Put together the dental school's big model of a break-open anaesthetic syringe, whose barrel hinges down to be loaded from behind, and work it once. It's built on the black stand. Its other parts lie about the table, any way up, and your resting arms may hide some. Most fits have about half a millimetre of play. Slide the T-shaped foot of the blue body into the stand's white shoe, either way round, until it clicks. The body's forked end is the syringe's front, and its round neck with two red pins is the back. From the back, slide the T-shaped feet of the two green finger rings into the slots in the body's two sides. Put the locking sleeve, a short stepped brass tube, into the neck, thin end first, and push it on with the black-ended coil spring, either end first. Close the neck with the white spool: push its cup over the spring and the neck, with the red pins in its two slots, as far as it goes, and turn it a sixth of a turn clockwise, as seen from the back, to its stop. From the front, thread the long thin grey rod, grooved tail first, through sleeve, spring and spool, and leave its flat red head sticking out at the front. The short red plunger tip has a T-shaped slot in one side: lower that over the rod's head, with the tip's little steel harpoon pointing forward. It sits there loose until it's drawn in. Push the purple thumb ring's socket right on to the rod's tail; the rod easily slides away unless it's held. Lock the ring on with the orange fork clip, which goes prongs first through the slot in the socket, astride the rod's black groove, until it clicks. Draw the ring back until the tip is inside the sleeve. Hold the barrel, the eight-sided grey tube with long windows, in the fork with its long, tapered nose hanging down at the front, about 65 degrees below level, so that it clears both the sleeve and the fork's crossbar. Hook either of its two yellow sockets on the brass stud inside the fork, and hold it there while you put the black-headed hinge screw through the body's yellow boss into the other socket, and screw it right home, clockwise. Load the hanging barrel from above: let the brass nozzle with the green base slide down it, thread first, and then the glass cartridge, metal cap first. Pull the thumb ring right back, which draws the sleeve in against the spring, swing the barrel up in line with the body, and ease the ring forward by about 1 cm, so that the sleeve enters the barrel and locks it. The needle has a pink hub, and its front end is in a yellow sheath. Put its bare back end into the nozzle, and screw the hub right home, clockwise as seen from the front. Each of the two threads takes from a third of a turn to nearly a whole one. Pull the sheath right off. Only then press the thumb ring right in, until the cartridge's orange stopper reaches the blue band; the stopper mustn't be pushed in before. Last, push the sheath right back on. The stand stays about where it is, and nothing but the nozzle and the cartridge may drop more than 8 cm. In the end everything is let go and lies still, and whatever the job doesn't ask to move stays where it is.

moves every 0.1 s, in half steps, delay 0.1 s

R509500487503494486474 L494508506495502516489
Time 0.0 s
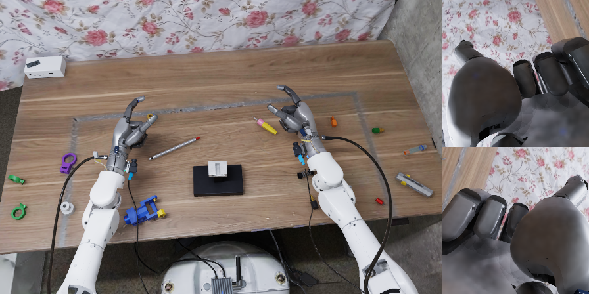C563 R541739414409485539468465412095e596722274 L449741406586488549458537583097e419721262

R518502473504488472474 L485516513492504531489
R525504466505484464468 L477512510491506537492
R523504466507484464477 L477508506493506538495
R523506466507484466494 L483512487493506538500
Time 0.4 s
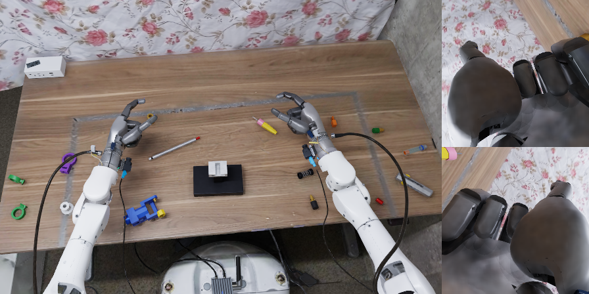C563 R545740409405504530470476408043e604718272 L446746407588512546453533582081e413717262

R521508465505484466500 L486514469491506537500
R523512466505484466500 L490518447489506537500
R523514466507484466500 L491524433489506539500
R523518466507484464500 L492526425489506539500
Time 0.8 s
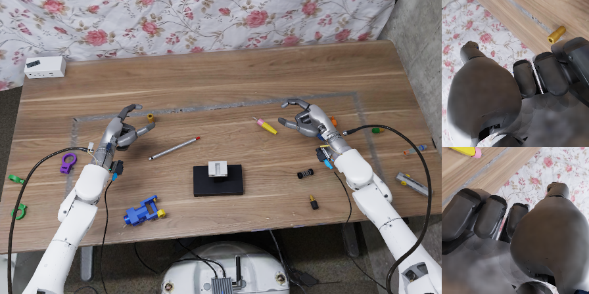C563 R550743402406526520476486404043e614712271 L443749399583537542448525582081e404710256

R521520465505484464500 L492524425489506539500
R519520465505484466500 L494524425489506537500
R519522463505482466500 L494524427489508537500
R519524461505482466500 L494526425489508539500
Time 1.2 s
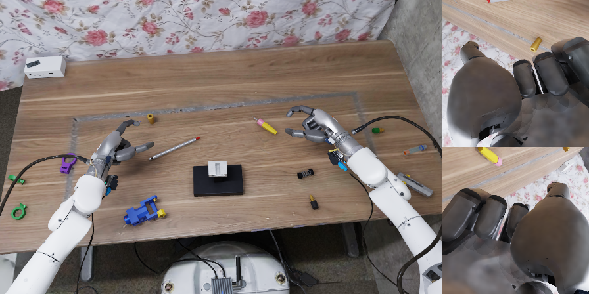C563 R554747395413549511485495401043e621705269 L442753385571561535445517582081e395700248

R519522463507484466500 L494524425489506539500
R517522465504484468500 L498522424489506535500
R517522465504484468500 L500522422489506533500
R512514477504490478500 L500516442492506523500
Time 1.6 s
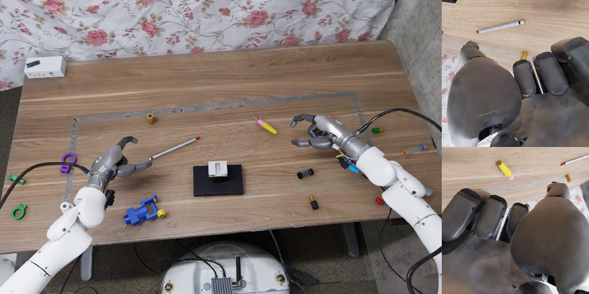C563 R559751389426567505495501400043e626698269 L440757372554579529445508583081e389691243

R508512479501490482500 L503514440492506521500e494480475
R510516475504490478500 L497516434492504525500e494482469
R514516475504490478500 L504520428492504523500
R512516477502490478500 L506520422492504521500
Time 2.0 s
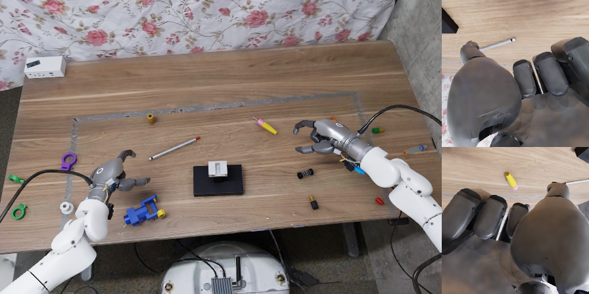C563 R561754385436577502502504400043e629693268 L439760360541588523446503584081e387685238

R514514477504490478500 L506516422492504519500
R512514475504488478500 L508518418492504519500e501490462
R507510485501492486500e501504490 L506516442493504512500e507514460
R505512484501494486500e499508488 L509516438493502508500
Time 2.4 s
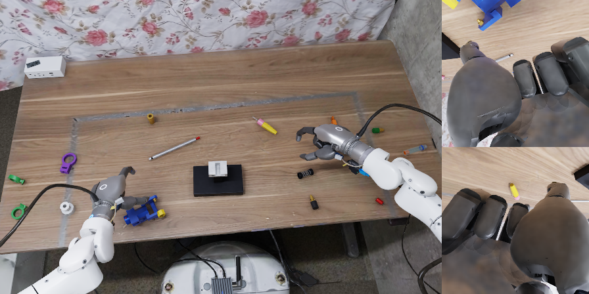C563 R564756381447585500509505400043e631689267 L439761349530593520448498585081e386681235

R509516483503492482500 L503514430493502513500
R512518479504490480500 L508516424493502517500
R509510487503494486500 L508514444495502512500e506508472
R510518481503492484500e501506488 L508508473e510520471
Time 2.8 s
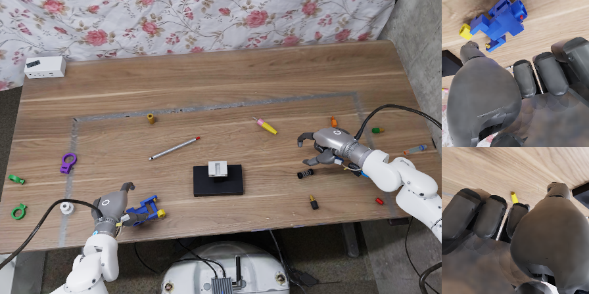C563 R566760378458591499515505401043e631689265 L440763337520597517449496586081e387680230

R512524479504490478500e499508486 L505506488
R510522479504490480500 L502502496
R503508488501494490500
R505508490501496492500 Le507518483
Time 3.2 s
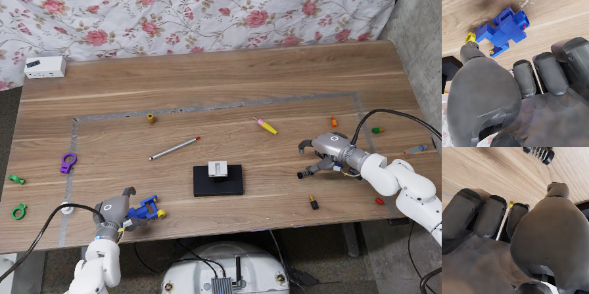C563 R568764374470595499522505402043e631689263 L440764335521597516449497586081e388683227

R505512488503496488500e495516488 Le510520479
R505514488503496488500e493520485
R501510490500496494500
R505506492501496492500
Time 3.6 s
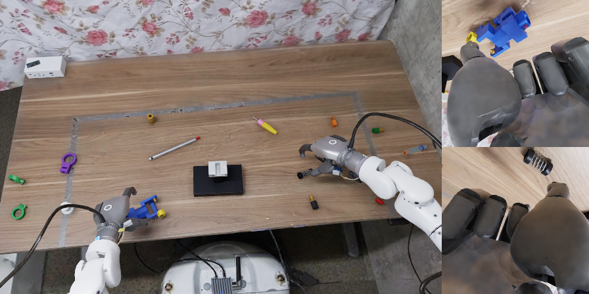C563 R569766372477597499525505403043e631690262 L441764335521596516449497586081e389685225

R505510490501496490500
R505510488501496490500e497512490 Le509518483
R503508492e495516492 Le509518483
R496500498
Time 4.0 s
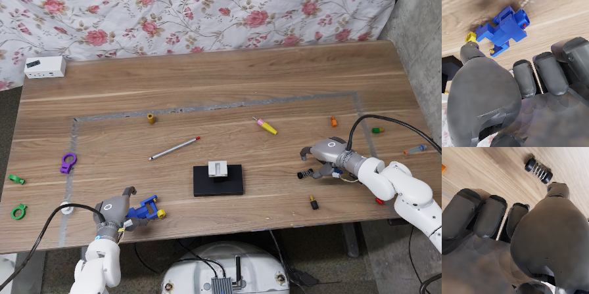C563 R570768370483599499527504404043e631691261 L440764335521596516449497586081e389686224

hold
hold
hold
hold
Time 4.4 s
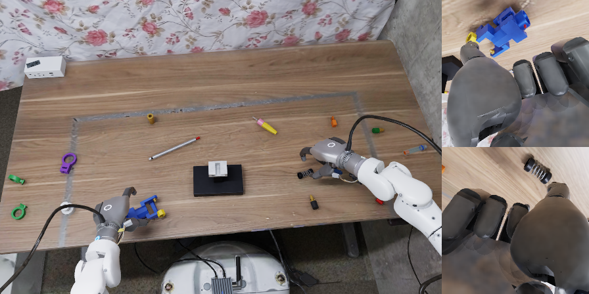C563 R570768371483599499527504404043e631692261 L440764335521596516449497586081e390686223

hold
hold
hold
R496530498500498502500 L500526504
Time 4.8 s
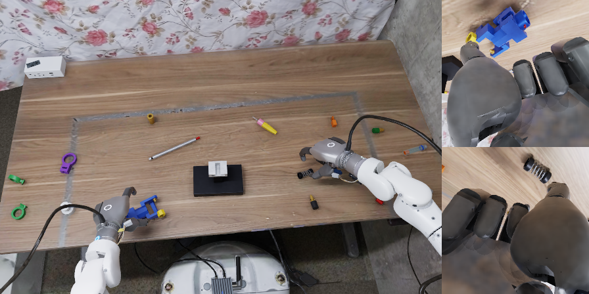C563 R570768371483599499527504404043e630693261 L440764335521596516449497586081e390688223

R490558497 L501554508500502498500
R485576493498500502490 L507564513498502498491
R478572494498500502490 L508558521500500500491
R484554497500500502494 L510538523502500498495
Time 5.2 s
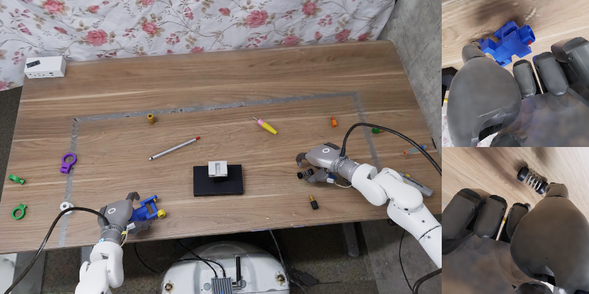C563 R568779370482598499528504404035e627698262 L441776336521597514450498586071e392692225

R490540497 L509524519
R496520500 L503508512
R498508500 L504502506
R500502500500500500469 L502496504502500500460
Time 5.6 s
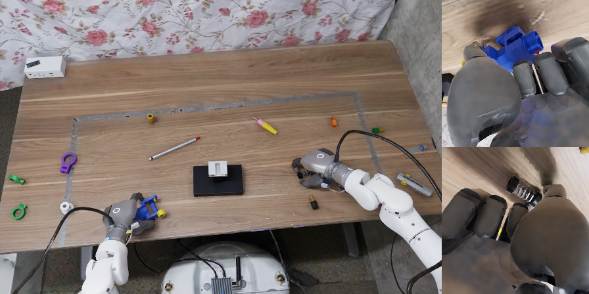C563 R566784370482598499528505404032e625701262 L442779338522596515450498586069e393696226

R502502498500500500469 L500498504502500500460
R500502498498500500484 L500498502500500500460
R500502498498500500484 L500498502500500500460
R502502500500500500484 L500498502500500500460
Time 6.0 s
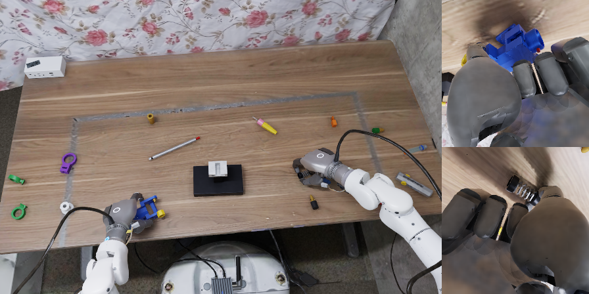C563 R566784370482598499528505404020e625701262 L442779338522596515450498586058e393696226

hold
hold
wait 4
R500472498 L502470500
R498442498 L504440500
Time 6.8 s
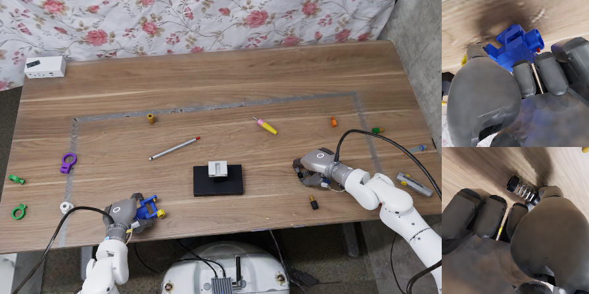C563 R566784369482598498528503404020e626700262 L442778338522596515449499586058e393695227

R480416504502504500490 L527424510502506502490
R463408505502510500490 L551430512502512502490
R450418500502512500490 L567442519502514500490e501512534
R446428500504512500490 L566454527504514500490e507524539
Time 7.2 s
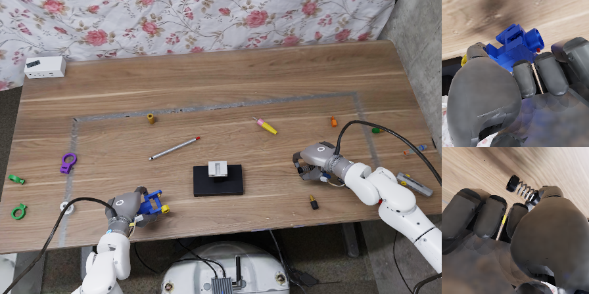C563 R563770370482598499523503403020e628697260 L449766339522597513454498589058e391693230

R444432498504512502490 L570462527502514498490
R460452497502508502490 L548472522502510498490
R462452499502508502490 L548472526504510498490
R458444503502512500490 L558478525502512500490
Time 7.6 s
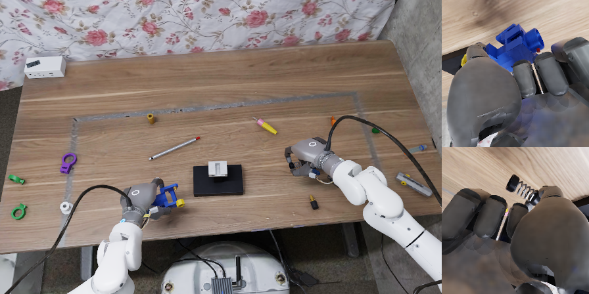C563 R555760369483599501513503401020e627699260 L460760343523597511462498592058e393697239

R442432500502512502490 L574476526502514500490
R456450499502508502490 L552476524504508498490
R456452499504508502490 L554476524504510498490
R454446498502512500490 L562480523502512500490
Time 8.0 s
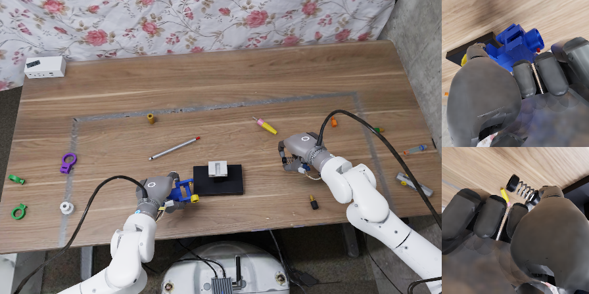C563 R547750369484599503505503400020e624702264 L472757346523597510469498595058e396702247

R440434497502512502490 L574478526502514498490
R454450498502506504490 L550480524502510498490
R474476498 L550482524502510498490
R494492500 L560486525502512500490e535530539
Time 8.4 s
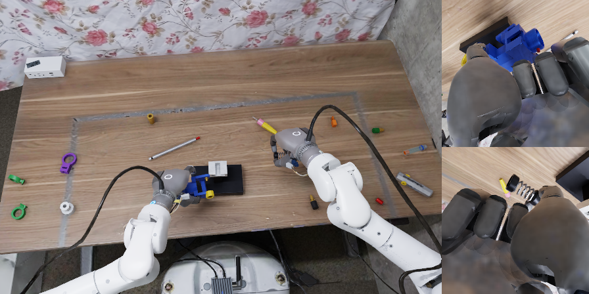C563 R540742368483598504500504400020e621705269 L483755349524597508477498597058e400707255

R496494500 L572484524502514500490e541532543
R496494500 L555488518502510498490
R496494500 L545494515502508498490
R498494502 L539500515500506500490
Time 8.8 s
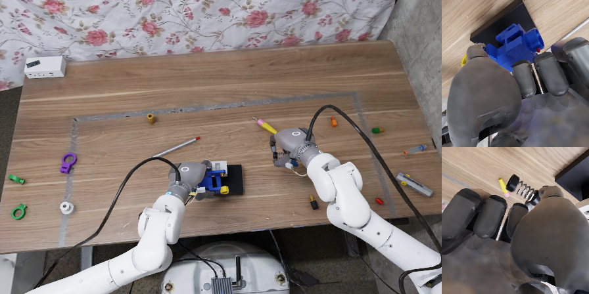C563 R540742368483598504500504400020e620705269 L494753353525597507484497599058e406711261

R498496502 L539502513500506500490
L533498513502506500490
L525498512502506500490
L519498512
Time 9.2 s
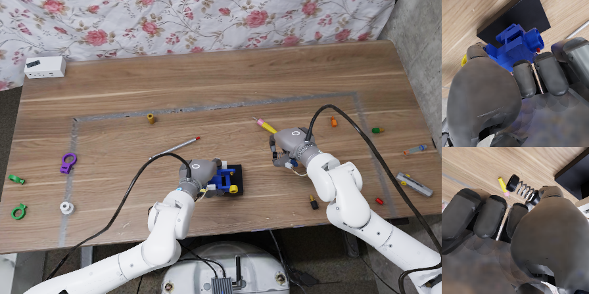C563 R539742368483598504500504400020e620705269 L500754353525597505489498599058e409713265

L515498511
L515496511502502498490
L515498509
L515500507500504500490
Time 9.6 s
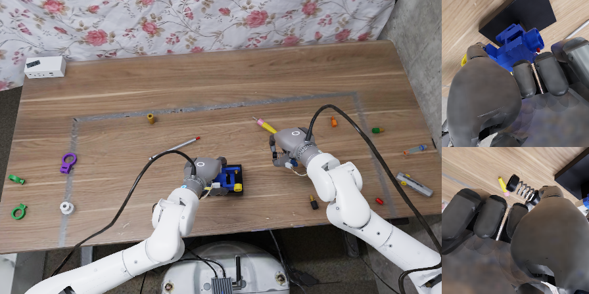C563 R539742368483598504500504400020e620705269 L503754355526597505490498599058e411713266

L512500505
L506500504
hold
hold
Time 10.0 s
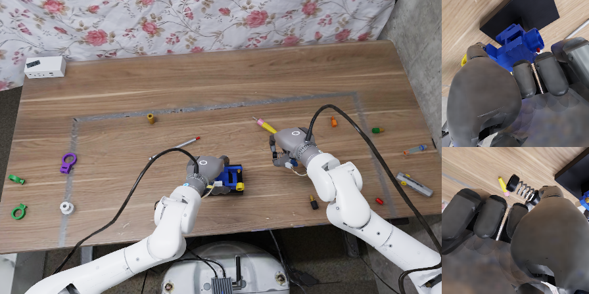C563 R539742368483598504500504400020e620705269 L504754356525597504491498600058e411713267

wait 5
L498498506
L497498514
L496498522
L496498526
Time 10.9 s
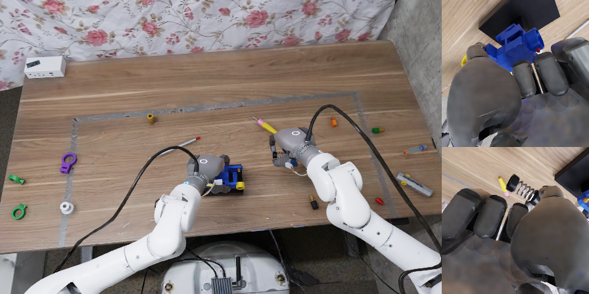C563 R539742368483598504500504400020e620705269 L504754357526597504492498600058e412713268

L496500530
L495502536
L495502536
L494502526
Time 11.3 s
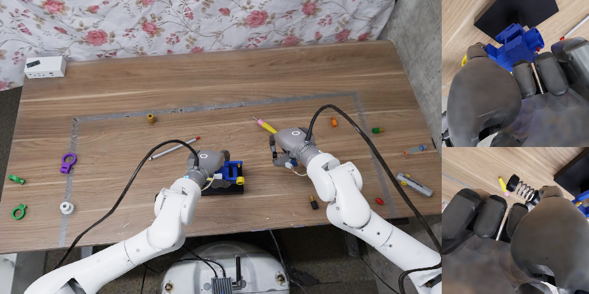C563 R539742368483598504500504400020e620705269 L504754361526597504492498600058e412713270

L495502518
L495502516
L495502516
L495502516
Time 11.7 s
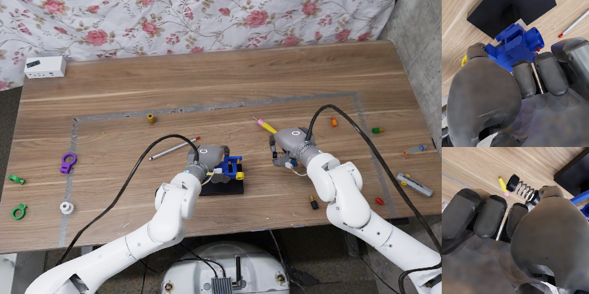C563 R539742368483598504500504400020e620705269 L504754364526597504492498600058e413713271

L495502516
L495502510
L496502504
L496502502
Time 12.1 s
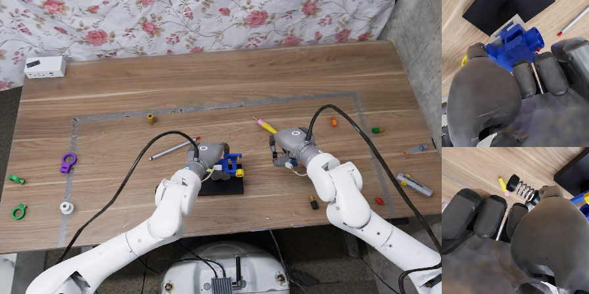C563 R539742368483598504500504400020e620705269 L504754366526597504492497600058e414713272

L496502502
L496502502
L496502502
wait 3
L498502502
L500500502500502500490
L500500500
hold
L498500500500500500520
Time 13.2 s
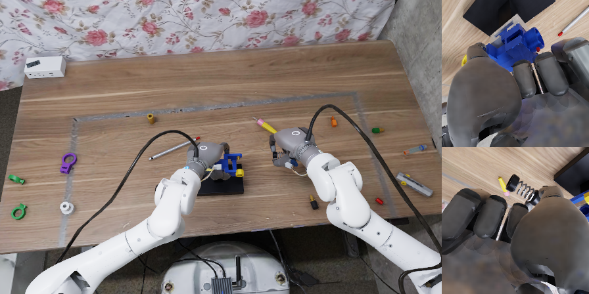C563 R539742368483598504500504400020e620705269 L504754366526597504493498600058e414713273

L498500500500500500520
L500500500500500500516
L504500496
L506498496
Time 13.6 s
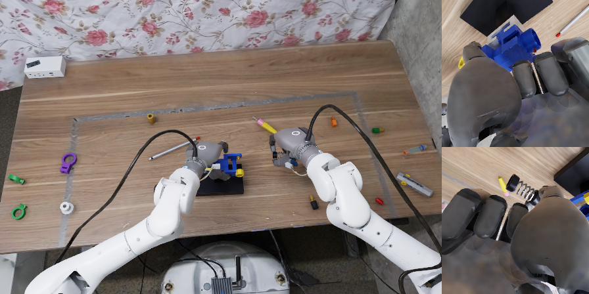C563 R539742368483598504500504400020e620705269 L503754367526597504492498600071e413712273

L506500496
L504500496
L500484496
L496468498
L476452500502498500500
L460444501502494502500
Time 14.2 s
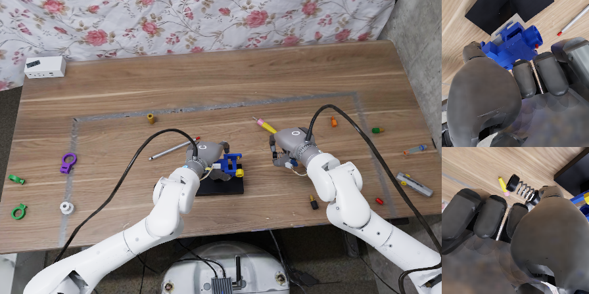C563 R539742368483598504500504400020e620705269 L502750365526596503493499600071e412711273

L440470497500490506500
L428494496500488506500
L420510492497486508500
L449512490496490506500
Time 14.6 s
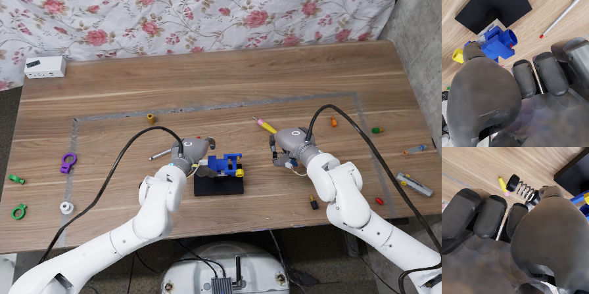C563 R539742368483598504500504400020e620705269 L492746365523597505486499599071e407708271

L453512490496490506500
L438510491498488506500
L423514490496486506500
L450512492498492504500
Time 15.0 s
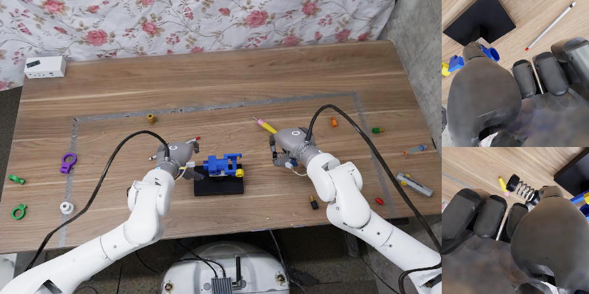C563 R539742368483598504500504400020e620705269 L481748363519598503479501598071e403705267

L451512490498490506500
L439512487496488506500
L423514488495486508500
L448510492498492506500
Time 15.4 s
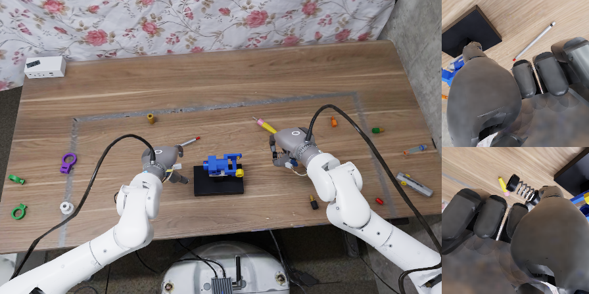C563 R539742368483598504500504400020e620705269 L470750361516599502472502596071e399702263

L451512490498490506495
L439512489496488506495
L423514488495486508500
L448508492498492506500
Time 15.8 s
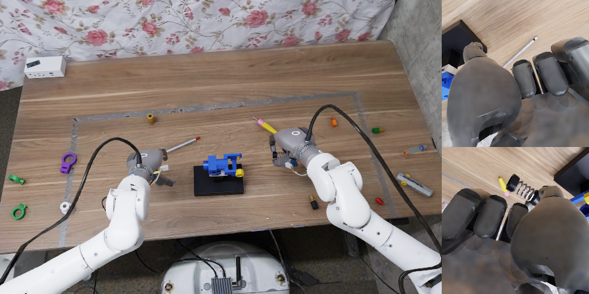C563 R539742368483598504500504400020e620705269 L459752360512599501464503593069e395699260

L451510490498490504500
L439512489496488506500
L423516486495486508500
L448512492498490506500e494496477
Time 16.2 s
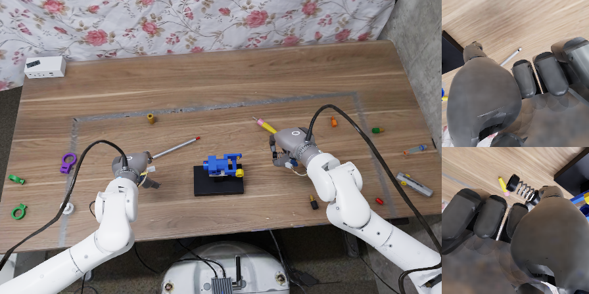C563 R539742368483598504500504400020e620705269 L446754358508600500457504590069e392695256

L447512490498490506500e496498478
L439516487496488504500
L423518484493486508500
L449512490496490506500
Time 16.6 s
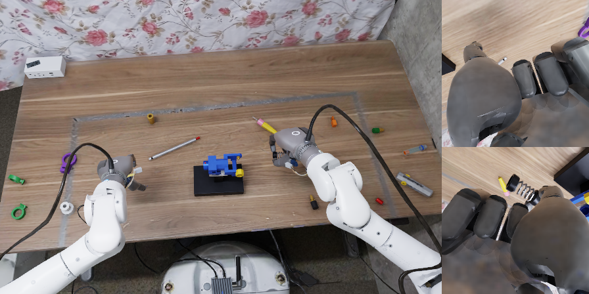C563 R539742368483598504500504400020e620705269 L435756356504600498450504586069e391693252

L451512490498490506500
L437514489496488506500
L419516486495486508500e496496474
L446508492498490506500e502506478
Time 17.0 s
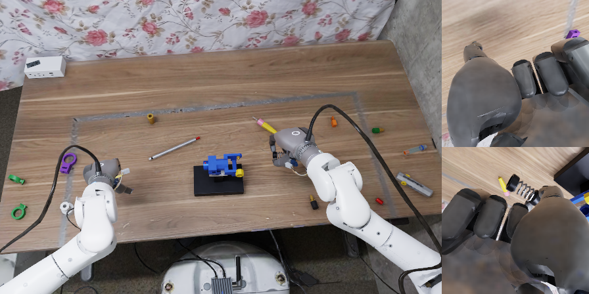C563 R539742368483598504500504400020e620705269 L424757355501600497444503583069e389691249

L451516486496490504495
L441520485494488504495
L421516488495486508500
L449508490498490506500
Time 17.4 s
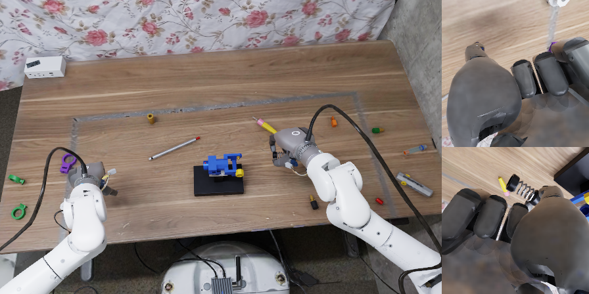C563 R539742368483598504500504400020e620705269 L413760353498600494438504578064e389690246

L451510488496490506500e503510484
L437512487496488506500e505512482
L425518486496484506500
L453516488496490504500
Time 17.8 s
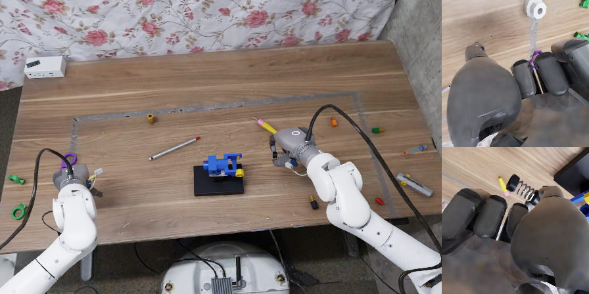C563 R539742368483598504500504400020e620705269 L401761351495599491432503573064e389690244

L453512490496492504500
L437512489496488506500
L421512486495484508500e505510490
L451508490498490506500e507516488
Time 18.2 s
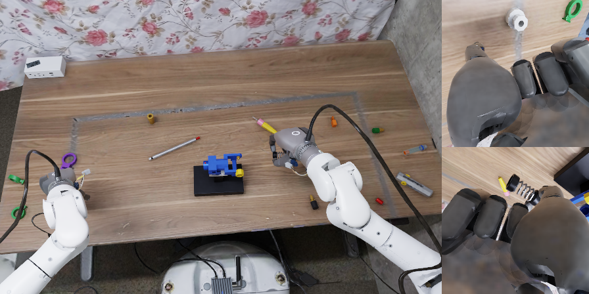C563 R539742368483598504500504400020e620705269 L390763349492599488426502568064e389690243

L453512490498490504500
L441518487496488504500
L425516486496486506500
L453508490498492504500
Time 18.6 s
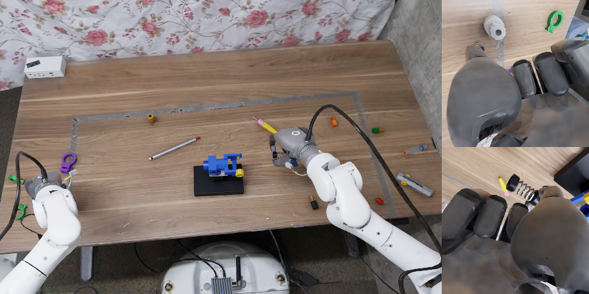C563 R539742368483598504500504400020e620705269 L379766347490598486422501562064e390691242

L451508490498490506500
L437512489495488508500
L423512488495486508500
L450504496498492504500e506512500
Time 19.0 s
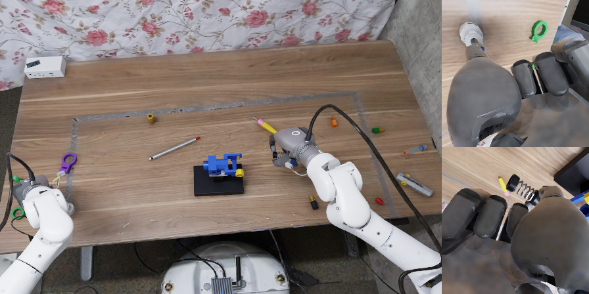C563 R539742368483598504500504400020e620705269 L370768345488598482418500557064e390692243

L450504496498490504500e506514502
L440512491498486506500
L433514489498486506500
L454506494498492504500
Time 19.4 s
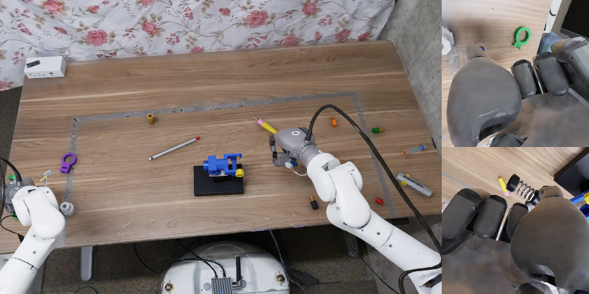C563 R539742368483598504500504400020e620705269 L357770344485597479413497550064e391693244

L462504495498492504500
L462504497498492504500
L464504497500492502500
L470502498500494502500
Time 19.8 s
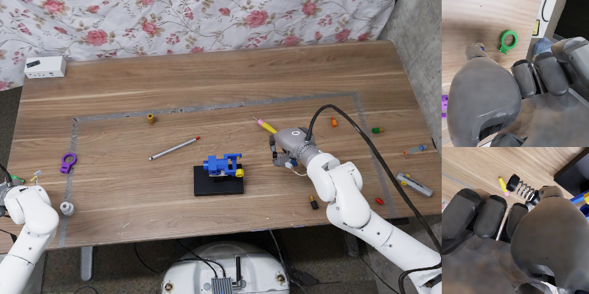C563 R539742368483598504500504400020e620705269 L351771343484596477411496546064e391694246

L476504498
L480502498500496502500
L484502497
L484502499500496502500
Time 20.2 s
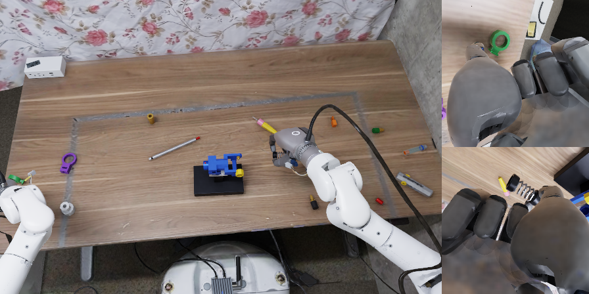C563 R539742368483598504500504400020e620705269 L347771342484596476410496544064e391694247

L484504499
L484502499498496502500
L490500499
L496498502
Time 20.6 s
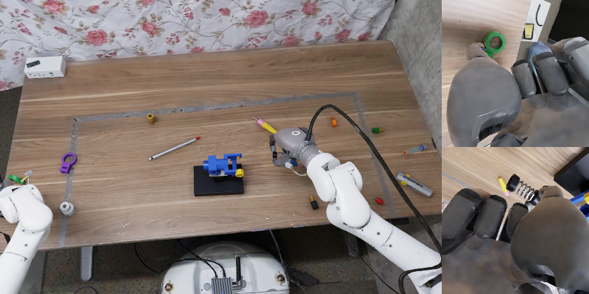C563 R539742368483598504500504400020e620705269 L344772341483595475409495542064e391695247

hold
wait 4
L496522498500500498490
L494542496500498498490
L495554490498496496494
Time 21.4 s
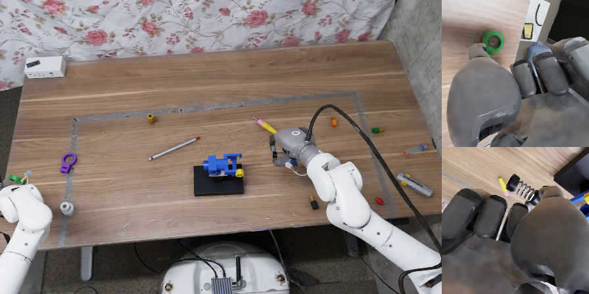C563 R539742368483598504500504400020e620705269 L343775341484595475409495541053e392697248

L497554492498496496500
L496538494
L500528494
L500516498500500500491
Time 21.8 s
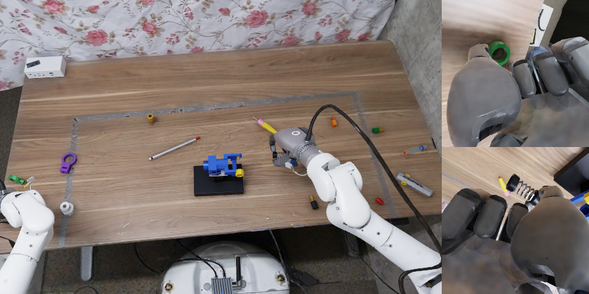C563 R539742368483598504500504400020e620705269 L342783340485595474408496540050e395700249

L502510498498500500491
L502504500
hold
L500500502500500500460
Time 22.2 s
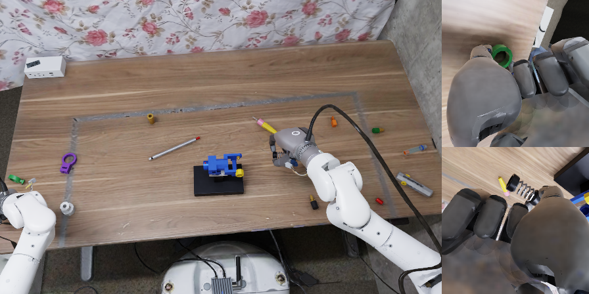C563 R539742368483598504500504400020e620705269 L342784340485595473408497539040e395701250

L500500500500500500460
L500500500500500500467
L500500500500500500467
L500500500500500500467
L502470500
L502442500
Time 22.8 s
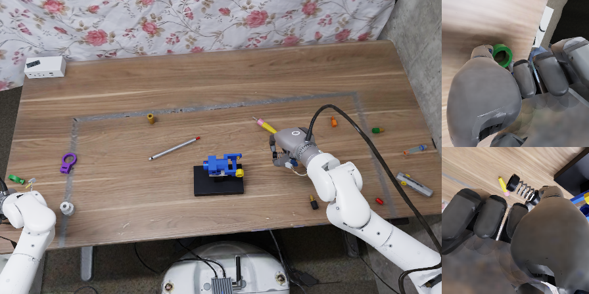C563 R539742368483598504500504400020e620705269 L343783339486595473408498539037e394699249

L519432510502514502490
L539442515502526502490
L559464511500534502490
L565476509500536502490
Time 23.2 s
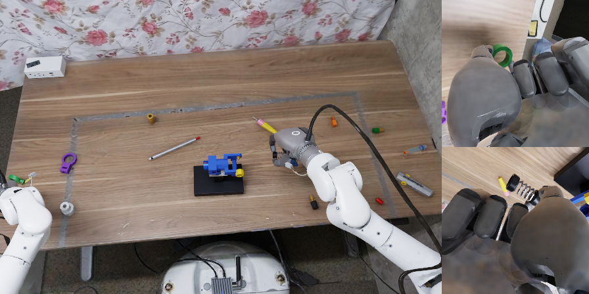C563 R539742368483598504500504400020e620705269 L350771343482596477415496552037e390693244

L546490502498526500490
L546490504498526500490
L557484510500530502490
L546486508500524502490e500496478
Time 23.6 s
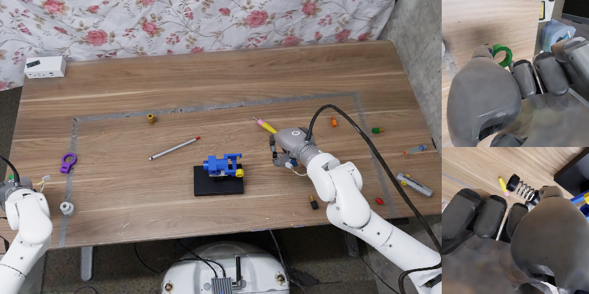C563 R539742368483598504500504400020e620705269 L361768346477596482427495569037e388688239

L548492504498526502490e502500476
L560492509498530500490
L550494508500524500490
L548490508500524500490
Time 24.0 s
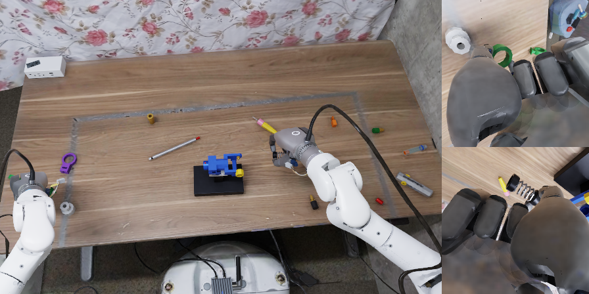C563 R539742368483598504500504400020e620705269 L371766348473595486441495581037e388687235

L559490511500532500490e502500480
L545492510500524502490e505510482
L546496508500524500490
L561494513500532500490
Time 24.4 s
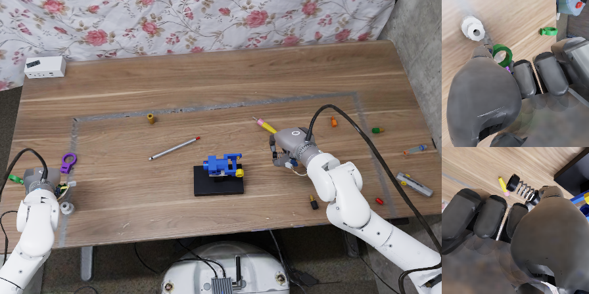C563 R539742368483598504500504400020e620705269 L380764351471595492457495590037e388686233

L547492510500524500490
L545494510498524500490e504510494
L559492515500532500490e504512496
L545490515502522498490
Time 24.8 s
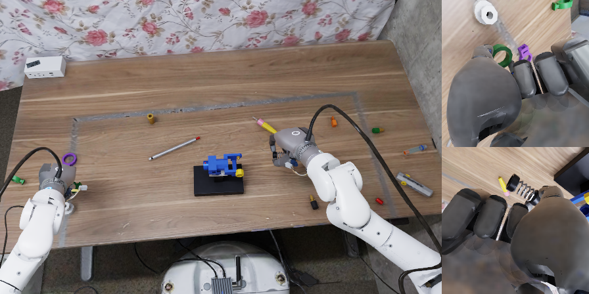C563 R539742368483598504500504400020e620705269 L390763353469595496474495596037e388686232

L545486515502522500490
L559488519502530502490
L545488515502524502490e504510506
L545490515500524500490e505516508
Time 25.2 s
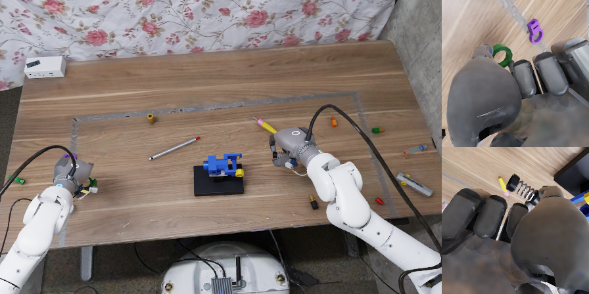C563 R539742368483598504500504400020e620705269 L401761356468595503494495600037e388686233

L561488521502530498490
L545486519502524500490
L543488517502524502490
L555486520502532502490e502510524
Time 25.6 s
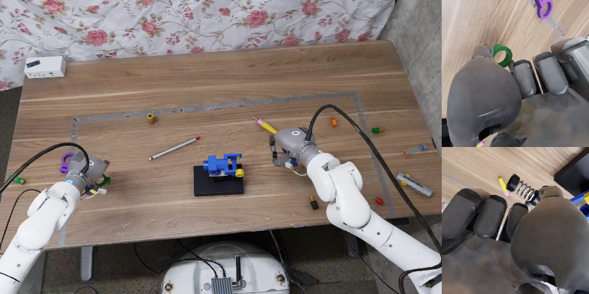C563 R539742368483598504500504400020e620705269 L411760358470595509512494599037e388687236

L543488517502524500490e507522519
L542484523502522498490
L556484524502530500490
L545486519502524500490
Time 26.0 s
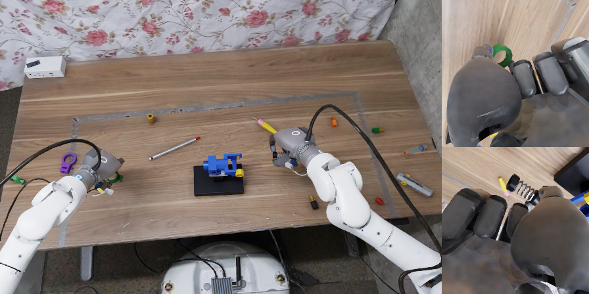C563 R539742368483598504500504400020e620705269 L423759361473595515533495594037e388689241

L540482523504524502490e508516533
L554484524502530502490e511522543
L548484522502522498490
L546478528504524498490
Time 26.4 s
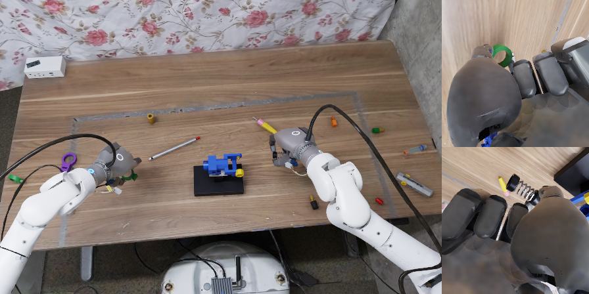C563 R539742368483598504500504400020e620705269 L431758363475595519547495588037e389690247

L556482526504532500490
L546486522502522500490
L546480528504522500490
L558482527502532500490
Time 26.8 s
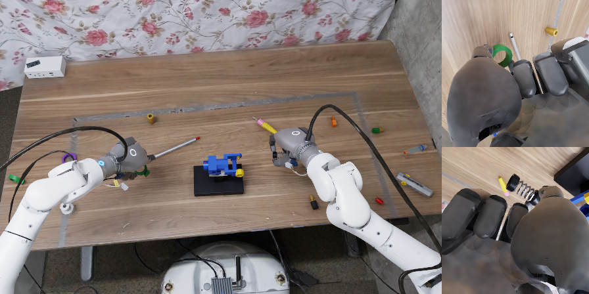C563 R539742368483598504500504400020e620705269 L441756366478594525564494577037e391692256

L548484522502524498490
L548478528504522498490
L560484527504530500490
L551486520502524498490
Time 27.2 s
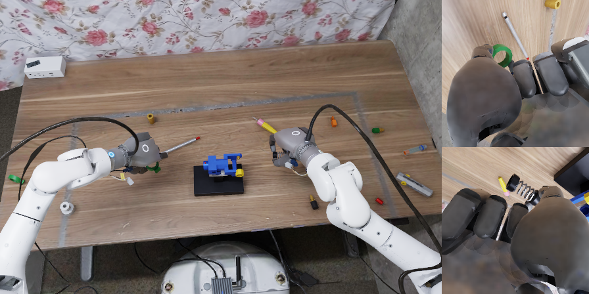C563 R539742368483598504500504400020e620705269 L452755369484594529578495562037e395694266

L552482526502524498490
L558488527502532500490
L553488520502524498490
L554484524502524498490
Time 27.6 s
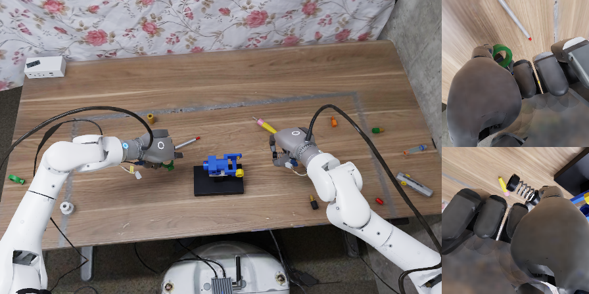C563 R539742368483598504500504400020e620705269 L462754372490594531588494547037e400694278

L560492525502532500490
L553490520502524500490e520472556
L550484522502520498490e518464552
L542492521502524502490
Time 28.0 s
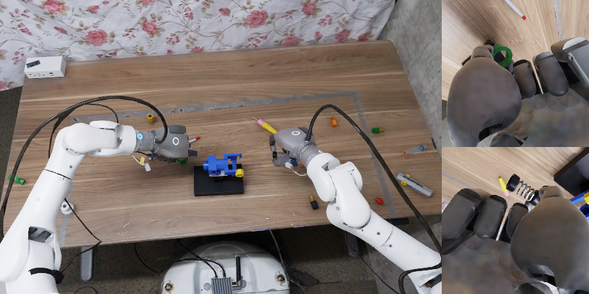C563 R539742368483598504500504400020e620705269 L471754375496594533594493532037e405692288

L544492521502524502490
L535488515502514498490
L525490512502510500490e508470527
L521498510500512500490e508466529
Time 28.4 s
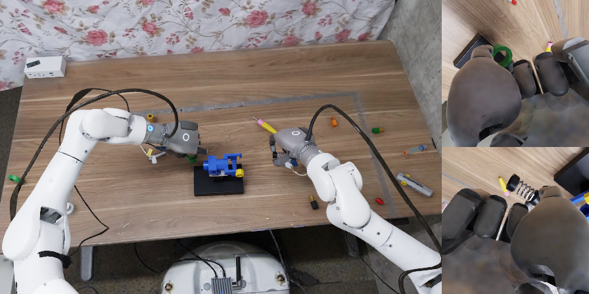C563 R539742368483598504500504400020e620705269 L479753377500594534598493519037e410687296

L519496512502512502490
L515494515502508502490
L519494508502508500490
L518496505500508500490
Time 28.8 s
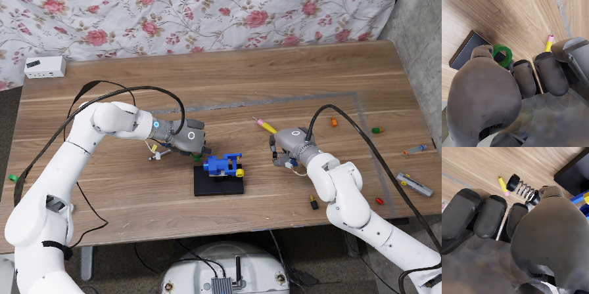C563 R539742368483598504500504400020e620705269 L483753379501594534599494512037e412683301

L516498505500508500490e509474519
L515498507500508500490e509472519
L507496509502506500490
L501494508
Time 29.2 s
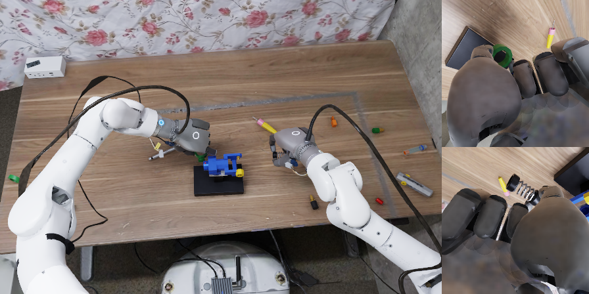C563 R539742368483598504500504400020e620705269 L485753379504594534600494506037e414680304

L502496504
hold
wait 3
L504498496500502502490
L509498491502504504490
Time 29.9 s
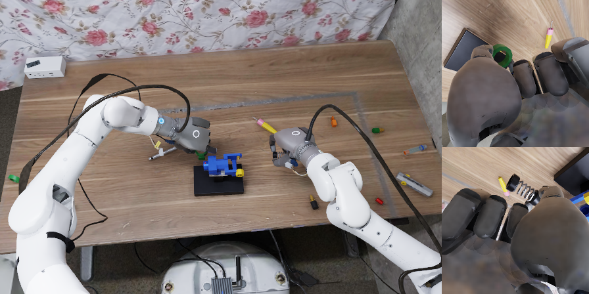C563 R539742368483598504500504400020e620705269 L486753380504594534600494506037e414679304

L511498491
L513496493
L512500495e500488504
L516500495e502486506
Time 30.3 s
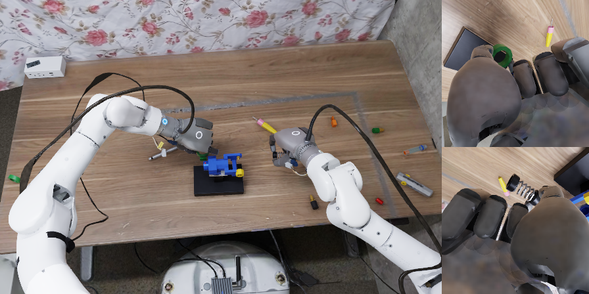C563 R539742368483598504500504400020e620705269 L488753378503594535600495505037e415679304

L512500499
L506498500
L504500498
L502500500
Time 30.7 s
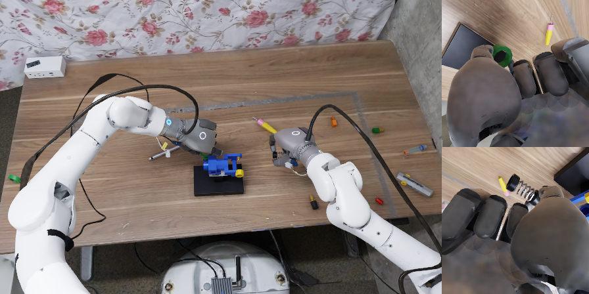C563 R539742368483598504500504400020e620705269 L489753378503594535600496505037e415677305

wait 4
L508500499500502500490
L514500499
L514500501
L512500501
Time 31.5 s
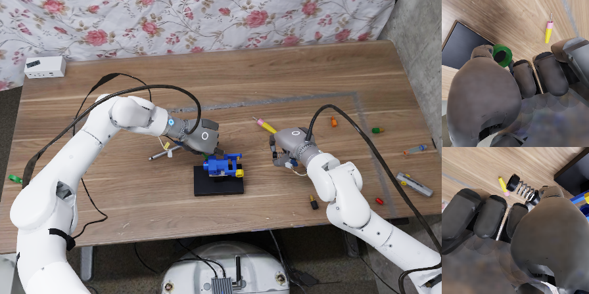C563 R539742368483598504500504400020e620705269 L492753378503594535600495503037e416678306

L514500499
L514500499
L514500499e504490506
L512500499e502490504
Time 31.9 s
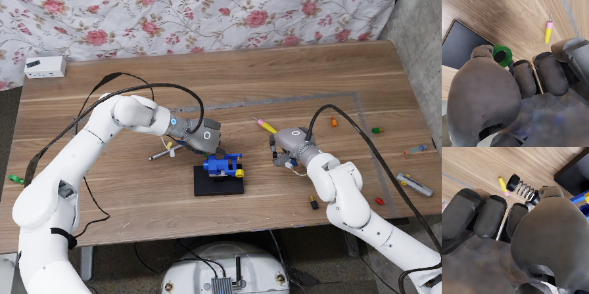C563 R539742368483598504500504400020e620705269 L492752379502594535600496504037e416677306

L510500501
L512500499
L512500499
L512500499
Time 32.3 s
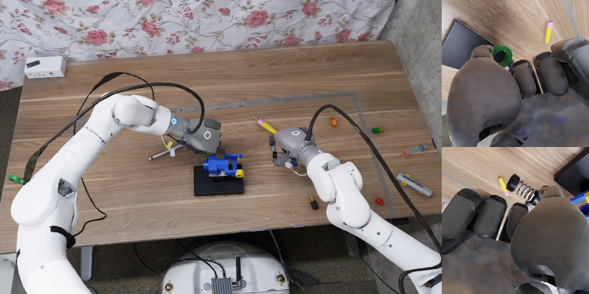C563 R539742368483598504500504400020e620705269 L492752379502594535600496504037e416676307

L512500499
L512500499
L512500499
L512500499
L512500499
L512500499
L512500499
L504500500500500500514
L498500500500500500509
L496500500500500500506
L498500500494500500500
L498502502486500499500
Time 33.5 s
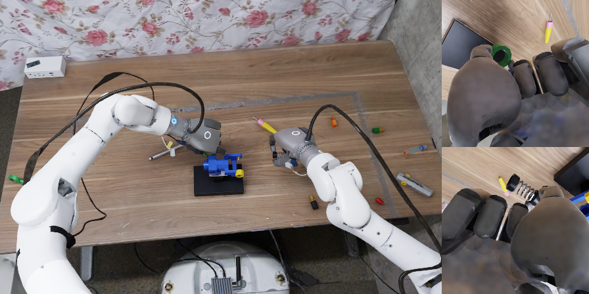C563 R539742368483598504500504400020e620705269 L492752378502594534600496504039e417676307

L500500506484500501500
L501498508484500501500
L502496506490500501500e530474522
L502498506e511482511
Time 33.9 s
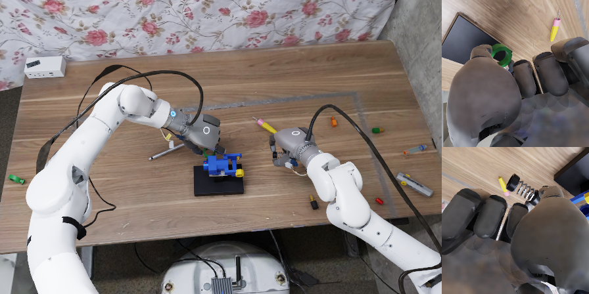C563 R539742368483598504500504400020e620705269 L492753379503597523600496504039e424673312

L498498504502500500460
L498498502500500500460
L498500500500500500466
L498500500500500500466
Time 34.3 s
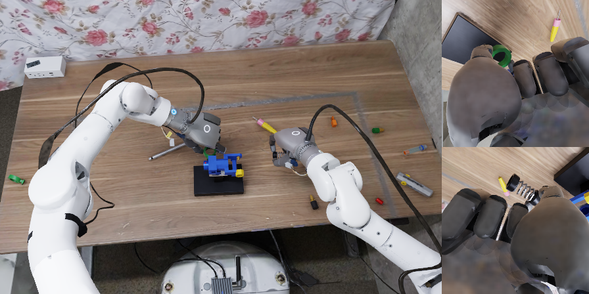C563 R539742368483598504500504400020e620705269 L492753379503597523600496504037e425671313

L500500500500500500466
L504500500
L508500501
L512500501
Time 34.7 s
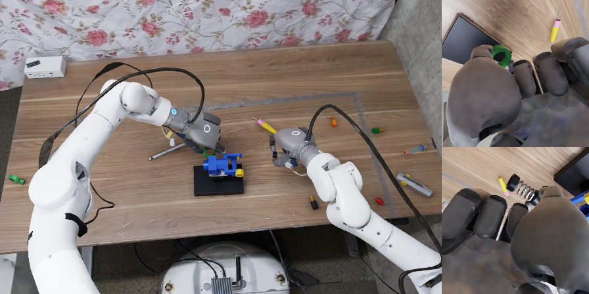C563 R539742368483598504500504400020e620705269 L492753379502597523600497504037e425671313

L514500499
L510500501
L506500500e500492502
L506498500e498492502
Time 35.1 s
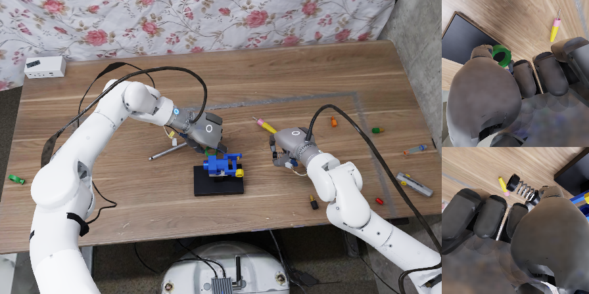C563 R539742368483598504500504400020e620705269 L493753379502597523600497505037e426671313

L504498500
L506498500
L506498500
L506498500
L504500498
L504500498
L504498500
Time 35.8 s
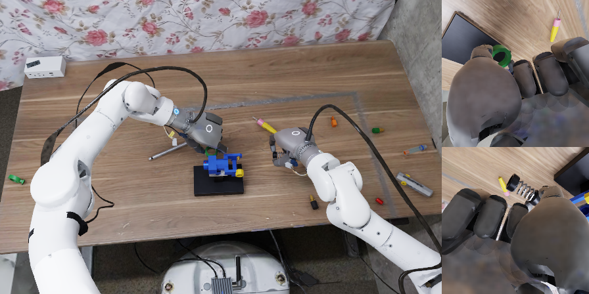C563 R539742368483598504500504400020e620705269 L493753379502597523600497504037e426670313

L504498500
L504500500
L504500500
L500500500
L498500502496500500490
hold
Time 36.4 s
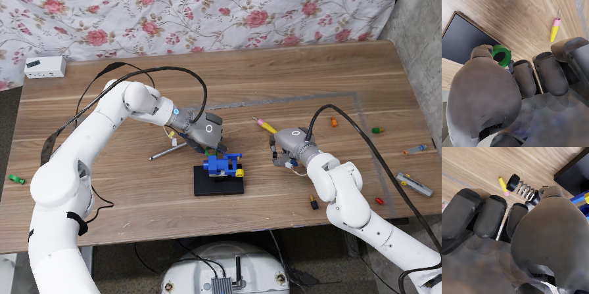C563 R539742368483598504500504400020e620705269 L493753379502597522600497504037e426670314

hold
L498500502500500500514
L498500502500500500513
L498500502500500500510
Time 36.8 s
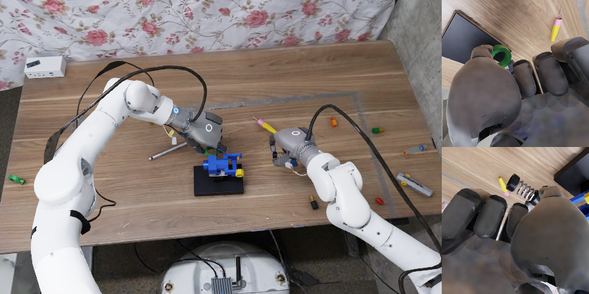C563 R539742368483598504500504400020e620705269 L494753380503598521600496504042e427670314

hold
L496502498
L496502498
hold
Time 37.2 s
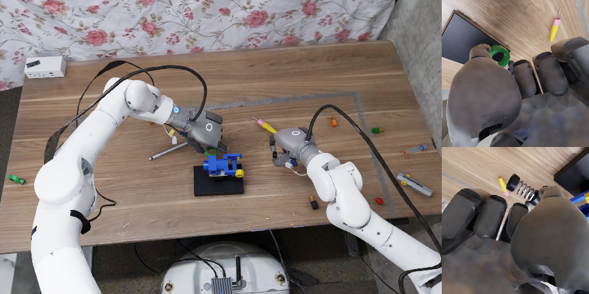C563 R539742368483598504500504400020e620705269 L494753380503598521600496504044e428669314

L498486500
L498470500
L478458496503494490500
L460456493507490483500
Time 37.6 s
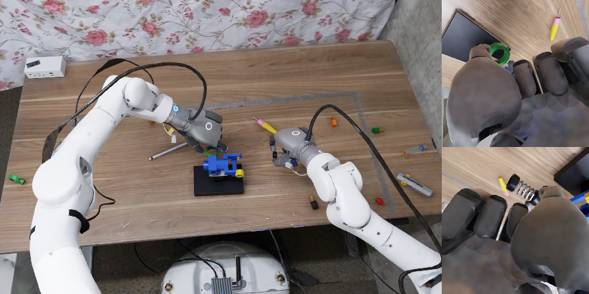C563 R539742368483598504500504400020e620705269 L494747379505597522600494505044e423669312

L429480487508484477495e395506436
L419498480506482470495e396514424
L435510483503488482500
L437512481503488482500
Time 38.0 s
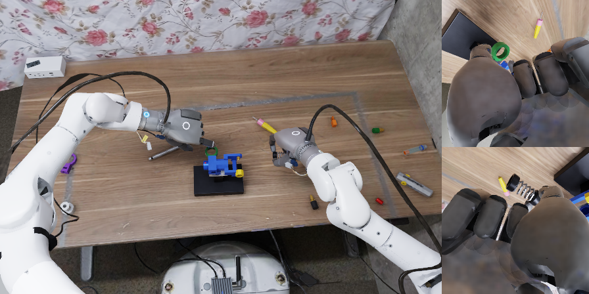C563 R539742368483598504500504400020e620705269 L481744377518594528596477514042e407670301

L440502477506486474500
L441508483503486482500
L439512481503486482493
L439500479506486472493
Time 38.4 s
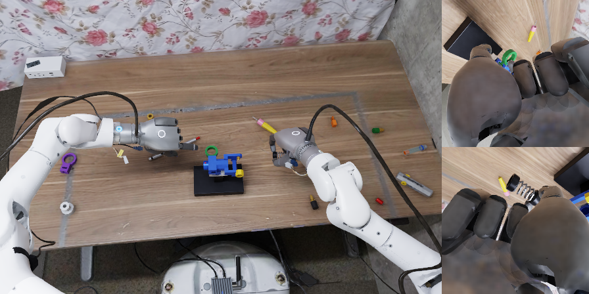C563 R539742368483598504500504400020e620705269 L472743375531589534590461519037e398673291

L445508482503488482500
L441514483501486486500
L439502485504484480500
L435508485503484484500
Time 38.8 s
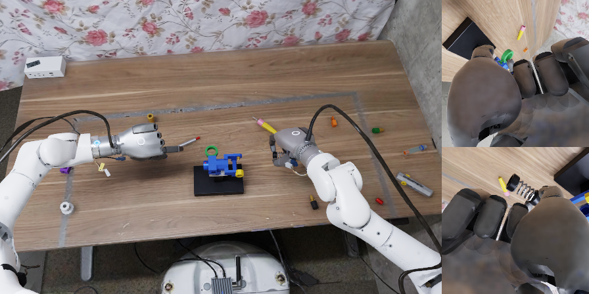C563 R539742368483598504500504400020e620705269 L461742372540582541581447525034e393675282

L429516489498482496500
L426512494496478504500
L422506500495478508500e479496454
L424506500493478510500e483494459
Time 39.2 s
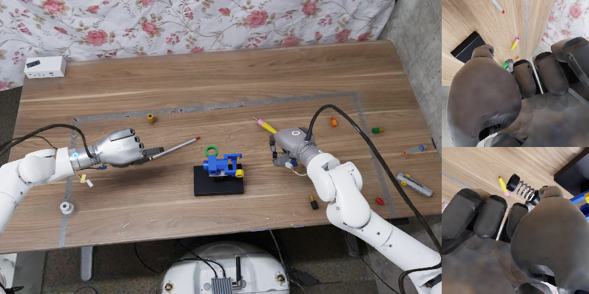C563 R539742368483598504500504400020e620705269 L447744372534583545577448537034e389674274

L424510498491478511500
L428512496491480513500
L428506500493480515500
L428504502493480515500
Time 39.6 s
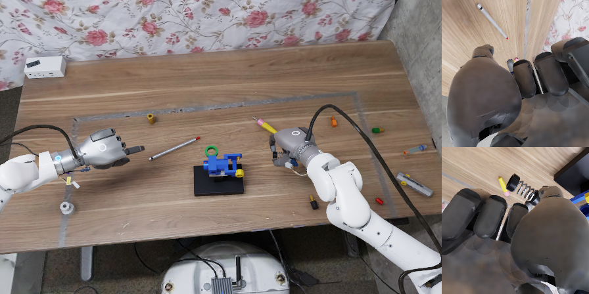C563 R539742368483598504500504400020e620705269 L432746372519588544575458551034e386671268

L430502503493480513500
L429500505493480513500
L427500504493480513500
L429500505493480513500
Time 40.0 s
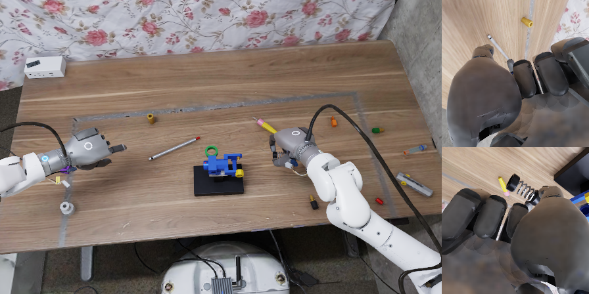C563 R539742368483598504500504400020e620705269 L418747373504591540571469564034e385668263

L429500505493480513500
L427500506493480513500
L429500507495480514500
L427500506495478514500
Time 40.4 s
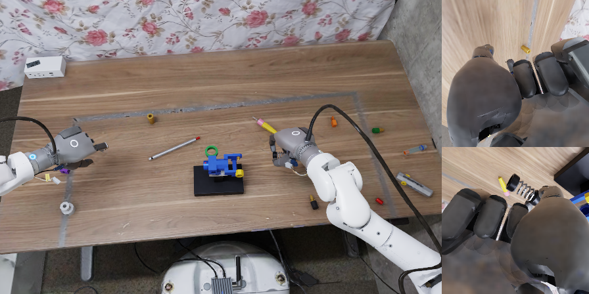C563 R539742368483598504500504400020e620705269 L404749373490593535563479575034e384666261

L427500506493478513500
L431500507493480513500e500504494
L431498509495480514500e500506496
L432508503493480513500
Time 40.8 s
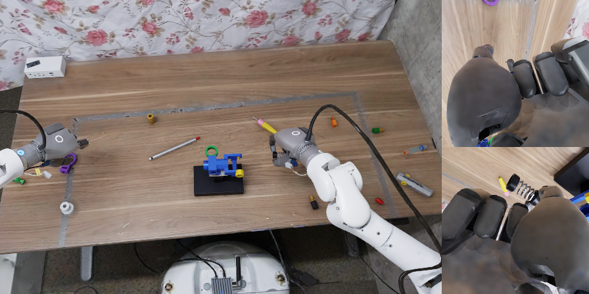C563 R539742368483598504500504400020e620705269 L389748376475593529553488584034e384665260

L434518497491480513500
L434510501493482513500
L434508503495482512500
L431508505497482512500
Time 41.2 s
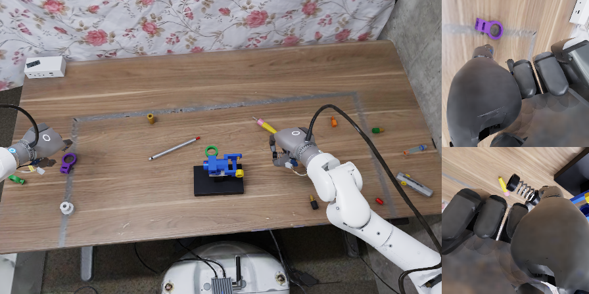C563 R539742368483598504500504400020e620705269 L377751374464591520543497590034e384666260

L434518495501486512500
L439530483505492512500
L436542471503492512500
L462532473500496506500
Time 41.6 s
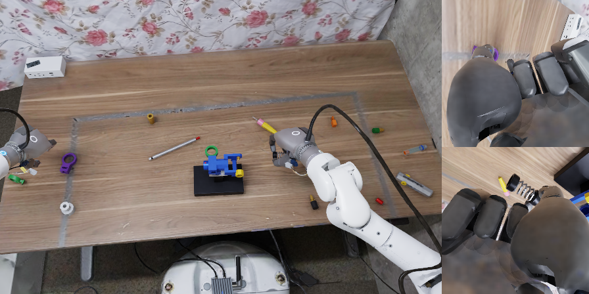C563 R539742368483598504500504400020e620705269 L363755374454587519535498594034e384666259

L464530475502498506500
L450534476507496509500
L440544465505494510500e500518480
L458538469502496506500e501516486
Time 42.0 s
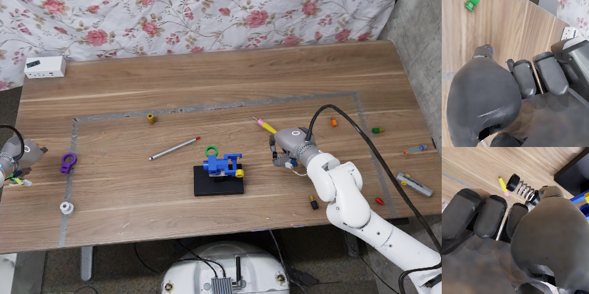C563 R539742368483598504500504400020e620705269 L356759371450584521534496594034e383667257

L468534473500498504500
L474532478500498504500
L473524482502498504500
L479522484502498504500
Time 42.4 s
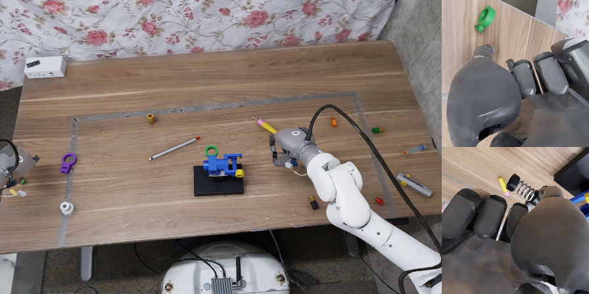C563 R539742368483598504500504400020e620705269 L349764367447582522532495595034e384669255

L481520487502498504500
L485516489
L487514489500498502500
L489512491
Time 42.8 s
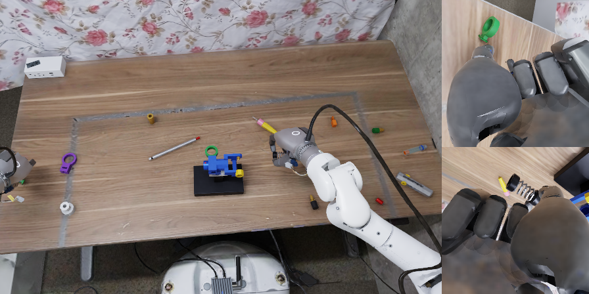C563 R539742368483598504500504400020e620705269 L345767365445580523531495595034e384670254

L489514491502500502500
L489512491
L495512492
L498508496
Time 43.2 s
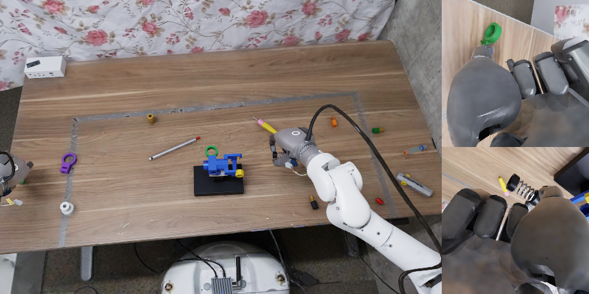C563 R539742368483598504500504400020e620705269 L343768364444579524531494595034e384671254

L500504498
hold
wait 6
L490518505500498500493
L477538510500496500493
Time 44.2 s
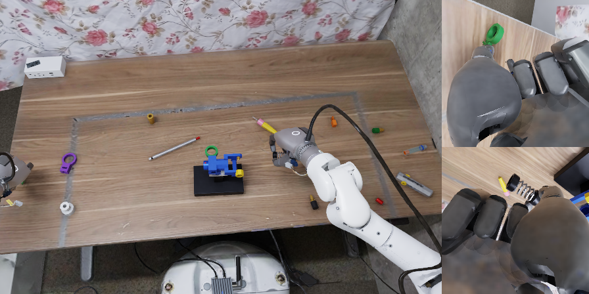C563 R539742368483598504500504400020e620705269 L342769364444579523531494595032e384672255

L477548514
L479548518500498498500
L483534517500498498495
L489522515500498498495
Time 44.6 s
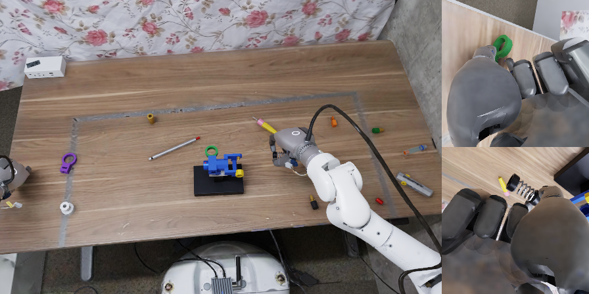C563 R539742368483598504500504400019e620705269 L337779365443580522529495595024e387680262

L495506514
L499500508
L502496506502500500480
L502498504502500500479
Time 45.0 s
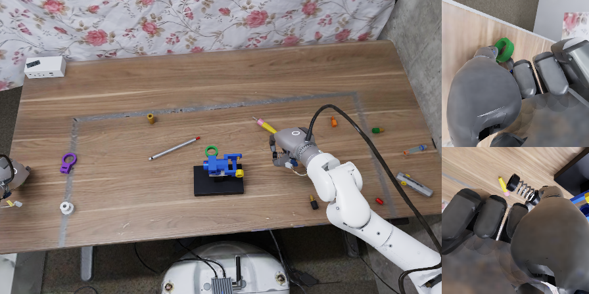C563 R539742368483598504500504400019e620705269 L336780367443580522529494596009e389682265

L504498502500500500494
L502498500500500500494
L500498500500500498494
L500470502
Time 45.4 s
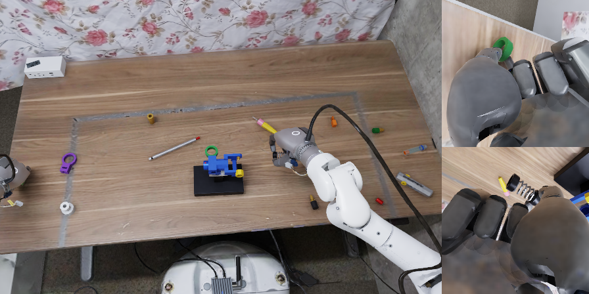C563 R539742368483598504500504400019e620705269 L336780367444580522529494595009e388681264

L502440504
L525434520496490494494
L542448529489482487494
L542470527493490489494
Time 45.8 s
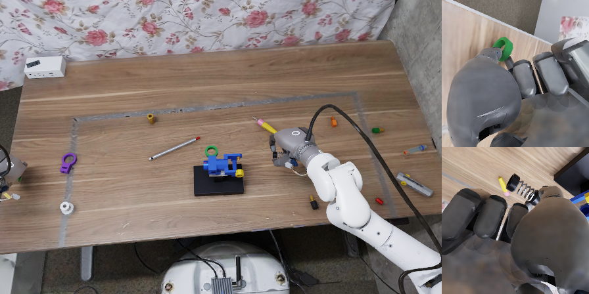C563 R539742368483598504500504400019e620705269 L340772368446584512521499598009e386677263

L545476536493490489494
L555488536487482485494
L559486543491486485494e514518529
L563482543493486483494e516520531
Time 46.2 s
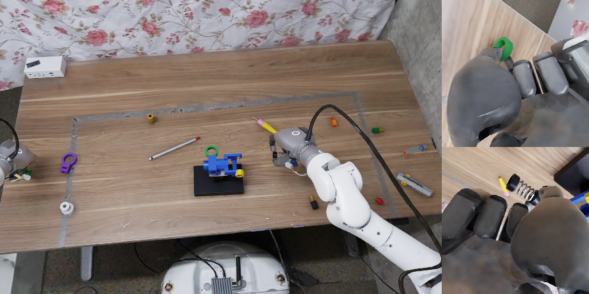C563 R539742368483598504500504400019e620705269 L349769374453588501511505599009e387677267

L566490533487480481494
L556498524489486485494
L560488531491486485494
L564486527485478483494
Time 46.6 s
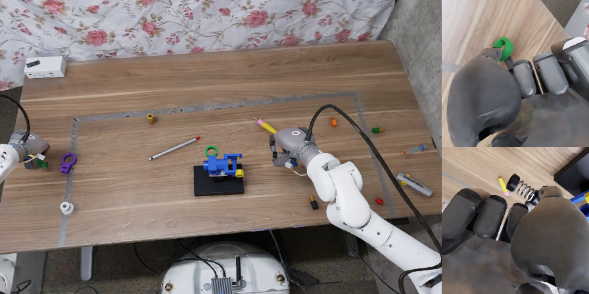C563 R539742368483598504500504400019e620705269 L359768377463592487499514599009e390679273

L554488526491486485494
L560486525493486485494
L563488513485478483494
L555490514491486487494
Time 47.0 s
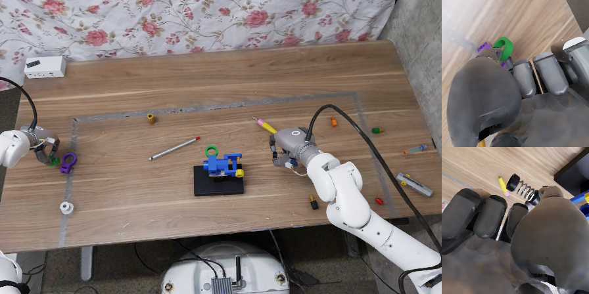C563 R539742368483598504500504400019e620705269 L370767379477593473486525596009e393681278

L561488515491486485494
L566488503485480483494
L558490508491486485494
L560488509491486485494
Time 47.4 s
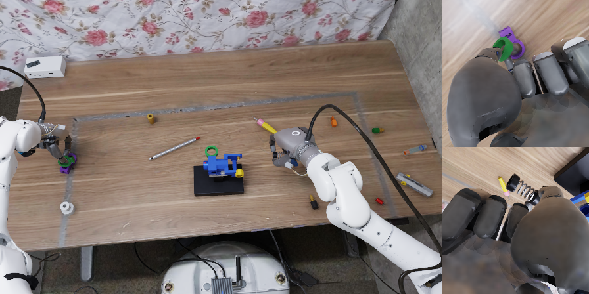C563 R539742368483598504500504400019e620705269 L380766380489593464479533592009e396682282

L566490501485480483494
L558490506491486487494
L562490507491486485494
L568488499485480483494
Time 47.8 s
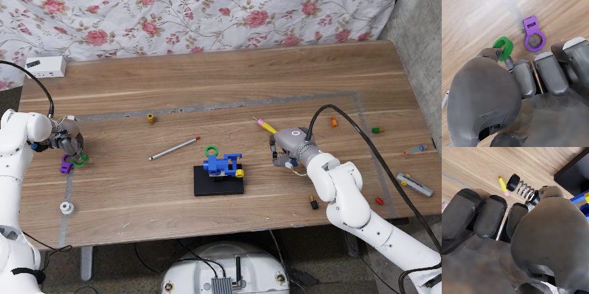C563 R539742368483598504500504400019e620705269 L392764379505589455471544585009e399684286

L556492502489486487494
L560490507491486485494
L568488503487480483494
L556490504491484487494
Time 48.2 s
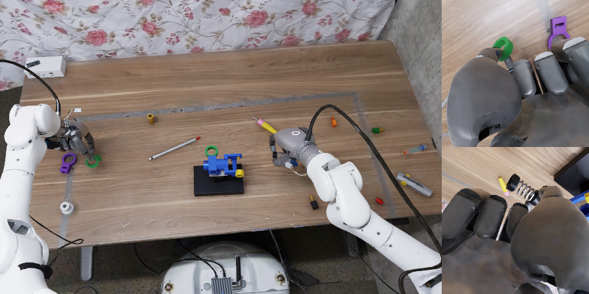C563 R539742368483598504500504400019e620705269 L404763378521583448465556575009e402685289

L560490505491486485494
L568488499485480481494
L556492500489484485494e509490517
L558490504489484485494e507486517
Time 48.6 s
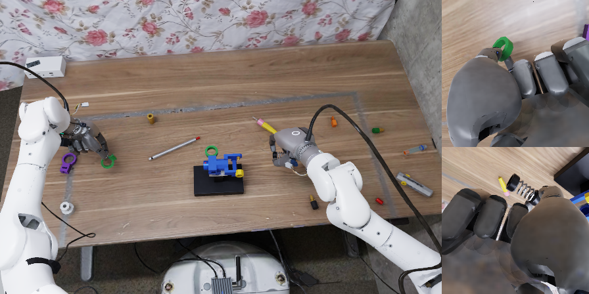C563 R539742368483598504500504400019e620705269 L416762378537575445464566566009e405686292

L558488498485480487494
L548488502489486489494
L556492500489486487494
L566490499485480483494
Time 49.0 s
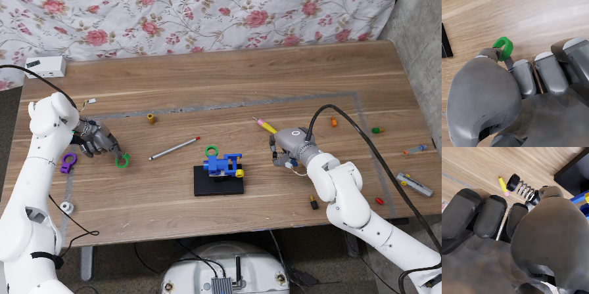C563 R539742368483598504500504400019e620705269 L424761377548567444462574556009e407685294

L554492500489484485494e505490512
L556492498489484485494e503488510
L554490496485480487494
L546490498491486489494
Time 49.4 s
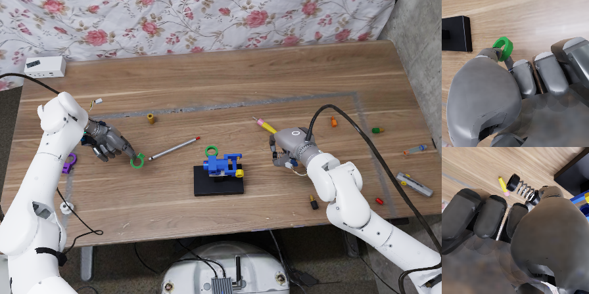C563 R539742368483598504500504400019e620705269 L437759376565554446464584541009e409685297

L559492494491486487494
L567492487485480483494e500500500
L557498486487486485494e498494502
L547498484489486489494
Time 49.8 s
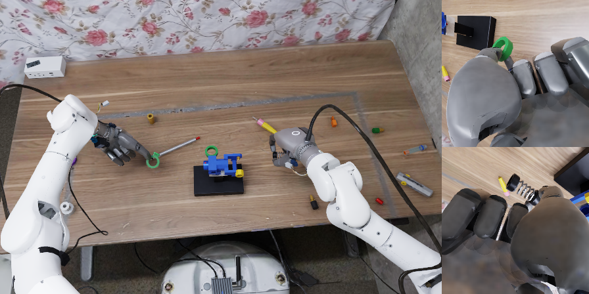C563 R539742368483598504500504400019e620705269 L450758374576541449470591530009e409686297

L553490484487480487494
L554494480489486487494
L554498474489486487494
L563496469485482483494e489514481
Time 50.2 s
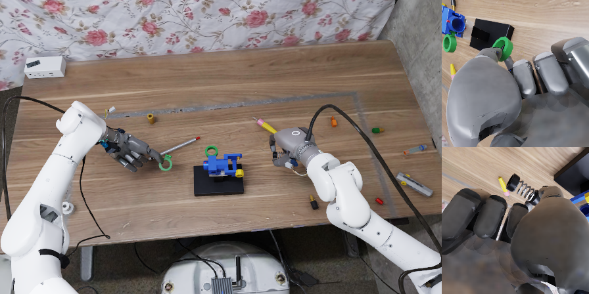C563 R539742368483598504500504400019e620705269 L458757372584532456474594520009e409687295

L559498466487484485494e489514481
L549502464487484489494
L555498462487484487494
L555500460487486485494
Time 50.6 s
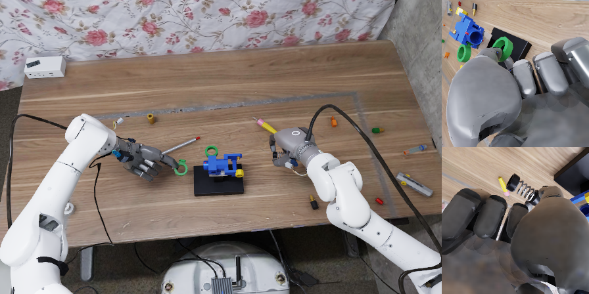C563 R539742368483598504500504400019e620705269 L471755365592518466483598507009e408692291

L538502473493492489494
L532502478493492491494
L532498480493492491494
L534498479495492492494e499514484
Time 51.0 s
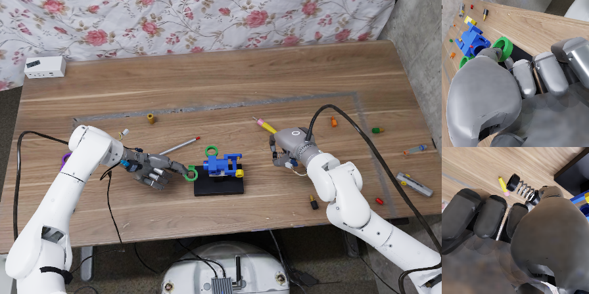C563 R539742368483598504500504400019e620705269 L478755361595510472489599501009e408697287

L527500482494494494494e495508486
L513500485496496498494
L511500491498496498494
L517498489498496496494
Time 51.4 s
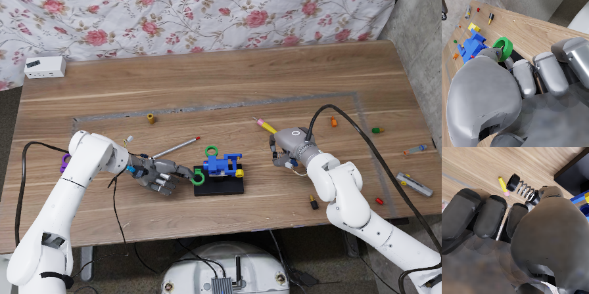C563 R539742368483598504500504400019e620705269 L481755358597507475492600498009e408699285

L519500489496496496494
L515500491496496496494
L509500493
L502502494
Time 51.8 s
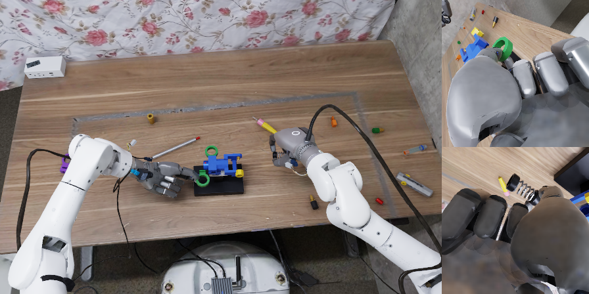C563 R539742368483598504500504400019e620705269 L485754356597504478495600496009e409701283

hold
hold
hold
L504498506500500496494
L507498513501502492494
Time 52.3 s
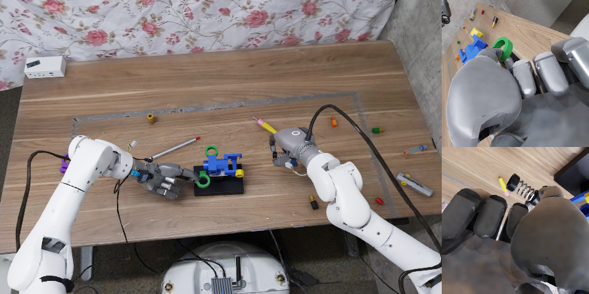C563 R539742368483598504500504400019e620705269 L485754356597502478497600496009e408700283

L509500511
L513500507e497486512
L520496504e495486510
L518498503
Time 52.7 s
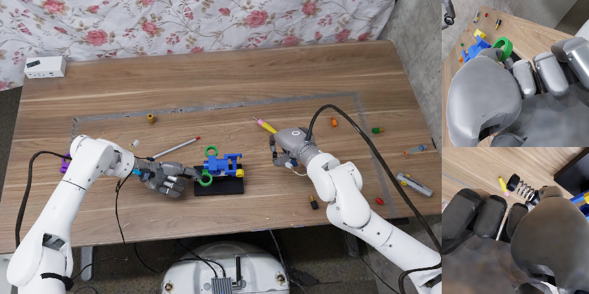C563 R539742368483598504500504400019e620705269 L487754357598500478499600495009e409699285

L520500502
L518500501
L516500501e495486510
L518500501e493482510
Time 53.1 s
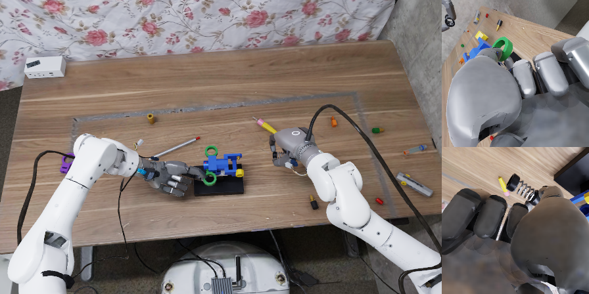C563 R539742368483598504500504400019e620705269 L491754357597499477500600495009e409698286

L504502504
L502500504
hold
hold
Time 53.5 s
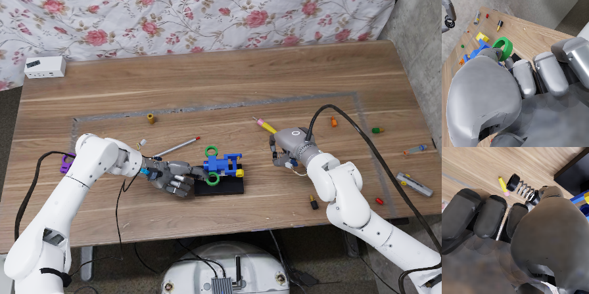C563 R539742368483598504500504400019e620705269 L492754357597500477499600496009e408697287

hold
L502500502500500500521
L502500502500500500521
L502500502500500500512
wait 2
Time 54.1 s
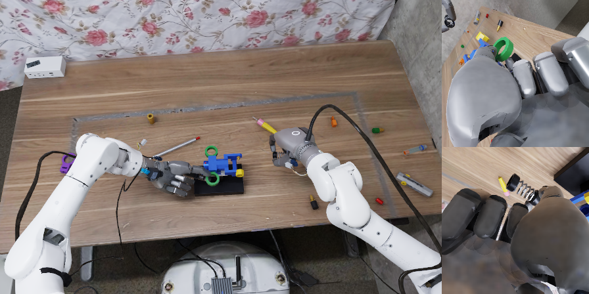C563 R539742368483598504500504400019e620705269 L492754358597500477499600496024e408697287

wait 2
L484500503
L467500508
L446506526508496499508
L435508541516492497508e469476484
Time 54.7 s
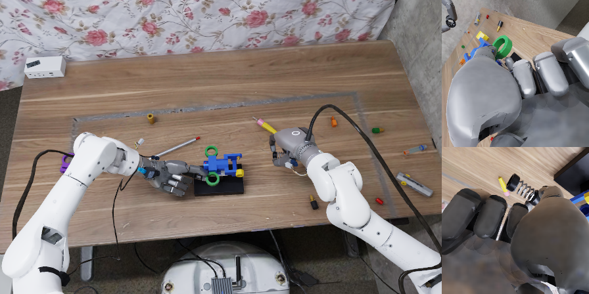C563 R539742368483598504500504400019e620705269 L488754360597499477501600498028e406695287

L450510528512492499500e475480486
L453514533514490501510
L456512547522488500510
L457516543522488500505
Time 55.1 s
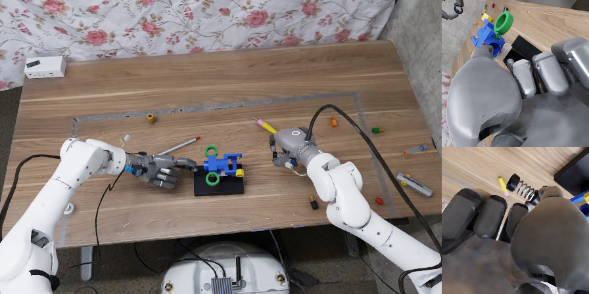C563 R539742368483598504500504400019e620705269 L479755369599500484502599511039e403693284

L455520539519486512500
L452522544518484523500
L470508530513490515500
L476506528511492517500
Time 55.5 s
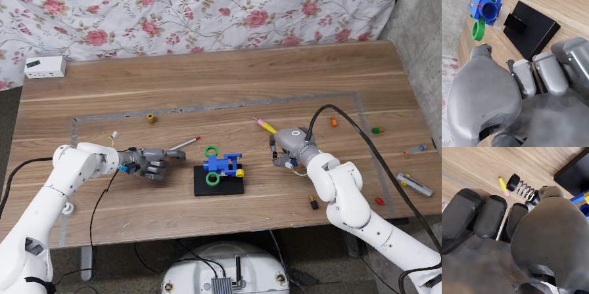C563 R539742368483598504500504400019e620705269 L471758377599512493490597524040e401693281

L465514535514488527500
L461510543518486531500
L463508543518486531500
L465512541516486531500
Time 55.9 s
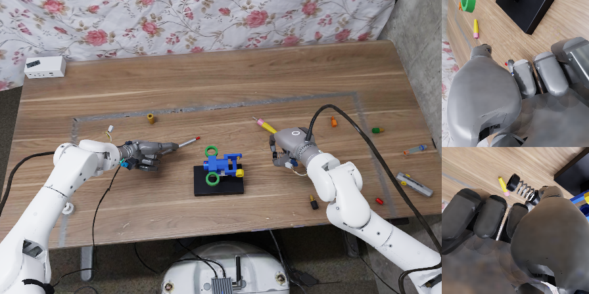C563 R539742368483598504500504400019e620705269 L463761386594533506467589532040e401694280

L467512542516486531500
L471512542516486531500
L471512542516488531500
L473512540516488531500
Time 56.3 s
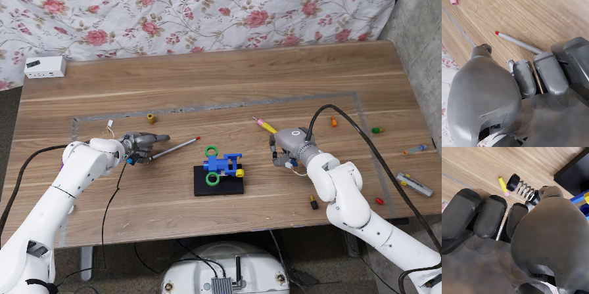C563 R539742368483598504500504400019e620705269 L454763396582553521444574537040e403696281

L475512540515488533500
L481512535514490533500
L485512533512492533500
L485508533511494535500
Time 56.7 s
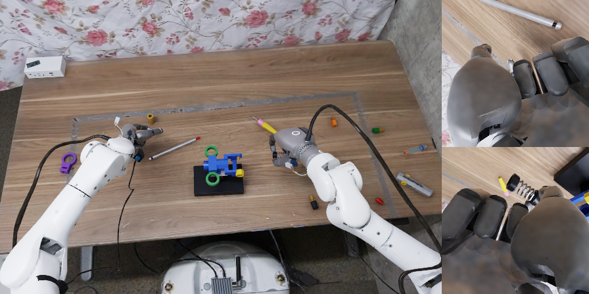C563 R539742368483598504500504400019e620705269 L447766404565569534424553537040e408699284

L483506533509494535500
L486506529509494535500
L488506529509494537500
L499506516504496520500
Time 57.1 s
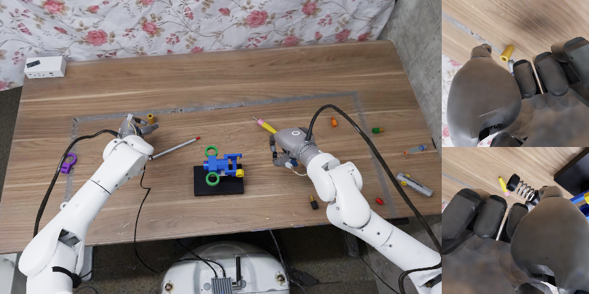C563 R539742368483598504500504400019e620705269 L442767410545579541412531536040e414701288

L503506512503498518500
L491502515504496524500
L495504516504498522500
L501504510501500512500
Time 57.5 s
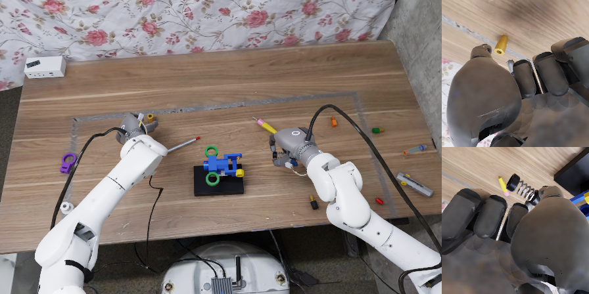C563 R539742368483598504500504400019e620705269 L441768413529584545407514535040e420703292

L497502508501498510500
L491500511503498514500
L493502512503498518500
L493504510503498518500e538516507
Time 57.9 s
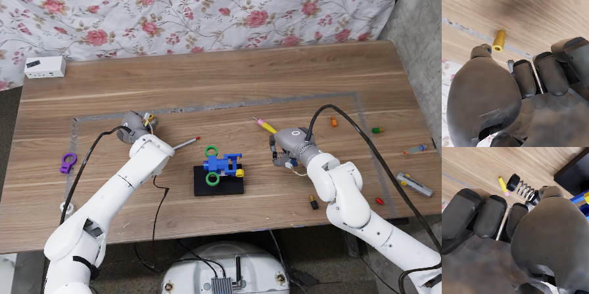C563 R539742368483598504500504400019e620705269 L439768415520586546406504533040e424703295

L499502510503498512500e534518503
L506510498
L504512494
L496504498
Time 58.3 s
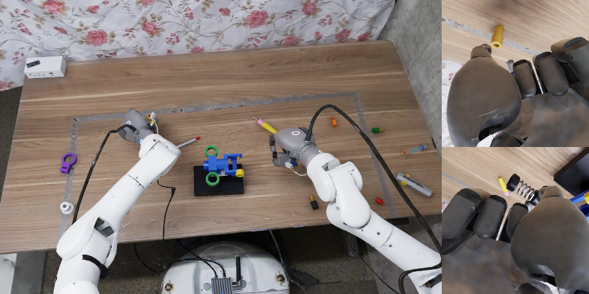C563 R539742368483598504500504400019e620705269 L439768416515586548406498533040e429705295

L496502498
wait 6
L499520516502504500500
L499538534504508500500
L501546538502506500491
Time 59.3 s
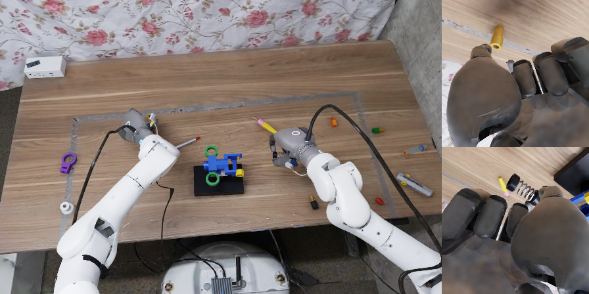C563 R539742368483598504500504400019e620705269 L439772419517586549406498535040e430705296

L507538539500502500491
L510526529500500500494
L512518521
L509508513
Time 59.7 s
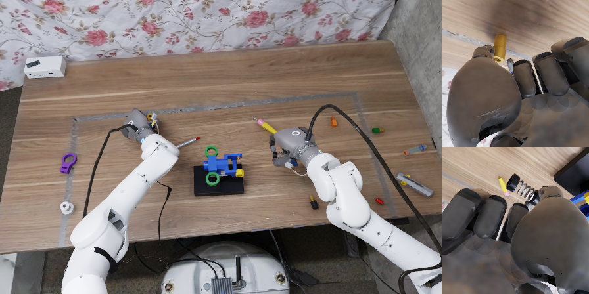C563 R539742368483598504500504400019e620705269 L439779424517586549407498536031e436704300

L506500506
L504496504500502500471
L504496502500502500471
L502496502500500500483
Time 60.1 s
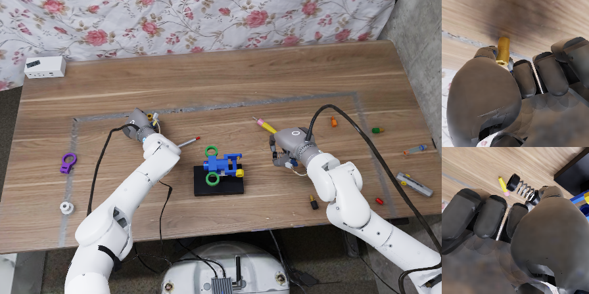C563 R539742368483598504500504400019e620705269 L440779425517586548407498536020e438703301

L502498502500500500483
L502498502500500500483
L504468500
L504440498502500498490
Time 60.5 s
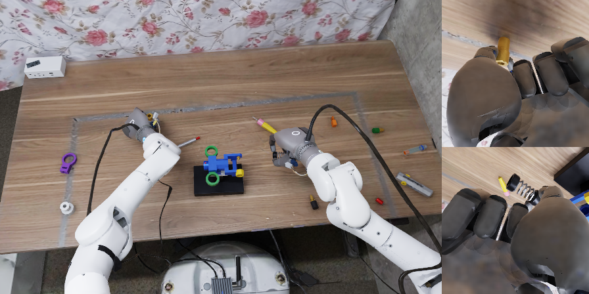C563 R539742368483598504500504400019e620705269 L440779424517586548407498536020e436703300

L509432487507502485490e442512465
L513448467506504472490
L516478445505506466490
L517494437507506464490
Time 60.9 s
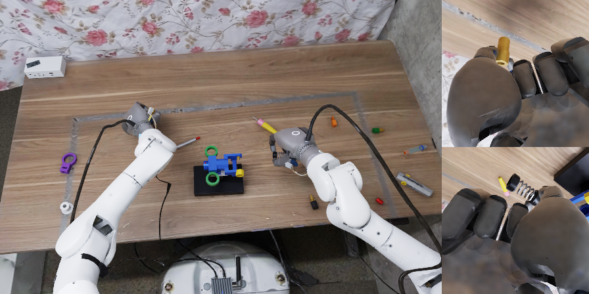C563 R539742368483598504500504400019e620705269 L445766420532580551409512539020e425705292

L517496437507506462490
L517498435505506462490
L517496437507506462490
L519496437507506462490
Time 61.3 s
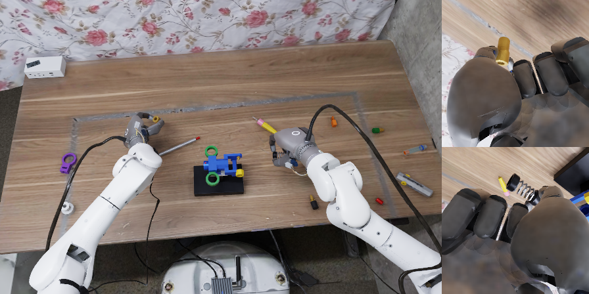C563 R539742368483598504500504400019e620705269 L450763411553566553416531544020e415709280

L519500435505506462490
L519500435505506464490
L519498435505506464490e478514420
L521500435505506462490e484514421
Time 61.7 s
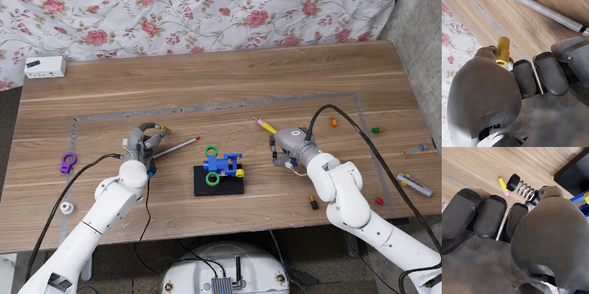C563 R539742368483598504500504400019e620705269 L456759399573544553432552552020e408711263

L521500435505504462490
L521502435505504462490
L523500436505506462490
L523502436505506464490
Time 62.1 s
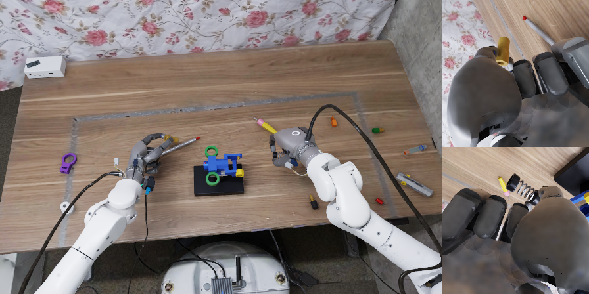C563 R539742368483598504500504400019e620705269 L462756388584518551451565557020e406713250

L523502438505506464490
L525500438505506462490
L523500440505506462490
L525500440505506462490
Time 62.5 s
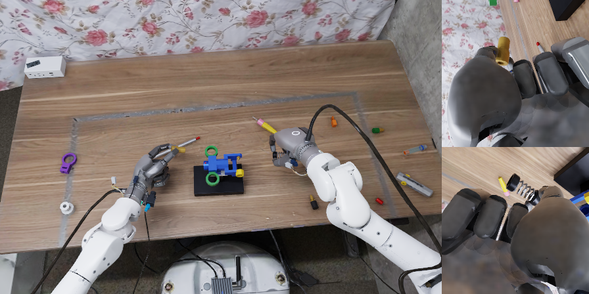C563 R539742368483598504500504400019e620705269 L468753377588492546473572564020e407715240

L513506463502502478490
L513508467500502480490
L515496467504502476490
L517498465504502476490
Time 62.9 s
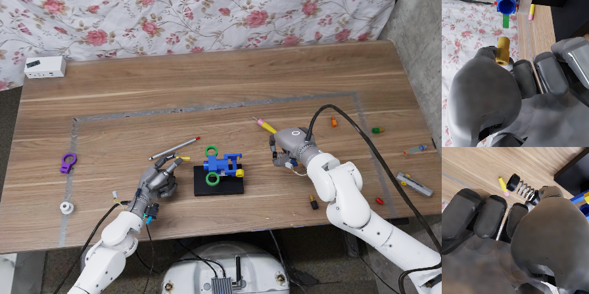C563 R539742368483598504500504400019e620705269 L471751370587475543488574567020e409717235

L510506477499502486490
L513512487498500494490
L515512493500500496490
L519512493
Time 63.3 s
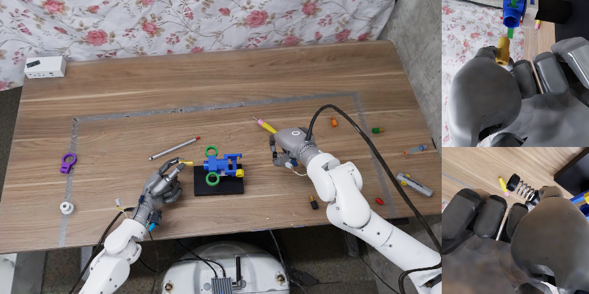C563 R539742368483598504500504400019e620705269 L474752367585469543493574567020e412718232

L516510495500500496490
L514504497
L516506497
L514506497500502498490
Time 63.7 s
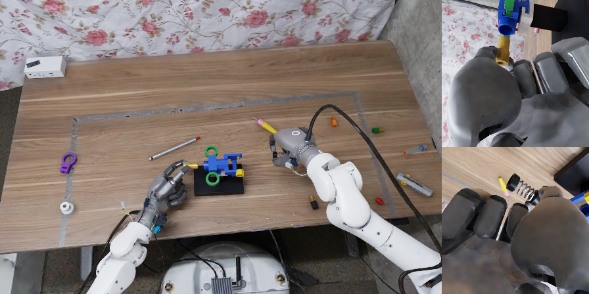C563 R539742368483598504500504400019e620705269 L477754366584468543494574567020e414720232

L510504499
L504502500
hold
hold
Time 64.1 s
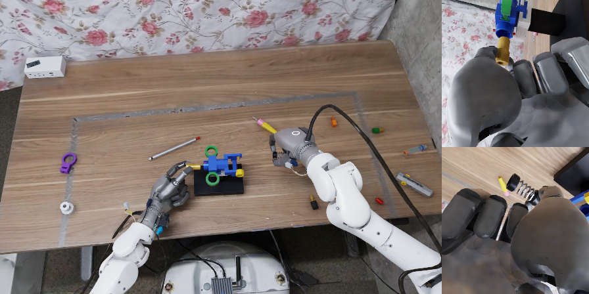C563 R539742368483598504500504400019e620705269 L478755366584467542495574567020e415720232

hold
L506496500500498504490
L512492503499496510490
L516492499500498506490
L518498495
L510504497
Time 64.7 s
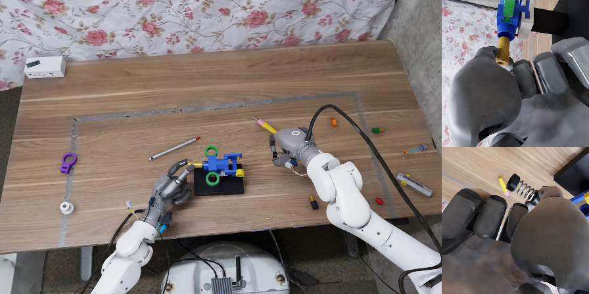C563 R539742368483598504500504400019e620705269 L480754367585471544491574567020e415721232

L512502497
L514500499
L512498501
L506496500
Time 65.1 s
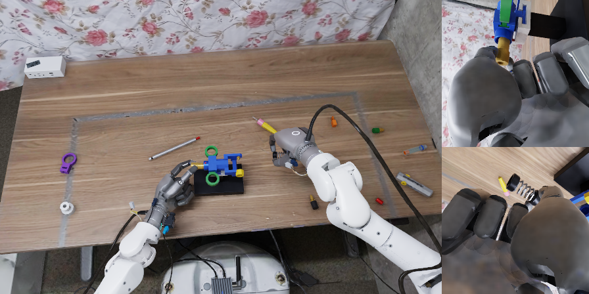C563 R539742368483598504500504400019e620705269 L482754366585471544491574566020e416721232

hold
hold
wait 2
L508500501
L514500501
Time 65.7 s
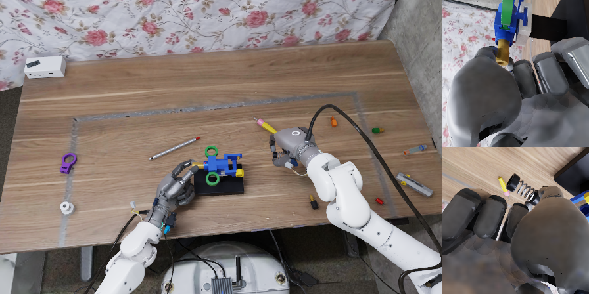C563 R539742368483598504500504400019e620705269 L482754366585471544491574567020e416721232

L516500499
L516498499
L516498501
L518498501
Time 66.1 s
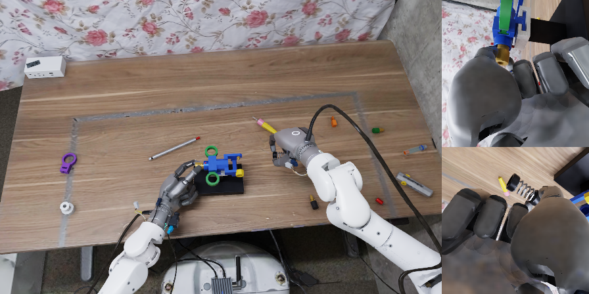C563 R539742368483598504500504400019e620705269 L485754366585471544491574566020e417722233

L512498501
L506498500
L506500498
L506500498
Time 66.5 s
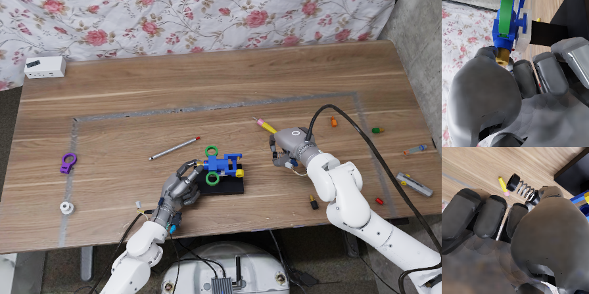C563 R539742368483598504500504400019e620705269 L486754367585471544491574566020e418722233

L506500498
L506500498
L506500498
L506500498
L506500498
L506500498
L506500498
L506500498
L506500498
L504500498
L502498498
L500498498
L498498500
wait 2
L502498498
L504498498
L506500500
L506500500
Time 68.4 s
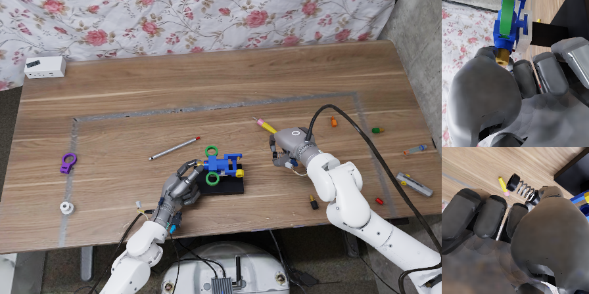C563 R539742368483598504500504400019e620705269 L486753367585471544491574567020e417722233

L506500500
L506500498
L506500498
L506500498
L506500498
L506500498
L506500498
L506500498
L506500498
L506500498
L506500498
L506500498
L506500498
L502500500
L498500500
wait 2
L500500500500500500514
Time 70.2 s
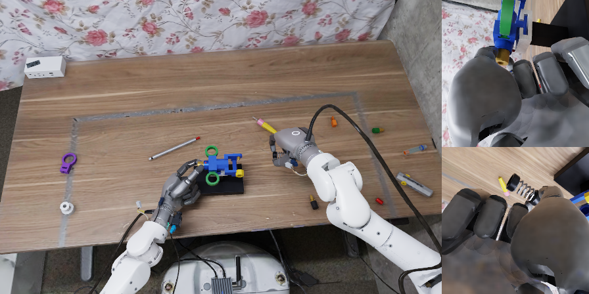C563 R539742368483598504500504400019e620705269 L486753367585471544491574567020e417722233

L500500500500500500511
L500500500500500500507
hold
hold
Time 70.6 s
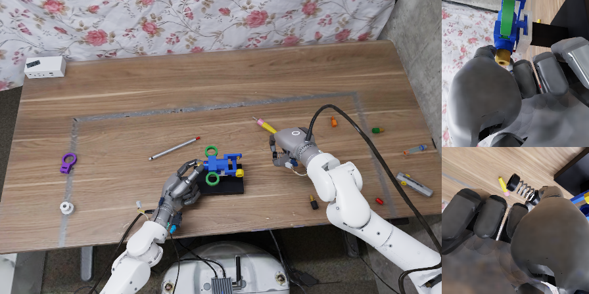C563 R539742368483598504500504400019e620705269 L486753367585471544491574567025e417722233

hold
L494500502
L488500501
L488502499
L494504500
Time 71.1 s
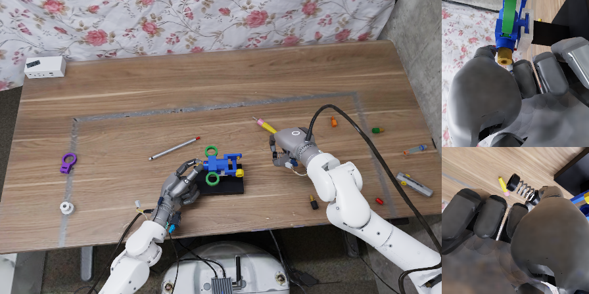C563 R539742368483598504500504400019e620705269 L485753367585470544491574567025e417722233

L498506498498498500473
L498506498498500500473
L500504496500500500488
L500504496500500500488
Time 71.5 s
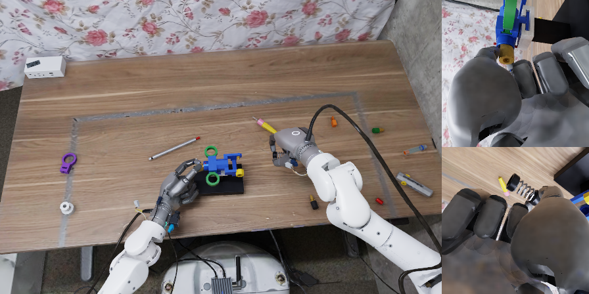C563 R539742368483598504500504400019e620705269 L485753367585470544491574567016e417722233

L500504498498500500488
L506504498
L512504499
L510502497
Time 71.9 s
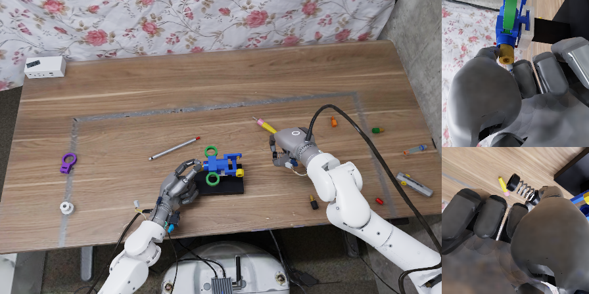C563 R539742368483598504500504400019e620705269 L485753367584470545491574567016e417722233

L508502497
L508502497
L508502497
L508502497
L508502497
L508502497
L508502497
L508502497
L508502497
L508502497
L508502497
L508502497
L505506492500500500514
L503510488500500500511
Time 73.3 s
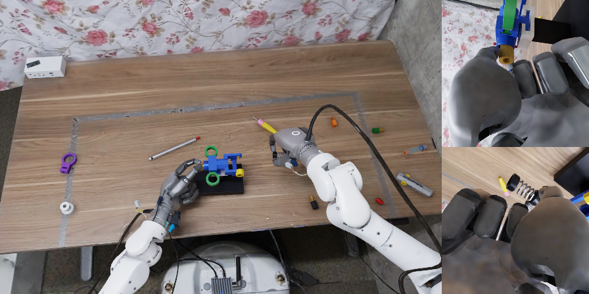C563 R539742368483598504500504400019e620705269 L485753367584471545490574567016e417722233

L503512488498500500508
L498506494
L496504498
L498502498500500500477
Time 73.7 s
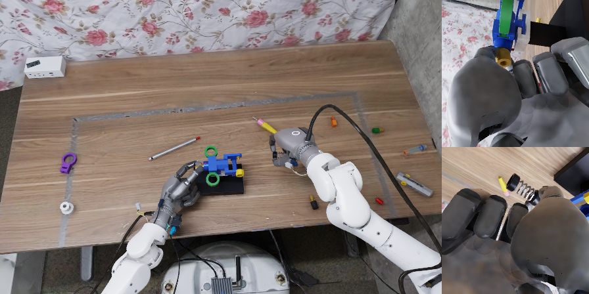C563 R539742368483598504500504400019e620705269 L486754366584471545490574566021e418722232

L498502498500500500477
L498504498500500500483
L496504500500500500484
L498504500500500500484
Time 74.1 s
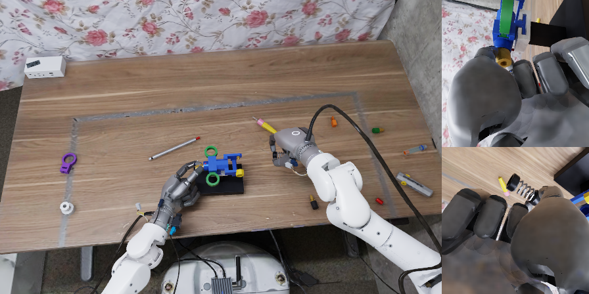C563 R539742368483598504500504400019e620705269 L486754366584470545491574566020e418722232

hold
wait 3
L490502495
L483504493
L477506490
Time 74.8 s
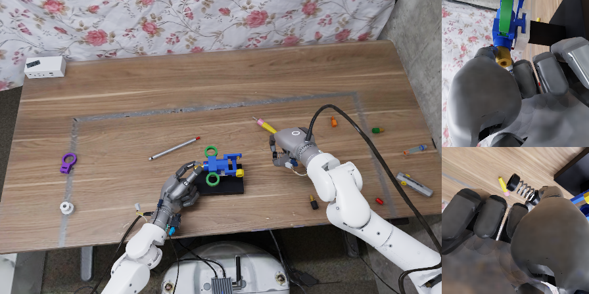C563 R539742368483598504500504400019e620705269 L484754365584470545491574567020e417722231

L475506490
L475506490500502504490
L475508490500502506490
L474508496500506520490
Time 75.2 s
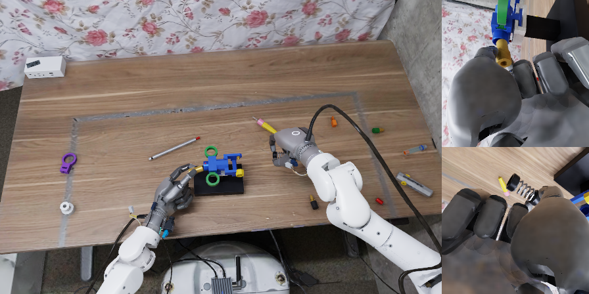C563 R539742368483598504500504400019e620705269 L480757362586472544490575566020e413719230

L467502506504510532490
L467494512505512537490
L469490516505512537490
L471492514505512537490
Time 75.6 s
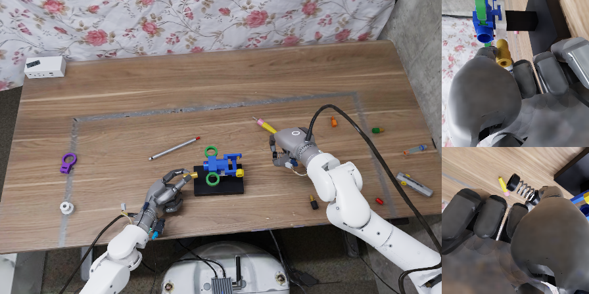C563 R539742368483598504500504400019e620705269 L475761362593494536478571566020e406714232

L471490514505512537490
L473490514505512537490
L473490514507514537490
L473490514507514537490
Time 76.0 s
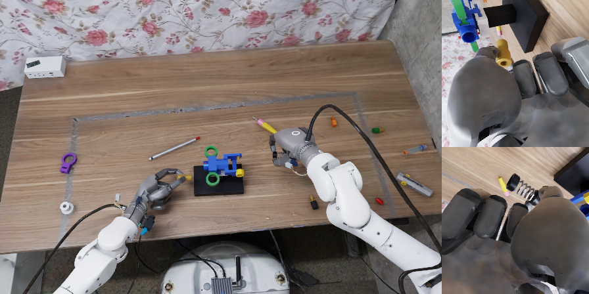C563 R539742368483598504500504400019e620705269 L471763362594516529468565569020e400708236

L475490514505512537490
L477490514505512537490
L479490514505514537490
L479490514505514537490
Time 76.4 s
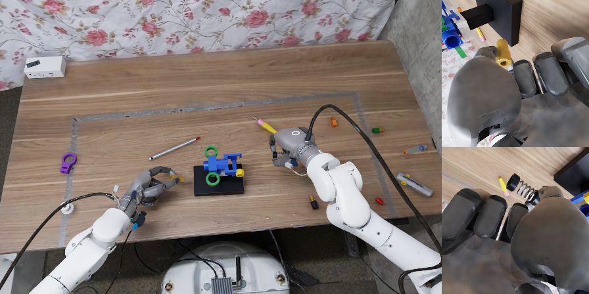C563 R539742368483598504500504400019e620705269 L465767362588543519458553573020e395701241

L479490514507514537490
L481490515507514537490
L481490515505514535490
L483490515505514535490
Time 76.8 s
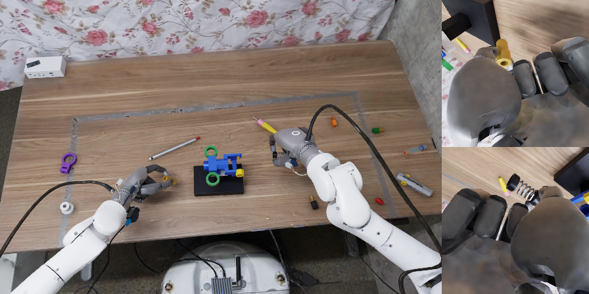C563 R539742368483598504500504400019e620705269 L460769362575565512453541578020e392696246

L481490515505514535490
L483490515505514535490
L485490515505514537490
L485490515505514535490
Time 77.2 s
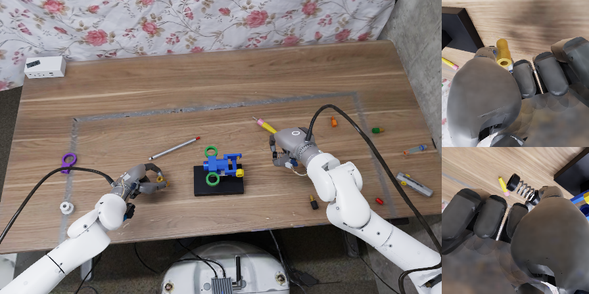C563 R539742368483598504500504400019e620705269 L455772362556582506451527583020e391693250

L487488515505514535490
L485490515505514535490e506504527
L489492515505514535490e508506527
L491496513504514532490
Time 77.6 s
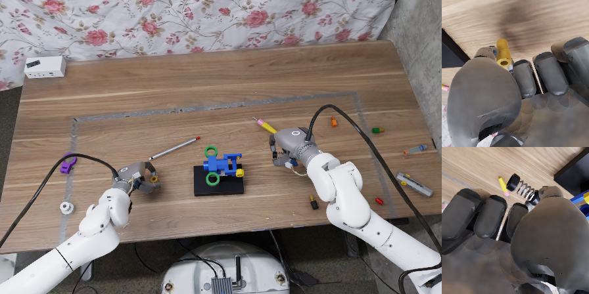C563 R539742368483598504500504400019e620705269 L449774363533594503454513588020e391693255

L493498512504514532490
L497512516504510522490
L507526515503506510490
L507524509
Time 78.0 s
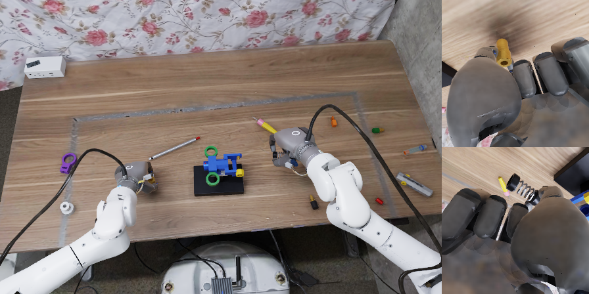C563 R539742368483598504500504400019e620705269 L447779363516599502458505591020e393695259

L507510509
L505506508
L504506504
L504504500
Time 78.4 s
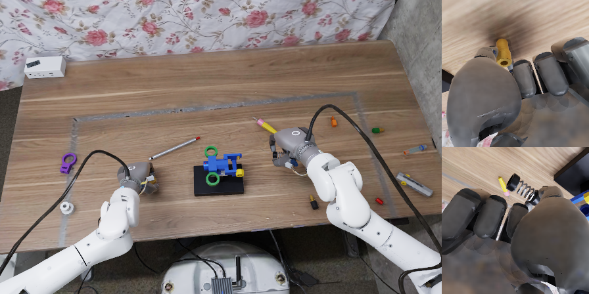C563 R539742368483598504500504400019e620705269 L447780365516599503458504591020e394697260

L504504496498502500523
L504504496498502500523
L504504496498500498515
L504494506
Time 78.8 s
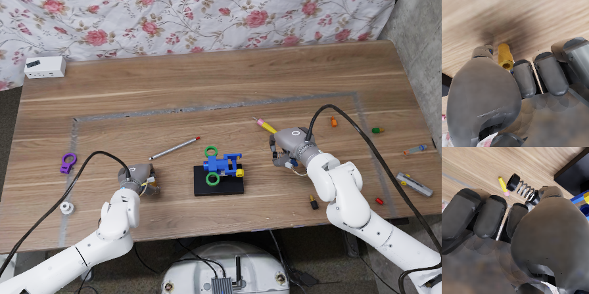C563 R539742368483598504500504400019e620705269 L448782364516599502459505591036e394697260

L504492506
L502496502
L502496502
L500482502
L496468500
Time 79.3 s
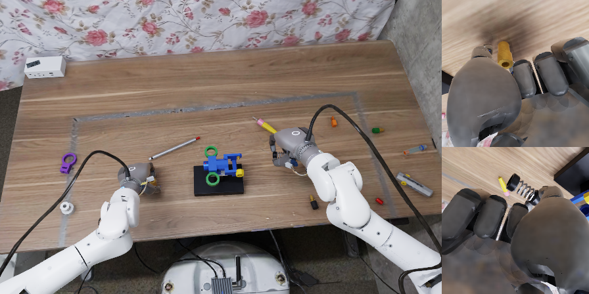C563 R539742368483598504500504400019e620705269 L448781364517599502459505591036e394696260

L492460501
L490458503
L492474503
L494488504
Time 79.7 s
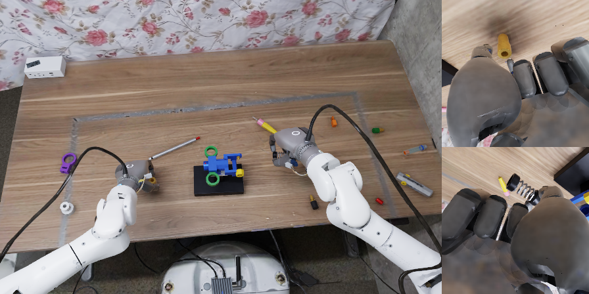C563 R539742368483598504500504400019e620705269 L447775364517599502459505591036e392694259

L496496502
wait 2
L488490495512500495505
L481482490523500488505
L485514485515500491492
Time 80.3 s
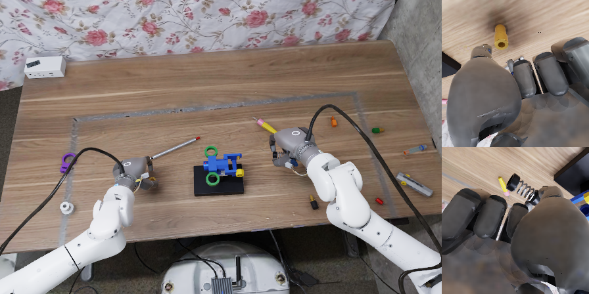C563 R539742368483598504500504400019e620705269 L447771366520597510459500591039e391692257

L497548488504500496491
L508548495500500498495
L508536499
L506518500
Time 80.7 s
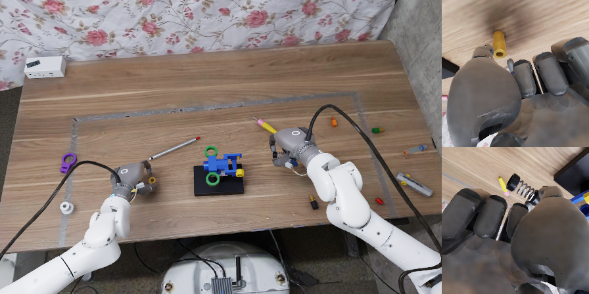C563 R539742368483598504500504400019e620705269 L446777365523596514459496591032e391693253

L502508500
L500502500500500500470
L500502500500500500470
L500502500500500500483
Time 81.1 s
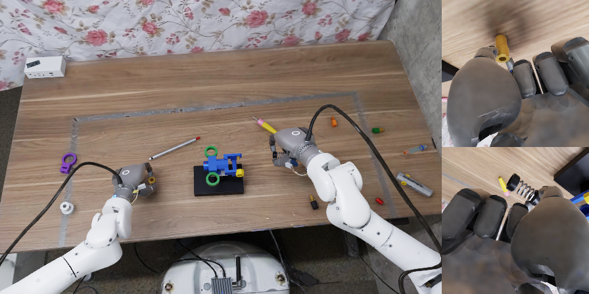C563 R539742368483598504500504400019e620705269 L446778365523596514459497591020e391694253

L500502500500500500483
L500502500500500500483
L500472500
L500442498
L508432505499496484490e487476485
L513442507498494470490e490482477
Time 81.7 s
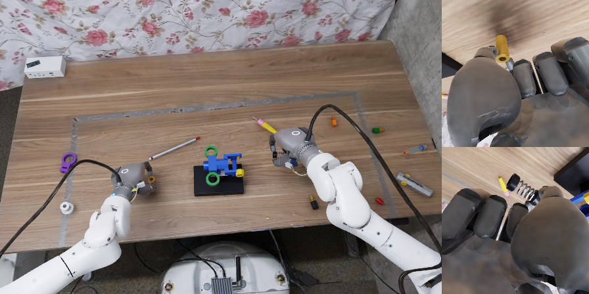C563 R539742368483598504500504400019e620705269 L448770365528595513458500591020e390691252

L516468499495492465490
L514486495493492465490
L514488499493492463490
L512486499495490463490
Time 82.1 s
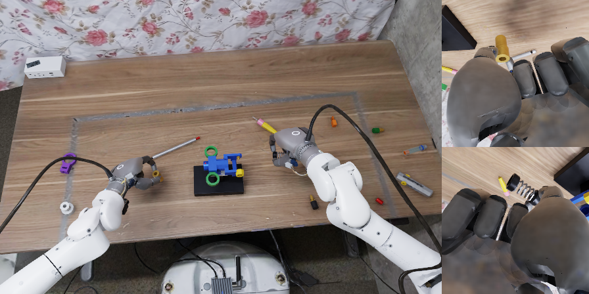C563 R539742368483598504500504400019e620705269 L453764365552585511455516588020e389690248

L512488499495490463490
L514490497493492463490e510524473
L516490499493492463490e514532473
L520490498493490459490
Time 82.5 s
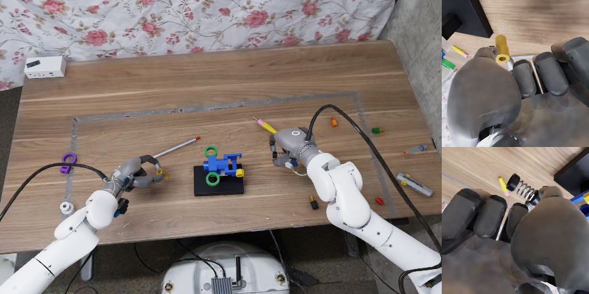C563 R539742368483598504500504400019e620705269 L456761365571569512456531585020e390692245

L520492496493490459490
L518492497493490461490
L520490498493492461490
L520488500493492461490
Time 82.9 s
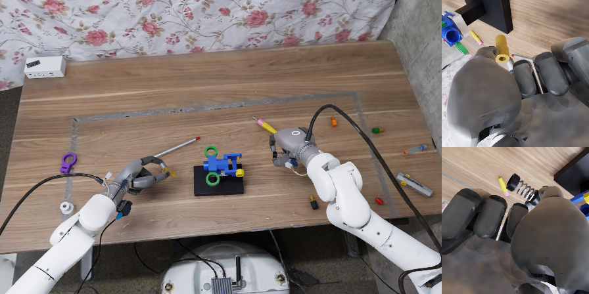C563 R539742368483598504500504400019e620705269 L461758365587547514463547580020e393698241

L520488500493490461490
L520488500493490461490
L522488500493492461490
L520488500493492461490
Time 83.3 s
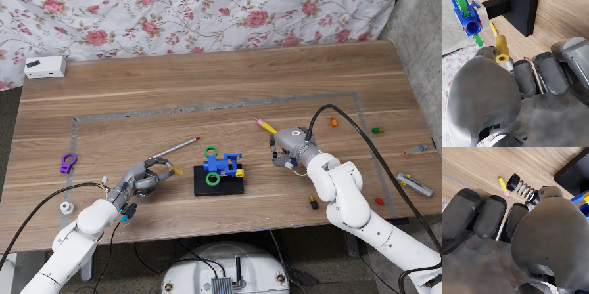C563 R539742368483598504500504400019e620705269 L465756365595525517471558576020e396703239

L520486502495490461490
L522486500493490459490
L524488498493492459490
L522488500493492461490
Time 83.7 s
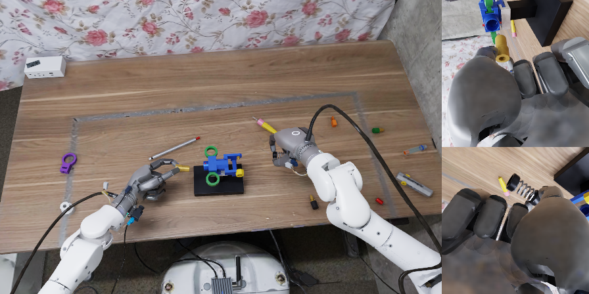C563 R539742368483598504500504400019e620705269 L469753365597496523486569571020e402710236

L522498502496494476490
L522506500499496490490
L520506500500498494490
L516502501
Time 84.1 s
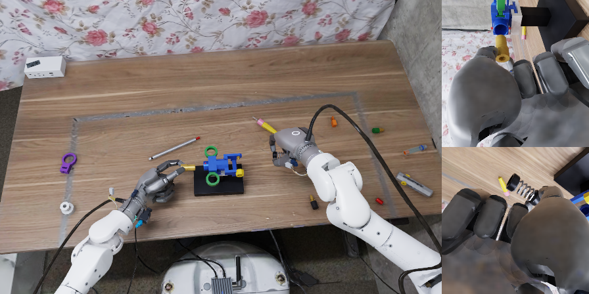C563 R539742368483598504500504400019e620705269 L473753365596486526492572569020e406714235

L516504501
L514502503500500496490
L514502505
L510500503
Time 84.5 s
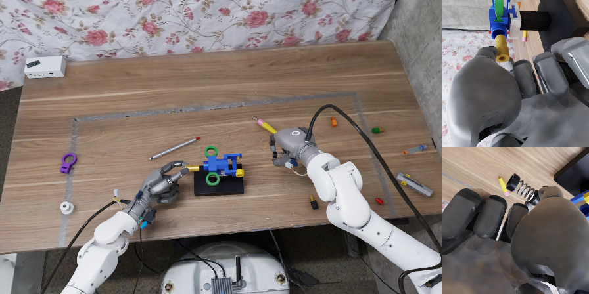C563 R539742368483598504500504400019e620705269 L476755365595484526493572569020e408716235

L504496502
L500496502
L500496502
L500496502
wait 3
L506496504500500506490
L509492509499500512490
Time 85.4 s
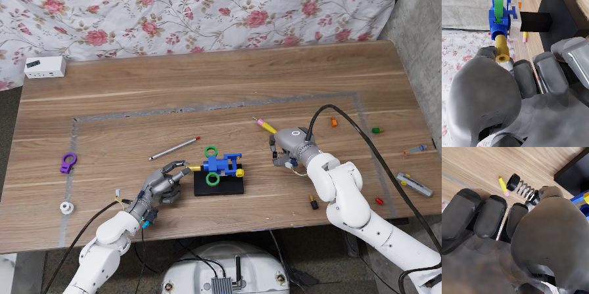C563 R539742368483598504500504400019e620705269 L477755365595485527492572569020e409716236

L514490505499502508490
L514494501
L510500499
L512502499
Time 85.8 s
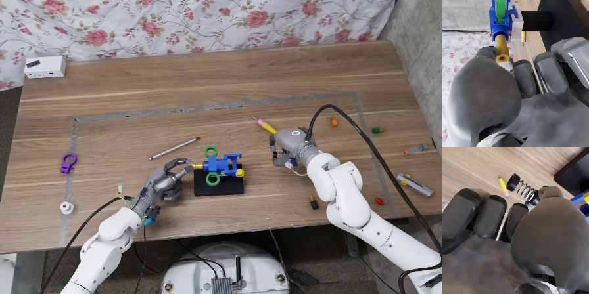C563 R539742368483598504500504400019e620705269 L479754366596488526490572569020e408716237

L514500501
L512500499
L506498498
hold
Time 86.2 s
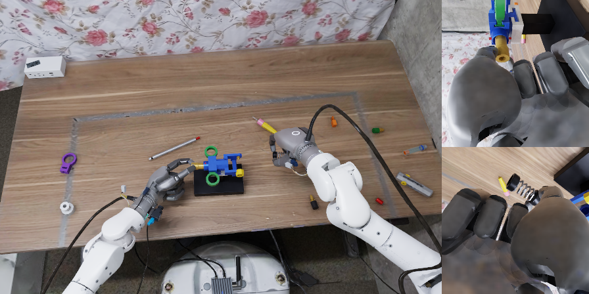C563 R539742368483598504500504400019e620705269 L480754366596488526490572569020e409716237

hold
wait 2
L508502499
L516502499
L516500499
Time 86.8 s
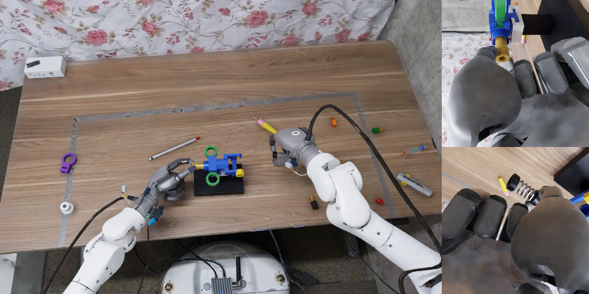C563 R539742368483598504500504400019e620705269 L482754366596488526490572569020e409717237

L514498501
L514498503
L512498501
L512498501
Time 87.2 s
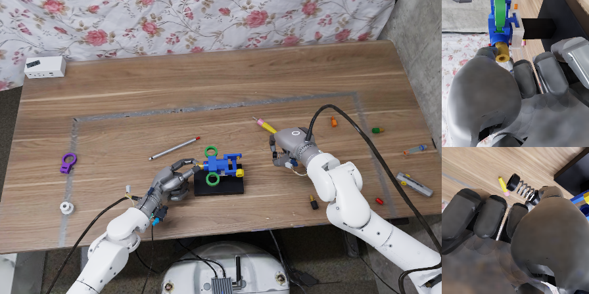C563 R539742368483598504500504400019e620705269 L484754366596488526490572569020e410717238

L514500501
L512498501
L508500499
hold
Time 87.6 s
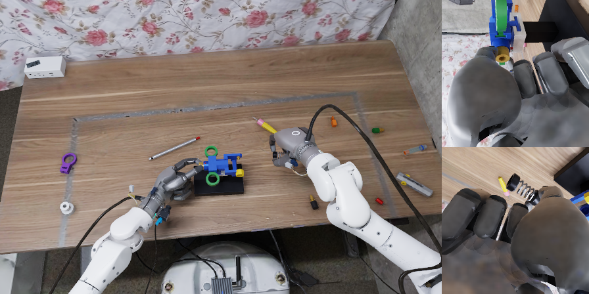C563 R539742368483598504500504400019e620706270 L486754366596488526490572569020e411718238

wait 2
R470498498 L502500500500500500523
R440494497 L500500500500500500523
R420494492 L500500500500500500515
R418494492
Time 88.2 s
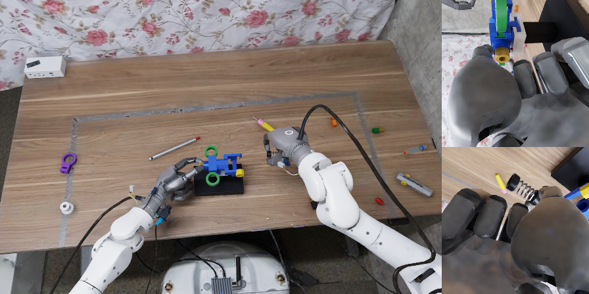C563 R531740368483598505499505400019e614709275 L486754366596488526490572569037e411718238

R420494492
R424496492
R424496494 L488500497
R422498494500496500490e446508550 L478502496
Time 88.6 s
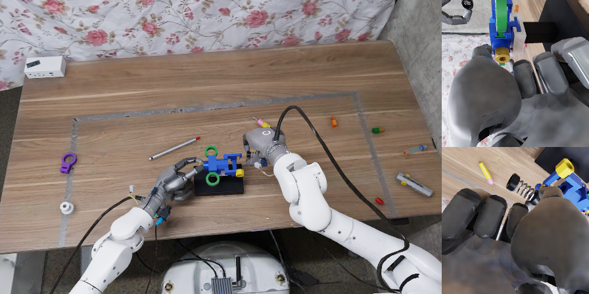C563 R517739368483598505499505400019e604713284 L486753366596488526491572569037e410718238

R422496494e450502550 L470506494
R424496492 L459510491498500504500
R422496494 L451512488497500508500
R426498494 L447512488497500510500
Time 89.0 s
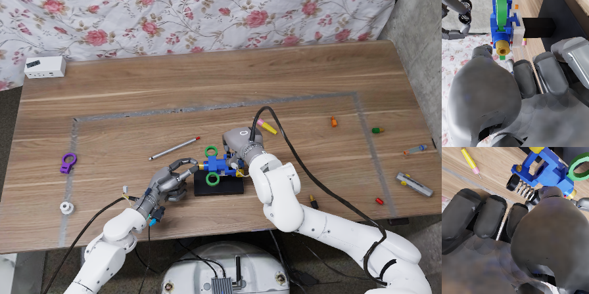C563 R504738367483598505500505400019e594715291 L481753365596489525490572569037e408716237

R426500494 L449512486495502516500
R426500494e439492537 L451512486492504523500
R426502492e441490534 L453508488494504526500
R430514495 L453506488494504526500
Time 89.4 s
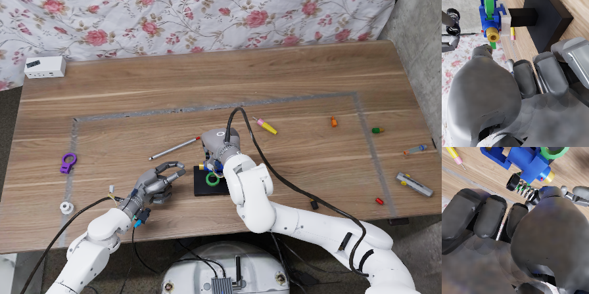C563 R488737366482598505500505400019e580716297 L470755363597504524481572567037e401708236

R430528495 L453508488492504527500
R436534495 L453508488492504527500
R442540496 L455506489494504526500
R446548496 L455508489494504526500
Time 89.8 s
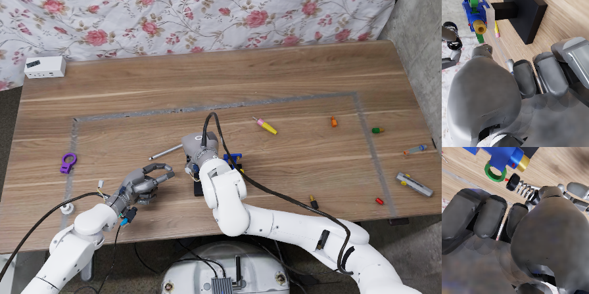C563 R476742365482598505501505400019e570716298 L462756362596520521471571564037e395701237

R450556494 L455508489494504526500
R486554495 L447508488492506531500
R520550498 L437508485489506537500
R526532500 L433506487491506539500
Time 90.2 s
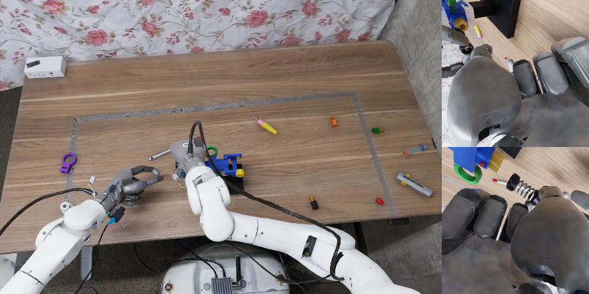C563 R471752365482598505501505400019e564719295 L451759359589543515457567561037e389691238

R512510501 L433504487491508537500e487464507
L433510485491508537500e492478505
L437506487491506537500
L439508485489506537500
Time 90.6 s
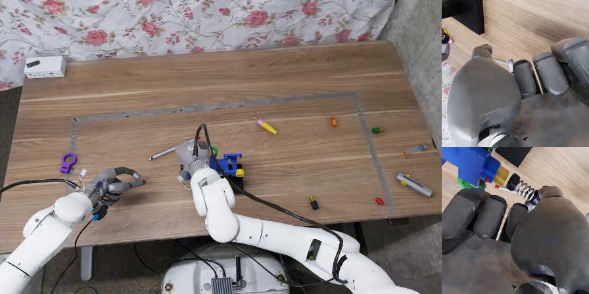C563 R472754365483598504501504400019e566720293 L438761356575566508444557559037e387683241

L437504489491506537500e495480516
L435502491493506540500e497492514
L441502489491506535500
L443502490491508535500
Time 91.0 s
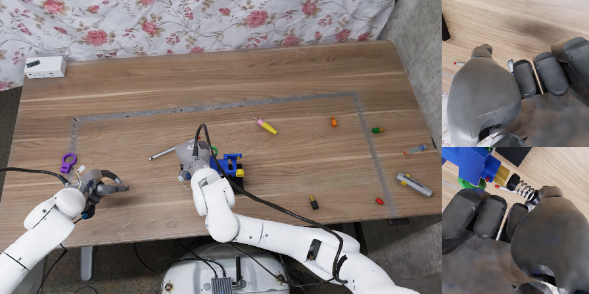C563 R472754365483598504501505400019e566720293 L425763353555584499432545558037e385679244

L436502493491508537500e498492524
L436500493491506537500e500502522
L442502494493506536500
L444502492493506536500
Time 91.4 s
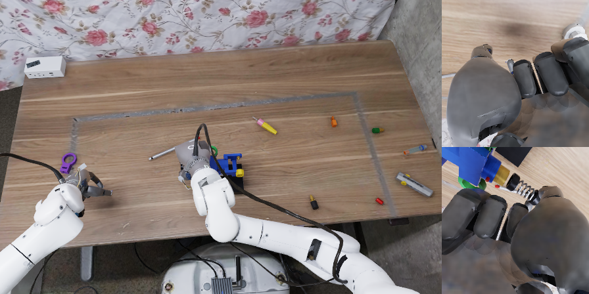C563 R472754365483598504501505400019e566720293 L411765350530595491425529560037e385678249

L440502491491506537500
L440502491491506535500
L442502494491506535500
L464500497494504522500
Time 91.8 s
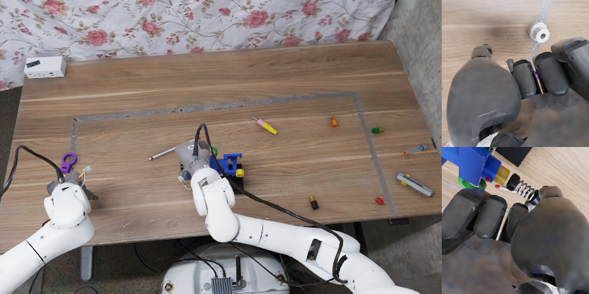C563 R472754365483598504501505400019e566720293 L398766347503599484422512562037e385678253

L472500498497502518500
L460500497496504522500e506516506
L462506493494502520500e506518504
L481512490495500512500
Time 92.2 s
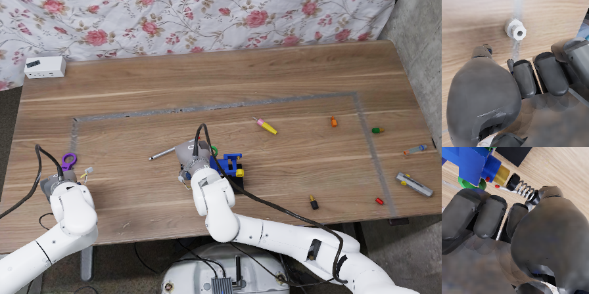C563 R472754365483598504501505400019e566720293 L391765348489598482423502564037e386679256

L485514489493500510500
L480504496497502512500
L478502496497502510500
L482504495497500508500
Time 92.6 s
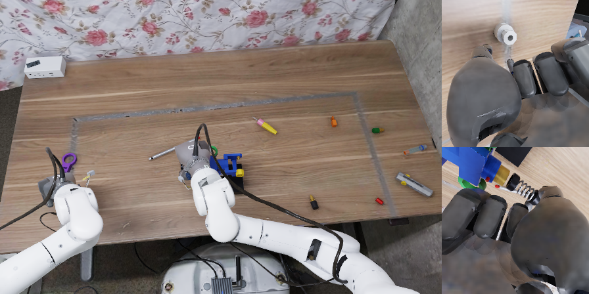C563 R472754365483598504501505400019e566720293 L389767346482596480423500564037e386681256

L480504496497500510500e504518494
L482504497497500510500e507522492
L487512489495500508500
L489514485496500506500
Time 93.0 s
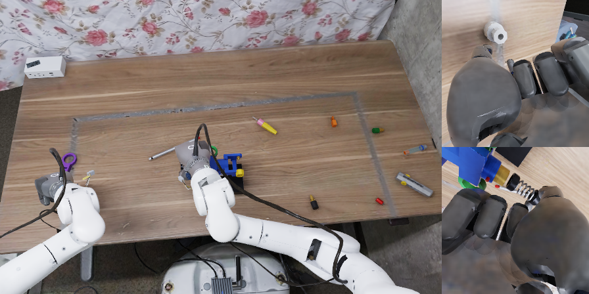C563 R472754365483598504501505400019e566720293 L385767346475594479424495565037e387683256

L492506493
L496504498
L498502498
hold
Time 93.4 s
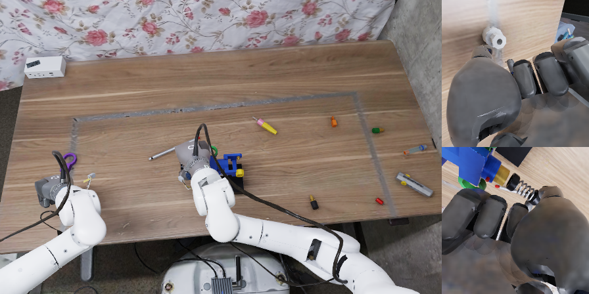C563 R472754365483598504501505400019e566720293 L385767345474594478424494565037e387684256

hold
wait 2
R500500498500492502490 L492522497
R500498498500486506490 L486544495500498498500
R510498501502494504490 L485558487496498498494
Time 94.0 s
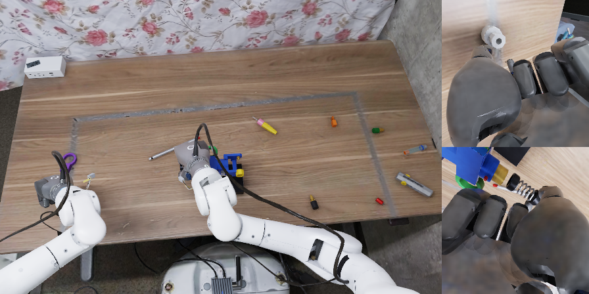C563 R472754365481598503506504400019e568720293 L383771346474594479424494565037e388686256

R516498503 L485560485496498498494
R512500499 L489546489498500498495e512534481
R514500501 L493534487e512532479
R514500501 L497524486
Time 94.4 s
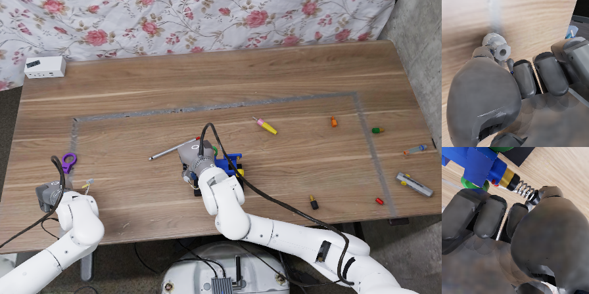C563 R474753365480598504506505400019e572720292 L381778345475594478424495565031e389689254

R514500501 L501516486
R514500501 L500504496500500500471
R514500501 L500500500500500500471
R514502501 L500502498500500500485e507516490
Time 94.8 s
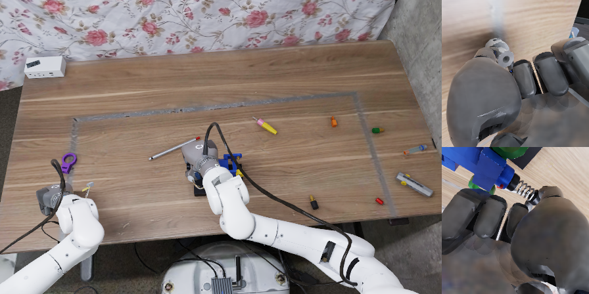C563 R477753365480598504506505400019e575720292 L381780343475594477424496565018e390692252

R514502501 L500502498500500500485e509518489
R508500501 L500506494498498500485
L500506494
hold
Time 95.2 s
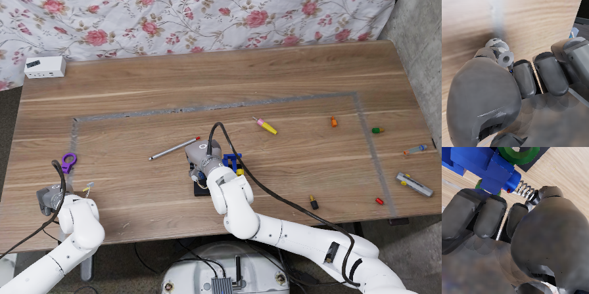C563 R479753365480598504506505400019e576720291 L381780343475594477424495564018e391693251

hold
L500498500500516500490
L500496500500530500490
L495496492500536502490
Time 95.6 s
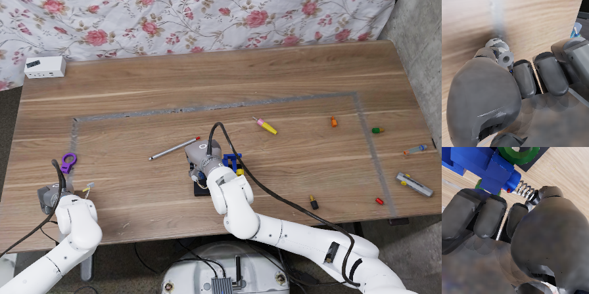C563 R479753365480598504506505400019e576720291 L382780345474595480431496572018e389690249

L491496489500536504490
L491496489498536504490e483444465
L491498491498536504490e486444471
L489502489498536502490
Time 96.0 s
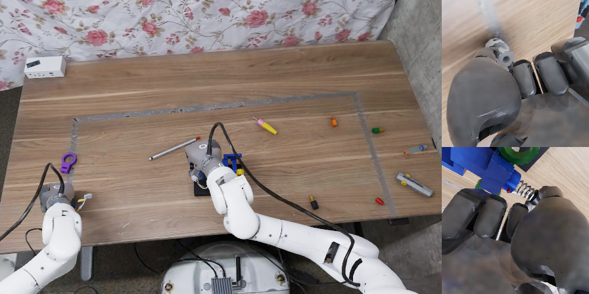C563 R479753365480598504506505400019e576720291 L382779345470595490452494587018e386679242

L489506483496536504490
L487500489498536506490
L489508485496536504490
L490516475494536502490
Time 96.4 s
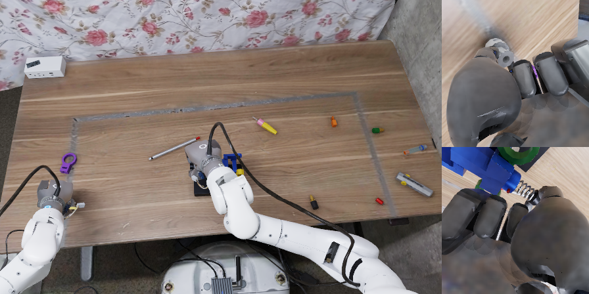C563 R479754365480598504506505400019e576720291 L382778346467594498473493596018e384672239

L490514477496536502490e503504466
L489512481496534504490e502516470
L489510487498532500490
L488502499500534500490
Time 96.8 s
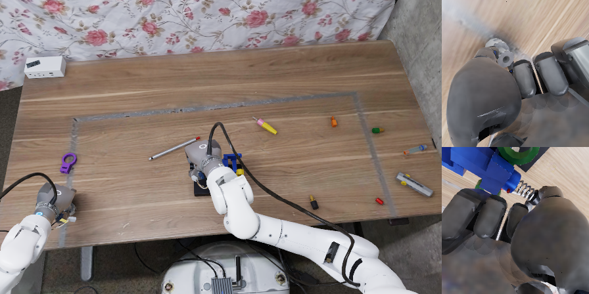C563 R479754365480598504506505400019e576720291 L382780343468595506502495600018e385671234

L486502501500534504490e499506508
L488502501500520504490e500512502
L490498503
L492500499500500502523
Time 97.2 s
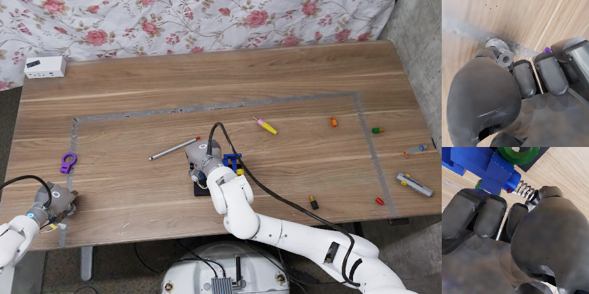C563 R479753365480598504506505400019e576720291 L381780343469594511517495598018e385672235

L494500500500500502523
L494500500500500502514
L496500500
hold
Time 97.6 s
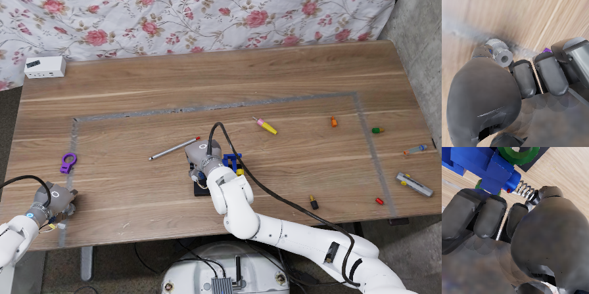C563 R479753365480598504506505400019e576720291 L381780344468594511517495598034e385672235

hold
hold
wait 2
L502490498500490500500
L506482498500480500500
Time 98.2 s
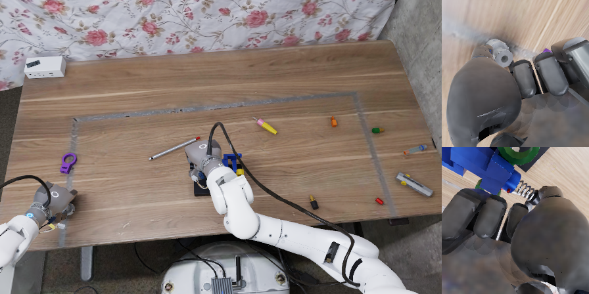C563 R479753365480598504506505400019e576720291 L379780343467594509515496599034e385673233

L512486499500486498500
L512492499500480498500e513550463
L506492500500468500500e519564459
L515482513506462494500
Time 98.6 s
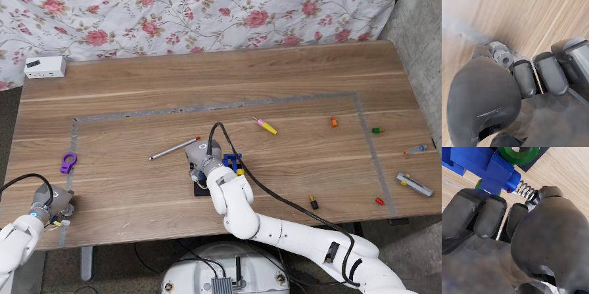C563 R479753365480598504506505400019e576720291 L379779341464593502501498600034e386677229

Re506494506 L517478517506462496500
Re505494508 L513482513504462498505
L515484511504464498505e518548505
L513482513504464498500e517550511
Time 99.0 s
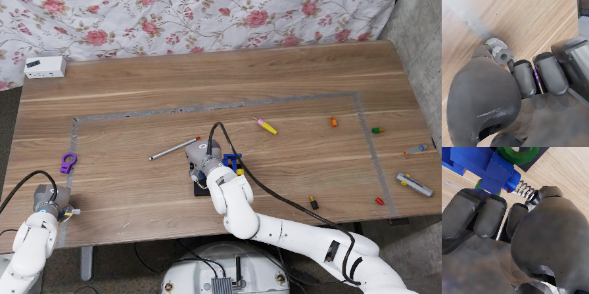C563 R479753365480598504506505400019e576720292 L380777341465593492470497595038e389687227

L515482515504464496500
L515480519504464498500
L513480519504464498500
L512484521504480498500
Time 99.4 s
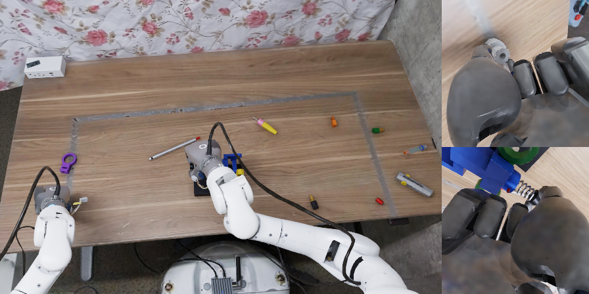C563 R479753365480598504506505400019e577720292 L381775341469593482445497583038e392695230

L510488521506496498500
L503492512
L502496504
L500496502
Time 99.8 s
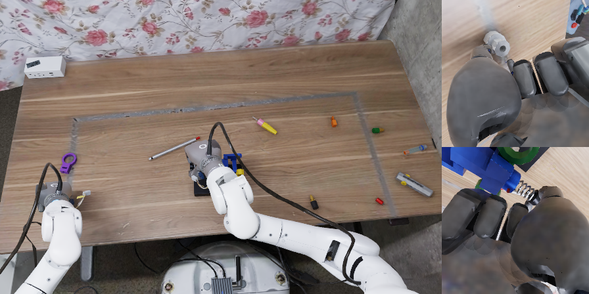C563 R479753365480598504506505400019e577720292 L382774343470594484443496582038e393697232

L500496502
hold
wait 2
R514500499 L498496498500486500500
R528500500 L496494496498472500500
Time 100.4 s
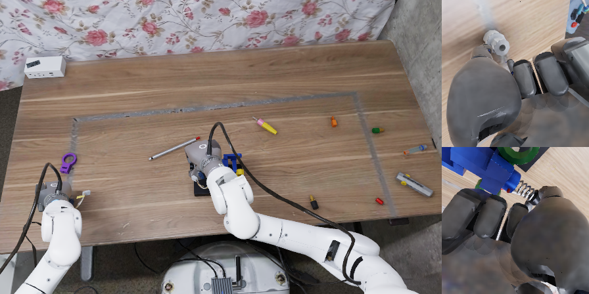C563 R480753365480598504506505400019e578720292 L381774342470594482440496580038e394699233

R534502503 L500516504500476498492
R532500502 L495534512502486498492
R520500502 L492538503502492498495
R508500501 L494530500
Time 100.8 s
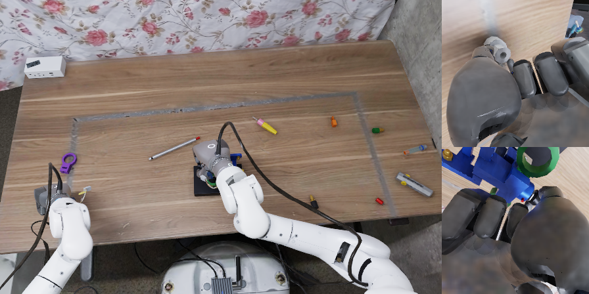C563 R485754366480598504506505400019e582719291 L380779342473594479431496572031e396703237

L496514500
L500508498
L500504498498500500471
L500504498498500500471
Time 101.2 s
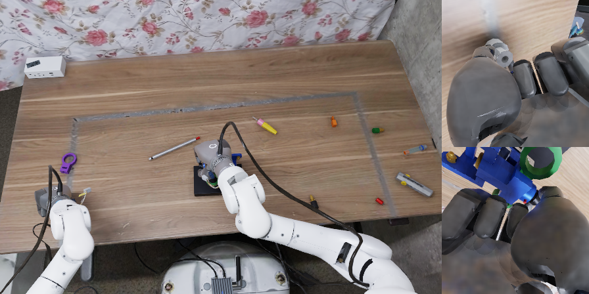C563 R485754366480598504506505400019e583719291 L380780342473594479430496571019e397704237

L500502500500500500485
L500502500500500500485
L500502500500500500485
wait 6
L502472498
L502444500
L515434511501498488490
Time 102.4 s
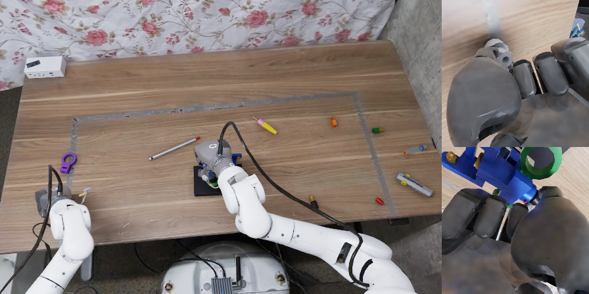C563 R485754366480598504506505400019e583719291 L380777341474594478430498571019e397703237

L529440518502494476490
L540456523500492470490
L544464529503492466490
L546470532503490464490
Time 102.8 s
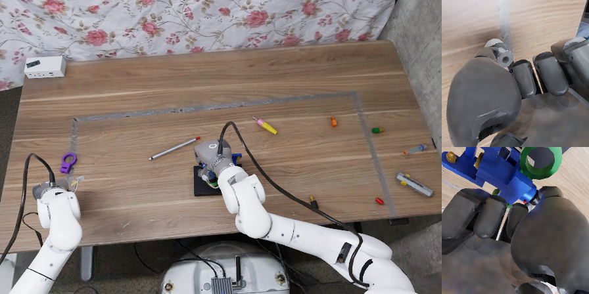C563 R485754366480598504506505400019e583719291 L389770343496597475428514568019e395701239

L542472529503490464490e498498524
L544472529503490464490e496496524
L538470527503490466490
L540470529503488466490
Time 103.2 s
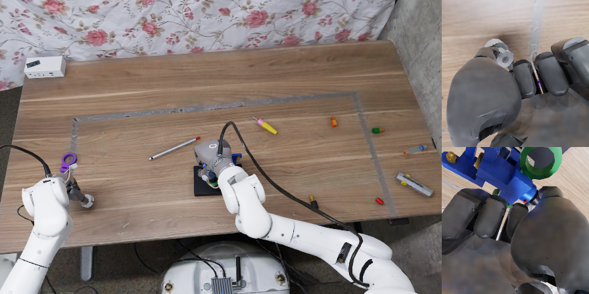C563 R485754366480598504506505400019e583719291 L399767347523594475430534562019e396702243

L544474527501488464490
L546476528501490464490e498496524
L544474527503490464490e496492522
L536474525500490468490
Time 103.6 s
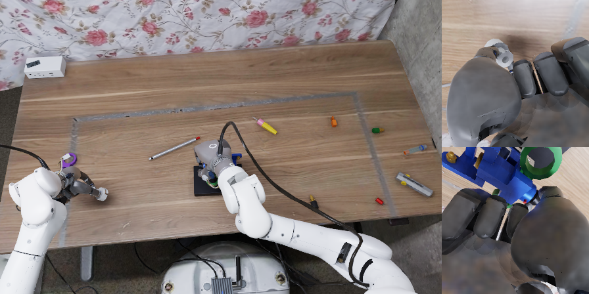C563 R485754366480598504506505400019e583719291 L410764351549584476437553557018e397704247

L538476525501488466490
L544476527501488464490
L546478526501488462490e503502518
L546478526501490462490e501498516
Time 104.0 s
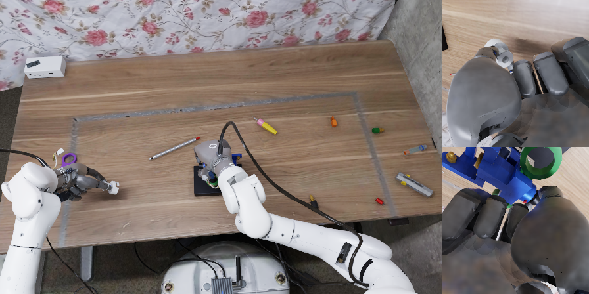C563 R485754366480598504506505400019e583719291 L420760355572567480450569552018e399706251

L537480521498490468490
L540480523499490466490
L548478524501490462490
L527486516502492478490e502502506
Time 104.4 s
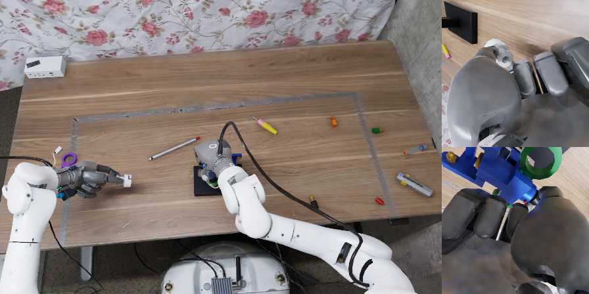C563 R485754366480598504506505400019e583719291 L429758358587547484465580548018e401708253

L523488514501494482490e498496504
L519488512499494482490
L523490512498494480490
L515490511499496486490
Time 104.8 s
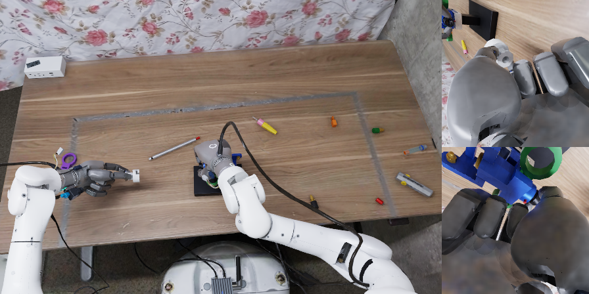C563 R485754366480598504506505400019e583719291 L434757360592536487473584547018e402709254

L511490511501496488490
L511488509501496488490e498498500
L513490509501496488490e496496500
L508494507501496492490
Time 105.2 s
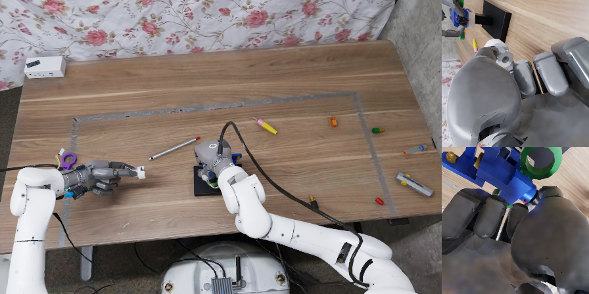C563 R485754366480598504506505400019e583719291 L438755361596526490482587546018e404711255

L508494507501496492490
L510492507501498490490
L510494505501498492490
L504492504
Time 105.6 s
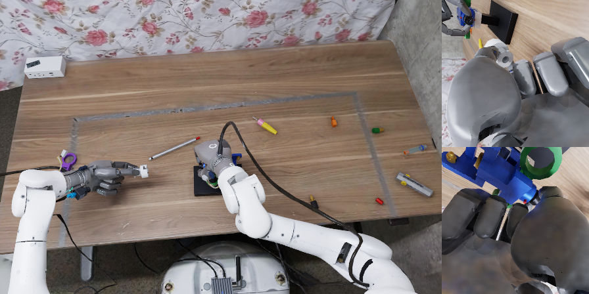C563 R485754366480598504506505400019e583719291 L440755362598520491486588545018e405711255

L500494504
L498494504
L498494504
L498494504
L498494502
L498496502
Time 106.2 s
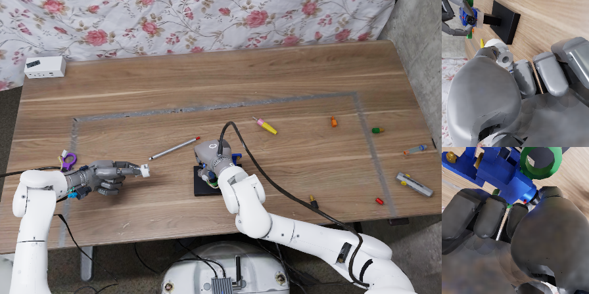C563 R485754366480598504506505400019e583719291 L440754362598520491486588546018e405712255

hold
hold
hold
R500500500500500500522
R500500500500500500522
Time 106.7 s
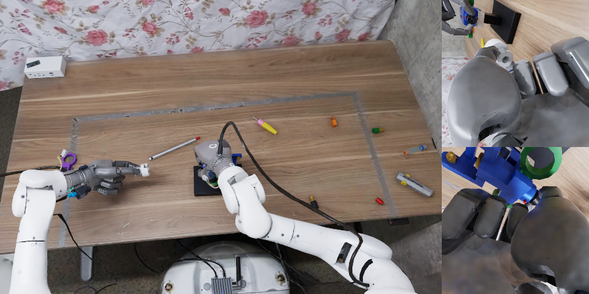C563 R485754366480598504506505400019e583719291 L440754362598520491486588546018e405712255

R500500500500500500514
hold
hold
hold
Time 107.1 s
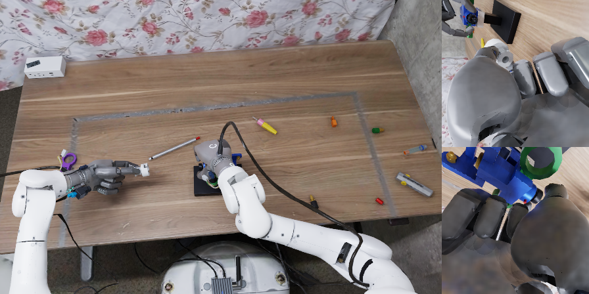C563 R485754366480598504506505400034e583719291 L440754363598520491486588546018e406712256

hold
L530500502
L560500505498504500490
L580500502498508498490
L556500504
R500490500 L554498506500504498490
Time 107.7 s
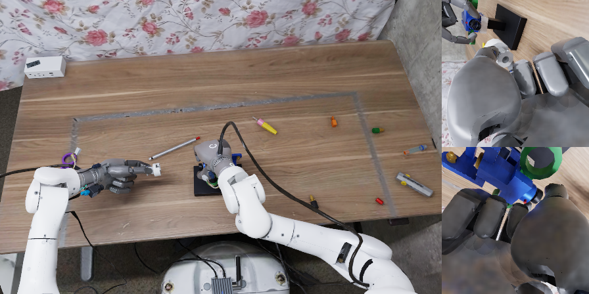C563 R485754366480598504506505400034e583719291 L450754363598519489488588545018e408714257

R500480498 L566500507500504500490
R498472500 L582498506500506498490
R498482502 L558496504
R512480499500502500500 L556498506500506500490
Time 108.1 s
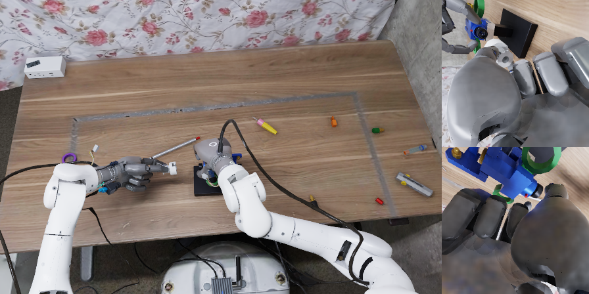C563 R486750366480598504506505400034e583718292 L463754364597518486490589545018e412717260

R527474494500504500500 L564500509
R536466497502506500500 L582496506500506498490
R524474498 L558496504500506498490e513504519
R538480497500508500500 L526496504e501496512
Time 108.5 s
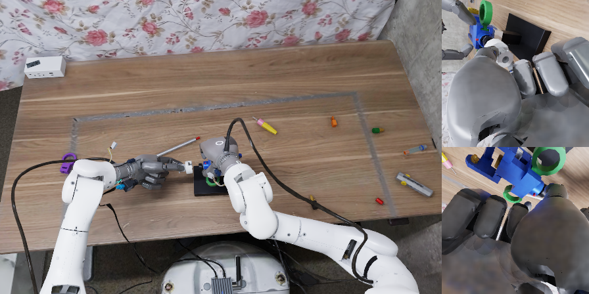C563 R490746364481598504503505400034e586717292 L474754365597518484491589545018e415718262

R559482492500512500500 L502498504
R571480493500514500500
R571486489500514500500
R573490490500514502500
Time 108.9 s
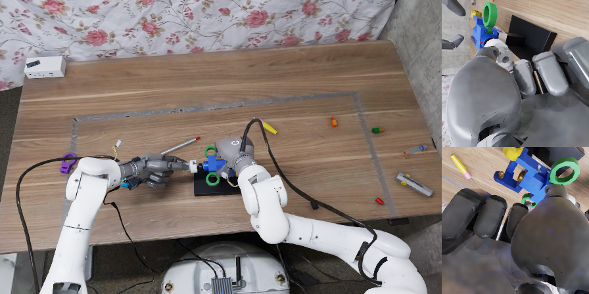C563 R502742363481598506495505400034e593716291 L476754365597518483491589546018e415718263

R573492490500514502500
R573498490500514500500
R573502490500514500500
R573508488500514500500e534506450
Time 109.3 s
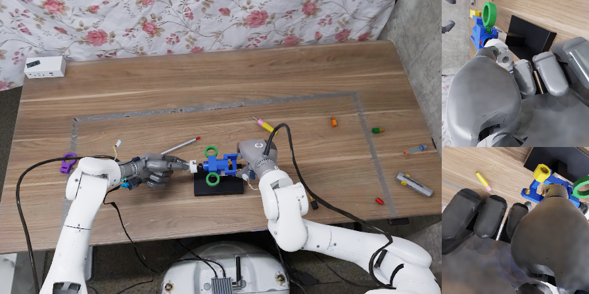C563 R517741361482598508485505401034e602714286 L476754365597518483491589545018e415718263

R571512489500514500500e529510442
R573518490500516500500
R573520492500516500500
R571520489498514500500
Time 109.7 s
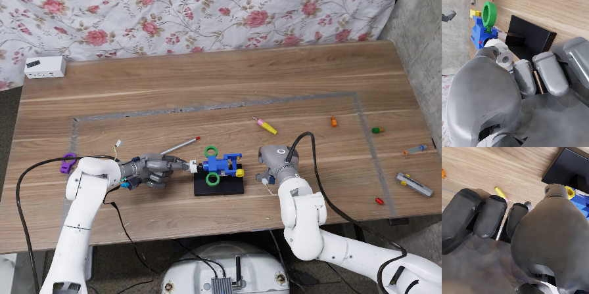C563 R533745359483598510474505404034e609714274 L476754365597518483491589545018e415718263

R571520489498514500500e529498440
R573518492500514500500e523502432
R573522490500514500500
R575520490500514498500
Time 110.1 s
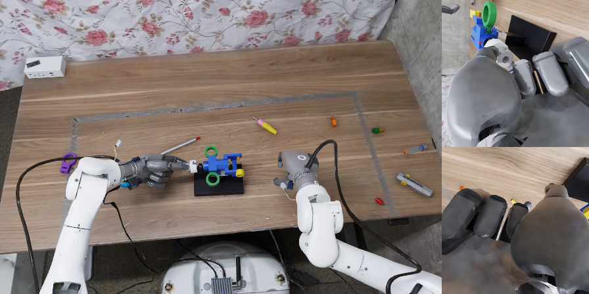C563 R547749357484598511466505406035e615712264 L476754365597518483491589545018e415718263

R575520490500514500500
R575520490500514500500e511500429
R577518490500516498500e502506424
R577522490500516500500
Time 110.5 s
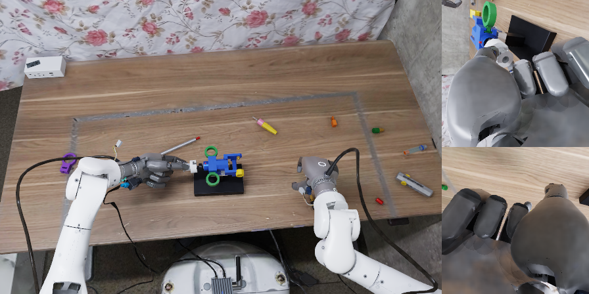C563 R561753355485598512457505410035e619710253 L476754365597518483491589545018e415718263

R577522490500516500500
R577522490498516500500
R577522490498516500500e494500441
R577520490500516498500e489504439
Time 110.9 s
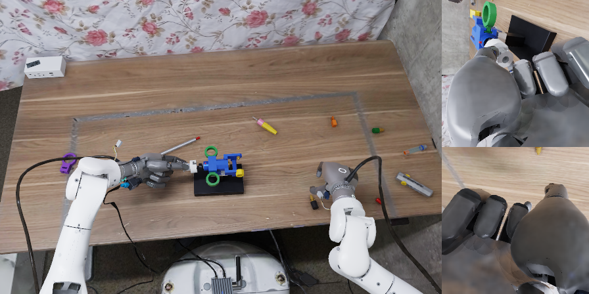C563 R575757353486598513449504414035e620709242 L476754365597518483491589545018e415718263

R579522490500516498500
R577522490500514500500
R577522490500514500500
R579522488498516498500
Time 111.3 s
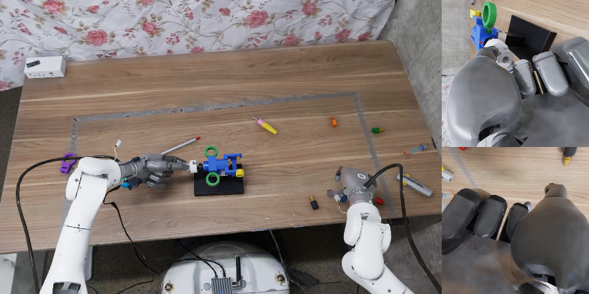C563 R589761351488598515441505419035e618709232 L476754365597518483491589545018e415718263

R579522488498516498500
R577522490500516500500
R577524490500516500500
R577524488500516500500
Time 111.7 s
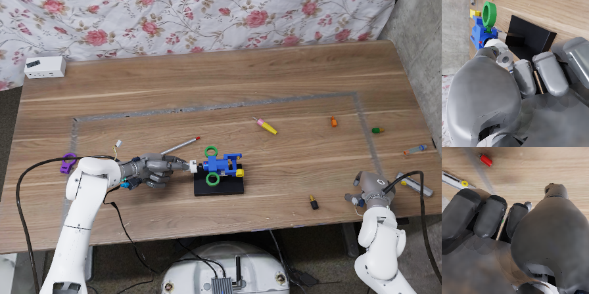C563 R603765349489598515433504426035e617708226 L476754365597518483491589545018e415718263

R577522488500514500500
R577522488498514500500
R573520490498514498500
R549512494500510498500
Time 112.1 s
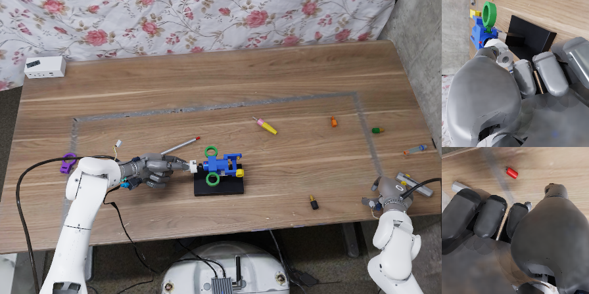C563 R617769347491598516427504432035e615708222 L476754365597518483491589545018e415718263

R539512495500508500500
R537512495500508500500
R539512493500508500500
R529510494500506500500
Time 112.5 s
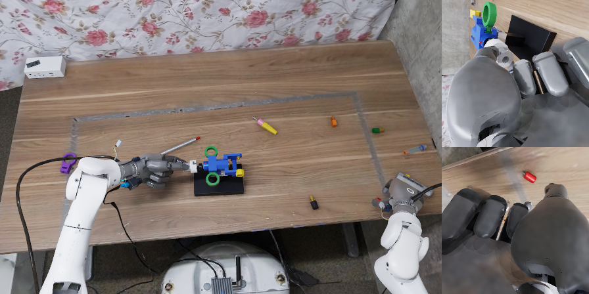C563 R623771347492598516424505435035e615709221 L476754365597518483491589545018e415718263

R525508494
R520506496500504500500
R518506497
R516506497500504500500
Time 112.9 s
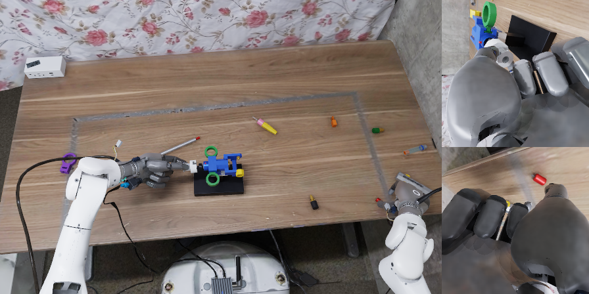C563 R628772346493598516422505437035e614709221 L476754365597518483491589545018e415718263

R516506497500506500500
R516506497
R512504499
R506502498
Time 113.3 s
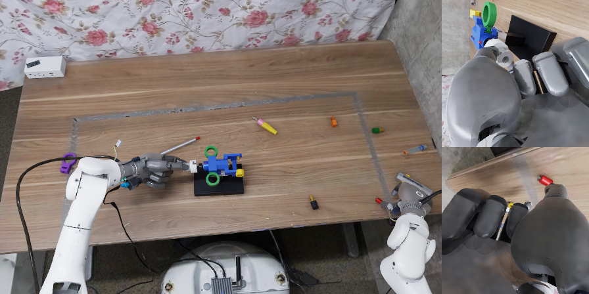C563 R630773346493598517421505439035e614709220 L476754365597518483491589545018e416718263

hold
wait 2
R502516500499490512500 L508502495498490502490
R502530502498478522500 L515502491498480504490
R512540505499482516488 L527500486498478500490
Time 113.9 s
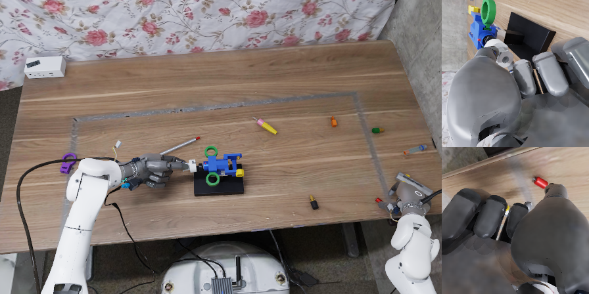C563 R628775346485598516425499434035e614709220 L476754366597520488487589544018e417719262

R509548509499488510488 L529500482498478498490
R495546510498494506493 L527498488500486498490
R495536508 L527498492
R494522506500500500493 L516498503500502498490
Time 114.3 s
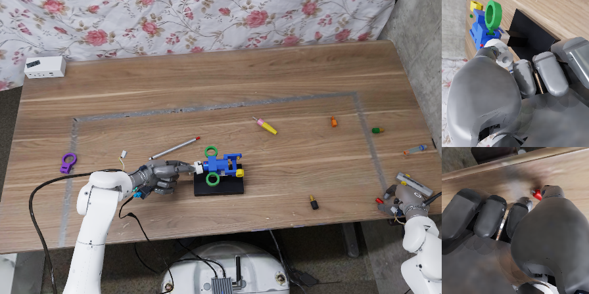C563 R629784348478597513430494429022e614709221 L481754364598520500482589542018e423724257

R496514502500500500494 L509500509
R498506500 L505498512500516500490
R498504498 L503498510502530500490
R498504498500500500486 L506500506502530502490e454458551
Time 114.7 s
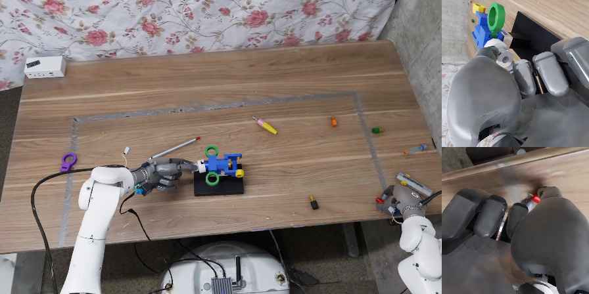C563 R629785348478597514430494429015e614710222 L482754365598519492486589543018e422723260

R498504498500500500486 L510500507500522502490e469466542
R498504498500500500492 L508500505500512502490
R498504498498500500492 L504500502
R498504498498500500492
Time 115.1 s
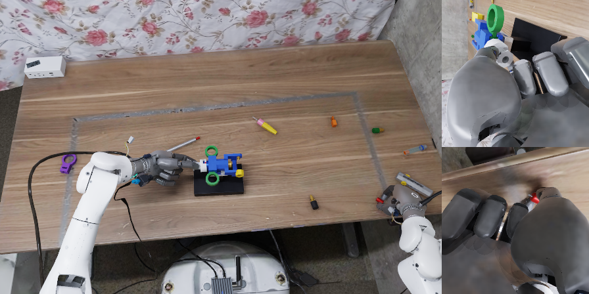C563 R629785348478597514430495429012e614710222 L483754366596520480491589545018e416717267

R498504498 L504500496
R498504498 L504500498
R498504498 L504500498
R498488498 L502500498
R498474498 L502500498
R502466500
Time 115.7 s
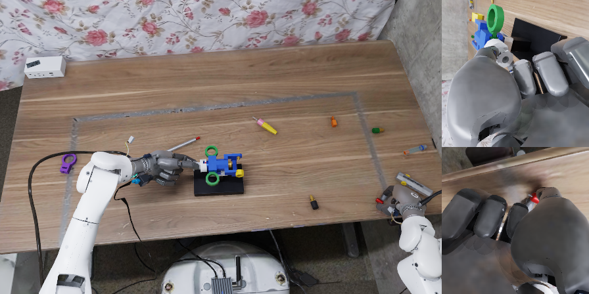C563 R628785347477597512430492429012e614709221 L483754366596520479491589545018e416717267

R506470506
R506476506
R504476506
R504474506
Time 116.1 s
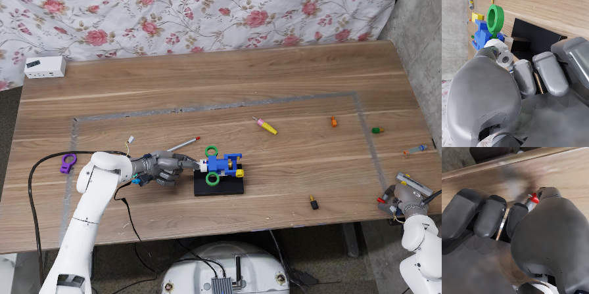C563 R628781347478597512430493429012e615708221 L483754366596520479491589545018e416717267

R504474506
R504476504
R504474506
R504478506
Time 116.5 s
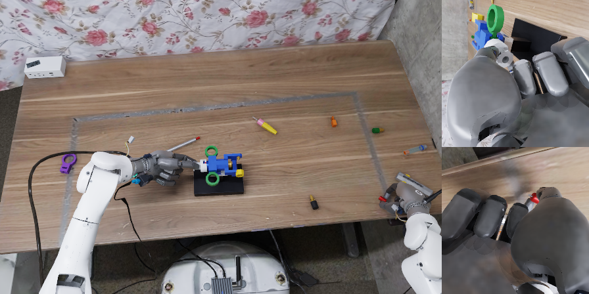C563 R628778347478597512430493429012e615707220 L483754366596520479491589545018e416717267

R504484506
R504490504
R504492504
R504490506
R502492506
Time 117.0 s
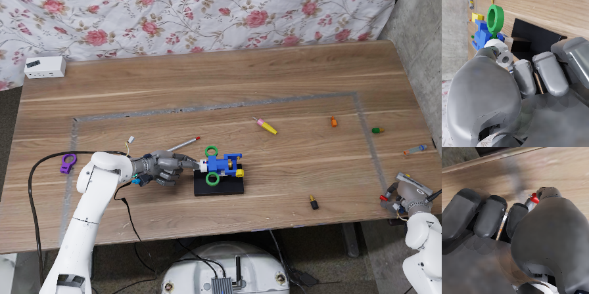C563 R628777347478597513430493429012e616707220 L483754366596520479491589545018e416717267

R500496504
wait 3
L504500500
L508500501
L508500501
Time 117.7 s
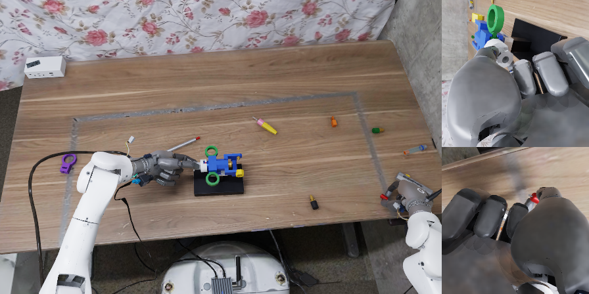C563 R628776348478597513430494429012e616707220 L484754366596520479491589545018e416717267

L506500500
L502500500516500501490
L502500500532498502490
L500504498538498501490
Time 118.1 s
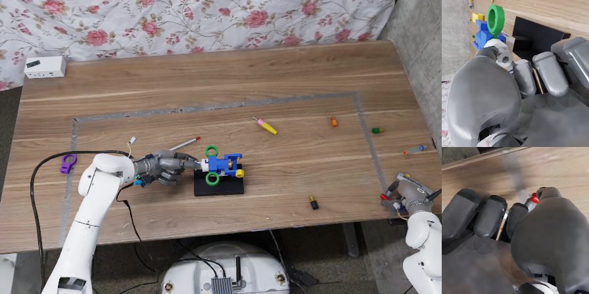C563 R629776348478597513430494429012e616707220 L484754367595524482490583555018e417719263

L500504496540498501490
L500504496540498501490
L500504496540498501490
L500504498540498501490
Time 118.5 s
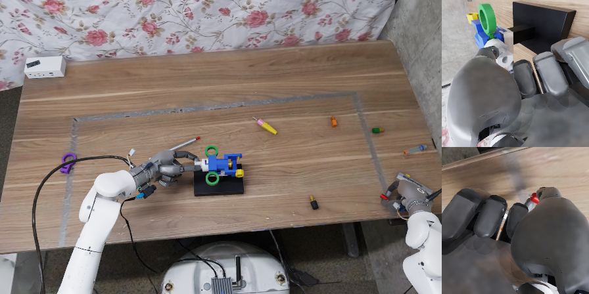C563 R628776348478597513430494429012e616707220 L484754367595529490489564576018e419723250

L500504498538498501490
L498504498538498501490
L500504498538498501490
L500504498538498501490
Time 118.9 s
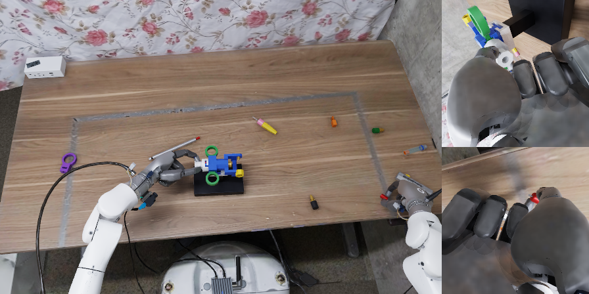C563 R628776348478597513430494429012e616707220 L484754366595532498488542590018e421725242

L500504498538498501490
L498506500538498501490
L498506500538498501490
L500506500538498503490
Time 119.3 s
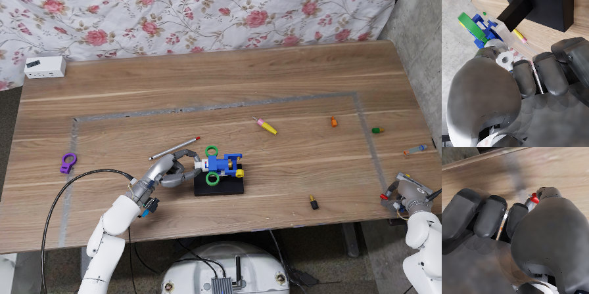C563 R628776348478597513430494429012e616707220 L484754366594532508486515598018e424726239

L500504502538498503490
L498504502516500501490
L496504504494500500490
L496502504494500502490
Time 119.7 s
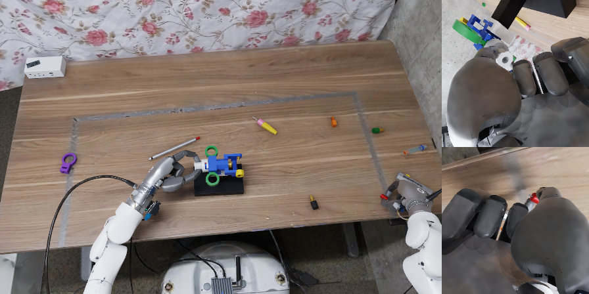C563 R628776348478597513430494429012e616707220 L484754366594531514486499599018e427727242

L496502502
L496502500500500502514
L496502500500500502514
L496502502500500502511
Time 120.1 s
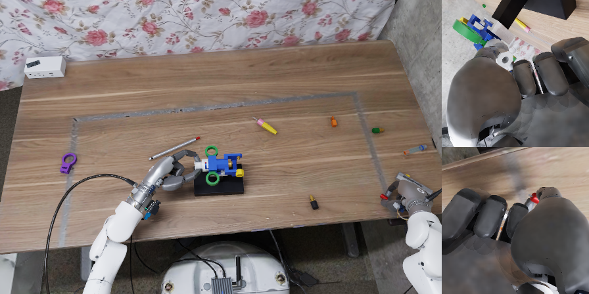C563 R628776348478597513430494429012e616707220 L484754366594531514486500599025e426727241

L496502502
L496502502
hold
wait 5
R475494512500490502492 L500498500500500500529
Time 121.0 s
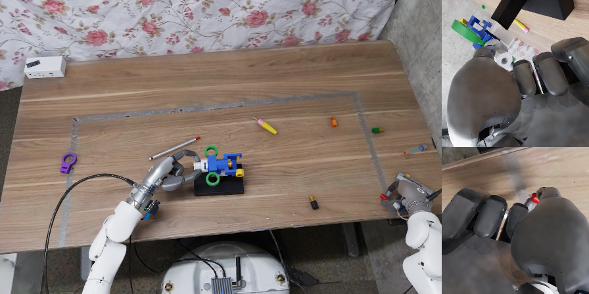C563 R628776348478597513430494429012e616707221 L484754366594532513486500599026e426727241

R448490526502480502492 L500498500500500500529
R433488531502474502492 L502498498500500500512
R454494519500484500492
R456496519498486500492
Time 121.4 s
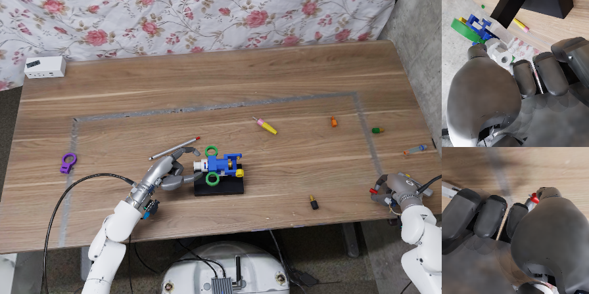C563 R619774353476596511440495420012e618706224 L484754366594532514486499599054e426727241

R444494524500480502492
R431488533500474502492
R458496519500484500492
R458496519500486500492 L492500499
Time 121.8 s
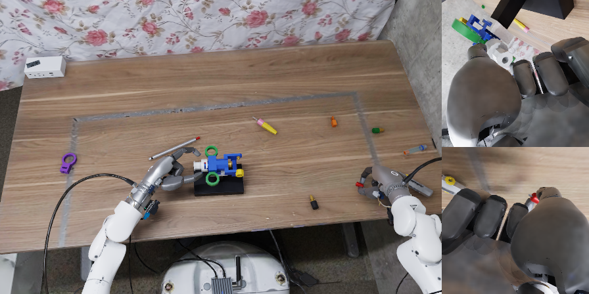C563 R608772358474596508451495413012e620706229 L484754366594532514486500599054e426727241

R446494524500480502492 L484500499
R433488533500476502492 L476502500
R460494519500486500492 L480502500
R458496519500484500492 L480502500
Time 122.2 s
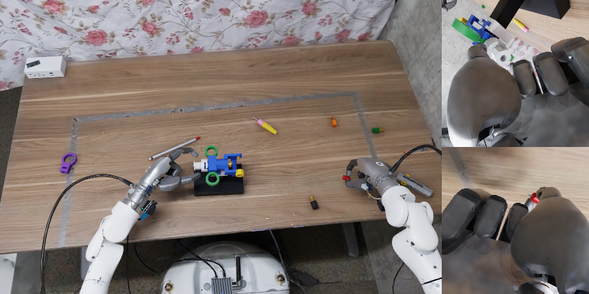C563 R598770363473596506463495407012e622706236 L481754366594532514486500599054e425727241

R444496524498480500492 L478498500
R433490531500476502492 L474500502
R456494521500484502492 L482500503
R460496519498484500492 L473502506
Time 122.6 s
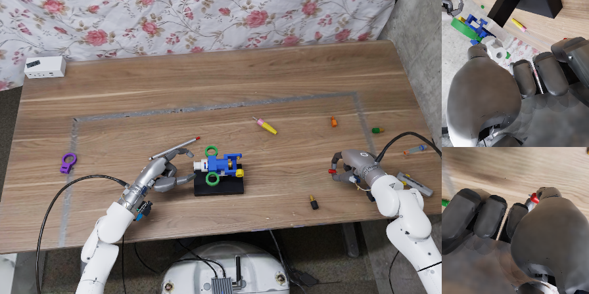C563 R587768368472596502475495403012e623706243 L478755365594532513486500599054e423726241

R448494524498480500492 L463500507500500502500
R433490531500476502492 L453500510498498506500
R458496521500486502492 L467498510
R458496521500486500492 L484502521497496510500
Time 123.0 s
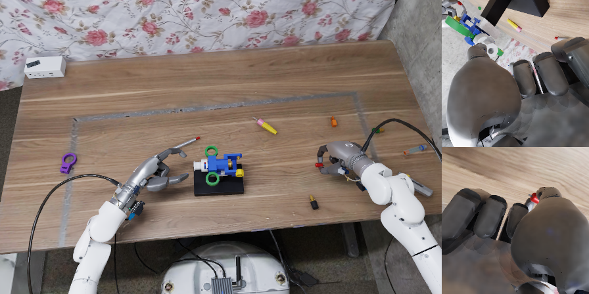C563 R577766373472596499488495401012e623706252 L472755366593534514485501599054e421725242

R446494524500480500492 L498508532493494517500
R433488531500476500492 L501506540492492521500
R460494521500484500492 L502496526497496514500
R458494521500484502492 L506498525497496512491
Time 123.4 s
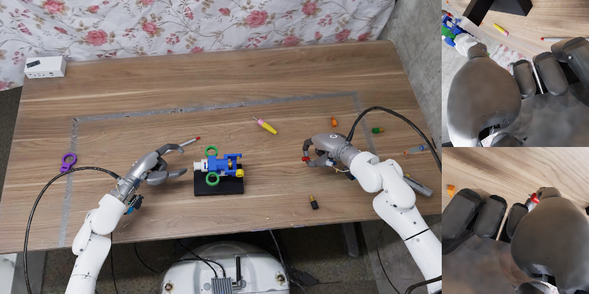C563 R567764378472596495502496400012e621707261 L472758372588546515481504598054e420724243

R448494526498480502492 L506508533493494517491
R433488533500476502492 L509506541492494521500
R456492523500486500492 L506496529497496514500
R456496521500486500492 L508494529497496512500
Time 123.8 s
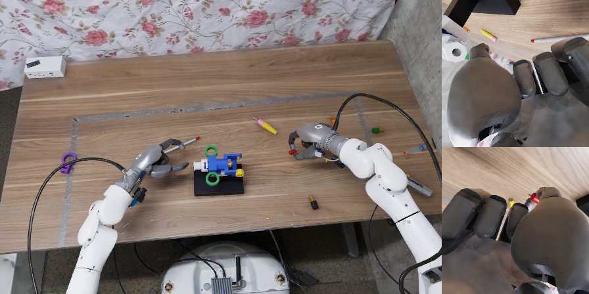C563 R558763382472596492514496401012e619707270 L472760377581556516476507597047e420724245

R444496526500480500492 L505506535493494517500
R431490533500476502492 L511504541492494521500
R456492523500486502492 L510494529497498512500
R458492523500486500492 L512494529495498512491
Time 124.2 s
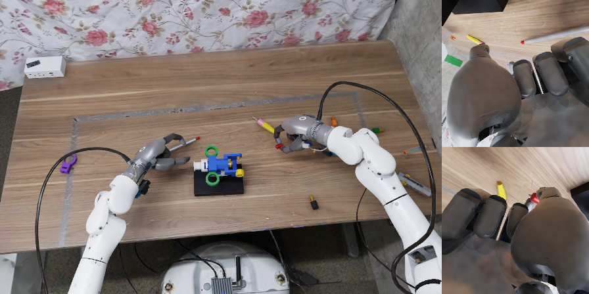C563 R546761388473596489527496404012e613707282 L473762383573567516472508595047e421724250

R446494526498480500492 L507506535493494517491
R431488533500476502492 L513500543492492519500
R456492523500484500492 L514492531497496512500
R458494521500484500492 L514492531497498512500
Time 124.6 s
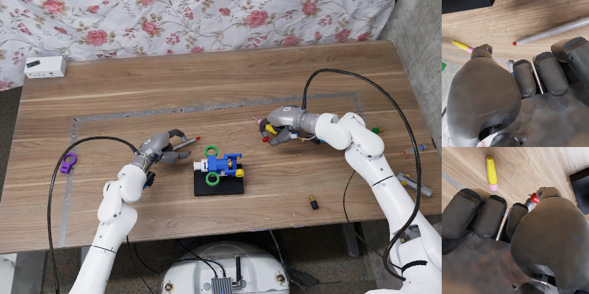C563 R537759392475596486539497408012e607706291 L474765389564575515466510594038e423724256

R446494526500480500492 L509504537493494517500
R431490533500478502492 L513504543492494519500
R456492523500486500492 L514496531497498512500
R460492521500486500492 L510496531495496512495
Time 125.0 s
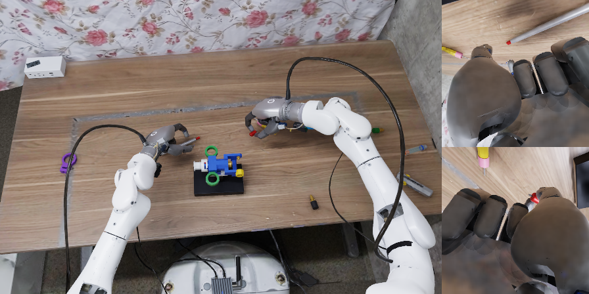C563 R526758397476596483551497414012e598702303 L475767394554583513462511592038e426723264

R454494523498482500492 L504504532493494515495
R448490524500482502492 L511500535495496514500
R458490523500486500492 L512496531497496512500
R473496516498490500492 L506498523497496508500
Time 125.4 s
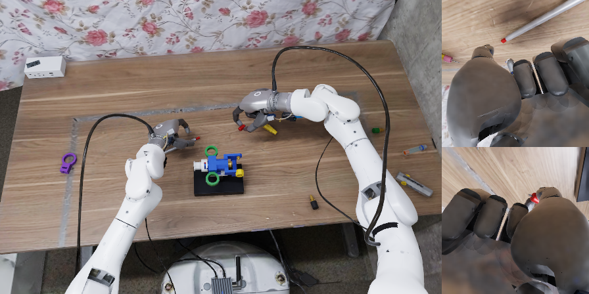C563 R517756402479596480561497421012e588695313 L476769400544589511457511590033e429722272

R485498507 L508500523495498508500
L506502525495498512500
R500504498 L506498525497496510500
L508496521497498508500
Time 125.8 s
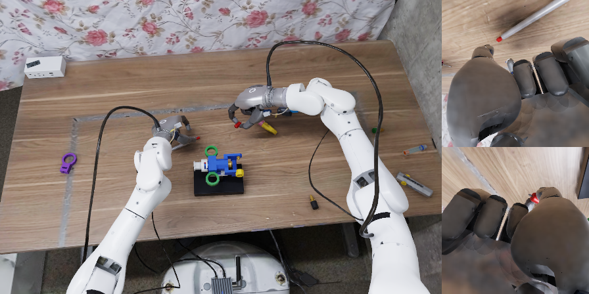C563 R515756403479595479563497422012e584692317 L477770404538592509454510588033e432720278

L507500519495498508500
L505500518497498508500
L504498520497498508500
L505498514498498506500
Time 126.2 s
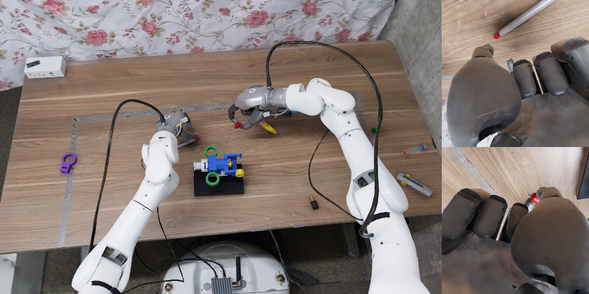C563 R515756403479595479563497422012e584692317 L477771406532594507452510587033e435718283

L503494510
L502496506
hold
hold
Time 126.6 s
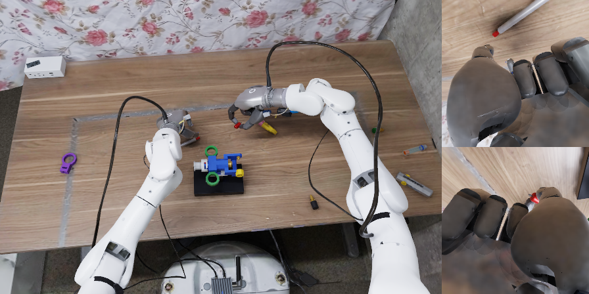C563 R515756403479595479563497422012e584692317 L477771407531595506452510587033e436717284

L502496502
hold
hold
hold
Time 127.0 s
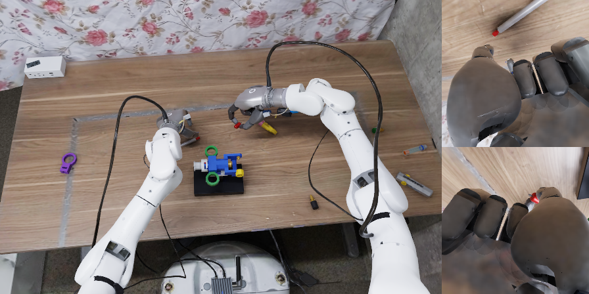C563 R515756403479595479563497422012e584692317 L478771407531595507452510587033e436717284

hold
L485522487
L470544474502500502500
L470542476
L485550483498498502490
L498554494500498500490
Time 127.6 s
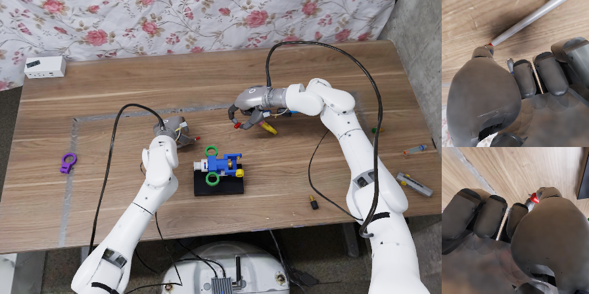C563 R515756403479595479563497422012e584692317 L474777405530595508451507587027e435719281

L506556494498500500495
L511548493
L508526499498500500493
L504514498500500500494
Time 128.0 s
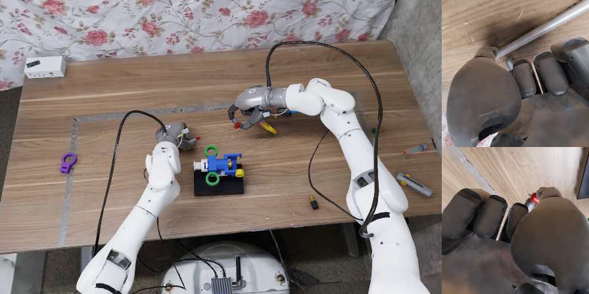C563 R515756403479595479563497422012e584692317 L475785405530595508451508587018e436720280

L502510496
L502508496
L500508494498500500487
L500508494498500500487
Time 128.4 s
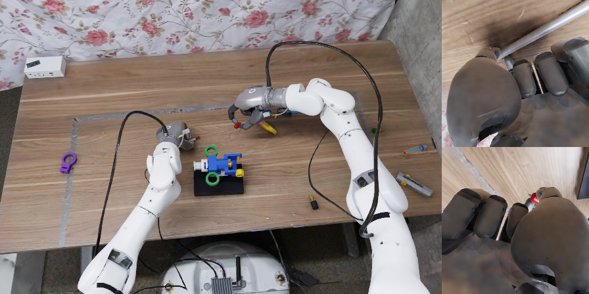C563 R515756403479595479563497422012e584692317 L475785405529595508451507587008e437720281

L500506496498500498495
L500506496498500498495
L500506496498500500495
L500478496
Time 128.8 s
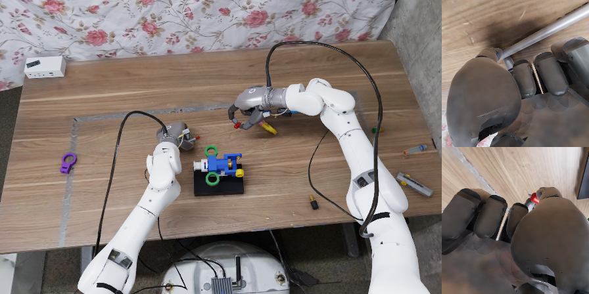C563 R515756403479595479563497422012e584692317 L475785405530595508451508587008e437720281

L500450496
L508422499
L516408501506504502495
L536398497506508502495
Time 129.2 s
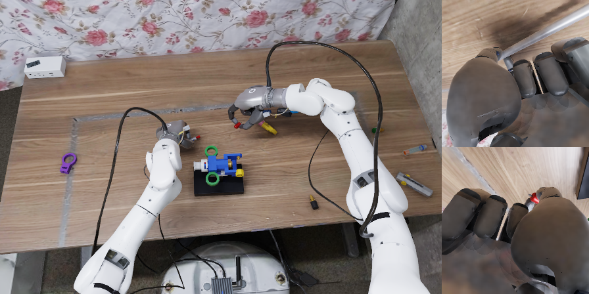C563 R515756403479595479563497422012e584692317 L477775402530595505452510587008e435719281

L547392490506508502495
L557388486508510503495
L561392485508512503495
L572404479508512501495
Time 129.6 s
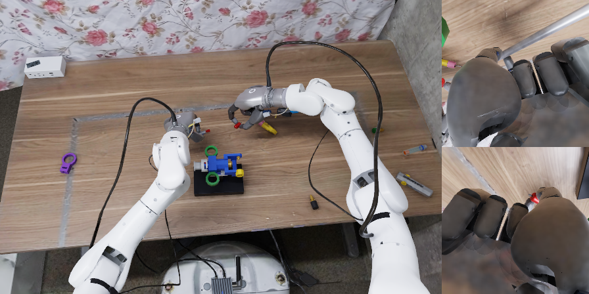C563 R515756403479595479563497422012e584692317 L488758397528596505458508590008e433717284

L578412478508514501495
L578434476508514501495
L572448479508512501495
L568458477506510500495
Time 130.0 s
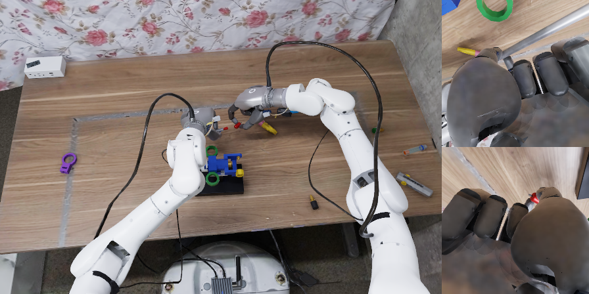C563 R515756403479595479563497422012e584692317 L502746392528596505465505594008e435715288

L568462477506512500495
L570462477508512501495
L570464475508510501495
L572468473508510499495
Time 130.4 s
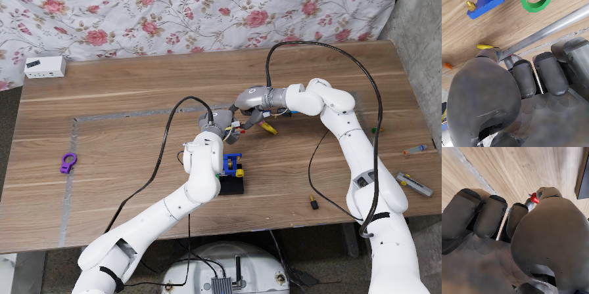C563 R515756403479595479563497422012e584692317 L513742387527596506471502596008e438714289

L572470473508512499495
L570472475506512498495
L572482473506510498495
L572490473508510499495
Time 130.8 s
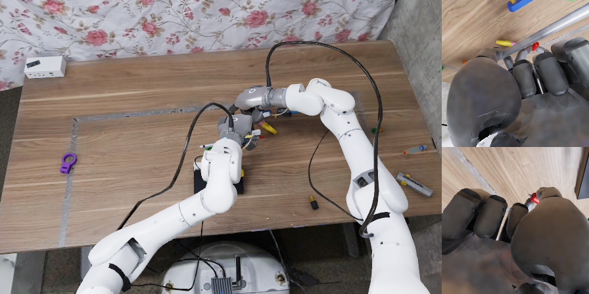C563 R515756403479595479563497422012e584692317 L528738380528596508478499598008e444715290

L572498471508510499495
L564516475506510496495e536522475
L560532475506508496495e535528467
L552542474502506498495
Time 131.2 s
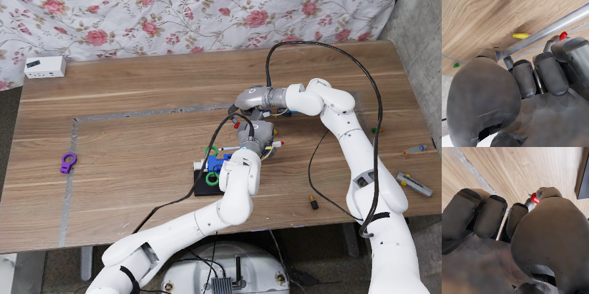C563 R515756403479595479563497422012e584692317 L540740376530595511484494599008e450717289

L536528481
L527520488502504498495
L523518494
L523524488502504498495
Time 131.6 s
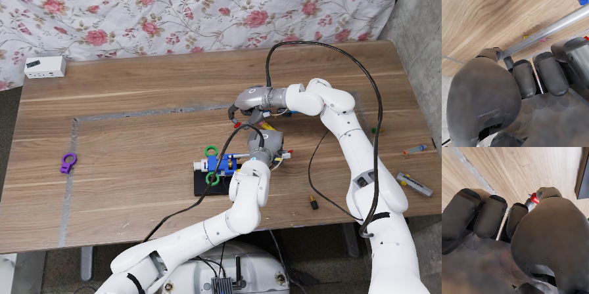C563 R515756403479595479563497422011e584692317 L546746373531595511487493599008e454720285

L521520490
L515514493
L512510495
L512508497502502498495
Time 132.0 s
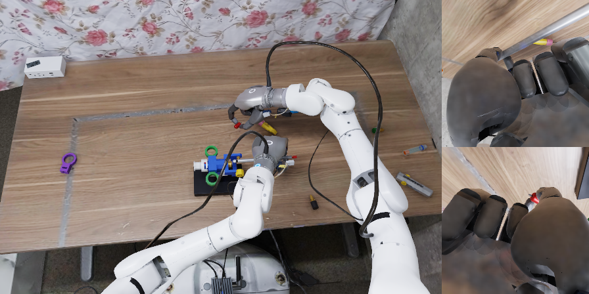C563 R515756403479595479563497422011e584692317 L550751371531594511488492599008e455721282

L512508497
L510508497
L510506497
L508500499
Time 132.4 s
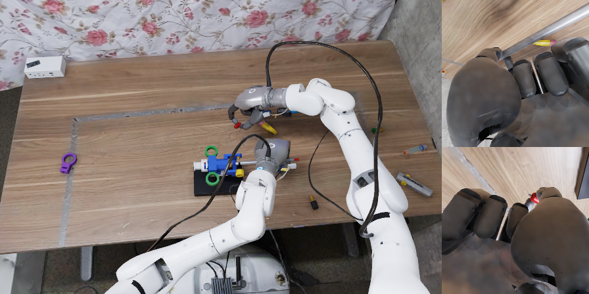C563 R515756403479595479563497422011e584692317 L552753370532594511489492599008e456722281

L504498500
L502496504
L502496504
L502494502
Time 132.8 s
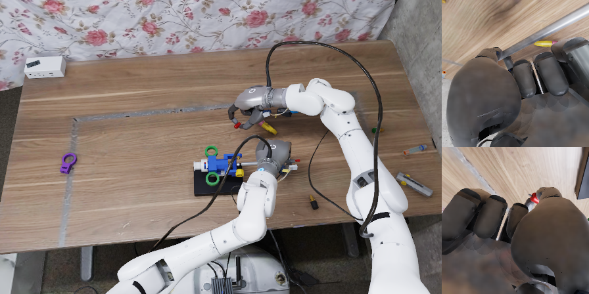C563 R515756403479595479563497422011e584692317 L552753370532594511489492599008e457722280

L502492502
L500494502
L500494502
L500496504
hold
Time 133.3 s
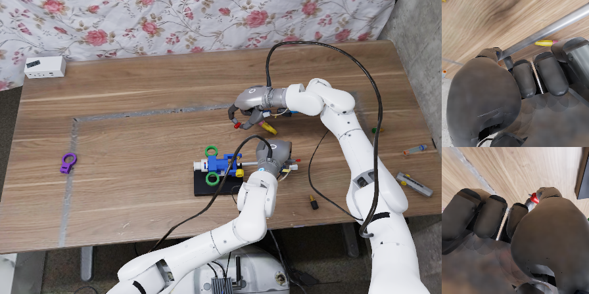C563 R515756403479595479563497422011e583691318 L552753370532594511489492599008e457722280

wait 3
R501484490499490490492
R502470480496480480492
R496456480496476478492
R497456482496476478492
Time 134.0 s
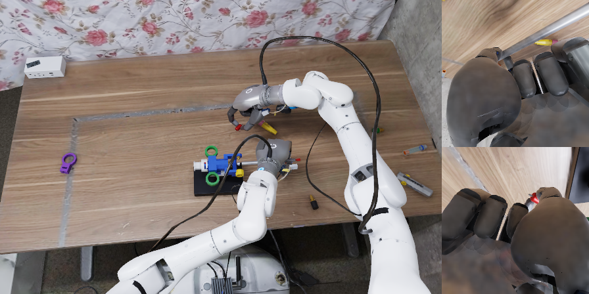C563 R515753400490596475569489428011e582688320 L552753370532594512489491599008e457722280

R501474490497486486492
R500488500
R504502500
R504502500
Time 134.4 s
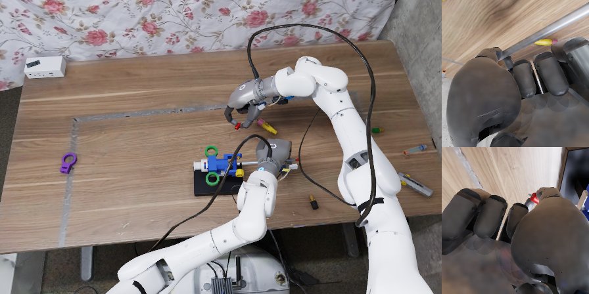C563 R515748398499596473574482435011e577682323 L552753370532594512489491599008e457722281

hold
hold
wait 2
L494502498500502502495
L490502495
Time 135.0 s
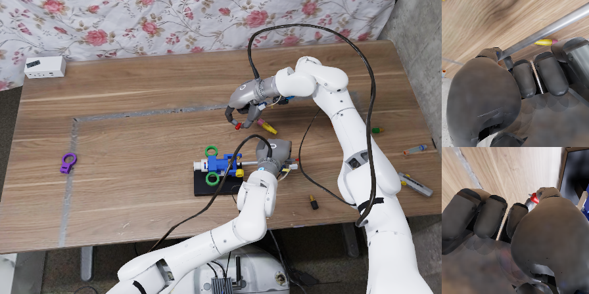C563 R515748398499596473573482435011e577681323 L552753370532594511490491599008e456722281

L486504495500502502495
L486504495500502504496
L484504495
L484500499
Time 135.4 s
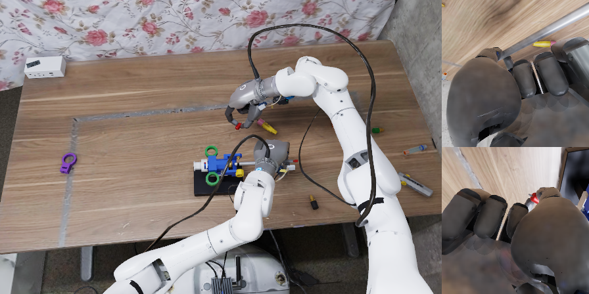C563 R515748398500596473573482435011e577681323 L550753369530595511491492599008e454722281

L484500499502500500496
L482502499
L482504497
L482506497
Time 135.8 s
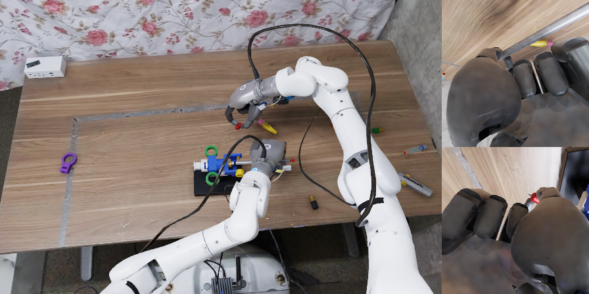C563 R515748398500596473573482435011e577681323 L547753369530595512491490599008e452722280

L488504497
L494504498
L498504498
L498504498
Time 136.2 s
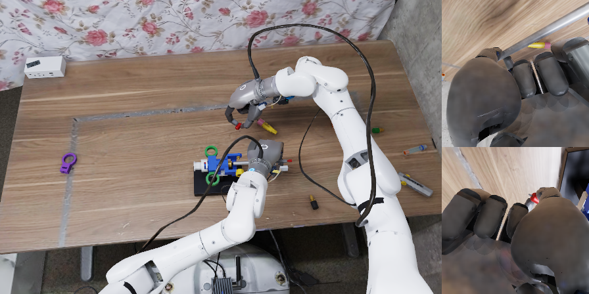C563 R515748398500596473573482435011e577681323 L546753369530595512491490599008e451723280

L498504498
L498504498
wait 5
L490500499504500500496
L480500498506500500496
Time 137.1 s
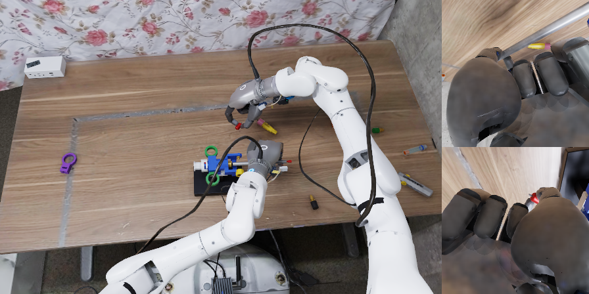C563 R515748398500596473573482435011e577681323 L546753369531594513491490599008e449723279

L474502498506500500496
L474502498
L474502498504500500496
L474502498506500500496
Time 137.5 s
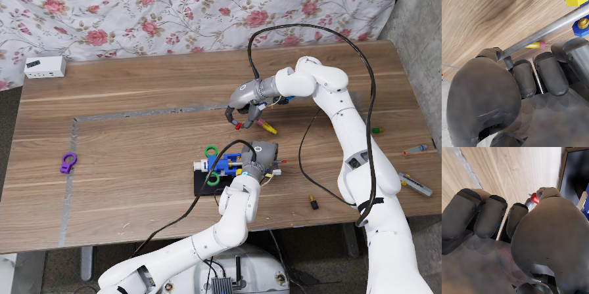C563 R515748398500596473573482435011e577681323 L541753369531594516491486599008e445724276

L468504498506500500496
L462504497508500503496
L458504499508498503496
L460504497508498501496
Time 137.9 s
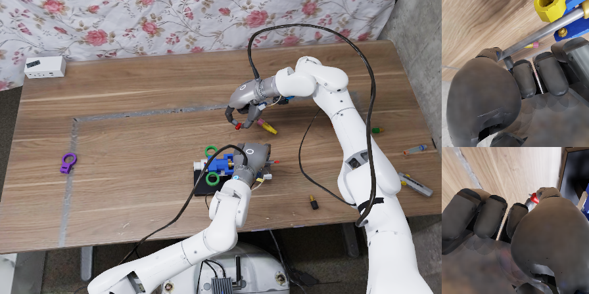C563 R515748398500596473573482435011e577681323 L534753369530593521491481598008e440724273

L474502498
L478504498
L478502498
L484504499
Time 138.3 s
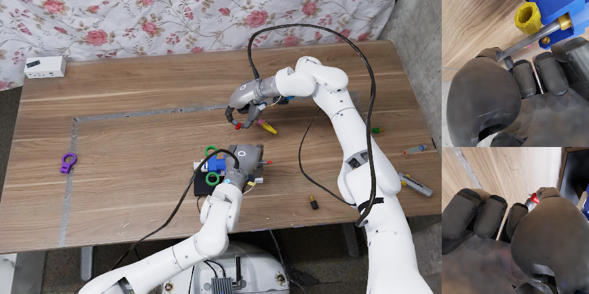C563 R515748398500596473573482435011e577681323 L530753368530592523491478597008e436725271

L486502499
L486502497
L482502499
L484502499
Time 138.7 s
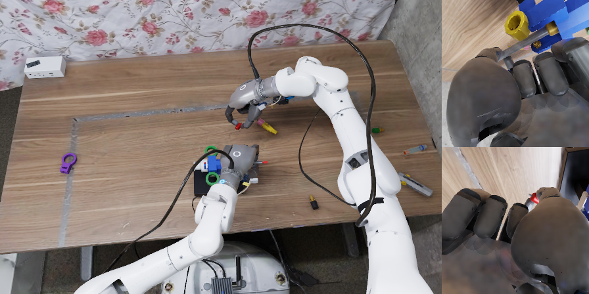C563 R515748398500596473573482435011e577681323 L527753368530593523491478597008e433724269

L484502499
L484502499
L488502499
L492502499
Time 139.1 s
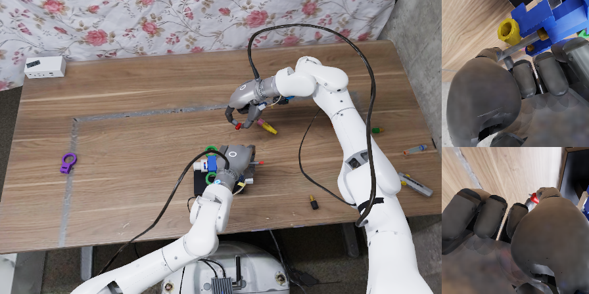C563 R515748398500596473573482435011e577681323 L524753368530593523491478597008e431724268

hold
hold
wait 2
R518498495508510507492 L500502500500500500522
R525496492509512509492 L500502500500500500522
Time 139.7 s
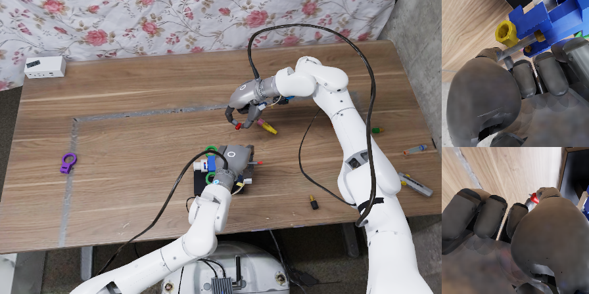C563 R515748398497597475572484433011e582685320 L524753368530593523491478597010e430724268

R548494480515518511492 L500502500500500500513
R554486478523522516492
R566486475527526518492
R566490473527526516492 L494488498
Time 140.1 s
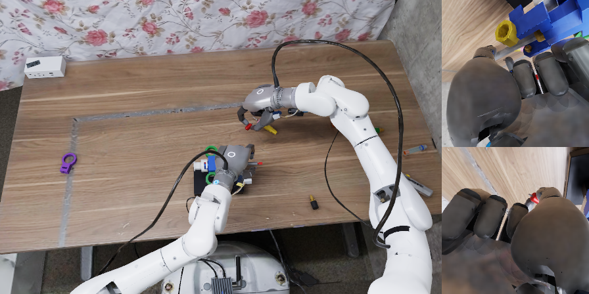C563 R526746395485598490561501421011e600698304 L524753368530592523491478597024e430724268

R564488473525526516492 L488474493
R559488468525526516492 L474452494
R553492466525528516492 L464438497
R537498461523526516492 L456446527502500500509
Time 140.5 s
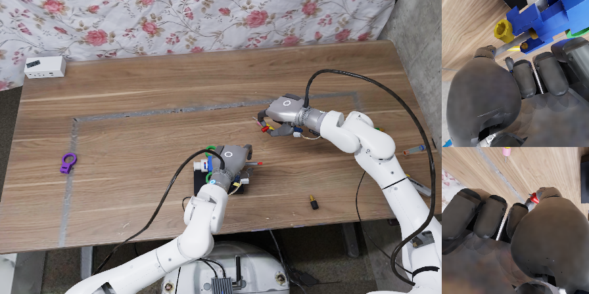C563 R538743391474596512544523413011e614705281 L520747366530593522491480598024e427722269

R525502460519522513492 L456460553502500500509
R517504465513516509492 L460472555
R511504467515516509492 L461478559504498502506
R505502464519518512492 L463482561502500502505
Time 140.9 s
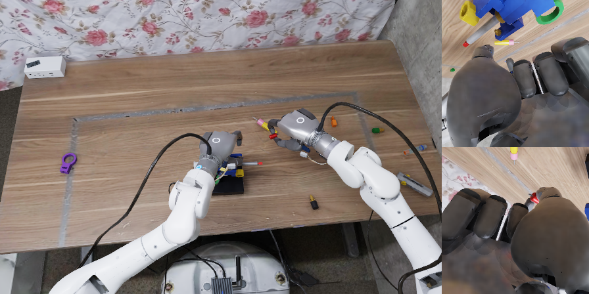C563 R542743385469591529529538412011e618710262 L513742374530593522492480598034e422718272

R499506460515516513492 L463482563
R492510451517520513492 L475484540
R488510445521526516492 L491490517
R479516434519524517492 L500496502
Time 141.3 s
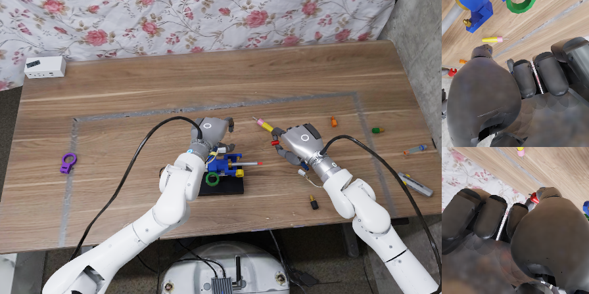C563 R541744377467582547512553416011e614714246 L508740382529593522491479597036e421716275

R478518442517520515492
R481514454513516513492
R488510473505508508492e486504469
R487510485e495502492
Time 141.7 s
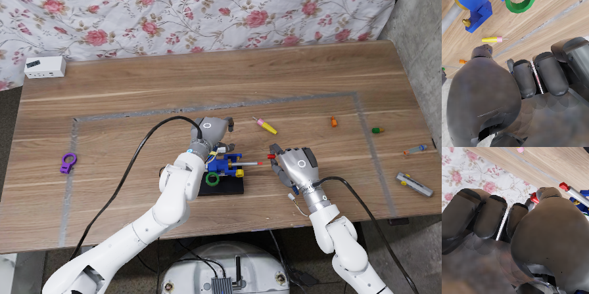C563 R538747369466575558498561420011e608719233 L508740382529593523491479597036e421716275

R487508493502502500492
R484510495
R486510497502502502492
R488508497
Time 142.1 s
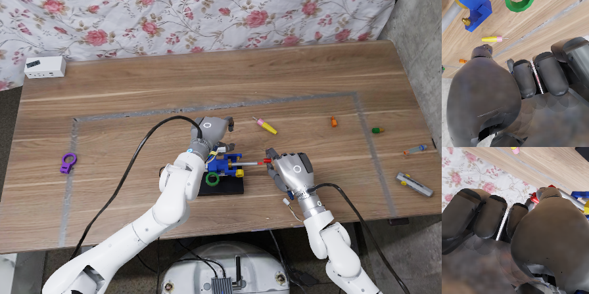C563 R535749368467574559497562421011e606720232 L508740382529593523491479597036e421716275

R488508497
R488508497502502502492
R492504499
R496504498
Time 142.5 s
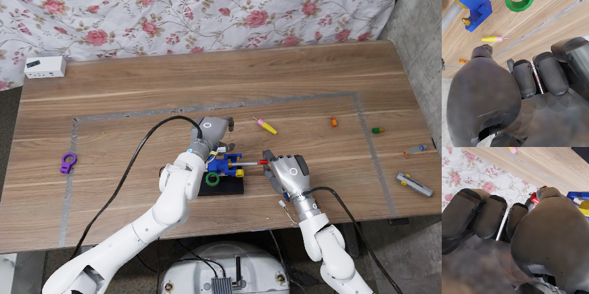C563 R533750367466573560496562422011e604721231 L508740382529593523491479597036e421716275

hold
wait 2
R502502502512498499492
R502506502524494500492
R500518500520494500492
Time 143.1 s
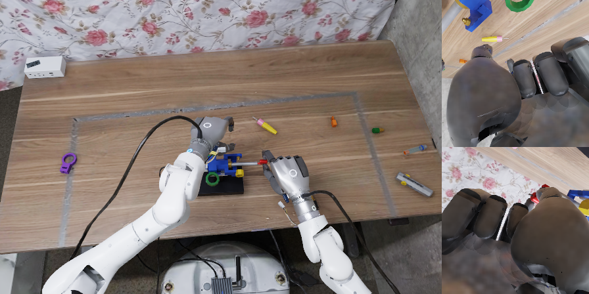C563 R533750367465567566497569428011e603721232 L508740382529593523491479597036e421716275

R502520502512496499492
R500514504
R500512504
R496506502
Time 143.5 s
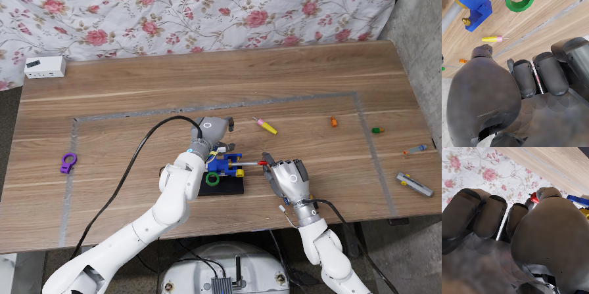C563 R534753368464563569498573432011e603722233 L508740382529593523491479597036e421716275

R492502501
R490502499
R492502499
R492504501
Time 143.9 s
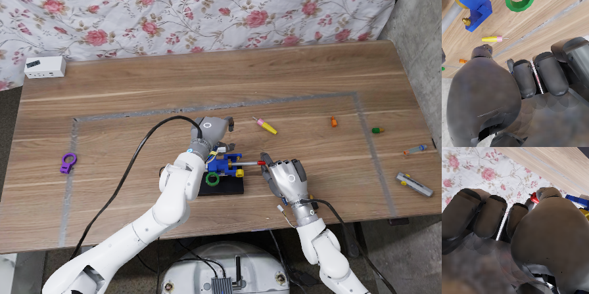C563 R532753368464563569498573432011e602722234 L508740382529593523491479597036e421716275

R492506501
R490508501
R492508501
R494504502
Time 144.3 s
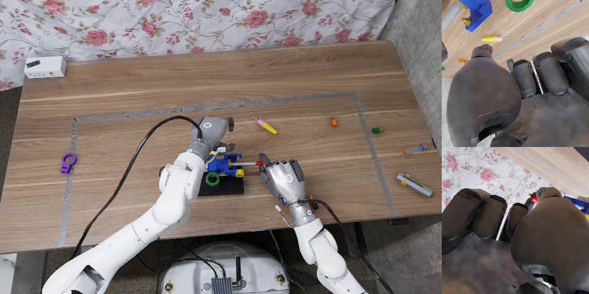C563 R531754368465563569498573432011e601723234 L508740382529593523491479597036e421716275

R496502500
R496502498
R496502498
R496500498
R496500498
R496500498
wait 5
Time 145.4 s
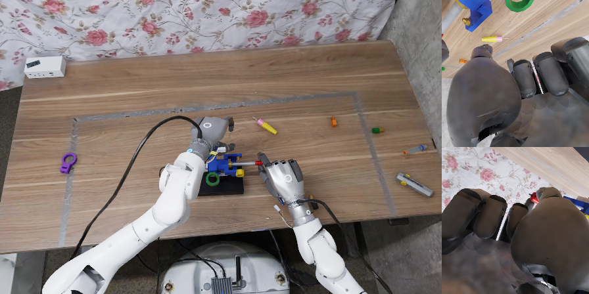C563 R530754368464563569498573432011e600724234 L508740382529593523491479597036e420716275

hold
R496502500 L470502502500500502529
R494502502502500500492 L440504501498502506529
R492504501 L417506504497500510513
R498504502502500500492 L442504504499498508500
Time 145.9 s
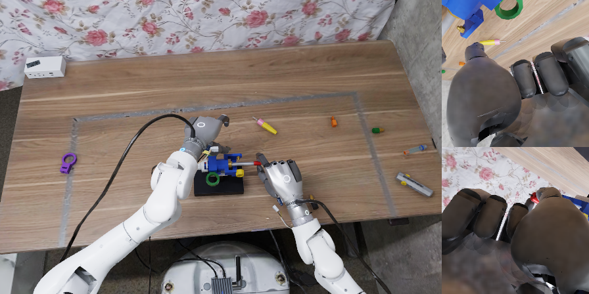C563 R529754368464563569499574432011e600724235 L500740382527594521493480598064e415713273

R496502502 L446506500497500508523
R490502501 L438510497495502508522
R488502501502500498492 L417508504497500510510
R494504502 L442506504500500506500
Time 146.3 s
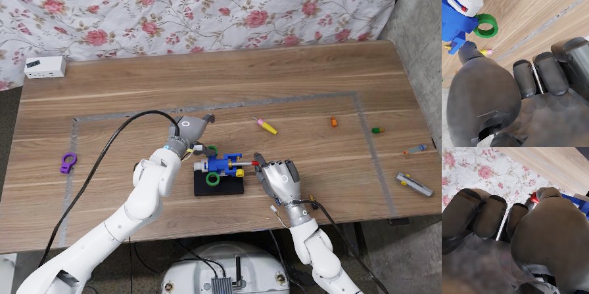C563 R527754368464562570499575433011e599724235 L488741382522596519495482598086e408709270

R494502502 L444508502500500506500
R490502501 L436514499497502508500
R488502499498502498492 L418518502495500510500
R492502499 L440512501497498508500
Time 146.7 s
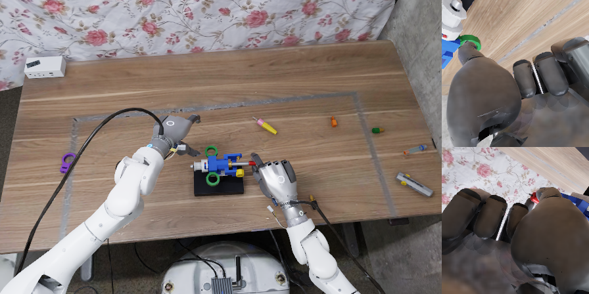C563 R525754368465562570500575433011e598725235 L477742382518597517498483599086e402704267

R490500499500500498492 L442514502497500508500
R488500499 L436518499497502508500
R486498501 L417522504497500510500
R492498501 L442516502497498508500
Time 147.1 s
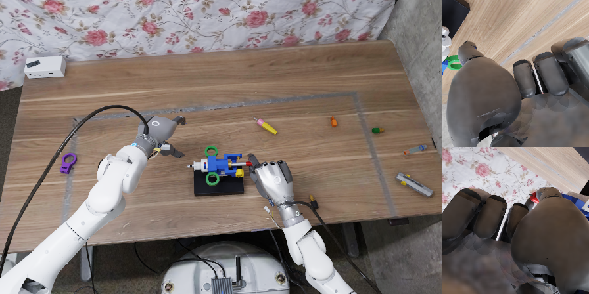C563 R523754368465563570501575433011e597726235 L465745383514598516500484599086e397699264

R492498501500500498492 L444516500497500508500
R492498501 L436518499497502508500
R488498501 L418522502495500510500
R492498501 L442516502498498506500
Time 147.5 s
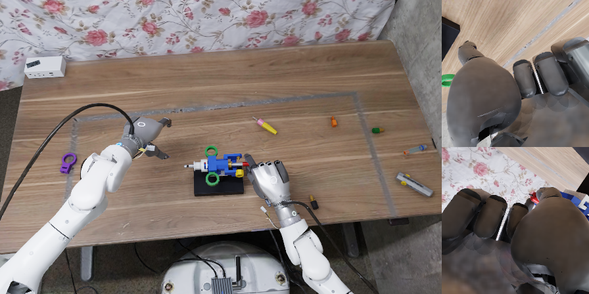C563 R521754368466563570502575433011e596726236 L456747382510599514502486599086e394695262

L444516502498500506500
R504498504 L436520499495502508500
R504498504 L418522502495500510500
R504498504 L444510504500498506500
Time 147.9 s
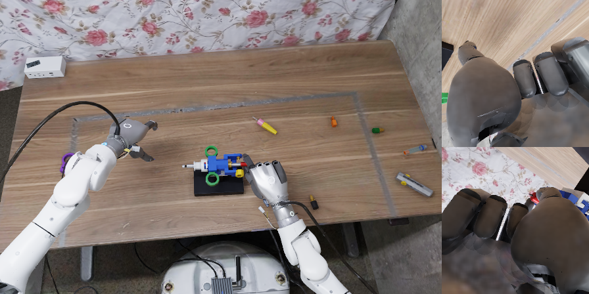C563 R519754367466563570502574433011e595726236 L443752382504599511504489599086e391691260

R504500502 L444510504500500506500
R504500502 L436516499497502508500
L418522500495500510500
L444510504498500506500
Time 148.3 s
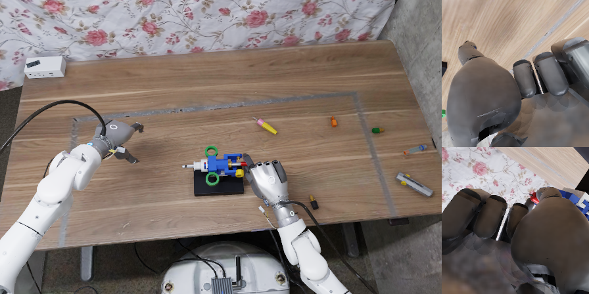C563 R520754368466563570501575433011e595726236 L433754382500600510505490599086e390688259

L446510504498500506500
L438514501497500508500e500504498
L422518502497500510500e502504498
L450514502
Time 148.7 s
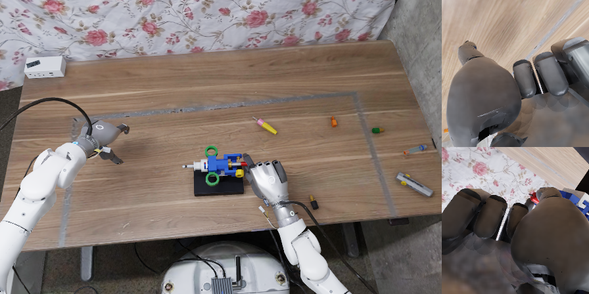C563 R520754368466563570501575433011e595726236 L421756383495600508506493600086e389686259

L450518500498500504500
L440518501497502508500
L424520502497500510500
L448510504
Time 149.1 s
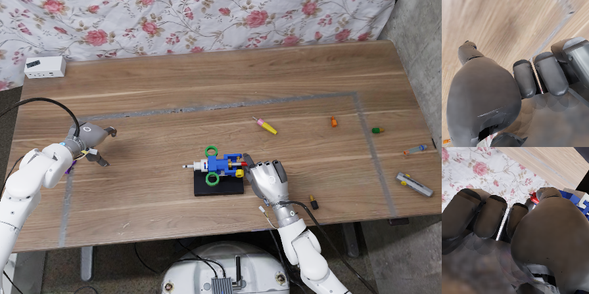C563 R520754368466563570501575433011e595726236 L408760382490599506508495600086e389686260

L448512502498500506500
L438518501497502508500
L425522504497500508500e509512519
L454514504e509514513
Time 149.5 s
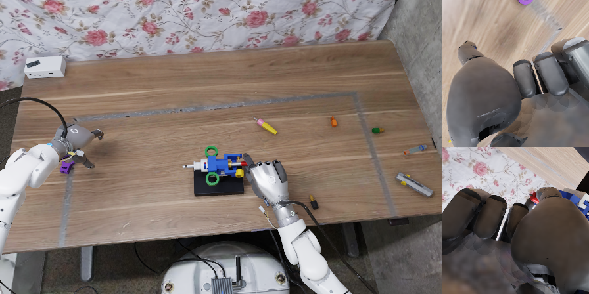C563 R520754368466563570501575433011e595726236 L396764382484599504510498600086e389686262

L458514505500500504500
L446522504498502506500
L434528503498500506500
L455516507500500504500
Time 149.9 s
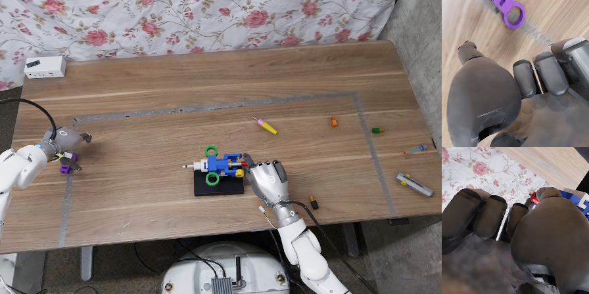C563 R520754368466563570501575433011e595726236 L385768382481598502510500599086e391687266

L465512505500500504500
L467512506500500504500
L468514504498500504500
L476510504
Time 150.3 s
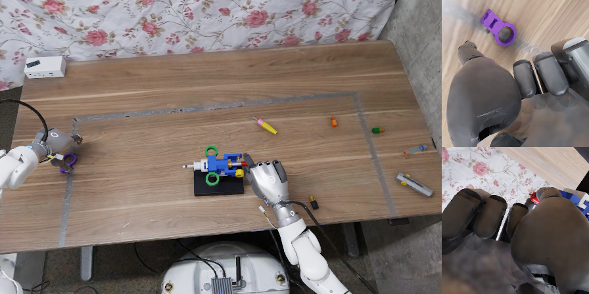C563 R520754368466563570501575433011e595726236 L378771382478597501511501599086e392687270

L482506505
L486506503500500502500
L488508501
L490508503
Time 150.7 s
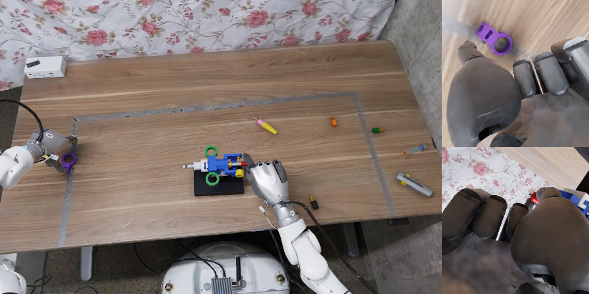C563 R520754368466563570501575433011e595726236 L375772383476597501511501599086e393686272

L488508501
L488506503500500502500
L492504501
hold
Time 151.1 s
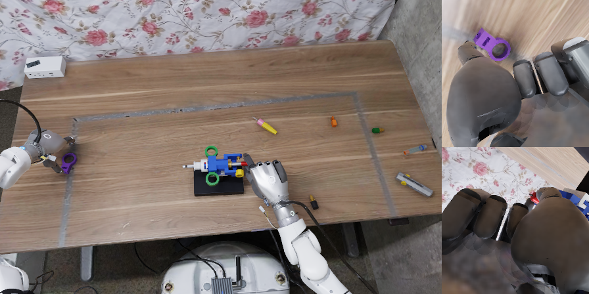C563 R520754368466563570501575433011e595726236 L372773383476597501511502599086e394686274

hold
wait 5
L500520502498502500500
L498540504498504500500
L498548506498504500496
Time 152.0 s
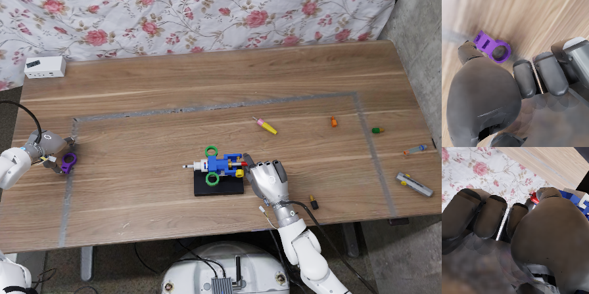C563 R520754368466563570501575433011e595726236 L371778382475597501513503599086e396687277

L499542508
L499528508
L498520506
L498512504500500500491
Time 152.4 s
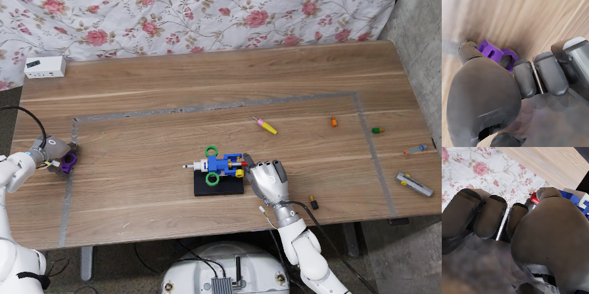C563 R520754368466563570501575433011e595726236 L371784383475597501514503599085e400688284

L500508502500500500491
L498508496
L495508492
L497508492496500502460
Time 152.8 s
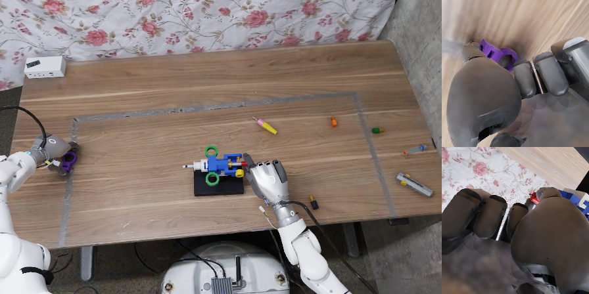C563 R520754368466563570501575433011e595726236 L371784385476597502514501599075e401688286

L497508492496500502460
L495508492498500502460
L497508492498500502460
L497508492498500502460
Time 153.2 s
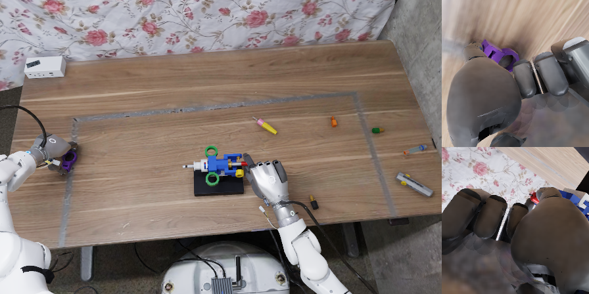C563 R520754368466563570501575433011e595726236 L371784385476597502514502599069e401688285

L505496490498484502490
L513486487498468500490
L521490482500464498490
L523498482500464500490
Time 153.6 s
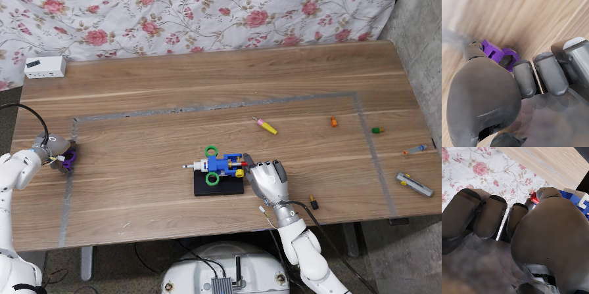C563 R520754368466563570501575433011e595726236 L372782384475597496495503600069e397692274

L529502486500464500490
L533500490500464498490
L532500496502464496490
L536498501504464496490
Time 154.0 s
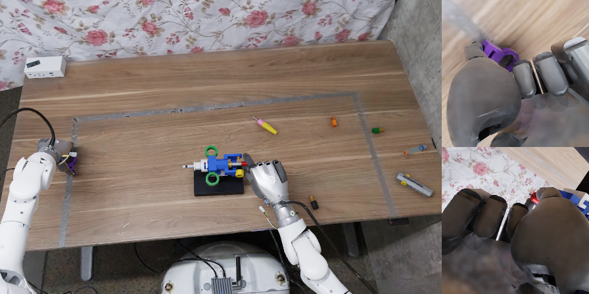C563 R520754368466563570501575433011e595726236 L375782381476596488467504594069e397698266

L536498501502464498490
L536496503502464498490
L538494507504464496490
L538494507504464496490
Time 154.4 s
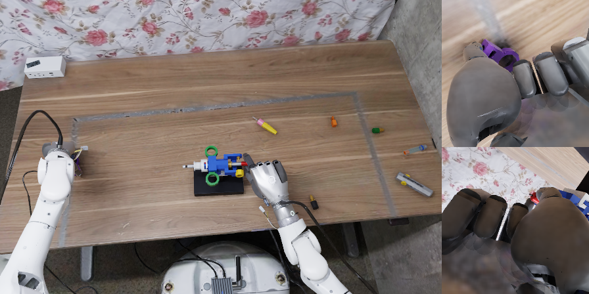C563 R520754368466563570501575433011e595726236 L379782379480596482445504584069e401703266

L537494509504464498490
L537492515504464498490
L537494515504464496490
L533494515504464498490
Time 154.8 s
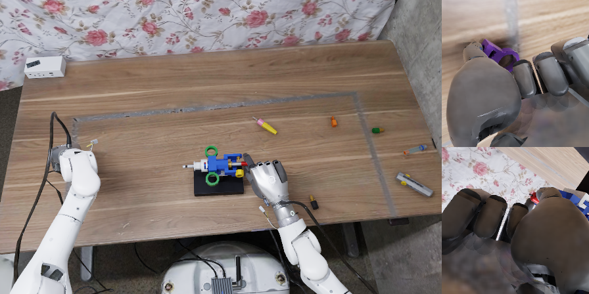C563 R520754368466563570501575433011e595726236 L384783378485596478425504566069e409708272

L531492514504462498490
L533492517504462498490
L533492517504464498490
L533492517502464498490
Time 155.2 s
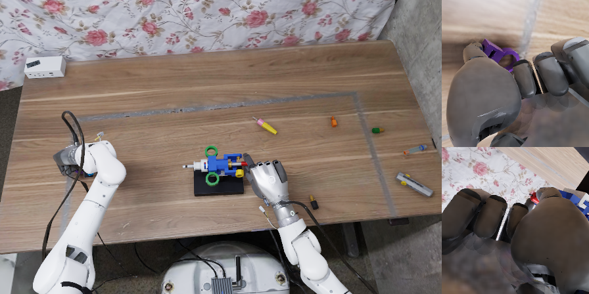C563 R520754368466563570501575433011e595726236 L389784377492596475408503540069e420710284

L531494514502462498490
L531494514504462498490
L531502514502464498490
L531510512502466498490
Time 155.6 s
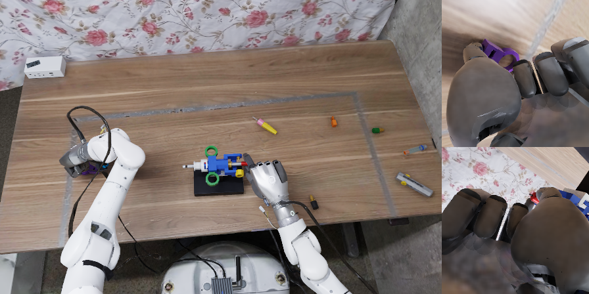C563 R520754368466563570501575433011e595726236 L392784378498597475401501514069e433706296

L529508510500480496490
L530506504498494494490
L522508502498498494523
L514508499498500494523
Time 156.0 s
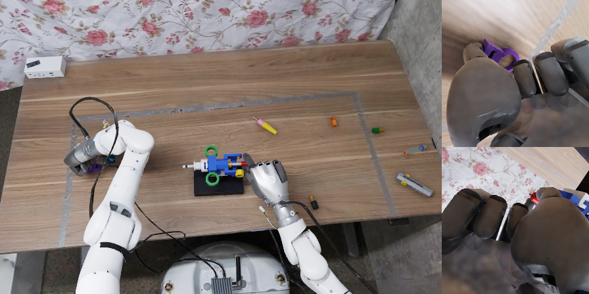C563 R520754368466563570501575433011e595726236 L394784379499597475400501505069e442701303

L512508499500500494517e502504498
L512506501
L510506499
L508506501
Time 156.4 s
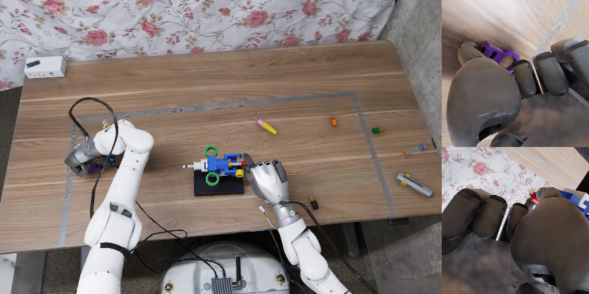C563 R520754368466563570501575433011e595726236 L395784379501597476400502505086e442702303

L508506501
L508496503500510496500
L508488505502522494500
L498488502506532496493
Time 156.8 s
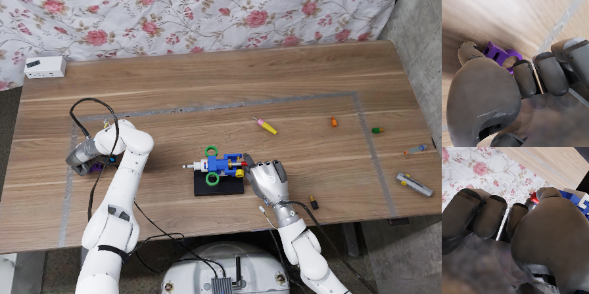C563 R520754368466563570501575433011e595726236 L398783380503597476401506512086e437705298

L484490497508536499493
L483494493508536499493
L485494491508536499500
L485492493508536497495
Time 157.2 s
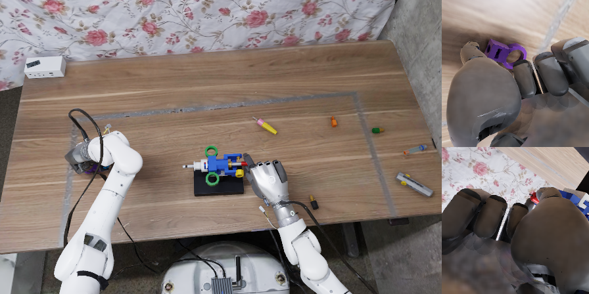C563 R520754368466563570501575433011e595726236 L398782380500598480406507534077e425711286

L485490493508534497500
L482488495508534499494
L486488495508536499500
L484488495508536497495
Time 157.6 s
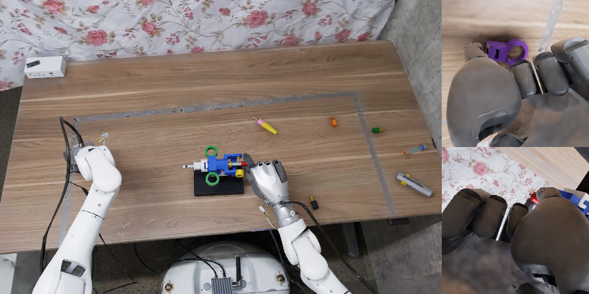C563 R520754368466563570501575433011e595726236 L398782380500599486421509561067e414713271

L482488497508534499500
L480486496508534499494
L484486497508536499500
L480486496508534499495
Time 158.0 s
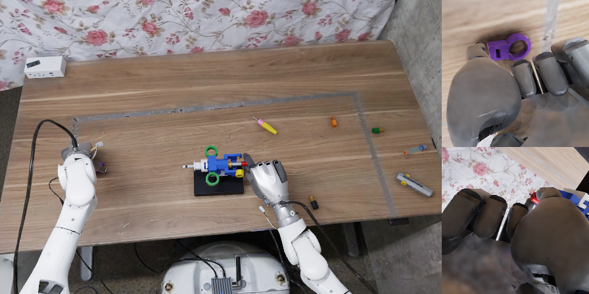C563 R520754368466563570501575433011e595726236 L398781380501600491440508580058e406711261

L480486498508534499500
L480488498508534499494
L478486498508534499500
L480486498508534499500
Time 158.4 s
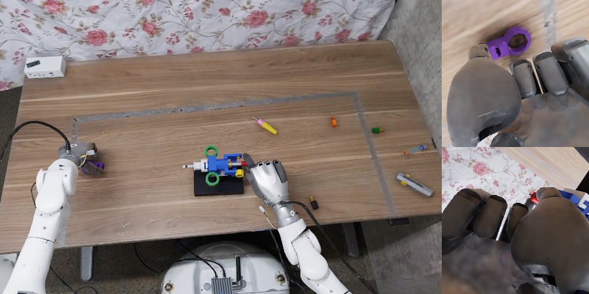C563 R520754368466563570501575433011e595726236 L399779380504600496463505593048e400706257

L480486502508534499500
L480486504508534499500
L481482509508536499500
L483480509510536497500
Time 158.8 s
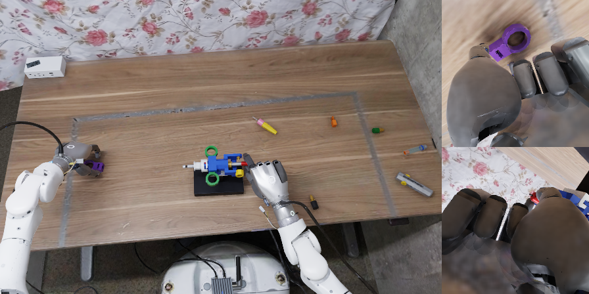C563 R520754368466563570501575433011e595726236 L399780378507600500489501599048e397701260

L483476513510534497500
L483480513506518500500
L487480517
L497486514
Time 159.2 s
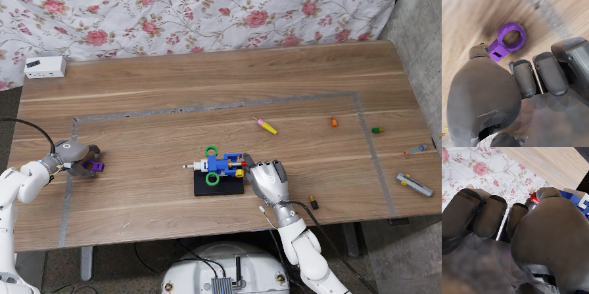C563 R520754368466563570501575433011e595726236 L397777379509600502503497600048e397697267

L498492506
L496492506
L498494504
L498494504
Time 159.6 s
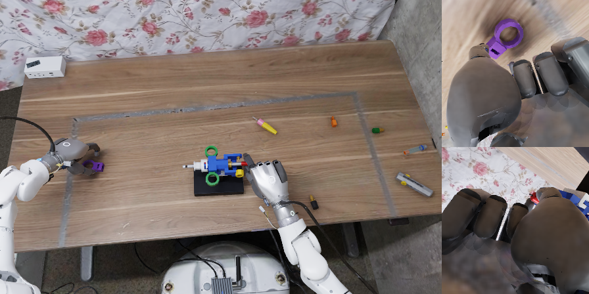C563 R520754368466563570501575433011e595726236 L396777380508600502503497600048e397697267

hold
hold
hold
L506524500500504500489
L512548501500506502489
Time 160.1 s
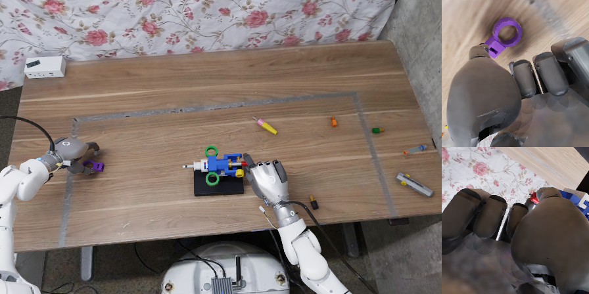C563 R520754368466563570501575433011e595726236 L396778380508600503504496600041e397697268

L514550501498502500495
L512536503
L506518502
L504506500
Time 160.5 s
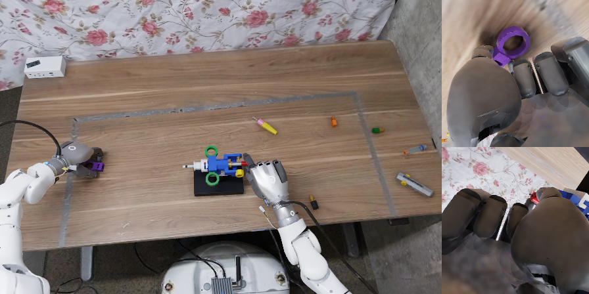C563 R520754368466563570501575433011e595726236 L398785380507600503505497600035e399698271

L504506498500502500466
L504506498500502500466
L502504498498500500480
L502504498498500500480
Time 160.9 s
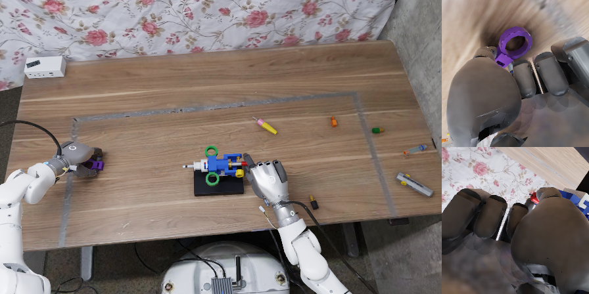C563 R520754368466563570501575433011e595726236 L398785381507600503506497600023e400698272

L502504498500500500480
L502476496
L502448496
L514430495498498500490
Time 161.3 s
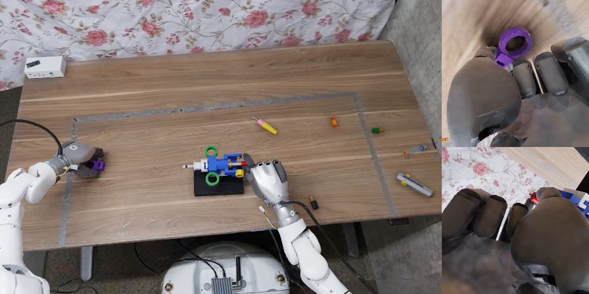C563 R520754368466563570501575433011e595726236 L399781380508600502506498600023e398698269

L529428492496498502490
L562438481492498503490
L582442476490496503490
L586456475492498503490
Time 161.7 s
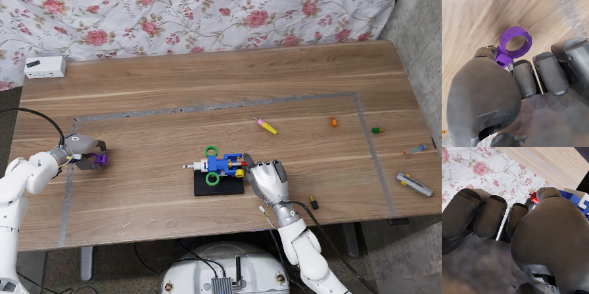C563 R520754368466563570501575433011e595726236 L409768378507600496502503600023e395697261

L576468478492498503490
L568474479492498501490
L571472485494498502490
L573472486492498501490
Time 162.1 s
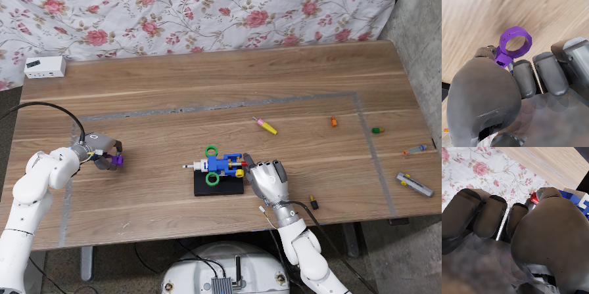C563 R520754368466563570501575433011e595726236 L423762374504599490499510600023e395699258

L575472486492498501490
L573470488494498502490
L575468490494498500490e509506517
L575470490494498500490
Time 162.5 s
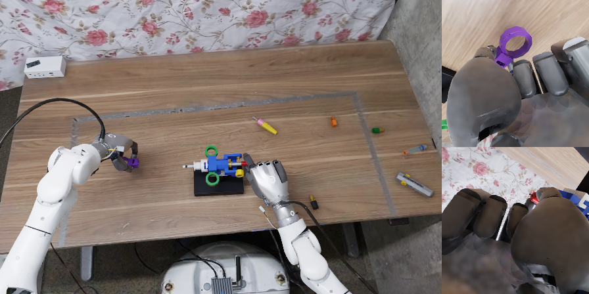C563 R520754368466563570501575433011e595726236 L437759370504599483496517598023e397701260

L575470490494498502490
L575472492494496502490
L573474494496498500490
L550480498
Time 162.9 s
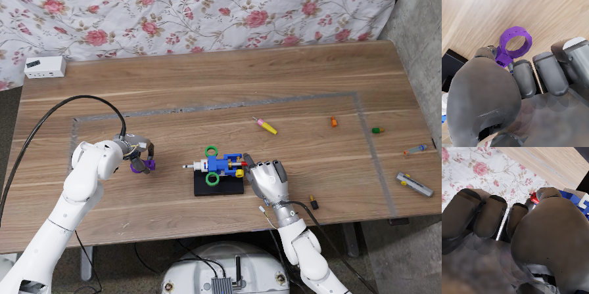C563 R520754368466563570501575433011e595726236 L450755367503597477493523597023e400703264

L540486499498500500490e502492522
L534494497496498502490e502490526
L532492496498500502490
L526492498498498502490
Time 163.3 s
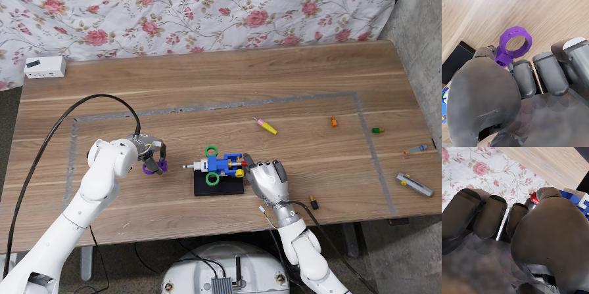C563 R520754368466563570501575433011e595726236 L457755366503597475493525597023e402703268

L524494498
L522494500e497486516
L516494501e491480515
L510492501500500502490
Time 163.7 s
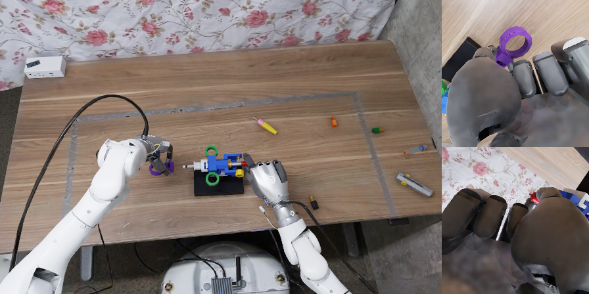C563 R520754368466563570501575433011e595726236 L462755365503596474492526596023e403703271

L510492501
L514494501498500500490
L510496501e497488512
L504494504e493488510
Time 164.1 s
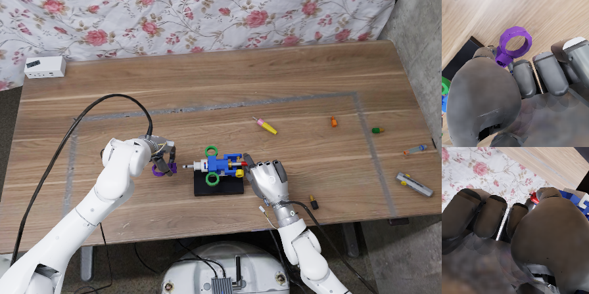C563 R520754368466563570501575433011e595726236 L464754364503596472492528596023e403702273

L494494506
L496494504
L498496502
L498496502
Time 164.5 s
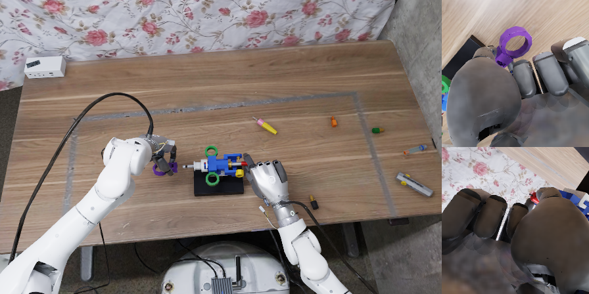C563 R520754368466563570501575433011e595726236 L464754365502596472492528596023e402701273

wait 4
L510502503506502498490
L518504503510506497490
L518508497506506498490
L514508495
L516504497
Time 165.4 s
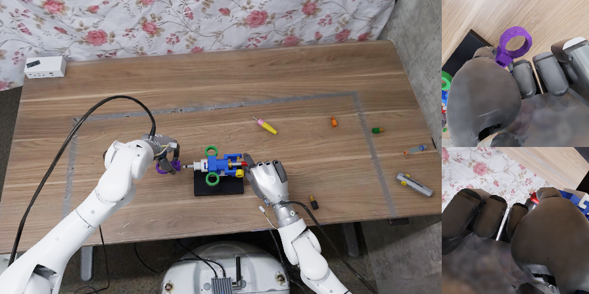C563 R520754368466563570501575433011e595726236 L466754366503597477494523597023e402701273

L520502498e499492512
L520500500e499490514
L516498501
L518498501
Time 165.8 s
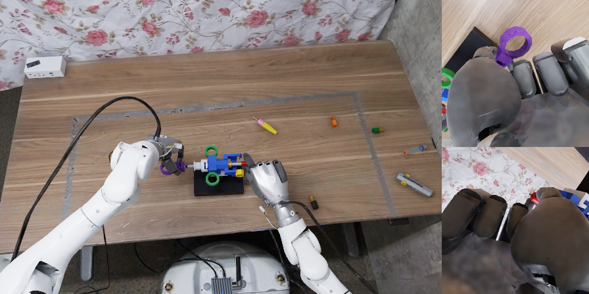C563 R520754368466563570501575433011e595726236 L470754365503597477494523597023e403701274

L520500502
L518500501
L516500501
L516500501e499490514
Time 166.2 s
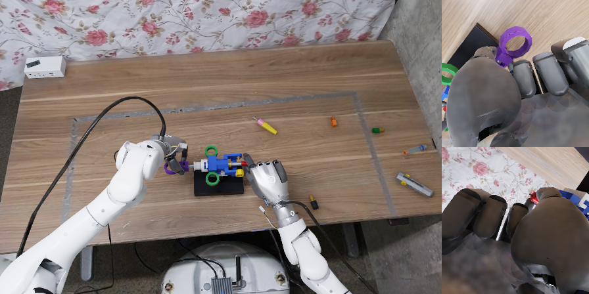C563 R520754368466563570501575433011e595726236 L473754365503597477495523597023e404701276

L514500501e497488514
L506498500
hold
L500500500
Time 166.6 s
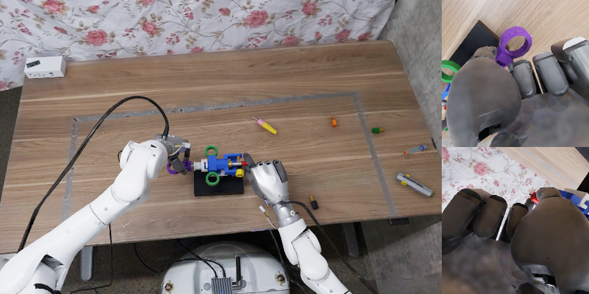C563 R520754368466563570501575433011e595726236 L474754366503597477494523597023e404700278

L496500500
hold
hold
hold
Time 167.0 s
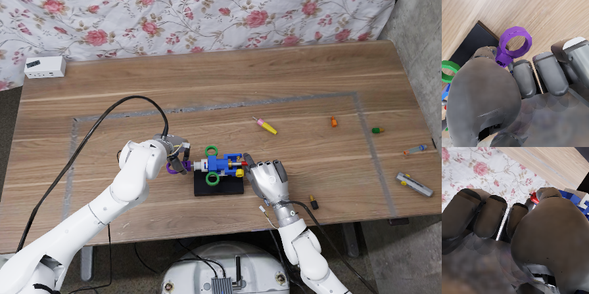C563 R520754368466563570501575433011e595726236 L474754366503597477495523597023e404700278

hold
L504502498
L506502498
L506500500
L504500500
L504500500500500500523
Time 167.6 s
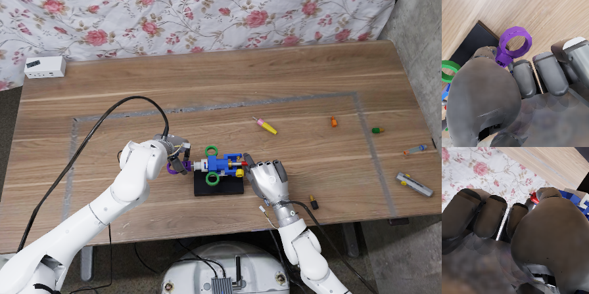C563 R520754368466563570501575433011e595726236 L474754366503597477495523597023e404700278

L504500500500500498523
L504500500500500498517
hold
hold
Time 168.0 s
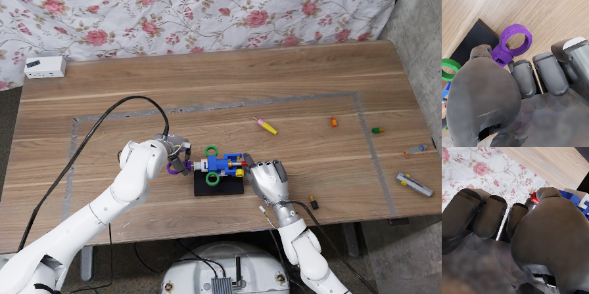C563 R520754368466563570501575433011e595726236 L474754366503597478495523597040e404700278

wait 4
R500500500500500498517 L494486504
R500500500500500498517 L490472505
R500498500500500500511 L479464510501498492500
L475460512501494484500e469472482
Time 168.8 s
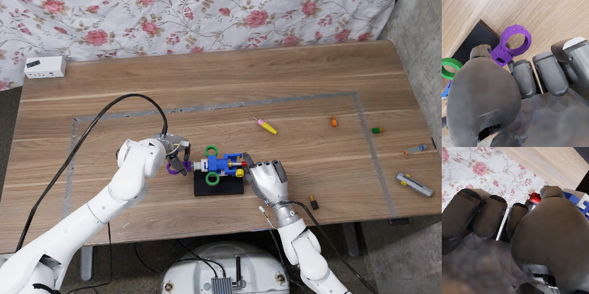C563 R520754368466563570502575433022e595726235 L474750366507597476496524597040e402699276

R507488488 L469480508502490476505e465482459
R512480477 L470500500500488470505
R525466484502504502500 L470514494498486468505
R535458495502506506500 L471522492496486468500
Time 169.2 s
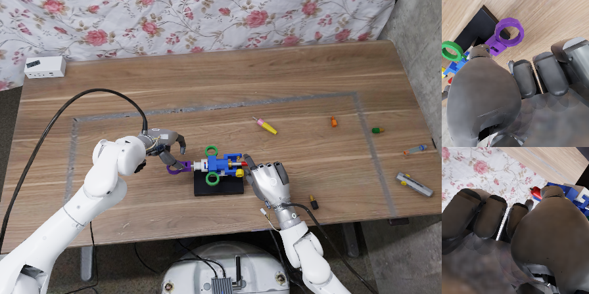C563 R521751365466563570501575434022e597725234 L471746368529593479494523597046e397697269

R538464529503510510505 L475520490498490472505
R534476555505512510505 L475518490498490476500
R533480571505512512500 L479516490498492478500
R520486548503508508500 L484514495497494488500
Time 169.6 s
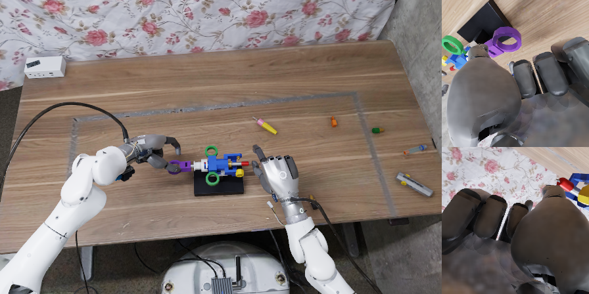C563 R528745373466558574490576435026e596726235 L468748367548585481493525597050e395698260

R520486548503508508500 L486514495497494488500
R524486558505510512500 L488508497499494482500
R531482571505510514500 L484512497500492478500
R520488548503506508500 L488512495499494486500
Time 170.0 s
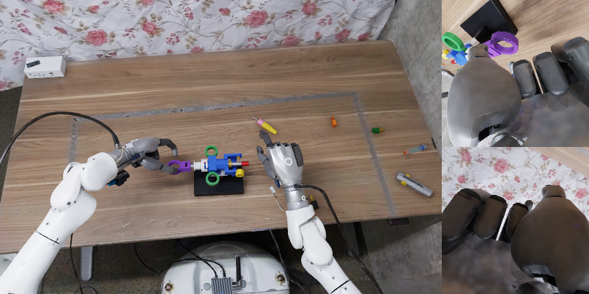C563 R532742383466554577481576438026e592728241 L465749367559579483492526596050e395700255

R522490548501508508506 L490512493499494486506
R526494558501512512506 L492506495500494480506
R533490571501514512500 L486512495498492478500
R523492546501510508500 L490512495497494486500
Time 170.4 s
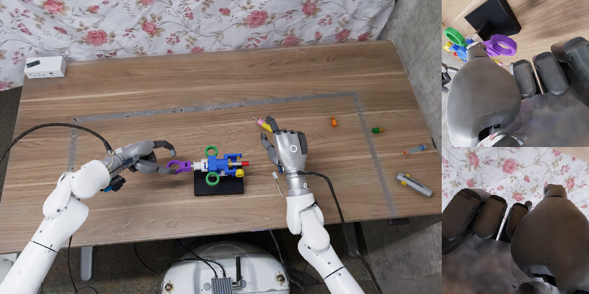C563 R536741394467551580472575440031e587730248 L464750366569571486492527596055e396702251

R525498546497510508500 L490510497499496486500
R532508557495514512500 L492504497500494480500
R539506569493518513500 L486510497500492478500
R525504546495512508500 L492512495499494486500
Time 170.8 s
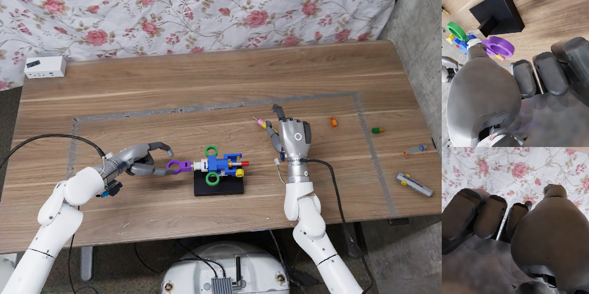C563 R542742404471551581461571441031e582731255 L462751366578561489492528596055e397704248

R525510542493512508500 L492510497499494486507
R534522553489516511500 L492504499500494480507
R539524561487518513500 L486510497500492476500
R525512540491510507500 L490510497499494486500
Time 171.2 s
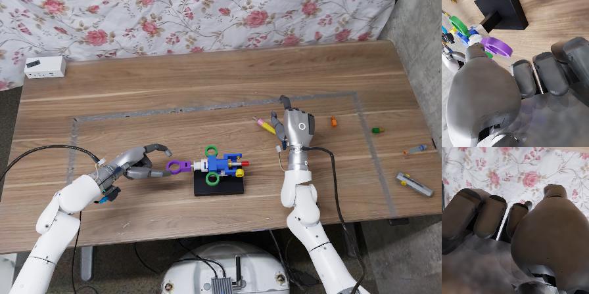C563 R546745412474554580452565441031e578731262 L461751365585552492491529595061e399707246

R525516536489512507500 L492510497497494486500
R533530547485516511500 L492504499500494478500
R534530553485518513500 L488508497500494476500
R538530551483518513500 L488512495498492476500
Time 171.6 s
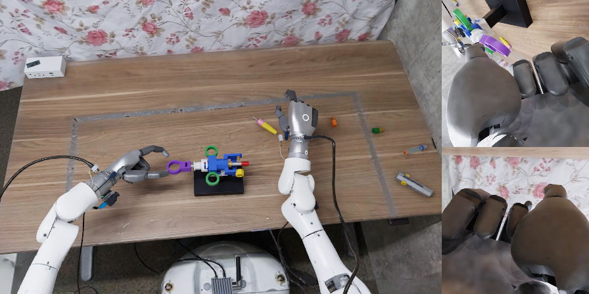C563 R553750422479560577441555441031e572730270 L459753365592538495492531595061e403711244

R540532551481520513500e477482558 L488510497500490474500
R537526545485518511500 L490510497500492478500
R537528537485520511500 L490512497498492474500
R546536532481524515500 L488508499498490470500
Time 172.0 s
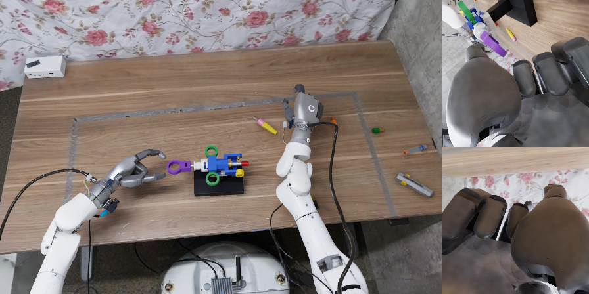C563 R560756430483567572430543444031e568727280 L457754364598521501492533594061e408716244

R537526521485518511500 L490508499500492480500
R541522511487518511500 L498504502501498492500
R554532502483526515500
R542524499487520509500 L500496504
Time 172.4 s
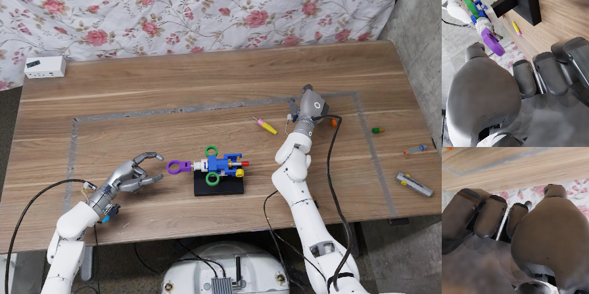C563 R570763433488574566418530451031e563724287 L455755364599513504492534594061e411718244

R539516491491518509500 L500496502
R550526476489524511500
R546524477489520511500
R542520475491520511500
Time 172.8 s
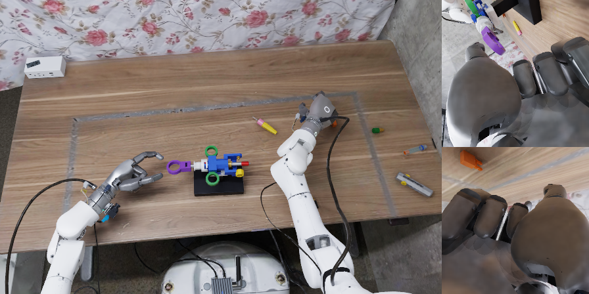C563 R579767430492578562411522461031e561722289 L455755364599512504492534594061e411718244

R549520466489524511500
R547518465491522509500
R547516467491522509500
R549518464491522511500
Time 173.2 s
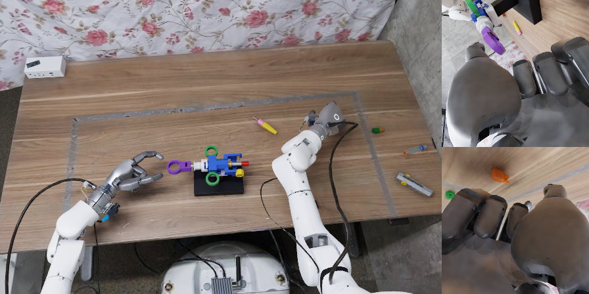C563 R588771423496582557404514474031e559721290 L455755364599512504492534594061e411718244

R545516467491520511500
R528510480495514508500
R521508486496512506500
R521510484496510506500
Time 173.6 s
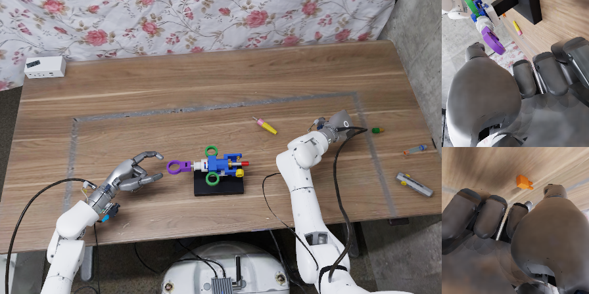C563 R595773418498584554402508484031e558721291 L455755364599512504492534594061e411718244

R523512482496510506500
R519510483496510504500
R515508487498508504500
R511506491498506504500
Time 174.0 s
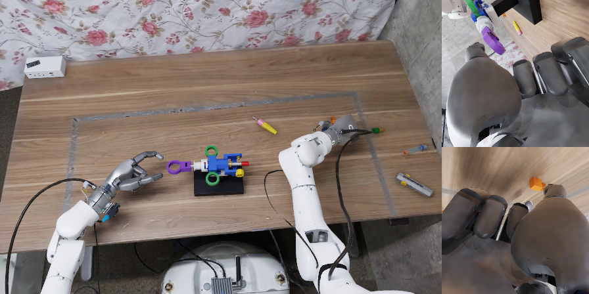C563 R599775415499585552401505490031e558720292 L455755364599512504492534594061e411718244

R511508491498506504500
R509506493498506504500
R509506491498506502500
R509506493
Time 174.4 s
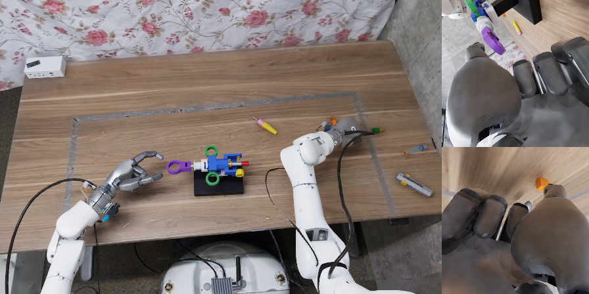C563 R601775413500586551400503494031e558720292 L455755364599512504492534594061e411718244

R502506494
R500504496
hold
hold
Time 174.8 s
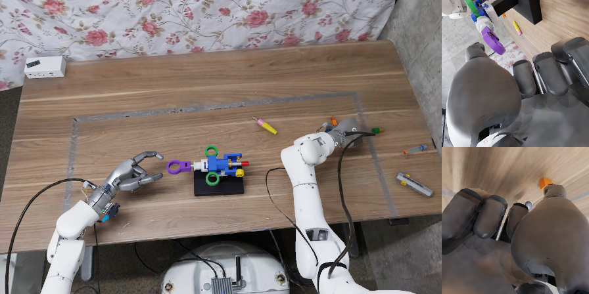C563 R602776413500586551400503495031e558719294 L455755364599512504492534594061e411718244

hold
R499516514498500502494
R498530528498500502494
R497536534
R498536532
R498532522500500502495
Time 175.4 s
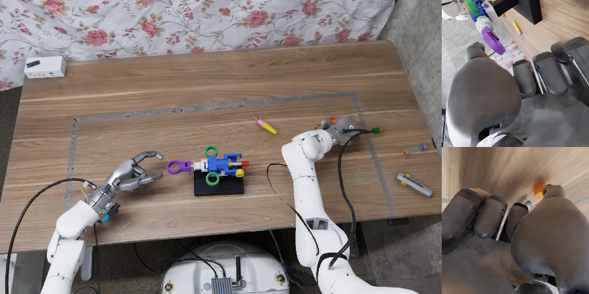C563 R602782419500586550400503494028e558715299 L455755364599512504492534594061e411718244

R497524514500500502494
R500514504
R502504502
R502500500500500500480
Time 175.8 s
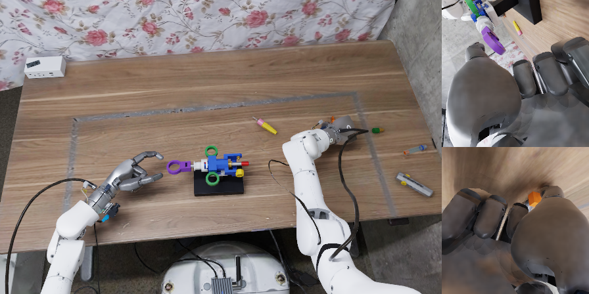C563 R601785420499586550400502494022e558712303 L455755364599512504492534594061e411718244

R502500500500500500480
R502500500500500500494
R502500500500500500494
R502500500500500500494
R500472500
R498442500
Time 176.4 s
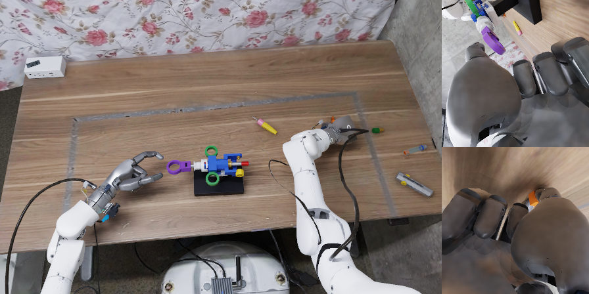C563 R601784420498587549400501494009e558713301 L455755364599512504492534594061e411718244

R482426497503490490494
R465428491503480482494
R445448480502472478494
R438454477502468476494
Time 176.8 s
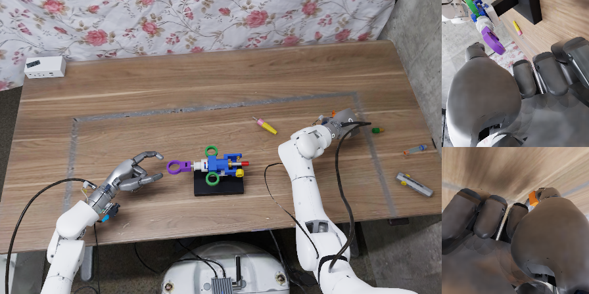C563 R597770418501586551402511484009e560719293 L455755364599512504492534594061e411718244

R434458475502466474494
R434460475502466474494
R434464475502466474494
R434466473502468476494
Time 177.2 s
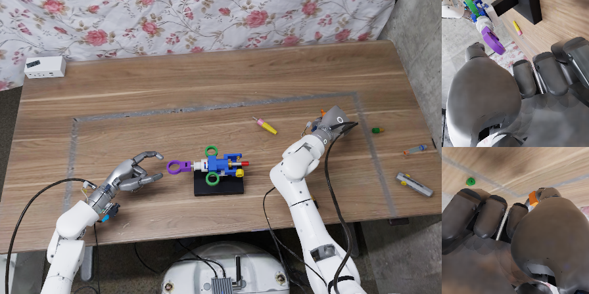C563 R586763414504585552410526465009e566726283 L455755364599512504492534594061e411718244

R434470473502468476494
R434470475502466474494
R434476475502466474494
R434478473502466476494
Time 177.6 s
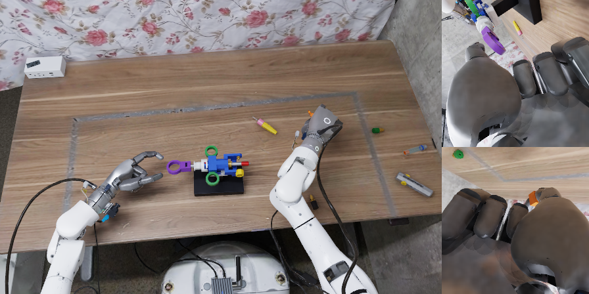C563 R573756409508583555429543445009e577728273 L455755364599512504492534594061e411718244

R434482473500466476494
R438484473500468476494
R436486473502468476494e540496475
R436488473502468476494
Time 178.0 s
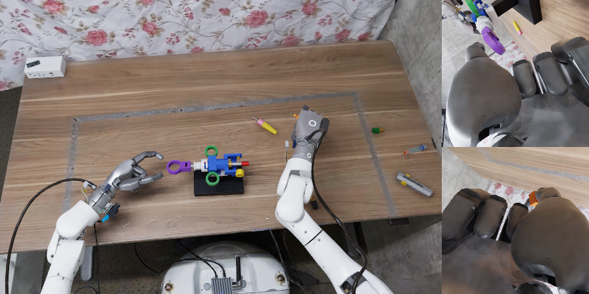C563 R563752405510582557448553433009e585728269 L455755364599512504492534594061e411718244

R438490473500468476494
R438488473500468474494
R438486473502468474494
R436488473502466476494
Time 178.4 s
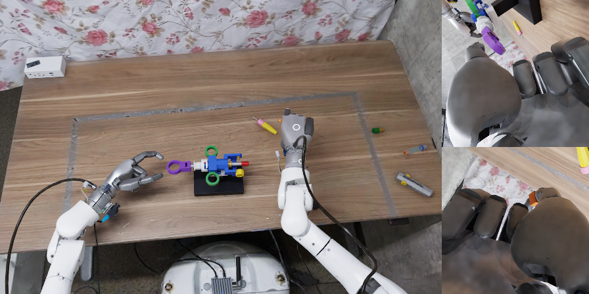C563 R551749400511579560474561425009e594726266 L455755364599512504492534594061e411718244

R438488473500468476494
R440484473500468476494
R438482475502468476494
R442482475504468476494
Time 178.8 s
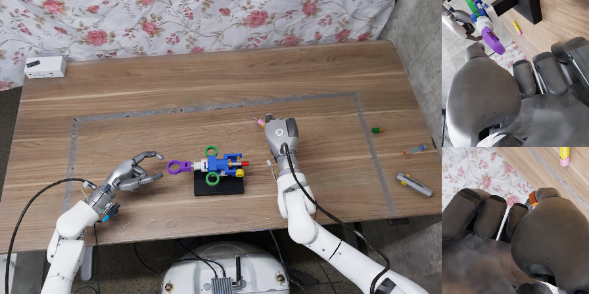C563 R539747395511577563503563422009e602721267 L455755364599512504492534594061e411718244

R440484475502468476494
R440482475502468476494
R440480475502468476494
R440482475502468476494
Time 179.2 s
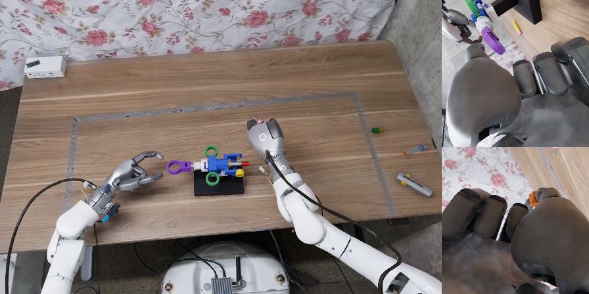C563 R526744389509575566534560427009e609715271 L455755364599512504492534594061e411718244

R440480477502468476494
R442480477504468476494
R442480477504468476494
R442482475502468476494
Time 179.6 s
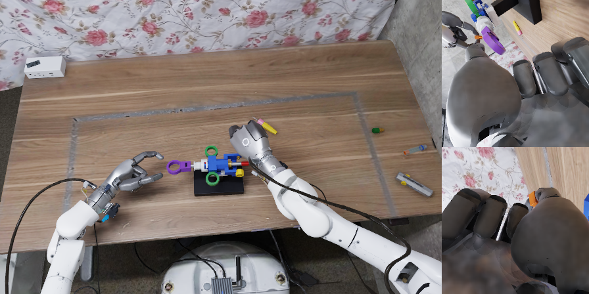C563 R514741385507572569559552439009e613710277 L455755364599512504492534594061e411718244

R440482477502468476494
R442484477502468476494
R442488477502468476494
R441492479504468476494
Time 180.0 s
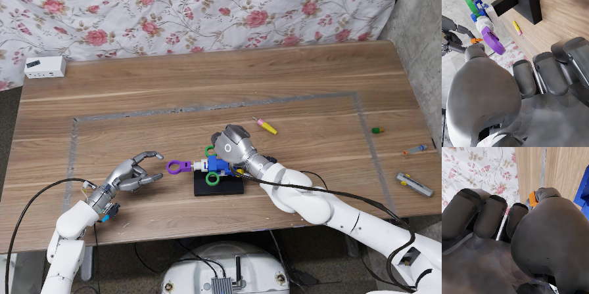C563 R503739380504571570580540455009e612705285 L455755364599512504492534594061e411718244

R437494479504468476494
R438500477502468476494
R440502477502470476494
R439506479502470476494
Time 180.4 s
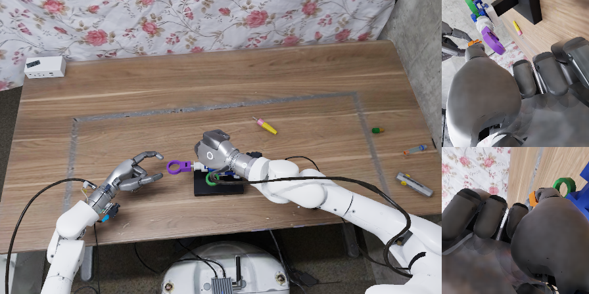C563 R491739375501569572593525475009e608702295 L455755364599512504492534594061e411718244

R443508480502470478494
R451506484501476482494
R461506487501480486494
R475504492501488492494
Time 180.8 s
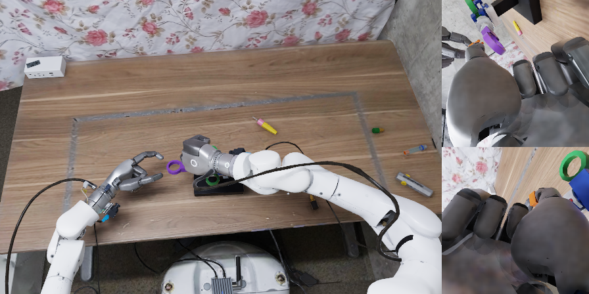C563 R482741371497569572599512492009e601699304 L455755364599512504492534594061e411718244

R480504494500490494494
R481504490501490492494
R479502490501490492494
R481502492500492494494
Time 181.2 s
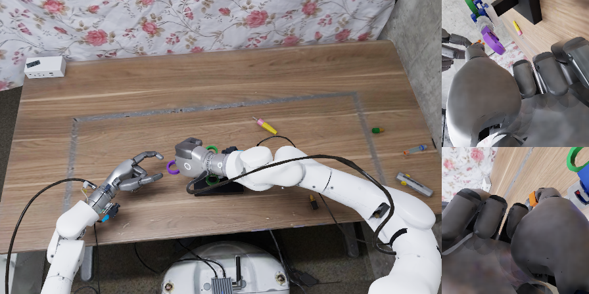C563 R479742370496569572600508498009e598697307 L455755364599512504492534594061e411718244

R482504495500492494494
R483504493500492494494
R483502493500492494494
R487502493500494496494
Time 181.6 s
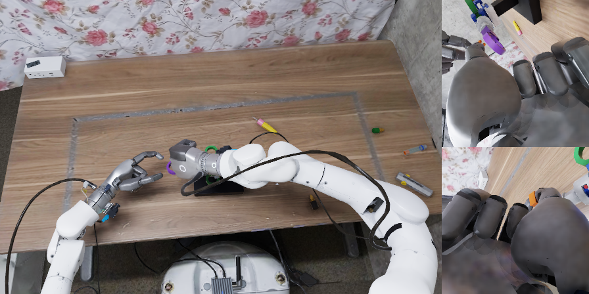C563 R476742369496569572600503504009e595696310 L455755364599512504492534594061e411718244

R492502495
R494502498
R496500498
R496500498
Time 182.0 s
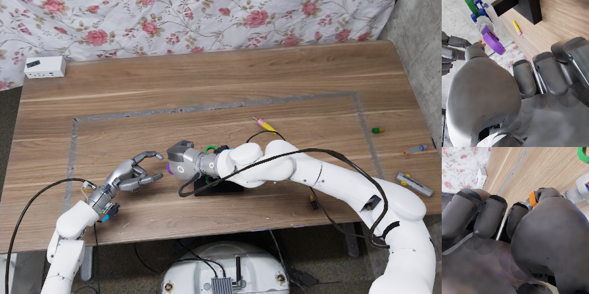C563 R475743369496569572600502504009e594696311 L455755364599512504492534594061e411718244

R496500498
R496500498
hold
hold
hold
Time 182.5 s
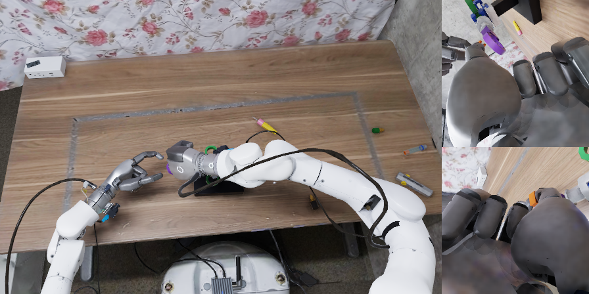C563 R475743369495569572600502505009e593695311 L455755364599512504492534594061e411718244

hold
R500506500494494496495
R502512498488490493495
R502506504492494495495
R502506504
R500512498
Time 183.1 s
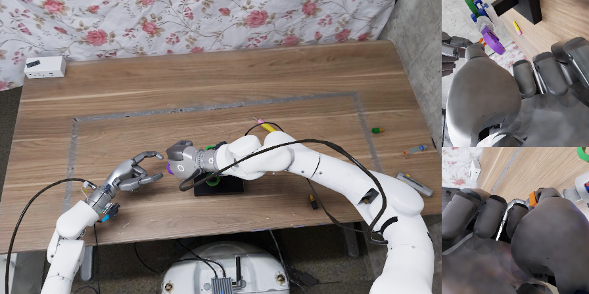C563 R475744369494572569600499509009e592693313 L455755364599512504492534594061e411718244

R500514496
R502514496
R502510496
R502506498
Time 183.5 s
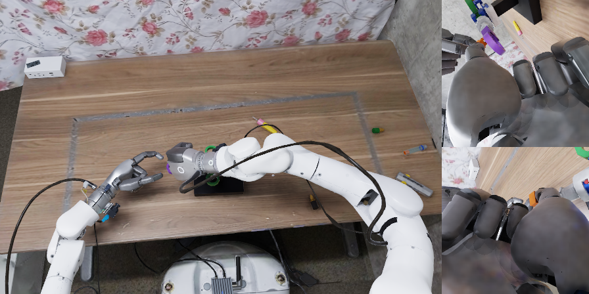C563 R475746368494573569600499510009e592694313 L455755364599512504492534594061e411718244

hold
hold
hold
R500504500
R500510498
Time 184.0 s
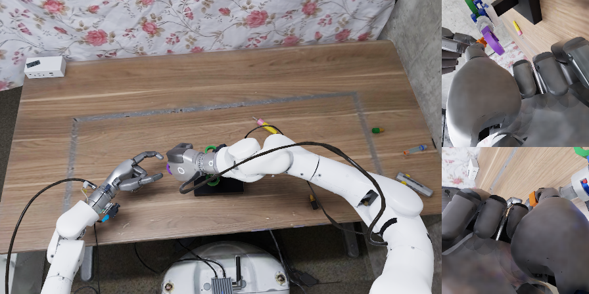C563 R475747368494573569600499510009e592694312 L455755364599512504492534594061e411718244

R496514496
R494514496
R494514496
R496518494
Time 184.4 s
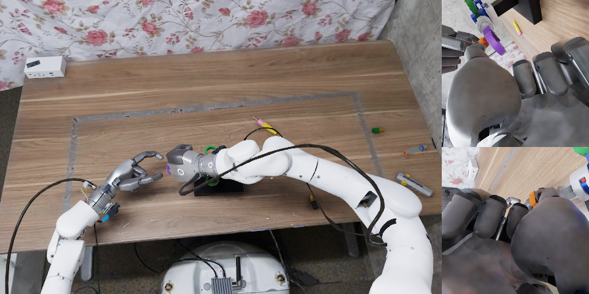C563 R475748368494572569600499509009e592695312 L455755364599512504492534594061e411718244

R498516494
R498510494
R498504496
R498498498
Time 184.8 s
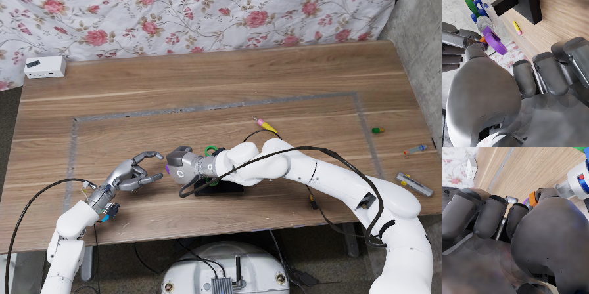C563 R474750368494572569600499509009e592696312 L455755364599512504492534594061e411718244

R498494498
R498496498
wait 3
R500498500500500500516
R500498500500500500516
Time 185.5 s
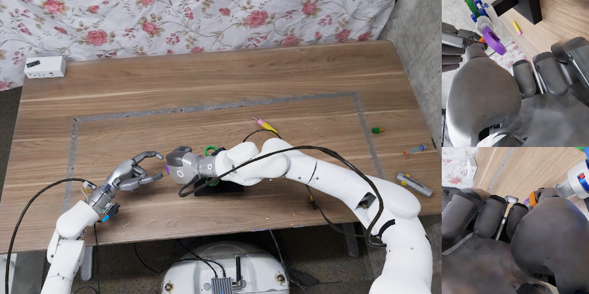C563 R474750367494573568600499509009e592696312 L455755364599512504492534594061e411718244

R500498500500500500510
hold
hold
hold
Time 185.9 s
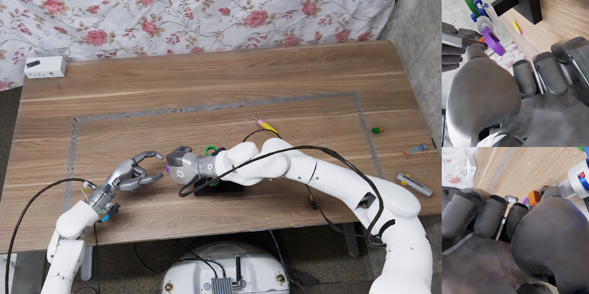C563 R474750367494573568600499509019e592695312 L455755364599512504492534594061e411718244

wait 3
R501488490
R502476478
R517460485500506502500
R536452501500512504500
R548458528498516506514
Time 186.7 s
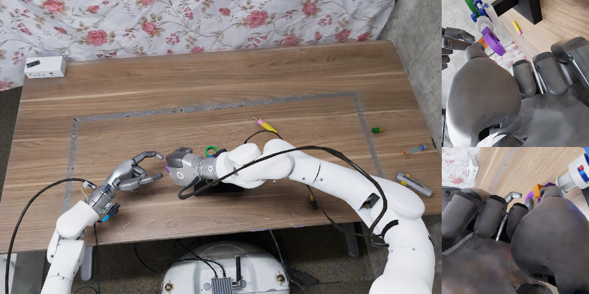C563 R477743364496573568600500506019e595694311 L455755364599512504492534594061e411718244

R551468544497518508514
R554476552498522506506
R538486533498514504500
R536484533500512504510 L512500501504500500500
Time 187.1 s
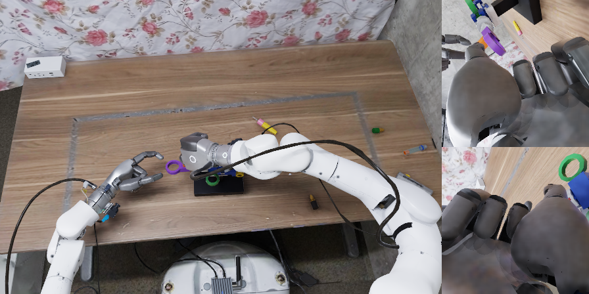C563 R486737372501574567600504494031e601692309 L455755364599512504492534594061e411719244

R543482541498516506510 L522498502508500503500
R554476552498520506505 L530498500508500503500
R539486537498514504500 L522498500
R542488533498516504507 L520500500504500500500
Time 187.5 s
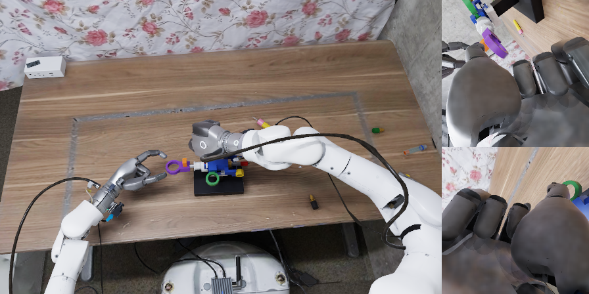C563 R494733380505575566598508484040e605691307 L459754365599514504492529595061e412719244

R551488536498520506507 L522504500
R563484547497522508500 L526502498502502500500
R542490529498514506500 L518502497
R548496526498516504500 L514502499502500500492
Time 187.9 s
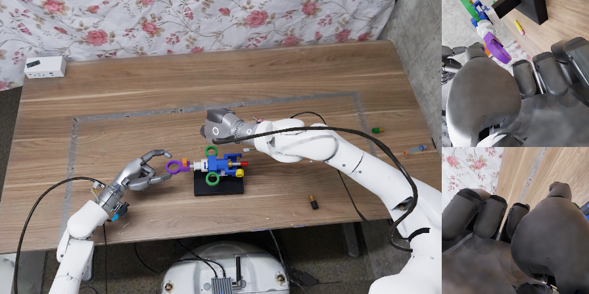C563 R503730387509577564595512472046e609690305 L463755365599515504492528596061e414720244

R560500525496522506500 L514500501502500500492
R574500530495526508500 L518500499
R547500518498516506500 L514500499
R549508510498516504500 L508500501
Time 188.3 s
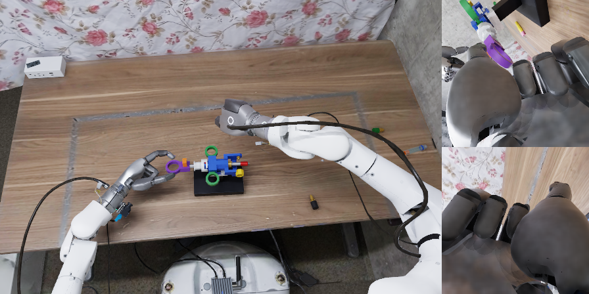C563 R514729391514579560590515459046e614689300 L465755365599515504492527596056e414721244

R562512507497520508500
R577518510497524508500
R548512504498514504500
R544514499496514504500 L502500500500500500460
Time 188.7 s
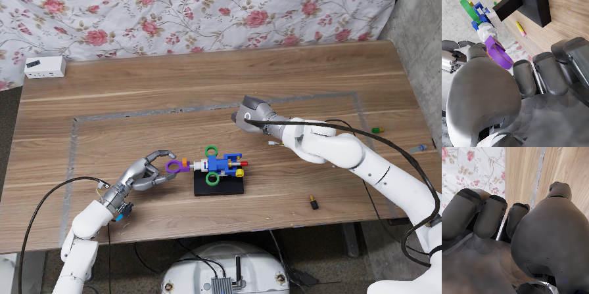C563 R525732393518580557583518448046e619689294 L465755365599515504492527596056e414721244

R558516498495520508500 L500500500500500500460
R578524500495526508500 L500500500500500500460
R550518498498516504500 L500500500500500500460
R548518498498516504500 L500500500500500500460
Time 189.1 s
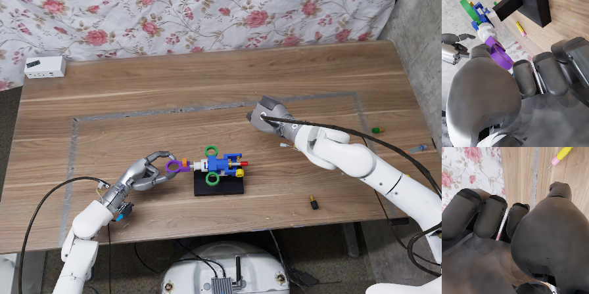C563 R535734393521583552575520437046e623688289 L465755365599515504492527596044e414721244

R560518499497520508500
R576524498495524508500
R548518496498514504500
R546518498498514504500e510504471
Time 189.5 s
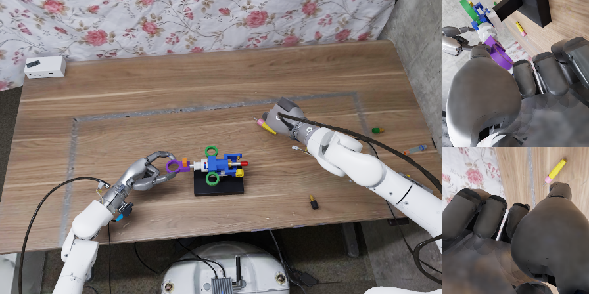C563 R547738392524585547565522427046e627686282 L465755365599515504492527596044e414721244

R560518497497520508500e513504465
R578524498495526508500
R552516500498516504500
R548516500498514504500
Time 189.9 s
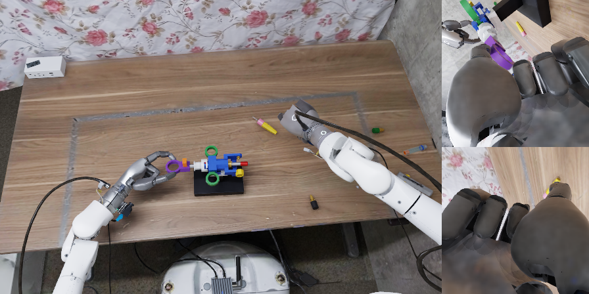C563 R558741392526587542553523419046e629686276 L465755365599515504492527596044e414721244

R562518499497520508500
R578524498495526508500e509502467
R552518498498516504500e502514476
R552518500498516504500 L494500500
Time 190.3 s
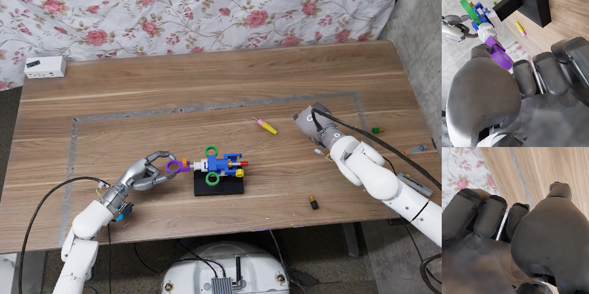C563 R569744392527589537541524412046e631685272 L465755365599515504492527596044e414721244

R564518501498522506500 L490500499
R578522500495526508500 L484500499
R552516498498516504500 L486500501
R552516500498516504500e498522476 L484500501
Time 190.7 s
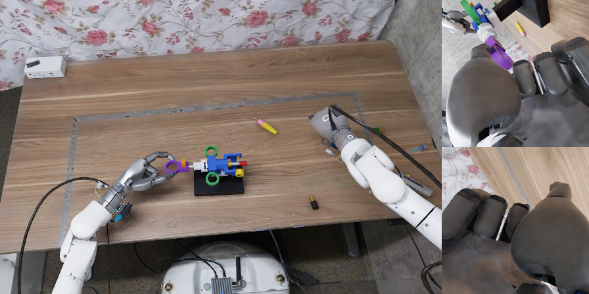C563 R580747392528591531528523407046e632686268 L464755365599515504492527596044e414721245

R562518499498520506500e494530471 L480498500
R580522498497524508500 L476500500
R554514500498516506500 L482500501
R552516500498516504500 L482498501
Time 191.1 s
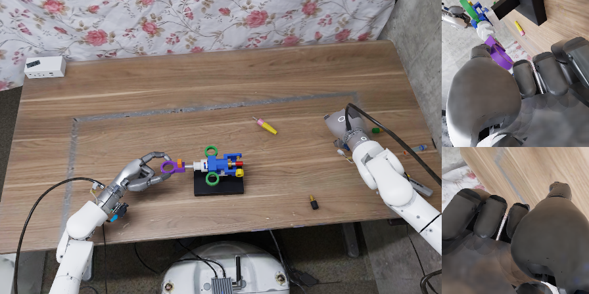C563 R591750391527593526515523404047e631689264 L461755364599515504492527596044e414720245

R564518499498522506500e493522483 L480498500
R578524498495526508500e492528479 L476498500
R552516498498516506500 L482498501
R553514494498516506500 L482498503
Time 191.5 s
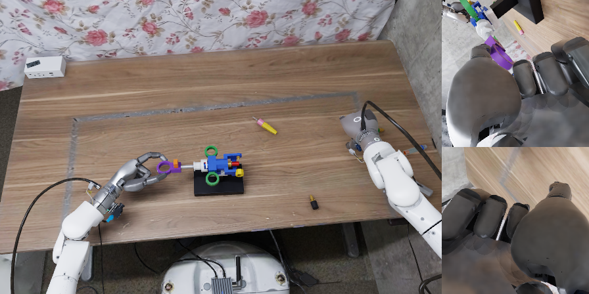C563 R602753391526594521502521402047e630692262 L458755364599514504492527596044e413720246

R563518491498520506500 L480498500
R577524488496524506500 L476498502
R549516492498516506500 L482498501
R549516486498516506500 L482498503
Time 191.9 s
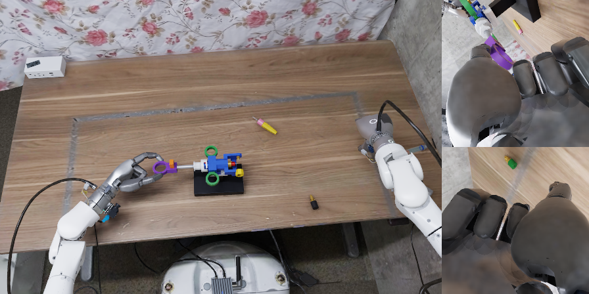C563 R614757389524596515487519403047e630693259 L455755364599515504492527596044e413719246

R560518479498520506500 L480498500
R574522474498522506500 L474498502
R548516482498514504500 L482496503
R548516476498514504500 L490496503
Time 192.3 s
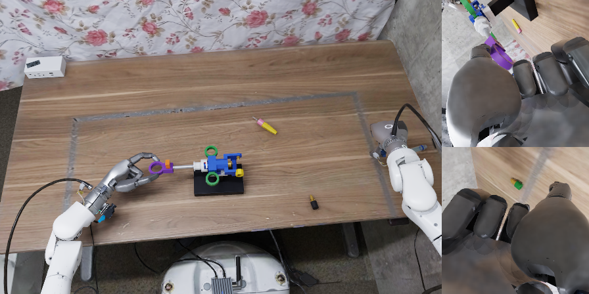C563 R624760386521597511475516404047e631693255 L452755364599515504492527596044e412719247

R555518468498516506500 L494498502
R567522459496520506500 L496498500
R546514473498514502500 L496496500
R544512471498512502500
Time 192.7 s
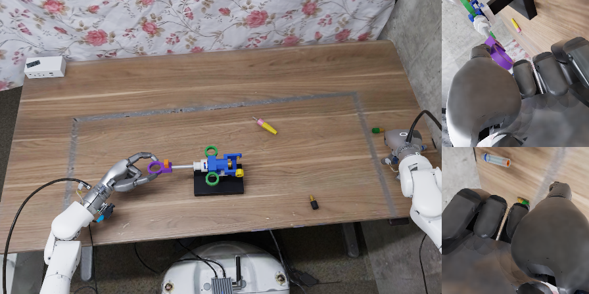C563 R634763380519598507465514407047e631693251 L451755364599515504492527596044e412719247

R551516462498514504500
R564520453498518506500
R545514467498514504500
R544514469498514504500
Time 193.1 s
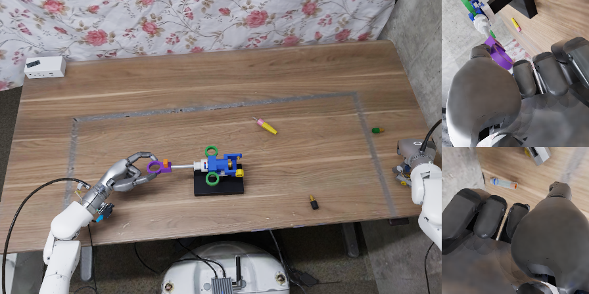C563 R643766373516599504456511411047e631694246 L451755364599515504492527596044e412719247

R551516462498514504500
R560520454498516504500
R543514467498512504500
R534510475498510502500
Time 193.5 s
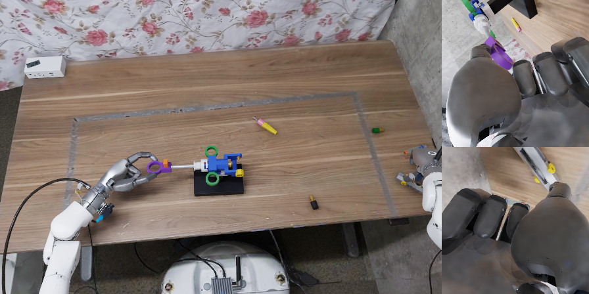C563 R650768366513599501448508415047e630694243 L451755364599515504492527596044e412719247

R532508476500510502500
R532512474498510502500
R528510478498508502500
R523506484500506502500
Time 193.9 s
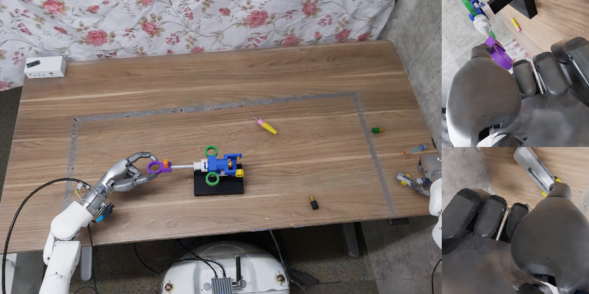C563 R656770362512599500443507418047e630695240 L451755364599515504492527596044e412719247

R519506485
R517506487498504500500
R517506489498504500500
R517506489500506502500
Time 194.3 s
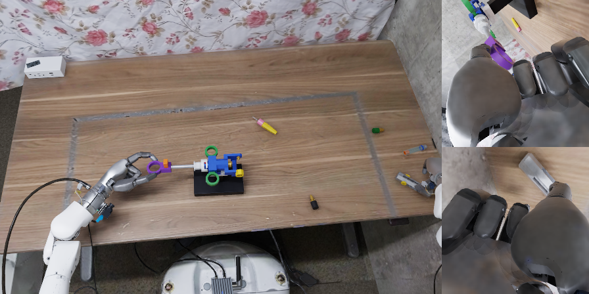C563 R659771360511599499441506419047e630695239 L451755364599515504492527596044e412719247

R517506487
R511504491
R506502494
hold
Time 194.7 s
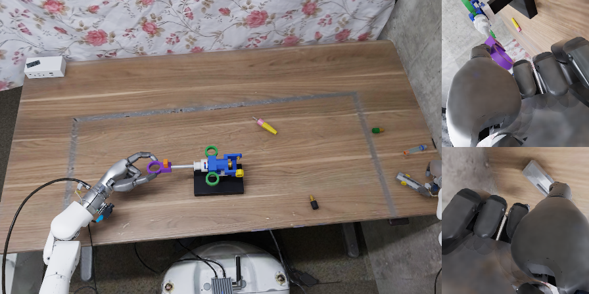C563 R661771359510600499439505421047e629695238 L451755364599515504492527596044e412719247

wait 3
R517518487498502500500 L500502500500500500521
R532536476 L500502500500500500521
R528552480498504500491 L500500500500500500517
R515560489498504500491
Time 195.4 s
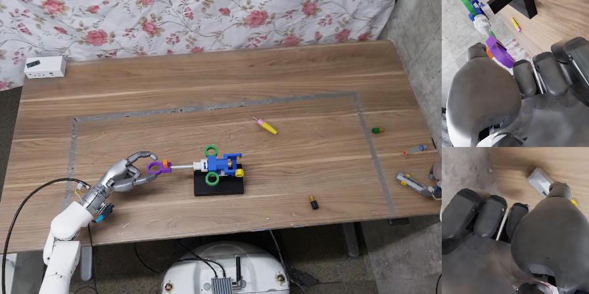C563 R665777356510599499438505422045e629696238 L451755364599515504492527596058e412719247

R502548496498500500494 L484498501
R500534498 L468496500
R502516500 L470474498506502504496
R500506500 L484452497511506511500
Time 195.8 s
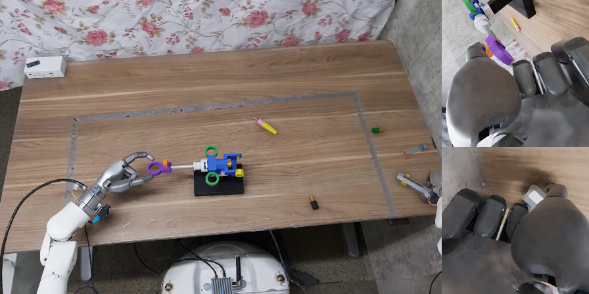C563 R666784355510599498438504422037e628698239 L447753364599515504492526596058e410718247

R500502500500500500464 L515440493513512513492
R500502500500500500464 L537444489513514515493
R500502500500500500478 L547444488515514515500
R500500500500500500478 L531464490509508511500
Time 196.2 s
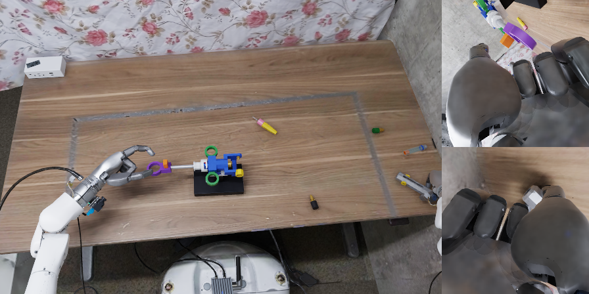C563 R666784355510599498438504422025e628698240 L453741362597524497499516599050e406714246

R500500500500500500478 L533466492509508511491
L543462489513512515491
L553448488517514515500
L557454488519516517500
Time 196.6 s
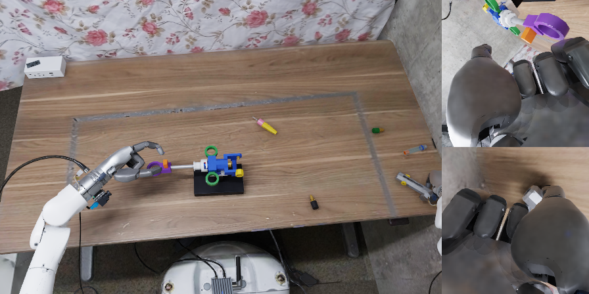C563 R666784355510599498438504422025e628698240 L461734361594533493504508600040e404712245

L563462487519518519500
L551470492515514515500
L555478492517514515500
L567492491521516520500
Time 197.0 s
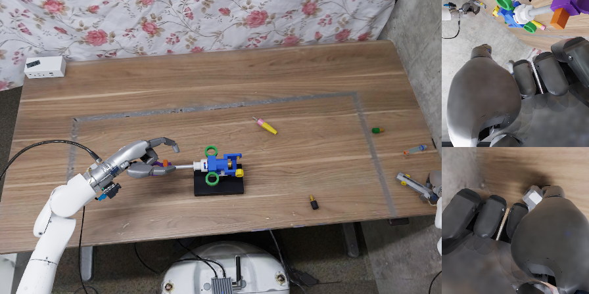C563 R666784355510599498438504422025e628698240 L471729359588546488514498599040e403711247

L553492492515514515500
R500482500 L553496492515514513500
R500464500 L563508491521516520500
R502464504 L555504492517514513500
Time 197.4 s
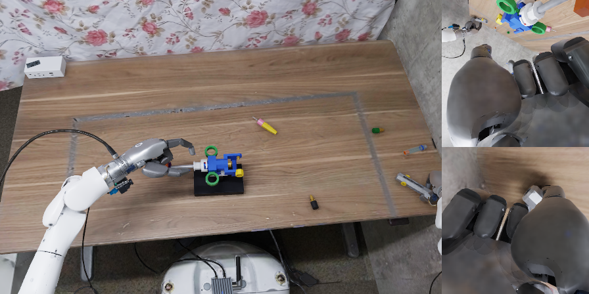C563 R665782355509600497438503422025e628698239 L483730356580559486526488596040e404711251

R504460506 L555504494515514511500
R502458502 L561516493519516517500
R502462504 L555514492515514513500
R502478506 L557510492517514513500
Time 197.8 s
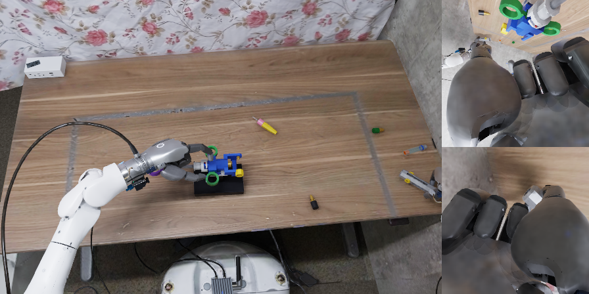C563 R666775355510600498438504422025e629696237 L493733355572568485536482591040e407713256

R500492502 L563518493519516517500
R500496500 L557510490515514511500
R500496502 L557510492517514511500
R502494502 L563518491519516517500
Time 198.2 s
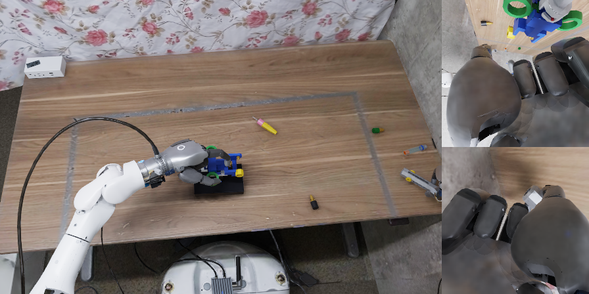C563 R666775355510599498438504422025e629695237 L503738353563577487547476585040e410715260

R502494502 L557512490515514513500
R500496502 L557508492517516513500
L563518493519516517500
L557510490515514513500
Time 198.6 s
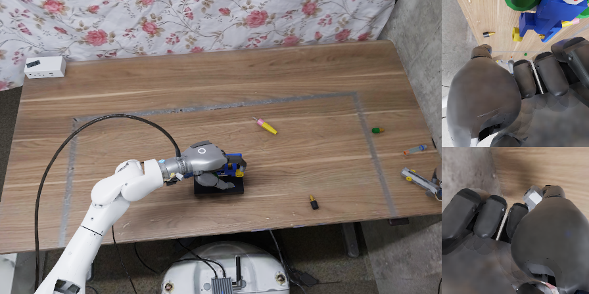C563 R666774355510599498438504422025e629695237 L514743351551585491558473577040e414716265

L559510490515514513500
L565518493519516517500
L559512490515516513500
L559510490517516513500
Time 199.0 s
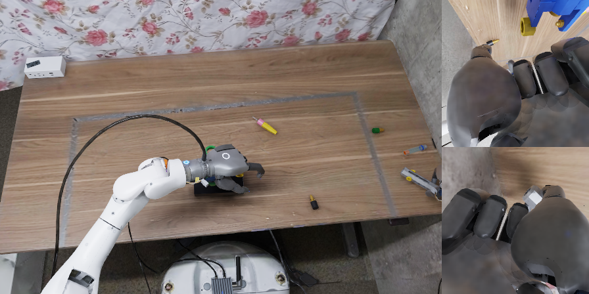C563 R666774355510599498438504422025e629695237 L525747349541591495569472567040e419717271

L563518493521516518500
L557512488515514513500
L559510488515514513500
L563520493519516517500
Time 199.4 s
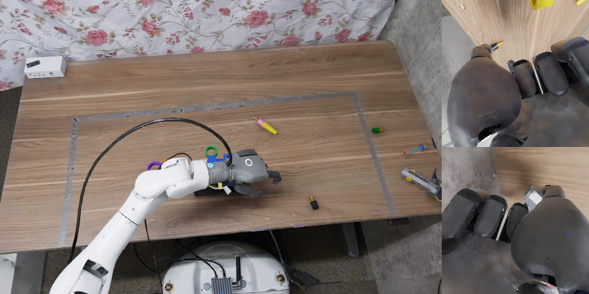C563 R666774355510599498438504422025e629695237 L535751348530595503577474558040e425718277

L559514488515516513500
L557516490515516513500
L561524493519516517500
L557520490515514515500
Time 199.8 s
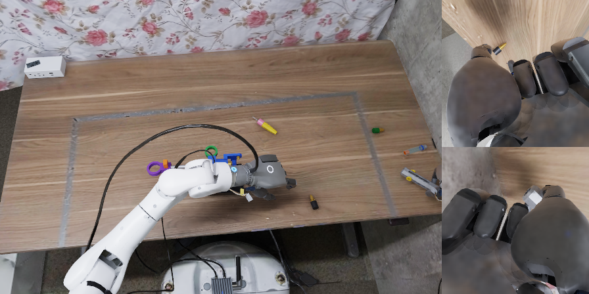C563 R666774355510599498438504422025e629695237 L546757346520597512586477546040e433717282

L559518488515514513500
L561526493519516517500
L557522488515514515500
L559520488515514515500
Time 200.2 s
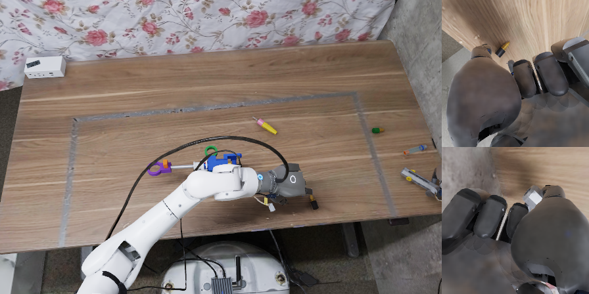C563 R666774355510599498438504422025e629695237 L557762343511597520592483535040e441716288

L559526492517514515500
L557524490515514513500
L537512493510510507500
L528508496508508507500
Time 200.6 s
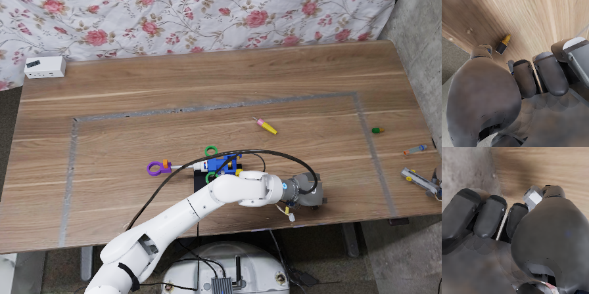C563 R666774355510599498438504422025e629695237 L566767342504596529596488526040e450714292

L524512500507506509500
L526512496507506509500
L524510496508506507500
L520508498506506504500
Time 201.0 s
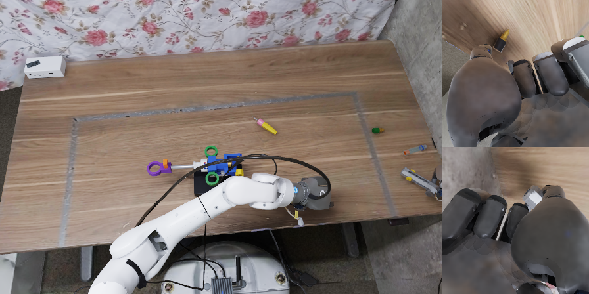C563 R666774355510599498438504422025e629695237 L570770341500594533597492522040e455713293

L516506499506504504500
L514506501506504504500
L514506499504504504500
L514506499504504504500
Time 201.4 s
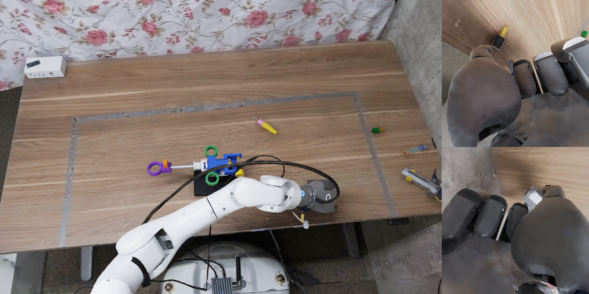C563 R666774355510599498438504422025e629695237 L573771341499594535598494519040e457712294

L510502499
L506500498
hold
hold
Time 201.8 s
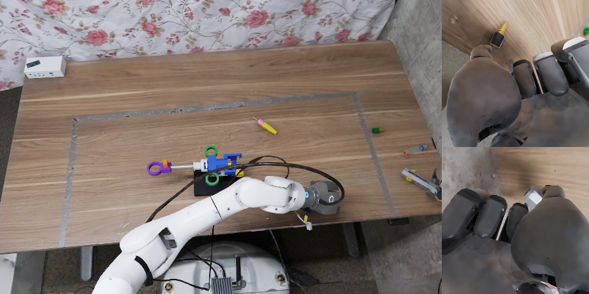C563 R666774355510599498438504422025e629695237 L574772341498593537598495518040e460711295

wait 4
L504520506502500500493
L505542512502500500493
L503556512502500502500
L503554514
L503540512500500502495
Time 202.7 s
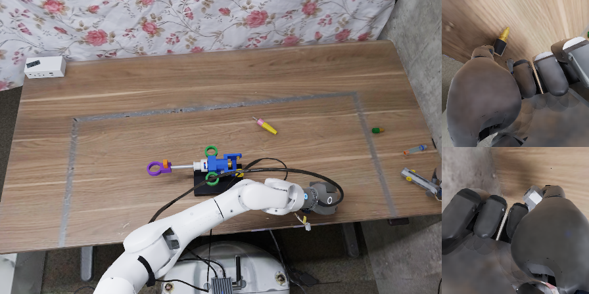C563 R666774355510599498438504422025e629695237 L575779343498592538598495518033e461711295

L499528510500500502495
R472498504504496506490 L500512506
R441498506505492514490 L500504502
R425496506507492519490
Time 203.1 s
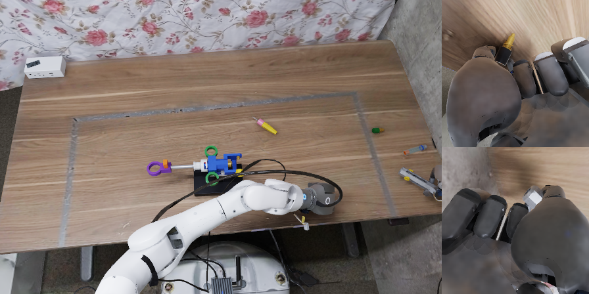C563 R660774356505600499440503420025e629695236 L575784345497592538598496517028e463710295

R458496505503496510490
R456498505503494510490 L500500500500500500473
R439498505505492514490 L500500500500500500473
R425496506507490517490 L500500500500500500487
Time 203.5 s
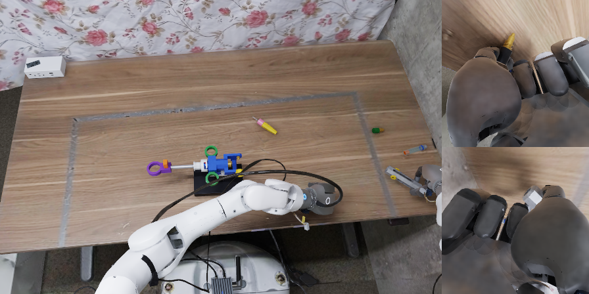C563 R649774357496600502444499417025e628697234 L575784345497592538598496517016e463710295

R458496505505494510490 L500500500500500500487
R458496505505494510490 L500500500500500500487
R443496506505494514490
R425496506505492516490
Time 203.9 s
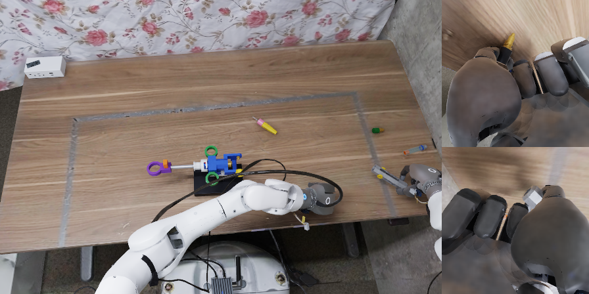C563 R640773358488599504447497415025e627698232 L575784345497592538598496517016e463710295

R454498504503494510490
R451498506505494510490
R439498507505492514490
R423498508507490519490
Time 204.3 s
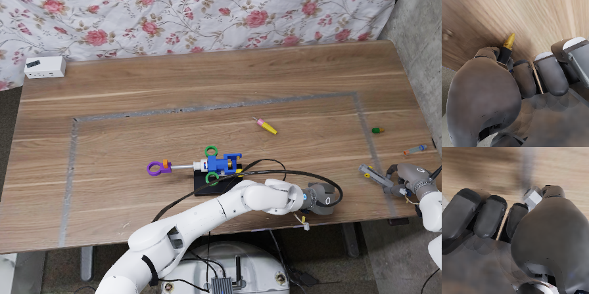C563 R627773359478597506452495412025e625700231 L575784345497592538598496517016e463710295

R454498504505494510490
R454498504503496510490
R437496507505492514490
R421498508507490519490
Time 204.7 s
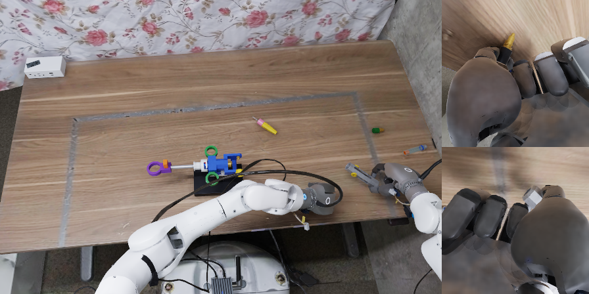C563 R615772360469595508457493410025e623702231 L575784345497592538598496517016e463710295

R454500504503494510490
R454498504503494510490 L500480500
R437496507505492514490 L498462500
R421498508507492519490 L500450502
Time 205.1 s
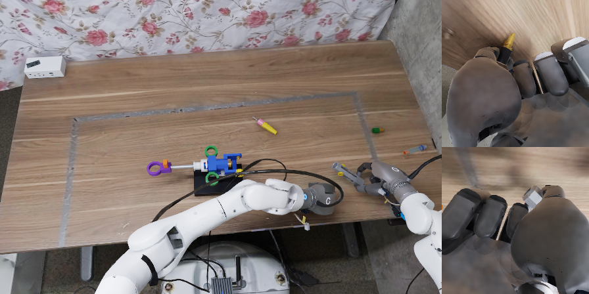C563 R606772360461592508462492408025e622704231 L575782344497592538598496517016e463710295

R451498506505496512490 L498468506
R451498506505494512490e498504506 L480472504504500494490
R439496507505492514490e495508508 L462470501505500492490
R425500504505490516490 L450470500505500490490
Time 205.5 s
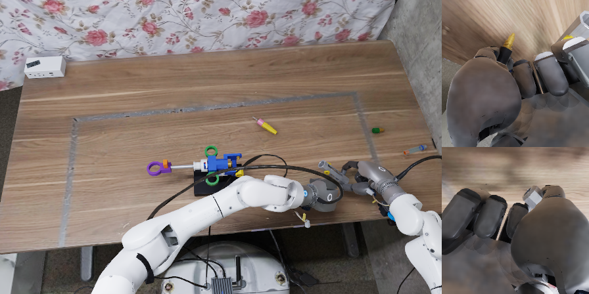C563 R593772362451587509468492406025e620707232 L573774345500591541598492517016e458710296

R454500504503494510490 L466484499
R454500504503494510490 L456488499503500492490
R441498508505494514490 L440482495505502488490
R425498508507492519490 L422482500507500487490
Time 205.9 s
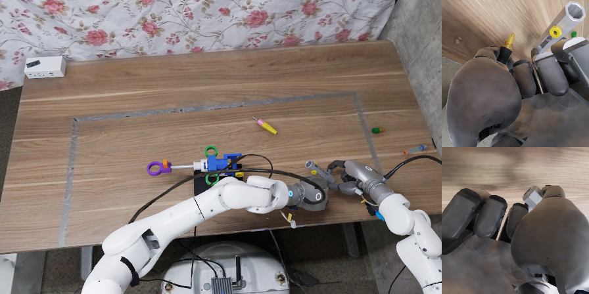C563 R581771362443582509473492404025e618709233 L565769344508590543598485515016e446712293

R454500504503494512490 L444496502505500492490
R454500504503494512490 L446494500505500492490
R439498507505494514490 L438484497507502488490
R423498508507492519490 L422482500509500487490
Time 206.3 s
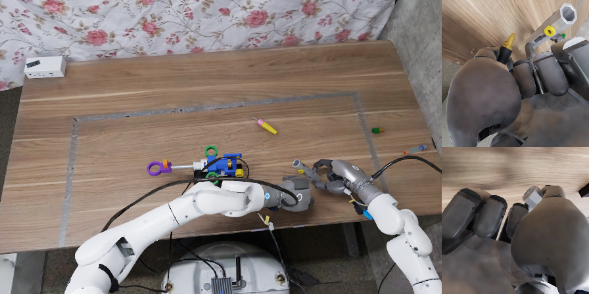C563 R570771363435576508479493403025e616713236 L554765344516587548596476512016e432713289

R452500504503494512490 L444494502505498492490
R454500504503494510490 L446494498503500492490
R439498507505494514490 L438484495507502488490
R421498508507492519490 L420482502509500487490
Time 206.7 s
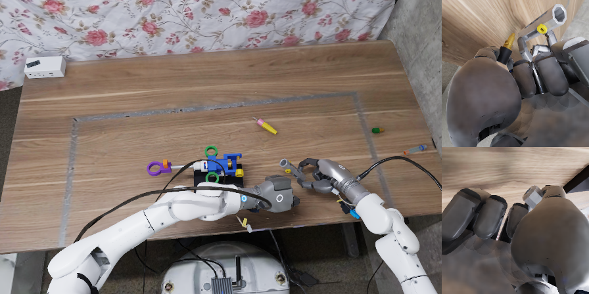C563 R559771364428569507484494401025e612716238 L544761345523583551594467510016e420711283

R452500504503494512490 L444496500504498494490
R453498506503494512490 L446496498502500494490
R441496508505494514490 L440482495507502488490
R427498506505492516490 L426484502509500489490
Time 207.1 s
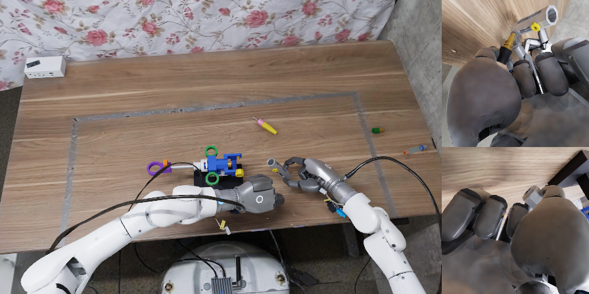C563 R548770365422562506489496401025e609719242 L533758345530578555591459507016e410707276

R450500504503494512490 L446496498504500494490
R461498507503496510490 L456498497502500494490
R463498507503496510490 L462492497503500492490
R463498505503496508490e490506519 L460496499502498496490
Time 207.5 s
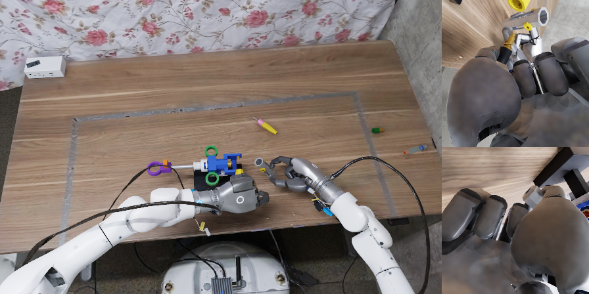C563 R539770366417556503494497400025e605722245 L524755345535574557588454506016e403703271

R470498504502498506490e495504516 L468498498502500496490
R476498502502496506490 L476496496
R480498502502496506490 L478498498502500498490
R484498505 L480498500
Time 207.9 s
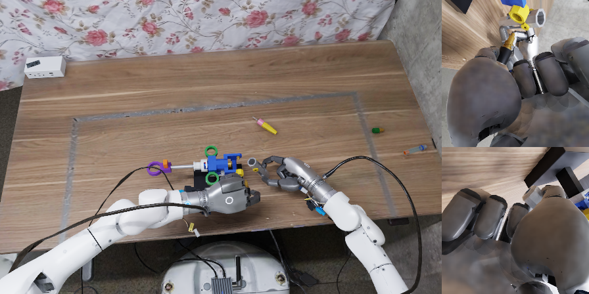C563 R534770366415553502496498400025e604723248 L519754345537572558587452504016e400701268

R482498503502500504490 L482498499502500496490
R482498503502498504490 L484496499e493500483
R482500503502498504490 L482500499
R490498503 L488502497
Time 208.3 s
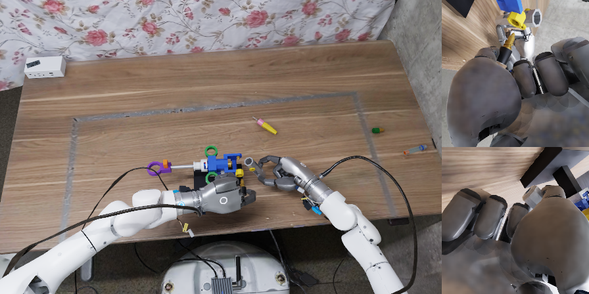C563 R531770367414551501497498400025e602724249 L516753345538571559586450504016e398700266

R494498502 L494504498
L498502496
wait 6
R490498499
R480496500502498500490
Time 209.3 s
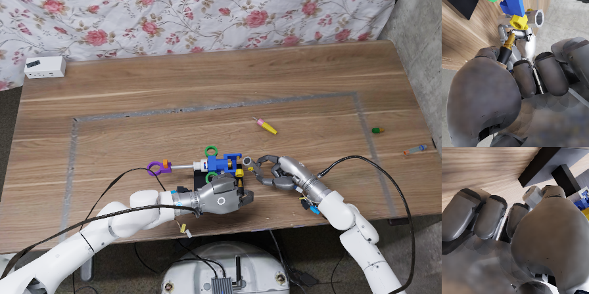C563 R530770367414551502497499400025e601724250 L515754344538571559587450504016e398700265

R476496498504496500490
R476494498
R482498497
R484498495
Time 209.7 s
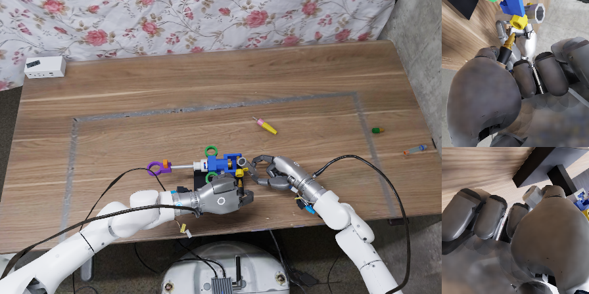C563 R526769367414551501499501400025e600725250 L515754344538571559587450504016e398700265

R484500497
R484502497
R484500497
R484498499
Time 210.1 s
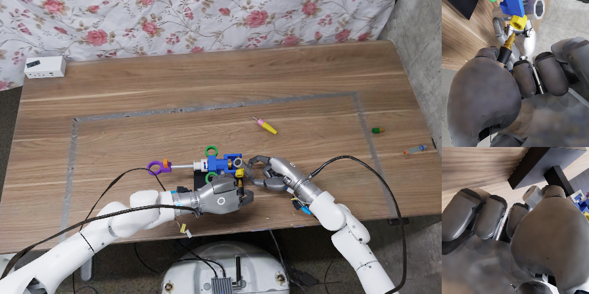C563 R523769366414551501499500400025e599725250 L515754344538571559587450504016e398700265

R490498499
R494498500
R498498502
R498498506
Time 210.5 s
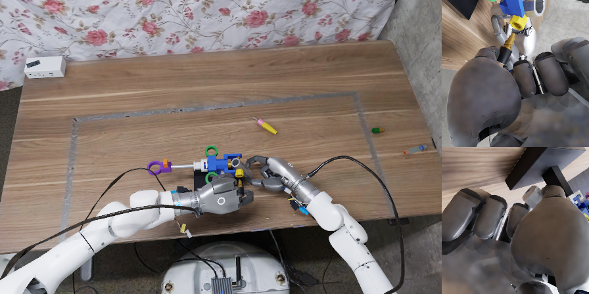C563 R522769366414550501499500400025e599726250 L515754344538571559587450504016e398700265

R499498508
R500500506
R500500506
R499500508
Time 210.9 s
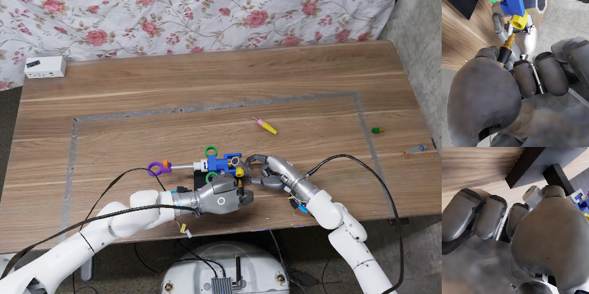C563 R522769367414551501499501400025e598726251 L515754344538571559587450504016e398700265

R500498506
hold
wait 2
L501502510502500498490
L501506518504502498490
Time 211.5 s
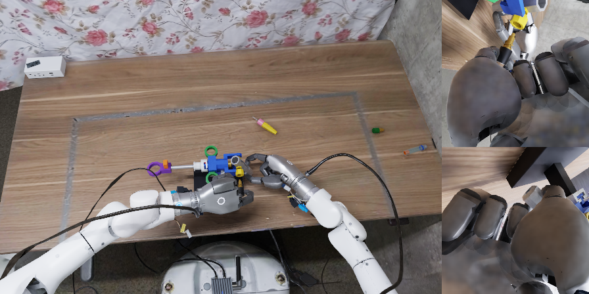C563 R522769368414551501499500400025e598726252 L515753345539570559586449503016e398701265

L500508524
L502504526
L502500526
L500498522
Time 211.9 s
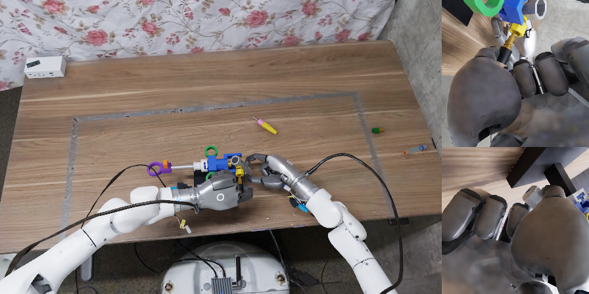C563 R522769368414551501499500400025e598726252 L515755348539570560586449503016e400702267

L501498516
L501498514
L501500514
L501500516
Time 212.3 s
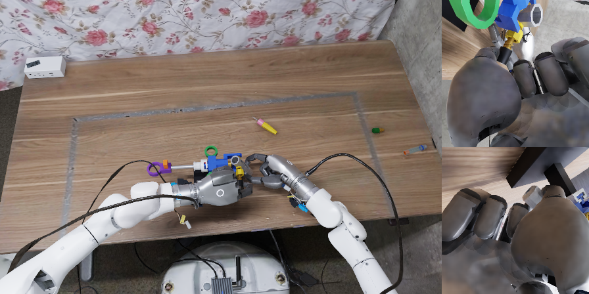C563 R522769368414551501499500400025e598726252 L515755351539570560586449502016e401702269

L501500518
L501498512
L499498508
L497498508
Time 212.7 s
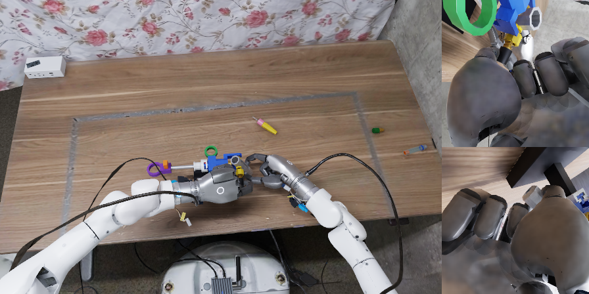C563 R522769368414551501499500400025e598726252 L515755352540570559586449502016e401702270

L499498508
L499498508
L497498508
L497498508
L499498508
L500498506
L498498506
L498498506
L498498506
L498498506
L500498500
L500498494
L501496492
L500496494
L503500492
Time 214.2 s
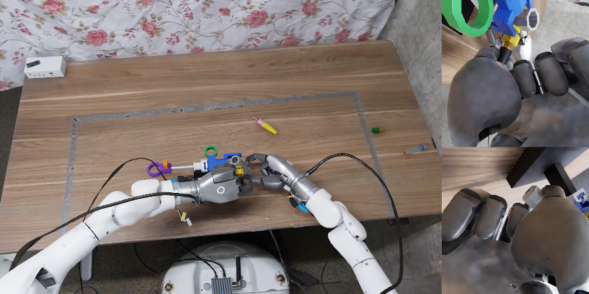C563 R522769368414551501499500400025e598726252 L515754353539569561586450503016e401702270

L502500496
L502500498
L502500502
L502500502
hold
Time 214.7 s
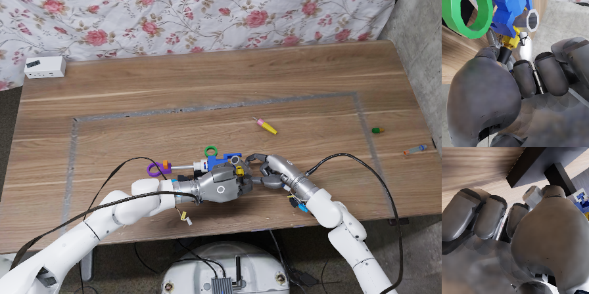C563 R522769368414551501499500400025e598726252 L515754353539570560586450502016e401702270

hold
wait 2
L500498502
L500500506
L500500506501500516490
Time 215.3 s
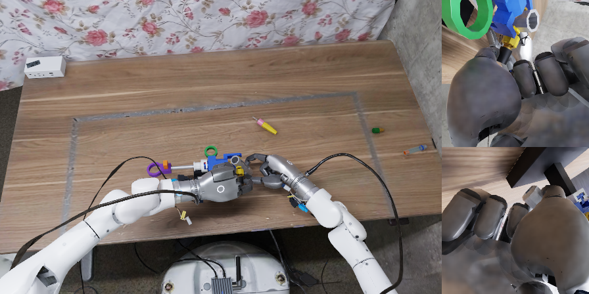C563 R522769368414551501499500400025e598726252 L515754353539570560586449502016e402702271

L500498504500498530490
L500496504499500536490
L498496506499500536490
L498496506501500536490
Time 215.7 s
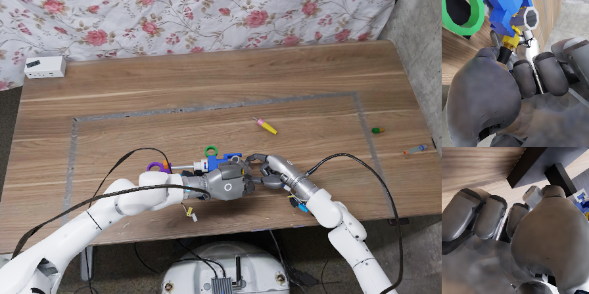C563 R522769368414551501499500400025e598726252 L515755353522578558595470504016e403699277

L500496506501500536490
L500494506501502538490
L500494506501502538490
L499494508501502536490
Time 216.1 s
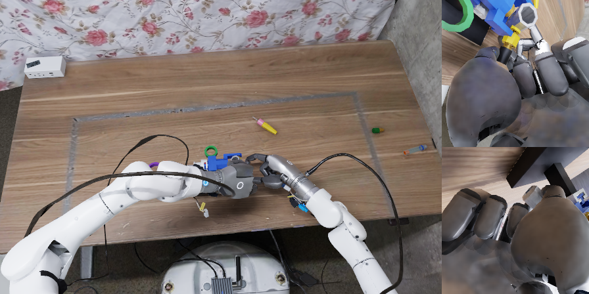C563 R522769368414551501499500400025e598726252 L515754353504582557600493504016e408697286

L501496508499502536490
L501496508499500536490
L501496508501500536490
L501496508501502536490
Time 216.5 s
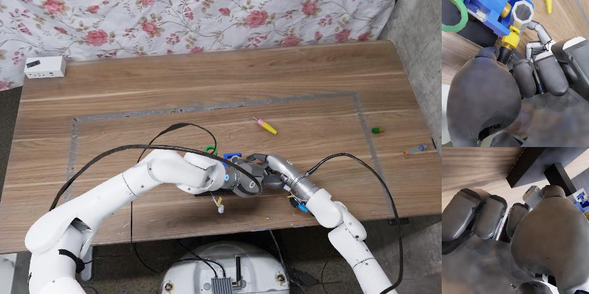C563 R522769368414551501499500400025e598726252 L515754353483581556598518504016e418694298

L501496508501502536490
L501496508501502536490
L501496508499502538490
L501496508500502522490
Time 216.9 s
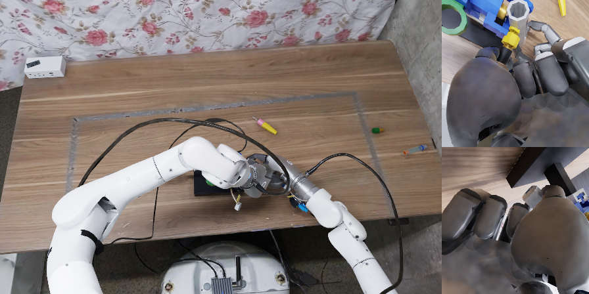C563 R522769368414551501499500400025e598726252 L515754353461574554589545503016e431689308

L503496508503502508490
L500498506
L500498506
L500498506
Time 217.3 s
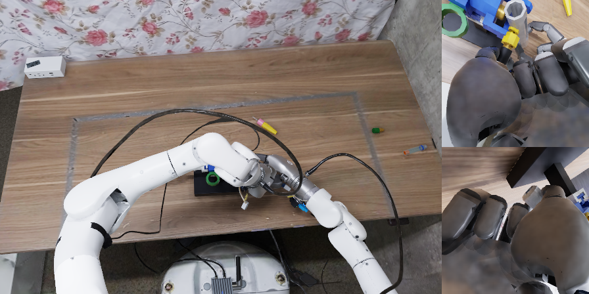C563 R522769368414551501499500400025e598726252 L515754353459573555588548502016e436686311

L500498506
L500498506
L500498506
L500498506
L500498506
L500498506
L500498506
L500498506
R502500500500494500490 L500498506
R502500502500490500490 L500498506
R502500504500492500490 L500498506
L500498506
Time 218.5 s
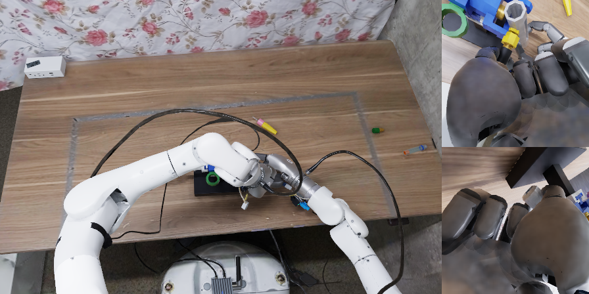C563 R522769368414550497503500400025e599726254 L515754354459573555588548502016e436686311

L500498504
hold
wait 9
L500498502500500500517
L500498502500500500517
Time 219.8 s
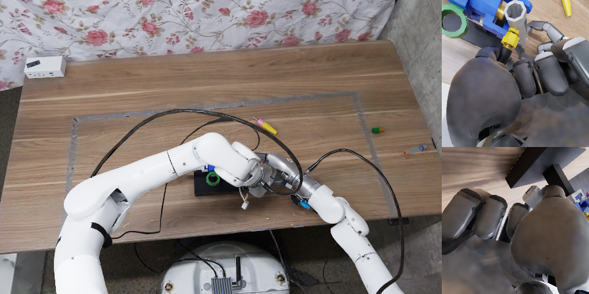C563 R522769368414550497504500400025e599725255 L515754354459573555588548502016e436686311

L500500502500500500511
L500504494
L501506492
L501506492
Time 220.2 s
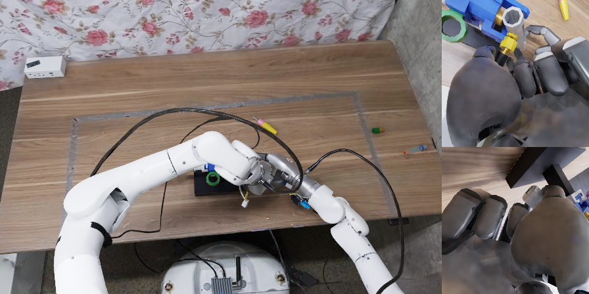C563 R522769368414550497504500400025e599725255 L515753355459572556588548503027e435686311

L500504494
L500504496509500487500
L500502496518502471500
L493506491519502465500
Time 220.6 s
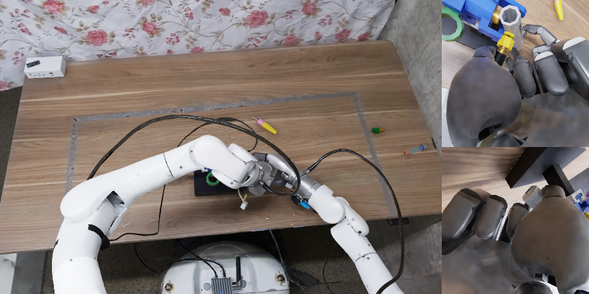C563 R522769368414550497504500400025e599725255 L516752356467571562592539505027e430689307

L489508489517500467500
L489510487517500467500
L491510487519502467500
L489512487519502467500
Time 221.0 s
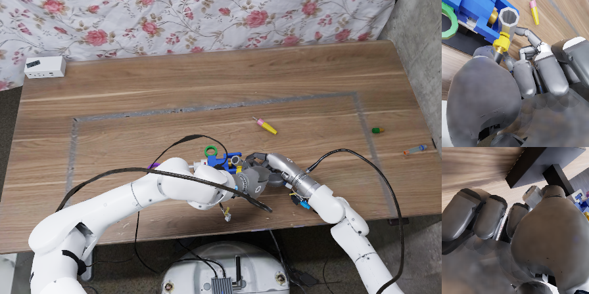C563 R522769368414550497504500400025e599725255 L517752356483568571598517507027e416697294

L489512485517500467500
L487514485517500467500
L489516485516500469500
L489518485509500467500
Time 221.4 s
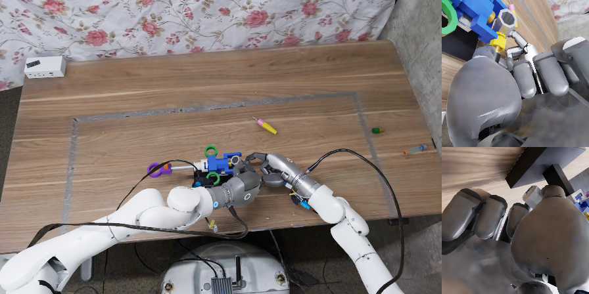C563 R522769368414550497504500400025e599725255 L516751356502557582599489506027e403701276

L491518485503500464500
L486518495501498462500
L488520495499498462500
L488520495499498464500
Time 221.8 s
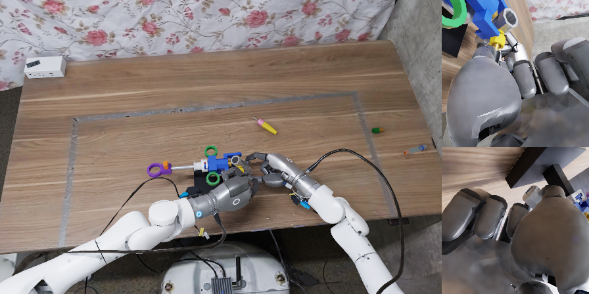C563 R522769368414550497504500400025e599725255 L516751355519551584592461504027e400703264

L490522493499498464500
L492522493499498462500
L496522494499498462500
L498518496499498462500
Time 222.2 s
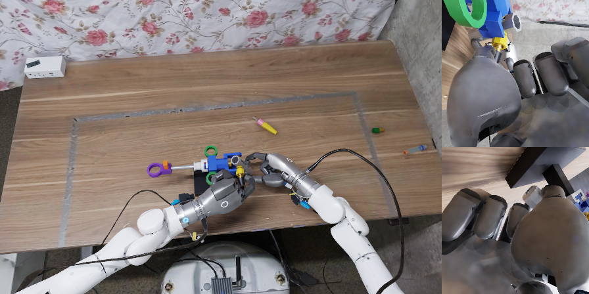C563 R522769369414550497504500400025e599725255 L515752354530544585580440503027e402708259

L500512498499498462500
L500510500500498478500
L500508500500498494500
L500500502500500498471
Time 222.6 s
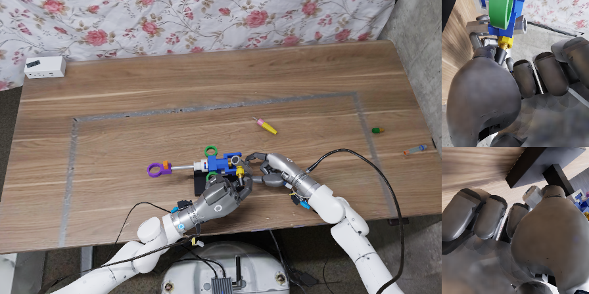C563 R522769369414550497504500400025e599725255 L515754354538537585566425503027e408714257

L500498502500500500471
L500498502500500500487
L500498502500500500487
L500498500500500500487
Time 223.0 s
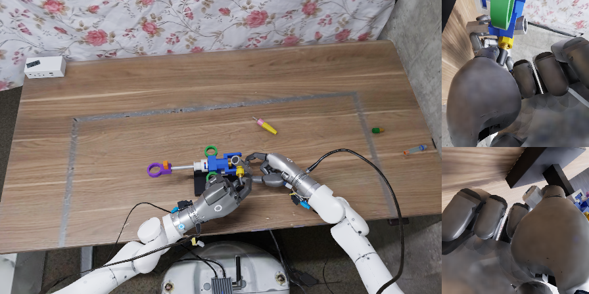C563 R522769369414550497504500400025e599725255 L515754354538537585566425503016e407714257

L500498500499500516490
L500498502498500532490
L498496502499502540490
L498498500499502540490
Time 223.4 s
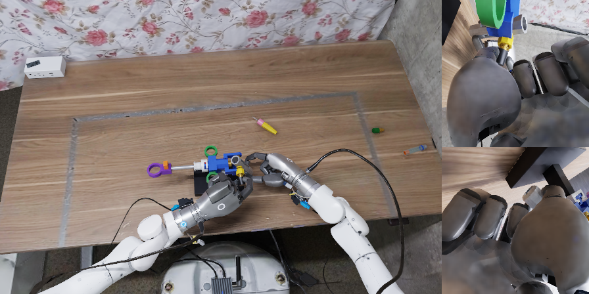C563 R522769369414550497504500400025e599725255 L515754354532543584576435505016e405711258

L498498500499500540490
L500496502497500540490
L500496502497502540490
L500496502499502540490
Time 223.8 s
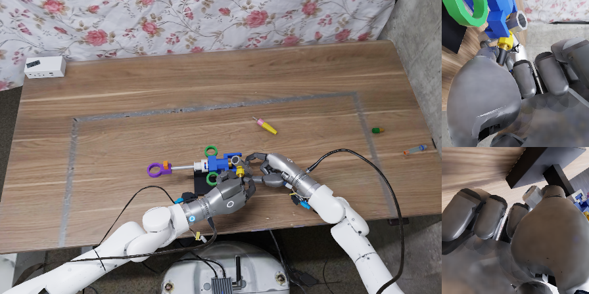C563 R522769368414550497504500400025e599725255 L515754354517553583592462506016e400704264

L500496504499502540490
L500494504499500540490
L500494504499500540490
L502494504499502540490
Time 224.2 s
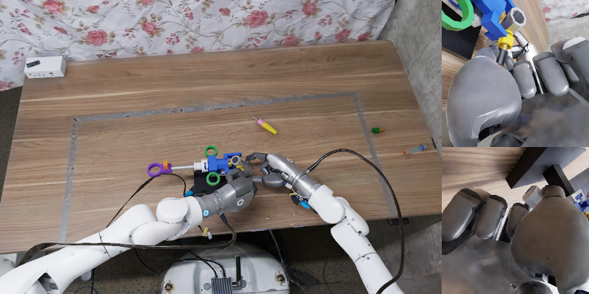C563 R522769368414550497504500400025e599725255 L515754354501557582599489506016e403701273

L502494506499502540490
L502494506499502540490
L501494508499500540490
L503496508499500540490
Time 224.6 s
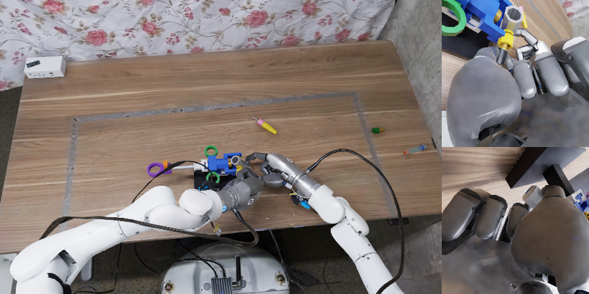C563 R522769368414550497504500400025e599725255 L515754354485558580598517506016e413701287

L503496508501502540490
L503498508499502540490
L504498506499502540490
L503498508499502540490
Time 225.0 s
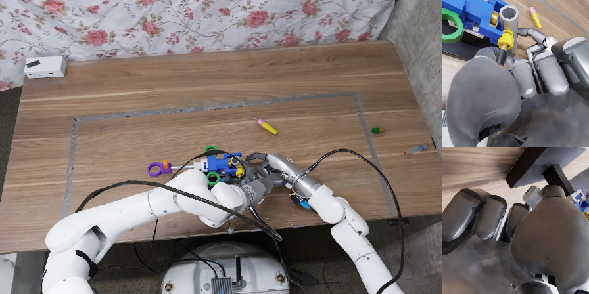C563 R522769368414550497504500400025e599725255 L515753354470553579590544505016e426700299

L503498508500502524490
L504498506501500508490e514478521
L500500504e499484510
L498498506
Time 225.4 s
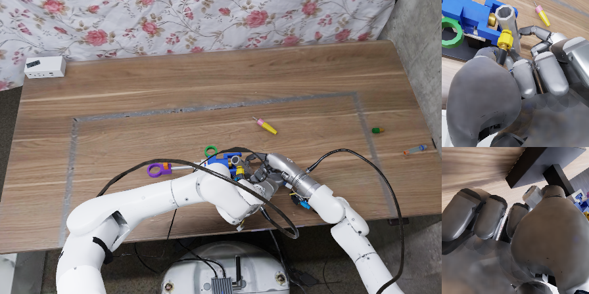C563 R522769369414550497504500400025e599725255 L515754354465549579585553505016e434697304

L500498504
L500498504
L498498504
L498498504
L500498504
L500498504
L498498504
L498498504
L500498504
L500498502494494500490
L502496502486488499490
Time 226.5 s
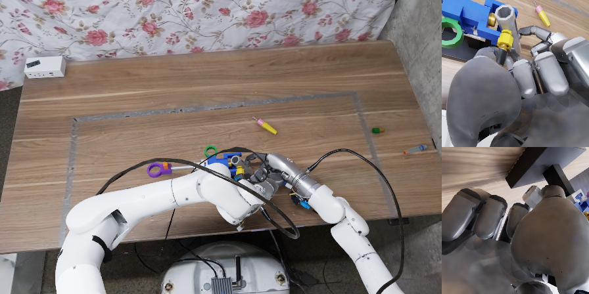C563 R522769368414550497504500400025e599725255 L515753354464551578585553505016e435695306

L502496500482486499490e512462527
L504496500482486499490e510456529
L500496502491494485490
L498498502500500470490
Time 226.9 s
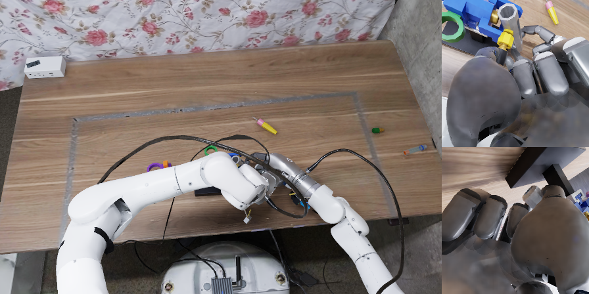C563 R522769369414550497504500400025e599725255 L516753354460560569586550506016e433691307

L496500498503500462490
L494502494501498462490
L495504492499498462490
L495504492501498462490
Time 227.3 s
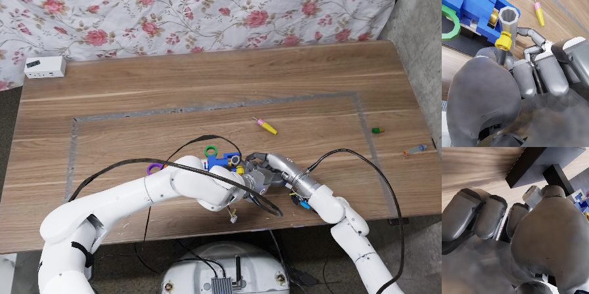C563 R522769369414550497504500400025e599725255 L516752355477567571597525507015e419695297

L495504492501500460490
L495504492501500460490
L495504492501498462490
L495506490501498462490
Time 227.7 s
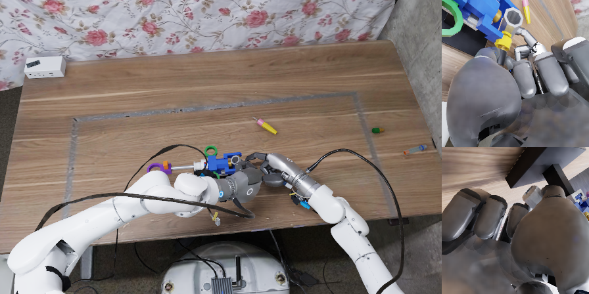C563 R522769369414550497504500400025e599725255 L516752355496569572600498507014e407698284

L495506492501500462490
L495506492499500462490
L495508492499500462490
L495508492501500462490
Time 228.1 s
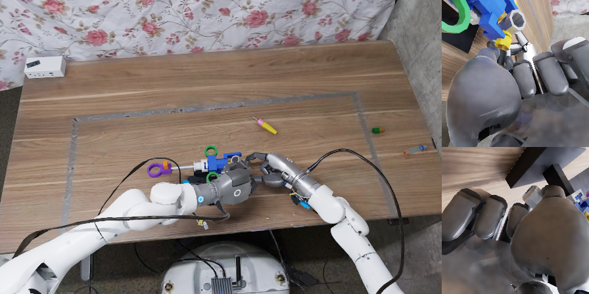C563 R522769369414550497504500400025e599725255 L515752355516566573595471506014e400699272

L495508492501498462490
L496510494501498462490
L496510494501500462490
L496510496501500464490
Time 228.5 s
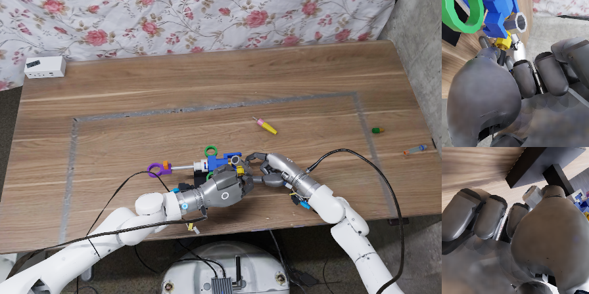C563 R522769369414550497504500400025e599725255 L515752354533557575584446504013e400703264

L498510496499498464490
L498510498499498462490
L500510500500498478490
L500510504498498494490
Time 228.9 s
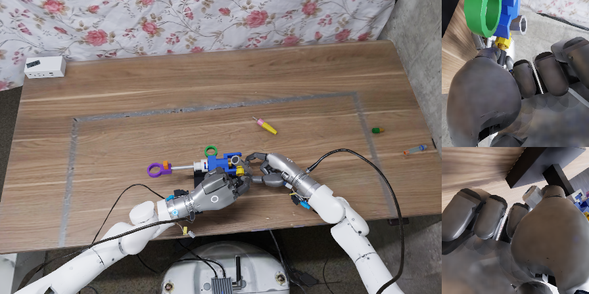C563 R522769369414550497504500400025e599725255 L515752354545548576570428504013e403708261

L500506506
L499506508
L500506506
L500506504
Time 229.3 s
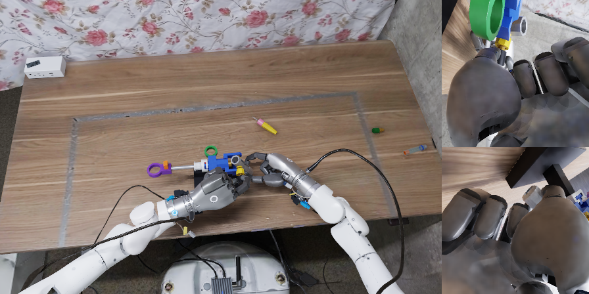C563 R522769369414550497504500400025e599725255 L515752355545547575569428504013e404709261

L500506504
L500506504
L500506504
L500506504
L500506504
L500506504
L500506504
L500506504
L500506504
L500506504
L500506504
L498506504498500500516
L498506504498500500516
L500506504498498500510
hold
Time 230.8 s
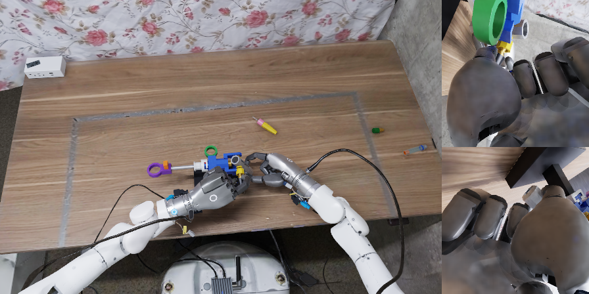C563 R522769368414550497504500400025e599725255 L514753356545548575569428504022e404710261

L502500496
L500500496
hold
L502502494
L505504492498500502500
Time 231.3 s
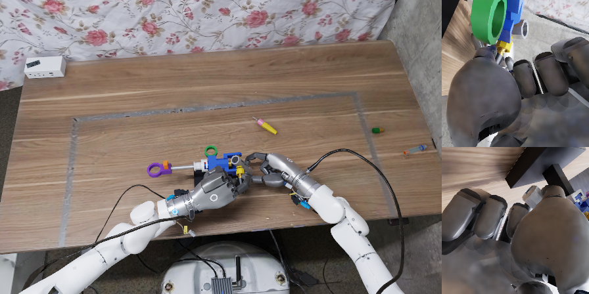C563 R522769368414550497504500400025e599725255 L515753355545548575569428505022e405710261

L505506492
L505506492
L502504494
L500502496
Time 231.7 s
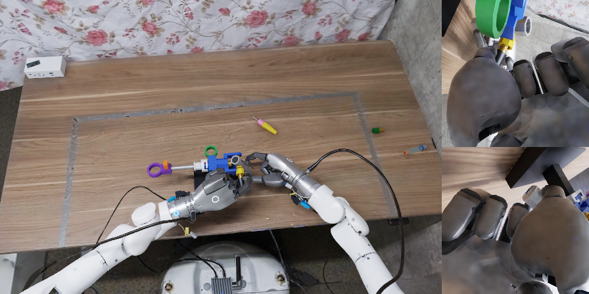C563 R522769368414550497504500400025e599725255 L515754354545549575570428506022e405710261

hold
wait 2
L502504500
L504506502
L504506502
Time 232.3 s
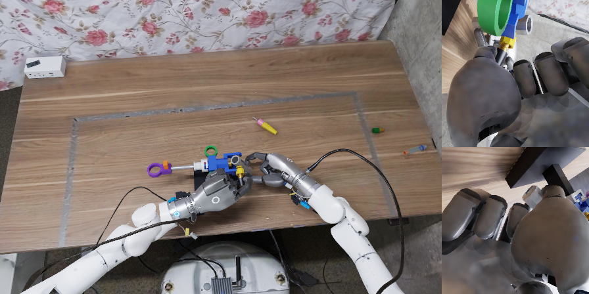C563 R522769368414550497504500400025e599725255 L516754354545549575570428505022e405710261

L504502502
L502500502500500500476
L500500502500500500476
L500498502500500500485
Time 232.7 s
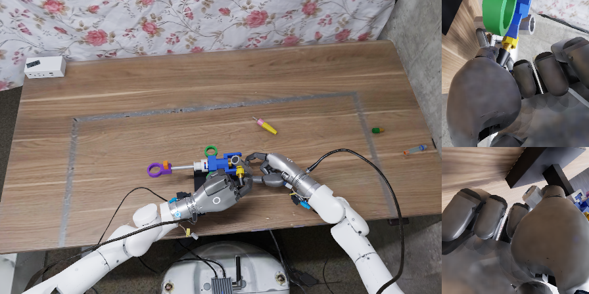C563 R522769369414550497504500400025e599725255 L516755354545549575570428506018e405710261

L500498502500500500485
L500498502500500500485
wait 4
L500498500490504501490
L498496500480508504490
L498494500475510506490
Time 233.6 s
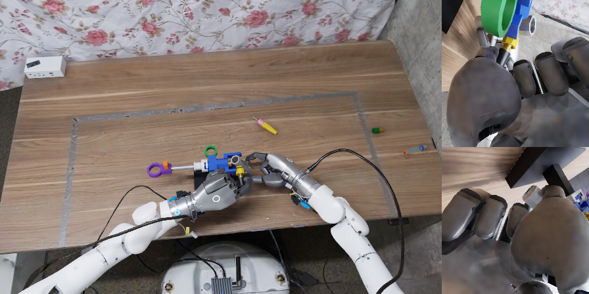C563 R522769369414550497504500400025e599725255 L516754354546555570570429509018e404709263

L498494498475510506490
L498496502485506509490
L498498504497502510490
L500498506499500508490
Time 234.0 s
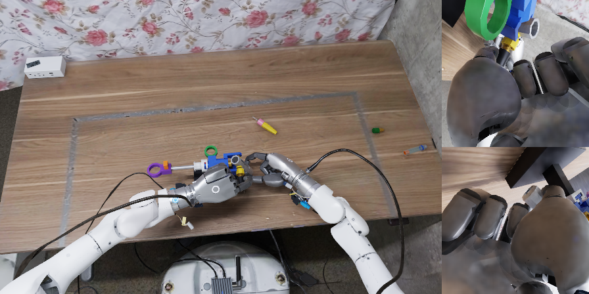C563 R522769369414550497504500400025e599725255 L516754355545565561574435514018e402705267

L500500506499500508490
L500500504
hold
hold
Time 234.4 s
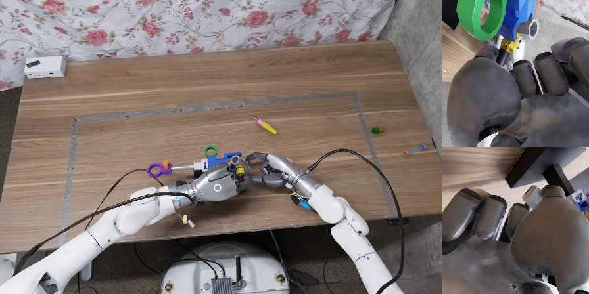C563 R522769369414550497504500400025e599725255 L516754355544567561576437515018e402704268

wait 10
L498500504499500516490
L498500504498500532490
L498496504499500538490
L498494504499502540490
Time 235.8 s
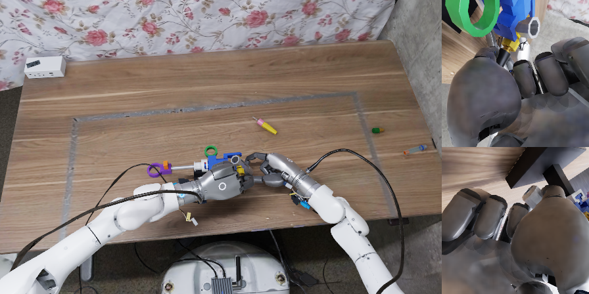C563 R522769369414550497504500400025e599725255 L516754355531574559586452516017e401701271

L498494504499502540490
L500494506499500540490
L500494506499500538490
L500494506499502538490
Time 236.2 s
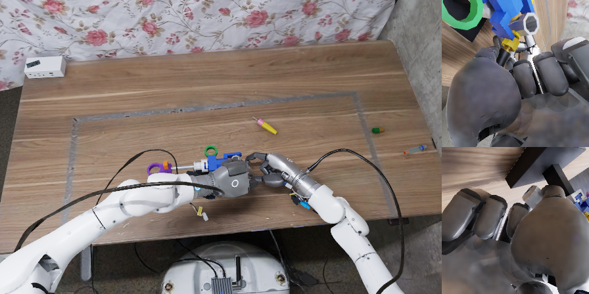C563 R522769369414550497504500400025e599725255 L516754355509582557596478517017e404698280

L502494506499502540490
L502494506499502540490
L501494508499502540490
L503494508499502540490
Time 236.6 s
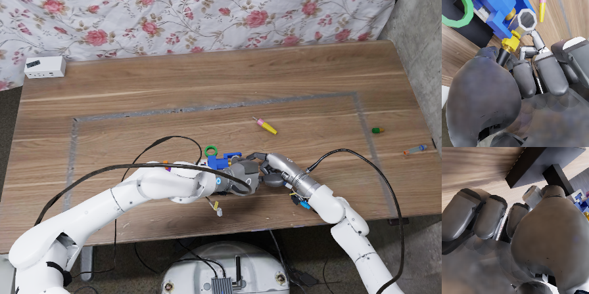C563 R522769369414550497504500400025e599725255 L515754355486582555598506516017e413695293

L503494508499502540490
L503494508499502538490
L503496508499502538490
L503496508499502540490
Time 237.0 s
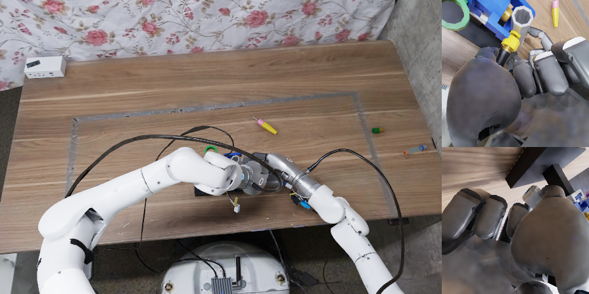C563 R522769369414550497504500400025e599725255 L515754355464577553593533515017e427691305

L503494508499502540490
L505496508499502540490
L505496508501502540490
L503496508501502540490e593432537
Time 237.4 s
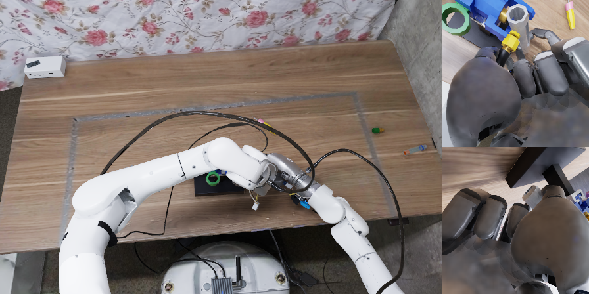C563 R522769369414550497504500400025e599725255 L515754355444565552580558514017e442684313

L503496508500502524490e556444526
L503492510503502508490
L503494508
L503496508
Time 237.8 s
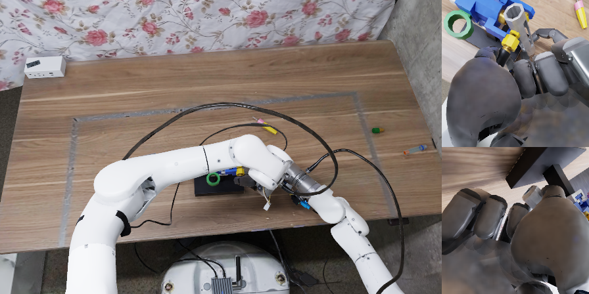C563 R522769369414550497504500400025e599725255 L515754355438558552573567513017e451678317

L501496508
L501494508
L503494508
L503496508
L501496508
L501494508
L501494508
L503494508
L503496508
L504494502
R502500502502498500490 L504494496502500496490
L504494498e490482505
L504496498e494480506
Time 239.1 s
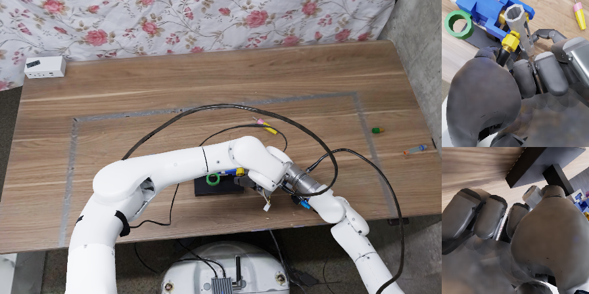C563 R522769369414550497504501400025e599725256 L515754355438558552574566514017e450678317

L504496502
L504496504
L504496506e501466510
L505496508e503458510
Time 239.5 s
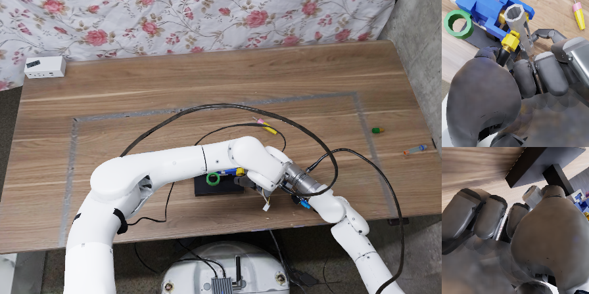C563 R522769369414550497505501400025e599725256 L515754355438559552574566514017e449675318

L503494508
L504494506
L504496506
L504496506
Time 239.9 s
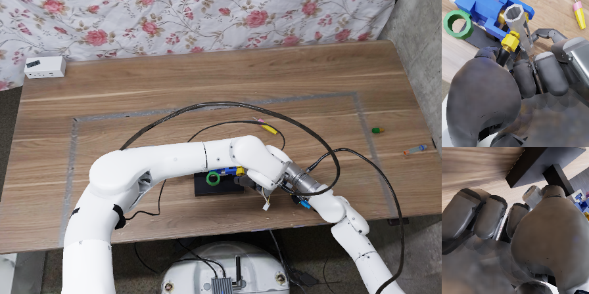C563 R522769369414550496505501400025e599725256 L515754355438559552574566513017e448671318

L504496506
L504496506
L504496506
L504496506
L504496506
L504496506
L504496506
L504496506
L504496506
L504496502503500492490
L502496496503500484490
L502498496502498476490
L502498496500498472490e429502489
L500498496500500468490e423504482
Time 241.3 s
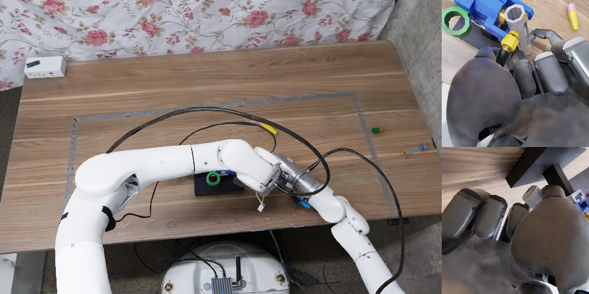C563 R522769369414550496505501400025e599725256 L515754355446566553582555515017e439672317

L500498496502500468490
L500498496500500468490
L500500496500500468490
L500498496500498480490
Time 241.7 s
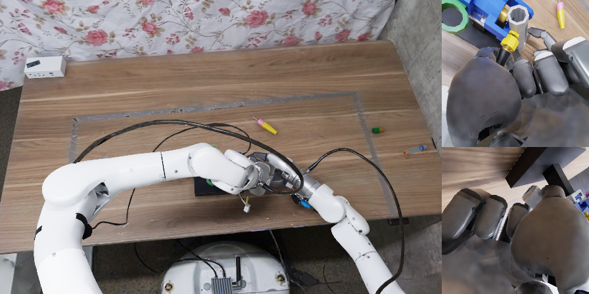C563 R522769369414550496505501400025e599725256 L515754355462575555592536515017e427674313

L500498496499498492490
L500500496
hold
hold
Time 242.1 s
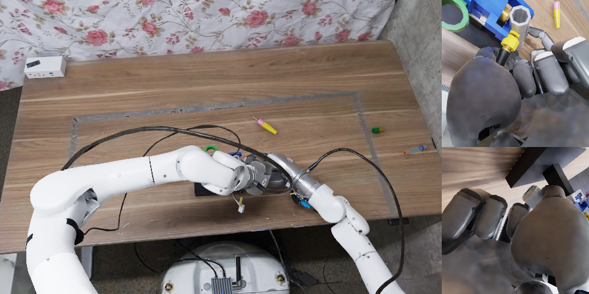C563 R522769369414550496505501400025e599725256 L515754355464576555593533516017e422676310

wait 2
L500500498499502486490
L500500498500502474490
L498500500500500468490
L498502500499500466490
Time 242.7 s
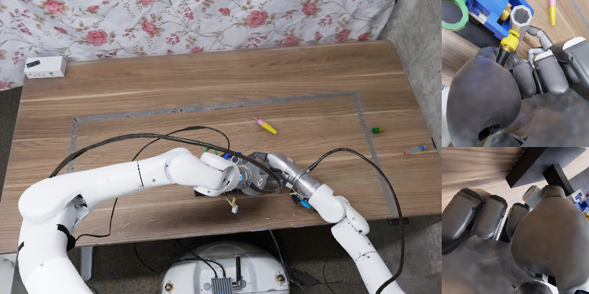C563 R522769369414550496505501400025e599725256 L516754355476580555597519514017e415678305

L498502498499500466490
L496502498499500466490
L496502500498498496490
L498502504496498526490
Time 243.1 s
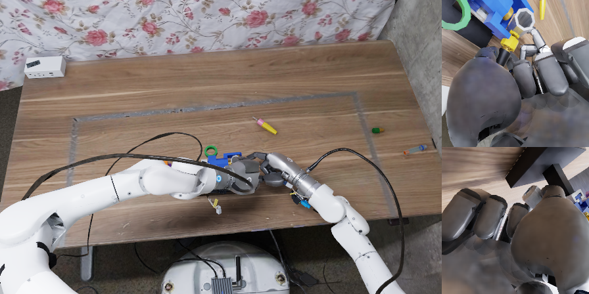C563 R522769369414550496505501400025e599725256 L515754355491583554599502514017e409680300

L501500508497502540490
L501498510499502540490
L501498508499502540490
L501498508499502540490
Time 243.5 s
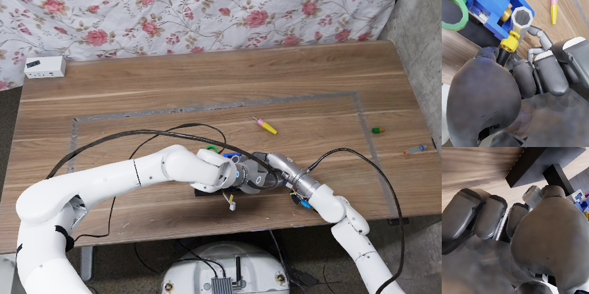C563 R522769369414550496505501400025e599725256 L515754355468579552595529514017e421676309

L503498508499502540490
L503498508499502540490
L503498508500500524490
L504500506501500510490
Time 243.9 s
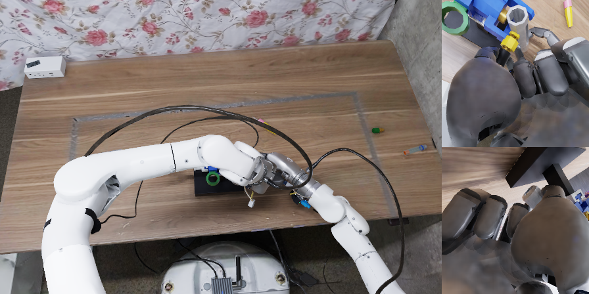C563 R522769369414550497505501400025e599725256 L515754355451571551585551512017e435671316

L500500504
L500500504e500506498
L500500504e498508498
L500500504
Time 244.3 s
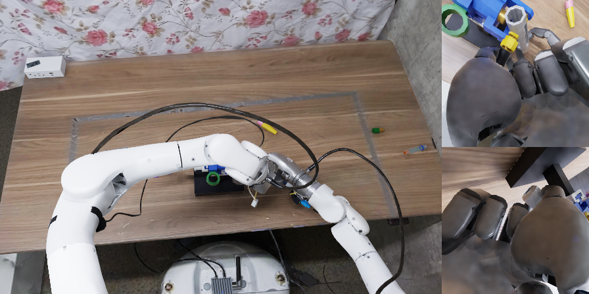C563 R522769369414550497505501400025e599725256 L515754355450570551585552512017e437671317

L500500504
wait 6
L500500504502500500516
L500500504502500500516
L500500504502500500512
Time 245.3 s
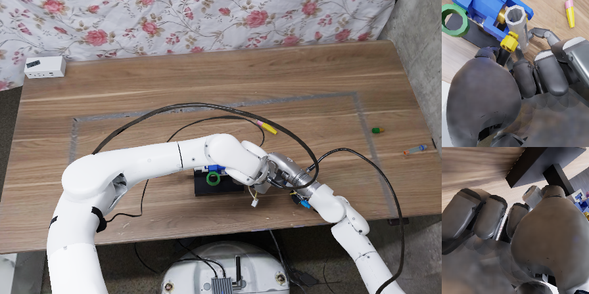C563 R522769369414550497505501400025e599725256 L516753356450569552585551513026e438671317

L498502496
L498502496
L498502496
L498504496
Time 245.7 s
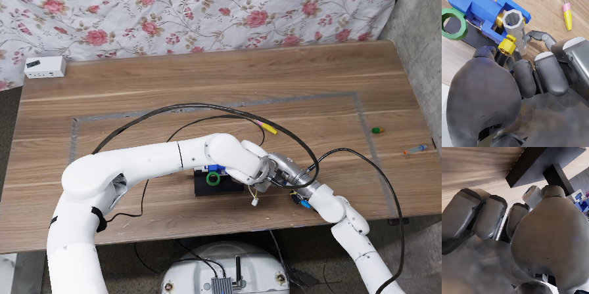C563 R522769369414550497505501400025e599725256 L515753356450569552585551513027e437672317

L498502496507504487500
L498502498514506473500
L492504493517506467500
L491506491517506467500
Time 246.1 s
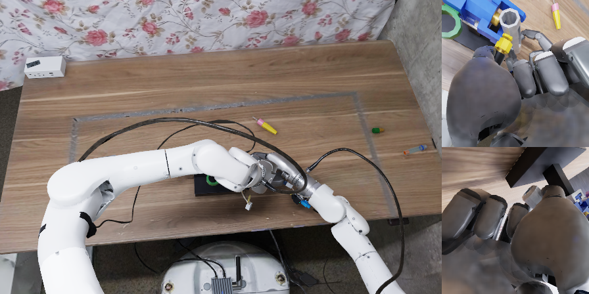C563 R522769369414550497505501400025e599725256 L517753357463571560592537513027e426675311

L491508489515506467500
L489508489515506467500
L489510491517504467500
L489512489517504467500
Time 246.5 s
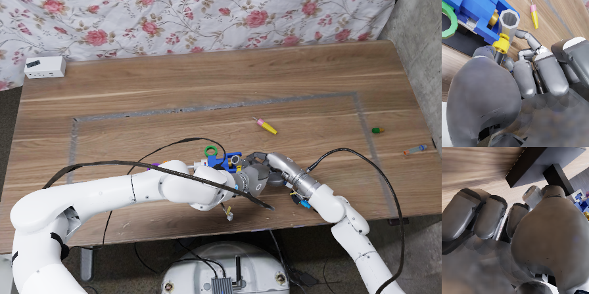C563 R522769369414550497505501400025e599725256 L517752357484568572599511511027e410682299

L489514487515506467500
L489514487514506469500
L489516487509502467500
L491518487503500464500
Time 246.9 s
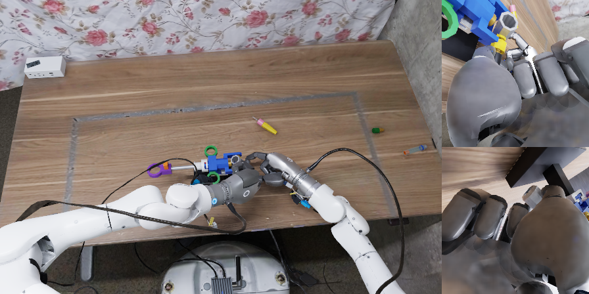C563 R522769369414550497505501400025e599725256 L517751357503560580599486507027e400687285

L491518489499500464500
L491520491499498464500
L493520491501498464500
L493520491501500462500
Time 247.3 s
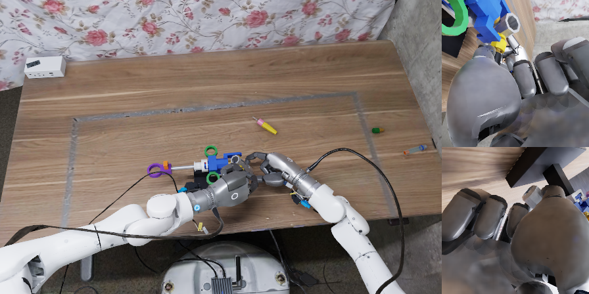C563 R522769369414550497505501400025e599725256 L516751357519555581591459506027e397692276

L495520490499500462500
L497518492499498464500
L500516494501498464500
L500514496501500462500e534558479
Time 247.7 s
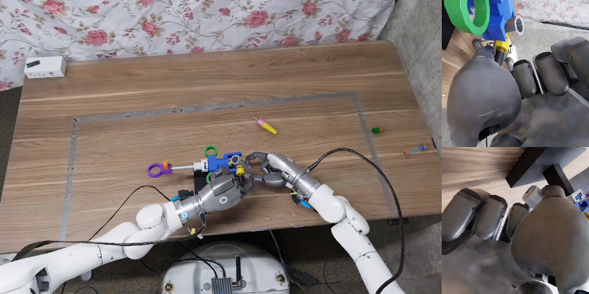C563 R522769369414550497505501400025e599725256 L515752356534546582576436505027e400699272

L500514496500500478500e523538484
L500514496498498494500
L502504498500500500471
L500498500500500500471
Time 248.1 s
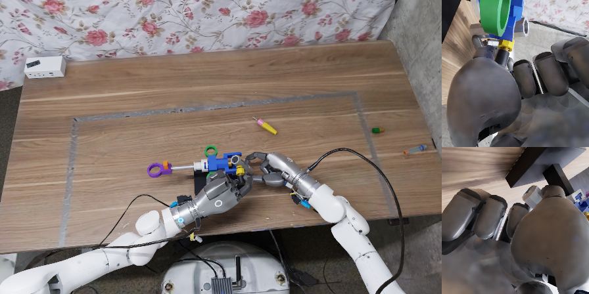C563 R522769369414550497505501400025e599725256 L516754355538543582570429505017e403704270

L500500502500500500486
L500500502500500500486
L500500502500500500486
L500500502499500516490
L500500502498500532490
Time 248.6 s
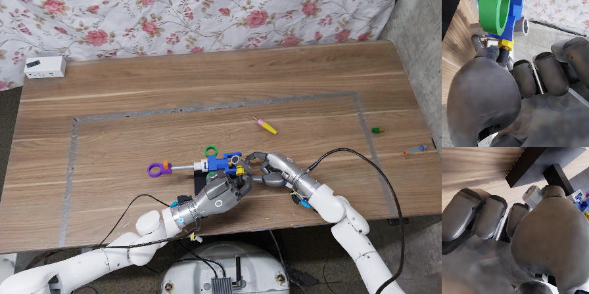C563 R522769369414550497504501400025e599725256 L516754355536545582573431505017e402702270

L498496502497500538490
L498494502497500538490
L498494502497502538490
L498494504499502538490
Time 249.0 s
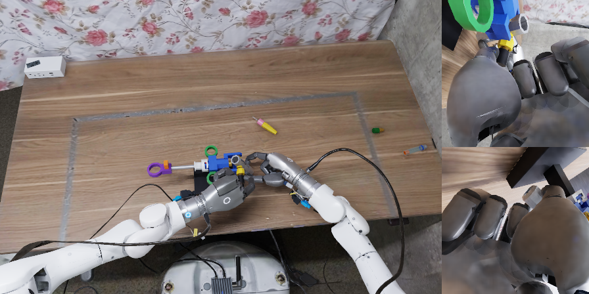C563 R522769369414550497504501400025e599725256 L516754355524554581586450507017e398696273

L498494504499502538490
L498494504499500538490
L500494504499500538490
L500494504499502538490
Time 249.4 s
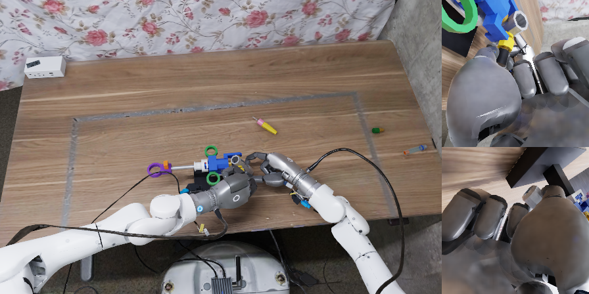C563 R522769369414550497505501400025e599725256 L515754355507561579597478508017e399690281

L500494506499502538490
L502494506499502538490
L502494506499500540490
L502494506499500540490
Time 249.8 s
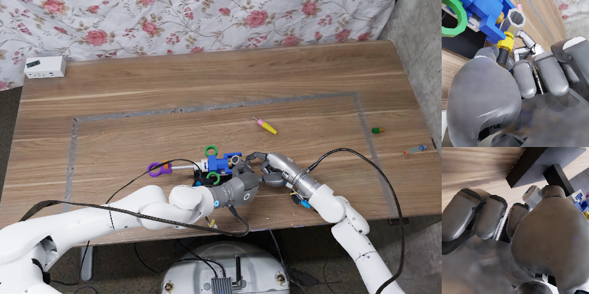C563 R522769369414550496505501400025e599725256 L515754355490562578600506508017e405686292

L504496506499502538490
L504496506499502538490e569490562
L504496506499502538490e576490560
L504498506499502538490
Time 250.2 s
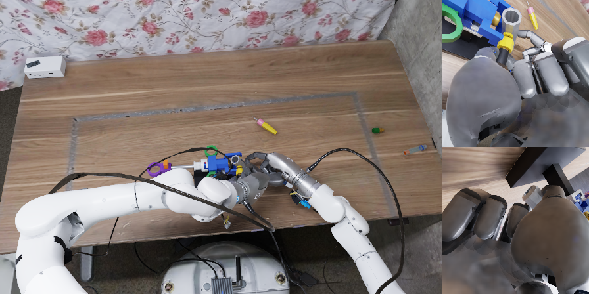C563 R522769369414550496505501400025e599725256 L515754355474559576594532507017e418683304

L504498506499502538490
L504498506499502540490
L504498506500502524490
L504498506501502508490
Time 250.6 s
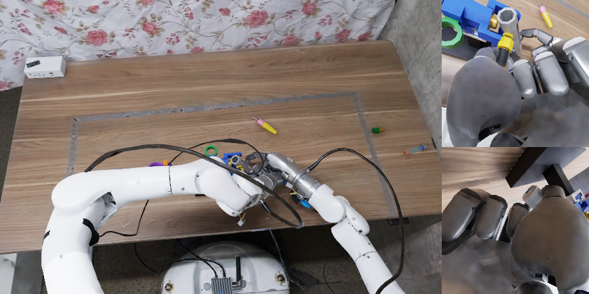C563 R522769369414550497504501400025e599725256 L515754356461553576584553506017e431680312

L502498504
L502498504
L502498504
L502498504
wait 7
L500498504500500500516
L500498504500500500516
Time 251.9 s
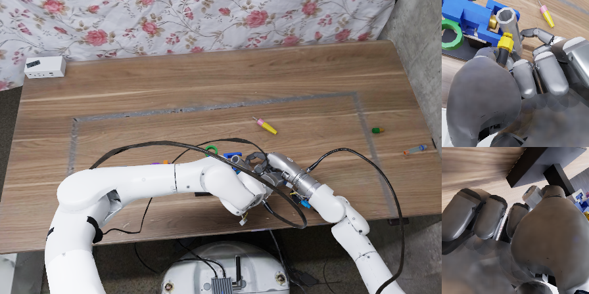C563 R522769369414550497504501400025e599725256 L515754356461553576584554505017e433680313

L502498504502500500510
hold
hold
hold
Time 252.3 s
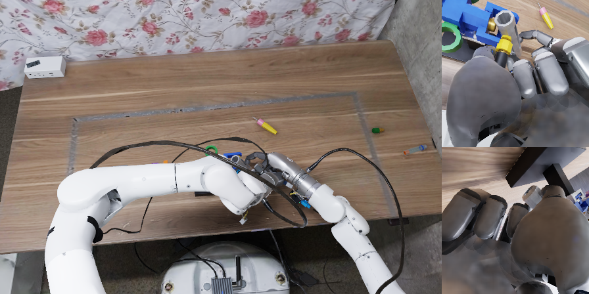C563 R522769369414550497505501400025e599725256 L515753357461552576584554506026e431680312

hold
L500502496501500484500
L500502496502500470500
L488506493501498464500
L485508493499498464500
L485510493499498464500
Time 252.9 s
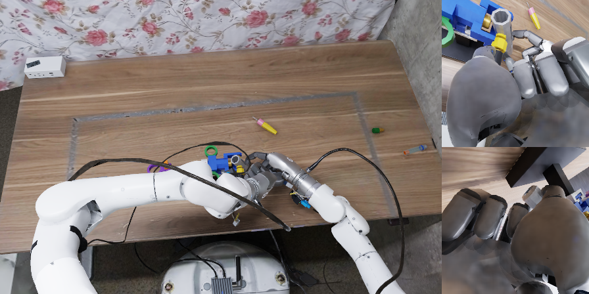C563 R522769369414550497505501400025e599725256 L517752356474557578594535506026e421683306

L485510493501496464500
L485512491501496464500
L487514491499498464500
L487514489499498464500
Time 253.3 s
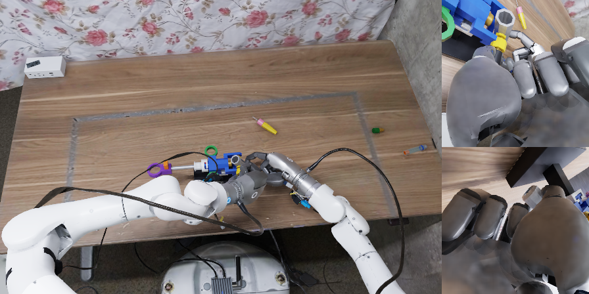C563 R522769369414550497505501400025e599725256 L517752356492560579600505506026e406687292

L487516489499496466500
L487516489499498466500
L489518491499498464500
L489518491499498464500
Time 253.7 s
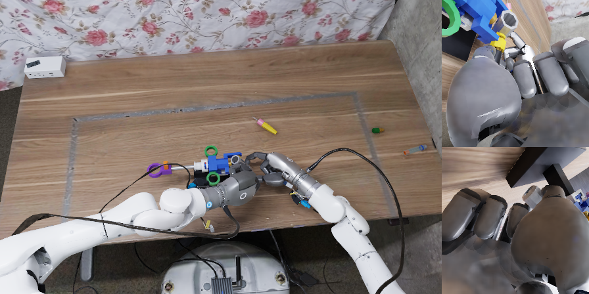C563 R522769369414550497505501400025e599725256 L516751356508559581597478506027e399691280

L491520491499498464500
L493520491499498464500
L493520491499500466500
L495520492501500466500
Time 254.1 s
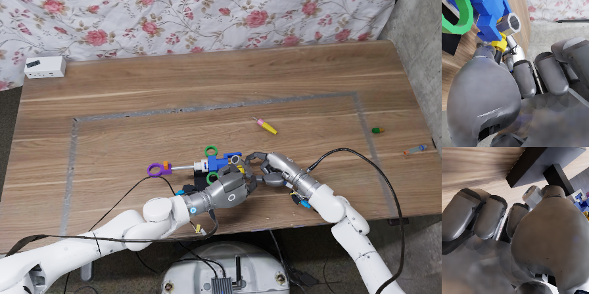C563 R522769369414550497505501400025e599725256 L516751356523553581588453505027e398696272

L496518494501498464500e518546471
L496518494499498464500
L498518494499498464500
L498516496500498480500
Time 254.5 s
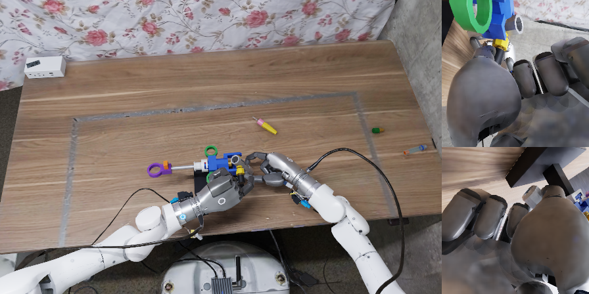C563 R522769369414550497505501400025e599725256 L515752355537544582573431504027e401702268

L498516496
L498504500498500500472
L498502502500500500472
L498502502500500500486
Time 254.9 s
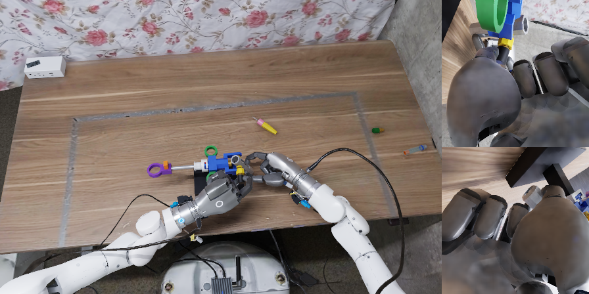C563 R522769369414550497505501400025e599725256 L516754355537544582571430505017e403705268

L498502502500500500486
L498502502500500500486
L498500502499500516490
L498500502498498532490
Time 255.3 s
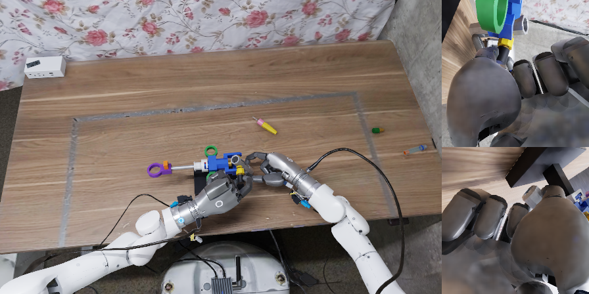C563 R522769369414550497504501400025e599725256 L516754355536545582574433505017e401703268

L498496502497500538490
L498496502497502538490
L496496502497502538490
L496496502497500538490
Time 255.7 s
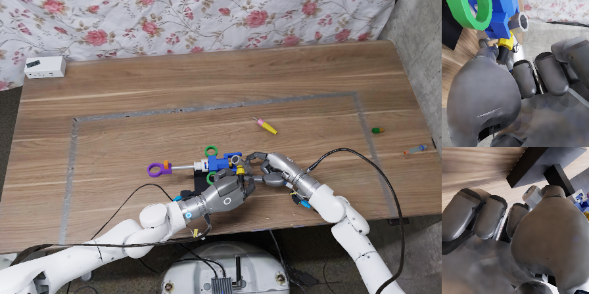C563 R522769369414550497504501400025e599725256 L516754355522555580589454507017e398697272

L498496504499500538490
L498496504499502538490
L498496504497502540490
L500496506499500540490
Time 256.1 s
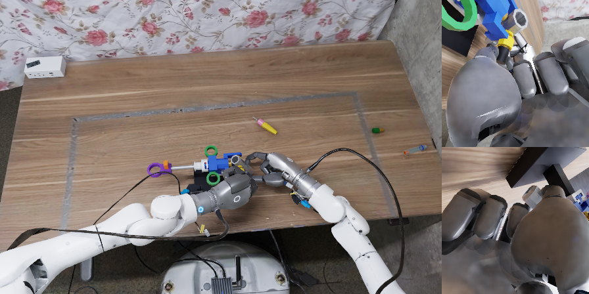C563 R522769369414550497505501400025e599725256 L516754355506561579598480508017e399692279

L500494506499502538490
L500496504499502538490
L500496506499502540490
L502496506499502540490
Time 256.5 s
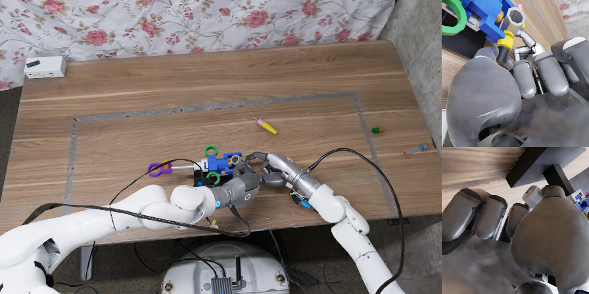C563 R522769369414550497505501400025e599725256 L515754355490562578599507508017e406689291

L502496506499502538490e565494565
L502498506499502538490e571494562
L502498506499500538490
L502498506499500540490
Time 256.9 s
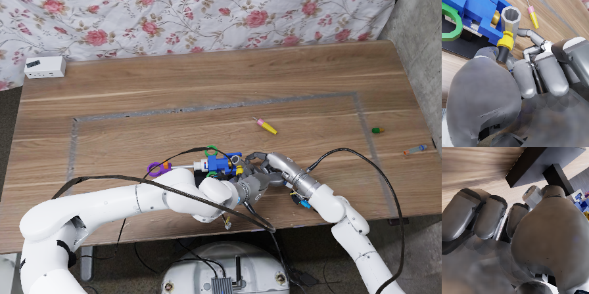C563 R522769369414550497505501400025e599725256 L515754355476560576595530507017e417688301

L502498506499502540490
L502498506499502540490
L502498506500502524490
L502498506501502508490
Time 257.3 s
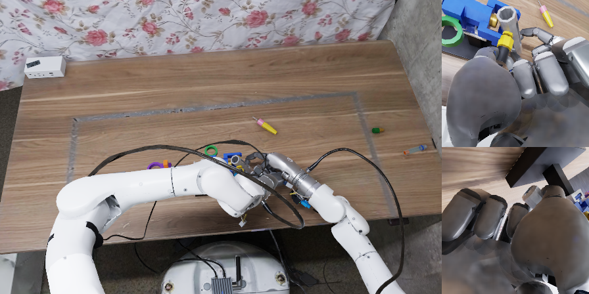C563 R522769369414550497505501400025e599725256 L515754355461552576584555506017e432684311

L500498504
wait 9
L500500502500500500515
L500500502500500500515
L500500504500500500512
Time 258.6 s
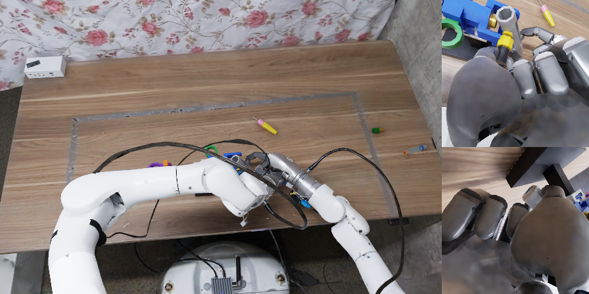C563 R522769369414550497505501400025e599725256 L515753356460552576583555506025e434683312

hold
hold
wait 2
L500500498501500484500
L500500498502500470500
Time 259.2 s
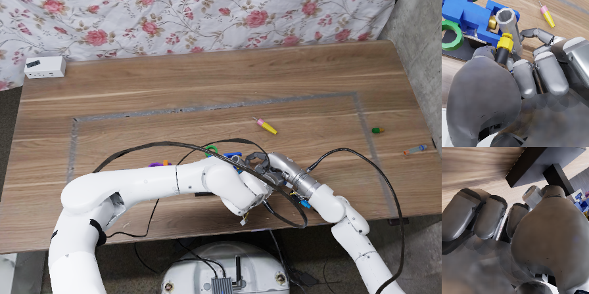C563 R522769369414550497505501400025e599725256 L517753356464553577586551506026e431684310

L488506493501498464500
L487510491501498464500
L485512491501498464500
L487512491499498464500
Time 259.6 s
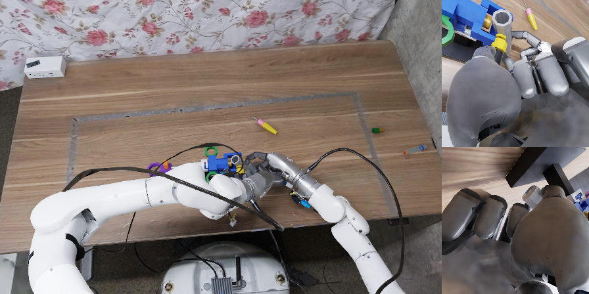C563 R522769369414550497505501400025e599725256 L517752357477558578595529506026e418687302

L485514491499498464500
L487514491499498464500
L485516489499496464500
L487516489499496464500
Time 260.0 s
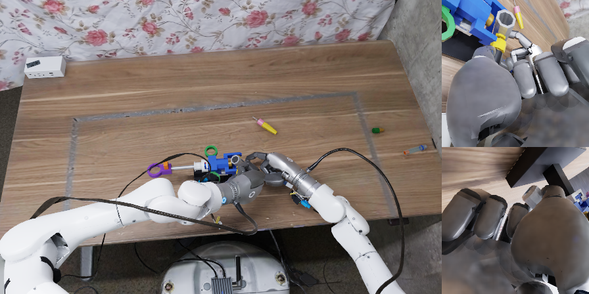C563 R522769369414550497505501400025e599725256 L517751357496560580600499506027e404691287

L489518489499498464500
L489520489499498464500
L489522489499498464500
L491522489499498466500
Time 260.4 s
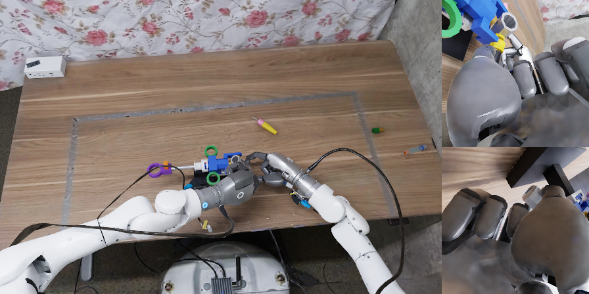C563 R522769369414550497505501400025e599725256 L516751357512557581596472506027e399694276

L493522489499500466500
L493520489499500464500
L495522490499500464500
L497522490499498464500
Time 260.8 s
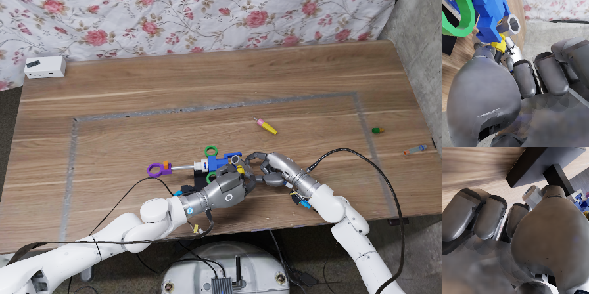C563 R522769369414550497505501400025e599725256 L516751356527551582585448504027e399699269

L497520492499498464500
L499518492499498464500
L498518494498498480500
L500514496496498494500
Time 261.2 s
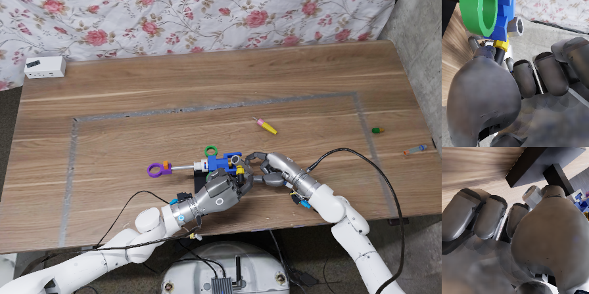C563 R522769369414550497505501400025e599725256 L515754356537543582572430505027e402705267

L500504498498500498472
L498502500500500500472
L498502500500500500485
L498502500500500500485
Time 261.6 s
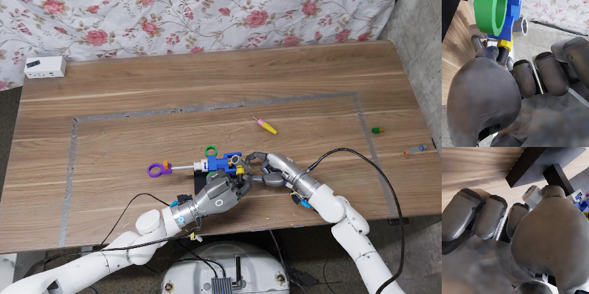C563 R522769369414550497505501400025e599725256 L515754355537543582571430505018e402705266

L498502500500500500485
L498502500499500516490
L500502500498500532490
L498498500497500538490
L498498500497500538490e479466512
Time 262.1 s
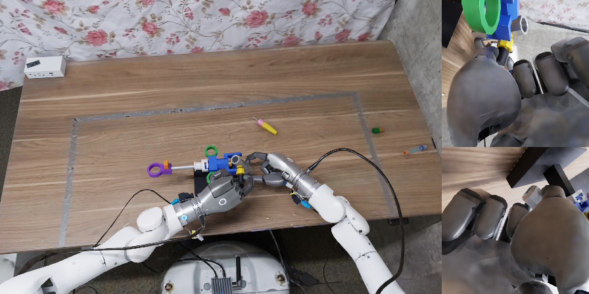C563 R522769369414550497504501400025e599725256 L516754356529550582582443507018e400702268

L498498500497502538490
L498496500497502538490
L498496502497502540490
L498496502497502540490
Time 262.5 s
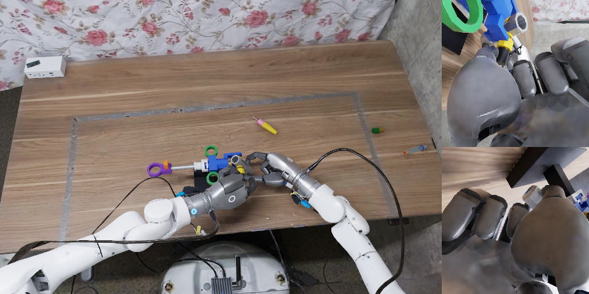C563 R522769369414550497505501400025e599725256 L515754356514558580594467508018e398696273

L500496502499502538490
L500496502499502538490
L500496502497502540490
L500496502499502540490
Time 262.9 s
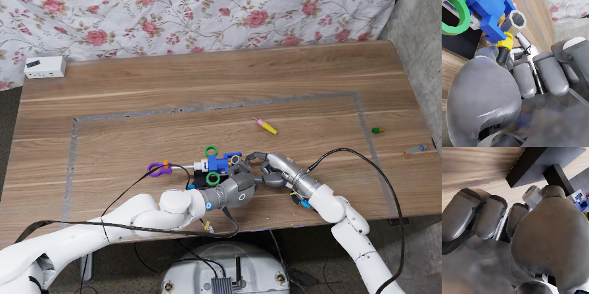C563 R522769369414550496505501400025e599725256 L515754356500562579599490508018e401693281

L502496504499502540490
L502498504499502538490
L502498504499502538490
L502498504497502540490
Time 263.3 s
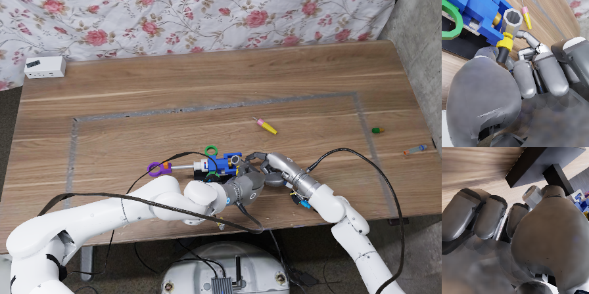C563 R522769369414550496505501400025e599725256 L515753356481561577598520508018e413691296

L502498504497502540490
L502498504499502540490e584488557
L502500502499504540490e586484551
L502500502499504540490
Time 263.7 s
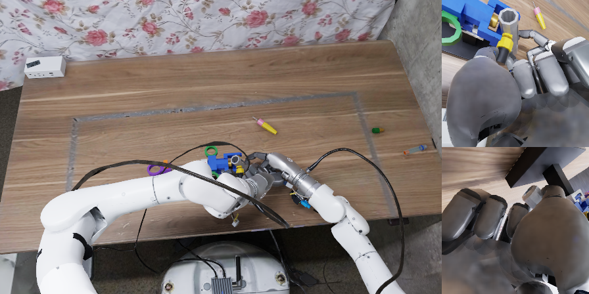C563 R522769369414550496505501400025e599725256 L515753356466556575589546507018e427688306

L502500502500502524490
L502500502501502510490
hold
hold
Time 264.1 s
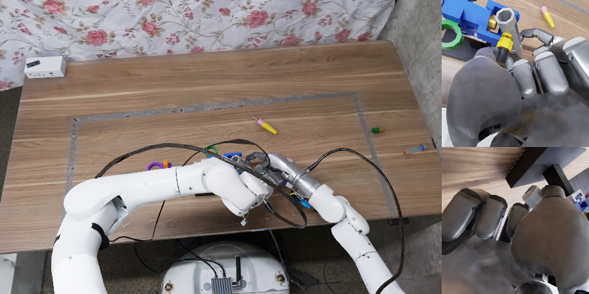C563 R522769369414550496505501400025e599725256 L515753356460552576583555506018e435686311

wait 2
L500500502500500500515
L500500502500500500515
L500500502500500500512
hold
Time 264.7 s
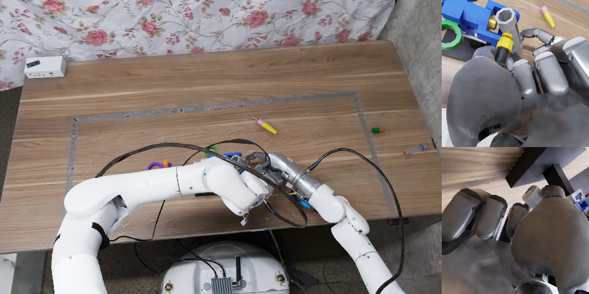C563 R522769369414550497505501400025e599725256 L515754356460552576583555506027e435686311

hold
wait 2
L500500500501500486500
L500500498502500472500
L490504495501498466500
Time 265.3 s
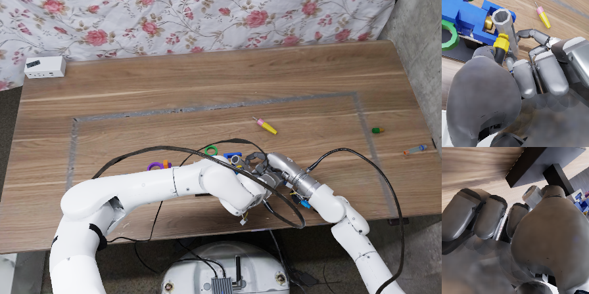C563 R522769369414550497505501400025e599725256 L517752357466554577588547506027e430688308

L489508491501498466500
L487510491500498468500
L487510491498498468500
L487512491498498468500
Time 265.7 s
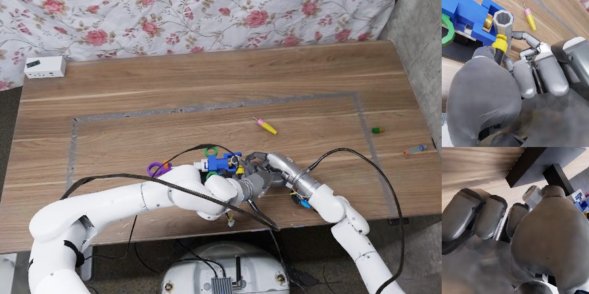C563 R522769369414550497505501400025e599725256 L517752357480559578597524506027e416692298

L487512491500498468500
L489514491500498468500
L489514491498498468500
L489514489497498482500
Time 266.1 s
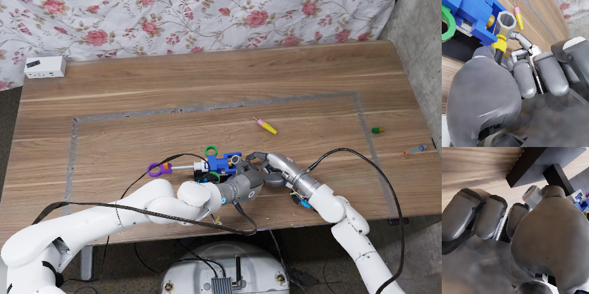C563 R522769369414550497505501400025e599725256 L517752357495560580600499507027e406693287

L489514489496498496500
L498506494498500498471
L500502498500500498471
L498502498500500500486
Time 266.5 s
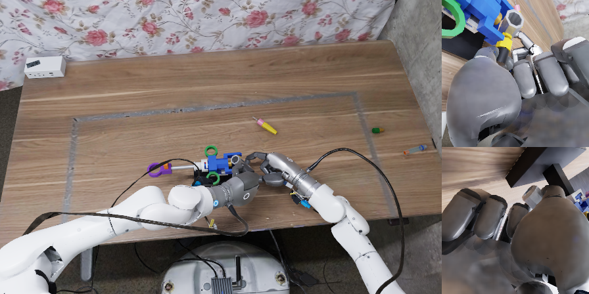C563 R522769369414550497505501400025e599725256 L515753356496561579600497507017e403694284

L498502498498500500486
L498502498500500500486
L498502500499500514490
L498502500498500528490
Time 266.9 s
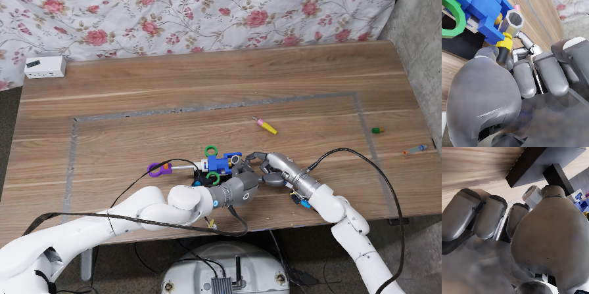C563 R522769369414550496505501400025e599725256 L515753356494562579600500507017e405694286

L500498502497500536490
L502500502497502536490
L502500502497502536490
L502500504497502536490
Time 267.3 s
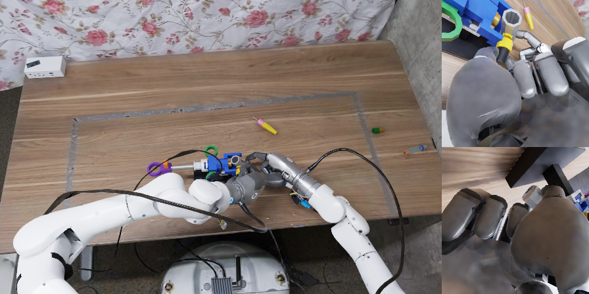C563 R522769369414550496505501400025e599725256 L515753356479561577597524508017e415692296

L502500504499502536490
L502500504499502536490
L502500502497502536490
L502500502497502536490
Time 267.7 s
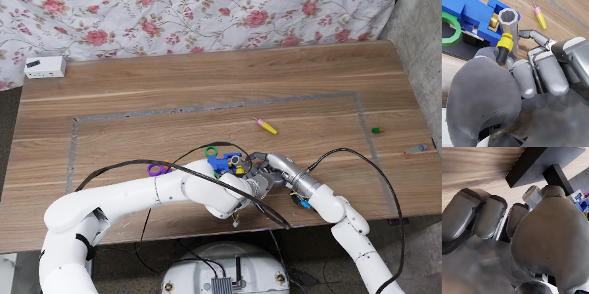C563 R522769369414550496505501400025e599725256 L515753356465556575588547507017e428690306

L502500504500502522490
L502500504501502508490
hold
hold
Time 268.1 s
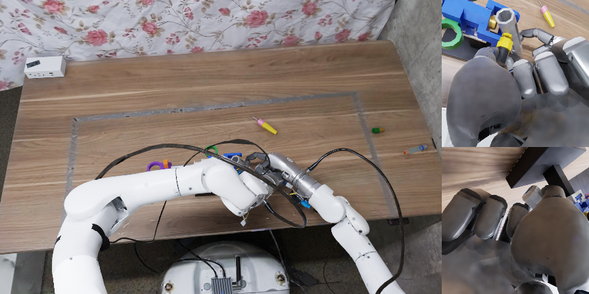C563 R522769369414550496505501400025e599725256 L515754356460552575584555506017e435687310

hold
R494498500498502504490 L500500502500500500517
R490500497497504510490 L500500502500500500517
R488500497497504512490 L498500500500500500512
R486502497497504512490 L500498500
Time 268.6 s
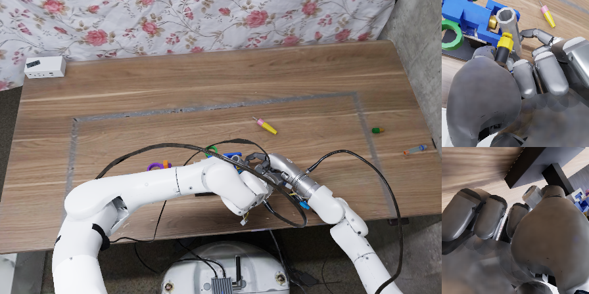C563 R521769369412547497503500400025e598726256 L515754356460552575583555506027e435687311

R490500497499502508490 L507490487e501484508
R492498497 L514482473e505478512
R494498500500500502523 L512460469494498498500
R496498500500500502523 L508442471488494493500
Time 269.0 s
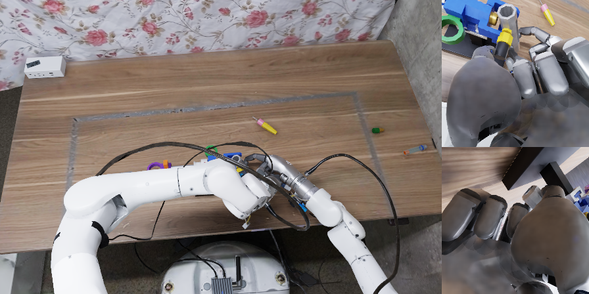C563 R521770368410544498502499400025e596727255 L516752352460553574583555506029e435684312

R496498498500500502517 L493428491483488487515
R498506494 L475426506477484482515e455426511
R498506496 L475446518485488489507e461432509
R512498497 L468442526487486491512
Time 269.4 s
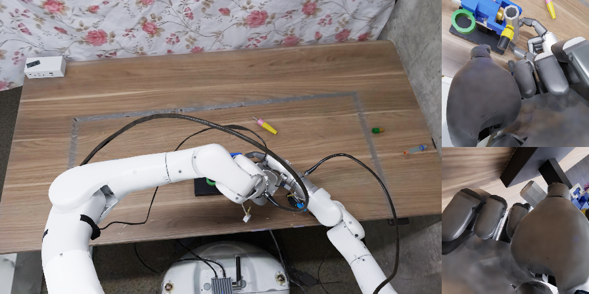C563 R520769369410543499501500400042e596727255 L515740348460567563588548504042e430676314

R526492498 L467440512475484486511
R526492502 L475450516485488489505
R544488507500500494500 L472452522485486489511e470456496
R562484509501500490500 L471452506473484484510e467454491
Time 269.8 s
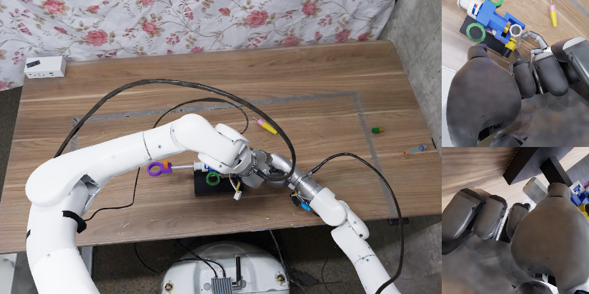C563 R524767368410544497503499400042e599725255 L510730349462580547591541504058e424666313

R551488512501502492500 L473460518487486491505
R549498516501502486500 L475472518491488491500
R559506521502500478500 L480476502483488489500
R576502530502502474500 L473472510481484487500
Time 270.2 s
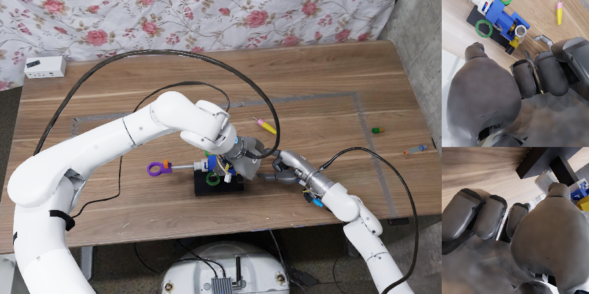C563 R535767371415552498502499400042e604722255 L505724350465588533594534508062e419661312

R576498532502500474500 L475476512481486487500
R574500532502500474500 L473482510481486487500
R576500534504502472500 L473484510481484487500
R574502532504502472500 L473488510483484487500
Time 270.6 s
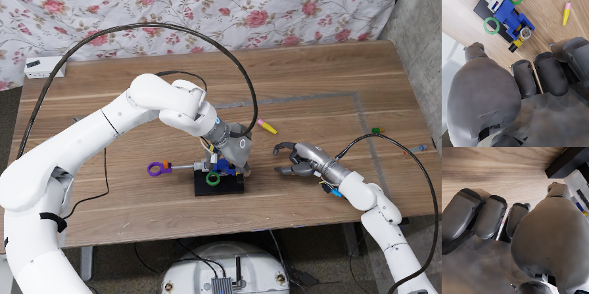C563 R549767377426567499501500400042e610718258 L501720351471594517596527513062e416660310

R572500530502500474500 L473494510483484487500
R574500532502500474500 L475496506481484487500
R578500532502502474500 L474502504479484486500
R576502532502502474500 L474508504481486487500
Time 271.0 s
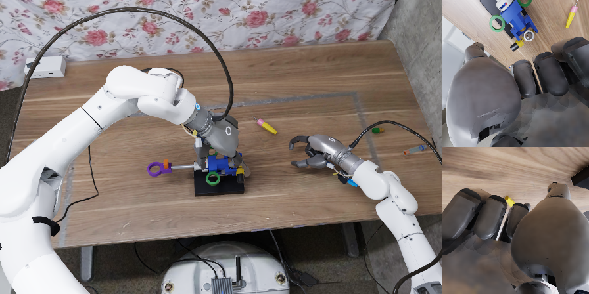C563 R561768382437578500502502400042e615713262 L497718352479598505596520519062e413660308

R574502532502500474500 L474512504481486487500
R576502532502500474500e524468526 L474512502479484486500
R574502530502500472500 L474514504479484486500
R572504528502502472500 L474516504481484487500
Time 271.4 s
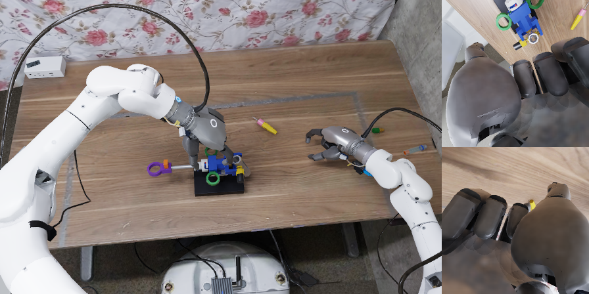C563 R577768388455589502502503400042e619707267 L492719353490599488596513527062e410663306

R570504527502502474500 L476516504481484487500
R572506528500500474500 L474516502481484487500
R574504528500500474500 L474518502481484487500
R574502530502502474500 L474518502481484487500
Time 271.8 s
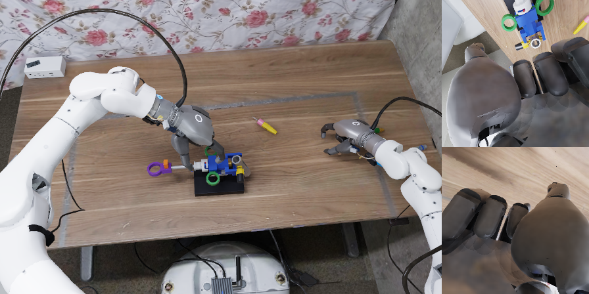C563 R591769394472596503503504400042e621703271 L487721354501597476593508535062e409666304

R572502528502502474500 L474518502481482487500
R572502528502500474500 L474518502481482487500
R574502530502500474500 L474520502481482487500
R572502530502502474500 L474520502481482487500
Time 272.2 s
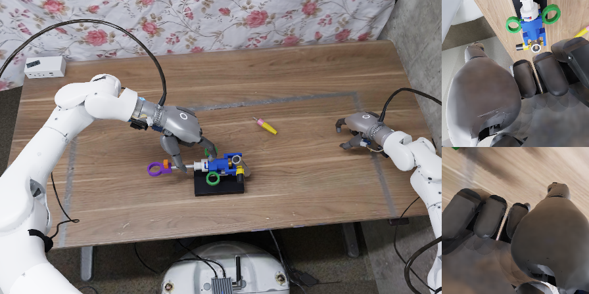C563 R605770399490599504503505400042e622699276 L483723355514592465589503545062e407669302

R570502529502502476500 L474520502481484487500
R572502530502500476500 L472522502483482487500
R574502528502500474500 L474524502483482487500e495538482
R572502528502502474500 L474520500483482487500e495538482
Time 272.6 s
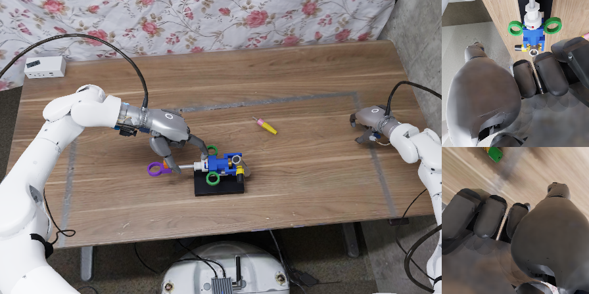C563 R617771404506600506504505400042e621697281 L479725356526587458584501554062e407673300

R572502528502502474500 L476522500483482485500
R572502530502502474500 L474522500483482487500
R568502529502502476500 L472524500483480487500
R539502517501500486500 L470526500481476485500
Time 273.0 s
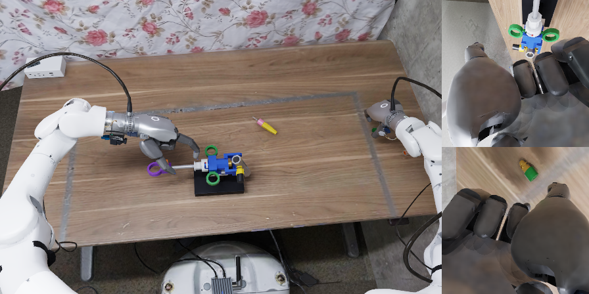C563 R632772411527596507505506400042e620694287 L474728357542577452576499565062e406680297

R514500505 L464530501477472482500
L460534501475472482500
L460538499475472482500e491546459
L462538497477470482500e489546455
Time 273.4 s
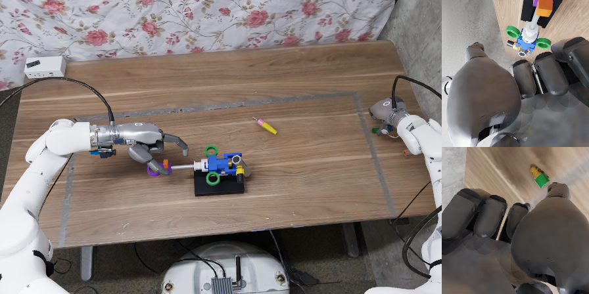C563 R634772411528596507505506400042e619694289 L467732358560564452562500578062e404685291

L462534497477468480500
L460536495477470480500
L462536497477470480500
L462538499479468482500
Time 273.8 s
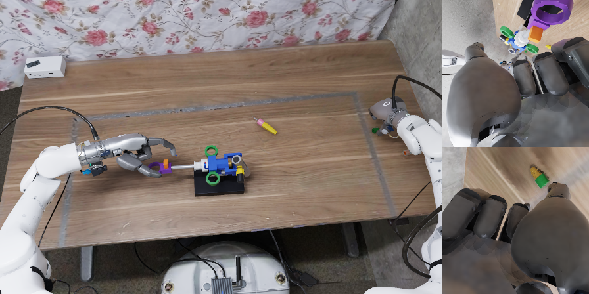C563 R634772411528596507505506400042e619694289 L460737359578547459544504590062e401692283

L460538497479468482500
L460538493479468482500
L462540493481468485500
L462542493481468485500
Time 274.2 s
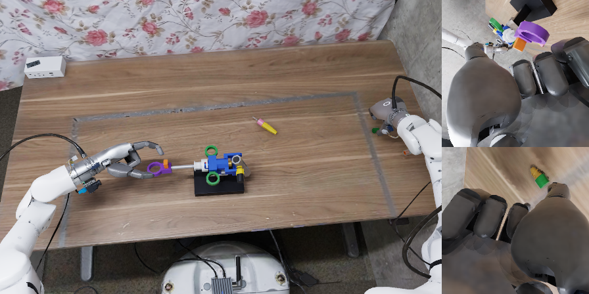C563 R634772411528596507505506400042e619694289 L452742361591532475523511597062e398695274

L462542493481466485500e486516441
L467542491483470487500e486512445
L471536490487474489500
L477528492489478491500
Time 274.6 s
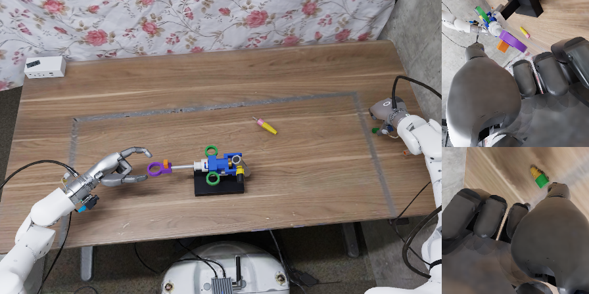C563 R634772411528596507505506400042e619694289 L445749361597521493503519598062e396697265

L488516493492488495500
L490516493494492496500
L488512497494490496500
L488514497494488496500
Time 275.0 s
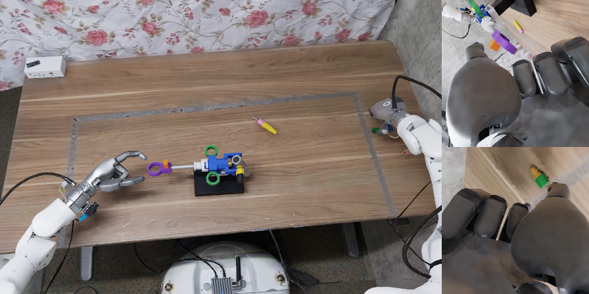C563 R634772411528596507505506400042e619694289 L443751361598518500495523597062e395697261

L490514495494488496500
L488516497494490494500
L488516497494490494500
L494512498496492498500
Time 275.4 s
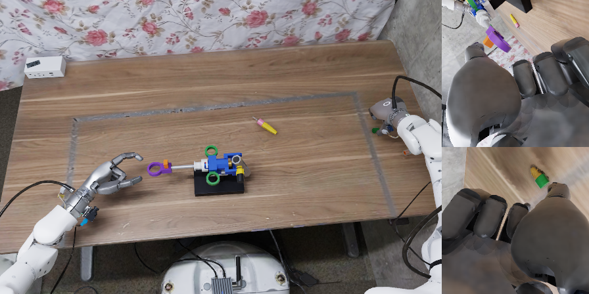C563 R634772411528596507505506400042e619694289 L440753362599514508489526596062e394697259

L500508494
L500504494
L498502496
L500502498
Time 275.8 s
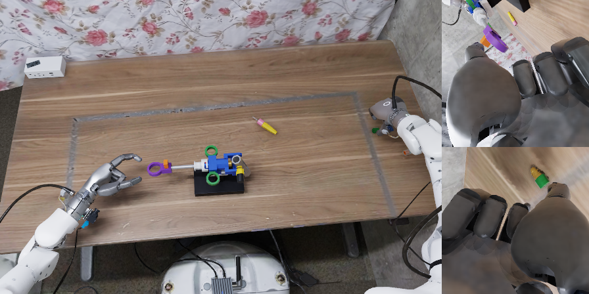C563 R634772411528596507505506400042e618694290 L440754361599514509487527595062e394697259

hold
R504522502498496500491
R510544505498490500491
R508556503498488500494
R508556503498488500500
R508542503498494500500
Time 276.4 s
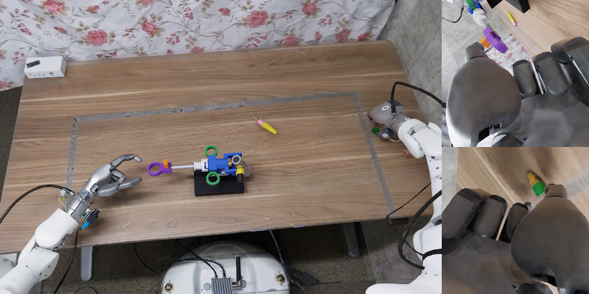C563 R636780412529595509513506401033e615693295 L440754361599514509487527595062e394697258

R508530503
R502516502500500500491
R496508500500500500491
R496504500
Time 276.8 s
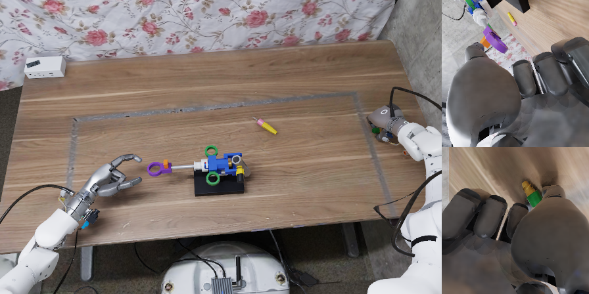C563 R637785412529595509514505401024e610692302 L440754361599514509487527595062e394697258

hold
R500500502500502500478
R500500502500502500478
R498500502500500502486
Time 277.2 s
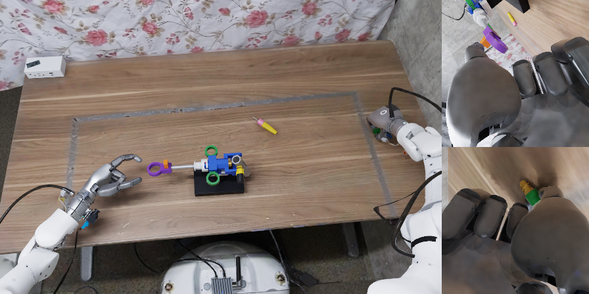C563 R637785412529595509514505401018e610692302 L440754361599514509487527595062e394697258

R498500502500500502486
R498500502500500500486
R496472500
R498440500
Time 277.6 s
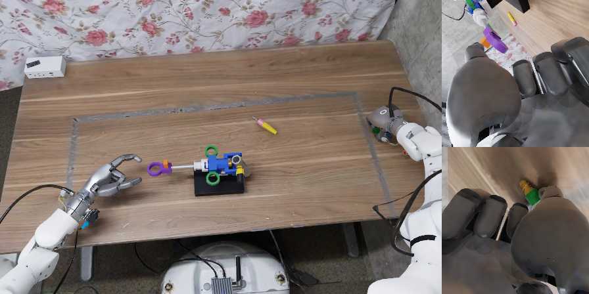C563 R637785412528596508514505401018e611692301 L440754361599514509487527595062e394697258

R480422494502500506490
R457422489501500510490
R429428479501500516490
R418428474501500518490
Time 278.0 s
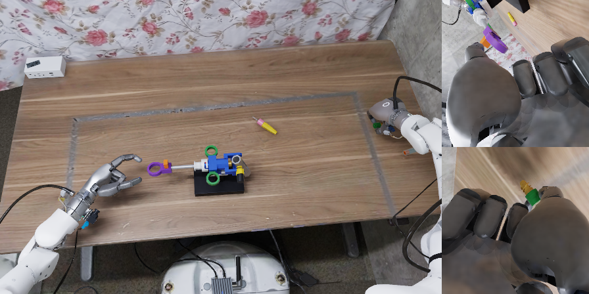C563 R630771410523597507512505401018e619692291 L440754361599514509487527595062e394697258

R412430471498500520490
R412430471498500520490
R412430471500500520490
R412434471500500520490
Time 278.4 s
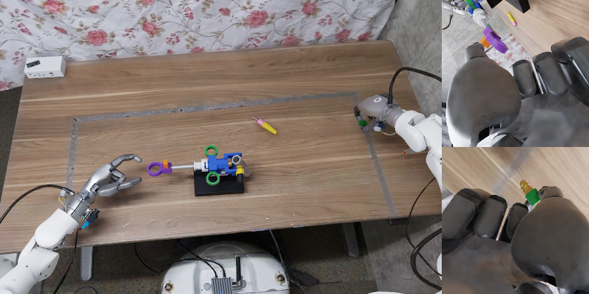C563 R610755403506600505510505401018e625692280 L440754361599514509487527595062e394697258

R424446474499500518490
R437456479499502514490e512490481
R445460484501502514490e511490483
R465474489501500508490
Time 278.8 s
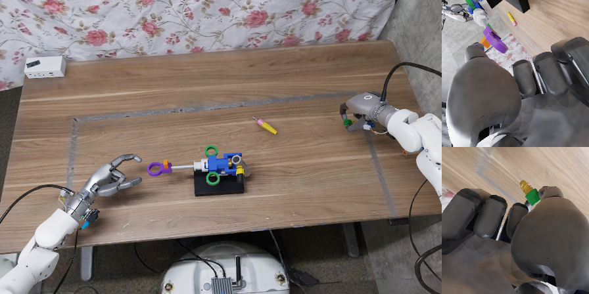C563 R595746398494600505509505401018e627692275 L440754361599514509487527595062e394697258

R465476487499500508490
R455468485499502512490
R441460483501502514490
R461474491501500510490
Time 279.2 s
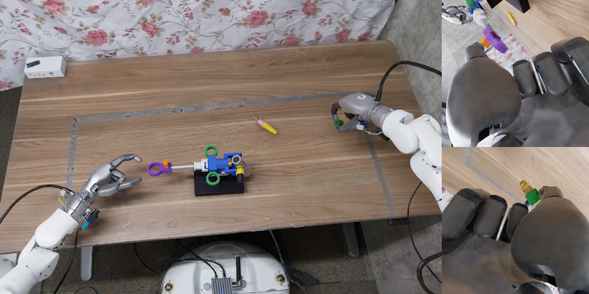C563 R586740395487599504508505400018e628692272 L440754361599514509487527595062e394697258

R461474489499500510490
R453468486499502512490
R439460483501502514490
R461474491501500510490
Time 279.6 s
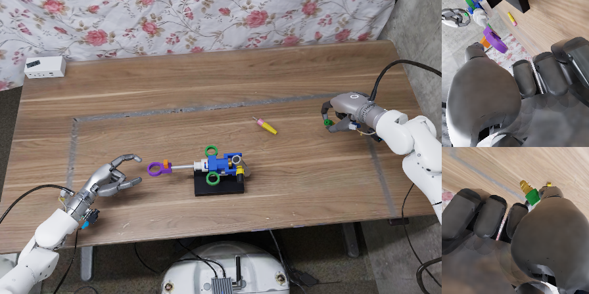C563 R576735391479598503507504400018e628693271 L440754361599514509487527595062e394697258

R461474491499500510490
R451468486499502512490
R437460483501502516490
R461472491501500510490
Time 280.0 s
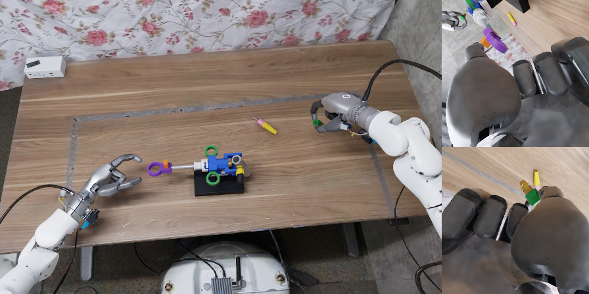C563 R568730388472596502506504400018e627695270 L440754361599514509487527595062e394697258

R463474491499500510490
R453466488499502512490
R439458485501502514490
R459470491501502510490
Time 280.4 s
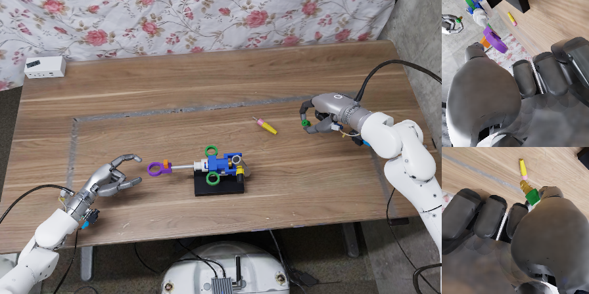C563 R557724384464593501505503400018e625698270 L440754361599514509487527595062e394697258

R459472491501500510490
R449468488501502514490
R437462483501502516490
R457476489499500510490
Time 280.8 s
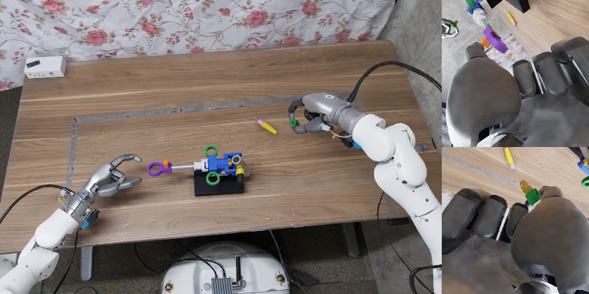C563 R547718381456590501503503400018e623701271 L440754361599514509487527595062e394697258

R453486488499500510490
R441490485499502514490
R427492478501500518490
R453494488501500512490
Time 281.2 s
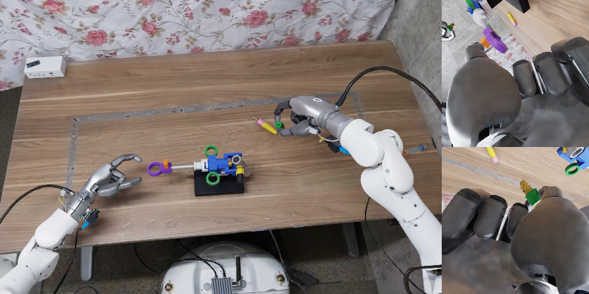C563 R538716378449586500503502400017e620704271 L440754361599514509487527595062e394697258

R457512491499502510490e488514497
R449524490499502512490e485522491
R433534479499500516490
R457526487499500510490
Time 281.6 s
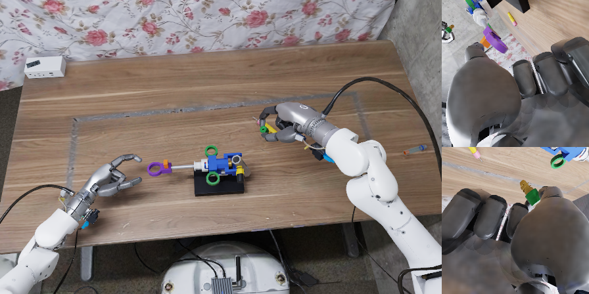C563 R526719374441581501502502400017e617709269 L440754361599514509487527595062e394697258

R463534487497500510490
R459542491499502510490
R451554484497502512490
R463540489497500508490
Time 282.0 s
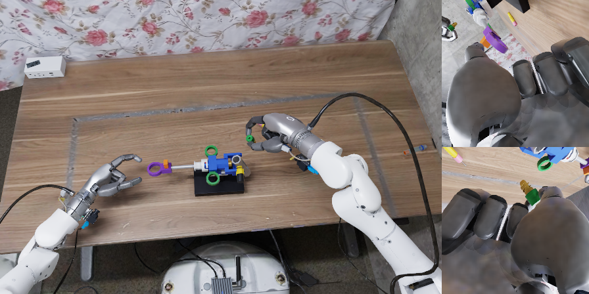C563 R518726371435576500501501400017e612714266 L440754361599514509487527595062e394697258

R472534494500500506490
R476530498502502506490
R476532494498502506490
R480526496
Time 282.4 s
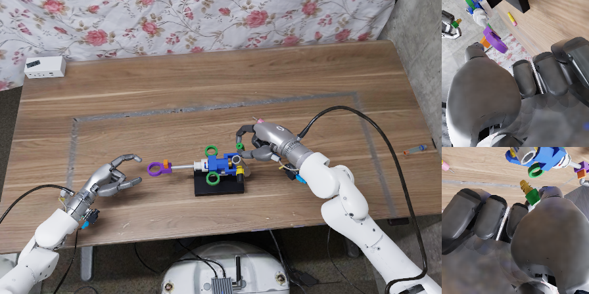C563 R512732369432574499501500400017e609718263 L440754361599514509487527595063e394697258

R484520501500500504490
R488516501
R490516499500502504490
R490514501
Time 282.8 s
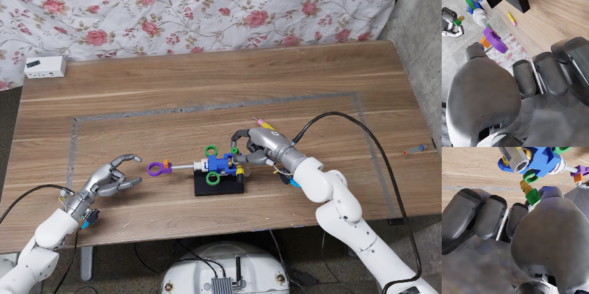C563 R510734368431572499501500400017e608719262 L440754361599514509487527595063e394697258

R490514501
R490514501500500502490
R494510504
R498506504
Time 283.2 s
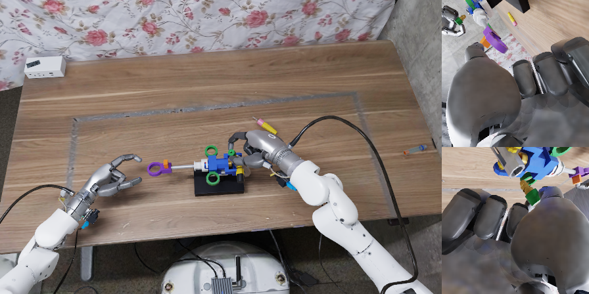C563 R508737367430571499501500400017e607720261 L440754361599514509487527595063e394697258

R500502506
R500502506
R500502504
R498500504
R500500504
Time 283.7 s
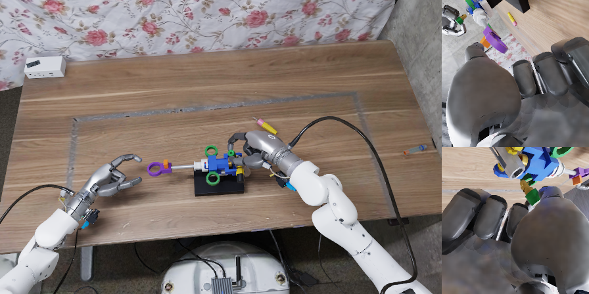C563 R508737368430571499501500400017e606720261 L440754361599514509487527595063e394697258

hold
hold
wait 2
R504506500496506502490
R508514499492510503490
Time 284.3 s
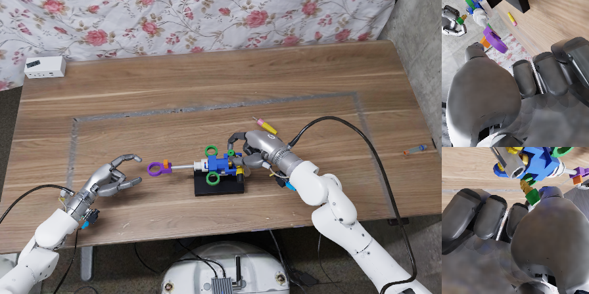C563 R508737368429571500499499400017e606721260 L440754361599514509487527595063e394697258

R508520497494508504490
R506520496496504504490
R508522499
R508520499
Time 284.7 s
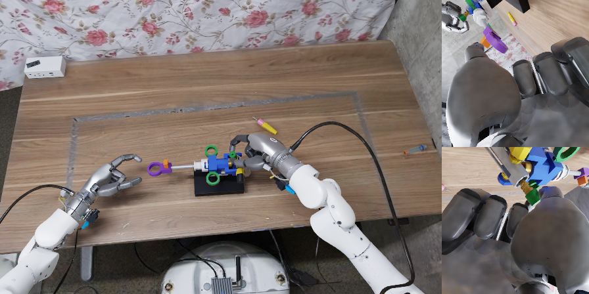C563 R509741368428569500496495400017e605721258 L440754361599514509487527595063e394697258

R506514500
R506514498
R506514498
R506514498
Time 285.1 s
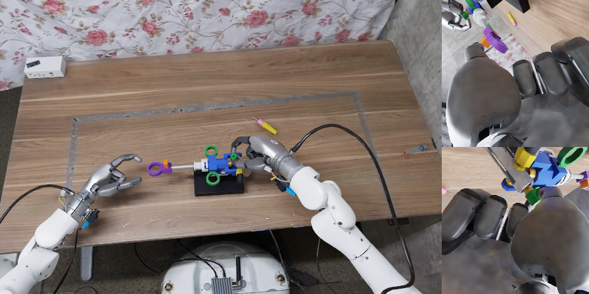C563 R510743368428569500496495400017e605722257 L440754361599514509487527595063e394697258

R506512500
R508514501
R506510500
R504506498
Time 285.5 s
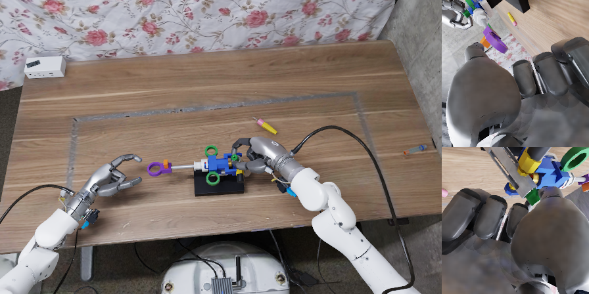C563 R511745368428569500495495400017e605722257 L440754361599514509487527595063e394697258

hold
hold
hold
hold
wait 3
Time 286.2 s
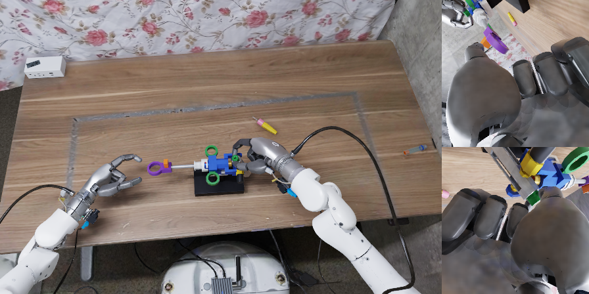C563 R511746368428569500495495400017e605721256 L440754361599514509487527595063e394697258

hold
hold
R500500500500500500514
R500500500500500500514
R500500500500500500511
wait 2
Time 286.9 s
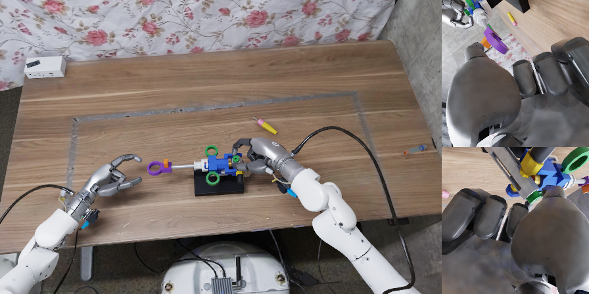C563 R511746368428569500495495400025e606721256 L440754361599514509487527595063e394697258

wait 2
R510486501
R520474502
R540462503502500496500
R554458504
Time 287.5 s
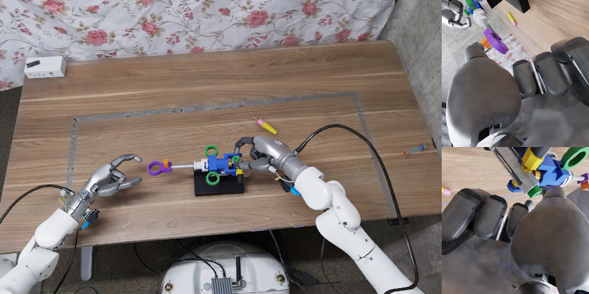C563 R515742367428570499496495400025e608719256 L440754361599514509487527595063e394697258

R565478509503500488500
R573502514505498482500
R573514512504496480500
R551514510501498488500
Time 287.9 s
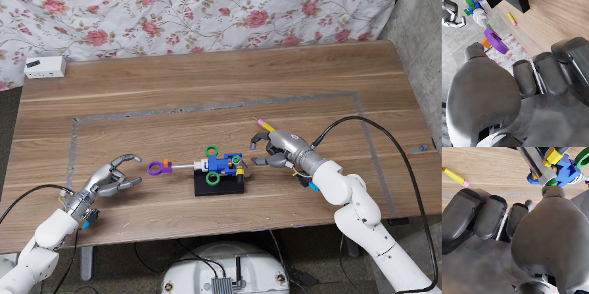C563 R528740369435576500497498400025e615714255 L440754361599514509487527595063e394697258

R551514510503498488500
R562518509503496484500
R575522514504498480500
R551514510501498486500
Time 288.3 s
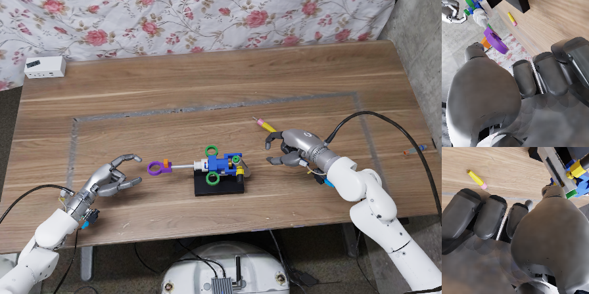C563 R537742371442581500499500400025e619710255 L440754361599514509487527595063e394697258

R552516508501498486505
R562518509503496484505
R577520514503498482500
R553514510501500488500
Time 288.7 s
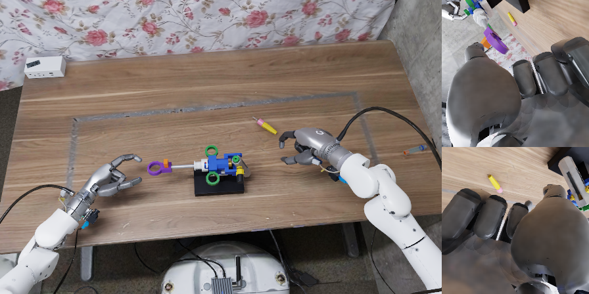C563 R548745372451587501502502400029e623705255 L440754361599514509487527595063e394697258

R552514508501498486500
R562518509503496482500
R577522514504498480500
R553516510503498488500
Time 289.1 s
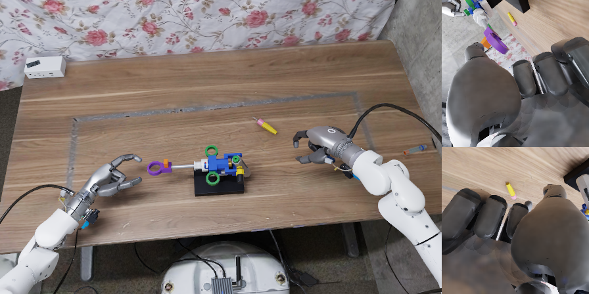C563 R560748374460592501504503400029e626701255 L440754361599514509487527595063e394697258

R552514508503498488500
R564518509503498482500
R575520514504498480500e518466505
R549512510501498488500e513474507
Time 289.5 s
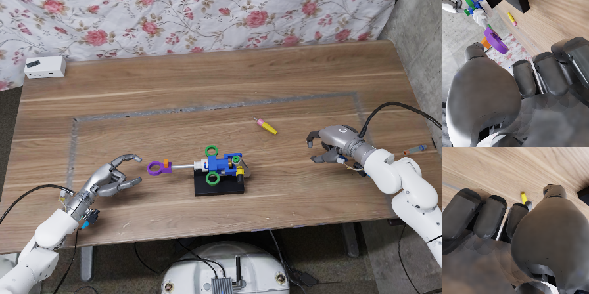C563 R571751376470595503506505400029e629697255 L440754361599514509487527595063e394697258

R552514508501498488505
R562518509503496484505
R577520512504498480500
R552514508501498486500
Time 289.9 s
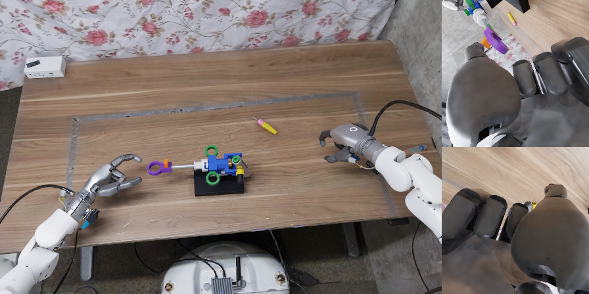C563 R585754378482598504510506401033e631691256 L440754361599514509487527595063e394697258

R550514508503498488500
R561518511503496484500
R575524510502498480500
R552514506501498488500e496510502
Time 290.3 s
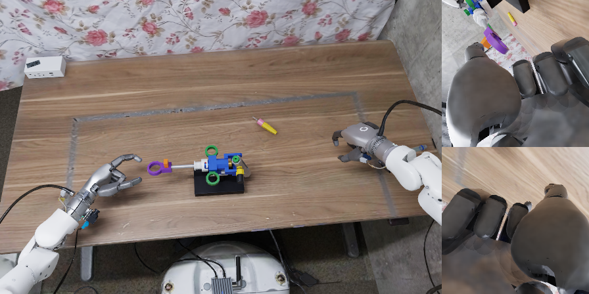C563 R596757380493600506512507401033e632689257 L440754361599514509487527595063e394697258

R548514506503498488500e494514502
R559516511503498486500
R573518514503498482500
R552514508503498488500
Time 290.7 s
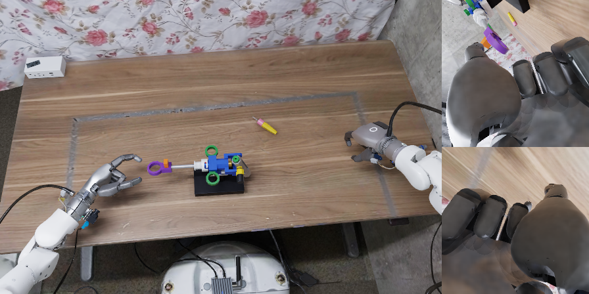C563 R607760382502600508515508401033e632689259 L440754361599514509487527595063e394697258

R548516506501498488505
R560520509501496484505e495510510
R573520510504496480500e493512512
R548512508503498490500
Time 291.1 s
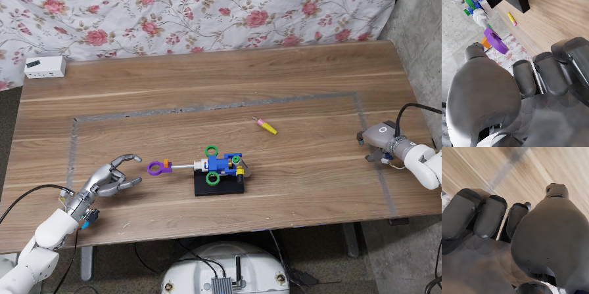C563 R619764383513599510519508402037e632688260 L440754361599514509487527595063e394697258

R548512508503498490500
R559518511503498484500
R573524510502498480500
R546516506501498488500
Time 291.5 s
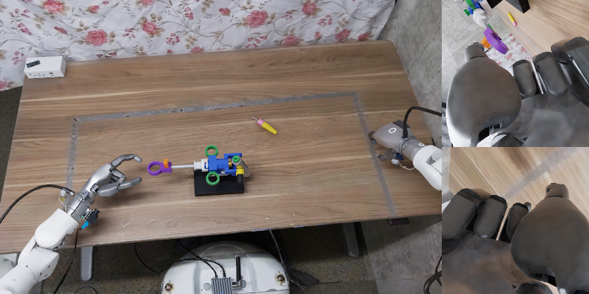C563 R628766385521597513521508403037e632688262 L440754361599514509487527595063e394697258

R548516504501498488500e493510510
R560518507501496484500e493512513
R567520509503498484500
R545514510503498490500
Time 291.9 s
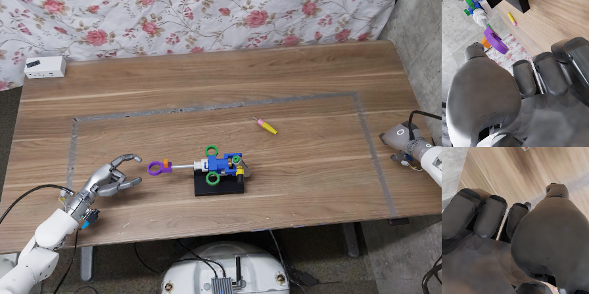C563 R641769387533593516525508403037e631689265 L440754361599514509487527595063e394697258

R536516503501498492500
R536514503501498490500
R534514503501498492500
R528510502500500494500
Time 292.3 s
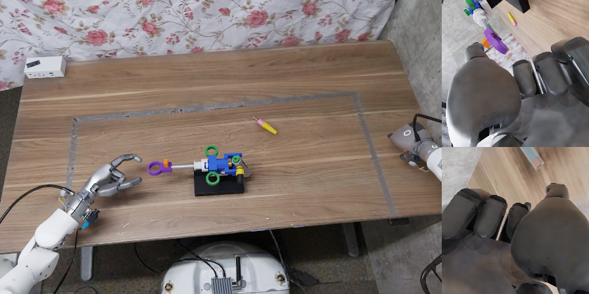C563 R648771388538591517527507404037e630689267 L440754361599514509487527595063e394697258

R524508502500500494500
R518508501
R516508501500500496500
R514508501
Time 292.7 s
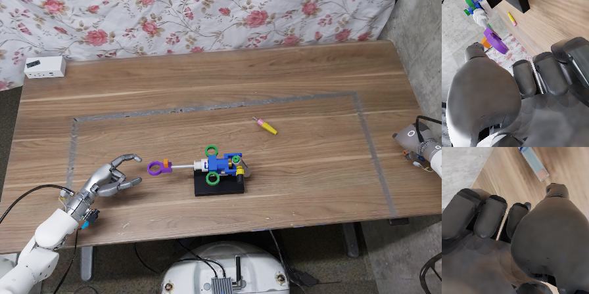C563 R652772389541590518527507404037e630689269 L440754361599514509487527595063e394697258

R512510501500498496500
R514510501e494512506
R508508499e494514504
hold
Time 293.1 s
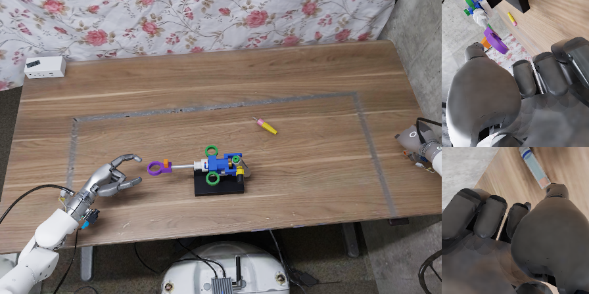C563 R655773389543588518528506404037e629690270 L440754361599514509487527595063e394697258

hold
hold
R498504500
hold
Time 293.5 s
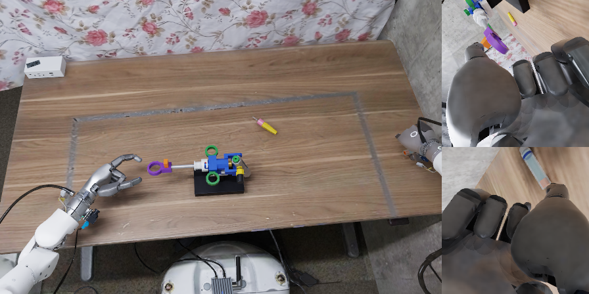C563 R655773389543589518528507404037e629691270 L440754361599514509487527595063e394697258

hold
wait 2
R508522503498500500494
R516542505498500500494
R517552507498500502500
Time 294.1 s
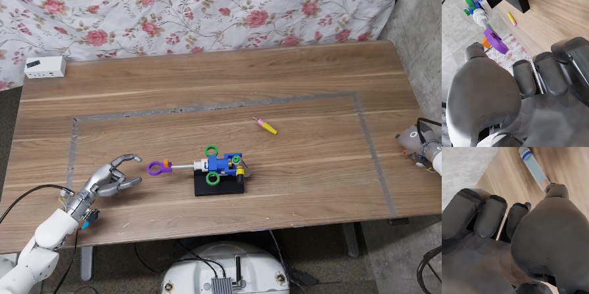C563 R657777390543588518528506404035e627692273 L440754361599514509487527595063e394697258

R517550509
R515536509500502502495
R512524505500502502494
R508512503500500502492
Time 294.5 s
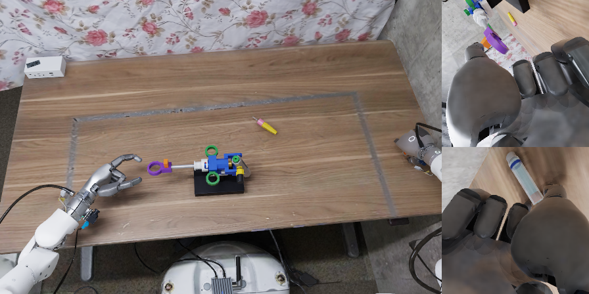C563 R659785391542589518528506404028e624694280 L440754361599514509487527595063e394697258

R504506502500500500494
hold
hold
R498500500500500500480
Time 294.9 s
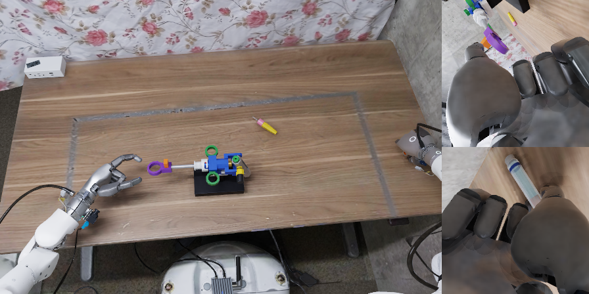C563 R660785391542589518528506404022e623694282 L440754361599514509487527595063e394697258

R498500500500500500480
R500500500500500500487
R500500500500500500487
R500500500500500500487
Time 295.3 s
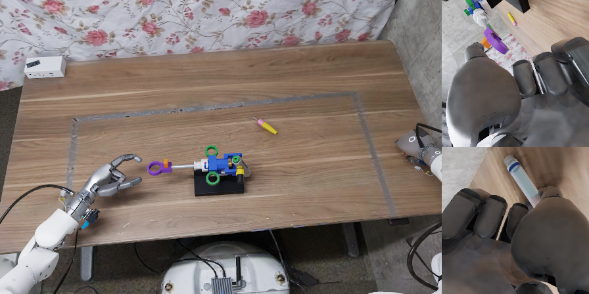C563 R660785391542589518528506404016e624694280 L440754361599514509487527595063e394697258

R500470498
R498442498
R476424500500500506490
R450424498497500510490
R436440493497498512490
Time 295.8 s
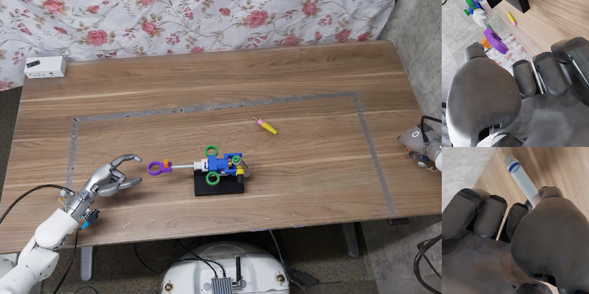C563 R654774390538591515527505404016e627691275 L440754361599514509487527595063e394697258

R438450493497498512490
R438458491497498514490
R460470497499498508490
R462470495497500508490
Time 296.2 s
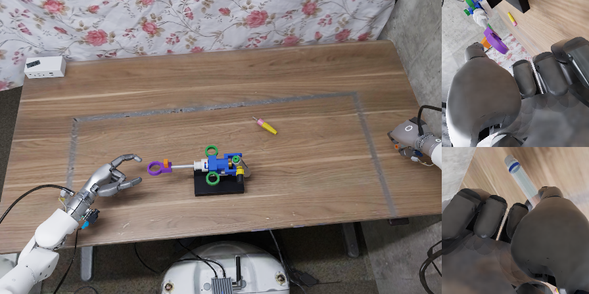C563 R643767389530595513527505404016e630690270 L440754361599514509487527595063e394697258

R448466492495500510490
R436456495497498512490
R460468497499498508490
R460470497499500508490
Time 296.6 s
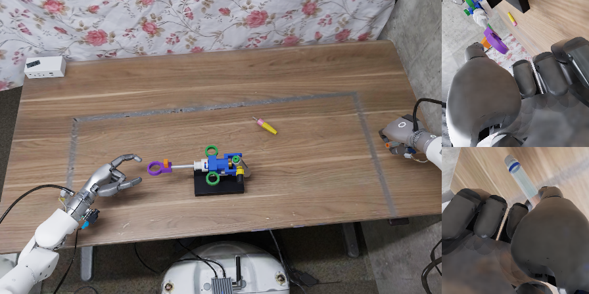C563 R633761387522597511527504404016e630689268 L440754361599514509487527595063e394697258

R448468492495502512490
R434460495497500514490
R458472499499498508490
R458474497499498508490
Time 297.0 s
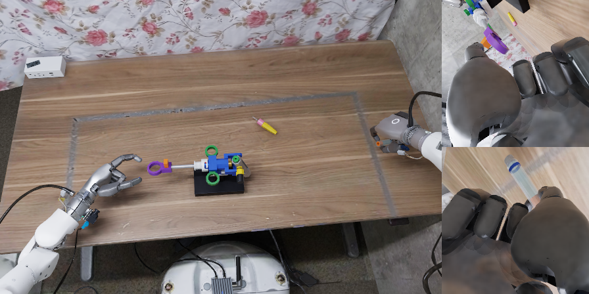C563 R623755385515599508526503404016e630690266 L440754361599514509487527595063e394697258

R446470492497500512490
R432462493497500514490
R458474497497500508490
R456474497499500510490
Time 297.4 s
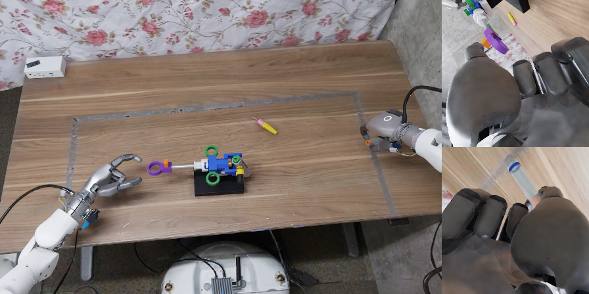C563 R612750383508600504526502403016e630691265 L440754361599514509487527595063e394697258

R444468496497502512490
R432462493497500514490
R456474497499498510490
R458474497497500510490
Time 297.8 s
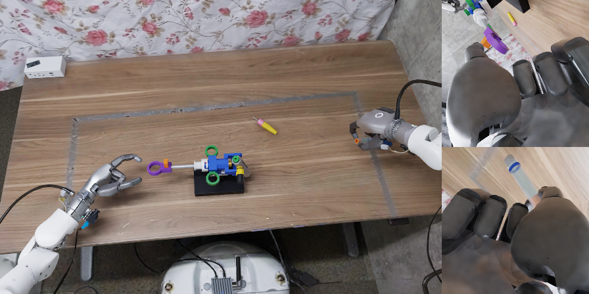C563 R602745382499600502525502403016e630692264 L440754361599514509487527595063e394697258

R446470494495502512490
R430462495497500514490
R454474496499498508490
R456472497499498508490
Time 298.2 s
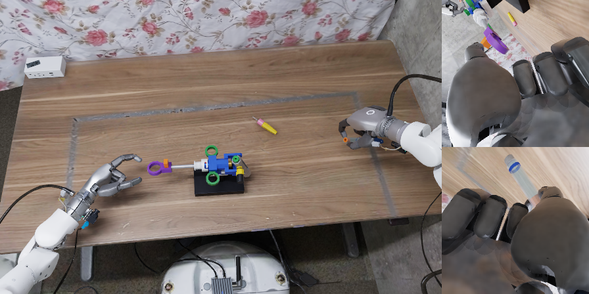C563 R592740380492600499525501403016e629693265 L440754361599514509487527595063e394697258

R444468494497500512490
R430462493497500514490
R454476494497500510490
R454476494497500510490
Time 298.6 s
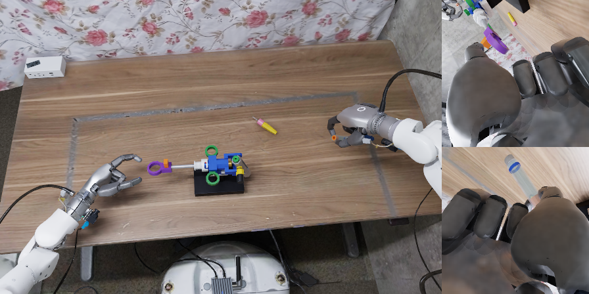C563 R581735379484599496524500403016e628695265 L440754361599514509487527595063e394697258

R444470494497500512490
R429464490497498514490
R454476494499500510490
R454476494497500510490
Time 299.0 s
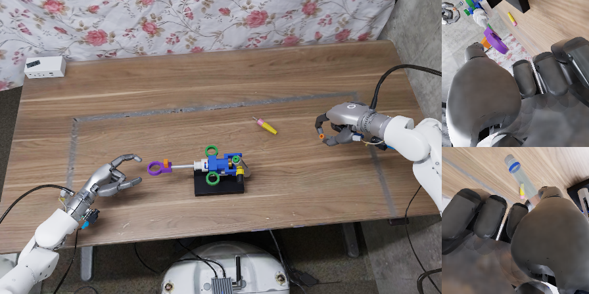C563 R571730377476597493524499403016e627696267 L440754361599514509487527595063e394697258

R442470492495500512490
R431464491497498514490
R454476494499498510490
R454476492497500510490
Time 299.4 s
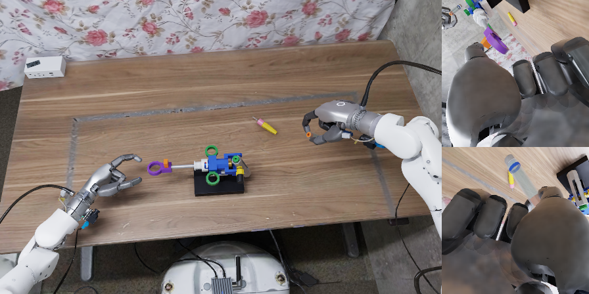C563 R560725376468594491524499403016e625698269 L440754361599514509487527595063e394697258

R442470492495502512490
R429464489497498514490
R452476492499498508490
R452482492497500510490
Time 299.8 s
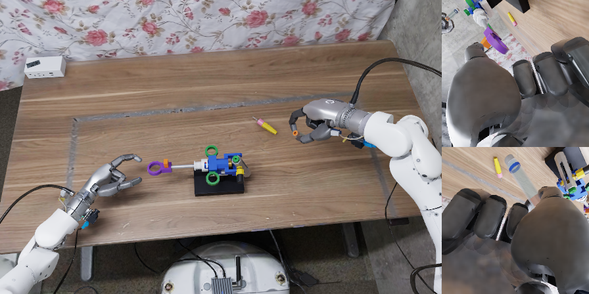C563 R550720374461591488524498403016e623701271 L440754361599514509487527595063e394697258

R438482491495500514490
R425480488495498516490
R450486492497498510490
R450494492497500510490
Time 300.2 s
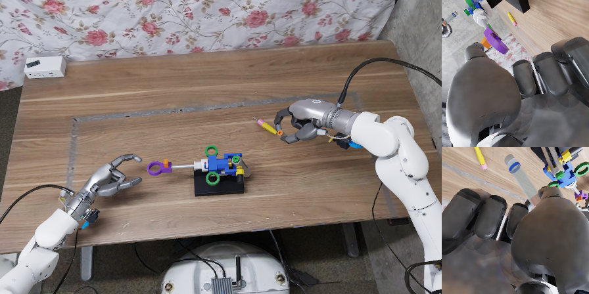C563 R539717372454587485524496403016e620704273 L440754361599514509487527595063e394697258

R436498491497502514490
R423502486497498516490e479520508
R449502490497498510490e489508507
R452510492497500510490
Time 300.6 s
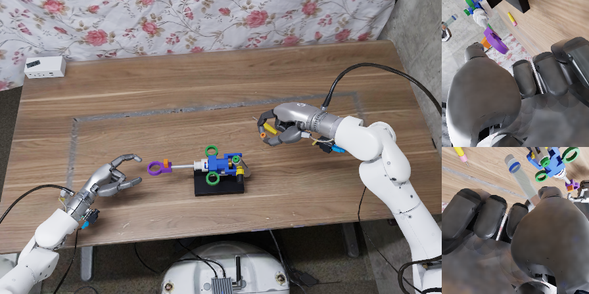C563 R528718371447583483524496403016e617707274 L440754361599514509487527595063e394697258

R440516493497500514490
R431522487495500514490
R453518490495500510490
R461514491497500508490
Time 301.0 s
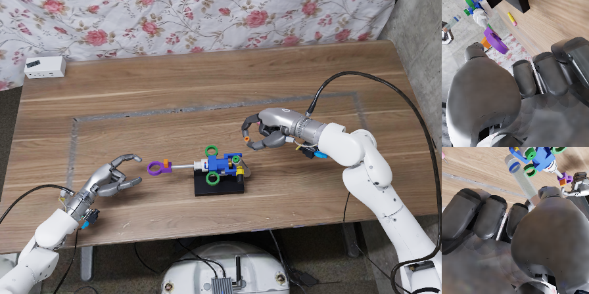C563 R517721369440577481524495403016e612711275 L440754361599514509487527595063e394697258

R464512495497500508490
R466514493495500508490
R472512496498500506490
R480510498
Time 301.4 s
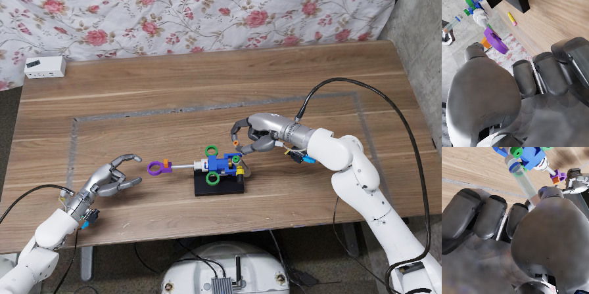C563 R511723368436574480524494403016e609714275 L440754361599514509487527595063e394697258

R484508499500500504490
R486506501
R486508499498500504490
R486506499
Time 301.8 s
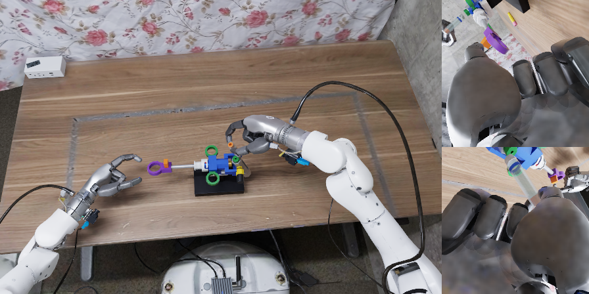C563 R507725367434572479525494403016e607716274 L440754361599514509487527595063e394697258

R486504499
R490502501
R496500502
hold
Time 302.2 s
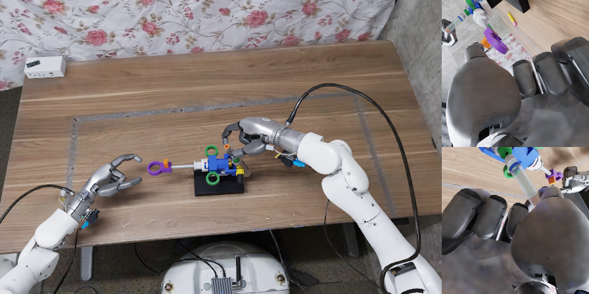C563 R505726367434572478525493403016e606716274 L440754361599514509487527595063e394697258

R500498504
hold
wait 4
R500506500496502502490
R500512500492502501490
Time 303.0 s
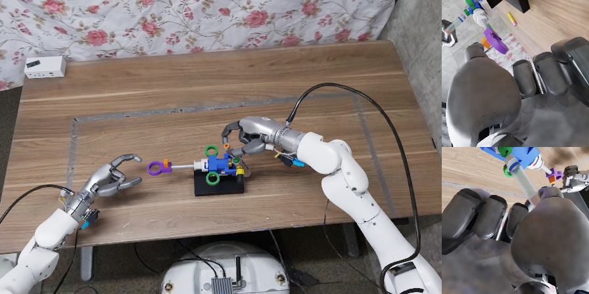C563 R505726367434572479524493403016e606716275 L440754361599514509487527595063e394697258

R502514500494502500490
R502514498
R502512498
R504514498
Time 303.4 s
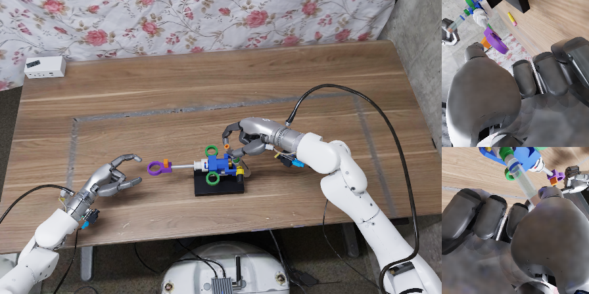C563 R506728367433571477523491403016e606717274 L440754361599514509487527595063e394697258

R504514498
R504512498
R506512498
R506514498
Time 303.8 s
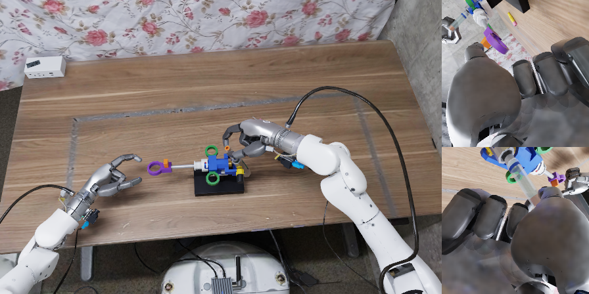C563 R506730367433571477523491403016e606717274 L440754361599514509487527595063e394697258

R506510500
R504504500
hold
hold
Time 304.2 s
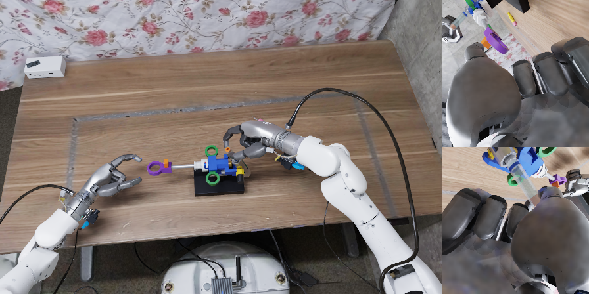C563 R507731367433571477523491403016e606717273 L440754361599514509487527595063e394697258

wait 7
R504508500502500502490
R508518503502500504490
R512534503
R512536503
R512532501
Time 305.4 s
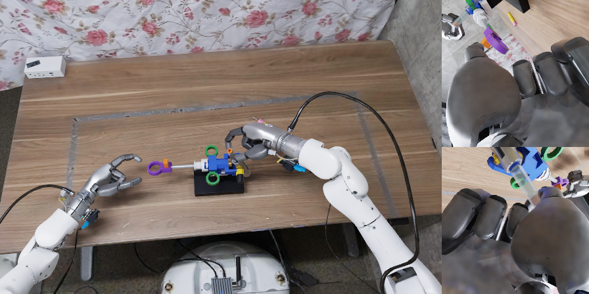C563 R508735368432570478524492403016e606718271 L440754361599514509487527595063e394697258

R510526499
R508522501
R506518500
R506518500
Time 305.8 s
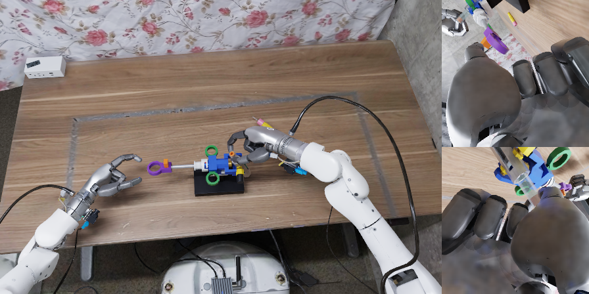C563 R509739368432570478524492403016e607718269 L440754361599514509487527595063e394697258

R506518500
R506520500
R504516500
R502510500
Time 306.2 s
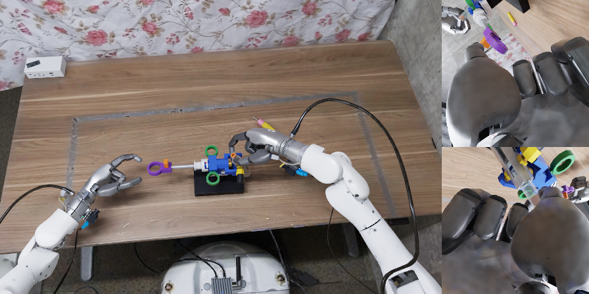C563 R510742368432570478523492403016e607718269 L440754361599514509487527595063e394697258

R500504500
R500504500
R500504500
hold
hold
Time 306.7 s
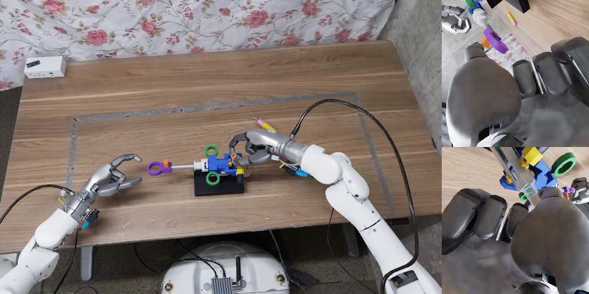C563 R510742368432570478523492403016e607718269 L440754361599514509487527595063e394697259

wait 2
R500500500500500502516 L518502505498502498500
R500500500500500502516 L537506511498504498500
R500500498500500500511 L551504512500506498500
L549502512
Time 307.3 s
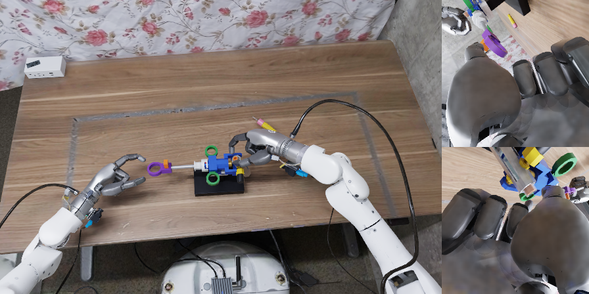C563 R510743368432570478523492403026e607718269 L445755362599514507489528595063e395698259

R510488503 L539500509500504498490
R519480508 L532500504500502498490
R533476509501504508520 L520498504
R543476509501510514520 L510498501
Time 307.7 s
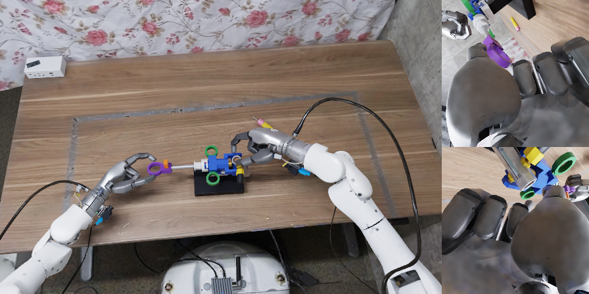C563 R513739368430568478523493403037e608718266 L451756363599513506491528595055e396699261

R546520504500516520509 L504500500500500500460
R540554499500520526500 L504500500500500500460
R523552494497512518500 L504500500500502500460
R521554494497512518500 L502500500500502500460
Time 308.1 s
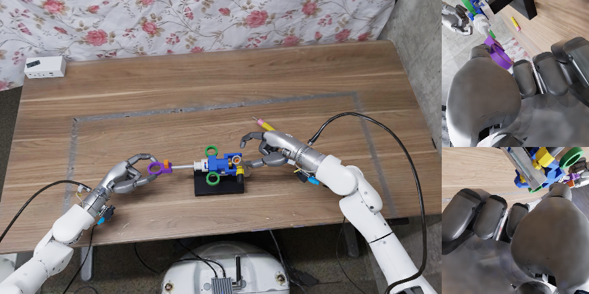C563 R520744369420559486515496401045e608720259 L451756363599513506491528595044e396699261

R524554500502516522500 L500500500500500500460
R525564494497514518500
R521566494497510516500
R516564497499510518500
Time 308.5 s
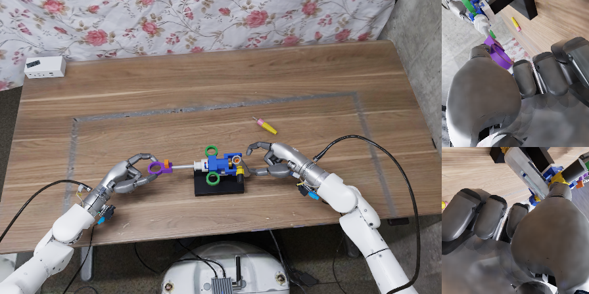C563 R524754368412548493507498400046e604723253 L451755364599513506491528596044e396699261

R514574495497512516500
R508546497497508510500
R490532499500504506496
R480524502502502506500
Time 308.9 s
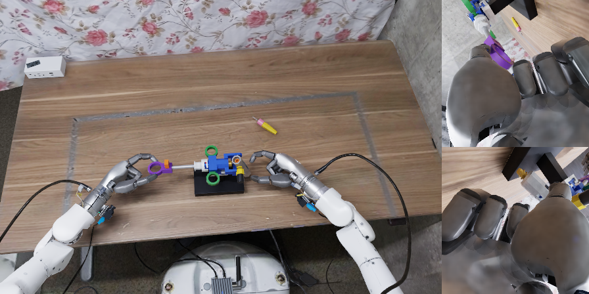C563 R526765368408539499500498400046e599726253 L451755364599513506491528596044e396699261

R476526498
R478518500500502502494 L496500500
R478508502500502502494 L492500499
R478504500 L490500501
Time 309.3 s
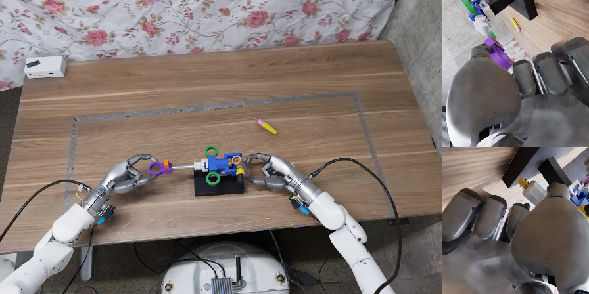C563 R522769368407537500499498400038e596727254 L451756363599513505491528596044e396699261

R484504501 L492500501
R492502501 L490498503
L486498503
R500500502500500500463 L482498503
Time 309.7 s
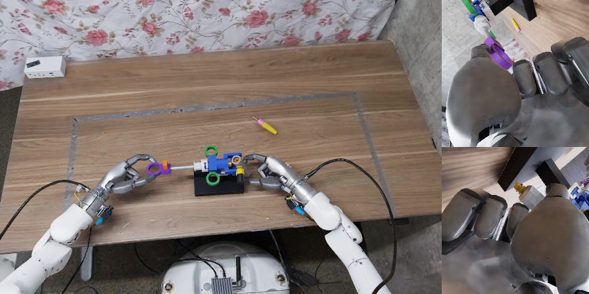C563 R520769368407537499499497400038e594727254 L450756363599513505492529595044e396699261

R498498502500500500463 L480498502
R498500502500500500479 L486498505
R500500500500500500479 L492500505
R500500500500500500479 L494500506
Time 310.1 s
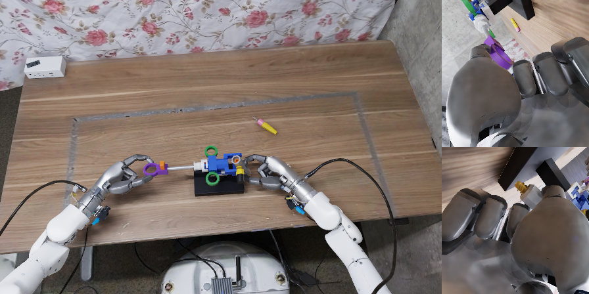C563 R520769368407537500499497400025e594727254 L448756363599513504492528596044e396699261

L494498504
L494498504
L494498504
L494498504
L494500504
L494500504
L496500502
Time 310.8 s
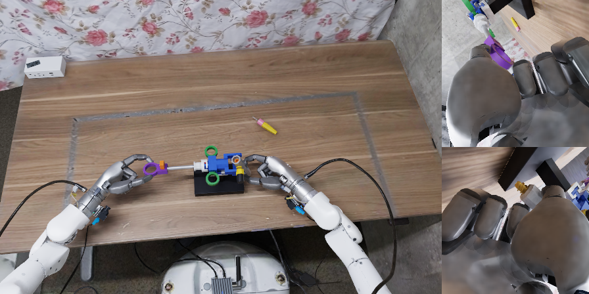C563 R520769368407537500499497400025e595727254 L448756363599513505491528596044e396699261

hold
hold
R506496502503498484490 L496500500
R512490505504498468490 L492502499
R516484503505498460490 L492504499
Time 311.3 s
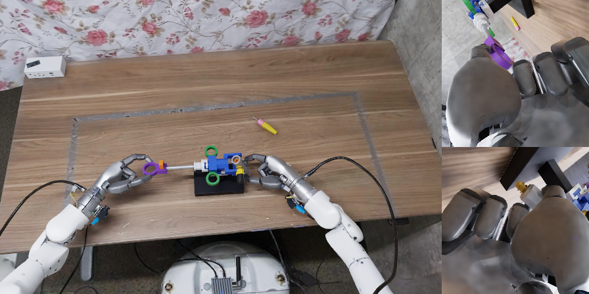C563 R521769368412547499500499400025e597726253 L447756363599513505491528596044e396699261

R516482501505498460490 L496502500
R518482499505500460490
R516480499505500462490
R514478499505500462490
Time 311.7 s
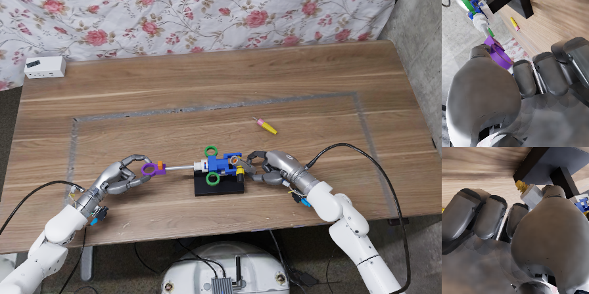C563 R524767369429570501500501400025e603723251 L447756363599513505491528596044e396699261

R514476499503498460490
R510476499503498462490
R508474501505498462490
R506474500505500462490
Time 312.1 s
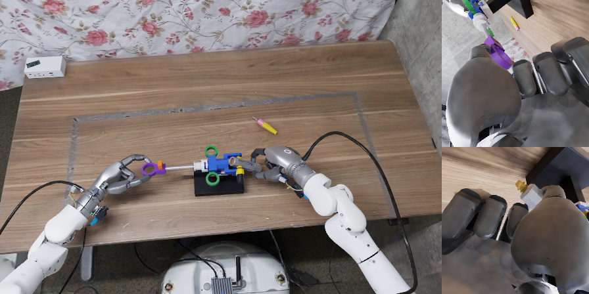C563 R528763369451587502501502400025e606721253 L447756363599513505491528596044e396699261

R506474500505498462490
R502474500503498462490
R502474500503498460490
R496482500504498478490
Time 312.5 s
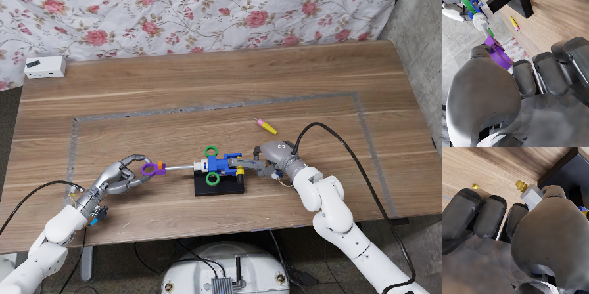C563 R530759369478597503501504400025e607720261 L447756363599513505491528596044e396699261

R494484500503498482490
R498482500502498476490
R496482500502498476490
R494482500504498476490
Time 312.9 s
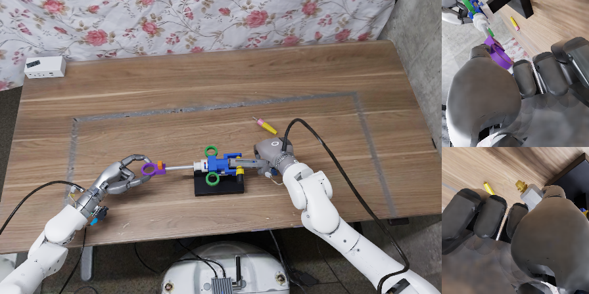C563 R530757369491599504502504400025e606719268 L447756363599513505491528596044e396699261

R494482500504498474490
R494484500502498474490
R492490499501498486490
R492496499e501492516
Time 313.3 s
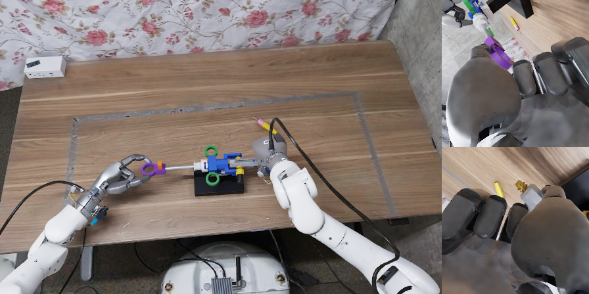C563 R531754369509599506503506400025e603718275 L447756363599513505491528596044e396699261

R494498500e505494508
R494498500
R494498498
R494498498
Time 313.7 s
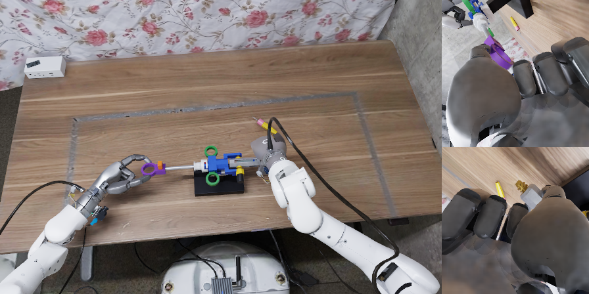C563 R531754369509599506503506400025e603718276 L447756363599513505491528596044e396699261

R494498500
R494498500
R494498498
R494498498
R494498500
R494498500
R494498498
R494498498 L504500500
R494498500 L508500501
R496496498 L512500501
R496496498500500498490 L514500499
R496494498498500496490 L514500497
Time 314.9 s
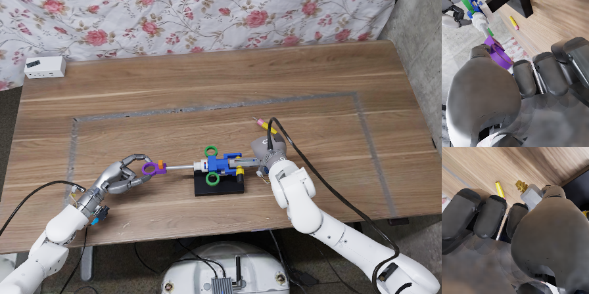C563 R531754369510599506503506400025e603718277 L447756363599513506490528595044e396699261

R496494498e500492520 L516500497
R498496498e507490511 L516500497
R498500498500500504490 L516500497
R498502500499500508490 L514500497
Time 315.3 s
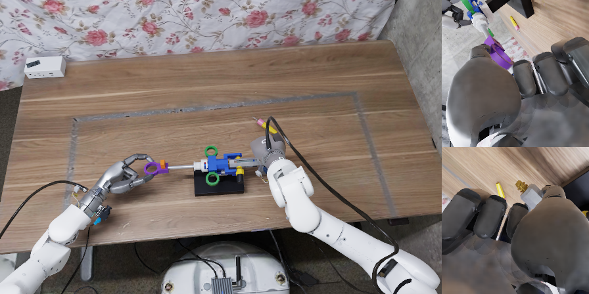C563 R531754369510599505502505400025e603717278 L449756364599513506490528595044e396699261

R498502500499500508490 L510500497
R498498498500500502490 L510500497
R498494498 L510500495
R498496500e505490512 L510500495
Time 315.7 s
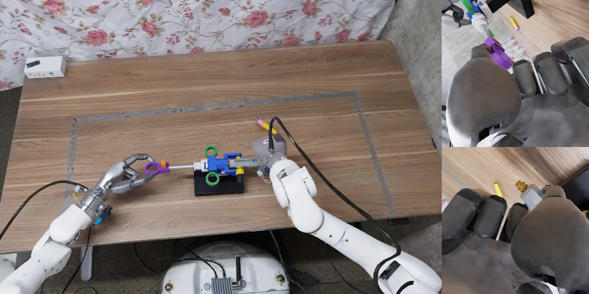C563 R531754369508600504502504400025e604716278 L449756364599513506490528595044e396699261

R498496500e507490511 L508500495
R498496500 L508500497
R498496500 L508500497
R498496500 L506500496
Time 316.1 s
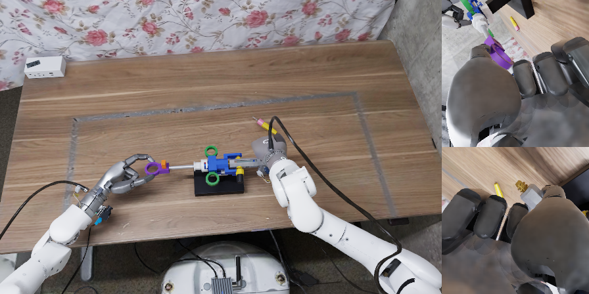C563 R531754369508600504502504400025e605716279 L449756363599513506490528595044e396699261

L506498498
L504498498
hold
hold
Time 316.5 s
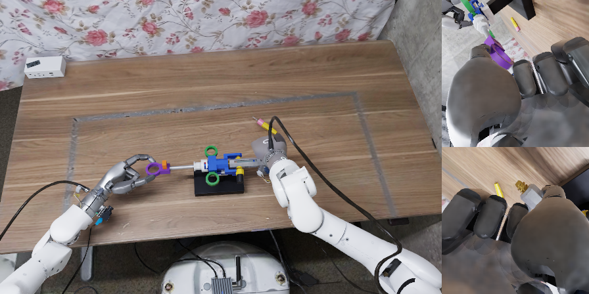C563 R531754369508600504502504400025e605716279 L450756363599513506491528595044e396699261

hold
hold
R498500500500498498523 L500500502500500500520
R498500500500498498523 L500500502500500500520
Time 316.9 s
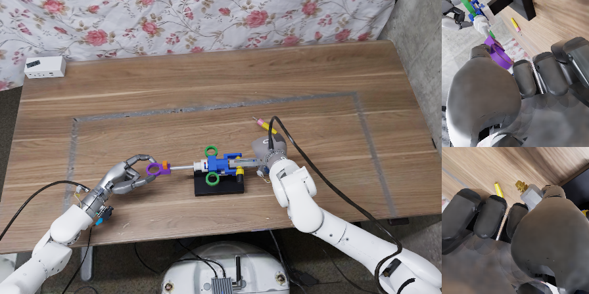C563 R531754369508600504502504400026e605715279 L450756363599513505491528595044e396699261

R498500500500500500516 L498500502500500500517
R506508500
R508508501
R506506500
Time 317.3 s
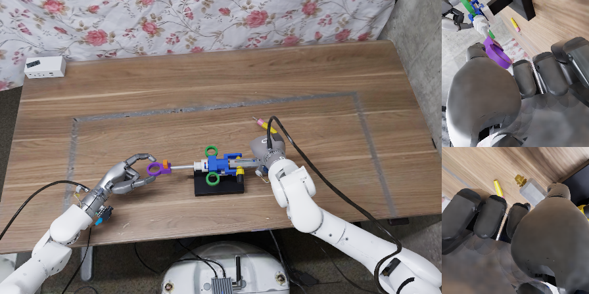C563 R529753369507600505503505400041e605715279 L450756363599513505491528595058e396699261

R504504498
R504502500
hold
R516492501 L484498499
R528482500 L468496498
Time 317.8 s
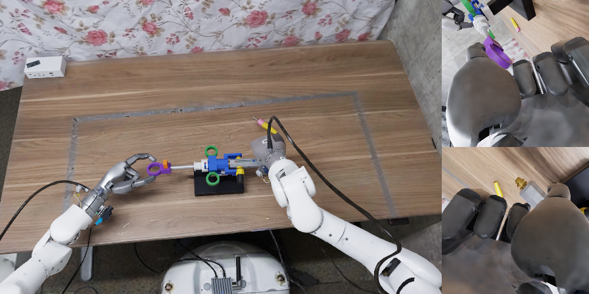C563 R531754368508600504503504400041e606714279 L449756363599513505492529595058e396699261

R546466508 L446494498
R553458510502502500500 L432492499
R537452535504512500500 L452498500
R514450555504518502500e484486551 L482502501
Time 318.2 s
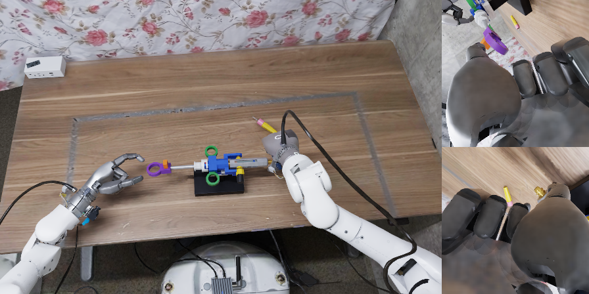C563 R540747371508600504499504400041e610711280 L439754363599513505491528595058e396699261

R498456556504518504500e475486558
R493484560504520502500
R487512565502524504500
R485524561500522504500
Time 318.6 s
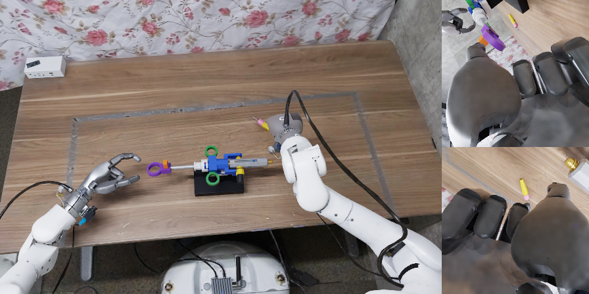C563 R539743383506600505483506402041e603711289 L439755363599513505491528595058e396699261

R487530559502522504500
R489538559502522504500
R487546559500522504500e443500536
R493528538500514502500e468492530
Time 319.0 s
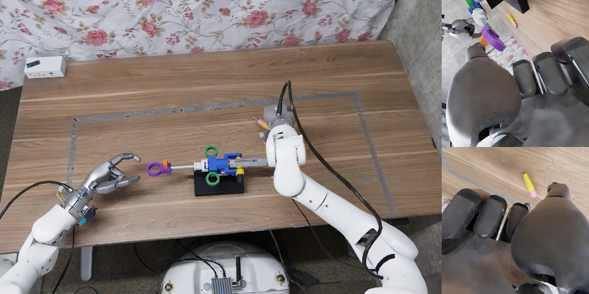C563 R538749394504600505469506405041e592713294 L439755363599513505491528595058e396699261

R493524538502514500500
R490534551502518502500
R488544557500520502500
R493528538500514502500
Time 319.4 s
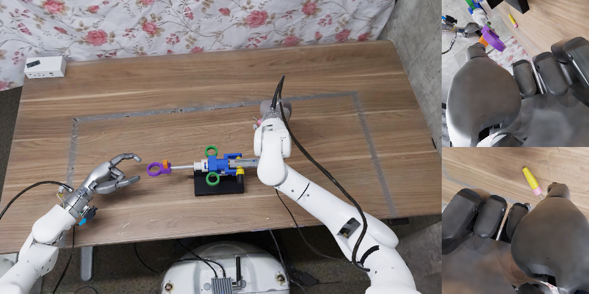C563 R536756403503600505458506410041e582713300 L439755363599513505491528595058e396699261

R493526538500514502500
R492534552502520502500
R492538556502522504500
R495526538500514502500
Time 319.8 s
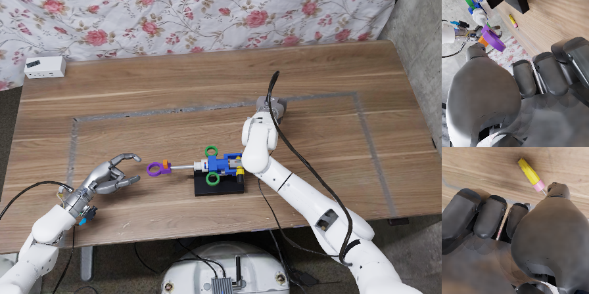C563 R534764413502600506446506416041e568711304 L439755363599513505491528595058e396699261

R500520530500512502500
R498518532502512502500
R496518528500512502500
R498514524500510502500
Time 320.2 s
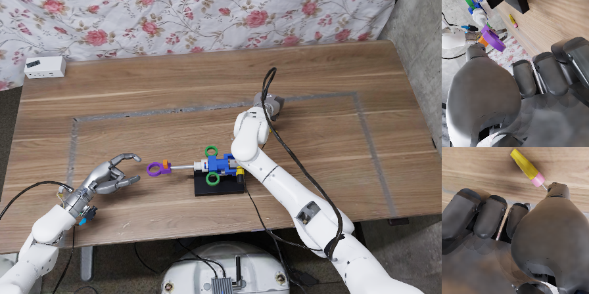C563 R533768419501600506439505421041e558708307 L439755363599513505491528595058e396699261

R500510520500508502500
R499508516500506502500
R497506514500504502500
R497506514500504500500
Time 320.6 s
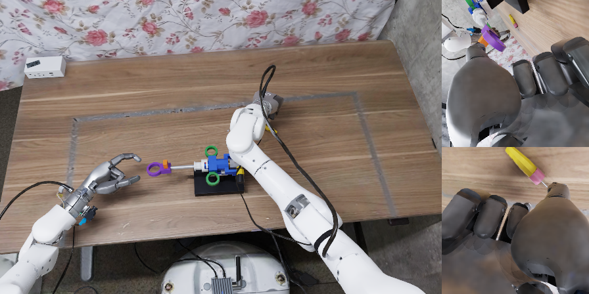C563 R534770422500600506436505423041e551704309 L439755363599513505491528595058e396699261

R499506514500506500500
R497506514
R497502510
R500500504
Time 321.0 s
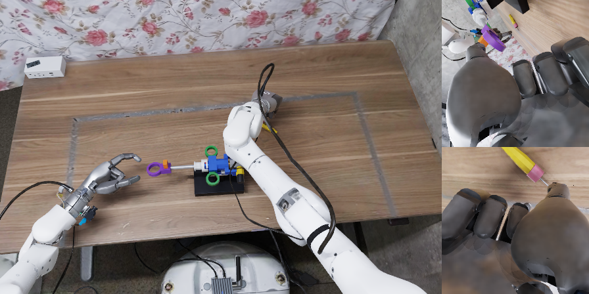C563 R533772424501600506434505425041e547700310 L439755363599513505491528595058e396699261

hold
R496498502
R498498502
R498498502
R498498502
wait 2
R513516487500502502500
R528534472
R530556474498504500490
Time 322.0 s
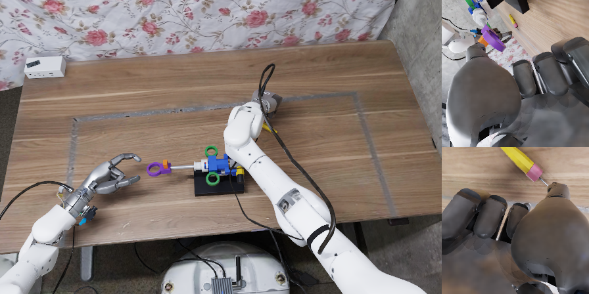C563 R535774423499600507433504426041e547701310 L439755363599513505491528595058e396699261

R515564489498502498490
R500550498498500500494
R502536498
R506518498
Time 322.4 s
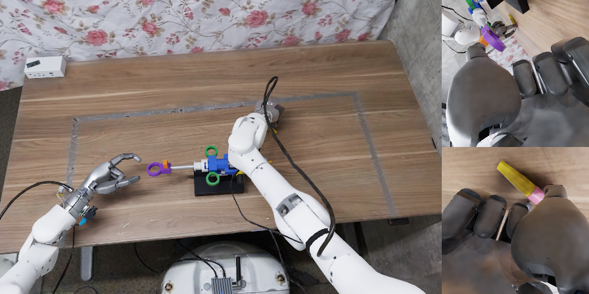C563 R536783422500600506433504426032e546702309 L439755363599513505491528595058e396699261

R502506496
R502500498500500500470
R502500500500500498470
R506502498500502498485
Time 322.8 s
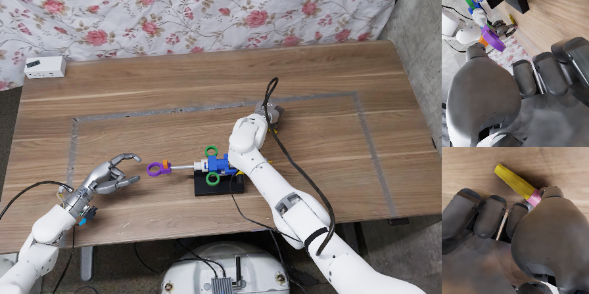C563 R537784422500600506433504426019e545701309 L439755363599513505491528595058e396699261

R502502498500500500485
R500502498500500500485
R504474498
R502446498
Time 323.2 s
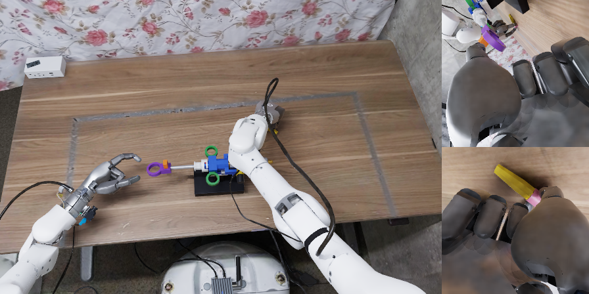C563 R537784421500600505433504426019e547702308 L439755363599513505491528595058e396699261

R503428488506492498490
R504428472510484497490
R510440443515476493490
R510444427519468493490
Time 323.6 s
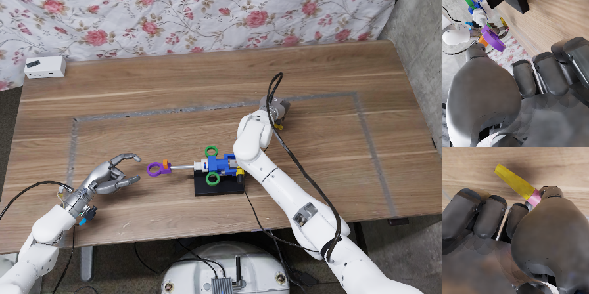C563 R540769416502599511439510421019e563712302 L439755363599513505491528595058e396699261

R510456423517468493490
R512470423515470493490
R504480444510478497490
R508482444510478497490
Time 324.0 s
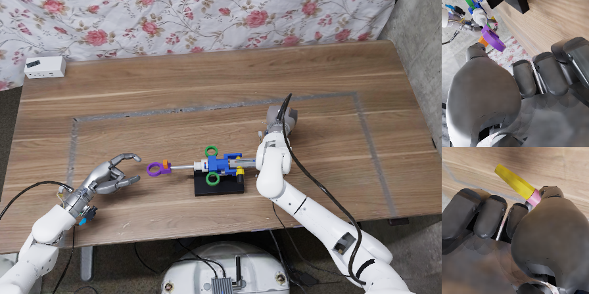C563 R543762404504598521454520413019e584719290 L439755363599513505491528595058e396699261

R513472439514474495490
R516480447510480495490
R512482445510480495490
R515474439514476495490
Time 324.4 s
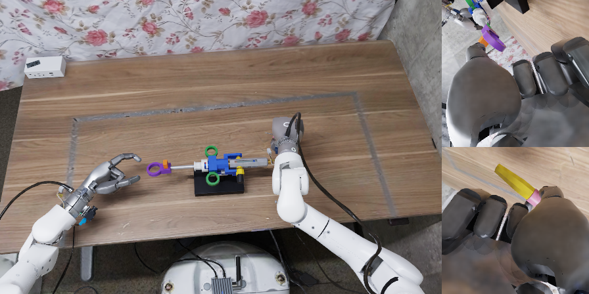C563 R545757393503595531471530409019e600719277 L439755363599513505491528595058e396699261

R514480447510480497490
R514486447508482495490
R514484447510480495490
R514490449510480495490
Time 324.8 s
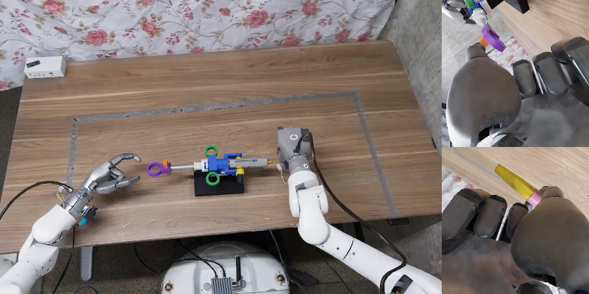C563 R548754382501592538485538409019e612715267 L439755363599513505491528595058e396699261

R510494469506488496490
R508498475504492498490
R506498474506490498490
R506500472504490498490
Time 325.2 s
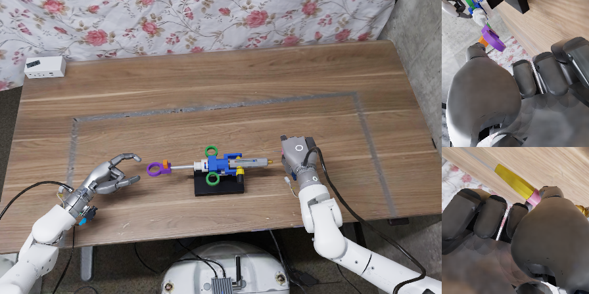C563 R550753376500590543493543410019e619709260 L439755363599513505491528595058e396699261

R506500476504492498490
R503498482504492498490
R503500484502494498490
R505498484502494498490
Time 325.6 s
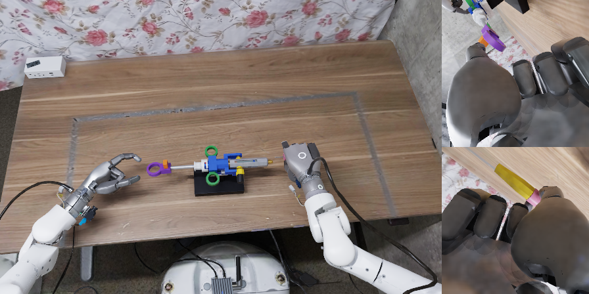C563 R551754373499590544498544410019e623706257 L439755363599513505491528595058e396699261

R503498484504494498490
R503500488504494498490
R499500492
hold
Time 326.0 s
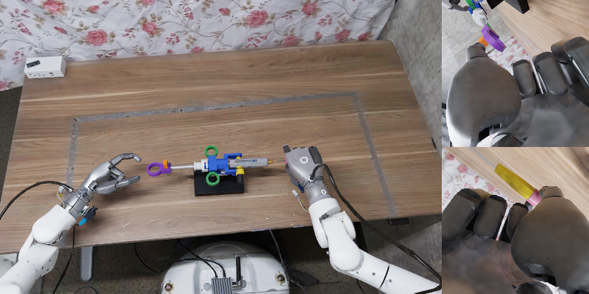C563 R552754370498589546502546411019e625703255 L439755363599513505491528595058e396699261

R498496500
hold
hold
hold
hold
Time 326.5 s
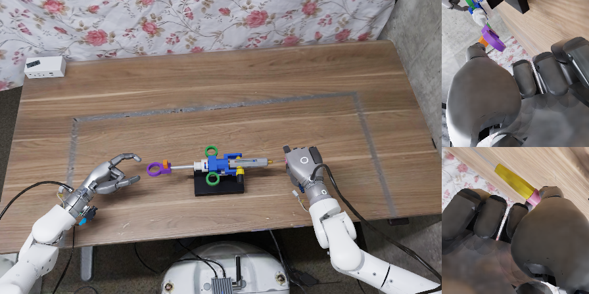C563 R551753370498588547502547412019e625703254 L439755363599513505491528595058e396699261

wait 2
R494502500500502502490
R490506499502502506490
R486510499501504508490
R488514497500504506490
R492510497
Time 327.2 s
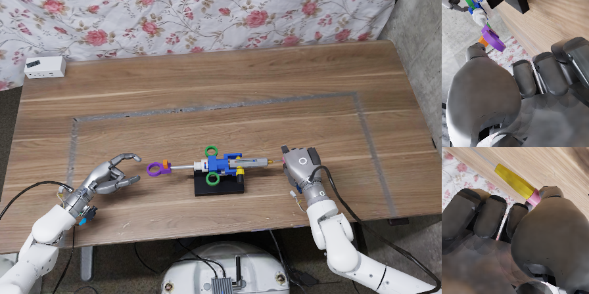C563 R549754370495588547499547412019e624705254 L439755363599513505491528595059e396699261

R500504500
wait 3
R500502502
R496502502
R492500499
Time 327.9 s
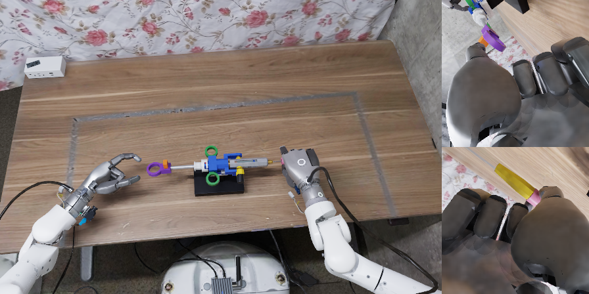C563 R548754370495588548498548412019e623706254 L439755363599513505491528595059e396699261

R492500499
R490500499
R490500499
R490502499
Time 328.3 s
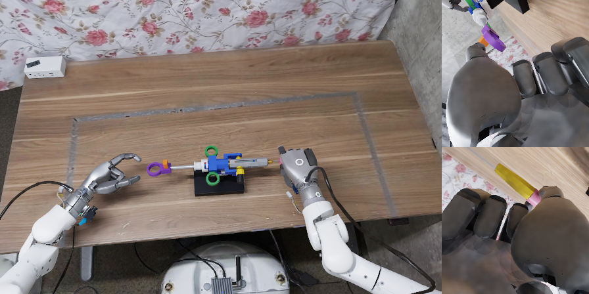C563 R547754370495588548498548412019e622707254 L439755363599513505491528595059e396699261

R490502499
R494502500
hold
hold
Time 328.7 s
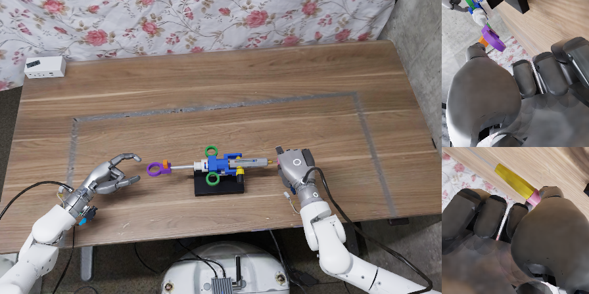C563 R546755370495588548498548412019e621708254 L439755363599513505491528595059e396699261

hold
R488500499500498502490
R478500498502496502490
R480502498
R482502499
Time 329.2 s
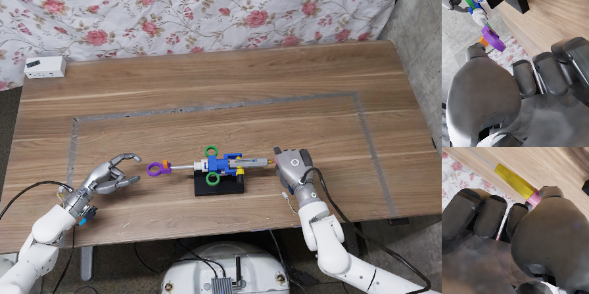C563 R543755370493587548499548412019e620709254 L439755363599513505491528595059e396699261

R482500499
R484500499
R488500499
R486500499
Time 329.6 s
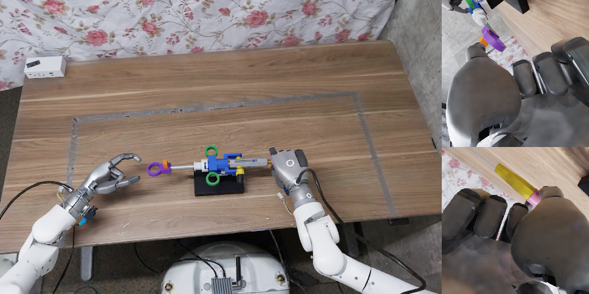C563 R541755370493587548499548412019e618711255 L439755363599513505491528595059e396699261

R486500499
R490500497484498501490
R496500500468498500490
R496494502464496499490
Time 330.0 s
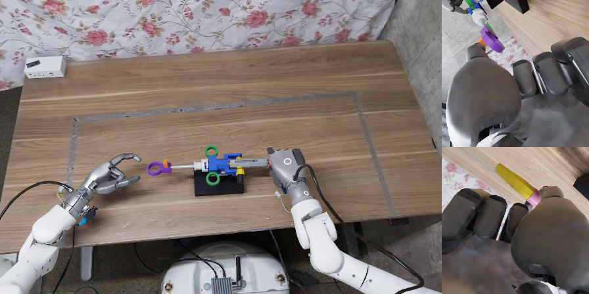C563 R539755369493592538499538407019e618711259 L439755363599513505491528595059e396699261

R496494502464496499490
R496494502464498497490
R496492502464498497490
R494494504464498499490
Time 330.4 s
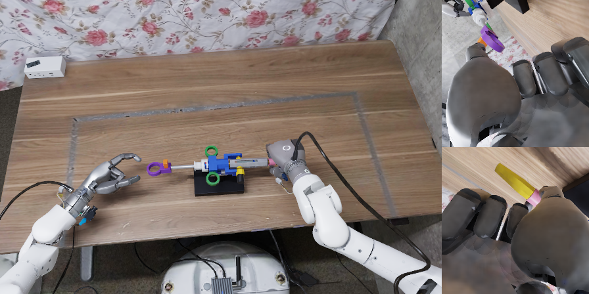C563 R539755369495599512500512401019e618708270 L439755363599513505491528595059e396699261

R496494506464496499490
R496494506464496499490
R496494504464498499490
R496494506464498497490
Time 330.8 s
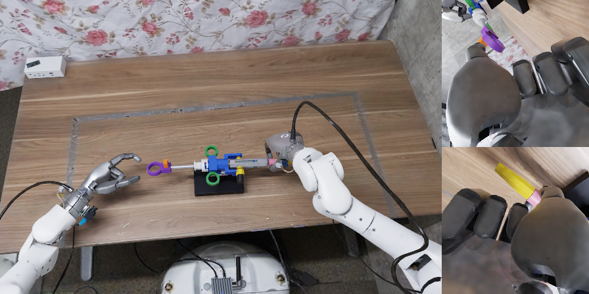C563 R539755369495599485502485401019e615705282 L439755363599513505491528595059e396699261

R496494506464498497490
R496496506464498499490e480460573
R496496506464498499490e482452573
R496496504464498497490
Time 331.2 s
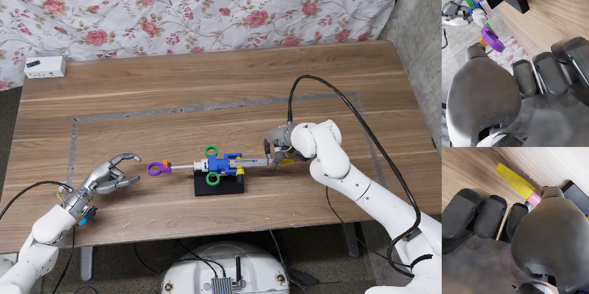C563 R539755369496592462502462408019e611701293 L439755363599513505491528595059e396699261

R496496506464498497490
R496496506480498498490e481472541
R496498506e499480518
hold
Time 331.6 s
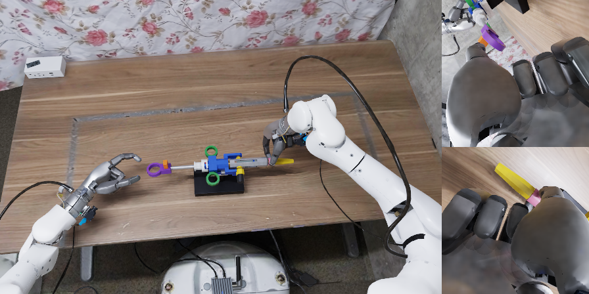C563 R539754370498584445502445416019e606695303 L439755363599513505491528595059e396699261

R496500498
R496500498
R496498498
R496498498
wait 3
R498500500500500502518
R498500500500500502518
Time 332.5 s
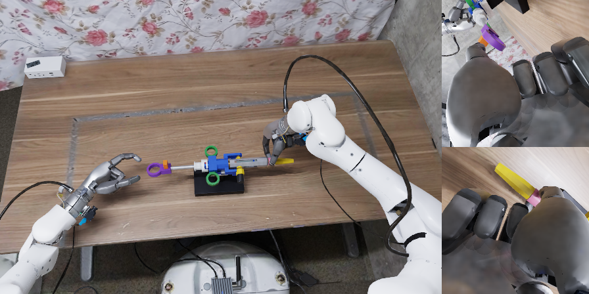C563 R538754370498584445502445416019e606694304 L439755363599513505491528595059e396699261

R498500500500500500512
R504500502
R504500500
hold
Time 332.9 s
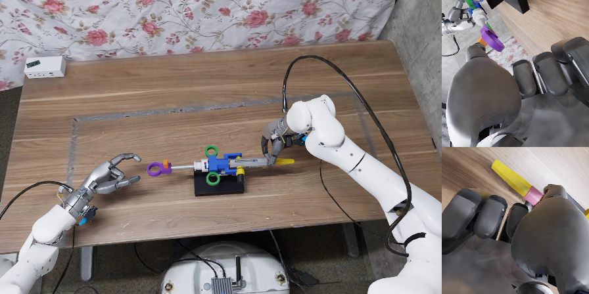C563 R538754370498584445503445416030e606694304 L439755363599513505491528595059e396699261

hold
R503486510
R502472520
R504464528499506510500
R506462529500512520500e528464500
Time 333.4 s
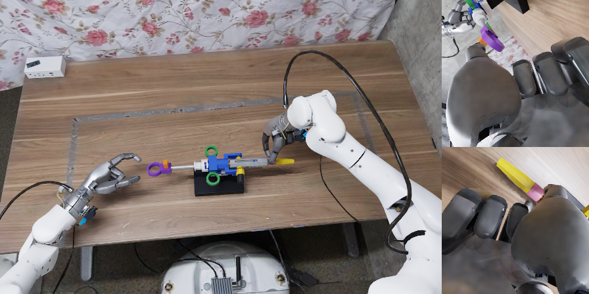C563 R537750372496583445503445417030e607692304 L439755363599513505491528595059e396699261

R516472527502520526500e545466483
R524482524502522528500
R519490515500522532500
R519490513500524532500
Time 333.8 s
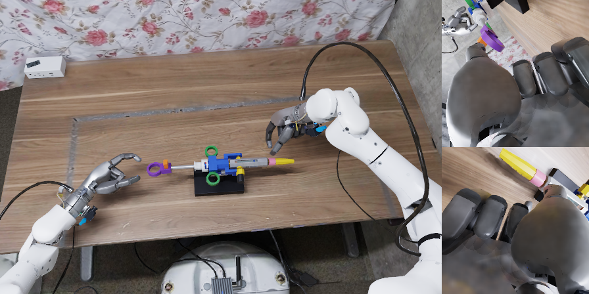C563 R539745376470580447504446416030e614689300 L439755363599513505491528595059e396699261

R523490516500524532500e534504454
R523490514500522532500e532504454
R527496510500524530500
R529500508500524532500
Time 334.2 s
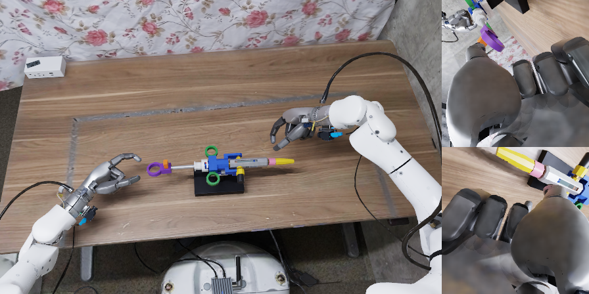C563 R542743379445569454503446416030e619691291 L439755363599513505491528595059e396699261

R534506501500524532500
R538510499500524532500
R540512495500524532500
R541514493500524532500
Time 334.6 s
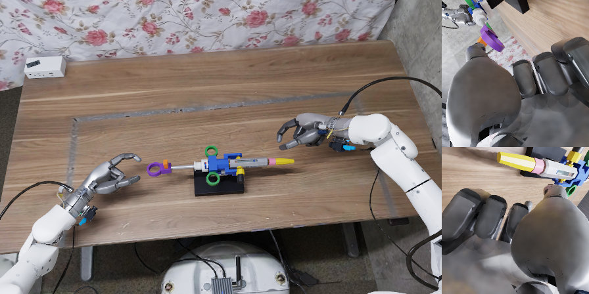C563 R547744379423553464503447415030e623696279 L439755363599513505491528595059e396699261

R541516491500524530500
R541516493500524532500
R539514493500524532500
R539516493500524532500
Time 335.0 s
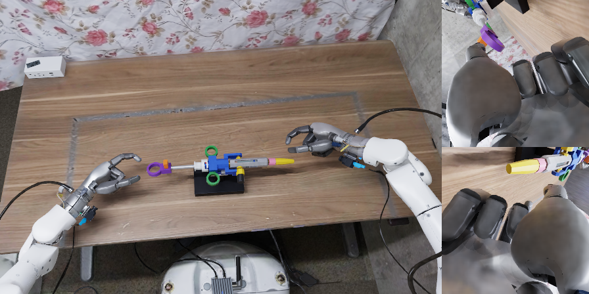C563 R553745377410536476502448415030e624700268 L439755363599513505491528595059e396699261

R535520489500524532500
R531524484497524534500
R521518490498514520500
R511518491499508510500
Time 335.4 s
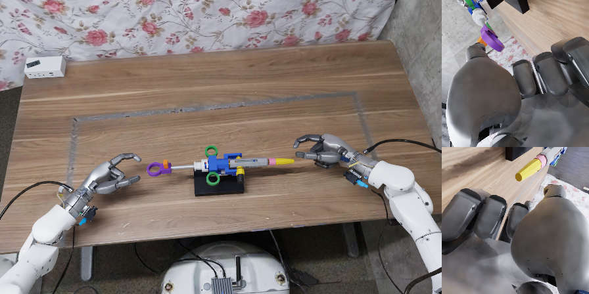C563 R558749375402515490501447415030e621707259 L439755363599513505491528595059e396699261

R505512492501508510500
R503518486499508510500
R503518488499508508500
R505512492499506508500
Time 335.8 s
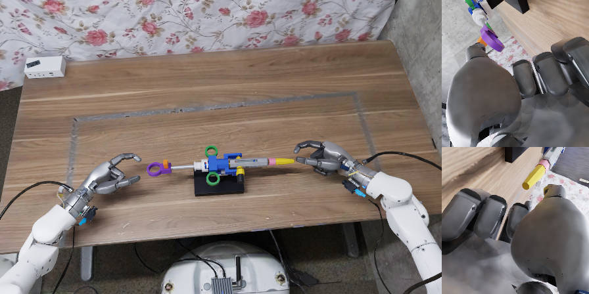C563 R559752372400508495500448415030e619710255 L439755363599513505491528595059e396699261

R505512492499506508500
R505514490499506508500
R503512492500506506500
R504508496
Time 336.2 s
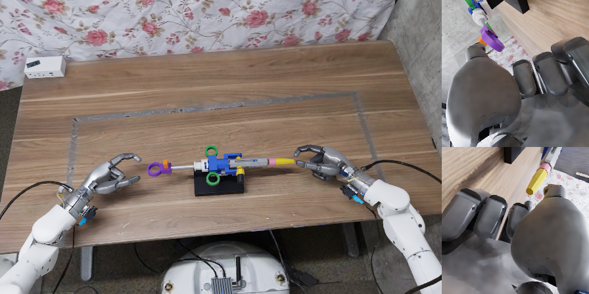C563 R559754370400503498500447415030e618712252 L439755363599513505491528595059e396699261

R504500500
R504498502
R504498502
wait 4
R486502501514500503500
R472502500528500504500
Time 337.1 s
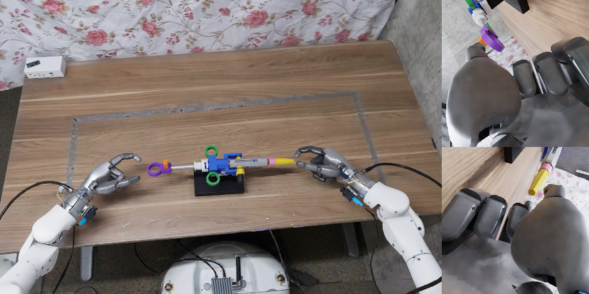C563 R559753371400502500499451413030e615714252 L439755363599513505491528595059e396699261

R460508495530498504500
R462508495530498504500
R462506499528498504500
R464508499524500504500
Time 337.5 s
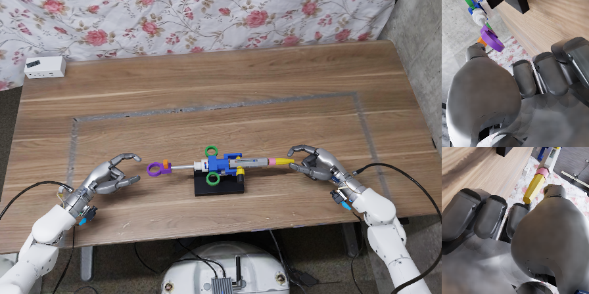C563 R552754370400500499501472404030e607720254 L439755363599513505491528595059e396699261

R472506500518500503500
R478504500508498503500
R480502500
R480500498
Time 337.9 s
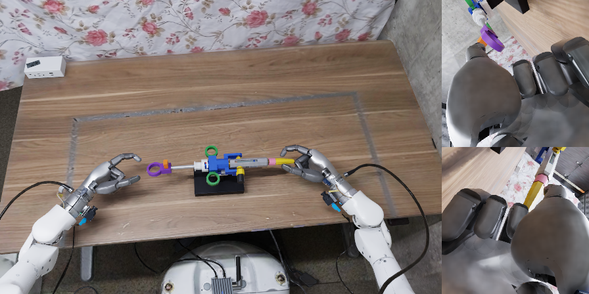C563 R548754370400498499502480402030e602724257 L439755363599513505491528595059e396699261

R480502498
R486502497
R488502495
R488502493500498500468
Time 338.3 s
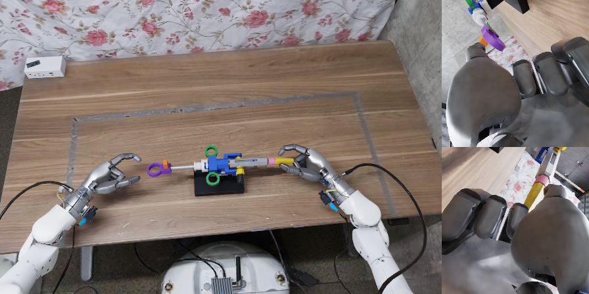C563 R547754371400498500501480402030e601724257 L439755363599513505491528595059e396699261

R488502493500498500468
R488502493500498500489
R488502493500496498489
R490502495500496498489
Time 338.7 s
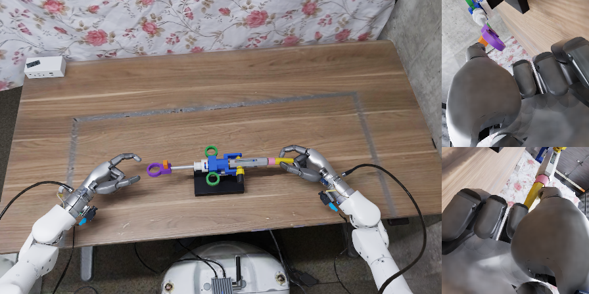C563 R547754371400498500500480402015e603723256 L439755363599513505491528595059e396699261

R486502495484496499490
R485502493468496498490
R485498489462496497490
R485498489462494497490
R485496489462494497490
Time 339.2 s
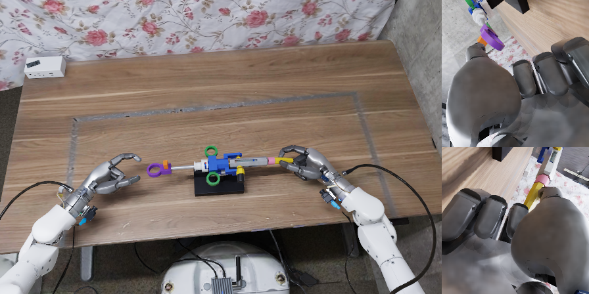C563 R546755372400499501500459409015e608720253 L439755363599513505491528595059e396699261

R485496489462494497490
R485496489462494497490
R485496489462494499490
R485494491462496499490
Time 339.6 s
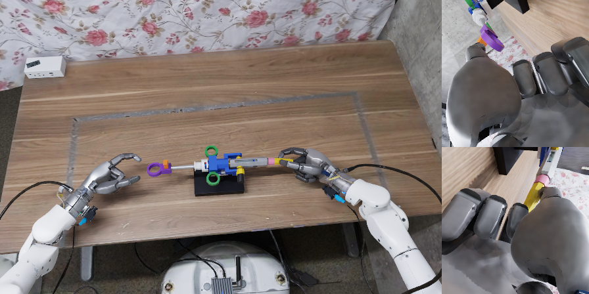C563 R546755371400501499500432426015e616713254 L439755363599513505491528595059e396699261

R485492491460496499490
R485492491460494499490
R485492493462494499490
R486490495462496499490
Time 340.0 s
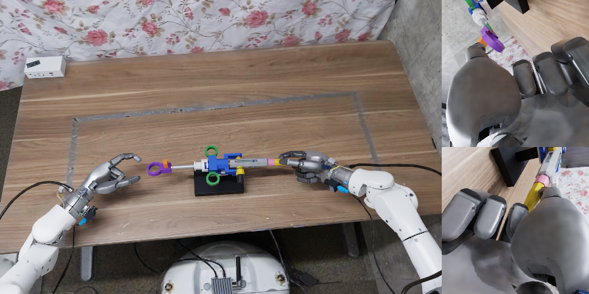C563 R546755371400503498499414449015e619708261 L439755363599513505491528595059e396699261

R486490495462496501490
R484490497462496501490
R484492497460496501490
R484490497460496501490
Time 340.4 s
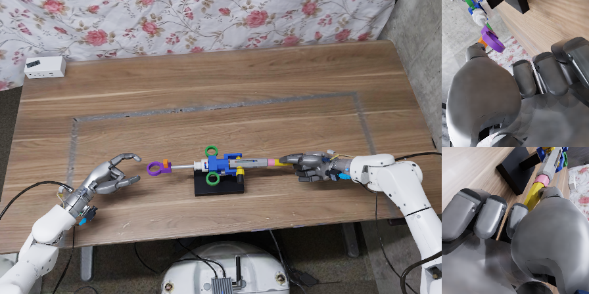C563 R546755371400504496497404471015e619705272 L439755363599513505491528595059e396699261

R484490499462498503490
R484490501462498503490e488462579
R484490501460498503490e486454583
R484492497458496501490
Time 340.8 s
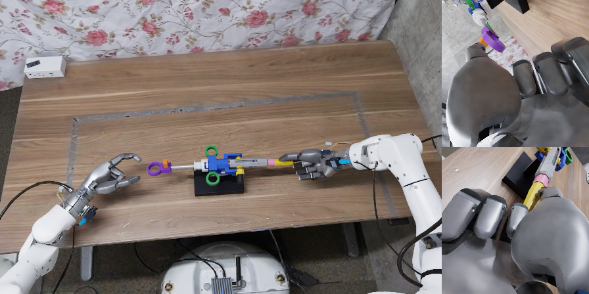C563 R546755371400504495496400502014e616698288 L439755363599513505491528595059e396699261

R484492497460496501490
R484490499476498502490
R486492495492498503490
R484492495498498506523
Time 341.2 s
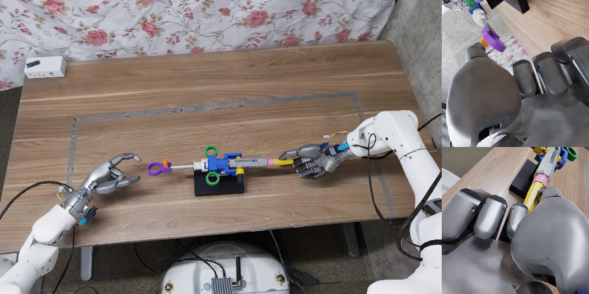C563 R546755371400505494494402519014e614690299 L439755363599513505491528595059e396699261

R484492495498498506523
R484492495500498506514
R484490497
R484490497
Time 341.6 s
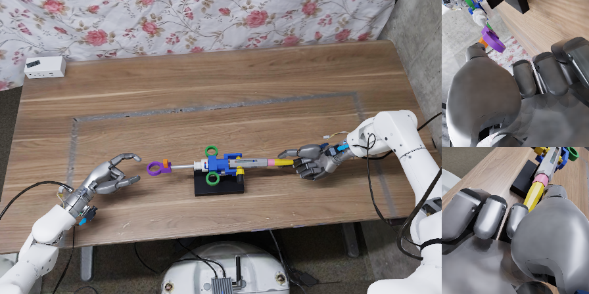C563 R546756371400505493494402519030e615690298 L439755363599513505491528595059e396699261

R484488495
R484488495
R486488497514500505500
R486488497530500506500
R486488495537500509500
R487490491538498507500e547490433
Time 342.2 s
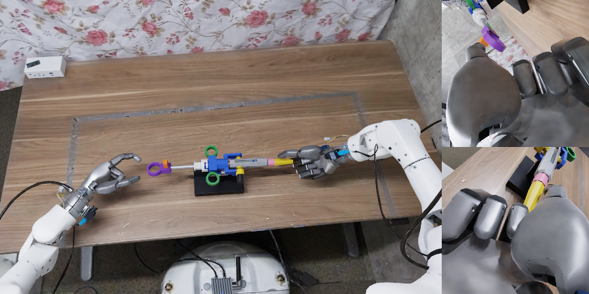C563 R546756372400504495495400502030e620691291 L439755363599513505491528595059e396699261

R487492489536498507500e543484437
R487496485536498505500
R487500483536498505500
R491498487536500505500
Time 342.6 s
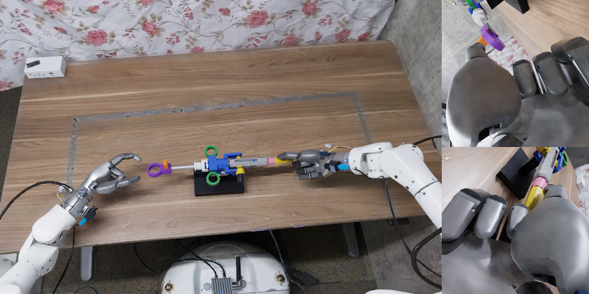C563 R543754371400502495500403475030e627690279 L439755363599513505491528595059e396699261

R506502494536502503500
R506504494536502501500
R506504496536502501500
R504504496536502503500e497526458
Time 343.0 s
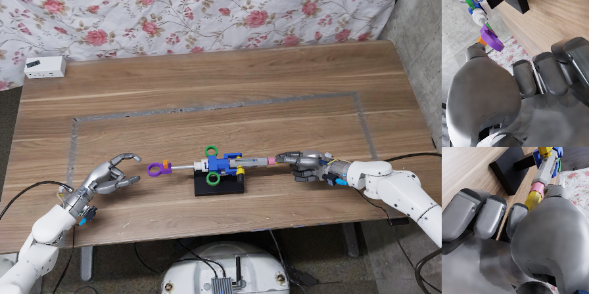C563 R543754370400502496501414450030e629691270 L439755363599513505491528595059e396699261

R506504496536502503500e493534459
R506502500536502503500
R508502503536502503500
R506502502536504503500
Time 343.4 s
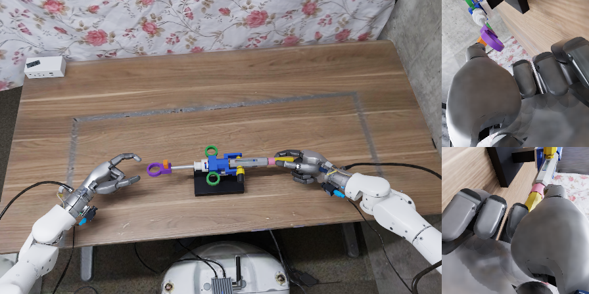C563 R543754370400501496502431428030e627697263 L439755363599513505491528595059e396699261

R506506500536504503500
R508508501536504503500
R508508501534504503500
R508508503534502503500
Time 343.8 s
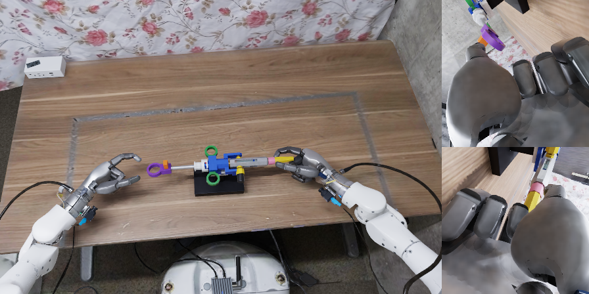C563 R543754370400500497502450414030e623705260 L439755363599513505491528595059e396699261

R508506503536502503500
R510506507536504503500
R510506507520504502500
R507506509504504500500
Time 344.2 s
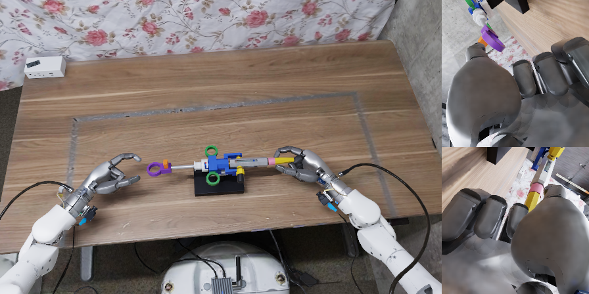C563 R543755369400499498503473404030e614714261 L439755363599513505491528595059e396699261

R508498507
R506498506
R506498504
R508498505
R506498504
R504500502
R502500502
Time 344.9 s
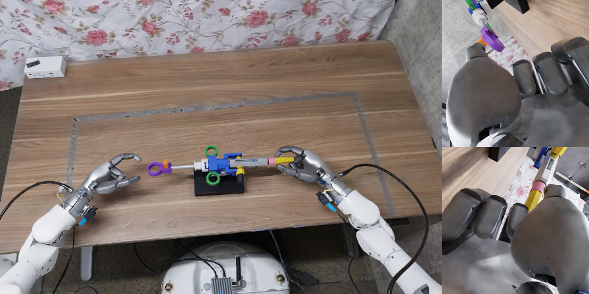C563 R544755370400499498502473404030e613715261 L439755363599513505491528595059e396699261

hold
R502500500508500501500
R502500500516500501500
R500502500512500501500
R498504500
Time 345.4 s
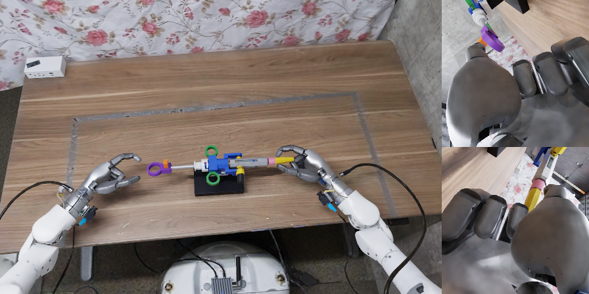C563 R545754370400498499501480402030e611717262 L439755363599513505491528595059e396699261

R498502500500500500468
R496502498500498500468
R494502498500498500487
R496500500500500500487
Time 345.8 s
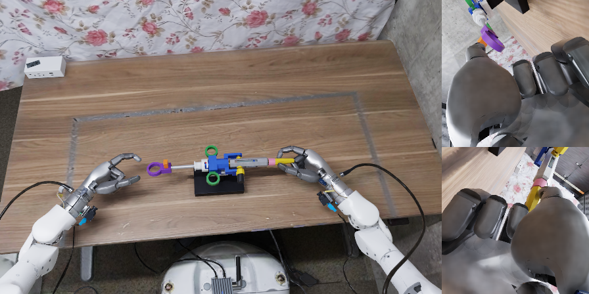C563 R545754370400498499502480402016e611717263 L439755363599513505491528595059e396699261

R498500498500500500487
R494500498484498499490
R492502497468498498490
R492498495462498497490
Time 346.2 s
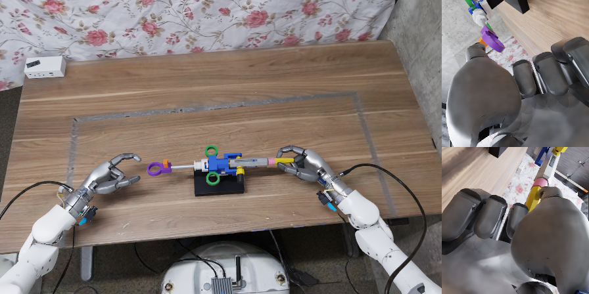C563 R545755371400499499501469405016e614713262 L439755363599513505491528595059e396699261

R493498491460496497490
R493496491460496497490
R492496493462496497490
R492498493462496497490
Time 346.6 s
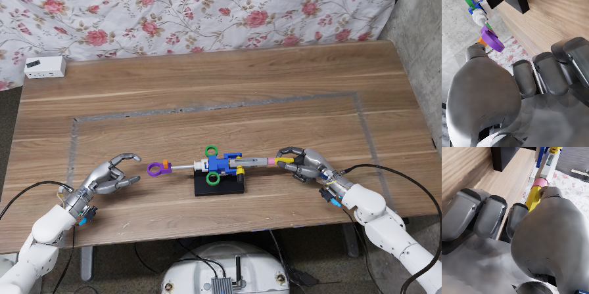C563 R545755371400499499501443418016e624703261 L439755363599513505491528595059e396699261

R492498493462496497490
R492496495462496495490
R492496495462496495490
R494494496462496497490
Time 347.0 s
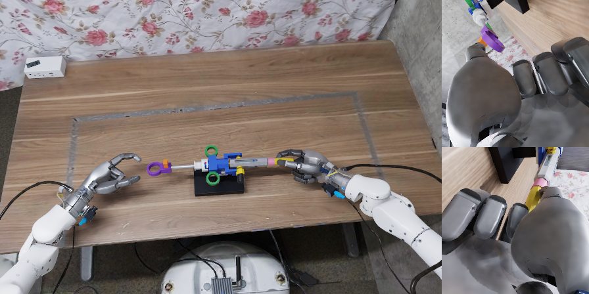C563 R545755371400501498500422437016e628695265 L439755363599513505491528595059e396699261

R494494496462496497490
R494494498462496497490
R494494500462498497490e489500539
R494496502462498499490e483506543
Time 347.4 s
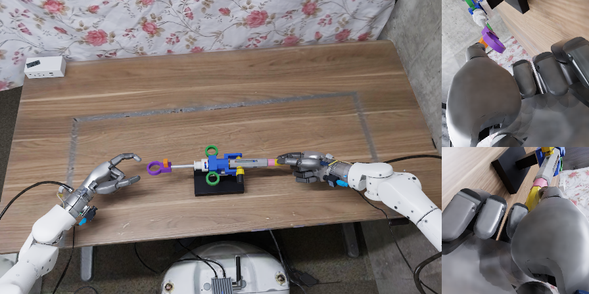C563 R545755370400503496499409458016e628692271 L439755363599513505491528595059e396699261

R494494502462498499490
R494494502462498499490
R494492504462498499490
R494494504460500499490
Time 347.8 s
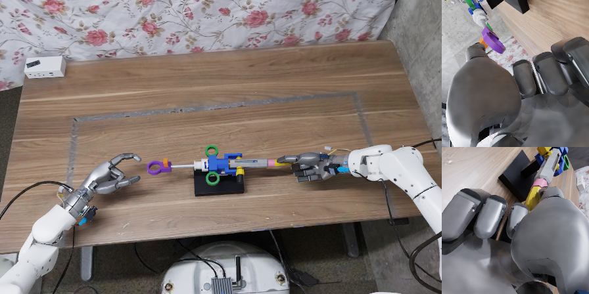C563 R545755370400503494498401488016e623692283 L439755363599513505491528595059e396699261

R494494504460500499490
R494494506462498499490
R494492506462498499490
R494492506476500500490e476472550
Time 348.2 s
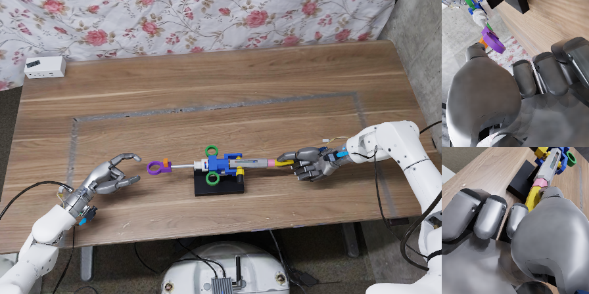C563 R544755370400503493496401516016e617691295 L439755363599513505491528595059e396699261

R494492504492500501490e496478520
R494498498498500502520
R494498498500500502520
R494496498500500502513
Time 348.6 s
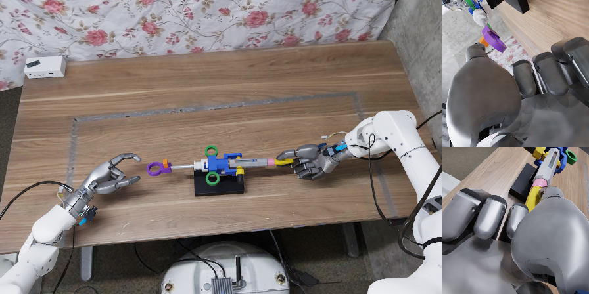C563 R543754370400502493497402520029e615688300 L439755363599513505491528595059e396699261

hold
hold
hold
hold
R502500500516500501500
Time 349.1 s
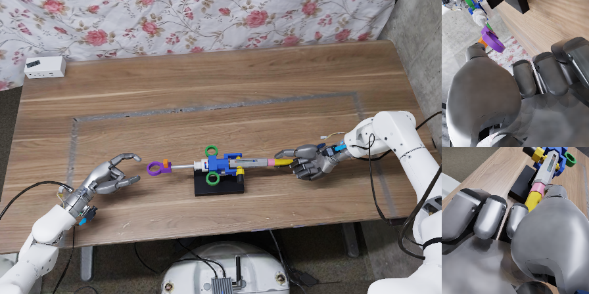C563 R543754370400502493497402520031e616688298 L439755363599513505491528595059e396699261

R502500500532500502500
R502502494538500501500
R501502492536500501500e545492435
R501502492536500503500e541488439
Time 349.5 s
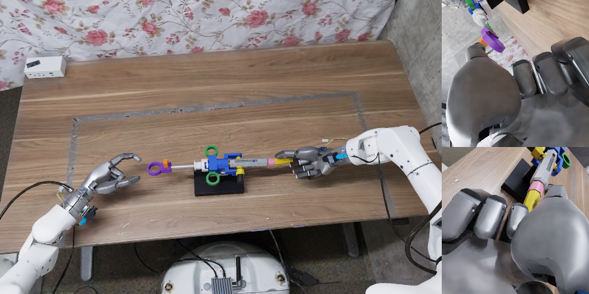C563 R543754371400502494498400495031e622689288 L439755363599513505491528595059e396699261

R503506490536500501500
R501510488536500501500
R501504492536500503500
R501504490536500503500
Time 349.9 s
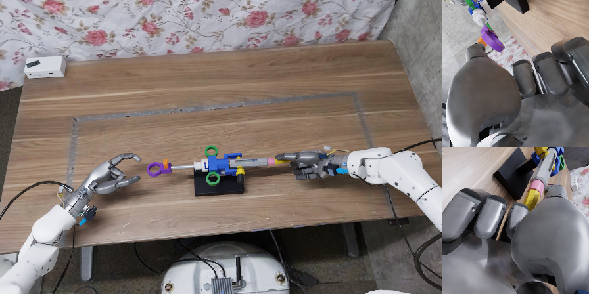C563 R544754371400502496500405468031e628688277 L439755363599513505491528595059e396699261

R501506490536500503500
R501506492536500503500e503520456
R501506492536500503500e499528458
R498502494536502503500
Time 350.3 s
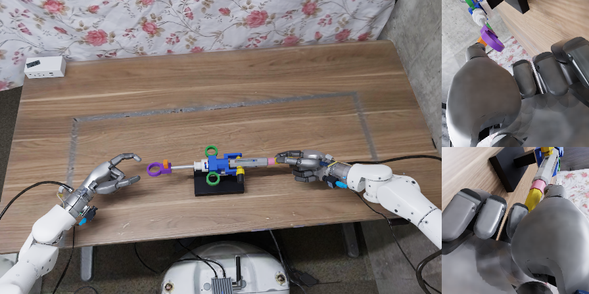C563 R544754371400502496501418443031e630690269 L439755363599513505491528595059e396699261

R500504494536502503500
R502506496536502503500
R502508498534502503500
R502508496534502503500
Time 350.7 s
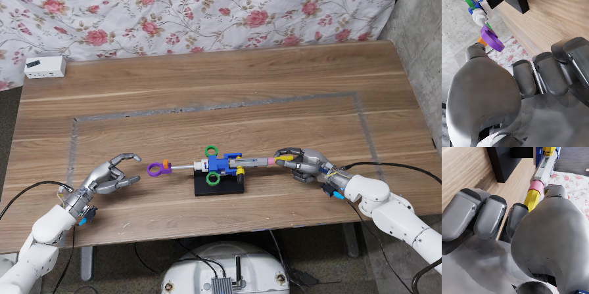C563 R544753370400501497501433425031e628696264 L439755363599513505491528595059e396699261

R502508496536502505500e467556479
R502510496536502505500e461560485
R504510498534502503500
R504506500536502503500
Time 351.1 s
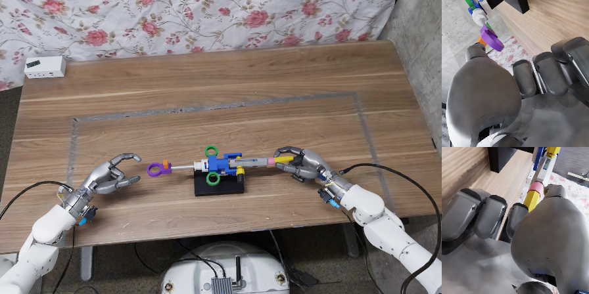C563 R544754370400499498502456410031e622706261 L439755363599513505491528595059e396699261

R502506502536502503500
R502508502520502502500
R504508502
hold
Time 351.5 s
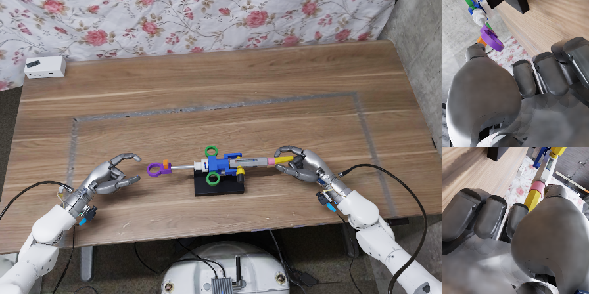C563 R544754370400498499502473404031e614714262 L439755363599513505491528595059e396699261

hold
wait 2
R496502502504500500500
R492504503506498500500
R494504502
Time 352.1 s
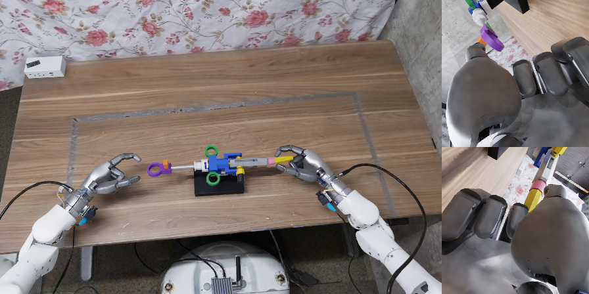C563 R543755370400498498502476403031e613715263 L439755363599513505491528595059e396699261

hold
R500502500500500500468
R500502500500500500468
R500500500500500500487
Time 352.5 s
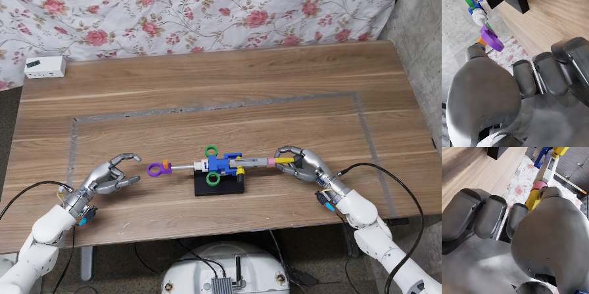C563 R543755370400498498502476403016e613715264 L439755363599513505491528595059e396699261

R500500500500500500487
R500500500500500500487
R498500500484500499490
R494500500468500498490
R494496496462498497490
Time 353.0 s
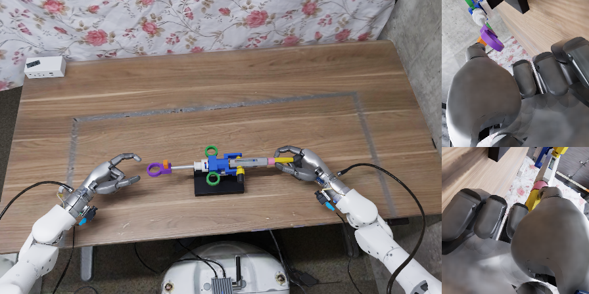C563 R543755371400498499502465406016e616712263 L439755363599513505491528595059e396699261

R496498496462498497490
R496498496462498497490
R496498496462498497490
R496496496462496497490
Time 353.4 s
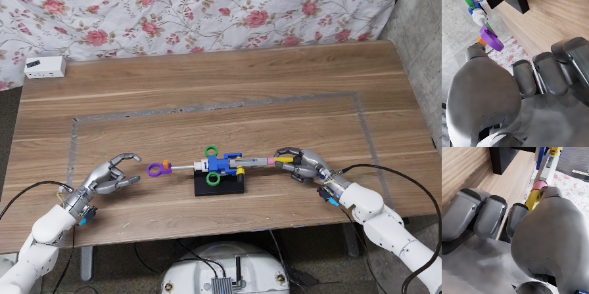C563 R543755371400499499502441420016e625702263 L439755363599513505491528595059e396699261

R496496496464496495490
R498496498464496495490
R498498498462498497490
R498496498462498497490
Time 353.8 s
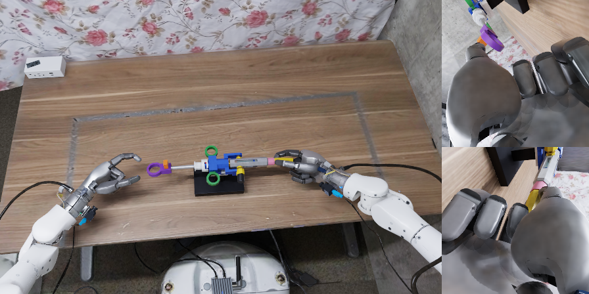C563 R543755371400500497502421439016e628694267 L439755363599513505491528595059e396699261

R498496500462498495490
R498496502462498495490
R498496502464498497490e487504537
R498496502464498499490e481510541
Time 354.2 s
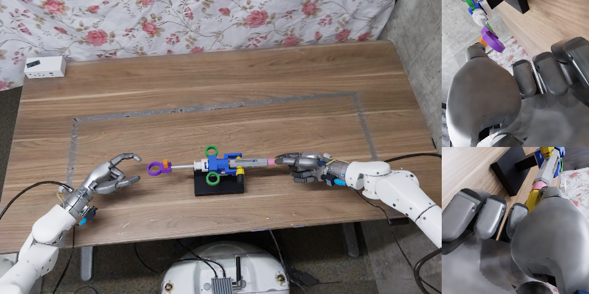C563 R543755370400502496500407463016e628691274 L439755363599513505491528595059e396699261

R498496504462498499490
R498496504462498497490
R498496506462500497490
R498496504462500499490
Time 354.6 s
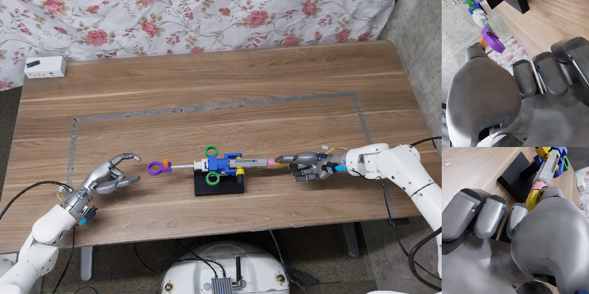C563 R543755370400502494498401489016e623692285 L439755363599513505491528595059e396699261

R498496504462498499490
R498496504462498497490
R498496504460500497490
R498500502476500498490e476472548
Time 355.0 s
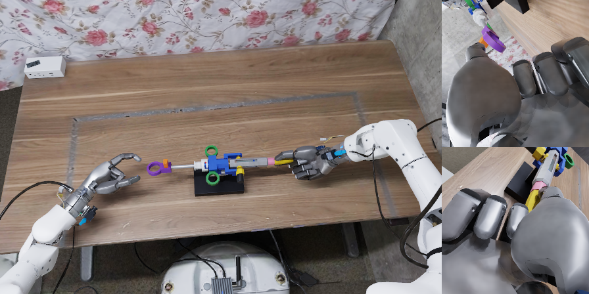C563 R543754370400502493497401517016e616690296 L439755363599513505491528595059e396699261

R498500502492500499490e496480520
R498502498498500500520
R498502498500500502520
R498502498500500502513
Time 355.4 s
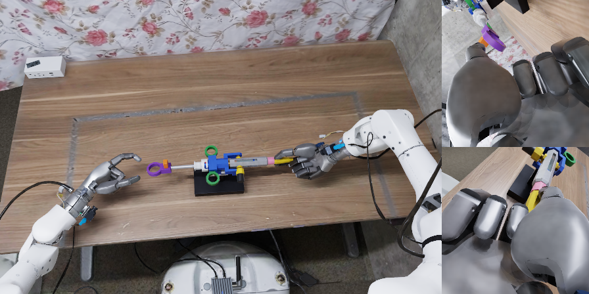C563 R542754371400502493497402520029e614688301 L439755363599513505491528595059e396699261

hold
hold
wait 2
R500498500516500501500
R500498500532500502500
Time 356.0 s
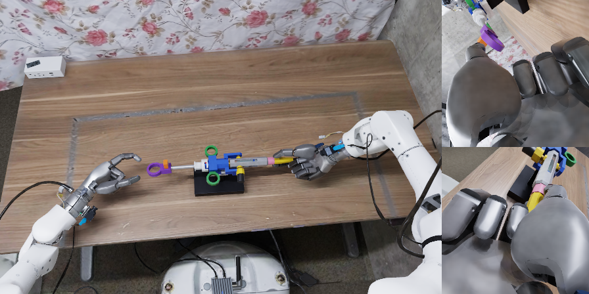C563 R542755371400502493497402518031e615688299 L439755363599513505491528595059e396699261

R502502494536500503500
R501502492536500503500
R500502494536502501500e541490439
R500502494538502501500e537488443
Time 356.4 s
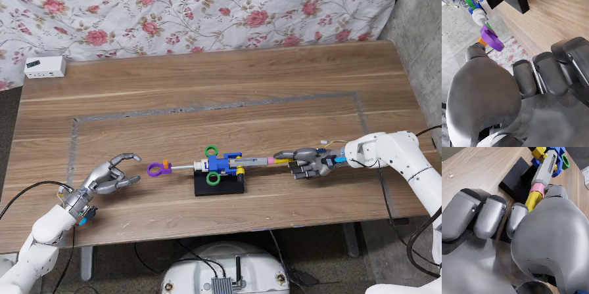C563 R542754372400502495499401489031e624689286 L439755363599513505491528595059e396699261

R501504490536500503500
R499506490536500503500
R499502492536500503500
R499502492536500503500
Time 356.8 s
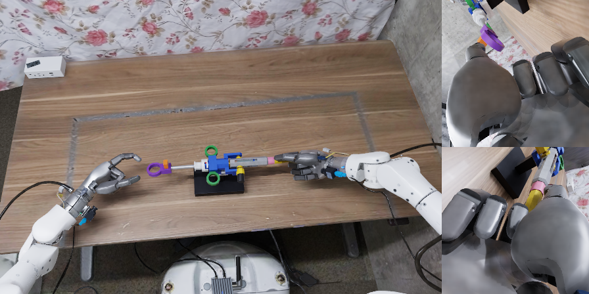C563 R543754371400502496500407462031e629688276 L439755363599513505491528595059e396699261

R501502492536500503500
R501504492536500503500e499526460
R500504494536500503500e495536461
R498502496536502505500
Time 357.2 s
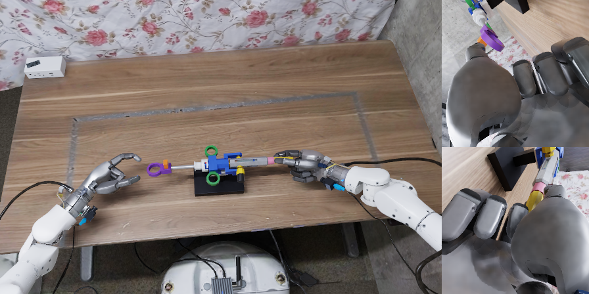C563 R543755371400501496501421439031e629691269 L439755363599513505491528595059e396699261

R502502498536502505500
R502504498536502503500
R502506498536502503500
R502508498536502503500
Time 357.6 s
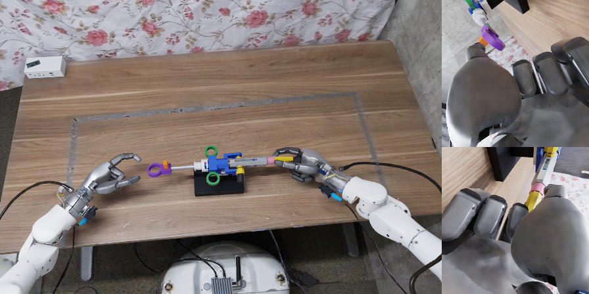C563 R543754371400500497502441419031e626699264 L439755363599513505491528595059e396699261

R502508498536502505500
R502508498534502505500
R502510500534502503500
R502508502536502503500
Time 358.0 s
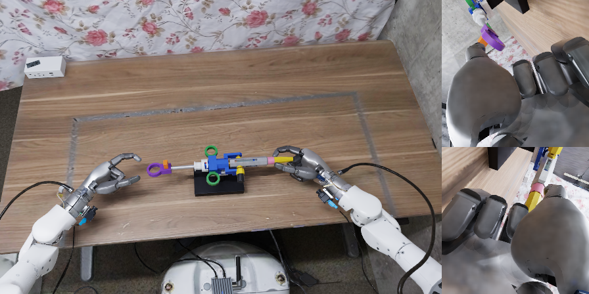C563 R543754370400499497503464407031e619708263 L439755363599513505491528595059e396699261

R502504502522502502500
R502506502
hold
hold
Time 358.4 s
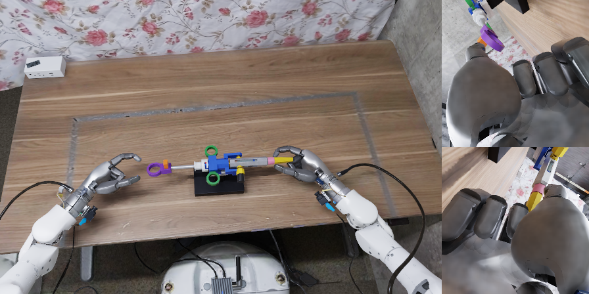C563 R543755370400498498502473404031e614714264 L439755363599513505491528595059e396699261

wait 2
R500500502510500501500
R500500502520502502500
R500504502512502501500
R502506500
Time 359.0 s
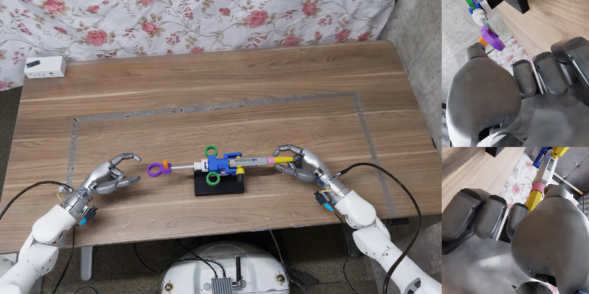C563 R543755370400498499502481402031e611716265 L439755363599513505491528595059e396699261

R502502500500498500468
R500500498500498500468
R500500500500500500487
R500500500500500500487
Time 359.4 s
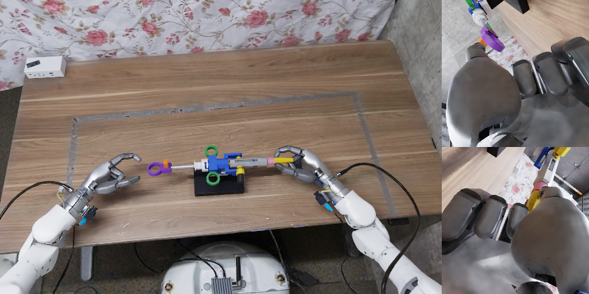C563 R543755370400498498502481402017e610716266 L439755363599513505491528595059e396699261

R500500500500500500487
R498500500484500499490
R498500500470500498490
R496498496464498497490
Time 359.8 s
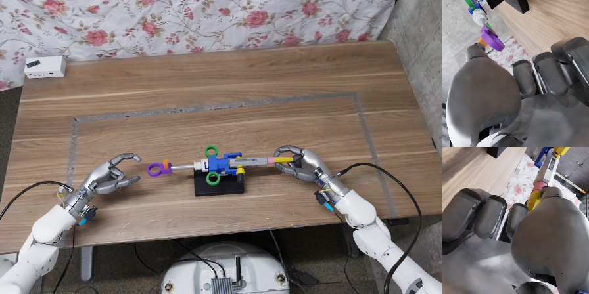C563 R543754371400498499502472404017e614713264 L439755363599513505491528595059e396699261

R496502494462498497490
R496502494462496497490
R496502494462496497490
R496502496478498498490
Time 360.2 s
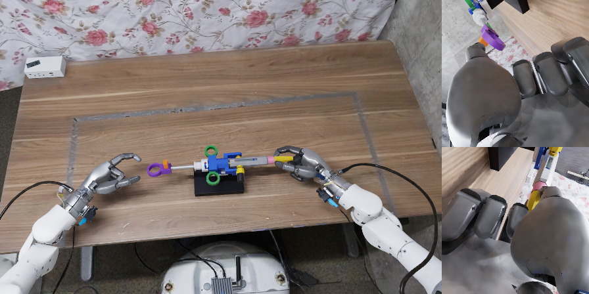C563 R543754371400499498502447415017e623704263 L439755363599513505491528595059e396699261

R496502496492498497490
R496504496498500500519
R496504496498500500519
R496504496500500500513
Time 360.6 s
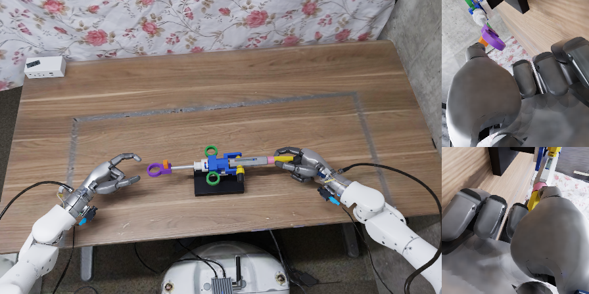C563 R543755370400500498502444417028e625701263 L439755363599513505491528595059e396699261

hold
hold
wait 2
R502500502486500499500
R502500502472498498500
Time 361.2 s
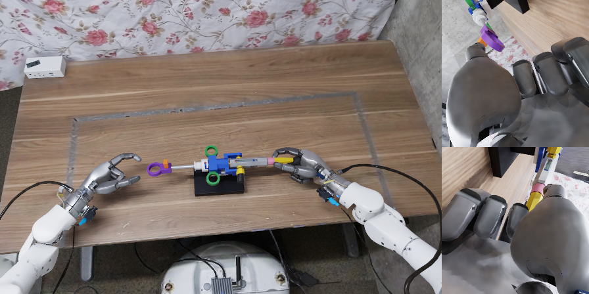C563 R542756370400499498502441419030e626700264 L439755363599513505491528595059e396699261

R502492502468498498500
R502486504470498498500
R500490502468498498500
R502488504468498498500
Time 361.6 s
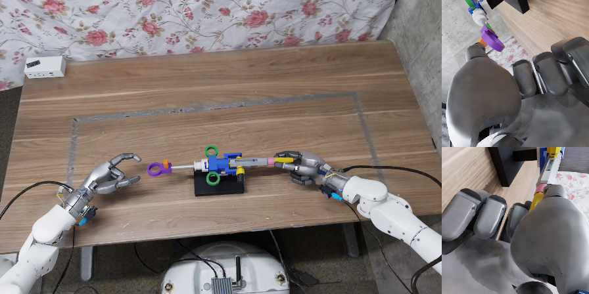C563 R543756370400500498502425434030e628694266 L439755363599513505491528595059e396699261

R500488506484498497500
R500488506e498502502
R500494502e498506496
R498496500
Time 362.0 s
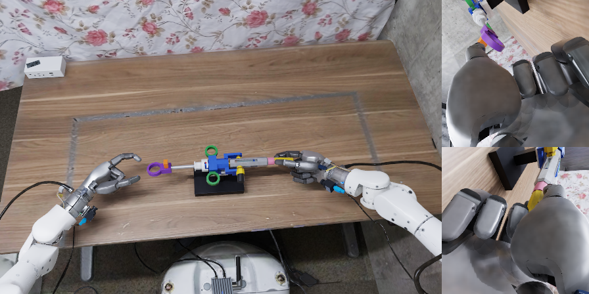C563 R543755370400502497500418442030e629692268 L439755363599513505491528595059e396699261

R498496500
R498496500
hold
hold
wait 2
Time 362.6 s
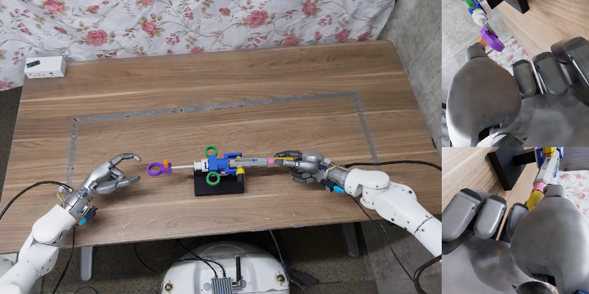C563 R543755370400501497501419442030e629692268 L439755363599513505491528595059e396699261

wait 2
R502500500484500499500
R502498500470500498500
R502492506482498497500
R501494508
R502502502500500498468
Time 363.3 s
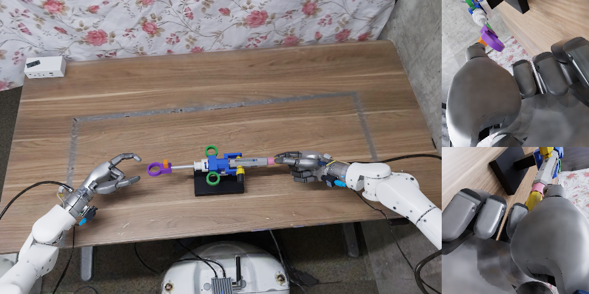C563 R543754371400502495500412453030e629690271 L439755363599513505491528595059e396699261

R502504500498502500468
R502502500500502500487
R502502500500500500487
R502502500500500500487
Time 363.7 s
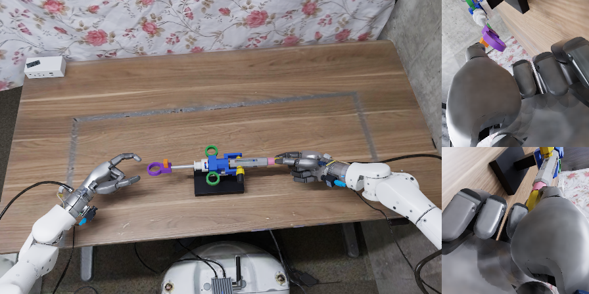C563 R543754370400502496500412453017e629691270 L439755363599513505491528595059e396699261

R502502502516500501490
R500502500532502502490
R506504498532502502490
R512504497526502502490
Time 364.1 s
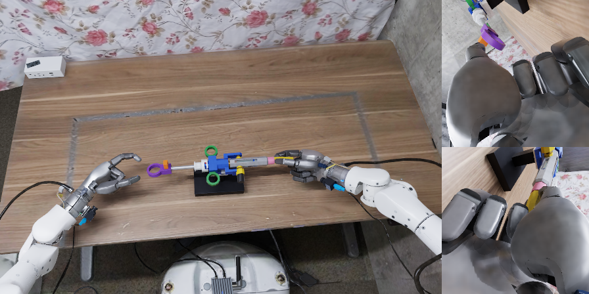C563 R543754371400502496501419441017e629692268 L439755363599513505491528595059e396699261

R518504499510502501490e495516482
R518502499496500500490e499508490
R528498504
R538498507498500500490
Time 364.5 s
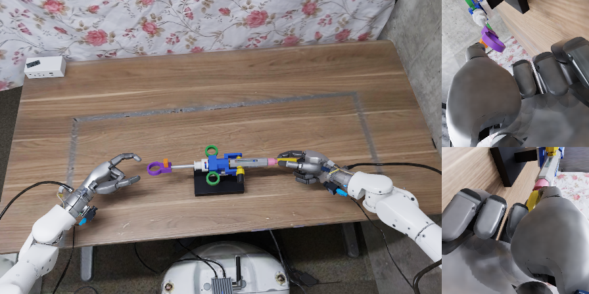C563 R546755370400502496501423437017e629693265 L439755363599513505491528595059e396699261

R542500505
R538500505
R530500504
R518500503
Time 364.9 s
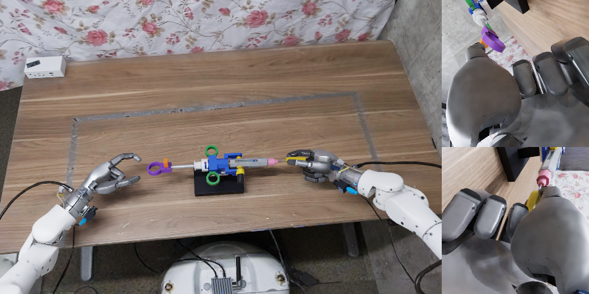C563 R553755371400502496501422437017e630692265 L439755363599513505491528595059e396699261

R516498503e497508490
R516496501e497510490
R518498503
R516498503
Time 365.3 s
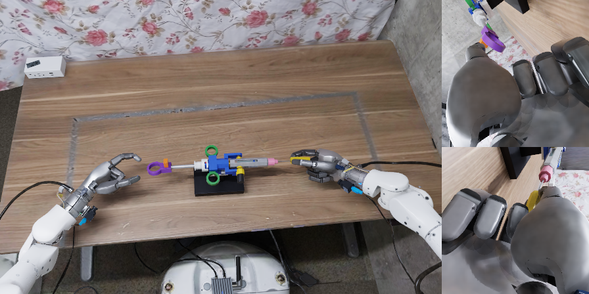C563 R556755371400502496501422437017e630693264 L439755363599513505491528595059e396699261

R516500501
R516498501
R510500503
R504498502
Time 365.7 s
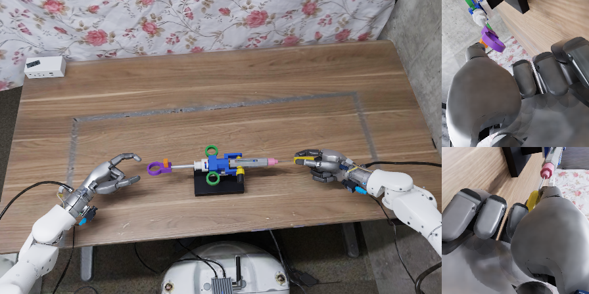C563 R559755371400502496501422437017e630693264 L439755363599513505491528595059e396699261

hold
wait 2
L516498501496500500500
L532498502490500501500
L540496501488500501500
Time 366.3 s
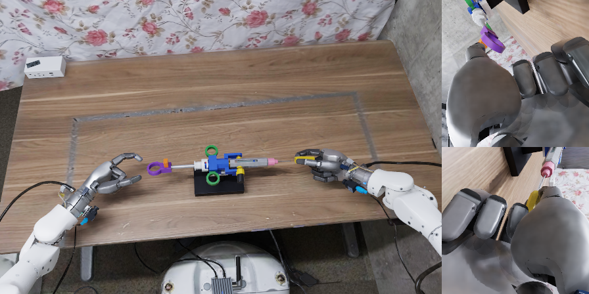C563 R559755371400502496501422437017e630693264 L441755363599513505491531595059e395698261

L538490503490500501500
L536492503492502501500
L532494502
L524498502498500500494
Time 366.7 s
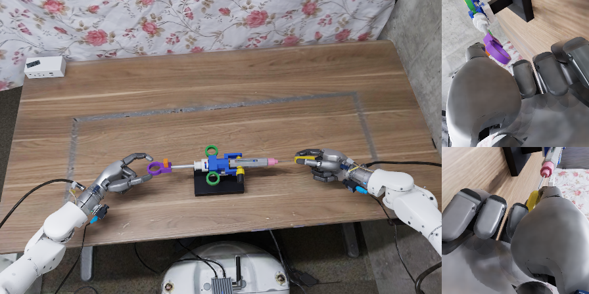C563 R559755371400502496501422437017e630693264 L449754363599515504491537592059e392693259

L522500500500500500494
L512500499
L504500500
L502500500500500500460
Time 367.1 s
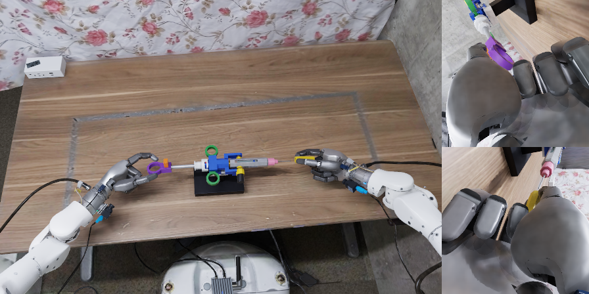C563 R559755371400502496501422437017e630693264 L452754363599515504491537592056e392693259

L502500500500500500460
L502500500500500500460
L502500500500500500460
L502500500500500500460
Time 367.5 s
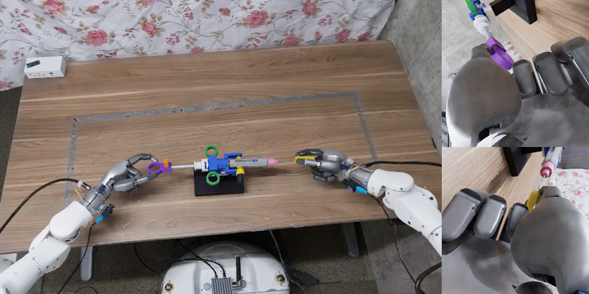C563 R559755371400502496501422437017e630693264 L452755363599515504490537592044e392693259

L508500501
L514498501
L522498502
L524498502
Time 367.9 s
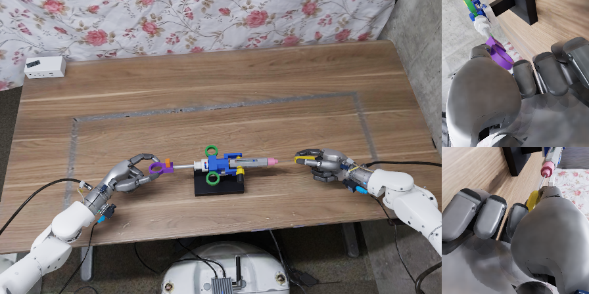C563 R559755371400502496501422437017e630693264 L454755364599515505490537592044e392693259

L526498502
L530498502
L532498502
L532498500
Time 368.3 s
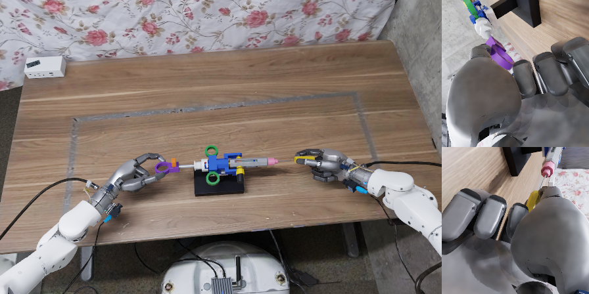C563 R559755371400502496501422437017e630693264 L459755364599515505490537592044e392693260

L532498500
L532498500
L520498502
L518498501
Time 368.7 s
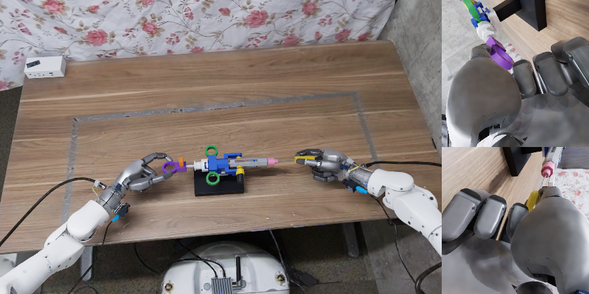C563 R559755371400502496501422437017e630693264 L463755364599515505490537592044e392694260

L518498501
L522498500
L520498500
L518500501
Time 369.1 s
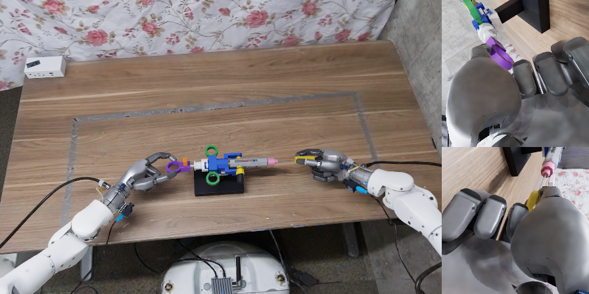C563 R559755371400502496501422437017e630693264 L466754364599515505490537592044e393694260

L518500501e504510494
L518500499e504510494
L510500499
L506500498
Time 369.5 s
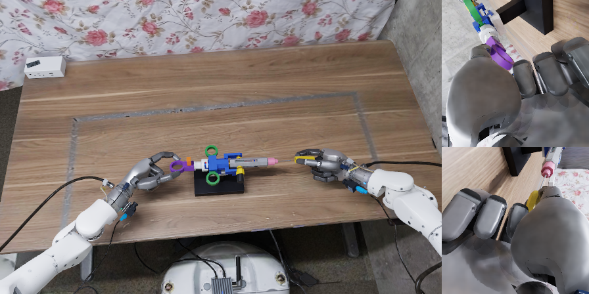C563 R559755371400502496501422437017e630693264 L468754365599515505490537592044e393695260

L506500498
L506500498
L506500498
L506500498
L506500498
L506500498
L506500498
L506500498
L506500498
L506500498
L506500498
R496498498514500503490 L506500498
R490498497528500504490 L506500498
R481506492524502504490 L506500498
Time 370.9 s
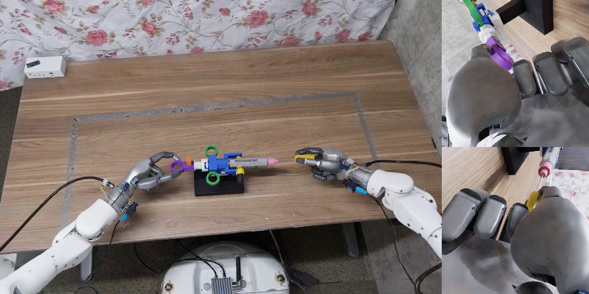C563 R558754372400501496502427431017e629694263 L468754365599515505490537592044e393695260

R475508492516502503490 L506500498
R466504493508500503490 L506500498
R458502497 L506500498
R456502497 L506500498
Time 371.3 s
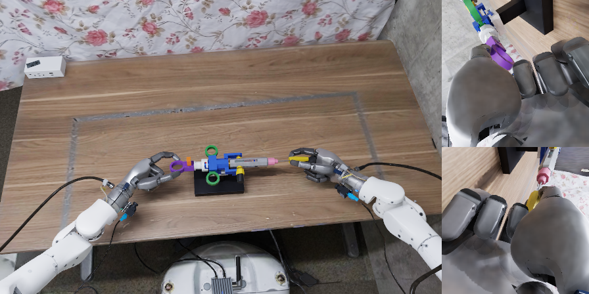C563 R552754371400500497503435424017e627699260 L468754365599515505490537592044e393695260

R462500497 L506500498
R470500498 L506500498
R476500498 L506500498
R480502498 L506500498
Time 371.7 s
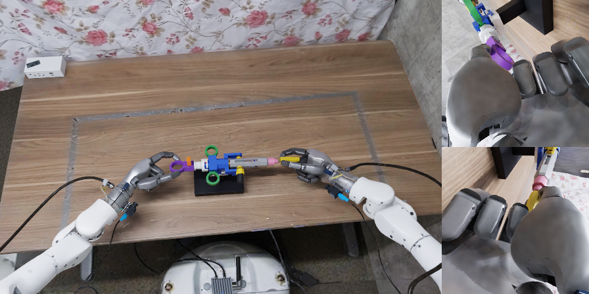C563 R546754370400500497503435424017e626700261 L468754365599515505490537592044e393695260

R482504499 L506500498
R484502499 L506500498
R482500497 L506500498
R484500499 L506500498
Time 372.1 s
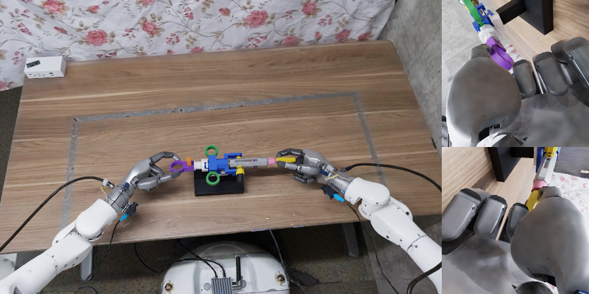C563 R544754370400500497503435424017e626701261 L468754365599515505490537592044e393695260

R488502499 L506500498
R492500499 L506500498
R496500500 L506500498
R500500500 L506500498
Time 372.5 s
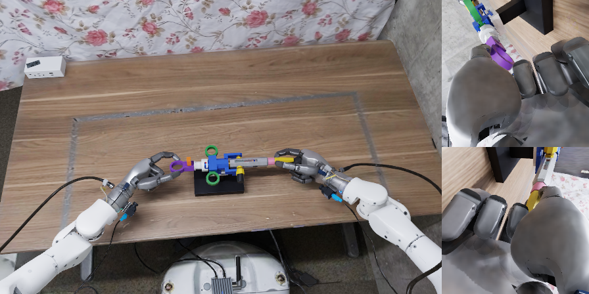C563 R543754370400500497503435424017e625701261 L468754365599515505490537592044e393695260

L506500498
L506500498
L506500498
L506500498
L506500498
L506500498
L506500498
L506500498
L506500498
L506500498
L506500498
L506500498
L506500498
R498500500500500500521 L506500498500500500521
R498500500500500500521 L506500498500500500521
R498500500500500500513 L506500498498502500517
R500502500
hold
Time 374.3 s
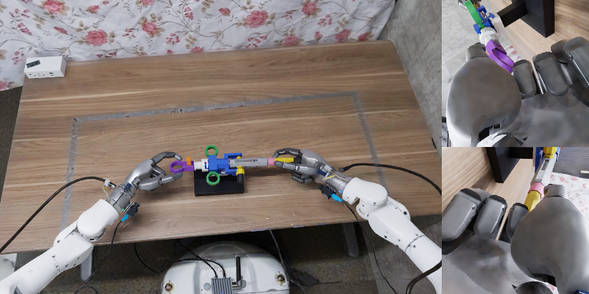C563 R543754370400499497503435424031e625701261 L470755364599515504491538592058e393695260

L496498502
hold
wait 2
R514500501 L490498499
R528500500 L480496498
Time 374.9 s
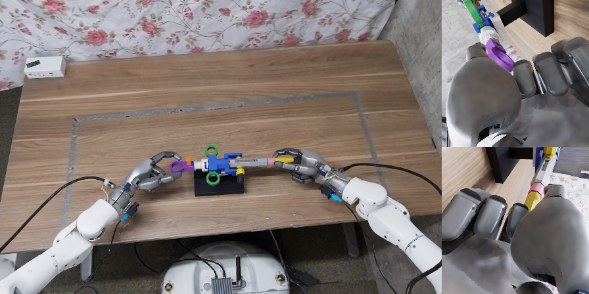C563 R543754370400499496503435424031e625701261 L469754364599515504491538592058e393695260

R550500502500502500509 L458496499
R564500503500502498509 L444496500
R564502505500500498511 L442496500
R554502504500500500508 L450498498
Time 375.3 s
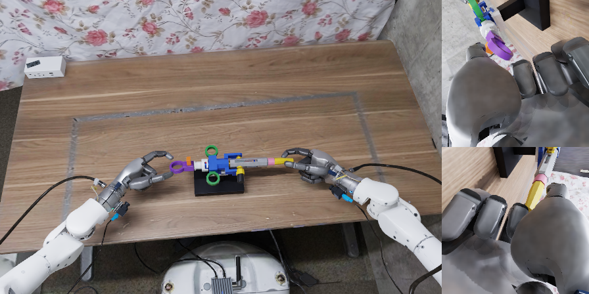C563 R551754370400499496503435424041e627699260 L462753364599514503491538592058e392693259

R546502504 L460500497
R528500502 L476504498
R524500502 L480504496
R522498502 L480502496
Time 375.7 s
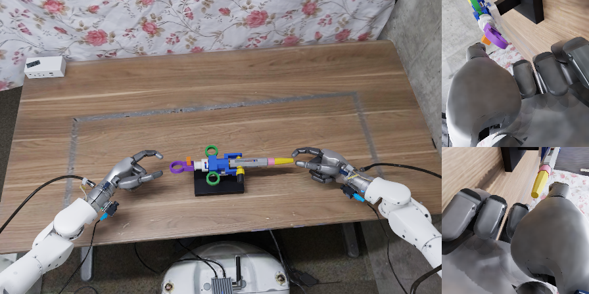C563 R558754370400499496503435424046e627698260 L455752364599515504491538592058e391692258

R524498502 L478502498
R520498502 L482502499
R520498502 L484502497
R520500502 L484502497
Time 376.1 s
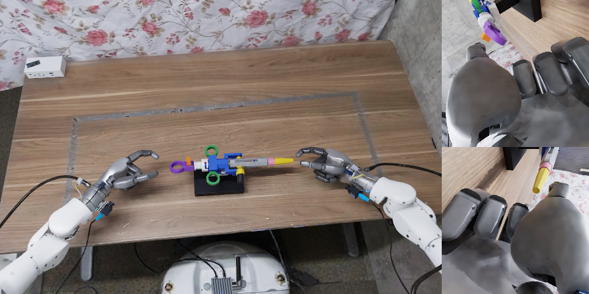C563 R562754370400499496503435424046e628698260 L452751364599515504491538592058e391691258

R520498504 L484502497
R514498503 L486504497
R508496503 L492504497e503508492
R504496500 L496506498e503508492
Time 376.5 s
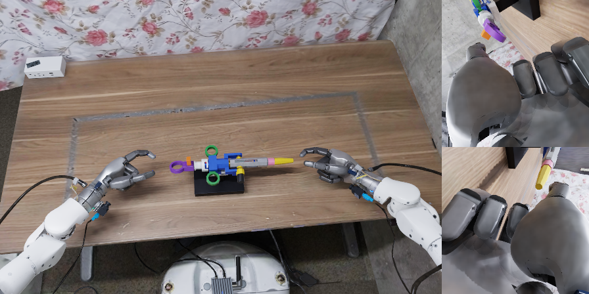C563 R565755370400499497503435424046e628697260 L450750364599515504491537592058e391691258

R504496500 L500508496
R504498500 L502510494
L502506496
L500504498
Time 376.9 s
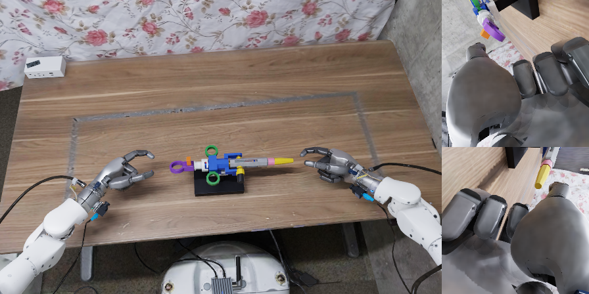C563 R565754371400499497503435424046e628697260 L449751364599515504491538592058e391692257

hold
hold
hold
hold
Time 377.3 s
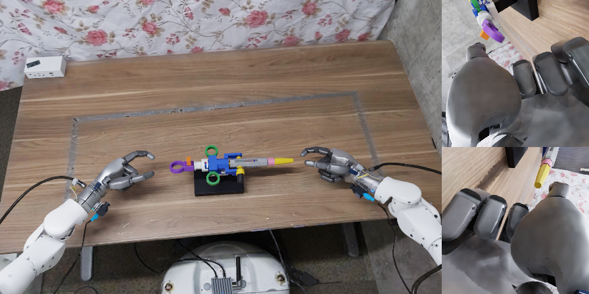C563 R565754371400499497503435424046e628697260 L449751364599515504491538592058e391692257

hold
hold
hold
hold
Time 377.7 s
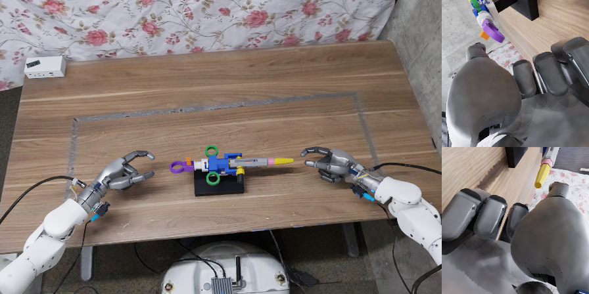C563 R565754371400499497503435424046e628697260 L449751364599515504491538592058e391692257

hold
hold
hold
hold
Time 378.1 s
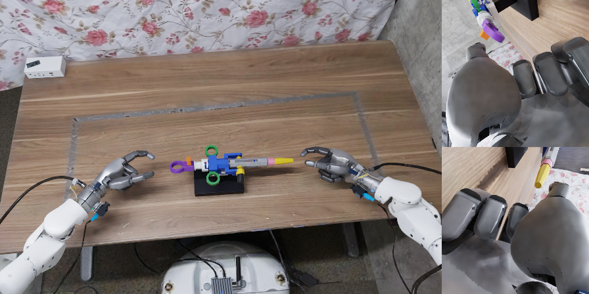C563 R565754371400499497503435424046e628697260 L449751364599515504491538592058e391692257

hold
hold
hold
hold
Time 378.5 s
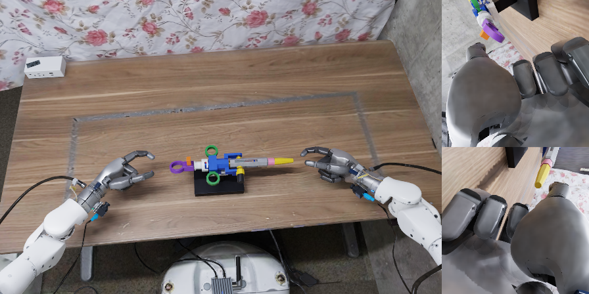C563 R565754371400499497503435424046e628697260 L449751364599515504491538592058e391692257

done
